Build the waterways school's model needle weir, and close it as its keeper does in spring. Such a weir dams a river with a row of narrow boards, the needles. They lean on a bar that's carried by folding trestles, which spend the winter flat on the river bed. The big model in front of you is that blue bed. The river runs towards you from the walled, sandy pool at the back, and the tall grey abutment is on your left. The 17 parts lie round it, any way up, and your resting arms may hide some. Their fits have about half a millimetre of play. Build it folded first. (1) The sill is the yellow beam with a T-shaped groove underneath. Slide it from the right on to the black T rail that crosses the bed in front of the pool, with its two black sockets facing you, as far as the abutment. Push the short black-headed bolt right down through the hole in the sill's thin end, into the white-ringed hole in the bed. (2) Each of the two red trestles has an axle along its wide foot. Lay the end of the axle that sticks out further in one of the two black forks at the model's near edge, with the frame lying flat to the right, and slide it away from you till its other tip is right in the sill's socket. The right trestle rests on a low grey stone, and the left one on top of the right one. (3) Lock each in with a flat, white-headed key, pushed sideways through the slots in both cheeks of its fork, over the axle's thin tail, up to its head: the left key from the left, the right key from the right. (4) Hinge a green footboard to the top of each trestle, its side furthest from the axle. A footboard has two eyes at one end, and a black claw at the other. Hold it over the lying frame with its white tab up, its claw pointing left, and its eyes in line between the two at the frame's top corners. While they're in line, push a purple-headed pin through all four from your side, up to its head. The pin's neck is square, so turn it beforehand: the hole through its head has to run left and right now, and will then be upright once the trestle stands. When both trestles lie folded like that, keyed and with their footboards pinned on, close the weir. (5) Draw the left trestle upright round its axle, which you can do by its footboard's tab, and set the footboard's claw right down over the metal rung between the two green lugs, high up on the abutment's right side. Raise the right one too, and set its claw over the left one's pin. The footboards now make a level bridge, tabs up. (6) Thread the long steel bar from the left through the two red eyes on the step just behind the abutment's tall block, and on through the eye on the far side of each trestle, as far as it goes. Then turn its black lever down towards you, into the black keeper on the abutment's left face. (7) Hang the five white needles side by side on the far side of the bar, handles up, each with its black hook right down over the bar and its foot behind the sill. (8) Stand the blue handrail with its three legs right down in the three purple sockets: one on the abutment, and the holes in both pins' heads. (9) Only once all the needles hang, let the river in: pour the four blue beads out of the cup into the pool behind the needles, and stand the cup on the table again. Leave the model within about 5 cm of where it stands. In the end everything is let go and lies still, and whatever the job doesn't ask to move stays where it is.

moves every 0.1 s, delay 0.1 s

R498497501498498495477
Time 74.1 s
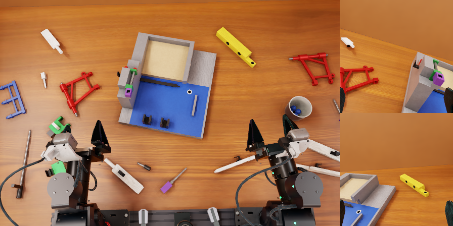C571 R563674305480499598597516520093 L445679302498509600595470505093

R495493502497496491477
R493483510492493484489
R494466518491492480500
R496460536488488477500
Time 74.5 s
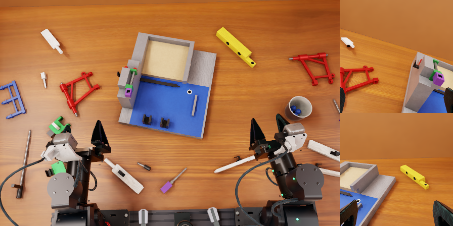C571 R562674308476515596597509522070 L445679302498509600595470505093

R497464550486486476500
R500477562486483478500
R501485567488482480500
R504498568490481484500
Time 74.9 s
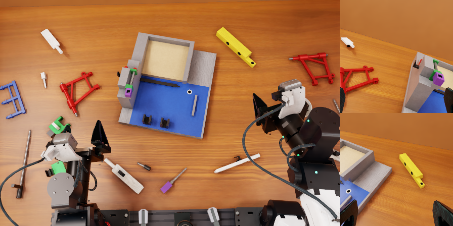C571 R563671330469547583593497537070 L445679302498509600595470505093

R506506567493481486500
R508514564495482489500
R509520562495482492500
R510529557496483494500
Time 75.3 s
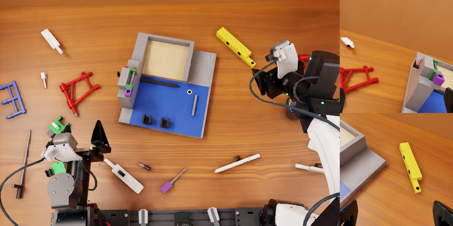C571 R566680349463561570587496550070 L445679302498509600595470505093

R511534554497483495500
R511540548497484497500
R512544545497485498500
R513543537498488499500
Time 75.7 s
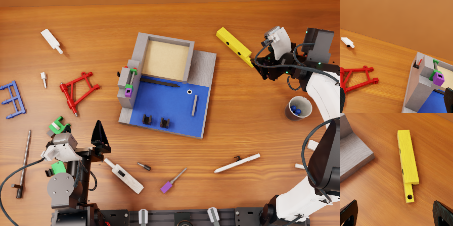C571 R571700366455569556578500562070 L445679302498509600595470505093

R513541532498490500500
R505530526499493500500
R499522524501496500500
R495511519502497500500
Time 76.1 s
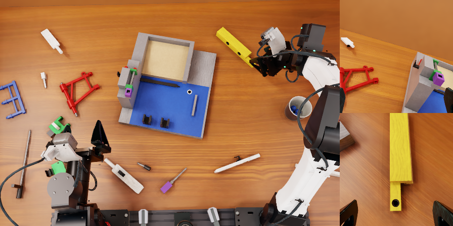C571 R573712371453573550576504565070 L445679302498509600595470505093

R495505517503498500500
R495499515504498500500
R496497512504498500500
R497496511503498500500
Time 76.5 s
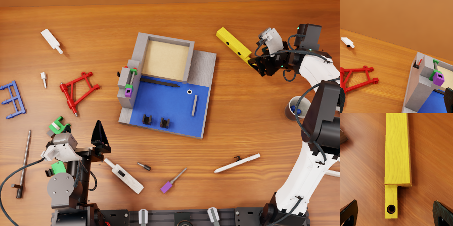C571 R573714373453573550575504566070 L445679302498509600595470505093

R497496511503498500500
R497496510503498500500
R497498508503498500500
R497498508503498500500
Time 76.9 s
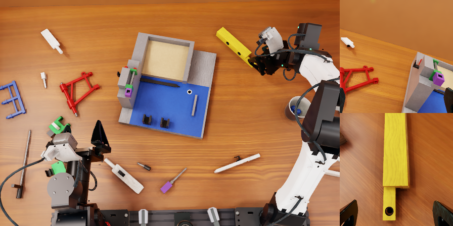C571 R573714373453572550575503566070 L445679302498509600595470505093

R497498508
R497498508
R497498508503498500500
R497498508
R497498508
R497498508
R497498508
R497498507
R497497505
R498498503
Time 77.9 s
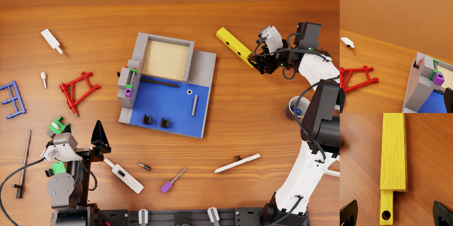C571 R573714375453572551575502566070 L445679302498509600595470505093

R498498502
R498498502
R498498502
R498498502
R498498502
R498498502
R498498502
R499499502
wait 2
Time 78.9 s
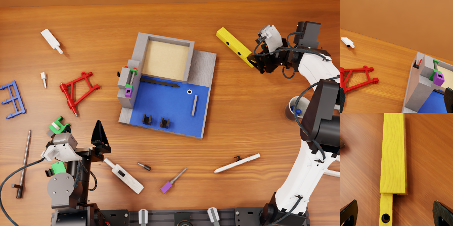C571 R572714376452571551574501567070 L445679302498509600595470505093

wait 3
R502500500500501499500
R504501500500502498500
R502504502499502498500
R500507504498503498500
R496513508498503498500
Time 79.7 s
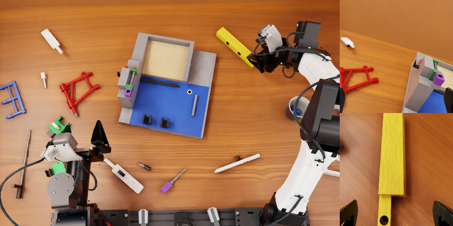C571 R572714376452571552574500567070 L445679302498509600595470505093

R492516511498503498500
R490518512498503499500
R490518512498503499500
R493516511498504499500
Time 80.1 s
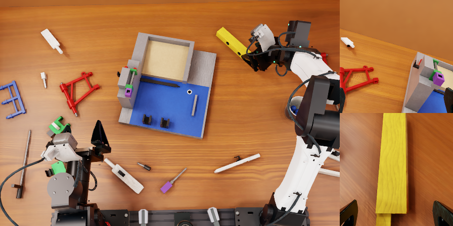C571 R567719380452571552573499568070 L445679302498509600595470505093

R495515510498504499500
R498511508498504499500
R500508506498504499500
R502505503498504499500
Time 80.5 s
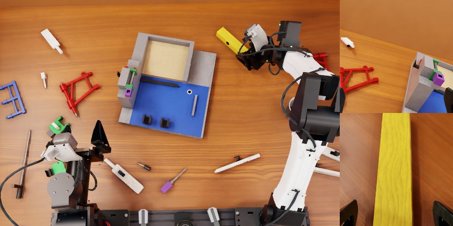C571 R565723383453571552573499568070 L445679302498509600595470505093

R503503502499504499500
R501502501499502501500
R499502499498501502500
R499503499498501502500
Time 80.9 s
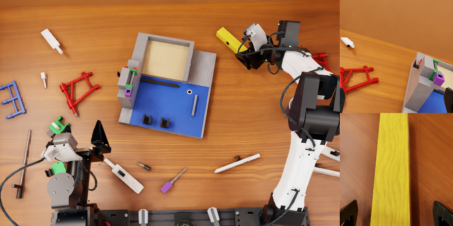C571 R565723384453571552573499568070 L445679302498509600595470505093

R499502498
R500502498
R500502498
R500502498
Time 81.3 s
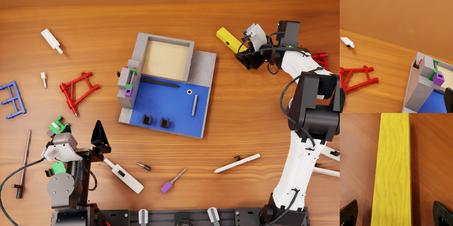C571 R564723384452571552573499568070 L445679302498509600595470505093

R500502498
R500502498
R500502498
R500502498
R500502498
R500502499
R500501499
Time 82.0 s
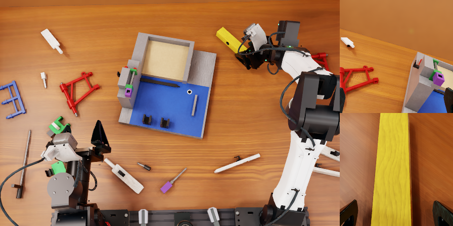C571 R564723384452571552574500567070 L445679302498509600595470505093

R500501499
R500501499
hold
R500501499
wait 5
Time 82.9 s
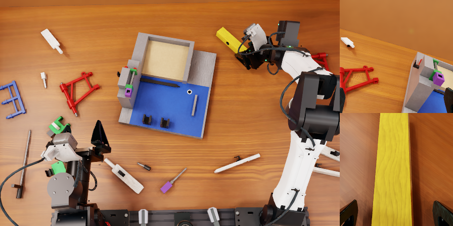C571 R564723384452571552574501567070 L445679302498510600595470505093

R501501500500500500460
R500501500500500500460
R500501500500500500460
R500501500500500500467
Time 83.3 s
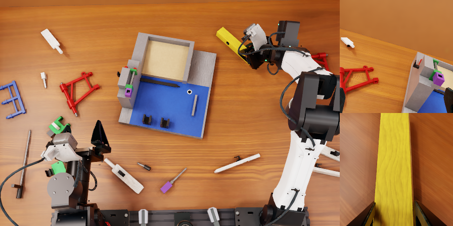C571 R564723384452571552574501567034 L445679302498510600595470505093

R501501500500500500467
R501501500500500500467
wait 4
R500487501503499499490
R500473502505498498490
R500469502505498498490
R500464502506498498490
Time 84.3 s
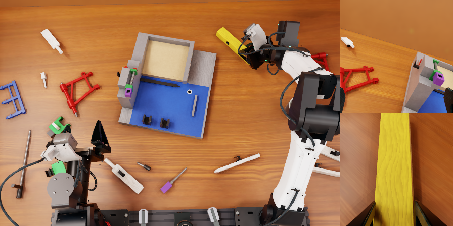C571 R564723383452571551574502567034 L445679302498510600595470505093

R497452500508494498490
R495440499511491497490
R486432483514481496490
R479429469516473495490
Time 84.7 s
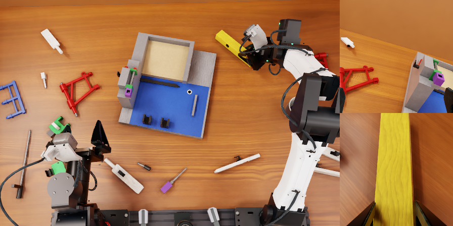C571 R563718379450573546570503572034 L445679302498510600595470505093

R472432450517467497490
R467442436516463498490
R466455428514463500490
R468462427514465502490
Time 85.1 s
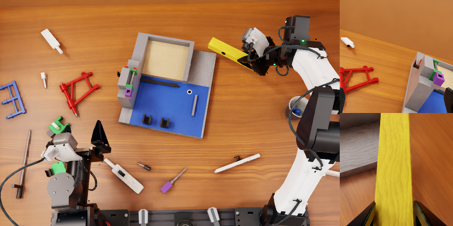C571 R555703360438571532544497590034 L445679302498510600595470505093

R474472437511472504490
R478481447508478504490
R483500464502486503490
R485515474497491502490
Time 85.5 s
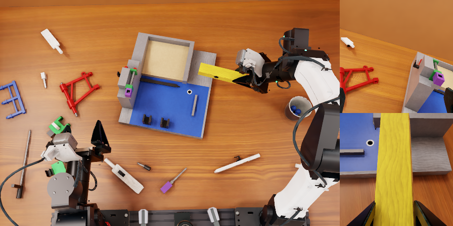C571 R549700343430569519522496597034 L445679302498510600595470505093

R489517483496495501490
R492519486495497501490
R495514488496498501490
R497508491
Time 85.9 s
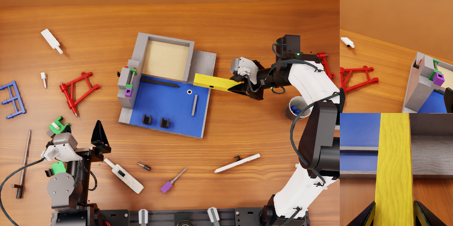C571 R547705340429570513519501598034 L445679302498510600595470505093

R497503493
R498502494
R497502494
R498502494
R498502494
R498502494
R497502494
R498502494
R498501495
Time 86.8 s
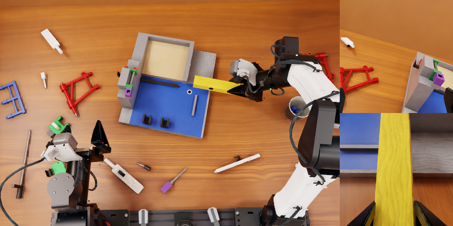C571 R547705340429570512519502598034 L445679302498510600595470505093

R498500495
R498500495
R498500495
R498500496
R498500496
R498499497
R498499498
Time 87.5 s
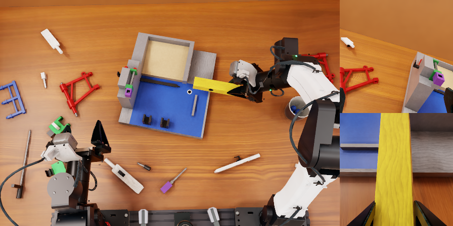C571 R546706339429570512519503598034 L445679302498510600595470505093

R498498498
R498498498
R498498498
R498498498
R498498498
R498498499
R498497499
R499496500
R499496500
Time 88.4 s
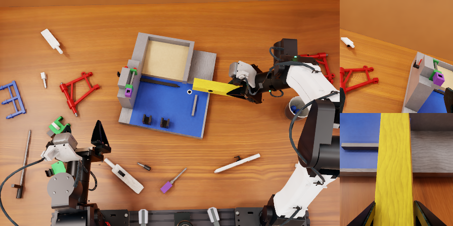C571 R546706339429570511518503598034 L445679302498510600595470505093

R499496500
R500499500
R501502500500500500490
R500504500
R500506500499501499490
R498511500
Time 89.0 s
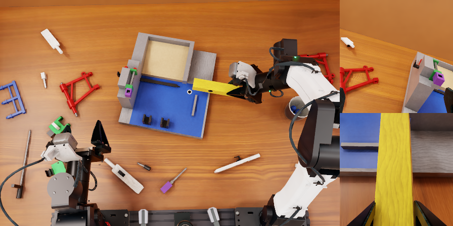C571 R546706339429570512518501598034 L445679302498510600595470505093

R497515500
R496517500498501499490
R496518499497502498490
R496518499497502498490
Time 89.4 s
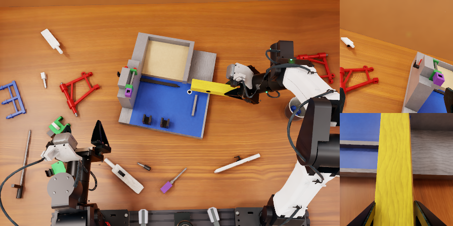C571 R544710340429570513517499599034 L445679302498510600595470505093

R497518499497502498490
R498517499497503499490
R498516499497503499490
R498513499497502499490
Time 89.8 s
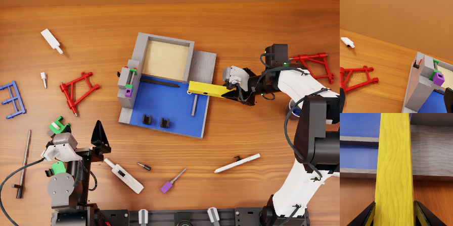C571 R543714340430570514517498598034 L445679302498510600595470505093

R499510499497502499490
R501508499497502499490
R502506499497502499490
R501504500497502499490
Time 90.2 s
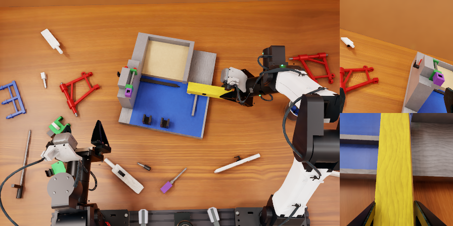C571 R542716340430570513517499598034 L445679302498510600595470505093

R501503500497502499490
R501502500498502499490
R501502500
R501502500
R501503500
R501503500
R501502500
R501502500
R501502500
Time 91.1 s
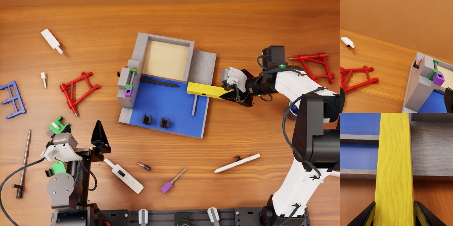C571 R542716340430571513518499598034 L445679302498510600595470505093

R501502500
R501502500
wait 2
R500500501
R500499503501500500490
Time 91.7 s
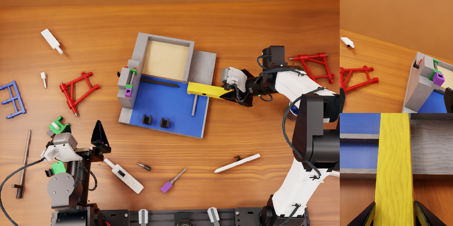C571 R542716340431571513519500598034 L445679302498510600595470505093

R498499503
R496500503500501500490
R492500503
R489501502
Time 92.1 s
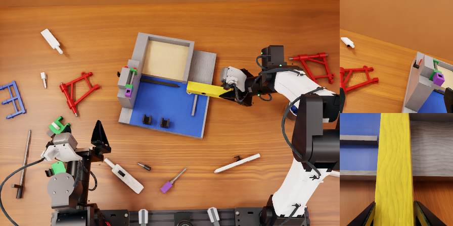C571 R541716341431571514519499598034 L445679302498510600595470505093

R488501502
R486501501
R485500501
R484500501
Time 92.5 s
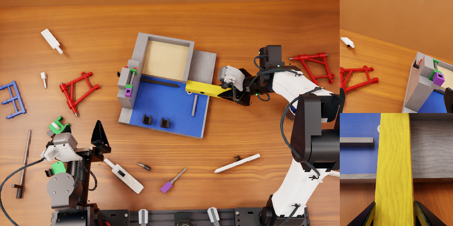C571 R541717341432572515522500598034 L445679302498510600595470505093

R485499501
R485499502501497501490
R485499500501497501490
R485500499500497501490
R485500499500497501490
R485500499500497501490
R485500499500497501490
R485500499500497501490
R485500499500497501490
R485500499500497501490
R485500499500497501490
R484500499500497501490
R483499499501496501490
R481499500501496501490
R478499499501496502490
R475499499501495502490
R472498498501495502490
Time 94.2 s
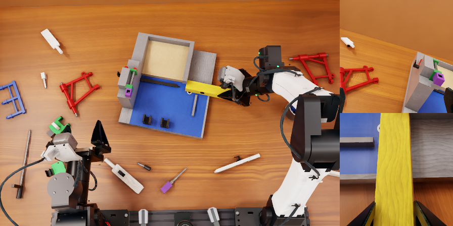C571 R541717341432572515522501597034 L445679302498510600595470505093

R470498498501494502490
R470498498501494502490
R469498498501494502490
R469498498501494502490
R469498498501494503490
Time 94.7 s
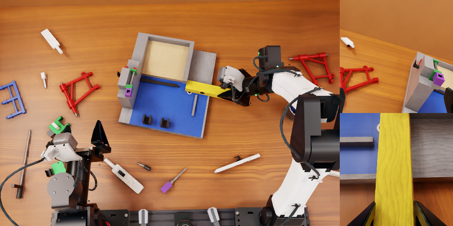C571 R541717341433572515522500597034 L445679302498510600595470505093

R473497497501494503490
R477497496501495502490
R476497497501495502490
R476497497501494502490
R476497497501494502490
R476497497501494502490
R476497497501494502490
R476497497501494502490
R476497497501494502490
R476497497501494502490
R472496497502493503490
R469496498503492503490
R468496497503492503490
R466496497503492503490
R463496496504491503490
R460495496504490503490
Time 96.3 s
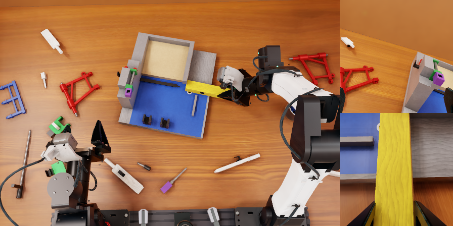C571 R541717341434573516523500597034 L445679302498510600595470505093

R458495496504489503490
R456495495504488504490
R455495495504488505490
R454495495504488505490
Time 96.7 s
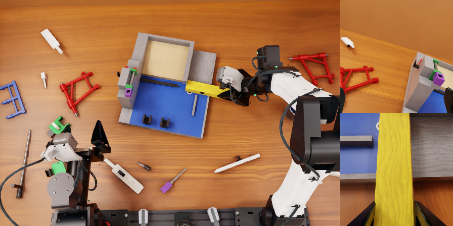C571 R541717341435574516523499597034 L445679302498510600595470505093

R455495495504488506490
R455495495504488506490
R458494495504488507490
R462494495503489507490
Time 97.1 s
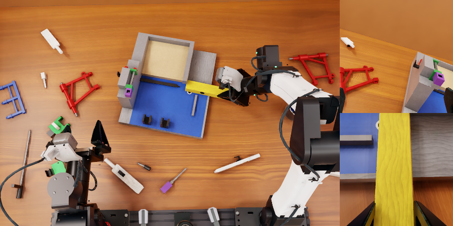C571 R541717341436575516523499597034 L445679302498510600595470505093

R462494495503489507490
R461494495503489507490
R461494495503489507490
R461494495503489507490
R461494495503489507490
R461494495503489507490
R461494495503489507490
R461494495503489507490
R456494494503487508490
R451495493504486510490
R448495492504485511490
R446494491503485513490
R443494490503484514490
R439495489503483514490
R439495489503483515490
R438495489503482515490
R438495489503482515490
R438495489503482515490
R443491491504484514490
R447487492504486513490
R447487492504486513490
R447487492504485513490
R447487492504485513490
R447487493504485513490
R447487493504485513490
R447487493505485513490
R447487493504485513490
R447487492504485513490
R443485491504485513490
R440484490504484513490
R439484490504485513490
R437483489503485513490
R435482487503484514490
R432481486502484515490
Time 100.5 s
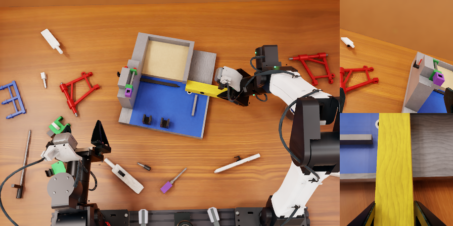C571 R541717341438577517523498597034 L445679302498510600595470505093

R430481485502483516490
R428480484501483517490
R428480483501482519490
R427480483501482519490
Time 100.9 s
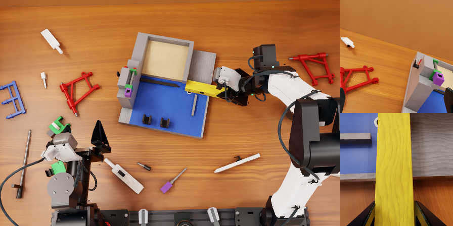C571 R541717341441579517524497597034 L445679302498510600595470505093

R428480483501482520490
R428480483501482520490
R431480484501482521490
R434480486502483521490
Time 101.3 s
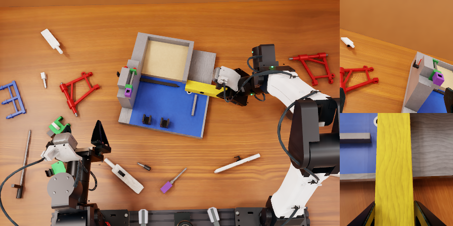C571 R540717341442579518524496597034 L445679302498510600595470505093

R434480486502482521490
R434480486502482521490
R434480486502482521490
R434479486502482521490
R434480486502482521490
R434480486502482521490
R434480486502482521490
R434479486502482521490
R431480484501482521490
R427480483501482521490
R426480482501482521490
R425480481500482520490
R422480479499481520490
R420479478499481521490
R418479477499480521490
R416479476499480522490
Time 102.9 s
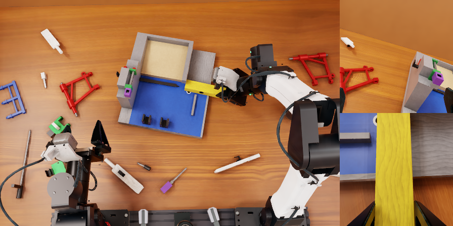C571 R540717341444581518525496597034 L445679302498510600595470505093

R417479475499479523490
R417478475498479524490
R500500500500500500490
R500500500500500500490
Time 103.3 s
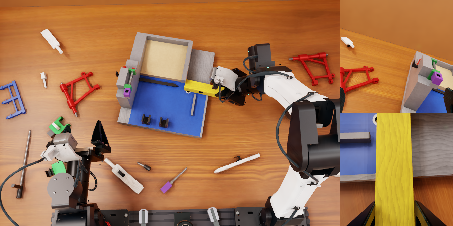C571 R539717341445582518525495597034 L445679302498510600595470505093

R495499499
R495498498
R496497498
R497497498
R496497498
R493492502502498503490
R490487507503497504490
R493482506504496505490
R496476505505494506490
R503463498507494509490
R510449494509493511490
R510446495511494511490
R506450496512495510490
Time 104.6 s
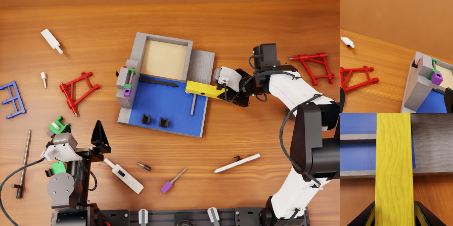C571 R542710338440578517523497597034 L445679302498510600595470505093

R503476499508497504490
R505498498502499499490
R505503498
R505501500
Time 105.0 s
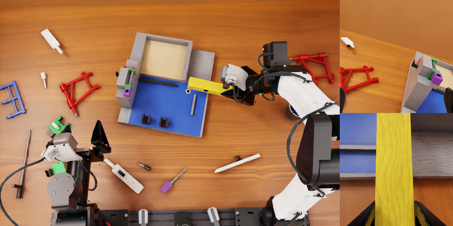C571 R542706338437576519522493597034 L445679302498510600595470505093

R505500500
R504500499
R504500499
R504500500
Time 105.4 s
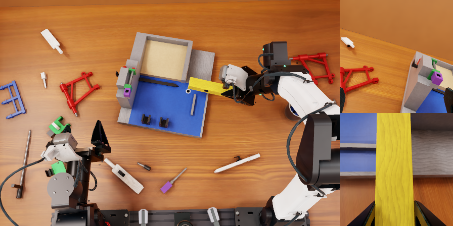C571 R542706338438576519522493597034 L445679302498510600595470505093

R504499500
R504499500
R504499500
R504499500
R504499500
R504499500
R503499500
R502499500
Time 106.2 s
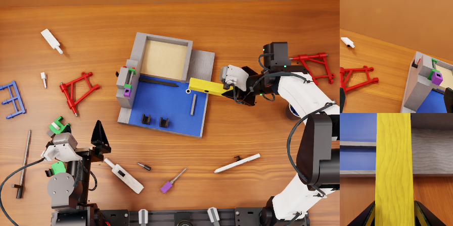C571 R543707338438576520521492597034 L445679302498510600595470505093

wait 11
R498496504502500500490
R496494507
R496497507
R497500508501500499490
R497504509500500498490
R496508511498500497490
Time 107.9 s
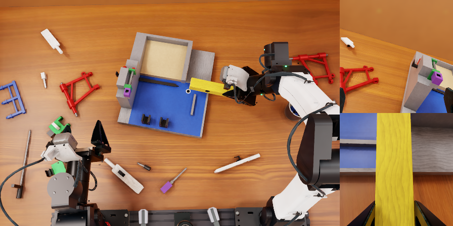C571 R543707338439577520521492597034 L445679302498510600595470505093

R494512512498500497490
R493512512498500497490
R492512512498499497490
R492511514498500497490
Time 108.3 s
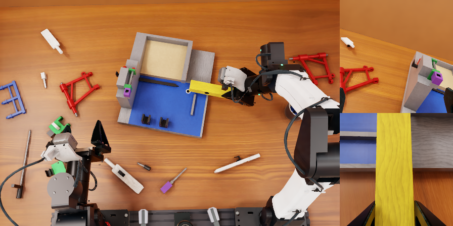C571 R543712339441579516520495598034 L445679302498510600595470505093

R492510513
R492510511498500498490
R493507510
R493504511
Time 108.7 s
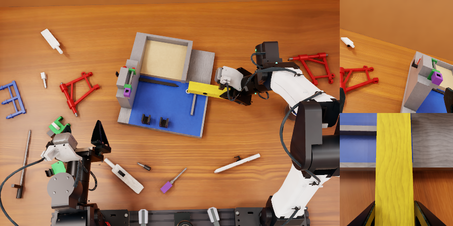C571 R542715340443581514520497598034 L445679302498510600595470505093

R493501509
R493499510
R495501506500500500490
R498504503499501500490
R497504503
R497504503
R497504502
R497504503
R497504502
R497504503
R497504502
R497504502
R497504502
R497504502
R497504502
R497504502
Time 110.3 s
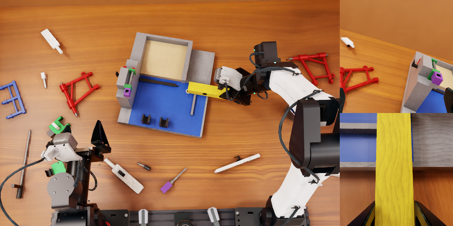C571 R542716340444582513520498598034 L445679302498510600595470505093

R497503503
R497501502
R498500502
R498499503
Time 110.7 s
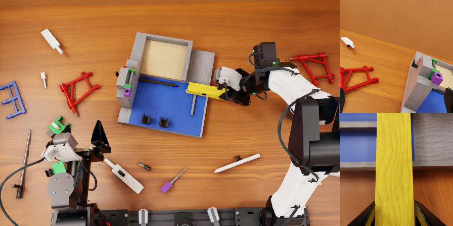C571 R542717340444582513521499598034 L445679302498510600595470505093

R498499502
R498500502
R498500502
R498499502
R499499502
R499500502
R499500502
R499499502
R499499502
R495499503
R492499503500500500490
R487499504
R484499505501500500490
R484499506
R486499505502500500490
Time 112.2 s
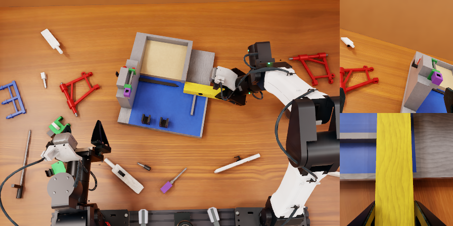C571 R538717340444582513521499598034 L445679302498510600595470505093

R490499505
R492499504
R496499503
R498499503
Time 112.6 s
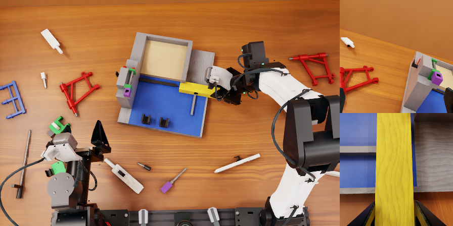C571 R535717341444581514521498598034 L445679302498510600595470505093

R500500502
R502501501
R502501501
hold
hold
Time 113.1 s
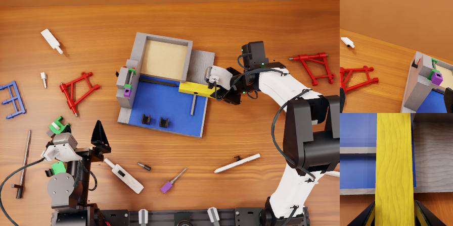C571 R535717341444581514521498598034 L445679302498510600595470505093

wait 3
R499499501
R497497503501499500490
R497495505
R496494507502500500490
R495494508
R493494508
R491494509
R488494509
R489494509
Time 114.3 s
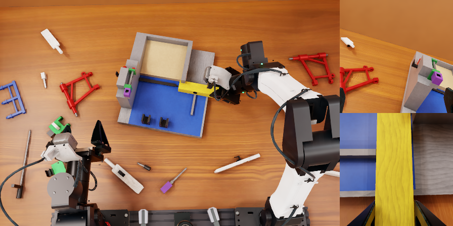C571 R534717342444581514521497598034 L445679302498510600595470505093

R488494509
R488494510
R488494510
R488494509
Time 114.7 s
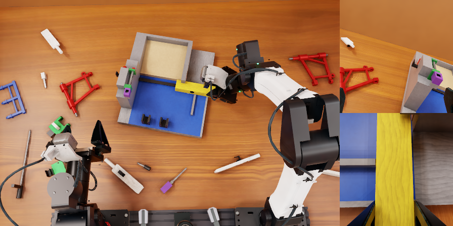C571 R532717342444581514520497598034 L445679302498510600595470505093

R488494509502500500490
R488494509
R487494509
R487494509
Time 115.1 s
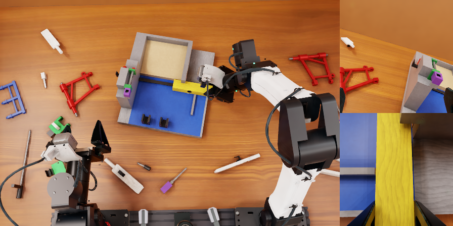C571 R529717343444582514520497598034 L445679302498510600595470505093

R488494509
R487494509
R487494509502500500490
R488494508
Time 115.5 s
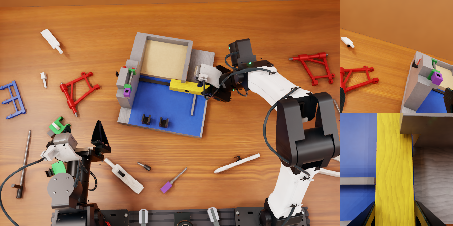C571 R527717343444582514520497598034 L445679302498510600595470505093

R488494508
R489494508
R491494508
R493494507
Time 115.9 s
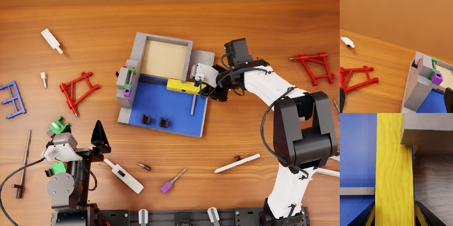C571 R525717344444582514519496598034 L445679302498510600595470505093

R494494507
R495494507
R495494507
R494494507
R494494507
R495494507
R495494507
R495494507
R495494507
R495494507
R496494506
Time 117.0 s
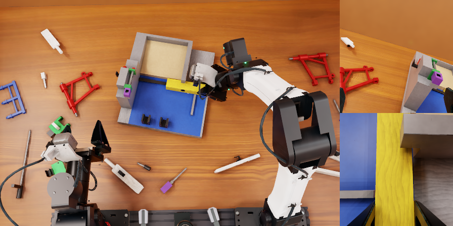C571 R524717344444582514519496598034 L445679302498510600595470505093

R498495506
R499495505
R500495505
R500495505
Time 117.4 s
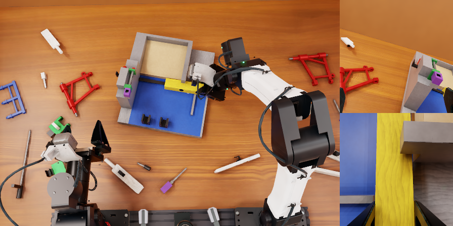C571 R523717344444582514519496598034 L445679302498510600595470505093

R500495505
R500495505
R500495505
R501495505
R501495505
R500495505
R500495505
R501495505
R500499500501500500520
R500502496500499500520
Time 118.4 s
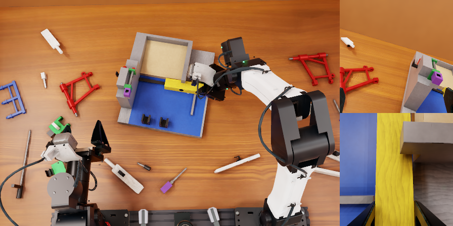C571 R523717344444582514519496598036 L445680302498510600595470505093

R502493497501498501517
R504485496502498502500
R506481495503497502500
R507478494503496502500
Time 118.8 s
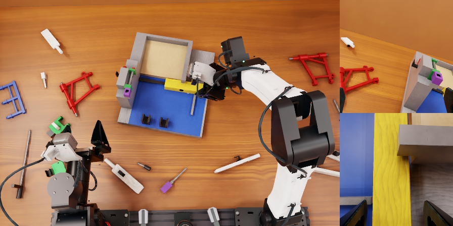C571 R523716344444582514519496598053 L445680302498510600595470505093

R513468493505495503500
R519461493506495502500
R533467485504496502500
R543478479502496501500
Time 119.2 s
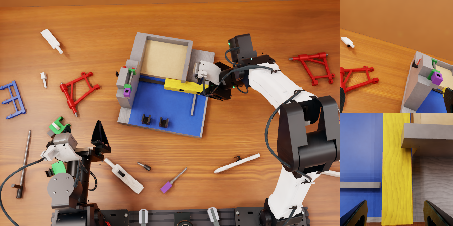C571 R529709342444582514518496598053 L445680302498510600595470505093

R549496470498498501500
R548512460494498500500
R531523464491498499500
R516526476493497498500
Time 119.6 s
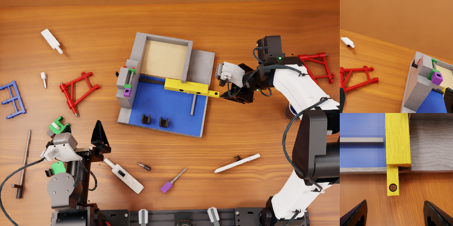C571 R545709337445583512522500598053 L445680302498510600595470505093

R504525487494497497500
R500530490493498496500
R500525491495498497500
R499515491497498498500
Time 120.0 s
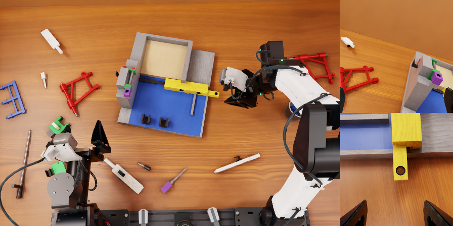C571 R546715336447585509521503598053 L445680302498510600595470505093

R499508491
R499507491
R499507491
R499507491
R499507491
R499507491
R500507491
R500507491
R500506491
R500506492
R500506492
R500506492
R500506492
R500506492
R501506493
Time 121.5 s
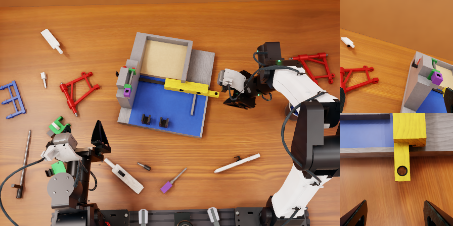C571 R546715336448585508521503598053 L445680302498510600595470505093

R501506492
R500504494
R500504495
R500503495
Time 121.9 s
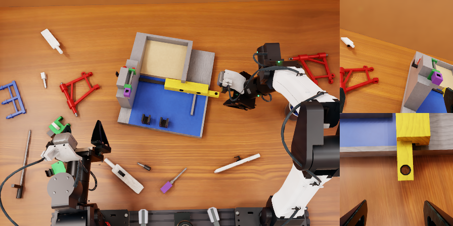C571 R546716335448585507521504598053 L445680302498510600595470505093

R500503495
R500503496
R500503496
R501503495
R500501498500500500460
R499499501500500500460
R499501502500500499470
R498503504501500498487
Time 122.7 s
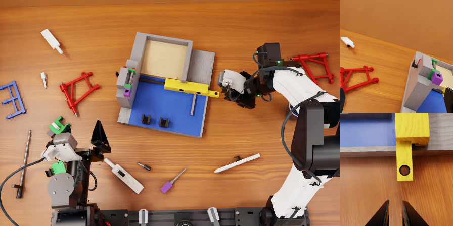C571 R546716335448585508521504598001 L445680302498510600595470505093

R496504507501499497500
R494504509502499497500
R494502510502499498500
R496498511503500499500
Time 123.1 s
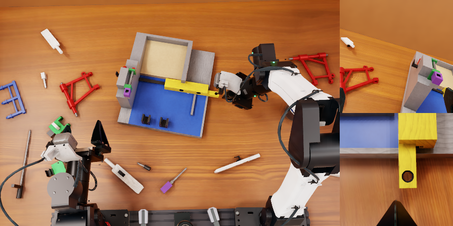C571 R544719336450586506518503598000 L445680302498510600595470505093

R498496510
R500495509
R500495508
R500495508
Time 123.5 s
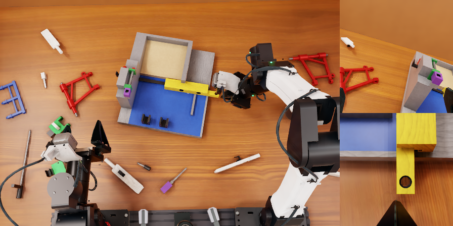C571 R543719337450587507518502598000 L445680302498510600595470505093

R500495508
R500495508
R500496506
R500498503
hold
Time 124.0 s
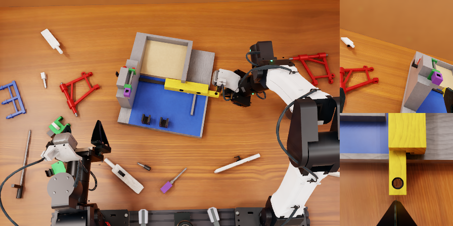C571 R543718338450586509519501598000 L445680302498510600595470505093

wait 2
R497500502
R495499503
R492499504
R491500503
R491500503
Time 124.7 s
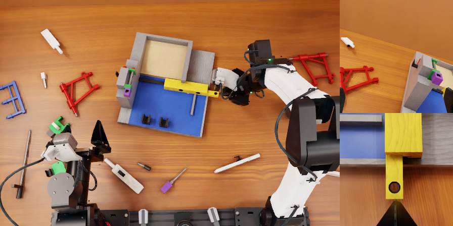C571 R542718339451587509519501598000 L445680302498510600595470505093

R489499502
R489499502
R490499502
R490500502
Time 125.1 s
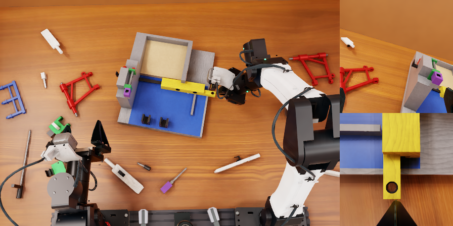C571 R539718340451587509519500598000 L445680302498510600595470505093

R491500502
R491499502
R491499502
R490499502
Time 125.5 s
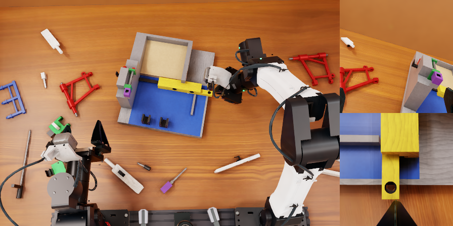C571 R536718341451587509519501598000 L445680302498510600595470505093

R490500502
R491500502
R491500502
R490500502
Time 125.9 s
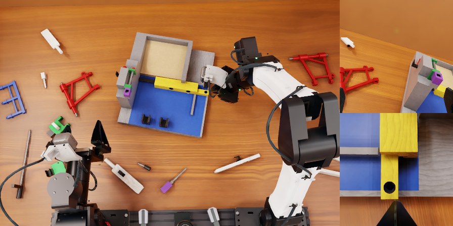C571 R534718341451587509519501598000 L445680302498510600595470505093

R491500502
R491499501
R491499501
R490499502
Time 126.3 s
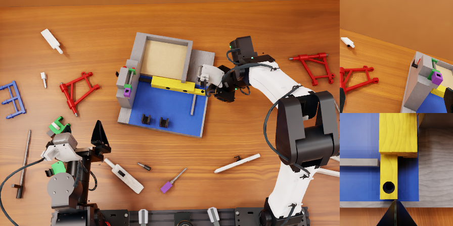C571 R531718342451587509519501598000 L445680302498510600595470505093

R491500502
R491500501
R491501501
R490501501
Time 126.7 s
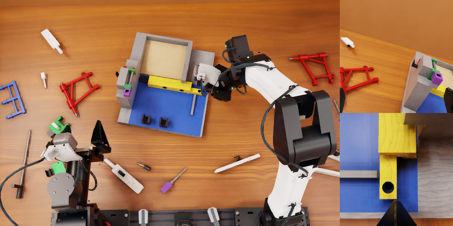C571 R528717342451587509519500598000 L445680302498510600595470505093

R491501501
R491501500
R491500500
R490500501
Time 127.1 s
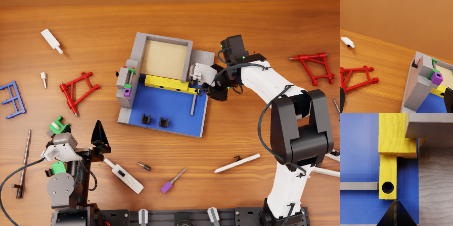C571 R526718343451587509519501598000 L445680302498510600595470505093

R491500501
R490500500
R491500500
R489499500
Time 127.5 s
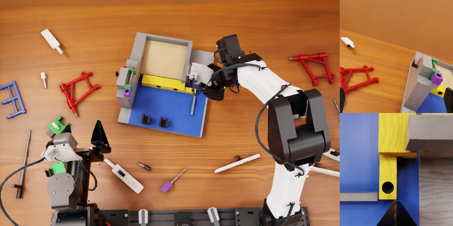C571 R523718343451587509519500598000 L445680302498510600595470505093

R490500500
R489500500
R489500499
R489499498500499502500
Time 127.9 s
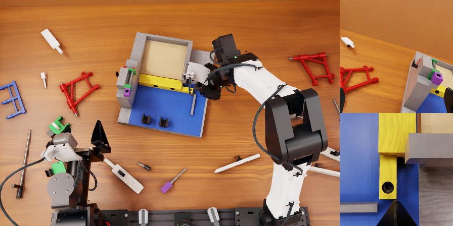C571 R521717344451587510519500598000 L445680302498510600595470505093

R489498498500498503500
R490497497499498503500
R488496496499497504500
R485495496500496505500
R486495496500496505500
R486495495499496505500
R489497496499497504500
R491498496499498503500
R494499497499498502500
R496501497499499501500
R498501498
R497501497
R497501497
R497501497
R497501497
R497501497
R497501497
R497501497
R497501497
R498501498
R496490499501498502500 L500490499496501501500
R495479500504497504500 L500480497492502502500
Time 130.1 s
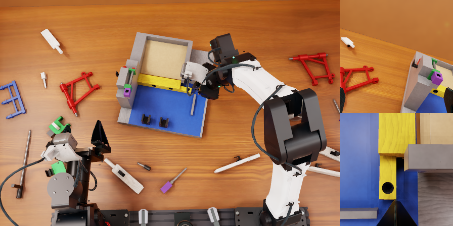C571 R520717344451587510519499598000 L445680302498512599595470506093

R497476500504497504500 L495468496487501502500
R499474499504496504500 L491459496484500501500
R506464499504499503500 L493467497486501501500
R513453500503502503500 L497476499490502500500
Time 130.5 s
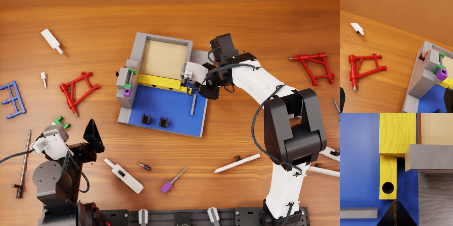C571 R520716342451587508518501598000 L441673300494534594594471516093

R502451492503506500500 L501486499496503501500
R488455485503508497500 L502489501500503501500
R473467469500510495500 L503491501502503502500
R463480454497511492500 L502492500501503502500
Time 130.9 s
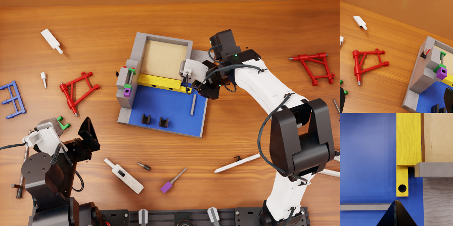C571 R514704337450586509520501598000 L441671300496538592594471517093

R466493446496514491500 L502492500
R471497447497518491500 L502492501
R477497449499520492500 L502491501
R480496449501522493500 L502491501
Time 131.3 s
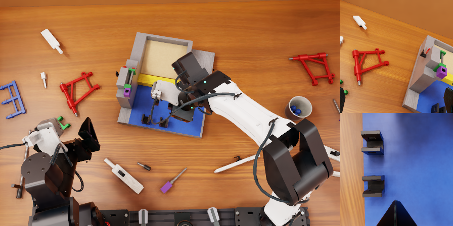C571 R497704316457590507525505597000 L441672300496539592594471516093

R484496448503523495500 L502490501
R487496447504523496500 L502490500
R492495446504523499500 L502490500
R494495446505522501500 L502491500
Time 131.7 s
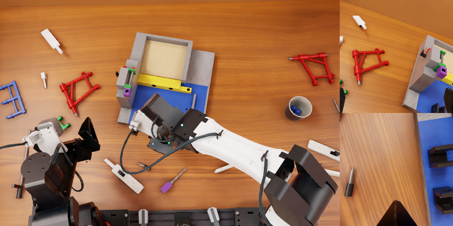C571 R486705293461591511535504593000 L441671300496539592594471516093

R500496451504518502500 L502491501
R503497457504514503500 L502491501
R512507481503512500500 L502491500
R518517500502511497500 L502491500
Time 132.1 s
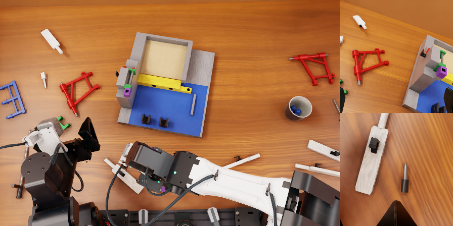C571 R483706273460591513541505591000 L441671300496539592594471516093

R520518512502509495500 L502491501
R519517513503508495500 L502491501
R517513514503506495500 L502491501
R516509513503506496500 L502491500
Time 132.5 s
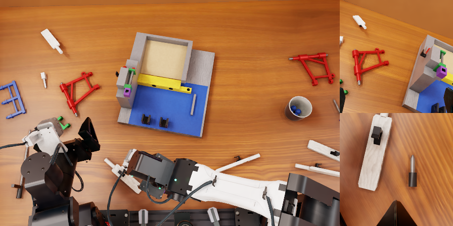C571 R485710273462592514545505589000 L441671300496539592594471516093

R514506513504505497500 L502491500
R513505512504505497500 L502492500
R513505512504505497500 L502494500
R513505512504505497500 L502494500
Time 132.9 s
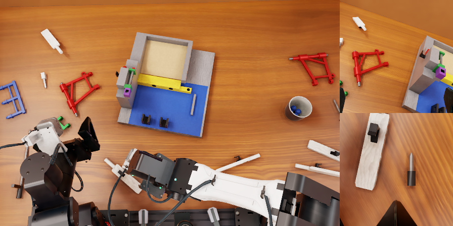C571 R485710273462592514545505589000 L441670300496538592595472515093

R513505512504505497500 L501495500
R513505512503505497500 L501495500
R513505512503505497500 L502495500
R513505512503505497500 L501495500
R513505511504505497500 L501495500
R513504511504505497500 L501495500
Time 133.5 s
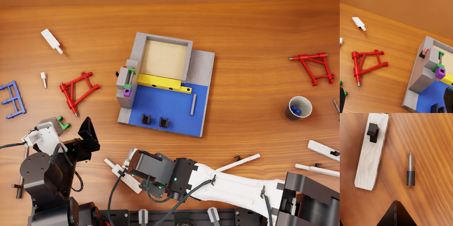C571 R485710274463592514546505589000 L441670300496538593595472515093

R510503509503504498500 L501495500
R508501509503503498500 L501495500
R508501508503503498500 L501495500
R508501508503503499500 L501495500
R508501508503503499500 L501495500
R508501508503503498500 L501495500
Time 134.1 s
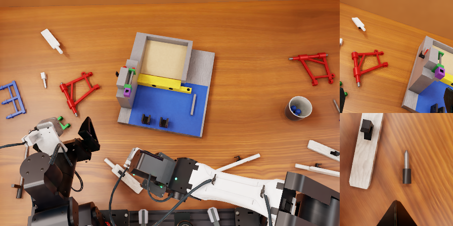C571 R486711274464592515546504589000 L441670300497537593595472515093

R508501508503503498500 L501497500
R508501508503503499500
R508501508503503499500
R508501508502503498500
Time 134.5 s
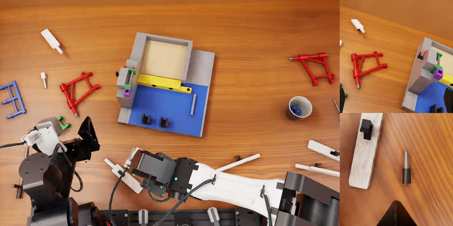C571 R486711275464592515547504588000 L442669300497537593595472514093

R508501508502503498500
R507501508503503499500
R507501507503503499500
R507501507502503498500
R507502507502502498540
R505503507503502498540
R505507509503501498528
R505510510504500498507
R505516514504500497500
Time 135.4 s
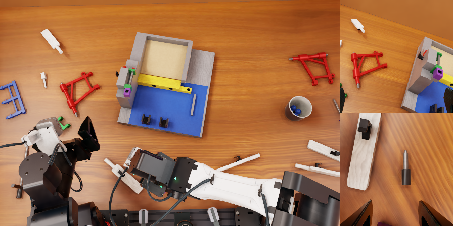C571 R485712275463592516547504588046 L442669300497537593595472514093

R507522515504500496500
R508527516504500496500
R509527515504500496500
R508524513504500496500
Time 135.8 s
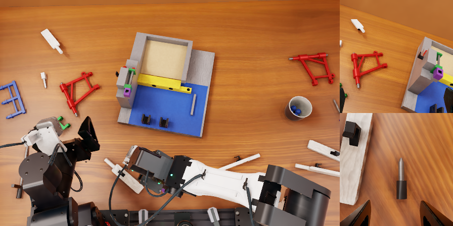C571 R484719278464592517546502589046 L442669300497537593595472514093

R506522512504500496500
R505516510504500497500
R506511509504501497500
R507506509503501498500
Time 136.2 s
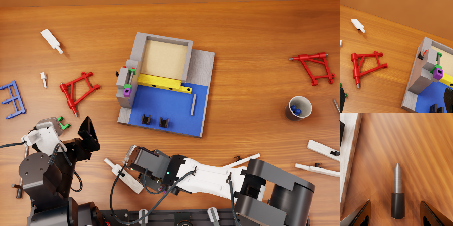C571 R483725279464592517546501589046 L442669300497537593595472514093

R508503508503501498500
R505501504502500499500
R502500501501499499500
R502500501
R502500502
R503500503
R503500503
R503500503
R503500503
R503500503
R502500502
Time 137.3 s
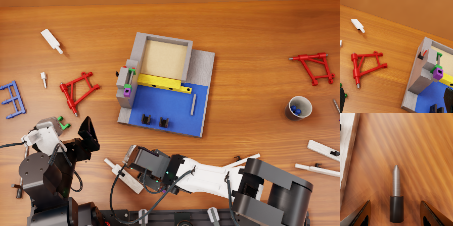C571 R483725280464592517546501589046 L442669300497537593595472514093

R502499501
hold
hold
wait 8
R501499501500500500460
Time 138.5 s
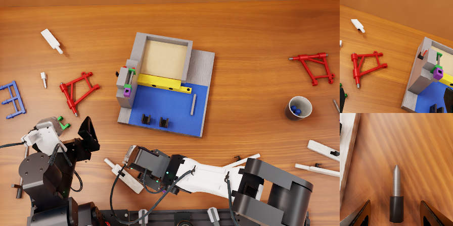C571 R483725280464592517545501589046 L442669300497537593595472514093

R501499501500500500460
R500500501501500500478
R499500501501500501490
R499500501500500501490
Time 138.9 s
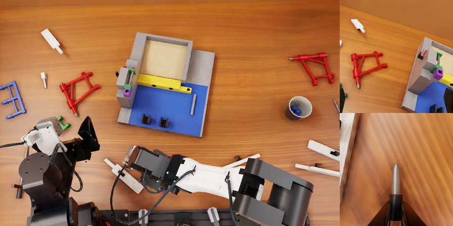C571 R483725280465592517545501589011 L442669300497537593595472514093

R500500501500501501490
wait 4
R497493503501501502490
R495487505501501503490
R495483505501501503490
R494478504501501504490
R491465502499502505490
R489454501498503507490
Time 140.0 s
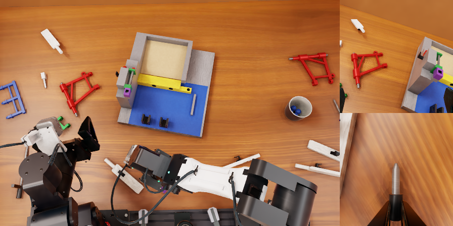C571 R486723279467593517545500589011 L442669300497537593595472514093

R485444507492511511490
R483438512486519514490
R487448522477532515490
R490459527470540516490
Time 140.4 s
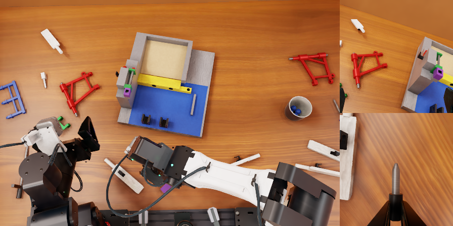C571 R487709283467593513560510580011 L442669300497537593595472514093

R494468530466545516490
R495473529463547516490
R496477529461547515490
R498479529460547515490
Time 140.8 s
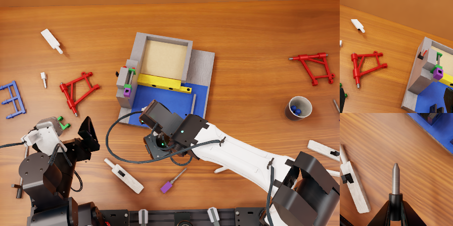C571 R491701297459591501588540526011 L442669300497537593595472514093

R500477530459547515490
R501474531459546515490
R502473532459546515490
R504472533458545515490
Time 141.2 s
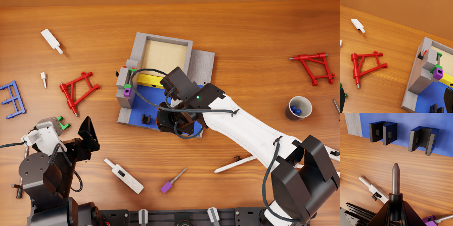C571 R496697307449586493583547471011 L442669300497537593595472514093

R508471534457545516490
R510471536457544517490
R513471537456543517490
R516472538455542518490
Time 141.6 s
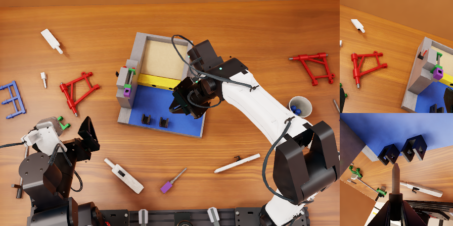C571 R503691320435575489550533420011 L442669300497537593595472514093

R521481541458539518490
R527490542461537517490
R516513529471524514490
R503530515481513511490
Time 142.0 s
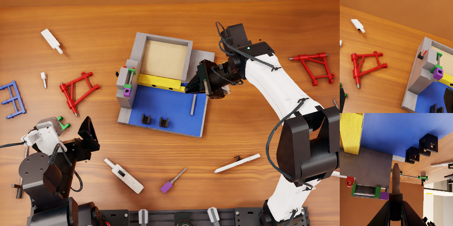C571 R515691333422563494509502400011 L442669300497537593595472514093

R495533510490505510490
R495533507492501509490
R496522509495500508490
R498513510497500508490
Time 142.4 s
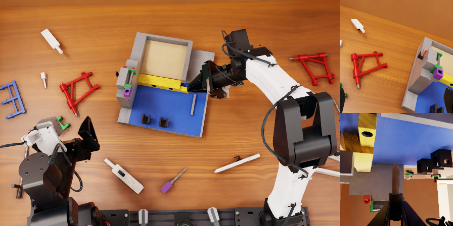C571 R514703337419559494506497400011 L442669300497537593595472514093

R498504508498500507490
R496498506499500506490
R495496505500500506490
R495495505500499505490
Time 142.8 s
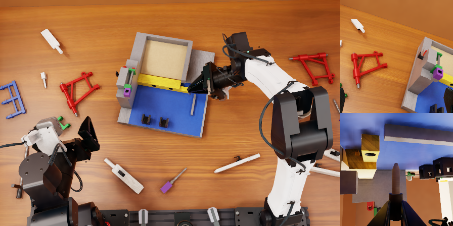C571 R515704338418557494505496400011 L442669300497537593595472514093

R496496503499499505490
R496496503499499505490
R496496504500499505490
R496496503499499505490
R495495506500499507490
R494493509502498509490
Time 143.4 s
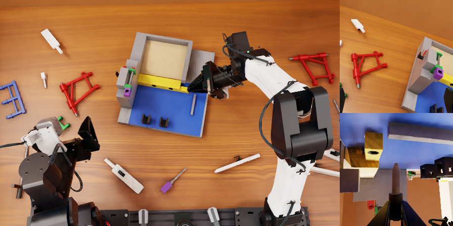C571 R515704338418557494505497400011 L442669300497537593595472514093

R495495513502498510490
R496497517503498511490
R497498519503498511490
R498498518504498511490
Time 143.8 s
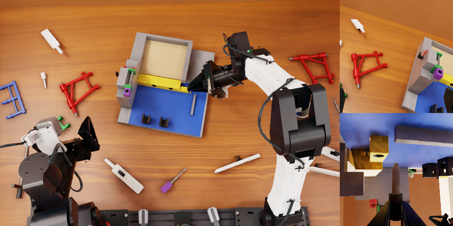C571 R515706341415552494506497400011 L442669300497537593595472514093

R497496515504498510490
R496494512504498509490
R495493510503498507490
R496493509503499506490
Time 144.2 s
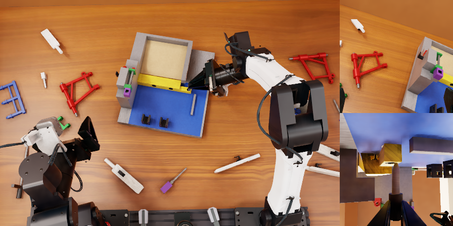C571 R515707342413549494506498400011 L442669300497537593595472514093

R498496506502499503490
R500500502502499501490
R500500502
R500499502
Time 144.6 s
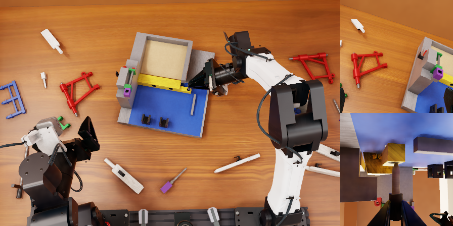C571 R516707342414550494506499400011 L442669300497537593595472514093

R499498502
R499498502
R499498502
R499498502
R499498502
R499498502
R499498502
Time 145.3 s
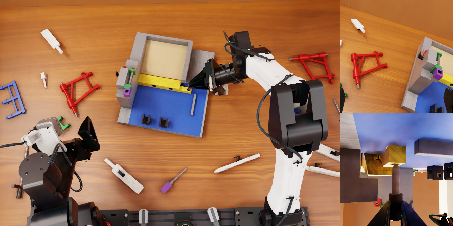C571 R516707342414550494507500400011 L442669300497537593595472514093

R499498502
R498498502
R498499501
R499499501
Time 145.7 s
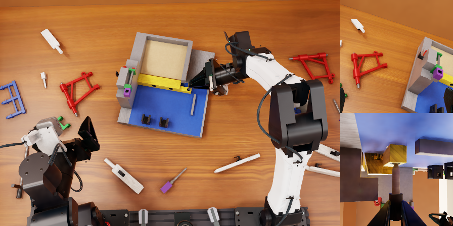C571 R516707343413549494507500400011 L442669300497537593595472514093

R499499501
R499499501
R499499501
R499499501
R499499501
R499499502
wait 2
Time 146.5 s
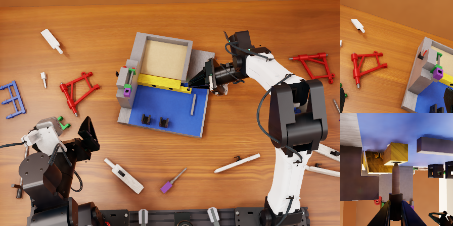C571 R515707343413548494507501400011 L442669300497537593595472514093

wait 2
R499501499
R500502499
R500505499
R499507499
R499507498
R500506498
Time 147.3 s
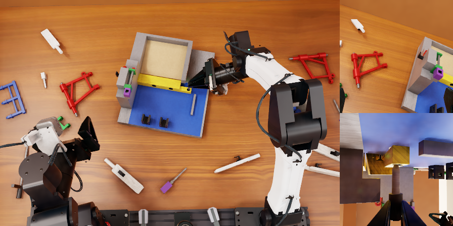C571 R515708343413548494507501400011 L442669300497537593595472514093

R500505497
R500506497
R500505497
R500505497
R500505497
R500505497
R500505497
R500505497
R500503496498499499490
R501500495496499498490
R501500496497499499490
hold
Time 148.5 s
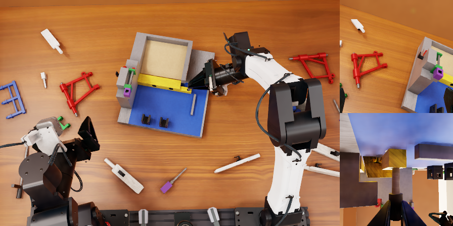C571 R515708343413548493508498400011 L442669300497537593595472514093

R500497501
R500495503502500500490
R500495503
R500495502
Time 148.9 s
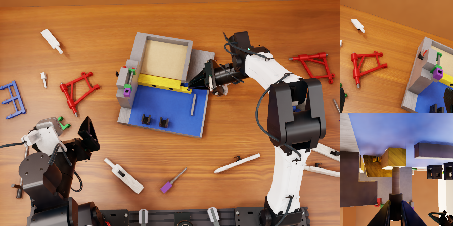C571 R515708343413548493508499400011 L442669300497537593595472514093

R500496501
R500496502
R500496502
R500495502
R500496502
R500496502
R500495502
R500495502
R500496502
R500496502
R500495502
R500495502
R500495502
R500496502
R500495502
R500496502
R500496501
R500495502
R500496501
R500496502
R500496502
R500496501
R500496501
R500496502
R500496502
R500496502
R500496502
R500496502
R500496501
R500497501
R500497501
R500497500
R500497500
R500497500
R500497500
R500497500
R500497500
R500497500
R500497501
R500497500
R500497501
R500497501
R500497501
R500498501
R500498501
R500498500
R500498500
R500498500
R501497499
R501496498499499500490
R501496499
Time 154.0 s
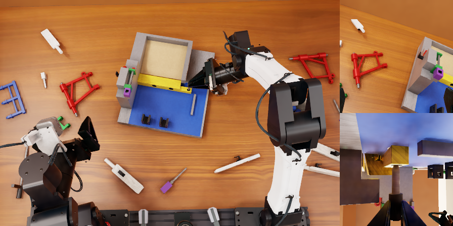C571 R515707343413548492508498400011 L442669300497537593595472514093

R501497500
R500500501
R500501502
hold
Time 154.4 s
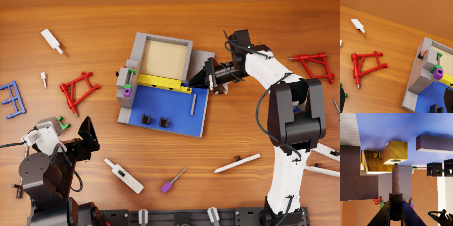C571 R515706343413548492508499400011 L442669300497537593595472514093

R500502501
R500504499
R500504499
R501504499
R501504499
R500504499
R500504499
R500504499
R501504499
R501504499
R500504499
R500504499
R501504499
R500504499
R500504499
R500504499
R501504499
R501504499
R501504499
R500504499
R500504499
R500504499
R501504499
R500504499
R500503499
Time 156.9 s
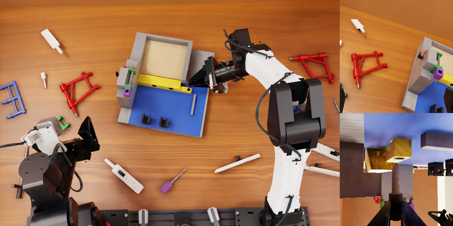C571 R515706343413548492509500400011 L442669300497537593595472514093

R500502499
R500502499
R500502499
R501504497
R501507494498501500490
R501506494
R501506493497501500490
R500502496
R500500498499500500490
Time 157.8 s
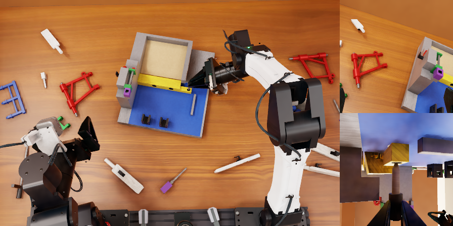C571 R515707343413548492509499400011 L442669300497537593595472514093

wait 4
R499501500
R499502501501499500490
R499504500
R499505501
R499505501
R499504500
R499503500
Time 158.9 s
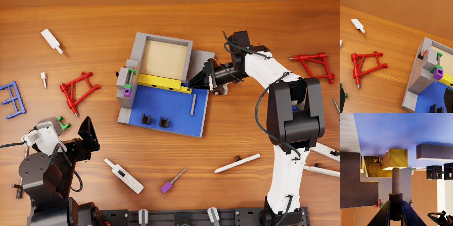C571 R515708343413548492509499400011 L442669300497537593595472514093

R499502500
R499502501
R499502500
R499502501
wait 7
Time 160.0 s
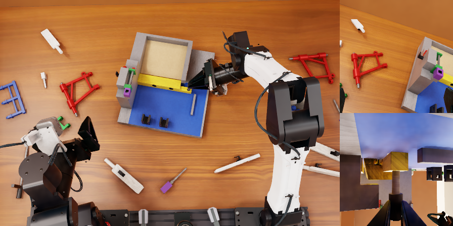C571 R515709343413548492509499400011 L442669300497537593595472514093

R501503499499500499490
R502505497498501498490
R503507496497501497490
R503507495496501497490
R503509495496502497490
R503511495496502497490
R503514494496502497490
R503516494496502497490
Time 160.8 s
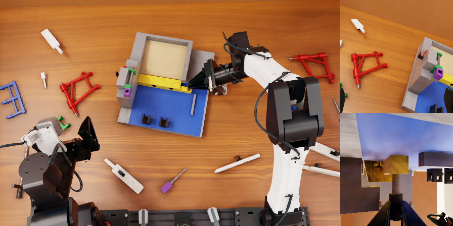C571 R515710343413548492509500400011 L442669300497537593595472514093

R503516494495502496490
R503516494495502496490
R503517494496502496490
R504517494496503496490
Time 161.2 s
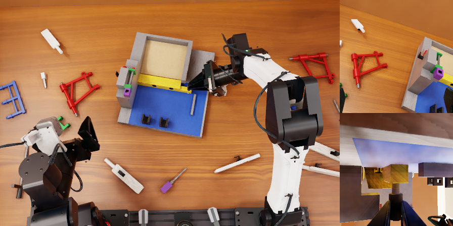C571 R515712343413548492508500400011 L442669300497537593595472514093

R504517494496503496490
R504516494496502496490
R504514494496502496490
R504513494496502496490
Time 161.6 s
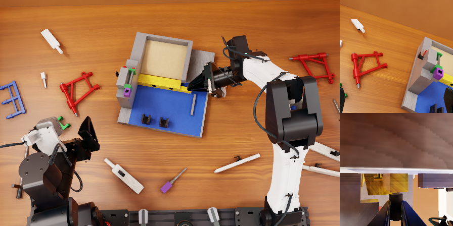C571 R515713343412548493508500400011 L442669300497537593595472514093

R504512494496502496490
R504511494496502496490
R503511494496501496490
R503511494496501496490
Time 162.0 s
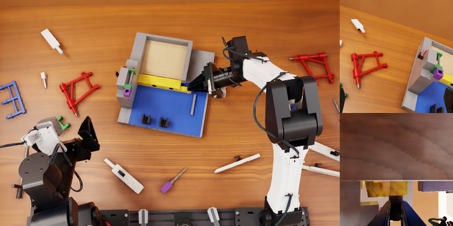C571 R515714343412548494508500400011 L442669300497537593595472514093

R504511494496502496490
R504511495496502496490
R504511494496502496520
R504511494496501496520
R504510494496501496515
R503509493495501496500
R503508494495501497500
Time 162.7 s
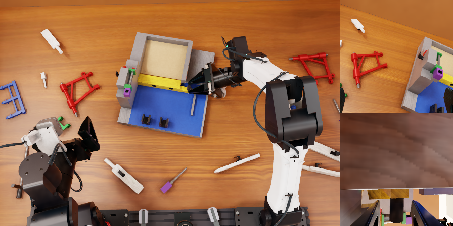C571 R515714343413549494507501400030 L442669300497537593595472514093

R503508494496501497500
R503495500501501497500
R502481506506501498500
R505478505507500498500
R507475505508499498500
R515465506511497497500
R524458508514497496500
R538460519528493492500
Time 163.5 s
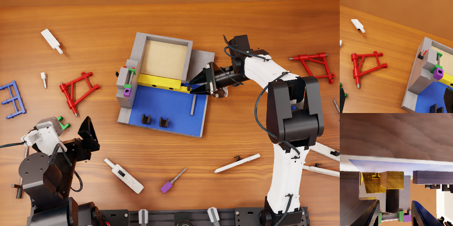C571 R519710343414550492510501400030 L442669300497537593595472514093

R548466528539489488500
R559475534549484483500
R567482535554480478500
R573485533555475473500
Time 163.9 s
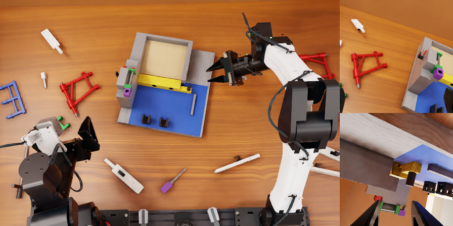C571 R538705354422562507525541412030 L442669300497537593595472514093

R576486531554472469500
R580486528551469466500
R583488523547468463500
R586489518542466461500
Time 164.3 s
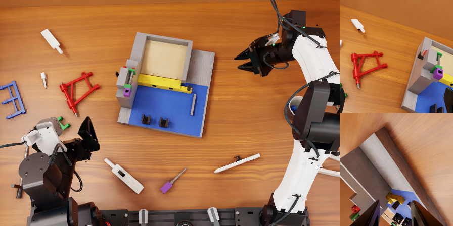C571 R560702363436574522555564446030 L442669300497537593595472514093

R587491513537465458500
R587490508532464457500
R587492503526463456500
R588491496520463456500
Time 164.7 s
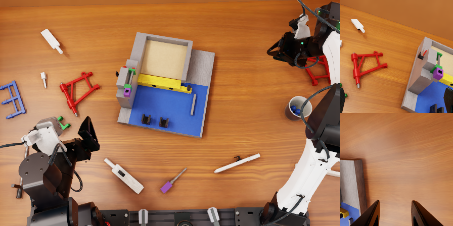C571 R587699366458584534587547490030 L442669300497537593595472514093

R588491493516462455500
R586492487510466458500
R583491484505470461500
R559506484499478472500
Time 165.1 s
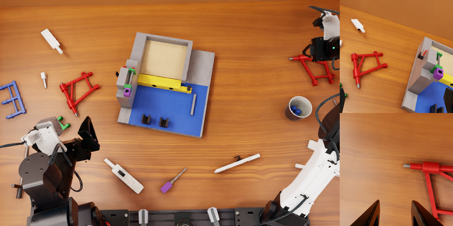C571 R614696365482591538596509525030 L442669300497537593595472514093

R537522487494484481500
R514536490490491491500
R501541494490495496500
R497531495492498498500
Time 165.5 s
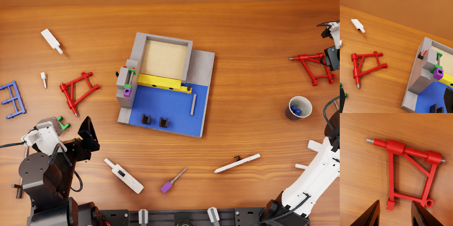C571 R623705361489594531593499536030 L442669300497537593595472514093

R495522496494498499500
R495515495495499499500
R496512495496499499500
R497508495496500499500
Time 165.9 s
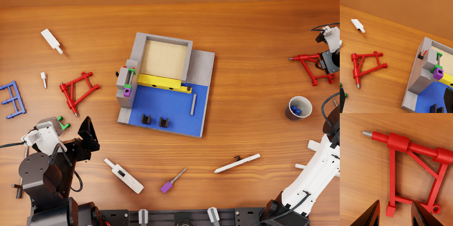C571 R622708362489595529593499538030 L442669300497537593595472514093

R496508495496500499500
R496508495496500499500
R496507495496500500500
R496507495497500500500
R497507495497500500500
R497506495497500499500
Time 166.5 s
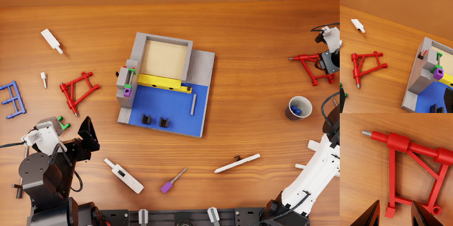C571 R622709362489595528593499538030 L442669300497537593595472514093

R497506495497500499500
R497506495497500500500
R497506494497500500500
R497506495497500500500
R497506495497500500500
R497506495497500500500
R497506495497500500500
R497506495497500500500
R497506495497500500500
R497505495497500500500
R498504496
R498502497
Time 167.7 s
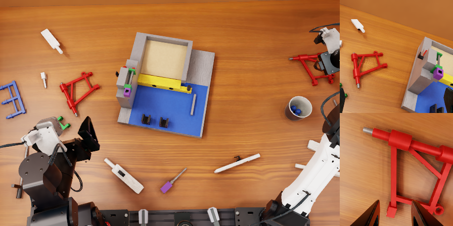C571 R622710361489596527592500538030 L442669300497537593595472514093

R499502497
R499501498
R499501498
R499501498
R498505499499501500512
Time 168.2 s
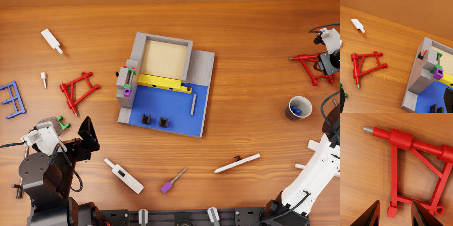C571 R622710361489596527592500538030 L442669300497537593595472514093

R497509501498501500512
R496517503498501500505
R496522506
R496525507
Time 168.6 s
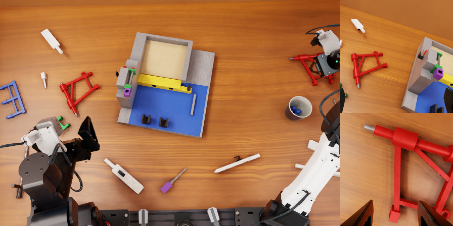C571 R621714362489596526592500539042 L442669300497537593595472514093

R496526505
R497524505
R498521505
R499515504
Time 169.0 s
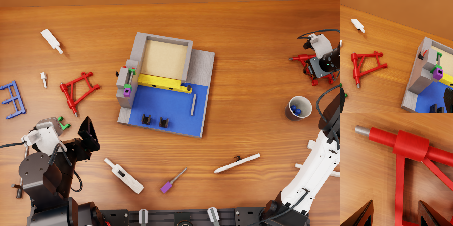C571 R620723364489596525592500540042 L442669300497537593595472514093

R499510503
R500505502
R500502502
R502501502501501500500
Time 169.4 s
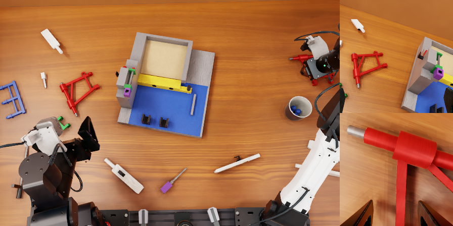C571 R619725364489596525592501540042 L442669300497537593595472514093

R503500503
R503501503
R503500503
R503498503
R503499503
R503499503
R503499503
R503499503
R503499503
R503499503
R503499503
R503499503
R503499503
R503499503
R503499503
R503499503
R503499503
R502499503
R502499503
R503499503
R503499503
R502499503
R502499503
R502499503
R502499503
R503499503
R503499503502501500460
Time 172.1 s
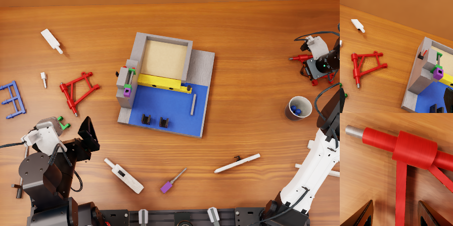C571 R619725364489596525592501540042 L442669300497537593595472514093

R502499502501501500460
R501499501501501500485
R501499499500500500494
R501499499500500500493
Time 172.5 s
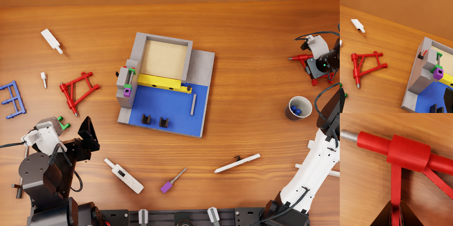C571 R620725365489596526592500539008 L442669300497537593595472514093

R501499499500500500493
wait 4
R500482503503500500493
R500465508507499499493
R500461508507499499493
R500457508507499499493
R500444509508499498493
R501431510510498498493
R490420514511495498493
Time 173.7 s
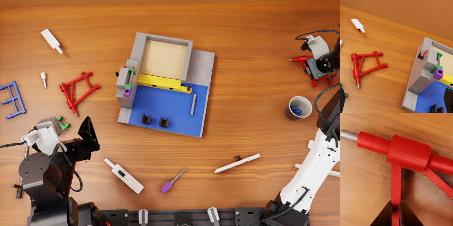C571 R619722363487597522592503539008 L442669300497537593595472514093

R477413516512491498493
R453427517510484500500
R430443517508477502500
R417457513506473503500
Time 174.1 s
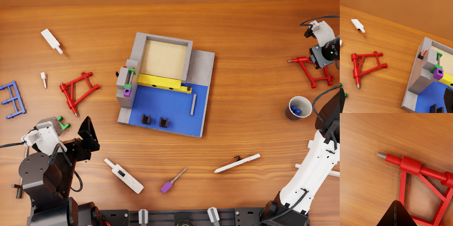C571 R608705367484596524587502550000 L442669300497537593595472514093

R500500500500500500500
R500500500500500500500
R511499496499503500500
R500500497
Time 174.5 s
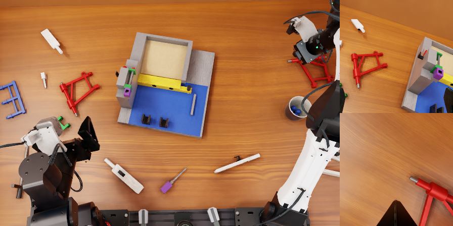C571 R602705368481595523583503555000 L442669300497537593595472514093

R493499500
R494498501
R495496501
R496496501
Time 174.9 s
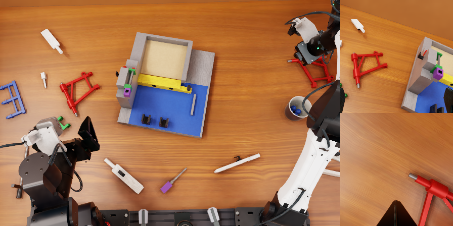C571 R602705367480596522583504556000 L442669300497537593595472514093

R495496501
R503496499501501499540
R510496497502502499540
R524491490503506499524
R537483485505509498500
R552470478509513496500
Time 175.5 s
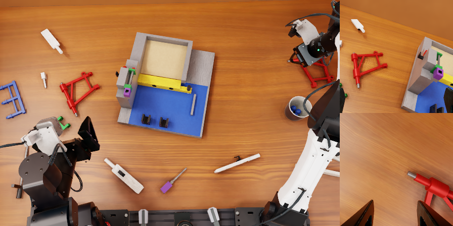C571 R606709365481596522585505552042 L442669300497537593595472514093

R559456476513515493500
R539470482508511494500
R517494488501506497500
R498516493496502500500
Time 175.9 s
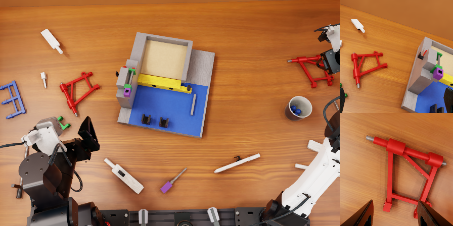C571 R623703360490594532591497540042 L442669300497537593595472514093

R490524494494501501500
R491522496494501501500
R491520496494501501500
R494512497496500500500
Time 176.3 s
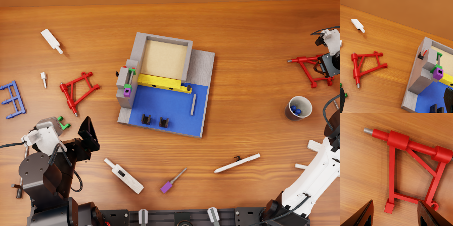C571 R621709359489595528592499540042 L442669300497537593595472514093

R495507497
R496504497
R495504497
R495504498
R495504498
R495504498
R495504498
R496504498
R496504498
R496504498
R495504498
R495504498
R496504498
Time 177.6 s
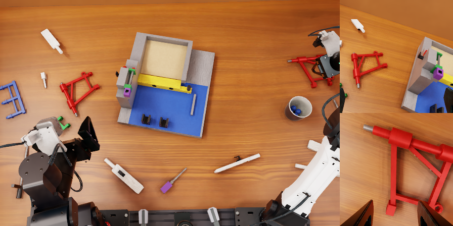C571 R621710359489596526592499540042 L442669300497537593595472514093

R497503498
R497503498
R497503498
R497503498
R497503498
R497503498
R497503498
R497502498
R497502498
R498501499
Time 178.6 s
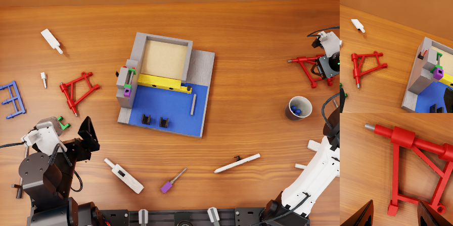C571 R621710358489596526592500540042 L442669300497537593595472514093

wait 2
R498506501500501500500
R498511502499501501500
R497518503
R496523505
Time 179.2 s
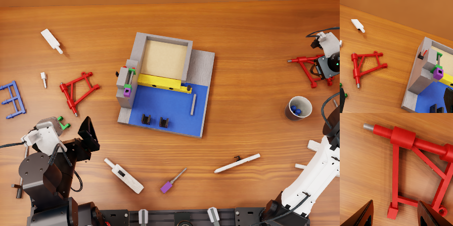C571 R620713359489596525592500540042 L442669300497537593595472514093

R495525507
R494526506499501501500
R494524505
R495522504
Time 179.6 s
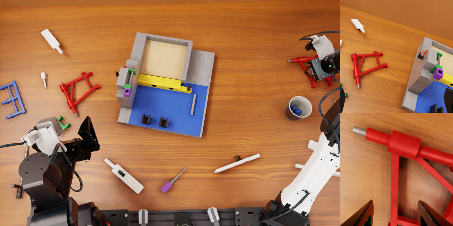C571 R619721362489596526592500540042 L442669300497537593595472514093

R497516502
R498512502
R498507501
R499504500
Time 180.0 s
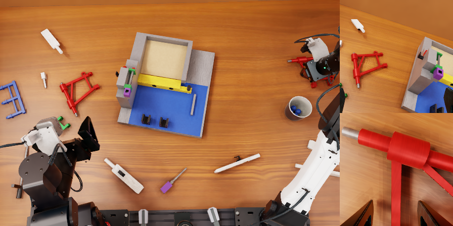C571 R619725363488596525592501539042 L442669300497537593595472514093

R499501501
R500499501501500499500
R500499502
R499500500
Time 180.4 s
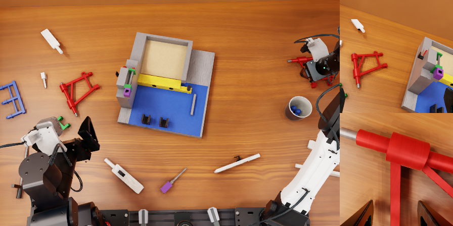C571 R619725363489596526592500539042 L442669300497537593595472514093

hold
hold
hold
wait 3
R499500499499500500460
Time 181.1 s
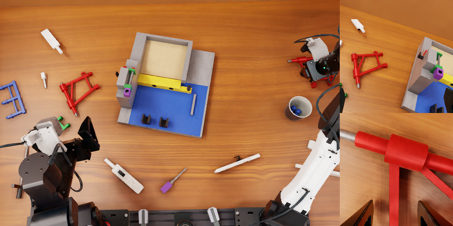C571 R619725363489596526592500539042 L442669300497537593595472514093

R499500499499500500460
R499500499500500500484
R499500499500500500493
R499500499500500500493
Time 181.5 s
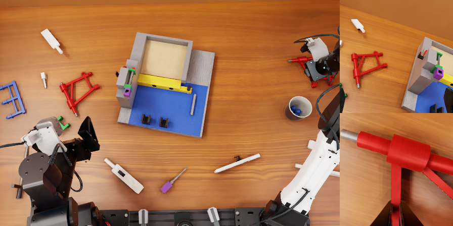C571 R619725363489596526592500539008 L442669300497537593595472514093

R499500499500500500493
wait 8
R499483503503499499493
R499466508507497499493
R499462508507497499493
R499459508507498499493
R499445509508497498493
R499432511509497498493
R489420517511493498493
R479412522514489498493
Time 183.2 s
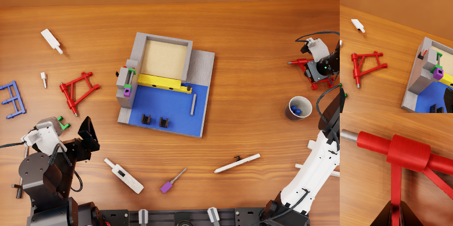C571 R617719360486597521592505539008 L442669300497537593595472514093

R454419524514482499493
R435431525512477501493
R423444520510474503493
R420452516509473504493
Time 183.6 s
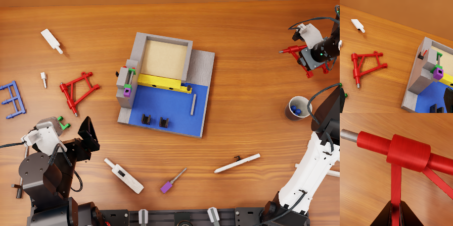C571 R599707365480596520582505557008 L442669300497537593595472514093

R422455509508474505493
R424455507509474505493
R424456503509474506493
R423458498508473507493
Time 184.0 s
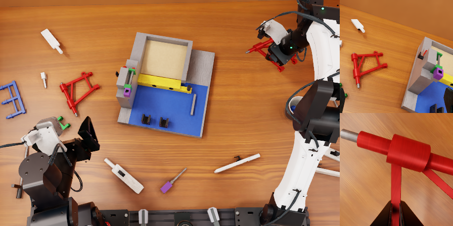C571 R572703364471595511564510576008 L442669300497537593595472514093

R423459492507473507493
R423461489507473508493
R424465483506474508493
R425466479505474509493
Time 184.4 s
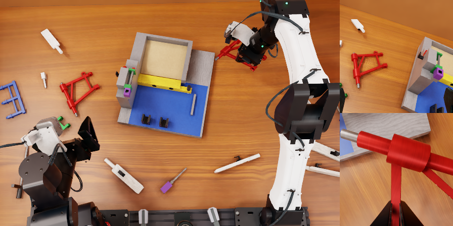C571 R547698358465594500540515591008 L442669300497537593595472514093

R427468472503474509493
R429468469503474510493
R432473463501474510493
R434475458499474510493
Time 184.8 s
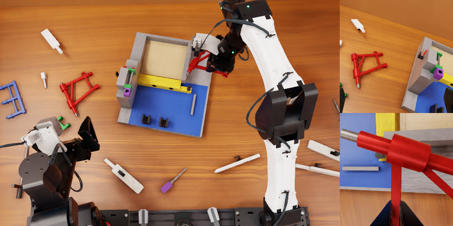C571 R524696346463592485513521597008 L442669300497537593595472514093

R443482451495476508493
R449491447491478507493
R475508451486486502493
R497524455481493497493
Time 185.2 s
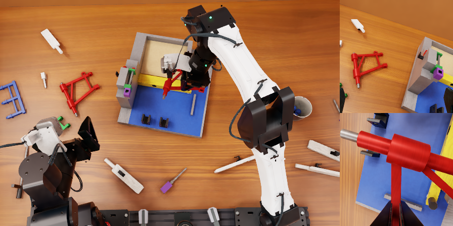C571 R508697326469588464489535593008 L442669300497537593595472514093

R508520465485497495493
R509508476492499497493
R503495486499499499493
R499485494504499501493
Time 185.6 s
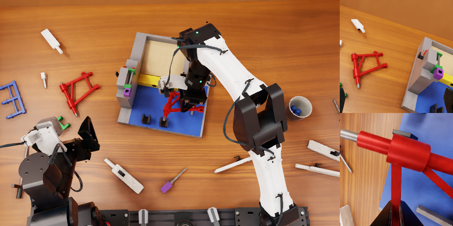C571 R511705318476584451492548587008 L442669300497537593595472514093

R495478499506499503493
R496476500506499504493
R497477502506500504493
R497479502505500504493
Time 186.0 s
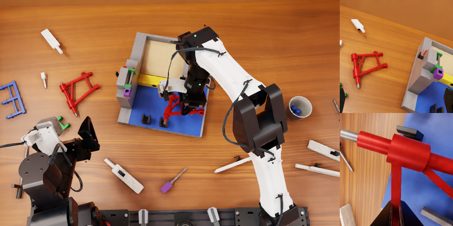C571 R511705318477585452491547588008 L442669300497537593595472514093

R497480502505500504493
R497480501505500504493
R497480501505500504493
R497479501504500504493
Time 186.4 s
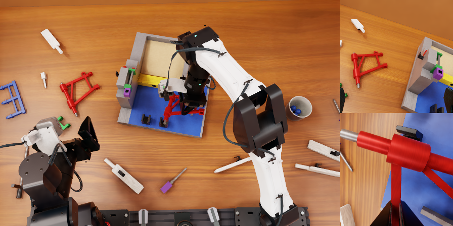C571 R511705317477585452491547588008 L442669300497537593595472514093

R497479502504500504493
R497479502505500504493
R496479502505500504493
R497479502505500504493
R497479502504500504493
R497479502504500504493
R496479502505500504493
R496479502505500504493
R497479502504500504493
R496479502504500504493
R496479502505500504493
R496479502505500504493
R496479502504500504493
R497479502504500504493
R496479502505500504493
R496479502505500504493
R496479502504500504493
R496481502506500504493
R495484504508500504493
R493488504511500504493
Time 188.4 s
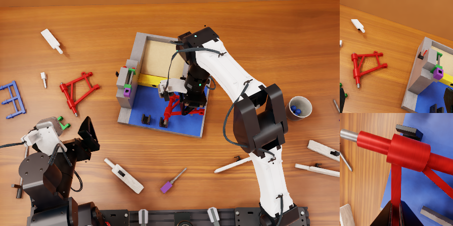C571 R511706318476586454491545589008 L442669300497537593595472514093

R492491504514500504493
R493490505514499504493
R495489505514499503493
R497486506512500503493
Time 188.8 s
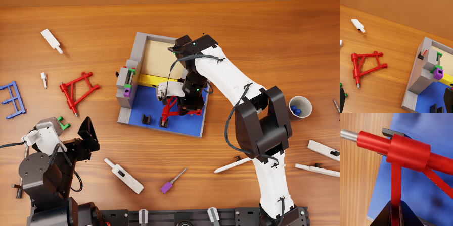C571 R509710319475590464489534593008 L442669300497537593595472514093

R497484506510500503493
R497481505508500503493
R496480504506500504493
R499491501503500502493
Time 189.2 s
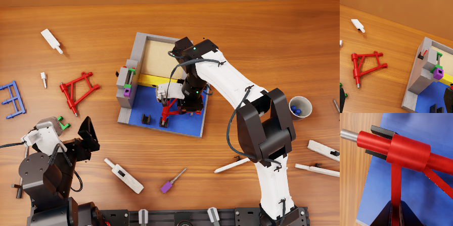C571 R509711320476592469489530595008 L442669300497537593595472514093

R500502499501500500493
hold
R499496500
R498494501
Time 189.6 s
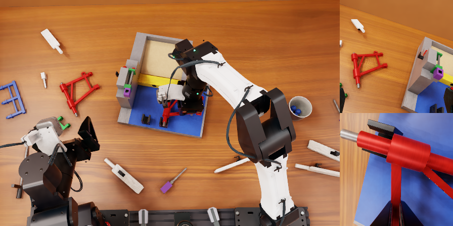C571 R510713320477592469489529595008 L442669300497537593595472514093

R498494501
R498494501
R498494501
R498494501
R498494501
R498494501
R498494501
R498494501
R498495501
R498495501
R498495501
R498494501
R498495501
R497495501
R498495501
R498495501
R498495501
R498494501
R498495501
R498495501
R498495501
R498495501
R498494501
R498495501
R498495501
R498495501
R498495501
R498495501
R498495501
R498495501
R498495501
R498495501
R498494501
R498495501
R498495501
R498495501
R498495501
R498495501
R498495501
R498495501
R498495501
R498495501
R498495501
R498495501
R498495501
R498496501
R498497501
R499497501
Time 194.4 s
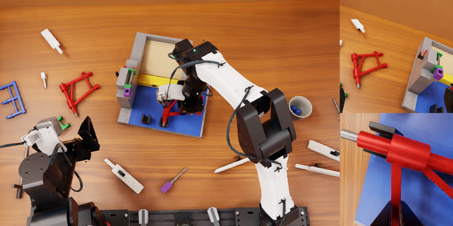C571 R509712320477592469489529595008 L442669300497537593595472514093

R499497501
R499498501
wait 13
R499497503
R498496505501501500493
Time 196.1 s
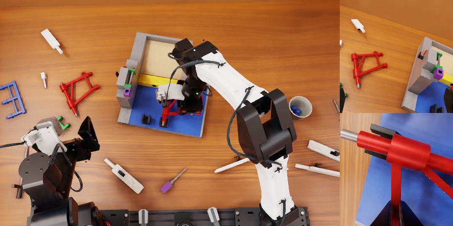C571 R509711320476592470489528595008 L442669300497537593595472514093

R498497505
hold
R502504498
R503506496
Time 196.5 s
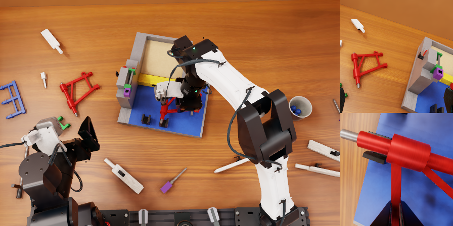C571 R508710321475592471489527596008 L442669300497537593595472514093

R504506495
R504506495
R505507494498501498493
R505508494497500498493
R505508494497500498493
R505508495497500498493
R505508495497500498493
R505508495498501498493
R504508495
R505508494497500498493
R505508494497500498493
R505508495497500498493
R505508495497500498493
R505508495498500498493
R505508495
R505508494497501498493
R505508495497500498493
R505508495497500498493
R505508495498500498493
R505508495
R505508494497500498493
R505508494497500498493
R505508495497501498493
R505508495497500498493
R505508495497500498493
R505508495498500498493
R505508495
R505508494497500498493
R505508494497500498493
R505508495497500498493
R505508495497500498493
R505508495498500498493
R505508495
R505508494497501498493
R505508494497500498493
R505508494497500498493
R505508495497500498493
R505508495497501498493
R505508495498500498493
R505508495497500498493
R505508494497500498493
R505508495497500498493
R505508495498500498493
R505508495498500498493
R505508494497500498493
R505508494497500498493
R505508495497500498493
R505508495497500498493
R505508495498500498493
R505508495
R505508494497500498493
R505508494497501498493
R505508495497500498493
R505508494497500498493
R505508495498500498493
R505508495498500498493
R505508494497500498493
R505508494497500498493
R505508495497500498493
R505508495497500498493
R505508495498500498493
R505508495
R505508495497500498493
R505508494497500498493
R505508495497500498493
R506510494497501498493
R506512492496503497493
R507513491496503497493
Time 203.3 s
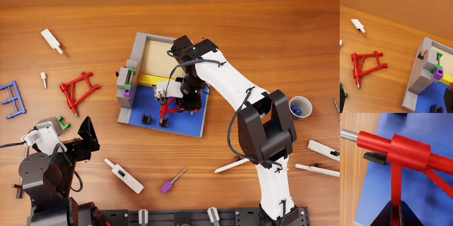C571 R508710321474592472489526596008 L442669300497537593595472514093

R508513491495502496493
R507511491496502496493
R507510492497501497493
R505507494498501498493
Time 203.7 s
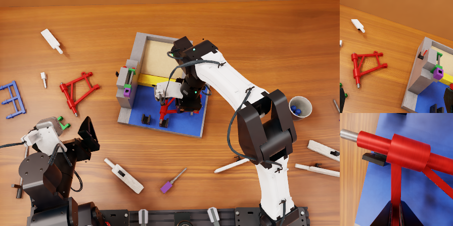C571 R508711321474592471491527596008 L442669300497537593595472514093

R502504496499500499493
R502504497
R503504496
R503504496
R503504496
R503504496
R503505496
R503505496
R503505496
R503505496
R503505496
R503505496
R503505496
R502504497
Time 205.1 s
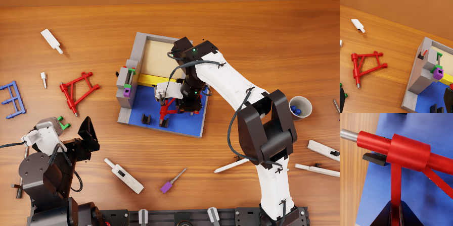C571 R508711320474592471492528596008 L442669300497537593595472514093

R501503498
R501502499
R501502499
hold
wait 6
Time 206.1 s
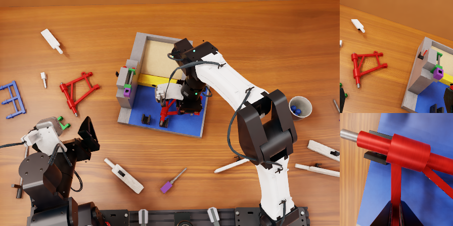C571 R508711320475592471492528596008 L442669300497537593595472514093

hold
R501501502501500499493
R502502504502500498493
R502502505
R503502506502501498493
R502502506
R501502506
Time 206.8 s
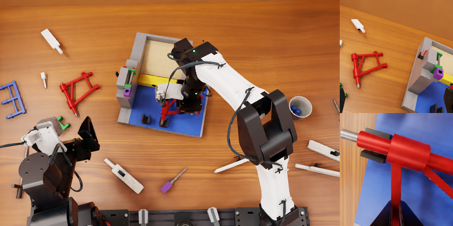C571 R509712321476593472492527596008 L442669300497537593595472514093

R501502505
R501501505
R501502505
R501501505
R501501505
R501502505
R501501505
R501501505
R501501505
R501501505
R501501505
R501501505
R500501505
R499501504
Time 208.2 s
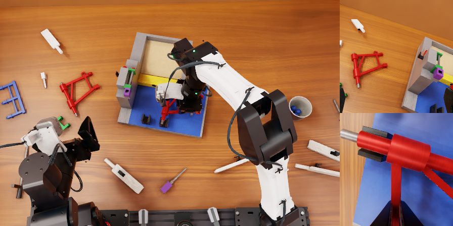C571 R509712321476593473492526596008 L442669300497537593595472514093

R499502502
R499502502
R500502502
R500502503
R500502502
R499502502
R499502502
R499502502
R500502502
R500502502
R499502502
R500502499
R500503496
R501503493499499499493
R502503493
R503505494500499498493
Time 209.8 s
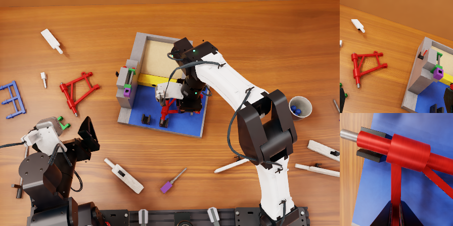C571 R509712321476593473492526596008 L442669300497537593595472514093

R505507494502499498493
R505509494505498498493
R506509493507498498493
R506508493506498497493
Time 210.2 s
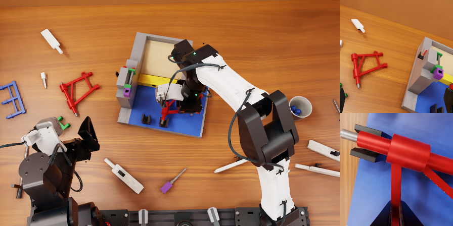C571 R509714322476595478491520598008 L442669300497537593595472514093

R506508494506499497493
R506509496508499497493
R506508495506499497493
R505509497506499497493
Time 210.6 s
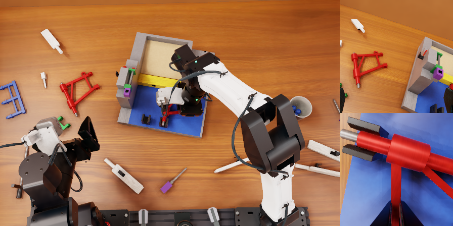C571 R509716322477596486490512599008 L442669300497537593595472514093

R505509496506500498493
R504508495504500498493
R504507493503500499493
R503507495504500499493
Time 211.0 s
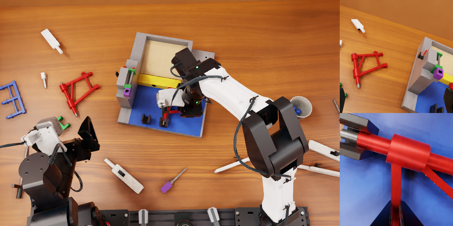C571 R510717323476597493490505599008 L442669300497537593595472514093

R505506497504501498493
R506504500503501497493
R506503500502502497493
R507502502502502497493
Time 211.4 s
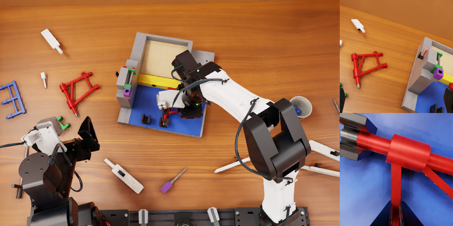C571 R510718324476597495490502599008 L442669300497537593595472514093

R508502504503503497493
R507501504503502497493
R506502503503502497493
R505502500502501498493
R503503497501501498493
R502503494500500499493
R502504493499500499493
R502504494
R503504494
R503504494
R503504494
R503504494
R503504494
R503504494
R503503495
R503503495
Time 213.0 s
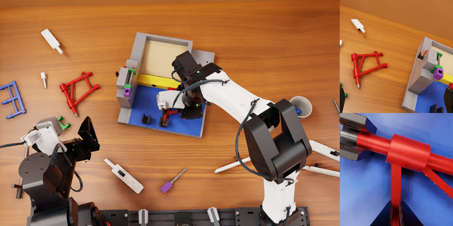C571 R510718323476597496491502600008 L442669300497537593595472514093

R503503496
R503503496
R503503496
R503503496
R502503496
R502503496
R502503497
R502503497
R502503497
R502503497
R502503497
R502503497
R501502497
R501502498
R501502498
R501502498
R500501501500499500493
R499500505500500501493
R498500508
R498499510501500503493
R498498513501500503493
R498498512
R496497512
R496497514
R496497516
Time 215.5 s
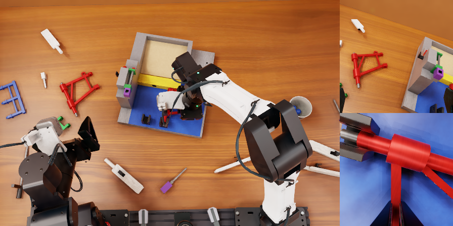C571 R510718323476597496491502600008 L442669300497537593595472514093

R496497515
R496497515
R496494515502500503493
R496491516503500503493
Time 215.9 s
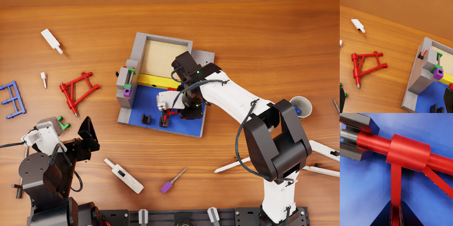C571 R510718323476597496490502600008 L442669300497537593595472514093

R495488516503500504493
R495486517504500504493
R495483517505500505493
R494481518505500505493
R496480520506501505493
R497480523507501504493
R499479525508502504493
R499479526508502504493
R501479528509503503493
R502478529509504503493
R502478529509504503493
R502478529509504503493
R501478528509504503493
R500479525508503503493
R499480523507502504493
R497480520506501504493
R496481518505500505493
R494481516505500505493
R494482516505500505493
R494482516505500505493
R494482516505500505493
R494482516505500505493
R494482516505500505493
R494482516505500505493
R494482516505500505493
R500500500500500500493
R500500500
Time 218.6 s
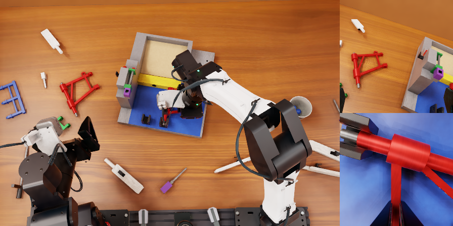C571 R510717323476597495490503600008 L442669300497537593595472514093

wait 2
R501506497498500499493
R502511493497500498493
R502511494497500498493
R502510493497500498493
R502510493497500498493
R502511493497500498493
R502510493497500498493
R502510493497500498493
R502510493497500498493
R502510493497500498493
R502510493497500498493
R502510493497500498493
R502510494497500498493
R502510494497500498493
R503510494497500498493
R503509495497500498493
R503509495497500498493
R503509495497500498493
R502509496
R502509496
R502509496
R502508496
R502508496
R502508496
R502508496
R502508496
R502508496
R502508496
R502508498
R502507500499500499493
R502504502501501500493
R503503504502501500493
R505501505503501500493
R506501506504501501493
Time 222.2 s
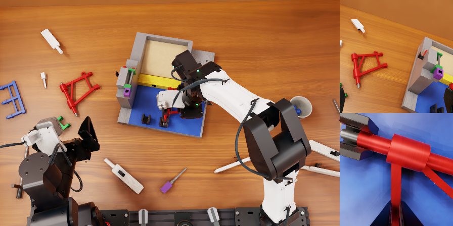C571 R510718324476597495490503600008 L442669300497537593595472514093

R506501507503501501493
R506500506
R508498509
R509497512
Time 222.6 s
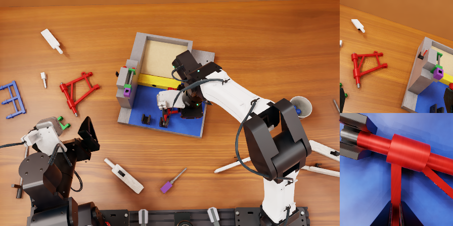C571 R510718324476597495490502599008 L442669300497537593595472514093

R509497515503501500493
R500500500500500500493
hold
hold
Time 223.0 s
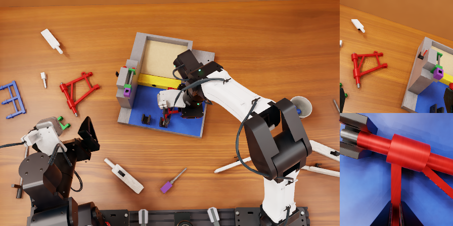C571 R510718324474596494490503599008 L441669300497537593595472514093

R502500502
R502500502
R502500502
R502500501
R501500501
R502500501
R502500502
R502500502
R502500501
R501500502
R502500501
R502500501
R502500502
R502500501
R502500501
R502500501
R502500501
R502500501
hold
R498497500500500501530 L496498504497497499460
R494495499500500503530 L493496507494495498460
R494489501501500504519 L489491521486493496468
R493482503501501506500 L486484533482492495486
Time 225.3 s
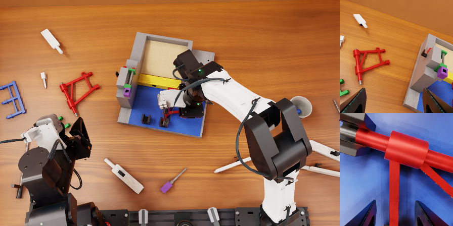C571 R510718324475597495490503599037 L440670302495546589594472519046

R494478504501500506500 L484489551476491495493
R492474505502500506500 L484498562473490496500
R492462506502501507500 L487511567474490499500
R492451506502503507500 L488521567476490501500
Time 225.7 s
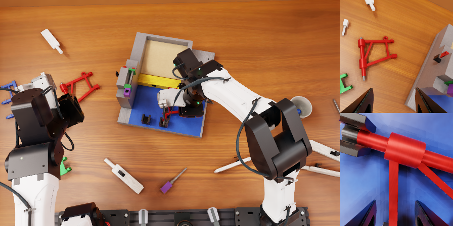C571 R510716324476597494490504599037 L436672322493574567591477535040

R505442512501512509500 L491529561479490503500
R519438517501521511500 L492535558480491504500
R539440518499532512500 L496544552481493505500
R550442516497538513500 L499550548482494505500
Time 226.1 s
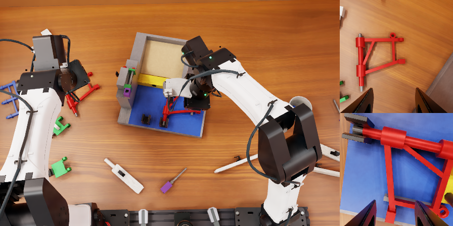C571 R518702328472596497507505600037 L434687342488590543588490546040

R556446510496542514500 L501550534484497504500
R558452503495544514500 L500547522487498503500
R559458492493546515500 L498537508490498502500
R559462486491546516500 L496530501493499500500
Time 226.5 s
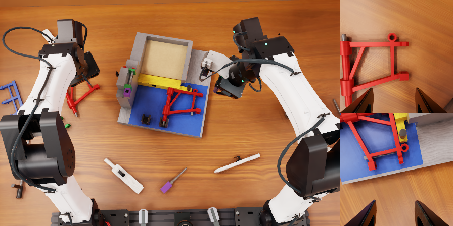C571 R541687333464593511551509586037 L434705349486596525588501548040

R557464480491548517500 L497520499495499500500
R556465477492549518500 L497515499497499500500
R553465469493551520500 L499511500
R551466466494552521500 L499508500
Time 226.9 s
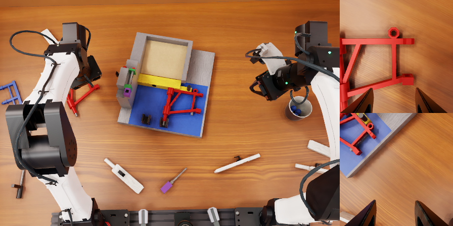C571 R568675325463589527588525540037 L434709349486597522588502548040

R545468461495552522500 L499507499
R541471458496551522500 L499507499
R531477460498546521500 L499507499
R523481464499541519500 L499506500
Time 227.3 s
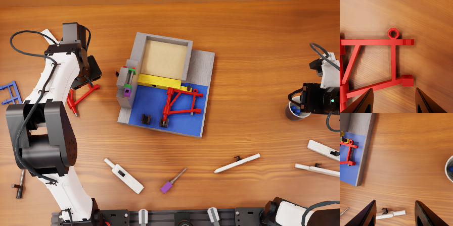C571 R584667313468585542592538493037 L434710349486597521588502548040

R513487471500532517500 L499504500
R508491476500526515500 L499502500
R502495483500518512500
R498497488501512510500
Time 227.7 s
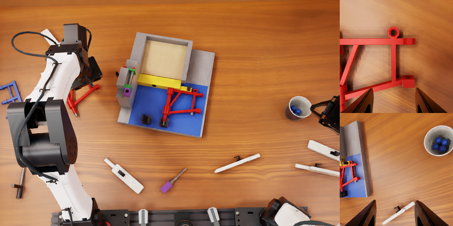C571 R591663305474582551580548464037 L434711349486597520588503548040

R495499493501507508500
R493499495501503506500
R492499497502501505500
R492499498502501505500
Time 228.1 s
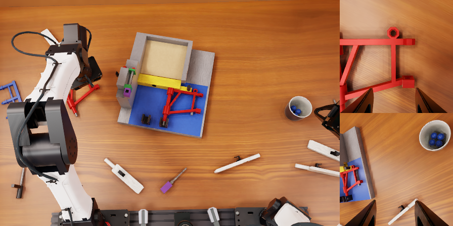C571 R591664304475582552578549460037 L434711349486597521588503548040

R492499498502501504500
R493498498502501504500
R493498498502501504500
R493498498502500504500
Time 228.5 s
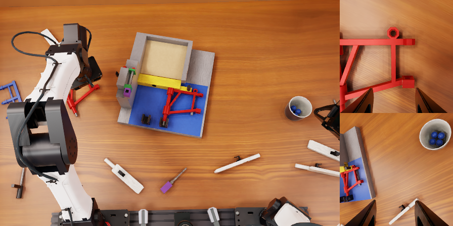C571 R591664303474582552577550460037 L434711349486597521588503548040

R493498498502500504500
R493498498502500504500
R493498499502500504500
R493498499502500504500
R494499499502500503500
R494499498502500503500
R495499498
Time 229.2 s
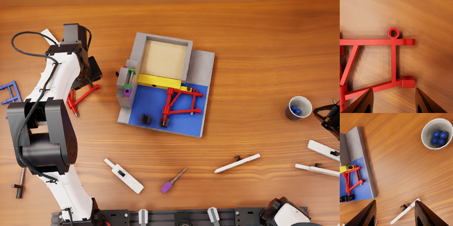C571 R590663303473581552576551460037 L434711349486597521588503548040

R495499499
R495499499
R495499499
R495499499
R495499499
R495499499
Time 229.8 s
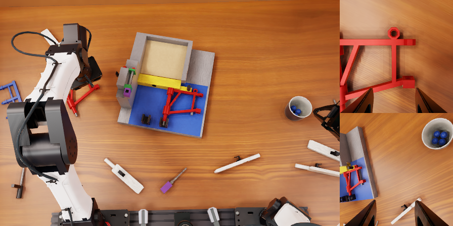C571 R590663303473581552576551461037 L434711349486597521588503548040

R496499499
R498499499
hold
hold
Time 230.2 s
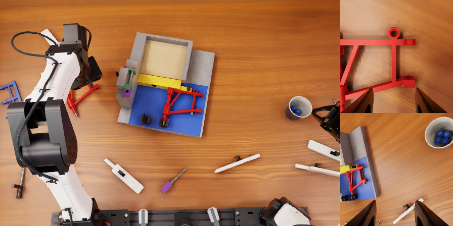C571 R589663303472580553575553461037 L434711349486597521588503548040

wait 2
L499504501
L499508502
L497515503
L496520502
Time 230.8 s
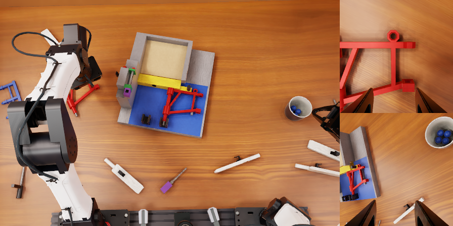C571 R589663303471580553575553461037 L433713350486597521587502548040

L495523503
L496523502
L497521503
L498519503
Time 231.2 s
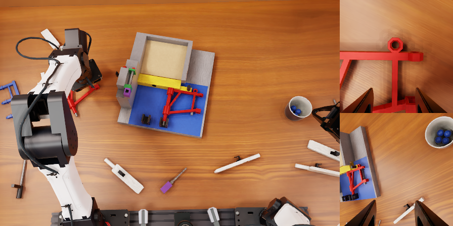C571 R589663303471580553575553461037 L431721352485597521587502550040

L499513503500502500500
L499509501
L500504500
hold
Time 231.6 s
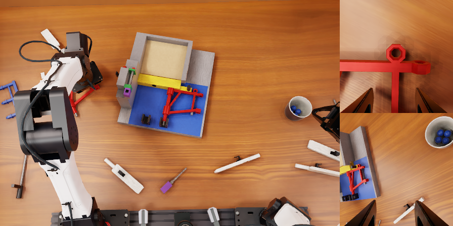C571 R589663303471580553575553461037 L431724352485597521586502550040

hold
hold
L501501500500502500460
L501500500500501500460
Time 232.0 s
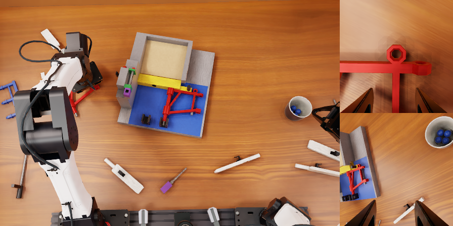C571 R589663303471580553575553461037 L431724352485597521587503549010

L501500500500501500486
L501500500500500500495
L501500500500500500495
L501500500500500499494
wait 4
L501486505503500500494
L500472510506500500494
L500468510506500500494
L499464510506500500495
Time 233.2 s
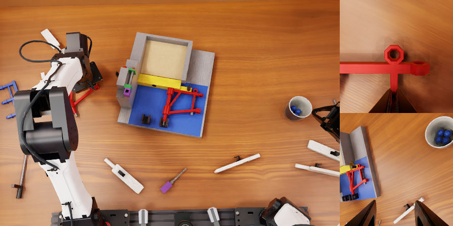C571 R589663303471580553575553461037 L431724352485597521587503549006

L499451511508501501494
L498439512509502501494
L485426503511502502494
L472419494512501502494
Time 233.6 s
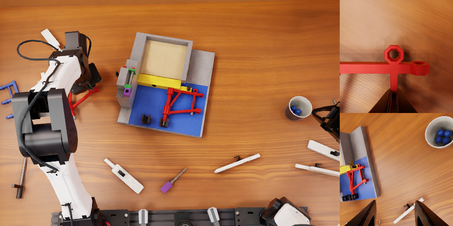C571 R589663303471580553575553461037 L431719348487598517588504548006

L471408489512500501494
L479403488511500501494
L510408503511505498494
L533411518513510495494
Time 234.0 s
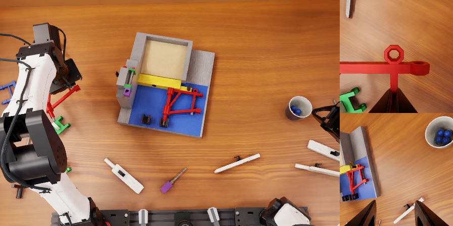C571 R589663303471580553575553461037 L422697341487598517586503551006

L559426523511515492494
L575440523509518489494
L583453520507519487494
L584466516505518486494
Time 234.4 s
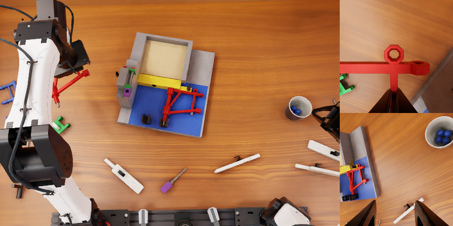C571 R589663303471580553575553461037 L442679346499597523593492535006

L585476509502517486494
L586477504500517486494
L587476498500516485494
L587476494500516485494
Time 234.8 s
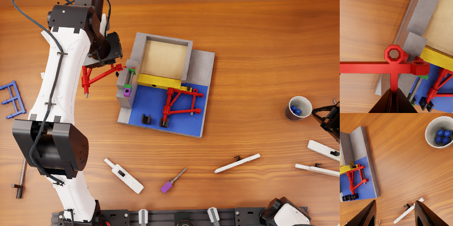C571 R589663303471580553575553461037 L468676347516597517597482516006

L586478486498515485494
L585480481497515485494
L583484473494515486494
L580487468493515486494
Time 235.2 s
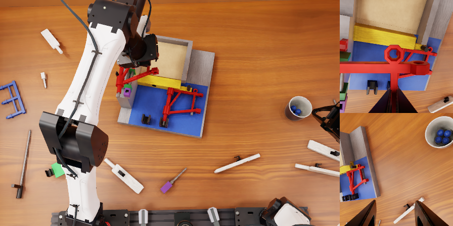C571 R589663303471580553575553461037 L493674341529596506596471500006

L572499461490514489494
L563510456487514492494
L532531460484509498494
L504552466482505503494
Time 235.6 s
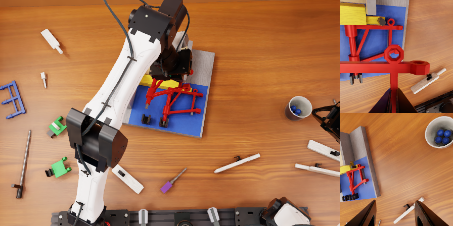C571 R589663303471580553575553461037 L513680329534593488593465488006

L484554486486501504494
L474543504492500502494
L475528516497499500494
L478519516499499499494
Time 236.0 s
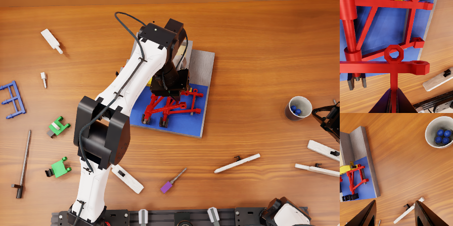C571 R589663303471580553575553461037 L505698327529592475595469495006

L491506508502500499494
L500496501504502499494
L504491498503502500494
L503488498503502500494
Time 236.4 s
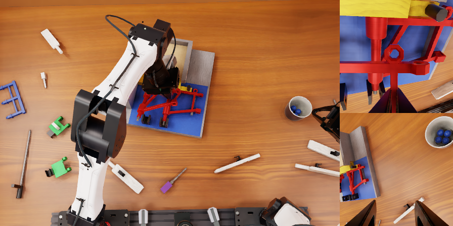C571 R589663303471580553575553461037 L502702330529592476595469496006

L503487499503501499494
L504487500504501499494
L504487499504501499494
L504487499503501499494
L504487499503501499494
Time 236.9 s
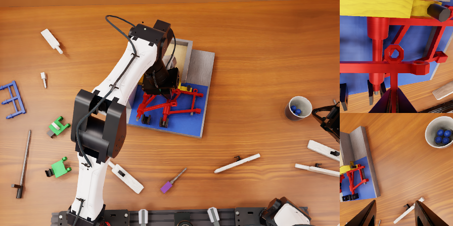C571 R589663303471580553575553461037 L501702329529593476595469496006

L504486499503501499494
L504486500504501499494
L504486500504501499494
L504486499503501499494
L504486499503501499494
L504486499503501499494
L505486500504501498494
L505486500504501498494
L504486499503501499494
L504486499503501499494
L504486499503501499494
L505486500504501498494
L505486500504501498494
L504486499503501499494
L504486499503501499494
L504486500503501499494
L505486500504501498494
L505486500504501498494
L505482499504501498494
L507478498505501498494
L508479499506500498494
L508481500507499499494
L511483502510498499494
L514483502512498498494
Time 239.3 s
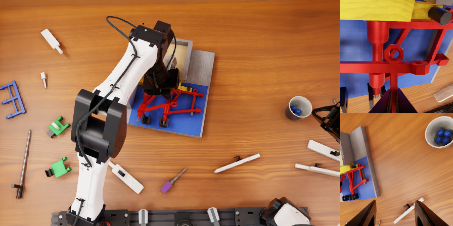C571 R589663303471580553575553461037 L502704330529593478595469495006

L515482502513498498494
L514482502513498497494
L511481502513498497494
L508480502512499497494
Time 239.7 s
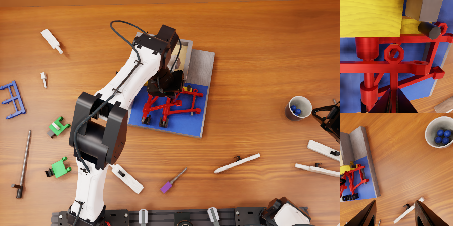C571 R589663303471580553575553461037 L505707332531594489594468492006

L506478502511499497494
L507477502510499497494
L507476501507499498494
L507476500506500498494
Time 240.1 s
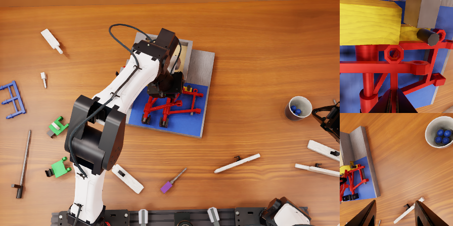C571 R589663303471580553575553461037 L505707333532595494594468491006

L503487501503499499494
L499497501501499500494
L500497501
L501496500
L502495501
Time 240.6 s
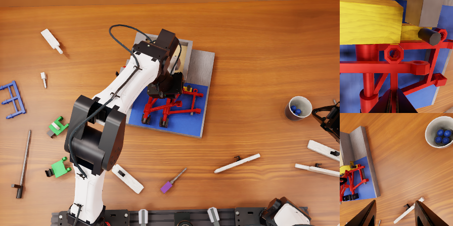C571 R589663303471580553575553461037 L505708332531595494594468491006

L502495501
L502494501
L502494501
L502494501
L502494501
L502494501
L502494501
L502494501
L502494501
L502494501
L502494501
L502494501
L501495502
L501495502
L501495502
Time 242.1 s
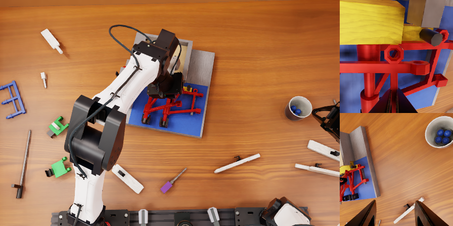C571 R589663303471580553575553461037 L505708332531595494595468492006

L501495501
L501495502
L501495502
L501495502
L501495502
L501495502
L501495502
L501492502
L502490503
L502488504
L503486506
L503488506503500499494
L502491505
L501499502501500500494
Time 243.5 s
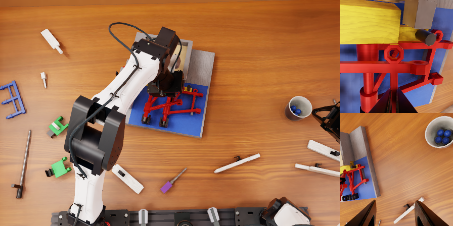C571 R589663303471580553575553461037 L505706333531595495595468492006

L500504500
L500504500
L499504498
L499502497
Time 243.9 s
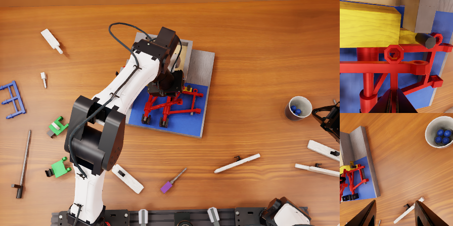C571 R589663303471580553575553461037 L505707334532595496594468492006

L499502497
L499502497
L499502497
L499502497
L499501497
hold
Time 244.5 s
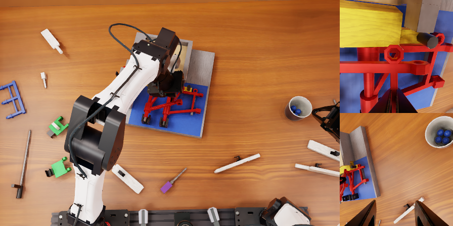C571 R589663303471580553575553461037 L505707333531595495595469492006

hold
hold
hold
hold
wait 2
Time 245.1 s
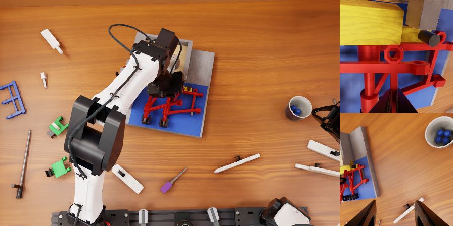C571 R589663303471580553575553461037 L505707333531595495595468492006

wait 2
L500501501
L501501502
L501501503
L502501505501501499494
L502501505
L502501506
L502501505
L502501505
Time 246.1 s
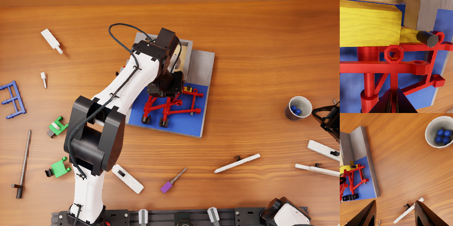C571 R589663303471580553575553461037 L505707333531595496594468491006

L502501505
L502501505
L502501505
L502501504
L502502503
L502502503
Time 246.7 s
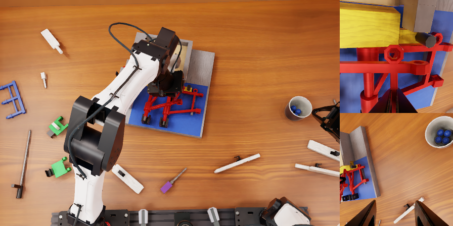C571 R589663303471580553575553461037 L505707334532595496594468491006

L502502503
L502502503
L502502503
L502502502
L502502502
hold
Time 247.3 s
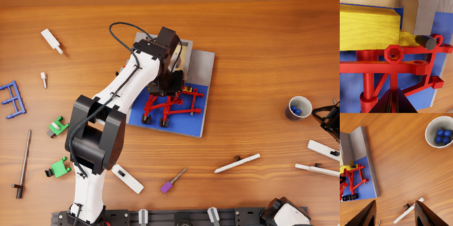C571 R589663303471580553575553461037 L506707334532595496594468491006

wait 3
L502498500501500499494
L503495500502500499494
L503492500
L503489500503500499494
L504487500504500498494
L505484500504500498494
L506483499504500498494
L505484499506500499494
L504486499508500499494
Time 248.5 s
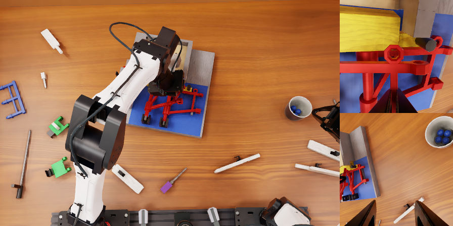C571 R589663303471580553575553461037 L506707334532595496594468492006

L504488498511500499494
L502488495513501498494
L501488493514502498495
L501488493514502499495
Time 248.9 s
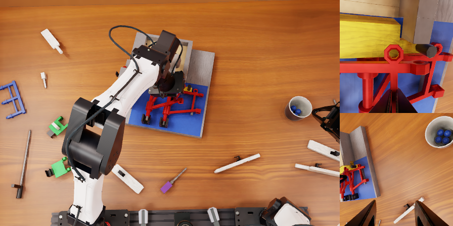C571 R589663303471580553575553461037 L506708335533594506594468490006

L502490495515502500494
L503491497515501500494
L505490498513501499495
L506489499511500498494
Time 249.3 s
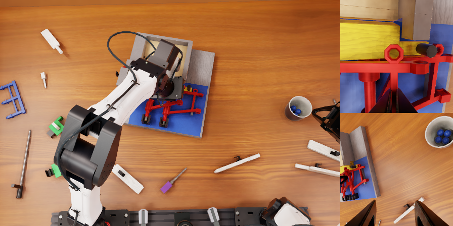C571 R589663303471580553575553461037 L506710335532593517594470485006

L506488499509500498494
L505487499507501498494
L505489499505501498494
L505492498504501498494
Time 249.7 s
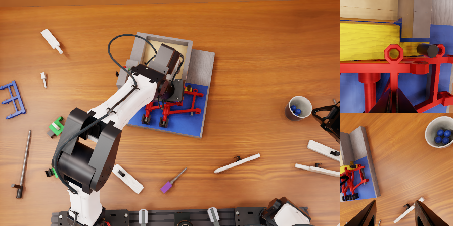C571 R589663303471580553575553461037 L506710335532593520594471484006

L505495498503501498494
L505498497502501499494
L504501497
L504503497501500499494
L504506496500500500494
L504506496
L504504499502501500494
L505502501503501500494
L505501502504502500494
L505500504504502500494
L505500504504502500494
L505500504504502500494
L504502501503501500494
L504504499502501500494
L504506496501501500494
L504506496
L504506496
L500500500500500500494
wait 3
L499502498499500500530
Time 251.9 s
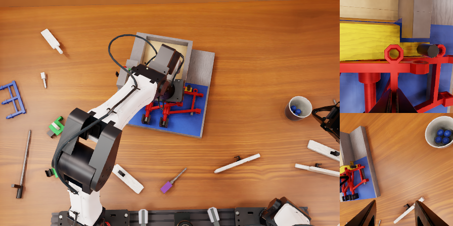C571 R589663303471580553575553461037 L506710335531593520594472484006

L497505495498499501530
L499493497500500499520
L502481497502500497500
L502477498502500497500
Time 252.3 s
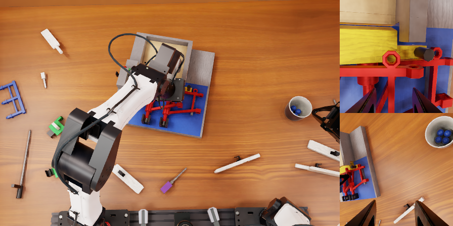C571 R589663303471580553575553461037 L507709336533592521594471483035

L501475498
L499466497
L498459497501500499500
L494444495
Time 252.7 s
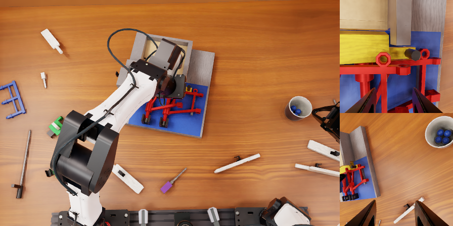C571 R589663303471580553575553461037 L507701336533592520594470483035

L490433492503501498500
L485423488504501498500
L480419486505501498500
L469434498507498498500
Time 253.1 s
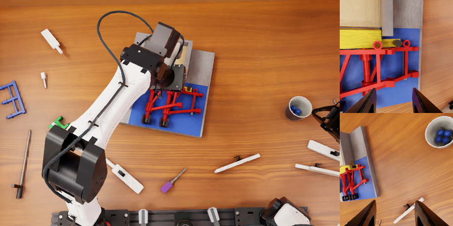C571 R589663303471580553575553461037 L504681333534592521593470482035

L459452510509496499500
L444481521509493501500
L435502525508492502500
L429513524509491503500
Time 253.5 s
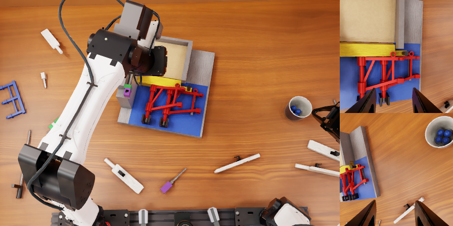C571 R589663303471580553575553461037 L489668343534586537594469485035

L427522516508491504500
L427525509508492505500
L426524504508492505500
L425525497507492506500
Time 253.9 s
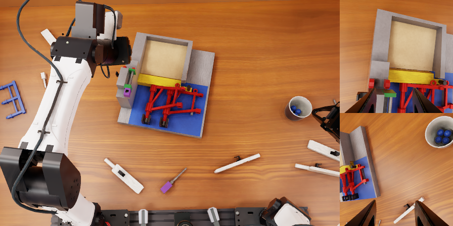C571 R589663303471580553575553461037 L464674354526581553596474493035

L426525492507491506500
L428527485506491507500
L429528481506491508500
L430530475506491509500
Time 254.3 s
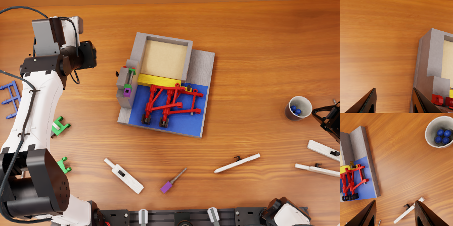C571 R589663303471580553575553461037 L438680356512574566598481503035

L431531470505491509500
L434534464503490509500
L437536461503490509500
L443542456502490509500
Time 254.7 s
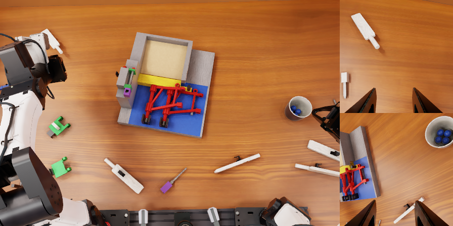C571 R589663303471580553575553461037 L412688350494566575598491515035

L448548453501489508500
L469558462498493504500
L488566474496496501500
L501567485493498497500
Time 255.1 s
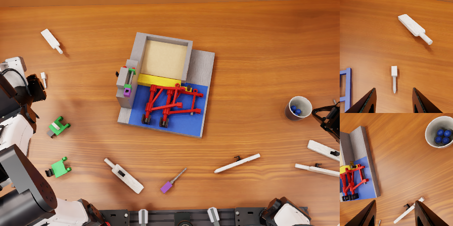C571 R589663303471580553575553461037 L395701343479557579597500526035

L508562489491498496500
L507542493494498497500
L507529495495498498500
L508524492494498497500
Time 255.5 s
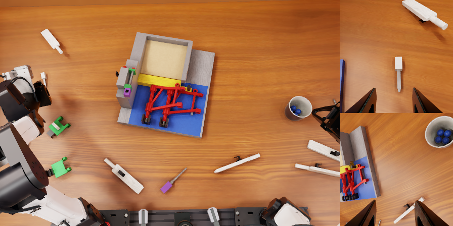C571 R589663303471580553575553461037 L395709344479558579597501526035

L507520491495498497500
L506517490495498497500
L506516490495498497500
L506516490495498497500
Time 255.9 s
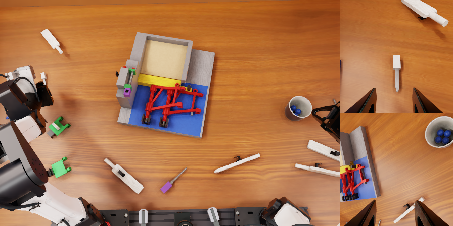C571 R589663303471580553575553461037 L395710345479559578597501526035

L506516490495498497500
L506516490495498497500
L506516490495498497500
L506516490495498497500
L506515490496498497500
L505514490496498497500
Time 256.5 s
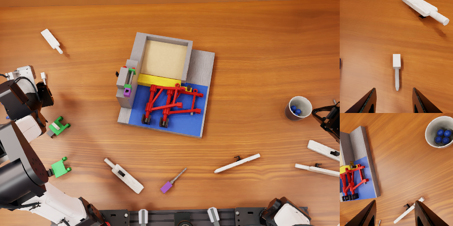C571 R589663303471580553575553461037 L396711344478560577596501526035

L504510493497499498500
L503507495
L503506495
L503506495
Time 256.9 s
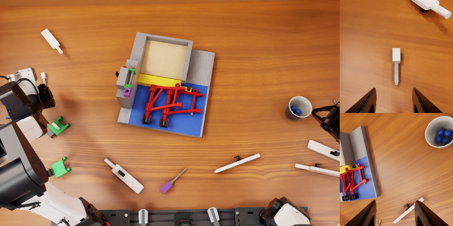C571 R589663303471580553575553461037 L396712343478561576596500527035

L503506495
L503506495
L503506495
L502505496
L501503498
hold
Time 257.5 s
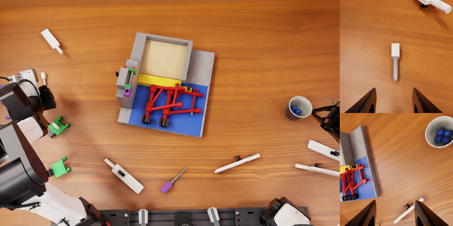C571 R589663303471580553575553461037 L396713342479562576596500527035

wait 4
L499503504500499500505
L497504510501499500505
L496508516
L492507523
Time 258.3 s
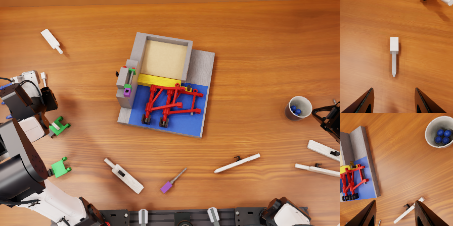C571 R589663303471580553575553461037 L397718342480565573596499528039

L490504528504499502500
L489502530504499503500
L489501528504500503500
L489499527504500503500
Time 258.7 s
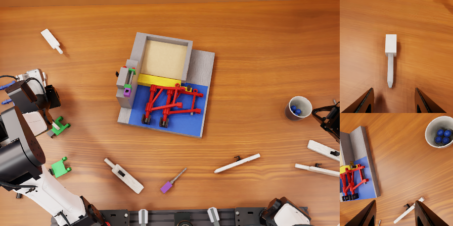C571 R589663303471580553575553461037 L396724348480565573596499528039

L490496523504500502500
L493497517503500502500
L495497512
L496497509
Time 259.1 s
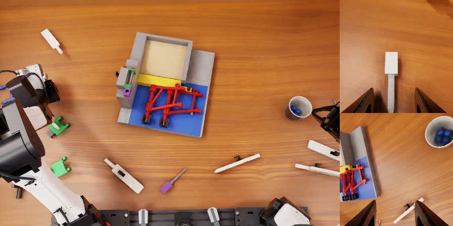C571 R589663303471580553575553461037 L394724352479563575596499528039

L497498506
L498500505
L498500505
L498500504
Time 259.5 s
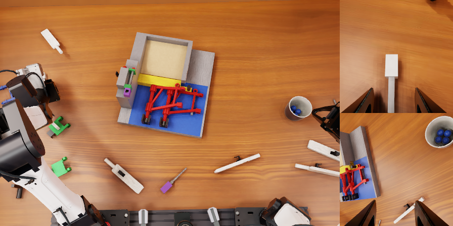C571 R589663303471580553575553461037 L394724353479563575596500528039

L498500504
L498500504
L498500504
L499500504
L498500504
L499500503
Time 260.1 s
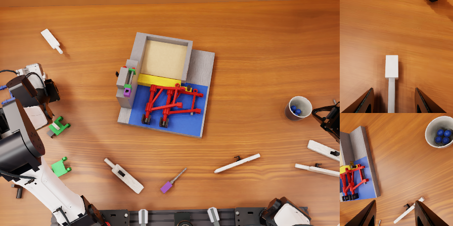C571 R589663303471580553575553461037 L394724353479562575596500528039

L499500503
L499500503
L499500503
L499500503
L499500503
L499500502
hold
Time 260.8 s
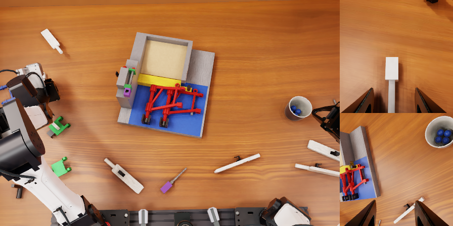C571 R589663303471580553575553461037 L394724353478562576596500528039

hold
hold
L499500501500500499460
L499500501500500499460
L500500500500500499485
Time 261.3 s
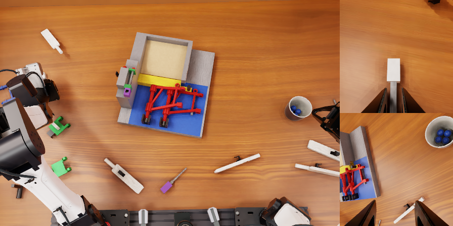C571 R589663303471580553575553461037 L393724354478562575596500528005

L501500500500500499495
L501500500499500499495
L501500500499501499495
hold
hold
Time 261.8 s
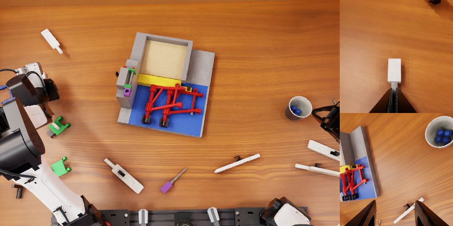C571 R589663303471580553575553461037 L393724354478562575596500528005

hold
hold
hold
hold
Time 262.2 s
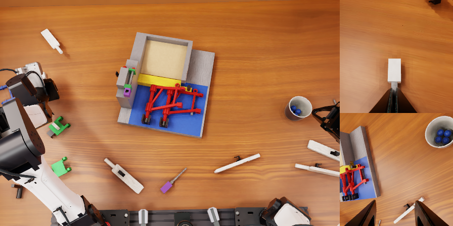C571 R589663303471580553575553461037 L393724354478562575596500528005

R496500502502494497500 L500490501502501501495
R493500504504488495500 L499479504505501502495
R483501508508476491500 L499475504505500502495
R474502513512466488500 L499471503504500502495
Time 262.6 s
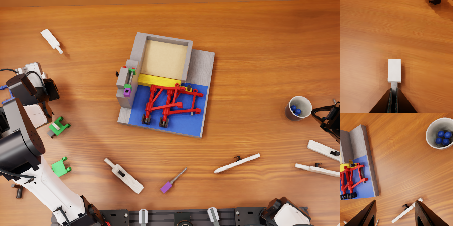C571 R588663303470580553580551469037 L393724354478562575596500528005

R464503516516457486500 L499457503505500502495
R458506515518452485500 L498443505507501503495
R453507513519449485500 L499422508509501504495
R451507511521449485500 L500406510511502503495
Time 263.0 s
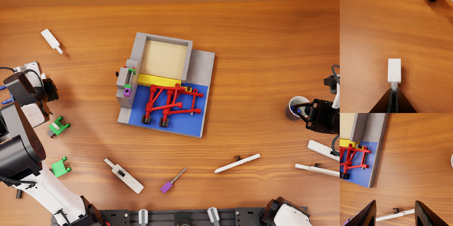C571 R573663309457576549590536524037 L395716351481567571596498528005

R450507508522449486500 L522406516511507499495
R450507505523449487500 L545412520511512495495
R449507501525449488500 L567430517508516490495
R449508498526449489500 L576443513506518487495
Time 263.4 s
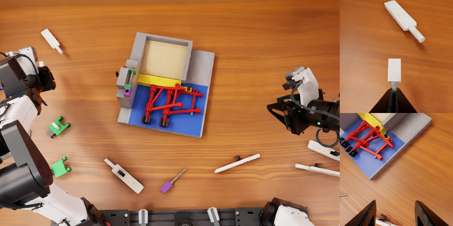C571 R559664311445572542572515568037 L407700353493568573598491518005

R448507494527449490500 L577449506504518486495
R448507491527449491500 L577450502503517485495
R448508487528449493500 L577448497503517485495
R448508484529450495500 L577448493503517485495
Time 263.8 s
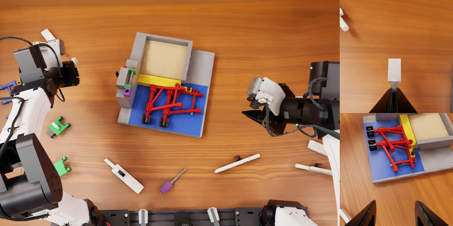C571 R543665308433569529527486595037 L434694351519574565597474501005

R449508480529451497500 L576449487502516484495
R450507477529452498500 L575450482501516484495
R456508477525459500500 L573451475499516484495
R462509478521465500500 L571451471498516483495
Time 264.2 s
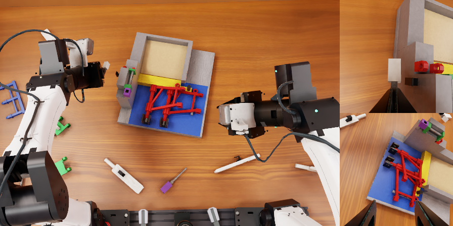C571 R527666302425565514479457588037 L459687342542576550590458488005

R475517483510476499500 L568451466497515483495
R484524488502485498500 L578450458495519480495
R491525493498492498500 L584451447493522478495
R493520494497495498500 L566453450493517481495
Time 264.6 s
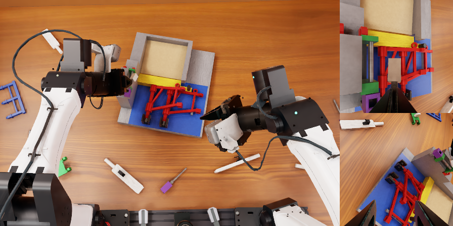C571 R521671298424565505462450578037 L480680328560575530580443481005

R495513496498497499500 L556453447492515483495
R497510497 L553453443491515484495
R498508497 L548457440490515485495
R498508497 L543462437489515486495
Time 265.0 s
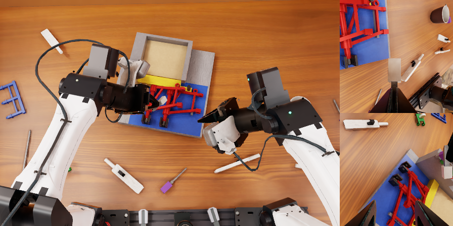C571 R521672298424565503461451578037 L497672308572570504569430481005

R498507498 L533480448491512489495
R497507498 L524497459493509491495
R497507498 L512515474495504494495
R498507498 L505525485497502496495
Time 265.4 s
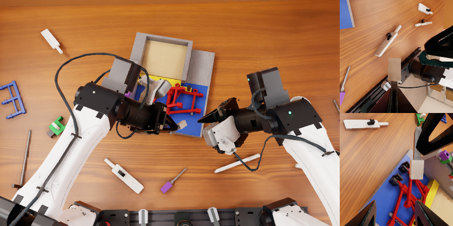C571 R521672298424565503461451578037 L506672294576564488562424482005

R498507498 L502519493500500496495
R498507498 L502512495501500497495
R498507498 L502503496501500497495
R497507498 L502499496501501497495
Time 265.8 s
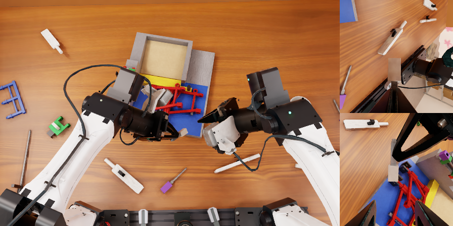C571 R521673298424565503461451578037 L506679294576564488562423484005

R498506498 L502497497502501497495
R499504498 L502497497502501497495
R499503499 L502497497502501497495
R499503499 L502497497502501497495
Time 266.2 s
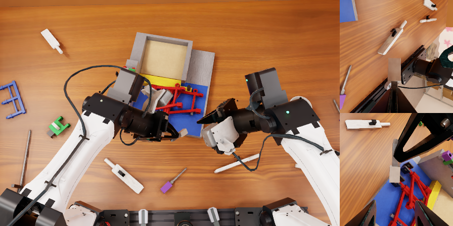C571 R520674297425566502460452578037 L506679294576564487562423484005

R499502499 L502497497502501497495
R499502499 L501497496
R499502499 L501496497
R499502499 L500495498
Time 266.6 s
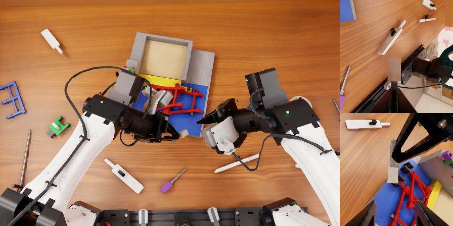C571 R520674297424566502460452578037 L506679293577562487560422483005

R499502499 L500495499
R499502499 L500496499
L500496499
L500496499
L500496499
L500496499
L500497500
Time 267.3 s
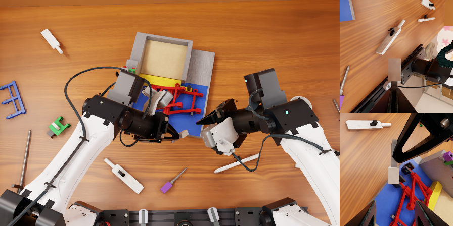C571 R520674297425566502460452578037 L506679293578562488560422483005

hold
hold
hold
R498503501499501499500
R497506501498502499500 L501500500
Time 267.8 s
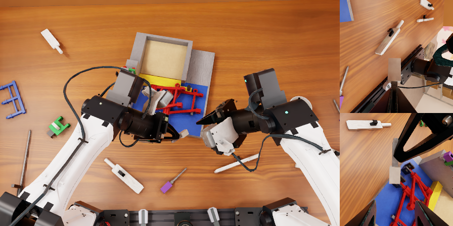C571 R520674297425566502459451577037 L506678293578562488559422482005

R493510500497503499500
R491512500496503499500
R489513499496503499500
R489513499496503499500
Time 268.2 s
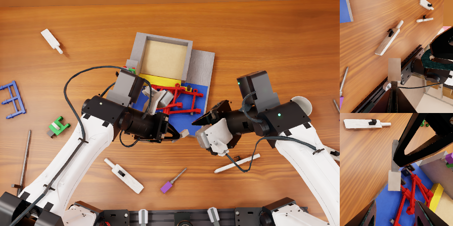C571 R516678298425566502459451577037 L507678293578562488559422482005

R488512498497503499500
R488512499497503499500
R489512499497502499500
R491511500497502499500
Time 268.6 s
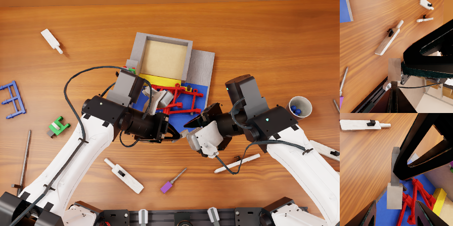C571 R511682297424566501459451577037 L507678293578562488559422482005

R494508501498502499500
R496504501
R498502501
hold
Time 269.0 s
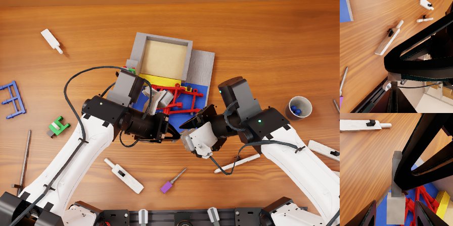C571 R509683297425566501459452577037 L507678293578562488559422482005

hold
hold
hold
hold
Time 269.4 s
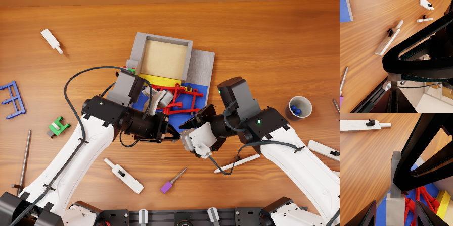C571 R509684297425566502460452578037 L507678293578562488559422482005

hold
hold
R500500500501499500464
R500500500501499500464
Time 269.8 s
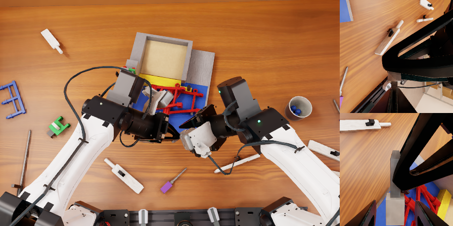C571 R509684297425566502460453579013 L507678293578562488559422482005

R500500500501499500487
R500499500501499501488
R500499500501499501488
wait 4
L500500500500500500530
L500500500500500500530
L500500500500500500519
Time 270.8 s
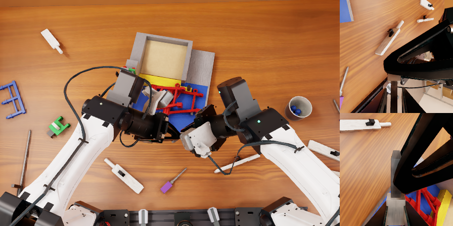C571 R509684297425566502460453579014 L507678293578562488560422482034

hold
hold
hold
L498496503502500499500
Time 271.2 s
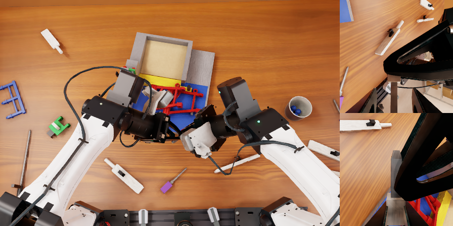C571 R509684297425566501460453578014 L507678293578562488560422482034

L497492506503500499500
L495489506505501498500
L493486507507503498500
R503506505497506495490 L484478510508503498500
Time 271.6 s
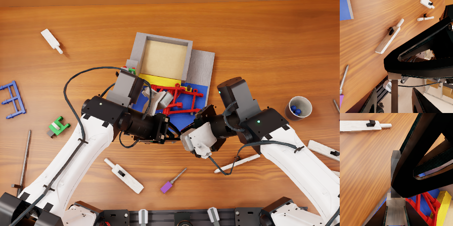C571 R509684297425566501460452578014 L506678292577562487560422482034

R506513510493512491490 L476471514510502497500
R511525518488521484490 L467473527513499497500
R515534522483528479490 L461478536516498497500
R519539525482535474490 L454489547519495498500
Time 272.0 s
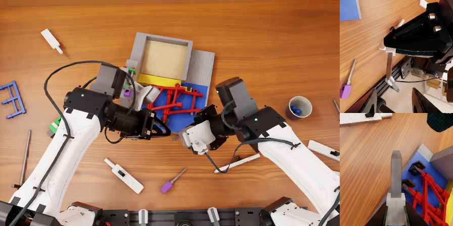C571 R512691299433575503466466588014 L495671296578562493560422481034

R521539529483540470490 L449501554521494499500
R524537529486542469490 L444509554521493501500
R527537529488543468490 L440510553523492502500
R525531524492538471490 L436509547523492504500
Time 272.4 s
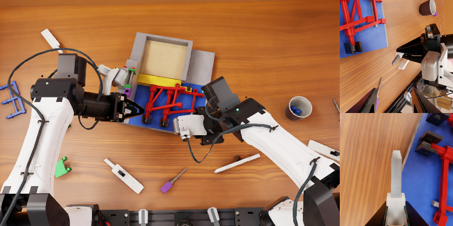C571 R518706304462592504493493599014 L477674312578561514563427474034

R521525520495533474490 L433510541522492505500
R506514518499523484490 L430512535520492507500
R493506518501515492490 L427513530519492508500
R488500516502508497490 L425514523518492509500
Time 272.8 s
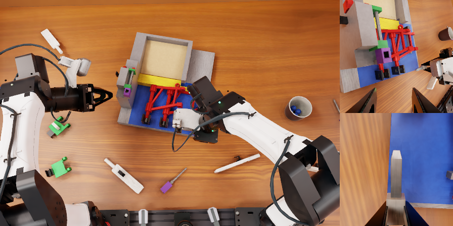C571 R521714307481598504516499599014 L454678323571561537571436470034

R488497514503505499490 L423514519518492511500
R492496511503504499490 L423514513517493512500
R494495510503503499490 L423516507515493513500
R495495511504502499490 L422516501514492514500
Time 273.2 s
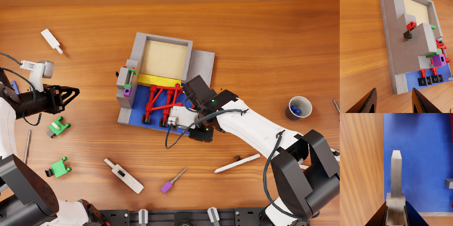C571 R519715308482598503518500598014 L430684326558560555581449470034

R495495511504502499490 L421516496514492515500
R495495511504502499490 L422516489512492515500
R496495510503502499490 L423519483511492515500
R496495510503502499490 L425519478510492516500
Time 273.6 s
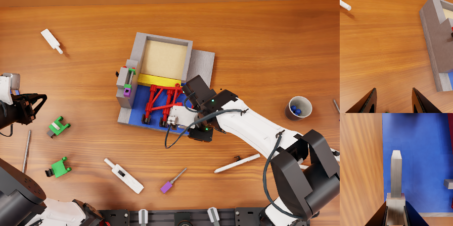C571 R519715308481598503519500598014 L405689323541559569590465476034

R496495510504501499490 L427519473509493517500
R496495510503501499490 L431519467507493517500
R496495510503501499490 L432520464506493517500
R496495510503501499490 L435520459505492518500
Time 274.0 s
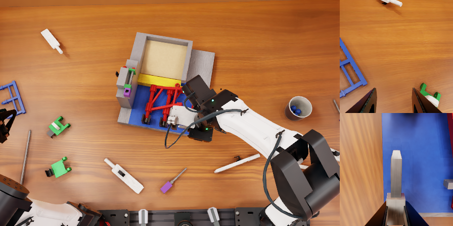C571 R519715308481598504519500598014 L379695310520559578598485487034

R496495510503502498490 L437520455504492518500
R496495510503502498490 L442521449502491516500
R498496507503501498490 L445524445500491515500
R500498504 L458526453499492511500
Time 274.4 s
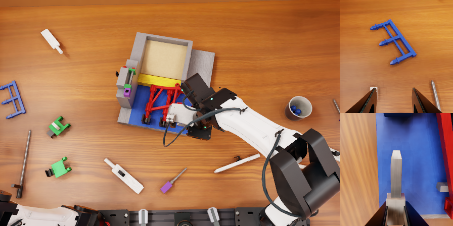C571 R518714310481598505519499598014 L363700296502558581600500498034

R500498504 L468528461498494507500
R500498504 L487532479496497501500
R500498504 L500537492495500496500
R499498504 L506533498495500495500
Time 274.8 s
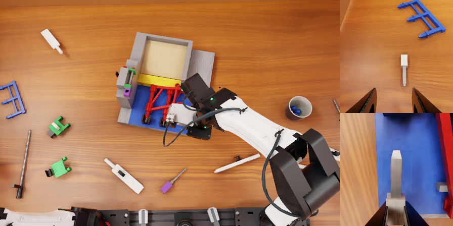C571 R518714310482598505519498598014 L356706287494559581600505504034

R499498504 L508530499496501494500
R499498503 L506523499497501495500
R499498503 L504518499498500496500
R499498503 L503514498498500497500
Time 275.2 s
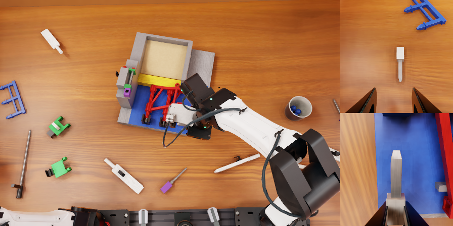C571 R518714310482598506519498598014 L357711287496560580600502503034

R499498503 L503513498498500497500
R499498503 L502513498498500497500
R500499503 L502513498498500497500
L502513498498500497500
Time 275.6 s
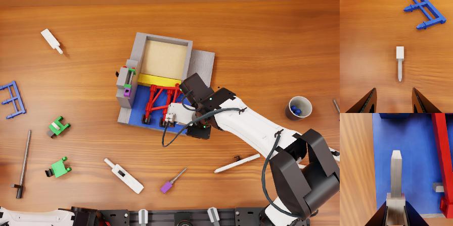C571 R518714311482598507519497598014 L357711287496560580600502503034

L502513498498500497500
L503513498498500497500
L502510499
L501506499
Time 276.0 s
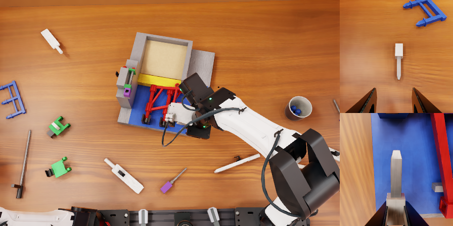C571 R518714311483598507519496598014 L358713287497561579600500504034

L501505499
L501504499
L501504500
L501504500
L501504500
L501504499
L501504499
L501504500
L501503499
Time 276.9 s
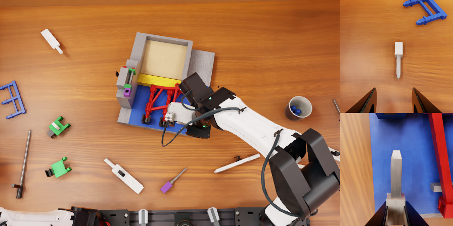C571 R518714311483598507520496598014 L358713287497562579600500504034

L501503500
L501503500
L501503499
L501503499
L501503500
R496501499499500502490 L501503500
R493503498498499503490 L501503500
R488505498497499505490 L501503499
R484507499496498506490 L501503500
R482506500497498507490 L501503500
R481505500498498508490 L501502500
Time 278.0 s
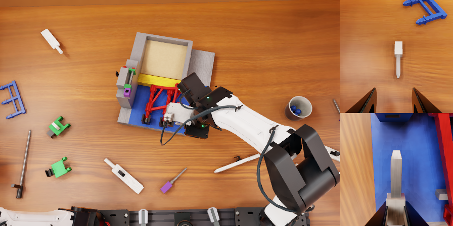C571 R516717311481598504519500598014 L358713287497562579600500504034

R484503500499498507490 L501502500
R486502499499498506490 L501502499
R489501498499499504490 L501502499
R491499499499499504490 L501502500
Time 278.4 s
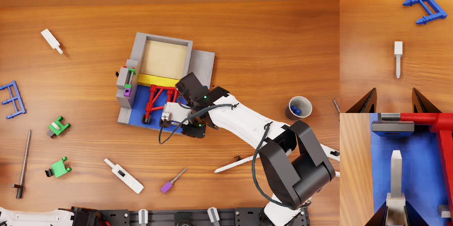C571 R514718311478597503519502598014 L358713287497562579600500504034

R492498499500499503490 L501502499
R493498500500499503490 L501502499
R494499499 L501502499
R494499499 L501502499
R494499499 L501502500
R494499499 L501502499
R494499499
R494499499
R494499499
R495499499
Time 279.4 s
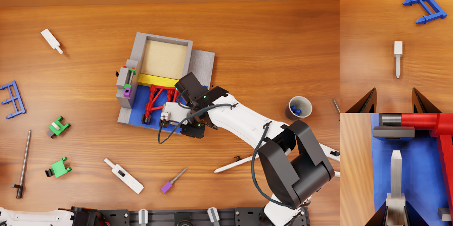C571 R513718311477597503519502598014 L358714287497562579600500504034

R496500499
R498500499
hold
hold
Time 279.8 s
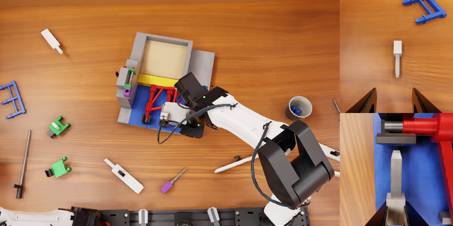C571 R512718311475597502518502598014 L358714287498562579600500503034

hold
R498500499
R497500499
R496500499500500501490
R495501500
R495501500500500502490
R495501500
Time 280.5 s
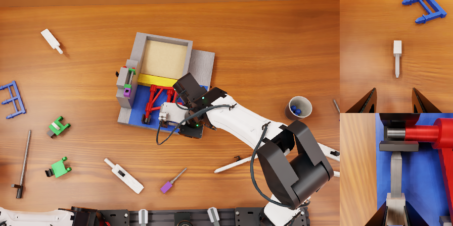C571 R511718311474597503518502598014 L358714287498562579600500503034

R495501500500500502490
R496501500
R497501499
R498501499
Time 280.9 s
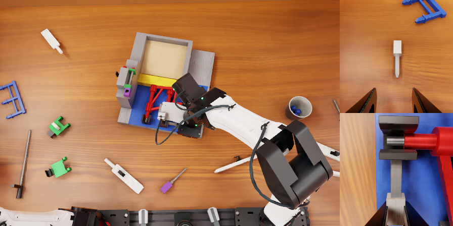C571 R510718312473596503518502598014 L358714287498562579600500503034

R499501499
hold
hold
hold
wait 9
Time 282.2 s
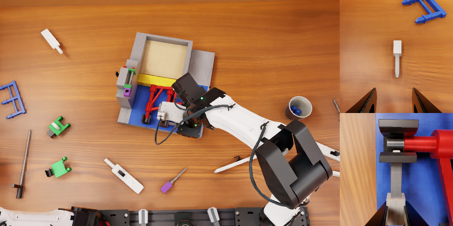C571 R509718312472596503518502598014 L358714287498562579600500503034

R503502499500501498490
R506502499500501496490
R504502499501501496490
R503502500501501496490
R500503501501501496490
R498503502501500496490
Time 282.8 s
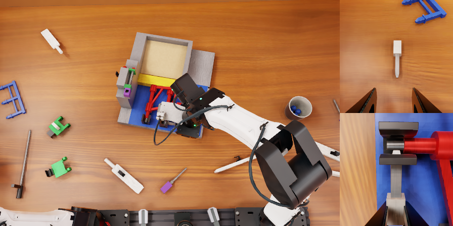C571 R508717312473596504519501598014 L358714287498562579600500503034

R499503501501500496490
R500503501500501496490
R500503501500501496490
R500503501500501496490
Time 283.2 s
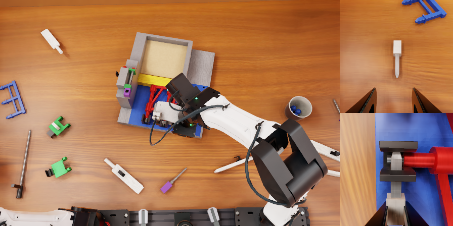C571 R505717312473596504518500598014 L358714287498562579600500503034

R500503501500501496490
R500503501500501496490
R500504501500501497490
R501504501500501497490
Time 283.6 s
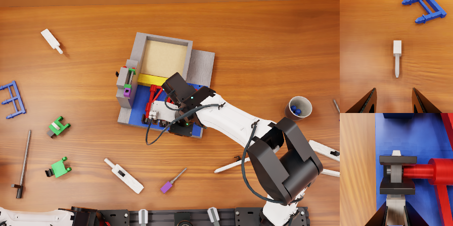C571 R503717313474596504518500598014 L358714287498562579600500503034

R500504501500501497490
R501504501500501497490
R502504500500501497490
R502503498499500498490
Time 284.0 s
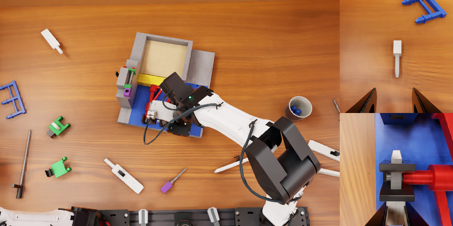C571 R502717313474596504518500598014 L358714287498562579600500503034

R500503496498500499490
R498502496498500500490
R496501496498499501490
R495500496
R494499496498498502490
R494499496499498502490
R494499496499498502490
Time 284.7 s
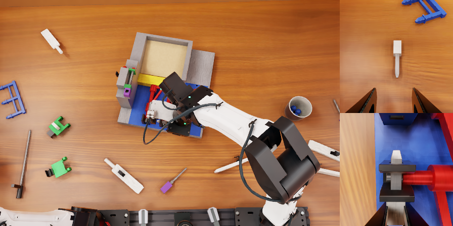C571 R502717313474596504518501598014 L358714287498562579600500503034

R497501496498499501490
R499502496498499500490
R501503497499500499490
R501503497
R501503496
R501503496
R501503496
R501503496
R501503496
R501503496
R501503496
R501503496 L500499501500500500505
R501503497 L500498502501500501505
R501503497 L500502505500499500500
R501503497 L500505507500499499500
R501503497 L500510514
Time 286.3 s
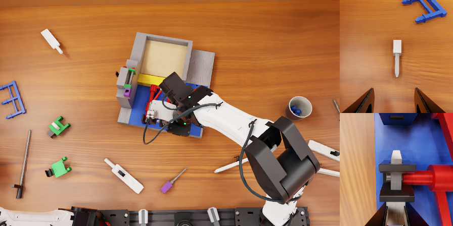C571 R502717313474596504518501598014 L358715287497562579600500504038

R501503496 L502515519
R501503496 L505518523499500497500
R501503496 L505518522499500497500
R501503496 L502516521
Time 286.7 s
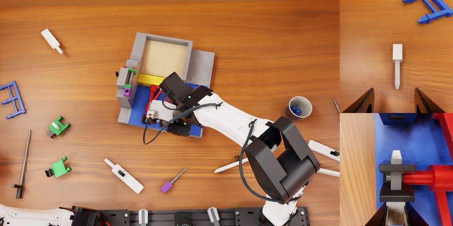C571 R502717313474596504518501598014 L358720293497562579600501502038

R501503496 L501514519
R501503496 L501510514500500499500
R501503497 L501507511
R501503496 L500503507
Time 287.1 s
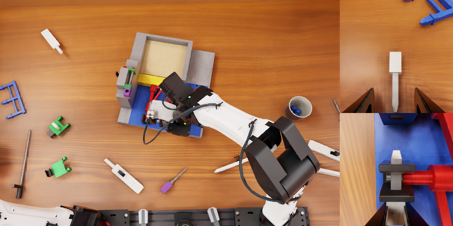C571 R502717313474596504518501598014 L358724298498562579600501502038

R501503496 L500501505
R501503497 L500500504
R501503497 L501501503
R501503496 L501501503
R501503496 L501501503
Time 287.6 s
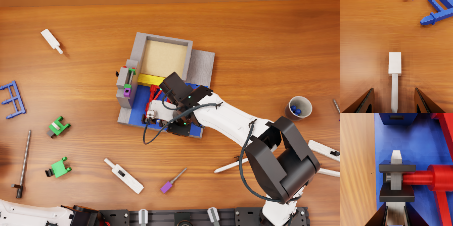C571 R502717313474596504518501598014 L359724298498562578600500502038

R501503497 L500500504
R501503497 L500500504
R501503496 L500500503
R501503496 L500500503
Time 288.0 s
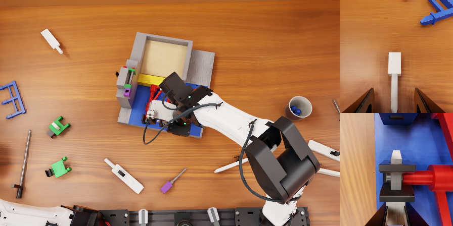C571 R502717313474596504518501598014 L359725298498562578600500502038

R501503497 L500500503
R501503497 L500500503
R501503496 L500500503
R501503496 L500500503
R501503496 L500500502
R501503497
R501503497
R501503497
R501503496 L500500501500500500461
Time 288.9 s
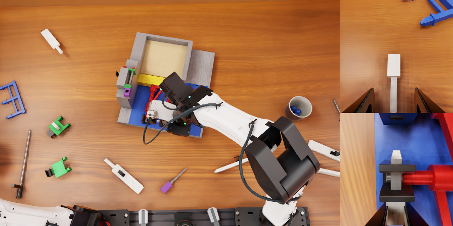C571 R502717313474596504518501598014 L359725299498562579600500502038

R501503497 L500500501500500500461
R501503496 L500500500500500500486
R501503496 L500500500500500500495
R501503496 L500500500500500500495
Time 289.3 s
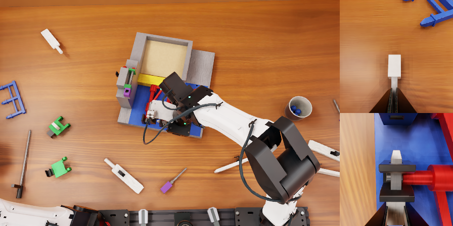C571 R502717313474596504518501598014 L359724299498562579600500502005

R501503496 L500500500500500500495
R501503496
R501503497
R501503496
R501503496
R501503496
R501503497
R501503496
R501503496
R503501499500500499520 L495490502501500502495
R505499502501500499520 L491480503502500505495
R504490506503500500515 L491476503502500505495
R505482510505500502500 L491472503502500505495
R506478510505500502500 L492460504501498503495
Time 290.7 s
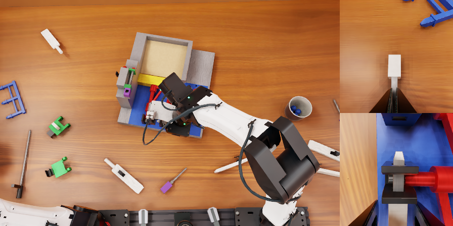C571 R502717313474597504518501598032 L359724299499562578600499503005

R506474509506500502500 L491449506502497503495
R510463510506502502500 L498445525503499504495
R514453511506506501500 L506447542504500504495
R514443520510516504500 L521452556504502502495
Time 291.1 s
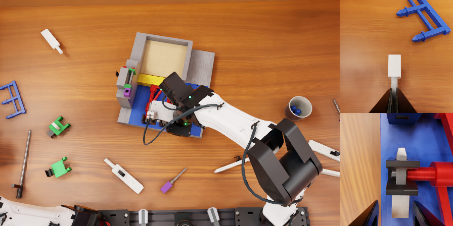C571 R504713311475597503518502598032 L362715305500562578600497502005

R514438527515526506500 L529454560505502500495
R513435533518537511500 L537457557505501498495
R513434537521545515500 L542461552505500495495
R514436536520549521500 L547463547505500494495
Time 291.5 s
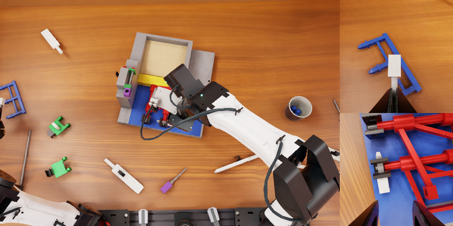C571 R503695319467591526544491589032 L375705326506559581600497494005

R519442529516550524500 L549463545505500493495
R523448522512549527500 L552462541506500493495
R523448519511547530500 L554461538507500493495
R524446514510544534500 L557461533507501491495
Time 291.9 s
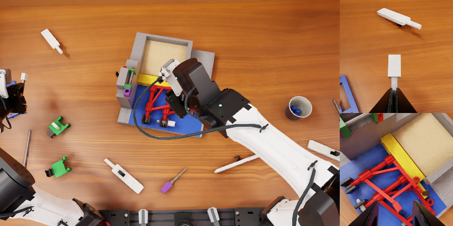C571 R503676329460572557580497559032 L394698343514554583599492488005

R526444511509543537500 L558461530506501491495
R529444507508539539500 L560460525506501490495
R530444504508536540500 L562459522507501490495
R529451500507529536500 L563459517507501488495
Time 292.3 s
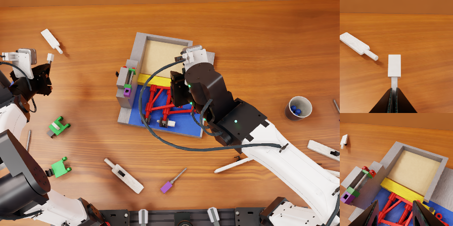C571 R506657332459548578591529530032 L416689353525547585597483481005

R527458498506524532500 L563460514507502487495
R521468502505517523500 L564460508506502486495
R516475508504512515500 L564460505506503486495
R513484509503508508500 L565459500505504485495
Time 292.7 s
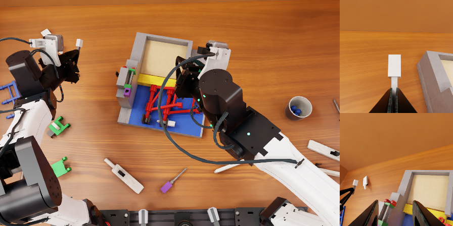C571 R508646332460532586583553519032 L440680358537538585592472472005

R511486510504506505500 L564459496505504485495
R511488509504505503500 L564459491504504484495
R511490507503505501500 L563458488504504483495
R513490506502505501500 L562458483503505482495
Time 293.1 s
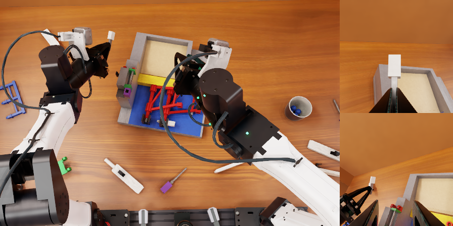C571 R507645333460530587581556519032 L465671357551527582583460462005

R513490506502505501500 L560459479502506482495
R513489505503505501500 L559459474502507481495
R513489505503505501500 L557458471502508481495
R513489505503505501500 L549462470501507483495
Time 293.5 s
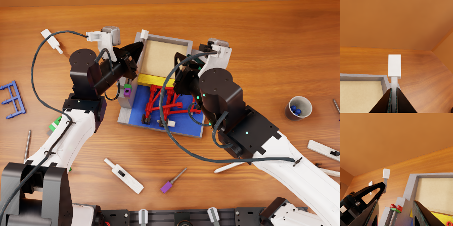C571 R507645333460530587581556519032 L489661350565515575569447451005

R513489505502505501500 L542465470500506485495
R513489505502505501500 L530470475501504487495
R513489505503505501500 L523472478501503489495
R513489505503505501500 L512478485501501492495
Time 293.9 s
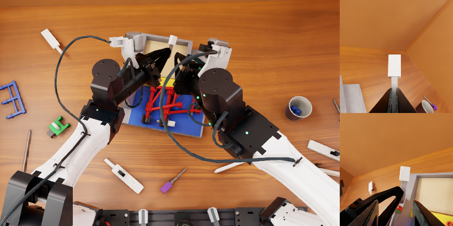C571 R507645333460530587581556518032 L503655341573507568556438445005

R513489505503505501500 L506481489502500494495
R513489505503505501500 L500483493503499496495
R513489505503505501500 L497485495503498498495
R513489505503505501500 L496484496504498498495
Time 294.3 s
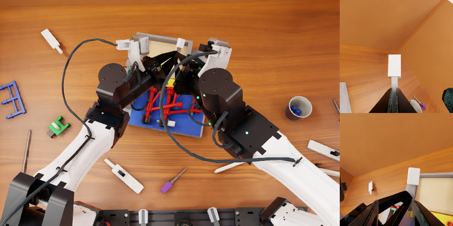C571 R507645333460530587581556518032 L506654339575506566553435446005

R513489505503505501500 L496484496504498498495
R511490504502504501500 L496484496504498499495
R509491503502503500500 L496485496504498499495
R506491501502502501500 L496485496504498499495
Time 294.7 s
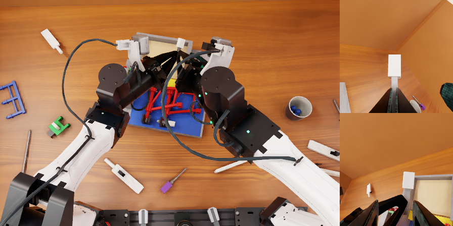C571 R509645335462529588581556517032 L506654339575505566553435446005

R505491500 L495485496504498499495
R504491500 L495485496504498499495
R504491500 L495484496504498499495
R504491500 L495485496504498499495
R504492500 L495485496504498499495
R504492500 L495485497504498499495
R504493500 L495485496504498499495
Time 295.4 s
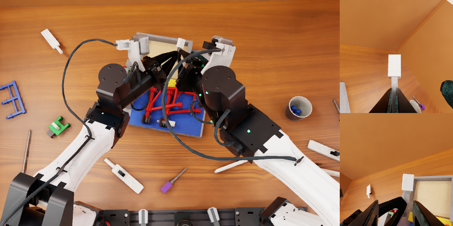C571 R510644335462529588581556516032 L506654339575505566552435446005

R504493500 L496485496504498499495
R504493499 L495485496504498499495
R503493499 L495485497504498499495
R503493499 L495485497504498499495
R503493499 L495485496504498499495
R503493499 L495485496504498499495
R503493499 L495485497504498499495
R503493499 L495485497504498499495
R502495499 L495485496504498499495
R501498500 L495485496504498499495
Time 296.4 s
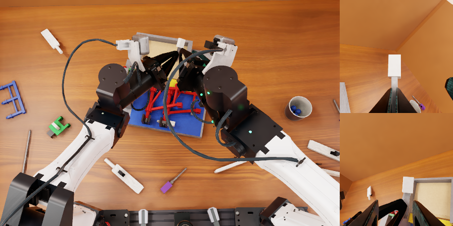C571 R510642335463527589581556517033 L506654339575505566552435446005

L495485497504498499495
L495485496504498499495
L495485497504498499495
R499503503 L498493498502499499495
R499504506499500501500 L501500500501500500495
R498508511498501501500
R495513516497501501500
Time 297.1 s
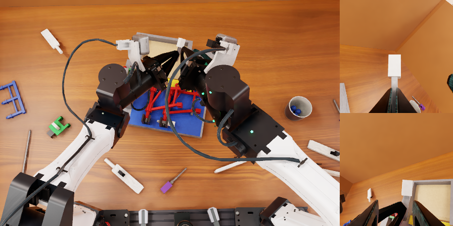C571 R512641336464526590581557516033 L506654339575505566552435445005

R493520519496501501500 L499498500
R493523519495501501500 L498496499
R492522519495500500500 L499496499
R492519519496499501500 L499497499
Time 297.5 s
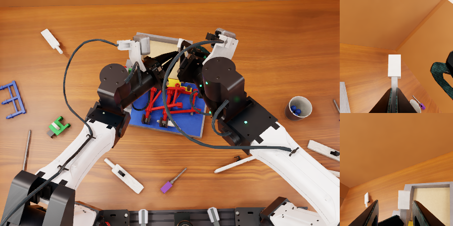C571 R511645342467528590581558511033 L506655339575505566552434446005

R490517518497499501500 L499496499
R489516516497498500500 L498496499
R489514512497498500500 L498496499
R491512509498498500500 L498496499
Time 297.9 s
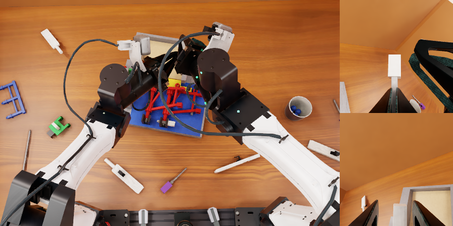C571 R510647347468529590581558510033 L507655339575505566552435445005

R493510506498498500500 L498496499
R494510504498498500500 L498496499
R494510503498498500500 L498496499
R494511503498497499500 L498496499
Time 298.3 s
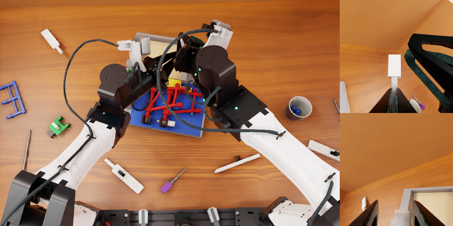C571 R510647348468528590580559510033 L507655339575506566552434446005

R494512502498497499500 L499496499
R494512502498498499500 L499495500
R493512502497498499500 L499495500
R493513502497497499500 L499495500
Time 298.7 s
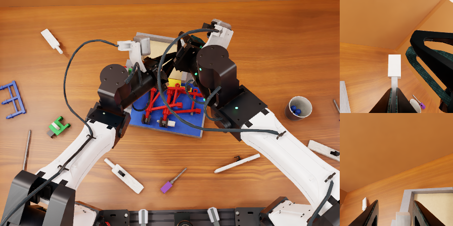C571 R510647348468528591580559510033 L506655339575506566552434446005

R493513502497497499500 L499495500
R493513501497497499500 L499495500
R494513501497498499500 L499495500
R494513502497498499500 L499495500
R494513502497498499500 L499495500
R494513501497497499500 L499496500
R493513501497497499500 L499497500
R494513501497498499500 L499498500
R494513502497498499500
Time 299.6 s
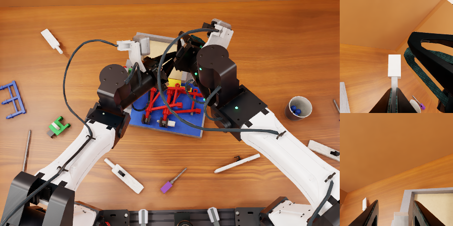C571 R510647348468528591580559510033 L506654339575505566552435445005

R494513502497498499500
R493513501497497499500
R493513501497497499500
R493514501497497499500
R494513501497498499500
R494513502497498499500
R494513501497498499500
R493513501497497499500
R493513501497497499500
R493513501497497499500
R494513501497498499500
R494513502497498499500
R495512501497498499500
R495510501498498499500
R495509501
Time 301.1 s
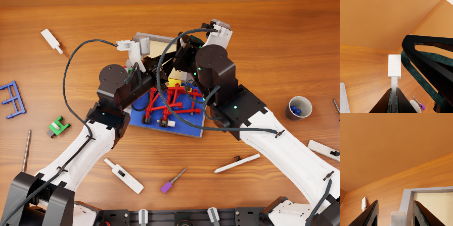C571 R510648348468528590580559510033 L506654339575505566552435445005

R496510501
R497511500497499498500 L501500500
R498512499497499498500
R496513499496498498500
R495515498495497498500
R494517498495497498500
R493518499495496498500
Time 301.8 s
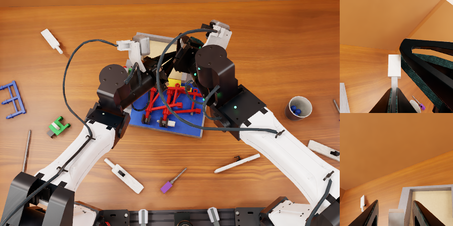C571 R509649348467530590581558510033 L506654339575505566552435445005

R493518500495497498500
R494518500495497498500
R495515500496498498500
R496513499496498499500
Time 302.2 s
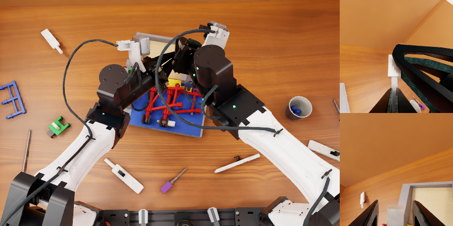C571 R508650348466532588581558510033 L506654339575505566552435445005

R498506500498499500500
R499499501500500501500
hold
hold
hold
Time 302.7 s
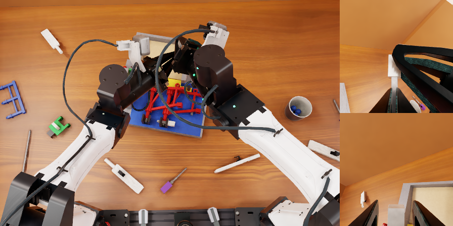C571 R508650348466532588581558510033 L506654339575505566552435445005

hold
hold
hold
R499502501
R499502501
R499502501
R499502501
R499502500
R499502500
R499502500
R499502500
R499502500
R499502500
R499502500
R499502500
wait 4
R500501500500500500468
R500501500500500500468
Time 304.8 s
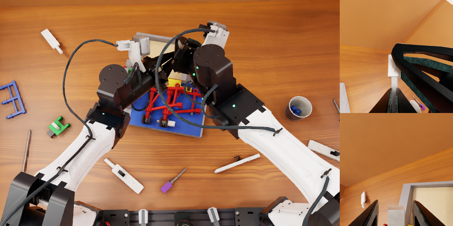C571 R508650348466532589580559510013 L506654339575505566553435445005

R500501500500500500488
R500501500500500500488
R500501500500500500488
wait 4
L500500499500500500514
L500500500500500500508
L500500500500500500505
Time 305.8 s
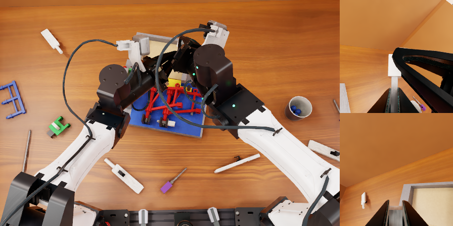C571 R508650348466531589580559510013 L506654339575505566553435445016

R501502499
R500502499
R500502499
R501502499
R500502499 L498496499502500500500
R500502499 L495493498503500501500
R500502499 L493493494503501501500
R500502499 L492493490503502501500
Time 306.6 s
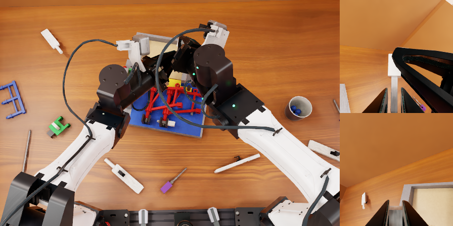C571 R508650348466531589580559510013 L506653339575504566553436444014

R497495498500497498490 L485495480502503501500
R494489497501495497490 L479499472501504501500
R481489493502485491490 L469499463504504503500
R467487489505476486490 L461501459505504505500
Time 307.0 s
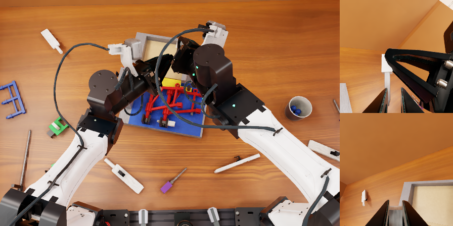C571 R507650348463533587581557513013 L500650333575502566552438442014

R451505481508465481490 L455516463508501513500
R442522475510458477490 L453528469511500520500
R436534466513453476490 L459550481512501529500
R436539459515450478490 L465564490512502536500
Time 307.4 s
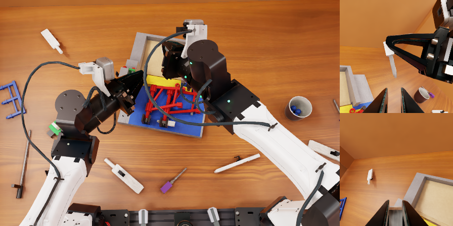C571 R492654343441536572580540545013 L482656324571509570564451441014

R442543452518449480490 L471571492513506540500
R447551447518449482490 L472573492515509542500
R454556445518451485490 L473575487515514542500
R459557444518454488490 L475575483514517541500
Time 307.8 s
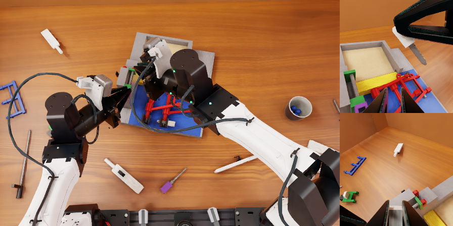C571 R476666332418538544553518583013 L472679323566532568575483436014

R469563451515462492490 L478570476515521539500
R477569458512469494490 L481566472515524537500
R488571471507480495490 L484561466513527532500
R496568481504488495490 L487557462512528527500
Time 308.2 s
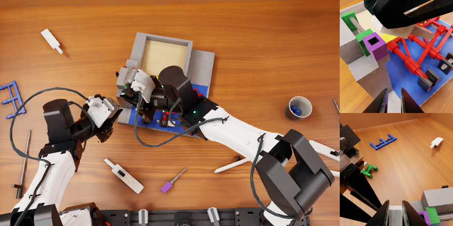C571 R467686322410537522525504597013 L463700316562552559562513423014

R495553486502492494490 L491547462511527521500
R492542487501494493490 L496539463510525516500
R490527488501495495490 L500528468509521510500
R491517490502496496490 L503522471506518506500
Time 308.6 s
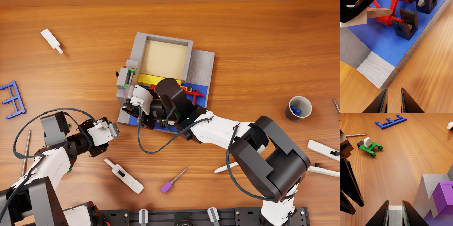C571 R466701319411542517520503598013 L459714306563561548539529413014

R494508495502498498490 L505515476504513502500
R495502497503498499490 L505511481502509500500
R496501498 L506506485500505497500
R496500498 L506504488499503496500
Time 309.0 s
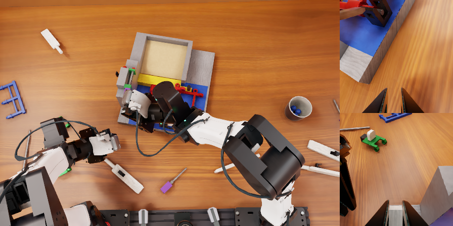C571 R465702318411543516519503598013 L459717302564563544528534410014

R496501498 L506503489498502495500
R496501498 L506503489498501495500
R496501498 L506503490497500495500
R496500498 L506502490497500495500
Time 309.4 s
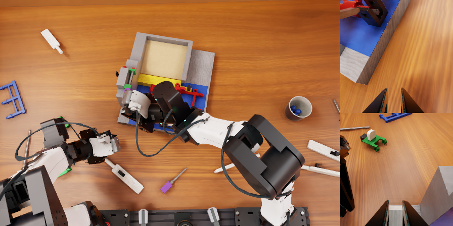C571 R465702318411543516519502598013 L459718301564563543526535410014

R496500498 L505502491497500495500
R496500499 L505502491498500495500
R496499499 L505502491498500495500
R496499499 L505502491497500495500
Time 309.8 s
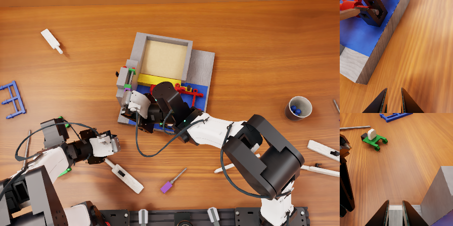C571 R465703318411544515518502598013 L459718301564563543526535410014

R496499500 L506502491497500495500
R496499500 L505502491497500495500
R497499500 L505502491497500495500
R496498500 L505502491497500495500
R496498500 L505502491498500495500
R496497500 L505502491498500495500
R496497500 L505502492498500495500
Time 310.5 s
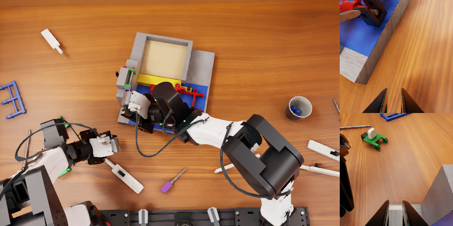C571 R465703318411544515518502598013 L459718301565563543527534410014

R496498500 L505502493498500496500
R496498500 L504502493498500496500
R496497500 L504502494498500496500
R496497500 L504501494498500496500
R497498500 L504501494498500496500
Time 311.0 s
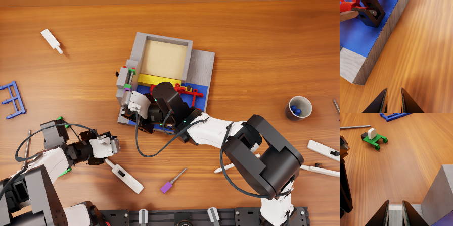C571 R465703318411544515518502598013 L459718301565563543527534410014

R497498500 L504501494498500496500
R496498500 L504501494498500497500
R496498500 L504501494498500497500
R497500502501500498490 L504501494498500497500
R497503503502500496490 L504501494498500497500
R497506505501500493490 L504501494498500497500
R496508506501500492490 L503501495499500497500
R496508506501500491490 L502500497
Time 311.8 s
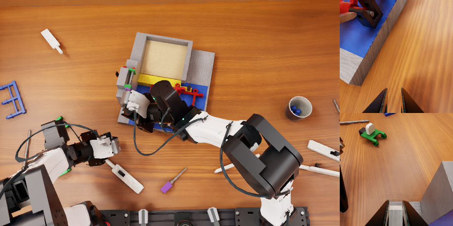C571 R465705319414549515519502598013 L460718300566562542527532409014

R496507505501499491490
R496507503501499491490
R496505503501499492490
R497504501501499494490
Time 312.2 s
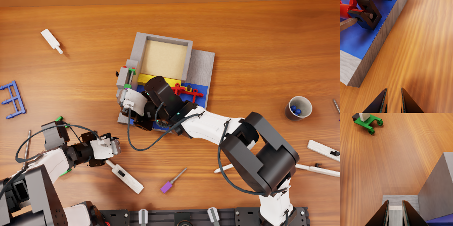C571 R465708320420558514519503598013 L460718299567561542527532409014

R497503500501499496490
R497502500501499497490
R497501499
R498500499
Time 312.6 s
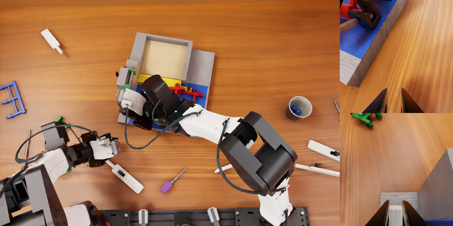C571 R465709320421560514519502598013 L460718299567561542528532409014

R499500500
hold
hold
hold
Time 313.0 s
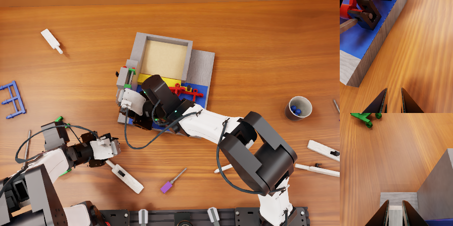C571 R465709320421560514519502598013 L460718299567561542528532409014

hold
R498499500
hold
hold
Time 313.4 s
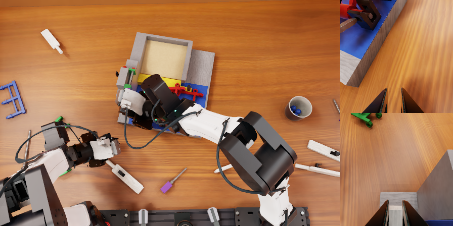C571 R465709320422561514518501598013 L460718299567561542528532409014

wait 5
R499500500
R499500499
R499501499
R500502500500500498490
R501503500500500497490
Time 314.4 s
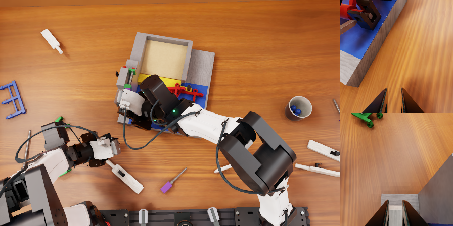C571 R464709320422562513518501598014 L460718299567561542528532409014

R501503501500500496490
R501503501500500496490
R501503501500500496490
R501503501500500496490
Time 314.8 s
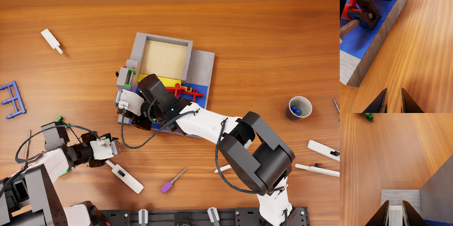C571 R465711320426566512518502598013 L460718299567561542528532409014

R501502501500500496490
R501502501500500496490
R501502501500500496490
R501502501500500496490
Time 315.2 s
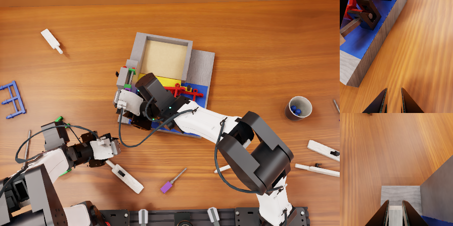C571 R465712320429570511518502598013 L460718299567561542528532409014

R501502501501500496490
R501502501501500496490
R502503500500500496490
R502502500500500497490
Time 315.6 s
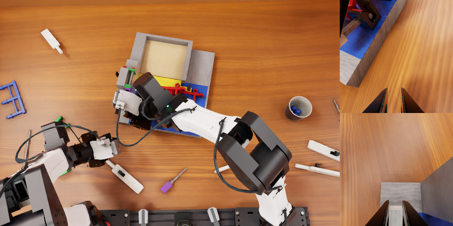C571 R466712320433573511518501598013 L460718299567561542528532409014

R502502500499500497490
hold
hold
hold
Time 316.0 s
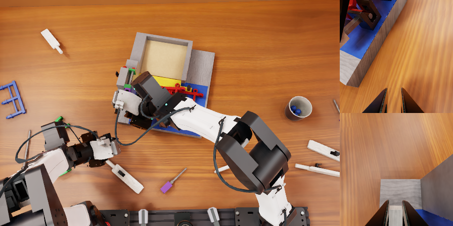C571 R466713320435575511518502598013 L460718299567561542528532409014

hold
R500502500500500499490
R501502501501500498490
R502503501500501496490
R503504501500501495490
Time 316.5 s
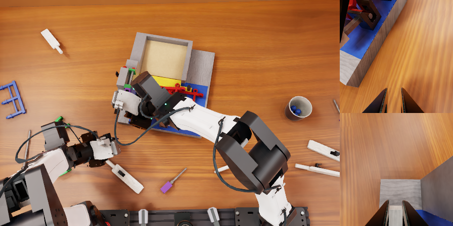C571 R466713320436576510518502598014 L460718299567561542528532409014

R503504501500501494490
R504504501500500494490
R505505501500500494490
R506505500499500494490
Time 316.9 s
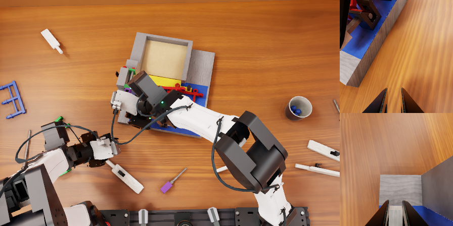C571 R467714319441580510518501598013 L460718299567561542528532409014

R508505500499501494490
R510505500499501493490
R511505501499501493490
R511505500499501494490
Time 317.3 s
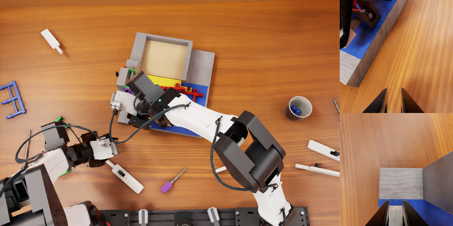C571 R469715319447584509518501598014 L460718299567561542528532409014

R510504500499501494490
R511504499499501494490
R509503499499501495490
R508503499499500496490
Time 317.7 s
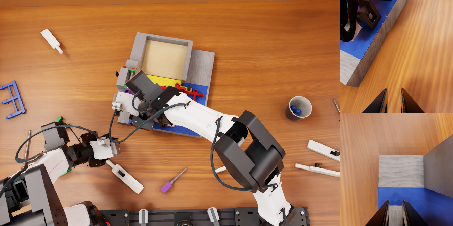C571 R472715319452588508518501598013 L460718299567561542528532409014

R508504500499501497490
R508505501500501497490
R509506501500502497490
R510507501499502496490
R510506500499502497490
R509506501499502497490
R507504500499501498490
R504502500500501499490
R502501500500500500490
R503502499
R504502499
R504502500
R504502500
R504502500
R504502500
R504502500
R504502500
R504502500
R504502500
R504502499
R503502499
R503502498
R503502498
R502502498
R502502498
R503502498
R503502498
R502502498
R503502498
R503502498
R503502498
R502502498
R502502498
R502502498
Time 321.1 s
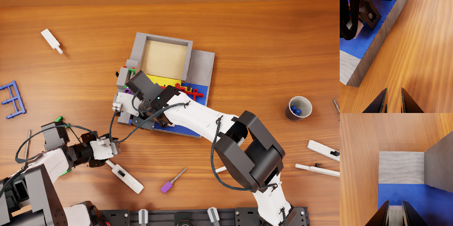C571 R472715318453588508518500598013 L460718299567561542528532409014

R500497500500500501490
R497492501501500502490
R497493501
R497493502
R498493502
R498493502
R498493502
R498493502
R498493502
R498493502
R498493502
R498493502
R498494502
R498494502
R498494502
R498494502
R498494502
R498494502
R498494501
R498494501
R498494501
R498494502
R498494502
R498494502
R498494502
R498494502
R498494502
R498494502
R500495501
R502495501
R504495500
R505496499500501502490
R507497498
R510499498500500503490
R514501499500500504490
R516504498499500503490
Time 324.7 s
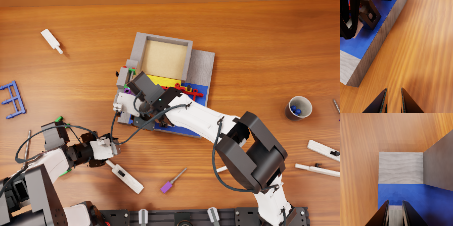C571 R472715318450586510518499598014 L460718299567561542528532409014

R520506498496500500490
R520506498496500498490
R522507499496500498490
R523507501497500498490
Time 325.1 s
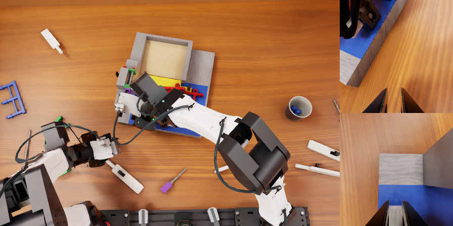C571 R472715318448585510518500598013 L460718299567561542528532409014

R525509501497500498490
R500500500500500500490
hold
R501501501
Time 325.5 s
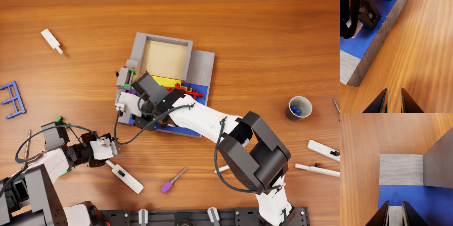C571 R472715318447584509518500598013 L460718299567561542528532409014

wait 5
R501508497497500499530 L500500500500500500486
R502516494496500498530 L500500500500500500486
R504514493495500498521
R507511492495499498500
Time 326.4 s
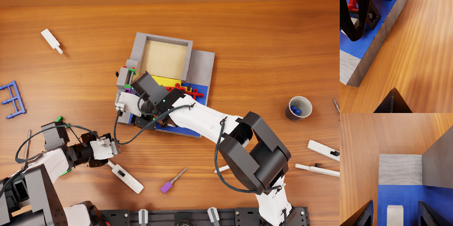C571 R472715319447584510518500598042 L460718299567561542528532409000

R509507492495499498500
R510503492496499499500
R515494492496498499500 L504495508501503496500
R521488490496498499500 L509489515502506492500
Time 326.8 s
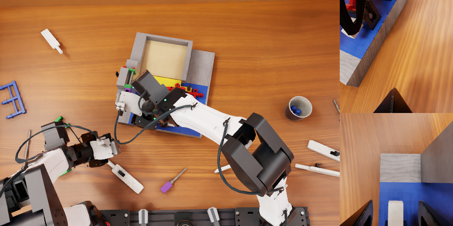C571 R474711318447584510518500598042 L460719299568561541528531409000

R525479493496498499500 L512482536501510486500
R526472496495498500500 L513476555501513483500
R539485513494501501500 L514481556499513484500
R547496532495505503500 L513487548499510487500
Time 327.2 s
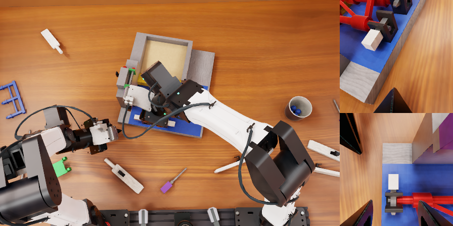C571 R483699319448585509520501598042 L463716312580552531523520405000

R557505541496508503500 L514490526501508493500
R560509538495508503500 L515490510504506498500
R561509531496506504500 L512490503505504500500
R562510527496506505500 L508491503504503500500
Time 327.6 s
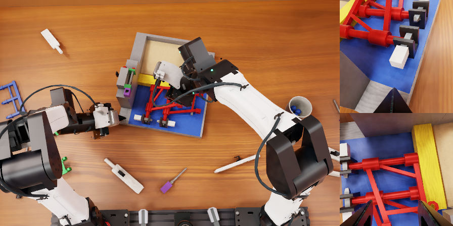C571 R505697336447583518535502594042 L466715317584549525518518403000

R564512522496506506500 L504491503503502500500
R566515516496506506500 L504491502503501500500
R568517509495507506500 L504491504504501500500
R568518505495507506500 L504491503503501500500
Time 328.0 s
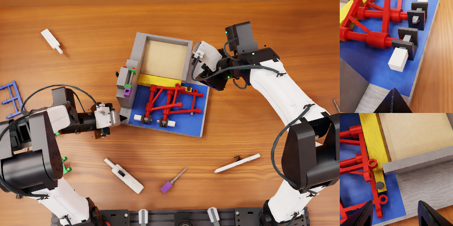C571 R530695348447580528547501588042 L466715317584549525518518403000

R568518500496507507500 L504491502503502500500
R568518497497507507500 L504491502503502500500
R568518492498508508500 L504491503503501500500
R567517489499508508500 L504491504504501500500
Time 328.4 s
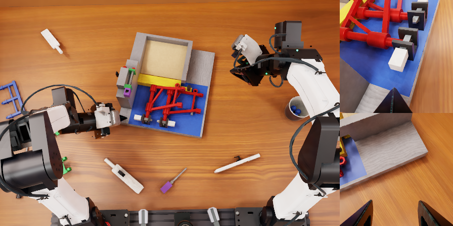C571 R557695353449577538560501580042 L466715317584549525518518403000

R566516484500508509500 L504491503503501500500
R565515482501508509500 L504491502503502500500
R564515477502508509500 L504491502503502500500
R562514474503509509500 L504491503503501500500
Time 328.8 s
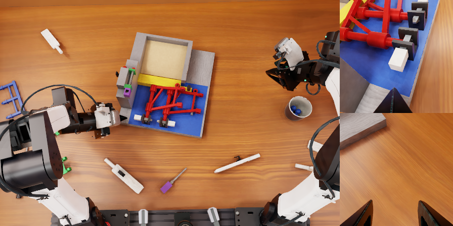C571 R584695350453573549572500569042 L466715317584549525518518403000

R560514469504509508500 L504491504504501500500
R558513466505510508500 L504491503503501500500
R556512463506510508500 L504491502503502500500
R555512460507510508500 L504491502503502500500
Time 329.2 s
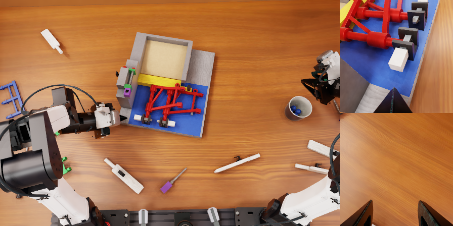C571 R610696341461569561583498555042 L466715317584549525518518403000

R552512456508511507500 L504491503504501500500
R549512453509511506500 L504491504504501500500
R544513449509511505500 L504491502503501500500
R543511448511512504500 L504491502503502500500
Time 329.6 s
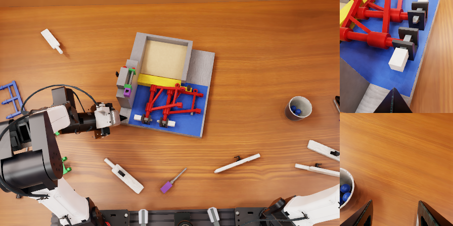C571 R632696325473563573592495539042 L466715317584549525518518403000

R540513444510513504500 L504491502503502500500
R537516441510514504500 L504491503503501500500
R521530456507510505500 L504491503503501500500
R506544472504506507500 L504491503503501500500
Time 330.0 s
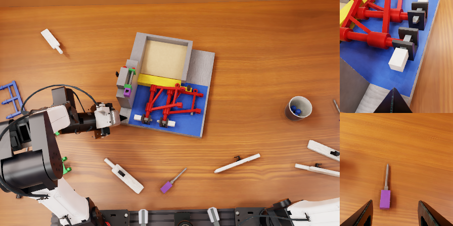C571 R651696305492557582598488518042 L466715317584549525518518403000

R487552490501501512500 L504491502503502500500
R477557498498499516500 L504491502503502500500
R476549500498498516500 L504491503503501500500
R478540499498499514500 L504491503503501500500
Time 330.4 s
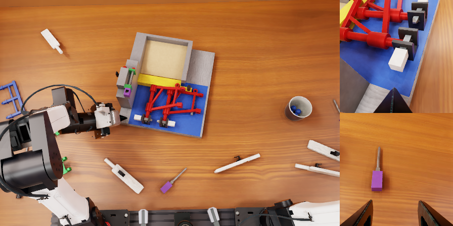C571 R651705303492557581598490517042 L466715317584549525518518403000

R480532500499499512500 L504491503503501500500
R481529500499499512500 L504491503503501500500
R482527500499499511500 L504491502503502500500
R482527500499499511500 L504491503503502500500
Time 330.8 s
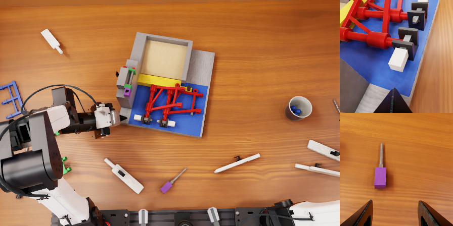C571 R650707303491558581598491517042 L466715317584549525518518403000

R482527500499499511500 L504491503503501500500
R482527500499499511500 L504491504504501500500
R483527500499499511500 L504491503503501500500
R485522500499499510500 L504491502503502500500
R491511501500499507500 L504491503503502500500
R494506501501499505500 L504491503504501500500
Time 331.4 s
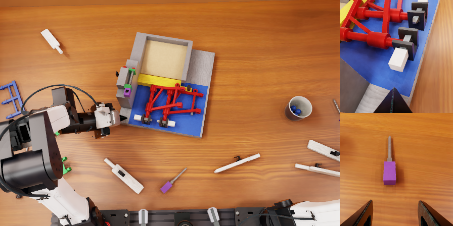C571 R647712303487558580598497518042 L466715317584549525518518403000

R494506502501499504500 L504491504504501500500
R495505502501499504500 L504491503503501500500
R494505501501500504500 L504491502503502500500
R495505501501500504500 L504491502503502500500
R495505501501499504500 L504491503503501500500
R494505501501499504500 L504491503503501500500
R495505501501500504500 L504491503503501500500
R495505501501500504500 L504491502503502500500
R495505501501500504500 L504491502503502500500
R494505501501499504500 L504491503503501500500
R494505501501499504500 L504491503503501500500
R495505501501499504500 L504491503503501500500
R495505501501500504500 L504491503503502500500
R495505501501500504500 L504491502503502500500
R495505501501500504500 L504491503504501500500
R494505501501499504500 L503494503503501500500
R494505501501499504500 L503496501
R495505501501500504500 L504496501501500501500
R495505501501500504500 L506497501500499501500
R495505501501499504500 L509497502501499501500
R494505501501499504500 L512496502502499502500
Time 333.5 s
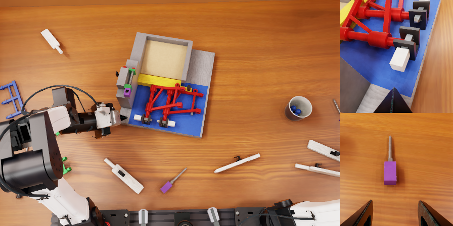C571 R647712303487558580598497518042 L467716318583549526519520404000

R495505501501499504500 L512494503503499502500
R495505501501500504500 L511494502503499502500
R495505501501500504500 L508494502502499502500
R495505501501500504500 L507495502502500502500
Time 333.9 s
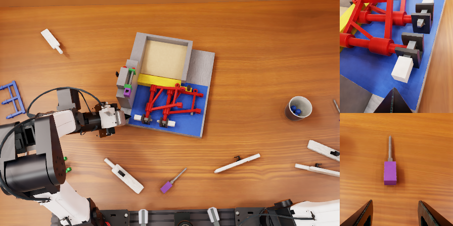C571 R647712303487558580598497518042 L470716318583549529519524405000

R495505501501499504500 L505495502
R494505501501499504500 L504495501
R495505501501499504500 L502497500500500501500
R495505501501500504500 L501500500
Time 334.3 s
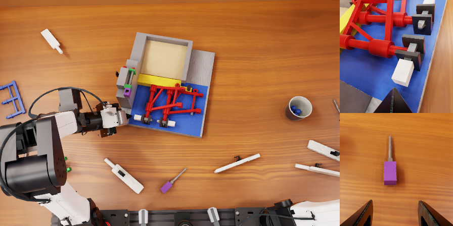C571 R647712303487558580598497518042 L470716319582549529519524405000

R495505501501500504500
R494505501501500504500
R494505501501499504500
R494505501501499504500
R495505501501499504500
R495505501501500504500 L502499500
R495505501501500504500 L502498500
R495505501501500504500 L501498500
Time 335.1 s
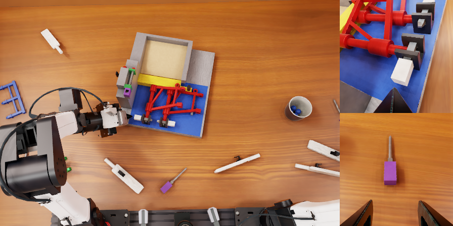C571 R647712303487558580598497518042 L470716319582549529519524405000

R495505501501499504500 L501498500
R495505501501499504500 L501498500
R495505501501499504500 L501498500
R495505501501500504500 L501497501
R495505501501500504500 L501497501
R495505501501500504500 L501497501
R495505501501499504500 L501497501
R495505501501499504500 L501497501
R495505501501499504500 L500497501
R495505501501500504500 L500498501
R495505501501500504500
R495505501501500504500
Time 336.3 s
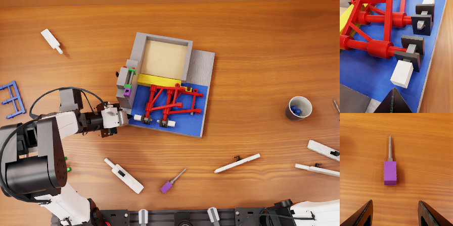C571 R647712303487558580598498518042 L470716319582550529519524405000

R495505501501499504500
R495505501501499504500
R495505501501499504500
R495505501501500504500
R495505501501500504500
R495505501501500504500 L501498501
R495505501501499504500 L503497502502501500500
R495505501501499504500 L504497502
R495505501501499504500 L505498500500500500500
R495505501501500504500 L505499498
R495504501501500504500 L505500497
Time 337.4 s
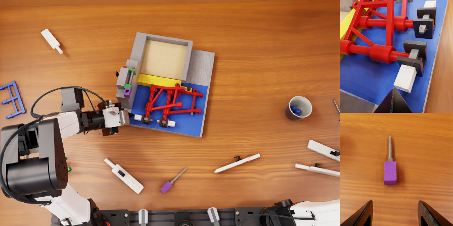C571 R647712303487558580598498518042 L472715319582549529518527405000

R495505501501500504500 L505500496
R495505501501499504500 L506499495498501498500
R495505501501499504500 L507499494498502497500
R495505501501499504500 L508499494498502497500
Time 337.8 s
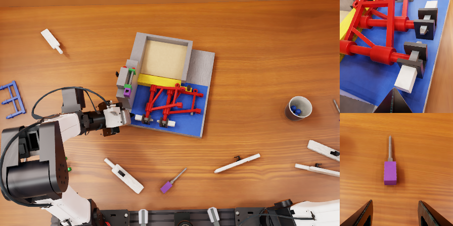C571 R647712303487558580598498518042 L472715320581550531519527406000

R495505501501500504500 L508499494498502497500
R495504501501500504500 L507499494498502497500
R495505501501500504500 L505500496499502498500
R495505501501499504500 L503500497499501499500
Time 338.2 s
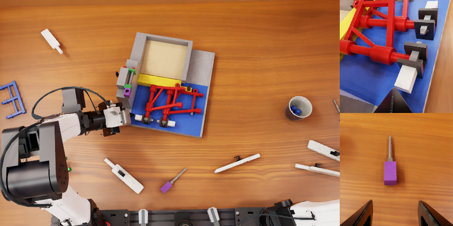C571 R647712303487558580598498518042 L472715319581550531519527406000

R494505501501499504500 L503500497
R495505501501499504500 L503500497
R495504501501500504500 L503500497
R495505501501500504500 L503500497
R495505501501500504500 L503500497
R495505501501499504500 L503500497
R495505501501499504500 L503500497
R495505501501499504500 L503500498
R495504501501500504500 L503500498
R495504501501500504500 L502500498
R495505501501500504500 L502500498
R495505501501499504500 L502500498
R495505501501499504500 L502500498
R495505501501499504500 L502500498
R495504501501500504500 L503500498
R495504501501500504500 L503500498
R495505501501500504500 L502500498
R495505501501499504500 L503500498
R495505501501499504500 L502500498
R495505501501499504500 L502500498
R495504501501500504500 L502500498
R495504501501500504500 L503500498
R495505501501500504500 L503500498
R495505501501499504500 L502500498
R495505501501499504500 L502500498
R497503501501500503510 L502500498
R499501501502500501510 L502500499
R498504504502500503505 L502500499
R496507507502500504500 L502500499
R493513512501499506500 L502500499
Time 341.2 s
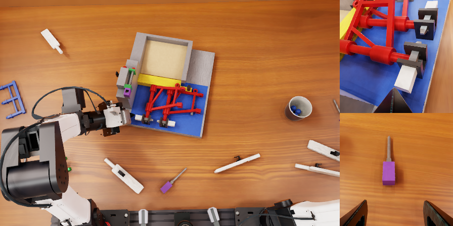C571 R648712304488558581598496518052 L472715319581550531519527406000

R489518516501499508500 L502500499
R487522518501499508500 L502500498
R486522517501499508500 L502500499
R488519509499500508500 L502500499
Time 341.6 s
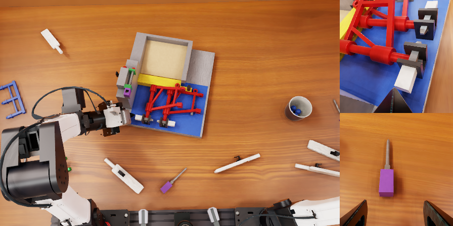C571 R647716310486557581598496520052 L472715319581550531519527406000

R491516502498501508500 L502500499
R492516504498501506500 L502500499
R491520510499500505500 L502500499
R489523513499500505500 L502500499
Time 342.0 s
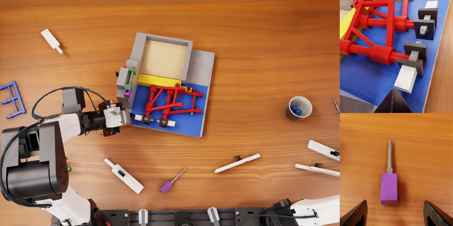C571 R646719312485557581598497520052 L472715319581550531519527406000

R488524512498500505500 L502500499
R490520508498500505500 L502500499
R492516505498500505500 L502500499
R494513501498501505500 L502500499
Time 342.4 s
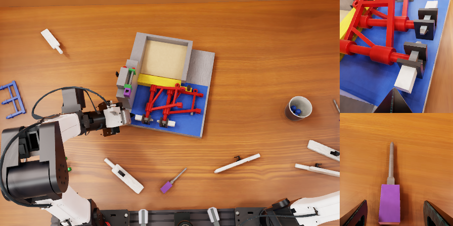C571 R644723317484557580598498521052 L472715319581550531519527406000

R495511500499501504500 L502500499
R496507499499501503500 L502500499
R495506499499500503500 L502500499
R494506499499500503500 L502500499
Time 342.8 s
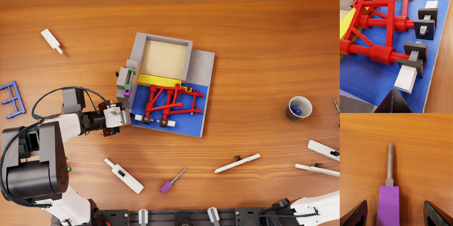C571 R645723317485557581598498520052 L472715319581550531519527406000

R494506499499500503500 L502500499
R494506499499500503500 L502500499
R494506499499500503500 L502500499
R495506499499500503500 L502500499
R496505499 L502500499
R497504499 L502500499
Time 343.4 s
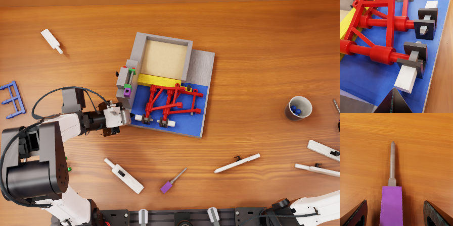C571 R644723317484557580598499520052 L472715319581550531519527406000

R497504499 L502500499
R497504499 L502500499
R497504499 L502500499
R497504499 L502500499
R497504499 L502500499
R498504499 L502500499
R499503499 L502500499
L502500499
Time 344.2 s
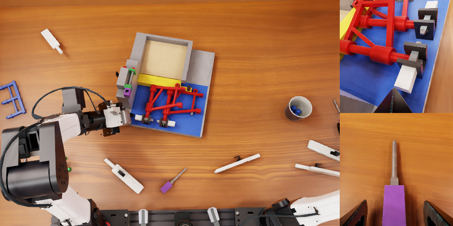C571 R643724317483557580598500520052 L472715319581550531519527406000

L502500499
L502500499
R499500500500500501460 L502500499
R500500500500500501460 L502500499
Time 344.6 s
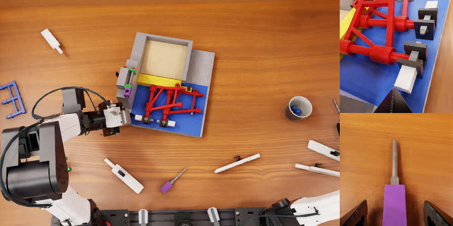C571 R643724317483557580598500520031 L472715319581550531519527406000

R500500500500500501470 L502500499
R500500500501500500483 L502500499
R500500500501500500484 L502500499
R500500500500500501484 L502500499
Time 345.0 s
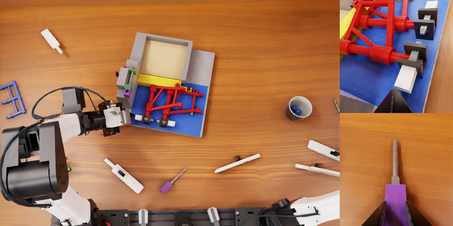C571 R643724317483557580598500520018 L472715319581550531519527406000

L502500499
L502500499
L502500499
L502500499
L502500499
L502500499
L502500499
L502500499
R505492502501500497490 L501497500501501498500
R509484504502500495490 L501493502502502497500
R509475504502500495490 L498491502504502498500
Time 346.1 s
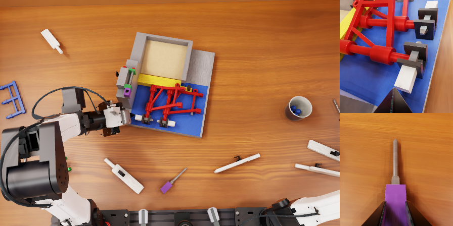C571 R643724317483557580598501521018 L472715319581550530519526405000

R509465504502500495490 L495488503506503498500
R505466502502500496490 L486480502508503498500
R504468502502500496490 L479472503509502499500
R506475503502500495490 L474468493506498501500
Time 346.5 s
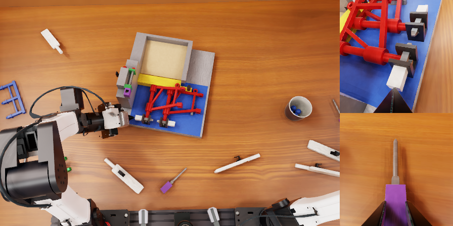C571 R641721316480558579598506520018 L472712315584548524516520403000

R508479504502500495490 L467469485503493504500
R509480504503500494490 L465480484490485508500
R510479505503500493490 L464495486478479510500
R510480505503500493490 L461508494466472512500
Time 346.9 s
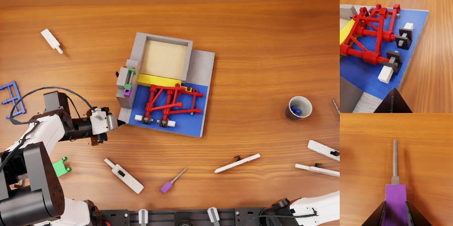C571 R640720315479558579598507520018 L465703308582551527525511404000

R510480505503500493490 L456514502459466514500
R509480504503500493490 L450512511457461516500
R509480504503500494490 L445508518459457517500
R509480504503500494490 L441506519461453518500
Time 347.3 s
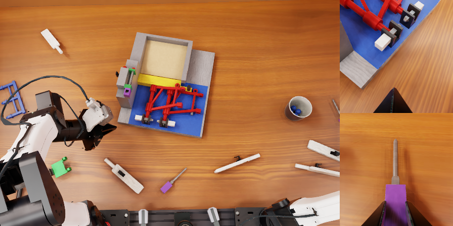C571 R640720315479558579598507520018 L458705307569569523552475418000

R509480505503500493490 L439506517461451518500
R510480505503500493490 L437505515463448518500
R509480504503500494490 L435504515465446519500
R509480504503500494490 L434501512468444520500
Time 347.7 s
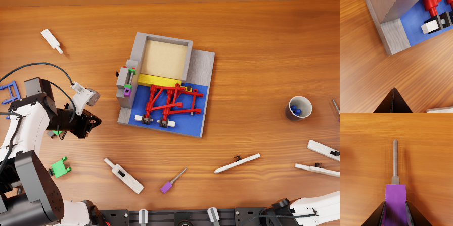C571 R640720315479558579598507520018 L446704311550585518583460461000

R510480505503500493490 L432498512471442521500
R510480505503500493490 L431495509475440522500
R510480504503500493490 L430493507478440523500
R509480504503500493490 L431489505481440524500
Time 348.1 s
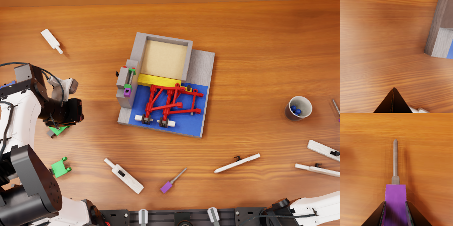C571 R640720315479558579598507520018 L434702314528595512594470517000

R509480504503500493490 L431487505484441525500
R509480504503500494490 L436486504489449523500
R509480504503500494490 L442487503492457521500
R509480505503500493490 L452502496492470516500
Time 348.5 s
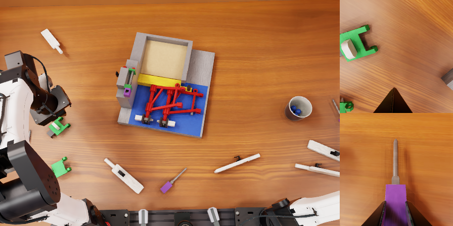C571 R640720315479558579598507520018 L422698316507600506577491563000

R510480505503500493490 L459516492491480512500
R509480504503500494490 L466519490492487509500
R509480504503500493490 L470517491493491508500
R510480505503500493490 L474510492495493508500
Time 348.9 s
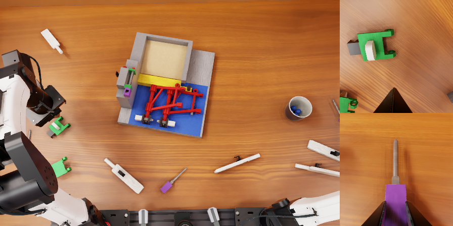C571 R640720315479558579598507520018 L418702315505600500571496570000

R509480504503500494490 L475508492496494507500
R509480504503500494490 L476506493497495507500
R510480504503500493490 L477506493497495507500
R510480505503500493490 L478506493497495507500
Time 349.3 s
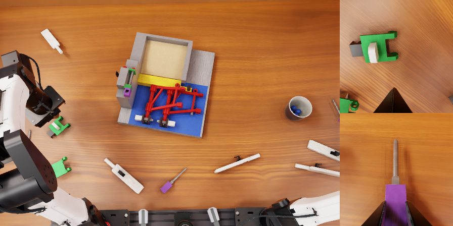C571 R640720315479558579598507520018 L418702315505600500570497571000

R510480505503500493490 L478506493496495507500
R509480504503500493490 L478506493496495507500
R509480504503500493490 L478505493497495507500
R509480504503500493490 L478505493497495507500
R509480504503500494490 L478505493497495507500
R509480504503500494490 L478505493497495507500
R509480504503500493490 L478505493497495507500
R510480505503500493490 L478505493497495507500
R509480504503500493490 L481504493496496507500
R509480504503500493490 L487503495497498505500
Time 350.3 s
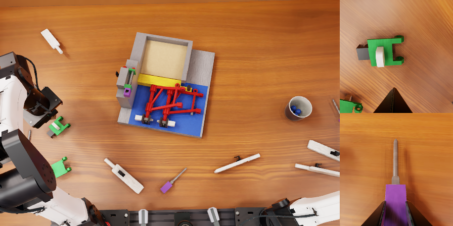C571 R640720315479558579598507520018 L414703314502600498568500573000

R509480504503500494490 L492502498498499503500
R509480504503500494490 L495501499
R509480504503500493490 L495501499
R510480505503500493490 L496500500
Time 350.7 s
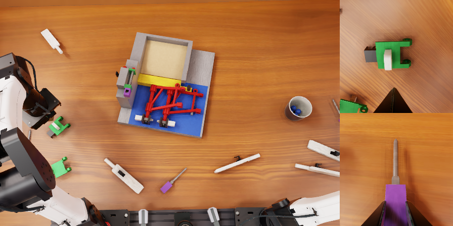C571 R640720315479558579598507520018 L413704314500600497568502573000

R509480504503500493490 L496500500
R509480504503500493490 L496500500
R509480504503500494490 L496500500
R509480504503500494490 L496500500
R509480504503500493490 L496500500
R510480505503500493490 L497499500
R509480504503500493490 L498499501
R509480504503500493490 L499499501
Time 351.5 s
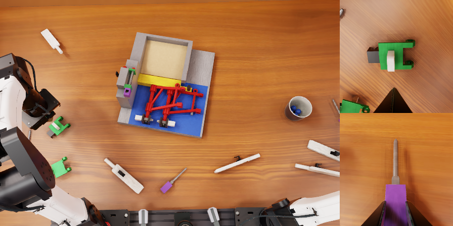C571 R640720315479558579598507520018 L412704313499600496568503574000

R509480504503500494490 L499499501
R505490502501500497490 L498503501501500501540
R500500500500500500490 L497507500501499501540
L497515497499499501526
L497521495
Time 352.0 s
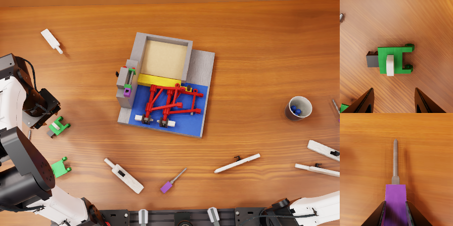C571 R640721315479558578598508520018 L411706314498600498567503574041

R501498501 L497525495499499500500
R502498501 L498526494
R501498501 L499523495
R501498501 L500521497
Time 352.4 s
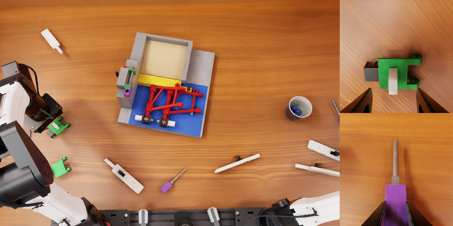C571 R640721315479558578598508520018 L410715313498600498566503575042

R501498501 L500515498499500500500
R501498501 L500510498
R501498501 L500505498
R501498501 L500503499
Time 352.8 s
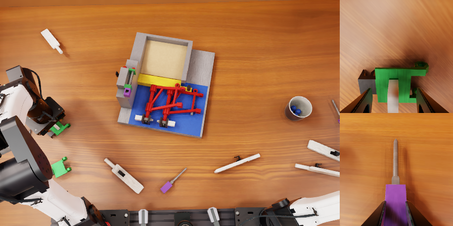C571 R640721315479558578598508520018 L410718313498600498566503575042

R501498501 L502502499
R501498501 L503503499
R501498501 L503502499
R501498501 L502502499
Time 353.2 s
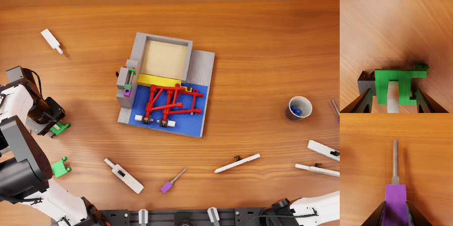C571 R640721315479558578598508520018 L410719313498600498566503575042

R501498500 L502502499
R501498500 L502501499
R501498500 L502501499
R501498500 L502501499
R501498500 L502501499
R501498500 L502501499
R501498500 L502501499
R501498500
R501498500
R501498500
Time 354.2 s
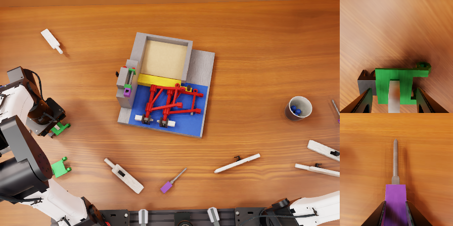C571 R640721315479558578598508520018 L410719313498600497565504576042

R501498500
R501498500
hold
hold
R501498500
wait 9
L500500500501500499460
L500500500501500499460
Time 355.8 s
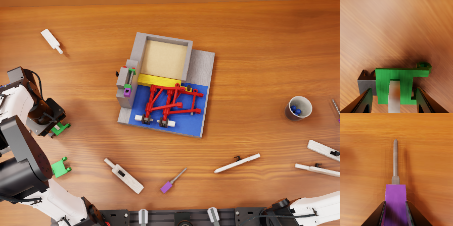C571 R640721315479558578598508520018 L410719313498600497565504576019

L500500500500500499481
L500499500500500499492
L500499500500500499492
L500499500500500499492
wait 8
L500499502
L500499502
L499499502
L499499502
L499499502
L499499502
L499499502
L500499502
L500499503
L500499502
L499499502
L499499502
L499499502
L499499502
L500499502
L500499502
hold
hold
R501493501 L501492507503502502492
R502487501 L502484511505503503492
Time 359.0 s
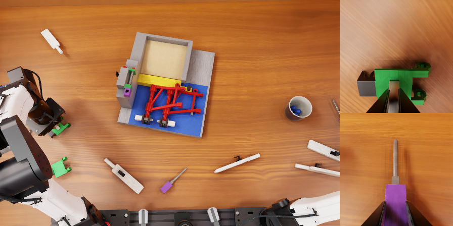C571 R640720315479558578598508520018 L410719313498600497565503576009

R504467502501500498490 L501480510505502502492
R505451502 L501477508504502502492
R507437500499503497490 L500467506505502503492
R509431498496505498490 L500456506505502503492
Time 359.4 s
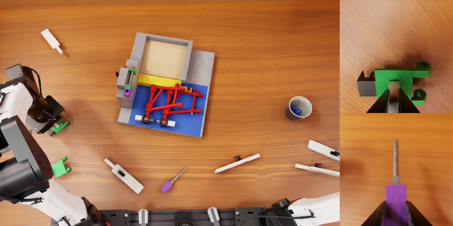C571 R641706316479559578598508520018 L411716313498600497566504575009

R487449509488504500490 L500440507506501503492
R466469520482503502490 L500429508507501504492
R443495527475503504490 L512429523510506504492
R437509527472506503490 L524433538512511505492
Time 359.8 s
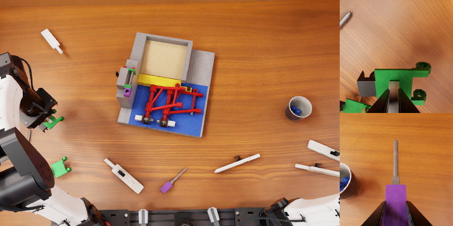C571 R630689322477568569597510521018 L411697315498600498567503574009

R437516520472511499490 L539446549511515504492
R436521513472514496490 L547456550510515502492
R435524503474518493490 L552469549508515501492
R437525499477521489490 L556478545506514500492
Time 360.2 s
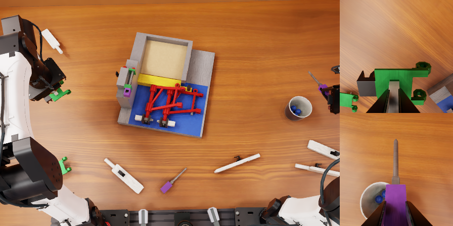C571 R604689331482584552598510519018 L425680332495599511581498559009

R439521494485524485490 L561480540506514499492
R442515492491526481490 L564480537507514499492
R445508485500528481490 L567481532508514498492
R447503483509529481490 L570483528507514498492
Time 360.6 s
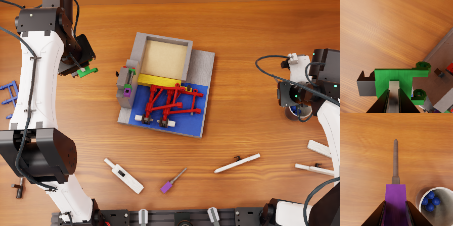C571 R575690331500589545599496510018 L447673345498598519591494542009

R451497478519529485490 L573486521506514497492
R452491476526529489490 L575488518506514497492
R456487469533527496490 L576490511505514497492
R457484467539525503490 L576490506505514497492
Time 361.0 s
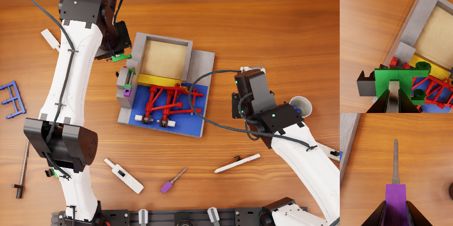C571 R546685321513573567599488494018 L475668352505596526597489521009

R458496460539518511490 L577492499505514496492
R457507456537512516490 L577494495505513496492
R478537465525513513490 L577496488504513496492
R498559480516516509490 L576498483502513496492
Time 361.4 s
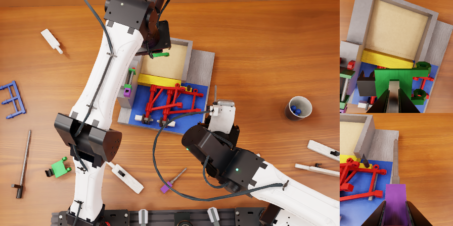C571 R527687308503552586599508492018 L498666351513594530599485504009

R502563482508514502490 L574502476501514497492
R495556474504509497490 L573504473501514497492
R490537477504505497490 L568511465499513498492
R491527483504504497490 L565516461497513499492
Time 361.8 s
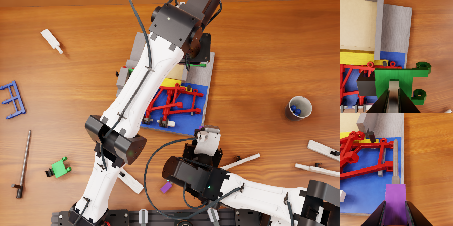C571 R523707300508552585599507486018 L523667342521594528597483485009

R492511496505505500490 L534538461490509506492
R493504504505505501490 L506558463484504513492
R499500506505505500490 L486565476484500515492
R504500505505504498490 L478550490490498512492
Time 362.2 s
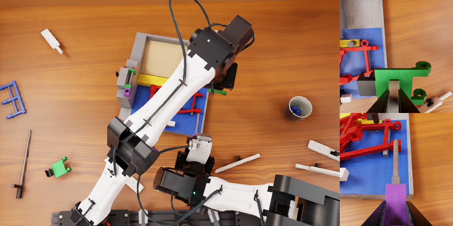C571 R519710299508552585598509485018 L530687329510599509597492478009

R506501504505503498490 L482535500495498509492
R507501503505503497490 L482529505497498508492
R507501503505503497490 L485524508498498507492
R507502503505503496490 L486527505497498507492
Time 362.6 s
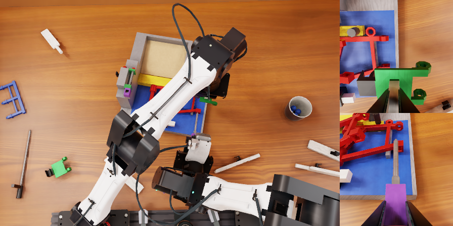C571 R519710299508552585598510485018 L528693329506600506598495480009

R507502503505503496490 L488522503498499506492
R507501503505503497490 L491514502499500505492
R507501503505503497490 L492509502500500504492
R507501503505503497490 L493508502500500504492
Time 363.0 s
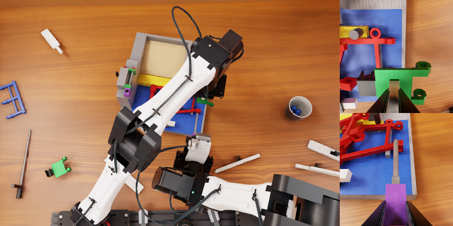C571 R519710299508552585598509485018 L526697329504600504598497480009

R507501503505503497490 L493508502500500504492
R507501503505503497490 L493508502500500503492
R507501503505503497490 L493507502500500503492
R506500503504503497490 L493507501500500503492
R505500502503502498490 L493507501500499503492
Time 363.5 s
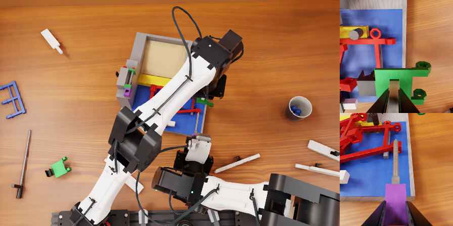C571 R520710299511550586598508483018 L526697329504600504598497480009

R503500501 L493507501500499503492
R502500500 L493507501500499503492
R502501500 L493507501500499503492
R502501500 L493507501500499503492
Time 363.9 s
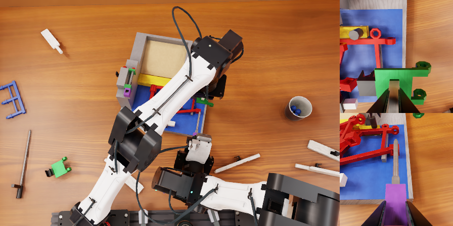C571 R520710300511549587598508483018 L526697329503600504598497480009

R502501500 L494505501
R502501500 L496502502
R502501500 L497500501
R502501500
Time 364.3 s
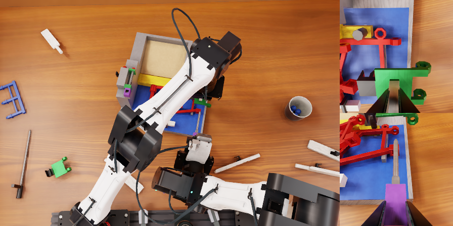C571 R520710300511549587598508482018 L525699330501600504598500481009

R502501500
R502501500 L500498500
L500498500
L500498500
L500498500
L500497500
L500497500
L500497500
L498501500500500501492
R500500500 L496504500500500502492
L493508501499500503492
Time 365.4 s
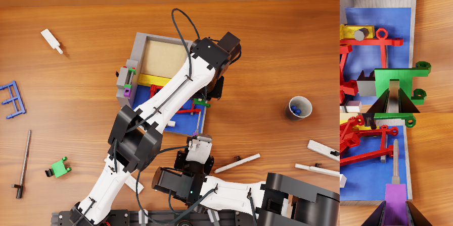C571 R520710300512548587598508482018 L524700330500600504598501481009

L491510503499500504492
L490512505499500504492
L490515504498501505492
L490517503497501505492
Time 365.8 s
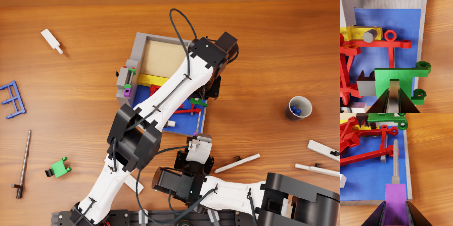C571 R520710300512548587598508482018 L521701331497600504598503482009

L491518502497501505492
L493515501497501504492
L495512500497501503492
L497510499498501503492
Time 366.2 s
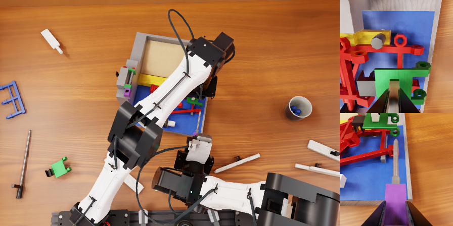C571 R520710300512548587598508482018 L519704332495600503598506482009

L498508498498501502492
L499506499
L500506500499501501492
L501506500
L500506500
L500506500
L500506500
L500506500
L500506500
L500505500
L501505500
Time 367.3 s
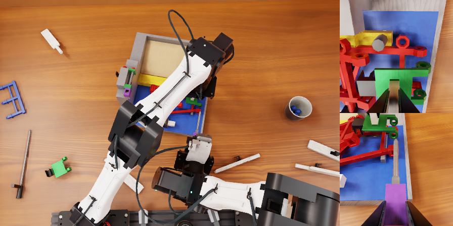C571 R520710300512548587598508482018 L519705332494600502598507482009

L501504500
L501503500
L501503500
L501503500
L501503500
L501503500
L501503500
L501503500
L501503500
L501503500
L501502500
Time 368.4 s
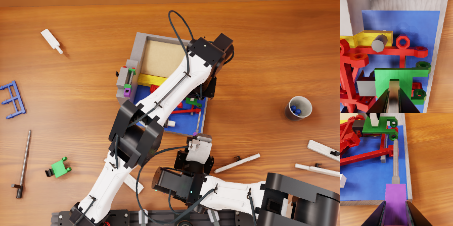C571 R520710300512548587598508482018 L519706332493600502598507482009

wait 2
L501498501
L501498501
L501498501
L501498501
L502498501
L502498501501499499492
L502500502
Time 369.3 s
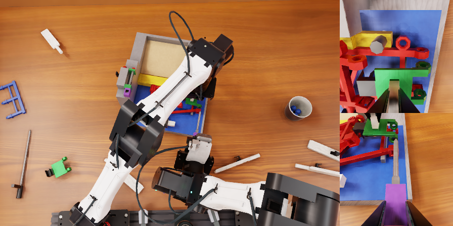C571 R520710300512548587598508482018 L519707332493600501598507482009

L501501501
L501504501500498500492
L500507500
L500508500499498501492
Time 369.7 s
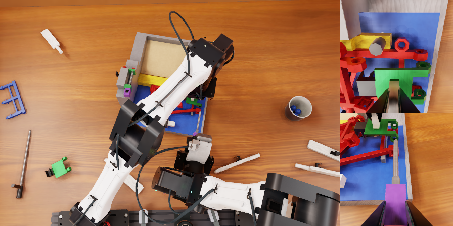C571 R520710300512548587598508482018 L519707333493600501598507482009

L500508500
L500500500500500500492
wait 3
L499500499
L498500497499500501492
L497500496
L498500496498500501492
L498500496
L498500497
hold
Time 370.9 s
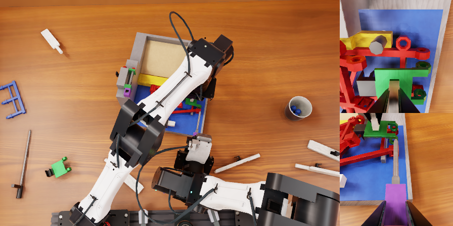C571 R520710300512548587598508482018 L519707332492600501598508482009

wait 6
L501500500500499499492
L502501501
L502502501
L502503501500498500492
L501506501
L502509502
L501510501
L500511500499498501492
L500509499
L500506500
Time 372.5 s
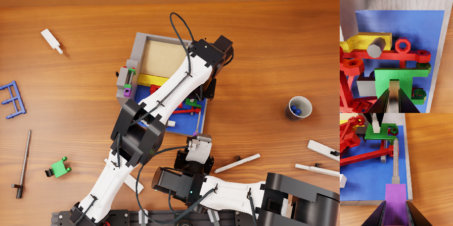C571 R520710300512548587598508482018 L519709332492600500598508482009

L500505500
L500504500
L500503500
L500503500
L500503500
L500503500
L500503500
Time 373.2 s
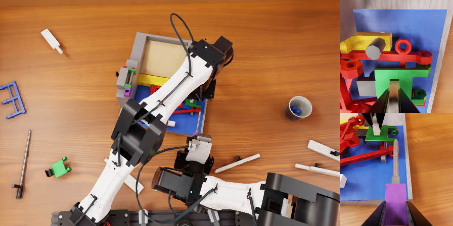C571 R520710300512548587598508482018 L519709332492600500598508482009

L500503500
L500502499
hold
hold
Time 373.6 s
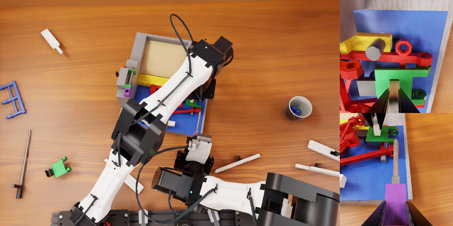C571 R520710300512548587598508482018 L519710332492600500598508483009

hold
L500502500500501500492
L500502500499502500492
L500503500499503500492
L500504500499504500492
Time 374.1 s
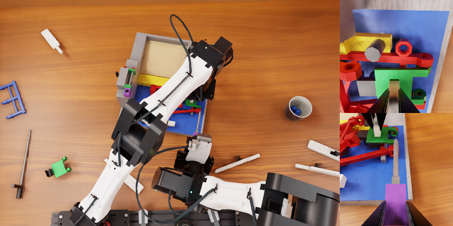C571 R520710300512548587598508482018 L519711332491600499598508483009

L500503500500504500492
L500502500500504500492
L500499500500502500492
L500497501501500500492
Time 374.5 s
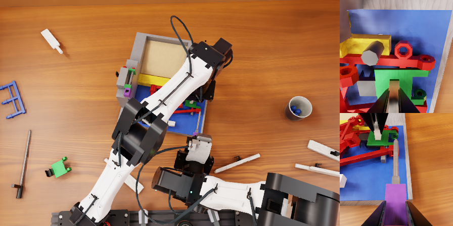C571 R520710300512548587598508482018 L519712332491600499598508482009

L500497501
L500497501
L500497500
L500497501
L500497500
L500497501
L500497501
L500497501
L500497501
L500497501
L500497501
L500497500
L500497501
L500497501
L500497501
L500497501
L500497501
L500497500
L500497501
L500497501
L500497501
L500497501
L500497500
L500497501
L500497501
L501488502502501498492
L503478503504501497492
L503477503505501496492
L503476503507502495492
L502476502506502495492
L501476501505502496492
L501489500502501498492
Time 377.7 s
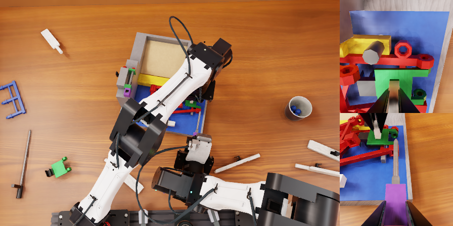C571 R520710300512548587598508482018 L519711332493600502598507482009

L500502499500500500492
hold
hold
hold
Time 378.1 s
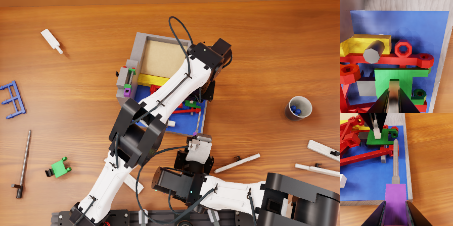C571 R520710300512548587598508482018 L519711332493600502598507482009

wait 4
L501488501502500498492
L503477503504500497492
L503476503504500496492
L503476503505500496492
L503476503505500496492
L502479502504500497492
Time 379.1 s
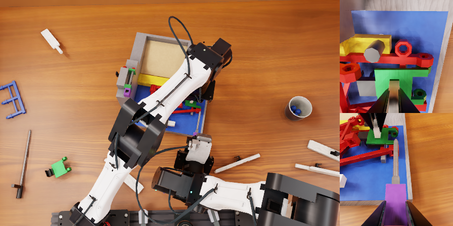C571 R520710300512548587598508482018 L519710332494600503598507482009

L501494501501500499492
L499507499499500501492
L499506500
L499505500
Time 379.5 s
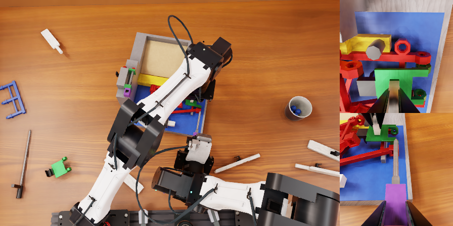C571 R520710300512548587598508482018 L519710332494600503598506482009

L500504500
L500504500
L500504500
L500504500
L500504500
L500504500
L500504500
L500503500
hold
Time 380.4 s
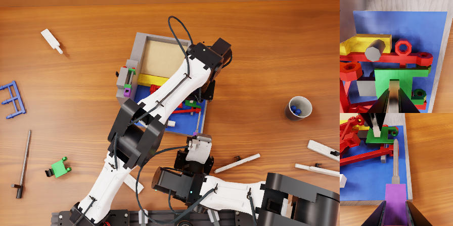C571 R520710300512548587598508482018 L519711332493600502598507482009

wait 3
R500501500500500501490
R499502500499500502490 L500500500
R498505500498500501490
R497508500497500500490
R496514502496500499490
R495516503496501498490
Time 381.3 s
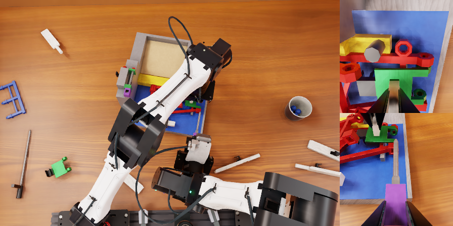C571 R520711300513549586598506482018 L519711332493600502598507482009

R495516504496501498490
R494514503496501499490
R496510503
R496508502
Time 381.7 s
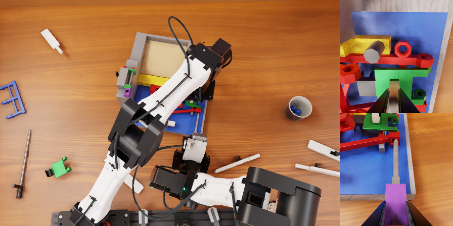C571 R519716301516551584598501481018 L519711332493600502598507482009

R498505502
R497503502
R498501501500500501490
R498500501
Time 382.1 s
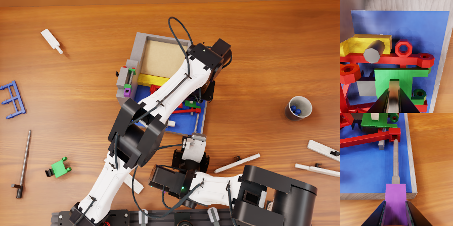C571 R519717301516552584598501481018 L519711332493600502598507482009

R498500501
R498500501
R498500501
R498500501
hold
R498500501
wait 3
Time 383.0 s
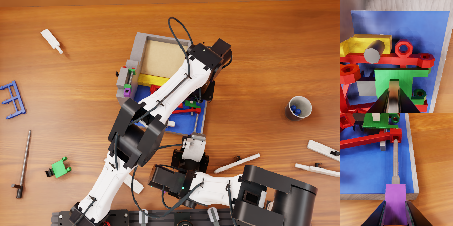C571 R519717301516552584598502481018 L519711332493600502598507482009

hold
R499501501499500499490
R498502502499499498490
R500501504
R502501505
R502501505
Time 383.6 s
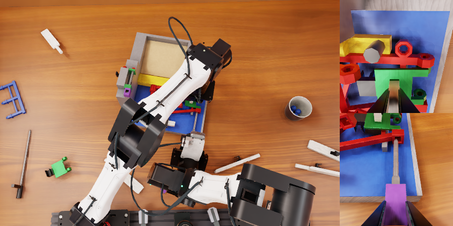C571 R518717303516552584598502480018 L519711332493600502598507482009

R502501503
hold
R501502499
R500502498
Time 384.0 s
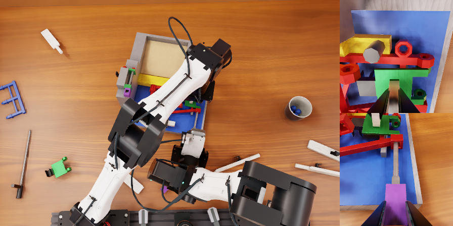C571 R519716304517551584598501480018 L519711332493600502598507482009

R500502498
R500502497
R500502497
R500502497
R500502497
R500502497
R501502498
R501502498
R501502498
R501502498
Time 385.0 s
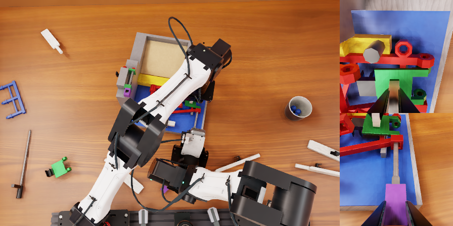C571 R519716304517551584598500480018 L519711332493600502598507482009

R501502498
R501502498
R501502498
R501501498
R501501498
hold
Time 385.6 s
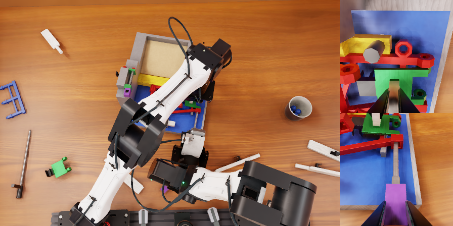C571 R519717304517552584598500481018 L519711332493600502598507482009

hold
R502499498
R504498498 L500500500
R505498500
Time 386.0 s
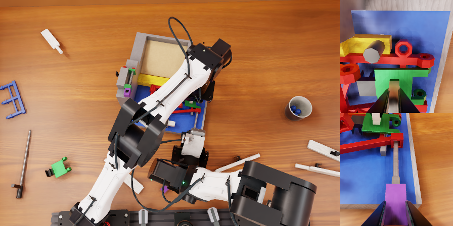C571 R519717304516552584598499481018 L519711332493600502598507482009

R505498502499499500490
R505498505
R506498506
R505498506
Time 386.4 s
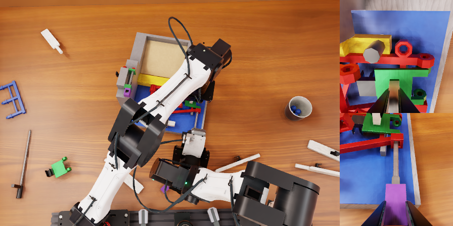C571 R519717304515552584599500483018 L519711332493600502598507482009

R505498507499499500490
R505498508
R505498507
R505501505
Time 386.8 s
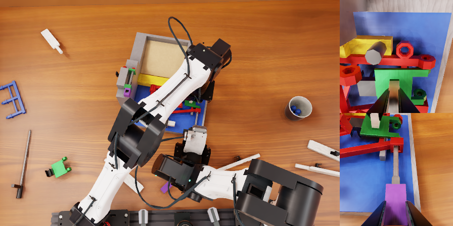C571 R520717307513552584599500484018 L518711333493600503598508482009

R506504502499501498490
R506506501498501498490
R506505504
R506505507
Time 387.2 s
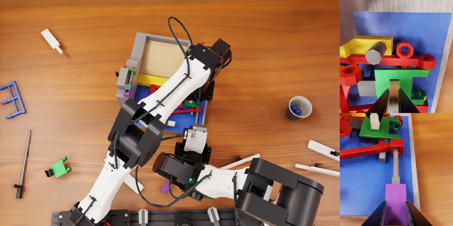C571 R520717307513552584599499485018 L518711333493600503598508482009

R507506506
R507506507
R507506507499501497490
R507506506498501497490
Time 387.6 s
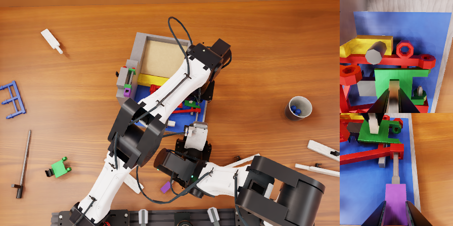C571 R520717309513553584599500484018 L518711332493600503598508482009

R504504505499501498490
R501502505
R499501505500501500490
R499500508
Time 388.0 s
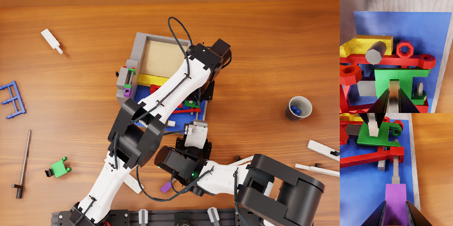C571 R521717310513553584599499485018 L518711332493600503598508482009

R500501511
R500501510
R500501510
R500501511
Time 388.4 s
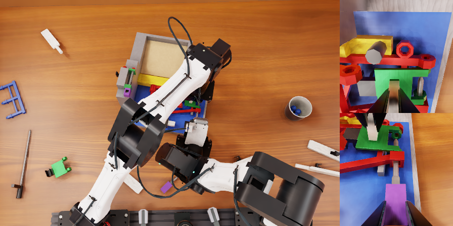C571 R521717312513552584599500484018 L518711332493600503598508482009

R500500510
R500500510
R500500511
R500500511
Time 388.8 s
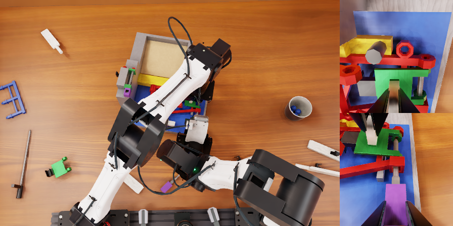C571 R521717314513553584599500485018 L518711332493600502598507482009

R500500512
R501500513
R501500513
R500500500500500500490
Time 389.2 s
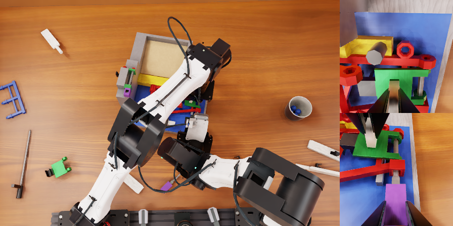C571 R521717315513552584599498485018 L518711333493600503598507483009

hold
hold
hold
L500500500500500500520
L500500500500500500520
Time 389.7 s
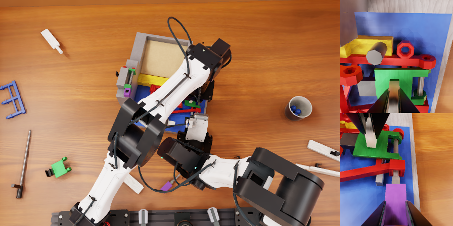C571 R521717315513552584599498485018 L518711333493600503598507483013

L500500500500500500515
hold
hold
hold
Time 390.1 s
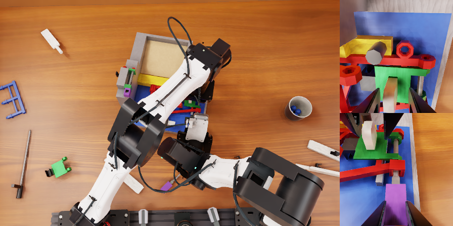C571 R521717315513552584599498485018 L518711332493600502598507483028

L503498499
L507496497500502500500
L507492499
L508488501
L510477503503501498500
L510468503503502498500
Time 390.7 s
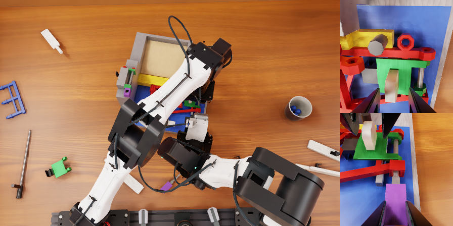C571 R521717315513552584599498485018 L518708331492600501598508483028

L511455510507505497500
L511449517510509496500
L484461518507513501500
L456477517504517507500
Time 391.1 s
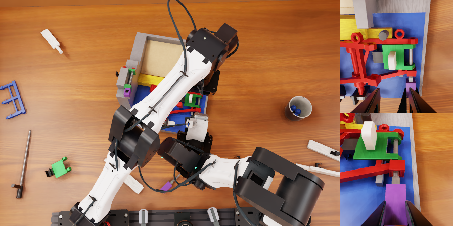C571 R521717315513552584599498485018 L520689333498600509597504476028

L431491510499518513500
L417486507499519515500
L418483501499521513500
L422486494498522513500
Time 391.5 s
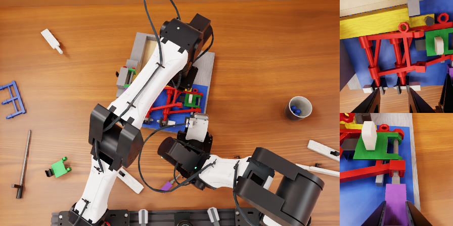C571 R521717315513552584599498485018 L496687333487599504591514461028

L424493485495523514500
L425498480493523514500
L427502474491523513500
L429503470490522512500
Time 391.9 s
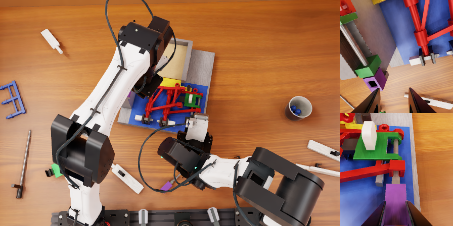C571 R521717315513552584599498485018 L472685325477597500580519443028

L433506464488522512500
L436508460487522511500
L440512455486522510500
L443515452485521509500
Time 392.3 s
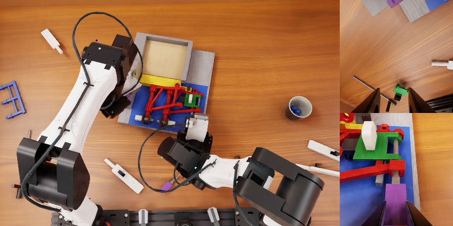C571 R521717315513552584599498485018 L451687309468594491566516427028

L449519449485519507500
L453522447484518506500
L462527454486515505500
L470530463488512505500
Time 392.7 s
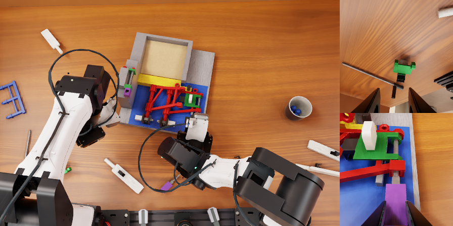C571 R521717315513552584599498485018 L436694291462591483553507416028

L478530477490508505500
L482528486491505505500
L486521493493503505500
L487516493493502504500
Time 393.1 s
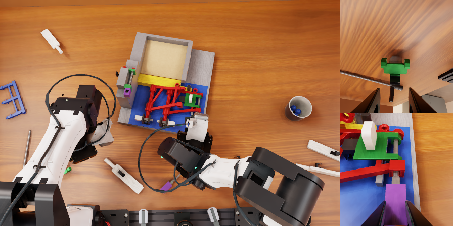C571 R521717315513552584599499485018 L431703285459589480548503412028

L490511495494501504500
L492507497495501503500
L494506499496501503500
L495506499496500502500
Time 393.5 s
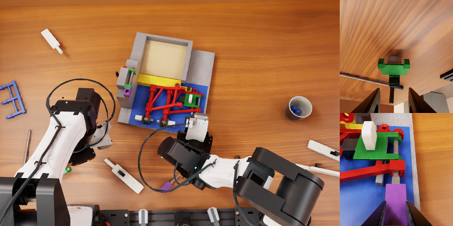C571 R521717315513552584599499485018 L430704284458588479547501412028

L495506498496500502500
L495506498496500502500
L495505499497500502500
L496505498497500502500
L496505498497500502500
L496505499497500502500
L496505499497500502500
L496505499497500502500
L496505499497500502500
L496505499497500502500
L496505499497500502500
L496504499497500502500
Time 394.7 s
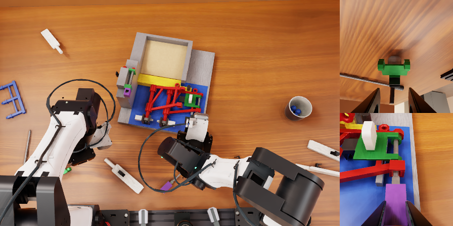C571 R521717315513552584599499485018 L429705284457588478547500412028

L497502499
L498501500
hold
hold
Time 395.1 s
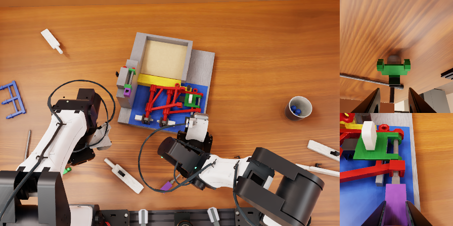C571 R521717315513553584599499485018 L429706284456587476547499412028

R500497500500500501490
R499494500501501503490
R500493501501501503490
R501493501501502502490
R501497501500501500490
R500500501500500498490
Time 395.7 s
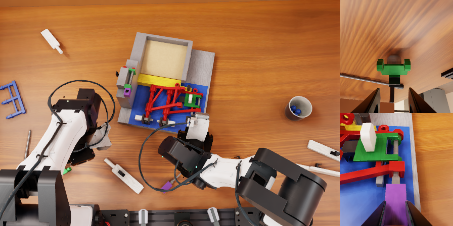C571 R521717315512554584599501485018 L429706284456587476547499412028

R500500502
R500500505
R501500508
R501500507
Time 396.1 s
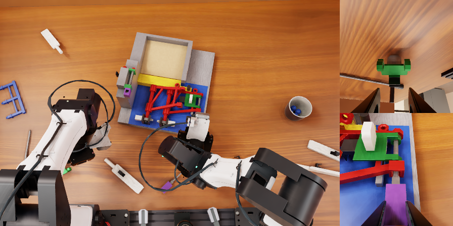C571 R522717316512554583599502484018 L429706284456587476547499412028

R501500508501501498490
R501500510
R501500511
R500500500500500500490
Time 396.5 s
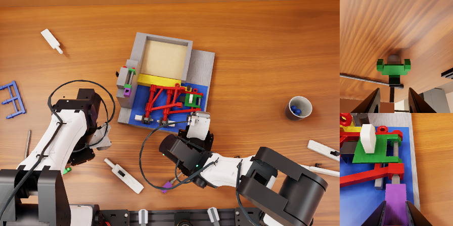C571 R522716317512553584599503484018 L429706284456587476547499412028

R500500500
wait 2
R502499499501500498490
R504497498502501496490
R504497499502501495490
R504497501503501495490
R503498501502500495490
R501499500501500496490
R501499502501500496490
R502499505501500496490
R502499506501500496490
R502499507501500496490
R503498509502501496490
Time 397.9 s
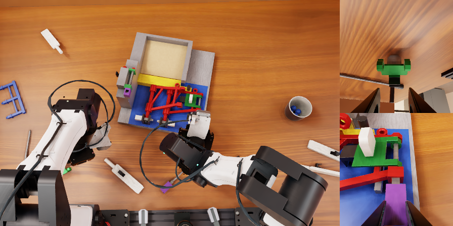C571 R522716317512553584599502484018 L429706284456587476547499412028

R500500500500500500490
hold
R500500500
hold
R500499499501500499530
R500498498501500499530
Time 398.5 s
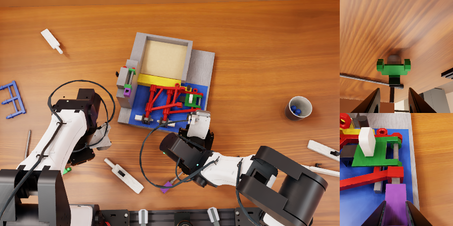C571 R522717317512554584599502484025 L429706284456587476547499412028

R499494497502500499521
R497489495504500500500
R498485492505502503500
R498482488506504505500
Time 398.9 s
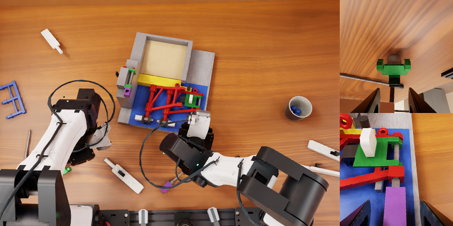C571 R521715316511554584599503485047 L429706284456587476547499412028

R495481474501501504500
R490480461497498503500
R498486472492500503500
R507493489488504504500
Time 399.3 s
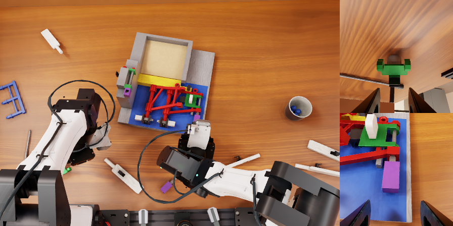C571 R522712305511560580599499488047 L429706284456587476547499412028

R505503504489506504500
R497509512491505505500
R492506510495502503500
R495506505
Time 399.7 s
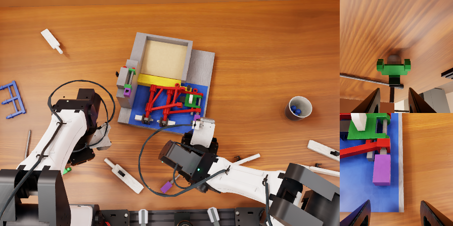C571 R523714306513569571598501481047 L429706284456587476547499412028

R496502502
R497500503
R498499503
R498499503
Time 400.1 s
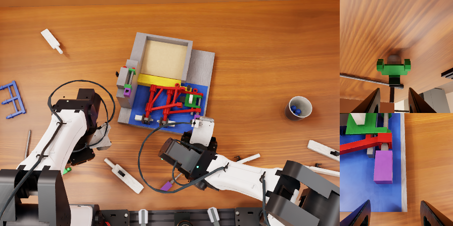C571 R523715306512570570598502482047 L429706284456587476547499412028

R498499504
R498499504
R498499504
R498498504
R498498504
R499498503
R500498503
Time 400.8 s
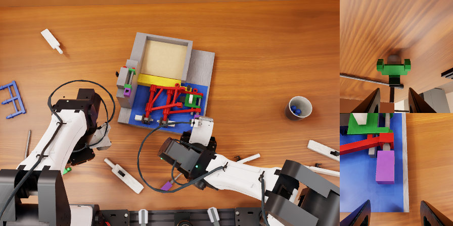C571 R522715306512571570598502482047 L429706284456587476547499412028

R500498503
R500498502
R500498502
R500498502
R501499502
R501499502
R501499502
R501498502
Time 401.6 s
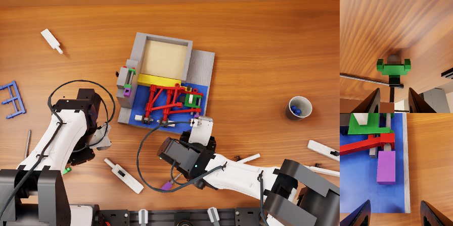C571 R522715306512570570598501482047 L429706284456587476547499412028

R501498502
R501498502
R501498502
R501498502
R500499501501500500460
R499500500500500500460
R498502502499499500478
R496503504
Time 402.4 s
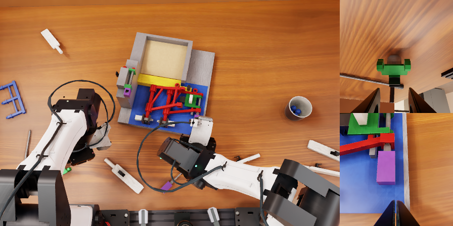C571 R522715306512570570598501482000 L429706284456587476547499412028

R495505507
R493506509
R494505507
R495504505
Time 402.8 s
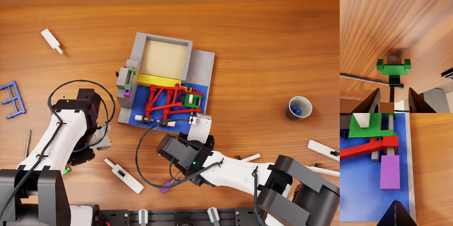C571 R521717309513570570598501481000 L429706284456587476547499412028

R496502503
R497501502
R498501500
R498501500
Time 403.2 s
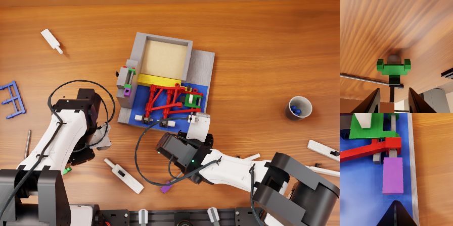C571 R521717309513571570598501481000 L429706284456587476547499412028

R498501500
R498501500
R498501500
R498501500
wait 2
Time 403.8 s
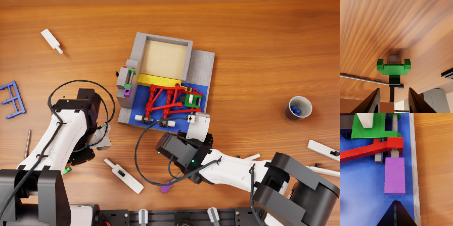C571 R521717310512571570598501482000 L429706284456587476547499412028

R499501501
R499500503
R500500505
R500500507499500499500
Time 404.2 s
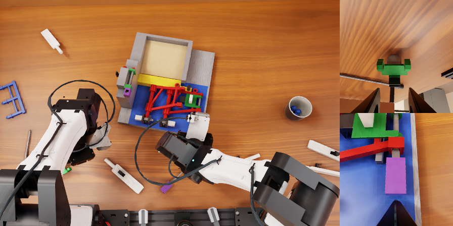C571 R521717310512571569598501482000 L429706284456587476547499412028

R500500508
R499500509
R500500507
R499499506
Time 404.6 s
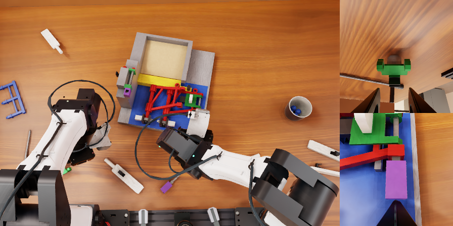C571 R521717313512572569598500482000 L429706284456587476547499412028

R500497506501500500500
R501496507503501500500
R501495506503502500500
R503494507504503500500
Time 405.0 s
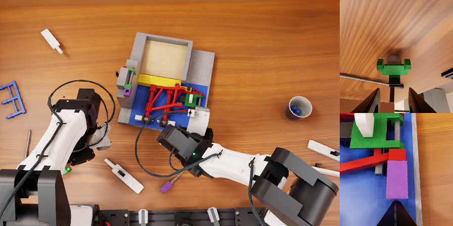C571 R521717313512572569599500483000 L429706284456587476547499412028

R503494507504503500500
R503494507504503499500
R502496505503502500500
R500498503502501500500
R499500501500500500500
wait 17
L498504499499501500540
L496507498499501500540
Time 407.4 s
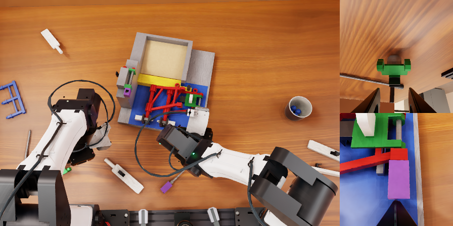C571 R521718313512572568599500483000 L429706284456587476547500412049

L493514494498501500528
L490520489496502500511
L488525484495502501505
L488526482494502501500
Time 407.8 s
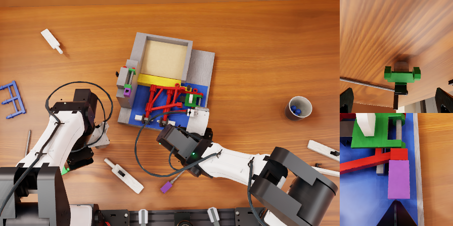C571 R521718313512572568599500483000 L426711285457588479547502412077

L489523483495501501500
L491521483495501500500
L493516486496501500500
L495512487496501500500
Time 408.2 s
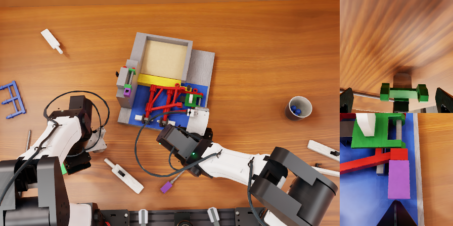C571 R521718313512572568599500483000 L423717283457588479548502412077

L498508489496501500500
L499505489496501500500
L500504489496501500500
L500504489496501500500
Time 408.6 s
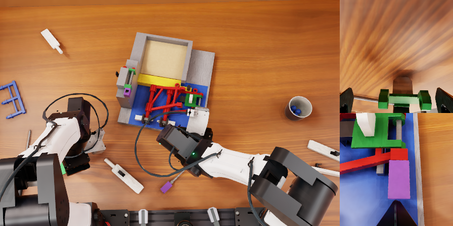C571 R521718313512572568599500483000 L422718283457588479547502412077

L500504489496501500500
L500504489496501500500
L500504489496501501500
L500504489497500501500
L500504489496500500500
L500504490497500500500
L500504490497500500500
L500504490497500500500
L500504490497501500500
L500504490497500500500
L500503493
L500502494
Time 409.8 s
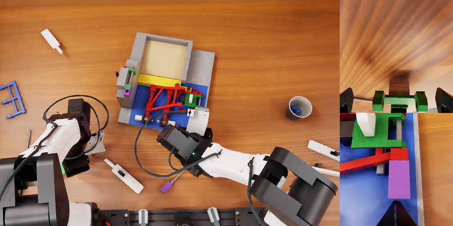C571 R521718313512572568599500483000 L422719282457587478547501412077

L500502494
L500502494
L500502494
L500502494
L500502495
L500501497
hold
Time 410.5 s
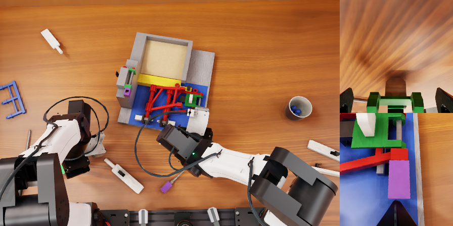C571 R521718313512572568599500483000 L422719281457587477547500412077

hold
L500500499499500500460
L500500499499500500460
L500500500500500500460
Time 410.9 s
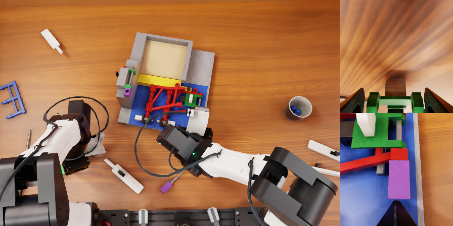C571 R521718313512572568599500483000 L422719281456587476547500412044

L500500500500500500460
L500500500500500500460
L500500500500501500460
hold
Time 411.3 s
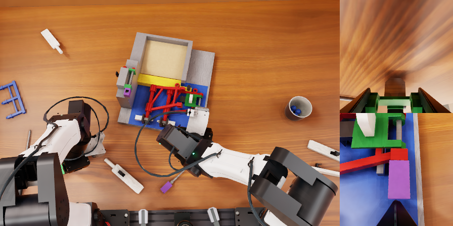C571 R521718313512572568599500483000 L422719281456587476547499412044

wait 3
R500493501502501501500 L502497503502499499490
R500487502504502502500 L504494507505497498490
R499484499505503503500 L504490508505497498490
R498481496505504504500 L504486509506497498490
R492476484501501506500 L507477512508496497490
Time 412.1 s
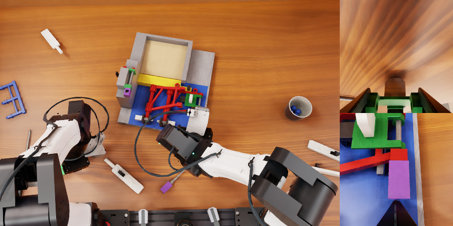C571 R521716313512571569598501481000 L422718279457587475547498412044

R485474472496497509500 L510469516511494496490
R487485469480499514500 L525471530520494492490
R492500470465503517500 L539477542527495488490
R496508470454508524500 L556480549531497483490
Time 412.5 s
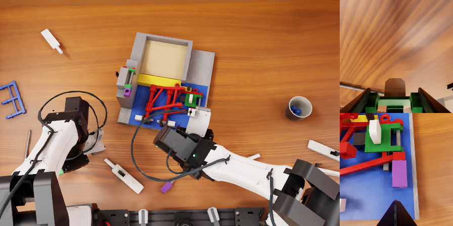C571 R520708309511579560597504478000 L427711283461591484549506413044

R497508466448511529500 L565479550533497479490
R491500461447513534500 L572475547532498475490
R484490458447515538500 L575472541529498473490
R478477459448517542500 L577468533525500470490
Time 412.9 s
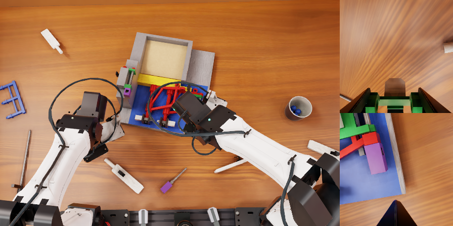C571 R525705306495598517588512455000 L446707296478597515549524416044

R475467462449518544500 L579464527522501469490
R473453471453521546500 L580459519519503467490
R473442479457523547500 L581456513517504466490
R476439488464522544500 L579453504514506465490
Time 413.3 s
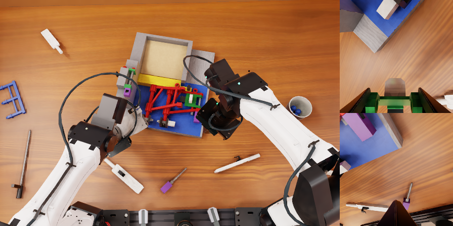C571 R525693302459589481567515427000 L468700302506593536552528419044

R479440494469521540500 L578450497511508465490
R479451493475516534500 L575449488508510466490
R479460490480512528500 L572447482506511467490
R479473485485506522500 L563449479504511470490
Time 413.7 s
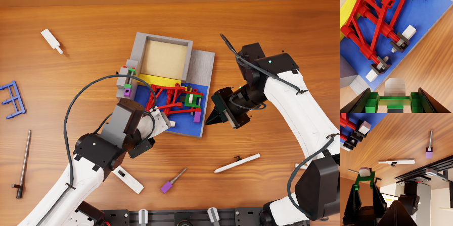C571 R524679303432569475547514413000 L489689301536582544550523417044

R480481483489503517500 L555452477502511473490
R484486484491501513500 L544458479501510477490
R487489484492501510500 L536461481501509480490
R489491485493500509500 L527468486501507485490
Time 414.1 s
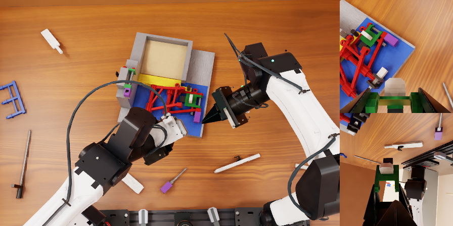C571 R521676302426563474543514411000 L502680295556571542546516413044

R490492485493500508500 L521473488501506488490
R491493485493500508500 L515478492500504491490
R491493485493500508500 L512480494501503492490
R490493485493500508500 L511481495501503493490
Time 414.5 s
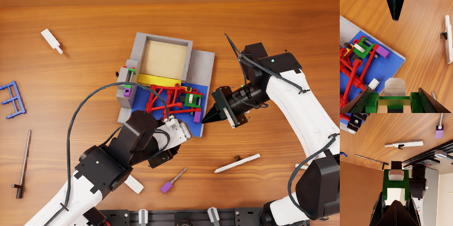C571 R521676302426562474543514411000 L505679294560569540545513411044

R490493485493500508500 L510481495501503493490
R491493485493500508500 L510482495501503494490
R491493485493500508500 L510482495501503494490
R491493485494500507500 L510482496501503494490
R490494485493500507500 L509481496501503494490
R491494485493500507500 L509482496501502494490
R491493485493500507500 L509481496501502494490
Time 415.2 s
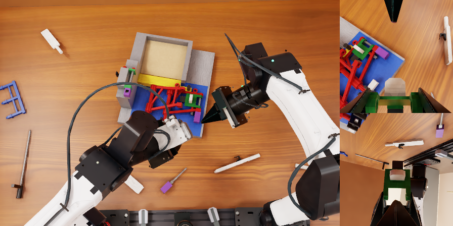C571 R521676302426562474543514411000 L505678293560569540544513411044

R491494485493500507500 L509481496501503494490
R491494485494500507500 L509481496501503494490
R491494485494499507500 L509481496501503494490
R492493484493499507500 L509482496501503494490
R492493485494500507500 L509481496501503494490
R491494486494500508500 L509481496501502494490
R491494485494500508500 L509482497502502494490
R491494484493499507500 L509482497502502494490
R491494484493499507500 L509482496501503494490
R491494485494499507500 L508482496501503494490
R491494485494500507500 L508482496501502494490
R491494485494500507500 L508482497501502494490
R492494485493500507500 L508482497502502494490
R492494485493499507500 L508482497502502495490
R491494485494499507500 L508482496501502495490
R490498486492499507540 L504491498501501497490
R490502486491499507540 L500500500500500500490
R487503485489500508530
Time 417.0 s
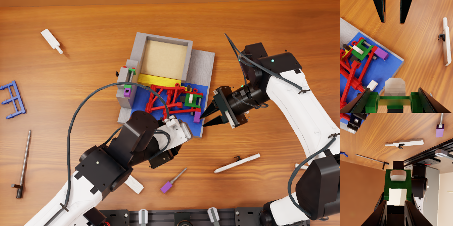C571 R521676302426562474542514410040 L505678293561568540544512411044

R483504483488500509509
R479508480486499510500 L502499498
R475511476485499511500 L502499498
R474512474484498511500 L501499499
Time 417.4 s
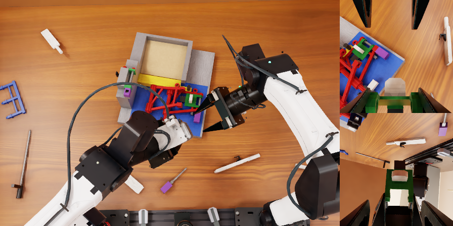C571 R518678302424559473542515411048 L505678293560569540545513411044

R474511472483498511500 L501499499
R475511471483498511500 L502499498
R477511470483498510500 L502499498
R478512469482498509500 L502499498
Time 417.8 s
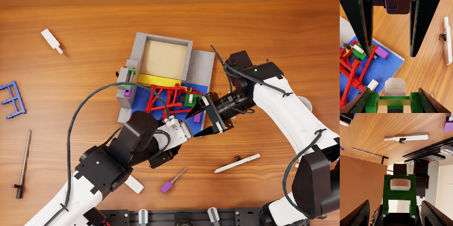C571 R512682299421554470544513411048 L505678293560569540545513411044

R479512469483498508500 L502499498
R484505471485499507500 L502499499
R490496474488499507500 L501498499
R490496474490499507500 L501498499
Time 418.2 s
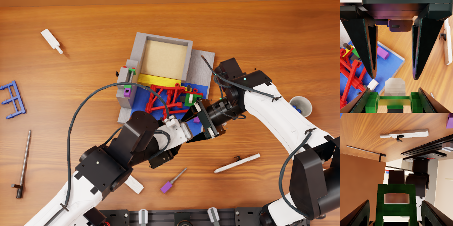C571 R509685297421551467544510411048 L505678293560569540545513411044

R486499473492497507500 L502498498
R486499472491497507500 L502499498
R489498473491497507500 L502498498
R493496475491498506500 L502498499
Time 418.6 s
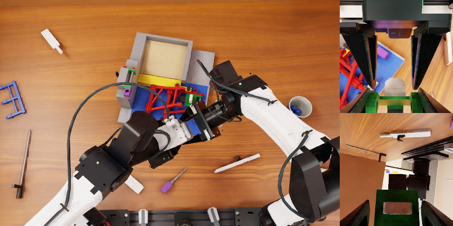C571 R506687296420551468544513411048 L505679293560569540545513411044

R494494476491498506500 L502498499
R496495483492498505500 L502498499
R498496489494499504500 L502498499
R498496489494499504500 L502498499
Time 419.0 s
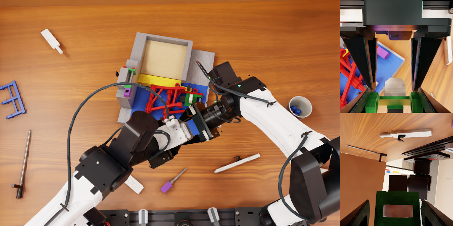C571 R505687296420551468544513411048 L505679293560569540545513411044

R497496488494499504500 L502498499
R497496488494499505500 L502498499
R497496487493499505500 L502498499
R497496487494498505500 L502498499
R496495487494498505500 L501498499
R496495487493498505500 L501498499
R496495487493499505500 L501498499
R496495488494499505500 L501498499
R497495487493498505500 L501498499
R497495487494498505500 L501498499
R496495488494498505500 L501498499
R496495488494498505500 L501498499
R496495488494498505500
R496496488494499505500
R496496488494499505500
R497496487493498505500
R497496487493498505500
R497496487493498505500
R496496488494498505500
R496495488494498505460
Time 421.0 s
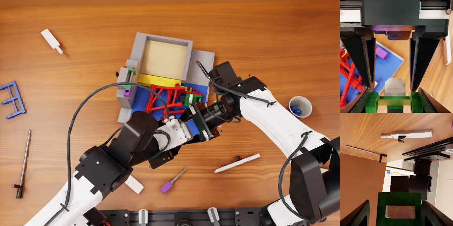C571 R505687296420551468544513411048 L505679293561569540544512411044

R496496487494498505460
R496496488494498505475
R496495488494498505478
R496495488494498505478
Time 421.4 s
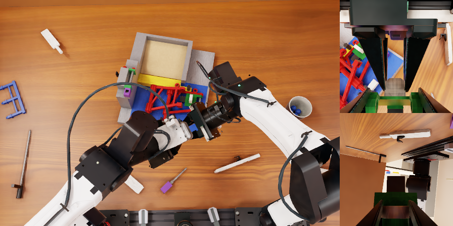C571 R506687296420551468544512411024 L505678294560569541545513412044

R496495488494498505478
R496495489494498505490
R496495489494499505490
R495495490495499506490
R496495489495499505490
R496495488494498505490
R496495489494498505490
R496495489495499505490
R495495490495499506490
R496495489494499505490
R496496489494499505490 L499499504501498500520
R496496489494499505490 L496498508502496501520
R496496489494498505490 L497492507503497500518
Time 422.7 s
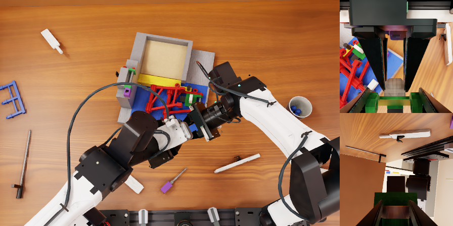C571 R506687296420551468544512411024 L505678293561568540544513411063

R496496489495498505490 L498486507503498499500
R496495489495499505490 L496484505504498499500
R496495489495499505490 L493486503503499499500
R496496489494499505490 L484483499503498500500
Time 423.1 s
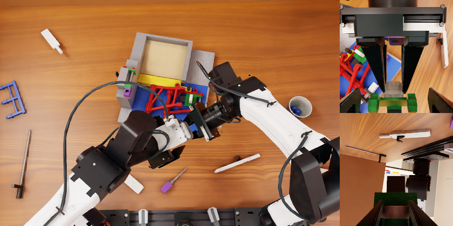C571 R506687296420551468544512411024 L505674292563567540544512411063

R496496489494499505490 L478478496503497501500
R499498496504496505490 L475465498502493500500
R501501504513493505490 L476455500499490500500
R502501510524488509490 L491488498485487508500
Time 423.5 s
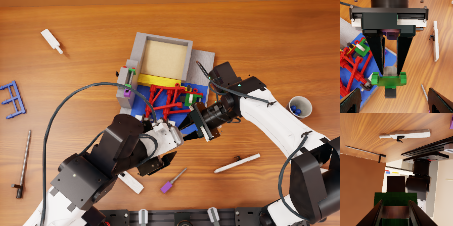C571 R506687296421552468545516412024 L498664287562568539545510411063

R501499513532484513490 L506524495471486516500
R502500515539480515490 L510559489463482527500
R502499516544478516490 L508575485462479534500
R502499518547476516490 L500572479470479540500
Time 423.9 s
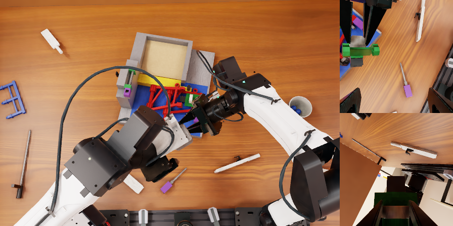C571 R508688305419555479554556438024 L502679276533594506555486417063

R503498518548475516490 L496564477477481542500
R503498518549474514490 L492561483486484537500
R504498518551473513490 L490560489493488531500
R504497518552473511490 L486551495499491522500
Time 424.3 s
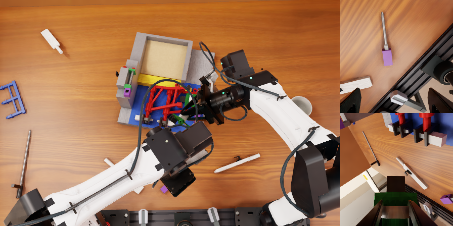C571 R510688313417555488556580480024 L503694267502599486566488426063

R504496518552473510490 L483548496500494518500
R504496518552473509490 L481539497501496515500
R505496517552473507490 L482532498501498513500
R506496517552473505490 L483523501502498511500
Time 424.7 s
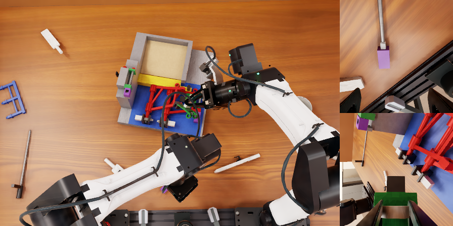C571 R514687322416554498550578537024 L503704264493598483569492428063

R506496517552474504490 L484518504503499509500
R506496517552474502490 L485516505503499508500
R507496515550475501490 L485515505503499508500
R506496513545477500490 L485515505503500508500
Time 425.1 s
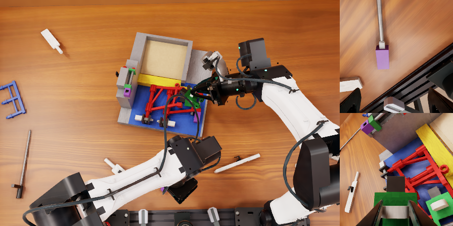C571 R518686330416554509538545581024 L502705264492598483570493429063

R505496511540480500490 L485515505503500508500
R502496507532483500490 L485515505503500508500
R501497504525485500490 L485514505503500508500
R498499500517488501490 L485514505503500508500
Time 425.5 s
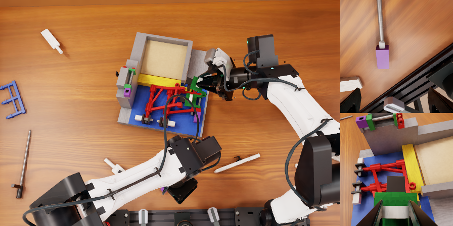C571 R521684336416552516525511596024 L502705264492598483570493429063

R497499499512491502490 L485514505503500508500
R495499496506493503490 L485514505503500508500
R495500493502494503490 L485514505503500508500
R494500493500495504490 L488512505503500507500
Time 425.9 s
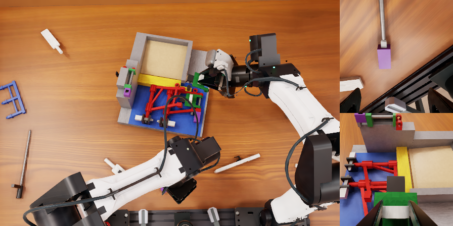C571 R521684337416552518521499598024 L501707264489598483570496429063

R494500493499496504490 L493507505502499504500
R494500492498496504490 L496503504
R494500492498496504490 L498502502
R494500493498496504490 L498502502
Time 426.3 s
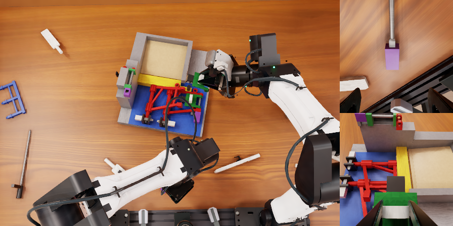C571 R521684337417552518521499598024 L499708264486598485570499429063

R494500493498496504490 L498502502
R494500492498496504490 L498502502
R494500492498496504490 L498502502
R494500492498496504490 L498502502
R494500492498496504490 L498502501
R494500492498496504490 L498501501
R494500492498496504490
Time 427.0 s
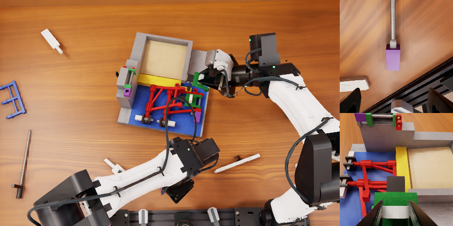C571 R522684338417552518521498598024 L499709264486598485570499429063

R494500492498496504490
R495500492498497504490
R496500493498498503490
R497501494498498502490
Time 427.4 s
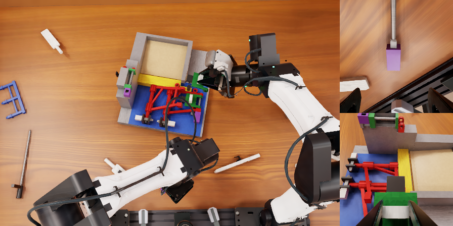C571 R521684337415550517519499598024 L499709264486598485570499429063

R497501494498499502490
R497501494498499502490
R497501494498499502490
R497502494498499502490
R498502494498499502490
R498502494498499501490
R498502494498499501490
R499501497 L500500500500502500488
R500501500500500500490 L500500500500503500488
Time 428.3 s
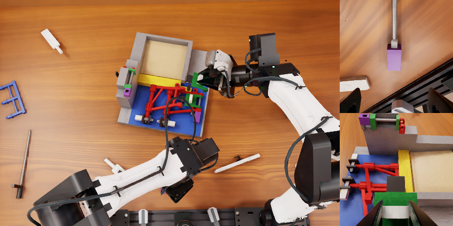C571 R521684337415550517519499598024 L499709265486598485570499429058

L499505500500503500494
L498509499500503500500
L496516498500504501500
L495521497499504501500
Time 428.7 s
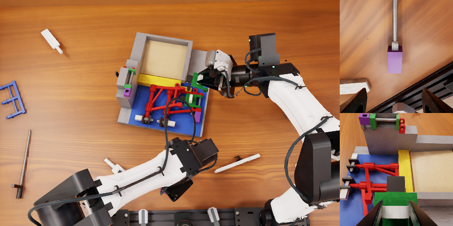C571 R521684337415550517518499598024 L498711265486598486570500428052

L495524495499504501500
L494524494499504501500
L495521495499504501500
L497519496500504500500
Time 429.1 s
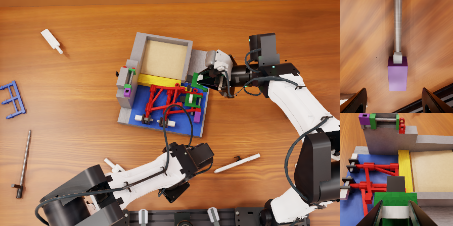C571 R521684337415550517518499598024 L496720264484598485569500427052

L499514497500503500500
L500509497
L501505498
L502502498
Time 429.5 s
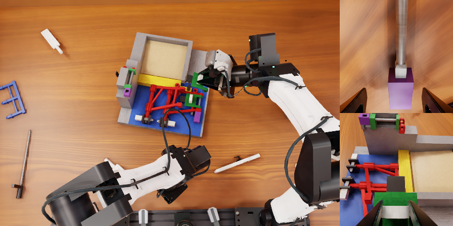C571 R521684337415550517518499598024 L496724264484598485569500427052

L502501498500502499500
L502500498500500499500
L502500498
L502500498
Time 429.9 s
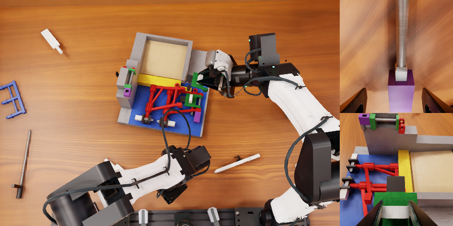C571 R521684337415550517518499598024 L495724263484598485569500427052

L503500498
L503499498
L503499498
L503499498
L503499498
L503499498
L503499498
L503499498
L502499499
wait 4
L501499500500500500460
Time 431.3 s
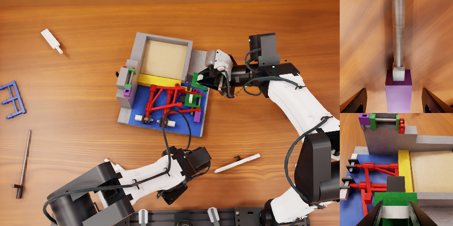C571 R521684337415550517518499598024 L496724263484598485568500427052

L501499500500501500460
L501499500500500500469
L501499500500500500482
L501499501500500500483
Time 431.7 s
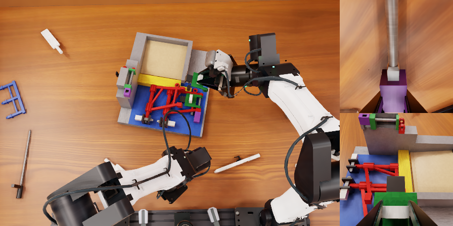C571 R521684337415550517518499598024 L496724263484598486568500427018

L501499501500500500483
hold
hold
hold
hold
L502499501
L502499501
L502500501
L502500501
L502499501
hold
L502499501
L502500501
L502500501
L502500501
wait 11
L502495503501501498490
L504490507502501497490
L503487507502501497490
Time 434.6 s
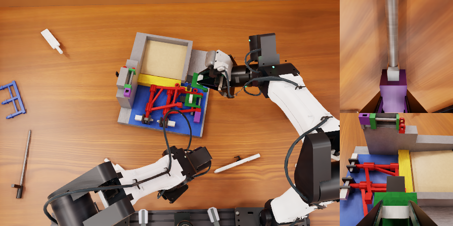C571 R521684337415550517518499598024 L497723264485598486568500427018

L502484505502502497490
L501474506502508497490
L502464509503514496490
L513466523505529494490
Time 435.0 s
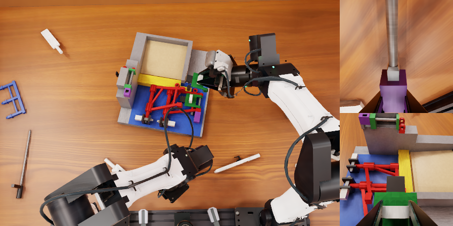C571 R521684337415550517518499598024 L497718264483598486565500424018

L521472535506541494490
L526479545507550496490
L525486549506554500490
L520493544505549503490
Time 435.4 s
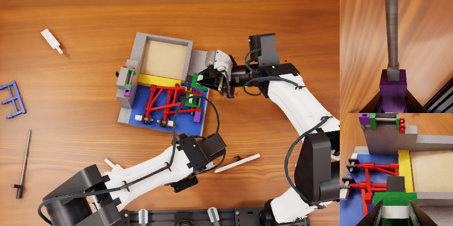C571 R521684337415550517518499598024 L507710276489599498528502404018

L518496538504543504490
L505509521501529506490
L494521508498518509490
L488525500496509509490
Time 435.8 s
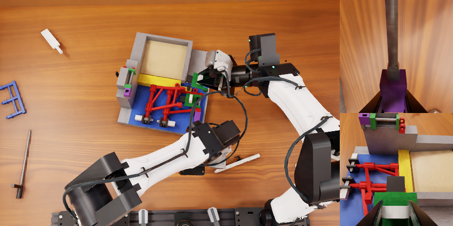C571 R521684337415550517518499598024 L511712283484599503494503400018

L488523498497505507490
L490514498498503504490
L489509498499502504490
L489507497499502504490
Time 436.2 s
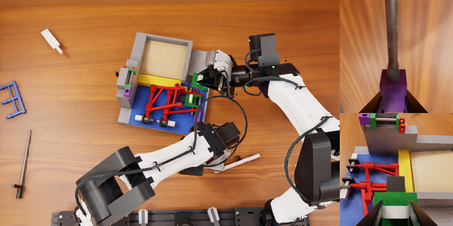C571 R521684337415550517518499598024 L511715284482598503492501400018

L489507497499502503490
L489507498498501503490
L489507497498501503490
L490506497498501503490
L490506497498501503490
L490506497498501503490
L490506497498501503490
L490506497498501503490
L491505497499501503490
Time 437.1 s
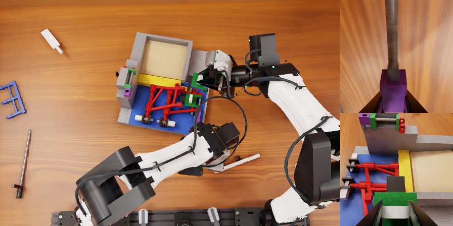C571 R521684337415550517518499598024 L510716283481598503491501400018

L494504499
L496502500
L497501501
L497501501
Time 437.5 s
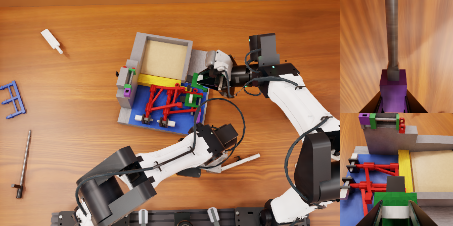C571 R521684337415550517518499598024 L509717283479598502490500400018

L498501501
L498501501
L498501501
L498501501
L498501501
L498501501
L498501501
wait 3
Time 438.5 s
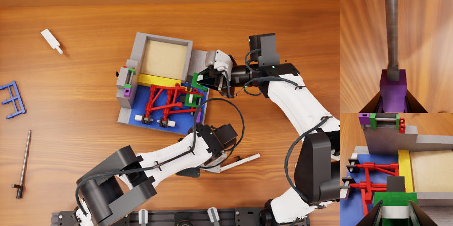C571 R521684337415550517518499598024 L508717283479598502491500400018

hold
L499502501
L498504501
L498506501
L499507501
L499506500
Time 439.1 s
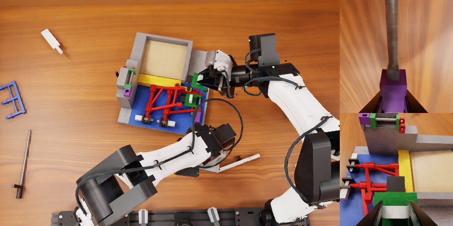C571 R521684337415550517518499598024 L508719283479598502491501400018

L499506500
L500507500
L500506500
L499506500
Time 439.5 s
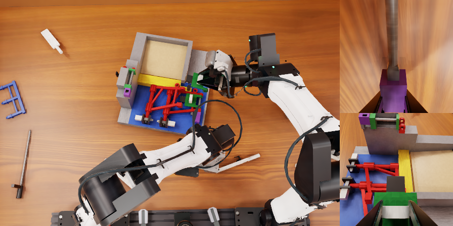C571 R521684337415550517518499598024 L508721283479598502491500400018

L499507500
L500506500
L499506499
L500506500
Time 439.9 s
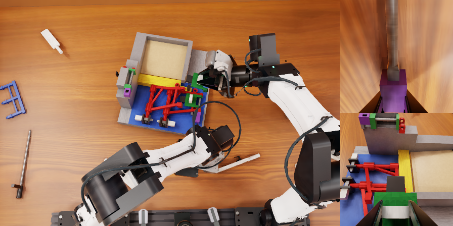C571 R521684337415550517518499598024 L508723284479598502491500400018

L500505500
L500504500
L500502500
L500500500
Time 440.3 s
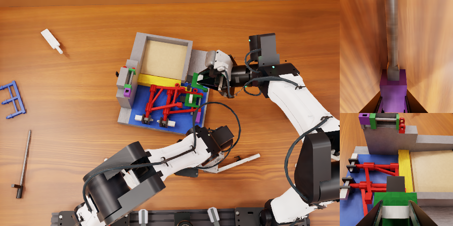C571 R521684337415550517518499598024 L508724284479598502490500400018

hold
L500499500
hold
L504495503501500498520
L506492505503500497520
L512484504503501495516
L517477502502501492500
L518472502502501492500
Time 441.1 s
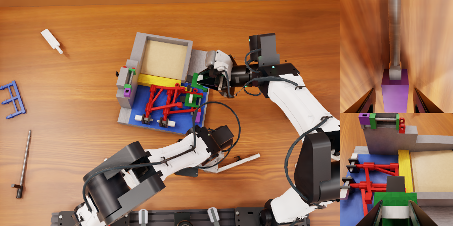C571 R521684337415550517518499598024 L508724284479598503491501400036

L520469503503501491500
L525459498500502489500
L527451491496504488500
L523455492489503477500
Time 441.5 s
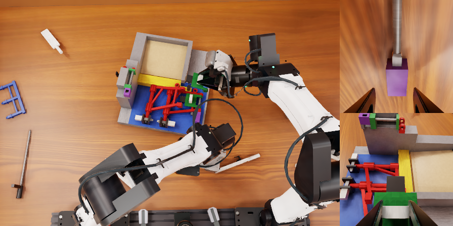C571 R521684337415550517518499598024 L510716283483599500490498401036

L518463494484501465500
L506472499482501454500
L495479500483502447500
L489480498490505444500
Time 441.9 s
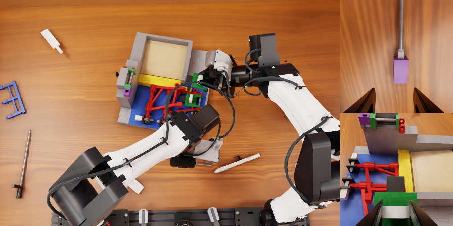C571 R521684337415550517518499598024 L509711288521597491493492401036

L487477495497507443500
L487476493504506450500
L487477492509505457500
L493487486506505471500
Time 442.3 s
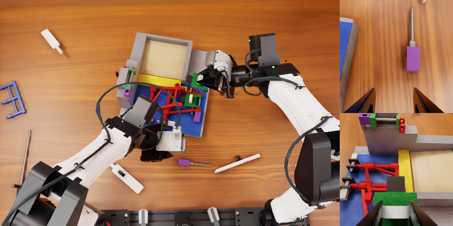C571 R521684337415550517518499598024 L500711291565576497495500400036

L498497482502505483500
L503502482499505491500
L503504486497503495500
L504499491498502495500
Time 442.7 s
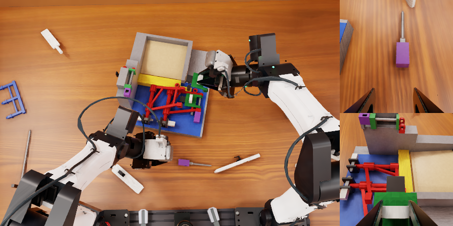C571 R521684337415550517518499598024 L497714286571570496493502400036

L505497494498502495500
L505494495498502495500
L506493496498502496500
L506493497499502496500
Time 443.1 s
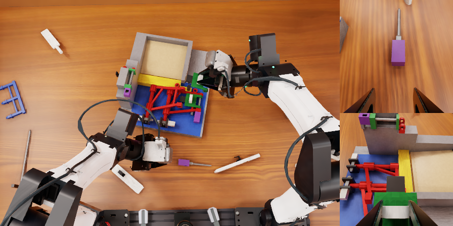C571 R521684337415550517518499598024 L497714285571570495493501400036

L505493497499502496500
L505493497499502496500
L505493497499502496500
L505493497499502496500
L505493497499502496500
L505494498499501496500
L504494499500501497500
L503496500
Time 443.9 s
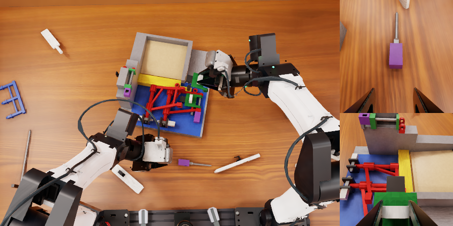C571 R521684337415550517518499598024 L498714285573568494492500400036

L502496501
L502497501
L502497501
L502497501
L502497501
L502497501
L502497501
L501497501
L501497502
L501497502
L501498502
L501498502
L501499500500500500515
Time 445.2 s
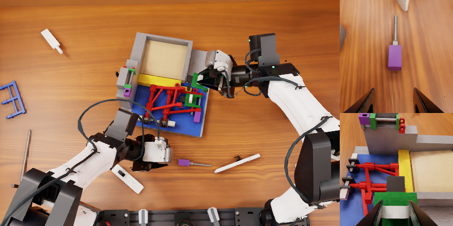C571 R521684337415550517518499598024 L498713284574567493491500400036

L501501499500500501515
L504505499498499502508
L507508499497497502500
L512514498497497503500
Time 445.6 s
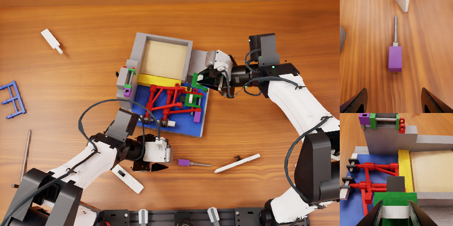C571 R521684337415550517518499598024 L500713285574567494491501400051

L515520495495497503500
L516525492495497504500
L516525491495497504500
L514523492496497504500
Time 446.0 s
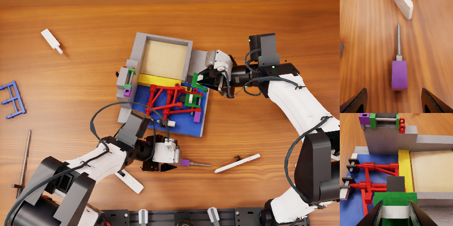C571 R521684337415550517518499598024 L507718285575566494489503401051

L511522494496497504500
L507518496497497504500
L504515497497497504500
L500511498498498503500
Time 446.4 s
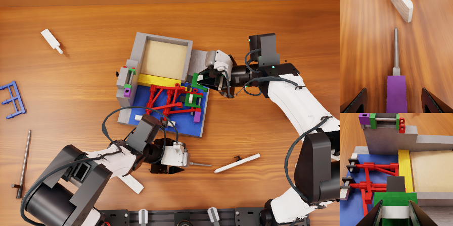C571 R521684337415550517518499598024 L512722284575565493489502401051

L498509498498498503500
L497507499499498503500
L497505500
L497505500
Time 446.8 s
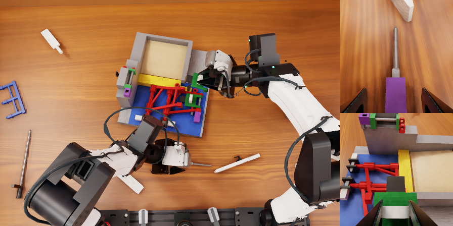C571 R521684337415550517518499598024 L512722284575566493490501401051

L497505500
L497505500
L497505500
L498505499
L498504499
L499503498
L499503498
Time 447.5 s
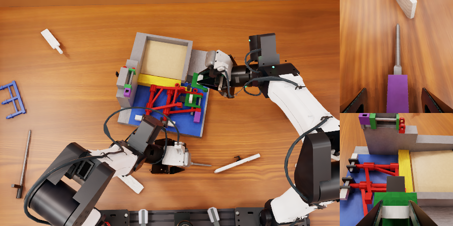C571 R521684337415550517518499598024 L511723284574567494491501400051

L499502498
L500502498
L500502498
L500502498
L500502498
L500502498
L500502498
L499502498
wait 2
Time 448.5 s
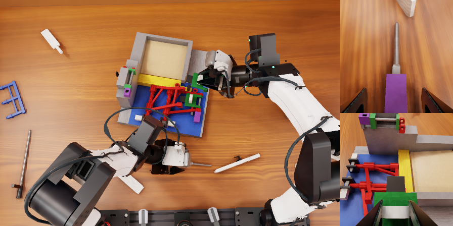C571 R521684337415550517518499598024 L511723284574567494491501400051

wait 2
L500500500500500499460
L500500500500500499460
L500500500500500499469
L500499500500500499482
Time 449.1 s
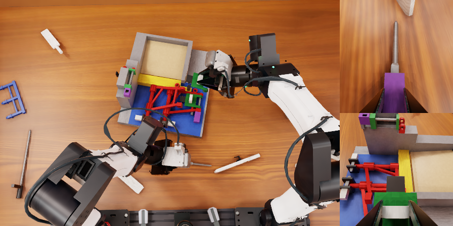C571 R521684337415550517518499598024 L511724283574567494491501400018

L500500500500500499483
L500500500500500499483
hold
hold
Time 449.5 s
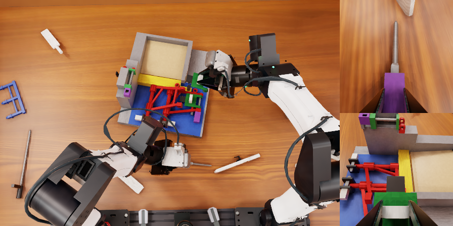C571 R521684337415550517518499598024 L511724283574567494491501400018

hold
hold
R494502501497502501490 L502494503500500499490
R488504502494505503490 L505489507502500498490
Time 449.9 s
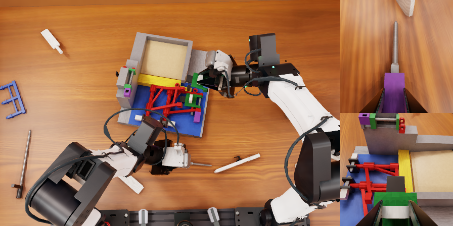C571 R521684338415549517519498598024 L511724283574567494491501400018

R472507502495505506490 L505484507502500498490
R456511497495504508490 L505480507503500498490
R449510490497501510490 L505469511504498498490
R450510485497499511490 L505458516505496499490
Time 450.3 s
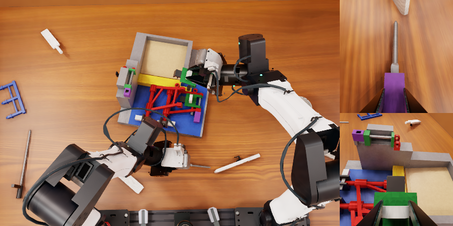C571 R508682339410538521519491598024 L510722281572568491491497400017

R473521488493500506490 L503450522504487502490
R494532493490502502490 L501448527503478506490
R505532498491503499490 L496462528501465509490
R506525499493502499490 L494476528500456511490
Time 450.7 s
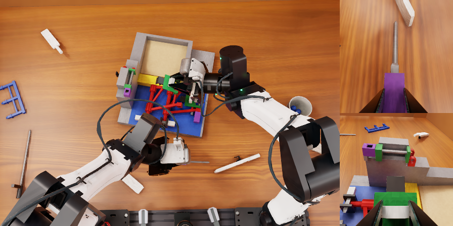C571 R501689335408534518518496598024 L508711284568573502508495400017

R505513500496501499490 L489485528498447508490
R504507501 L483490529498442505490
R503505500 L479489529500439498490
R503505500 L477487529503438493490
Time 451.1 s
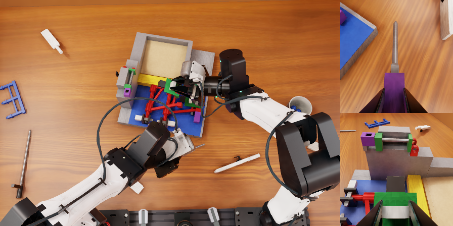C571 R502691335408534518518498598024 L507709289554579530553495416017

R503505500 L475482528505439487490
R502505500 L474478527507440482490
R502505500 L475476524509445478490
R502505500 L478476519510450475490
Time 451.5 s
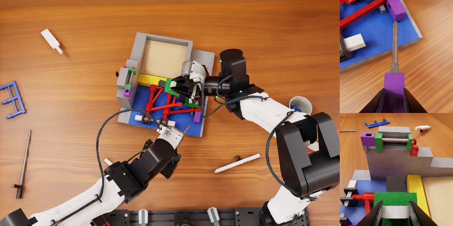C571 R502691335408534518518498598024 L503706294540571558588488454017

R502505500 L482490515508461478490
R502505500 L486503511507471483490
R502504500 L492506512505481489490
R501503500 L498503513504489494490
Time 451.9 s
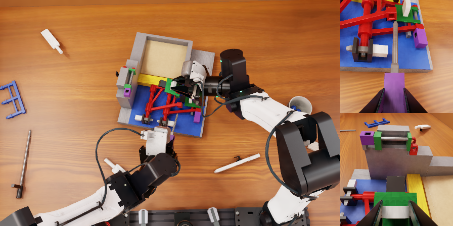C571 R502691336408534518519499598024 L501707296534560573594471480018

R500502499 L502492514505493495490
L502489512505495497490
L500488510504496498490
L499488509504496499490
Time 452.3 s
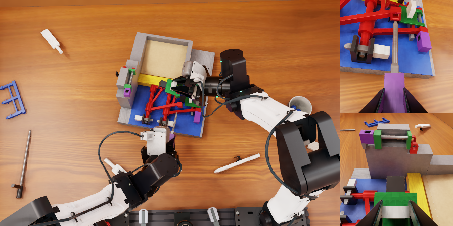C571 R502692336408535518519499598024 L503707298534558574593468482018

L500488509504496498490
L500488509504496498490
L500488509504496499490
L499488508504497499490
L499487509504497499490
L500487508504497499490
L500487508504497498490
L500487508504497498490
L500487508504497499490
L500487508504497499490
L500487508504497498490
L500487508504497498490
L500488508504497499490
L500487508504497499490
L500487508504497499490
L500487508504497498490
L500487508504497498490
L500487508504497499490
L500488508504497499490
L500487508504497498490
L500487508504497499490
L500487508504497499490
L500487508504497499490
R501502500 L500493504502498499490
R500504499499499501490 L501499500500500500490
R502508498
R503511498
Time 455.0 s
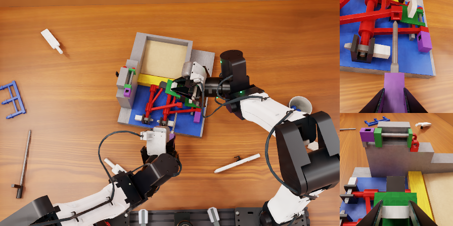C571 R502693335408535518519500598024 L503708298534558574593468482018

R504511498 L499497502
R505508499501500502490 L499496502
R504504499501499503490 L499496502
R502502499 L499496502
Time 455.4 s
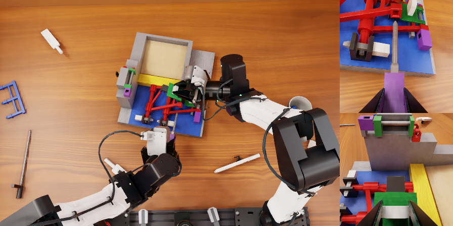C571 R504697334408535518520501598024 L503708298534559574593468482018

L499496503
L499496503
R501498500 L499496503
R501498500 L499496502
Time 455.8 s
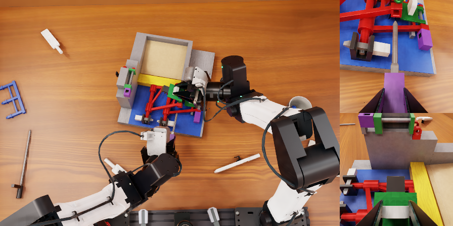C571 R504698334408535518519501598024 L503708298534559574593468482018

L500496502
L500496502
L499496502
L499496503
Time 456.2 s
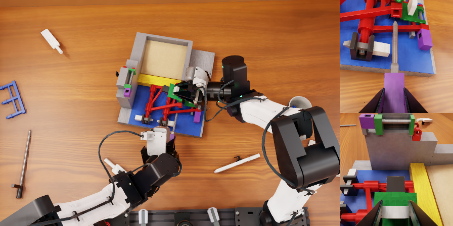C571 R504698334408534517519501598024 L503708298534559574593468482018

L499496503
L500496502
L500496502
L500496502
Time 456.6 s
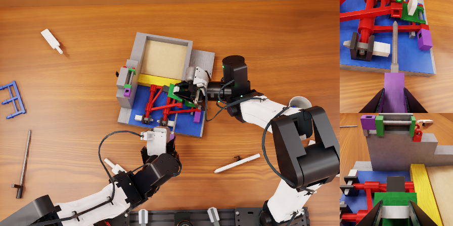C571 R504697334407533517519501598024 L503708298534559573593468482018

L499496502
L499496502
L499496502
L500496502
L500496502
L499496503
L499496503
L499496502
L500496502
L500496502
L499496502
L499496502
L499496502
L500496503
L499496503
L500496502
L500496502
R501500501 L500497501
R501500502501501499490 L501499500500500500490
hold
hold
R500500501500500500490 L500498501
R500500500 L501498501
L501498501
L501498501
L501498501
L501498501
L501498501
L501498501
L501498501
L501498501
L501498501
L501498501
L501498501
L501498501
L501498501
L501498501
L501498501
L501498501
L501498501
L501498501
L501498501
L501498501
L501498501
L501498501
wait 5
R500499501
hold
hold
hold
R500500500
hold
hold
hold
hold
R500503501
R501506501500501498490
R501506501
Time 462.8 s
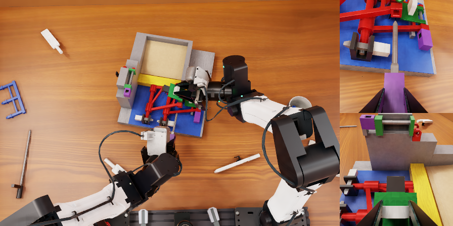C571 R504698334407533517519501598024 L503708298534559573593468482018

R501507501
R502510501500501497490
R502512501500501497490
R502513501500501497490
R502515501500501496490
R500500500500500500490
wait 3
R500502501
R501502502500501499490
R501502503
R501502503501502499490
R501502503
R501502503
R501502502
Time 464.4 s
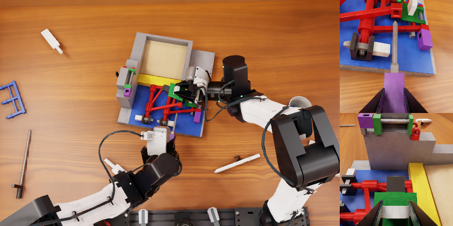C571 R505698335408534518520500598024 L503708298534559573593468482018

R501502501
hold
hold
hold
R501502501
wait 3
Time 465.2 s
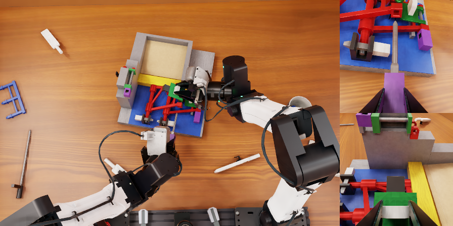C571 R505698335408534519520500598024 L503708298534559573593468482018

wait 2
R500501500
R500502500
R499505500500499499490
R499507500
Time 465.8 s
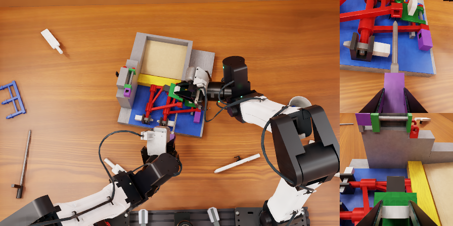C571 R505699335408534519520500598024 L503708298534559573593468482018

R499506500
R499504499
hold
hold
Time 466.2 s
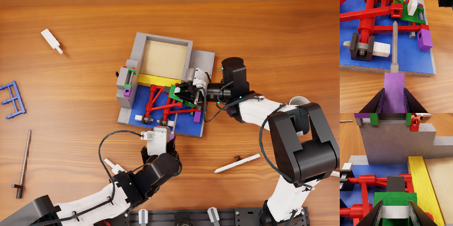C571 R505701335408535519521501598024 L503708298534559573593468482018

hold
hold
hold
hold
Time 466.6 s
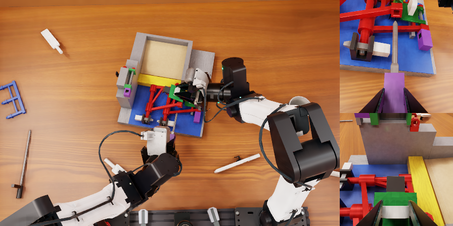C571 R505701335408535519520500598024 L503708298534559573593468482018

hold
hold
hold
hold
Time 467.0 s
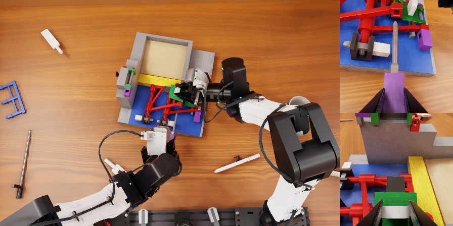C571 R505701335408535519520500598024 L503708298534559573593468482018

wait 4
R499497500
R500496500500498502490
R500496500500497503490
R499498499501496504490
R499498501501498503490
R499497501
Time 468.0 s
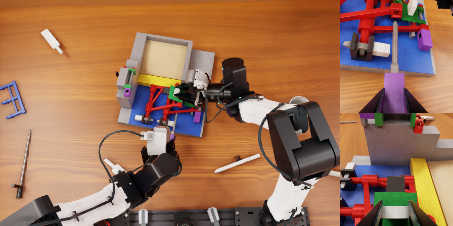C571 R504702334407533516517500599024 L503708298534559573593468482018

R500499501500500500490
R501502501499501499490
R500502501
hold
R501502501
R501502501
R501502501
hold
R501502501
R500502501
hold
R501502501
R501502501
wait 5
R500501500 L503499503
R500500500500500500490 L505498506501500501490
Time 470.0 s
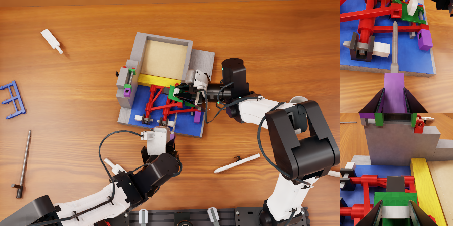C571 R504702335407533517517500598024 L503708298534559574593468482018

L506499510500500503490
L506504511499500505490
L504507512499499506490
L503509510499500506490
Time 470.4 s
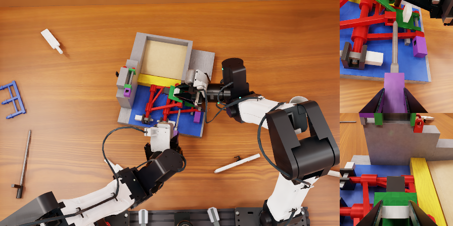C571 R504702335407533517517500598024 L506706301533559574593469483018

L501508508499500505490
L499506506500500504490
L499505504500500503490
L499505502
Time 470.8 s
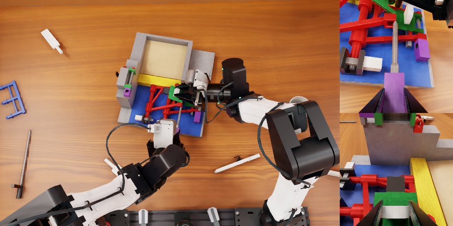C571 R504702335407533517517500598024 L506707302531560574594471484018

L499505501
L498506500
L498506500
L498506500499501503490
L497507500499501503490
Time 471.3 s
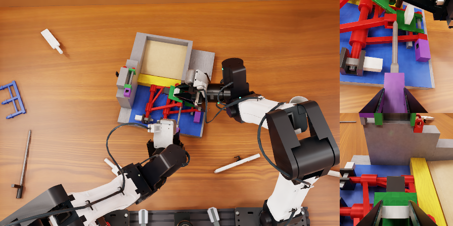C571 R504702335407533517517500598024 L506708303531560574594471484018

L498507500499501503490
L498507499499501503490
L498507499499501503490
L498507499
L498507499
L498507499
L498506499
L498504500
L499502500
L499502500
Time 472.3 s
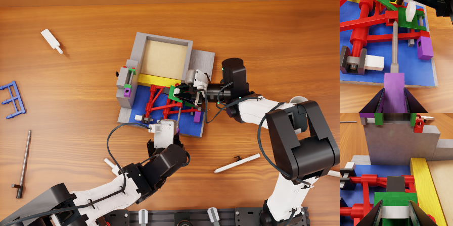C571 R504702335407533516517500598024 L506708303530560574595473483018

L499502500
L499502500
L499502500
L499502500
L499502499
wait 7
L498503498499500501490
L496506498498500502490
L496506498498500502490
L495506499498499502490
L496505499
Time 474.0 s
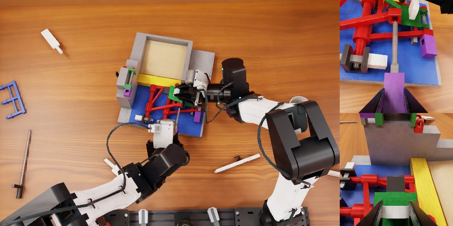C571 R504702335407533516517500599024 L505710302529562573595475484018

L497504499
L500499500500500499490
L503496502501500498490
L503496502
L502496502
L502496502
L502496501
L503496501
L503496501
L503496501
L503496501
L502496501
L503496501
L502496501
L502496501
L502496501
L502496501
L502496501
L502496501
L502497501
L502497501
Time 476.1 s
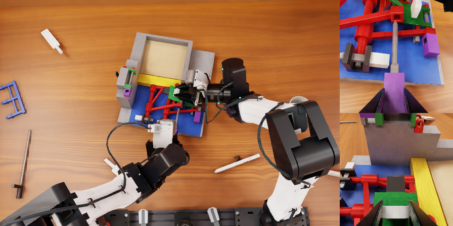C571 R504702335407533516517500599024 L505710302529562573595475484018

L502498501
L501498501
L501498501
L501498500
L501498500
L501498501
L501498501
L501498501
L501497501
L502497501
L502497502
L501497502
L502497501
L502497502
L501497502
L501497502
L501497502
L501497502
L501497501
L502497501
L501497501
L501498501
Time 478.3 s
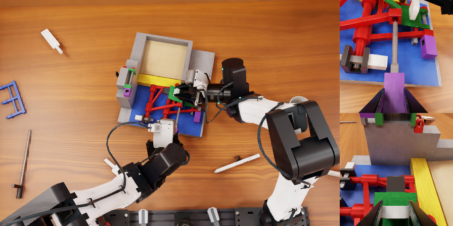C571 R504702335407533516517500599024 L505709303529562573595474484018

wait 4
L500500501500501500490
L499500504
L499501505501502501490
L500500505
L500501504
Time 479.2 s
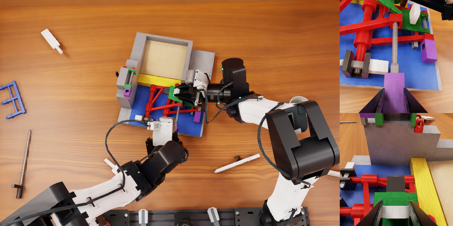C571 R504702335407533516517500599024 L505708304530561573595473483018

L499502503
L500502502
L500502501
L500502501
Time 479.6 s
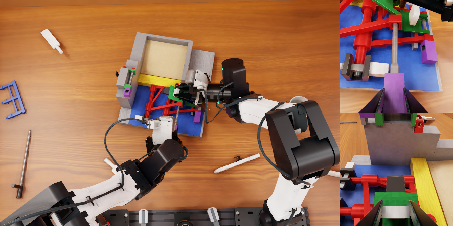C571 R504702335407533516517500599024 L505708305530561573595474482018

L500502501
L500502501
L500502501
L500502501
L500503500
L500504500
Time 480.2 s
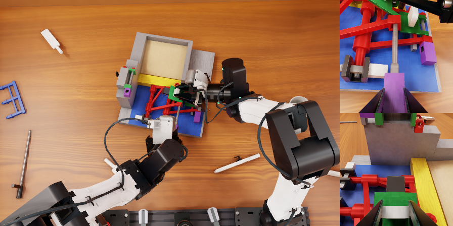C571 R504702335407533516517500599024 L505708305531561573595474482018

L499503500
L499502499
L499502499
L499502499
L499502500
L499502500
L499502499
L499502499
L499502500
L499502499
L499502499
L499502499
L499502499
L499502499
L499502499
L501500500500499500490
L503497500501499499490
L505495501
L504494502501498498490
L505496502501498499490
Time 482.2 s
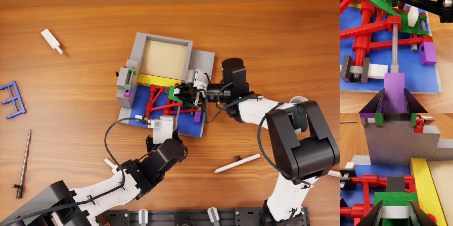C571 R504702335407533516517500599024 L505708305531561573595474482018

L506498503
L505499503
L503499503500500499490
L503498505
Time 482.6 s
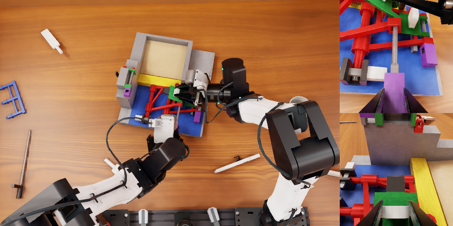C571 R504702335407533516517500598024 L505709306530561574595475483018

L504498507
L505498508
L506497509
L506496510
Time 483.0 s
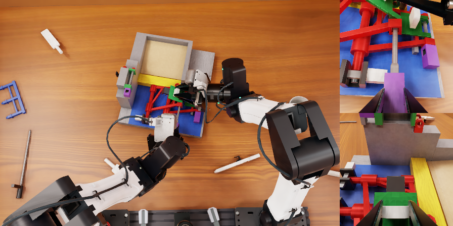C571 R504702335407533516517500598024 L506709307529561573595474483018

L506496509
L506495510
L506495510
L506495510
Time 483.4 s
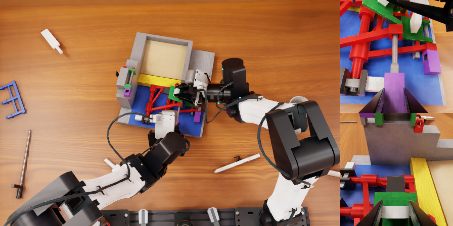C571 R504702335407533516517500598024 L506709310529561573595474483018

L506495510
L506495510
L506495510
L506495510
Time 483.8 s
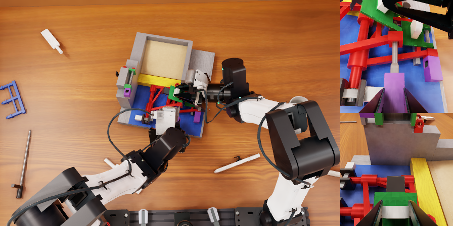C571 R504702335407533516517500598024 L507709312529562573595474483018

L506495511
L506495510
L506495510
L506495510
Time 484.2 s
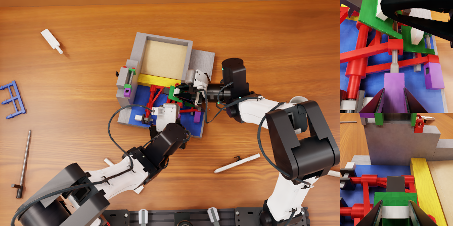C571 R504702335407533516517500599024 L507709315529562573595474483018

L506495510
L506495510
L506495511
L506495511
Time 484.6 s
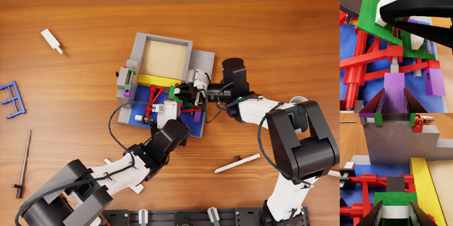C571 R505702335407533517518500598024 L508710317530562573595474483018

L505495512502500499490
L500500500500500500490
hold
hold
hold
R500500499 L500497499
R500500500 L500495498501500499490
L499494499
L498493500
L499496501
L500498501501500500490
L500498504
L500500500
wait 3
L499502499499500501520
L498503498499500501520
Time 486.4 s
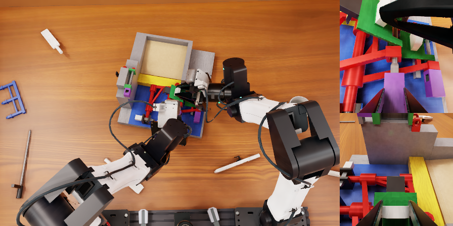C571 R505702335407533516517500599024 L508710317530562573595475482028

L497503495499499501516
R501500503 L495503492
R501500503 L492500490499497501500
R501500503 L490497487499496501500
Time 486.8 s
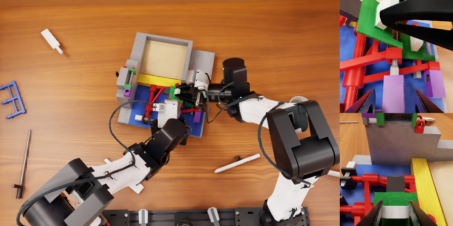C571 R505702334407532516516499599024 L507709317529562573595475483036

R501500503 L482486479501495502500
R501500503 L475477474504493503500
R501500503 L476489469503494513500
R501500503 L480506467500496524500
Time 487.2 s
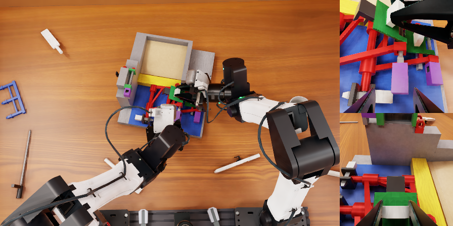C571 R505702334407532516516499599024 L503703310524561575597481485036

R501500503 L487517475498498526500
R500500502 L495508490501498519500
R500500502 L506497508503498508500
R500500502 L510494514502499502500
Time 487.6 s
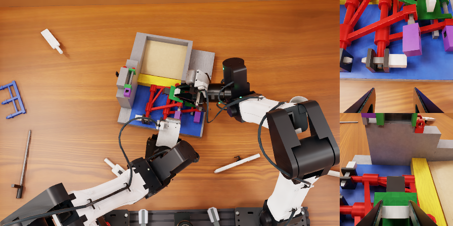C571 R505702334407532516516499599024 L501708304509568573599504484036

R501500502 L507495511
R501500502 L504497506
R501500502 L500500502
R500500502
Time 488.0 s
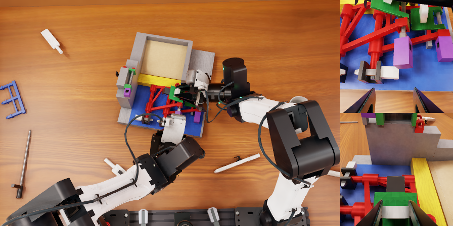C571 R505702334407532516516500599024 L503707306509567574599504484036

R500500502
R500500502
R501500502
R501500502
R500500502
hold
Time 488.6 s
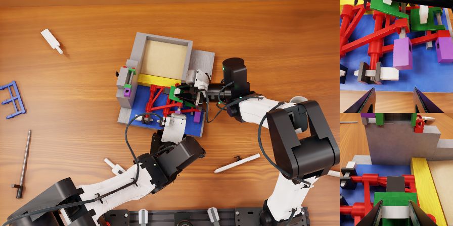C571 R505702335407533516517500599024 L504707306509567574599504484036

hold
R501500502
R501500502
hold
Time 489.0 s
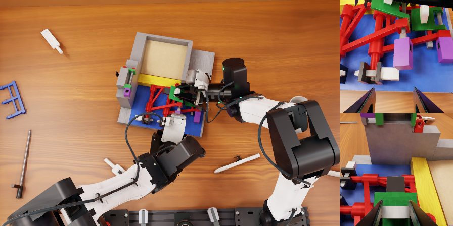C571 R505702335407533516517500599024 L503707306509567574599504484036

hold
R500500501 L502502501499501499463
R500500500 L505504502497502499463
L507506504496503498487
L509506506496503497500
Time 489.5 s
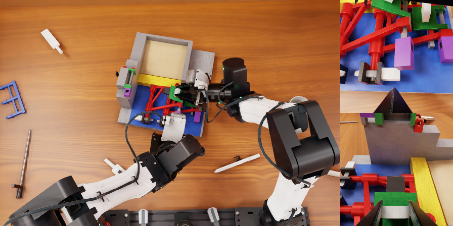C571 R505702335407533516517500599024 L504708307509568572599504484000

L508506507496503497500
L509505507497503497500
L508502505498502497500
L507501503499502497500
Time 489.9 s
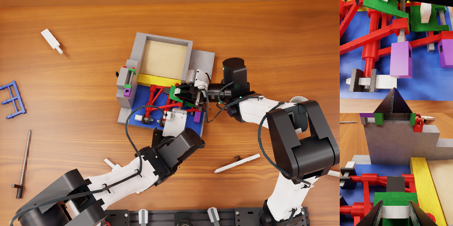C571 R505702335407533516517500599024 L505710309510571570599502483000

L505500502499502497500
L504500501
L504500500
L504500500
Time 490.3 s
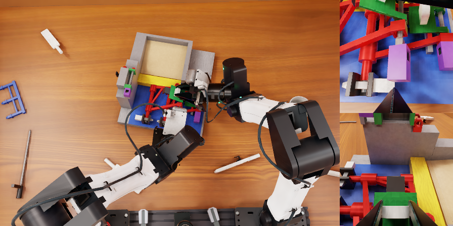C571 R505702335407533516517500598024 L505710310512571569598501483000

L504500500
L503500500
L502500500
L502499500
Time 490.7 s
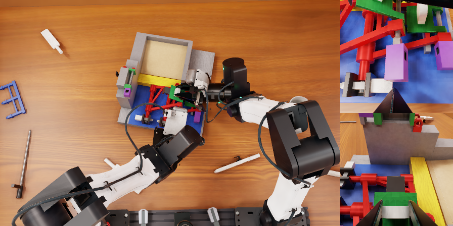C571 R505702335407533517517500598024 L506710310513571569598500482000

hold
hold
L502499500
L502499500
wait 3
L501500502
R500500500 L501500503
L501500506
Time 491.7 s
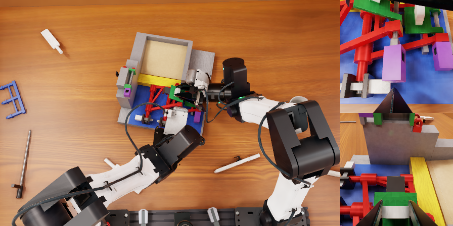C571 R505702335407533517517500598024 L506710310514571569598499481000

L501501508
L501501507
L501500508
L502498511
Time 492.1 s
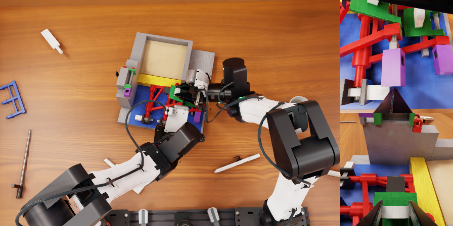C571 R505702335407533517517500598024 L507711312514572568598499481000

L501498511
L501498510
L500497511
L500493513503497500500
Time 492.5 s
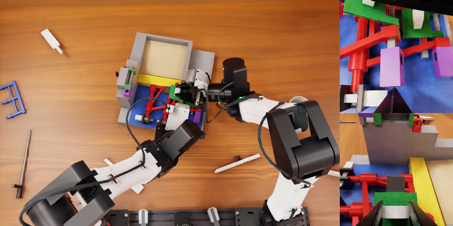C571 R505702335407533517518499598024 L507712313515573567598499479000

L499490515505496499500
L499487517506495499500
L499486517506495499500
L500500500500500500500
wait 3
R497500498
R493500495498499500490
R493499496
R493498496498499501490
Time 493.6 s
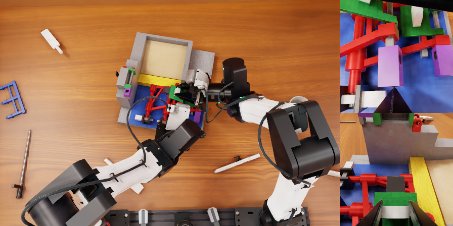C571 R505702335407533517518500598024 L508712313515573566598500479000

R493498496
R493498496
R493498496
R493498496
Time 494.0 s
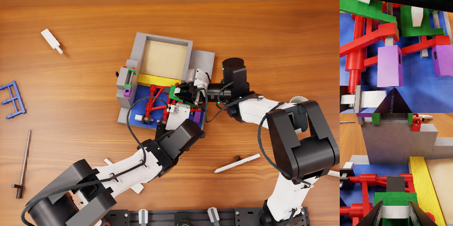C571 R505702335407533517519501598024 L508712313515573566598500479000

R494498496
R495498496
R496498496
R496498496
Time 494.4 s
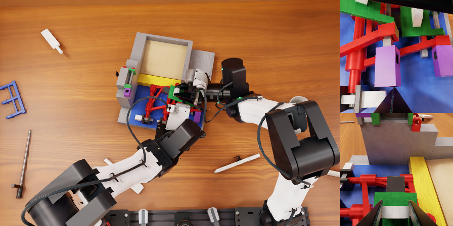C571 R504702335407534518519501598024 L508712313515573566598499479000

R498497499501499501520
R500495503502500501520
R504489504504501501516
R510484507506502501500
R514482505507501501500
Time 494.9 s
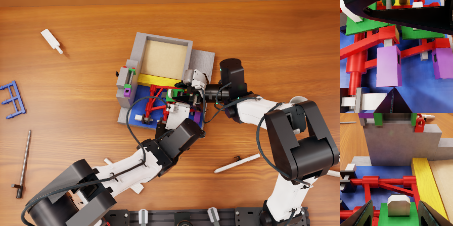C571 R503701334407533517518501598043 L508712313515573567598499479000

R515483502508499501500
R526484499509498501500
R534484495510497501500
R545481501512497499500
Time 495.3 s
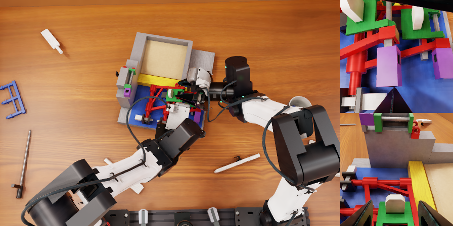C571 R509698334407533518519499598043 L508712313515573567598499479000

R551478507513496498500
R557472518514497499500
R559461528517497500500
R553458526517497502500
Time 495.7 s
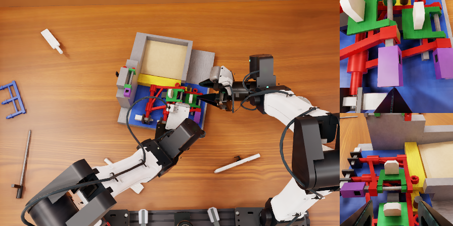C571 R529693336409538517520505598043 L507712313514573567598500480000

R546462521515497503500
R536474514511497503500
R530482511508498504500
R522490509506499504500
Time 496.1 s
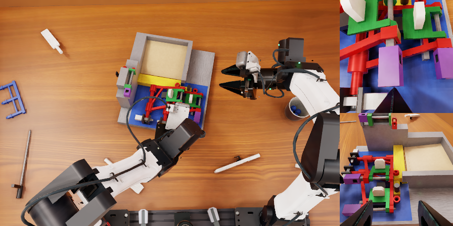C571 R539686338409537516519504598043 L507712313514573567598500480000

R516494508505499504500
R510495508505499503500
R508496508505500503500
R508495508505501502500
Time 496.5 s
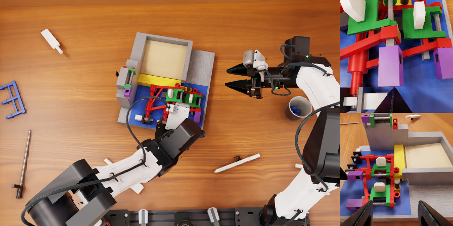C571 R541686338408536515518504598043 L507712313514573567598500480000

R508495508504501503500
R508496507504501503500
R508496508504501503500
R508496507504501502500
R508496507504501502500
R508496507504501502500
R508496507504501502500
R508496507504501502500
R506496507503501502500
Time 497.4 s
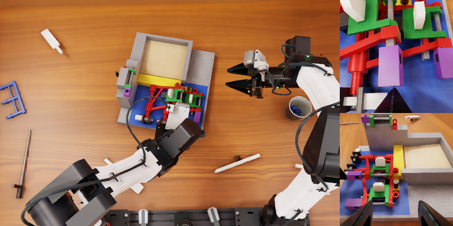C571 R542685339408535516519503598043 L507712313514573567598500480000

R503498504
R501499502
hold
hold
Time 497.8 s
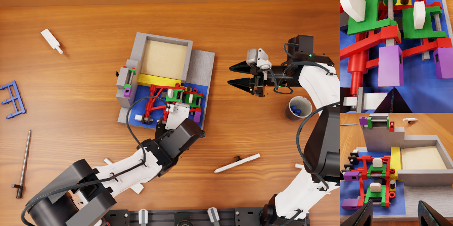C571 R542684340408534517519502598043 L507712313514573567598500480000

hold
R501500502
hold
hold
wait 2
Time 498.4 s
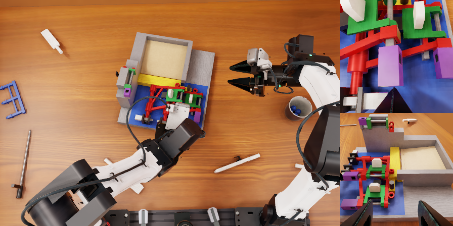C571 R543684340407534517519502598043 L507712313514573567598500479000

hold
L500499498
L499498496501499500500
L498497498502497500500
L497495499504496499500
L497492501505496499500
L497490502505496499500
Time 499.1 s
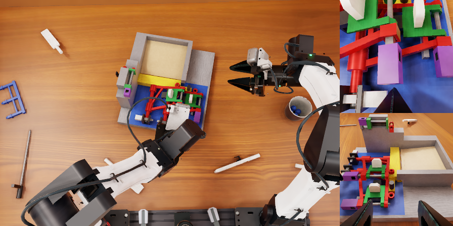C571 R543684340407534517519502598043 L507712313513573567598500480000

L498490502504496498500
L498493502503498498500
L497495503502499499500
L497495505
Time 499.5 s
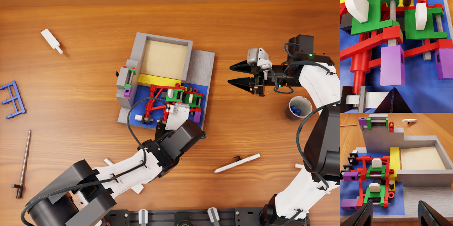C571 R543684340407534517519502598043 L507712313513572568598501481000

L499494507
L500494508
L500494508
L500493509502498498500
L499492509503497498500
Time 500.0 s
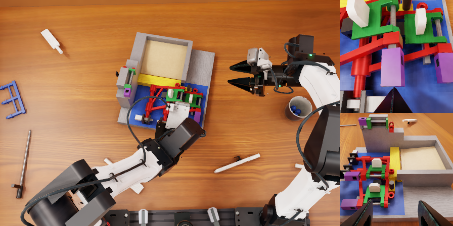C571 R543684340407534517519502598043 L507710315513571569598500481000

L499492509503497499500
L498493509503497499500
L497494508503497499500
L497495507503497499500
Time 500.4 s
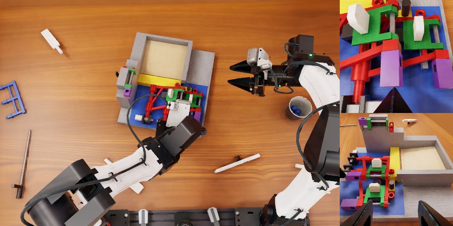C571 R543684340407534517519502598043 L508710315514571569598499481000

L497497505502498500500
L497500503501499500500
L497502501500499500500
L497502500
L497502501
L497502501
L497502501
L497502501
L497502501
L497502501
L497502501
L497502500
L497502500
L497502500
L497502500
L497502500
L497502500
L497502500
L497502500
L497501500
L498501500
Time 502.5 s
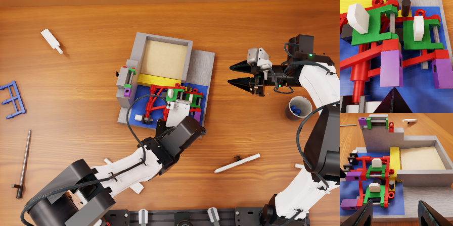C571 R543684340407534517519502598043 L507710315514571569598499481000

L498501500
L498501500
L497501500
L497501500
L497501500
L498501500
L498501500
L498501500
L496499498501499501500
L493498496501497501500
L493494494502497500500
L495489490502497499500
L500478481500501497500
L505469473498504496500
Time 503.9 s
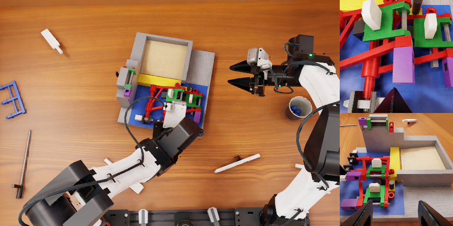C571 R543684340407534517519502598043 L504709314509571570599501486000

L498468496504501484500
L488471523510496473500
L477489532511494474500
L476506526509496481500
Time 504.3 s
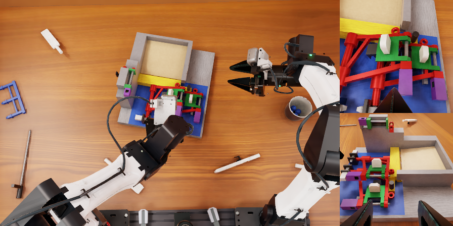C571 R543684340407534517519502598043 L499698321519556580597479492000

L495517515505503489500
L508526509500508496500
L516519506499510499500
L516508507500510500500
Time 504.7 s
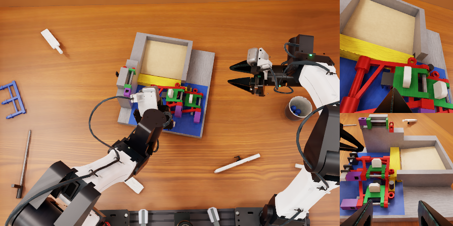C571 R543684340407534517519502598043 L496702329523548585595468492000

L514500503500508500500
L514497501500507500500
L514494501501506500500
L514494501501506499500
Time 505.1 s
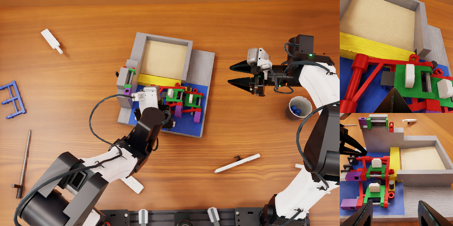C571 R543684340407534517519502598043 L496703329524548584595469490000

L513494501501506499500
L513494501501505499500
L513494501501505500500
L513495501501505500500
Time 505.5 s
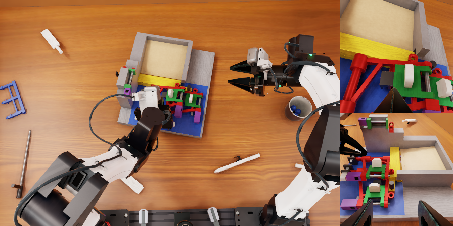C571 R543684340407534517519502598043 L496703329525548584594469490000

L513494501501505499500
L513494501501505499500
L513494501501505499500
L513494501501505499500
L513494501501505499500
L512494501501505499500
L508495500501503500500
L505498500
L504498500
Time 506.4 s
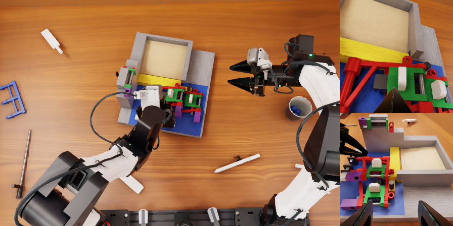C571 R543684340407534517519502598043 L498702330527547584594468487000

L504498500
L503499499
L503500499
L503500499
L503500499
L503499499
L503499499
L503499499
L504500501500502500540
L505502504500502500540
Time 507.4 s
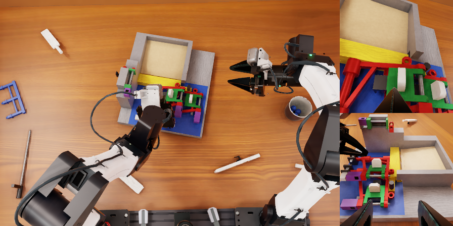C571 R543684340407534517519502598043 L498702330528547584594468487016

L508505507500503500526
L509506509
L509506511
L508506512500502500500
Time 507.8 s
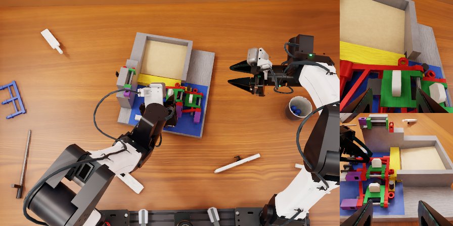C571 R543684340407534517519502598043 L501704333529548583594469485042

L506505511
L505505510
L502503509
L500502508
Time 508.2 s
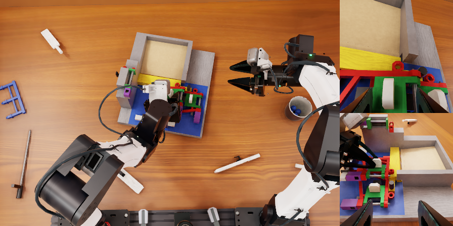C571 R543684340407534517519502598043 L503706335531548582593469483042

L499500505
L498500503
L497499503
L497499503
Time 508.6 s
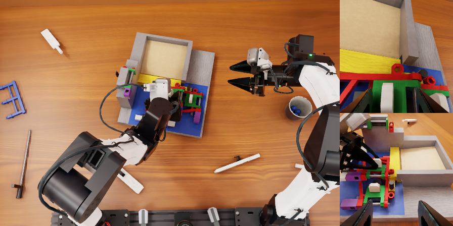C571 R543684340407534517519502598043 L504706336531548582593469482042

L497499503
L497499502
L497499502
L497500502
L497500502
L498499502
L497500502
L497499502
L497499502
L497500502
L498499502
L498500502
L497500502
L497500502
L498500502
L498499502
L497500502
L497500502
L497500502
L498500502
L498500502
L498500501
L498500501
L498500501
L498500501
L498500501501499500460
L498500501500499500460
L498501501500499501482
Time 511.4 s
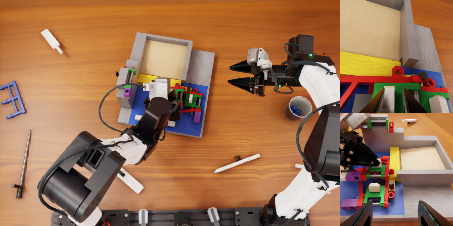C571 R543684340407534517519502598043 L503706337530547583594469483009

L501500500500500500492
L500500500500500500492
L500500500500500500492
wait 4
L501499499
L503499497
L499495499501500504492
L496491500503499508492
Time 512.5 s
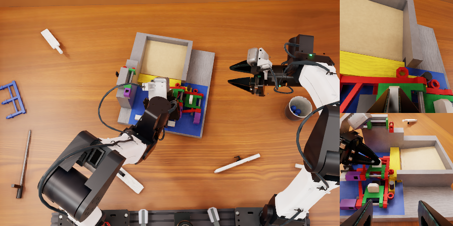C571 R543684340407534517519502598043 L503707337530548582594469483009

L493480502505499515492
L489471502506498520492
L484461503508498525492
L480457503510498528492
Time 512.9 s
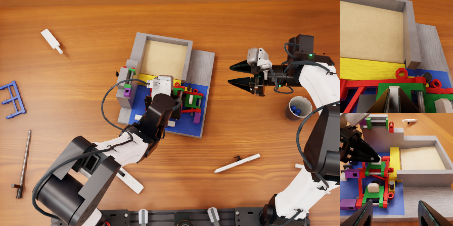C571 R543684340407534517519502598043 L502701337523551583597485482009

L476458503510498531492
L474461503509498533492
L471465504508498533492
L470469504508498532492
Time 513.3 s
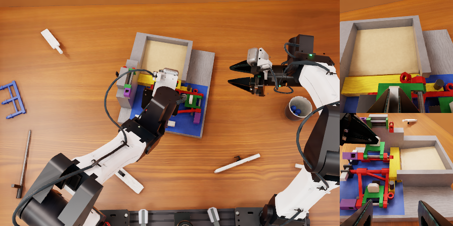C571 R543684340407534517519502598043 L497691338510550586597515480009

L469477504506499524492
L468483504504500516492
L467488504502498506492
L468494502500497498492
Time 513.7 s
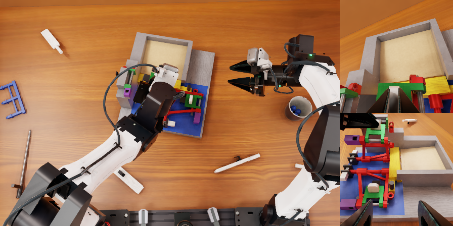C571 R543684340407534517519502598043 L490685340502548588592533480009

L475498500499497495492
L480500499499498495492
L487501498500498497492
L490501498500498498492
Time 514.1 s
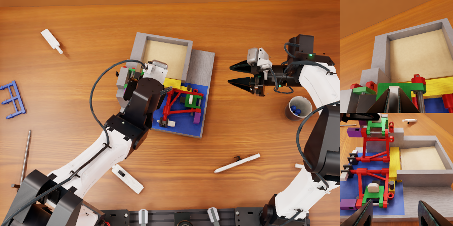C571 R543684340407534517519502598043 L485685341503548588594529481009

L490501498
L489501498500497498492
L489501498500497498492
L489501498500497498492
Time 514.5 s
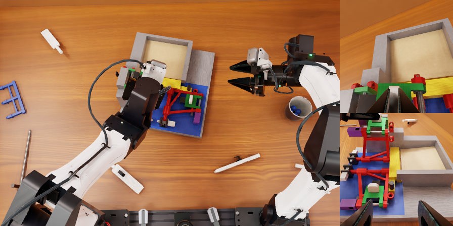C571 R543684340407534517519502598043 L485685341503548588594529480009

L489501498500497499492
L490501498500497499492
L490501498500497499492
L490501498500497499492
L490501498500497499492
L490501498500497499492
L488501498501497500492
L486500498501496501492
L483500499501496505492
L480499499502496509492
L479499499502496510492
L480499499502495509492
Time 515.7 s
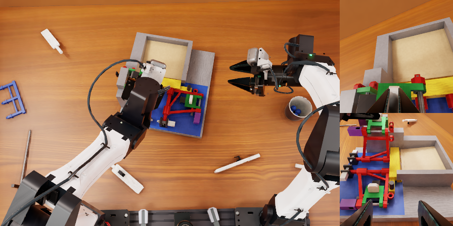C571 R543684340407534517519502598043 L484684341501548588592533481009

L482500499501495506492
L485500498501496504492
L486500498501496503492
L487501498501496502492
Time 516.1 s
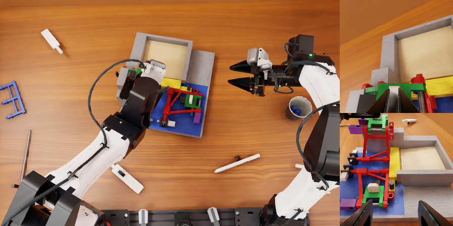C571 R543684340407534517519502598043 L482684341499547588591537481009

L488501498501496502492
L488501498501496501492
L488501498501496501492
L488501498501496501492
L488501498501496501492
L488501498501496501492
L488501498501496501492
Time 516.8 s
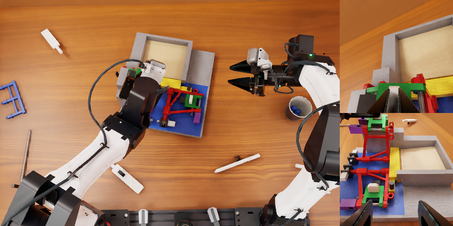C571 R543684340407534517519502598043 L482684341498547588591537482009

L490501498500497501492
L491501497
L492501497
L492501497
L492501497
L493501497
L497501496500499499492
L501502495500500498492
L503502495499500496492
L504502495499500494492
L505502495499500494492
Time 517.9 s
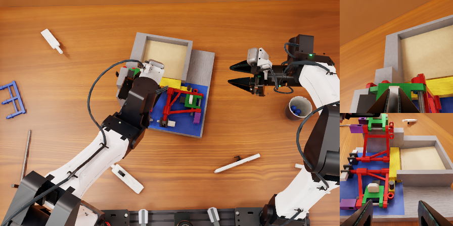C571 R543684340407534517519502598043 L481684341497547588591537483009

L505502495499500494492
L504502495499500495492
L503502495500501496492
L503501496500501496492
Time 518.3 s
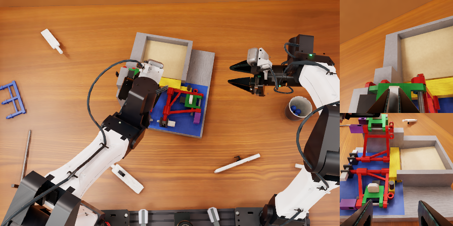C571 R543684340407534517519502598043 L481684341497547588592536484009

L503502495499501496492
L503502495499501497492
L503501495499501497492
L503502495499501497492
L503501496499501496492
L503501496499501497492
L504501495499501497492
L504501495499501497492
L503501496499501497492
L503501496499501496492
L503501496499501497492
L504501495499501497492
L504501495499501497492
L503501496499501497492
L503501496499501497492
L503501496499501497492
L503501495499501497492
L503501495499501497492
L503501496500501497492
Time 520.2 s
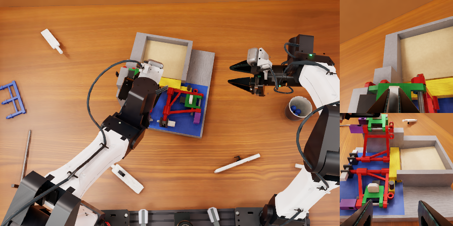C571 R543684340407534517519502598043 L481684341498547588592535484009

L502501496
L502502496
L502501496
L503502495499500496492
L504502495499500495492
L504502495499500495492
L503502496499500496492
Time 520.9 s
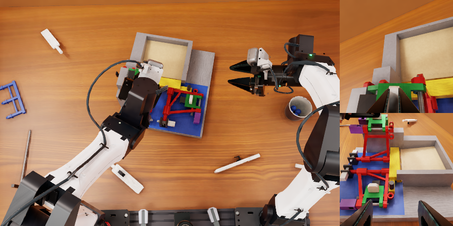C571 R543684340407534517519502598043 L481684341498547588593534484009

L503501496499501496492
L503501496499501497492
L503501496499500497492
L502501496
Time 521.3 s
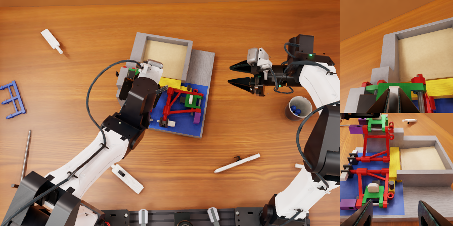C571 R543684340407534517519502598043 L482684341499547588593533484009

L502501496
L502501496
L502501496
L502501496
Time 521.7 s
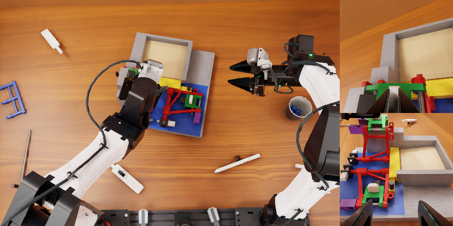C571 R543684340407534517519502598043 L482684341499547588594531484009

L502501496
L502501497
L501501497
L500501498
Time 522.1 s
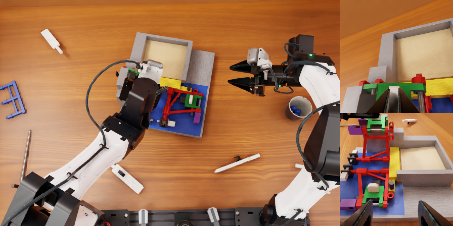C571 R543684340407534517519502598043 L482684341500548588594530484009

L500501498
L500501498
L500501498
L500501498
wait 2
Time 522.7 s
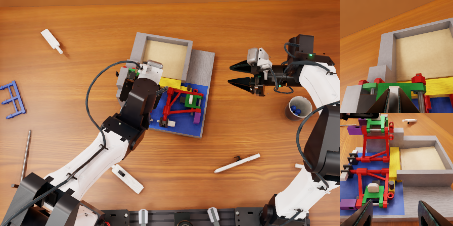C571 R543684340407534517519502598043 L482684340500548588594530484009

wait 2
L497499501501500500492
L494498503501498500492
L496500503500499497492
L497500503500500494492
L498501503499500491492
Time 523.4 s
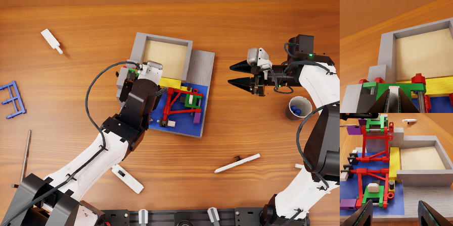C571 R543684340407534517519502598043 L483684340501547588594528483009

L496502504499500489492
L495502504499500487492
L494503504499500486492
L495503504498500486492
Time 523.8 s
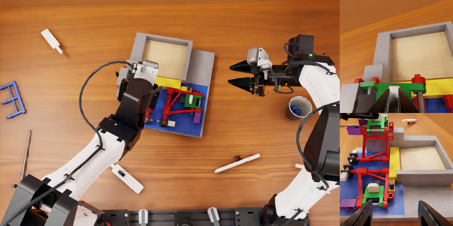C571 R543684340407534517519502598043 L482685341507548588597518483009

L495503503498501486492
L495502503498500487492
L494503503498500487492
L495502503499500490492
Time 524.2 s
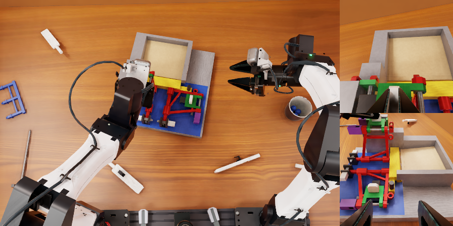C571 R543684340407534517519502598043 L480686341513548587598505482009

L495501503499500492492
L496500503499499495492
L496500503500499497492
L496500503
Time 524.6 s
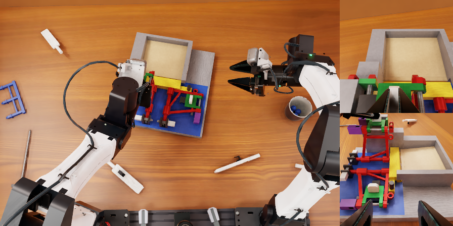C571 R543684340407534517519502598043 L480686341516548586598500482009

L496500503
L496500503
L496500503
L497500502
L497500502
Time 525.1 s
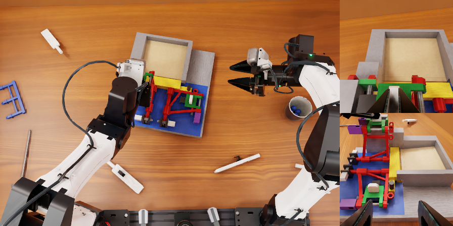C571 R543684340407534517519502598043 L480686341517548586598499482009

L497500502
L497501502
L497501502
L497501501
L497501501
L497501502
L497501502
L497501502
L497501502
L497501502
L498501501
L498501501
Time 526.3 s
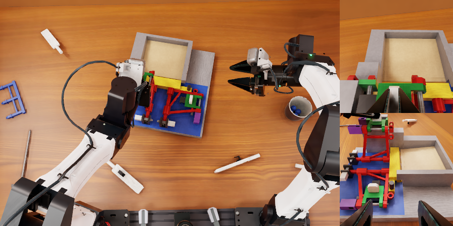C571 R543684340407534517519502598043 L480686341517548586598498482011

L498501501
L498501501
L498501501
L498501501
L498501501
L498501501500499500520
L498501501500499500520
L499501501500499501515
L503503499
L504502498
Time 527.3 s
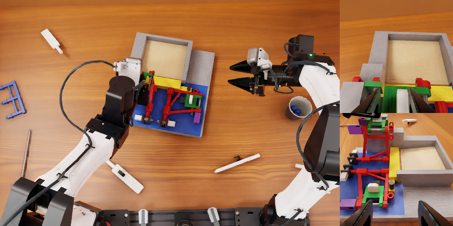C571 R543684340407534517519502598043 L478685342516547587599497484027

L504503498
L507498500
L509493501500501502500
L508489499
L507482499
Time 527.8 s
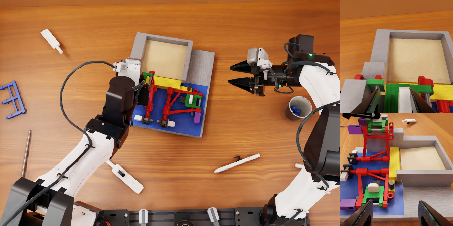C571 R543684340407534517519502598043 L478686342514549586599498485028

L504469492503500500500
L502455486505500499500
L505439487507498498500
L508430490508495497500
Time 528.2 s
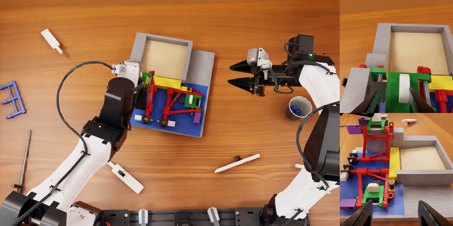C571 R543684340407534517519502598043 L477681336513552584599499486028

L532459494506496497500
L553494494502497496500
L563527489498498497500
L561540487498497498500
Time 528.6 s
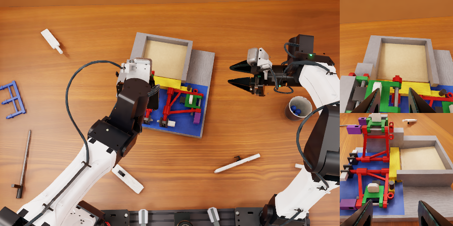C571 R543684340407534517519502598043 L491678334514550585599496487028

L557542480500497498500
L553549473500498499500
L541555471498500501500
L531556473498501503500
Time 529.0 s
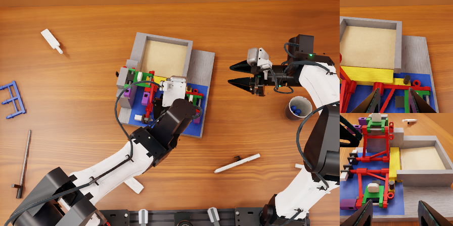C571 R543684340407534517519502598043 L511692327517549585599493485028

L517544486499501503500
L510536496499501503500
L505521503499501502500
L504513504
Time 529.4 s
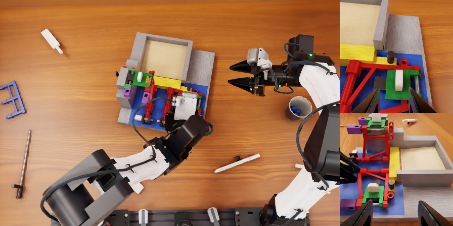C571 R543684340407534517519502598043 L515704326517550585599493485028

L505506502
L506503501
L508501499500503501500
L508500499500503500500
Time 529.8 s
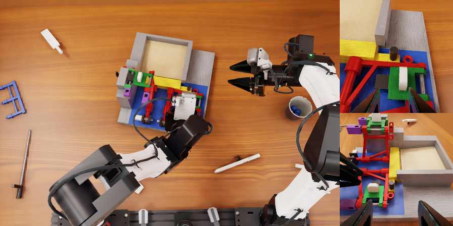C571 R543684340407534517519502598043 L515706326516550585599493486028

L508500499500503501500
L507501498500503501500
L507501498500503501500
L507502498499503502500
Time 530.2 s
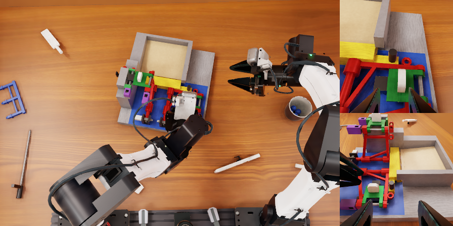C571 R543684340407534517519502598043 L515705327517549586599492485028

L506503497499503502500
L506503498499503502500
L506503497499503502500
L506503497499503502500
L506503497499503502500
L506503497499503502500
L506503497499503502500
L506502498499503502500
L505502498499503502500
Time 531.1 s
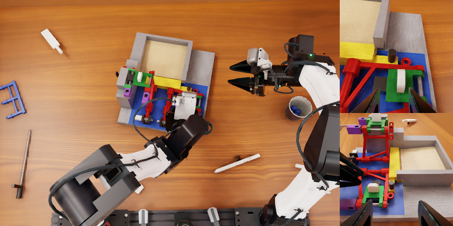C571 R543684340407534517519502598043 L515706327517550585599492485028

L505500499
L505499500
L504499500
L504498500
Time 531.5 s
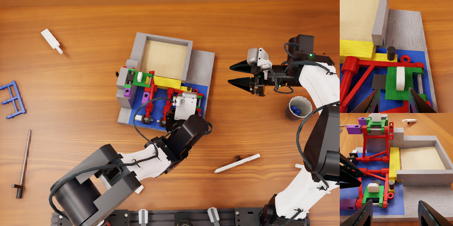C571 R543684340407534517519502598043 L515706326517550585598493484028

L504498500
L504498500
L504498500
L504498500
L505498504501501500515
L505497508501501500515
L507499512502501500507
L509500514
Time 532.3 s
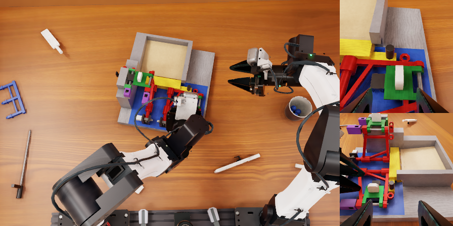C571 R543684340407534517519502598043 L516707327518551584598494483042

L508502516502501499500
L507503516
L506501516
L505500515
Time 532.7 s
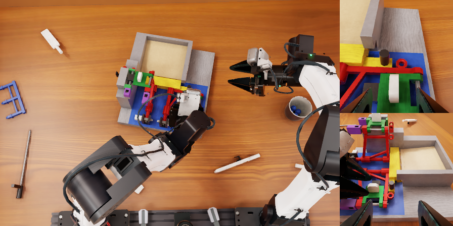C571 R543684340407534517519502598043 L518710331518550584598494482042

L504498513
L504497510
L503495507
L503495506
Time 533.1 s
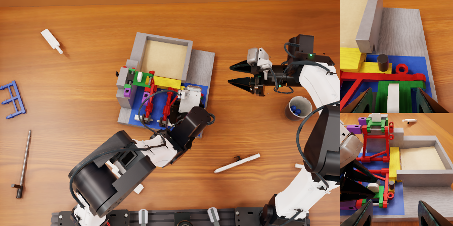C571 R543684340407534517519502598043 L519711333518551584598494482042

L501496504
L500499502
L499499502
L498501501
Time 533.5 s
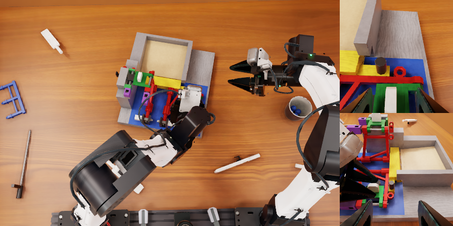C571 R543684340407534517519502598043 L519710334519549585598493482042

L498502500
L498502500
L498502501
L498501501
L498501501
L498501501
L498501501
L498501501
L498501501
L497501500
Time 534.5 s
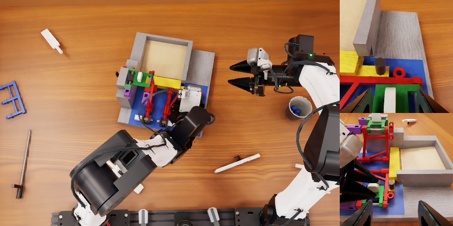C571 R543684340407534517519502598043 L519711334519549585598493482042

L498501500
L498501499
L498501499
L498501499
L499501499
L498501499
L499501499
L499501499
L499501499
L498501499
L499501499
L499501499
L499501499
L498501499
L498500499
L498501498
L498503496500500499500
L498503496
L498503497
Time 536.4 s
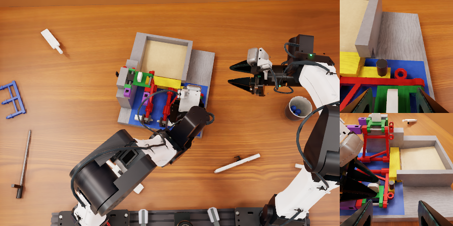C571 R543684340407534517519502598043 L519711334519548585598492482042

L500501499
L500500500
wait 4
L500500500500500500460
L500500500500500500460
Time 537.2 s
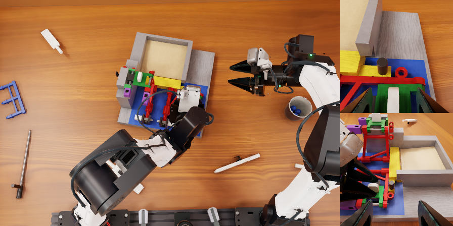C571 R543684340407534517519502598043 L519711334520548585598492482018

L500500500500500500482
L500500500500500500492
L500500500500500500492
L500500500500500500492
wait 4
L501498499
L501496499501500501492
L500492499502500503492
L499489500502499505492
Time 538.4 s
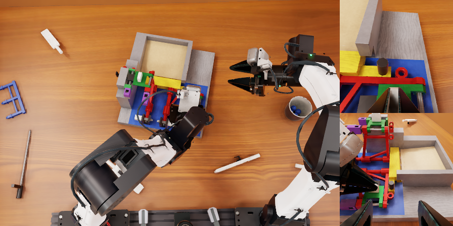C571 R543684340407534517519502598043 L519711334520548585598493482009

L498479501503499508492
L497469502505499511492
L494458502507499513492
L490450503508498516492
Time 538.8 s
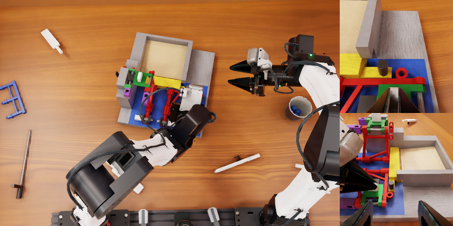C571 R543684340407534517519502598043 L519707334517551584598500480009

L483448504509497518492
L477450506509497519492
L474455505509497521492
L471457505508498522492
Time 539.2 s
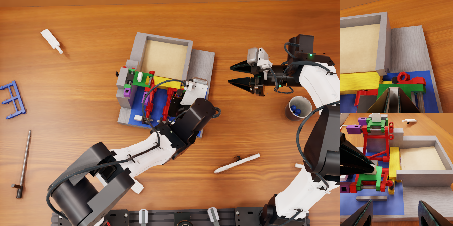C571 R543684340407534517519502598043 L515695334510549586596517480009

L468463506507498521492
L466467506506499520492
L464475505504499514492
L463480506503499507492
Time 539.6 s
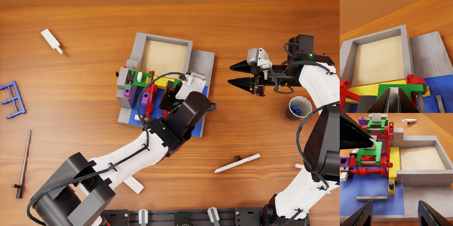C571 R543684340407534517519502598043 L507686336503547588592533480009

L465487504502498500492
L472492502501498494492
L483495500500499493492
L491496498500500493492
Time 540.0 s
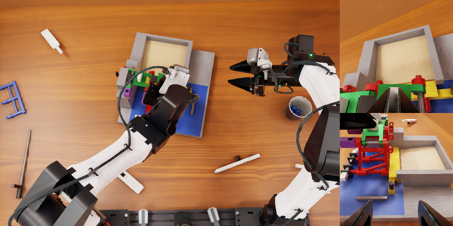C571 R543684340407534517519502598043 L496684338500546589593532484009

L497496497501501494492
L499495497501500495492
L500495497501500497492
L500495497501500497492
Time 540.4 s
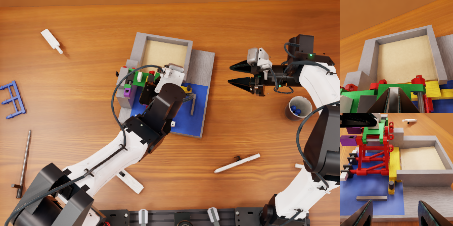C571 R543684340407534517519502598043 L496684338501546589594530483009

L499495497501500497492
L499495497501500497492
L499495497
L499495497
L499495497
L499495497
L500495499
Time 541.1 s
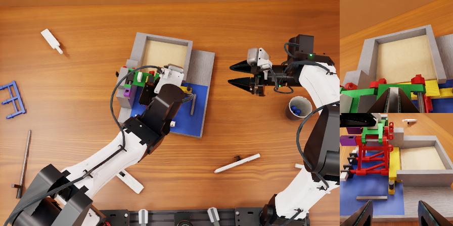C571 R543684340407534517519502598043 L496684338502546589594528483009

L500495500
L500496500
L500496500
L500496500
L500496500
L500496500
L500496500
L500496500
L500497500
L501497500
L501497500
L500497500
L500497500
L501497500
L501498500500501497492
L502499500499501495492
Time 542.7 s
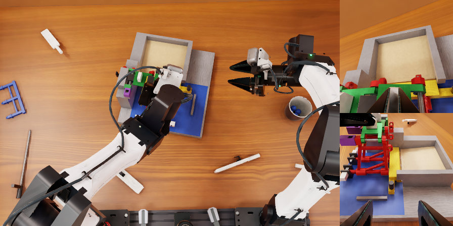C571 R543684340407534517519502598043 L495684338503546589595527483009

L502500501499501492492
L502501501499501490492
L501502502498501488492
L501502502498501488492
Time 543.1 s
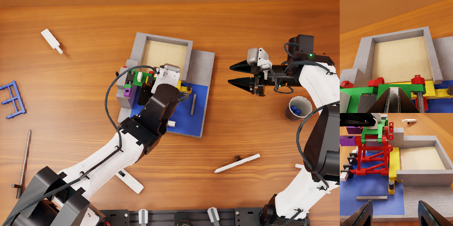C571 R543684340407534517519502598043 L495684338507547588597519483009

L501501501498502488492
L502502501498502488492
L501502501497501488492
L501502502498501489492
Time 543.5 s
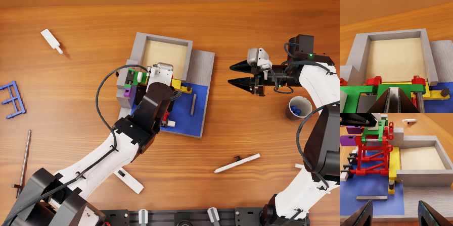C571 R543684340407534517519502598043 L494685338512548587598507482009

L501501501498501491492
L501500501499501493492
L501499501499501496492
hold
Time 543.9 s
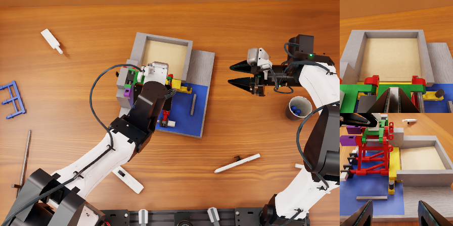C571 R543684340407534517519502598043 L494685338516548586598499482009

L502499501
hold
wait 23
L500499501501500500520
L500499501501500500520
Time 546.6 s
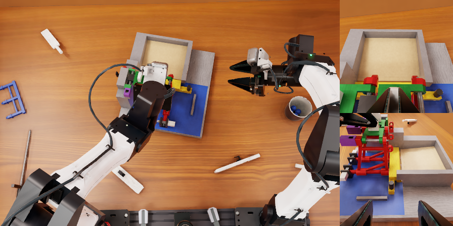C571 R543684340407534517519502598043 L494685339517549586598498482013

L500499500500500500515
L499503499
L499504499
L498505498
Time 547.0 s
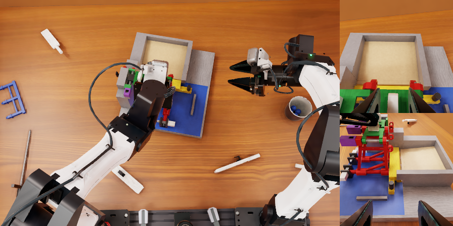C571 R543684340407534517519502598043 L495684339517547587598498482027

L498506496499499502500
L499508494498499503500
L497505491498498503500
L494502488499497502500
L494492478
L493486468500499500500
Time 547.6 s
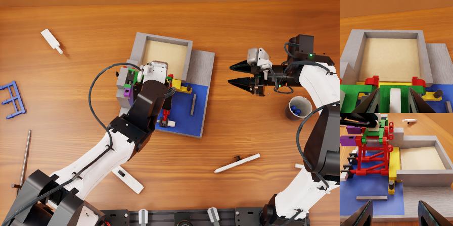C571 R543684340407534517519502598043 L494681336516548586598498482027

L487480469498498498500
L480479474496495497500
L458496491491487494500
L440504508489479491500
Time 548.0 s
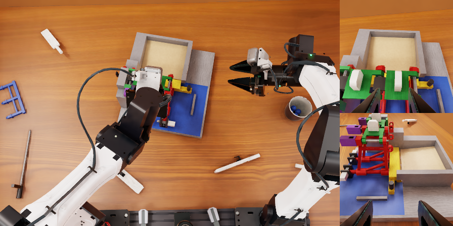C571 R543684340407534517519502598043 L488675329514552584599495486027

L426513514488473488500
L427518510487473486500
L429522502487473484500
L430523498487473482500
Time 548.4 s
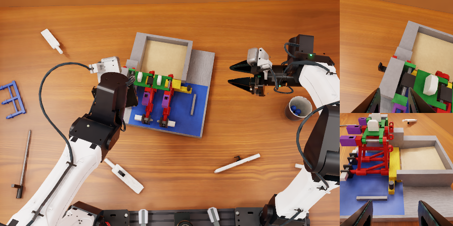C571 R543684340407534517519502598043 L461678334493562578596484522027

L431526491488472481500
L432527486488471480500
L434526479489470478500
L435526475491469477500
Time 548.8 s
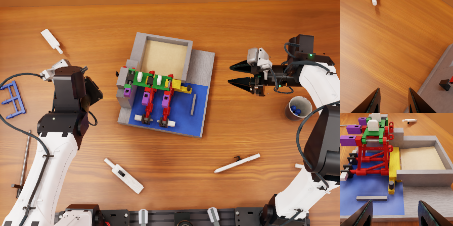C571 R543684340407534517519502598043 L434684330480574565578472556027

L439525468493467476500
L442525463493466475500
L447524457494464474500
L449523454496462473500
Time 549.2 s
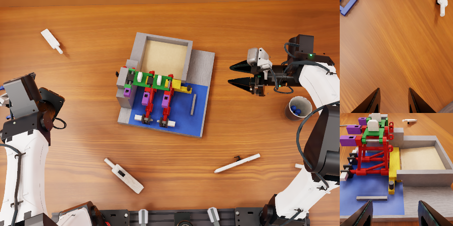C571 R543684340407534517519502598043 L408690315476585547534462586027

L455522449499460472500
L459521445500459471500
L466520441502457470500
L471518439504455470500
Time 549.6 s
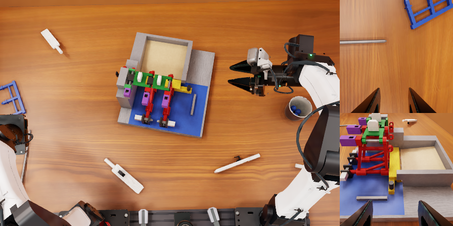C571 R543684340407534517519502598043 L393694298480591537485460590027

L479517438506454470500
L484515439508453470500
L491513441510453471500
L495511443512452471500
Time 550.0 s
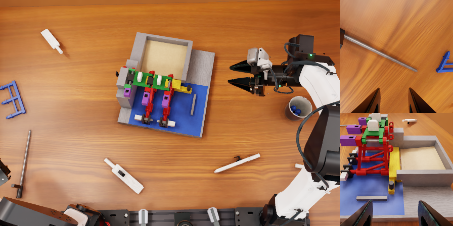C571 R543684340407534517519502598043 L384698274488594533429468563027

L501511445513453473500
L504511447514453474500
L508516459513461478500
L510522470512468481500
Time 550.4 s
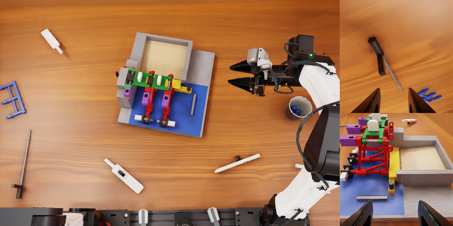C571 R543684340407534517519502598043 L381700253491592539402484514027

L514528492511482485500
L520534508510491486500
L523532515508497487500
L523526515507499488500
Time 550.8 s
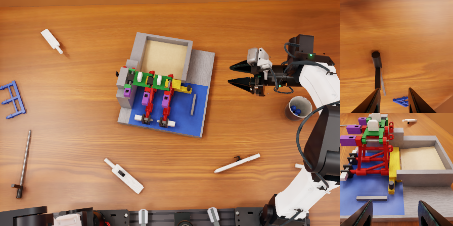C571 R543684340407534517519502598043 L381706249492589545400493497027

L519518512505500491500
L518515511504501492500
L518513509503501493500
L518513509503501493500
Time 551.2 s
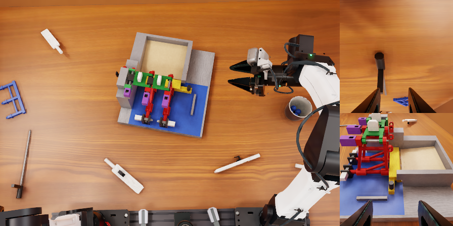C571 R543684340407534517519502598043 L381707250493588547400494495027

L518513508502501493500
L518513508502501493500
L518513508502502493500
L518513508502502493500
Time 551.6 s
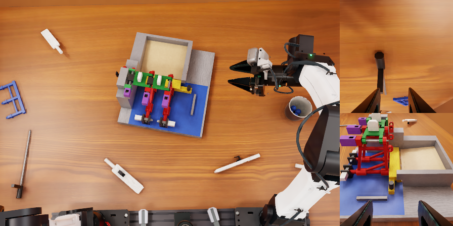C571 R543684340407534517519502598043 L381707250493588547400494495027

L518513508502502493500
L518513507502502493500
L518513507502501493500
L518513507502502493500
L518513507502502493500
L518513507502501493500
L518513507502501493500
L518513507502502493500
L518513507502502493500
L518513507502501493500
L518513507502501493500
L518513507502502493500
L518513507502502493500
L518513507502502493500
L518513507502501493500
L518513507502501493500
L514511506502501494500
L512509506502501495500
L512508506502501496500
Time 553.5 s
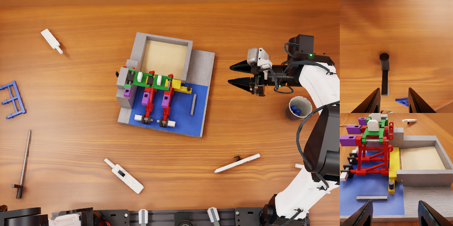C571 R543684340407534517519502598043 L383709251495588548400497495027

L512508505501501496500
L512508505501501496500
L511507505501501496500
L511507505501501496500
L510509506501501496519
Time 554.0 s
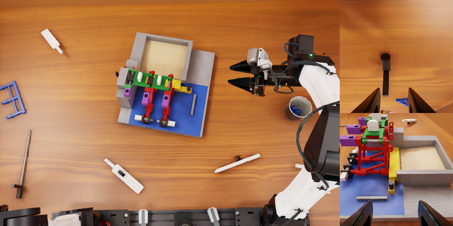C571 R543684340407534517519502598043 L383709251495588548400497496027

L511512508501501496519
L513518512501501495509
L517524515502502493500
L519527516502502492500
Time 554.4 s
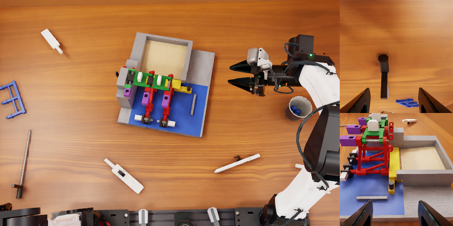C571 R543684340407534517519502598043 L383711253495588548400496497046

L520527516502502492500
L520526516501501492500
L520526516501501493500
L518525514501500493500
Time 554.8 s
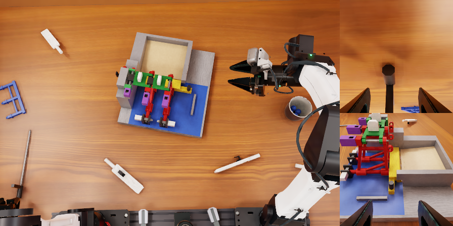C571 R543684340407534517519502598043 L385718257498587548400498500046

L517523512501500493500
L515519510501500494500
L514515508501500495500
L514511506501500495500
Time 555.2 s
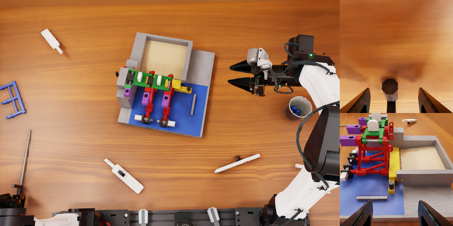C571 R543684340407534517519502598043 L385723260499587548400499500046

L515508504501500495500
L510505502501500497500
L505503500501499498500
L505503501
L505503501
L505503501
L505503501
L505503501
L505503501
L505503501
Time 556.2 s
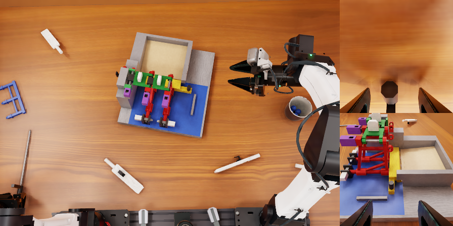C571 R543684340407534517519502598043 L385723260499587549400499499046

L505503500
L505503500
L505503500
L505502500
L505502500
L505503500
L505502500
L505502500
L505502500
L505502500
L505502500
L504502500
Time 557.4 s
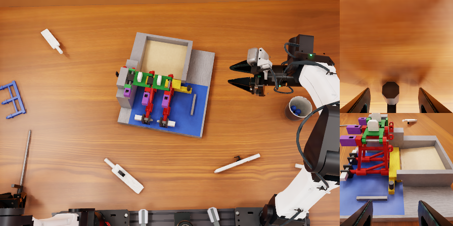C571 R543684340407534517519502598043 L386724260500587549400500499046

L502501500
hold
hold
L501501500500500500460
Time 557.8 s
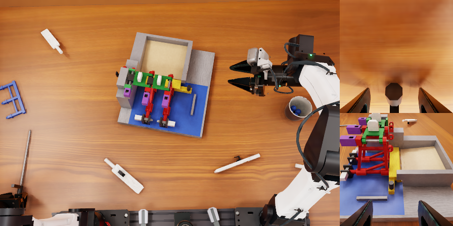C571 R543684340407534517519502598043 L386724260500587549400500499046

L501501500500500500460
L501501500500500500476
L501501500499500500487
L501500500499500500487
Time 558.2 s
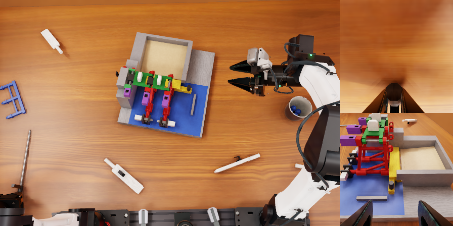C571 R543684340407534517519502598043 L386724261500587549400501499014

L501500499499500500487
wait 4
R496503503492502498500 L501497500500501501490
R492506507484504496500 L502494502501503502490
R480507516476507493500 L501490502501503502490
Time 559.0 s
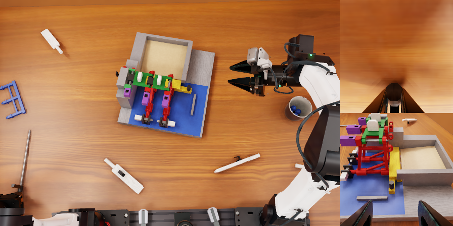C571 R542685341408536517521509597043 L387724261500587549400501499014

R466507524470508491500 L500486502501503503490
R451506528466510489500 L495473505502505505490
R445506530463514488500 L490462508503507508490
R441505528465517488500 L475459526507518513490
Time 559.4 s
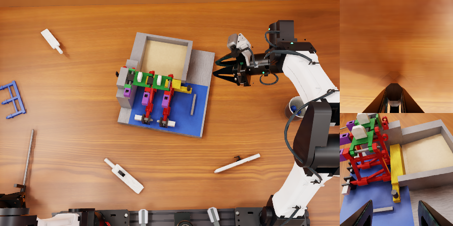C571 R528685348412547509526531591043 L390720261505587550400505500014

R439503525467519488500 L461459544510528517490
R445502520473519490500 L461463562514536518490
R450501517477518491500 L467469572515539516490
R461500513482516493500 L476473578517540515490
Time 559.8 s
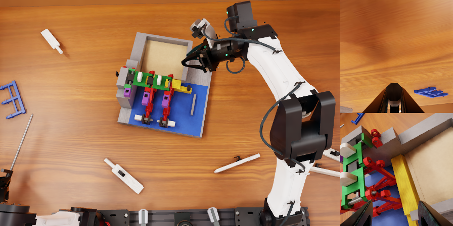C571 R507684353419558505541551576043 L380710276510583555406491531014

R467500511486513494500 L481473581518539515490
R477501507490510496500 L489475582519538514490
R484502506494507497500 L496476583519538513490
R491503505496505497500 L505479584520537512490
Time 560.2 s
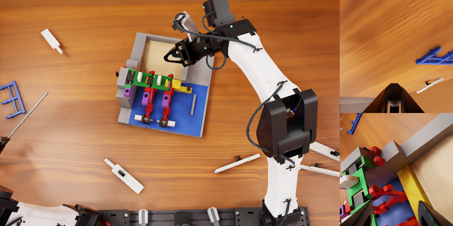C571 R498684354421561506549557566043 L377705302525577559427475563014

R495502506499504498500 L511480584520536511490
R496502505 L519482581521535510490
R496502503 L524483580522534509490
R496502503 L532485576522533508490
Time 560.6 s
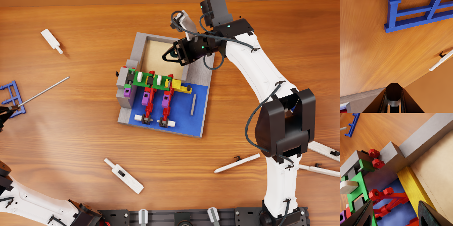C571 R498684355422562507552558563043 L383703327540570558457458580014

R496502502 L538486574522533507490
R496502502 L545487570522532506490
R496502502 L549488568523531505490
R496502502 L547491557519527503490
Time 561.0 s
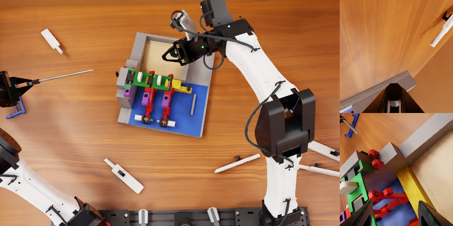C571 R498684355422562507552558563043 L397703349556564553487443581014

R496502502 L544493549516523502490
R497502501 L532485533514515503490
R497501502 L524476522512510505490
R497501502 L514472514510505504490
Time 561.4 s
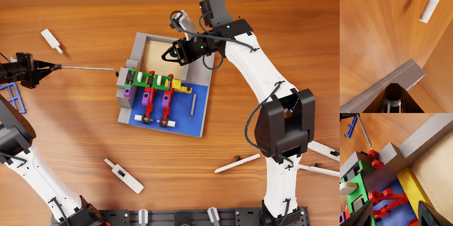C571 R498684355422562507552558563043 L410704359564561547503437577014

R497501502 L508470511510503505490
R497501502 L505470508509503504490
R497501502 L504471505507502503490
R497501502 L504474505507502502490
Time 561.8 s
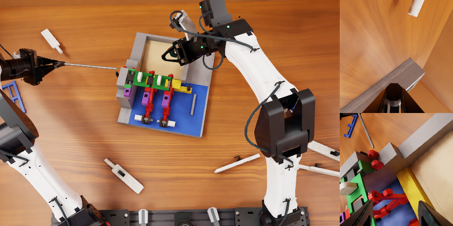C571 R498684355422563507552557563043 L411702361563561548506435575014

R497501502 L504475505506502502490
R498501502 L504475505506502502490
R498501502 L504475505506502502490
R498501502 L504475506507502502490
R498501502 L504475506507502502490
R498501502 L504475505506502502490
R498501502 L504475505506502502490
R498501501 L504475505506502502490
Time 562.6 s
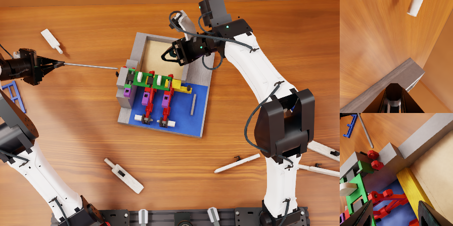C571 R497684355423563508552557563043 L411702361563561548506435575014

L504475506507502502490
L503475506507502502490
L504475505506502502490
L504475505506502502490
L504475505507502502490
L504475506507502502490
L504475505506502502490
L504475505506502502490
L504475505506502502490
L504475505507502502490
L503475506507502502490
L504475505506502502490
L504475505506502502490
L504475505507502502490
L504474506507502503490
L506472505506502504490
L508468505507503505490
L510465505507503506490
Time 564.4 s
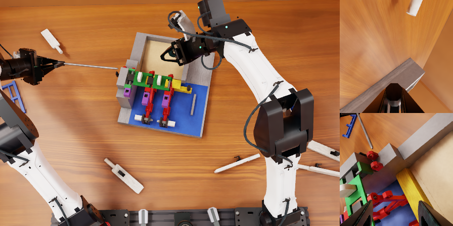C571 R497684355423563508553557563043 L411701361563561548507434575014

L511464504508503506490
L511465503507503506490
L510467503507503505490
L509469504507503505490
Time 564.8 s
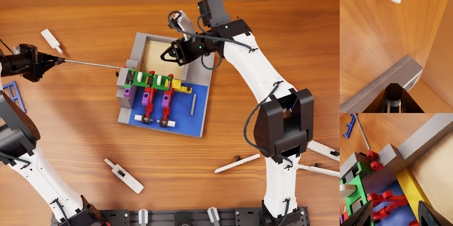C571 R497684355423563508553557563043 L413697361561562548511433573014

L508472503506502504490
L508474502506502503490
L507477502506502503490
L505478503506502503490
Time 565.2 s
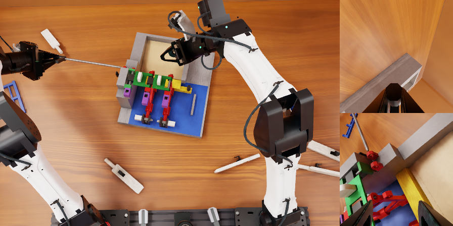C571 R497684355423563508553557563043 L414695361561563548512432572014

L502487503504501502490
L499494502502500500490
L499494502
L499493502
L500493502
L500493502
L500493502
L501493502
L501493502
L500493502
L500493502
L500493502
L501493502
L501493502
L501494502
L500493502
L500494502
L500494502
L501494502
L501494502
L500494502
L500493502
L500493502
L501494502
L501493502
L500494502
L500494502
L503497502
L507500501501501499490
L506499500
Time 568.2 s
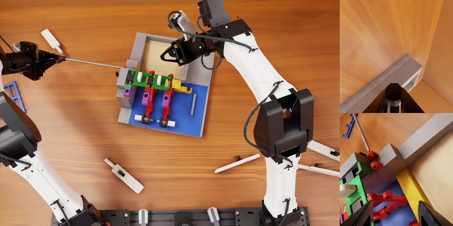C571 R497684355423563508553557563043 L414696361561563548513432572014

L505495502
L501494502501500500490
L498495501
L498495501
L499495501
L500494502
L500495502
L499495502
L499494502
L500494502
L500494503
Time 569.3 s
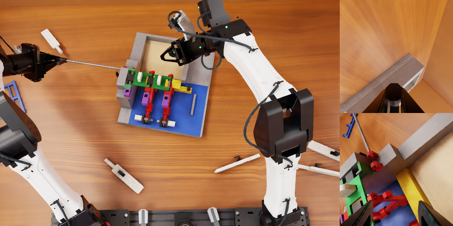C571 R497684355423563508553557563043 L415696361561563548512433573014

L499494503
L499494503
L499494503
L499494503
L499494503
L499494503
L499494503
L499494503
L499496503
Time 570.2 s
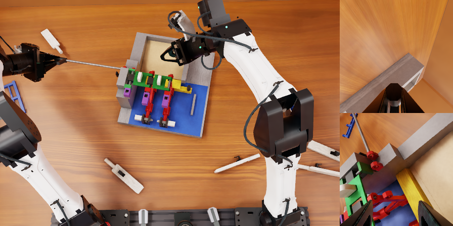C571 R497684355423563508553557563043 L414696361561563548512433573014

L499496502
L499496502
L499496502
L499496502
L500496502
L500496502
L500496502
L499496502
L501496503
L504497504
L503497503
L502497503
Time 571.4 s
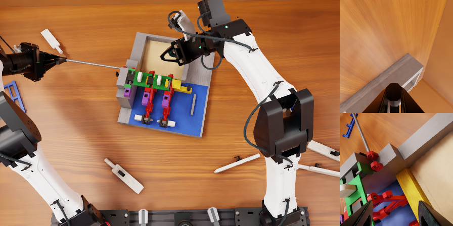C571 R497684356423563508553557563043 L414696361561563548512433573014

L500498501
L498498500500499500490
L498498500
L499498500
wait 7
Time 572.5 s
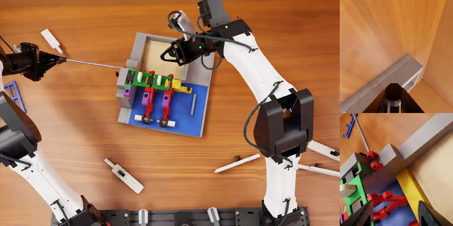C571 R497684356423563508553557563043 L414696361561563548512433573014

L501499500
L503499499500500499490
L505499499
L507500499499501499490
L509500499
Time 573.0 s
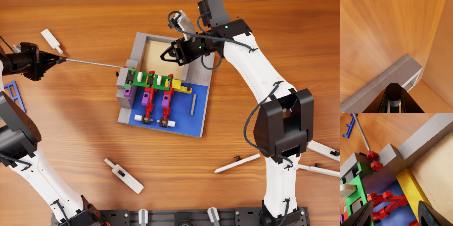C571 R497684356423563508553557563043 L414696361560563549511433573014

L511500499499502499490
L512500499499503499490
L511500499499503499490
L509500499
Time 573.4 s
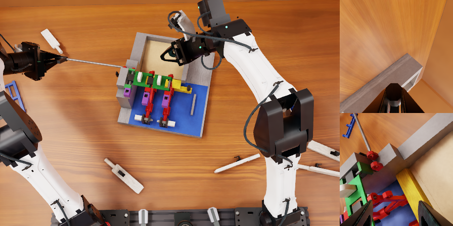C571 R497684356423563508553557563043 L416696361561563548511433574014

L507500500
L507499500
L507499500
L507499500
L507499500
L507499500
L506499500
L505499500
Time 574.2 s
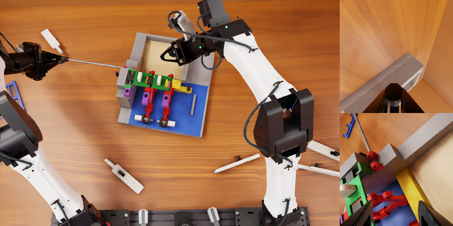C571 R497684356423563508553557563043 L416696361561564547512434574014

L503498501
L502498500
L501498500
L501498500
L502498500
L501498500
L501498500
L502498500
L501498500
L501498500
L501498500
L501498500
L501498500
L501498500
L501498500
L501498500
L501495501502500500490
L501492501
L501490501503500500490
L500487502504500500490
L500484503505500500490
L500481503506500500490
L500481503506500500490
L503481503506500500490
L506481502506500499490
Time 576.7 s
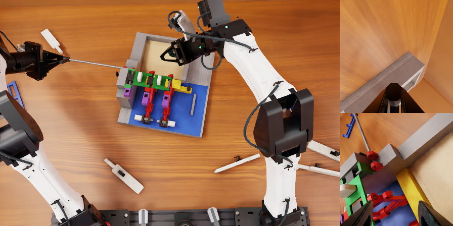C571 R497684356423563508553557563043 L417696362561564547513433573014

L508482500505500499490
L511484499503499497490
L514485498502499497490
L516487497502499496490
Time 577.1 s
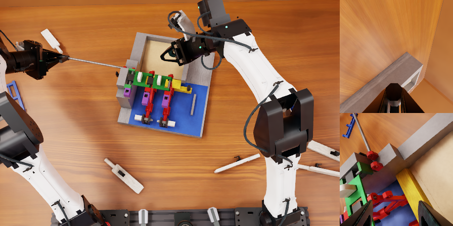C571 R497684356423563508553557563043 L417694362560564549515431571014

L517487497502499496490
L516487497501499495490
L509488498500499497490
L504490498500498498490
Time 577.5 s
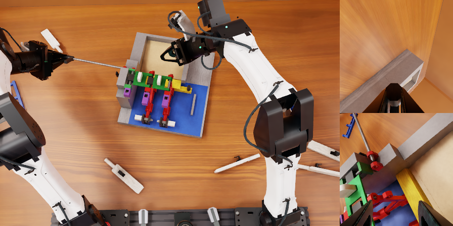C571 R497684356423563508553557563043 L421694361560563548516431571014

L506489498
L509489497
L511489497
L512489497
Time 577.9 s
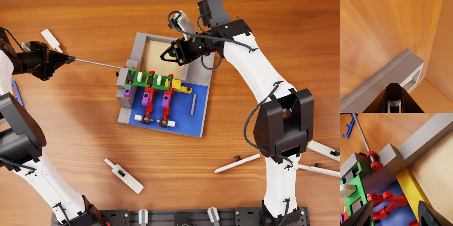C571 R497684356423563508553557563043 L422694361560564548516431571014

L512490497501498497490
L512490497501498497490
L512490497501498497490
L514491498500499497490
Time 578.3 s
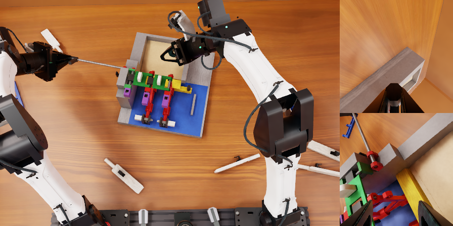C571 R497684356423563508553557563043 L424694360559564550516431570014

L517491498500499497490
L519491498501500496490
L522491498500500496490
L525491498500501496490
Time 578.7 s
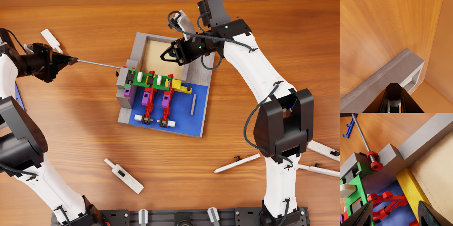C571 R497684356423563508553557563043 L424694360557564551515431571014

L528491498500502496490
L531491498500502495490
L533491498500503495490
L500500500500500500490
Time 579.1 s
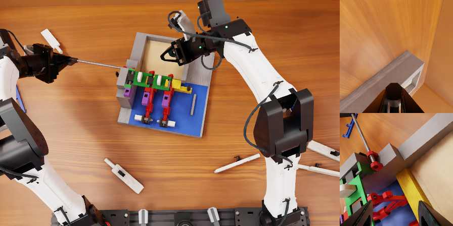C571 R497684356423563508553557563043 L424694359554565553514431571014

L500500500500500500490
L502499501
L503499500
L504497502502501499508
L505495504503502498500
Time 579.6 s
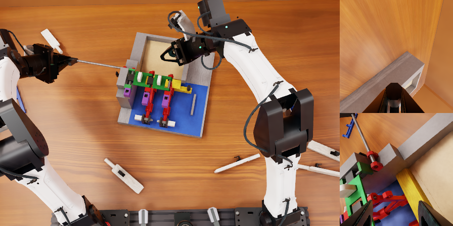C571 R497684356423563508553557563043 L424694359554565553514431571014

L506498504503501497500
L508500505503500496500
L508501504502500495500
L508498502501500495500
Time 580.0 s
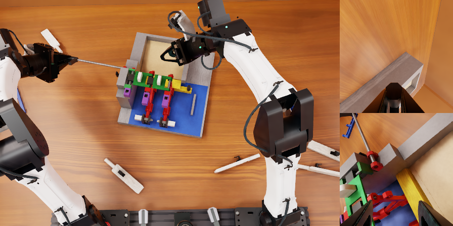C571 R497684356423563508553557563043 L424694361554564554515429569014

L507495501501500496500
L507492501502500496500
L507489501503500496500
L507489501503500496500
L510489500503500496500
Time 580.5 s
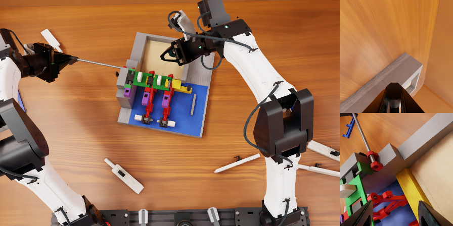C571 R497684356423563508553557563043 L424694361554564555515429569014

L513490499503500496500
L516490498503500496500
L519490497502501496500
L520490497501501495500
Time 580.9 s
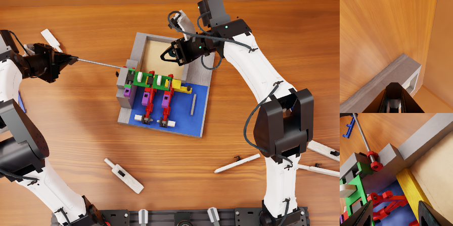C571 R497684356423563508553557563043 L424694361553563557514427567014

L523490497501502495500
L525490497501503495500
L528490497501504494500
L531490496502504494500
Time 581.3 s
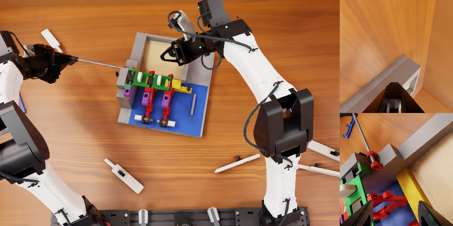C571 R497684356423563508553557563043 L424694360551564558514428567014

L533490496502505493500
L535490495501506492500
L538490495500507491500
L541490495501507491500
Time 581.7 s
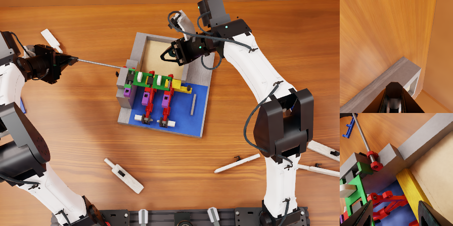C571 R497684356423563508553557563043 L424694360549564559514428568014

L543489494501508490500
L545488494501509490500
L500500500500500500500
hold
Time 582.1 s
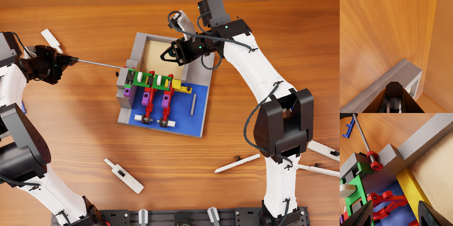C571 R497684356423563508553557563043 L424695360547565559514428568014

L503499500
L504499500
L504496502502501499500
L505494503503502498500
L506495503503502497500
L507496503503502497500
L508497503503502496500
L508498503503501496500
L508498503503501496500
L508498502502501496500
L508498501502501496500
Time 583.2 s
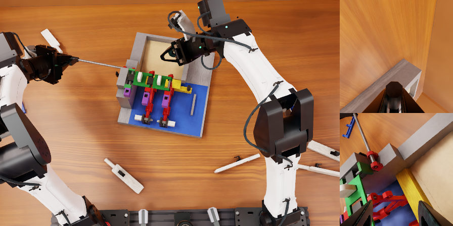C571 R497684356423563508553557563043 L424695361547564560514427567014

L508498501501501496500
L508498501501501496500
L508497501501501496500
L508498501501501496500
L508498501501501496500
L508498501501501496500
L508498501501501496500
L508498501501501496500
L508498501501501496500
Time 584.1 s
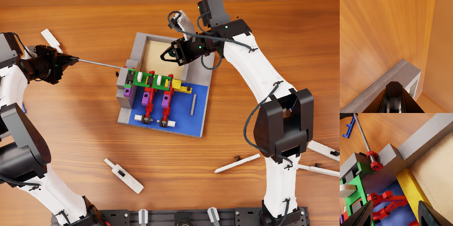C571 R497684356423563508553557563043 L424695361547564561513427567014

L507497500501502497500
L507497500501502497500
L507497500501502497500
L508499499500502497500
L508501498500502497500
L508501498500502497500
L508501498500502497500
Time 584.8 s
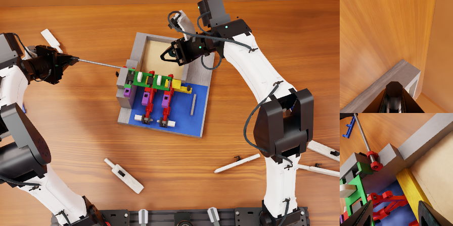C571 R497684356423563508553557563043 L424695361547563561513426566014

L508500498499502497500
L508500497499502497500
L508500498500502497500
L508500498500502497500
L508500498499502497500
L508500497499502497500
L506502496499501497500
L503503495
L501505494
L500504494499500499500
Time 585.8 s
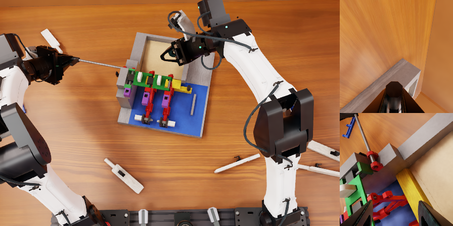C571 R497684356423563508553557563043 L425695361549563561512426566014

L499504495499501500500
L498503496500501501500
L499503496500502501500
L502503495500503500500
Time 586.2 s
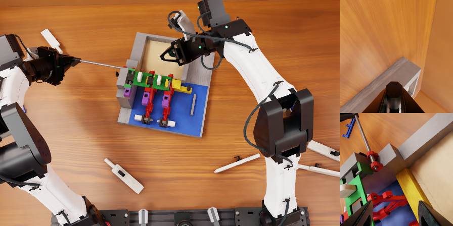C571 R497684356423563508553557563043 L426696360549562560512426566014

L505503494500503499500
L505504494500503498500
L506504494500503498500
L506503495500503498500
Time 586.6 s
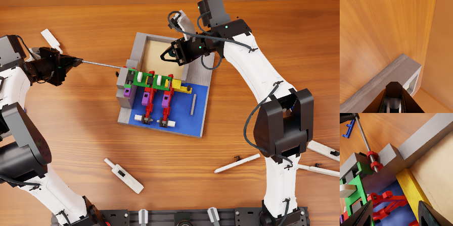C571 R497684356423563508553557563043 L428696360553561559512426566014

L506503495500503498500
L504502495
L505503495500503499500
L506503494500503499500
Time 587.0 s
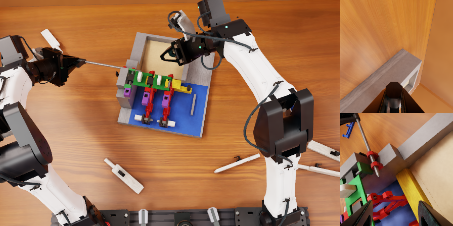C571 R497684356423563508553557563043 L430696359555560558512425565014

L507503494500503498500
L506503495500503498500
L504502495500503499500
L504502495500503499500
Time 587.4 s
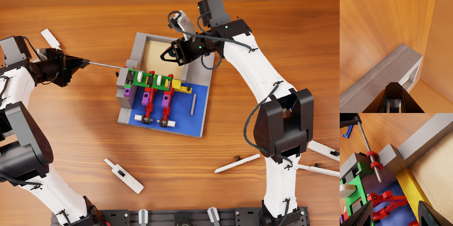C571 R497684356423563508553557563043 L433696359558558557512425565014

L506502495500503498500
L506502495500503498500
L508503494500504498500
L510503494500504498500
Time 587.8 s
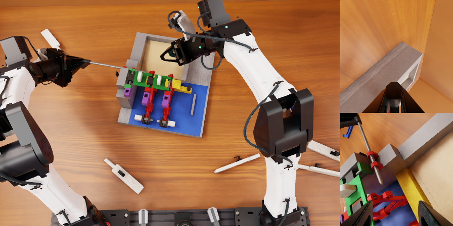C571 R497684356423563508553557563043 L434696359560557556512424564014

L512503494500504497500
L509502494500504498500
L504502495499502498500
L502502496499501498500
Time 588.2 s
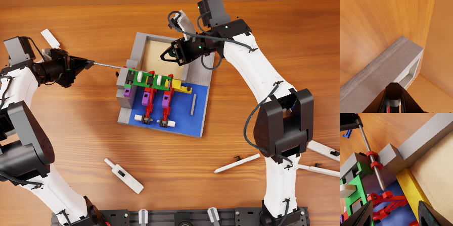C571 R497684356423563508553557563043 L436696358562556555512424564014

L505502495
L507502494498502497500
L509502494498503497500
L508502495499503498500
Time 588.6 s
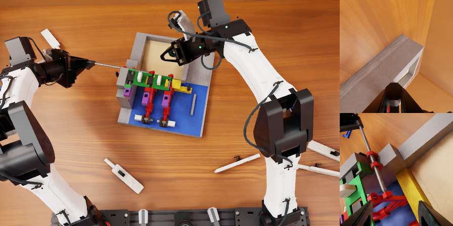C571 R497684356423563508553557563043 L438696358563556554511424565014

L509502495499503497500
L511502494499503497500
L513502494499504496500
L514502493499504496500
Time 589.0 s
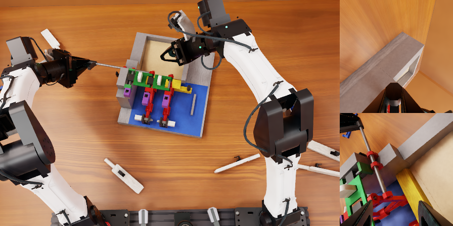C571 R497684356423563508553557563043 L438696358564555554511424564014

L516502493499504496500
L518502493498505496500
L521502492498506495500
L522501492498506495500
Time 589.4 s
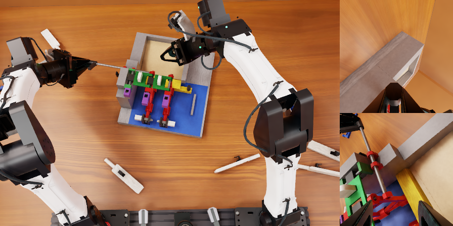C571 R497684356423563508553557563043 L438696358564555554511424564014

L524501492498506495500
L527501491498507494500
L530502490497508493500
L530502490497508493500
L533502490497508493500
L536502489497509492500
L500500500500500500500
hold
L503500500
L503500499
L500499498
L498498497501501501500
L497497497
L498496496502502500500
L500494495502503499500
L501494495501502499500
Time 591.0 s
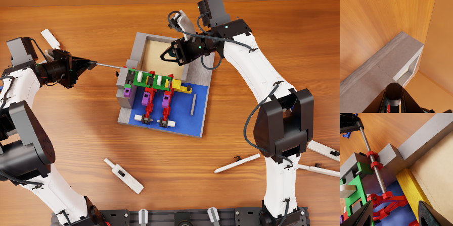C571 R497684356423563508553557563043 L439696357564555554511424564014

L501494496501502498500
L503494497
L505494496500502498500
L506495496500502498500
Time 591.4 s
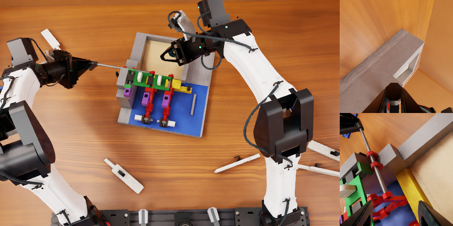C571 R497684356423563508553557563043 L440696357566554553510424564014

L507495496500503498500
L507495496500503498500
L506495496
L505495497500502498500
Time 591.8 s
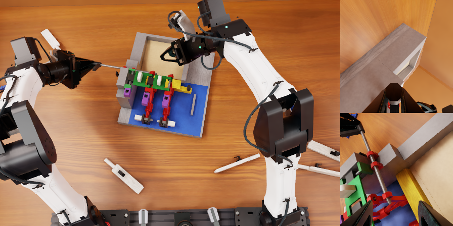C571 R497684356423563508553557563043 L443695357568553550511425565014

L506495496
L505496496499502498500
L506496496
L506495496499502498500
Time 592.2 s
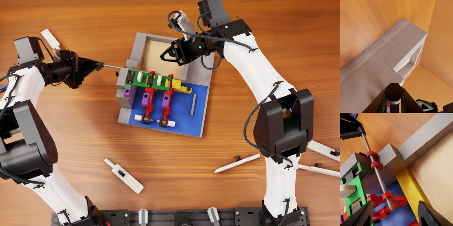C571 R497684356423563508553557563043 L445695356570553548511425565014

L505496496
L504495496499501498500
L505496496498501498500
L505496496
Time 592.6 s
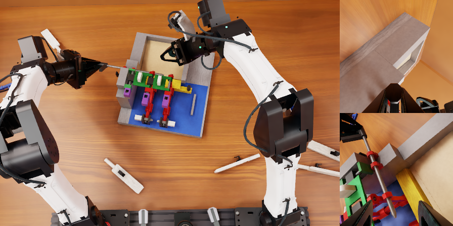C571 R497684356423563508553557563043 L447695356571553547511426566014

L505496496499501498500
L505496496499501498500
L504496496
L506496496498501498500
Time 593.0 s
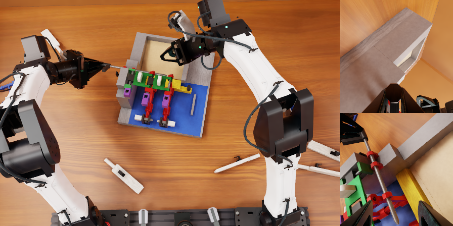C571 R497684356423563508553557563043 L449695355572552545511426567014

L508496495498502498500
L507496496498502498500
L505495496
L504495497499501499500
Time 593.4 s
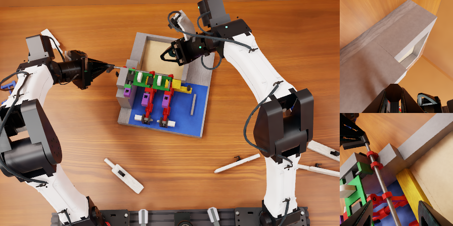C571 R497684356423563508553557563043 L453695354574552542512428568014

L504496497
L504496497499501499500
L505496497498501499500
L504496497
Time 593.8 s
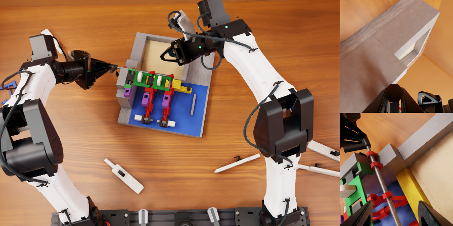C571 R497684356423563508553557563043 L455695354576552540512429569014

L504496498498500499500
L505496497
L503496497498500499500
L503496497
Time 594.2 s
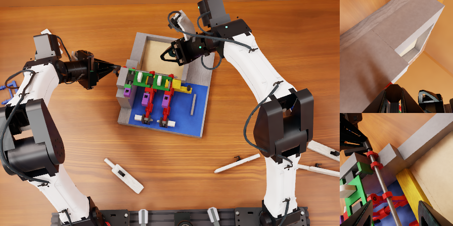C571 R497684356423563508553557563043 L457695354576551539512430570014

L506496497498501499500
L505496497
L504496497
L503496497499501499500
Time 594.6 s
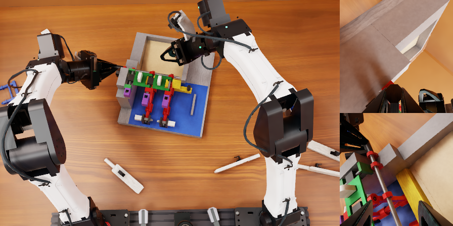C571 R497684356423563508553557563043 L459695353577551537512431571014

L505495496
L508495496499502498500
L509494495499503497500
L511494495499503497500
L513493494499504496500
L513493494499504496500
L512493495500504496500
L510494496500503497500
L507494497500502498500
L504495497499501499500
L502496498499501500500
L502496498
L502496499
L502496499
L502496499
L502496499
L502496499
L502496499
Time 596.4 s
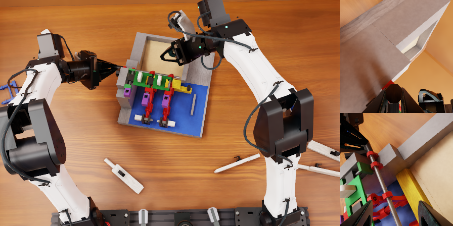C571 R497684356423563508553557563043 L459695353577552537512432572014

L500500500500500500500
hold
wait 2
L501497499502500498505
L501494498505500496500
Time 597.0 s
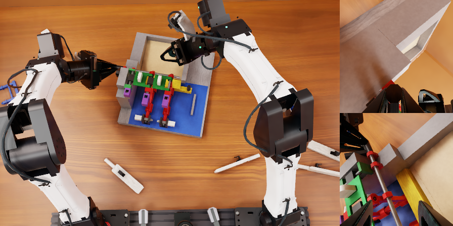C571 R497684356423563508553557563043 L459695353577552537512432572014

L503495496509501495500
L504495495512501495500
L504496495513501494500
L503496496512501494500
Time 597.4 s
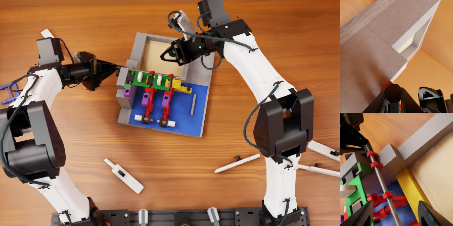C571 R497684356423563508553557563043 L459695353578545543510422562014

L503496496512501495500
L503496495511501495500
L503500495506500496500
L503503495501500496500
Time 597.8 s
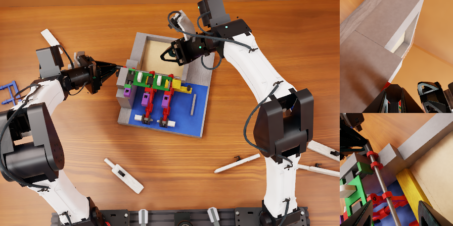C571 R497684356423563508553557563043 L459695353580536548508414551014

L503502496498500497500
L503502496502500497500
L503503496506500496500
L503503496507500496500
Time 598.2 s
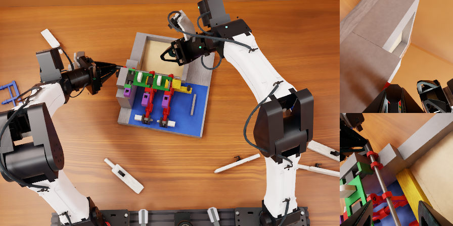C571 R497684356423563508553557563043 L459695353580532550507411545014

L503503496506500496500
L503503496506501495500
L503504496507501495500
L503504496507502495500
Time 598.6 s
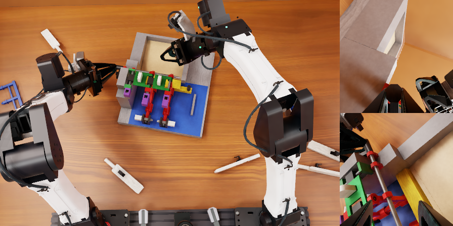C571 R497684356423563508553557563043 L459695353580525555505406535014

L503504496506502495500
L503504496506501495500
L502504497506501495500
L502504497505501496500
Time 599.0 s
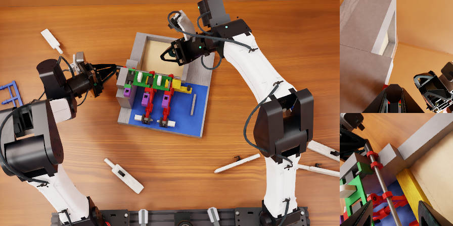C571 R497684356423563508553557563043 L459695353581516557503403523014

L502504497504501496500
L502504497504501496500
L502504498505501496500
L502504498505501496500
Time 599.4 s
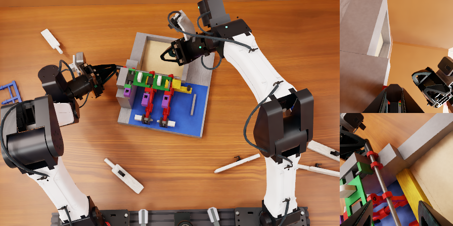C571 R497684356423563508553557563043 L459695353581508558501401512014

L502504498505501496500
L502504498505500497500
L502504498504500497500
L502503497503500498500
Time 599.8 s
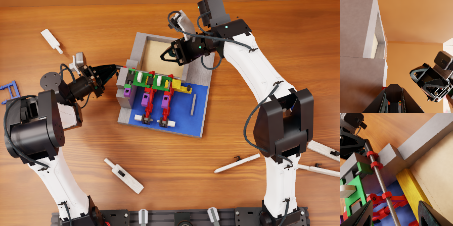C571 R497684356423563508553557563043 L459695353582501558499400503014

L502503497502500499500
L502503497
L502503497
L502503497
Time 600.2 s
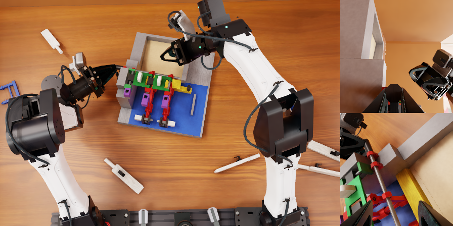C571 R497684356423563508553557563043 L459695352582500558499400501014

L502503497
L502503498
L502503498
L502503498
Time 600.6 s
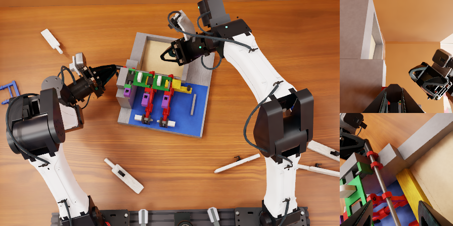C571 R497684356423563508553557563043 L459695352581500558499400500014

L502503498
R508504503497506497511 L495507502498497499526
R516508506493512494511 L489511505498493499526
R536513509488523490506 L486512508498491500514
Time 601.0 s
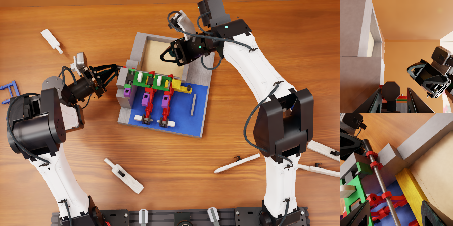C571 R498685356424564509555557561053 L461694351583499556498400500039

R552517510483531488500 L484513509499490501500
R573517509480541486500 L481510506499491501500
R585510508480546484500 L478510503499493501500
R589505501481549484500 L459510506502487503500
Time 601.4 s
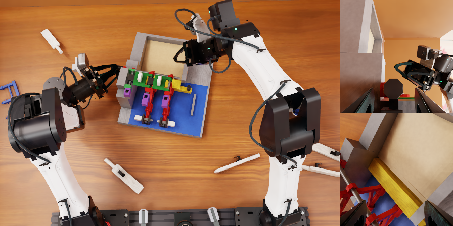C571 R515694358438577517578557527054 L462695351584499555498400501039

R589505497482550484500 L442509511505480505500
R589508489482551485500 L434510529510466512500
R589509484483552485500 L437510544514457519500
R589507477485552484500 L440511554515449528500
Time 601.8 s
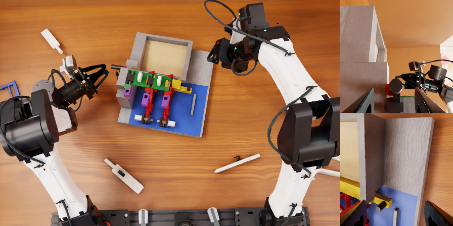C571 R542698356462589525586544475054 L450697354574500567504400496039

R587505473487552484500 L437510557515444536500
R586502468489553483500 L434507552512443544500
R586501463490553483500 L429502546510443549500
R583500457491553482500 L424495535506445554500
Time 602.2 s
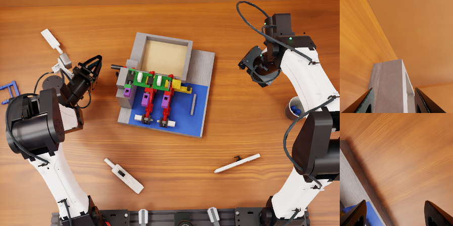C571 R566701347488597523567525430054 L443705367539514591537407498039

R582499453493553481500 L422489526502446556500
R578497448494552480500 L422485514497449558500
R576496444495552479500 L423482504492451558500
R572494439497552477500 L428480493487454556500
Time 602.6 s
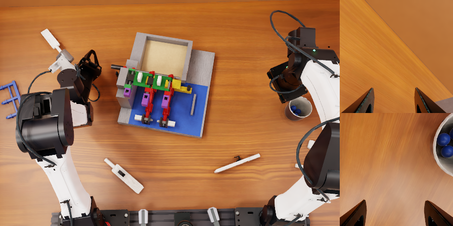C571 R589702332514598513527509404054 L433709372494526596574436522039

R569493435498551475500 L433477485484456554500
R563492431498549475500 L444474482485462548500
R559492429498546474500 L452473481485468542500
R546502439498537478500 L457479487487475532500
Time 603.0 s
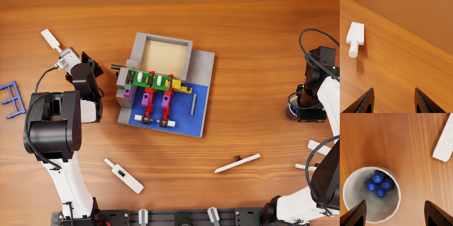C571 R607702313536593496480504402054 L425710370459530586584477549039

R535511450497528481500 L459483493491480525500
R523519463495517488500 L462485498495484517500
R517521473495510492500 L467492500496487512500
R512517479494506495500 L470496498497489509500
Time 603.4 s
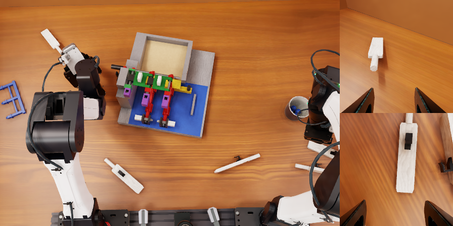C571 R614708301543589485461504408054 L422706370449527582583492555039

R509515481493504496500 L471499496496489508500
R508508486495503496500 L472502494496489507500
R508504489496503496500 L472501494496489507500
R508502490496503496500 L472501494496489507500
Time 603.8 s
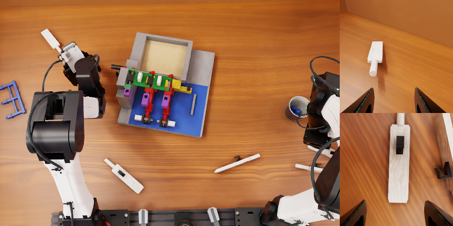C571 R615711299543588482459501409054 L422706371449527582583493555039

R507502491497502496500 L472501494496489507500
R507501491497502496500 L472501494497489506500
R507501491497502496500 L473501494497489506500
R507501491497502496500 L473501494497489506500
R507501491497502496500 L473501494497489506500
R507501491497502496500 L473501494497489506500
R507501491497502496500 L473502494496489506500
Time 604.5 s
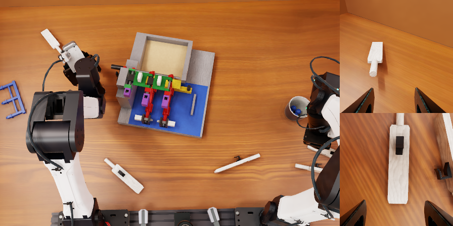C571 R615711299543588482459501409054 L422706371448526581583494555039

R507501491497502496500 L475501494497490505500
R506500492497502496500 L480500494498491504500
R504500495498501497500 L485500495498493504500
R502500497 L486500496498493503500
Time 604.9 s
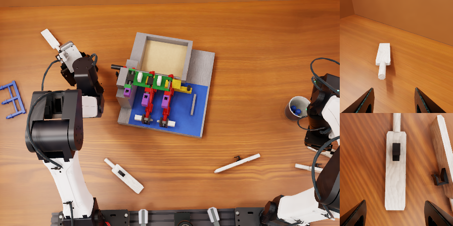C571 R616711297545587479458500409054 L419706370445526579581496558039

R501501498 L487500496498494503500
L487499496499494503500
L488500496498494503500
L488500496498494502500
L487500496499494502500
L488500496499494502500
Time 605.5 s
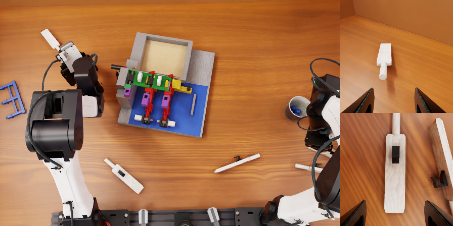C571 R617711297546586479458500409054 L418706370444526579581497558039

L488500496499494502500
L488500496499494502500
L488500496499494502500
L487500496499494502500
L489500496499495502500
L492500497499496502500
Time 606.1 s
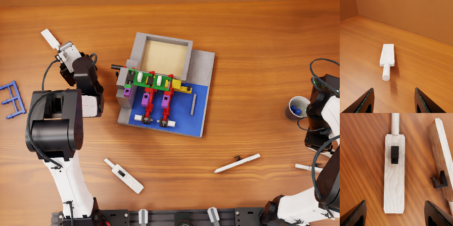C571 R617712297546586479458500409054 L417706370442526577580498561039

L494500498499498501500
L495500499
L496500499
L496500499
L496500499
L499500500499500501506
L501501501499501500506
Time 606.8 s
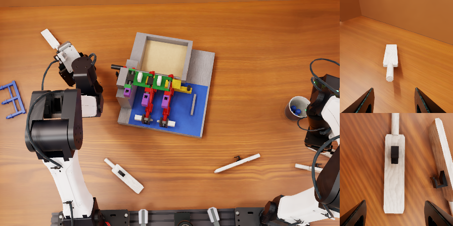C571 R617712297546586479458500409054 L416706370441525577579498561041

L499503503
L496505506
L491509511499500501500
L485512513
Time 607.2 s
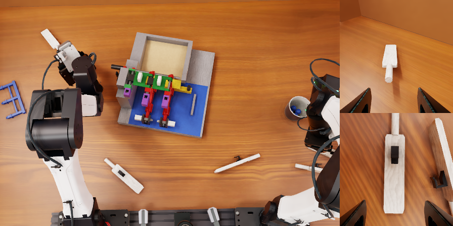C571 R617712297546586479458500409054 L415707371441525577579498561044

L483514514498499501500
L483513514
L485513515
L485515515498500501500
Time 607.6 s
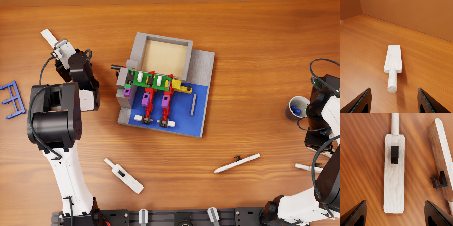C571 R617712297546586479458500409054 L410712376439525575578499563044

L487515514
L489513512
L492509509
L494507507
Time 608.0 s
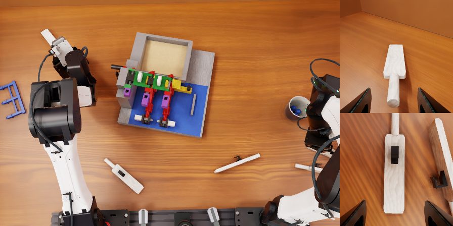C571 R617712297546586479458500409054 L406716380438525575577500564044

L496505504
L498504502
L498503500499500500500
L497502500500500500500
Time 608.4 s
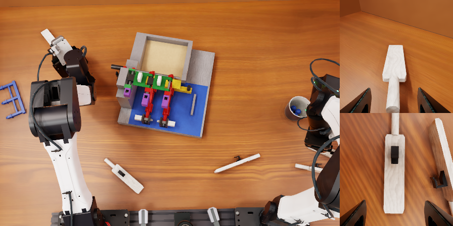C571 R617712297546586479458500409054 L405716381439525575577500564044

L497503500
L498502500
L498501500
L498500500
L498500500
L498500500
L498500500
hold
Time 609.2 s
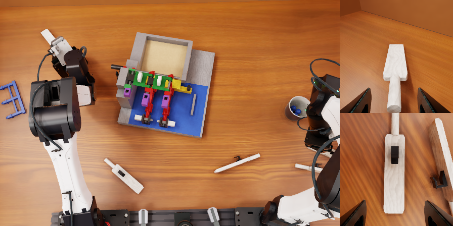C571 R617712297546586479458500409054 L405717381438525574577500564044

hold
hold
hold
L500501501500500500460
L500501501500500500460
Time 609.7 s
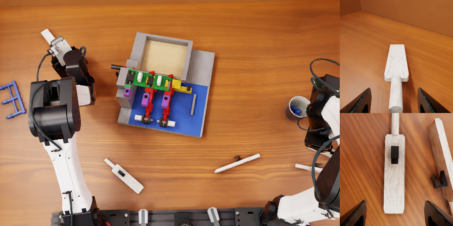C571 R617712297546586479458500409054 L405717381438525575577500564021

L500501500500500500479
L500501500500500500490
L500500500500500500490
L500500500500500500490
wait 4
L499491498501499500490
L498482496503498499490
L498478495503498499490
L498474495503498499490
L499462493503498500490
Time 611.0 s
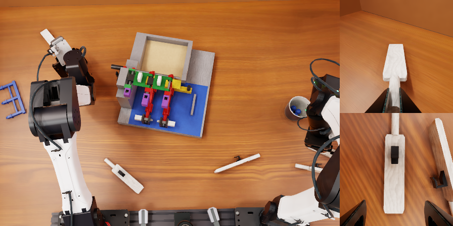C571 R617712297546586479458500409054 L405716381438526574577500564010

L500451491504497500490
L518451481503500499490
L535456472501503499490
L553461491494509498490
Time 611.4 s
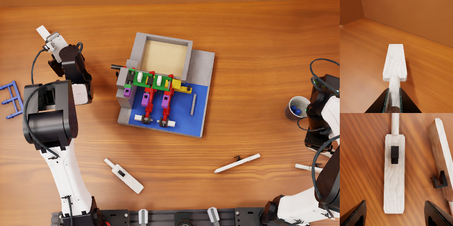C571 R617712297546586479458500409054 L407706376439526575577500563011

L567462516488516497490
L571454530486520496490
L571439536488522495490
L571427526488522494490
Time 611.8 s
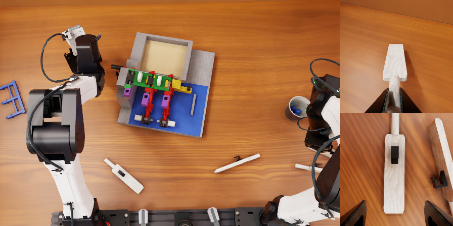C571 R617712297546586479458500409054 L428704380455552572588513546011

L572423516487522494490
L570422499487522493490
L567422488488521493490
L561425473488520493490
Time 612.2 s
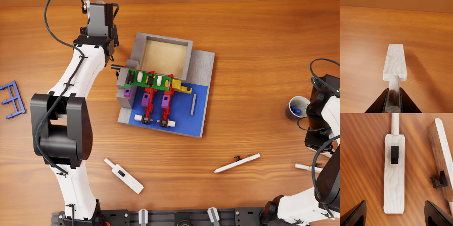C571 R617712297546586479458500409054 L448690380474575561596517521011

L557426465489519493490
L551430456489517493490
L548432452490516493490
L543437447490514493490
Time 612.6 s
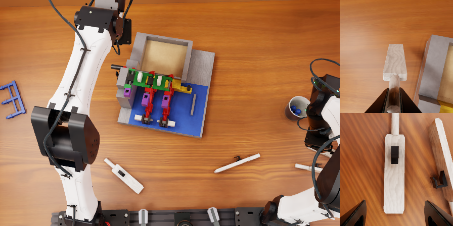C571 R617712297546586479458500409054 L463674365488589544599513500011

L540442444490513494490
L538464460492511495490
L539486479494509496490
L533508496495506497490
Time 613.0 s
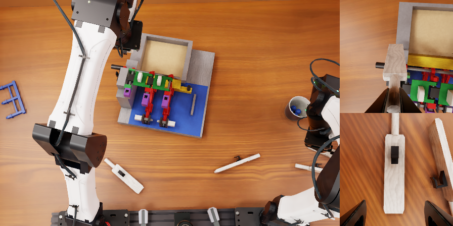C571 R617712297546586479458500409054 L474658351497593535599508488011

L526519504495504499490
L514510503498502498490
L507496500
L504490497502501498490
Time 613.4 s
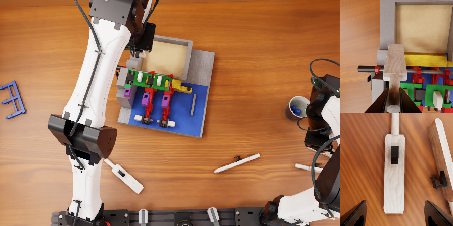C571 R617712297546586479458500409054 L480664352499595531598506484011

L503492497
L503496496
L502497495
L502496495
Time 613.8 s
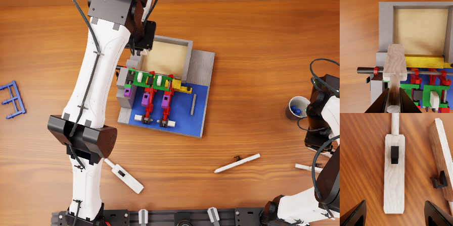C571 R617712297546586479458500409054 L480663353500595532598505484011

L502497495
L502497495
L502497494
L502497495
L502497495
L501497495
L502497495
L502497495
L502497495
L502497495
L502497495
L501497495
L501497495
L501497495
L501497495
L501497495
L501497496
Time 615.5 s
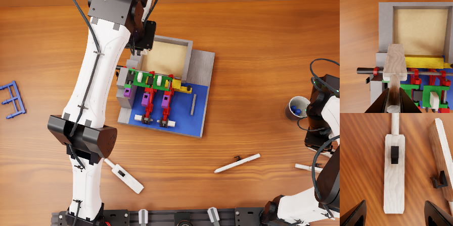C571 R617712297546586479458500409054 L480663353500595532598505483011

L501495496
L500495497
L500494497
L500494498
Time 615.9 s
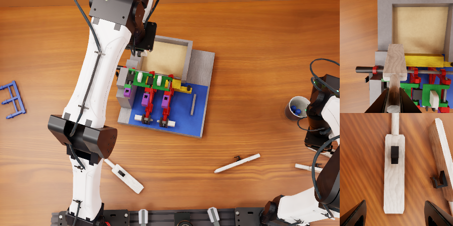C571 R617712297546586479458500409054 L480663352500595531598505483011

L500494498
L500494499
L500494499
L498492498
L496491498
L496493498502501499490
L497494498502501498490
L496496497501501498490
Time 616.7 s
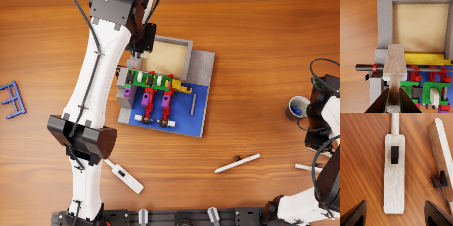C571 R617712297546586479458500409054 L480664351500595530598505483011

L496499496500501498490
L497500498
L496501498500501498490
L495501498500501497490
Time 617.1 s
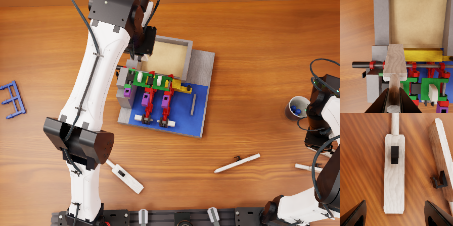C571 R617712297546586479458500409054 L481666349502596528598503481011

L494499498
L494499498
L494500498501500498490
L494500498
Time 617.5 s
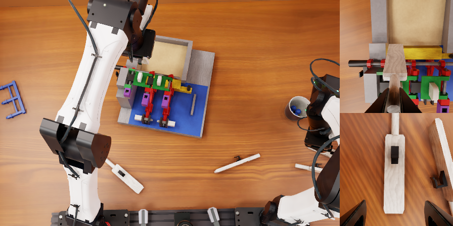C571 R617712297546586479458500409054 L480667348504596527598501481011

L493500499
L493501499501500498490
L493500500
L493500501
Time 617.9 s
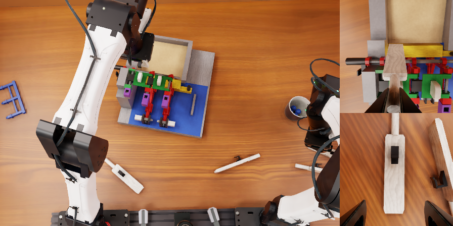C571 R617712297546586479458500409054 L479669347505597526598500481011

L493501502
L494501501
L494502501
L494502502
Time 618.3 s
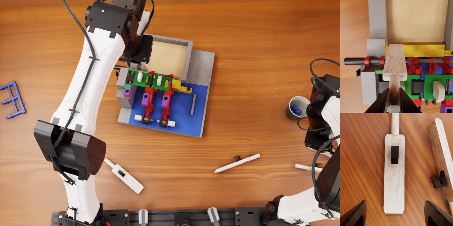C571 R617712297546586479458500409054 L479671347505596526598500481011

L494501502
L494501502
L495502502
L495501502
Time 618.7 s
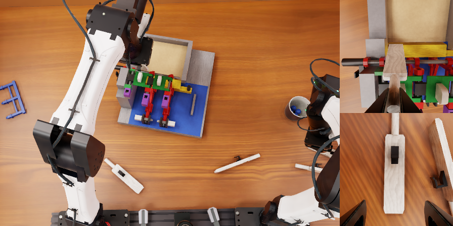C571 R617712297546586479458500409054 L479673347506596526598500480011

L495501502
L495502502
L495501502
L495502502
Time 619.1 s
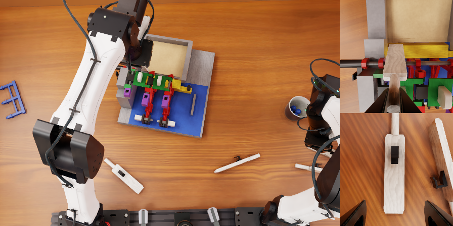C571 R617712297546586479458500409054 L479676347505597526598500481011

L495502502
L495501501
L495502501
L495502502
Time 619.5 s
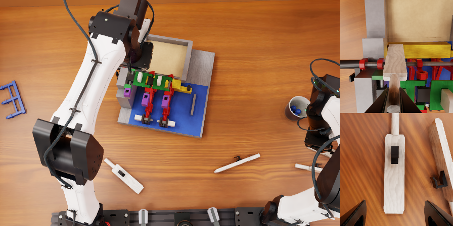C571 R617712297546586479458500409054 L479678347505596526598500480011

L495501503
L494501503
L494502504
L494502504
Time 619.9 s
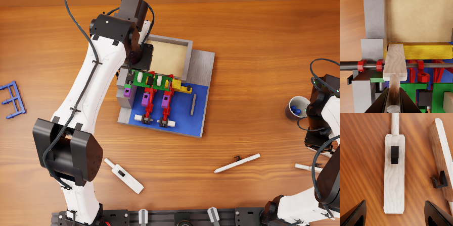C571 R617712297546586479458500409054 L479680347506596526598500480011

L494502503
L494502503
L494501502
L494500502
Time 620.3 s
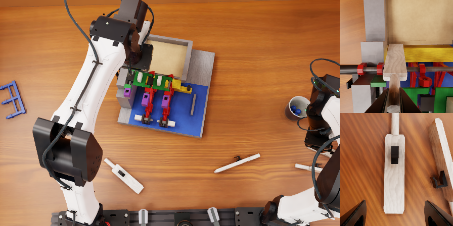C571 R617712297546586479458500409054 L479681348506596527598499480011

L494503502499500500490
L494506502
L495508502498500501490
L495510502
L495510502
L495510502
L495510502
L495510502
L495510502
L495510502
L495510502
L495510502
L495509501
L497508500
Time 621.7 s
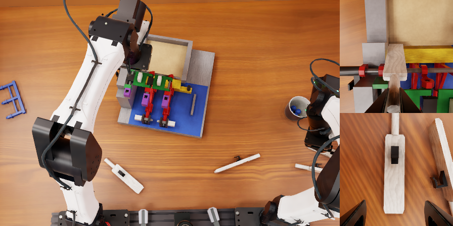C571 R617712297546586479458500409054 L478681348506596527598499480011

L498508500
L498508500
L498508500
L498508500497500501490
L498508500
L498508500
L498508500
L498508500
L498508500
L498508500
L499507500
L499503500
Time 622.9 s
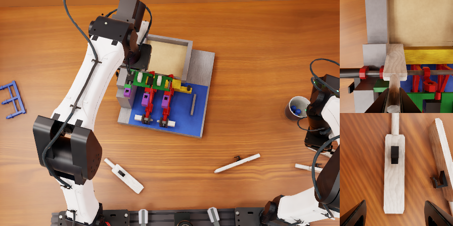C571 R617712297546586479458500409054 L478682349506596527598499480011

L500500500500500500490
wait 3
R502504499
R504508498499498501500
R508515495
R510520492497498502500
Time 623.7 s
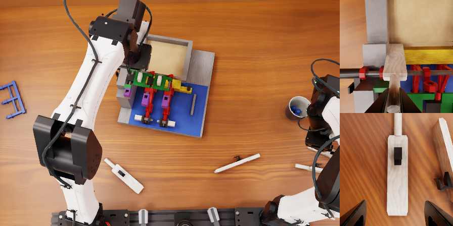C571 R619713297547586480457502410054 L478682349506596527598499480011

R511523490496498502500
R511523490497498502500
R509522491497498501500
R507520492497498501500
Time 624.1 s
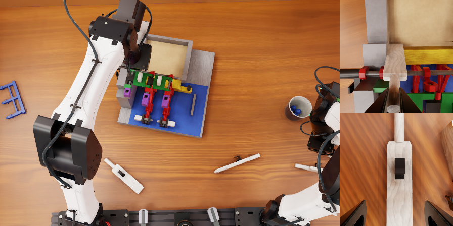C571 R623720295547586480456502410054 L478682349506596527598499480011

R505515494498498501500
R504511495
R502506496
R500504497
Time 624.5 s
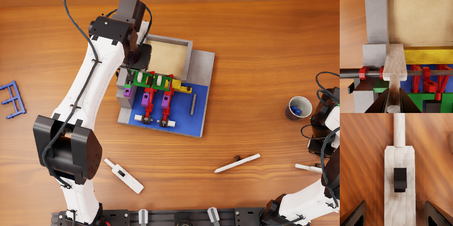C571 R625724294547586480456502410054 L478682349506596527598499480011

R499503497
R499503497
R499503497
R499502498
R499502498
R500502498
R500502498
R499502498
R499502499
R499502499
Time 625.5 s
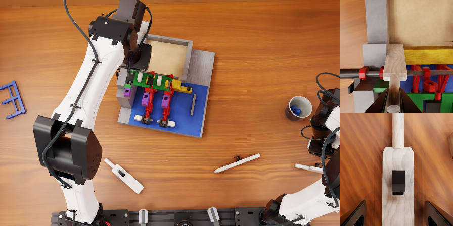C571 R625724294546586479457502410054 L478682349506596527598499480011

R499502499
R499502499
R499502499
R499502499
R499502499
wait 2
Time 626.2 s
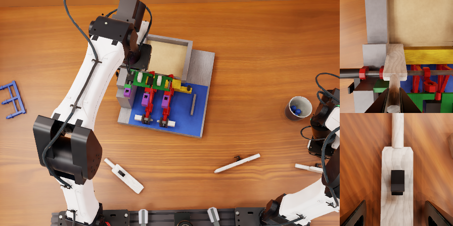C571 R625725293546586479458500409054 L478682349506596527598499480011

hold
hold
R500500500500501500460
R500500500500501500460
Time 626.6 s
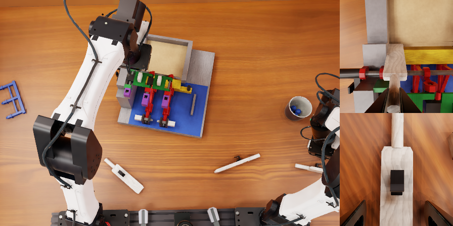C571 R625725293546586479458500409033 L478682349506596527598499480011

R500500500500501500468
R500500500500501500474
R500500500500501500474
R500500500500501500474
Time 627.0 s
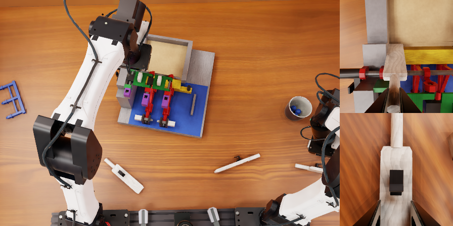C571 R625725293546586479458500409027 L478682349506596527598499480011

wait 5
R500499502
R500499502
R500499502
R501499502
R500499502
R500499502
R500499502
R501499502
R501499502
R500500502
R501494508503498500490 L500494502502500500520
R503489515506497500490 L501488504504500499520
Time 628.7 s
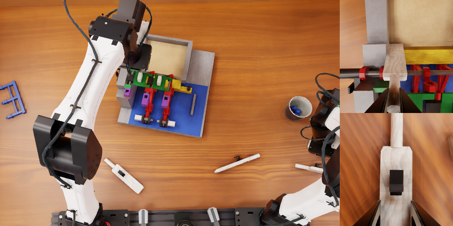C571 R625725293546586478457500410027 L477683348506596526598499480014

R503484514506498500490 L499480505506499498515
R503480513506498500490 L497471506508498498500
R503468510505496499490 L498467505509498498500
R503457510504494499490 L500463506510499497500
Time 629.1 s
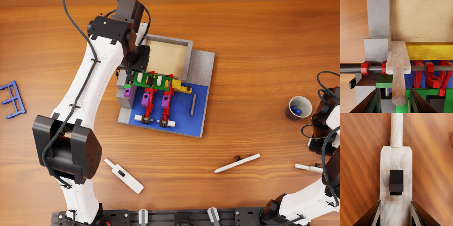C571 R624723294544587479458500409027 L476683347505597524598500481029

R498446520505485499490 L505453502510498494500
R493443529504476500490 L508442497509497491500
R480449542504461500490 L512434491508491480500
R469457554504449499490 L514431485506485470500
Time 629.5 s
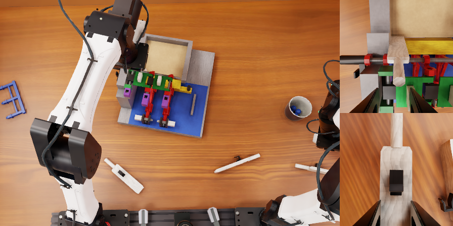C571 R622709300546588488474500403027 L477676345509597523598495483029

R458463557502442498490 L514432478503478460500
R454465557502440496490 L515431474501474453500
R450464554502440493490 L518435467495473449500
R447462550502440491490 L520441463490475447500
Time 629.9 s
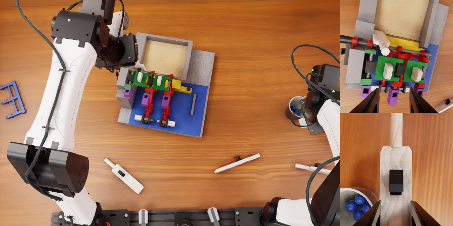C571 R607701317546587517532501405027 L477661338538589527590458509029

R442461544503440488490 L520444462487478447500
R439460541504440487490 L518443460485480447500
R435458535505440485490 L513445462487484453500
R433459528505441483490 L510449464488487459500
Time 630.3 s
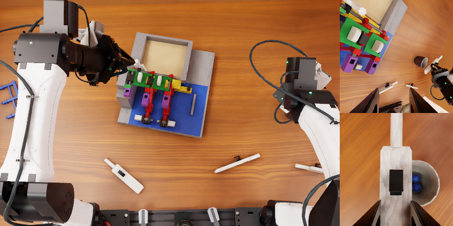C571 R588693330536582545580498441027 L478649329569567529555426539029

R430457522508442481490 L511466472491492471500
R428456518510443480490 L512481479492496480500
R427456510512444478490 L512492487494499488500
R427458503513445477490 L510497492497500492500
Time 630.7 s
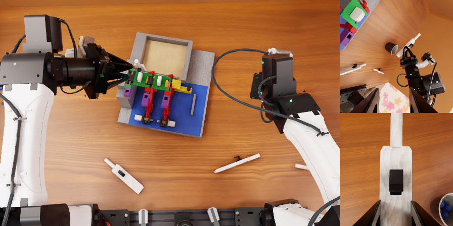C571 R565681338516572568599484493028 L479646323579554527535423553029

R428458495515447476490 L508493494501500495500
R428460488516449475490 L507490494502501496500
R429461481519450474490 L506487494503501497500
R431461477521452475490 L505486494504501497500
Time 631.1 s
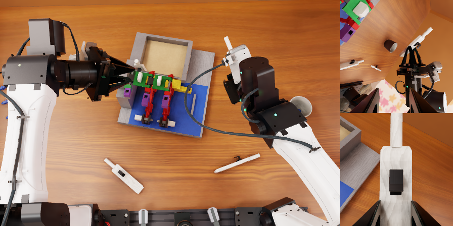C571 R541669338491558581584461538028 L480648323580554527533424556029

R434461471524454476490 L505486495504501497500
R436461466526456477490 L505486495504501497500
R444466464525462480490 L505486494504501497500
R452470464524467483490 L505486494504501497500
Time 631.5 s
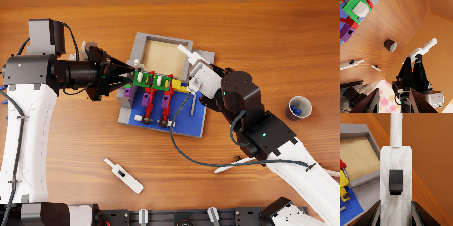C571 R519658330464543583551435556028 L480648323580553527532424556029

R467486471518476488490 L505486494505501498500
R477500478514483491490 L505486494505501498500
R489508485508489495490 L505486495504501498500
R494509489505493497490 L505486495504501498500
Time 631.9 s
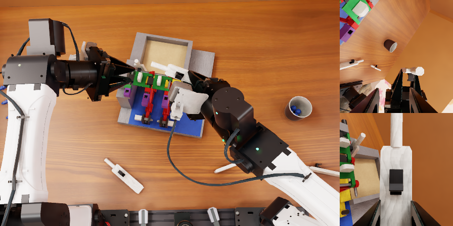C571 R511657324453535581534423554028 L480648323580553527532424556029

R497502492504495499490 L505486495505501498500
R497497493503496500490 L505486495505501498500
R497496493503496500490 L505486495504501498500
R497495493503496501490 L505486495504501498500
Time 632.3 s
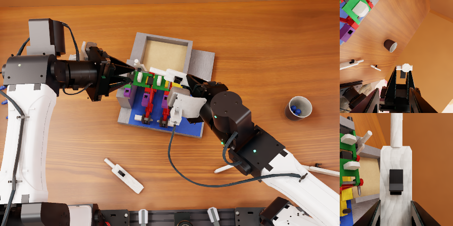C571 R511659324453535581532422553028 L480648323580553527532424556029

R497495493503496501490 L505486495505501498500
R497496493503496501490 L505486495505501498500
R497496492502496500490 L505486495504501497500
R497496492502496500490 L505486495504501498500
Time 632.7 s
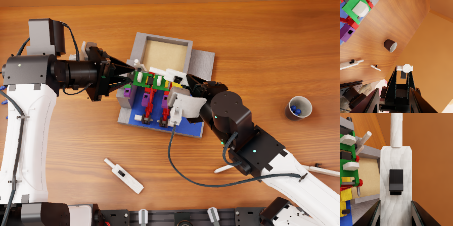C571 R511659324453535581532422553028 L480648323580553527532424556029

R497496492502496501490 L505486495505501498500
R497496492502496501490 L505486495505501498500
R497496492502496500490 L505486495504501498500
R497496492502496500490 L505486495504501498500
R497496493502496501490 L505486495505501498500
R497496492502496501490 L505486495505501498500
R497496492502496501490 L505486495504501498500
R497496493502496500490 L505486495504501498500
R497496493502496500490 L505486495505501498500
R497496492502496501490 L505486495505501497500
R497496493502497501490 L505486495504501498500
R497496492502497501490 L505486494504501498500
R498496493502497501490 L505486495505501498500
R498496493502496500490 L505486495505501498500
R498496493502496500490 L505486495504501498500
R498496493502497501490 L505486495504501498500
R498496493502497501490 L505486495505501498500
R499498496501498500490 L502492498503500499506
R500500500500500500490 L500498502501499500506
L504499503
R499497499 L508499504500499499500
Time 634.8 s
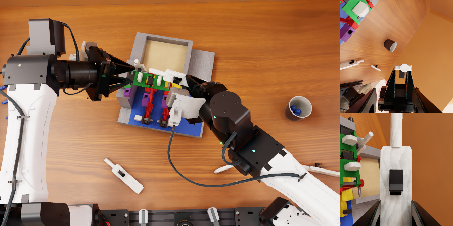C571 R510660324453536580531422554028 L480648324580554527532424556035

R500493497 L512499505
R500492497 L518500504500501498500
R500492497 L522501504
R500492497 L522501504500502498500
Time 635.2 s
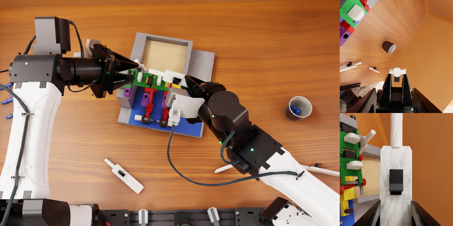C571 R510661325453537580531422554028 L483649326581553527532423556035

R500492497 L522502503
R500492497 L522502503501501498500
R500492497 L520502501
R500493498 L518503500501501499500
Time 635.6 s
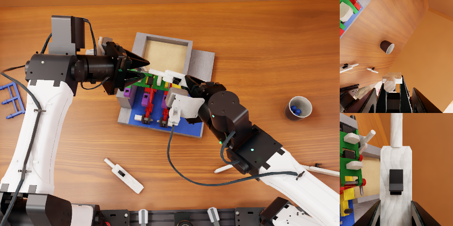C571 R510660324452536580531422554028 L489651328582552526532422554035

R499495498 L514501500
R499498499 L512499500502501499500
R499498499 L508497499
R499498499 L507496498
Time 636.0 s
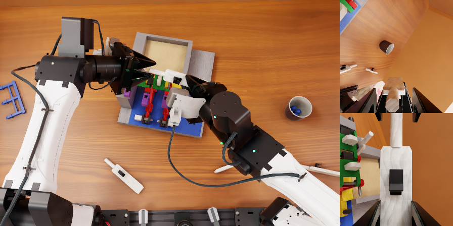C571 R510659324452535580532422553028 L491653329582551526532422554035

R499498499 L506496497
R499498499 L505496496
R499498499 L505495496
R499498499 L505494496
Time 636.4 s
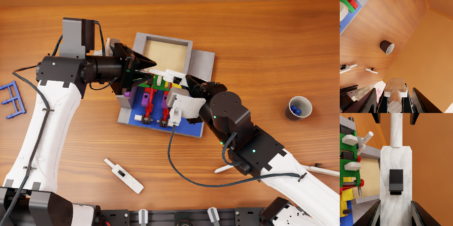C571 R510659324452535580532422553028 L491654329582552525532423555035

L505493496
L505493496
L505492497
L505492497
L504492497
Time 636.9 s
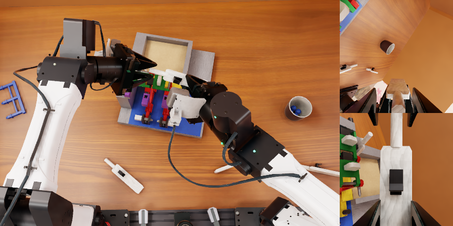C571 R510659324452535581532421553028 L492654329582552525532423555035

L504492497
L504492497
L504492497
L504492497
L504492497
L504492497
L504492497
L502493496
L501493497
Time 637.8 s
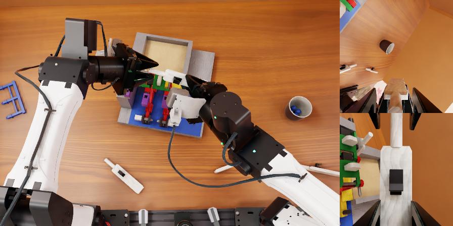C571 R510659324452535580532421553028 L493654329582551525532422554035

L500494497
L500496498
L500496498
L500496499
L500496499
L500496499
L500496499
L500496499
L500496499
L500496498
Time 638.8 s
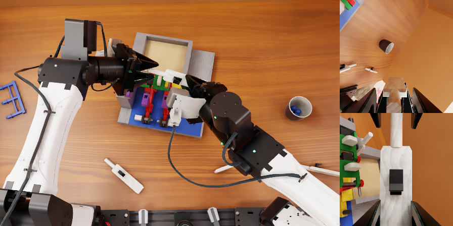C571 R510659324452535580532421553028 L493653328582551525532422554035

L500497499
hold
hold
hold
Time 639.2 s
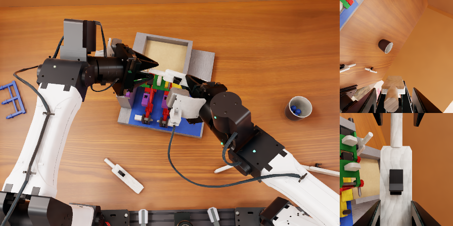C571 R510659324452535580532421553028 L493652328582550526532421553035

L500500500499501500465
L500500500499501500465
L501499500500501500488
L501499501500501500490
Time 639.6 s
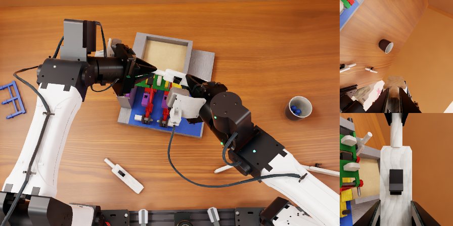C571 R510659324452535581532421553028 L493652328582551526532422553010

L501499501500501500490
L501499501500501500490
hold
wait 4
L501499501
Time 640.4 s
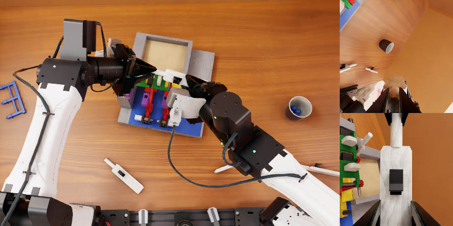C571 R510659324452535581532422553028 L492652328582551526532422553010

hold
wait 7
R500500500500499500520
R500500500500499500520
R499500500500499500517
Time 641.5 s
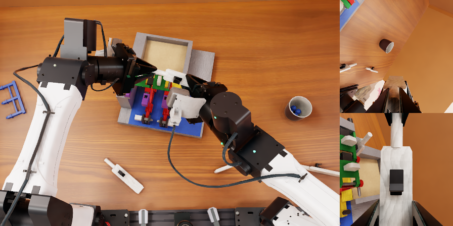C571 R510659324452535580532422553046 L493652328582551525532422553010

hold
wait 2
R503501499500501500500
R505502497499502500500
R508501494
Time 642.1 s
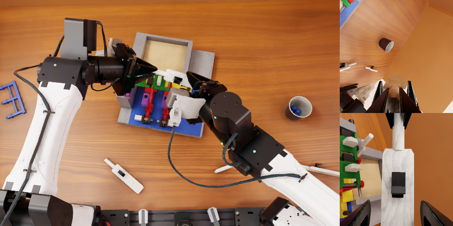C571 R510658323451535580532422553047 L493652328583551525532422553010

R509500491
R513497483499502501500 L497496502502499503490
R517497475499502501500 L495493504504499506490
R522488475496506505500 L492488514512501516490
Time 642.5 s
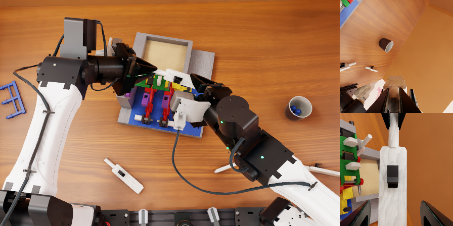C571 R513654318450533580532421552047 L493650328582551525533421552010

R526483479492510508500 L490487523518502524490
R542497501484523514500 L489494534525506534490
R555504519480535520500 L486502539528508541490
R568518527478545523500 L482509542529511546490
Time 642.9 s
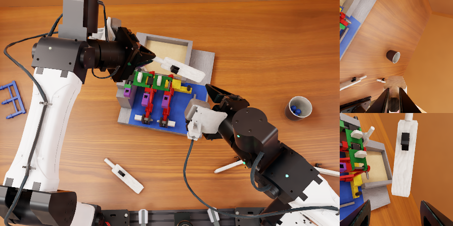C571 R528654316464544583551435556047 L492644337566567534560426530010

R572526526478548525500 L478512542528513549490
R573528519481551527500 L476513540526515551490
R574527514483552527500 L474513538524516552490
R574526506487554527500 L479521534520515548490
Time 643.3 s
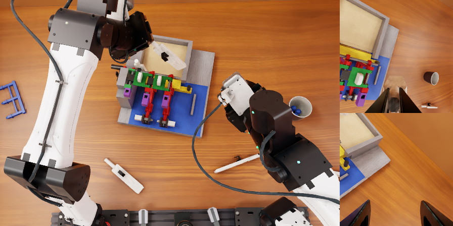C571 R548663320492558581582458538047 L490646347542580543588452505010

R574525501489555527500 L483529532516514544490
R572524492493556525500 L486542523509509532490
R571523487495557524500 L486551515504505522490
R569522481498558522500 L485545501501502515490
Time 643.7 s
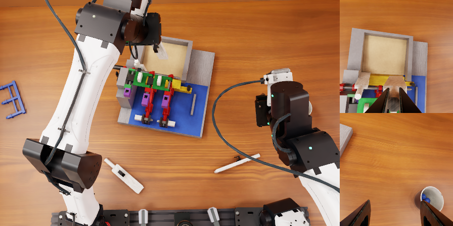C571 R572672318520570569598482490047 L489657356523583551597481487010

R567522476499559520500 L488526492503501512490
R563521470501559517500 L493498489507502508490
R561521465502560515500 L495483488508502506490
R557520460504561512500 L494483490506500504490
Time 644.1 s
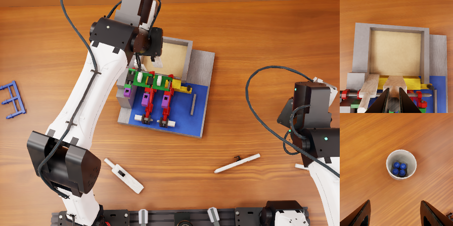C571 R592679309540579546578497437047 L489664355519584551598489483010

R554521456504561510500 L492492493504499504490
R549522451505561507500 L492500495502498504490
R545525447504561505500 L492502494501498504490
R538534444501557503500 L492500494501498504490
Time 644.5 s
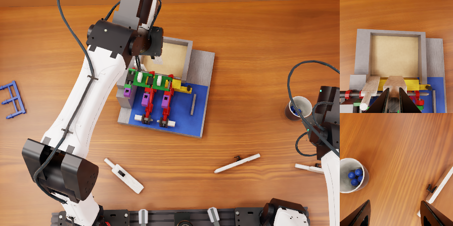C571 R608684295552583520527507404047 L489663354518583553598490483010

R532545440497554503500 L493499495501499503490
R519555455495537502500 L493498495501499503490
R508560471495522501500 L493498495501499503490
R501553481495510501500 L493498495501498503490
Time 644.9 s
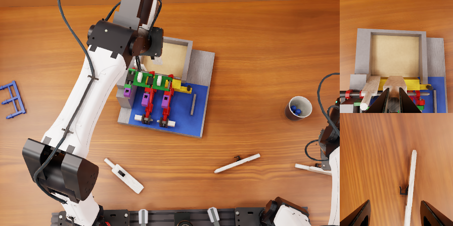C571 R616699284552586499486507401047 L489663354518583553598490482010

R499545479493506502500 L493498495501498503490
R499531480494505502500 L493498495501498503490
R498524482494504503500 L493498495501498503490
R498516485495503502500 L493498495501498503490
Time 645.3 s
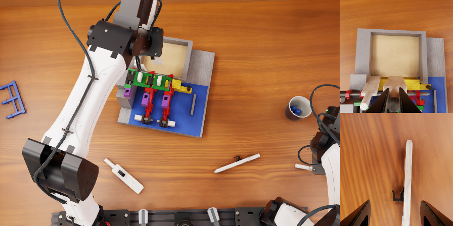C571 R616708281550587495482504402047 L488663354518583553598490483010

R498513487495502501500 L494498495
R499511488496502501500 L495498496
R499511488496502501500 L497500498
R499511488496502500500 L498502498
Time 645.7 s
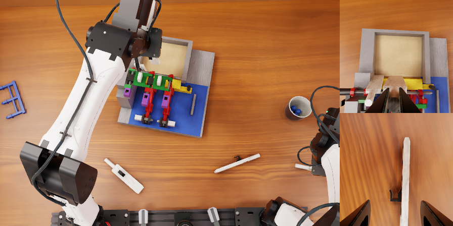C571 R616709281549587495481504402047 L487662353516582555598492484011

R499511488495502500500 L499502498
R499510488495502500500 L499502498
R499510488495502500500 L499501499
R499509488495502500500 L499502499
R499509488495502500500 L499501499
R499509489495502500500 L499501499
R499509489495502500500 L499501499
R499509489495502500500
R499509489496502500500 L499501499
R499509489496502500500
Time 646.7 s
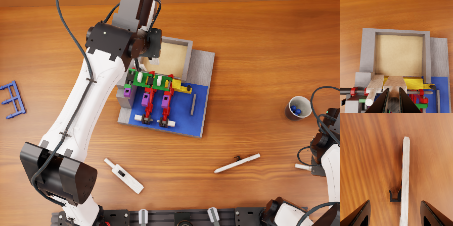C571 R615709280548587494481503402047 L487662353515582555598492484011

R499507490496502500500
R500506491496502500500
R500506491497502499500
R500506491497502499500
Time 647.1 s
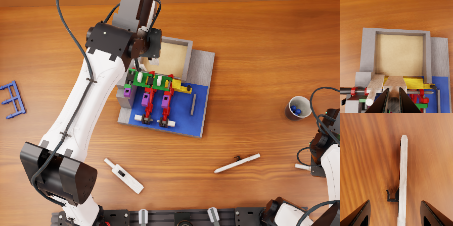C571 R615710280548587493481503402047 L487662353515583554598493484011

R500505491497502499500
R500505491497502499500
R500505492497502499500
R500505491497502499500
R501505492497502499500
R501505492497501499500
R500505492497501499500 L500503499
R500505491497502499500 L499504499500500502490
R500505491497502499500 L499506499
R500505491497502499500 L500506500502501502490
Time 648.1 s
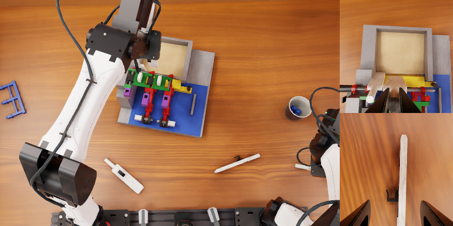C571 R615710280548587493481503402047 L486664352514583553599494484011

R501505491497502499500 L501506500
R501505491497502499500 L501505499
R500505491497501499500 L501504499502501502490
R500505491497501499500 L500503500
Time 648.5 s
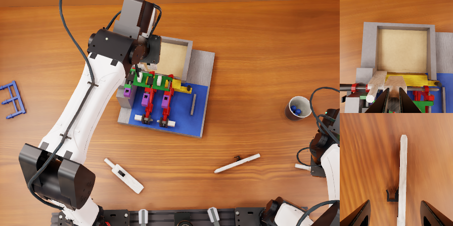C571 R615710280548587493481503402047 L486666351513583554599495484011

R500505491497502499500 L500504500502501502490
R501505492497502499500 L500505500503500502490
R501505492497502499500 L500504499
R501505492497502499500 L500505499
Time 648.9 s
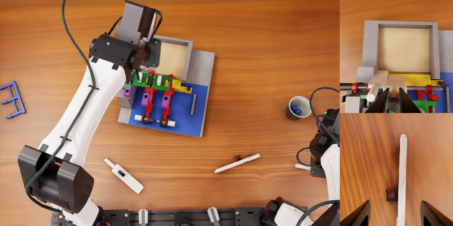C571 R615710280548587493481502402047 L486669350511583555599498483011

R501505492497501499500 L500505499502501501490
R501505492497501499500 L500504500
R501505492497502499500 L499504500503500501490
R501505492497502499500 L499505500504500501490
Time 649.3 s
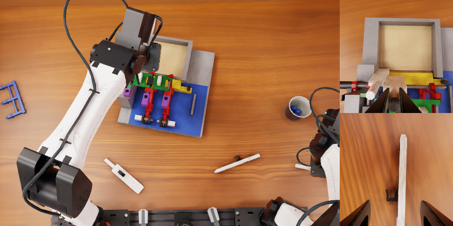C571 R615710280548587493481502402047 L485670349511582556599499483011

R501505492497502499500 L498505500503500501490
R501505492497502499500 L499506500503500501490
R501505492497502499500 L499507501504500500490
R501504492497501499500 L499506501503499500490
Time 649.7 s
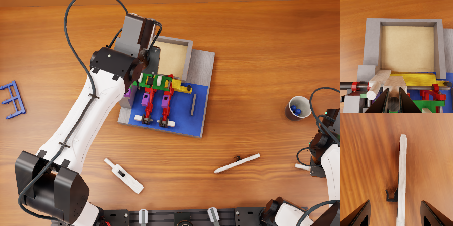C571 R615710280548587493481502402047 L485673349511580559599499483011

R501505492497501499500 L499506500503500501490
R501505492497502499500 L499506501503500500490
R501505492497502499500 L499507501503500500490
R501505492497502499500 L499507501503500500490
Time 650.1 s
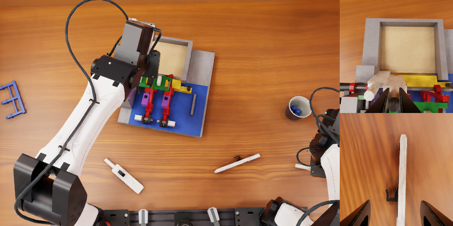C571 R615710280548587493481502402047 L485675348511578561599499483011

R501505492497502499500 L499508500503499500490
R501505492497501499500 L499506500503499500490
R501504492497502499500 L499507500503500500490
R501505492497502499500 L499508499503500500490
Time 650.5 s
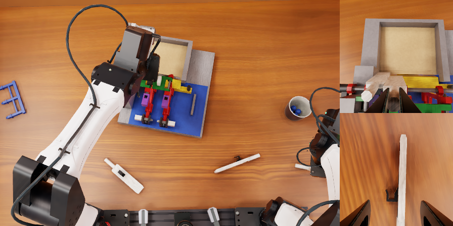C571 R615710280548587493481502402047 L485677348512576564599499483011

R501505492497502499500 L499508499
R501505492497501499500 L499508499502500501490
R501505492497501499500 L499510499502500501490
R501505492497502499500 L499510499
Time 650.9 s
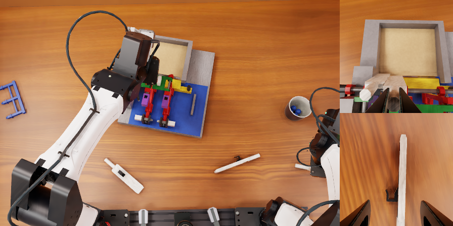C571 R615710280548587493481502402047 L484678347512573567599499483011

R501504492497502499500 L499511500501500501490
R501505492497502499500 L499513500
R501505492497502499500 L499513500501500501490
R501505492497502499500 L499511500
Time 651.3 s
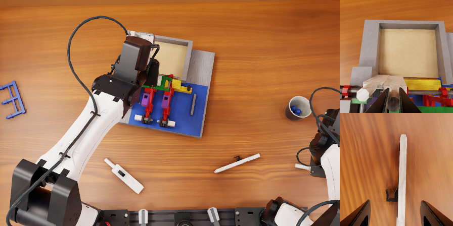C571 R615710280548587493481502402047 L484680347513572569599499483011

R501505492497501499500 L500510501500500501490
R501505492497501499500 L499509501
R501505492497502499500 L499508500
R501505492497502499500 L499507500
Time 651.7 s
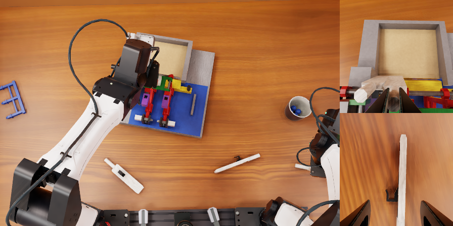C571 R615710280548587493481502402047 L484681347513571569599499483011

R501505492497502499500 L499507500
R501505492497502499500 L500507500
R501504492497502499500 L500507500
R501505492497501499500 L499507500
R501505492497501499500 L499507500
R501505492497502499500 L500507500
R501504492497502499500 L499507500
R501504492497502499500 L499507500
R501505492497502499500 L499507500
R501505492497502499500 L500507500
R501505492497501499500 L499507500
R501504492497501499500 L499507500
R501505492497502499500 L499507500
R501505492497502499500 L499506500
R501505492497502499500 L499507500
R501505492497502499500 L499507500
R501505492497502499500 L499506500
R501505492497501499500 L499507500
R501504492497501499500 L499506500
R501505492497502499500 L499506500
R501505492497502499500 L499506500
R501505492497502499500 L499506500
R501504492497502499500 L498505502
R501504492497501499500 L496504505499499501490
R501505492497501499500 L495502507
R501505492497502499500 L495502507
R501505492497502499500 L497503508498499501490
R501505492497502499500 L496504509
R501505492497502499500 L497506509
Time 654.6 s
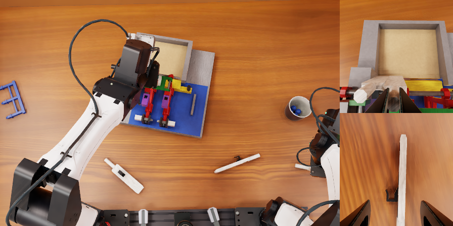C571 R615710280548587493481502402047 L485681348513571569598499482011

R501504492497501499500 L497508509
R501504492497501499500 L497508509
R501505492497502499500 L497508509498498501490
R501505492497502499500 L496509507497498501490
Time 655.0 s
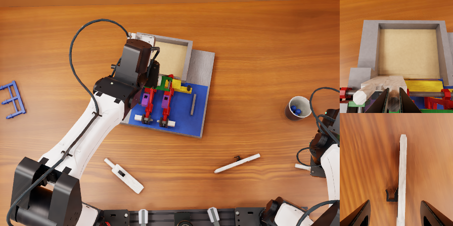C571 R615710280548587493481502402047 L485682348513571569598499482011

R501505492497502499500 L495511505496498502490
R501505492497502499500 L495513504496498502490
R501504492497502499500 L494515502496498502490
R501504492 L494517501495498502490
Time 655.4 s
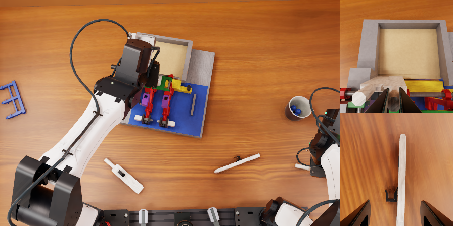C571 R615710280548588492481502402047 L485682348513571569598500482011

R501503493 L494517501495498502490
R501503493 L494516501495499502490
R501503493 L494516501495498502490
R501503493 L494516501495498502490
R501503493 L494516502495498502490
R501503494 L494516502495498502490
R501502496 L494516502495498502490
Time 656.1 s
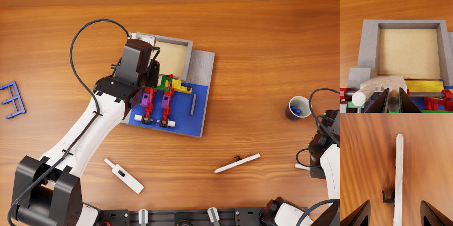C571 R615711278548587491480500402047 L485682348513571569598500482011

R501501498 L494516502495498502490
L494516502495498502490
L494514501496499502490
L500500500500500500490
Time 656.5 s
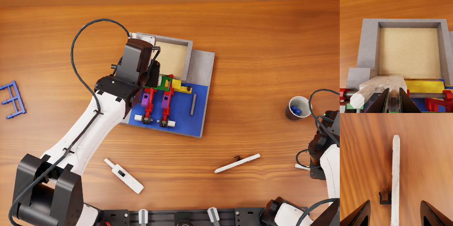C571 R615711278549587490480500402047 L485683348512572569598500482011

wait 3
L501493501502500499514
L504484503504501498513
L503484503504500497510
L504483504504499496500
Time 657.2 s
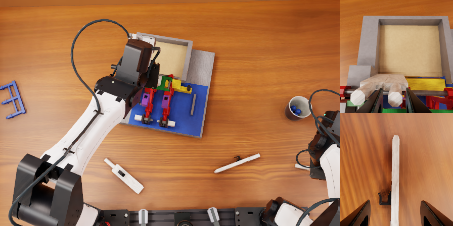C571 R615711278549587490480500402047 L484683348512573568598500483023

L503480501504499496500
L503476499505499496500
L501465492507498496500
L498456485508497495500
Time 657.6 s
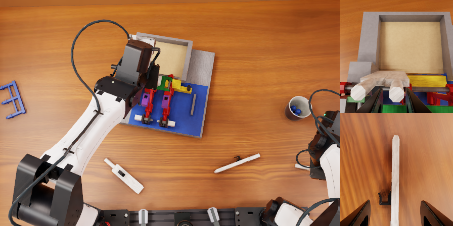C571 R615711278549587490480500402047 L483684346510575566599501483023

L497457471508496496500
L499466457507496498500
L502487443505496500500
L501501438505496501500
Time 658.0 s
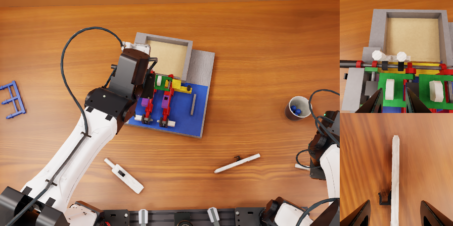C571 R615711278549587490479500402047 L482677329507573568599504485023

L496517438505497502500
L492525440505497502500
L494533458504498502500
L497536475504499500500
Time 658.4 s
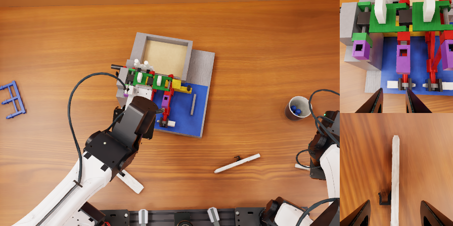C571 R615711278549587490479500402047 L480688310503574567598511484023

L502520496505499497500
L506502507505500496500
L511487514506500494500
L509488513505500495500
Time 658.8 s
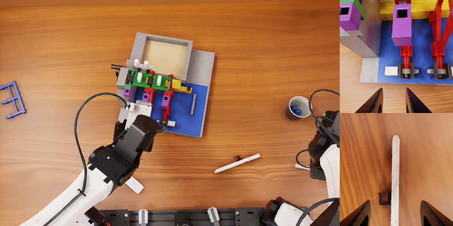C571 R615711278549587490479500402047 L479695309502573568598512484023

L509486511505501495500
L508485510505501495500
L508485508505501495500
L509485508505501495500
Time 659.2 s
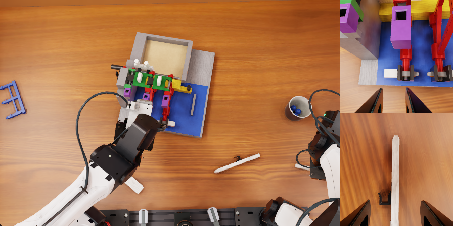C571 R615711278549587490479500402047 L479696309502573569598512484023

L509486508504501495500
L509486508504501495500
L509486508504501495500
L509485508505501495500
L509485508505501495500
L508486506504501496500
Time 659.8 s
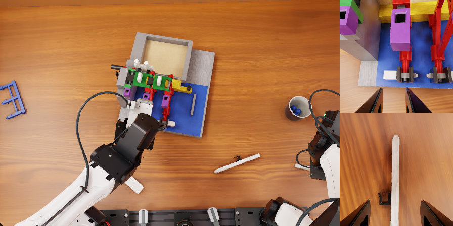C571 R615711278549587490479500402047 L480695310503572569598511485023

L507487506503501496500
L507487506504501496500
L507487506504501496500
L507487506503501496500
L507487506503501496500
L507487506504501496500
L507487506504501496500
L507487506503501496500
L507487506503501496500
L507487506504501496500
L507487506504501496500
L507487506503501496500
L507487506503501496500
L508487506504501496500
L508487506504501496500
L508489506502502496477
L509492507501502495477
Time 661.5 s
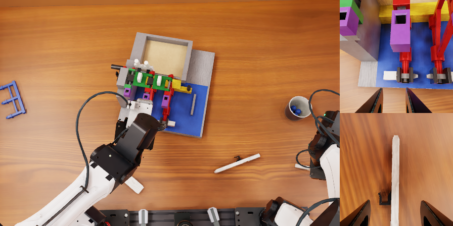C571 R615711278549587490479500402047 L480695310503572569598511485006

L511489511501503493494
L513485514502503491500
L515480517503503490500
L515479518504504490500
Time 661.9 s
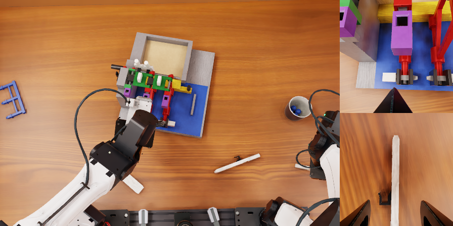C571 R615711278549587490479500402047 L480695312505573568598508484000

L513480517504504491500
L512481515504503491500
L512482513504503493500
L511483511504503494500
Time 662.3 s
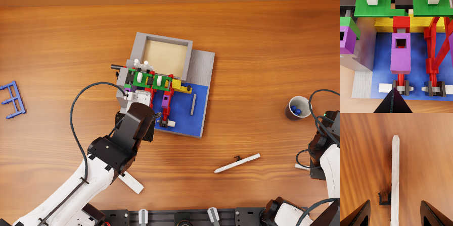C571 R615711278549587490479500402047 L481694315509572569599503484000

L510484509504503495500
L509485508504502495500
L507490505502502496500
L505494502501501498500
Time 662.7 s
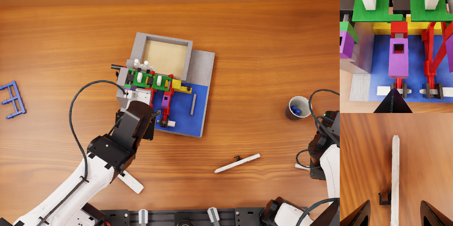C571 R615711278549587490479500402047 L482693316511572569599502483000

L505494502
L505493502501501498500
L505493503502501497500
L505492503502501497500
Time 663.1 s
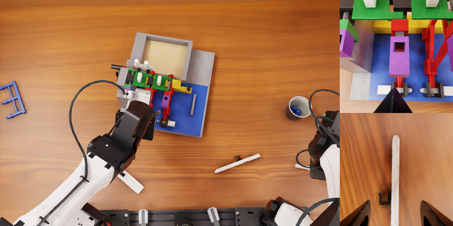C571 R615711278549587490479500402047 L481694316510573568599502483000

L506492503502501497500
L506492503502501497500
L506492504502501497500
L506492504502501497500
L506492503502501497500
L506491503502501497500
L506491504502501497500
L506491504502501497500
L506491504502501497500
L506491504502501497500
L506491504502501497500
L506491504502501497500
L505492503502501497500
L503495502
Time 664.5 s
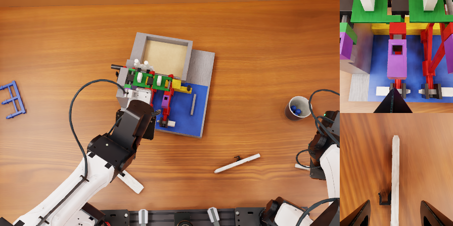C571 R615711278549587490479500402047 L482693316511572568598501482000

L502497501
L501497501
L501497501
L501497501
L501497501
L501497501
L501497501
L500497501
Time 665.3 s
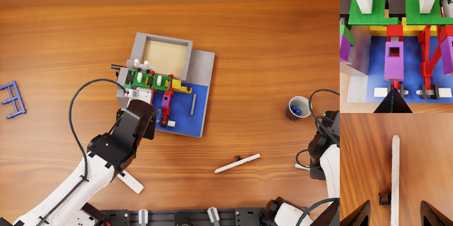C571 R615711278549587490479500402047 L483693316512572568598500482000

L501497501
L501495502502500499500
L501495502
L501496502
L500499500
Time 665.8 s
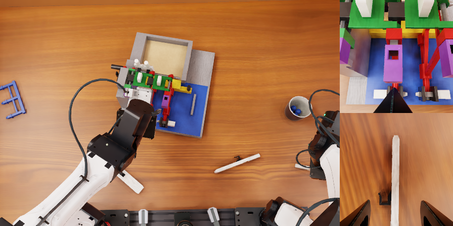C571 R615711278549587490479500402047 L483692317513571569598500482000

L499501499499500500500
L499502499
L499502499
hold
L498501499
L499501499
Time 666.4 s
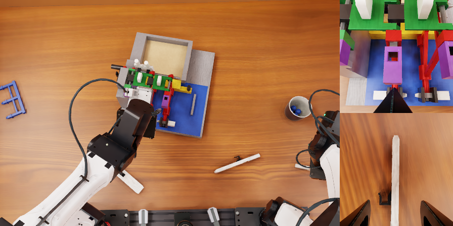C571 R615711278549587490479500402047 L483692317513571569598500482000

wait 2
L500498501501500500500
L502496503501500499500
L502496503
L502496504
L502498504
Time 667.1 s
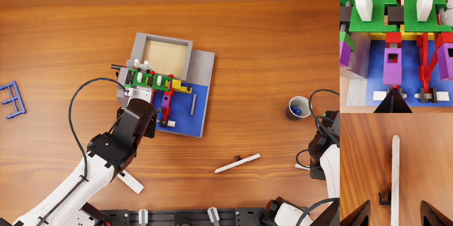C571 R615711278549587490479500402047 L483691317513571570598499482000

L501499507
L501500508501500500500
L501500507
L501499506
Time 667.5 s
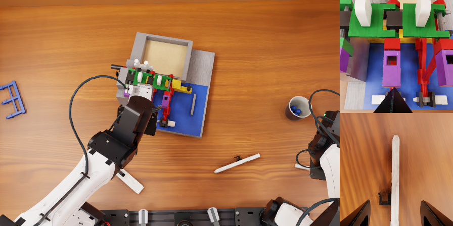C571 R615711278549587490479500402047 L484691319514570570598498482000

L500499506
L500497506
L500496506502500501500
L500495506
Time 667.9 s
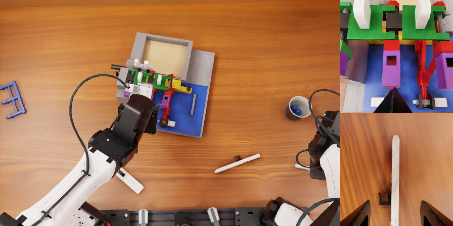C571 R615711278549587490479500402047 L484691319514571569598498482000

L499495507
L499495507
L499495506
L500497505
L500499503501500501500
L499499503
L499499503
L500499503
L500499503
L499499503
L499499503
L500499503
L500499503
L499499503
L499499503
L500499503
L499499503
L499499503
L500499503
L500499503
L499499503
L499499503
L500499503
L500499503
L499499503
L499499503
L500499503
L499499503
L499499503
L500499503
R498501501500498502483 L500499503
R496502502500497503483 L499499503
R498506502500496503492 L500499503
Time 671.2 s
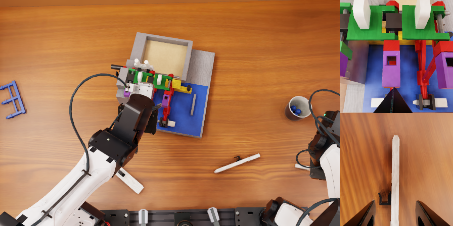C571 R615711278548587490480500402030 L484691320514571569598498482000

R500509501499495503500 L500499503
R505516499498496503500 L499499503
R507522496497497503500 L499499503
R508525495497497503500 L500499503
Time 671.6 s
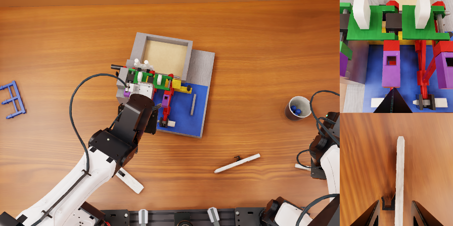C571 R618715279548587491480501402030 L484691320514571569598498482000

R508525494498497503500 L500499503
R508522495498497503500 L499499503
R506520495498497503500 L499499503
R504516498499497502500 L500499503
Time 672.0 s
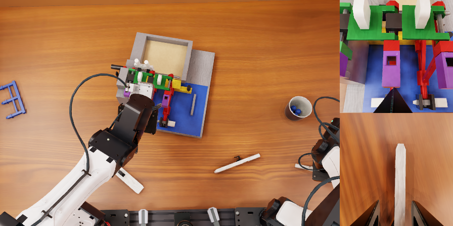C571 R622723277548587491480501402030 L484691320514571569598498482000

R502512499499497502500 L499499503
R499507499499498502500 L500499503
R498504499499498502500 L499499503
R499502499499500501500 L499499503
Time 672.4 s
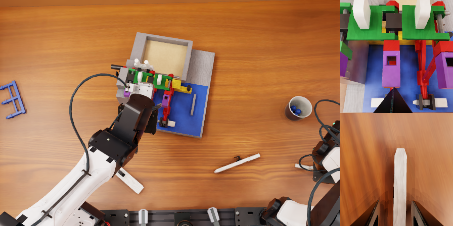C571 R623724277548587491480501402030 L484691320514571569598498482000

R501500498499501499500 L500499503
R502500498 L500499503
R502500498 L499499503
L499499503
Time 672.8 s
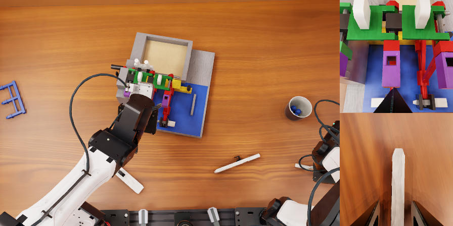C571 R623724277548587490480500402030 L484691320514571569598498482000

L500499503
L500499503
L499499503
L499499503
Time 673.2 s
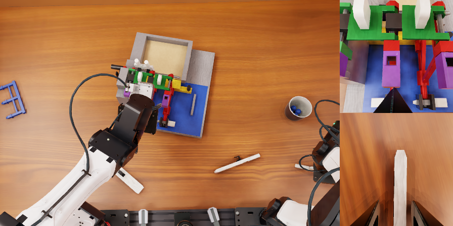C571 R624724277549587490480501402030 L484691320514571569598498482000

L499499503
L499499503
L500499503
L500499503
L499499503
R500500500500500500470 L500499503
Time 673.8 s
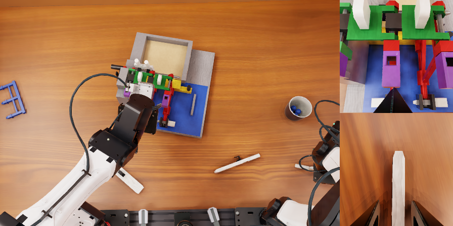C571 R624724277549587490479500402030 L484691320514571569598499481000

R500500500500500500470 L499499503
R500500500500500500492 L499499503
R499500501501500501492 L500499503
R499500501501500500492 L500499503
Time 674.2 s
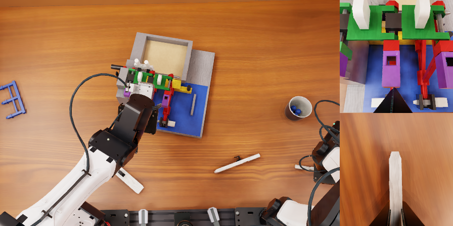C571 R624724276549586490480500402009 L484691320514571569598499481000

L499499503
L500499503
L500499503
L499499503
L500499503
L499499503
L499499503
L500499503
L500499503
R499498507503499501492 L500495502502499500500
R498495512504498501492 L500491502503498499500
R498490512504498501492 L499488499503497499500
R499485512505498501492 L498485496503497499500
R500471514506498501492 L498474489504501501500
R501459518508499500492 L500466481504505502500
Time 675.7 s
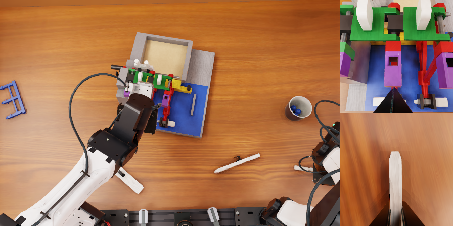C571 R622723275547588488480497402009 L483689318513571569598500482000

R497449532513496501492 L509456478506519509500
R490445543516493503492 L517451479508531515500
R475452560519487508492 L523450478511543521500
R464459571521483511492 L527452474513550525500
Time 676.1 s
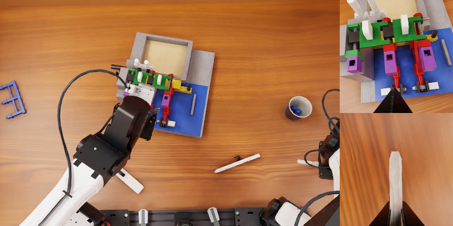C571 R619709283544590498486504401009 L485674312520569569591512461000

R452465573521481514492 L527455470516554527500
R444466569520481517492 L527456467518556527500
R437467562518481519492 L524457464520557526500
R432467558517481520492 L523457462522557525500
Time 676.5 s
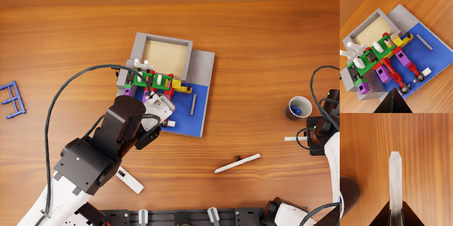C571 R603700303530593522506521402009 L491660304537568564554540426000

R427467550514481521492 L520458459525556522500
R423466544512481522492 L518459456526555520500
R420465536511481523492 L513464458524547517500
R417464530509480523492 L510468462522541514500
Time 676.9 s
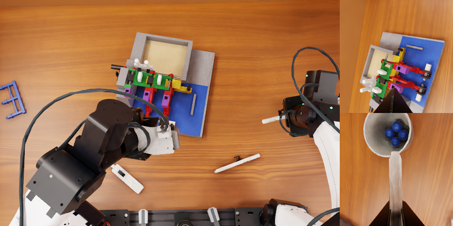C571 R581693317506593536521534408009 L494646293554564555502564423000

R415463521507480523492 L509484471515530511500
R413461515506479523492 L508497478509522508500
R413460506504479524492 L508508486503514506500
R413459500502479524492 L507513490500509504500
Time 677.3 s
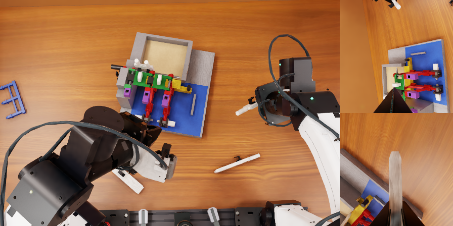C571 R557684322481590540532544416009 L495642288560562550479573435000

R413459491500479524492 L506512492498506502500
R413458485499478524492 L505512493497504502500
R416457477498478523492 L504512493497504501500
R419457471497477522492 L504512493497503501500
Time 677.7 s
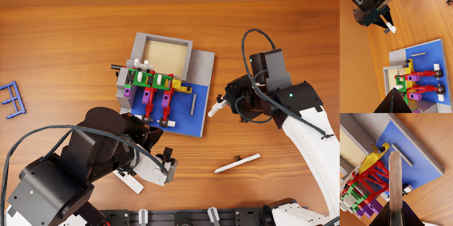C571 R531675318456584532541551424009 L496642288560563550477573436000

R430462468496479519492 L504512493497503501500
R438466468496481517492 L503512494497503501500
R455480475496485513492 L503512494497503501500
R467491481497489510492 L503512494497503501500
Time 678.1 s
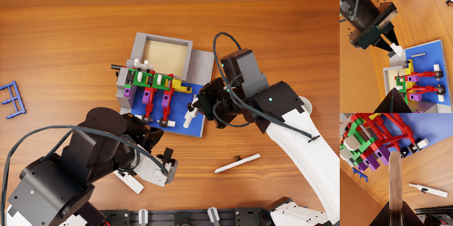C571 R513670309440578518548553430009 L496642288561562549476573436000

R479497490498493508492 L503512494496502501500
R486503492498495506492 L503512494496502501500
R491504492497496504492 L503512494497502501500
R492500492498496503492 L503512494497503501500
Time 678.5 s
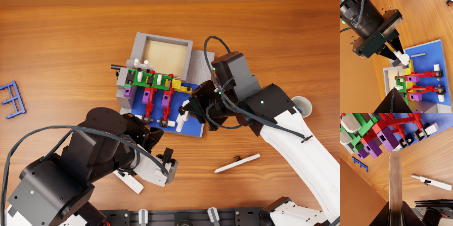C571 R510671309437575517547555431009 L496642287561562549476573436000

R491497493498496503492 L502512494497502501500
R492496493499496503492 L502512494497502501500
R492496493499496504492 L502512495496502501500
R492496493499496504492 L502512494496502501500
R492495492499496503492 L502512494497502501500
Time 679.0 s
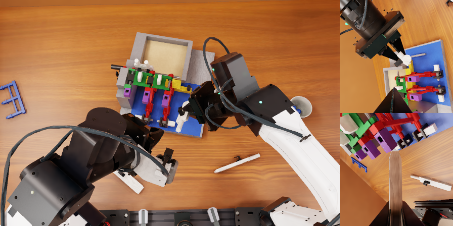C571 R510671309437575517547555431009 L496642287561562549476573436000

R492495492498496503492 L502512494497502501500
R492495492499496503492 L502512494496502501500
R492494492499496503492 L502512494497502501500
R492495492499496503492 L502512495497502501500
R492495493499496503492 L502512495496502501500
R492495493499496503492 L502512494496502501500
R492495493499497503492 L502512495497502501500
R492495493499497503492 L502512495497502501500
R493495493499496503492 L502512494496502501500
R493495493499496503492 L502512494496502501500
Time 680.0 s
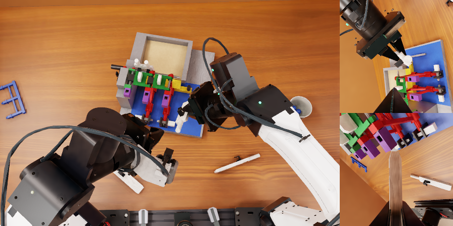C571 R509671309437575517547555431009 L496642287561562549476573436000

R493495493499496503492 L502512495497502501500
R493495493499496503492 L502512495497502501500
R493494493499496503492 L502512494496502501500
R493495493499496503492 L502512494496502501500
R494495494499497503492 L502512495497502501500
R494495494499497503492 L502512495497502501500
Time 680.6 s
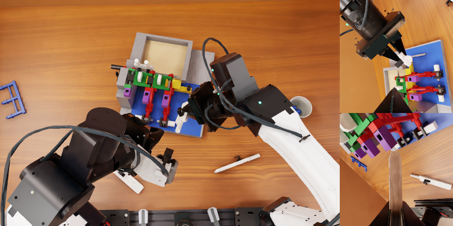C571 R509671309436575516547555431009 L496642287561562549476573436000

R494495494499497503492 L502512494497502501500
R494495494499497503492 L502512494497502501500
R497498497500499501492 L504515497496502501535
R500501500500500500492 L506517499497503501535
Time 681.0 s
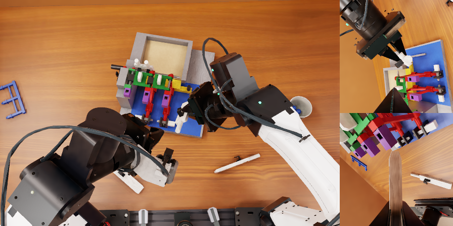C571 R509671309436575516547555431009 L496641288561562549476574437014

L509523499496503502521
L511530499495504502500
L513532498495505502500
L513533497495505502500
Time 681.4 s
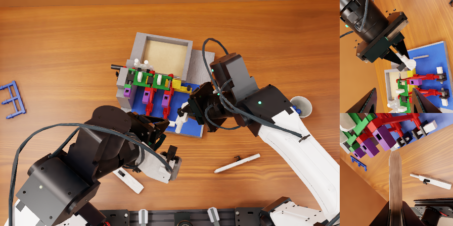C571 R509671309436575516547555431009 L499645290562561549476574437034

L513532496495505502500
L512532495495505502500
L507527495496503502500
L502522496496501503500
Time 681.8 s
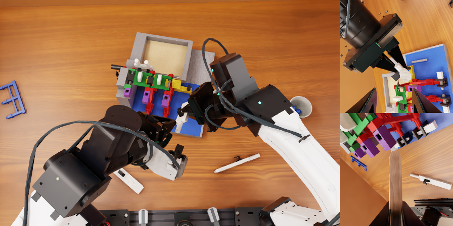C571 R509671309436575516547555431009 L502650291563562548475574438034

L504523497496501502500
L508526499496502502500
L510529499496502503500
L510529499495502503500
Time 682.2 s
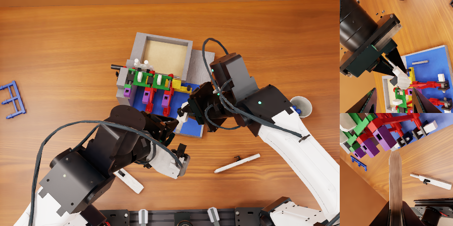C571 R509671309436575516547555431009 L504653293563561548474574438034

L507524498496501503500
L505521497496500502500
L503519496496500502500
L501518495496500502500
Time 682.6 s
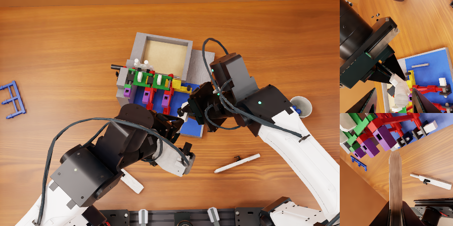C571 R509671309436575516547555431009 L506654294564561547474575439034

L500512496496500501500
L501506496497501500500
L501506496
L501506496
L501506496
L502506495
L502506495
L502506495
L502506495
L502506495
L502506495
L501506496
L501505496
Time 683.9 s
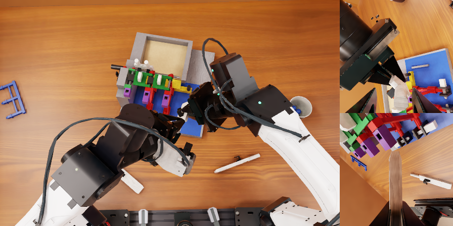C571 R509671309436575516547555431009 L506654293564561546474575439034

L500505497
L499505498
L499505498
L499505498
L499505498
L499505498
L499506498
L500505498
L499505499
L499505499
L499505499
L499505499
L499505499
L499505499
L500505499499500501465
L500504499499500501465
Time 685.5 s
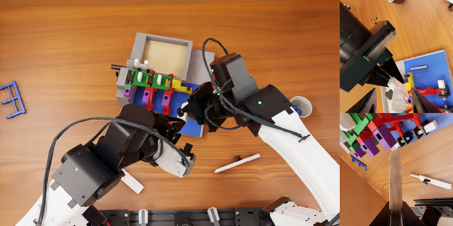C571 R509671309436575516547555431009 L506655293564562545473573438011

L500502500500500501489
L500501501500499500490
L500501501500499500490
L500501501500499500490
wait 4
R500500500500500500520
R500500500500500500520
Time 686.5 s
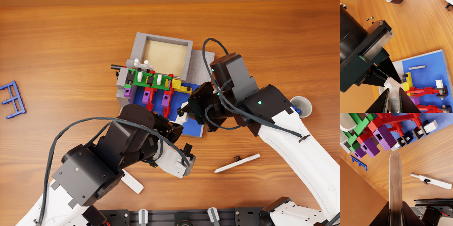C571 R509671309436575516547555431014 L506656293564562545473573437010

R500500500500500500514
L500498500
L501498500
L501498500
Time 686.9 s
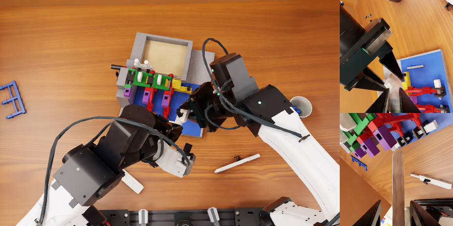C571 R509671309436575516547555431028 L506656293564563545474572436010

R500491500502499501500 L500498500
R500482500504498503500 L500498500
R502479499505497504500 L500498500
R504476499505497504500 L500498500
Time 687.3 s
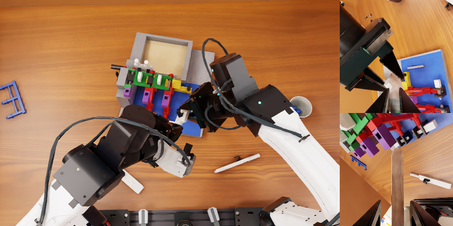C571 R509671308435575515548555432028 L506656293564563545474573436010

R512467499506498503500 L500498500
R518460499507498503500 L500498500
R531465505508502500500 L500498500
R540475510507504497500 L500498500
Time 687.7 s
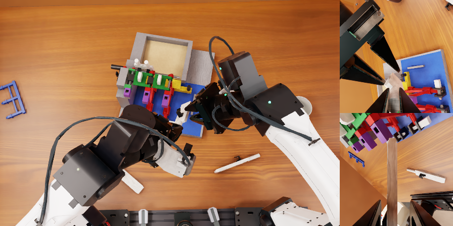C571 R514666306436575514549555432028 L506656293564563545474573436010

R549500514504507492500 L500498500
R553518517503509488500 L500498500
R557532513500510485500 L500491501499498499490
R562545506495510483500 L499483502497496497490
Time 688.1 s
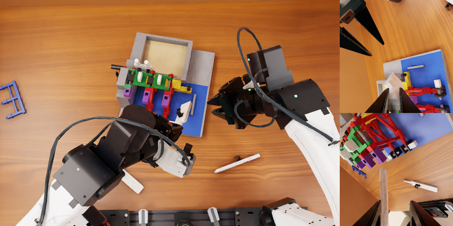C571 R530670310444581520546550427028 L506656293563563545474572436011

R564548499493510482500 L499469514490485493490
R564549494491509482500 L499456527484474489490
R564550486489508482500 L499456541478461485490
R564549481488508482500 L496461550474452482490
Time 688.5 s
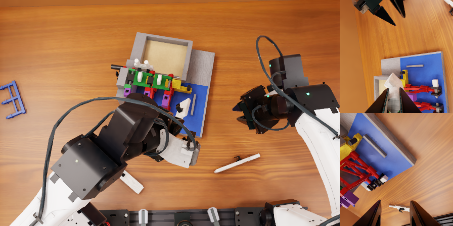C571 R549685309459590517544536417028 L507647298558566547489563423011

R561548473486507484500 L493470555473447479490
R559546467484507485500 L491474557474444478490
R550540465484506488500 L488479557476442476490
R541535464484506491500 L487481557478441475490
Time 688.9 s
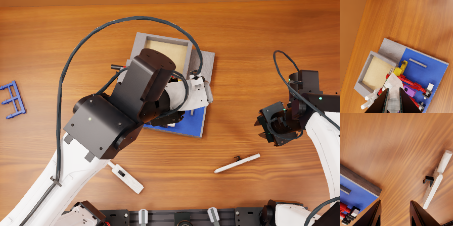C571 R567699301473596506538517409028 L507640314543572554540538417011

R524529469486504495500 L483487556481440474490
R511525474488503498500 L481490556483439474490
R503520482491501500500 L478496555485438474490
R501515488493501500500 L476499555488437474490
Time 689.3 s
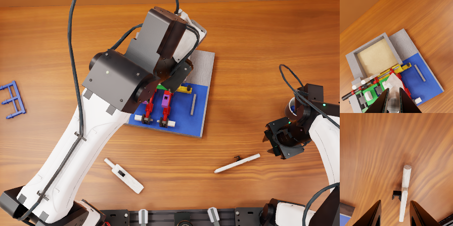C571 R571708292474596494536504407028 L504638331526577558586510449011

R502509494496501499500 L473505552491437474490
R503505497 L471509551493436475490
R504504498 L468517546494439478490
R504503498 L468524545496442481490
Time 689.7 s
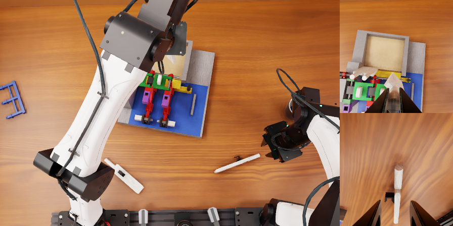C571 R570709291474596492536502407028 L498643347506581558599487507011

R504503498 L470536530493455491490
R504503498 L474543518491466499490
R504503498 L483522505496478501490
R504503498 L491497499503486500490
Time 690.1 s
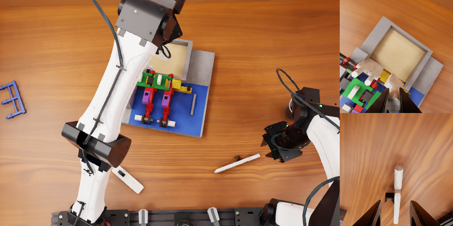C571 R570709291474596492536502407028 L492657354490588547589487544011

R504503498 L494481496507491499490
R504502499 L494477496507494499490
R503502499 L495478495506496499490
R502501499 L496478496506497499490
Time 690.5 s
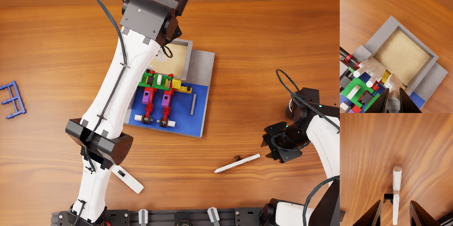C571 R571710290475596491536501407028 L491656354487587548586486548011

R502501500 L496482496506497500490
R502501500 L496482497505497500490
L495484496505497500490
L495485498505497500490
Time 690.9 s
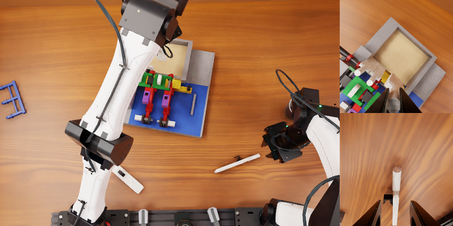C571 R571710290475596491536501407028 L491654353487586550586484549011

L496491498503498500490
L495490496503498500490
L495490496503498501490
L495488496503498500490
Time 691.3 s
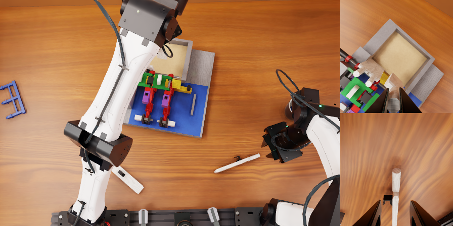C571 R571710290475596491535501407028 L491654354487586550586484549011

L495487496503498500490
L495487496503498500490
L495487496503498500490
L495486496503498500490
L496486497503498500490
L496486498504498500490
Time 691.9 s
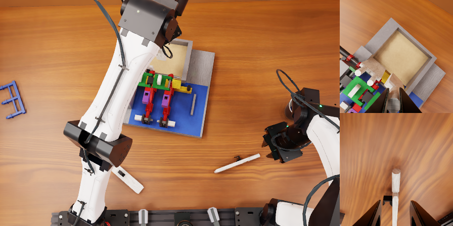C571 R571710290475596491535500406028 L491653353487586550586485549011

L497491500504498500490
L497496500502498501490
L496494497
L496491497502498501490
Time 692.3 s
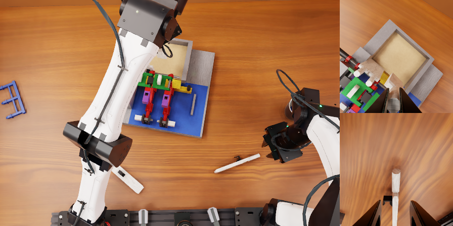C571 R571710290475596491535500406028 L491654353487586550586484549011

L496490498503498500490
L497491500503498500490
L497492499503498500490
L497492499503498500490
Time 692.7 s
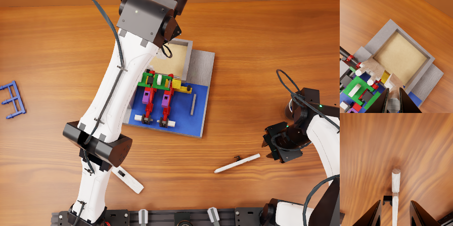C571 R571710290475596491535500406028 L491653353488586550586484549011

L497492499502498501490
L496492497502498501490
L497492500503498500490
L497497501502498501490
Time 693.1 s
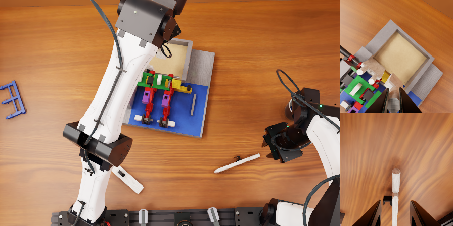C571 R571710290475596491535500406028 L491652353488585551586483548011

L496496498
L496496498
L496496498
L496495498
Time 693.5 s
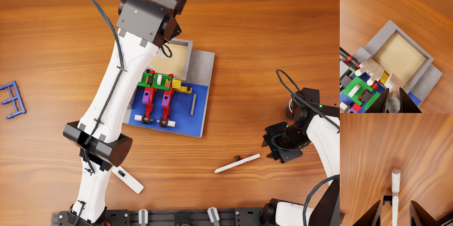C571 R571710290475596491535500406028 L491653353488585550586484549011

L496493498502498501490
L497493498502498500490
L497495500503497501490
L497498501503497501490
L496498500502497501490
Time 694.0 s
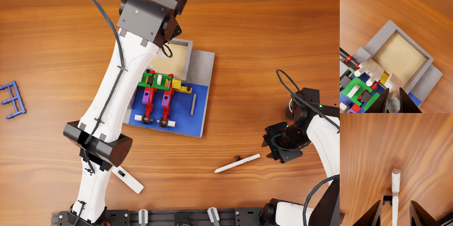C571 R571710290475596491535500406028 L491654354487585551586484549011

L496496496502497502490
L496494496503496502490
L497495495503496502490
L497495495503496502490
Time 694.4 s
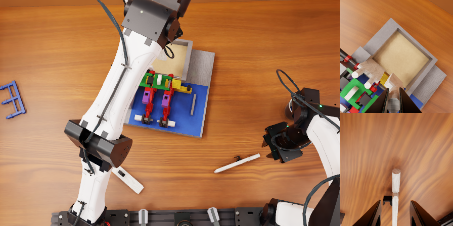C571 R571710290475596491535500406028 L492658354485586549586486550011

L496494495504496502490
L496492495504496502490
L495493494504496502490
L495494495504496502490
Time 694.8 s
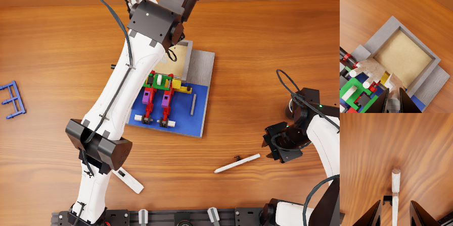C571 R571710290475596491535500406028 L492660354483586549585488551011

L495494495504496502490
L495494495504496502490
L495494494504496502490
L495493494504496502490
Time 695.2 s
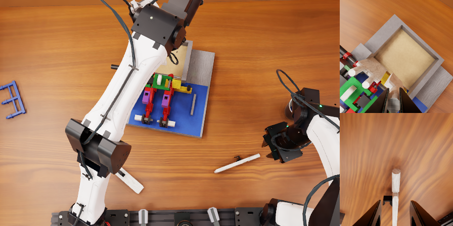C571 R571710290475596491535500406028 L492663353481585548585489552011

L495493494504496502490
L495493495505496502490
L495493495504496501490
L494493494504496502490
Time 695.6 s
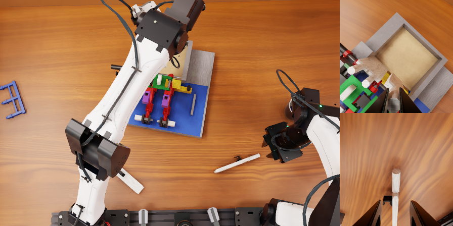C571 R571710290475596491535500406028 L493665353479585548584490553011

L495494494504496502490
L495494494505496502490
L495494494505496502490
L494494494504496502490
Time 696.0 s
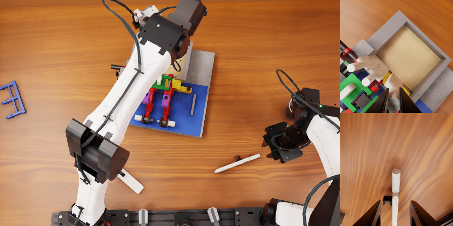C571 R571710290475596491535500406028 L493668352477584549583491555011

L494492494504496502490
L494493495504497501490
L494494494505497501490
L494493494504497502490
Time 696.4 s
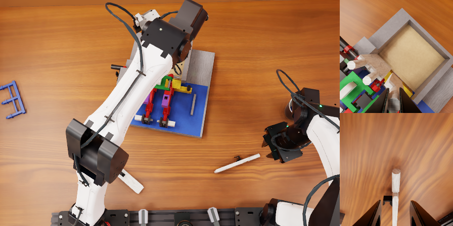C571 R571710290475596491535500406028 L493670351476584549583492555011

L494494493505497502490
L494494494505497501490
L493495494505497501490
L493494495506497501490
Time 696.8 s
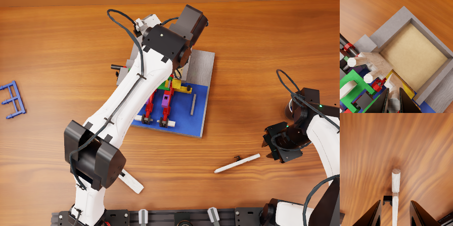C571 R571710290475596491535500406028 L492672350475583549583492556011

L493495495506497501490
L493495495506498501490
L494495495506498501490
L494495495507498501490
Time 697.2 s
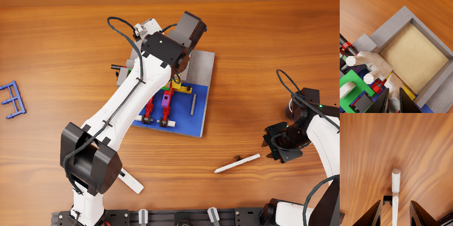C571 R571710290475596491535500406028 L492675349475582552582489556011

L495495495506498501490
L494495495506498500490
L494496495506498500490
L494495495506498500490
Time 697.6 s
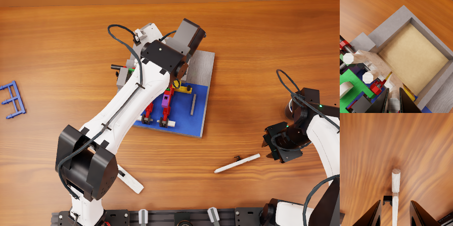C571 R571710290475596491535500406028 L492677349476580555582486555011

L494495495506498501490
L494496495506498501490
L493496494506498501490
L493496495506497501490
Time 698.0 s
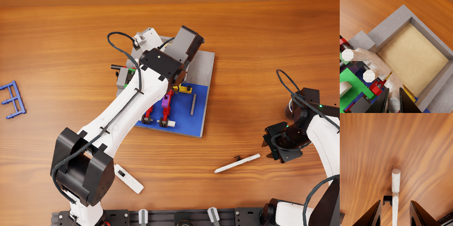C571 R571710290475596491535500406028 L492679348477578558582484554011

L493496495506497501490
L493496495505497501490
L493497496504497501490
L493498497504497501490
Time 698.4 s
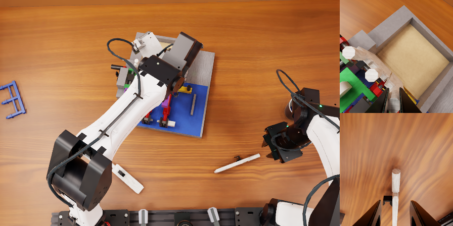C571 R571710290475596491535500406028 L491681347477576561582482554011

L493499497504497501490
L493499497504497501490
L494498497503497501490
L494496497503498502490
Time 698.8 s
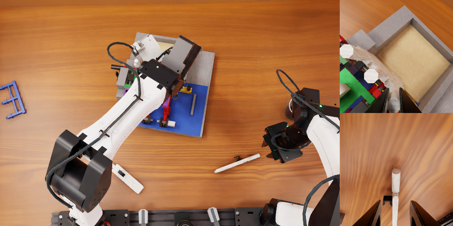C571 R571710290475596491535500406028 L491683348477575562581480555011

L494495497502498502490
L494498497501498502490
L494501497501498502490
L494503497500498503490
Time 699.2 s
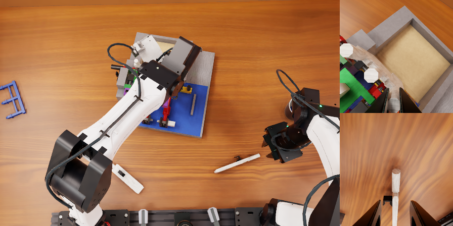C571 R571710290475596491535500406028 L491683348477575562581480554011

L494503497500498503490
L494503497500498503490
L494503497500498503490
L494503497500498503490
L494503497500498503490
L494503497500498503490
L494503497499498502490
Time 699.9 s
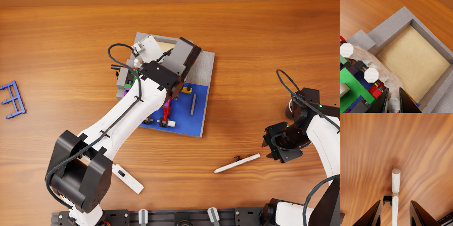C571 R571710290475596491535500406028 L491683348476574563582480554011

L494503498
L495502498
L495503498
L495503498
L495503498
L495503498
L495502498
L496502498
L497502499
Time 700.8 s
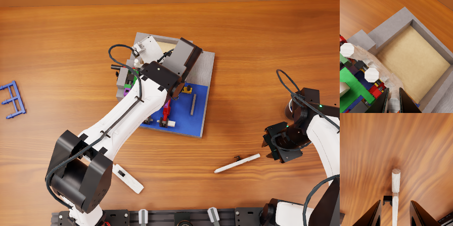C571 R571710290475596491535500406028 L491683348476574563581480555011

L497502499
L497502498
L498502498
L497502498
L497502499
L497502499
L497502498
L498502498
L497502498
R498504500500500501518 L497502499
R495508499500500501518 L497502499
R493516497499500501508 L497502498
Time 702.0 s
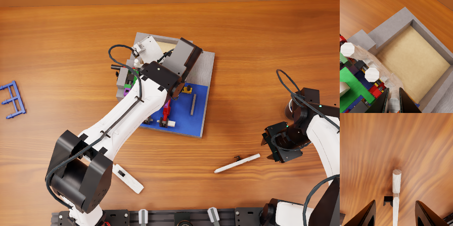C571 R571711291475597492535501406045 L491683348476574563581480555011

R492521495 L498502498
R491524494 L498502498
R491524494 L497502499
R491521494 L497502499
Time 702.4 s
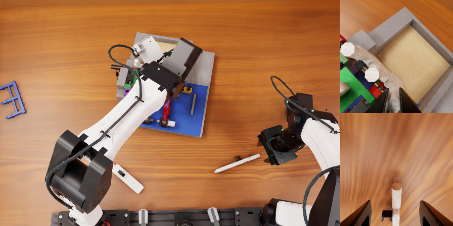C571 R570719290476597492534501406045 L491683348476574563581480555011

R491519495 L497502498
R492514497 L498502498
R493510498 L498502498
R495505499 L497502499
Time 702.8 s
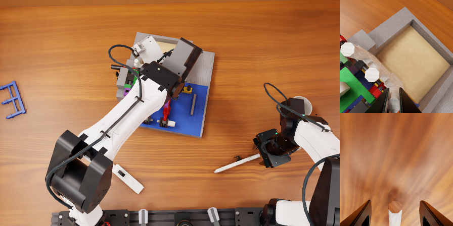C571 R569724289476597491534500406045 L491683348476574563581480555011

R495502499 L497502499
R497501499 L497502499
R498501499500500500500 L497502498
R498500499 L497502498
R498500499 L498502498
R498500499 L498502498
R498500499 L498502499
R498500499 L497502499
R498500500 L497502499
R498500500 L498502498
R498500500 L498502498
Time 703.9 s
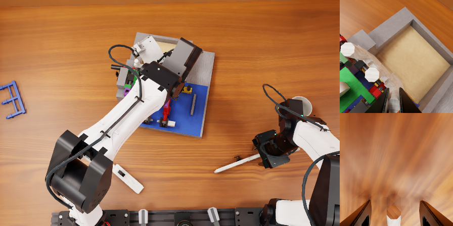C571 R569725289476597491534499406045 L491683348476574563581480555011

R498500500 L498502498
R498500500 L497502499
R498499500 L497502499
L498502499
L498502498
L498502499
L498502499
L498502499
L498502499
L498502499
L498502499
R500499501501500500460 L498502499
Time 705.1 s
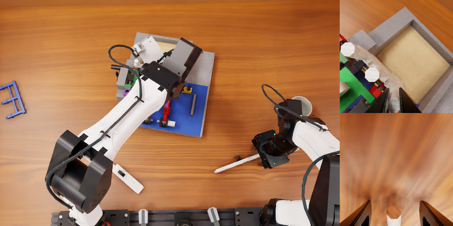C571 R568725289476597491534499406045 L491683348476574563581480555010

R500499501501500500460 L498501499
R500500500500500500479 L498502499
R500500500500500500491 L498502499
R500500500500500500491 L498502499
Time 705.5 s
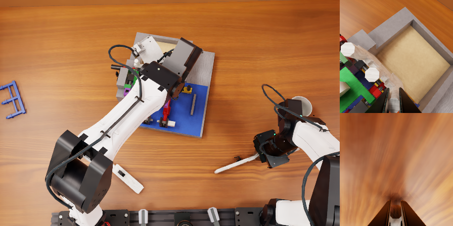C571 R568725289476597491534500406011 L491683347476574563581480555010

R500500500500500500491 L498501499
L498501499
L498501499
L498501499
L498501499
L498501499
L499502499
L499501499
L498501499
R499496503501498500490 L503493503503500498530
R498493506503497501490 L508485506506500495530
R498489508504497501490 L510476508507500494521
R499485508503498501490 L512465510509501491500
R496475510505495502490 L514462508510500490500
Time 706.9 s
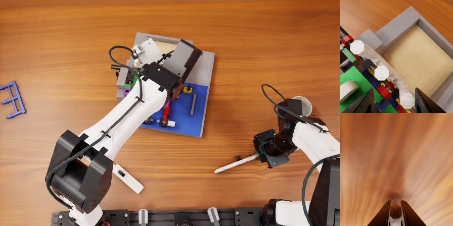C571 R568724288476597491535500406011 L489684346472574561581484556039

R495465516508492504490 L516458507511500489500
R488463536517484507490 L519450499511501489500
R482466552523476510490 L524443491511502488500
R474466562529469511490 L523435488508504488500
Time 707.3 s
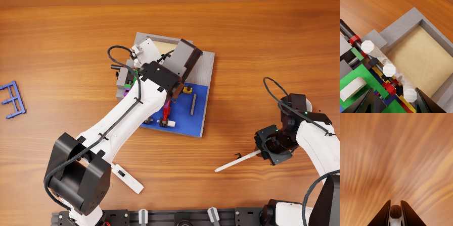C571 R565714294472596498545511411011 L490680343472575560581485557039

R469464567533465511490 L518430489505505488500
R464462567535463511490 L491453493497503489500
R462460565535462510490 L469479494489502490500
R460456560536461509490 L453503489481502490500
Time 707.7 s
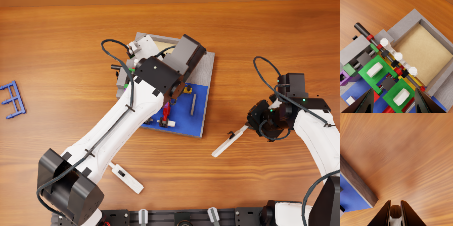C571 R555704315460590520568543441011 L484670336471580552581491558039

R458452558538460508490 L450515485477502489500
R455448552539460506490 L456521474475504485500
R454446549540460506490 L462523468474504482500
R452443543542460505490 L468521460475503477500
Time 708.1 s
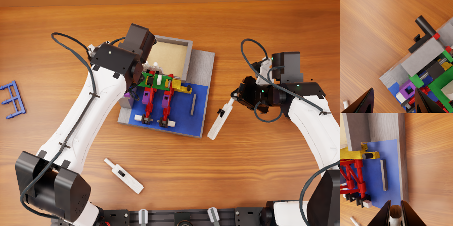C571 R542690332444575535578562491011 L460679326472594519576509564039

R452441539543461504490 L473518456477501473500
R450439532545461503490 L481515450479498466500
R450437528546462503490 L487513449482496461500
R450437520547463503490 L492519448486489459500
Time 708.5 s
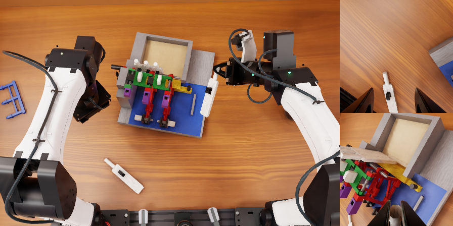C571 R526670345425553541566553553011 L443689302500598478571515568039

R451437515548464503490 L496525450489484459500
R452439508549465502490 L506535472495488469500
R454440503550466502490 L513541496503494479500
R457448500548470502490 L519539510505498486500
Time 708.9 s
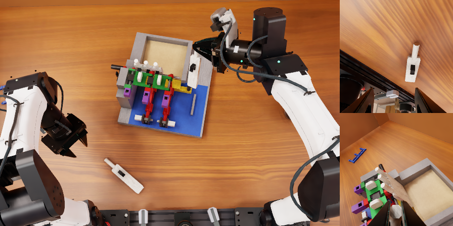C571 R512653348413534535544524587011 L441700288527591468564508576039

R459455500546473503490 L521533508502497488500
R471491502530482501490 L519522509502497490500
R482524504515489499490 L517515510503497491500
R489540506504495497490 L514508514504497493500
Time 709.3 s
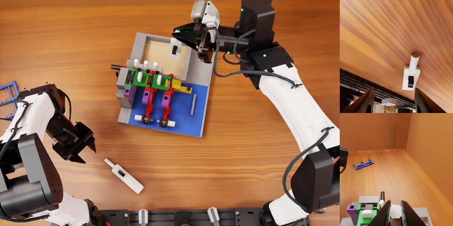C571 R502645348405519526524489596011 L444709285533587463564508576039

R491548505498497496490 L511504515505498494500
R493538504498498496490 L509502517507498495500
R495527504499498497490 L508501517507498495500
R498516504 L508501517507497495500
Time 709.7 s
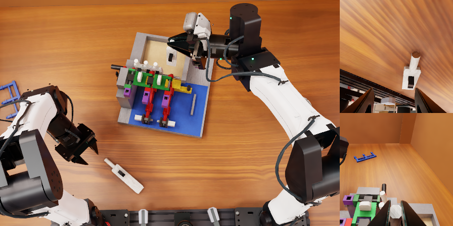C571 R499656349405523523522491597011 L445710285534586462564508576039

R498512504 L508501517507497496500
R499511504 L508501517507498496500
R499510504 L508501517507498496500
R499510504 L508501517507498496500
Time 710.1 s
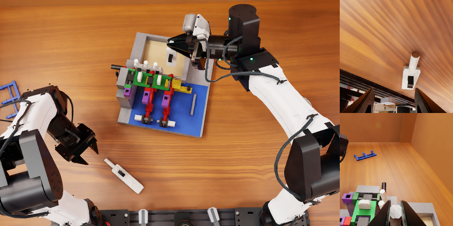C571 R499656349405523523521491597011 L445710285534586462564508576039

R499510504 L508501517507498496500
R499510504 L508501517507498496500
R499510504 L508501517507498496500
R499508503 L508501517507498496500
R499503502 L507500513505498496500
L504499510504498497500
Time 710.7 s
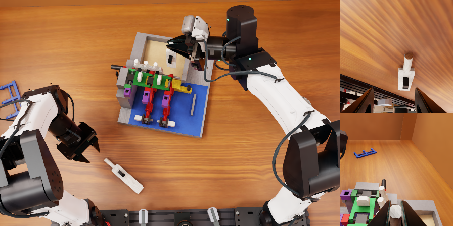C571 R499659349406524523521491597011 L446710287537586466564504577039

L502499508503498498500
L501500507
L500500506
L499500506
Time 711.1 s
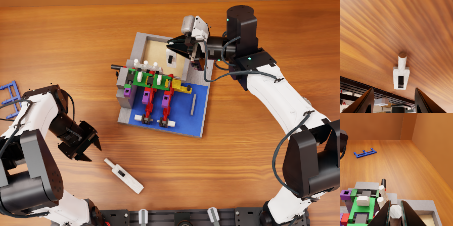C571 R499659349406524523521491597011 L447710288538586467563502578039

L499499505
L499499505
R500498500 L499500505
R500498500 L499500505
L499499505
L499499505
L499500505
L499500506
L499499505
L499499505
R499500500 L499500506
R499502499 L499500505
R498505499 L499499505
R498509498 L499499505
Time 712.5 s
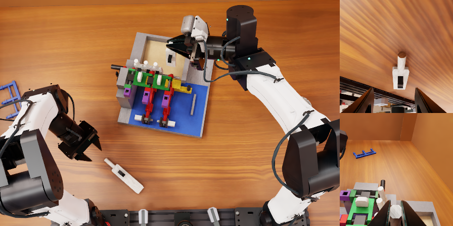C571 R499659350405523523521489597011 L447710288538586467563502578039

R499512497 L499499505
R499517497497500499490 L499499505
R499518497497500499490 L499500505
R499517497497500498490 L499500505
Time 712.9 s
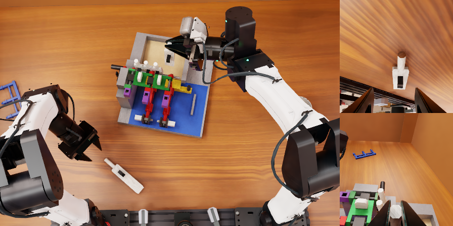C571 R498660349405522522520487597011 L447710288538586467563502578039

R499518497497500498490 L499499504
R499518497497500498490 L499499504
R500519497497500499490 L499499504
R499519497 L498499504
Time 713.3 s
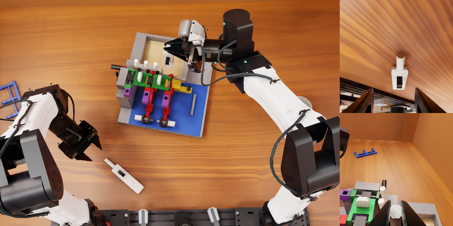C571 R497662349405523522519487597011 L447710288539586467563501578039

R499519496497500498490 L498499504
R499517496497500498490 L498499504
R500517497 L499499504
R500519498 L499499504
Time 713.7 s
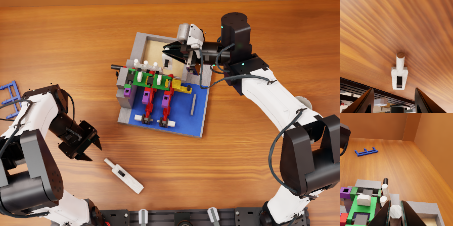C571 R496664348405523521518487597011 L447710288539586467563501578039

R500518498 L499499504
R498518497499501498490 L498499504
R498518497 L498499504
R498517498500501498490 L499500503
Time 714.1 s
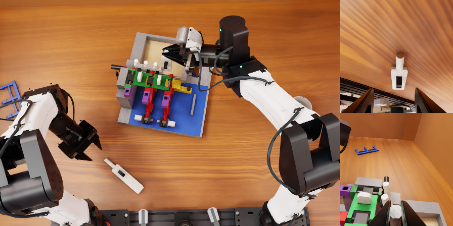C571 R495666347405523521518485597011 L447710288539586468563501578039

R499518498 L499500503
R499519498500501498490 L499500503
R500518497 L499500502
R501519497500501497490 L499500502
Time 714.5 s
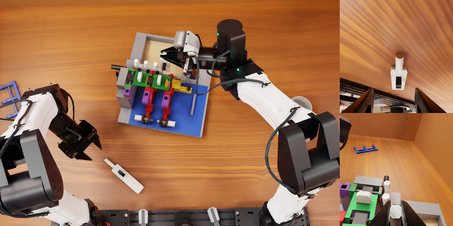C571 R494669347405522521518482597011 L447710288539586468563501578039

R501519497500501497490 L499500502
R501518497500501498490 L499500502
R501518497501501498490 L499500502
R501519497 L499500502
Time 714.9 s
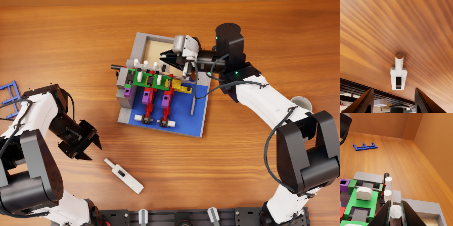C571 R494671346405522522517478596011 L447710289539587468563501578039

R501518497500501498490
R501518496500501498490
R502519496501501498490
R502519496
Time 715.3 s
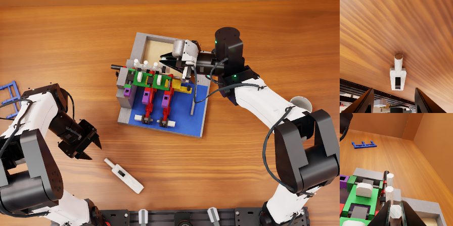C571 R494673346405522523517475595011 L447710289538587468563501578039

R502519496499501497490
R501520496
R501518496499501498490
R501519497
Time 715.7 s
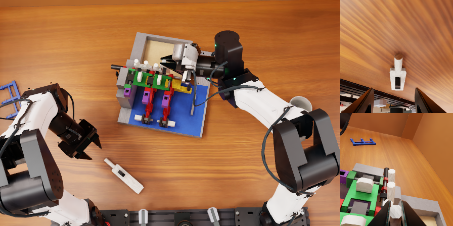C571 R494675346405522524517472594011 L447710289538587468563501578039

R501520498497501498490
R501520498496501498490
R501519498496501498490
R501518497496501498490
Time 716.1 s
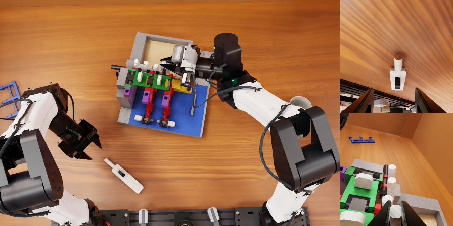C571 R494678346406522525518472594011 L447710289538587468563501578039

R501516497497501499490
R502514496497501499490
R501513496496501498490
R501512496495500498490
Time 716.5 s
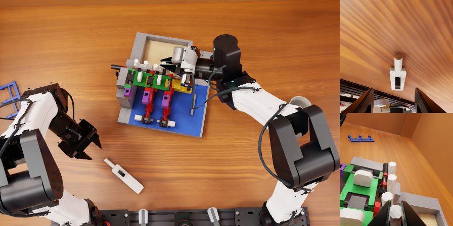C571 R494678346406522525518471594011 L447710289538587468563501578039

R502512496496500499490
R501511496496500499490
R502512496495500499490
R501512496495500499490
R501511496496500499490
R501512496495500499490
R501512496495500499490
R502512496495500499490
R502511496496500499490
R501512496496500499490
R501512496495500499490
R501512496495500499490
R501511496496500499490
R501511496496500499490
R501512496495500499490
R502512496495500499490
R501511496495500499490
R501511496496500499490
R501511496496500499490
R502512496495500499490
R502512496495500499490
R504494498499500501490
R506477501503499503490
R506473501503499503490
R504470500503499502490
R504457499503499503490
R504446497503498504490
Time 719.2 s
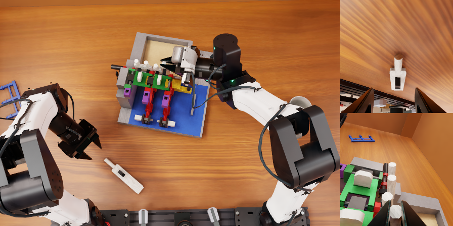C571 R494677346406523524518472594011 L447710289538587468563501578039

R509431499500498506490
R514422500497499507490
R523416502495501508490
R529413502494503508490
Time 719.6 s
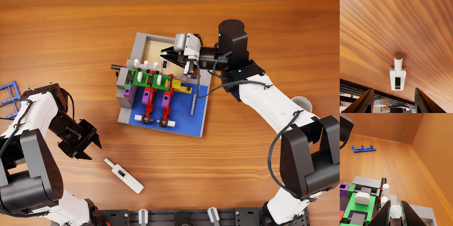C571 R496660347405521522517477596011 L447710289538587468563501578039

R521445502493503505490
R510477502492502502490
R500510501491501499490
R496526504491501498490
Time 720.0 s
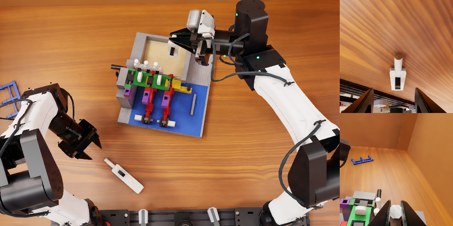C571 R501650348405520524520483596011 L447710289538587468563501578039

R495530505492501498490
R494531504492501497490
R496522502494501498490
R499515501496502499490
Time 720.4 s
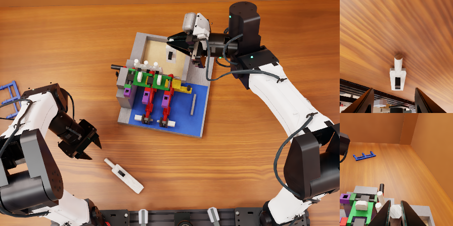C571 R499656349405523522520487597011 L447710289538587468563501578039

R501511500496502499490
R502510499496501499490
R502510499496501499490
R502510499496501499490
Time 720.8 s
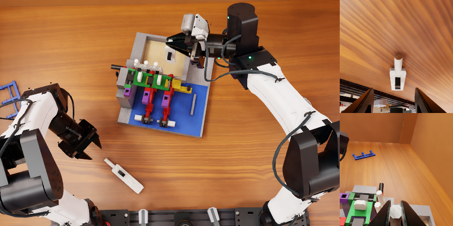C571 R499657350405523523520487597011 L447710289538587468563501578039

R502509499495501499490
R502510499495501499490
R502509499495501499490
R501510499495501499490
R502509499495501499490
R502509499495501499490
R502509499496501499490
R501509499496501499490
R502509499495501499490
R502510499495501499490
R502509499496501499490
R502509499496501499490
R502509499495501499490
R502510499495501499490
R502509499496501499490
R501509499496501499490
R502509499495501499490
R502509499495501499490
R502509499496501499490
R501507500497501499490
R501505500499500499490
R500507500
R500509499
R499512499
R499515498
R499517498496500499490
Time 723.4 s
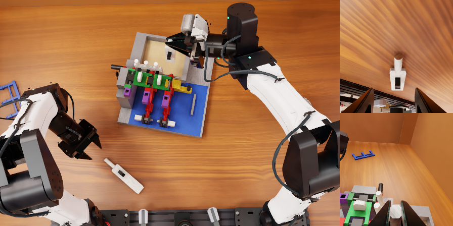C571 R498657350405522523519485597011 L447710289538587468563501578039

R500519497496500498490
R500519497496500498490
R500518497496500499490
R499518497496500499490
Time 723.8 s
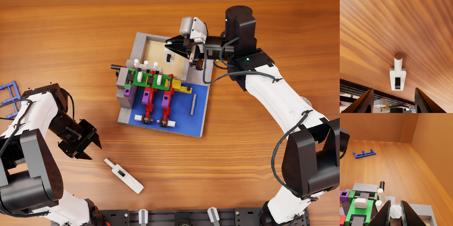C571 R498659349405523522519486597011 L447710289538587468563501578039

R499519497496500498490
R499518497496500498490
R500518497496501499490
R500519497496501499490
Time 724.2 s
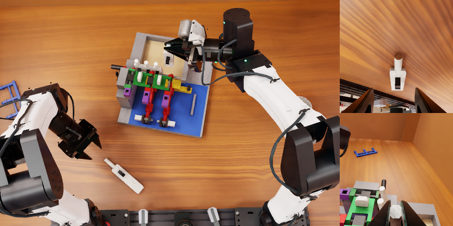C571 R497662349405523521518486597011 L447710289538587468563501578039

R500519497496501498490
R500519497496501498490
R500518497496501498490
R501518497496501498490
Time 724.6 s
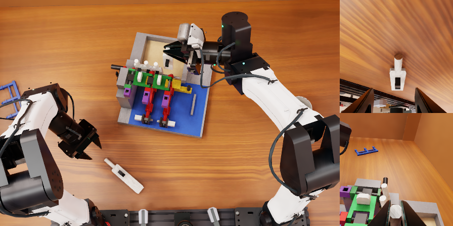C571 R497665348405524521518487598011 L447710289538587468563501578039

R501518498496501498490
R500519498497501498490
R500519498497501498490
R499519497498501498490
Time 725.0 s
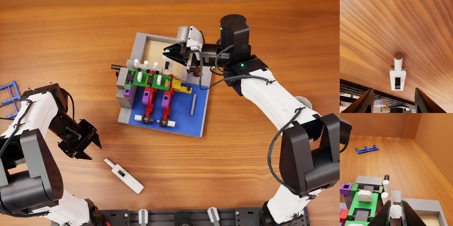C571 R496667348405524520518488598011 L447710289538587468563501578039

R499518497
R498517497499501498490
R498518497500501498490
R498519497
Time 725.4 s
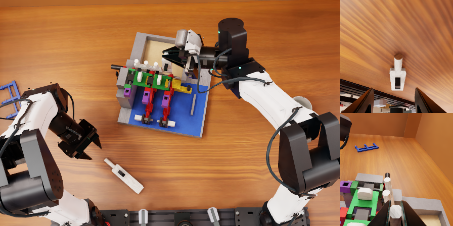C571 R496669347405524521518485597011 L447710289538587468563501578039

R498519496500500498490
R497519495500500498490
R497520494501499498490
R499519495
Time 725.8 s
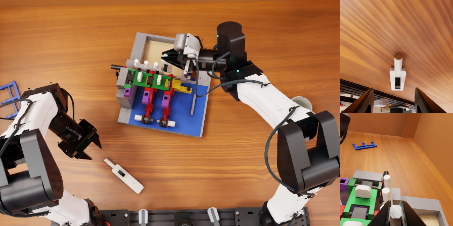C571 R495671347405524522518481597011 L447710289538587468563501578039

R501520495499500498490
R501520495500500498490
R501519495
R501520495499501498490
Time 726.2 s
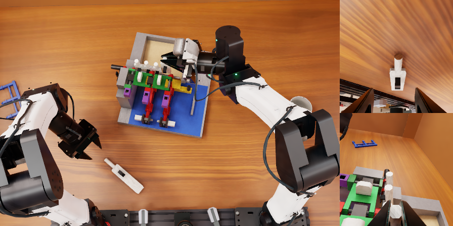C571 R495673346405523522517478596011 L447710289538587468563501578039

R501520494500501498490
R501519494
R501520494499500497490
R500521494498500498490
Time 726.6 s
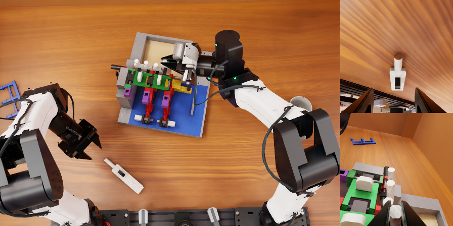C571 R495675346406523524518474595011 L447710289538587468563501578039

R500520494
R500521495496501498490
R500522495496501498490
R500521496496500498490
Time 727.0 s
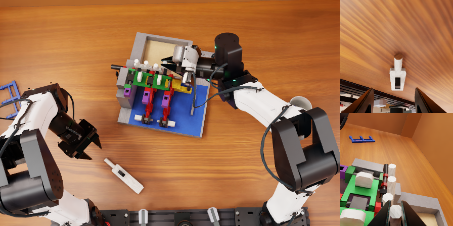C571 R495677346406522525518471594011 L447710289538587468563501578039

R501521496495500498490
R501520495495500498490
R501518495495500498490
R501518494495500498490
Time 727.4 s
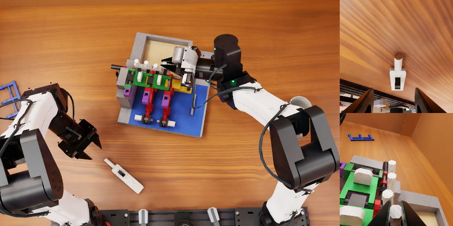C571 R495678346406523525518471594011 L447710289538587468563501578039

R501518494495500498490
R501518494495500498490
R501518494495500498490
R501518494495500498490
R501518495494500498490
R500500500500500500490
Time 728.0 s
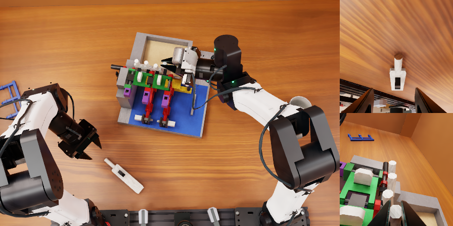C571 R495678346406522525518470594011 L447710289538587468563501578039

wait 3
R503489501502500501490
R506476502504500502490
R506472502504500502490
R505468501504500502490
R504456500504499503490
R503443500503498504490
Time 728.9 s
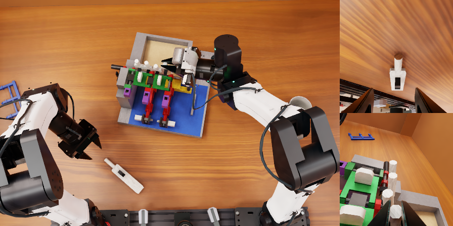C571 R495678346406524525518471594011 L447710289538587468563501578039

R507425501501498507490
R511410502500498510490
R520399504499500511490
R528396504497502510490
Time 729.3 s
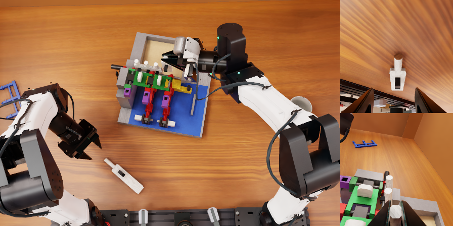C571 R497664346405523522518479596011 L447710289538587468563501578039

R520428504496502507490
R510461503497502505490
R500495502496501502490
R496513503494501499490
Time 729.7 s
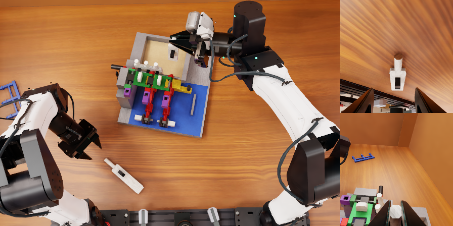C571 R501652348405521524521485597011 L447710289538587468563501578039

R495519504494501499490
R494522503495501498490
R498512502497501499490
R500501502
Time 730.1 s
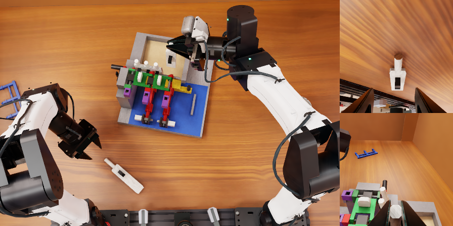C571 R499660349405525521520491598011 L447710289538587468563501578039

R502495502
R502494502
R502494502
R502494502
R502494502
R502494502
R502494502
R502495502
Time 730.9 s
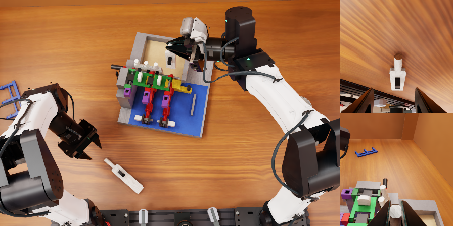C571 R499660349406525522520491598011 L447710289538587468563501578039

R502495501
R502495501
R502495501
R502495501
R502495501
R502495501
R501495501
R501495501
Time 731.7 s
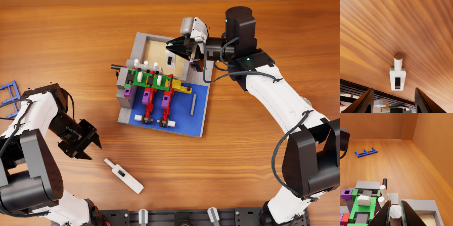C571 R499660349406525522520491598011 L447710289538587468563501578039

R501495500
R500495500
R500495500
R500495500
R501495500
R501495500
R501495500
R500498500
R499501499
R499505499500499499490
R500508498
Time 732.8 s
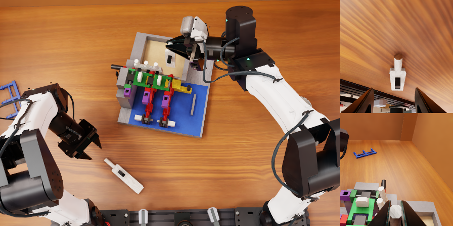C571 R498660349405524522521490597011 L447710289538587468563501578039

R499510498
R498513498
R499514498
R498517497499499499490
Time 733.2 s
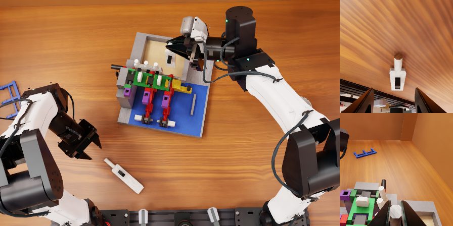C571 R499660349406524522521490597011 L447710289538587468563501578039

R497517497
R496518497
R496518496499498498490
R495520496499498498490
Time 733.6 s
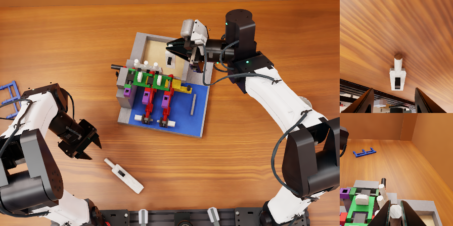C571 R499662349405523523521489597011 L447710289538587468563501578039

R495520496
R494522496499498498490
R494522496499498498490
R495522497499498498490
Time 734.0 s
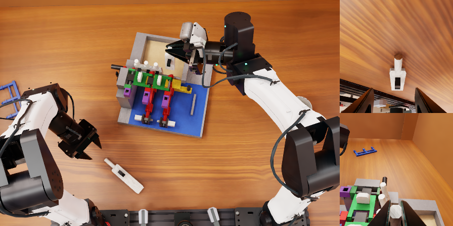C571 R498664348405523522520488597011 L447710289538587468563501578039

R494522497500498497490
R493522497501499497490
R493521496501499498490
R493522496501499498490
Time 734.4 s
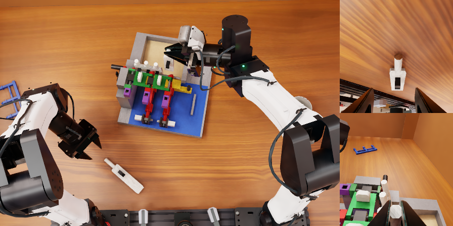C571 R497666348405523522520486597011 L447710289538587468563501578039

R494523496501499497490
R494522497501499497490
R495522496502498497490
R496522496502498497490
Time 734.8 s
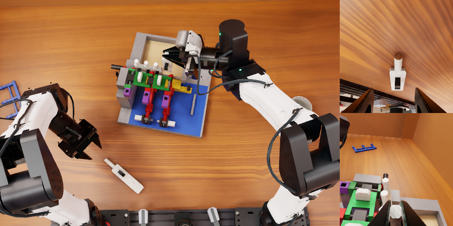C571 R496668347405523523519483597011 L447710289538587468563501578039

R497522496502499497490
R496522496502499497490
R496523495502499497490
R496522496502499498490
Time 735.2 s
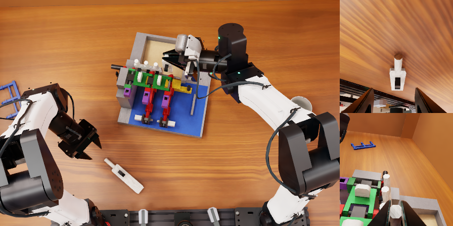C571 R496671347406523524519480596011 L447710289538587468563501578039

R497523495502498497490
R497523495501499497490
R497521495501499497490
R497522495501499497490
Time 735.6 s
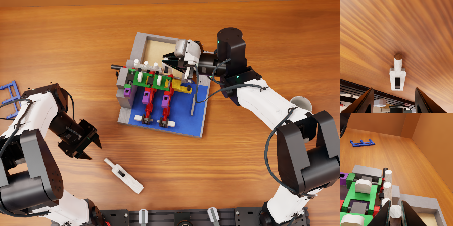C571 R496673346406523525519477595011 L447710289538587468563501578039

R497522495502499498490
R497522496
R497523496499499497490
R497523498499499497490
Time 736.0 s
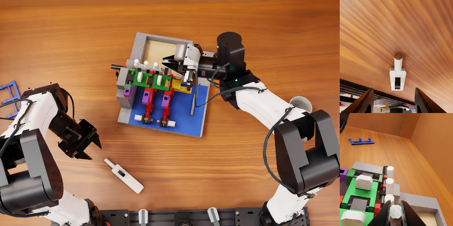C571 R496676346406522525519474595011 L447710289538587468563501578039

R497521498
R497521498
R497520497
R497518497
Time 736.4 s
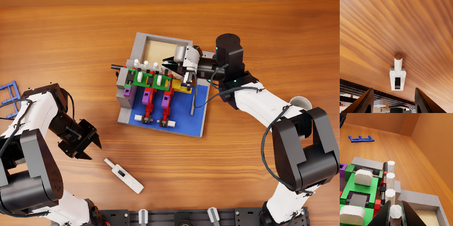C571 R496678346406523526519473594011 L447710289538587468563501578039

R497516497
R497515497
R497514496
R497514497
R497514496
R497514496
R497514496
R497514497
R497514497
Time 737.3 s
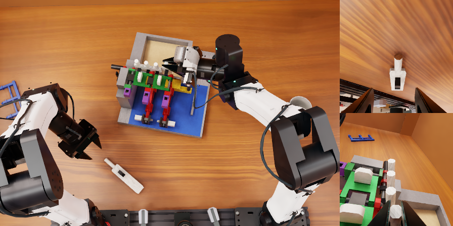C571 R496678346406523526519473594011 L447710289538587468563501578039

R498513497
R498514497
R498514497
R498514497
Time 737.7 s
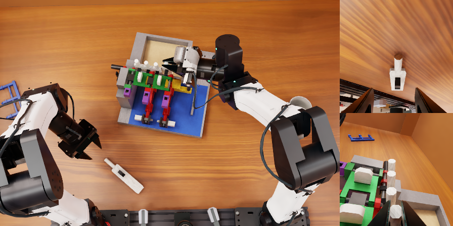C571 R496678346406523526519473594011 L447710289538587468563501578039

R498514497
R497513497
R498513497
R500500500500500500490
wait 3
R503483501503499502490
R507466503507499503490
R506465502506498503490
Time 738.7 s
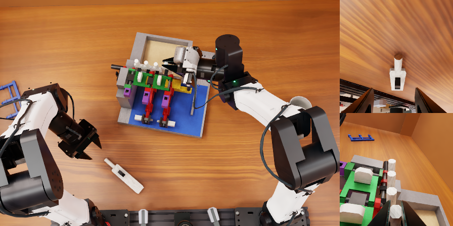C571 R496678346406523525519472594011 L447710289538587468563501578039

R505464501505498502490
R501463500505498503490
R497461499506497504490
R497461498505497504490
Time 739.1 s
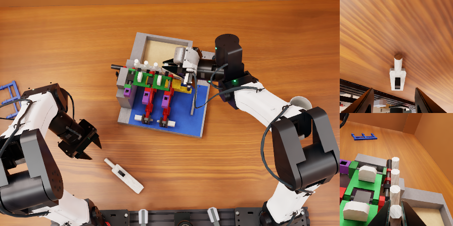C571 R496679345406524524517475595011 L447710289538587468563501578039

R499463498503498504490
R500469496502498503490
R501474495502498503490
R500475495502498503490
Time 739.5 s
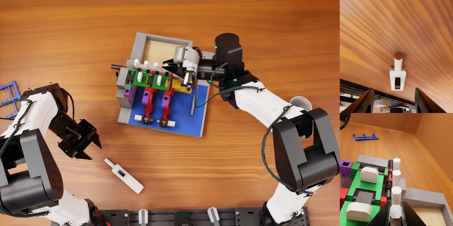C571 R496679345406525523517477596011 L447710289538587468563501578039

R500475494502498503490
R500475494502498503490
R500475494502498503490
R500475494502498503490
R500476494502498503490
R500478495501498503490
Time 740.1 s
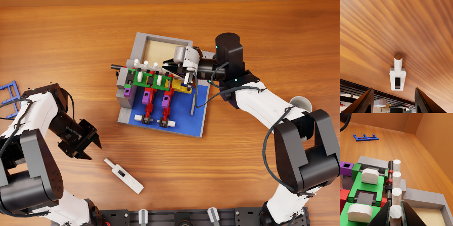C571 R496676344406524523517476596011 L447710289538587468563501578039

R499487497
R499493500
R500493500
R500493500
R499494500
R499493500
R499493500
R499494500
R499494500
R500494500
R500494500
R499494500
R499493500
R500494500
R500493500
R499494500
R499493500
R500494500
R499493500
R499494500
R499503504499501500490
R499512507497502499490
R498513508497503499490
R498513508497503499490
R498515509497503499490
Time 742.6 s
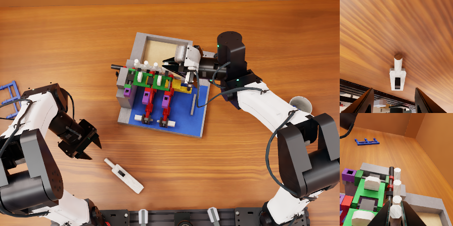C571 R496674343405524522517476596011 L447710289538587468563501578039

R498516509497503499490
R498516509498503498490
R498516509498503498490
R498515509498503499490
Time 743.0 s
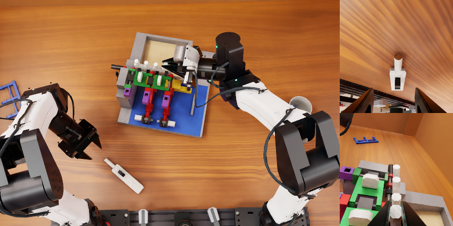C571 R495676344406525523518477596011 L447710289538587468563501578039

R498514508498502499490
R499512507498502499490
R499510507
R499510507
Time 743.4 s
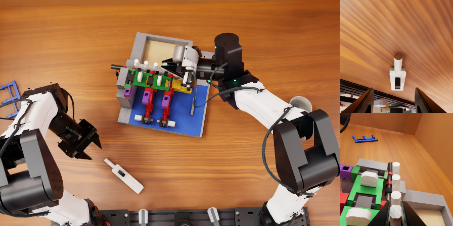C571 R495677345406525523518477596011 L447710289538587468563501578039

R499510507
R499510507
R499510507
R499510506
R499507506
R499502504
R499499503
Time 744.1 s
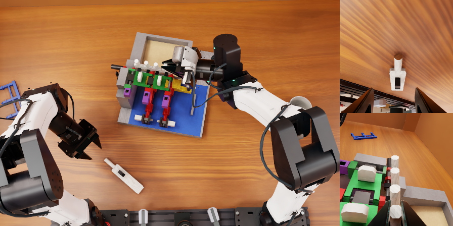C571 R495680346407526524519479596011 L447710289538587468563501578039

R499499503
R499499503
R499499503
R499499503
R499499502
R499499502
R499498502
R499498502
R499498501
R499498501
R499498501
R499497501
R499498501
R499498501
R499498501
R499499499
R499501496499498500490
R500504494498497500490
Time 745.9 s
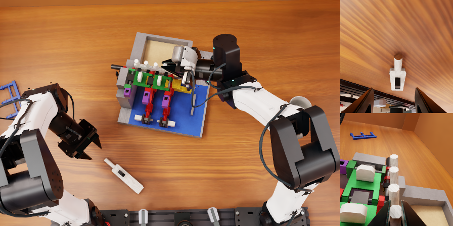C571 R495680346407526525519479596011 L447710289538587468563501578039

R500504494498497500490
R500504494
R499505494499497501490
R499506493500497501490
R500508493500497501490
R500500500500500500490
R500500500
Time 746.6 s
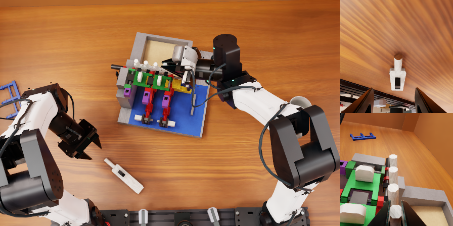C571 R495680346406525525520479596011 L447710289538587468563501578039

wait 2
R502500501502500500490
R504499503503501499490
R503500503
R503501503
R503503503
R503504503
R503505503
R503506502502500498490
R503508502501501498490
R504510502
R504512502500501498490
R504514502499501497490
R504513502
R504512502
R504509502501501498490
R503506503
R503504503502501499490
R503504503
R503504502
R503504502
R503504502
R503504502
R503504502
R503504502
R503504502
R503504501 L501500496499500500505
R503504501 L502501493498500500505
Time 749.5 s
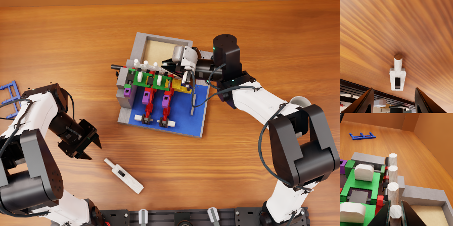C571 R495681346407525525520479596011 L447710289538587468563501578042

R502504501 L504505492
R502504501 L506509491
R503504501 L509515490
R503504501 L512519489
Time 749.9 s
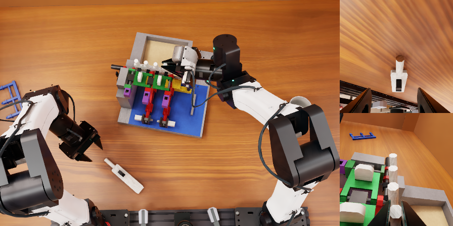C571 R495681346406525525520479596011 L447713288538587469563501578044

R502504501 L514521487
R502504501 L515521487497499498500
R502504501 L514520487497499498500
R503504501 L513519487497500498500
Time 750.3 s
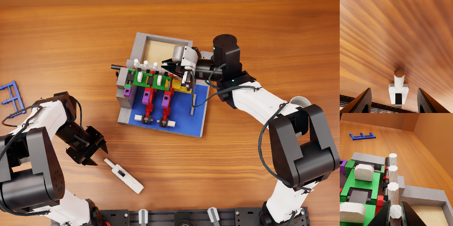C571 R495681346406525525520479596011 L451721286538587469563500577044

R503504501 L510514489497500499500
R502504501 L509511491
R502504501 L506506493
R503504501 L505504493
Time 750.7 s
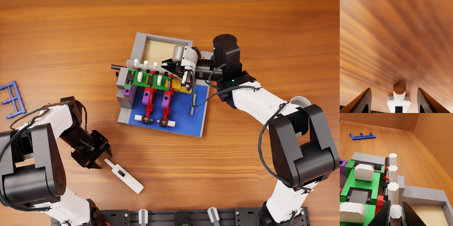C571 R495681346406525525520479596011 L452723285537587469564500577044

R503504501 L503502497499499499500
R502504501 L502501501
R502504501 L502501501
R502504501 L502500501
R503504501 L502500501
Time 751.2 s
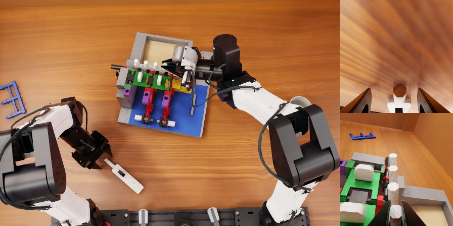C571 R495681346406525525520479596011 L452724284538587468564501577044

R503504501 L502500502
R502504501 L502500502
R502504501 L502499502
R503504501 L502499502
R503504501 L502500502
R502504501 L502499502
R502504501 L502499501
R503504501 L502500502
R503504501 L502499502
R503504501 L502499502
R502504501 L502500502
R502504501 L502500502
R502504500 L502499502
R502504501 L502499501
R502504501 L502499502
R502504500 L502500502
R502504500 L502500502
R502504500 L502499501
R501504500 L502499502
R502504500 L502499502
R502504500 L502500501
R502504500 L502500502
R501504500 L503500503501499499500
R501504500 L504500504
R501504500 L504500503
R502504500 L504500503
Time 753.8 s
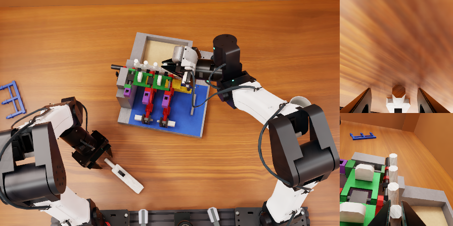C571 R495681346406525524519478596011 L452724285538587469563500578044

R502504500 L502499501
R502504500 L501499500
R501504500
R501504500
R501504500
R502504501
R502504501
R502504500
R501504500
R501504500
R501504500 L500500500500500500460
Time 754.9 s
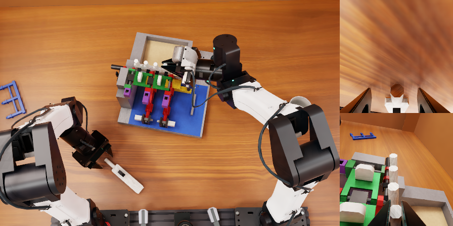C571 R495681346406525524519478596011 L453724285539587469563500578032

R502504501 L500500500500500501460
R502504501 L500500500500500501480
R502504501 L500500500500500501490
R501504500 L500500500500500501490
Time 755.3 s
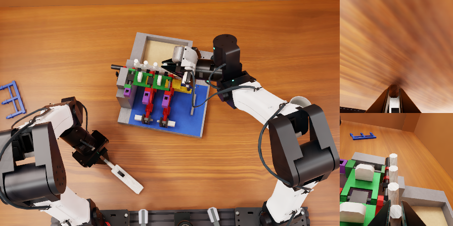C571 R495681346406525524519478596011 L453724285539587469563500578010

R501504500 L500500500500500501490
R501504500
R502504501
R502504501
R502504501
R501504500
R501504500
R502504500
R502504501
R502502499499500499530 L499497499
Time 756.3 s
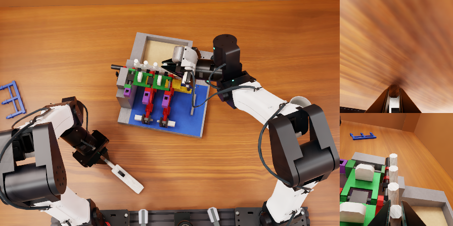C571 R495681346406525524519478596011 L453724285539587469563500578010

R502501497498499500530 L499495499
R504496494498498501520 L499491499501500500490
R506491492497498502500 L500488499
R509489489497497502500 L499478502
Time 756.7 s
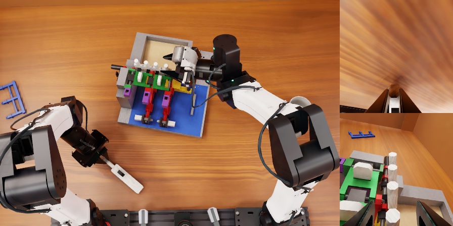C571 R495681347407525525519477595040 L453721285538588470563499578010

R512488486497496502500 L499469505501500500490
R523485484497498502500 L495458525508500501490
R533481483497500502500 L492451540514500503490
R536471490493507501500 L490442547518500503490
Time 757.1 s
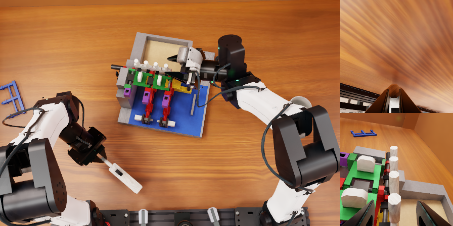C571 R501681345407527525520480596039 L452709288537589473563497578010

R534465496488512500500 L490436546518500504490
R530481504478523499500 L491430542520502505490
R530498512469532497500 L491428539521504506490
R534516516463541497500 L496429539524509509490
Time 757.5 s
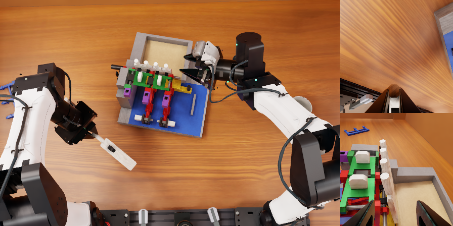C571 R511679346414537535537498593040 L449687301533594491564485575010

R539522519463547497500 L500430543527513512490
R546521516466551497500 L507434545529518515490
R550522511468554497500 L512436547530521516490
R555520505472557497500 L518439546530522517490
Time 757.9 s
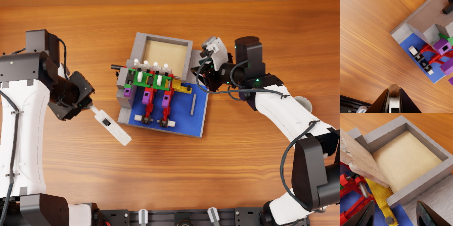C571 R523691350439561550575523562040 L453665315521596517577473558010

R560520500475559496500 L522440549532522517490
R565518493480561495500 L528444548531520517490
R568516487483563493500 L531447546529519517490
R572510480489564491500 L536449543528517516490
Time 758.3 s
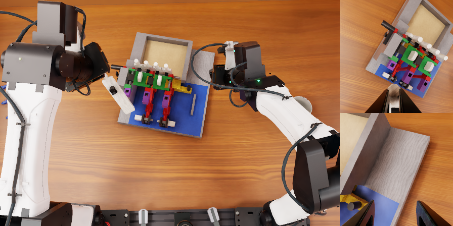C571 R541701349477580555597524506040 L464645330515586549591469526010

R573504477495564489500 L538451541527516515490
R575494472503564486500 L542450535528514513490
R576488467508564483500 L544449531528512512490
R575477463515562480500 L548451525528511510490
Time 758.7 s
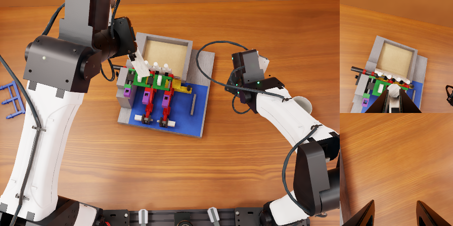C571 R562706341523585547585506448040 L481627341518566573596474500010

R574469462522560476500 L551453523528510509490
R566462462527552473500 L556476521526509506490
R559458462529546471500 L561497520524508504490
R543474469524533476500 L540545515512504506490
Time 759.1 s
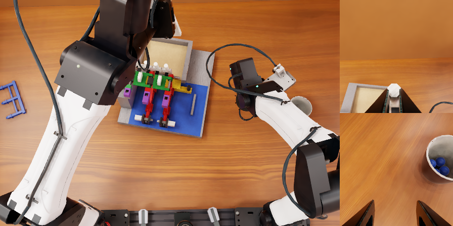C571 R582700330566567534549497413040 L503612348530535589595476478010

R530491477521522481500 L518573510503501508490
R521509481510513487500 L496582503500498507490
R516519483501508492500 L488576496501498505490
R511516487499505495500 L487565491500498506490
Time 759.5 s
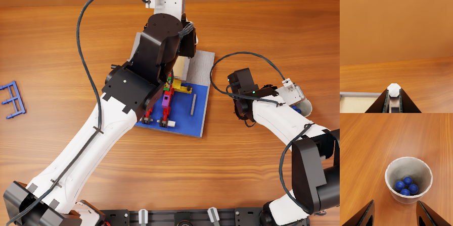C571 R589702325580552529534501406040 L508640350530533590595480476010

R509510489500504497500 L489556491500499507490
R508503491501504498500 L495543495499499508490
R507500492501503498500 L501536497498500509490
R507499493502503498500 L503523499499501507490
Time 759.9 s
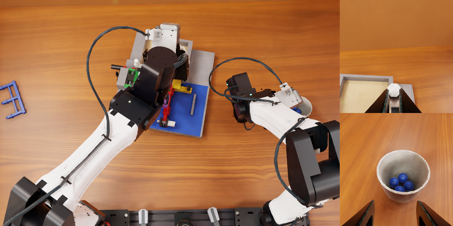C571 R589705324581552528533499406040 L506656347527536589596484477010

R506499493501503498500 L502520501499500507490
R506498492501503498500 L500518503498500506490
R506498493501503498500 L501514504499500505490
R506498493501503498500 L500513504499500505490
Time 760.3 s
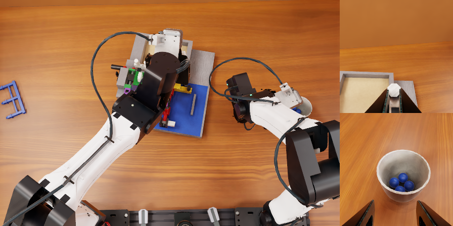C571 R589705324581552528533500406040 L507657346527536589596486476010

R506498493501503498500 L500514504499500505490
R506498493501503498500 L500514504498500505490
R506498493501503498500 L500514504498500505490
R506498493501503498500 L500513504498500505490
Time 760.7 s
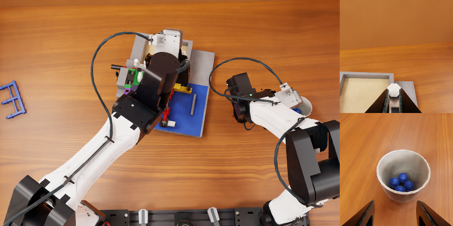C571 R590705324581552528532500405040 L506657346527536589596486476010

R505498493501502498500 L501513504498500505490
R504498495 L501513504498500505490
R503498497 L500513504498500505490
R502497498 L501513504498500505490
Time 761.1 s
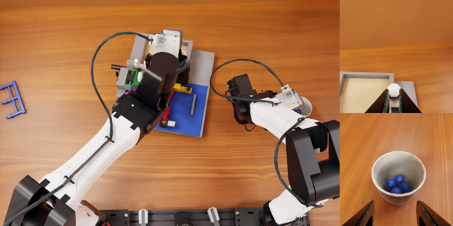C571 R590705323582551527531500405040 L506657346527536589596486477010

R501497498 L500513504498500505490
R501497498 L501513504498500505490
R501497499 L501513504498500505490
R501497499 L501513504498500505490
R500497499 L500513504498500505490
R500497499 L500513504498500505490
R501497499 L500510503499500504490
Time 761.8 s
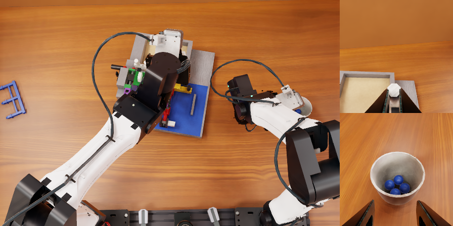C571 R591705323582551527531500405040 L507659347526537589596487477010

R501497499 L500507502
R501497499 L500507502
R500497499 L500507502
R500497499 L500507502
R500497499 L500506502
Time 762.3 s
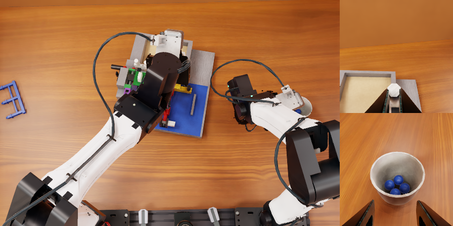C571 R591705323582550527531500405040 L506660347526538589597489477010

R500497499 L500504502
R500497499 L500502501
R500497499
R500497499
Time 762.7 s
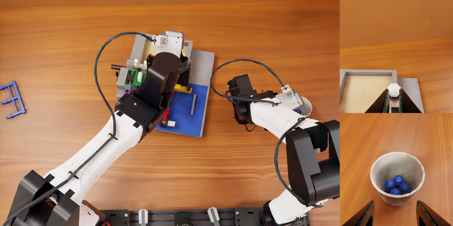C571 R591705322582550526531500405040 L507661347525539589597490477010

R500497499 L499503501500499501490
R500497500 L498506501500498502490
R500497500 L498511500500497504490
R500498501 L499515498499497505490
R500498500 L499517498499497506490
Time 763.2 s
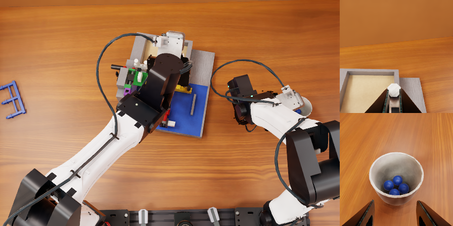C571 R591705322582550526531500405040 L506663347523539589597493479010

L498516498499497505490
R500498501 L498515498500497505490
R500498501 L499514497500497504490
R500498501 L500511498500498503490
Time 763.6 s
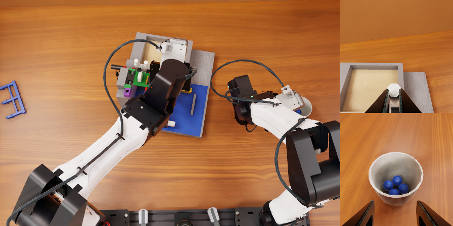C571 R591705322582550526531500405040 L507668346519541589598498481010

R500498501 L499507499500498502490
R500498501 L498504500
R500498501 L499502500
L498502500499499501490
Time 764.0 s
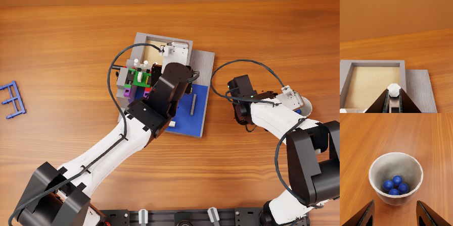C571 R591705322582550527531500405040 L507669345517541590598499482010

L498502500
L499502500
hold
hold
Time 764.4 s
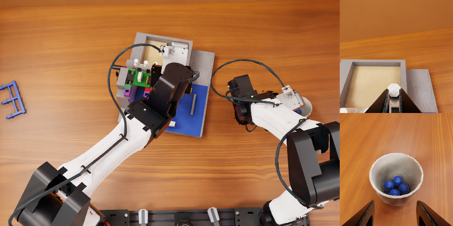C571 R591705322582550527531500405040 L506670345516542589598500482010

hold
L499503500500500501490
L499504500501500500490
L499506499502500500490
L498509498503500501490
L498509497
L499510497502500501490
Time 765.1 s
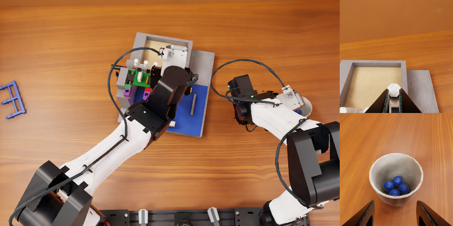C571 R591705322582550527531500405040 L506672345516539591598500482010

L500509498
L500509499502500500490
L500509499502500500490
L500509498503500500490
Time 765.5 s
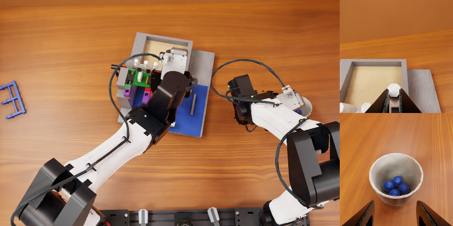C571 R591705322582550527531500405040 L506674345517536592598500482010

L499508498
L499509497502500501490
L500509497503500500490
L500508497
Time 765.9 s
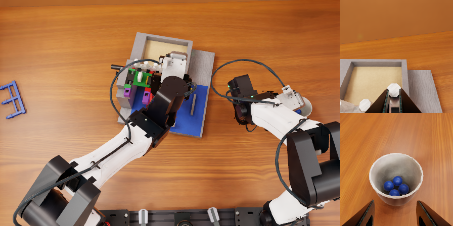C571 R591705322582550527531500405040 L506676344517533593598500482010

L499510496502500500490
L499508496503500500490
L498508497
L499509497502500500490
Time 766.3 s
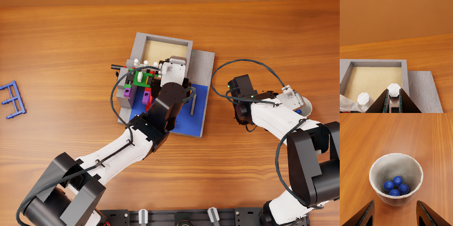C571 R591705322582550527531500405040 L506678343517530594598500482010

L499509497
L499508498
L500508499
L500509500
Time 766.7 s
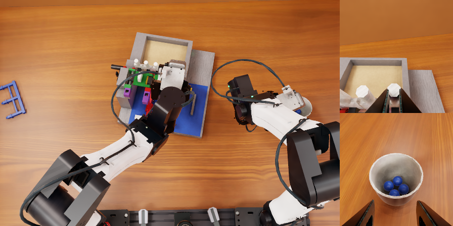C571 R591705322582550527531500405040 L506680343517528594598500483010

L500508500
L500507500
L500507499
L499506499
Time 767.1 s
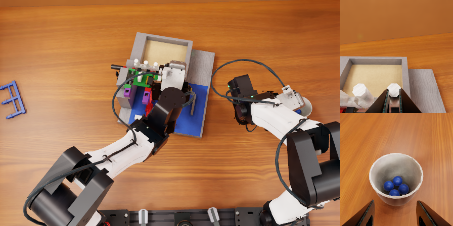C571 R591705322582550527531500405040 L506682344517528595599500483010

L499505499
L500504499
L500504499
L499504499
L500504499
L499504499
L499504499
L500504499
L499504499
L499504499
L499504499
L499504499
L499504499
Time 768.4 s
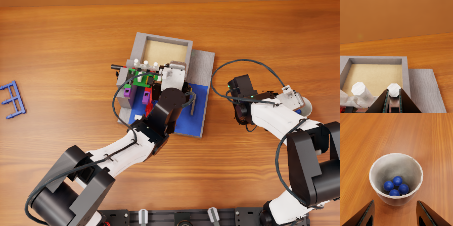C571 R591705322582550527531500405040 L506682344517528595599500483010

L500504499
L500503499
L500503499
L500502499
L500503499
L500503499
L500503499
L500502499
L500503499
L500502499
L500502499
L500502499500500500520
L500502499500500500520
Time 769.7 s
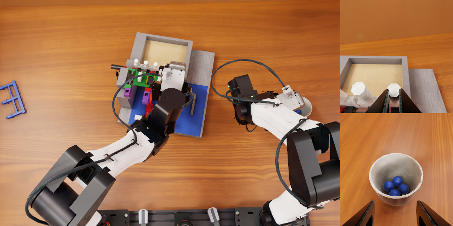C571 R591705322582550527531500405040 L506682343517528595599500483014

L500502499500500500515
L501498500
L501496501
L501496501
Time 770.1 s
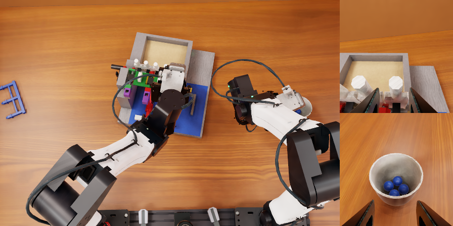C571 R591705322582550527531500405040 L505684343516529594599500483029

L501491500501500498500
L500486499502500497500
L498485495502499496500
L496484491502498496500
L495480479502498496500
L494474470503499495500
L497455471504501494500
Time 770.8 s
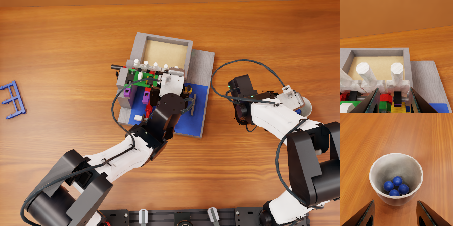C571 R591705322582550527531500405040 L504684337516531594598502482029

L499439476505501494500
L486433500503497497500
L474431522501494500500
L458440541498490502500
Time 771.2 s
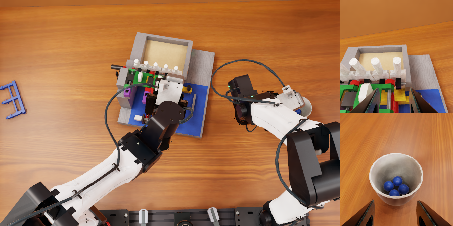C571 R591705322582550527531500405040 L500673333513537592598506483029

L447453547496489504500
L441468545494490505500
L440480543492491505500
L438488537489493504500
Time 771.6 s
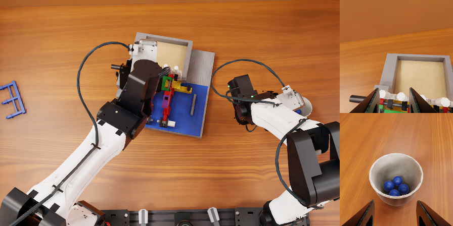C571 R591705322582550527531500405040 L478667347493548587599515500029

L437488533490493503500
L435487528491493501500
L433488524491493501500
L431490518490493499500
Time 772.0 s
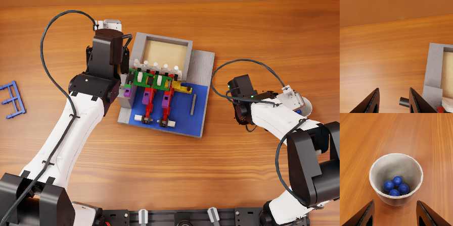C571 R591705322582550527531500405040 L453670355480564575597521509029

L430491514491493498500
L429491508492493496500
L429493503492493496500
L430494497492493494500
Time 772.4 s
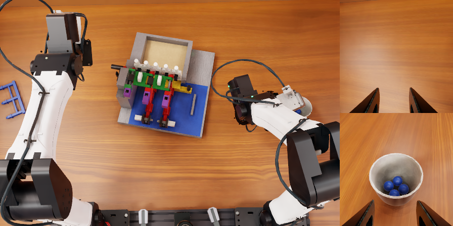C571 R591705322582550527531500405040 L427674355472576559596522518029

L430494494493493494500
L431495489494493492500
L432496485495493492500
L434498479496493491500
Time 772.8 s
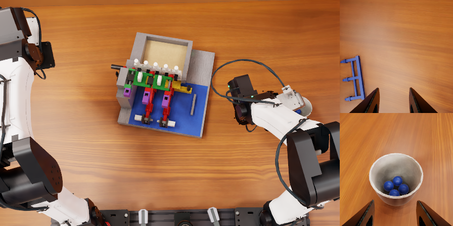C571 R591705322582550527531500405040 L402678348472586542595518528029

L435499475496493490500
L437503471497492489500
L438505468498491490500
L451521473499492491500
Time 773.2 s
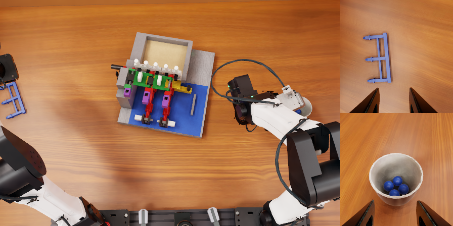C571 R591705322582550527531500405040 L378685333478594528591509540029

L462535479500493492500
L483545491501497493500
L502553497499499492500
L512547501497501492500
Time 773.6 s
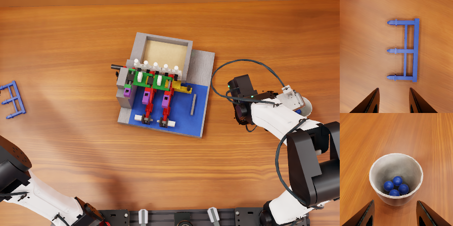C571 R591705322582550527531500405040 L371701328483596524589505545029

L513537504497501493500
L511522506499501495500
L509513506501500496500
L505505505502500497500
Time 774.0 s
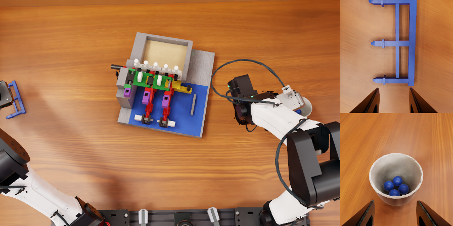C571 R591705322582550527531500405040 L373709328487597520590503543029

L503501505502499498500
L503500505502499498500
L502500505502499498500
L502499505502499498500
L502499505502499498500
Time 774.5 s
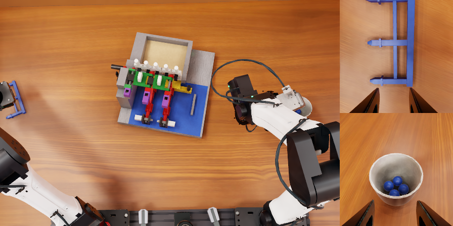C571 R591705322582550527531500405040 L374710328487597520590503543029

L502498505503499498500
L502498505503499498500
L502498505503499498500
L502498505503499499500
L502498505
L502499503
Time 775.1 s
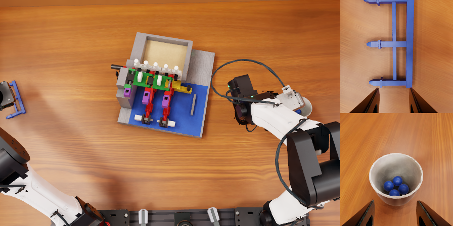C571 R591705322582550527531500405040 L374710328487597521590502543029

L502498503
L502497504
L502497503
L502497503
L502497503
L502497503
L502497503
L502497503
L501497502
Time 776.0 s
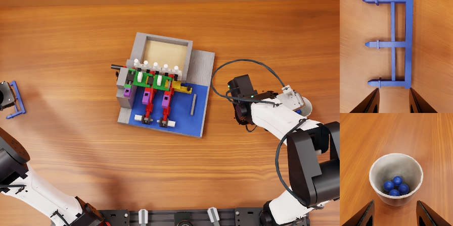C571 R591705322582550527531500405040 L374710329488597522590501544029

L500497502
L500497501
L499498501
L499498501
L500503501500500500533
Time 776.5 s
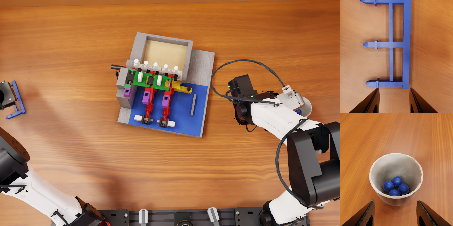C571 R591705322582550527531500405040 L374710329489597522590501544029

L500508501500500500533
L500516503499500499515
L501523504
L502528505
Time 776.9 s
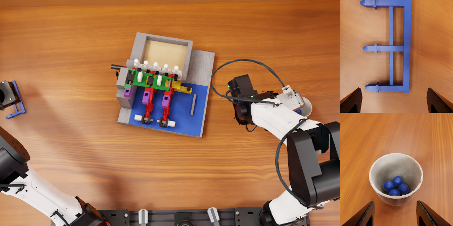C571 R591705322582550527531500405040 L374713330488597523590501544061

L502529505
L501527503
L499524503499500499500
L499519501
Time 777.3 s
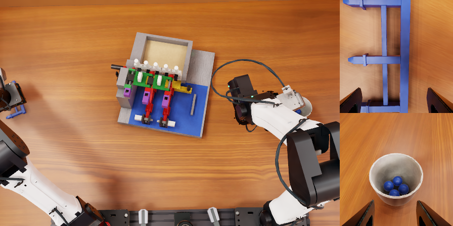C571 R591705322582550527531500405040 L374721333488597523590500544061

L499514500
L500509499
L500507499
L500505499
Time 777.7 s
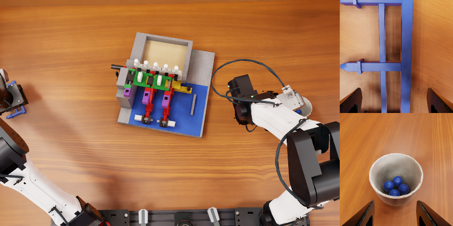C571 R591705322582550527531500405040 L374723333489597523590500544061

L499505499499500500500
L500505499
L500505499
L500505498
L500505498
L500505498
L500505498
L500505498
L500504499
L499502499
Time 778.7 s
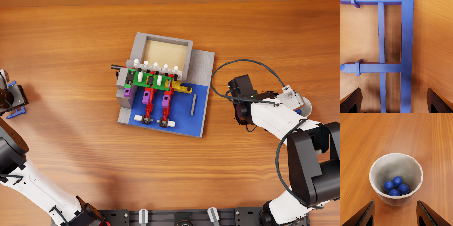C571 R591705322582550527531500405040 L374724333489597522590500544061

hold
hold
hold
L499500500500500501460
L499500500500500501460
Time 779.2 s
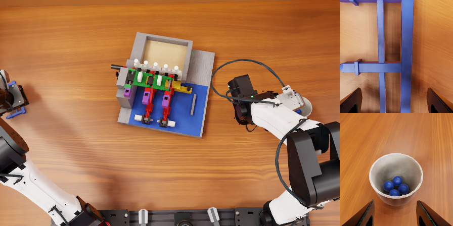C571 R591705322582550527531500405040 L374724333489597523590500544041

L499500499500500501460
L500500499499500500473
L500500498499500500473
L500500499499500500473
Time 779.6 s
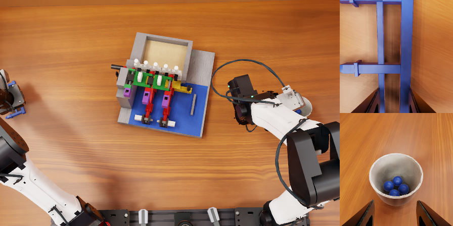C571 R591705322582550527531500405040 L374724333489597523590500544027

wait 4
L495485501501499503490
L490471504503499506490
L490467505503499506490
L491463505504499506490
L490451505505498507490
L488439506506497507490
L493424516509494510490
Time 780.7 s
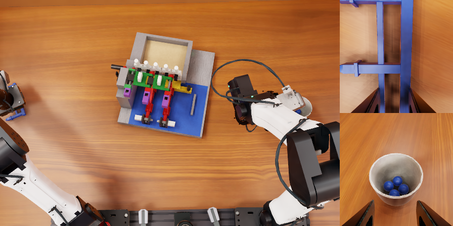C571 R591705322582550527531500405040 L375721330491598518589500545027

L499416524512492513490
L518419537516491516490
L533427545519490517490
L545436546523489515490
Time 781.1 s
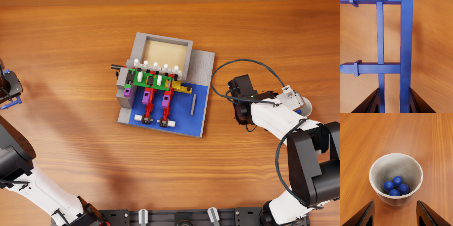C571 R591705322582550527531500405040 L381703342478593528587506549027

L552447537523488511490
L553452528523486507490
L552452524525485505490
L554449519528486503490
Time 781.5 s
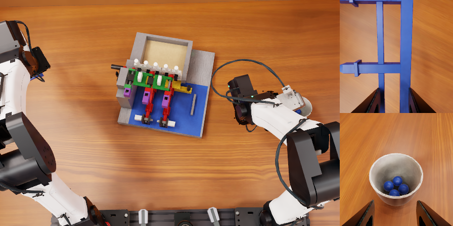C571 R591705322582550527531500405040 L402692356468582547584502555027

L555447515530486501490
L557447508530487497490
L558447504531487494490
L558448497532488490490
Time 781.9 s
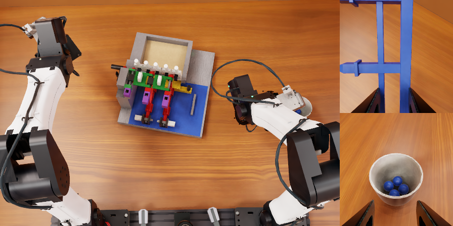C571 R591705322582550527531500405040 L425681363465566566580484558027

L557448492533489487490
L556450485532490484490
L555451481532491481490
L554452474532492477490
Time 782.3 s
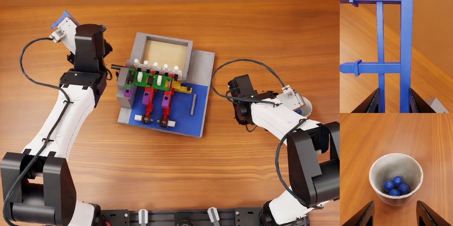C571 R591705322582550527531500405040 L449670362471547583574456551027

L552454469532493473490
L549457462531494469490
L547460457530495465490
L542465451528497461490
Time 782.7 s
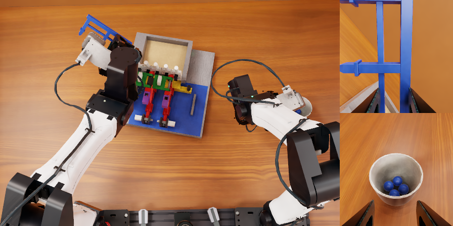C571 R591705322582550527531500405040 L472659352482525595556423530027

L539468447527499457490
L536481443524502456490
L535494440521506457490
L516520460512503470490
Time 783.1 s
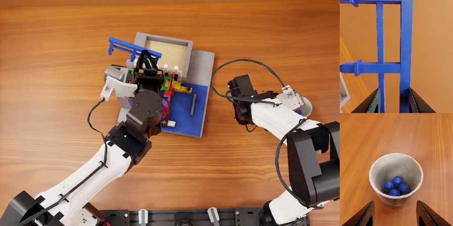C571 R591705322582550527531500405040 L490652334496501600517401501027

L500539480505499483490
L491542492500496492490
L492541493496496498490
L495523492498498498490
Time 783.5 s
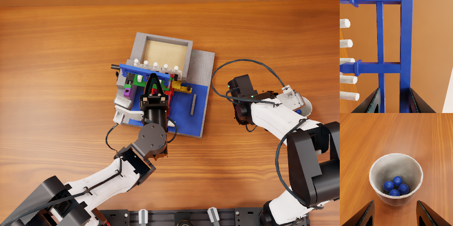C571 R591705322582550527531500405040 L491667328496499600504400499027

L496511493
L496504495
L497500497
L497497498
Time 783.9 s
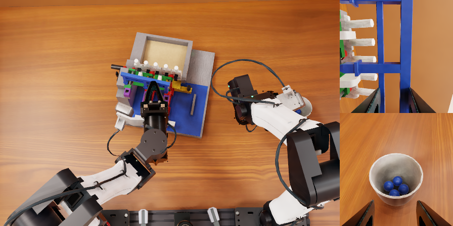C571 R591705322582550527531500405040 L491670327496500600503400500027

L497496498
L497496498
L497496498
L497496498
L497497499
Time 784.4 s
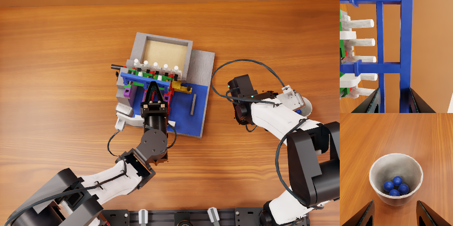C571 R591705322582550527531500405040 L491670327496499600502400499027

L498497499
L498497499
L498497499
L499496499
L499496500
L499496500
L499496500
L499496500
L499496500
L499496500
L499496500
L499496500
L499496500
L499496500
L499496500
L499497500
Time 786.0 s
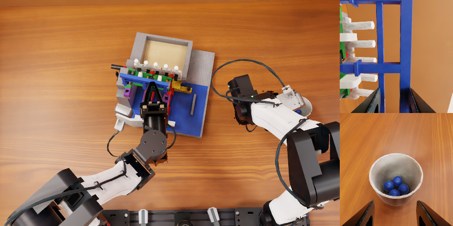C571 R591705322582550527531500405040 L490669327495499600502400499027

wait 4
L500503499499499500490
L499505499
L499510498500498500490
L500514497500497499490
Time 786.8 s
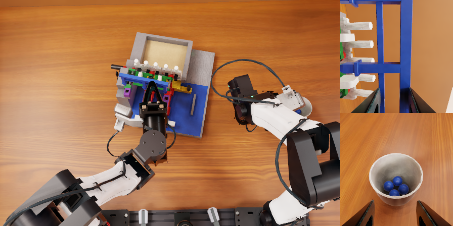C571 R591705322582550527531500405040 L490668327495497600499400497027

L501521497498497501490
L501523496497498502490
L501518497
L501515497
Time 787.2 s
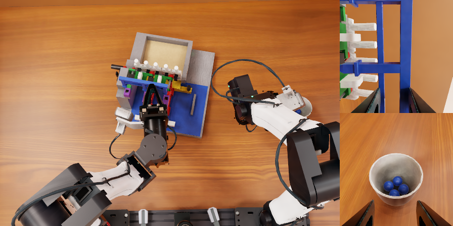C571 R591705322582550527531500405040 L490672326493497600498400496027

L502512498
L501511499
L501510499
L501510500499500501490
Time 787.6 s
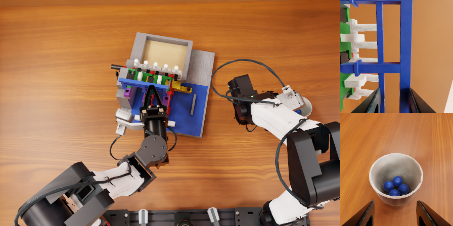C571 R591705322582550527531500405040 L490672325492496600498400496027

L501510500
L501511500498500502490
L501511500497500502490
L501510500497500502490
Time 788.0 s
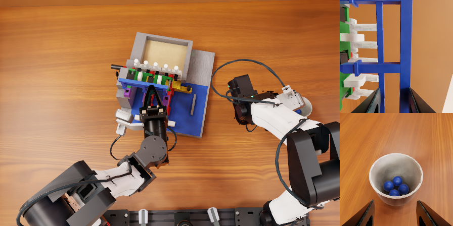C571 R591705322582550527531500405040 L490672325492496600497400496027

L501510500497500502490
L501509500
L501508500
L501508500
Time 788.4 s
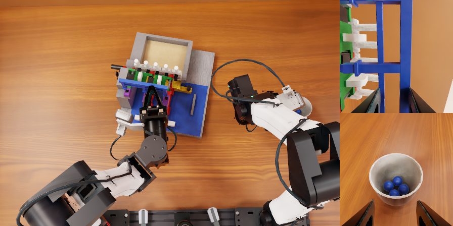C571 R591705322582550527531500405040 L490673325492497600498400496027

L501508500
L501508500
L501508500
L501507500
L501506500
L500505500
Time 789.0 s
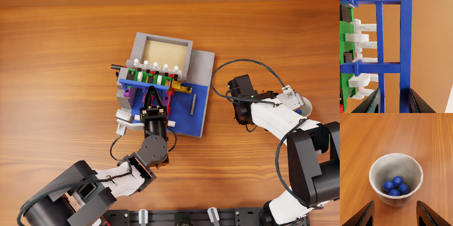C571 R591705322582550527531500405040 L490673326492498600498400497027

L500504500
L500504499
L500504499
L501504500
L501503500
L501503500
L501502500
L501502500
L501502500
L501502500
L501502500
L501503499500500501490
L502504499500500502490
L502504499
L501503499
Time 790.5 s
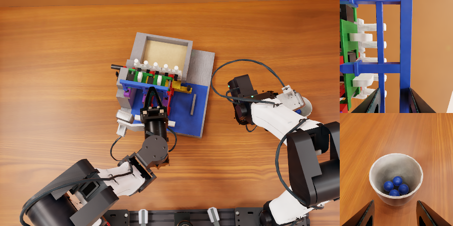C571 R591705322582550527531500405040 L490675325492498600499400498027

L500500499
L500498500500500500490
L500498500
L500497500
L500496499
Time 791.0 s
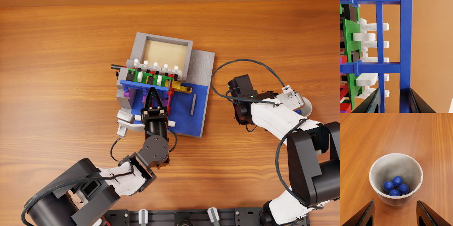C571 R591705322582550527531500405040 L490675326492499600500400499027

L500496500
L500495500
L500495499
L500495499
L500495500
L500495500
L500495499
L500495499
L500495500
L500495499
L500495499
L500495500
L500495500
L500495499
L500495499
L500495500
L500495500
L500495499
L500495499
L500495500
L500495499
L500495499
L500493499
L500492499503500499490
L500491499503500499490
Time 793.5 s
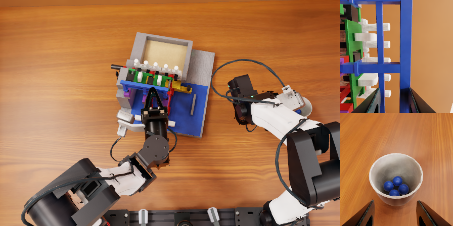C571 R591705322582550527531500405040 L490675325492499600500400499027

L500493499
L500498499
L500499500500500501490
hold
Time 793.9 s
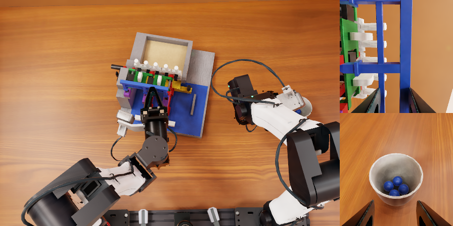C571 R591705322582550527531500405040 L490674325492497600498400497027

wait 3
L500500500
L501502499
L501504499
L501506499499500502490
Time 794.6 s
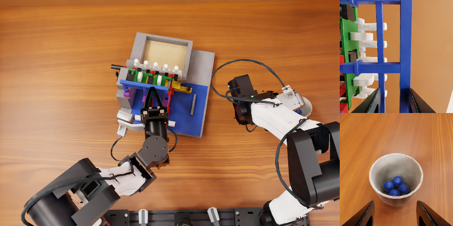C571 R591705322582550527531500405040 L490674325492497600498400497027

L500510499499500503490
L500511499
L500512499498500503490
L501512500
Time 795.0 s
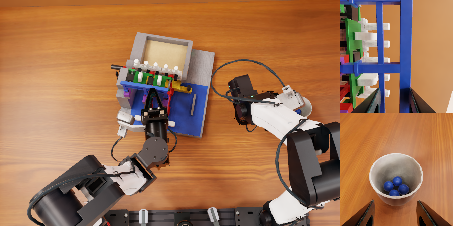C571 R591705322582550527531500405040 L490677325492498600499400498027

L501511500
L501511500
L500511499
L500508499
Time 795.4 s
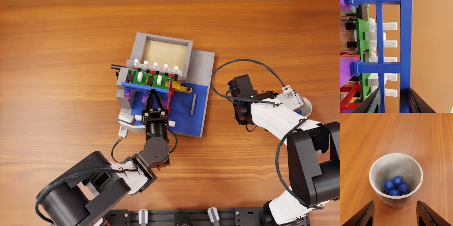C571 R591705322582550527531500405040 L490679326493498600500400498027

L500507499
L500505499
L500507499
L500509499498500503490
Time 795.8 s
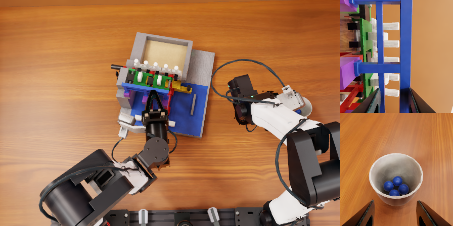C571 R591705322582550527531500405040 L490680326492498600500400498027

L500512499497500504490
L499514498496500504490
L499516498496500504490
L498517498495500504490
L498517498495500504490
L498516498496500504490
L499513498497500503490
L500511499497500503490
L500508499498500502490
L500508499
L500508499498500502490
L500508499498500502490
L500508499498500502490
L500508499498500502490
L500508499
L500508499
L500508499
L500508499498500502490
L501501500500500501521
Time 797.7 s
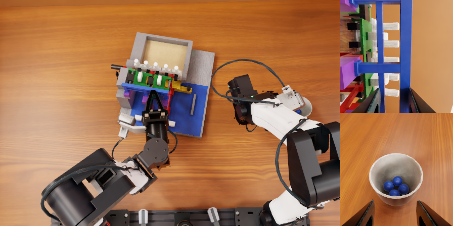C571 R591705322582550527531500405040 L490680326492498600500400498027

L502494501502500499521
L501493500502500499518
L499493500
L497494495501499499500
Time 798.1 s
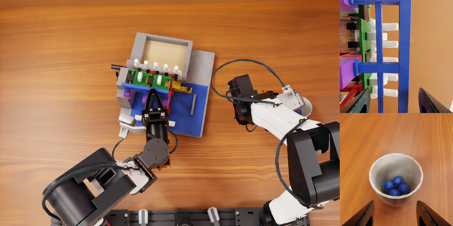C571 R591705322582550527531500405040 L490679325492497600499400497047

L495495490501497499500
L502496477501501499500
L509493469501505498500
L510489473499511500500
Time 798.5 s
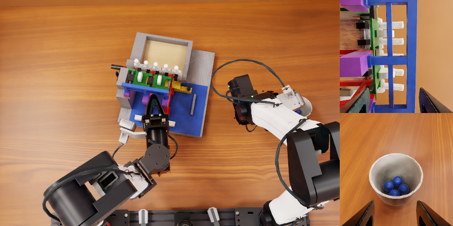C571 R591705322582550527531500405040 L492682319495500600503400500047

L507487482496514503500
L501496489489518505500
L502504492484522505500
L499515493476524501500
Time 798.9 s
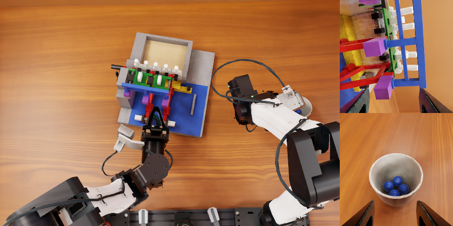C571 R591705322582550527531500405040 L490687313507518598521404516047

L500525493470525499500
L498525498462522491500
L499518505457518485500
L496500514459510474500
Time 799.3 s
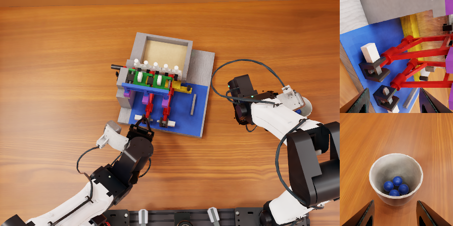C571 R591705322582550527531500405040 L479705309514566574533426559047

L491492519461505469500
L483503513468500470500
L479512509476497473500
L487510509487498480500
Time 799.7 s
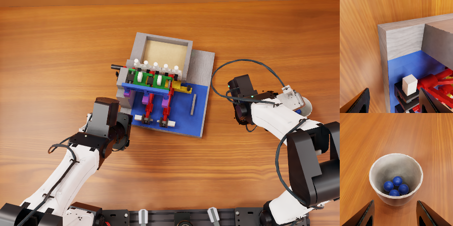C571 R591705322582550527531500405040 L467713311527588539510457590047

L493502516496499486500
L502489523504501491500
L504483526507501495500
L504481525508501497500
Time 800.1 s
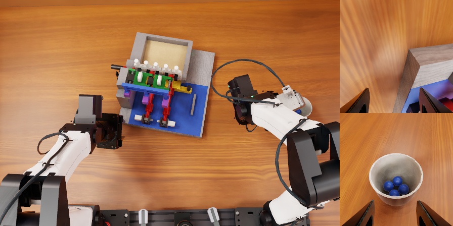C571 R591705322582550527531500405040 L465718311535589531505466594047

L503482522508501497500
L502484519507500497500
L502484517507500497500
L502485517507500498500
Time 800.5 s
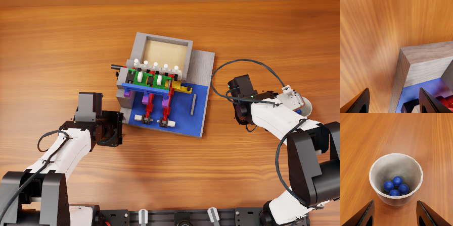C571 R591705322582550527531500405040 L465717312535588532505465593047

L502485517507500498500
L501485517507500498500
L501485516506500498500
L501485516506500498500
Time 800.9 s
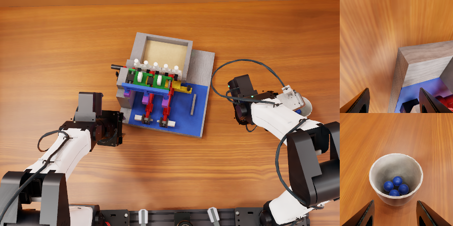C571 R591705322582550527531500405040 L465717313535588532505464593047

L501485516506500498500
L501485516506500498500
L501485516506500498500
L501485516506500498500
L501485516507500498500
L501487513505500498500
L501491508504500498500
L501492507503500498500
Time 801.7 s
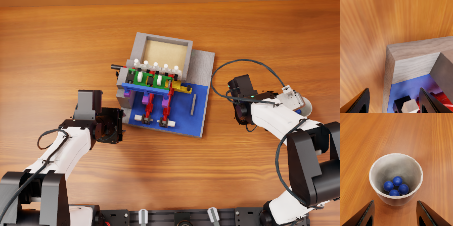C571 R591705322582550527531500405040 L465715315536587534505462592047

L501493506503500499500
L500493506503500499500
L500493506503500499500
L500493506503500499500
L500493506503500499500
L500493506503500499500
L500494506
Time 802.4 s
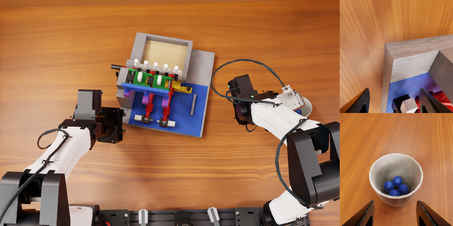C571 R591705322582550527531500405040 L466714316536586535504461592047

L500495505
L499496503
L499497502
L499497502
L500497502
L500497502
L499499501500500501460
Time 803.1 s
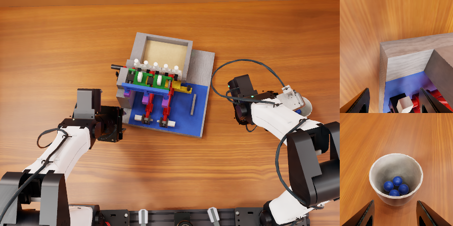C571 R591705322582550527531500405040 L466714316537586535504460592047

L499501499499499501460
L500502501500498502474
L500503502499497503494
L503503505500496504500
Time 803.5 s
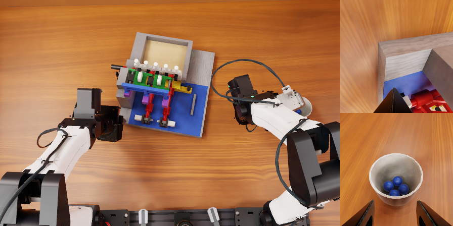C571 R591705322582550527531500405040 L466714317537586536504460591000

L508503508500497504500
L509503509500497504500
L508503508500497504500
L506504505500497503500
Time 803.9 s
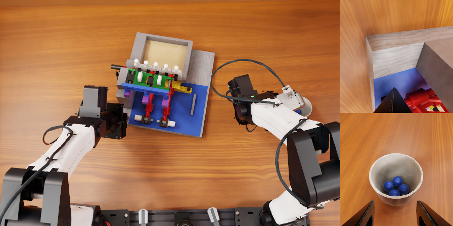C571 R591705322582550527531500405040 L469713319535586538505458591000

L504503504500498502500
L501504502499498502500
L500504501499498502500
L500503500
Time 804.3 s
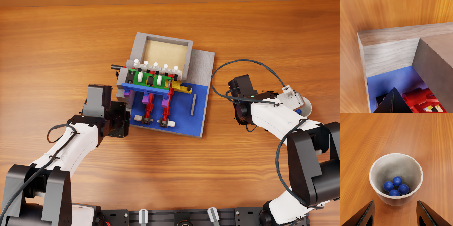C571 R591705322582550527531500405040 L470713320534586539505457590000

L500503500498499501500
L500503500
L500503500
L499504498
L499504498
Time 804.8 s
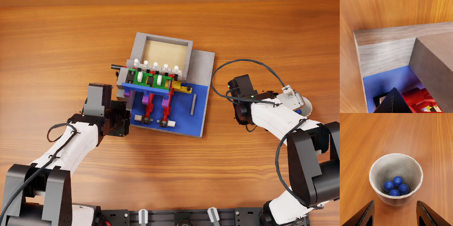C571 R591705322582550527531500405040 L470713321534586539505457590000

L499504498
L499504498
L499504498
L499504498
L499504498
L500503499
L500502499
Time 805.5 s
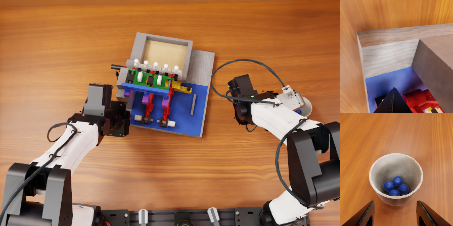C571 R591705322582550527531500405040 L470714320534586538504458591000

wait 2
L500503497
L500505495499498502500
L500506495
L501506495
L502505495
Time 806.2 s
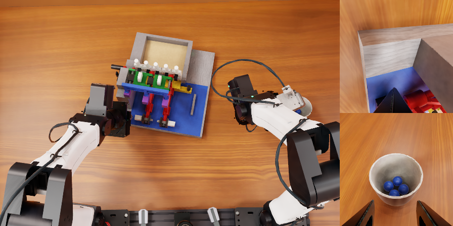C571 R591705322582550527531500405040 L470714320532587538504459591000

L503506494
L503506494
L504505493499501499500
L505505492
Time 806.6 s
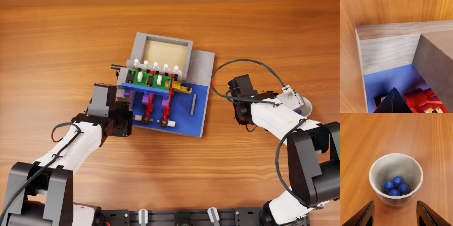C571 R591705322582550527531500405040 L472714320532587538504458591000

L505505492498502498500
L506505491498502498500
L506505491498502497500
L506505491498502497500
L503505492498501499500
L500506493499500500500
L498506494499499501500
L498506493
L498506493
L499506493
L499506493
L499506493
L499506493
L499506493
L499506493
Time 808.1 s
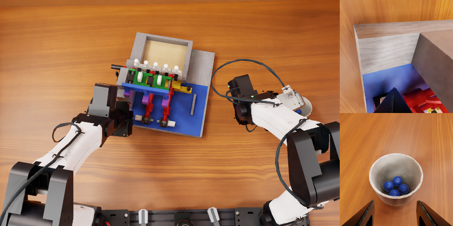C571 R591705322582550527531500405040 L472714320531587538504458591000

L499505494
L500502497
hold
hold
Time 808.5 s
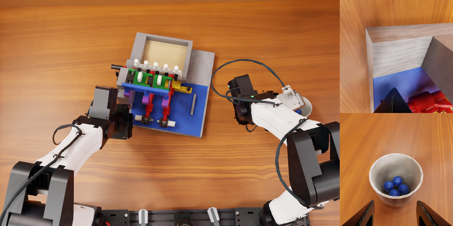C571 R591705322582550527531500405040 L472716319531587537504460591000

hold
R500505499498500500540
R499509499497500500540
R502512500495499500531
R505514500494499499513
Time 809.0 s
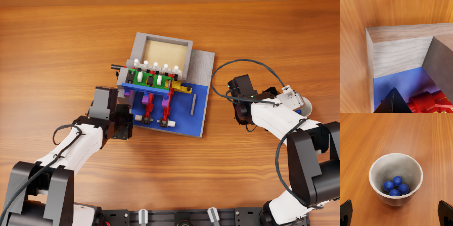C571 R591705322582550526531499405086 L472716319531587537504460591000

R510517501494499500506
R515520501494499500500
R518523498493499500500
R518525496491499499500
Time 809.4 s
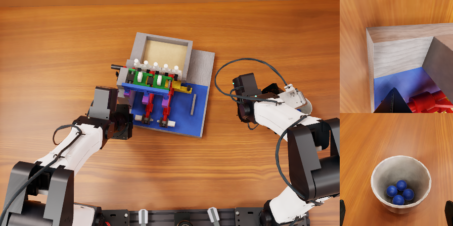C571 R595708325582550527530502405092 L472716319531587537504460591000

R518526496491498499500
R517525497493498500500
R516524496493498500500
R514522496493499500500
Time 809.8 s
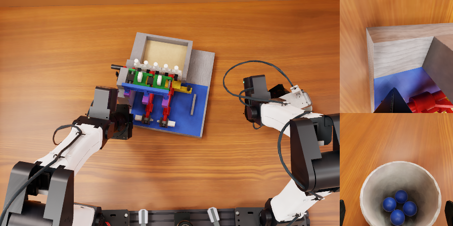C571 R601713326583549526529502404092 L472716319531587537504460591000

R510520496494499501500
R507516496495499501500
R503513496495498501500
R501512495495498501500
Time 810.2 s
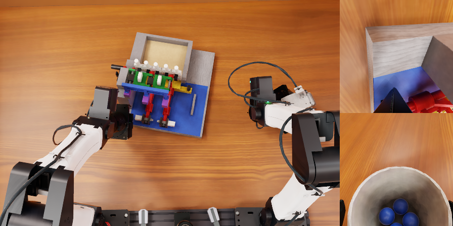C571 R604715327583550526529501404092 L472716319531587537504459591000

R500507495497499501500
R501502496499500501500
R501502496
R501502496
R501502496
R501502496
R500502496
R500502497
R500502497
R500502497
R500502497
R500502497
R500502497
R500502497
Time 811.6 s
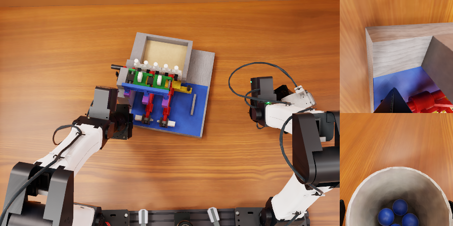C571 R604715326583550526529500404092 L472716319531587538504459591000

R500501498
hold
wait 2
R501499499500500500495
R500499499500500500495
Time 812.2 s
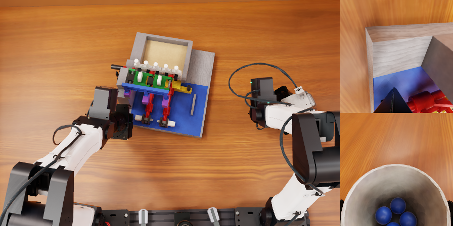C571 R604716326582551525529500404090 L472716319531587538504459591000

R500500500500500500490
R500500500500500500490
R500500500500500500490
R500500500500500500490
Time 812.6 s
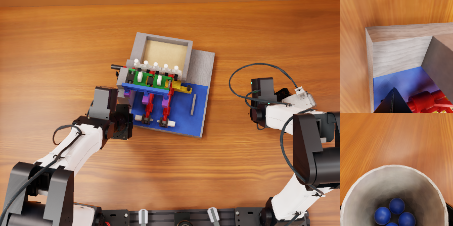C571 R604716326582551525529500404076 L472716319531587538504459591000

R500500500500500500490
R500500500500500500490
R500500501500500500495
R500500500500500500495
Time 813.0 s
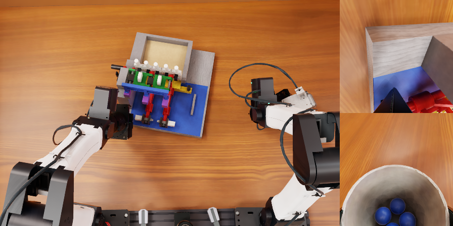C571 R604716326582551525529500404072 L472716319531587538504459591000

R500500501500500500495
R500500501500500500505
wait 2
R496499504500499500500 L500500500500500500540
R493497508500497500500 L500500500500500500540
R493493509 L501493503501501499540
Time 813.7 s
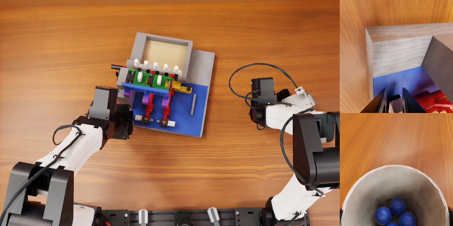C571 R604716326582551525529500404072 L472716319531587538504459591039

R494490508 L502487507503502498521
R493482510502498501500 L499483506503503498511
R492474513503497502500 L497481506503503499500
R484472527505494505500 L493470505503502499500
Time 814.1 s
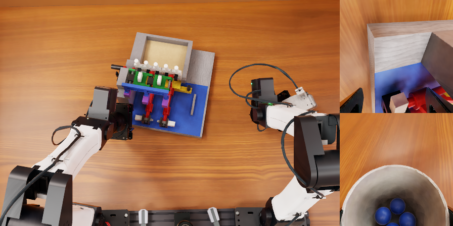C571 R604714323581553523530495405072 L471714317532587536505460592059

R476473539507491508500 L489458506504500499500
R465480548506487511500 L492454489506501498500
R458485551504485513500 L497456471507502498500
R453486552503483513500 L503450462506506499500
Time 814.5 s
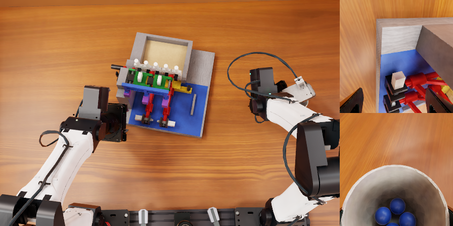C571 R596709334573561532539502408072 L469701312532586540504457590059

R451489551502483513500 L505447460504509499500
R449494546500482513500 L508440492508516500500
R448497543499482513500 L511427526514522500500
R446495541499481513500 L511426548517528501500
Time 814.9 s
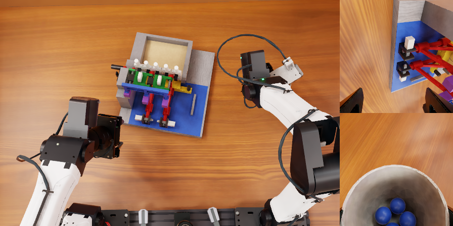C571 R582705346557569544552510415072 L470683304536585540513453587059

R444493540500481513500 L508433553517531503500
R441492537500481513500 L505439558520533504500
R440491535500480513500 L503441561523534504500
R438490532500480513500 L499445564526536505500
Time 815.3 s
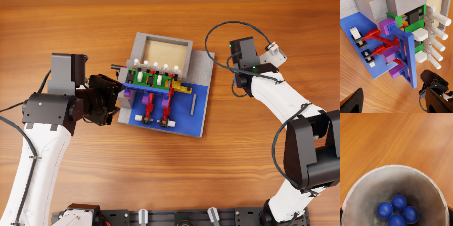C571 R565702357536577553565519427072 L471660325546578543541439568059

R437489530500480512500 L496448565528537506500
R436488528500480512500 L490454568532539507500
R435487525500480512500 L486459570536540508500
R435486522500479512500 L477472572537537509500
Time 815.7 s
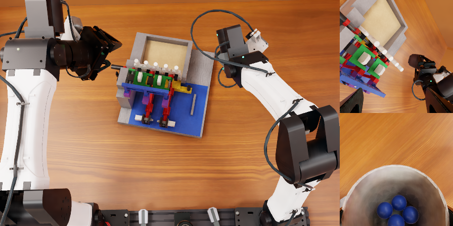C571 R550699363519580556573526437072 L467647345554570546560429536059

R434485519501479513500 L470483573538534510500
R433484516501478513500 L472508558530527508500
R432483513500478512500 L477527544523521506500
R431481510500478512500 L489535525514514503500
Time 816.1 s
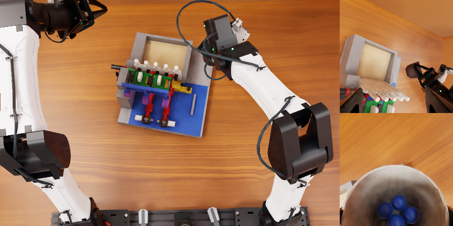C571 R533694366499582557580535451072 L456648365561560552571430497059

R431480508501478513500 L496538512507509501500
R431479504501478513500 L499536503501505499500
R432479501501477513500 L499525501500503499500
R433478498501478512500 L499509500502503499500
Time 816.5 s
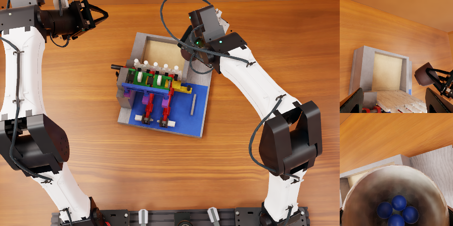C571 R515688367479581555583545466072 L456661369563559551572432490059

R434477496501478512500 L499500500502503499500
R445485498500482510500 L499497499502503499500
R456494500499486509500 L499497499502502499500
R473508504496492506500 L499497500502502498500
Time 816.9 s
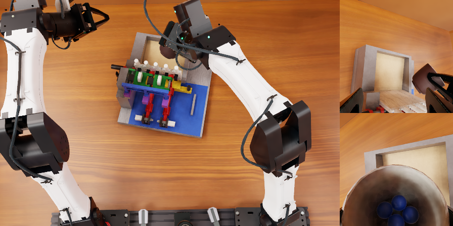C571 R501682366463578550582552478072 L456661369563559551573432489059

R483517507495495504500 L499497500502502498500
R488516508496497503500 L499497500502502498500
R490511508497498503500 L499497500502502498500
R491502507499498504500 L499497500502502498500
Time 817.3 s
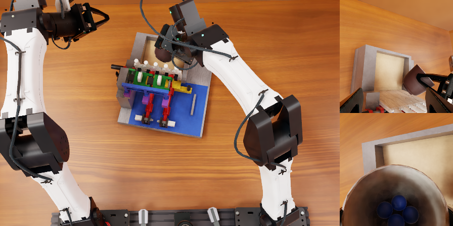C571 R499689366462582543583551477072 L456661369563559551572432489059

R491497508501499504500 L499497499502502499500
R491495508502499504500 L498498500
R491495507502499504500 L498499500
R491496507502499504500 L498499500
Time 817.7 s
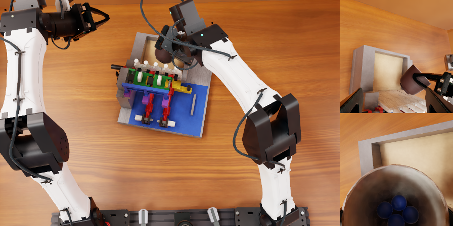C571 R499689366462582543583551476072 L456661368564558551572432487059

R491496507502499504500 L498499500
R491496507502499503500 L498499500
R491496507502499503500 L497499500
R491496507502499503500 L497499500
R491496507502499503500 L498499500
R491496507502499503500
R491496507502499503500
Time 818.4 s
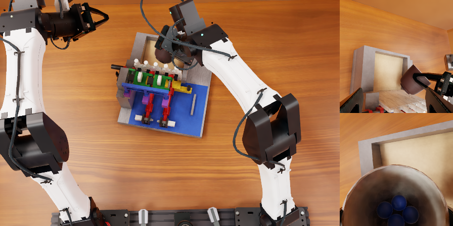C571 R499689366462582543583551476072 L456661368564558551572432487059

R491496507502499504500
R492497506502499503500
R494498504
R495499504
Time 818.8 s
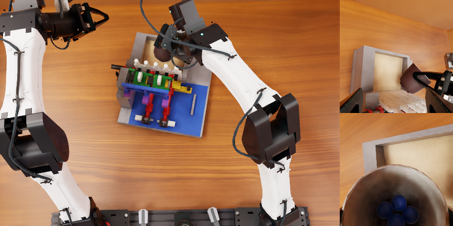C571 R498689367460581544582552477072 L456661368564557551572432487059

R495499504
R495499503
R495499503
R495499503
R495499503
R495499503
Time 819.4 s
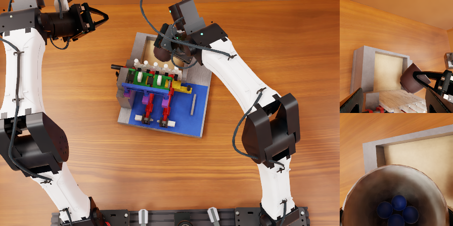C571 R498689367460581544582553477072 L455661368564557551572432486059

R496499503
R497499502
R498499501
R498499500
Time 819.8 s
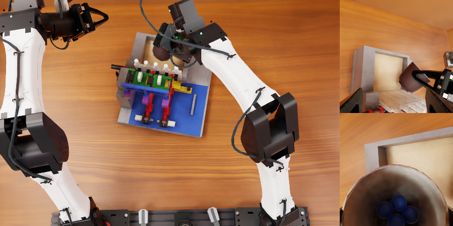C571 R497689368460580544581553477072 L455661368564557551572432486059

hold
R496500498497498505500
R493501496494497509500
R493504497489497513500
R498507500486499516500
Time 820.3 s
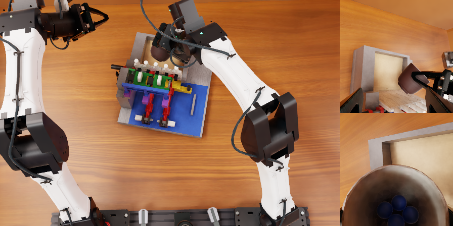C571 R495688367453579540578558477072 L455661368564557551572432487059

R502510499483499517500
R503512496481499517500
R500510494481498518500
R498508493481497519500
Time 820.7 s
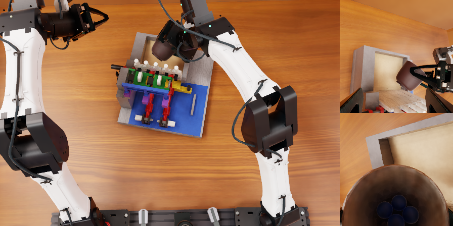C571 R497693369441576528568565466072 L455661368564557551572432486059

R498505494481497519500
R499503495481497519500
R501502497481498519500
R502501497481498519500
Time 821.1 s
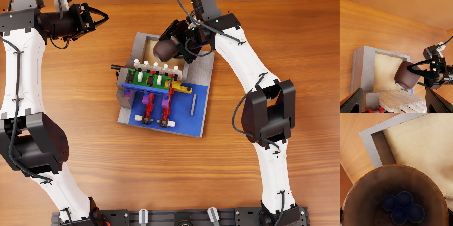C571 R498695369428568514556569454072 L455660368564557551572432486059

R502501497482498518500
R501501497483498517500
R501500497486498514500
R501500496488499512500
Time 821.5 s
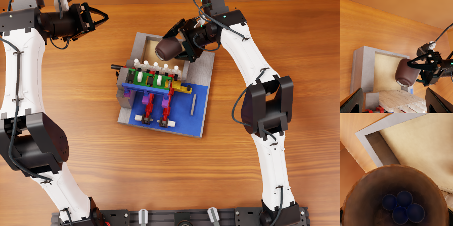C571 R499697371419559504546568443072 L455660368564557551572432486059

R501499496491499509500
R501498496493499507500
R500498496495499505500
R500499495496499504500
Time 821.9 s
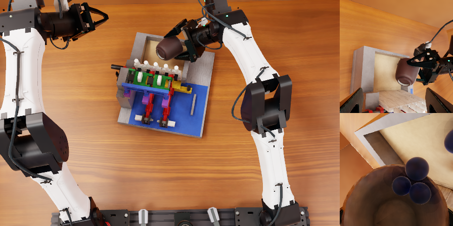C571 R500697371416554502542567439072 L455660368564557551572432486059

R501499495496499503500
R501500495496499502500
R501500496497499502500
R501501496497499502500
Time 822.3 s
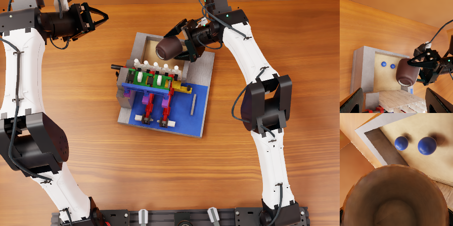C571 R499697371415553501541567439072 L455660368564557551572432486059

R502502496497499502500
R502502496497499502500
R502502496497499502500
R502502496497499502500
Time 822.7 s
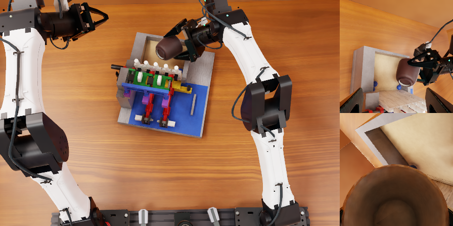C571 R499697371415553501541567439072 L455660368564557551572432486059

R501502496497499502500
R501502497
R500502497
R500501498
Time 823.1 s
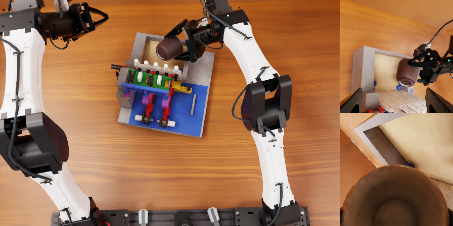C571 R500697370415552500541567438072 L455660368564557551572432486059

R500501498
R500501498
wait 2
R497489496503498500500
R493478493507497499500
R494481495510498495500
R498483499513500490500
R498480498519501484500
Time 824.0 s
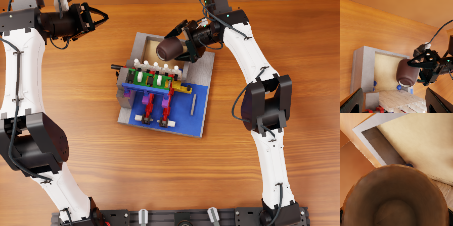C571 R500698370416555501543567439072 L455660368564557551572432486059

R498475497523501479500
R498459493527501474500
R499447493530502472500
R525456499526509470500
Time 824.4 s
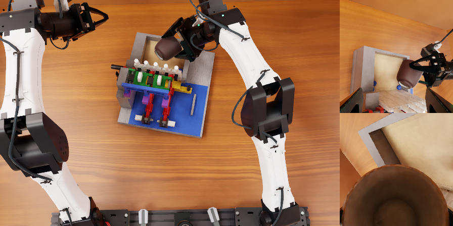C571 R498690369429569515557568454072 L455660368564557551572432486059

R552473505519517469500
R576497510513523467500
R590513513511527466500
R595516508510528466500
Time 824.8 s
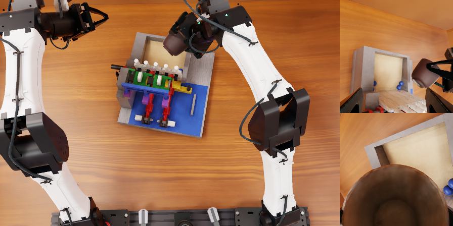C571 R513687370454582534567557452072 L455660368564557551572432486059

R595511502510527466500
R593502494511527467500
R592496489511527468500
R592494481510527468500
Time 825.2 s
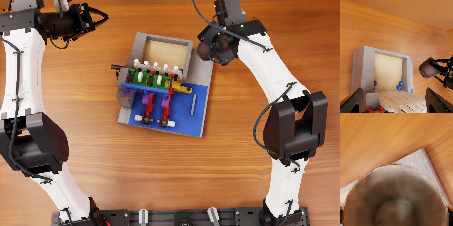C571 R539696369490589545569539439072 L455660368564557551572432486059

R592493476510527468500
R590492469509527467500
R589490464508527467500
R586487458508527467500
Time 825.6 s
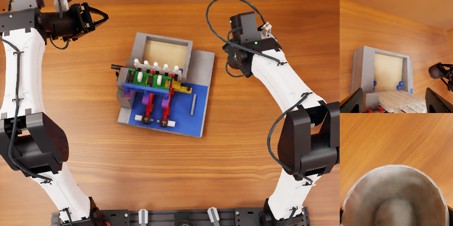C571 R563699362525584548562524426072 L455660368564557551572432486059

R584484453508527467500
R580482446508526466500
R576481442508526466500
R569482437507525467500
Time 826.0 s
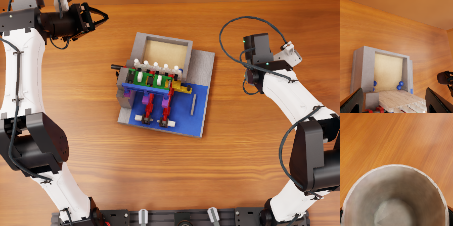C571 R585700348556570543550513414072 L455660368564557551572432486059

R563484434506524468500
R550495442504520473500
R538504452503516478500
R525512465501511484500
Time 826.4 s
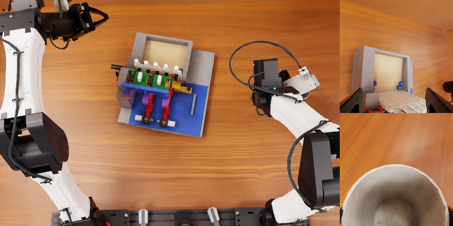C571 R600703333576555534536507407072 L455660368564557551572432486059

R517516472498508487500
R512515478496506490500
R511513479495505491500
R510503483498505492500
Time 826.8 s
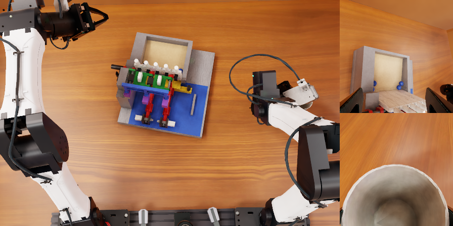C571 R602709329579553531534504406072 L455660368564557551572432486059

R509498485499505492500
R509496485499505492500
R509496485499504492500
R509495486499504492500
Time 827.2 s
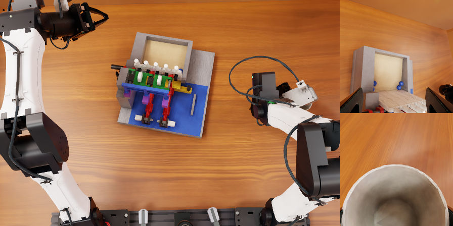C571 R602710329579553530534504406072 L455660368564557551572432486059

R509495486499504492500
R509495486499504492500
R509495486499504492500
R509495486499504492500
R509495486499504492500
R509495486499504492500
R507494488499504493500
R506493493500503494500
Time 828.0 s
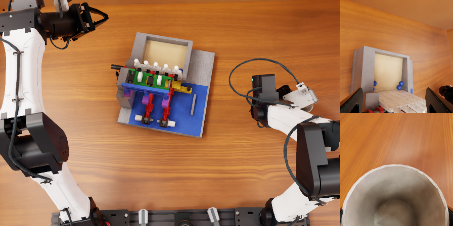C571 R603710327582550528532501405072 L455660368564557551572432486059

R504494496501502496500
R503496496500501497500
R502497497
R502496498
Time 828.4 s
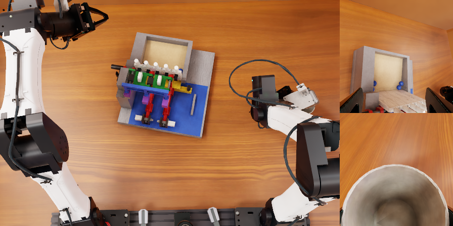C571 R604710326583549528531500405072 L455660368564557551572432486059

R502496498
R502496498
R502496498
R502496498
R502496498
R501496498
R501497499
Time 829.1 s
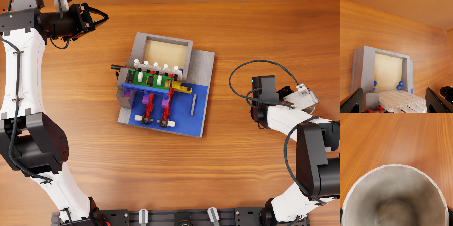C571 R604709326584548527531500405072 L455660368564557551572432486059

R500497500
R500497500
R500498500
R498499501
R495499501501499500500
R495501502
R497504501
R497507501
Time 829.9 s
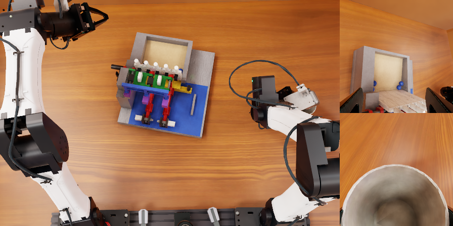C571 R604709326584547527531501405072 L455660368564557551572432486059

R497510500
R497511499
R496512499
R496512500
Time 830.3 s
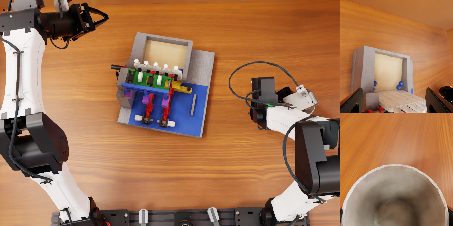C571 R604711326584547528531501405072 L455660368564557551572432486059

R496512500
R496512500
R496512500
R496511500
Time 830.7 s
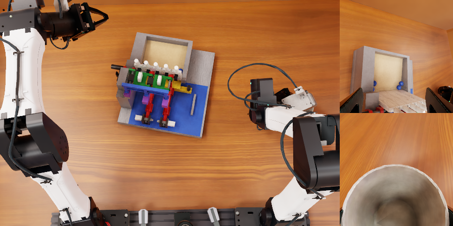C571 R604714326584547527530501405072 L455660368564557551572432486059

R496509499
R496507499
R496505500
R496505500
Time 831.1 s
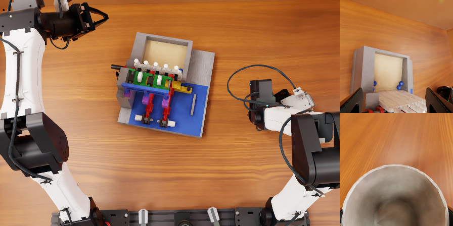C571 R604715326584547527530501405072 L455660368564557551572432486059

R496505500
R496504500
R496504500
R496504500
R496504500
R496504500
R497504500
R498502500
R498503500
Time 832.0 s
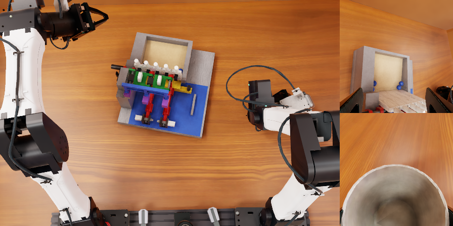C571 R604715326584547527531501405072 L455660368564557551572432486059

R498503500
R498503500
R498503500
R498503500
R499503500
R499503500
R499502500
R499503500
R499503500
R499503500
R499502500
R499503500
R499502500
R499502500500499501520
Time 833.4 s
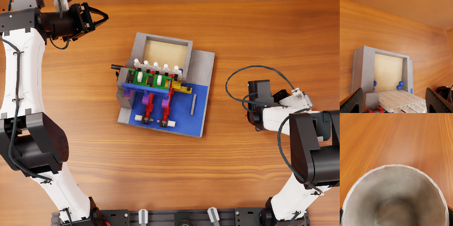C571 R604715326584546527530501405072 L455660368564557551572432486059

R499503500500499501520
R499502500500499501511
R499502500
R499502500
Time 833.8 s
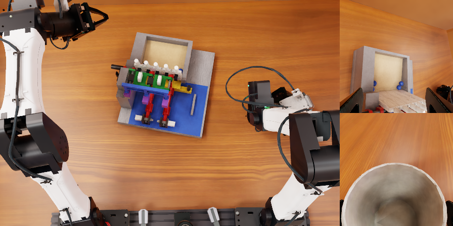C571 R604716326584546528530502405091 L455660368564557551572432486059

hold
R498495504501499501500
R498488508503499501500
R495486507505501502500
R492484506507502502500
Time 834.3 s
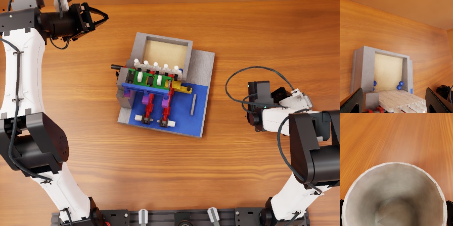C571 R603716325584546528531501405091 L455660368564557551572432486059

R483478507510502503500
R476472508512502503500
R469466507506498506500
R465463506500494510500
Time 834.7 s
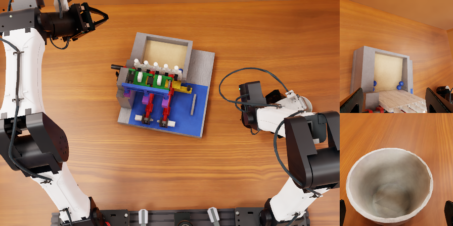C571 R596713322583548526532496405091 L455660368564557551572432486059

R482461506491493521500
R499464506484493532500
R507466501481488540500
R504469497481481545500
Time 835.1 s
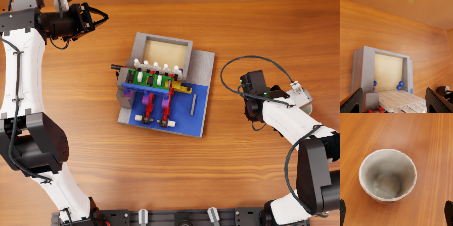C571 R596703320569570518536488408091 L455660368564557551572432486059

R493462493487471548500
R485454493495466549500
R478440492508461547500
R473429493518460544500
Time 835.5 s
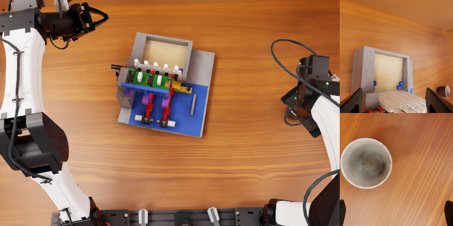C571 R599692312526596514557496418091 L455660368564557551572432486059

R469421492527461536500
R468417493534463530500
R471424493535469521500
R474430493535474515500
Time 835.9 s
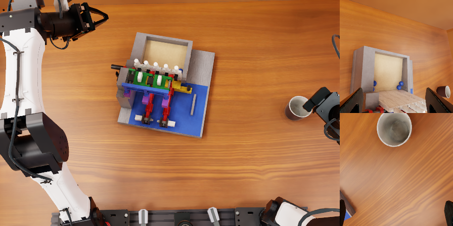C571 R594672304488593534571533437091 L455660368564557551572432486059

R478454496528481510500
R482473499522486506500
R486488501515490504500
R490498501510493503500
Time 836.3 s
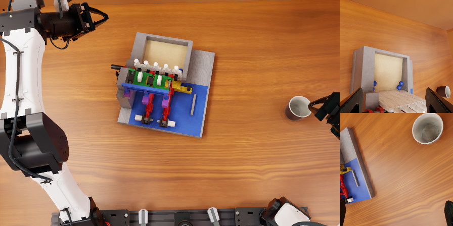C571 R591664302476584548574548454091 L455660368564557551572432486059

R493497502508495502500
R494493501507496502500
R494490501507497501500
R495490501507497501500
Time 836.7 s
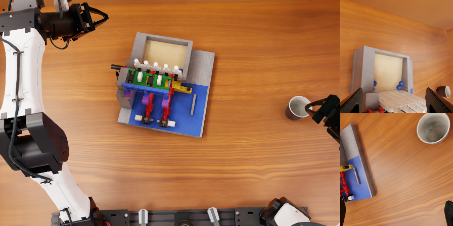C571 R590666302474583549575550456091 L455660368564557551572432486059

R495490501506497501500
R494490501506497501500
R495490501506498501500
R495490501506498501500
R495490501506498502500
R495490501506498502500
R495490501506498501500
R495491501506498501500
R495491501506498501500
R495491501506498501500
R495491500506498502500
R495491500506498502500
R495492500505498501500
R495493500504498501500
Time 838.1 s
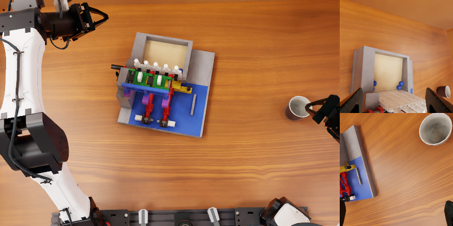C571 R590665303473582551575551457091 L455660368564557551572432486059

R496493500504498501500
R496494500504498501500
R496494500504498501500
R496494500504498501500
R496494500504498501500
R496494500504498501500
R496494500504498501500
R496494500504498501500
R497495500503499501500
R498497500
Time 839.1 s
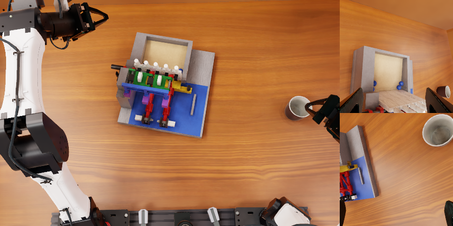C571 R589664303472580553575552460091 L455660368564557551572432486059

hold
hold
hold
hold
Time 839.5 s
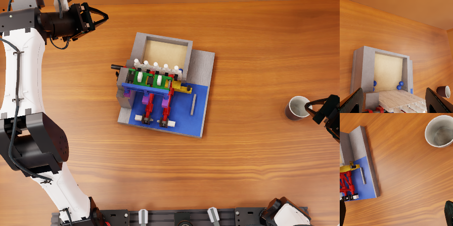C571 R589663303471580553575553461091 L455660368564557551572432486059

hold
hold
hold
hold
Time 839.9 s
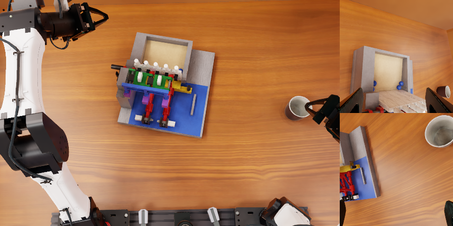C571 R589663303471580553575553461091 L455660368564557551572432486059

done
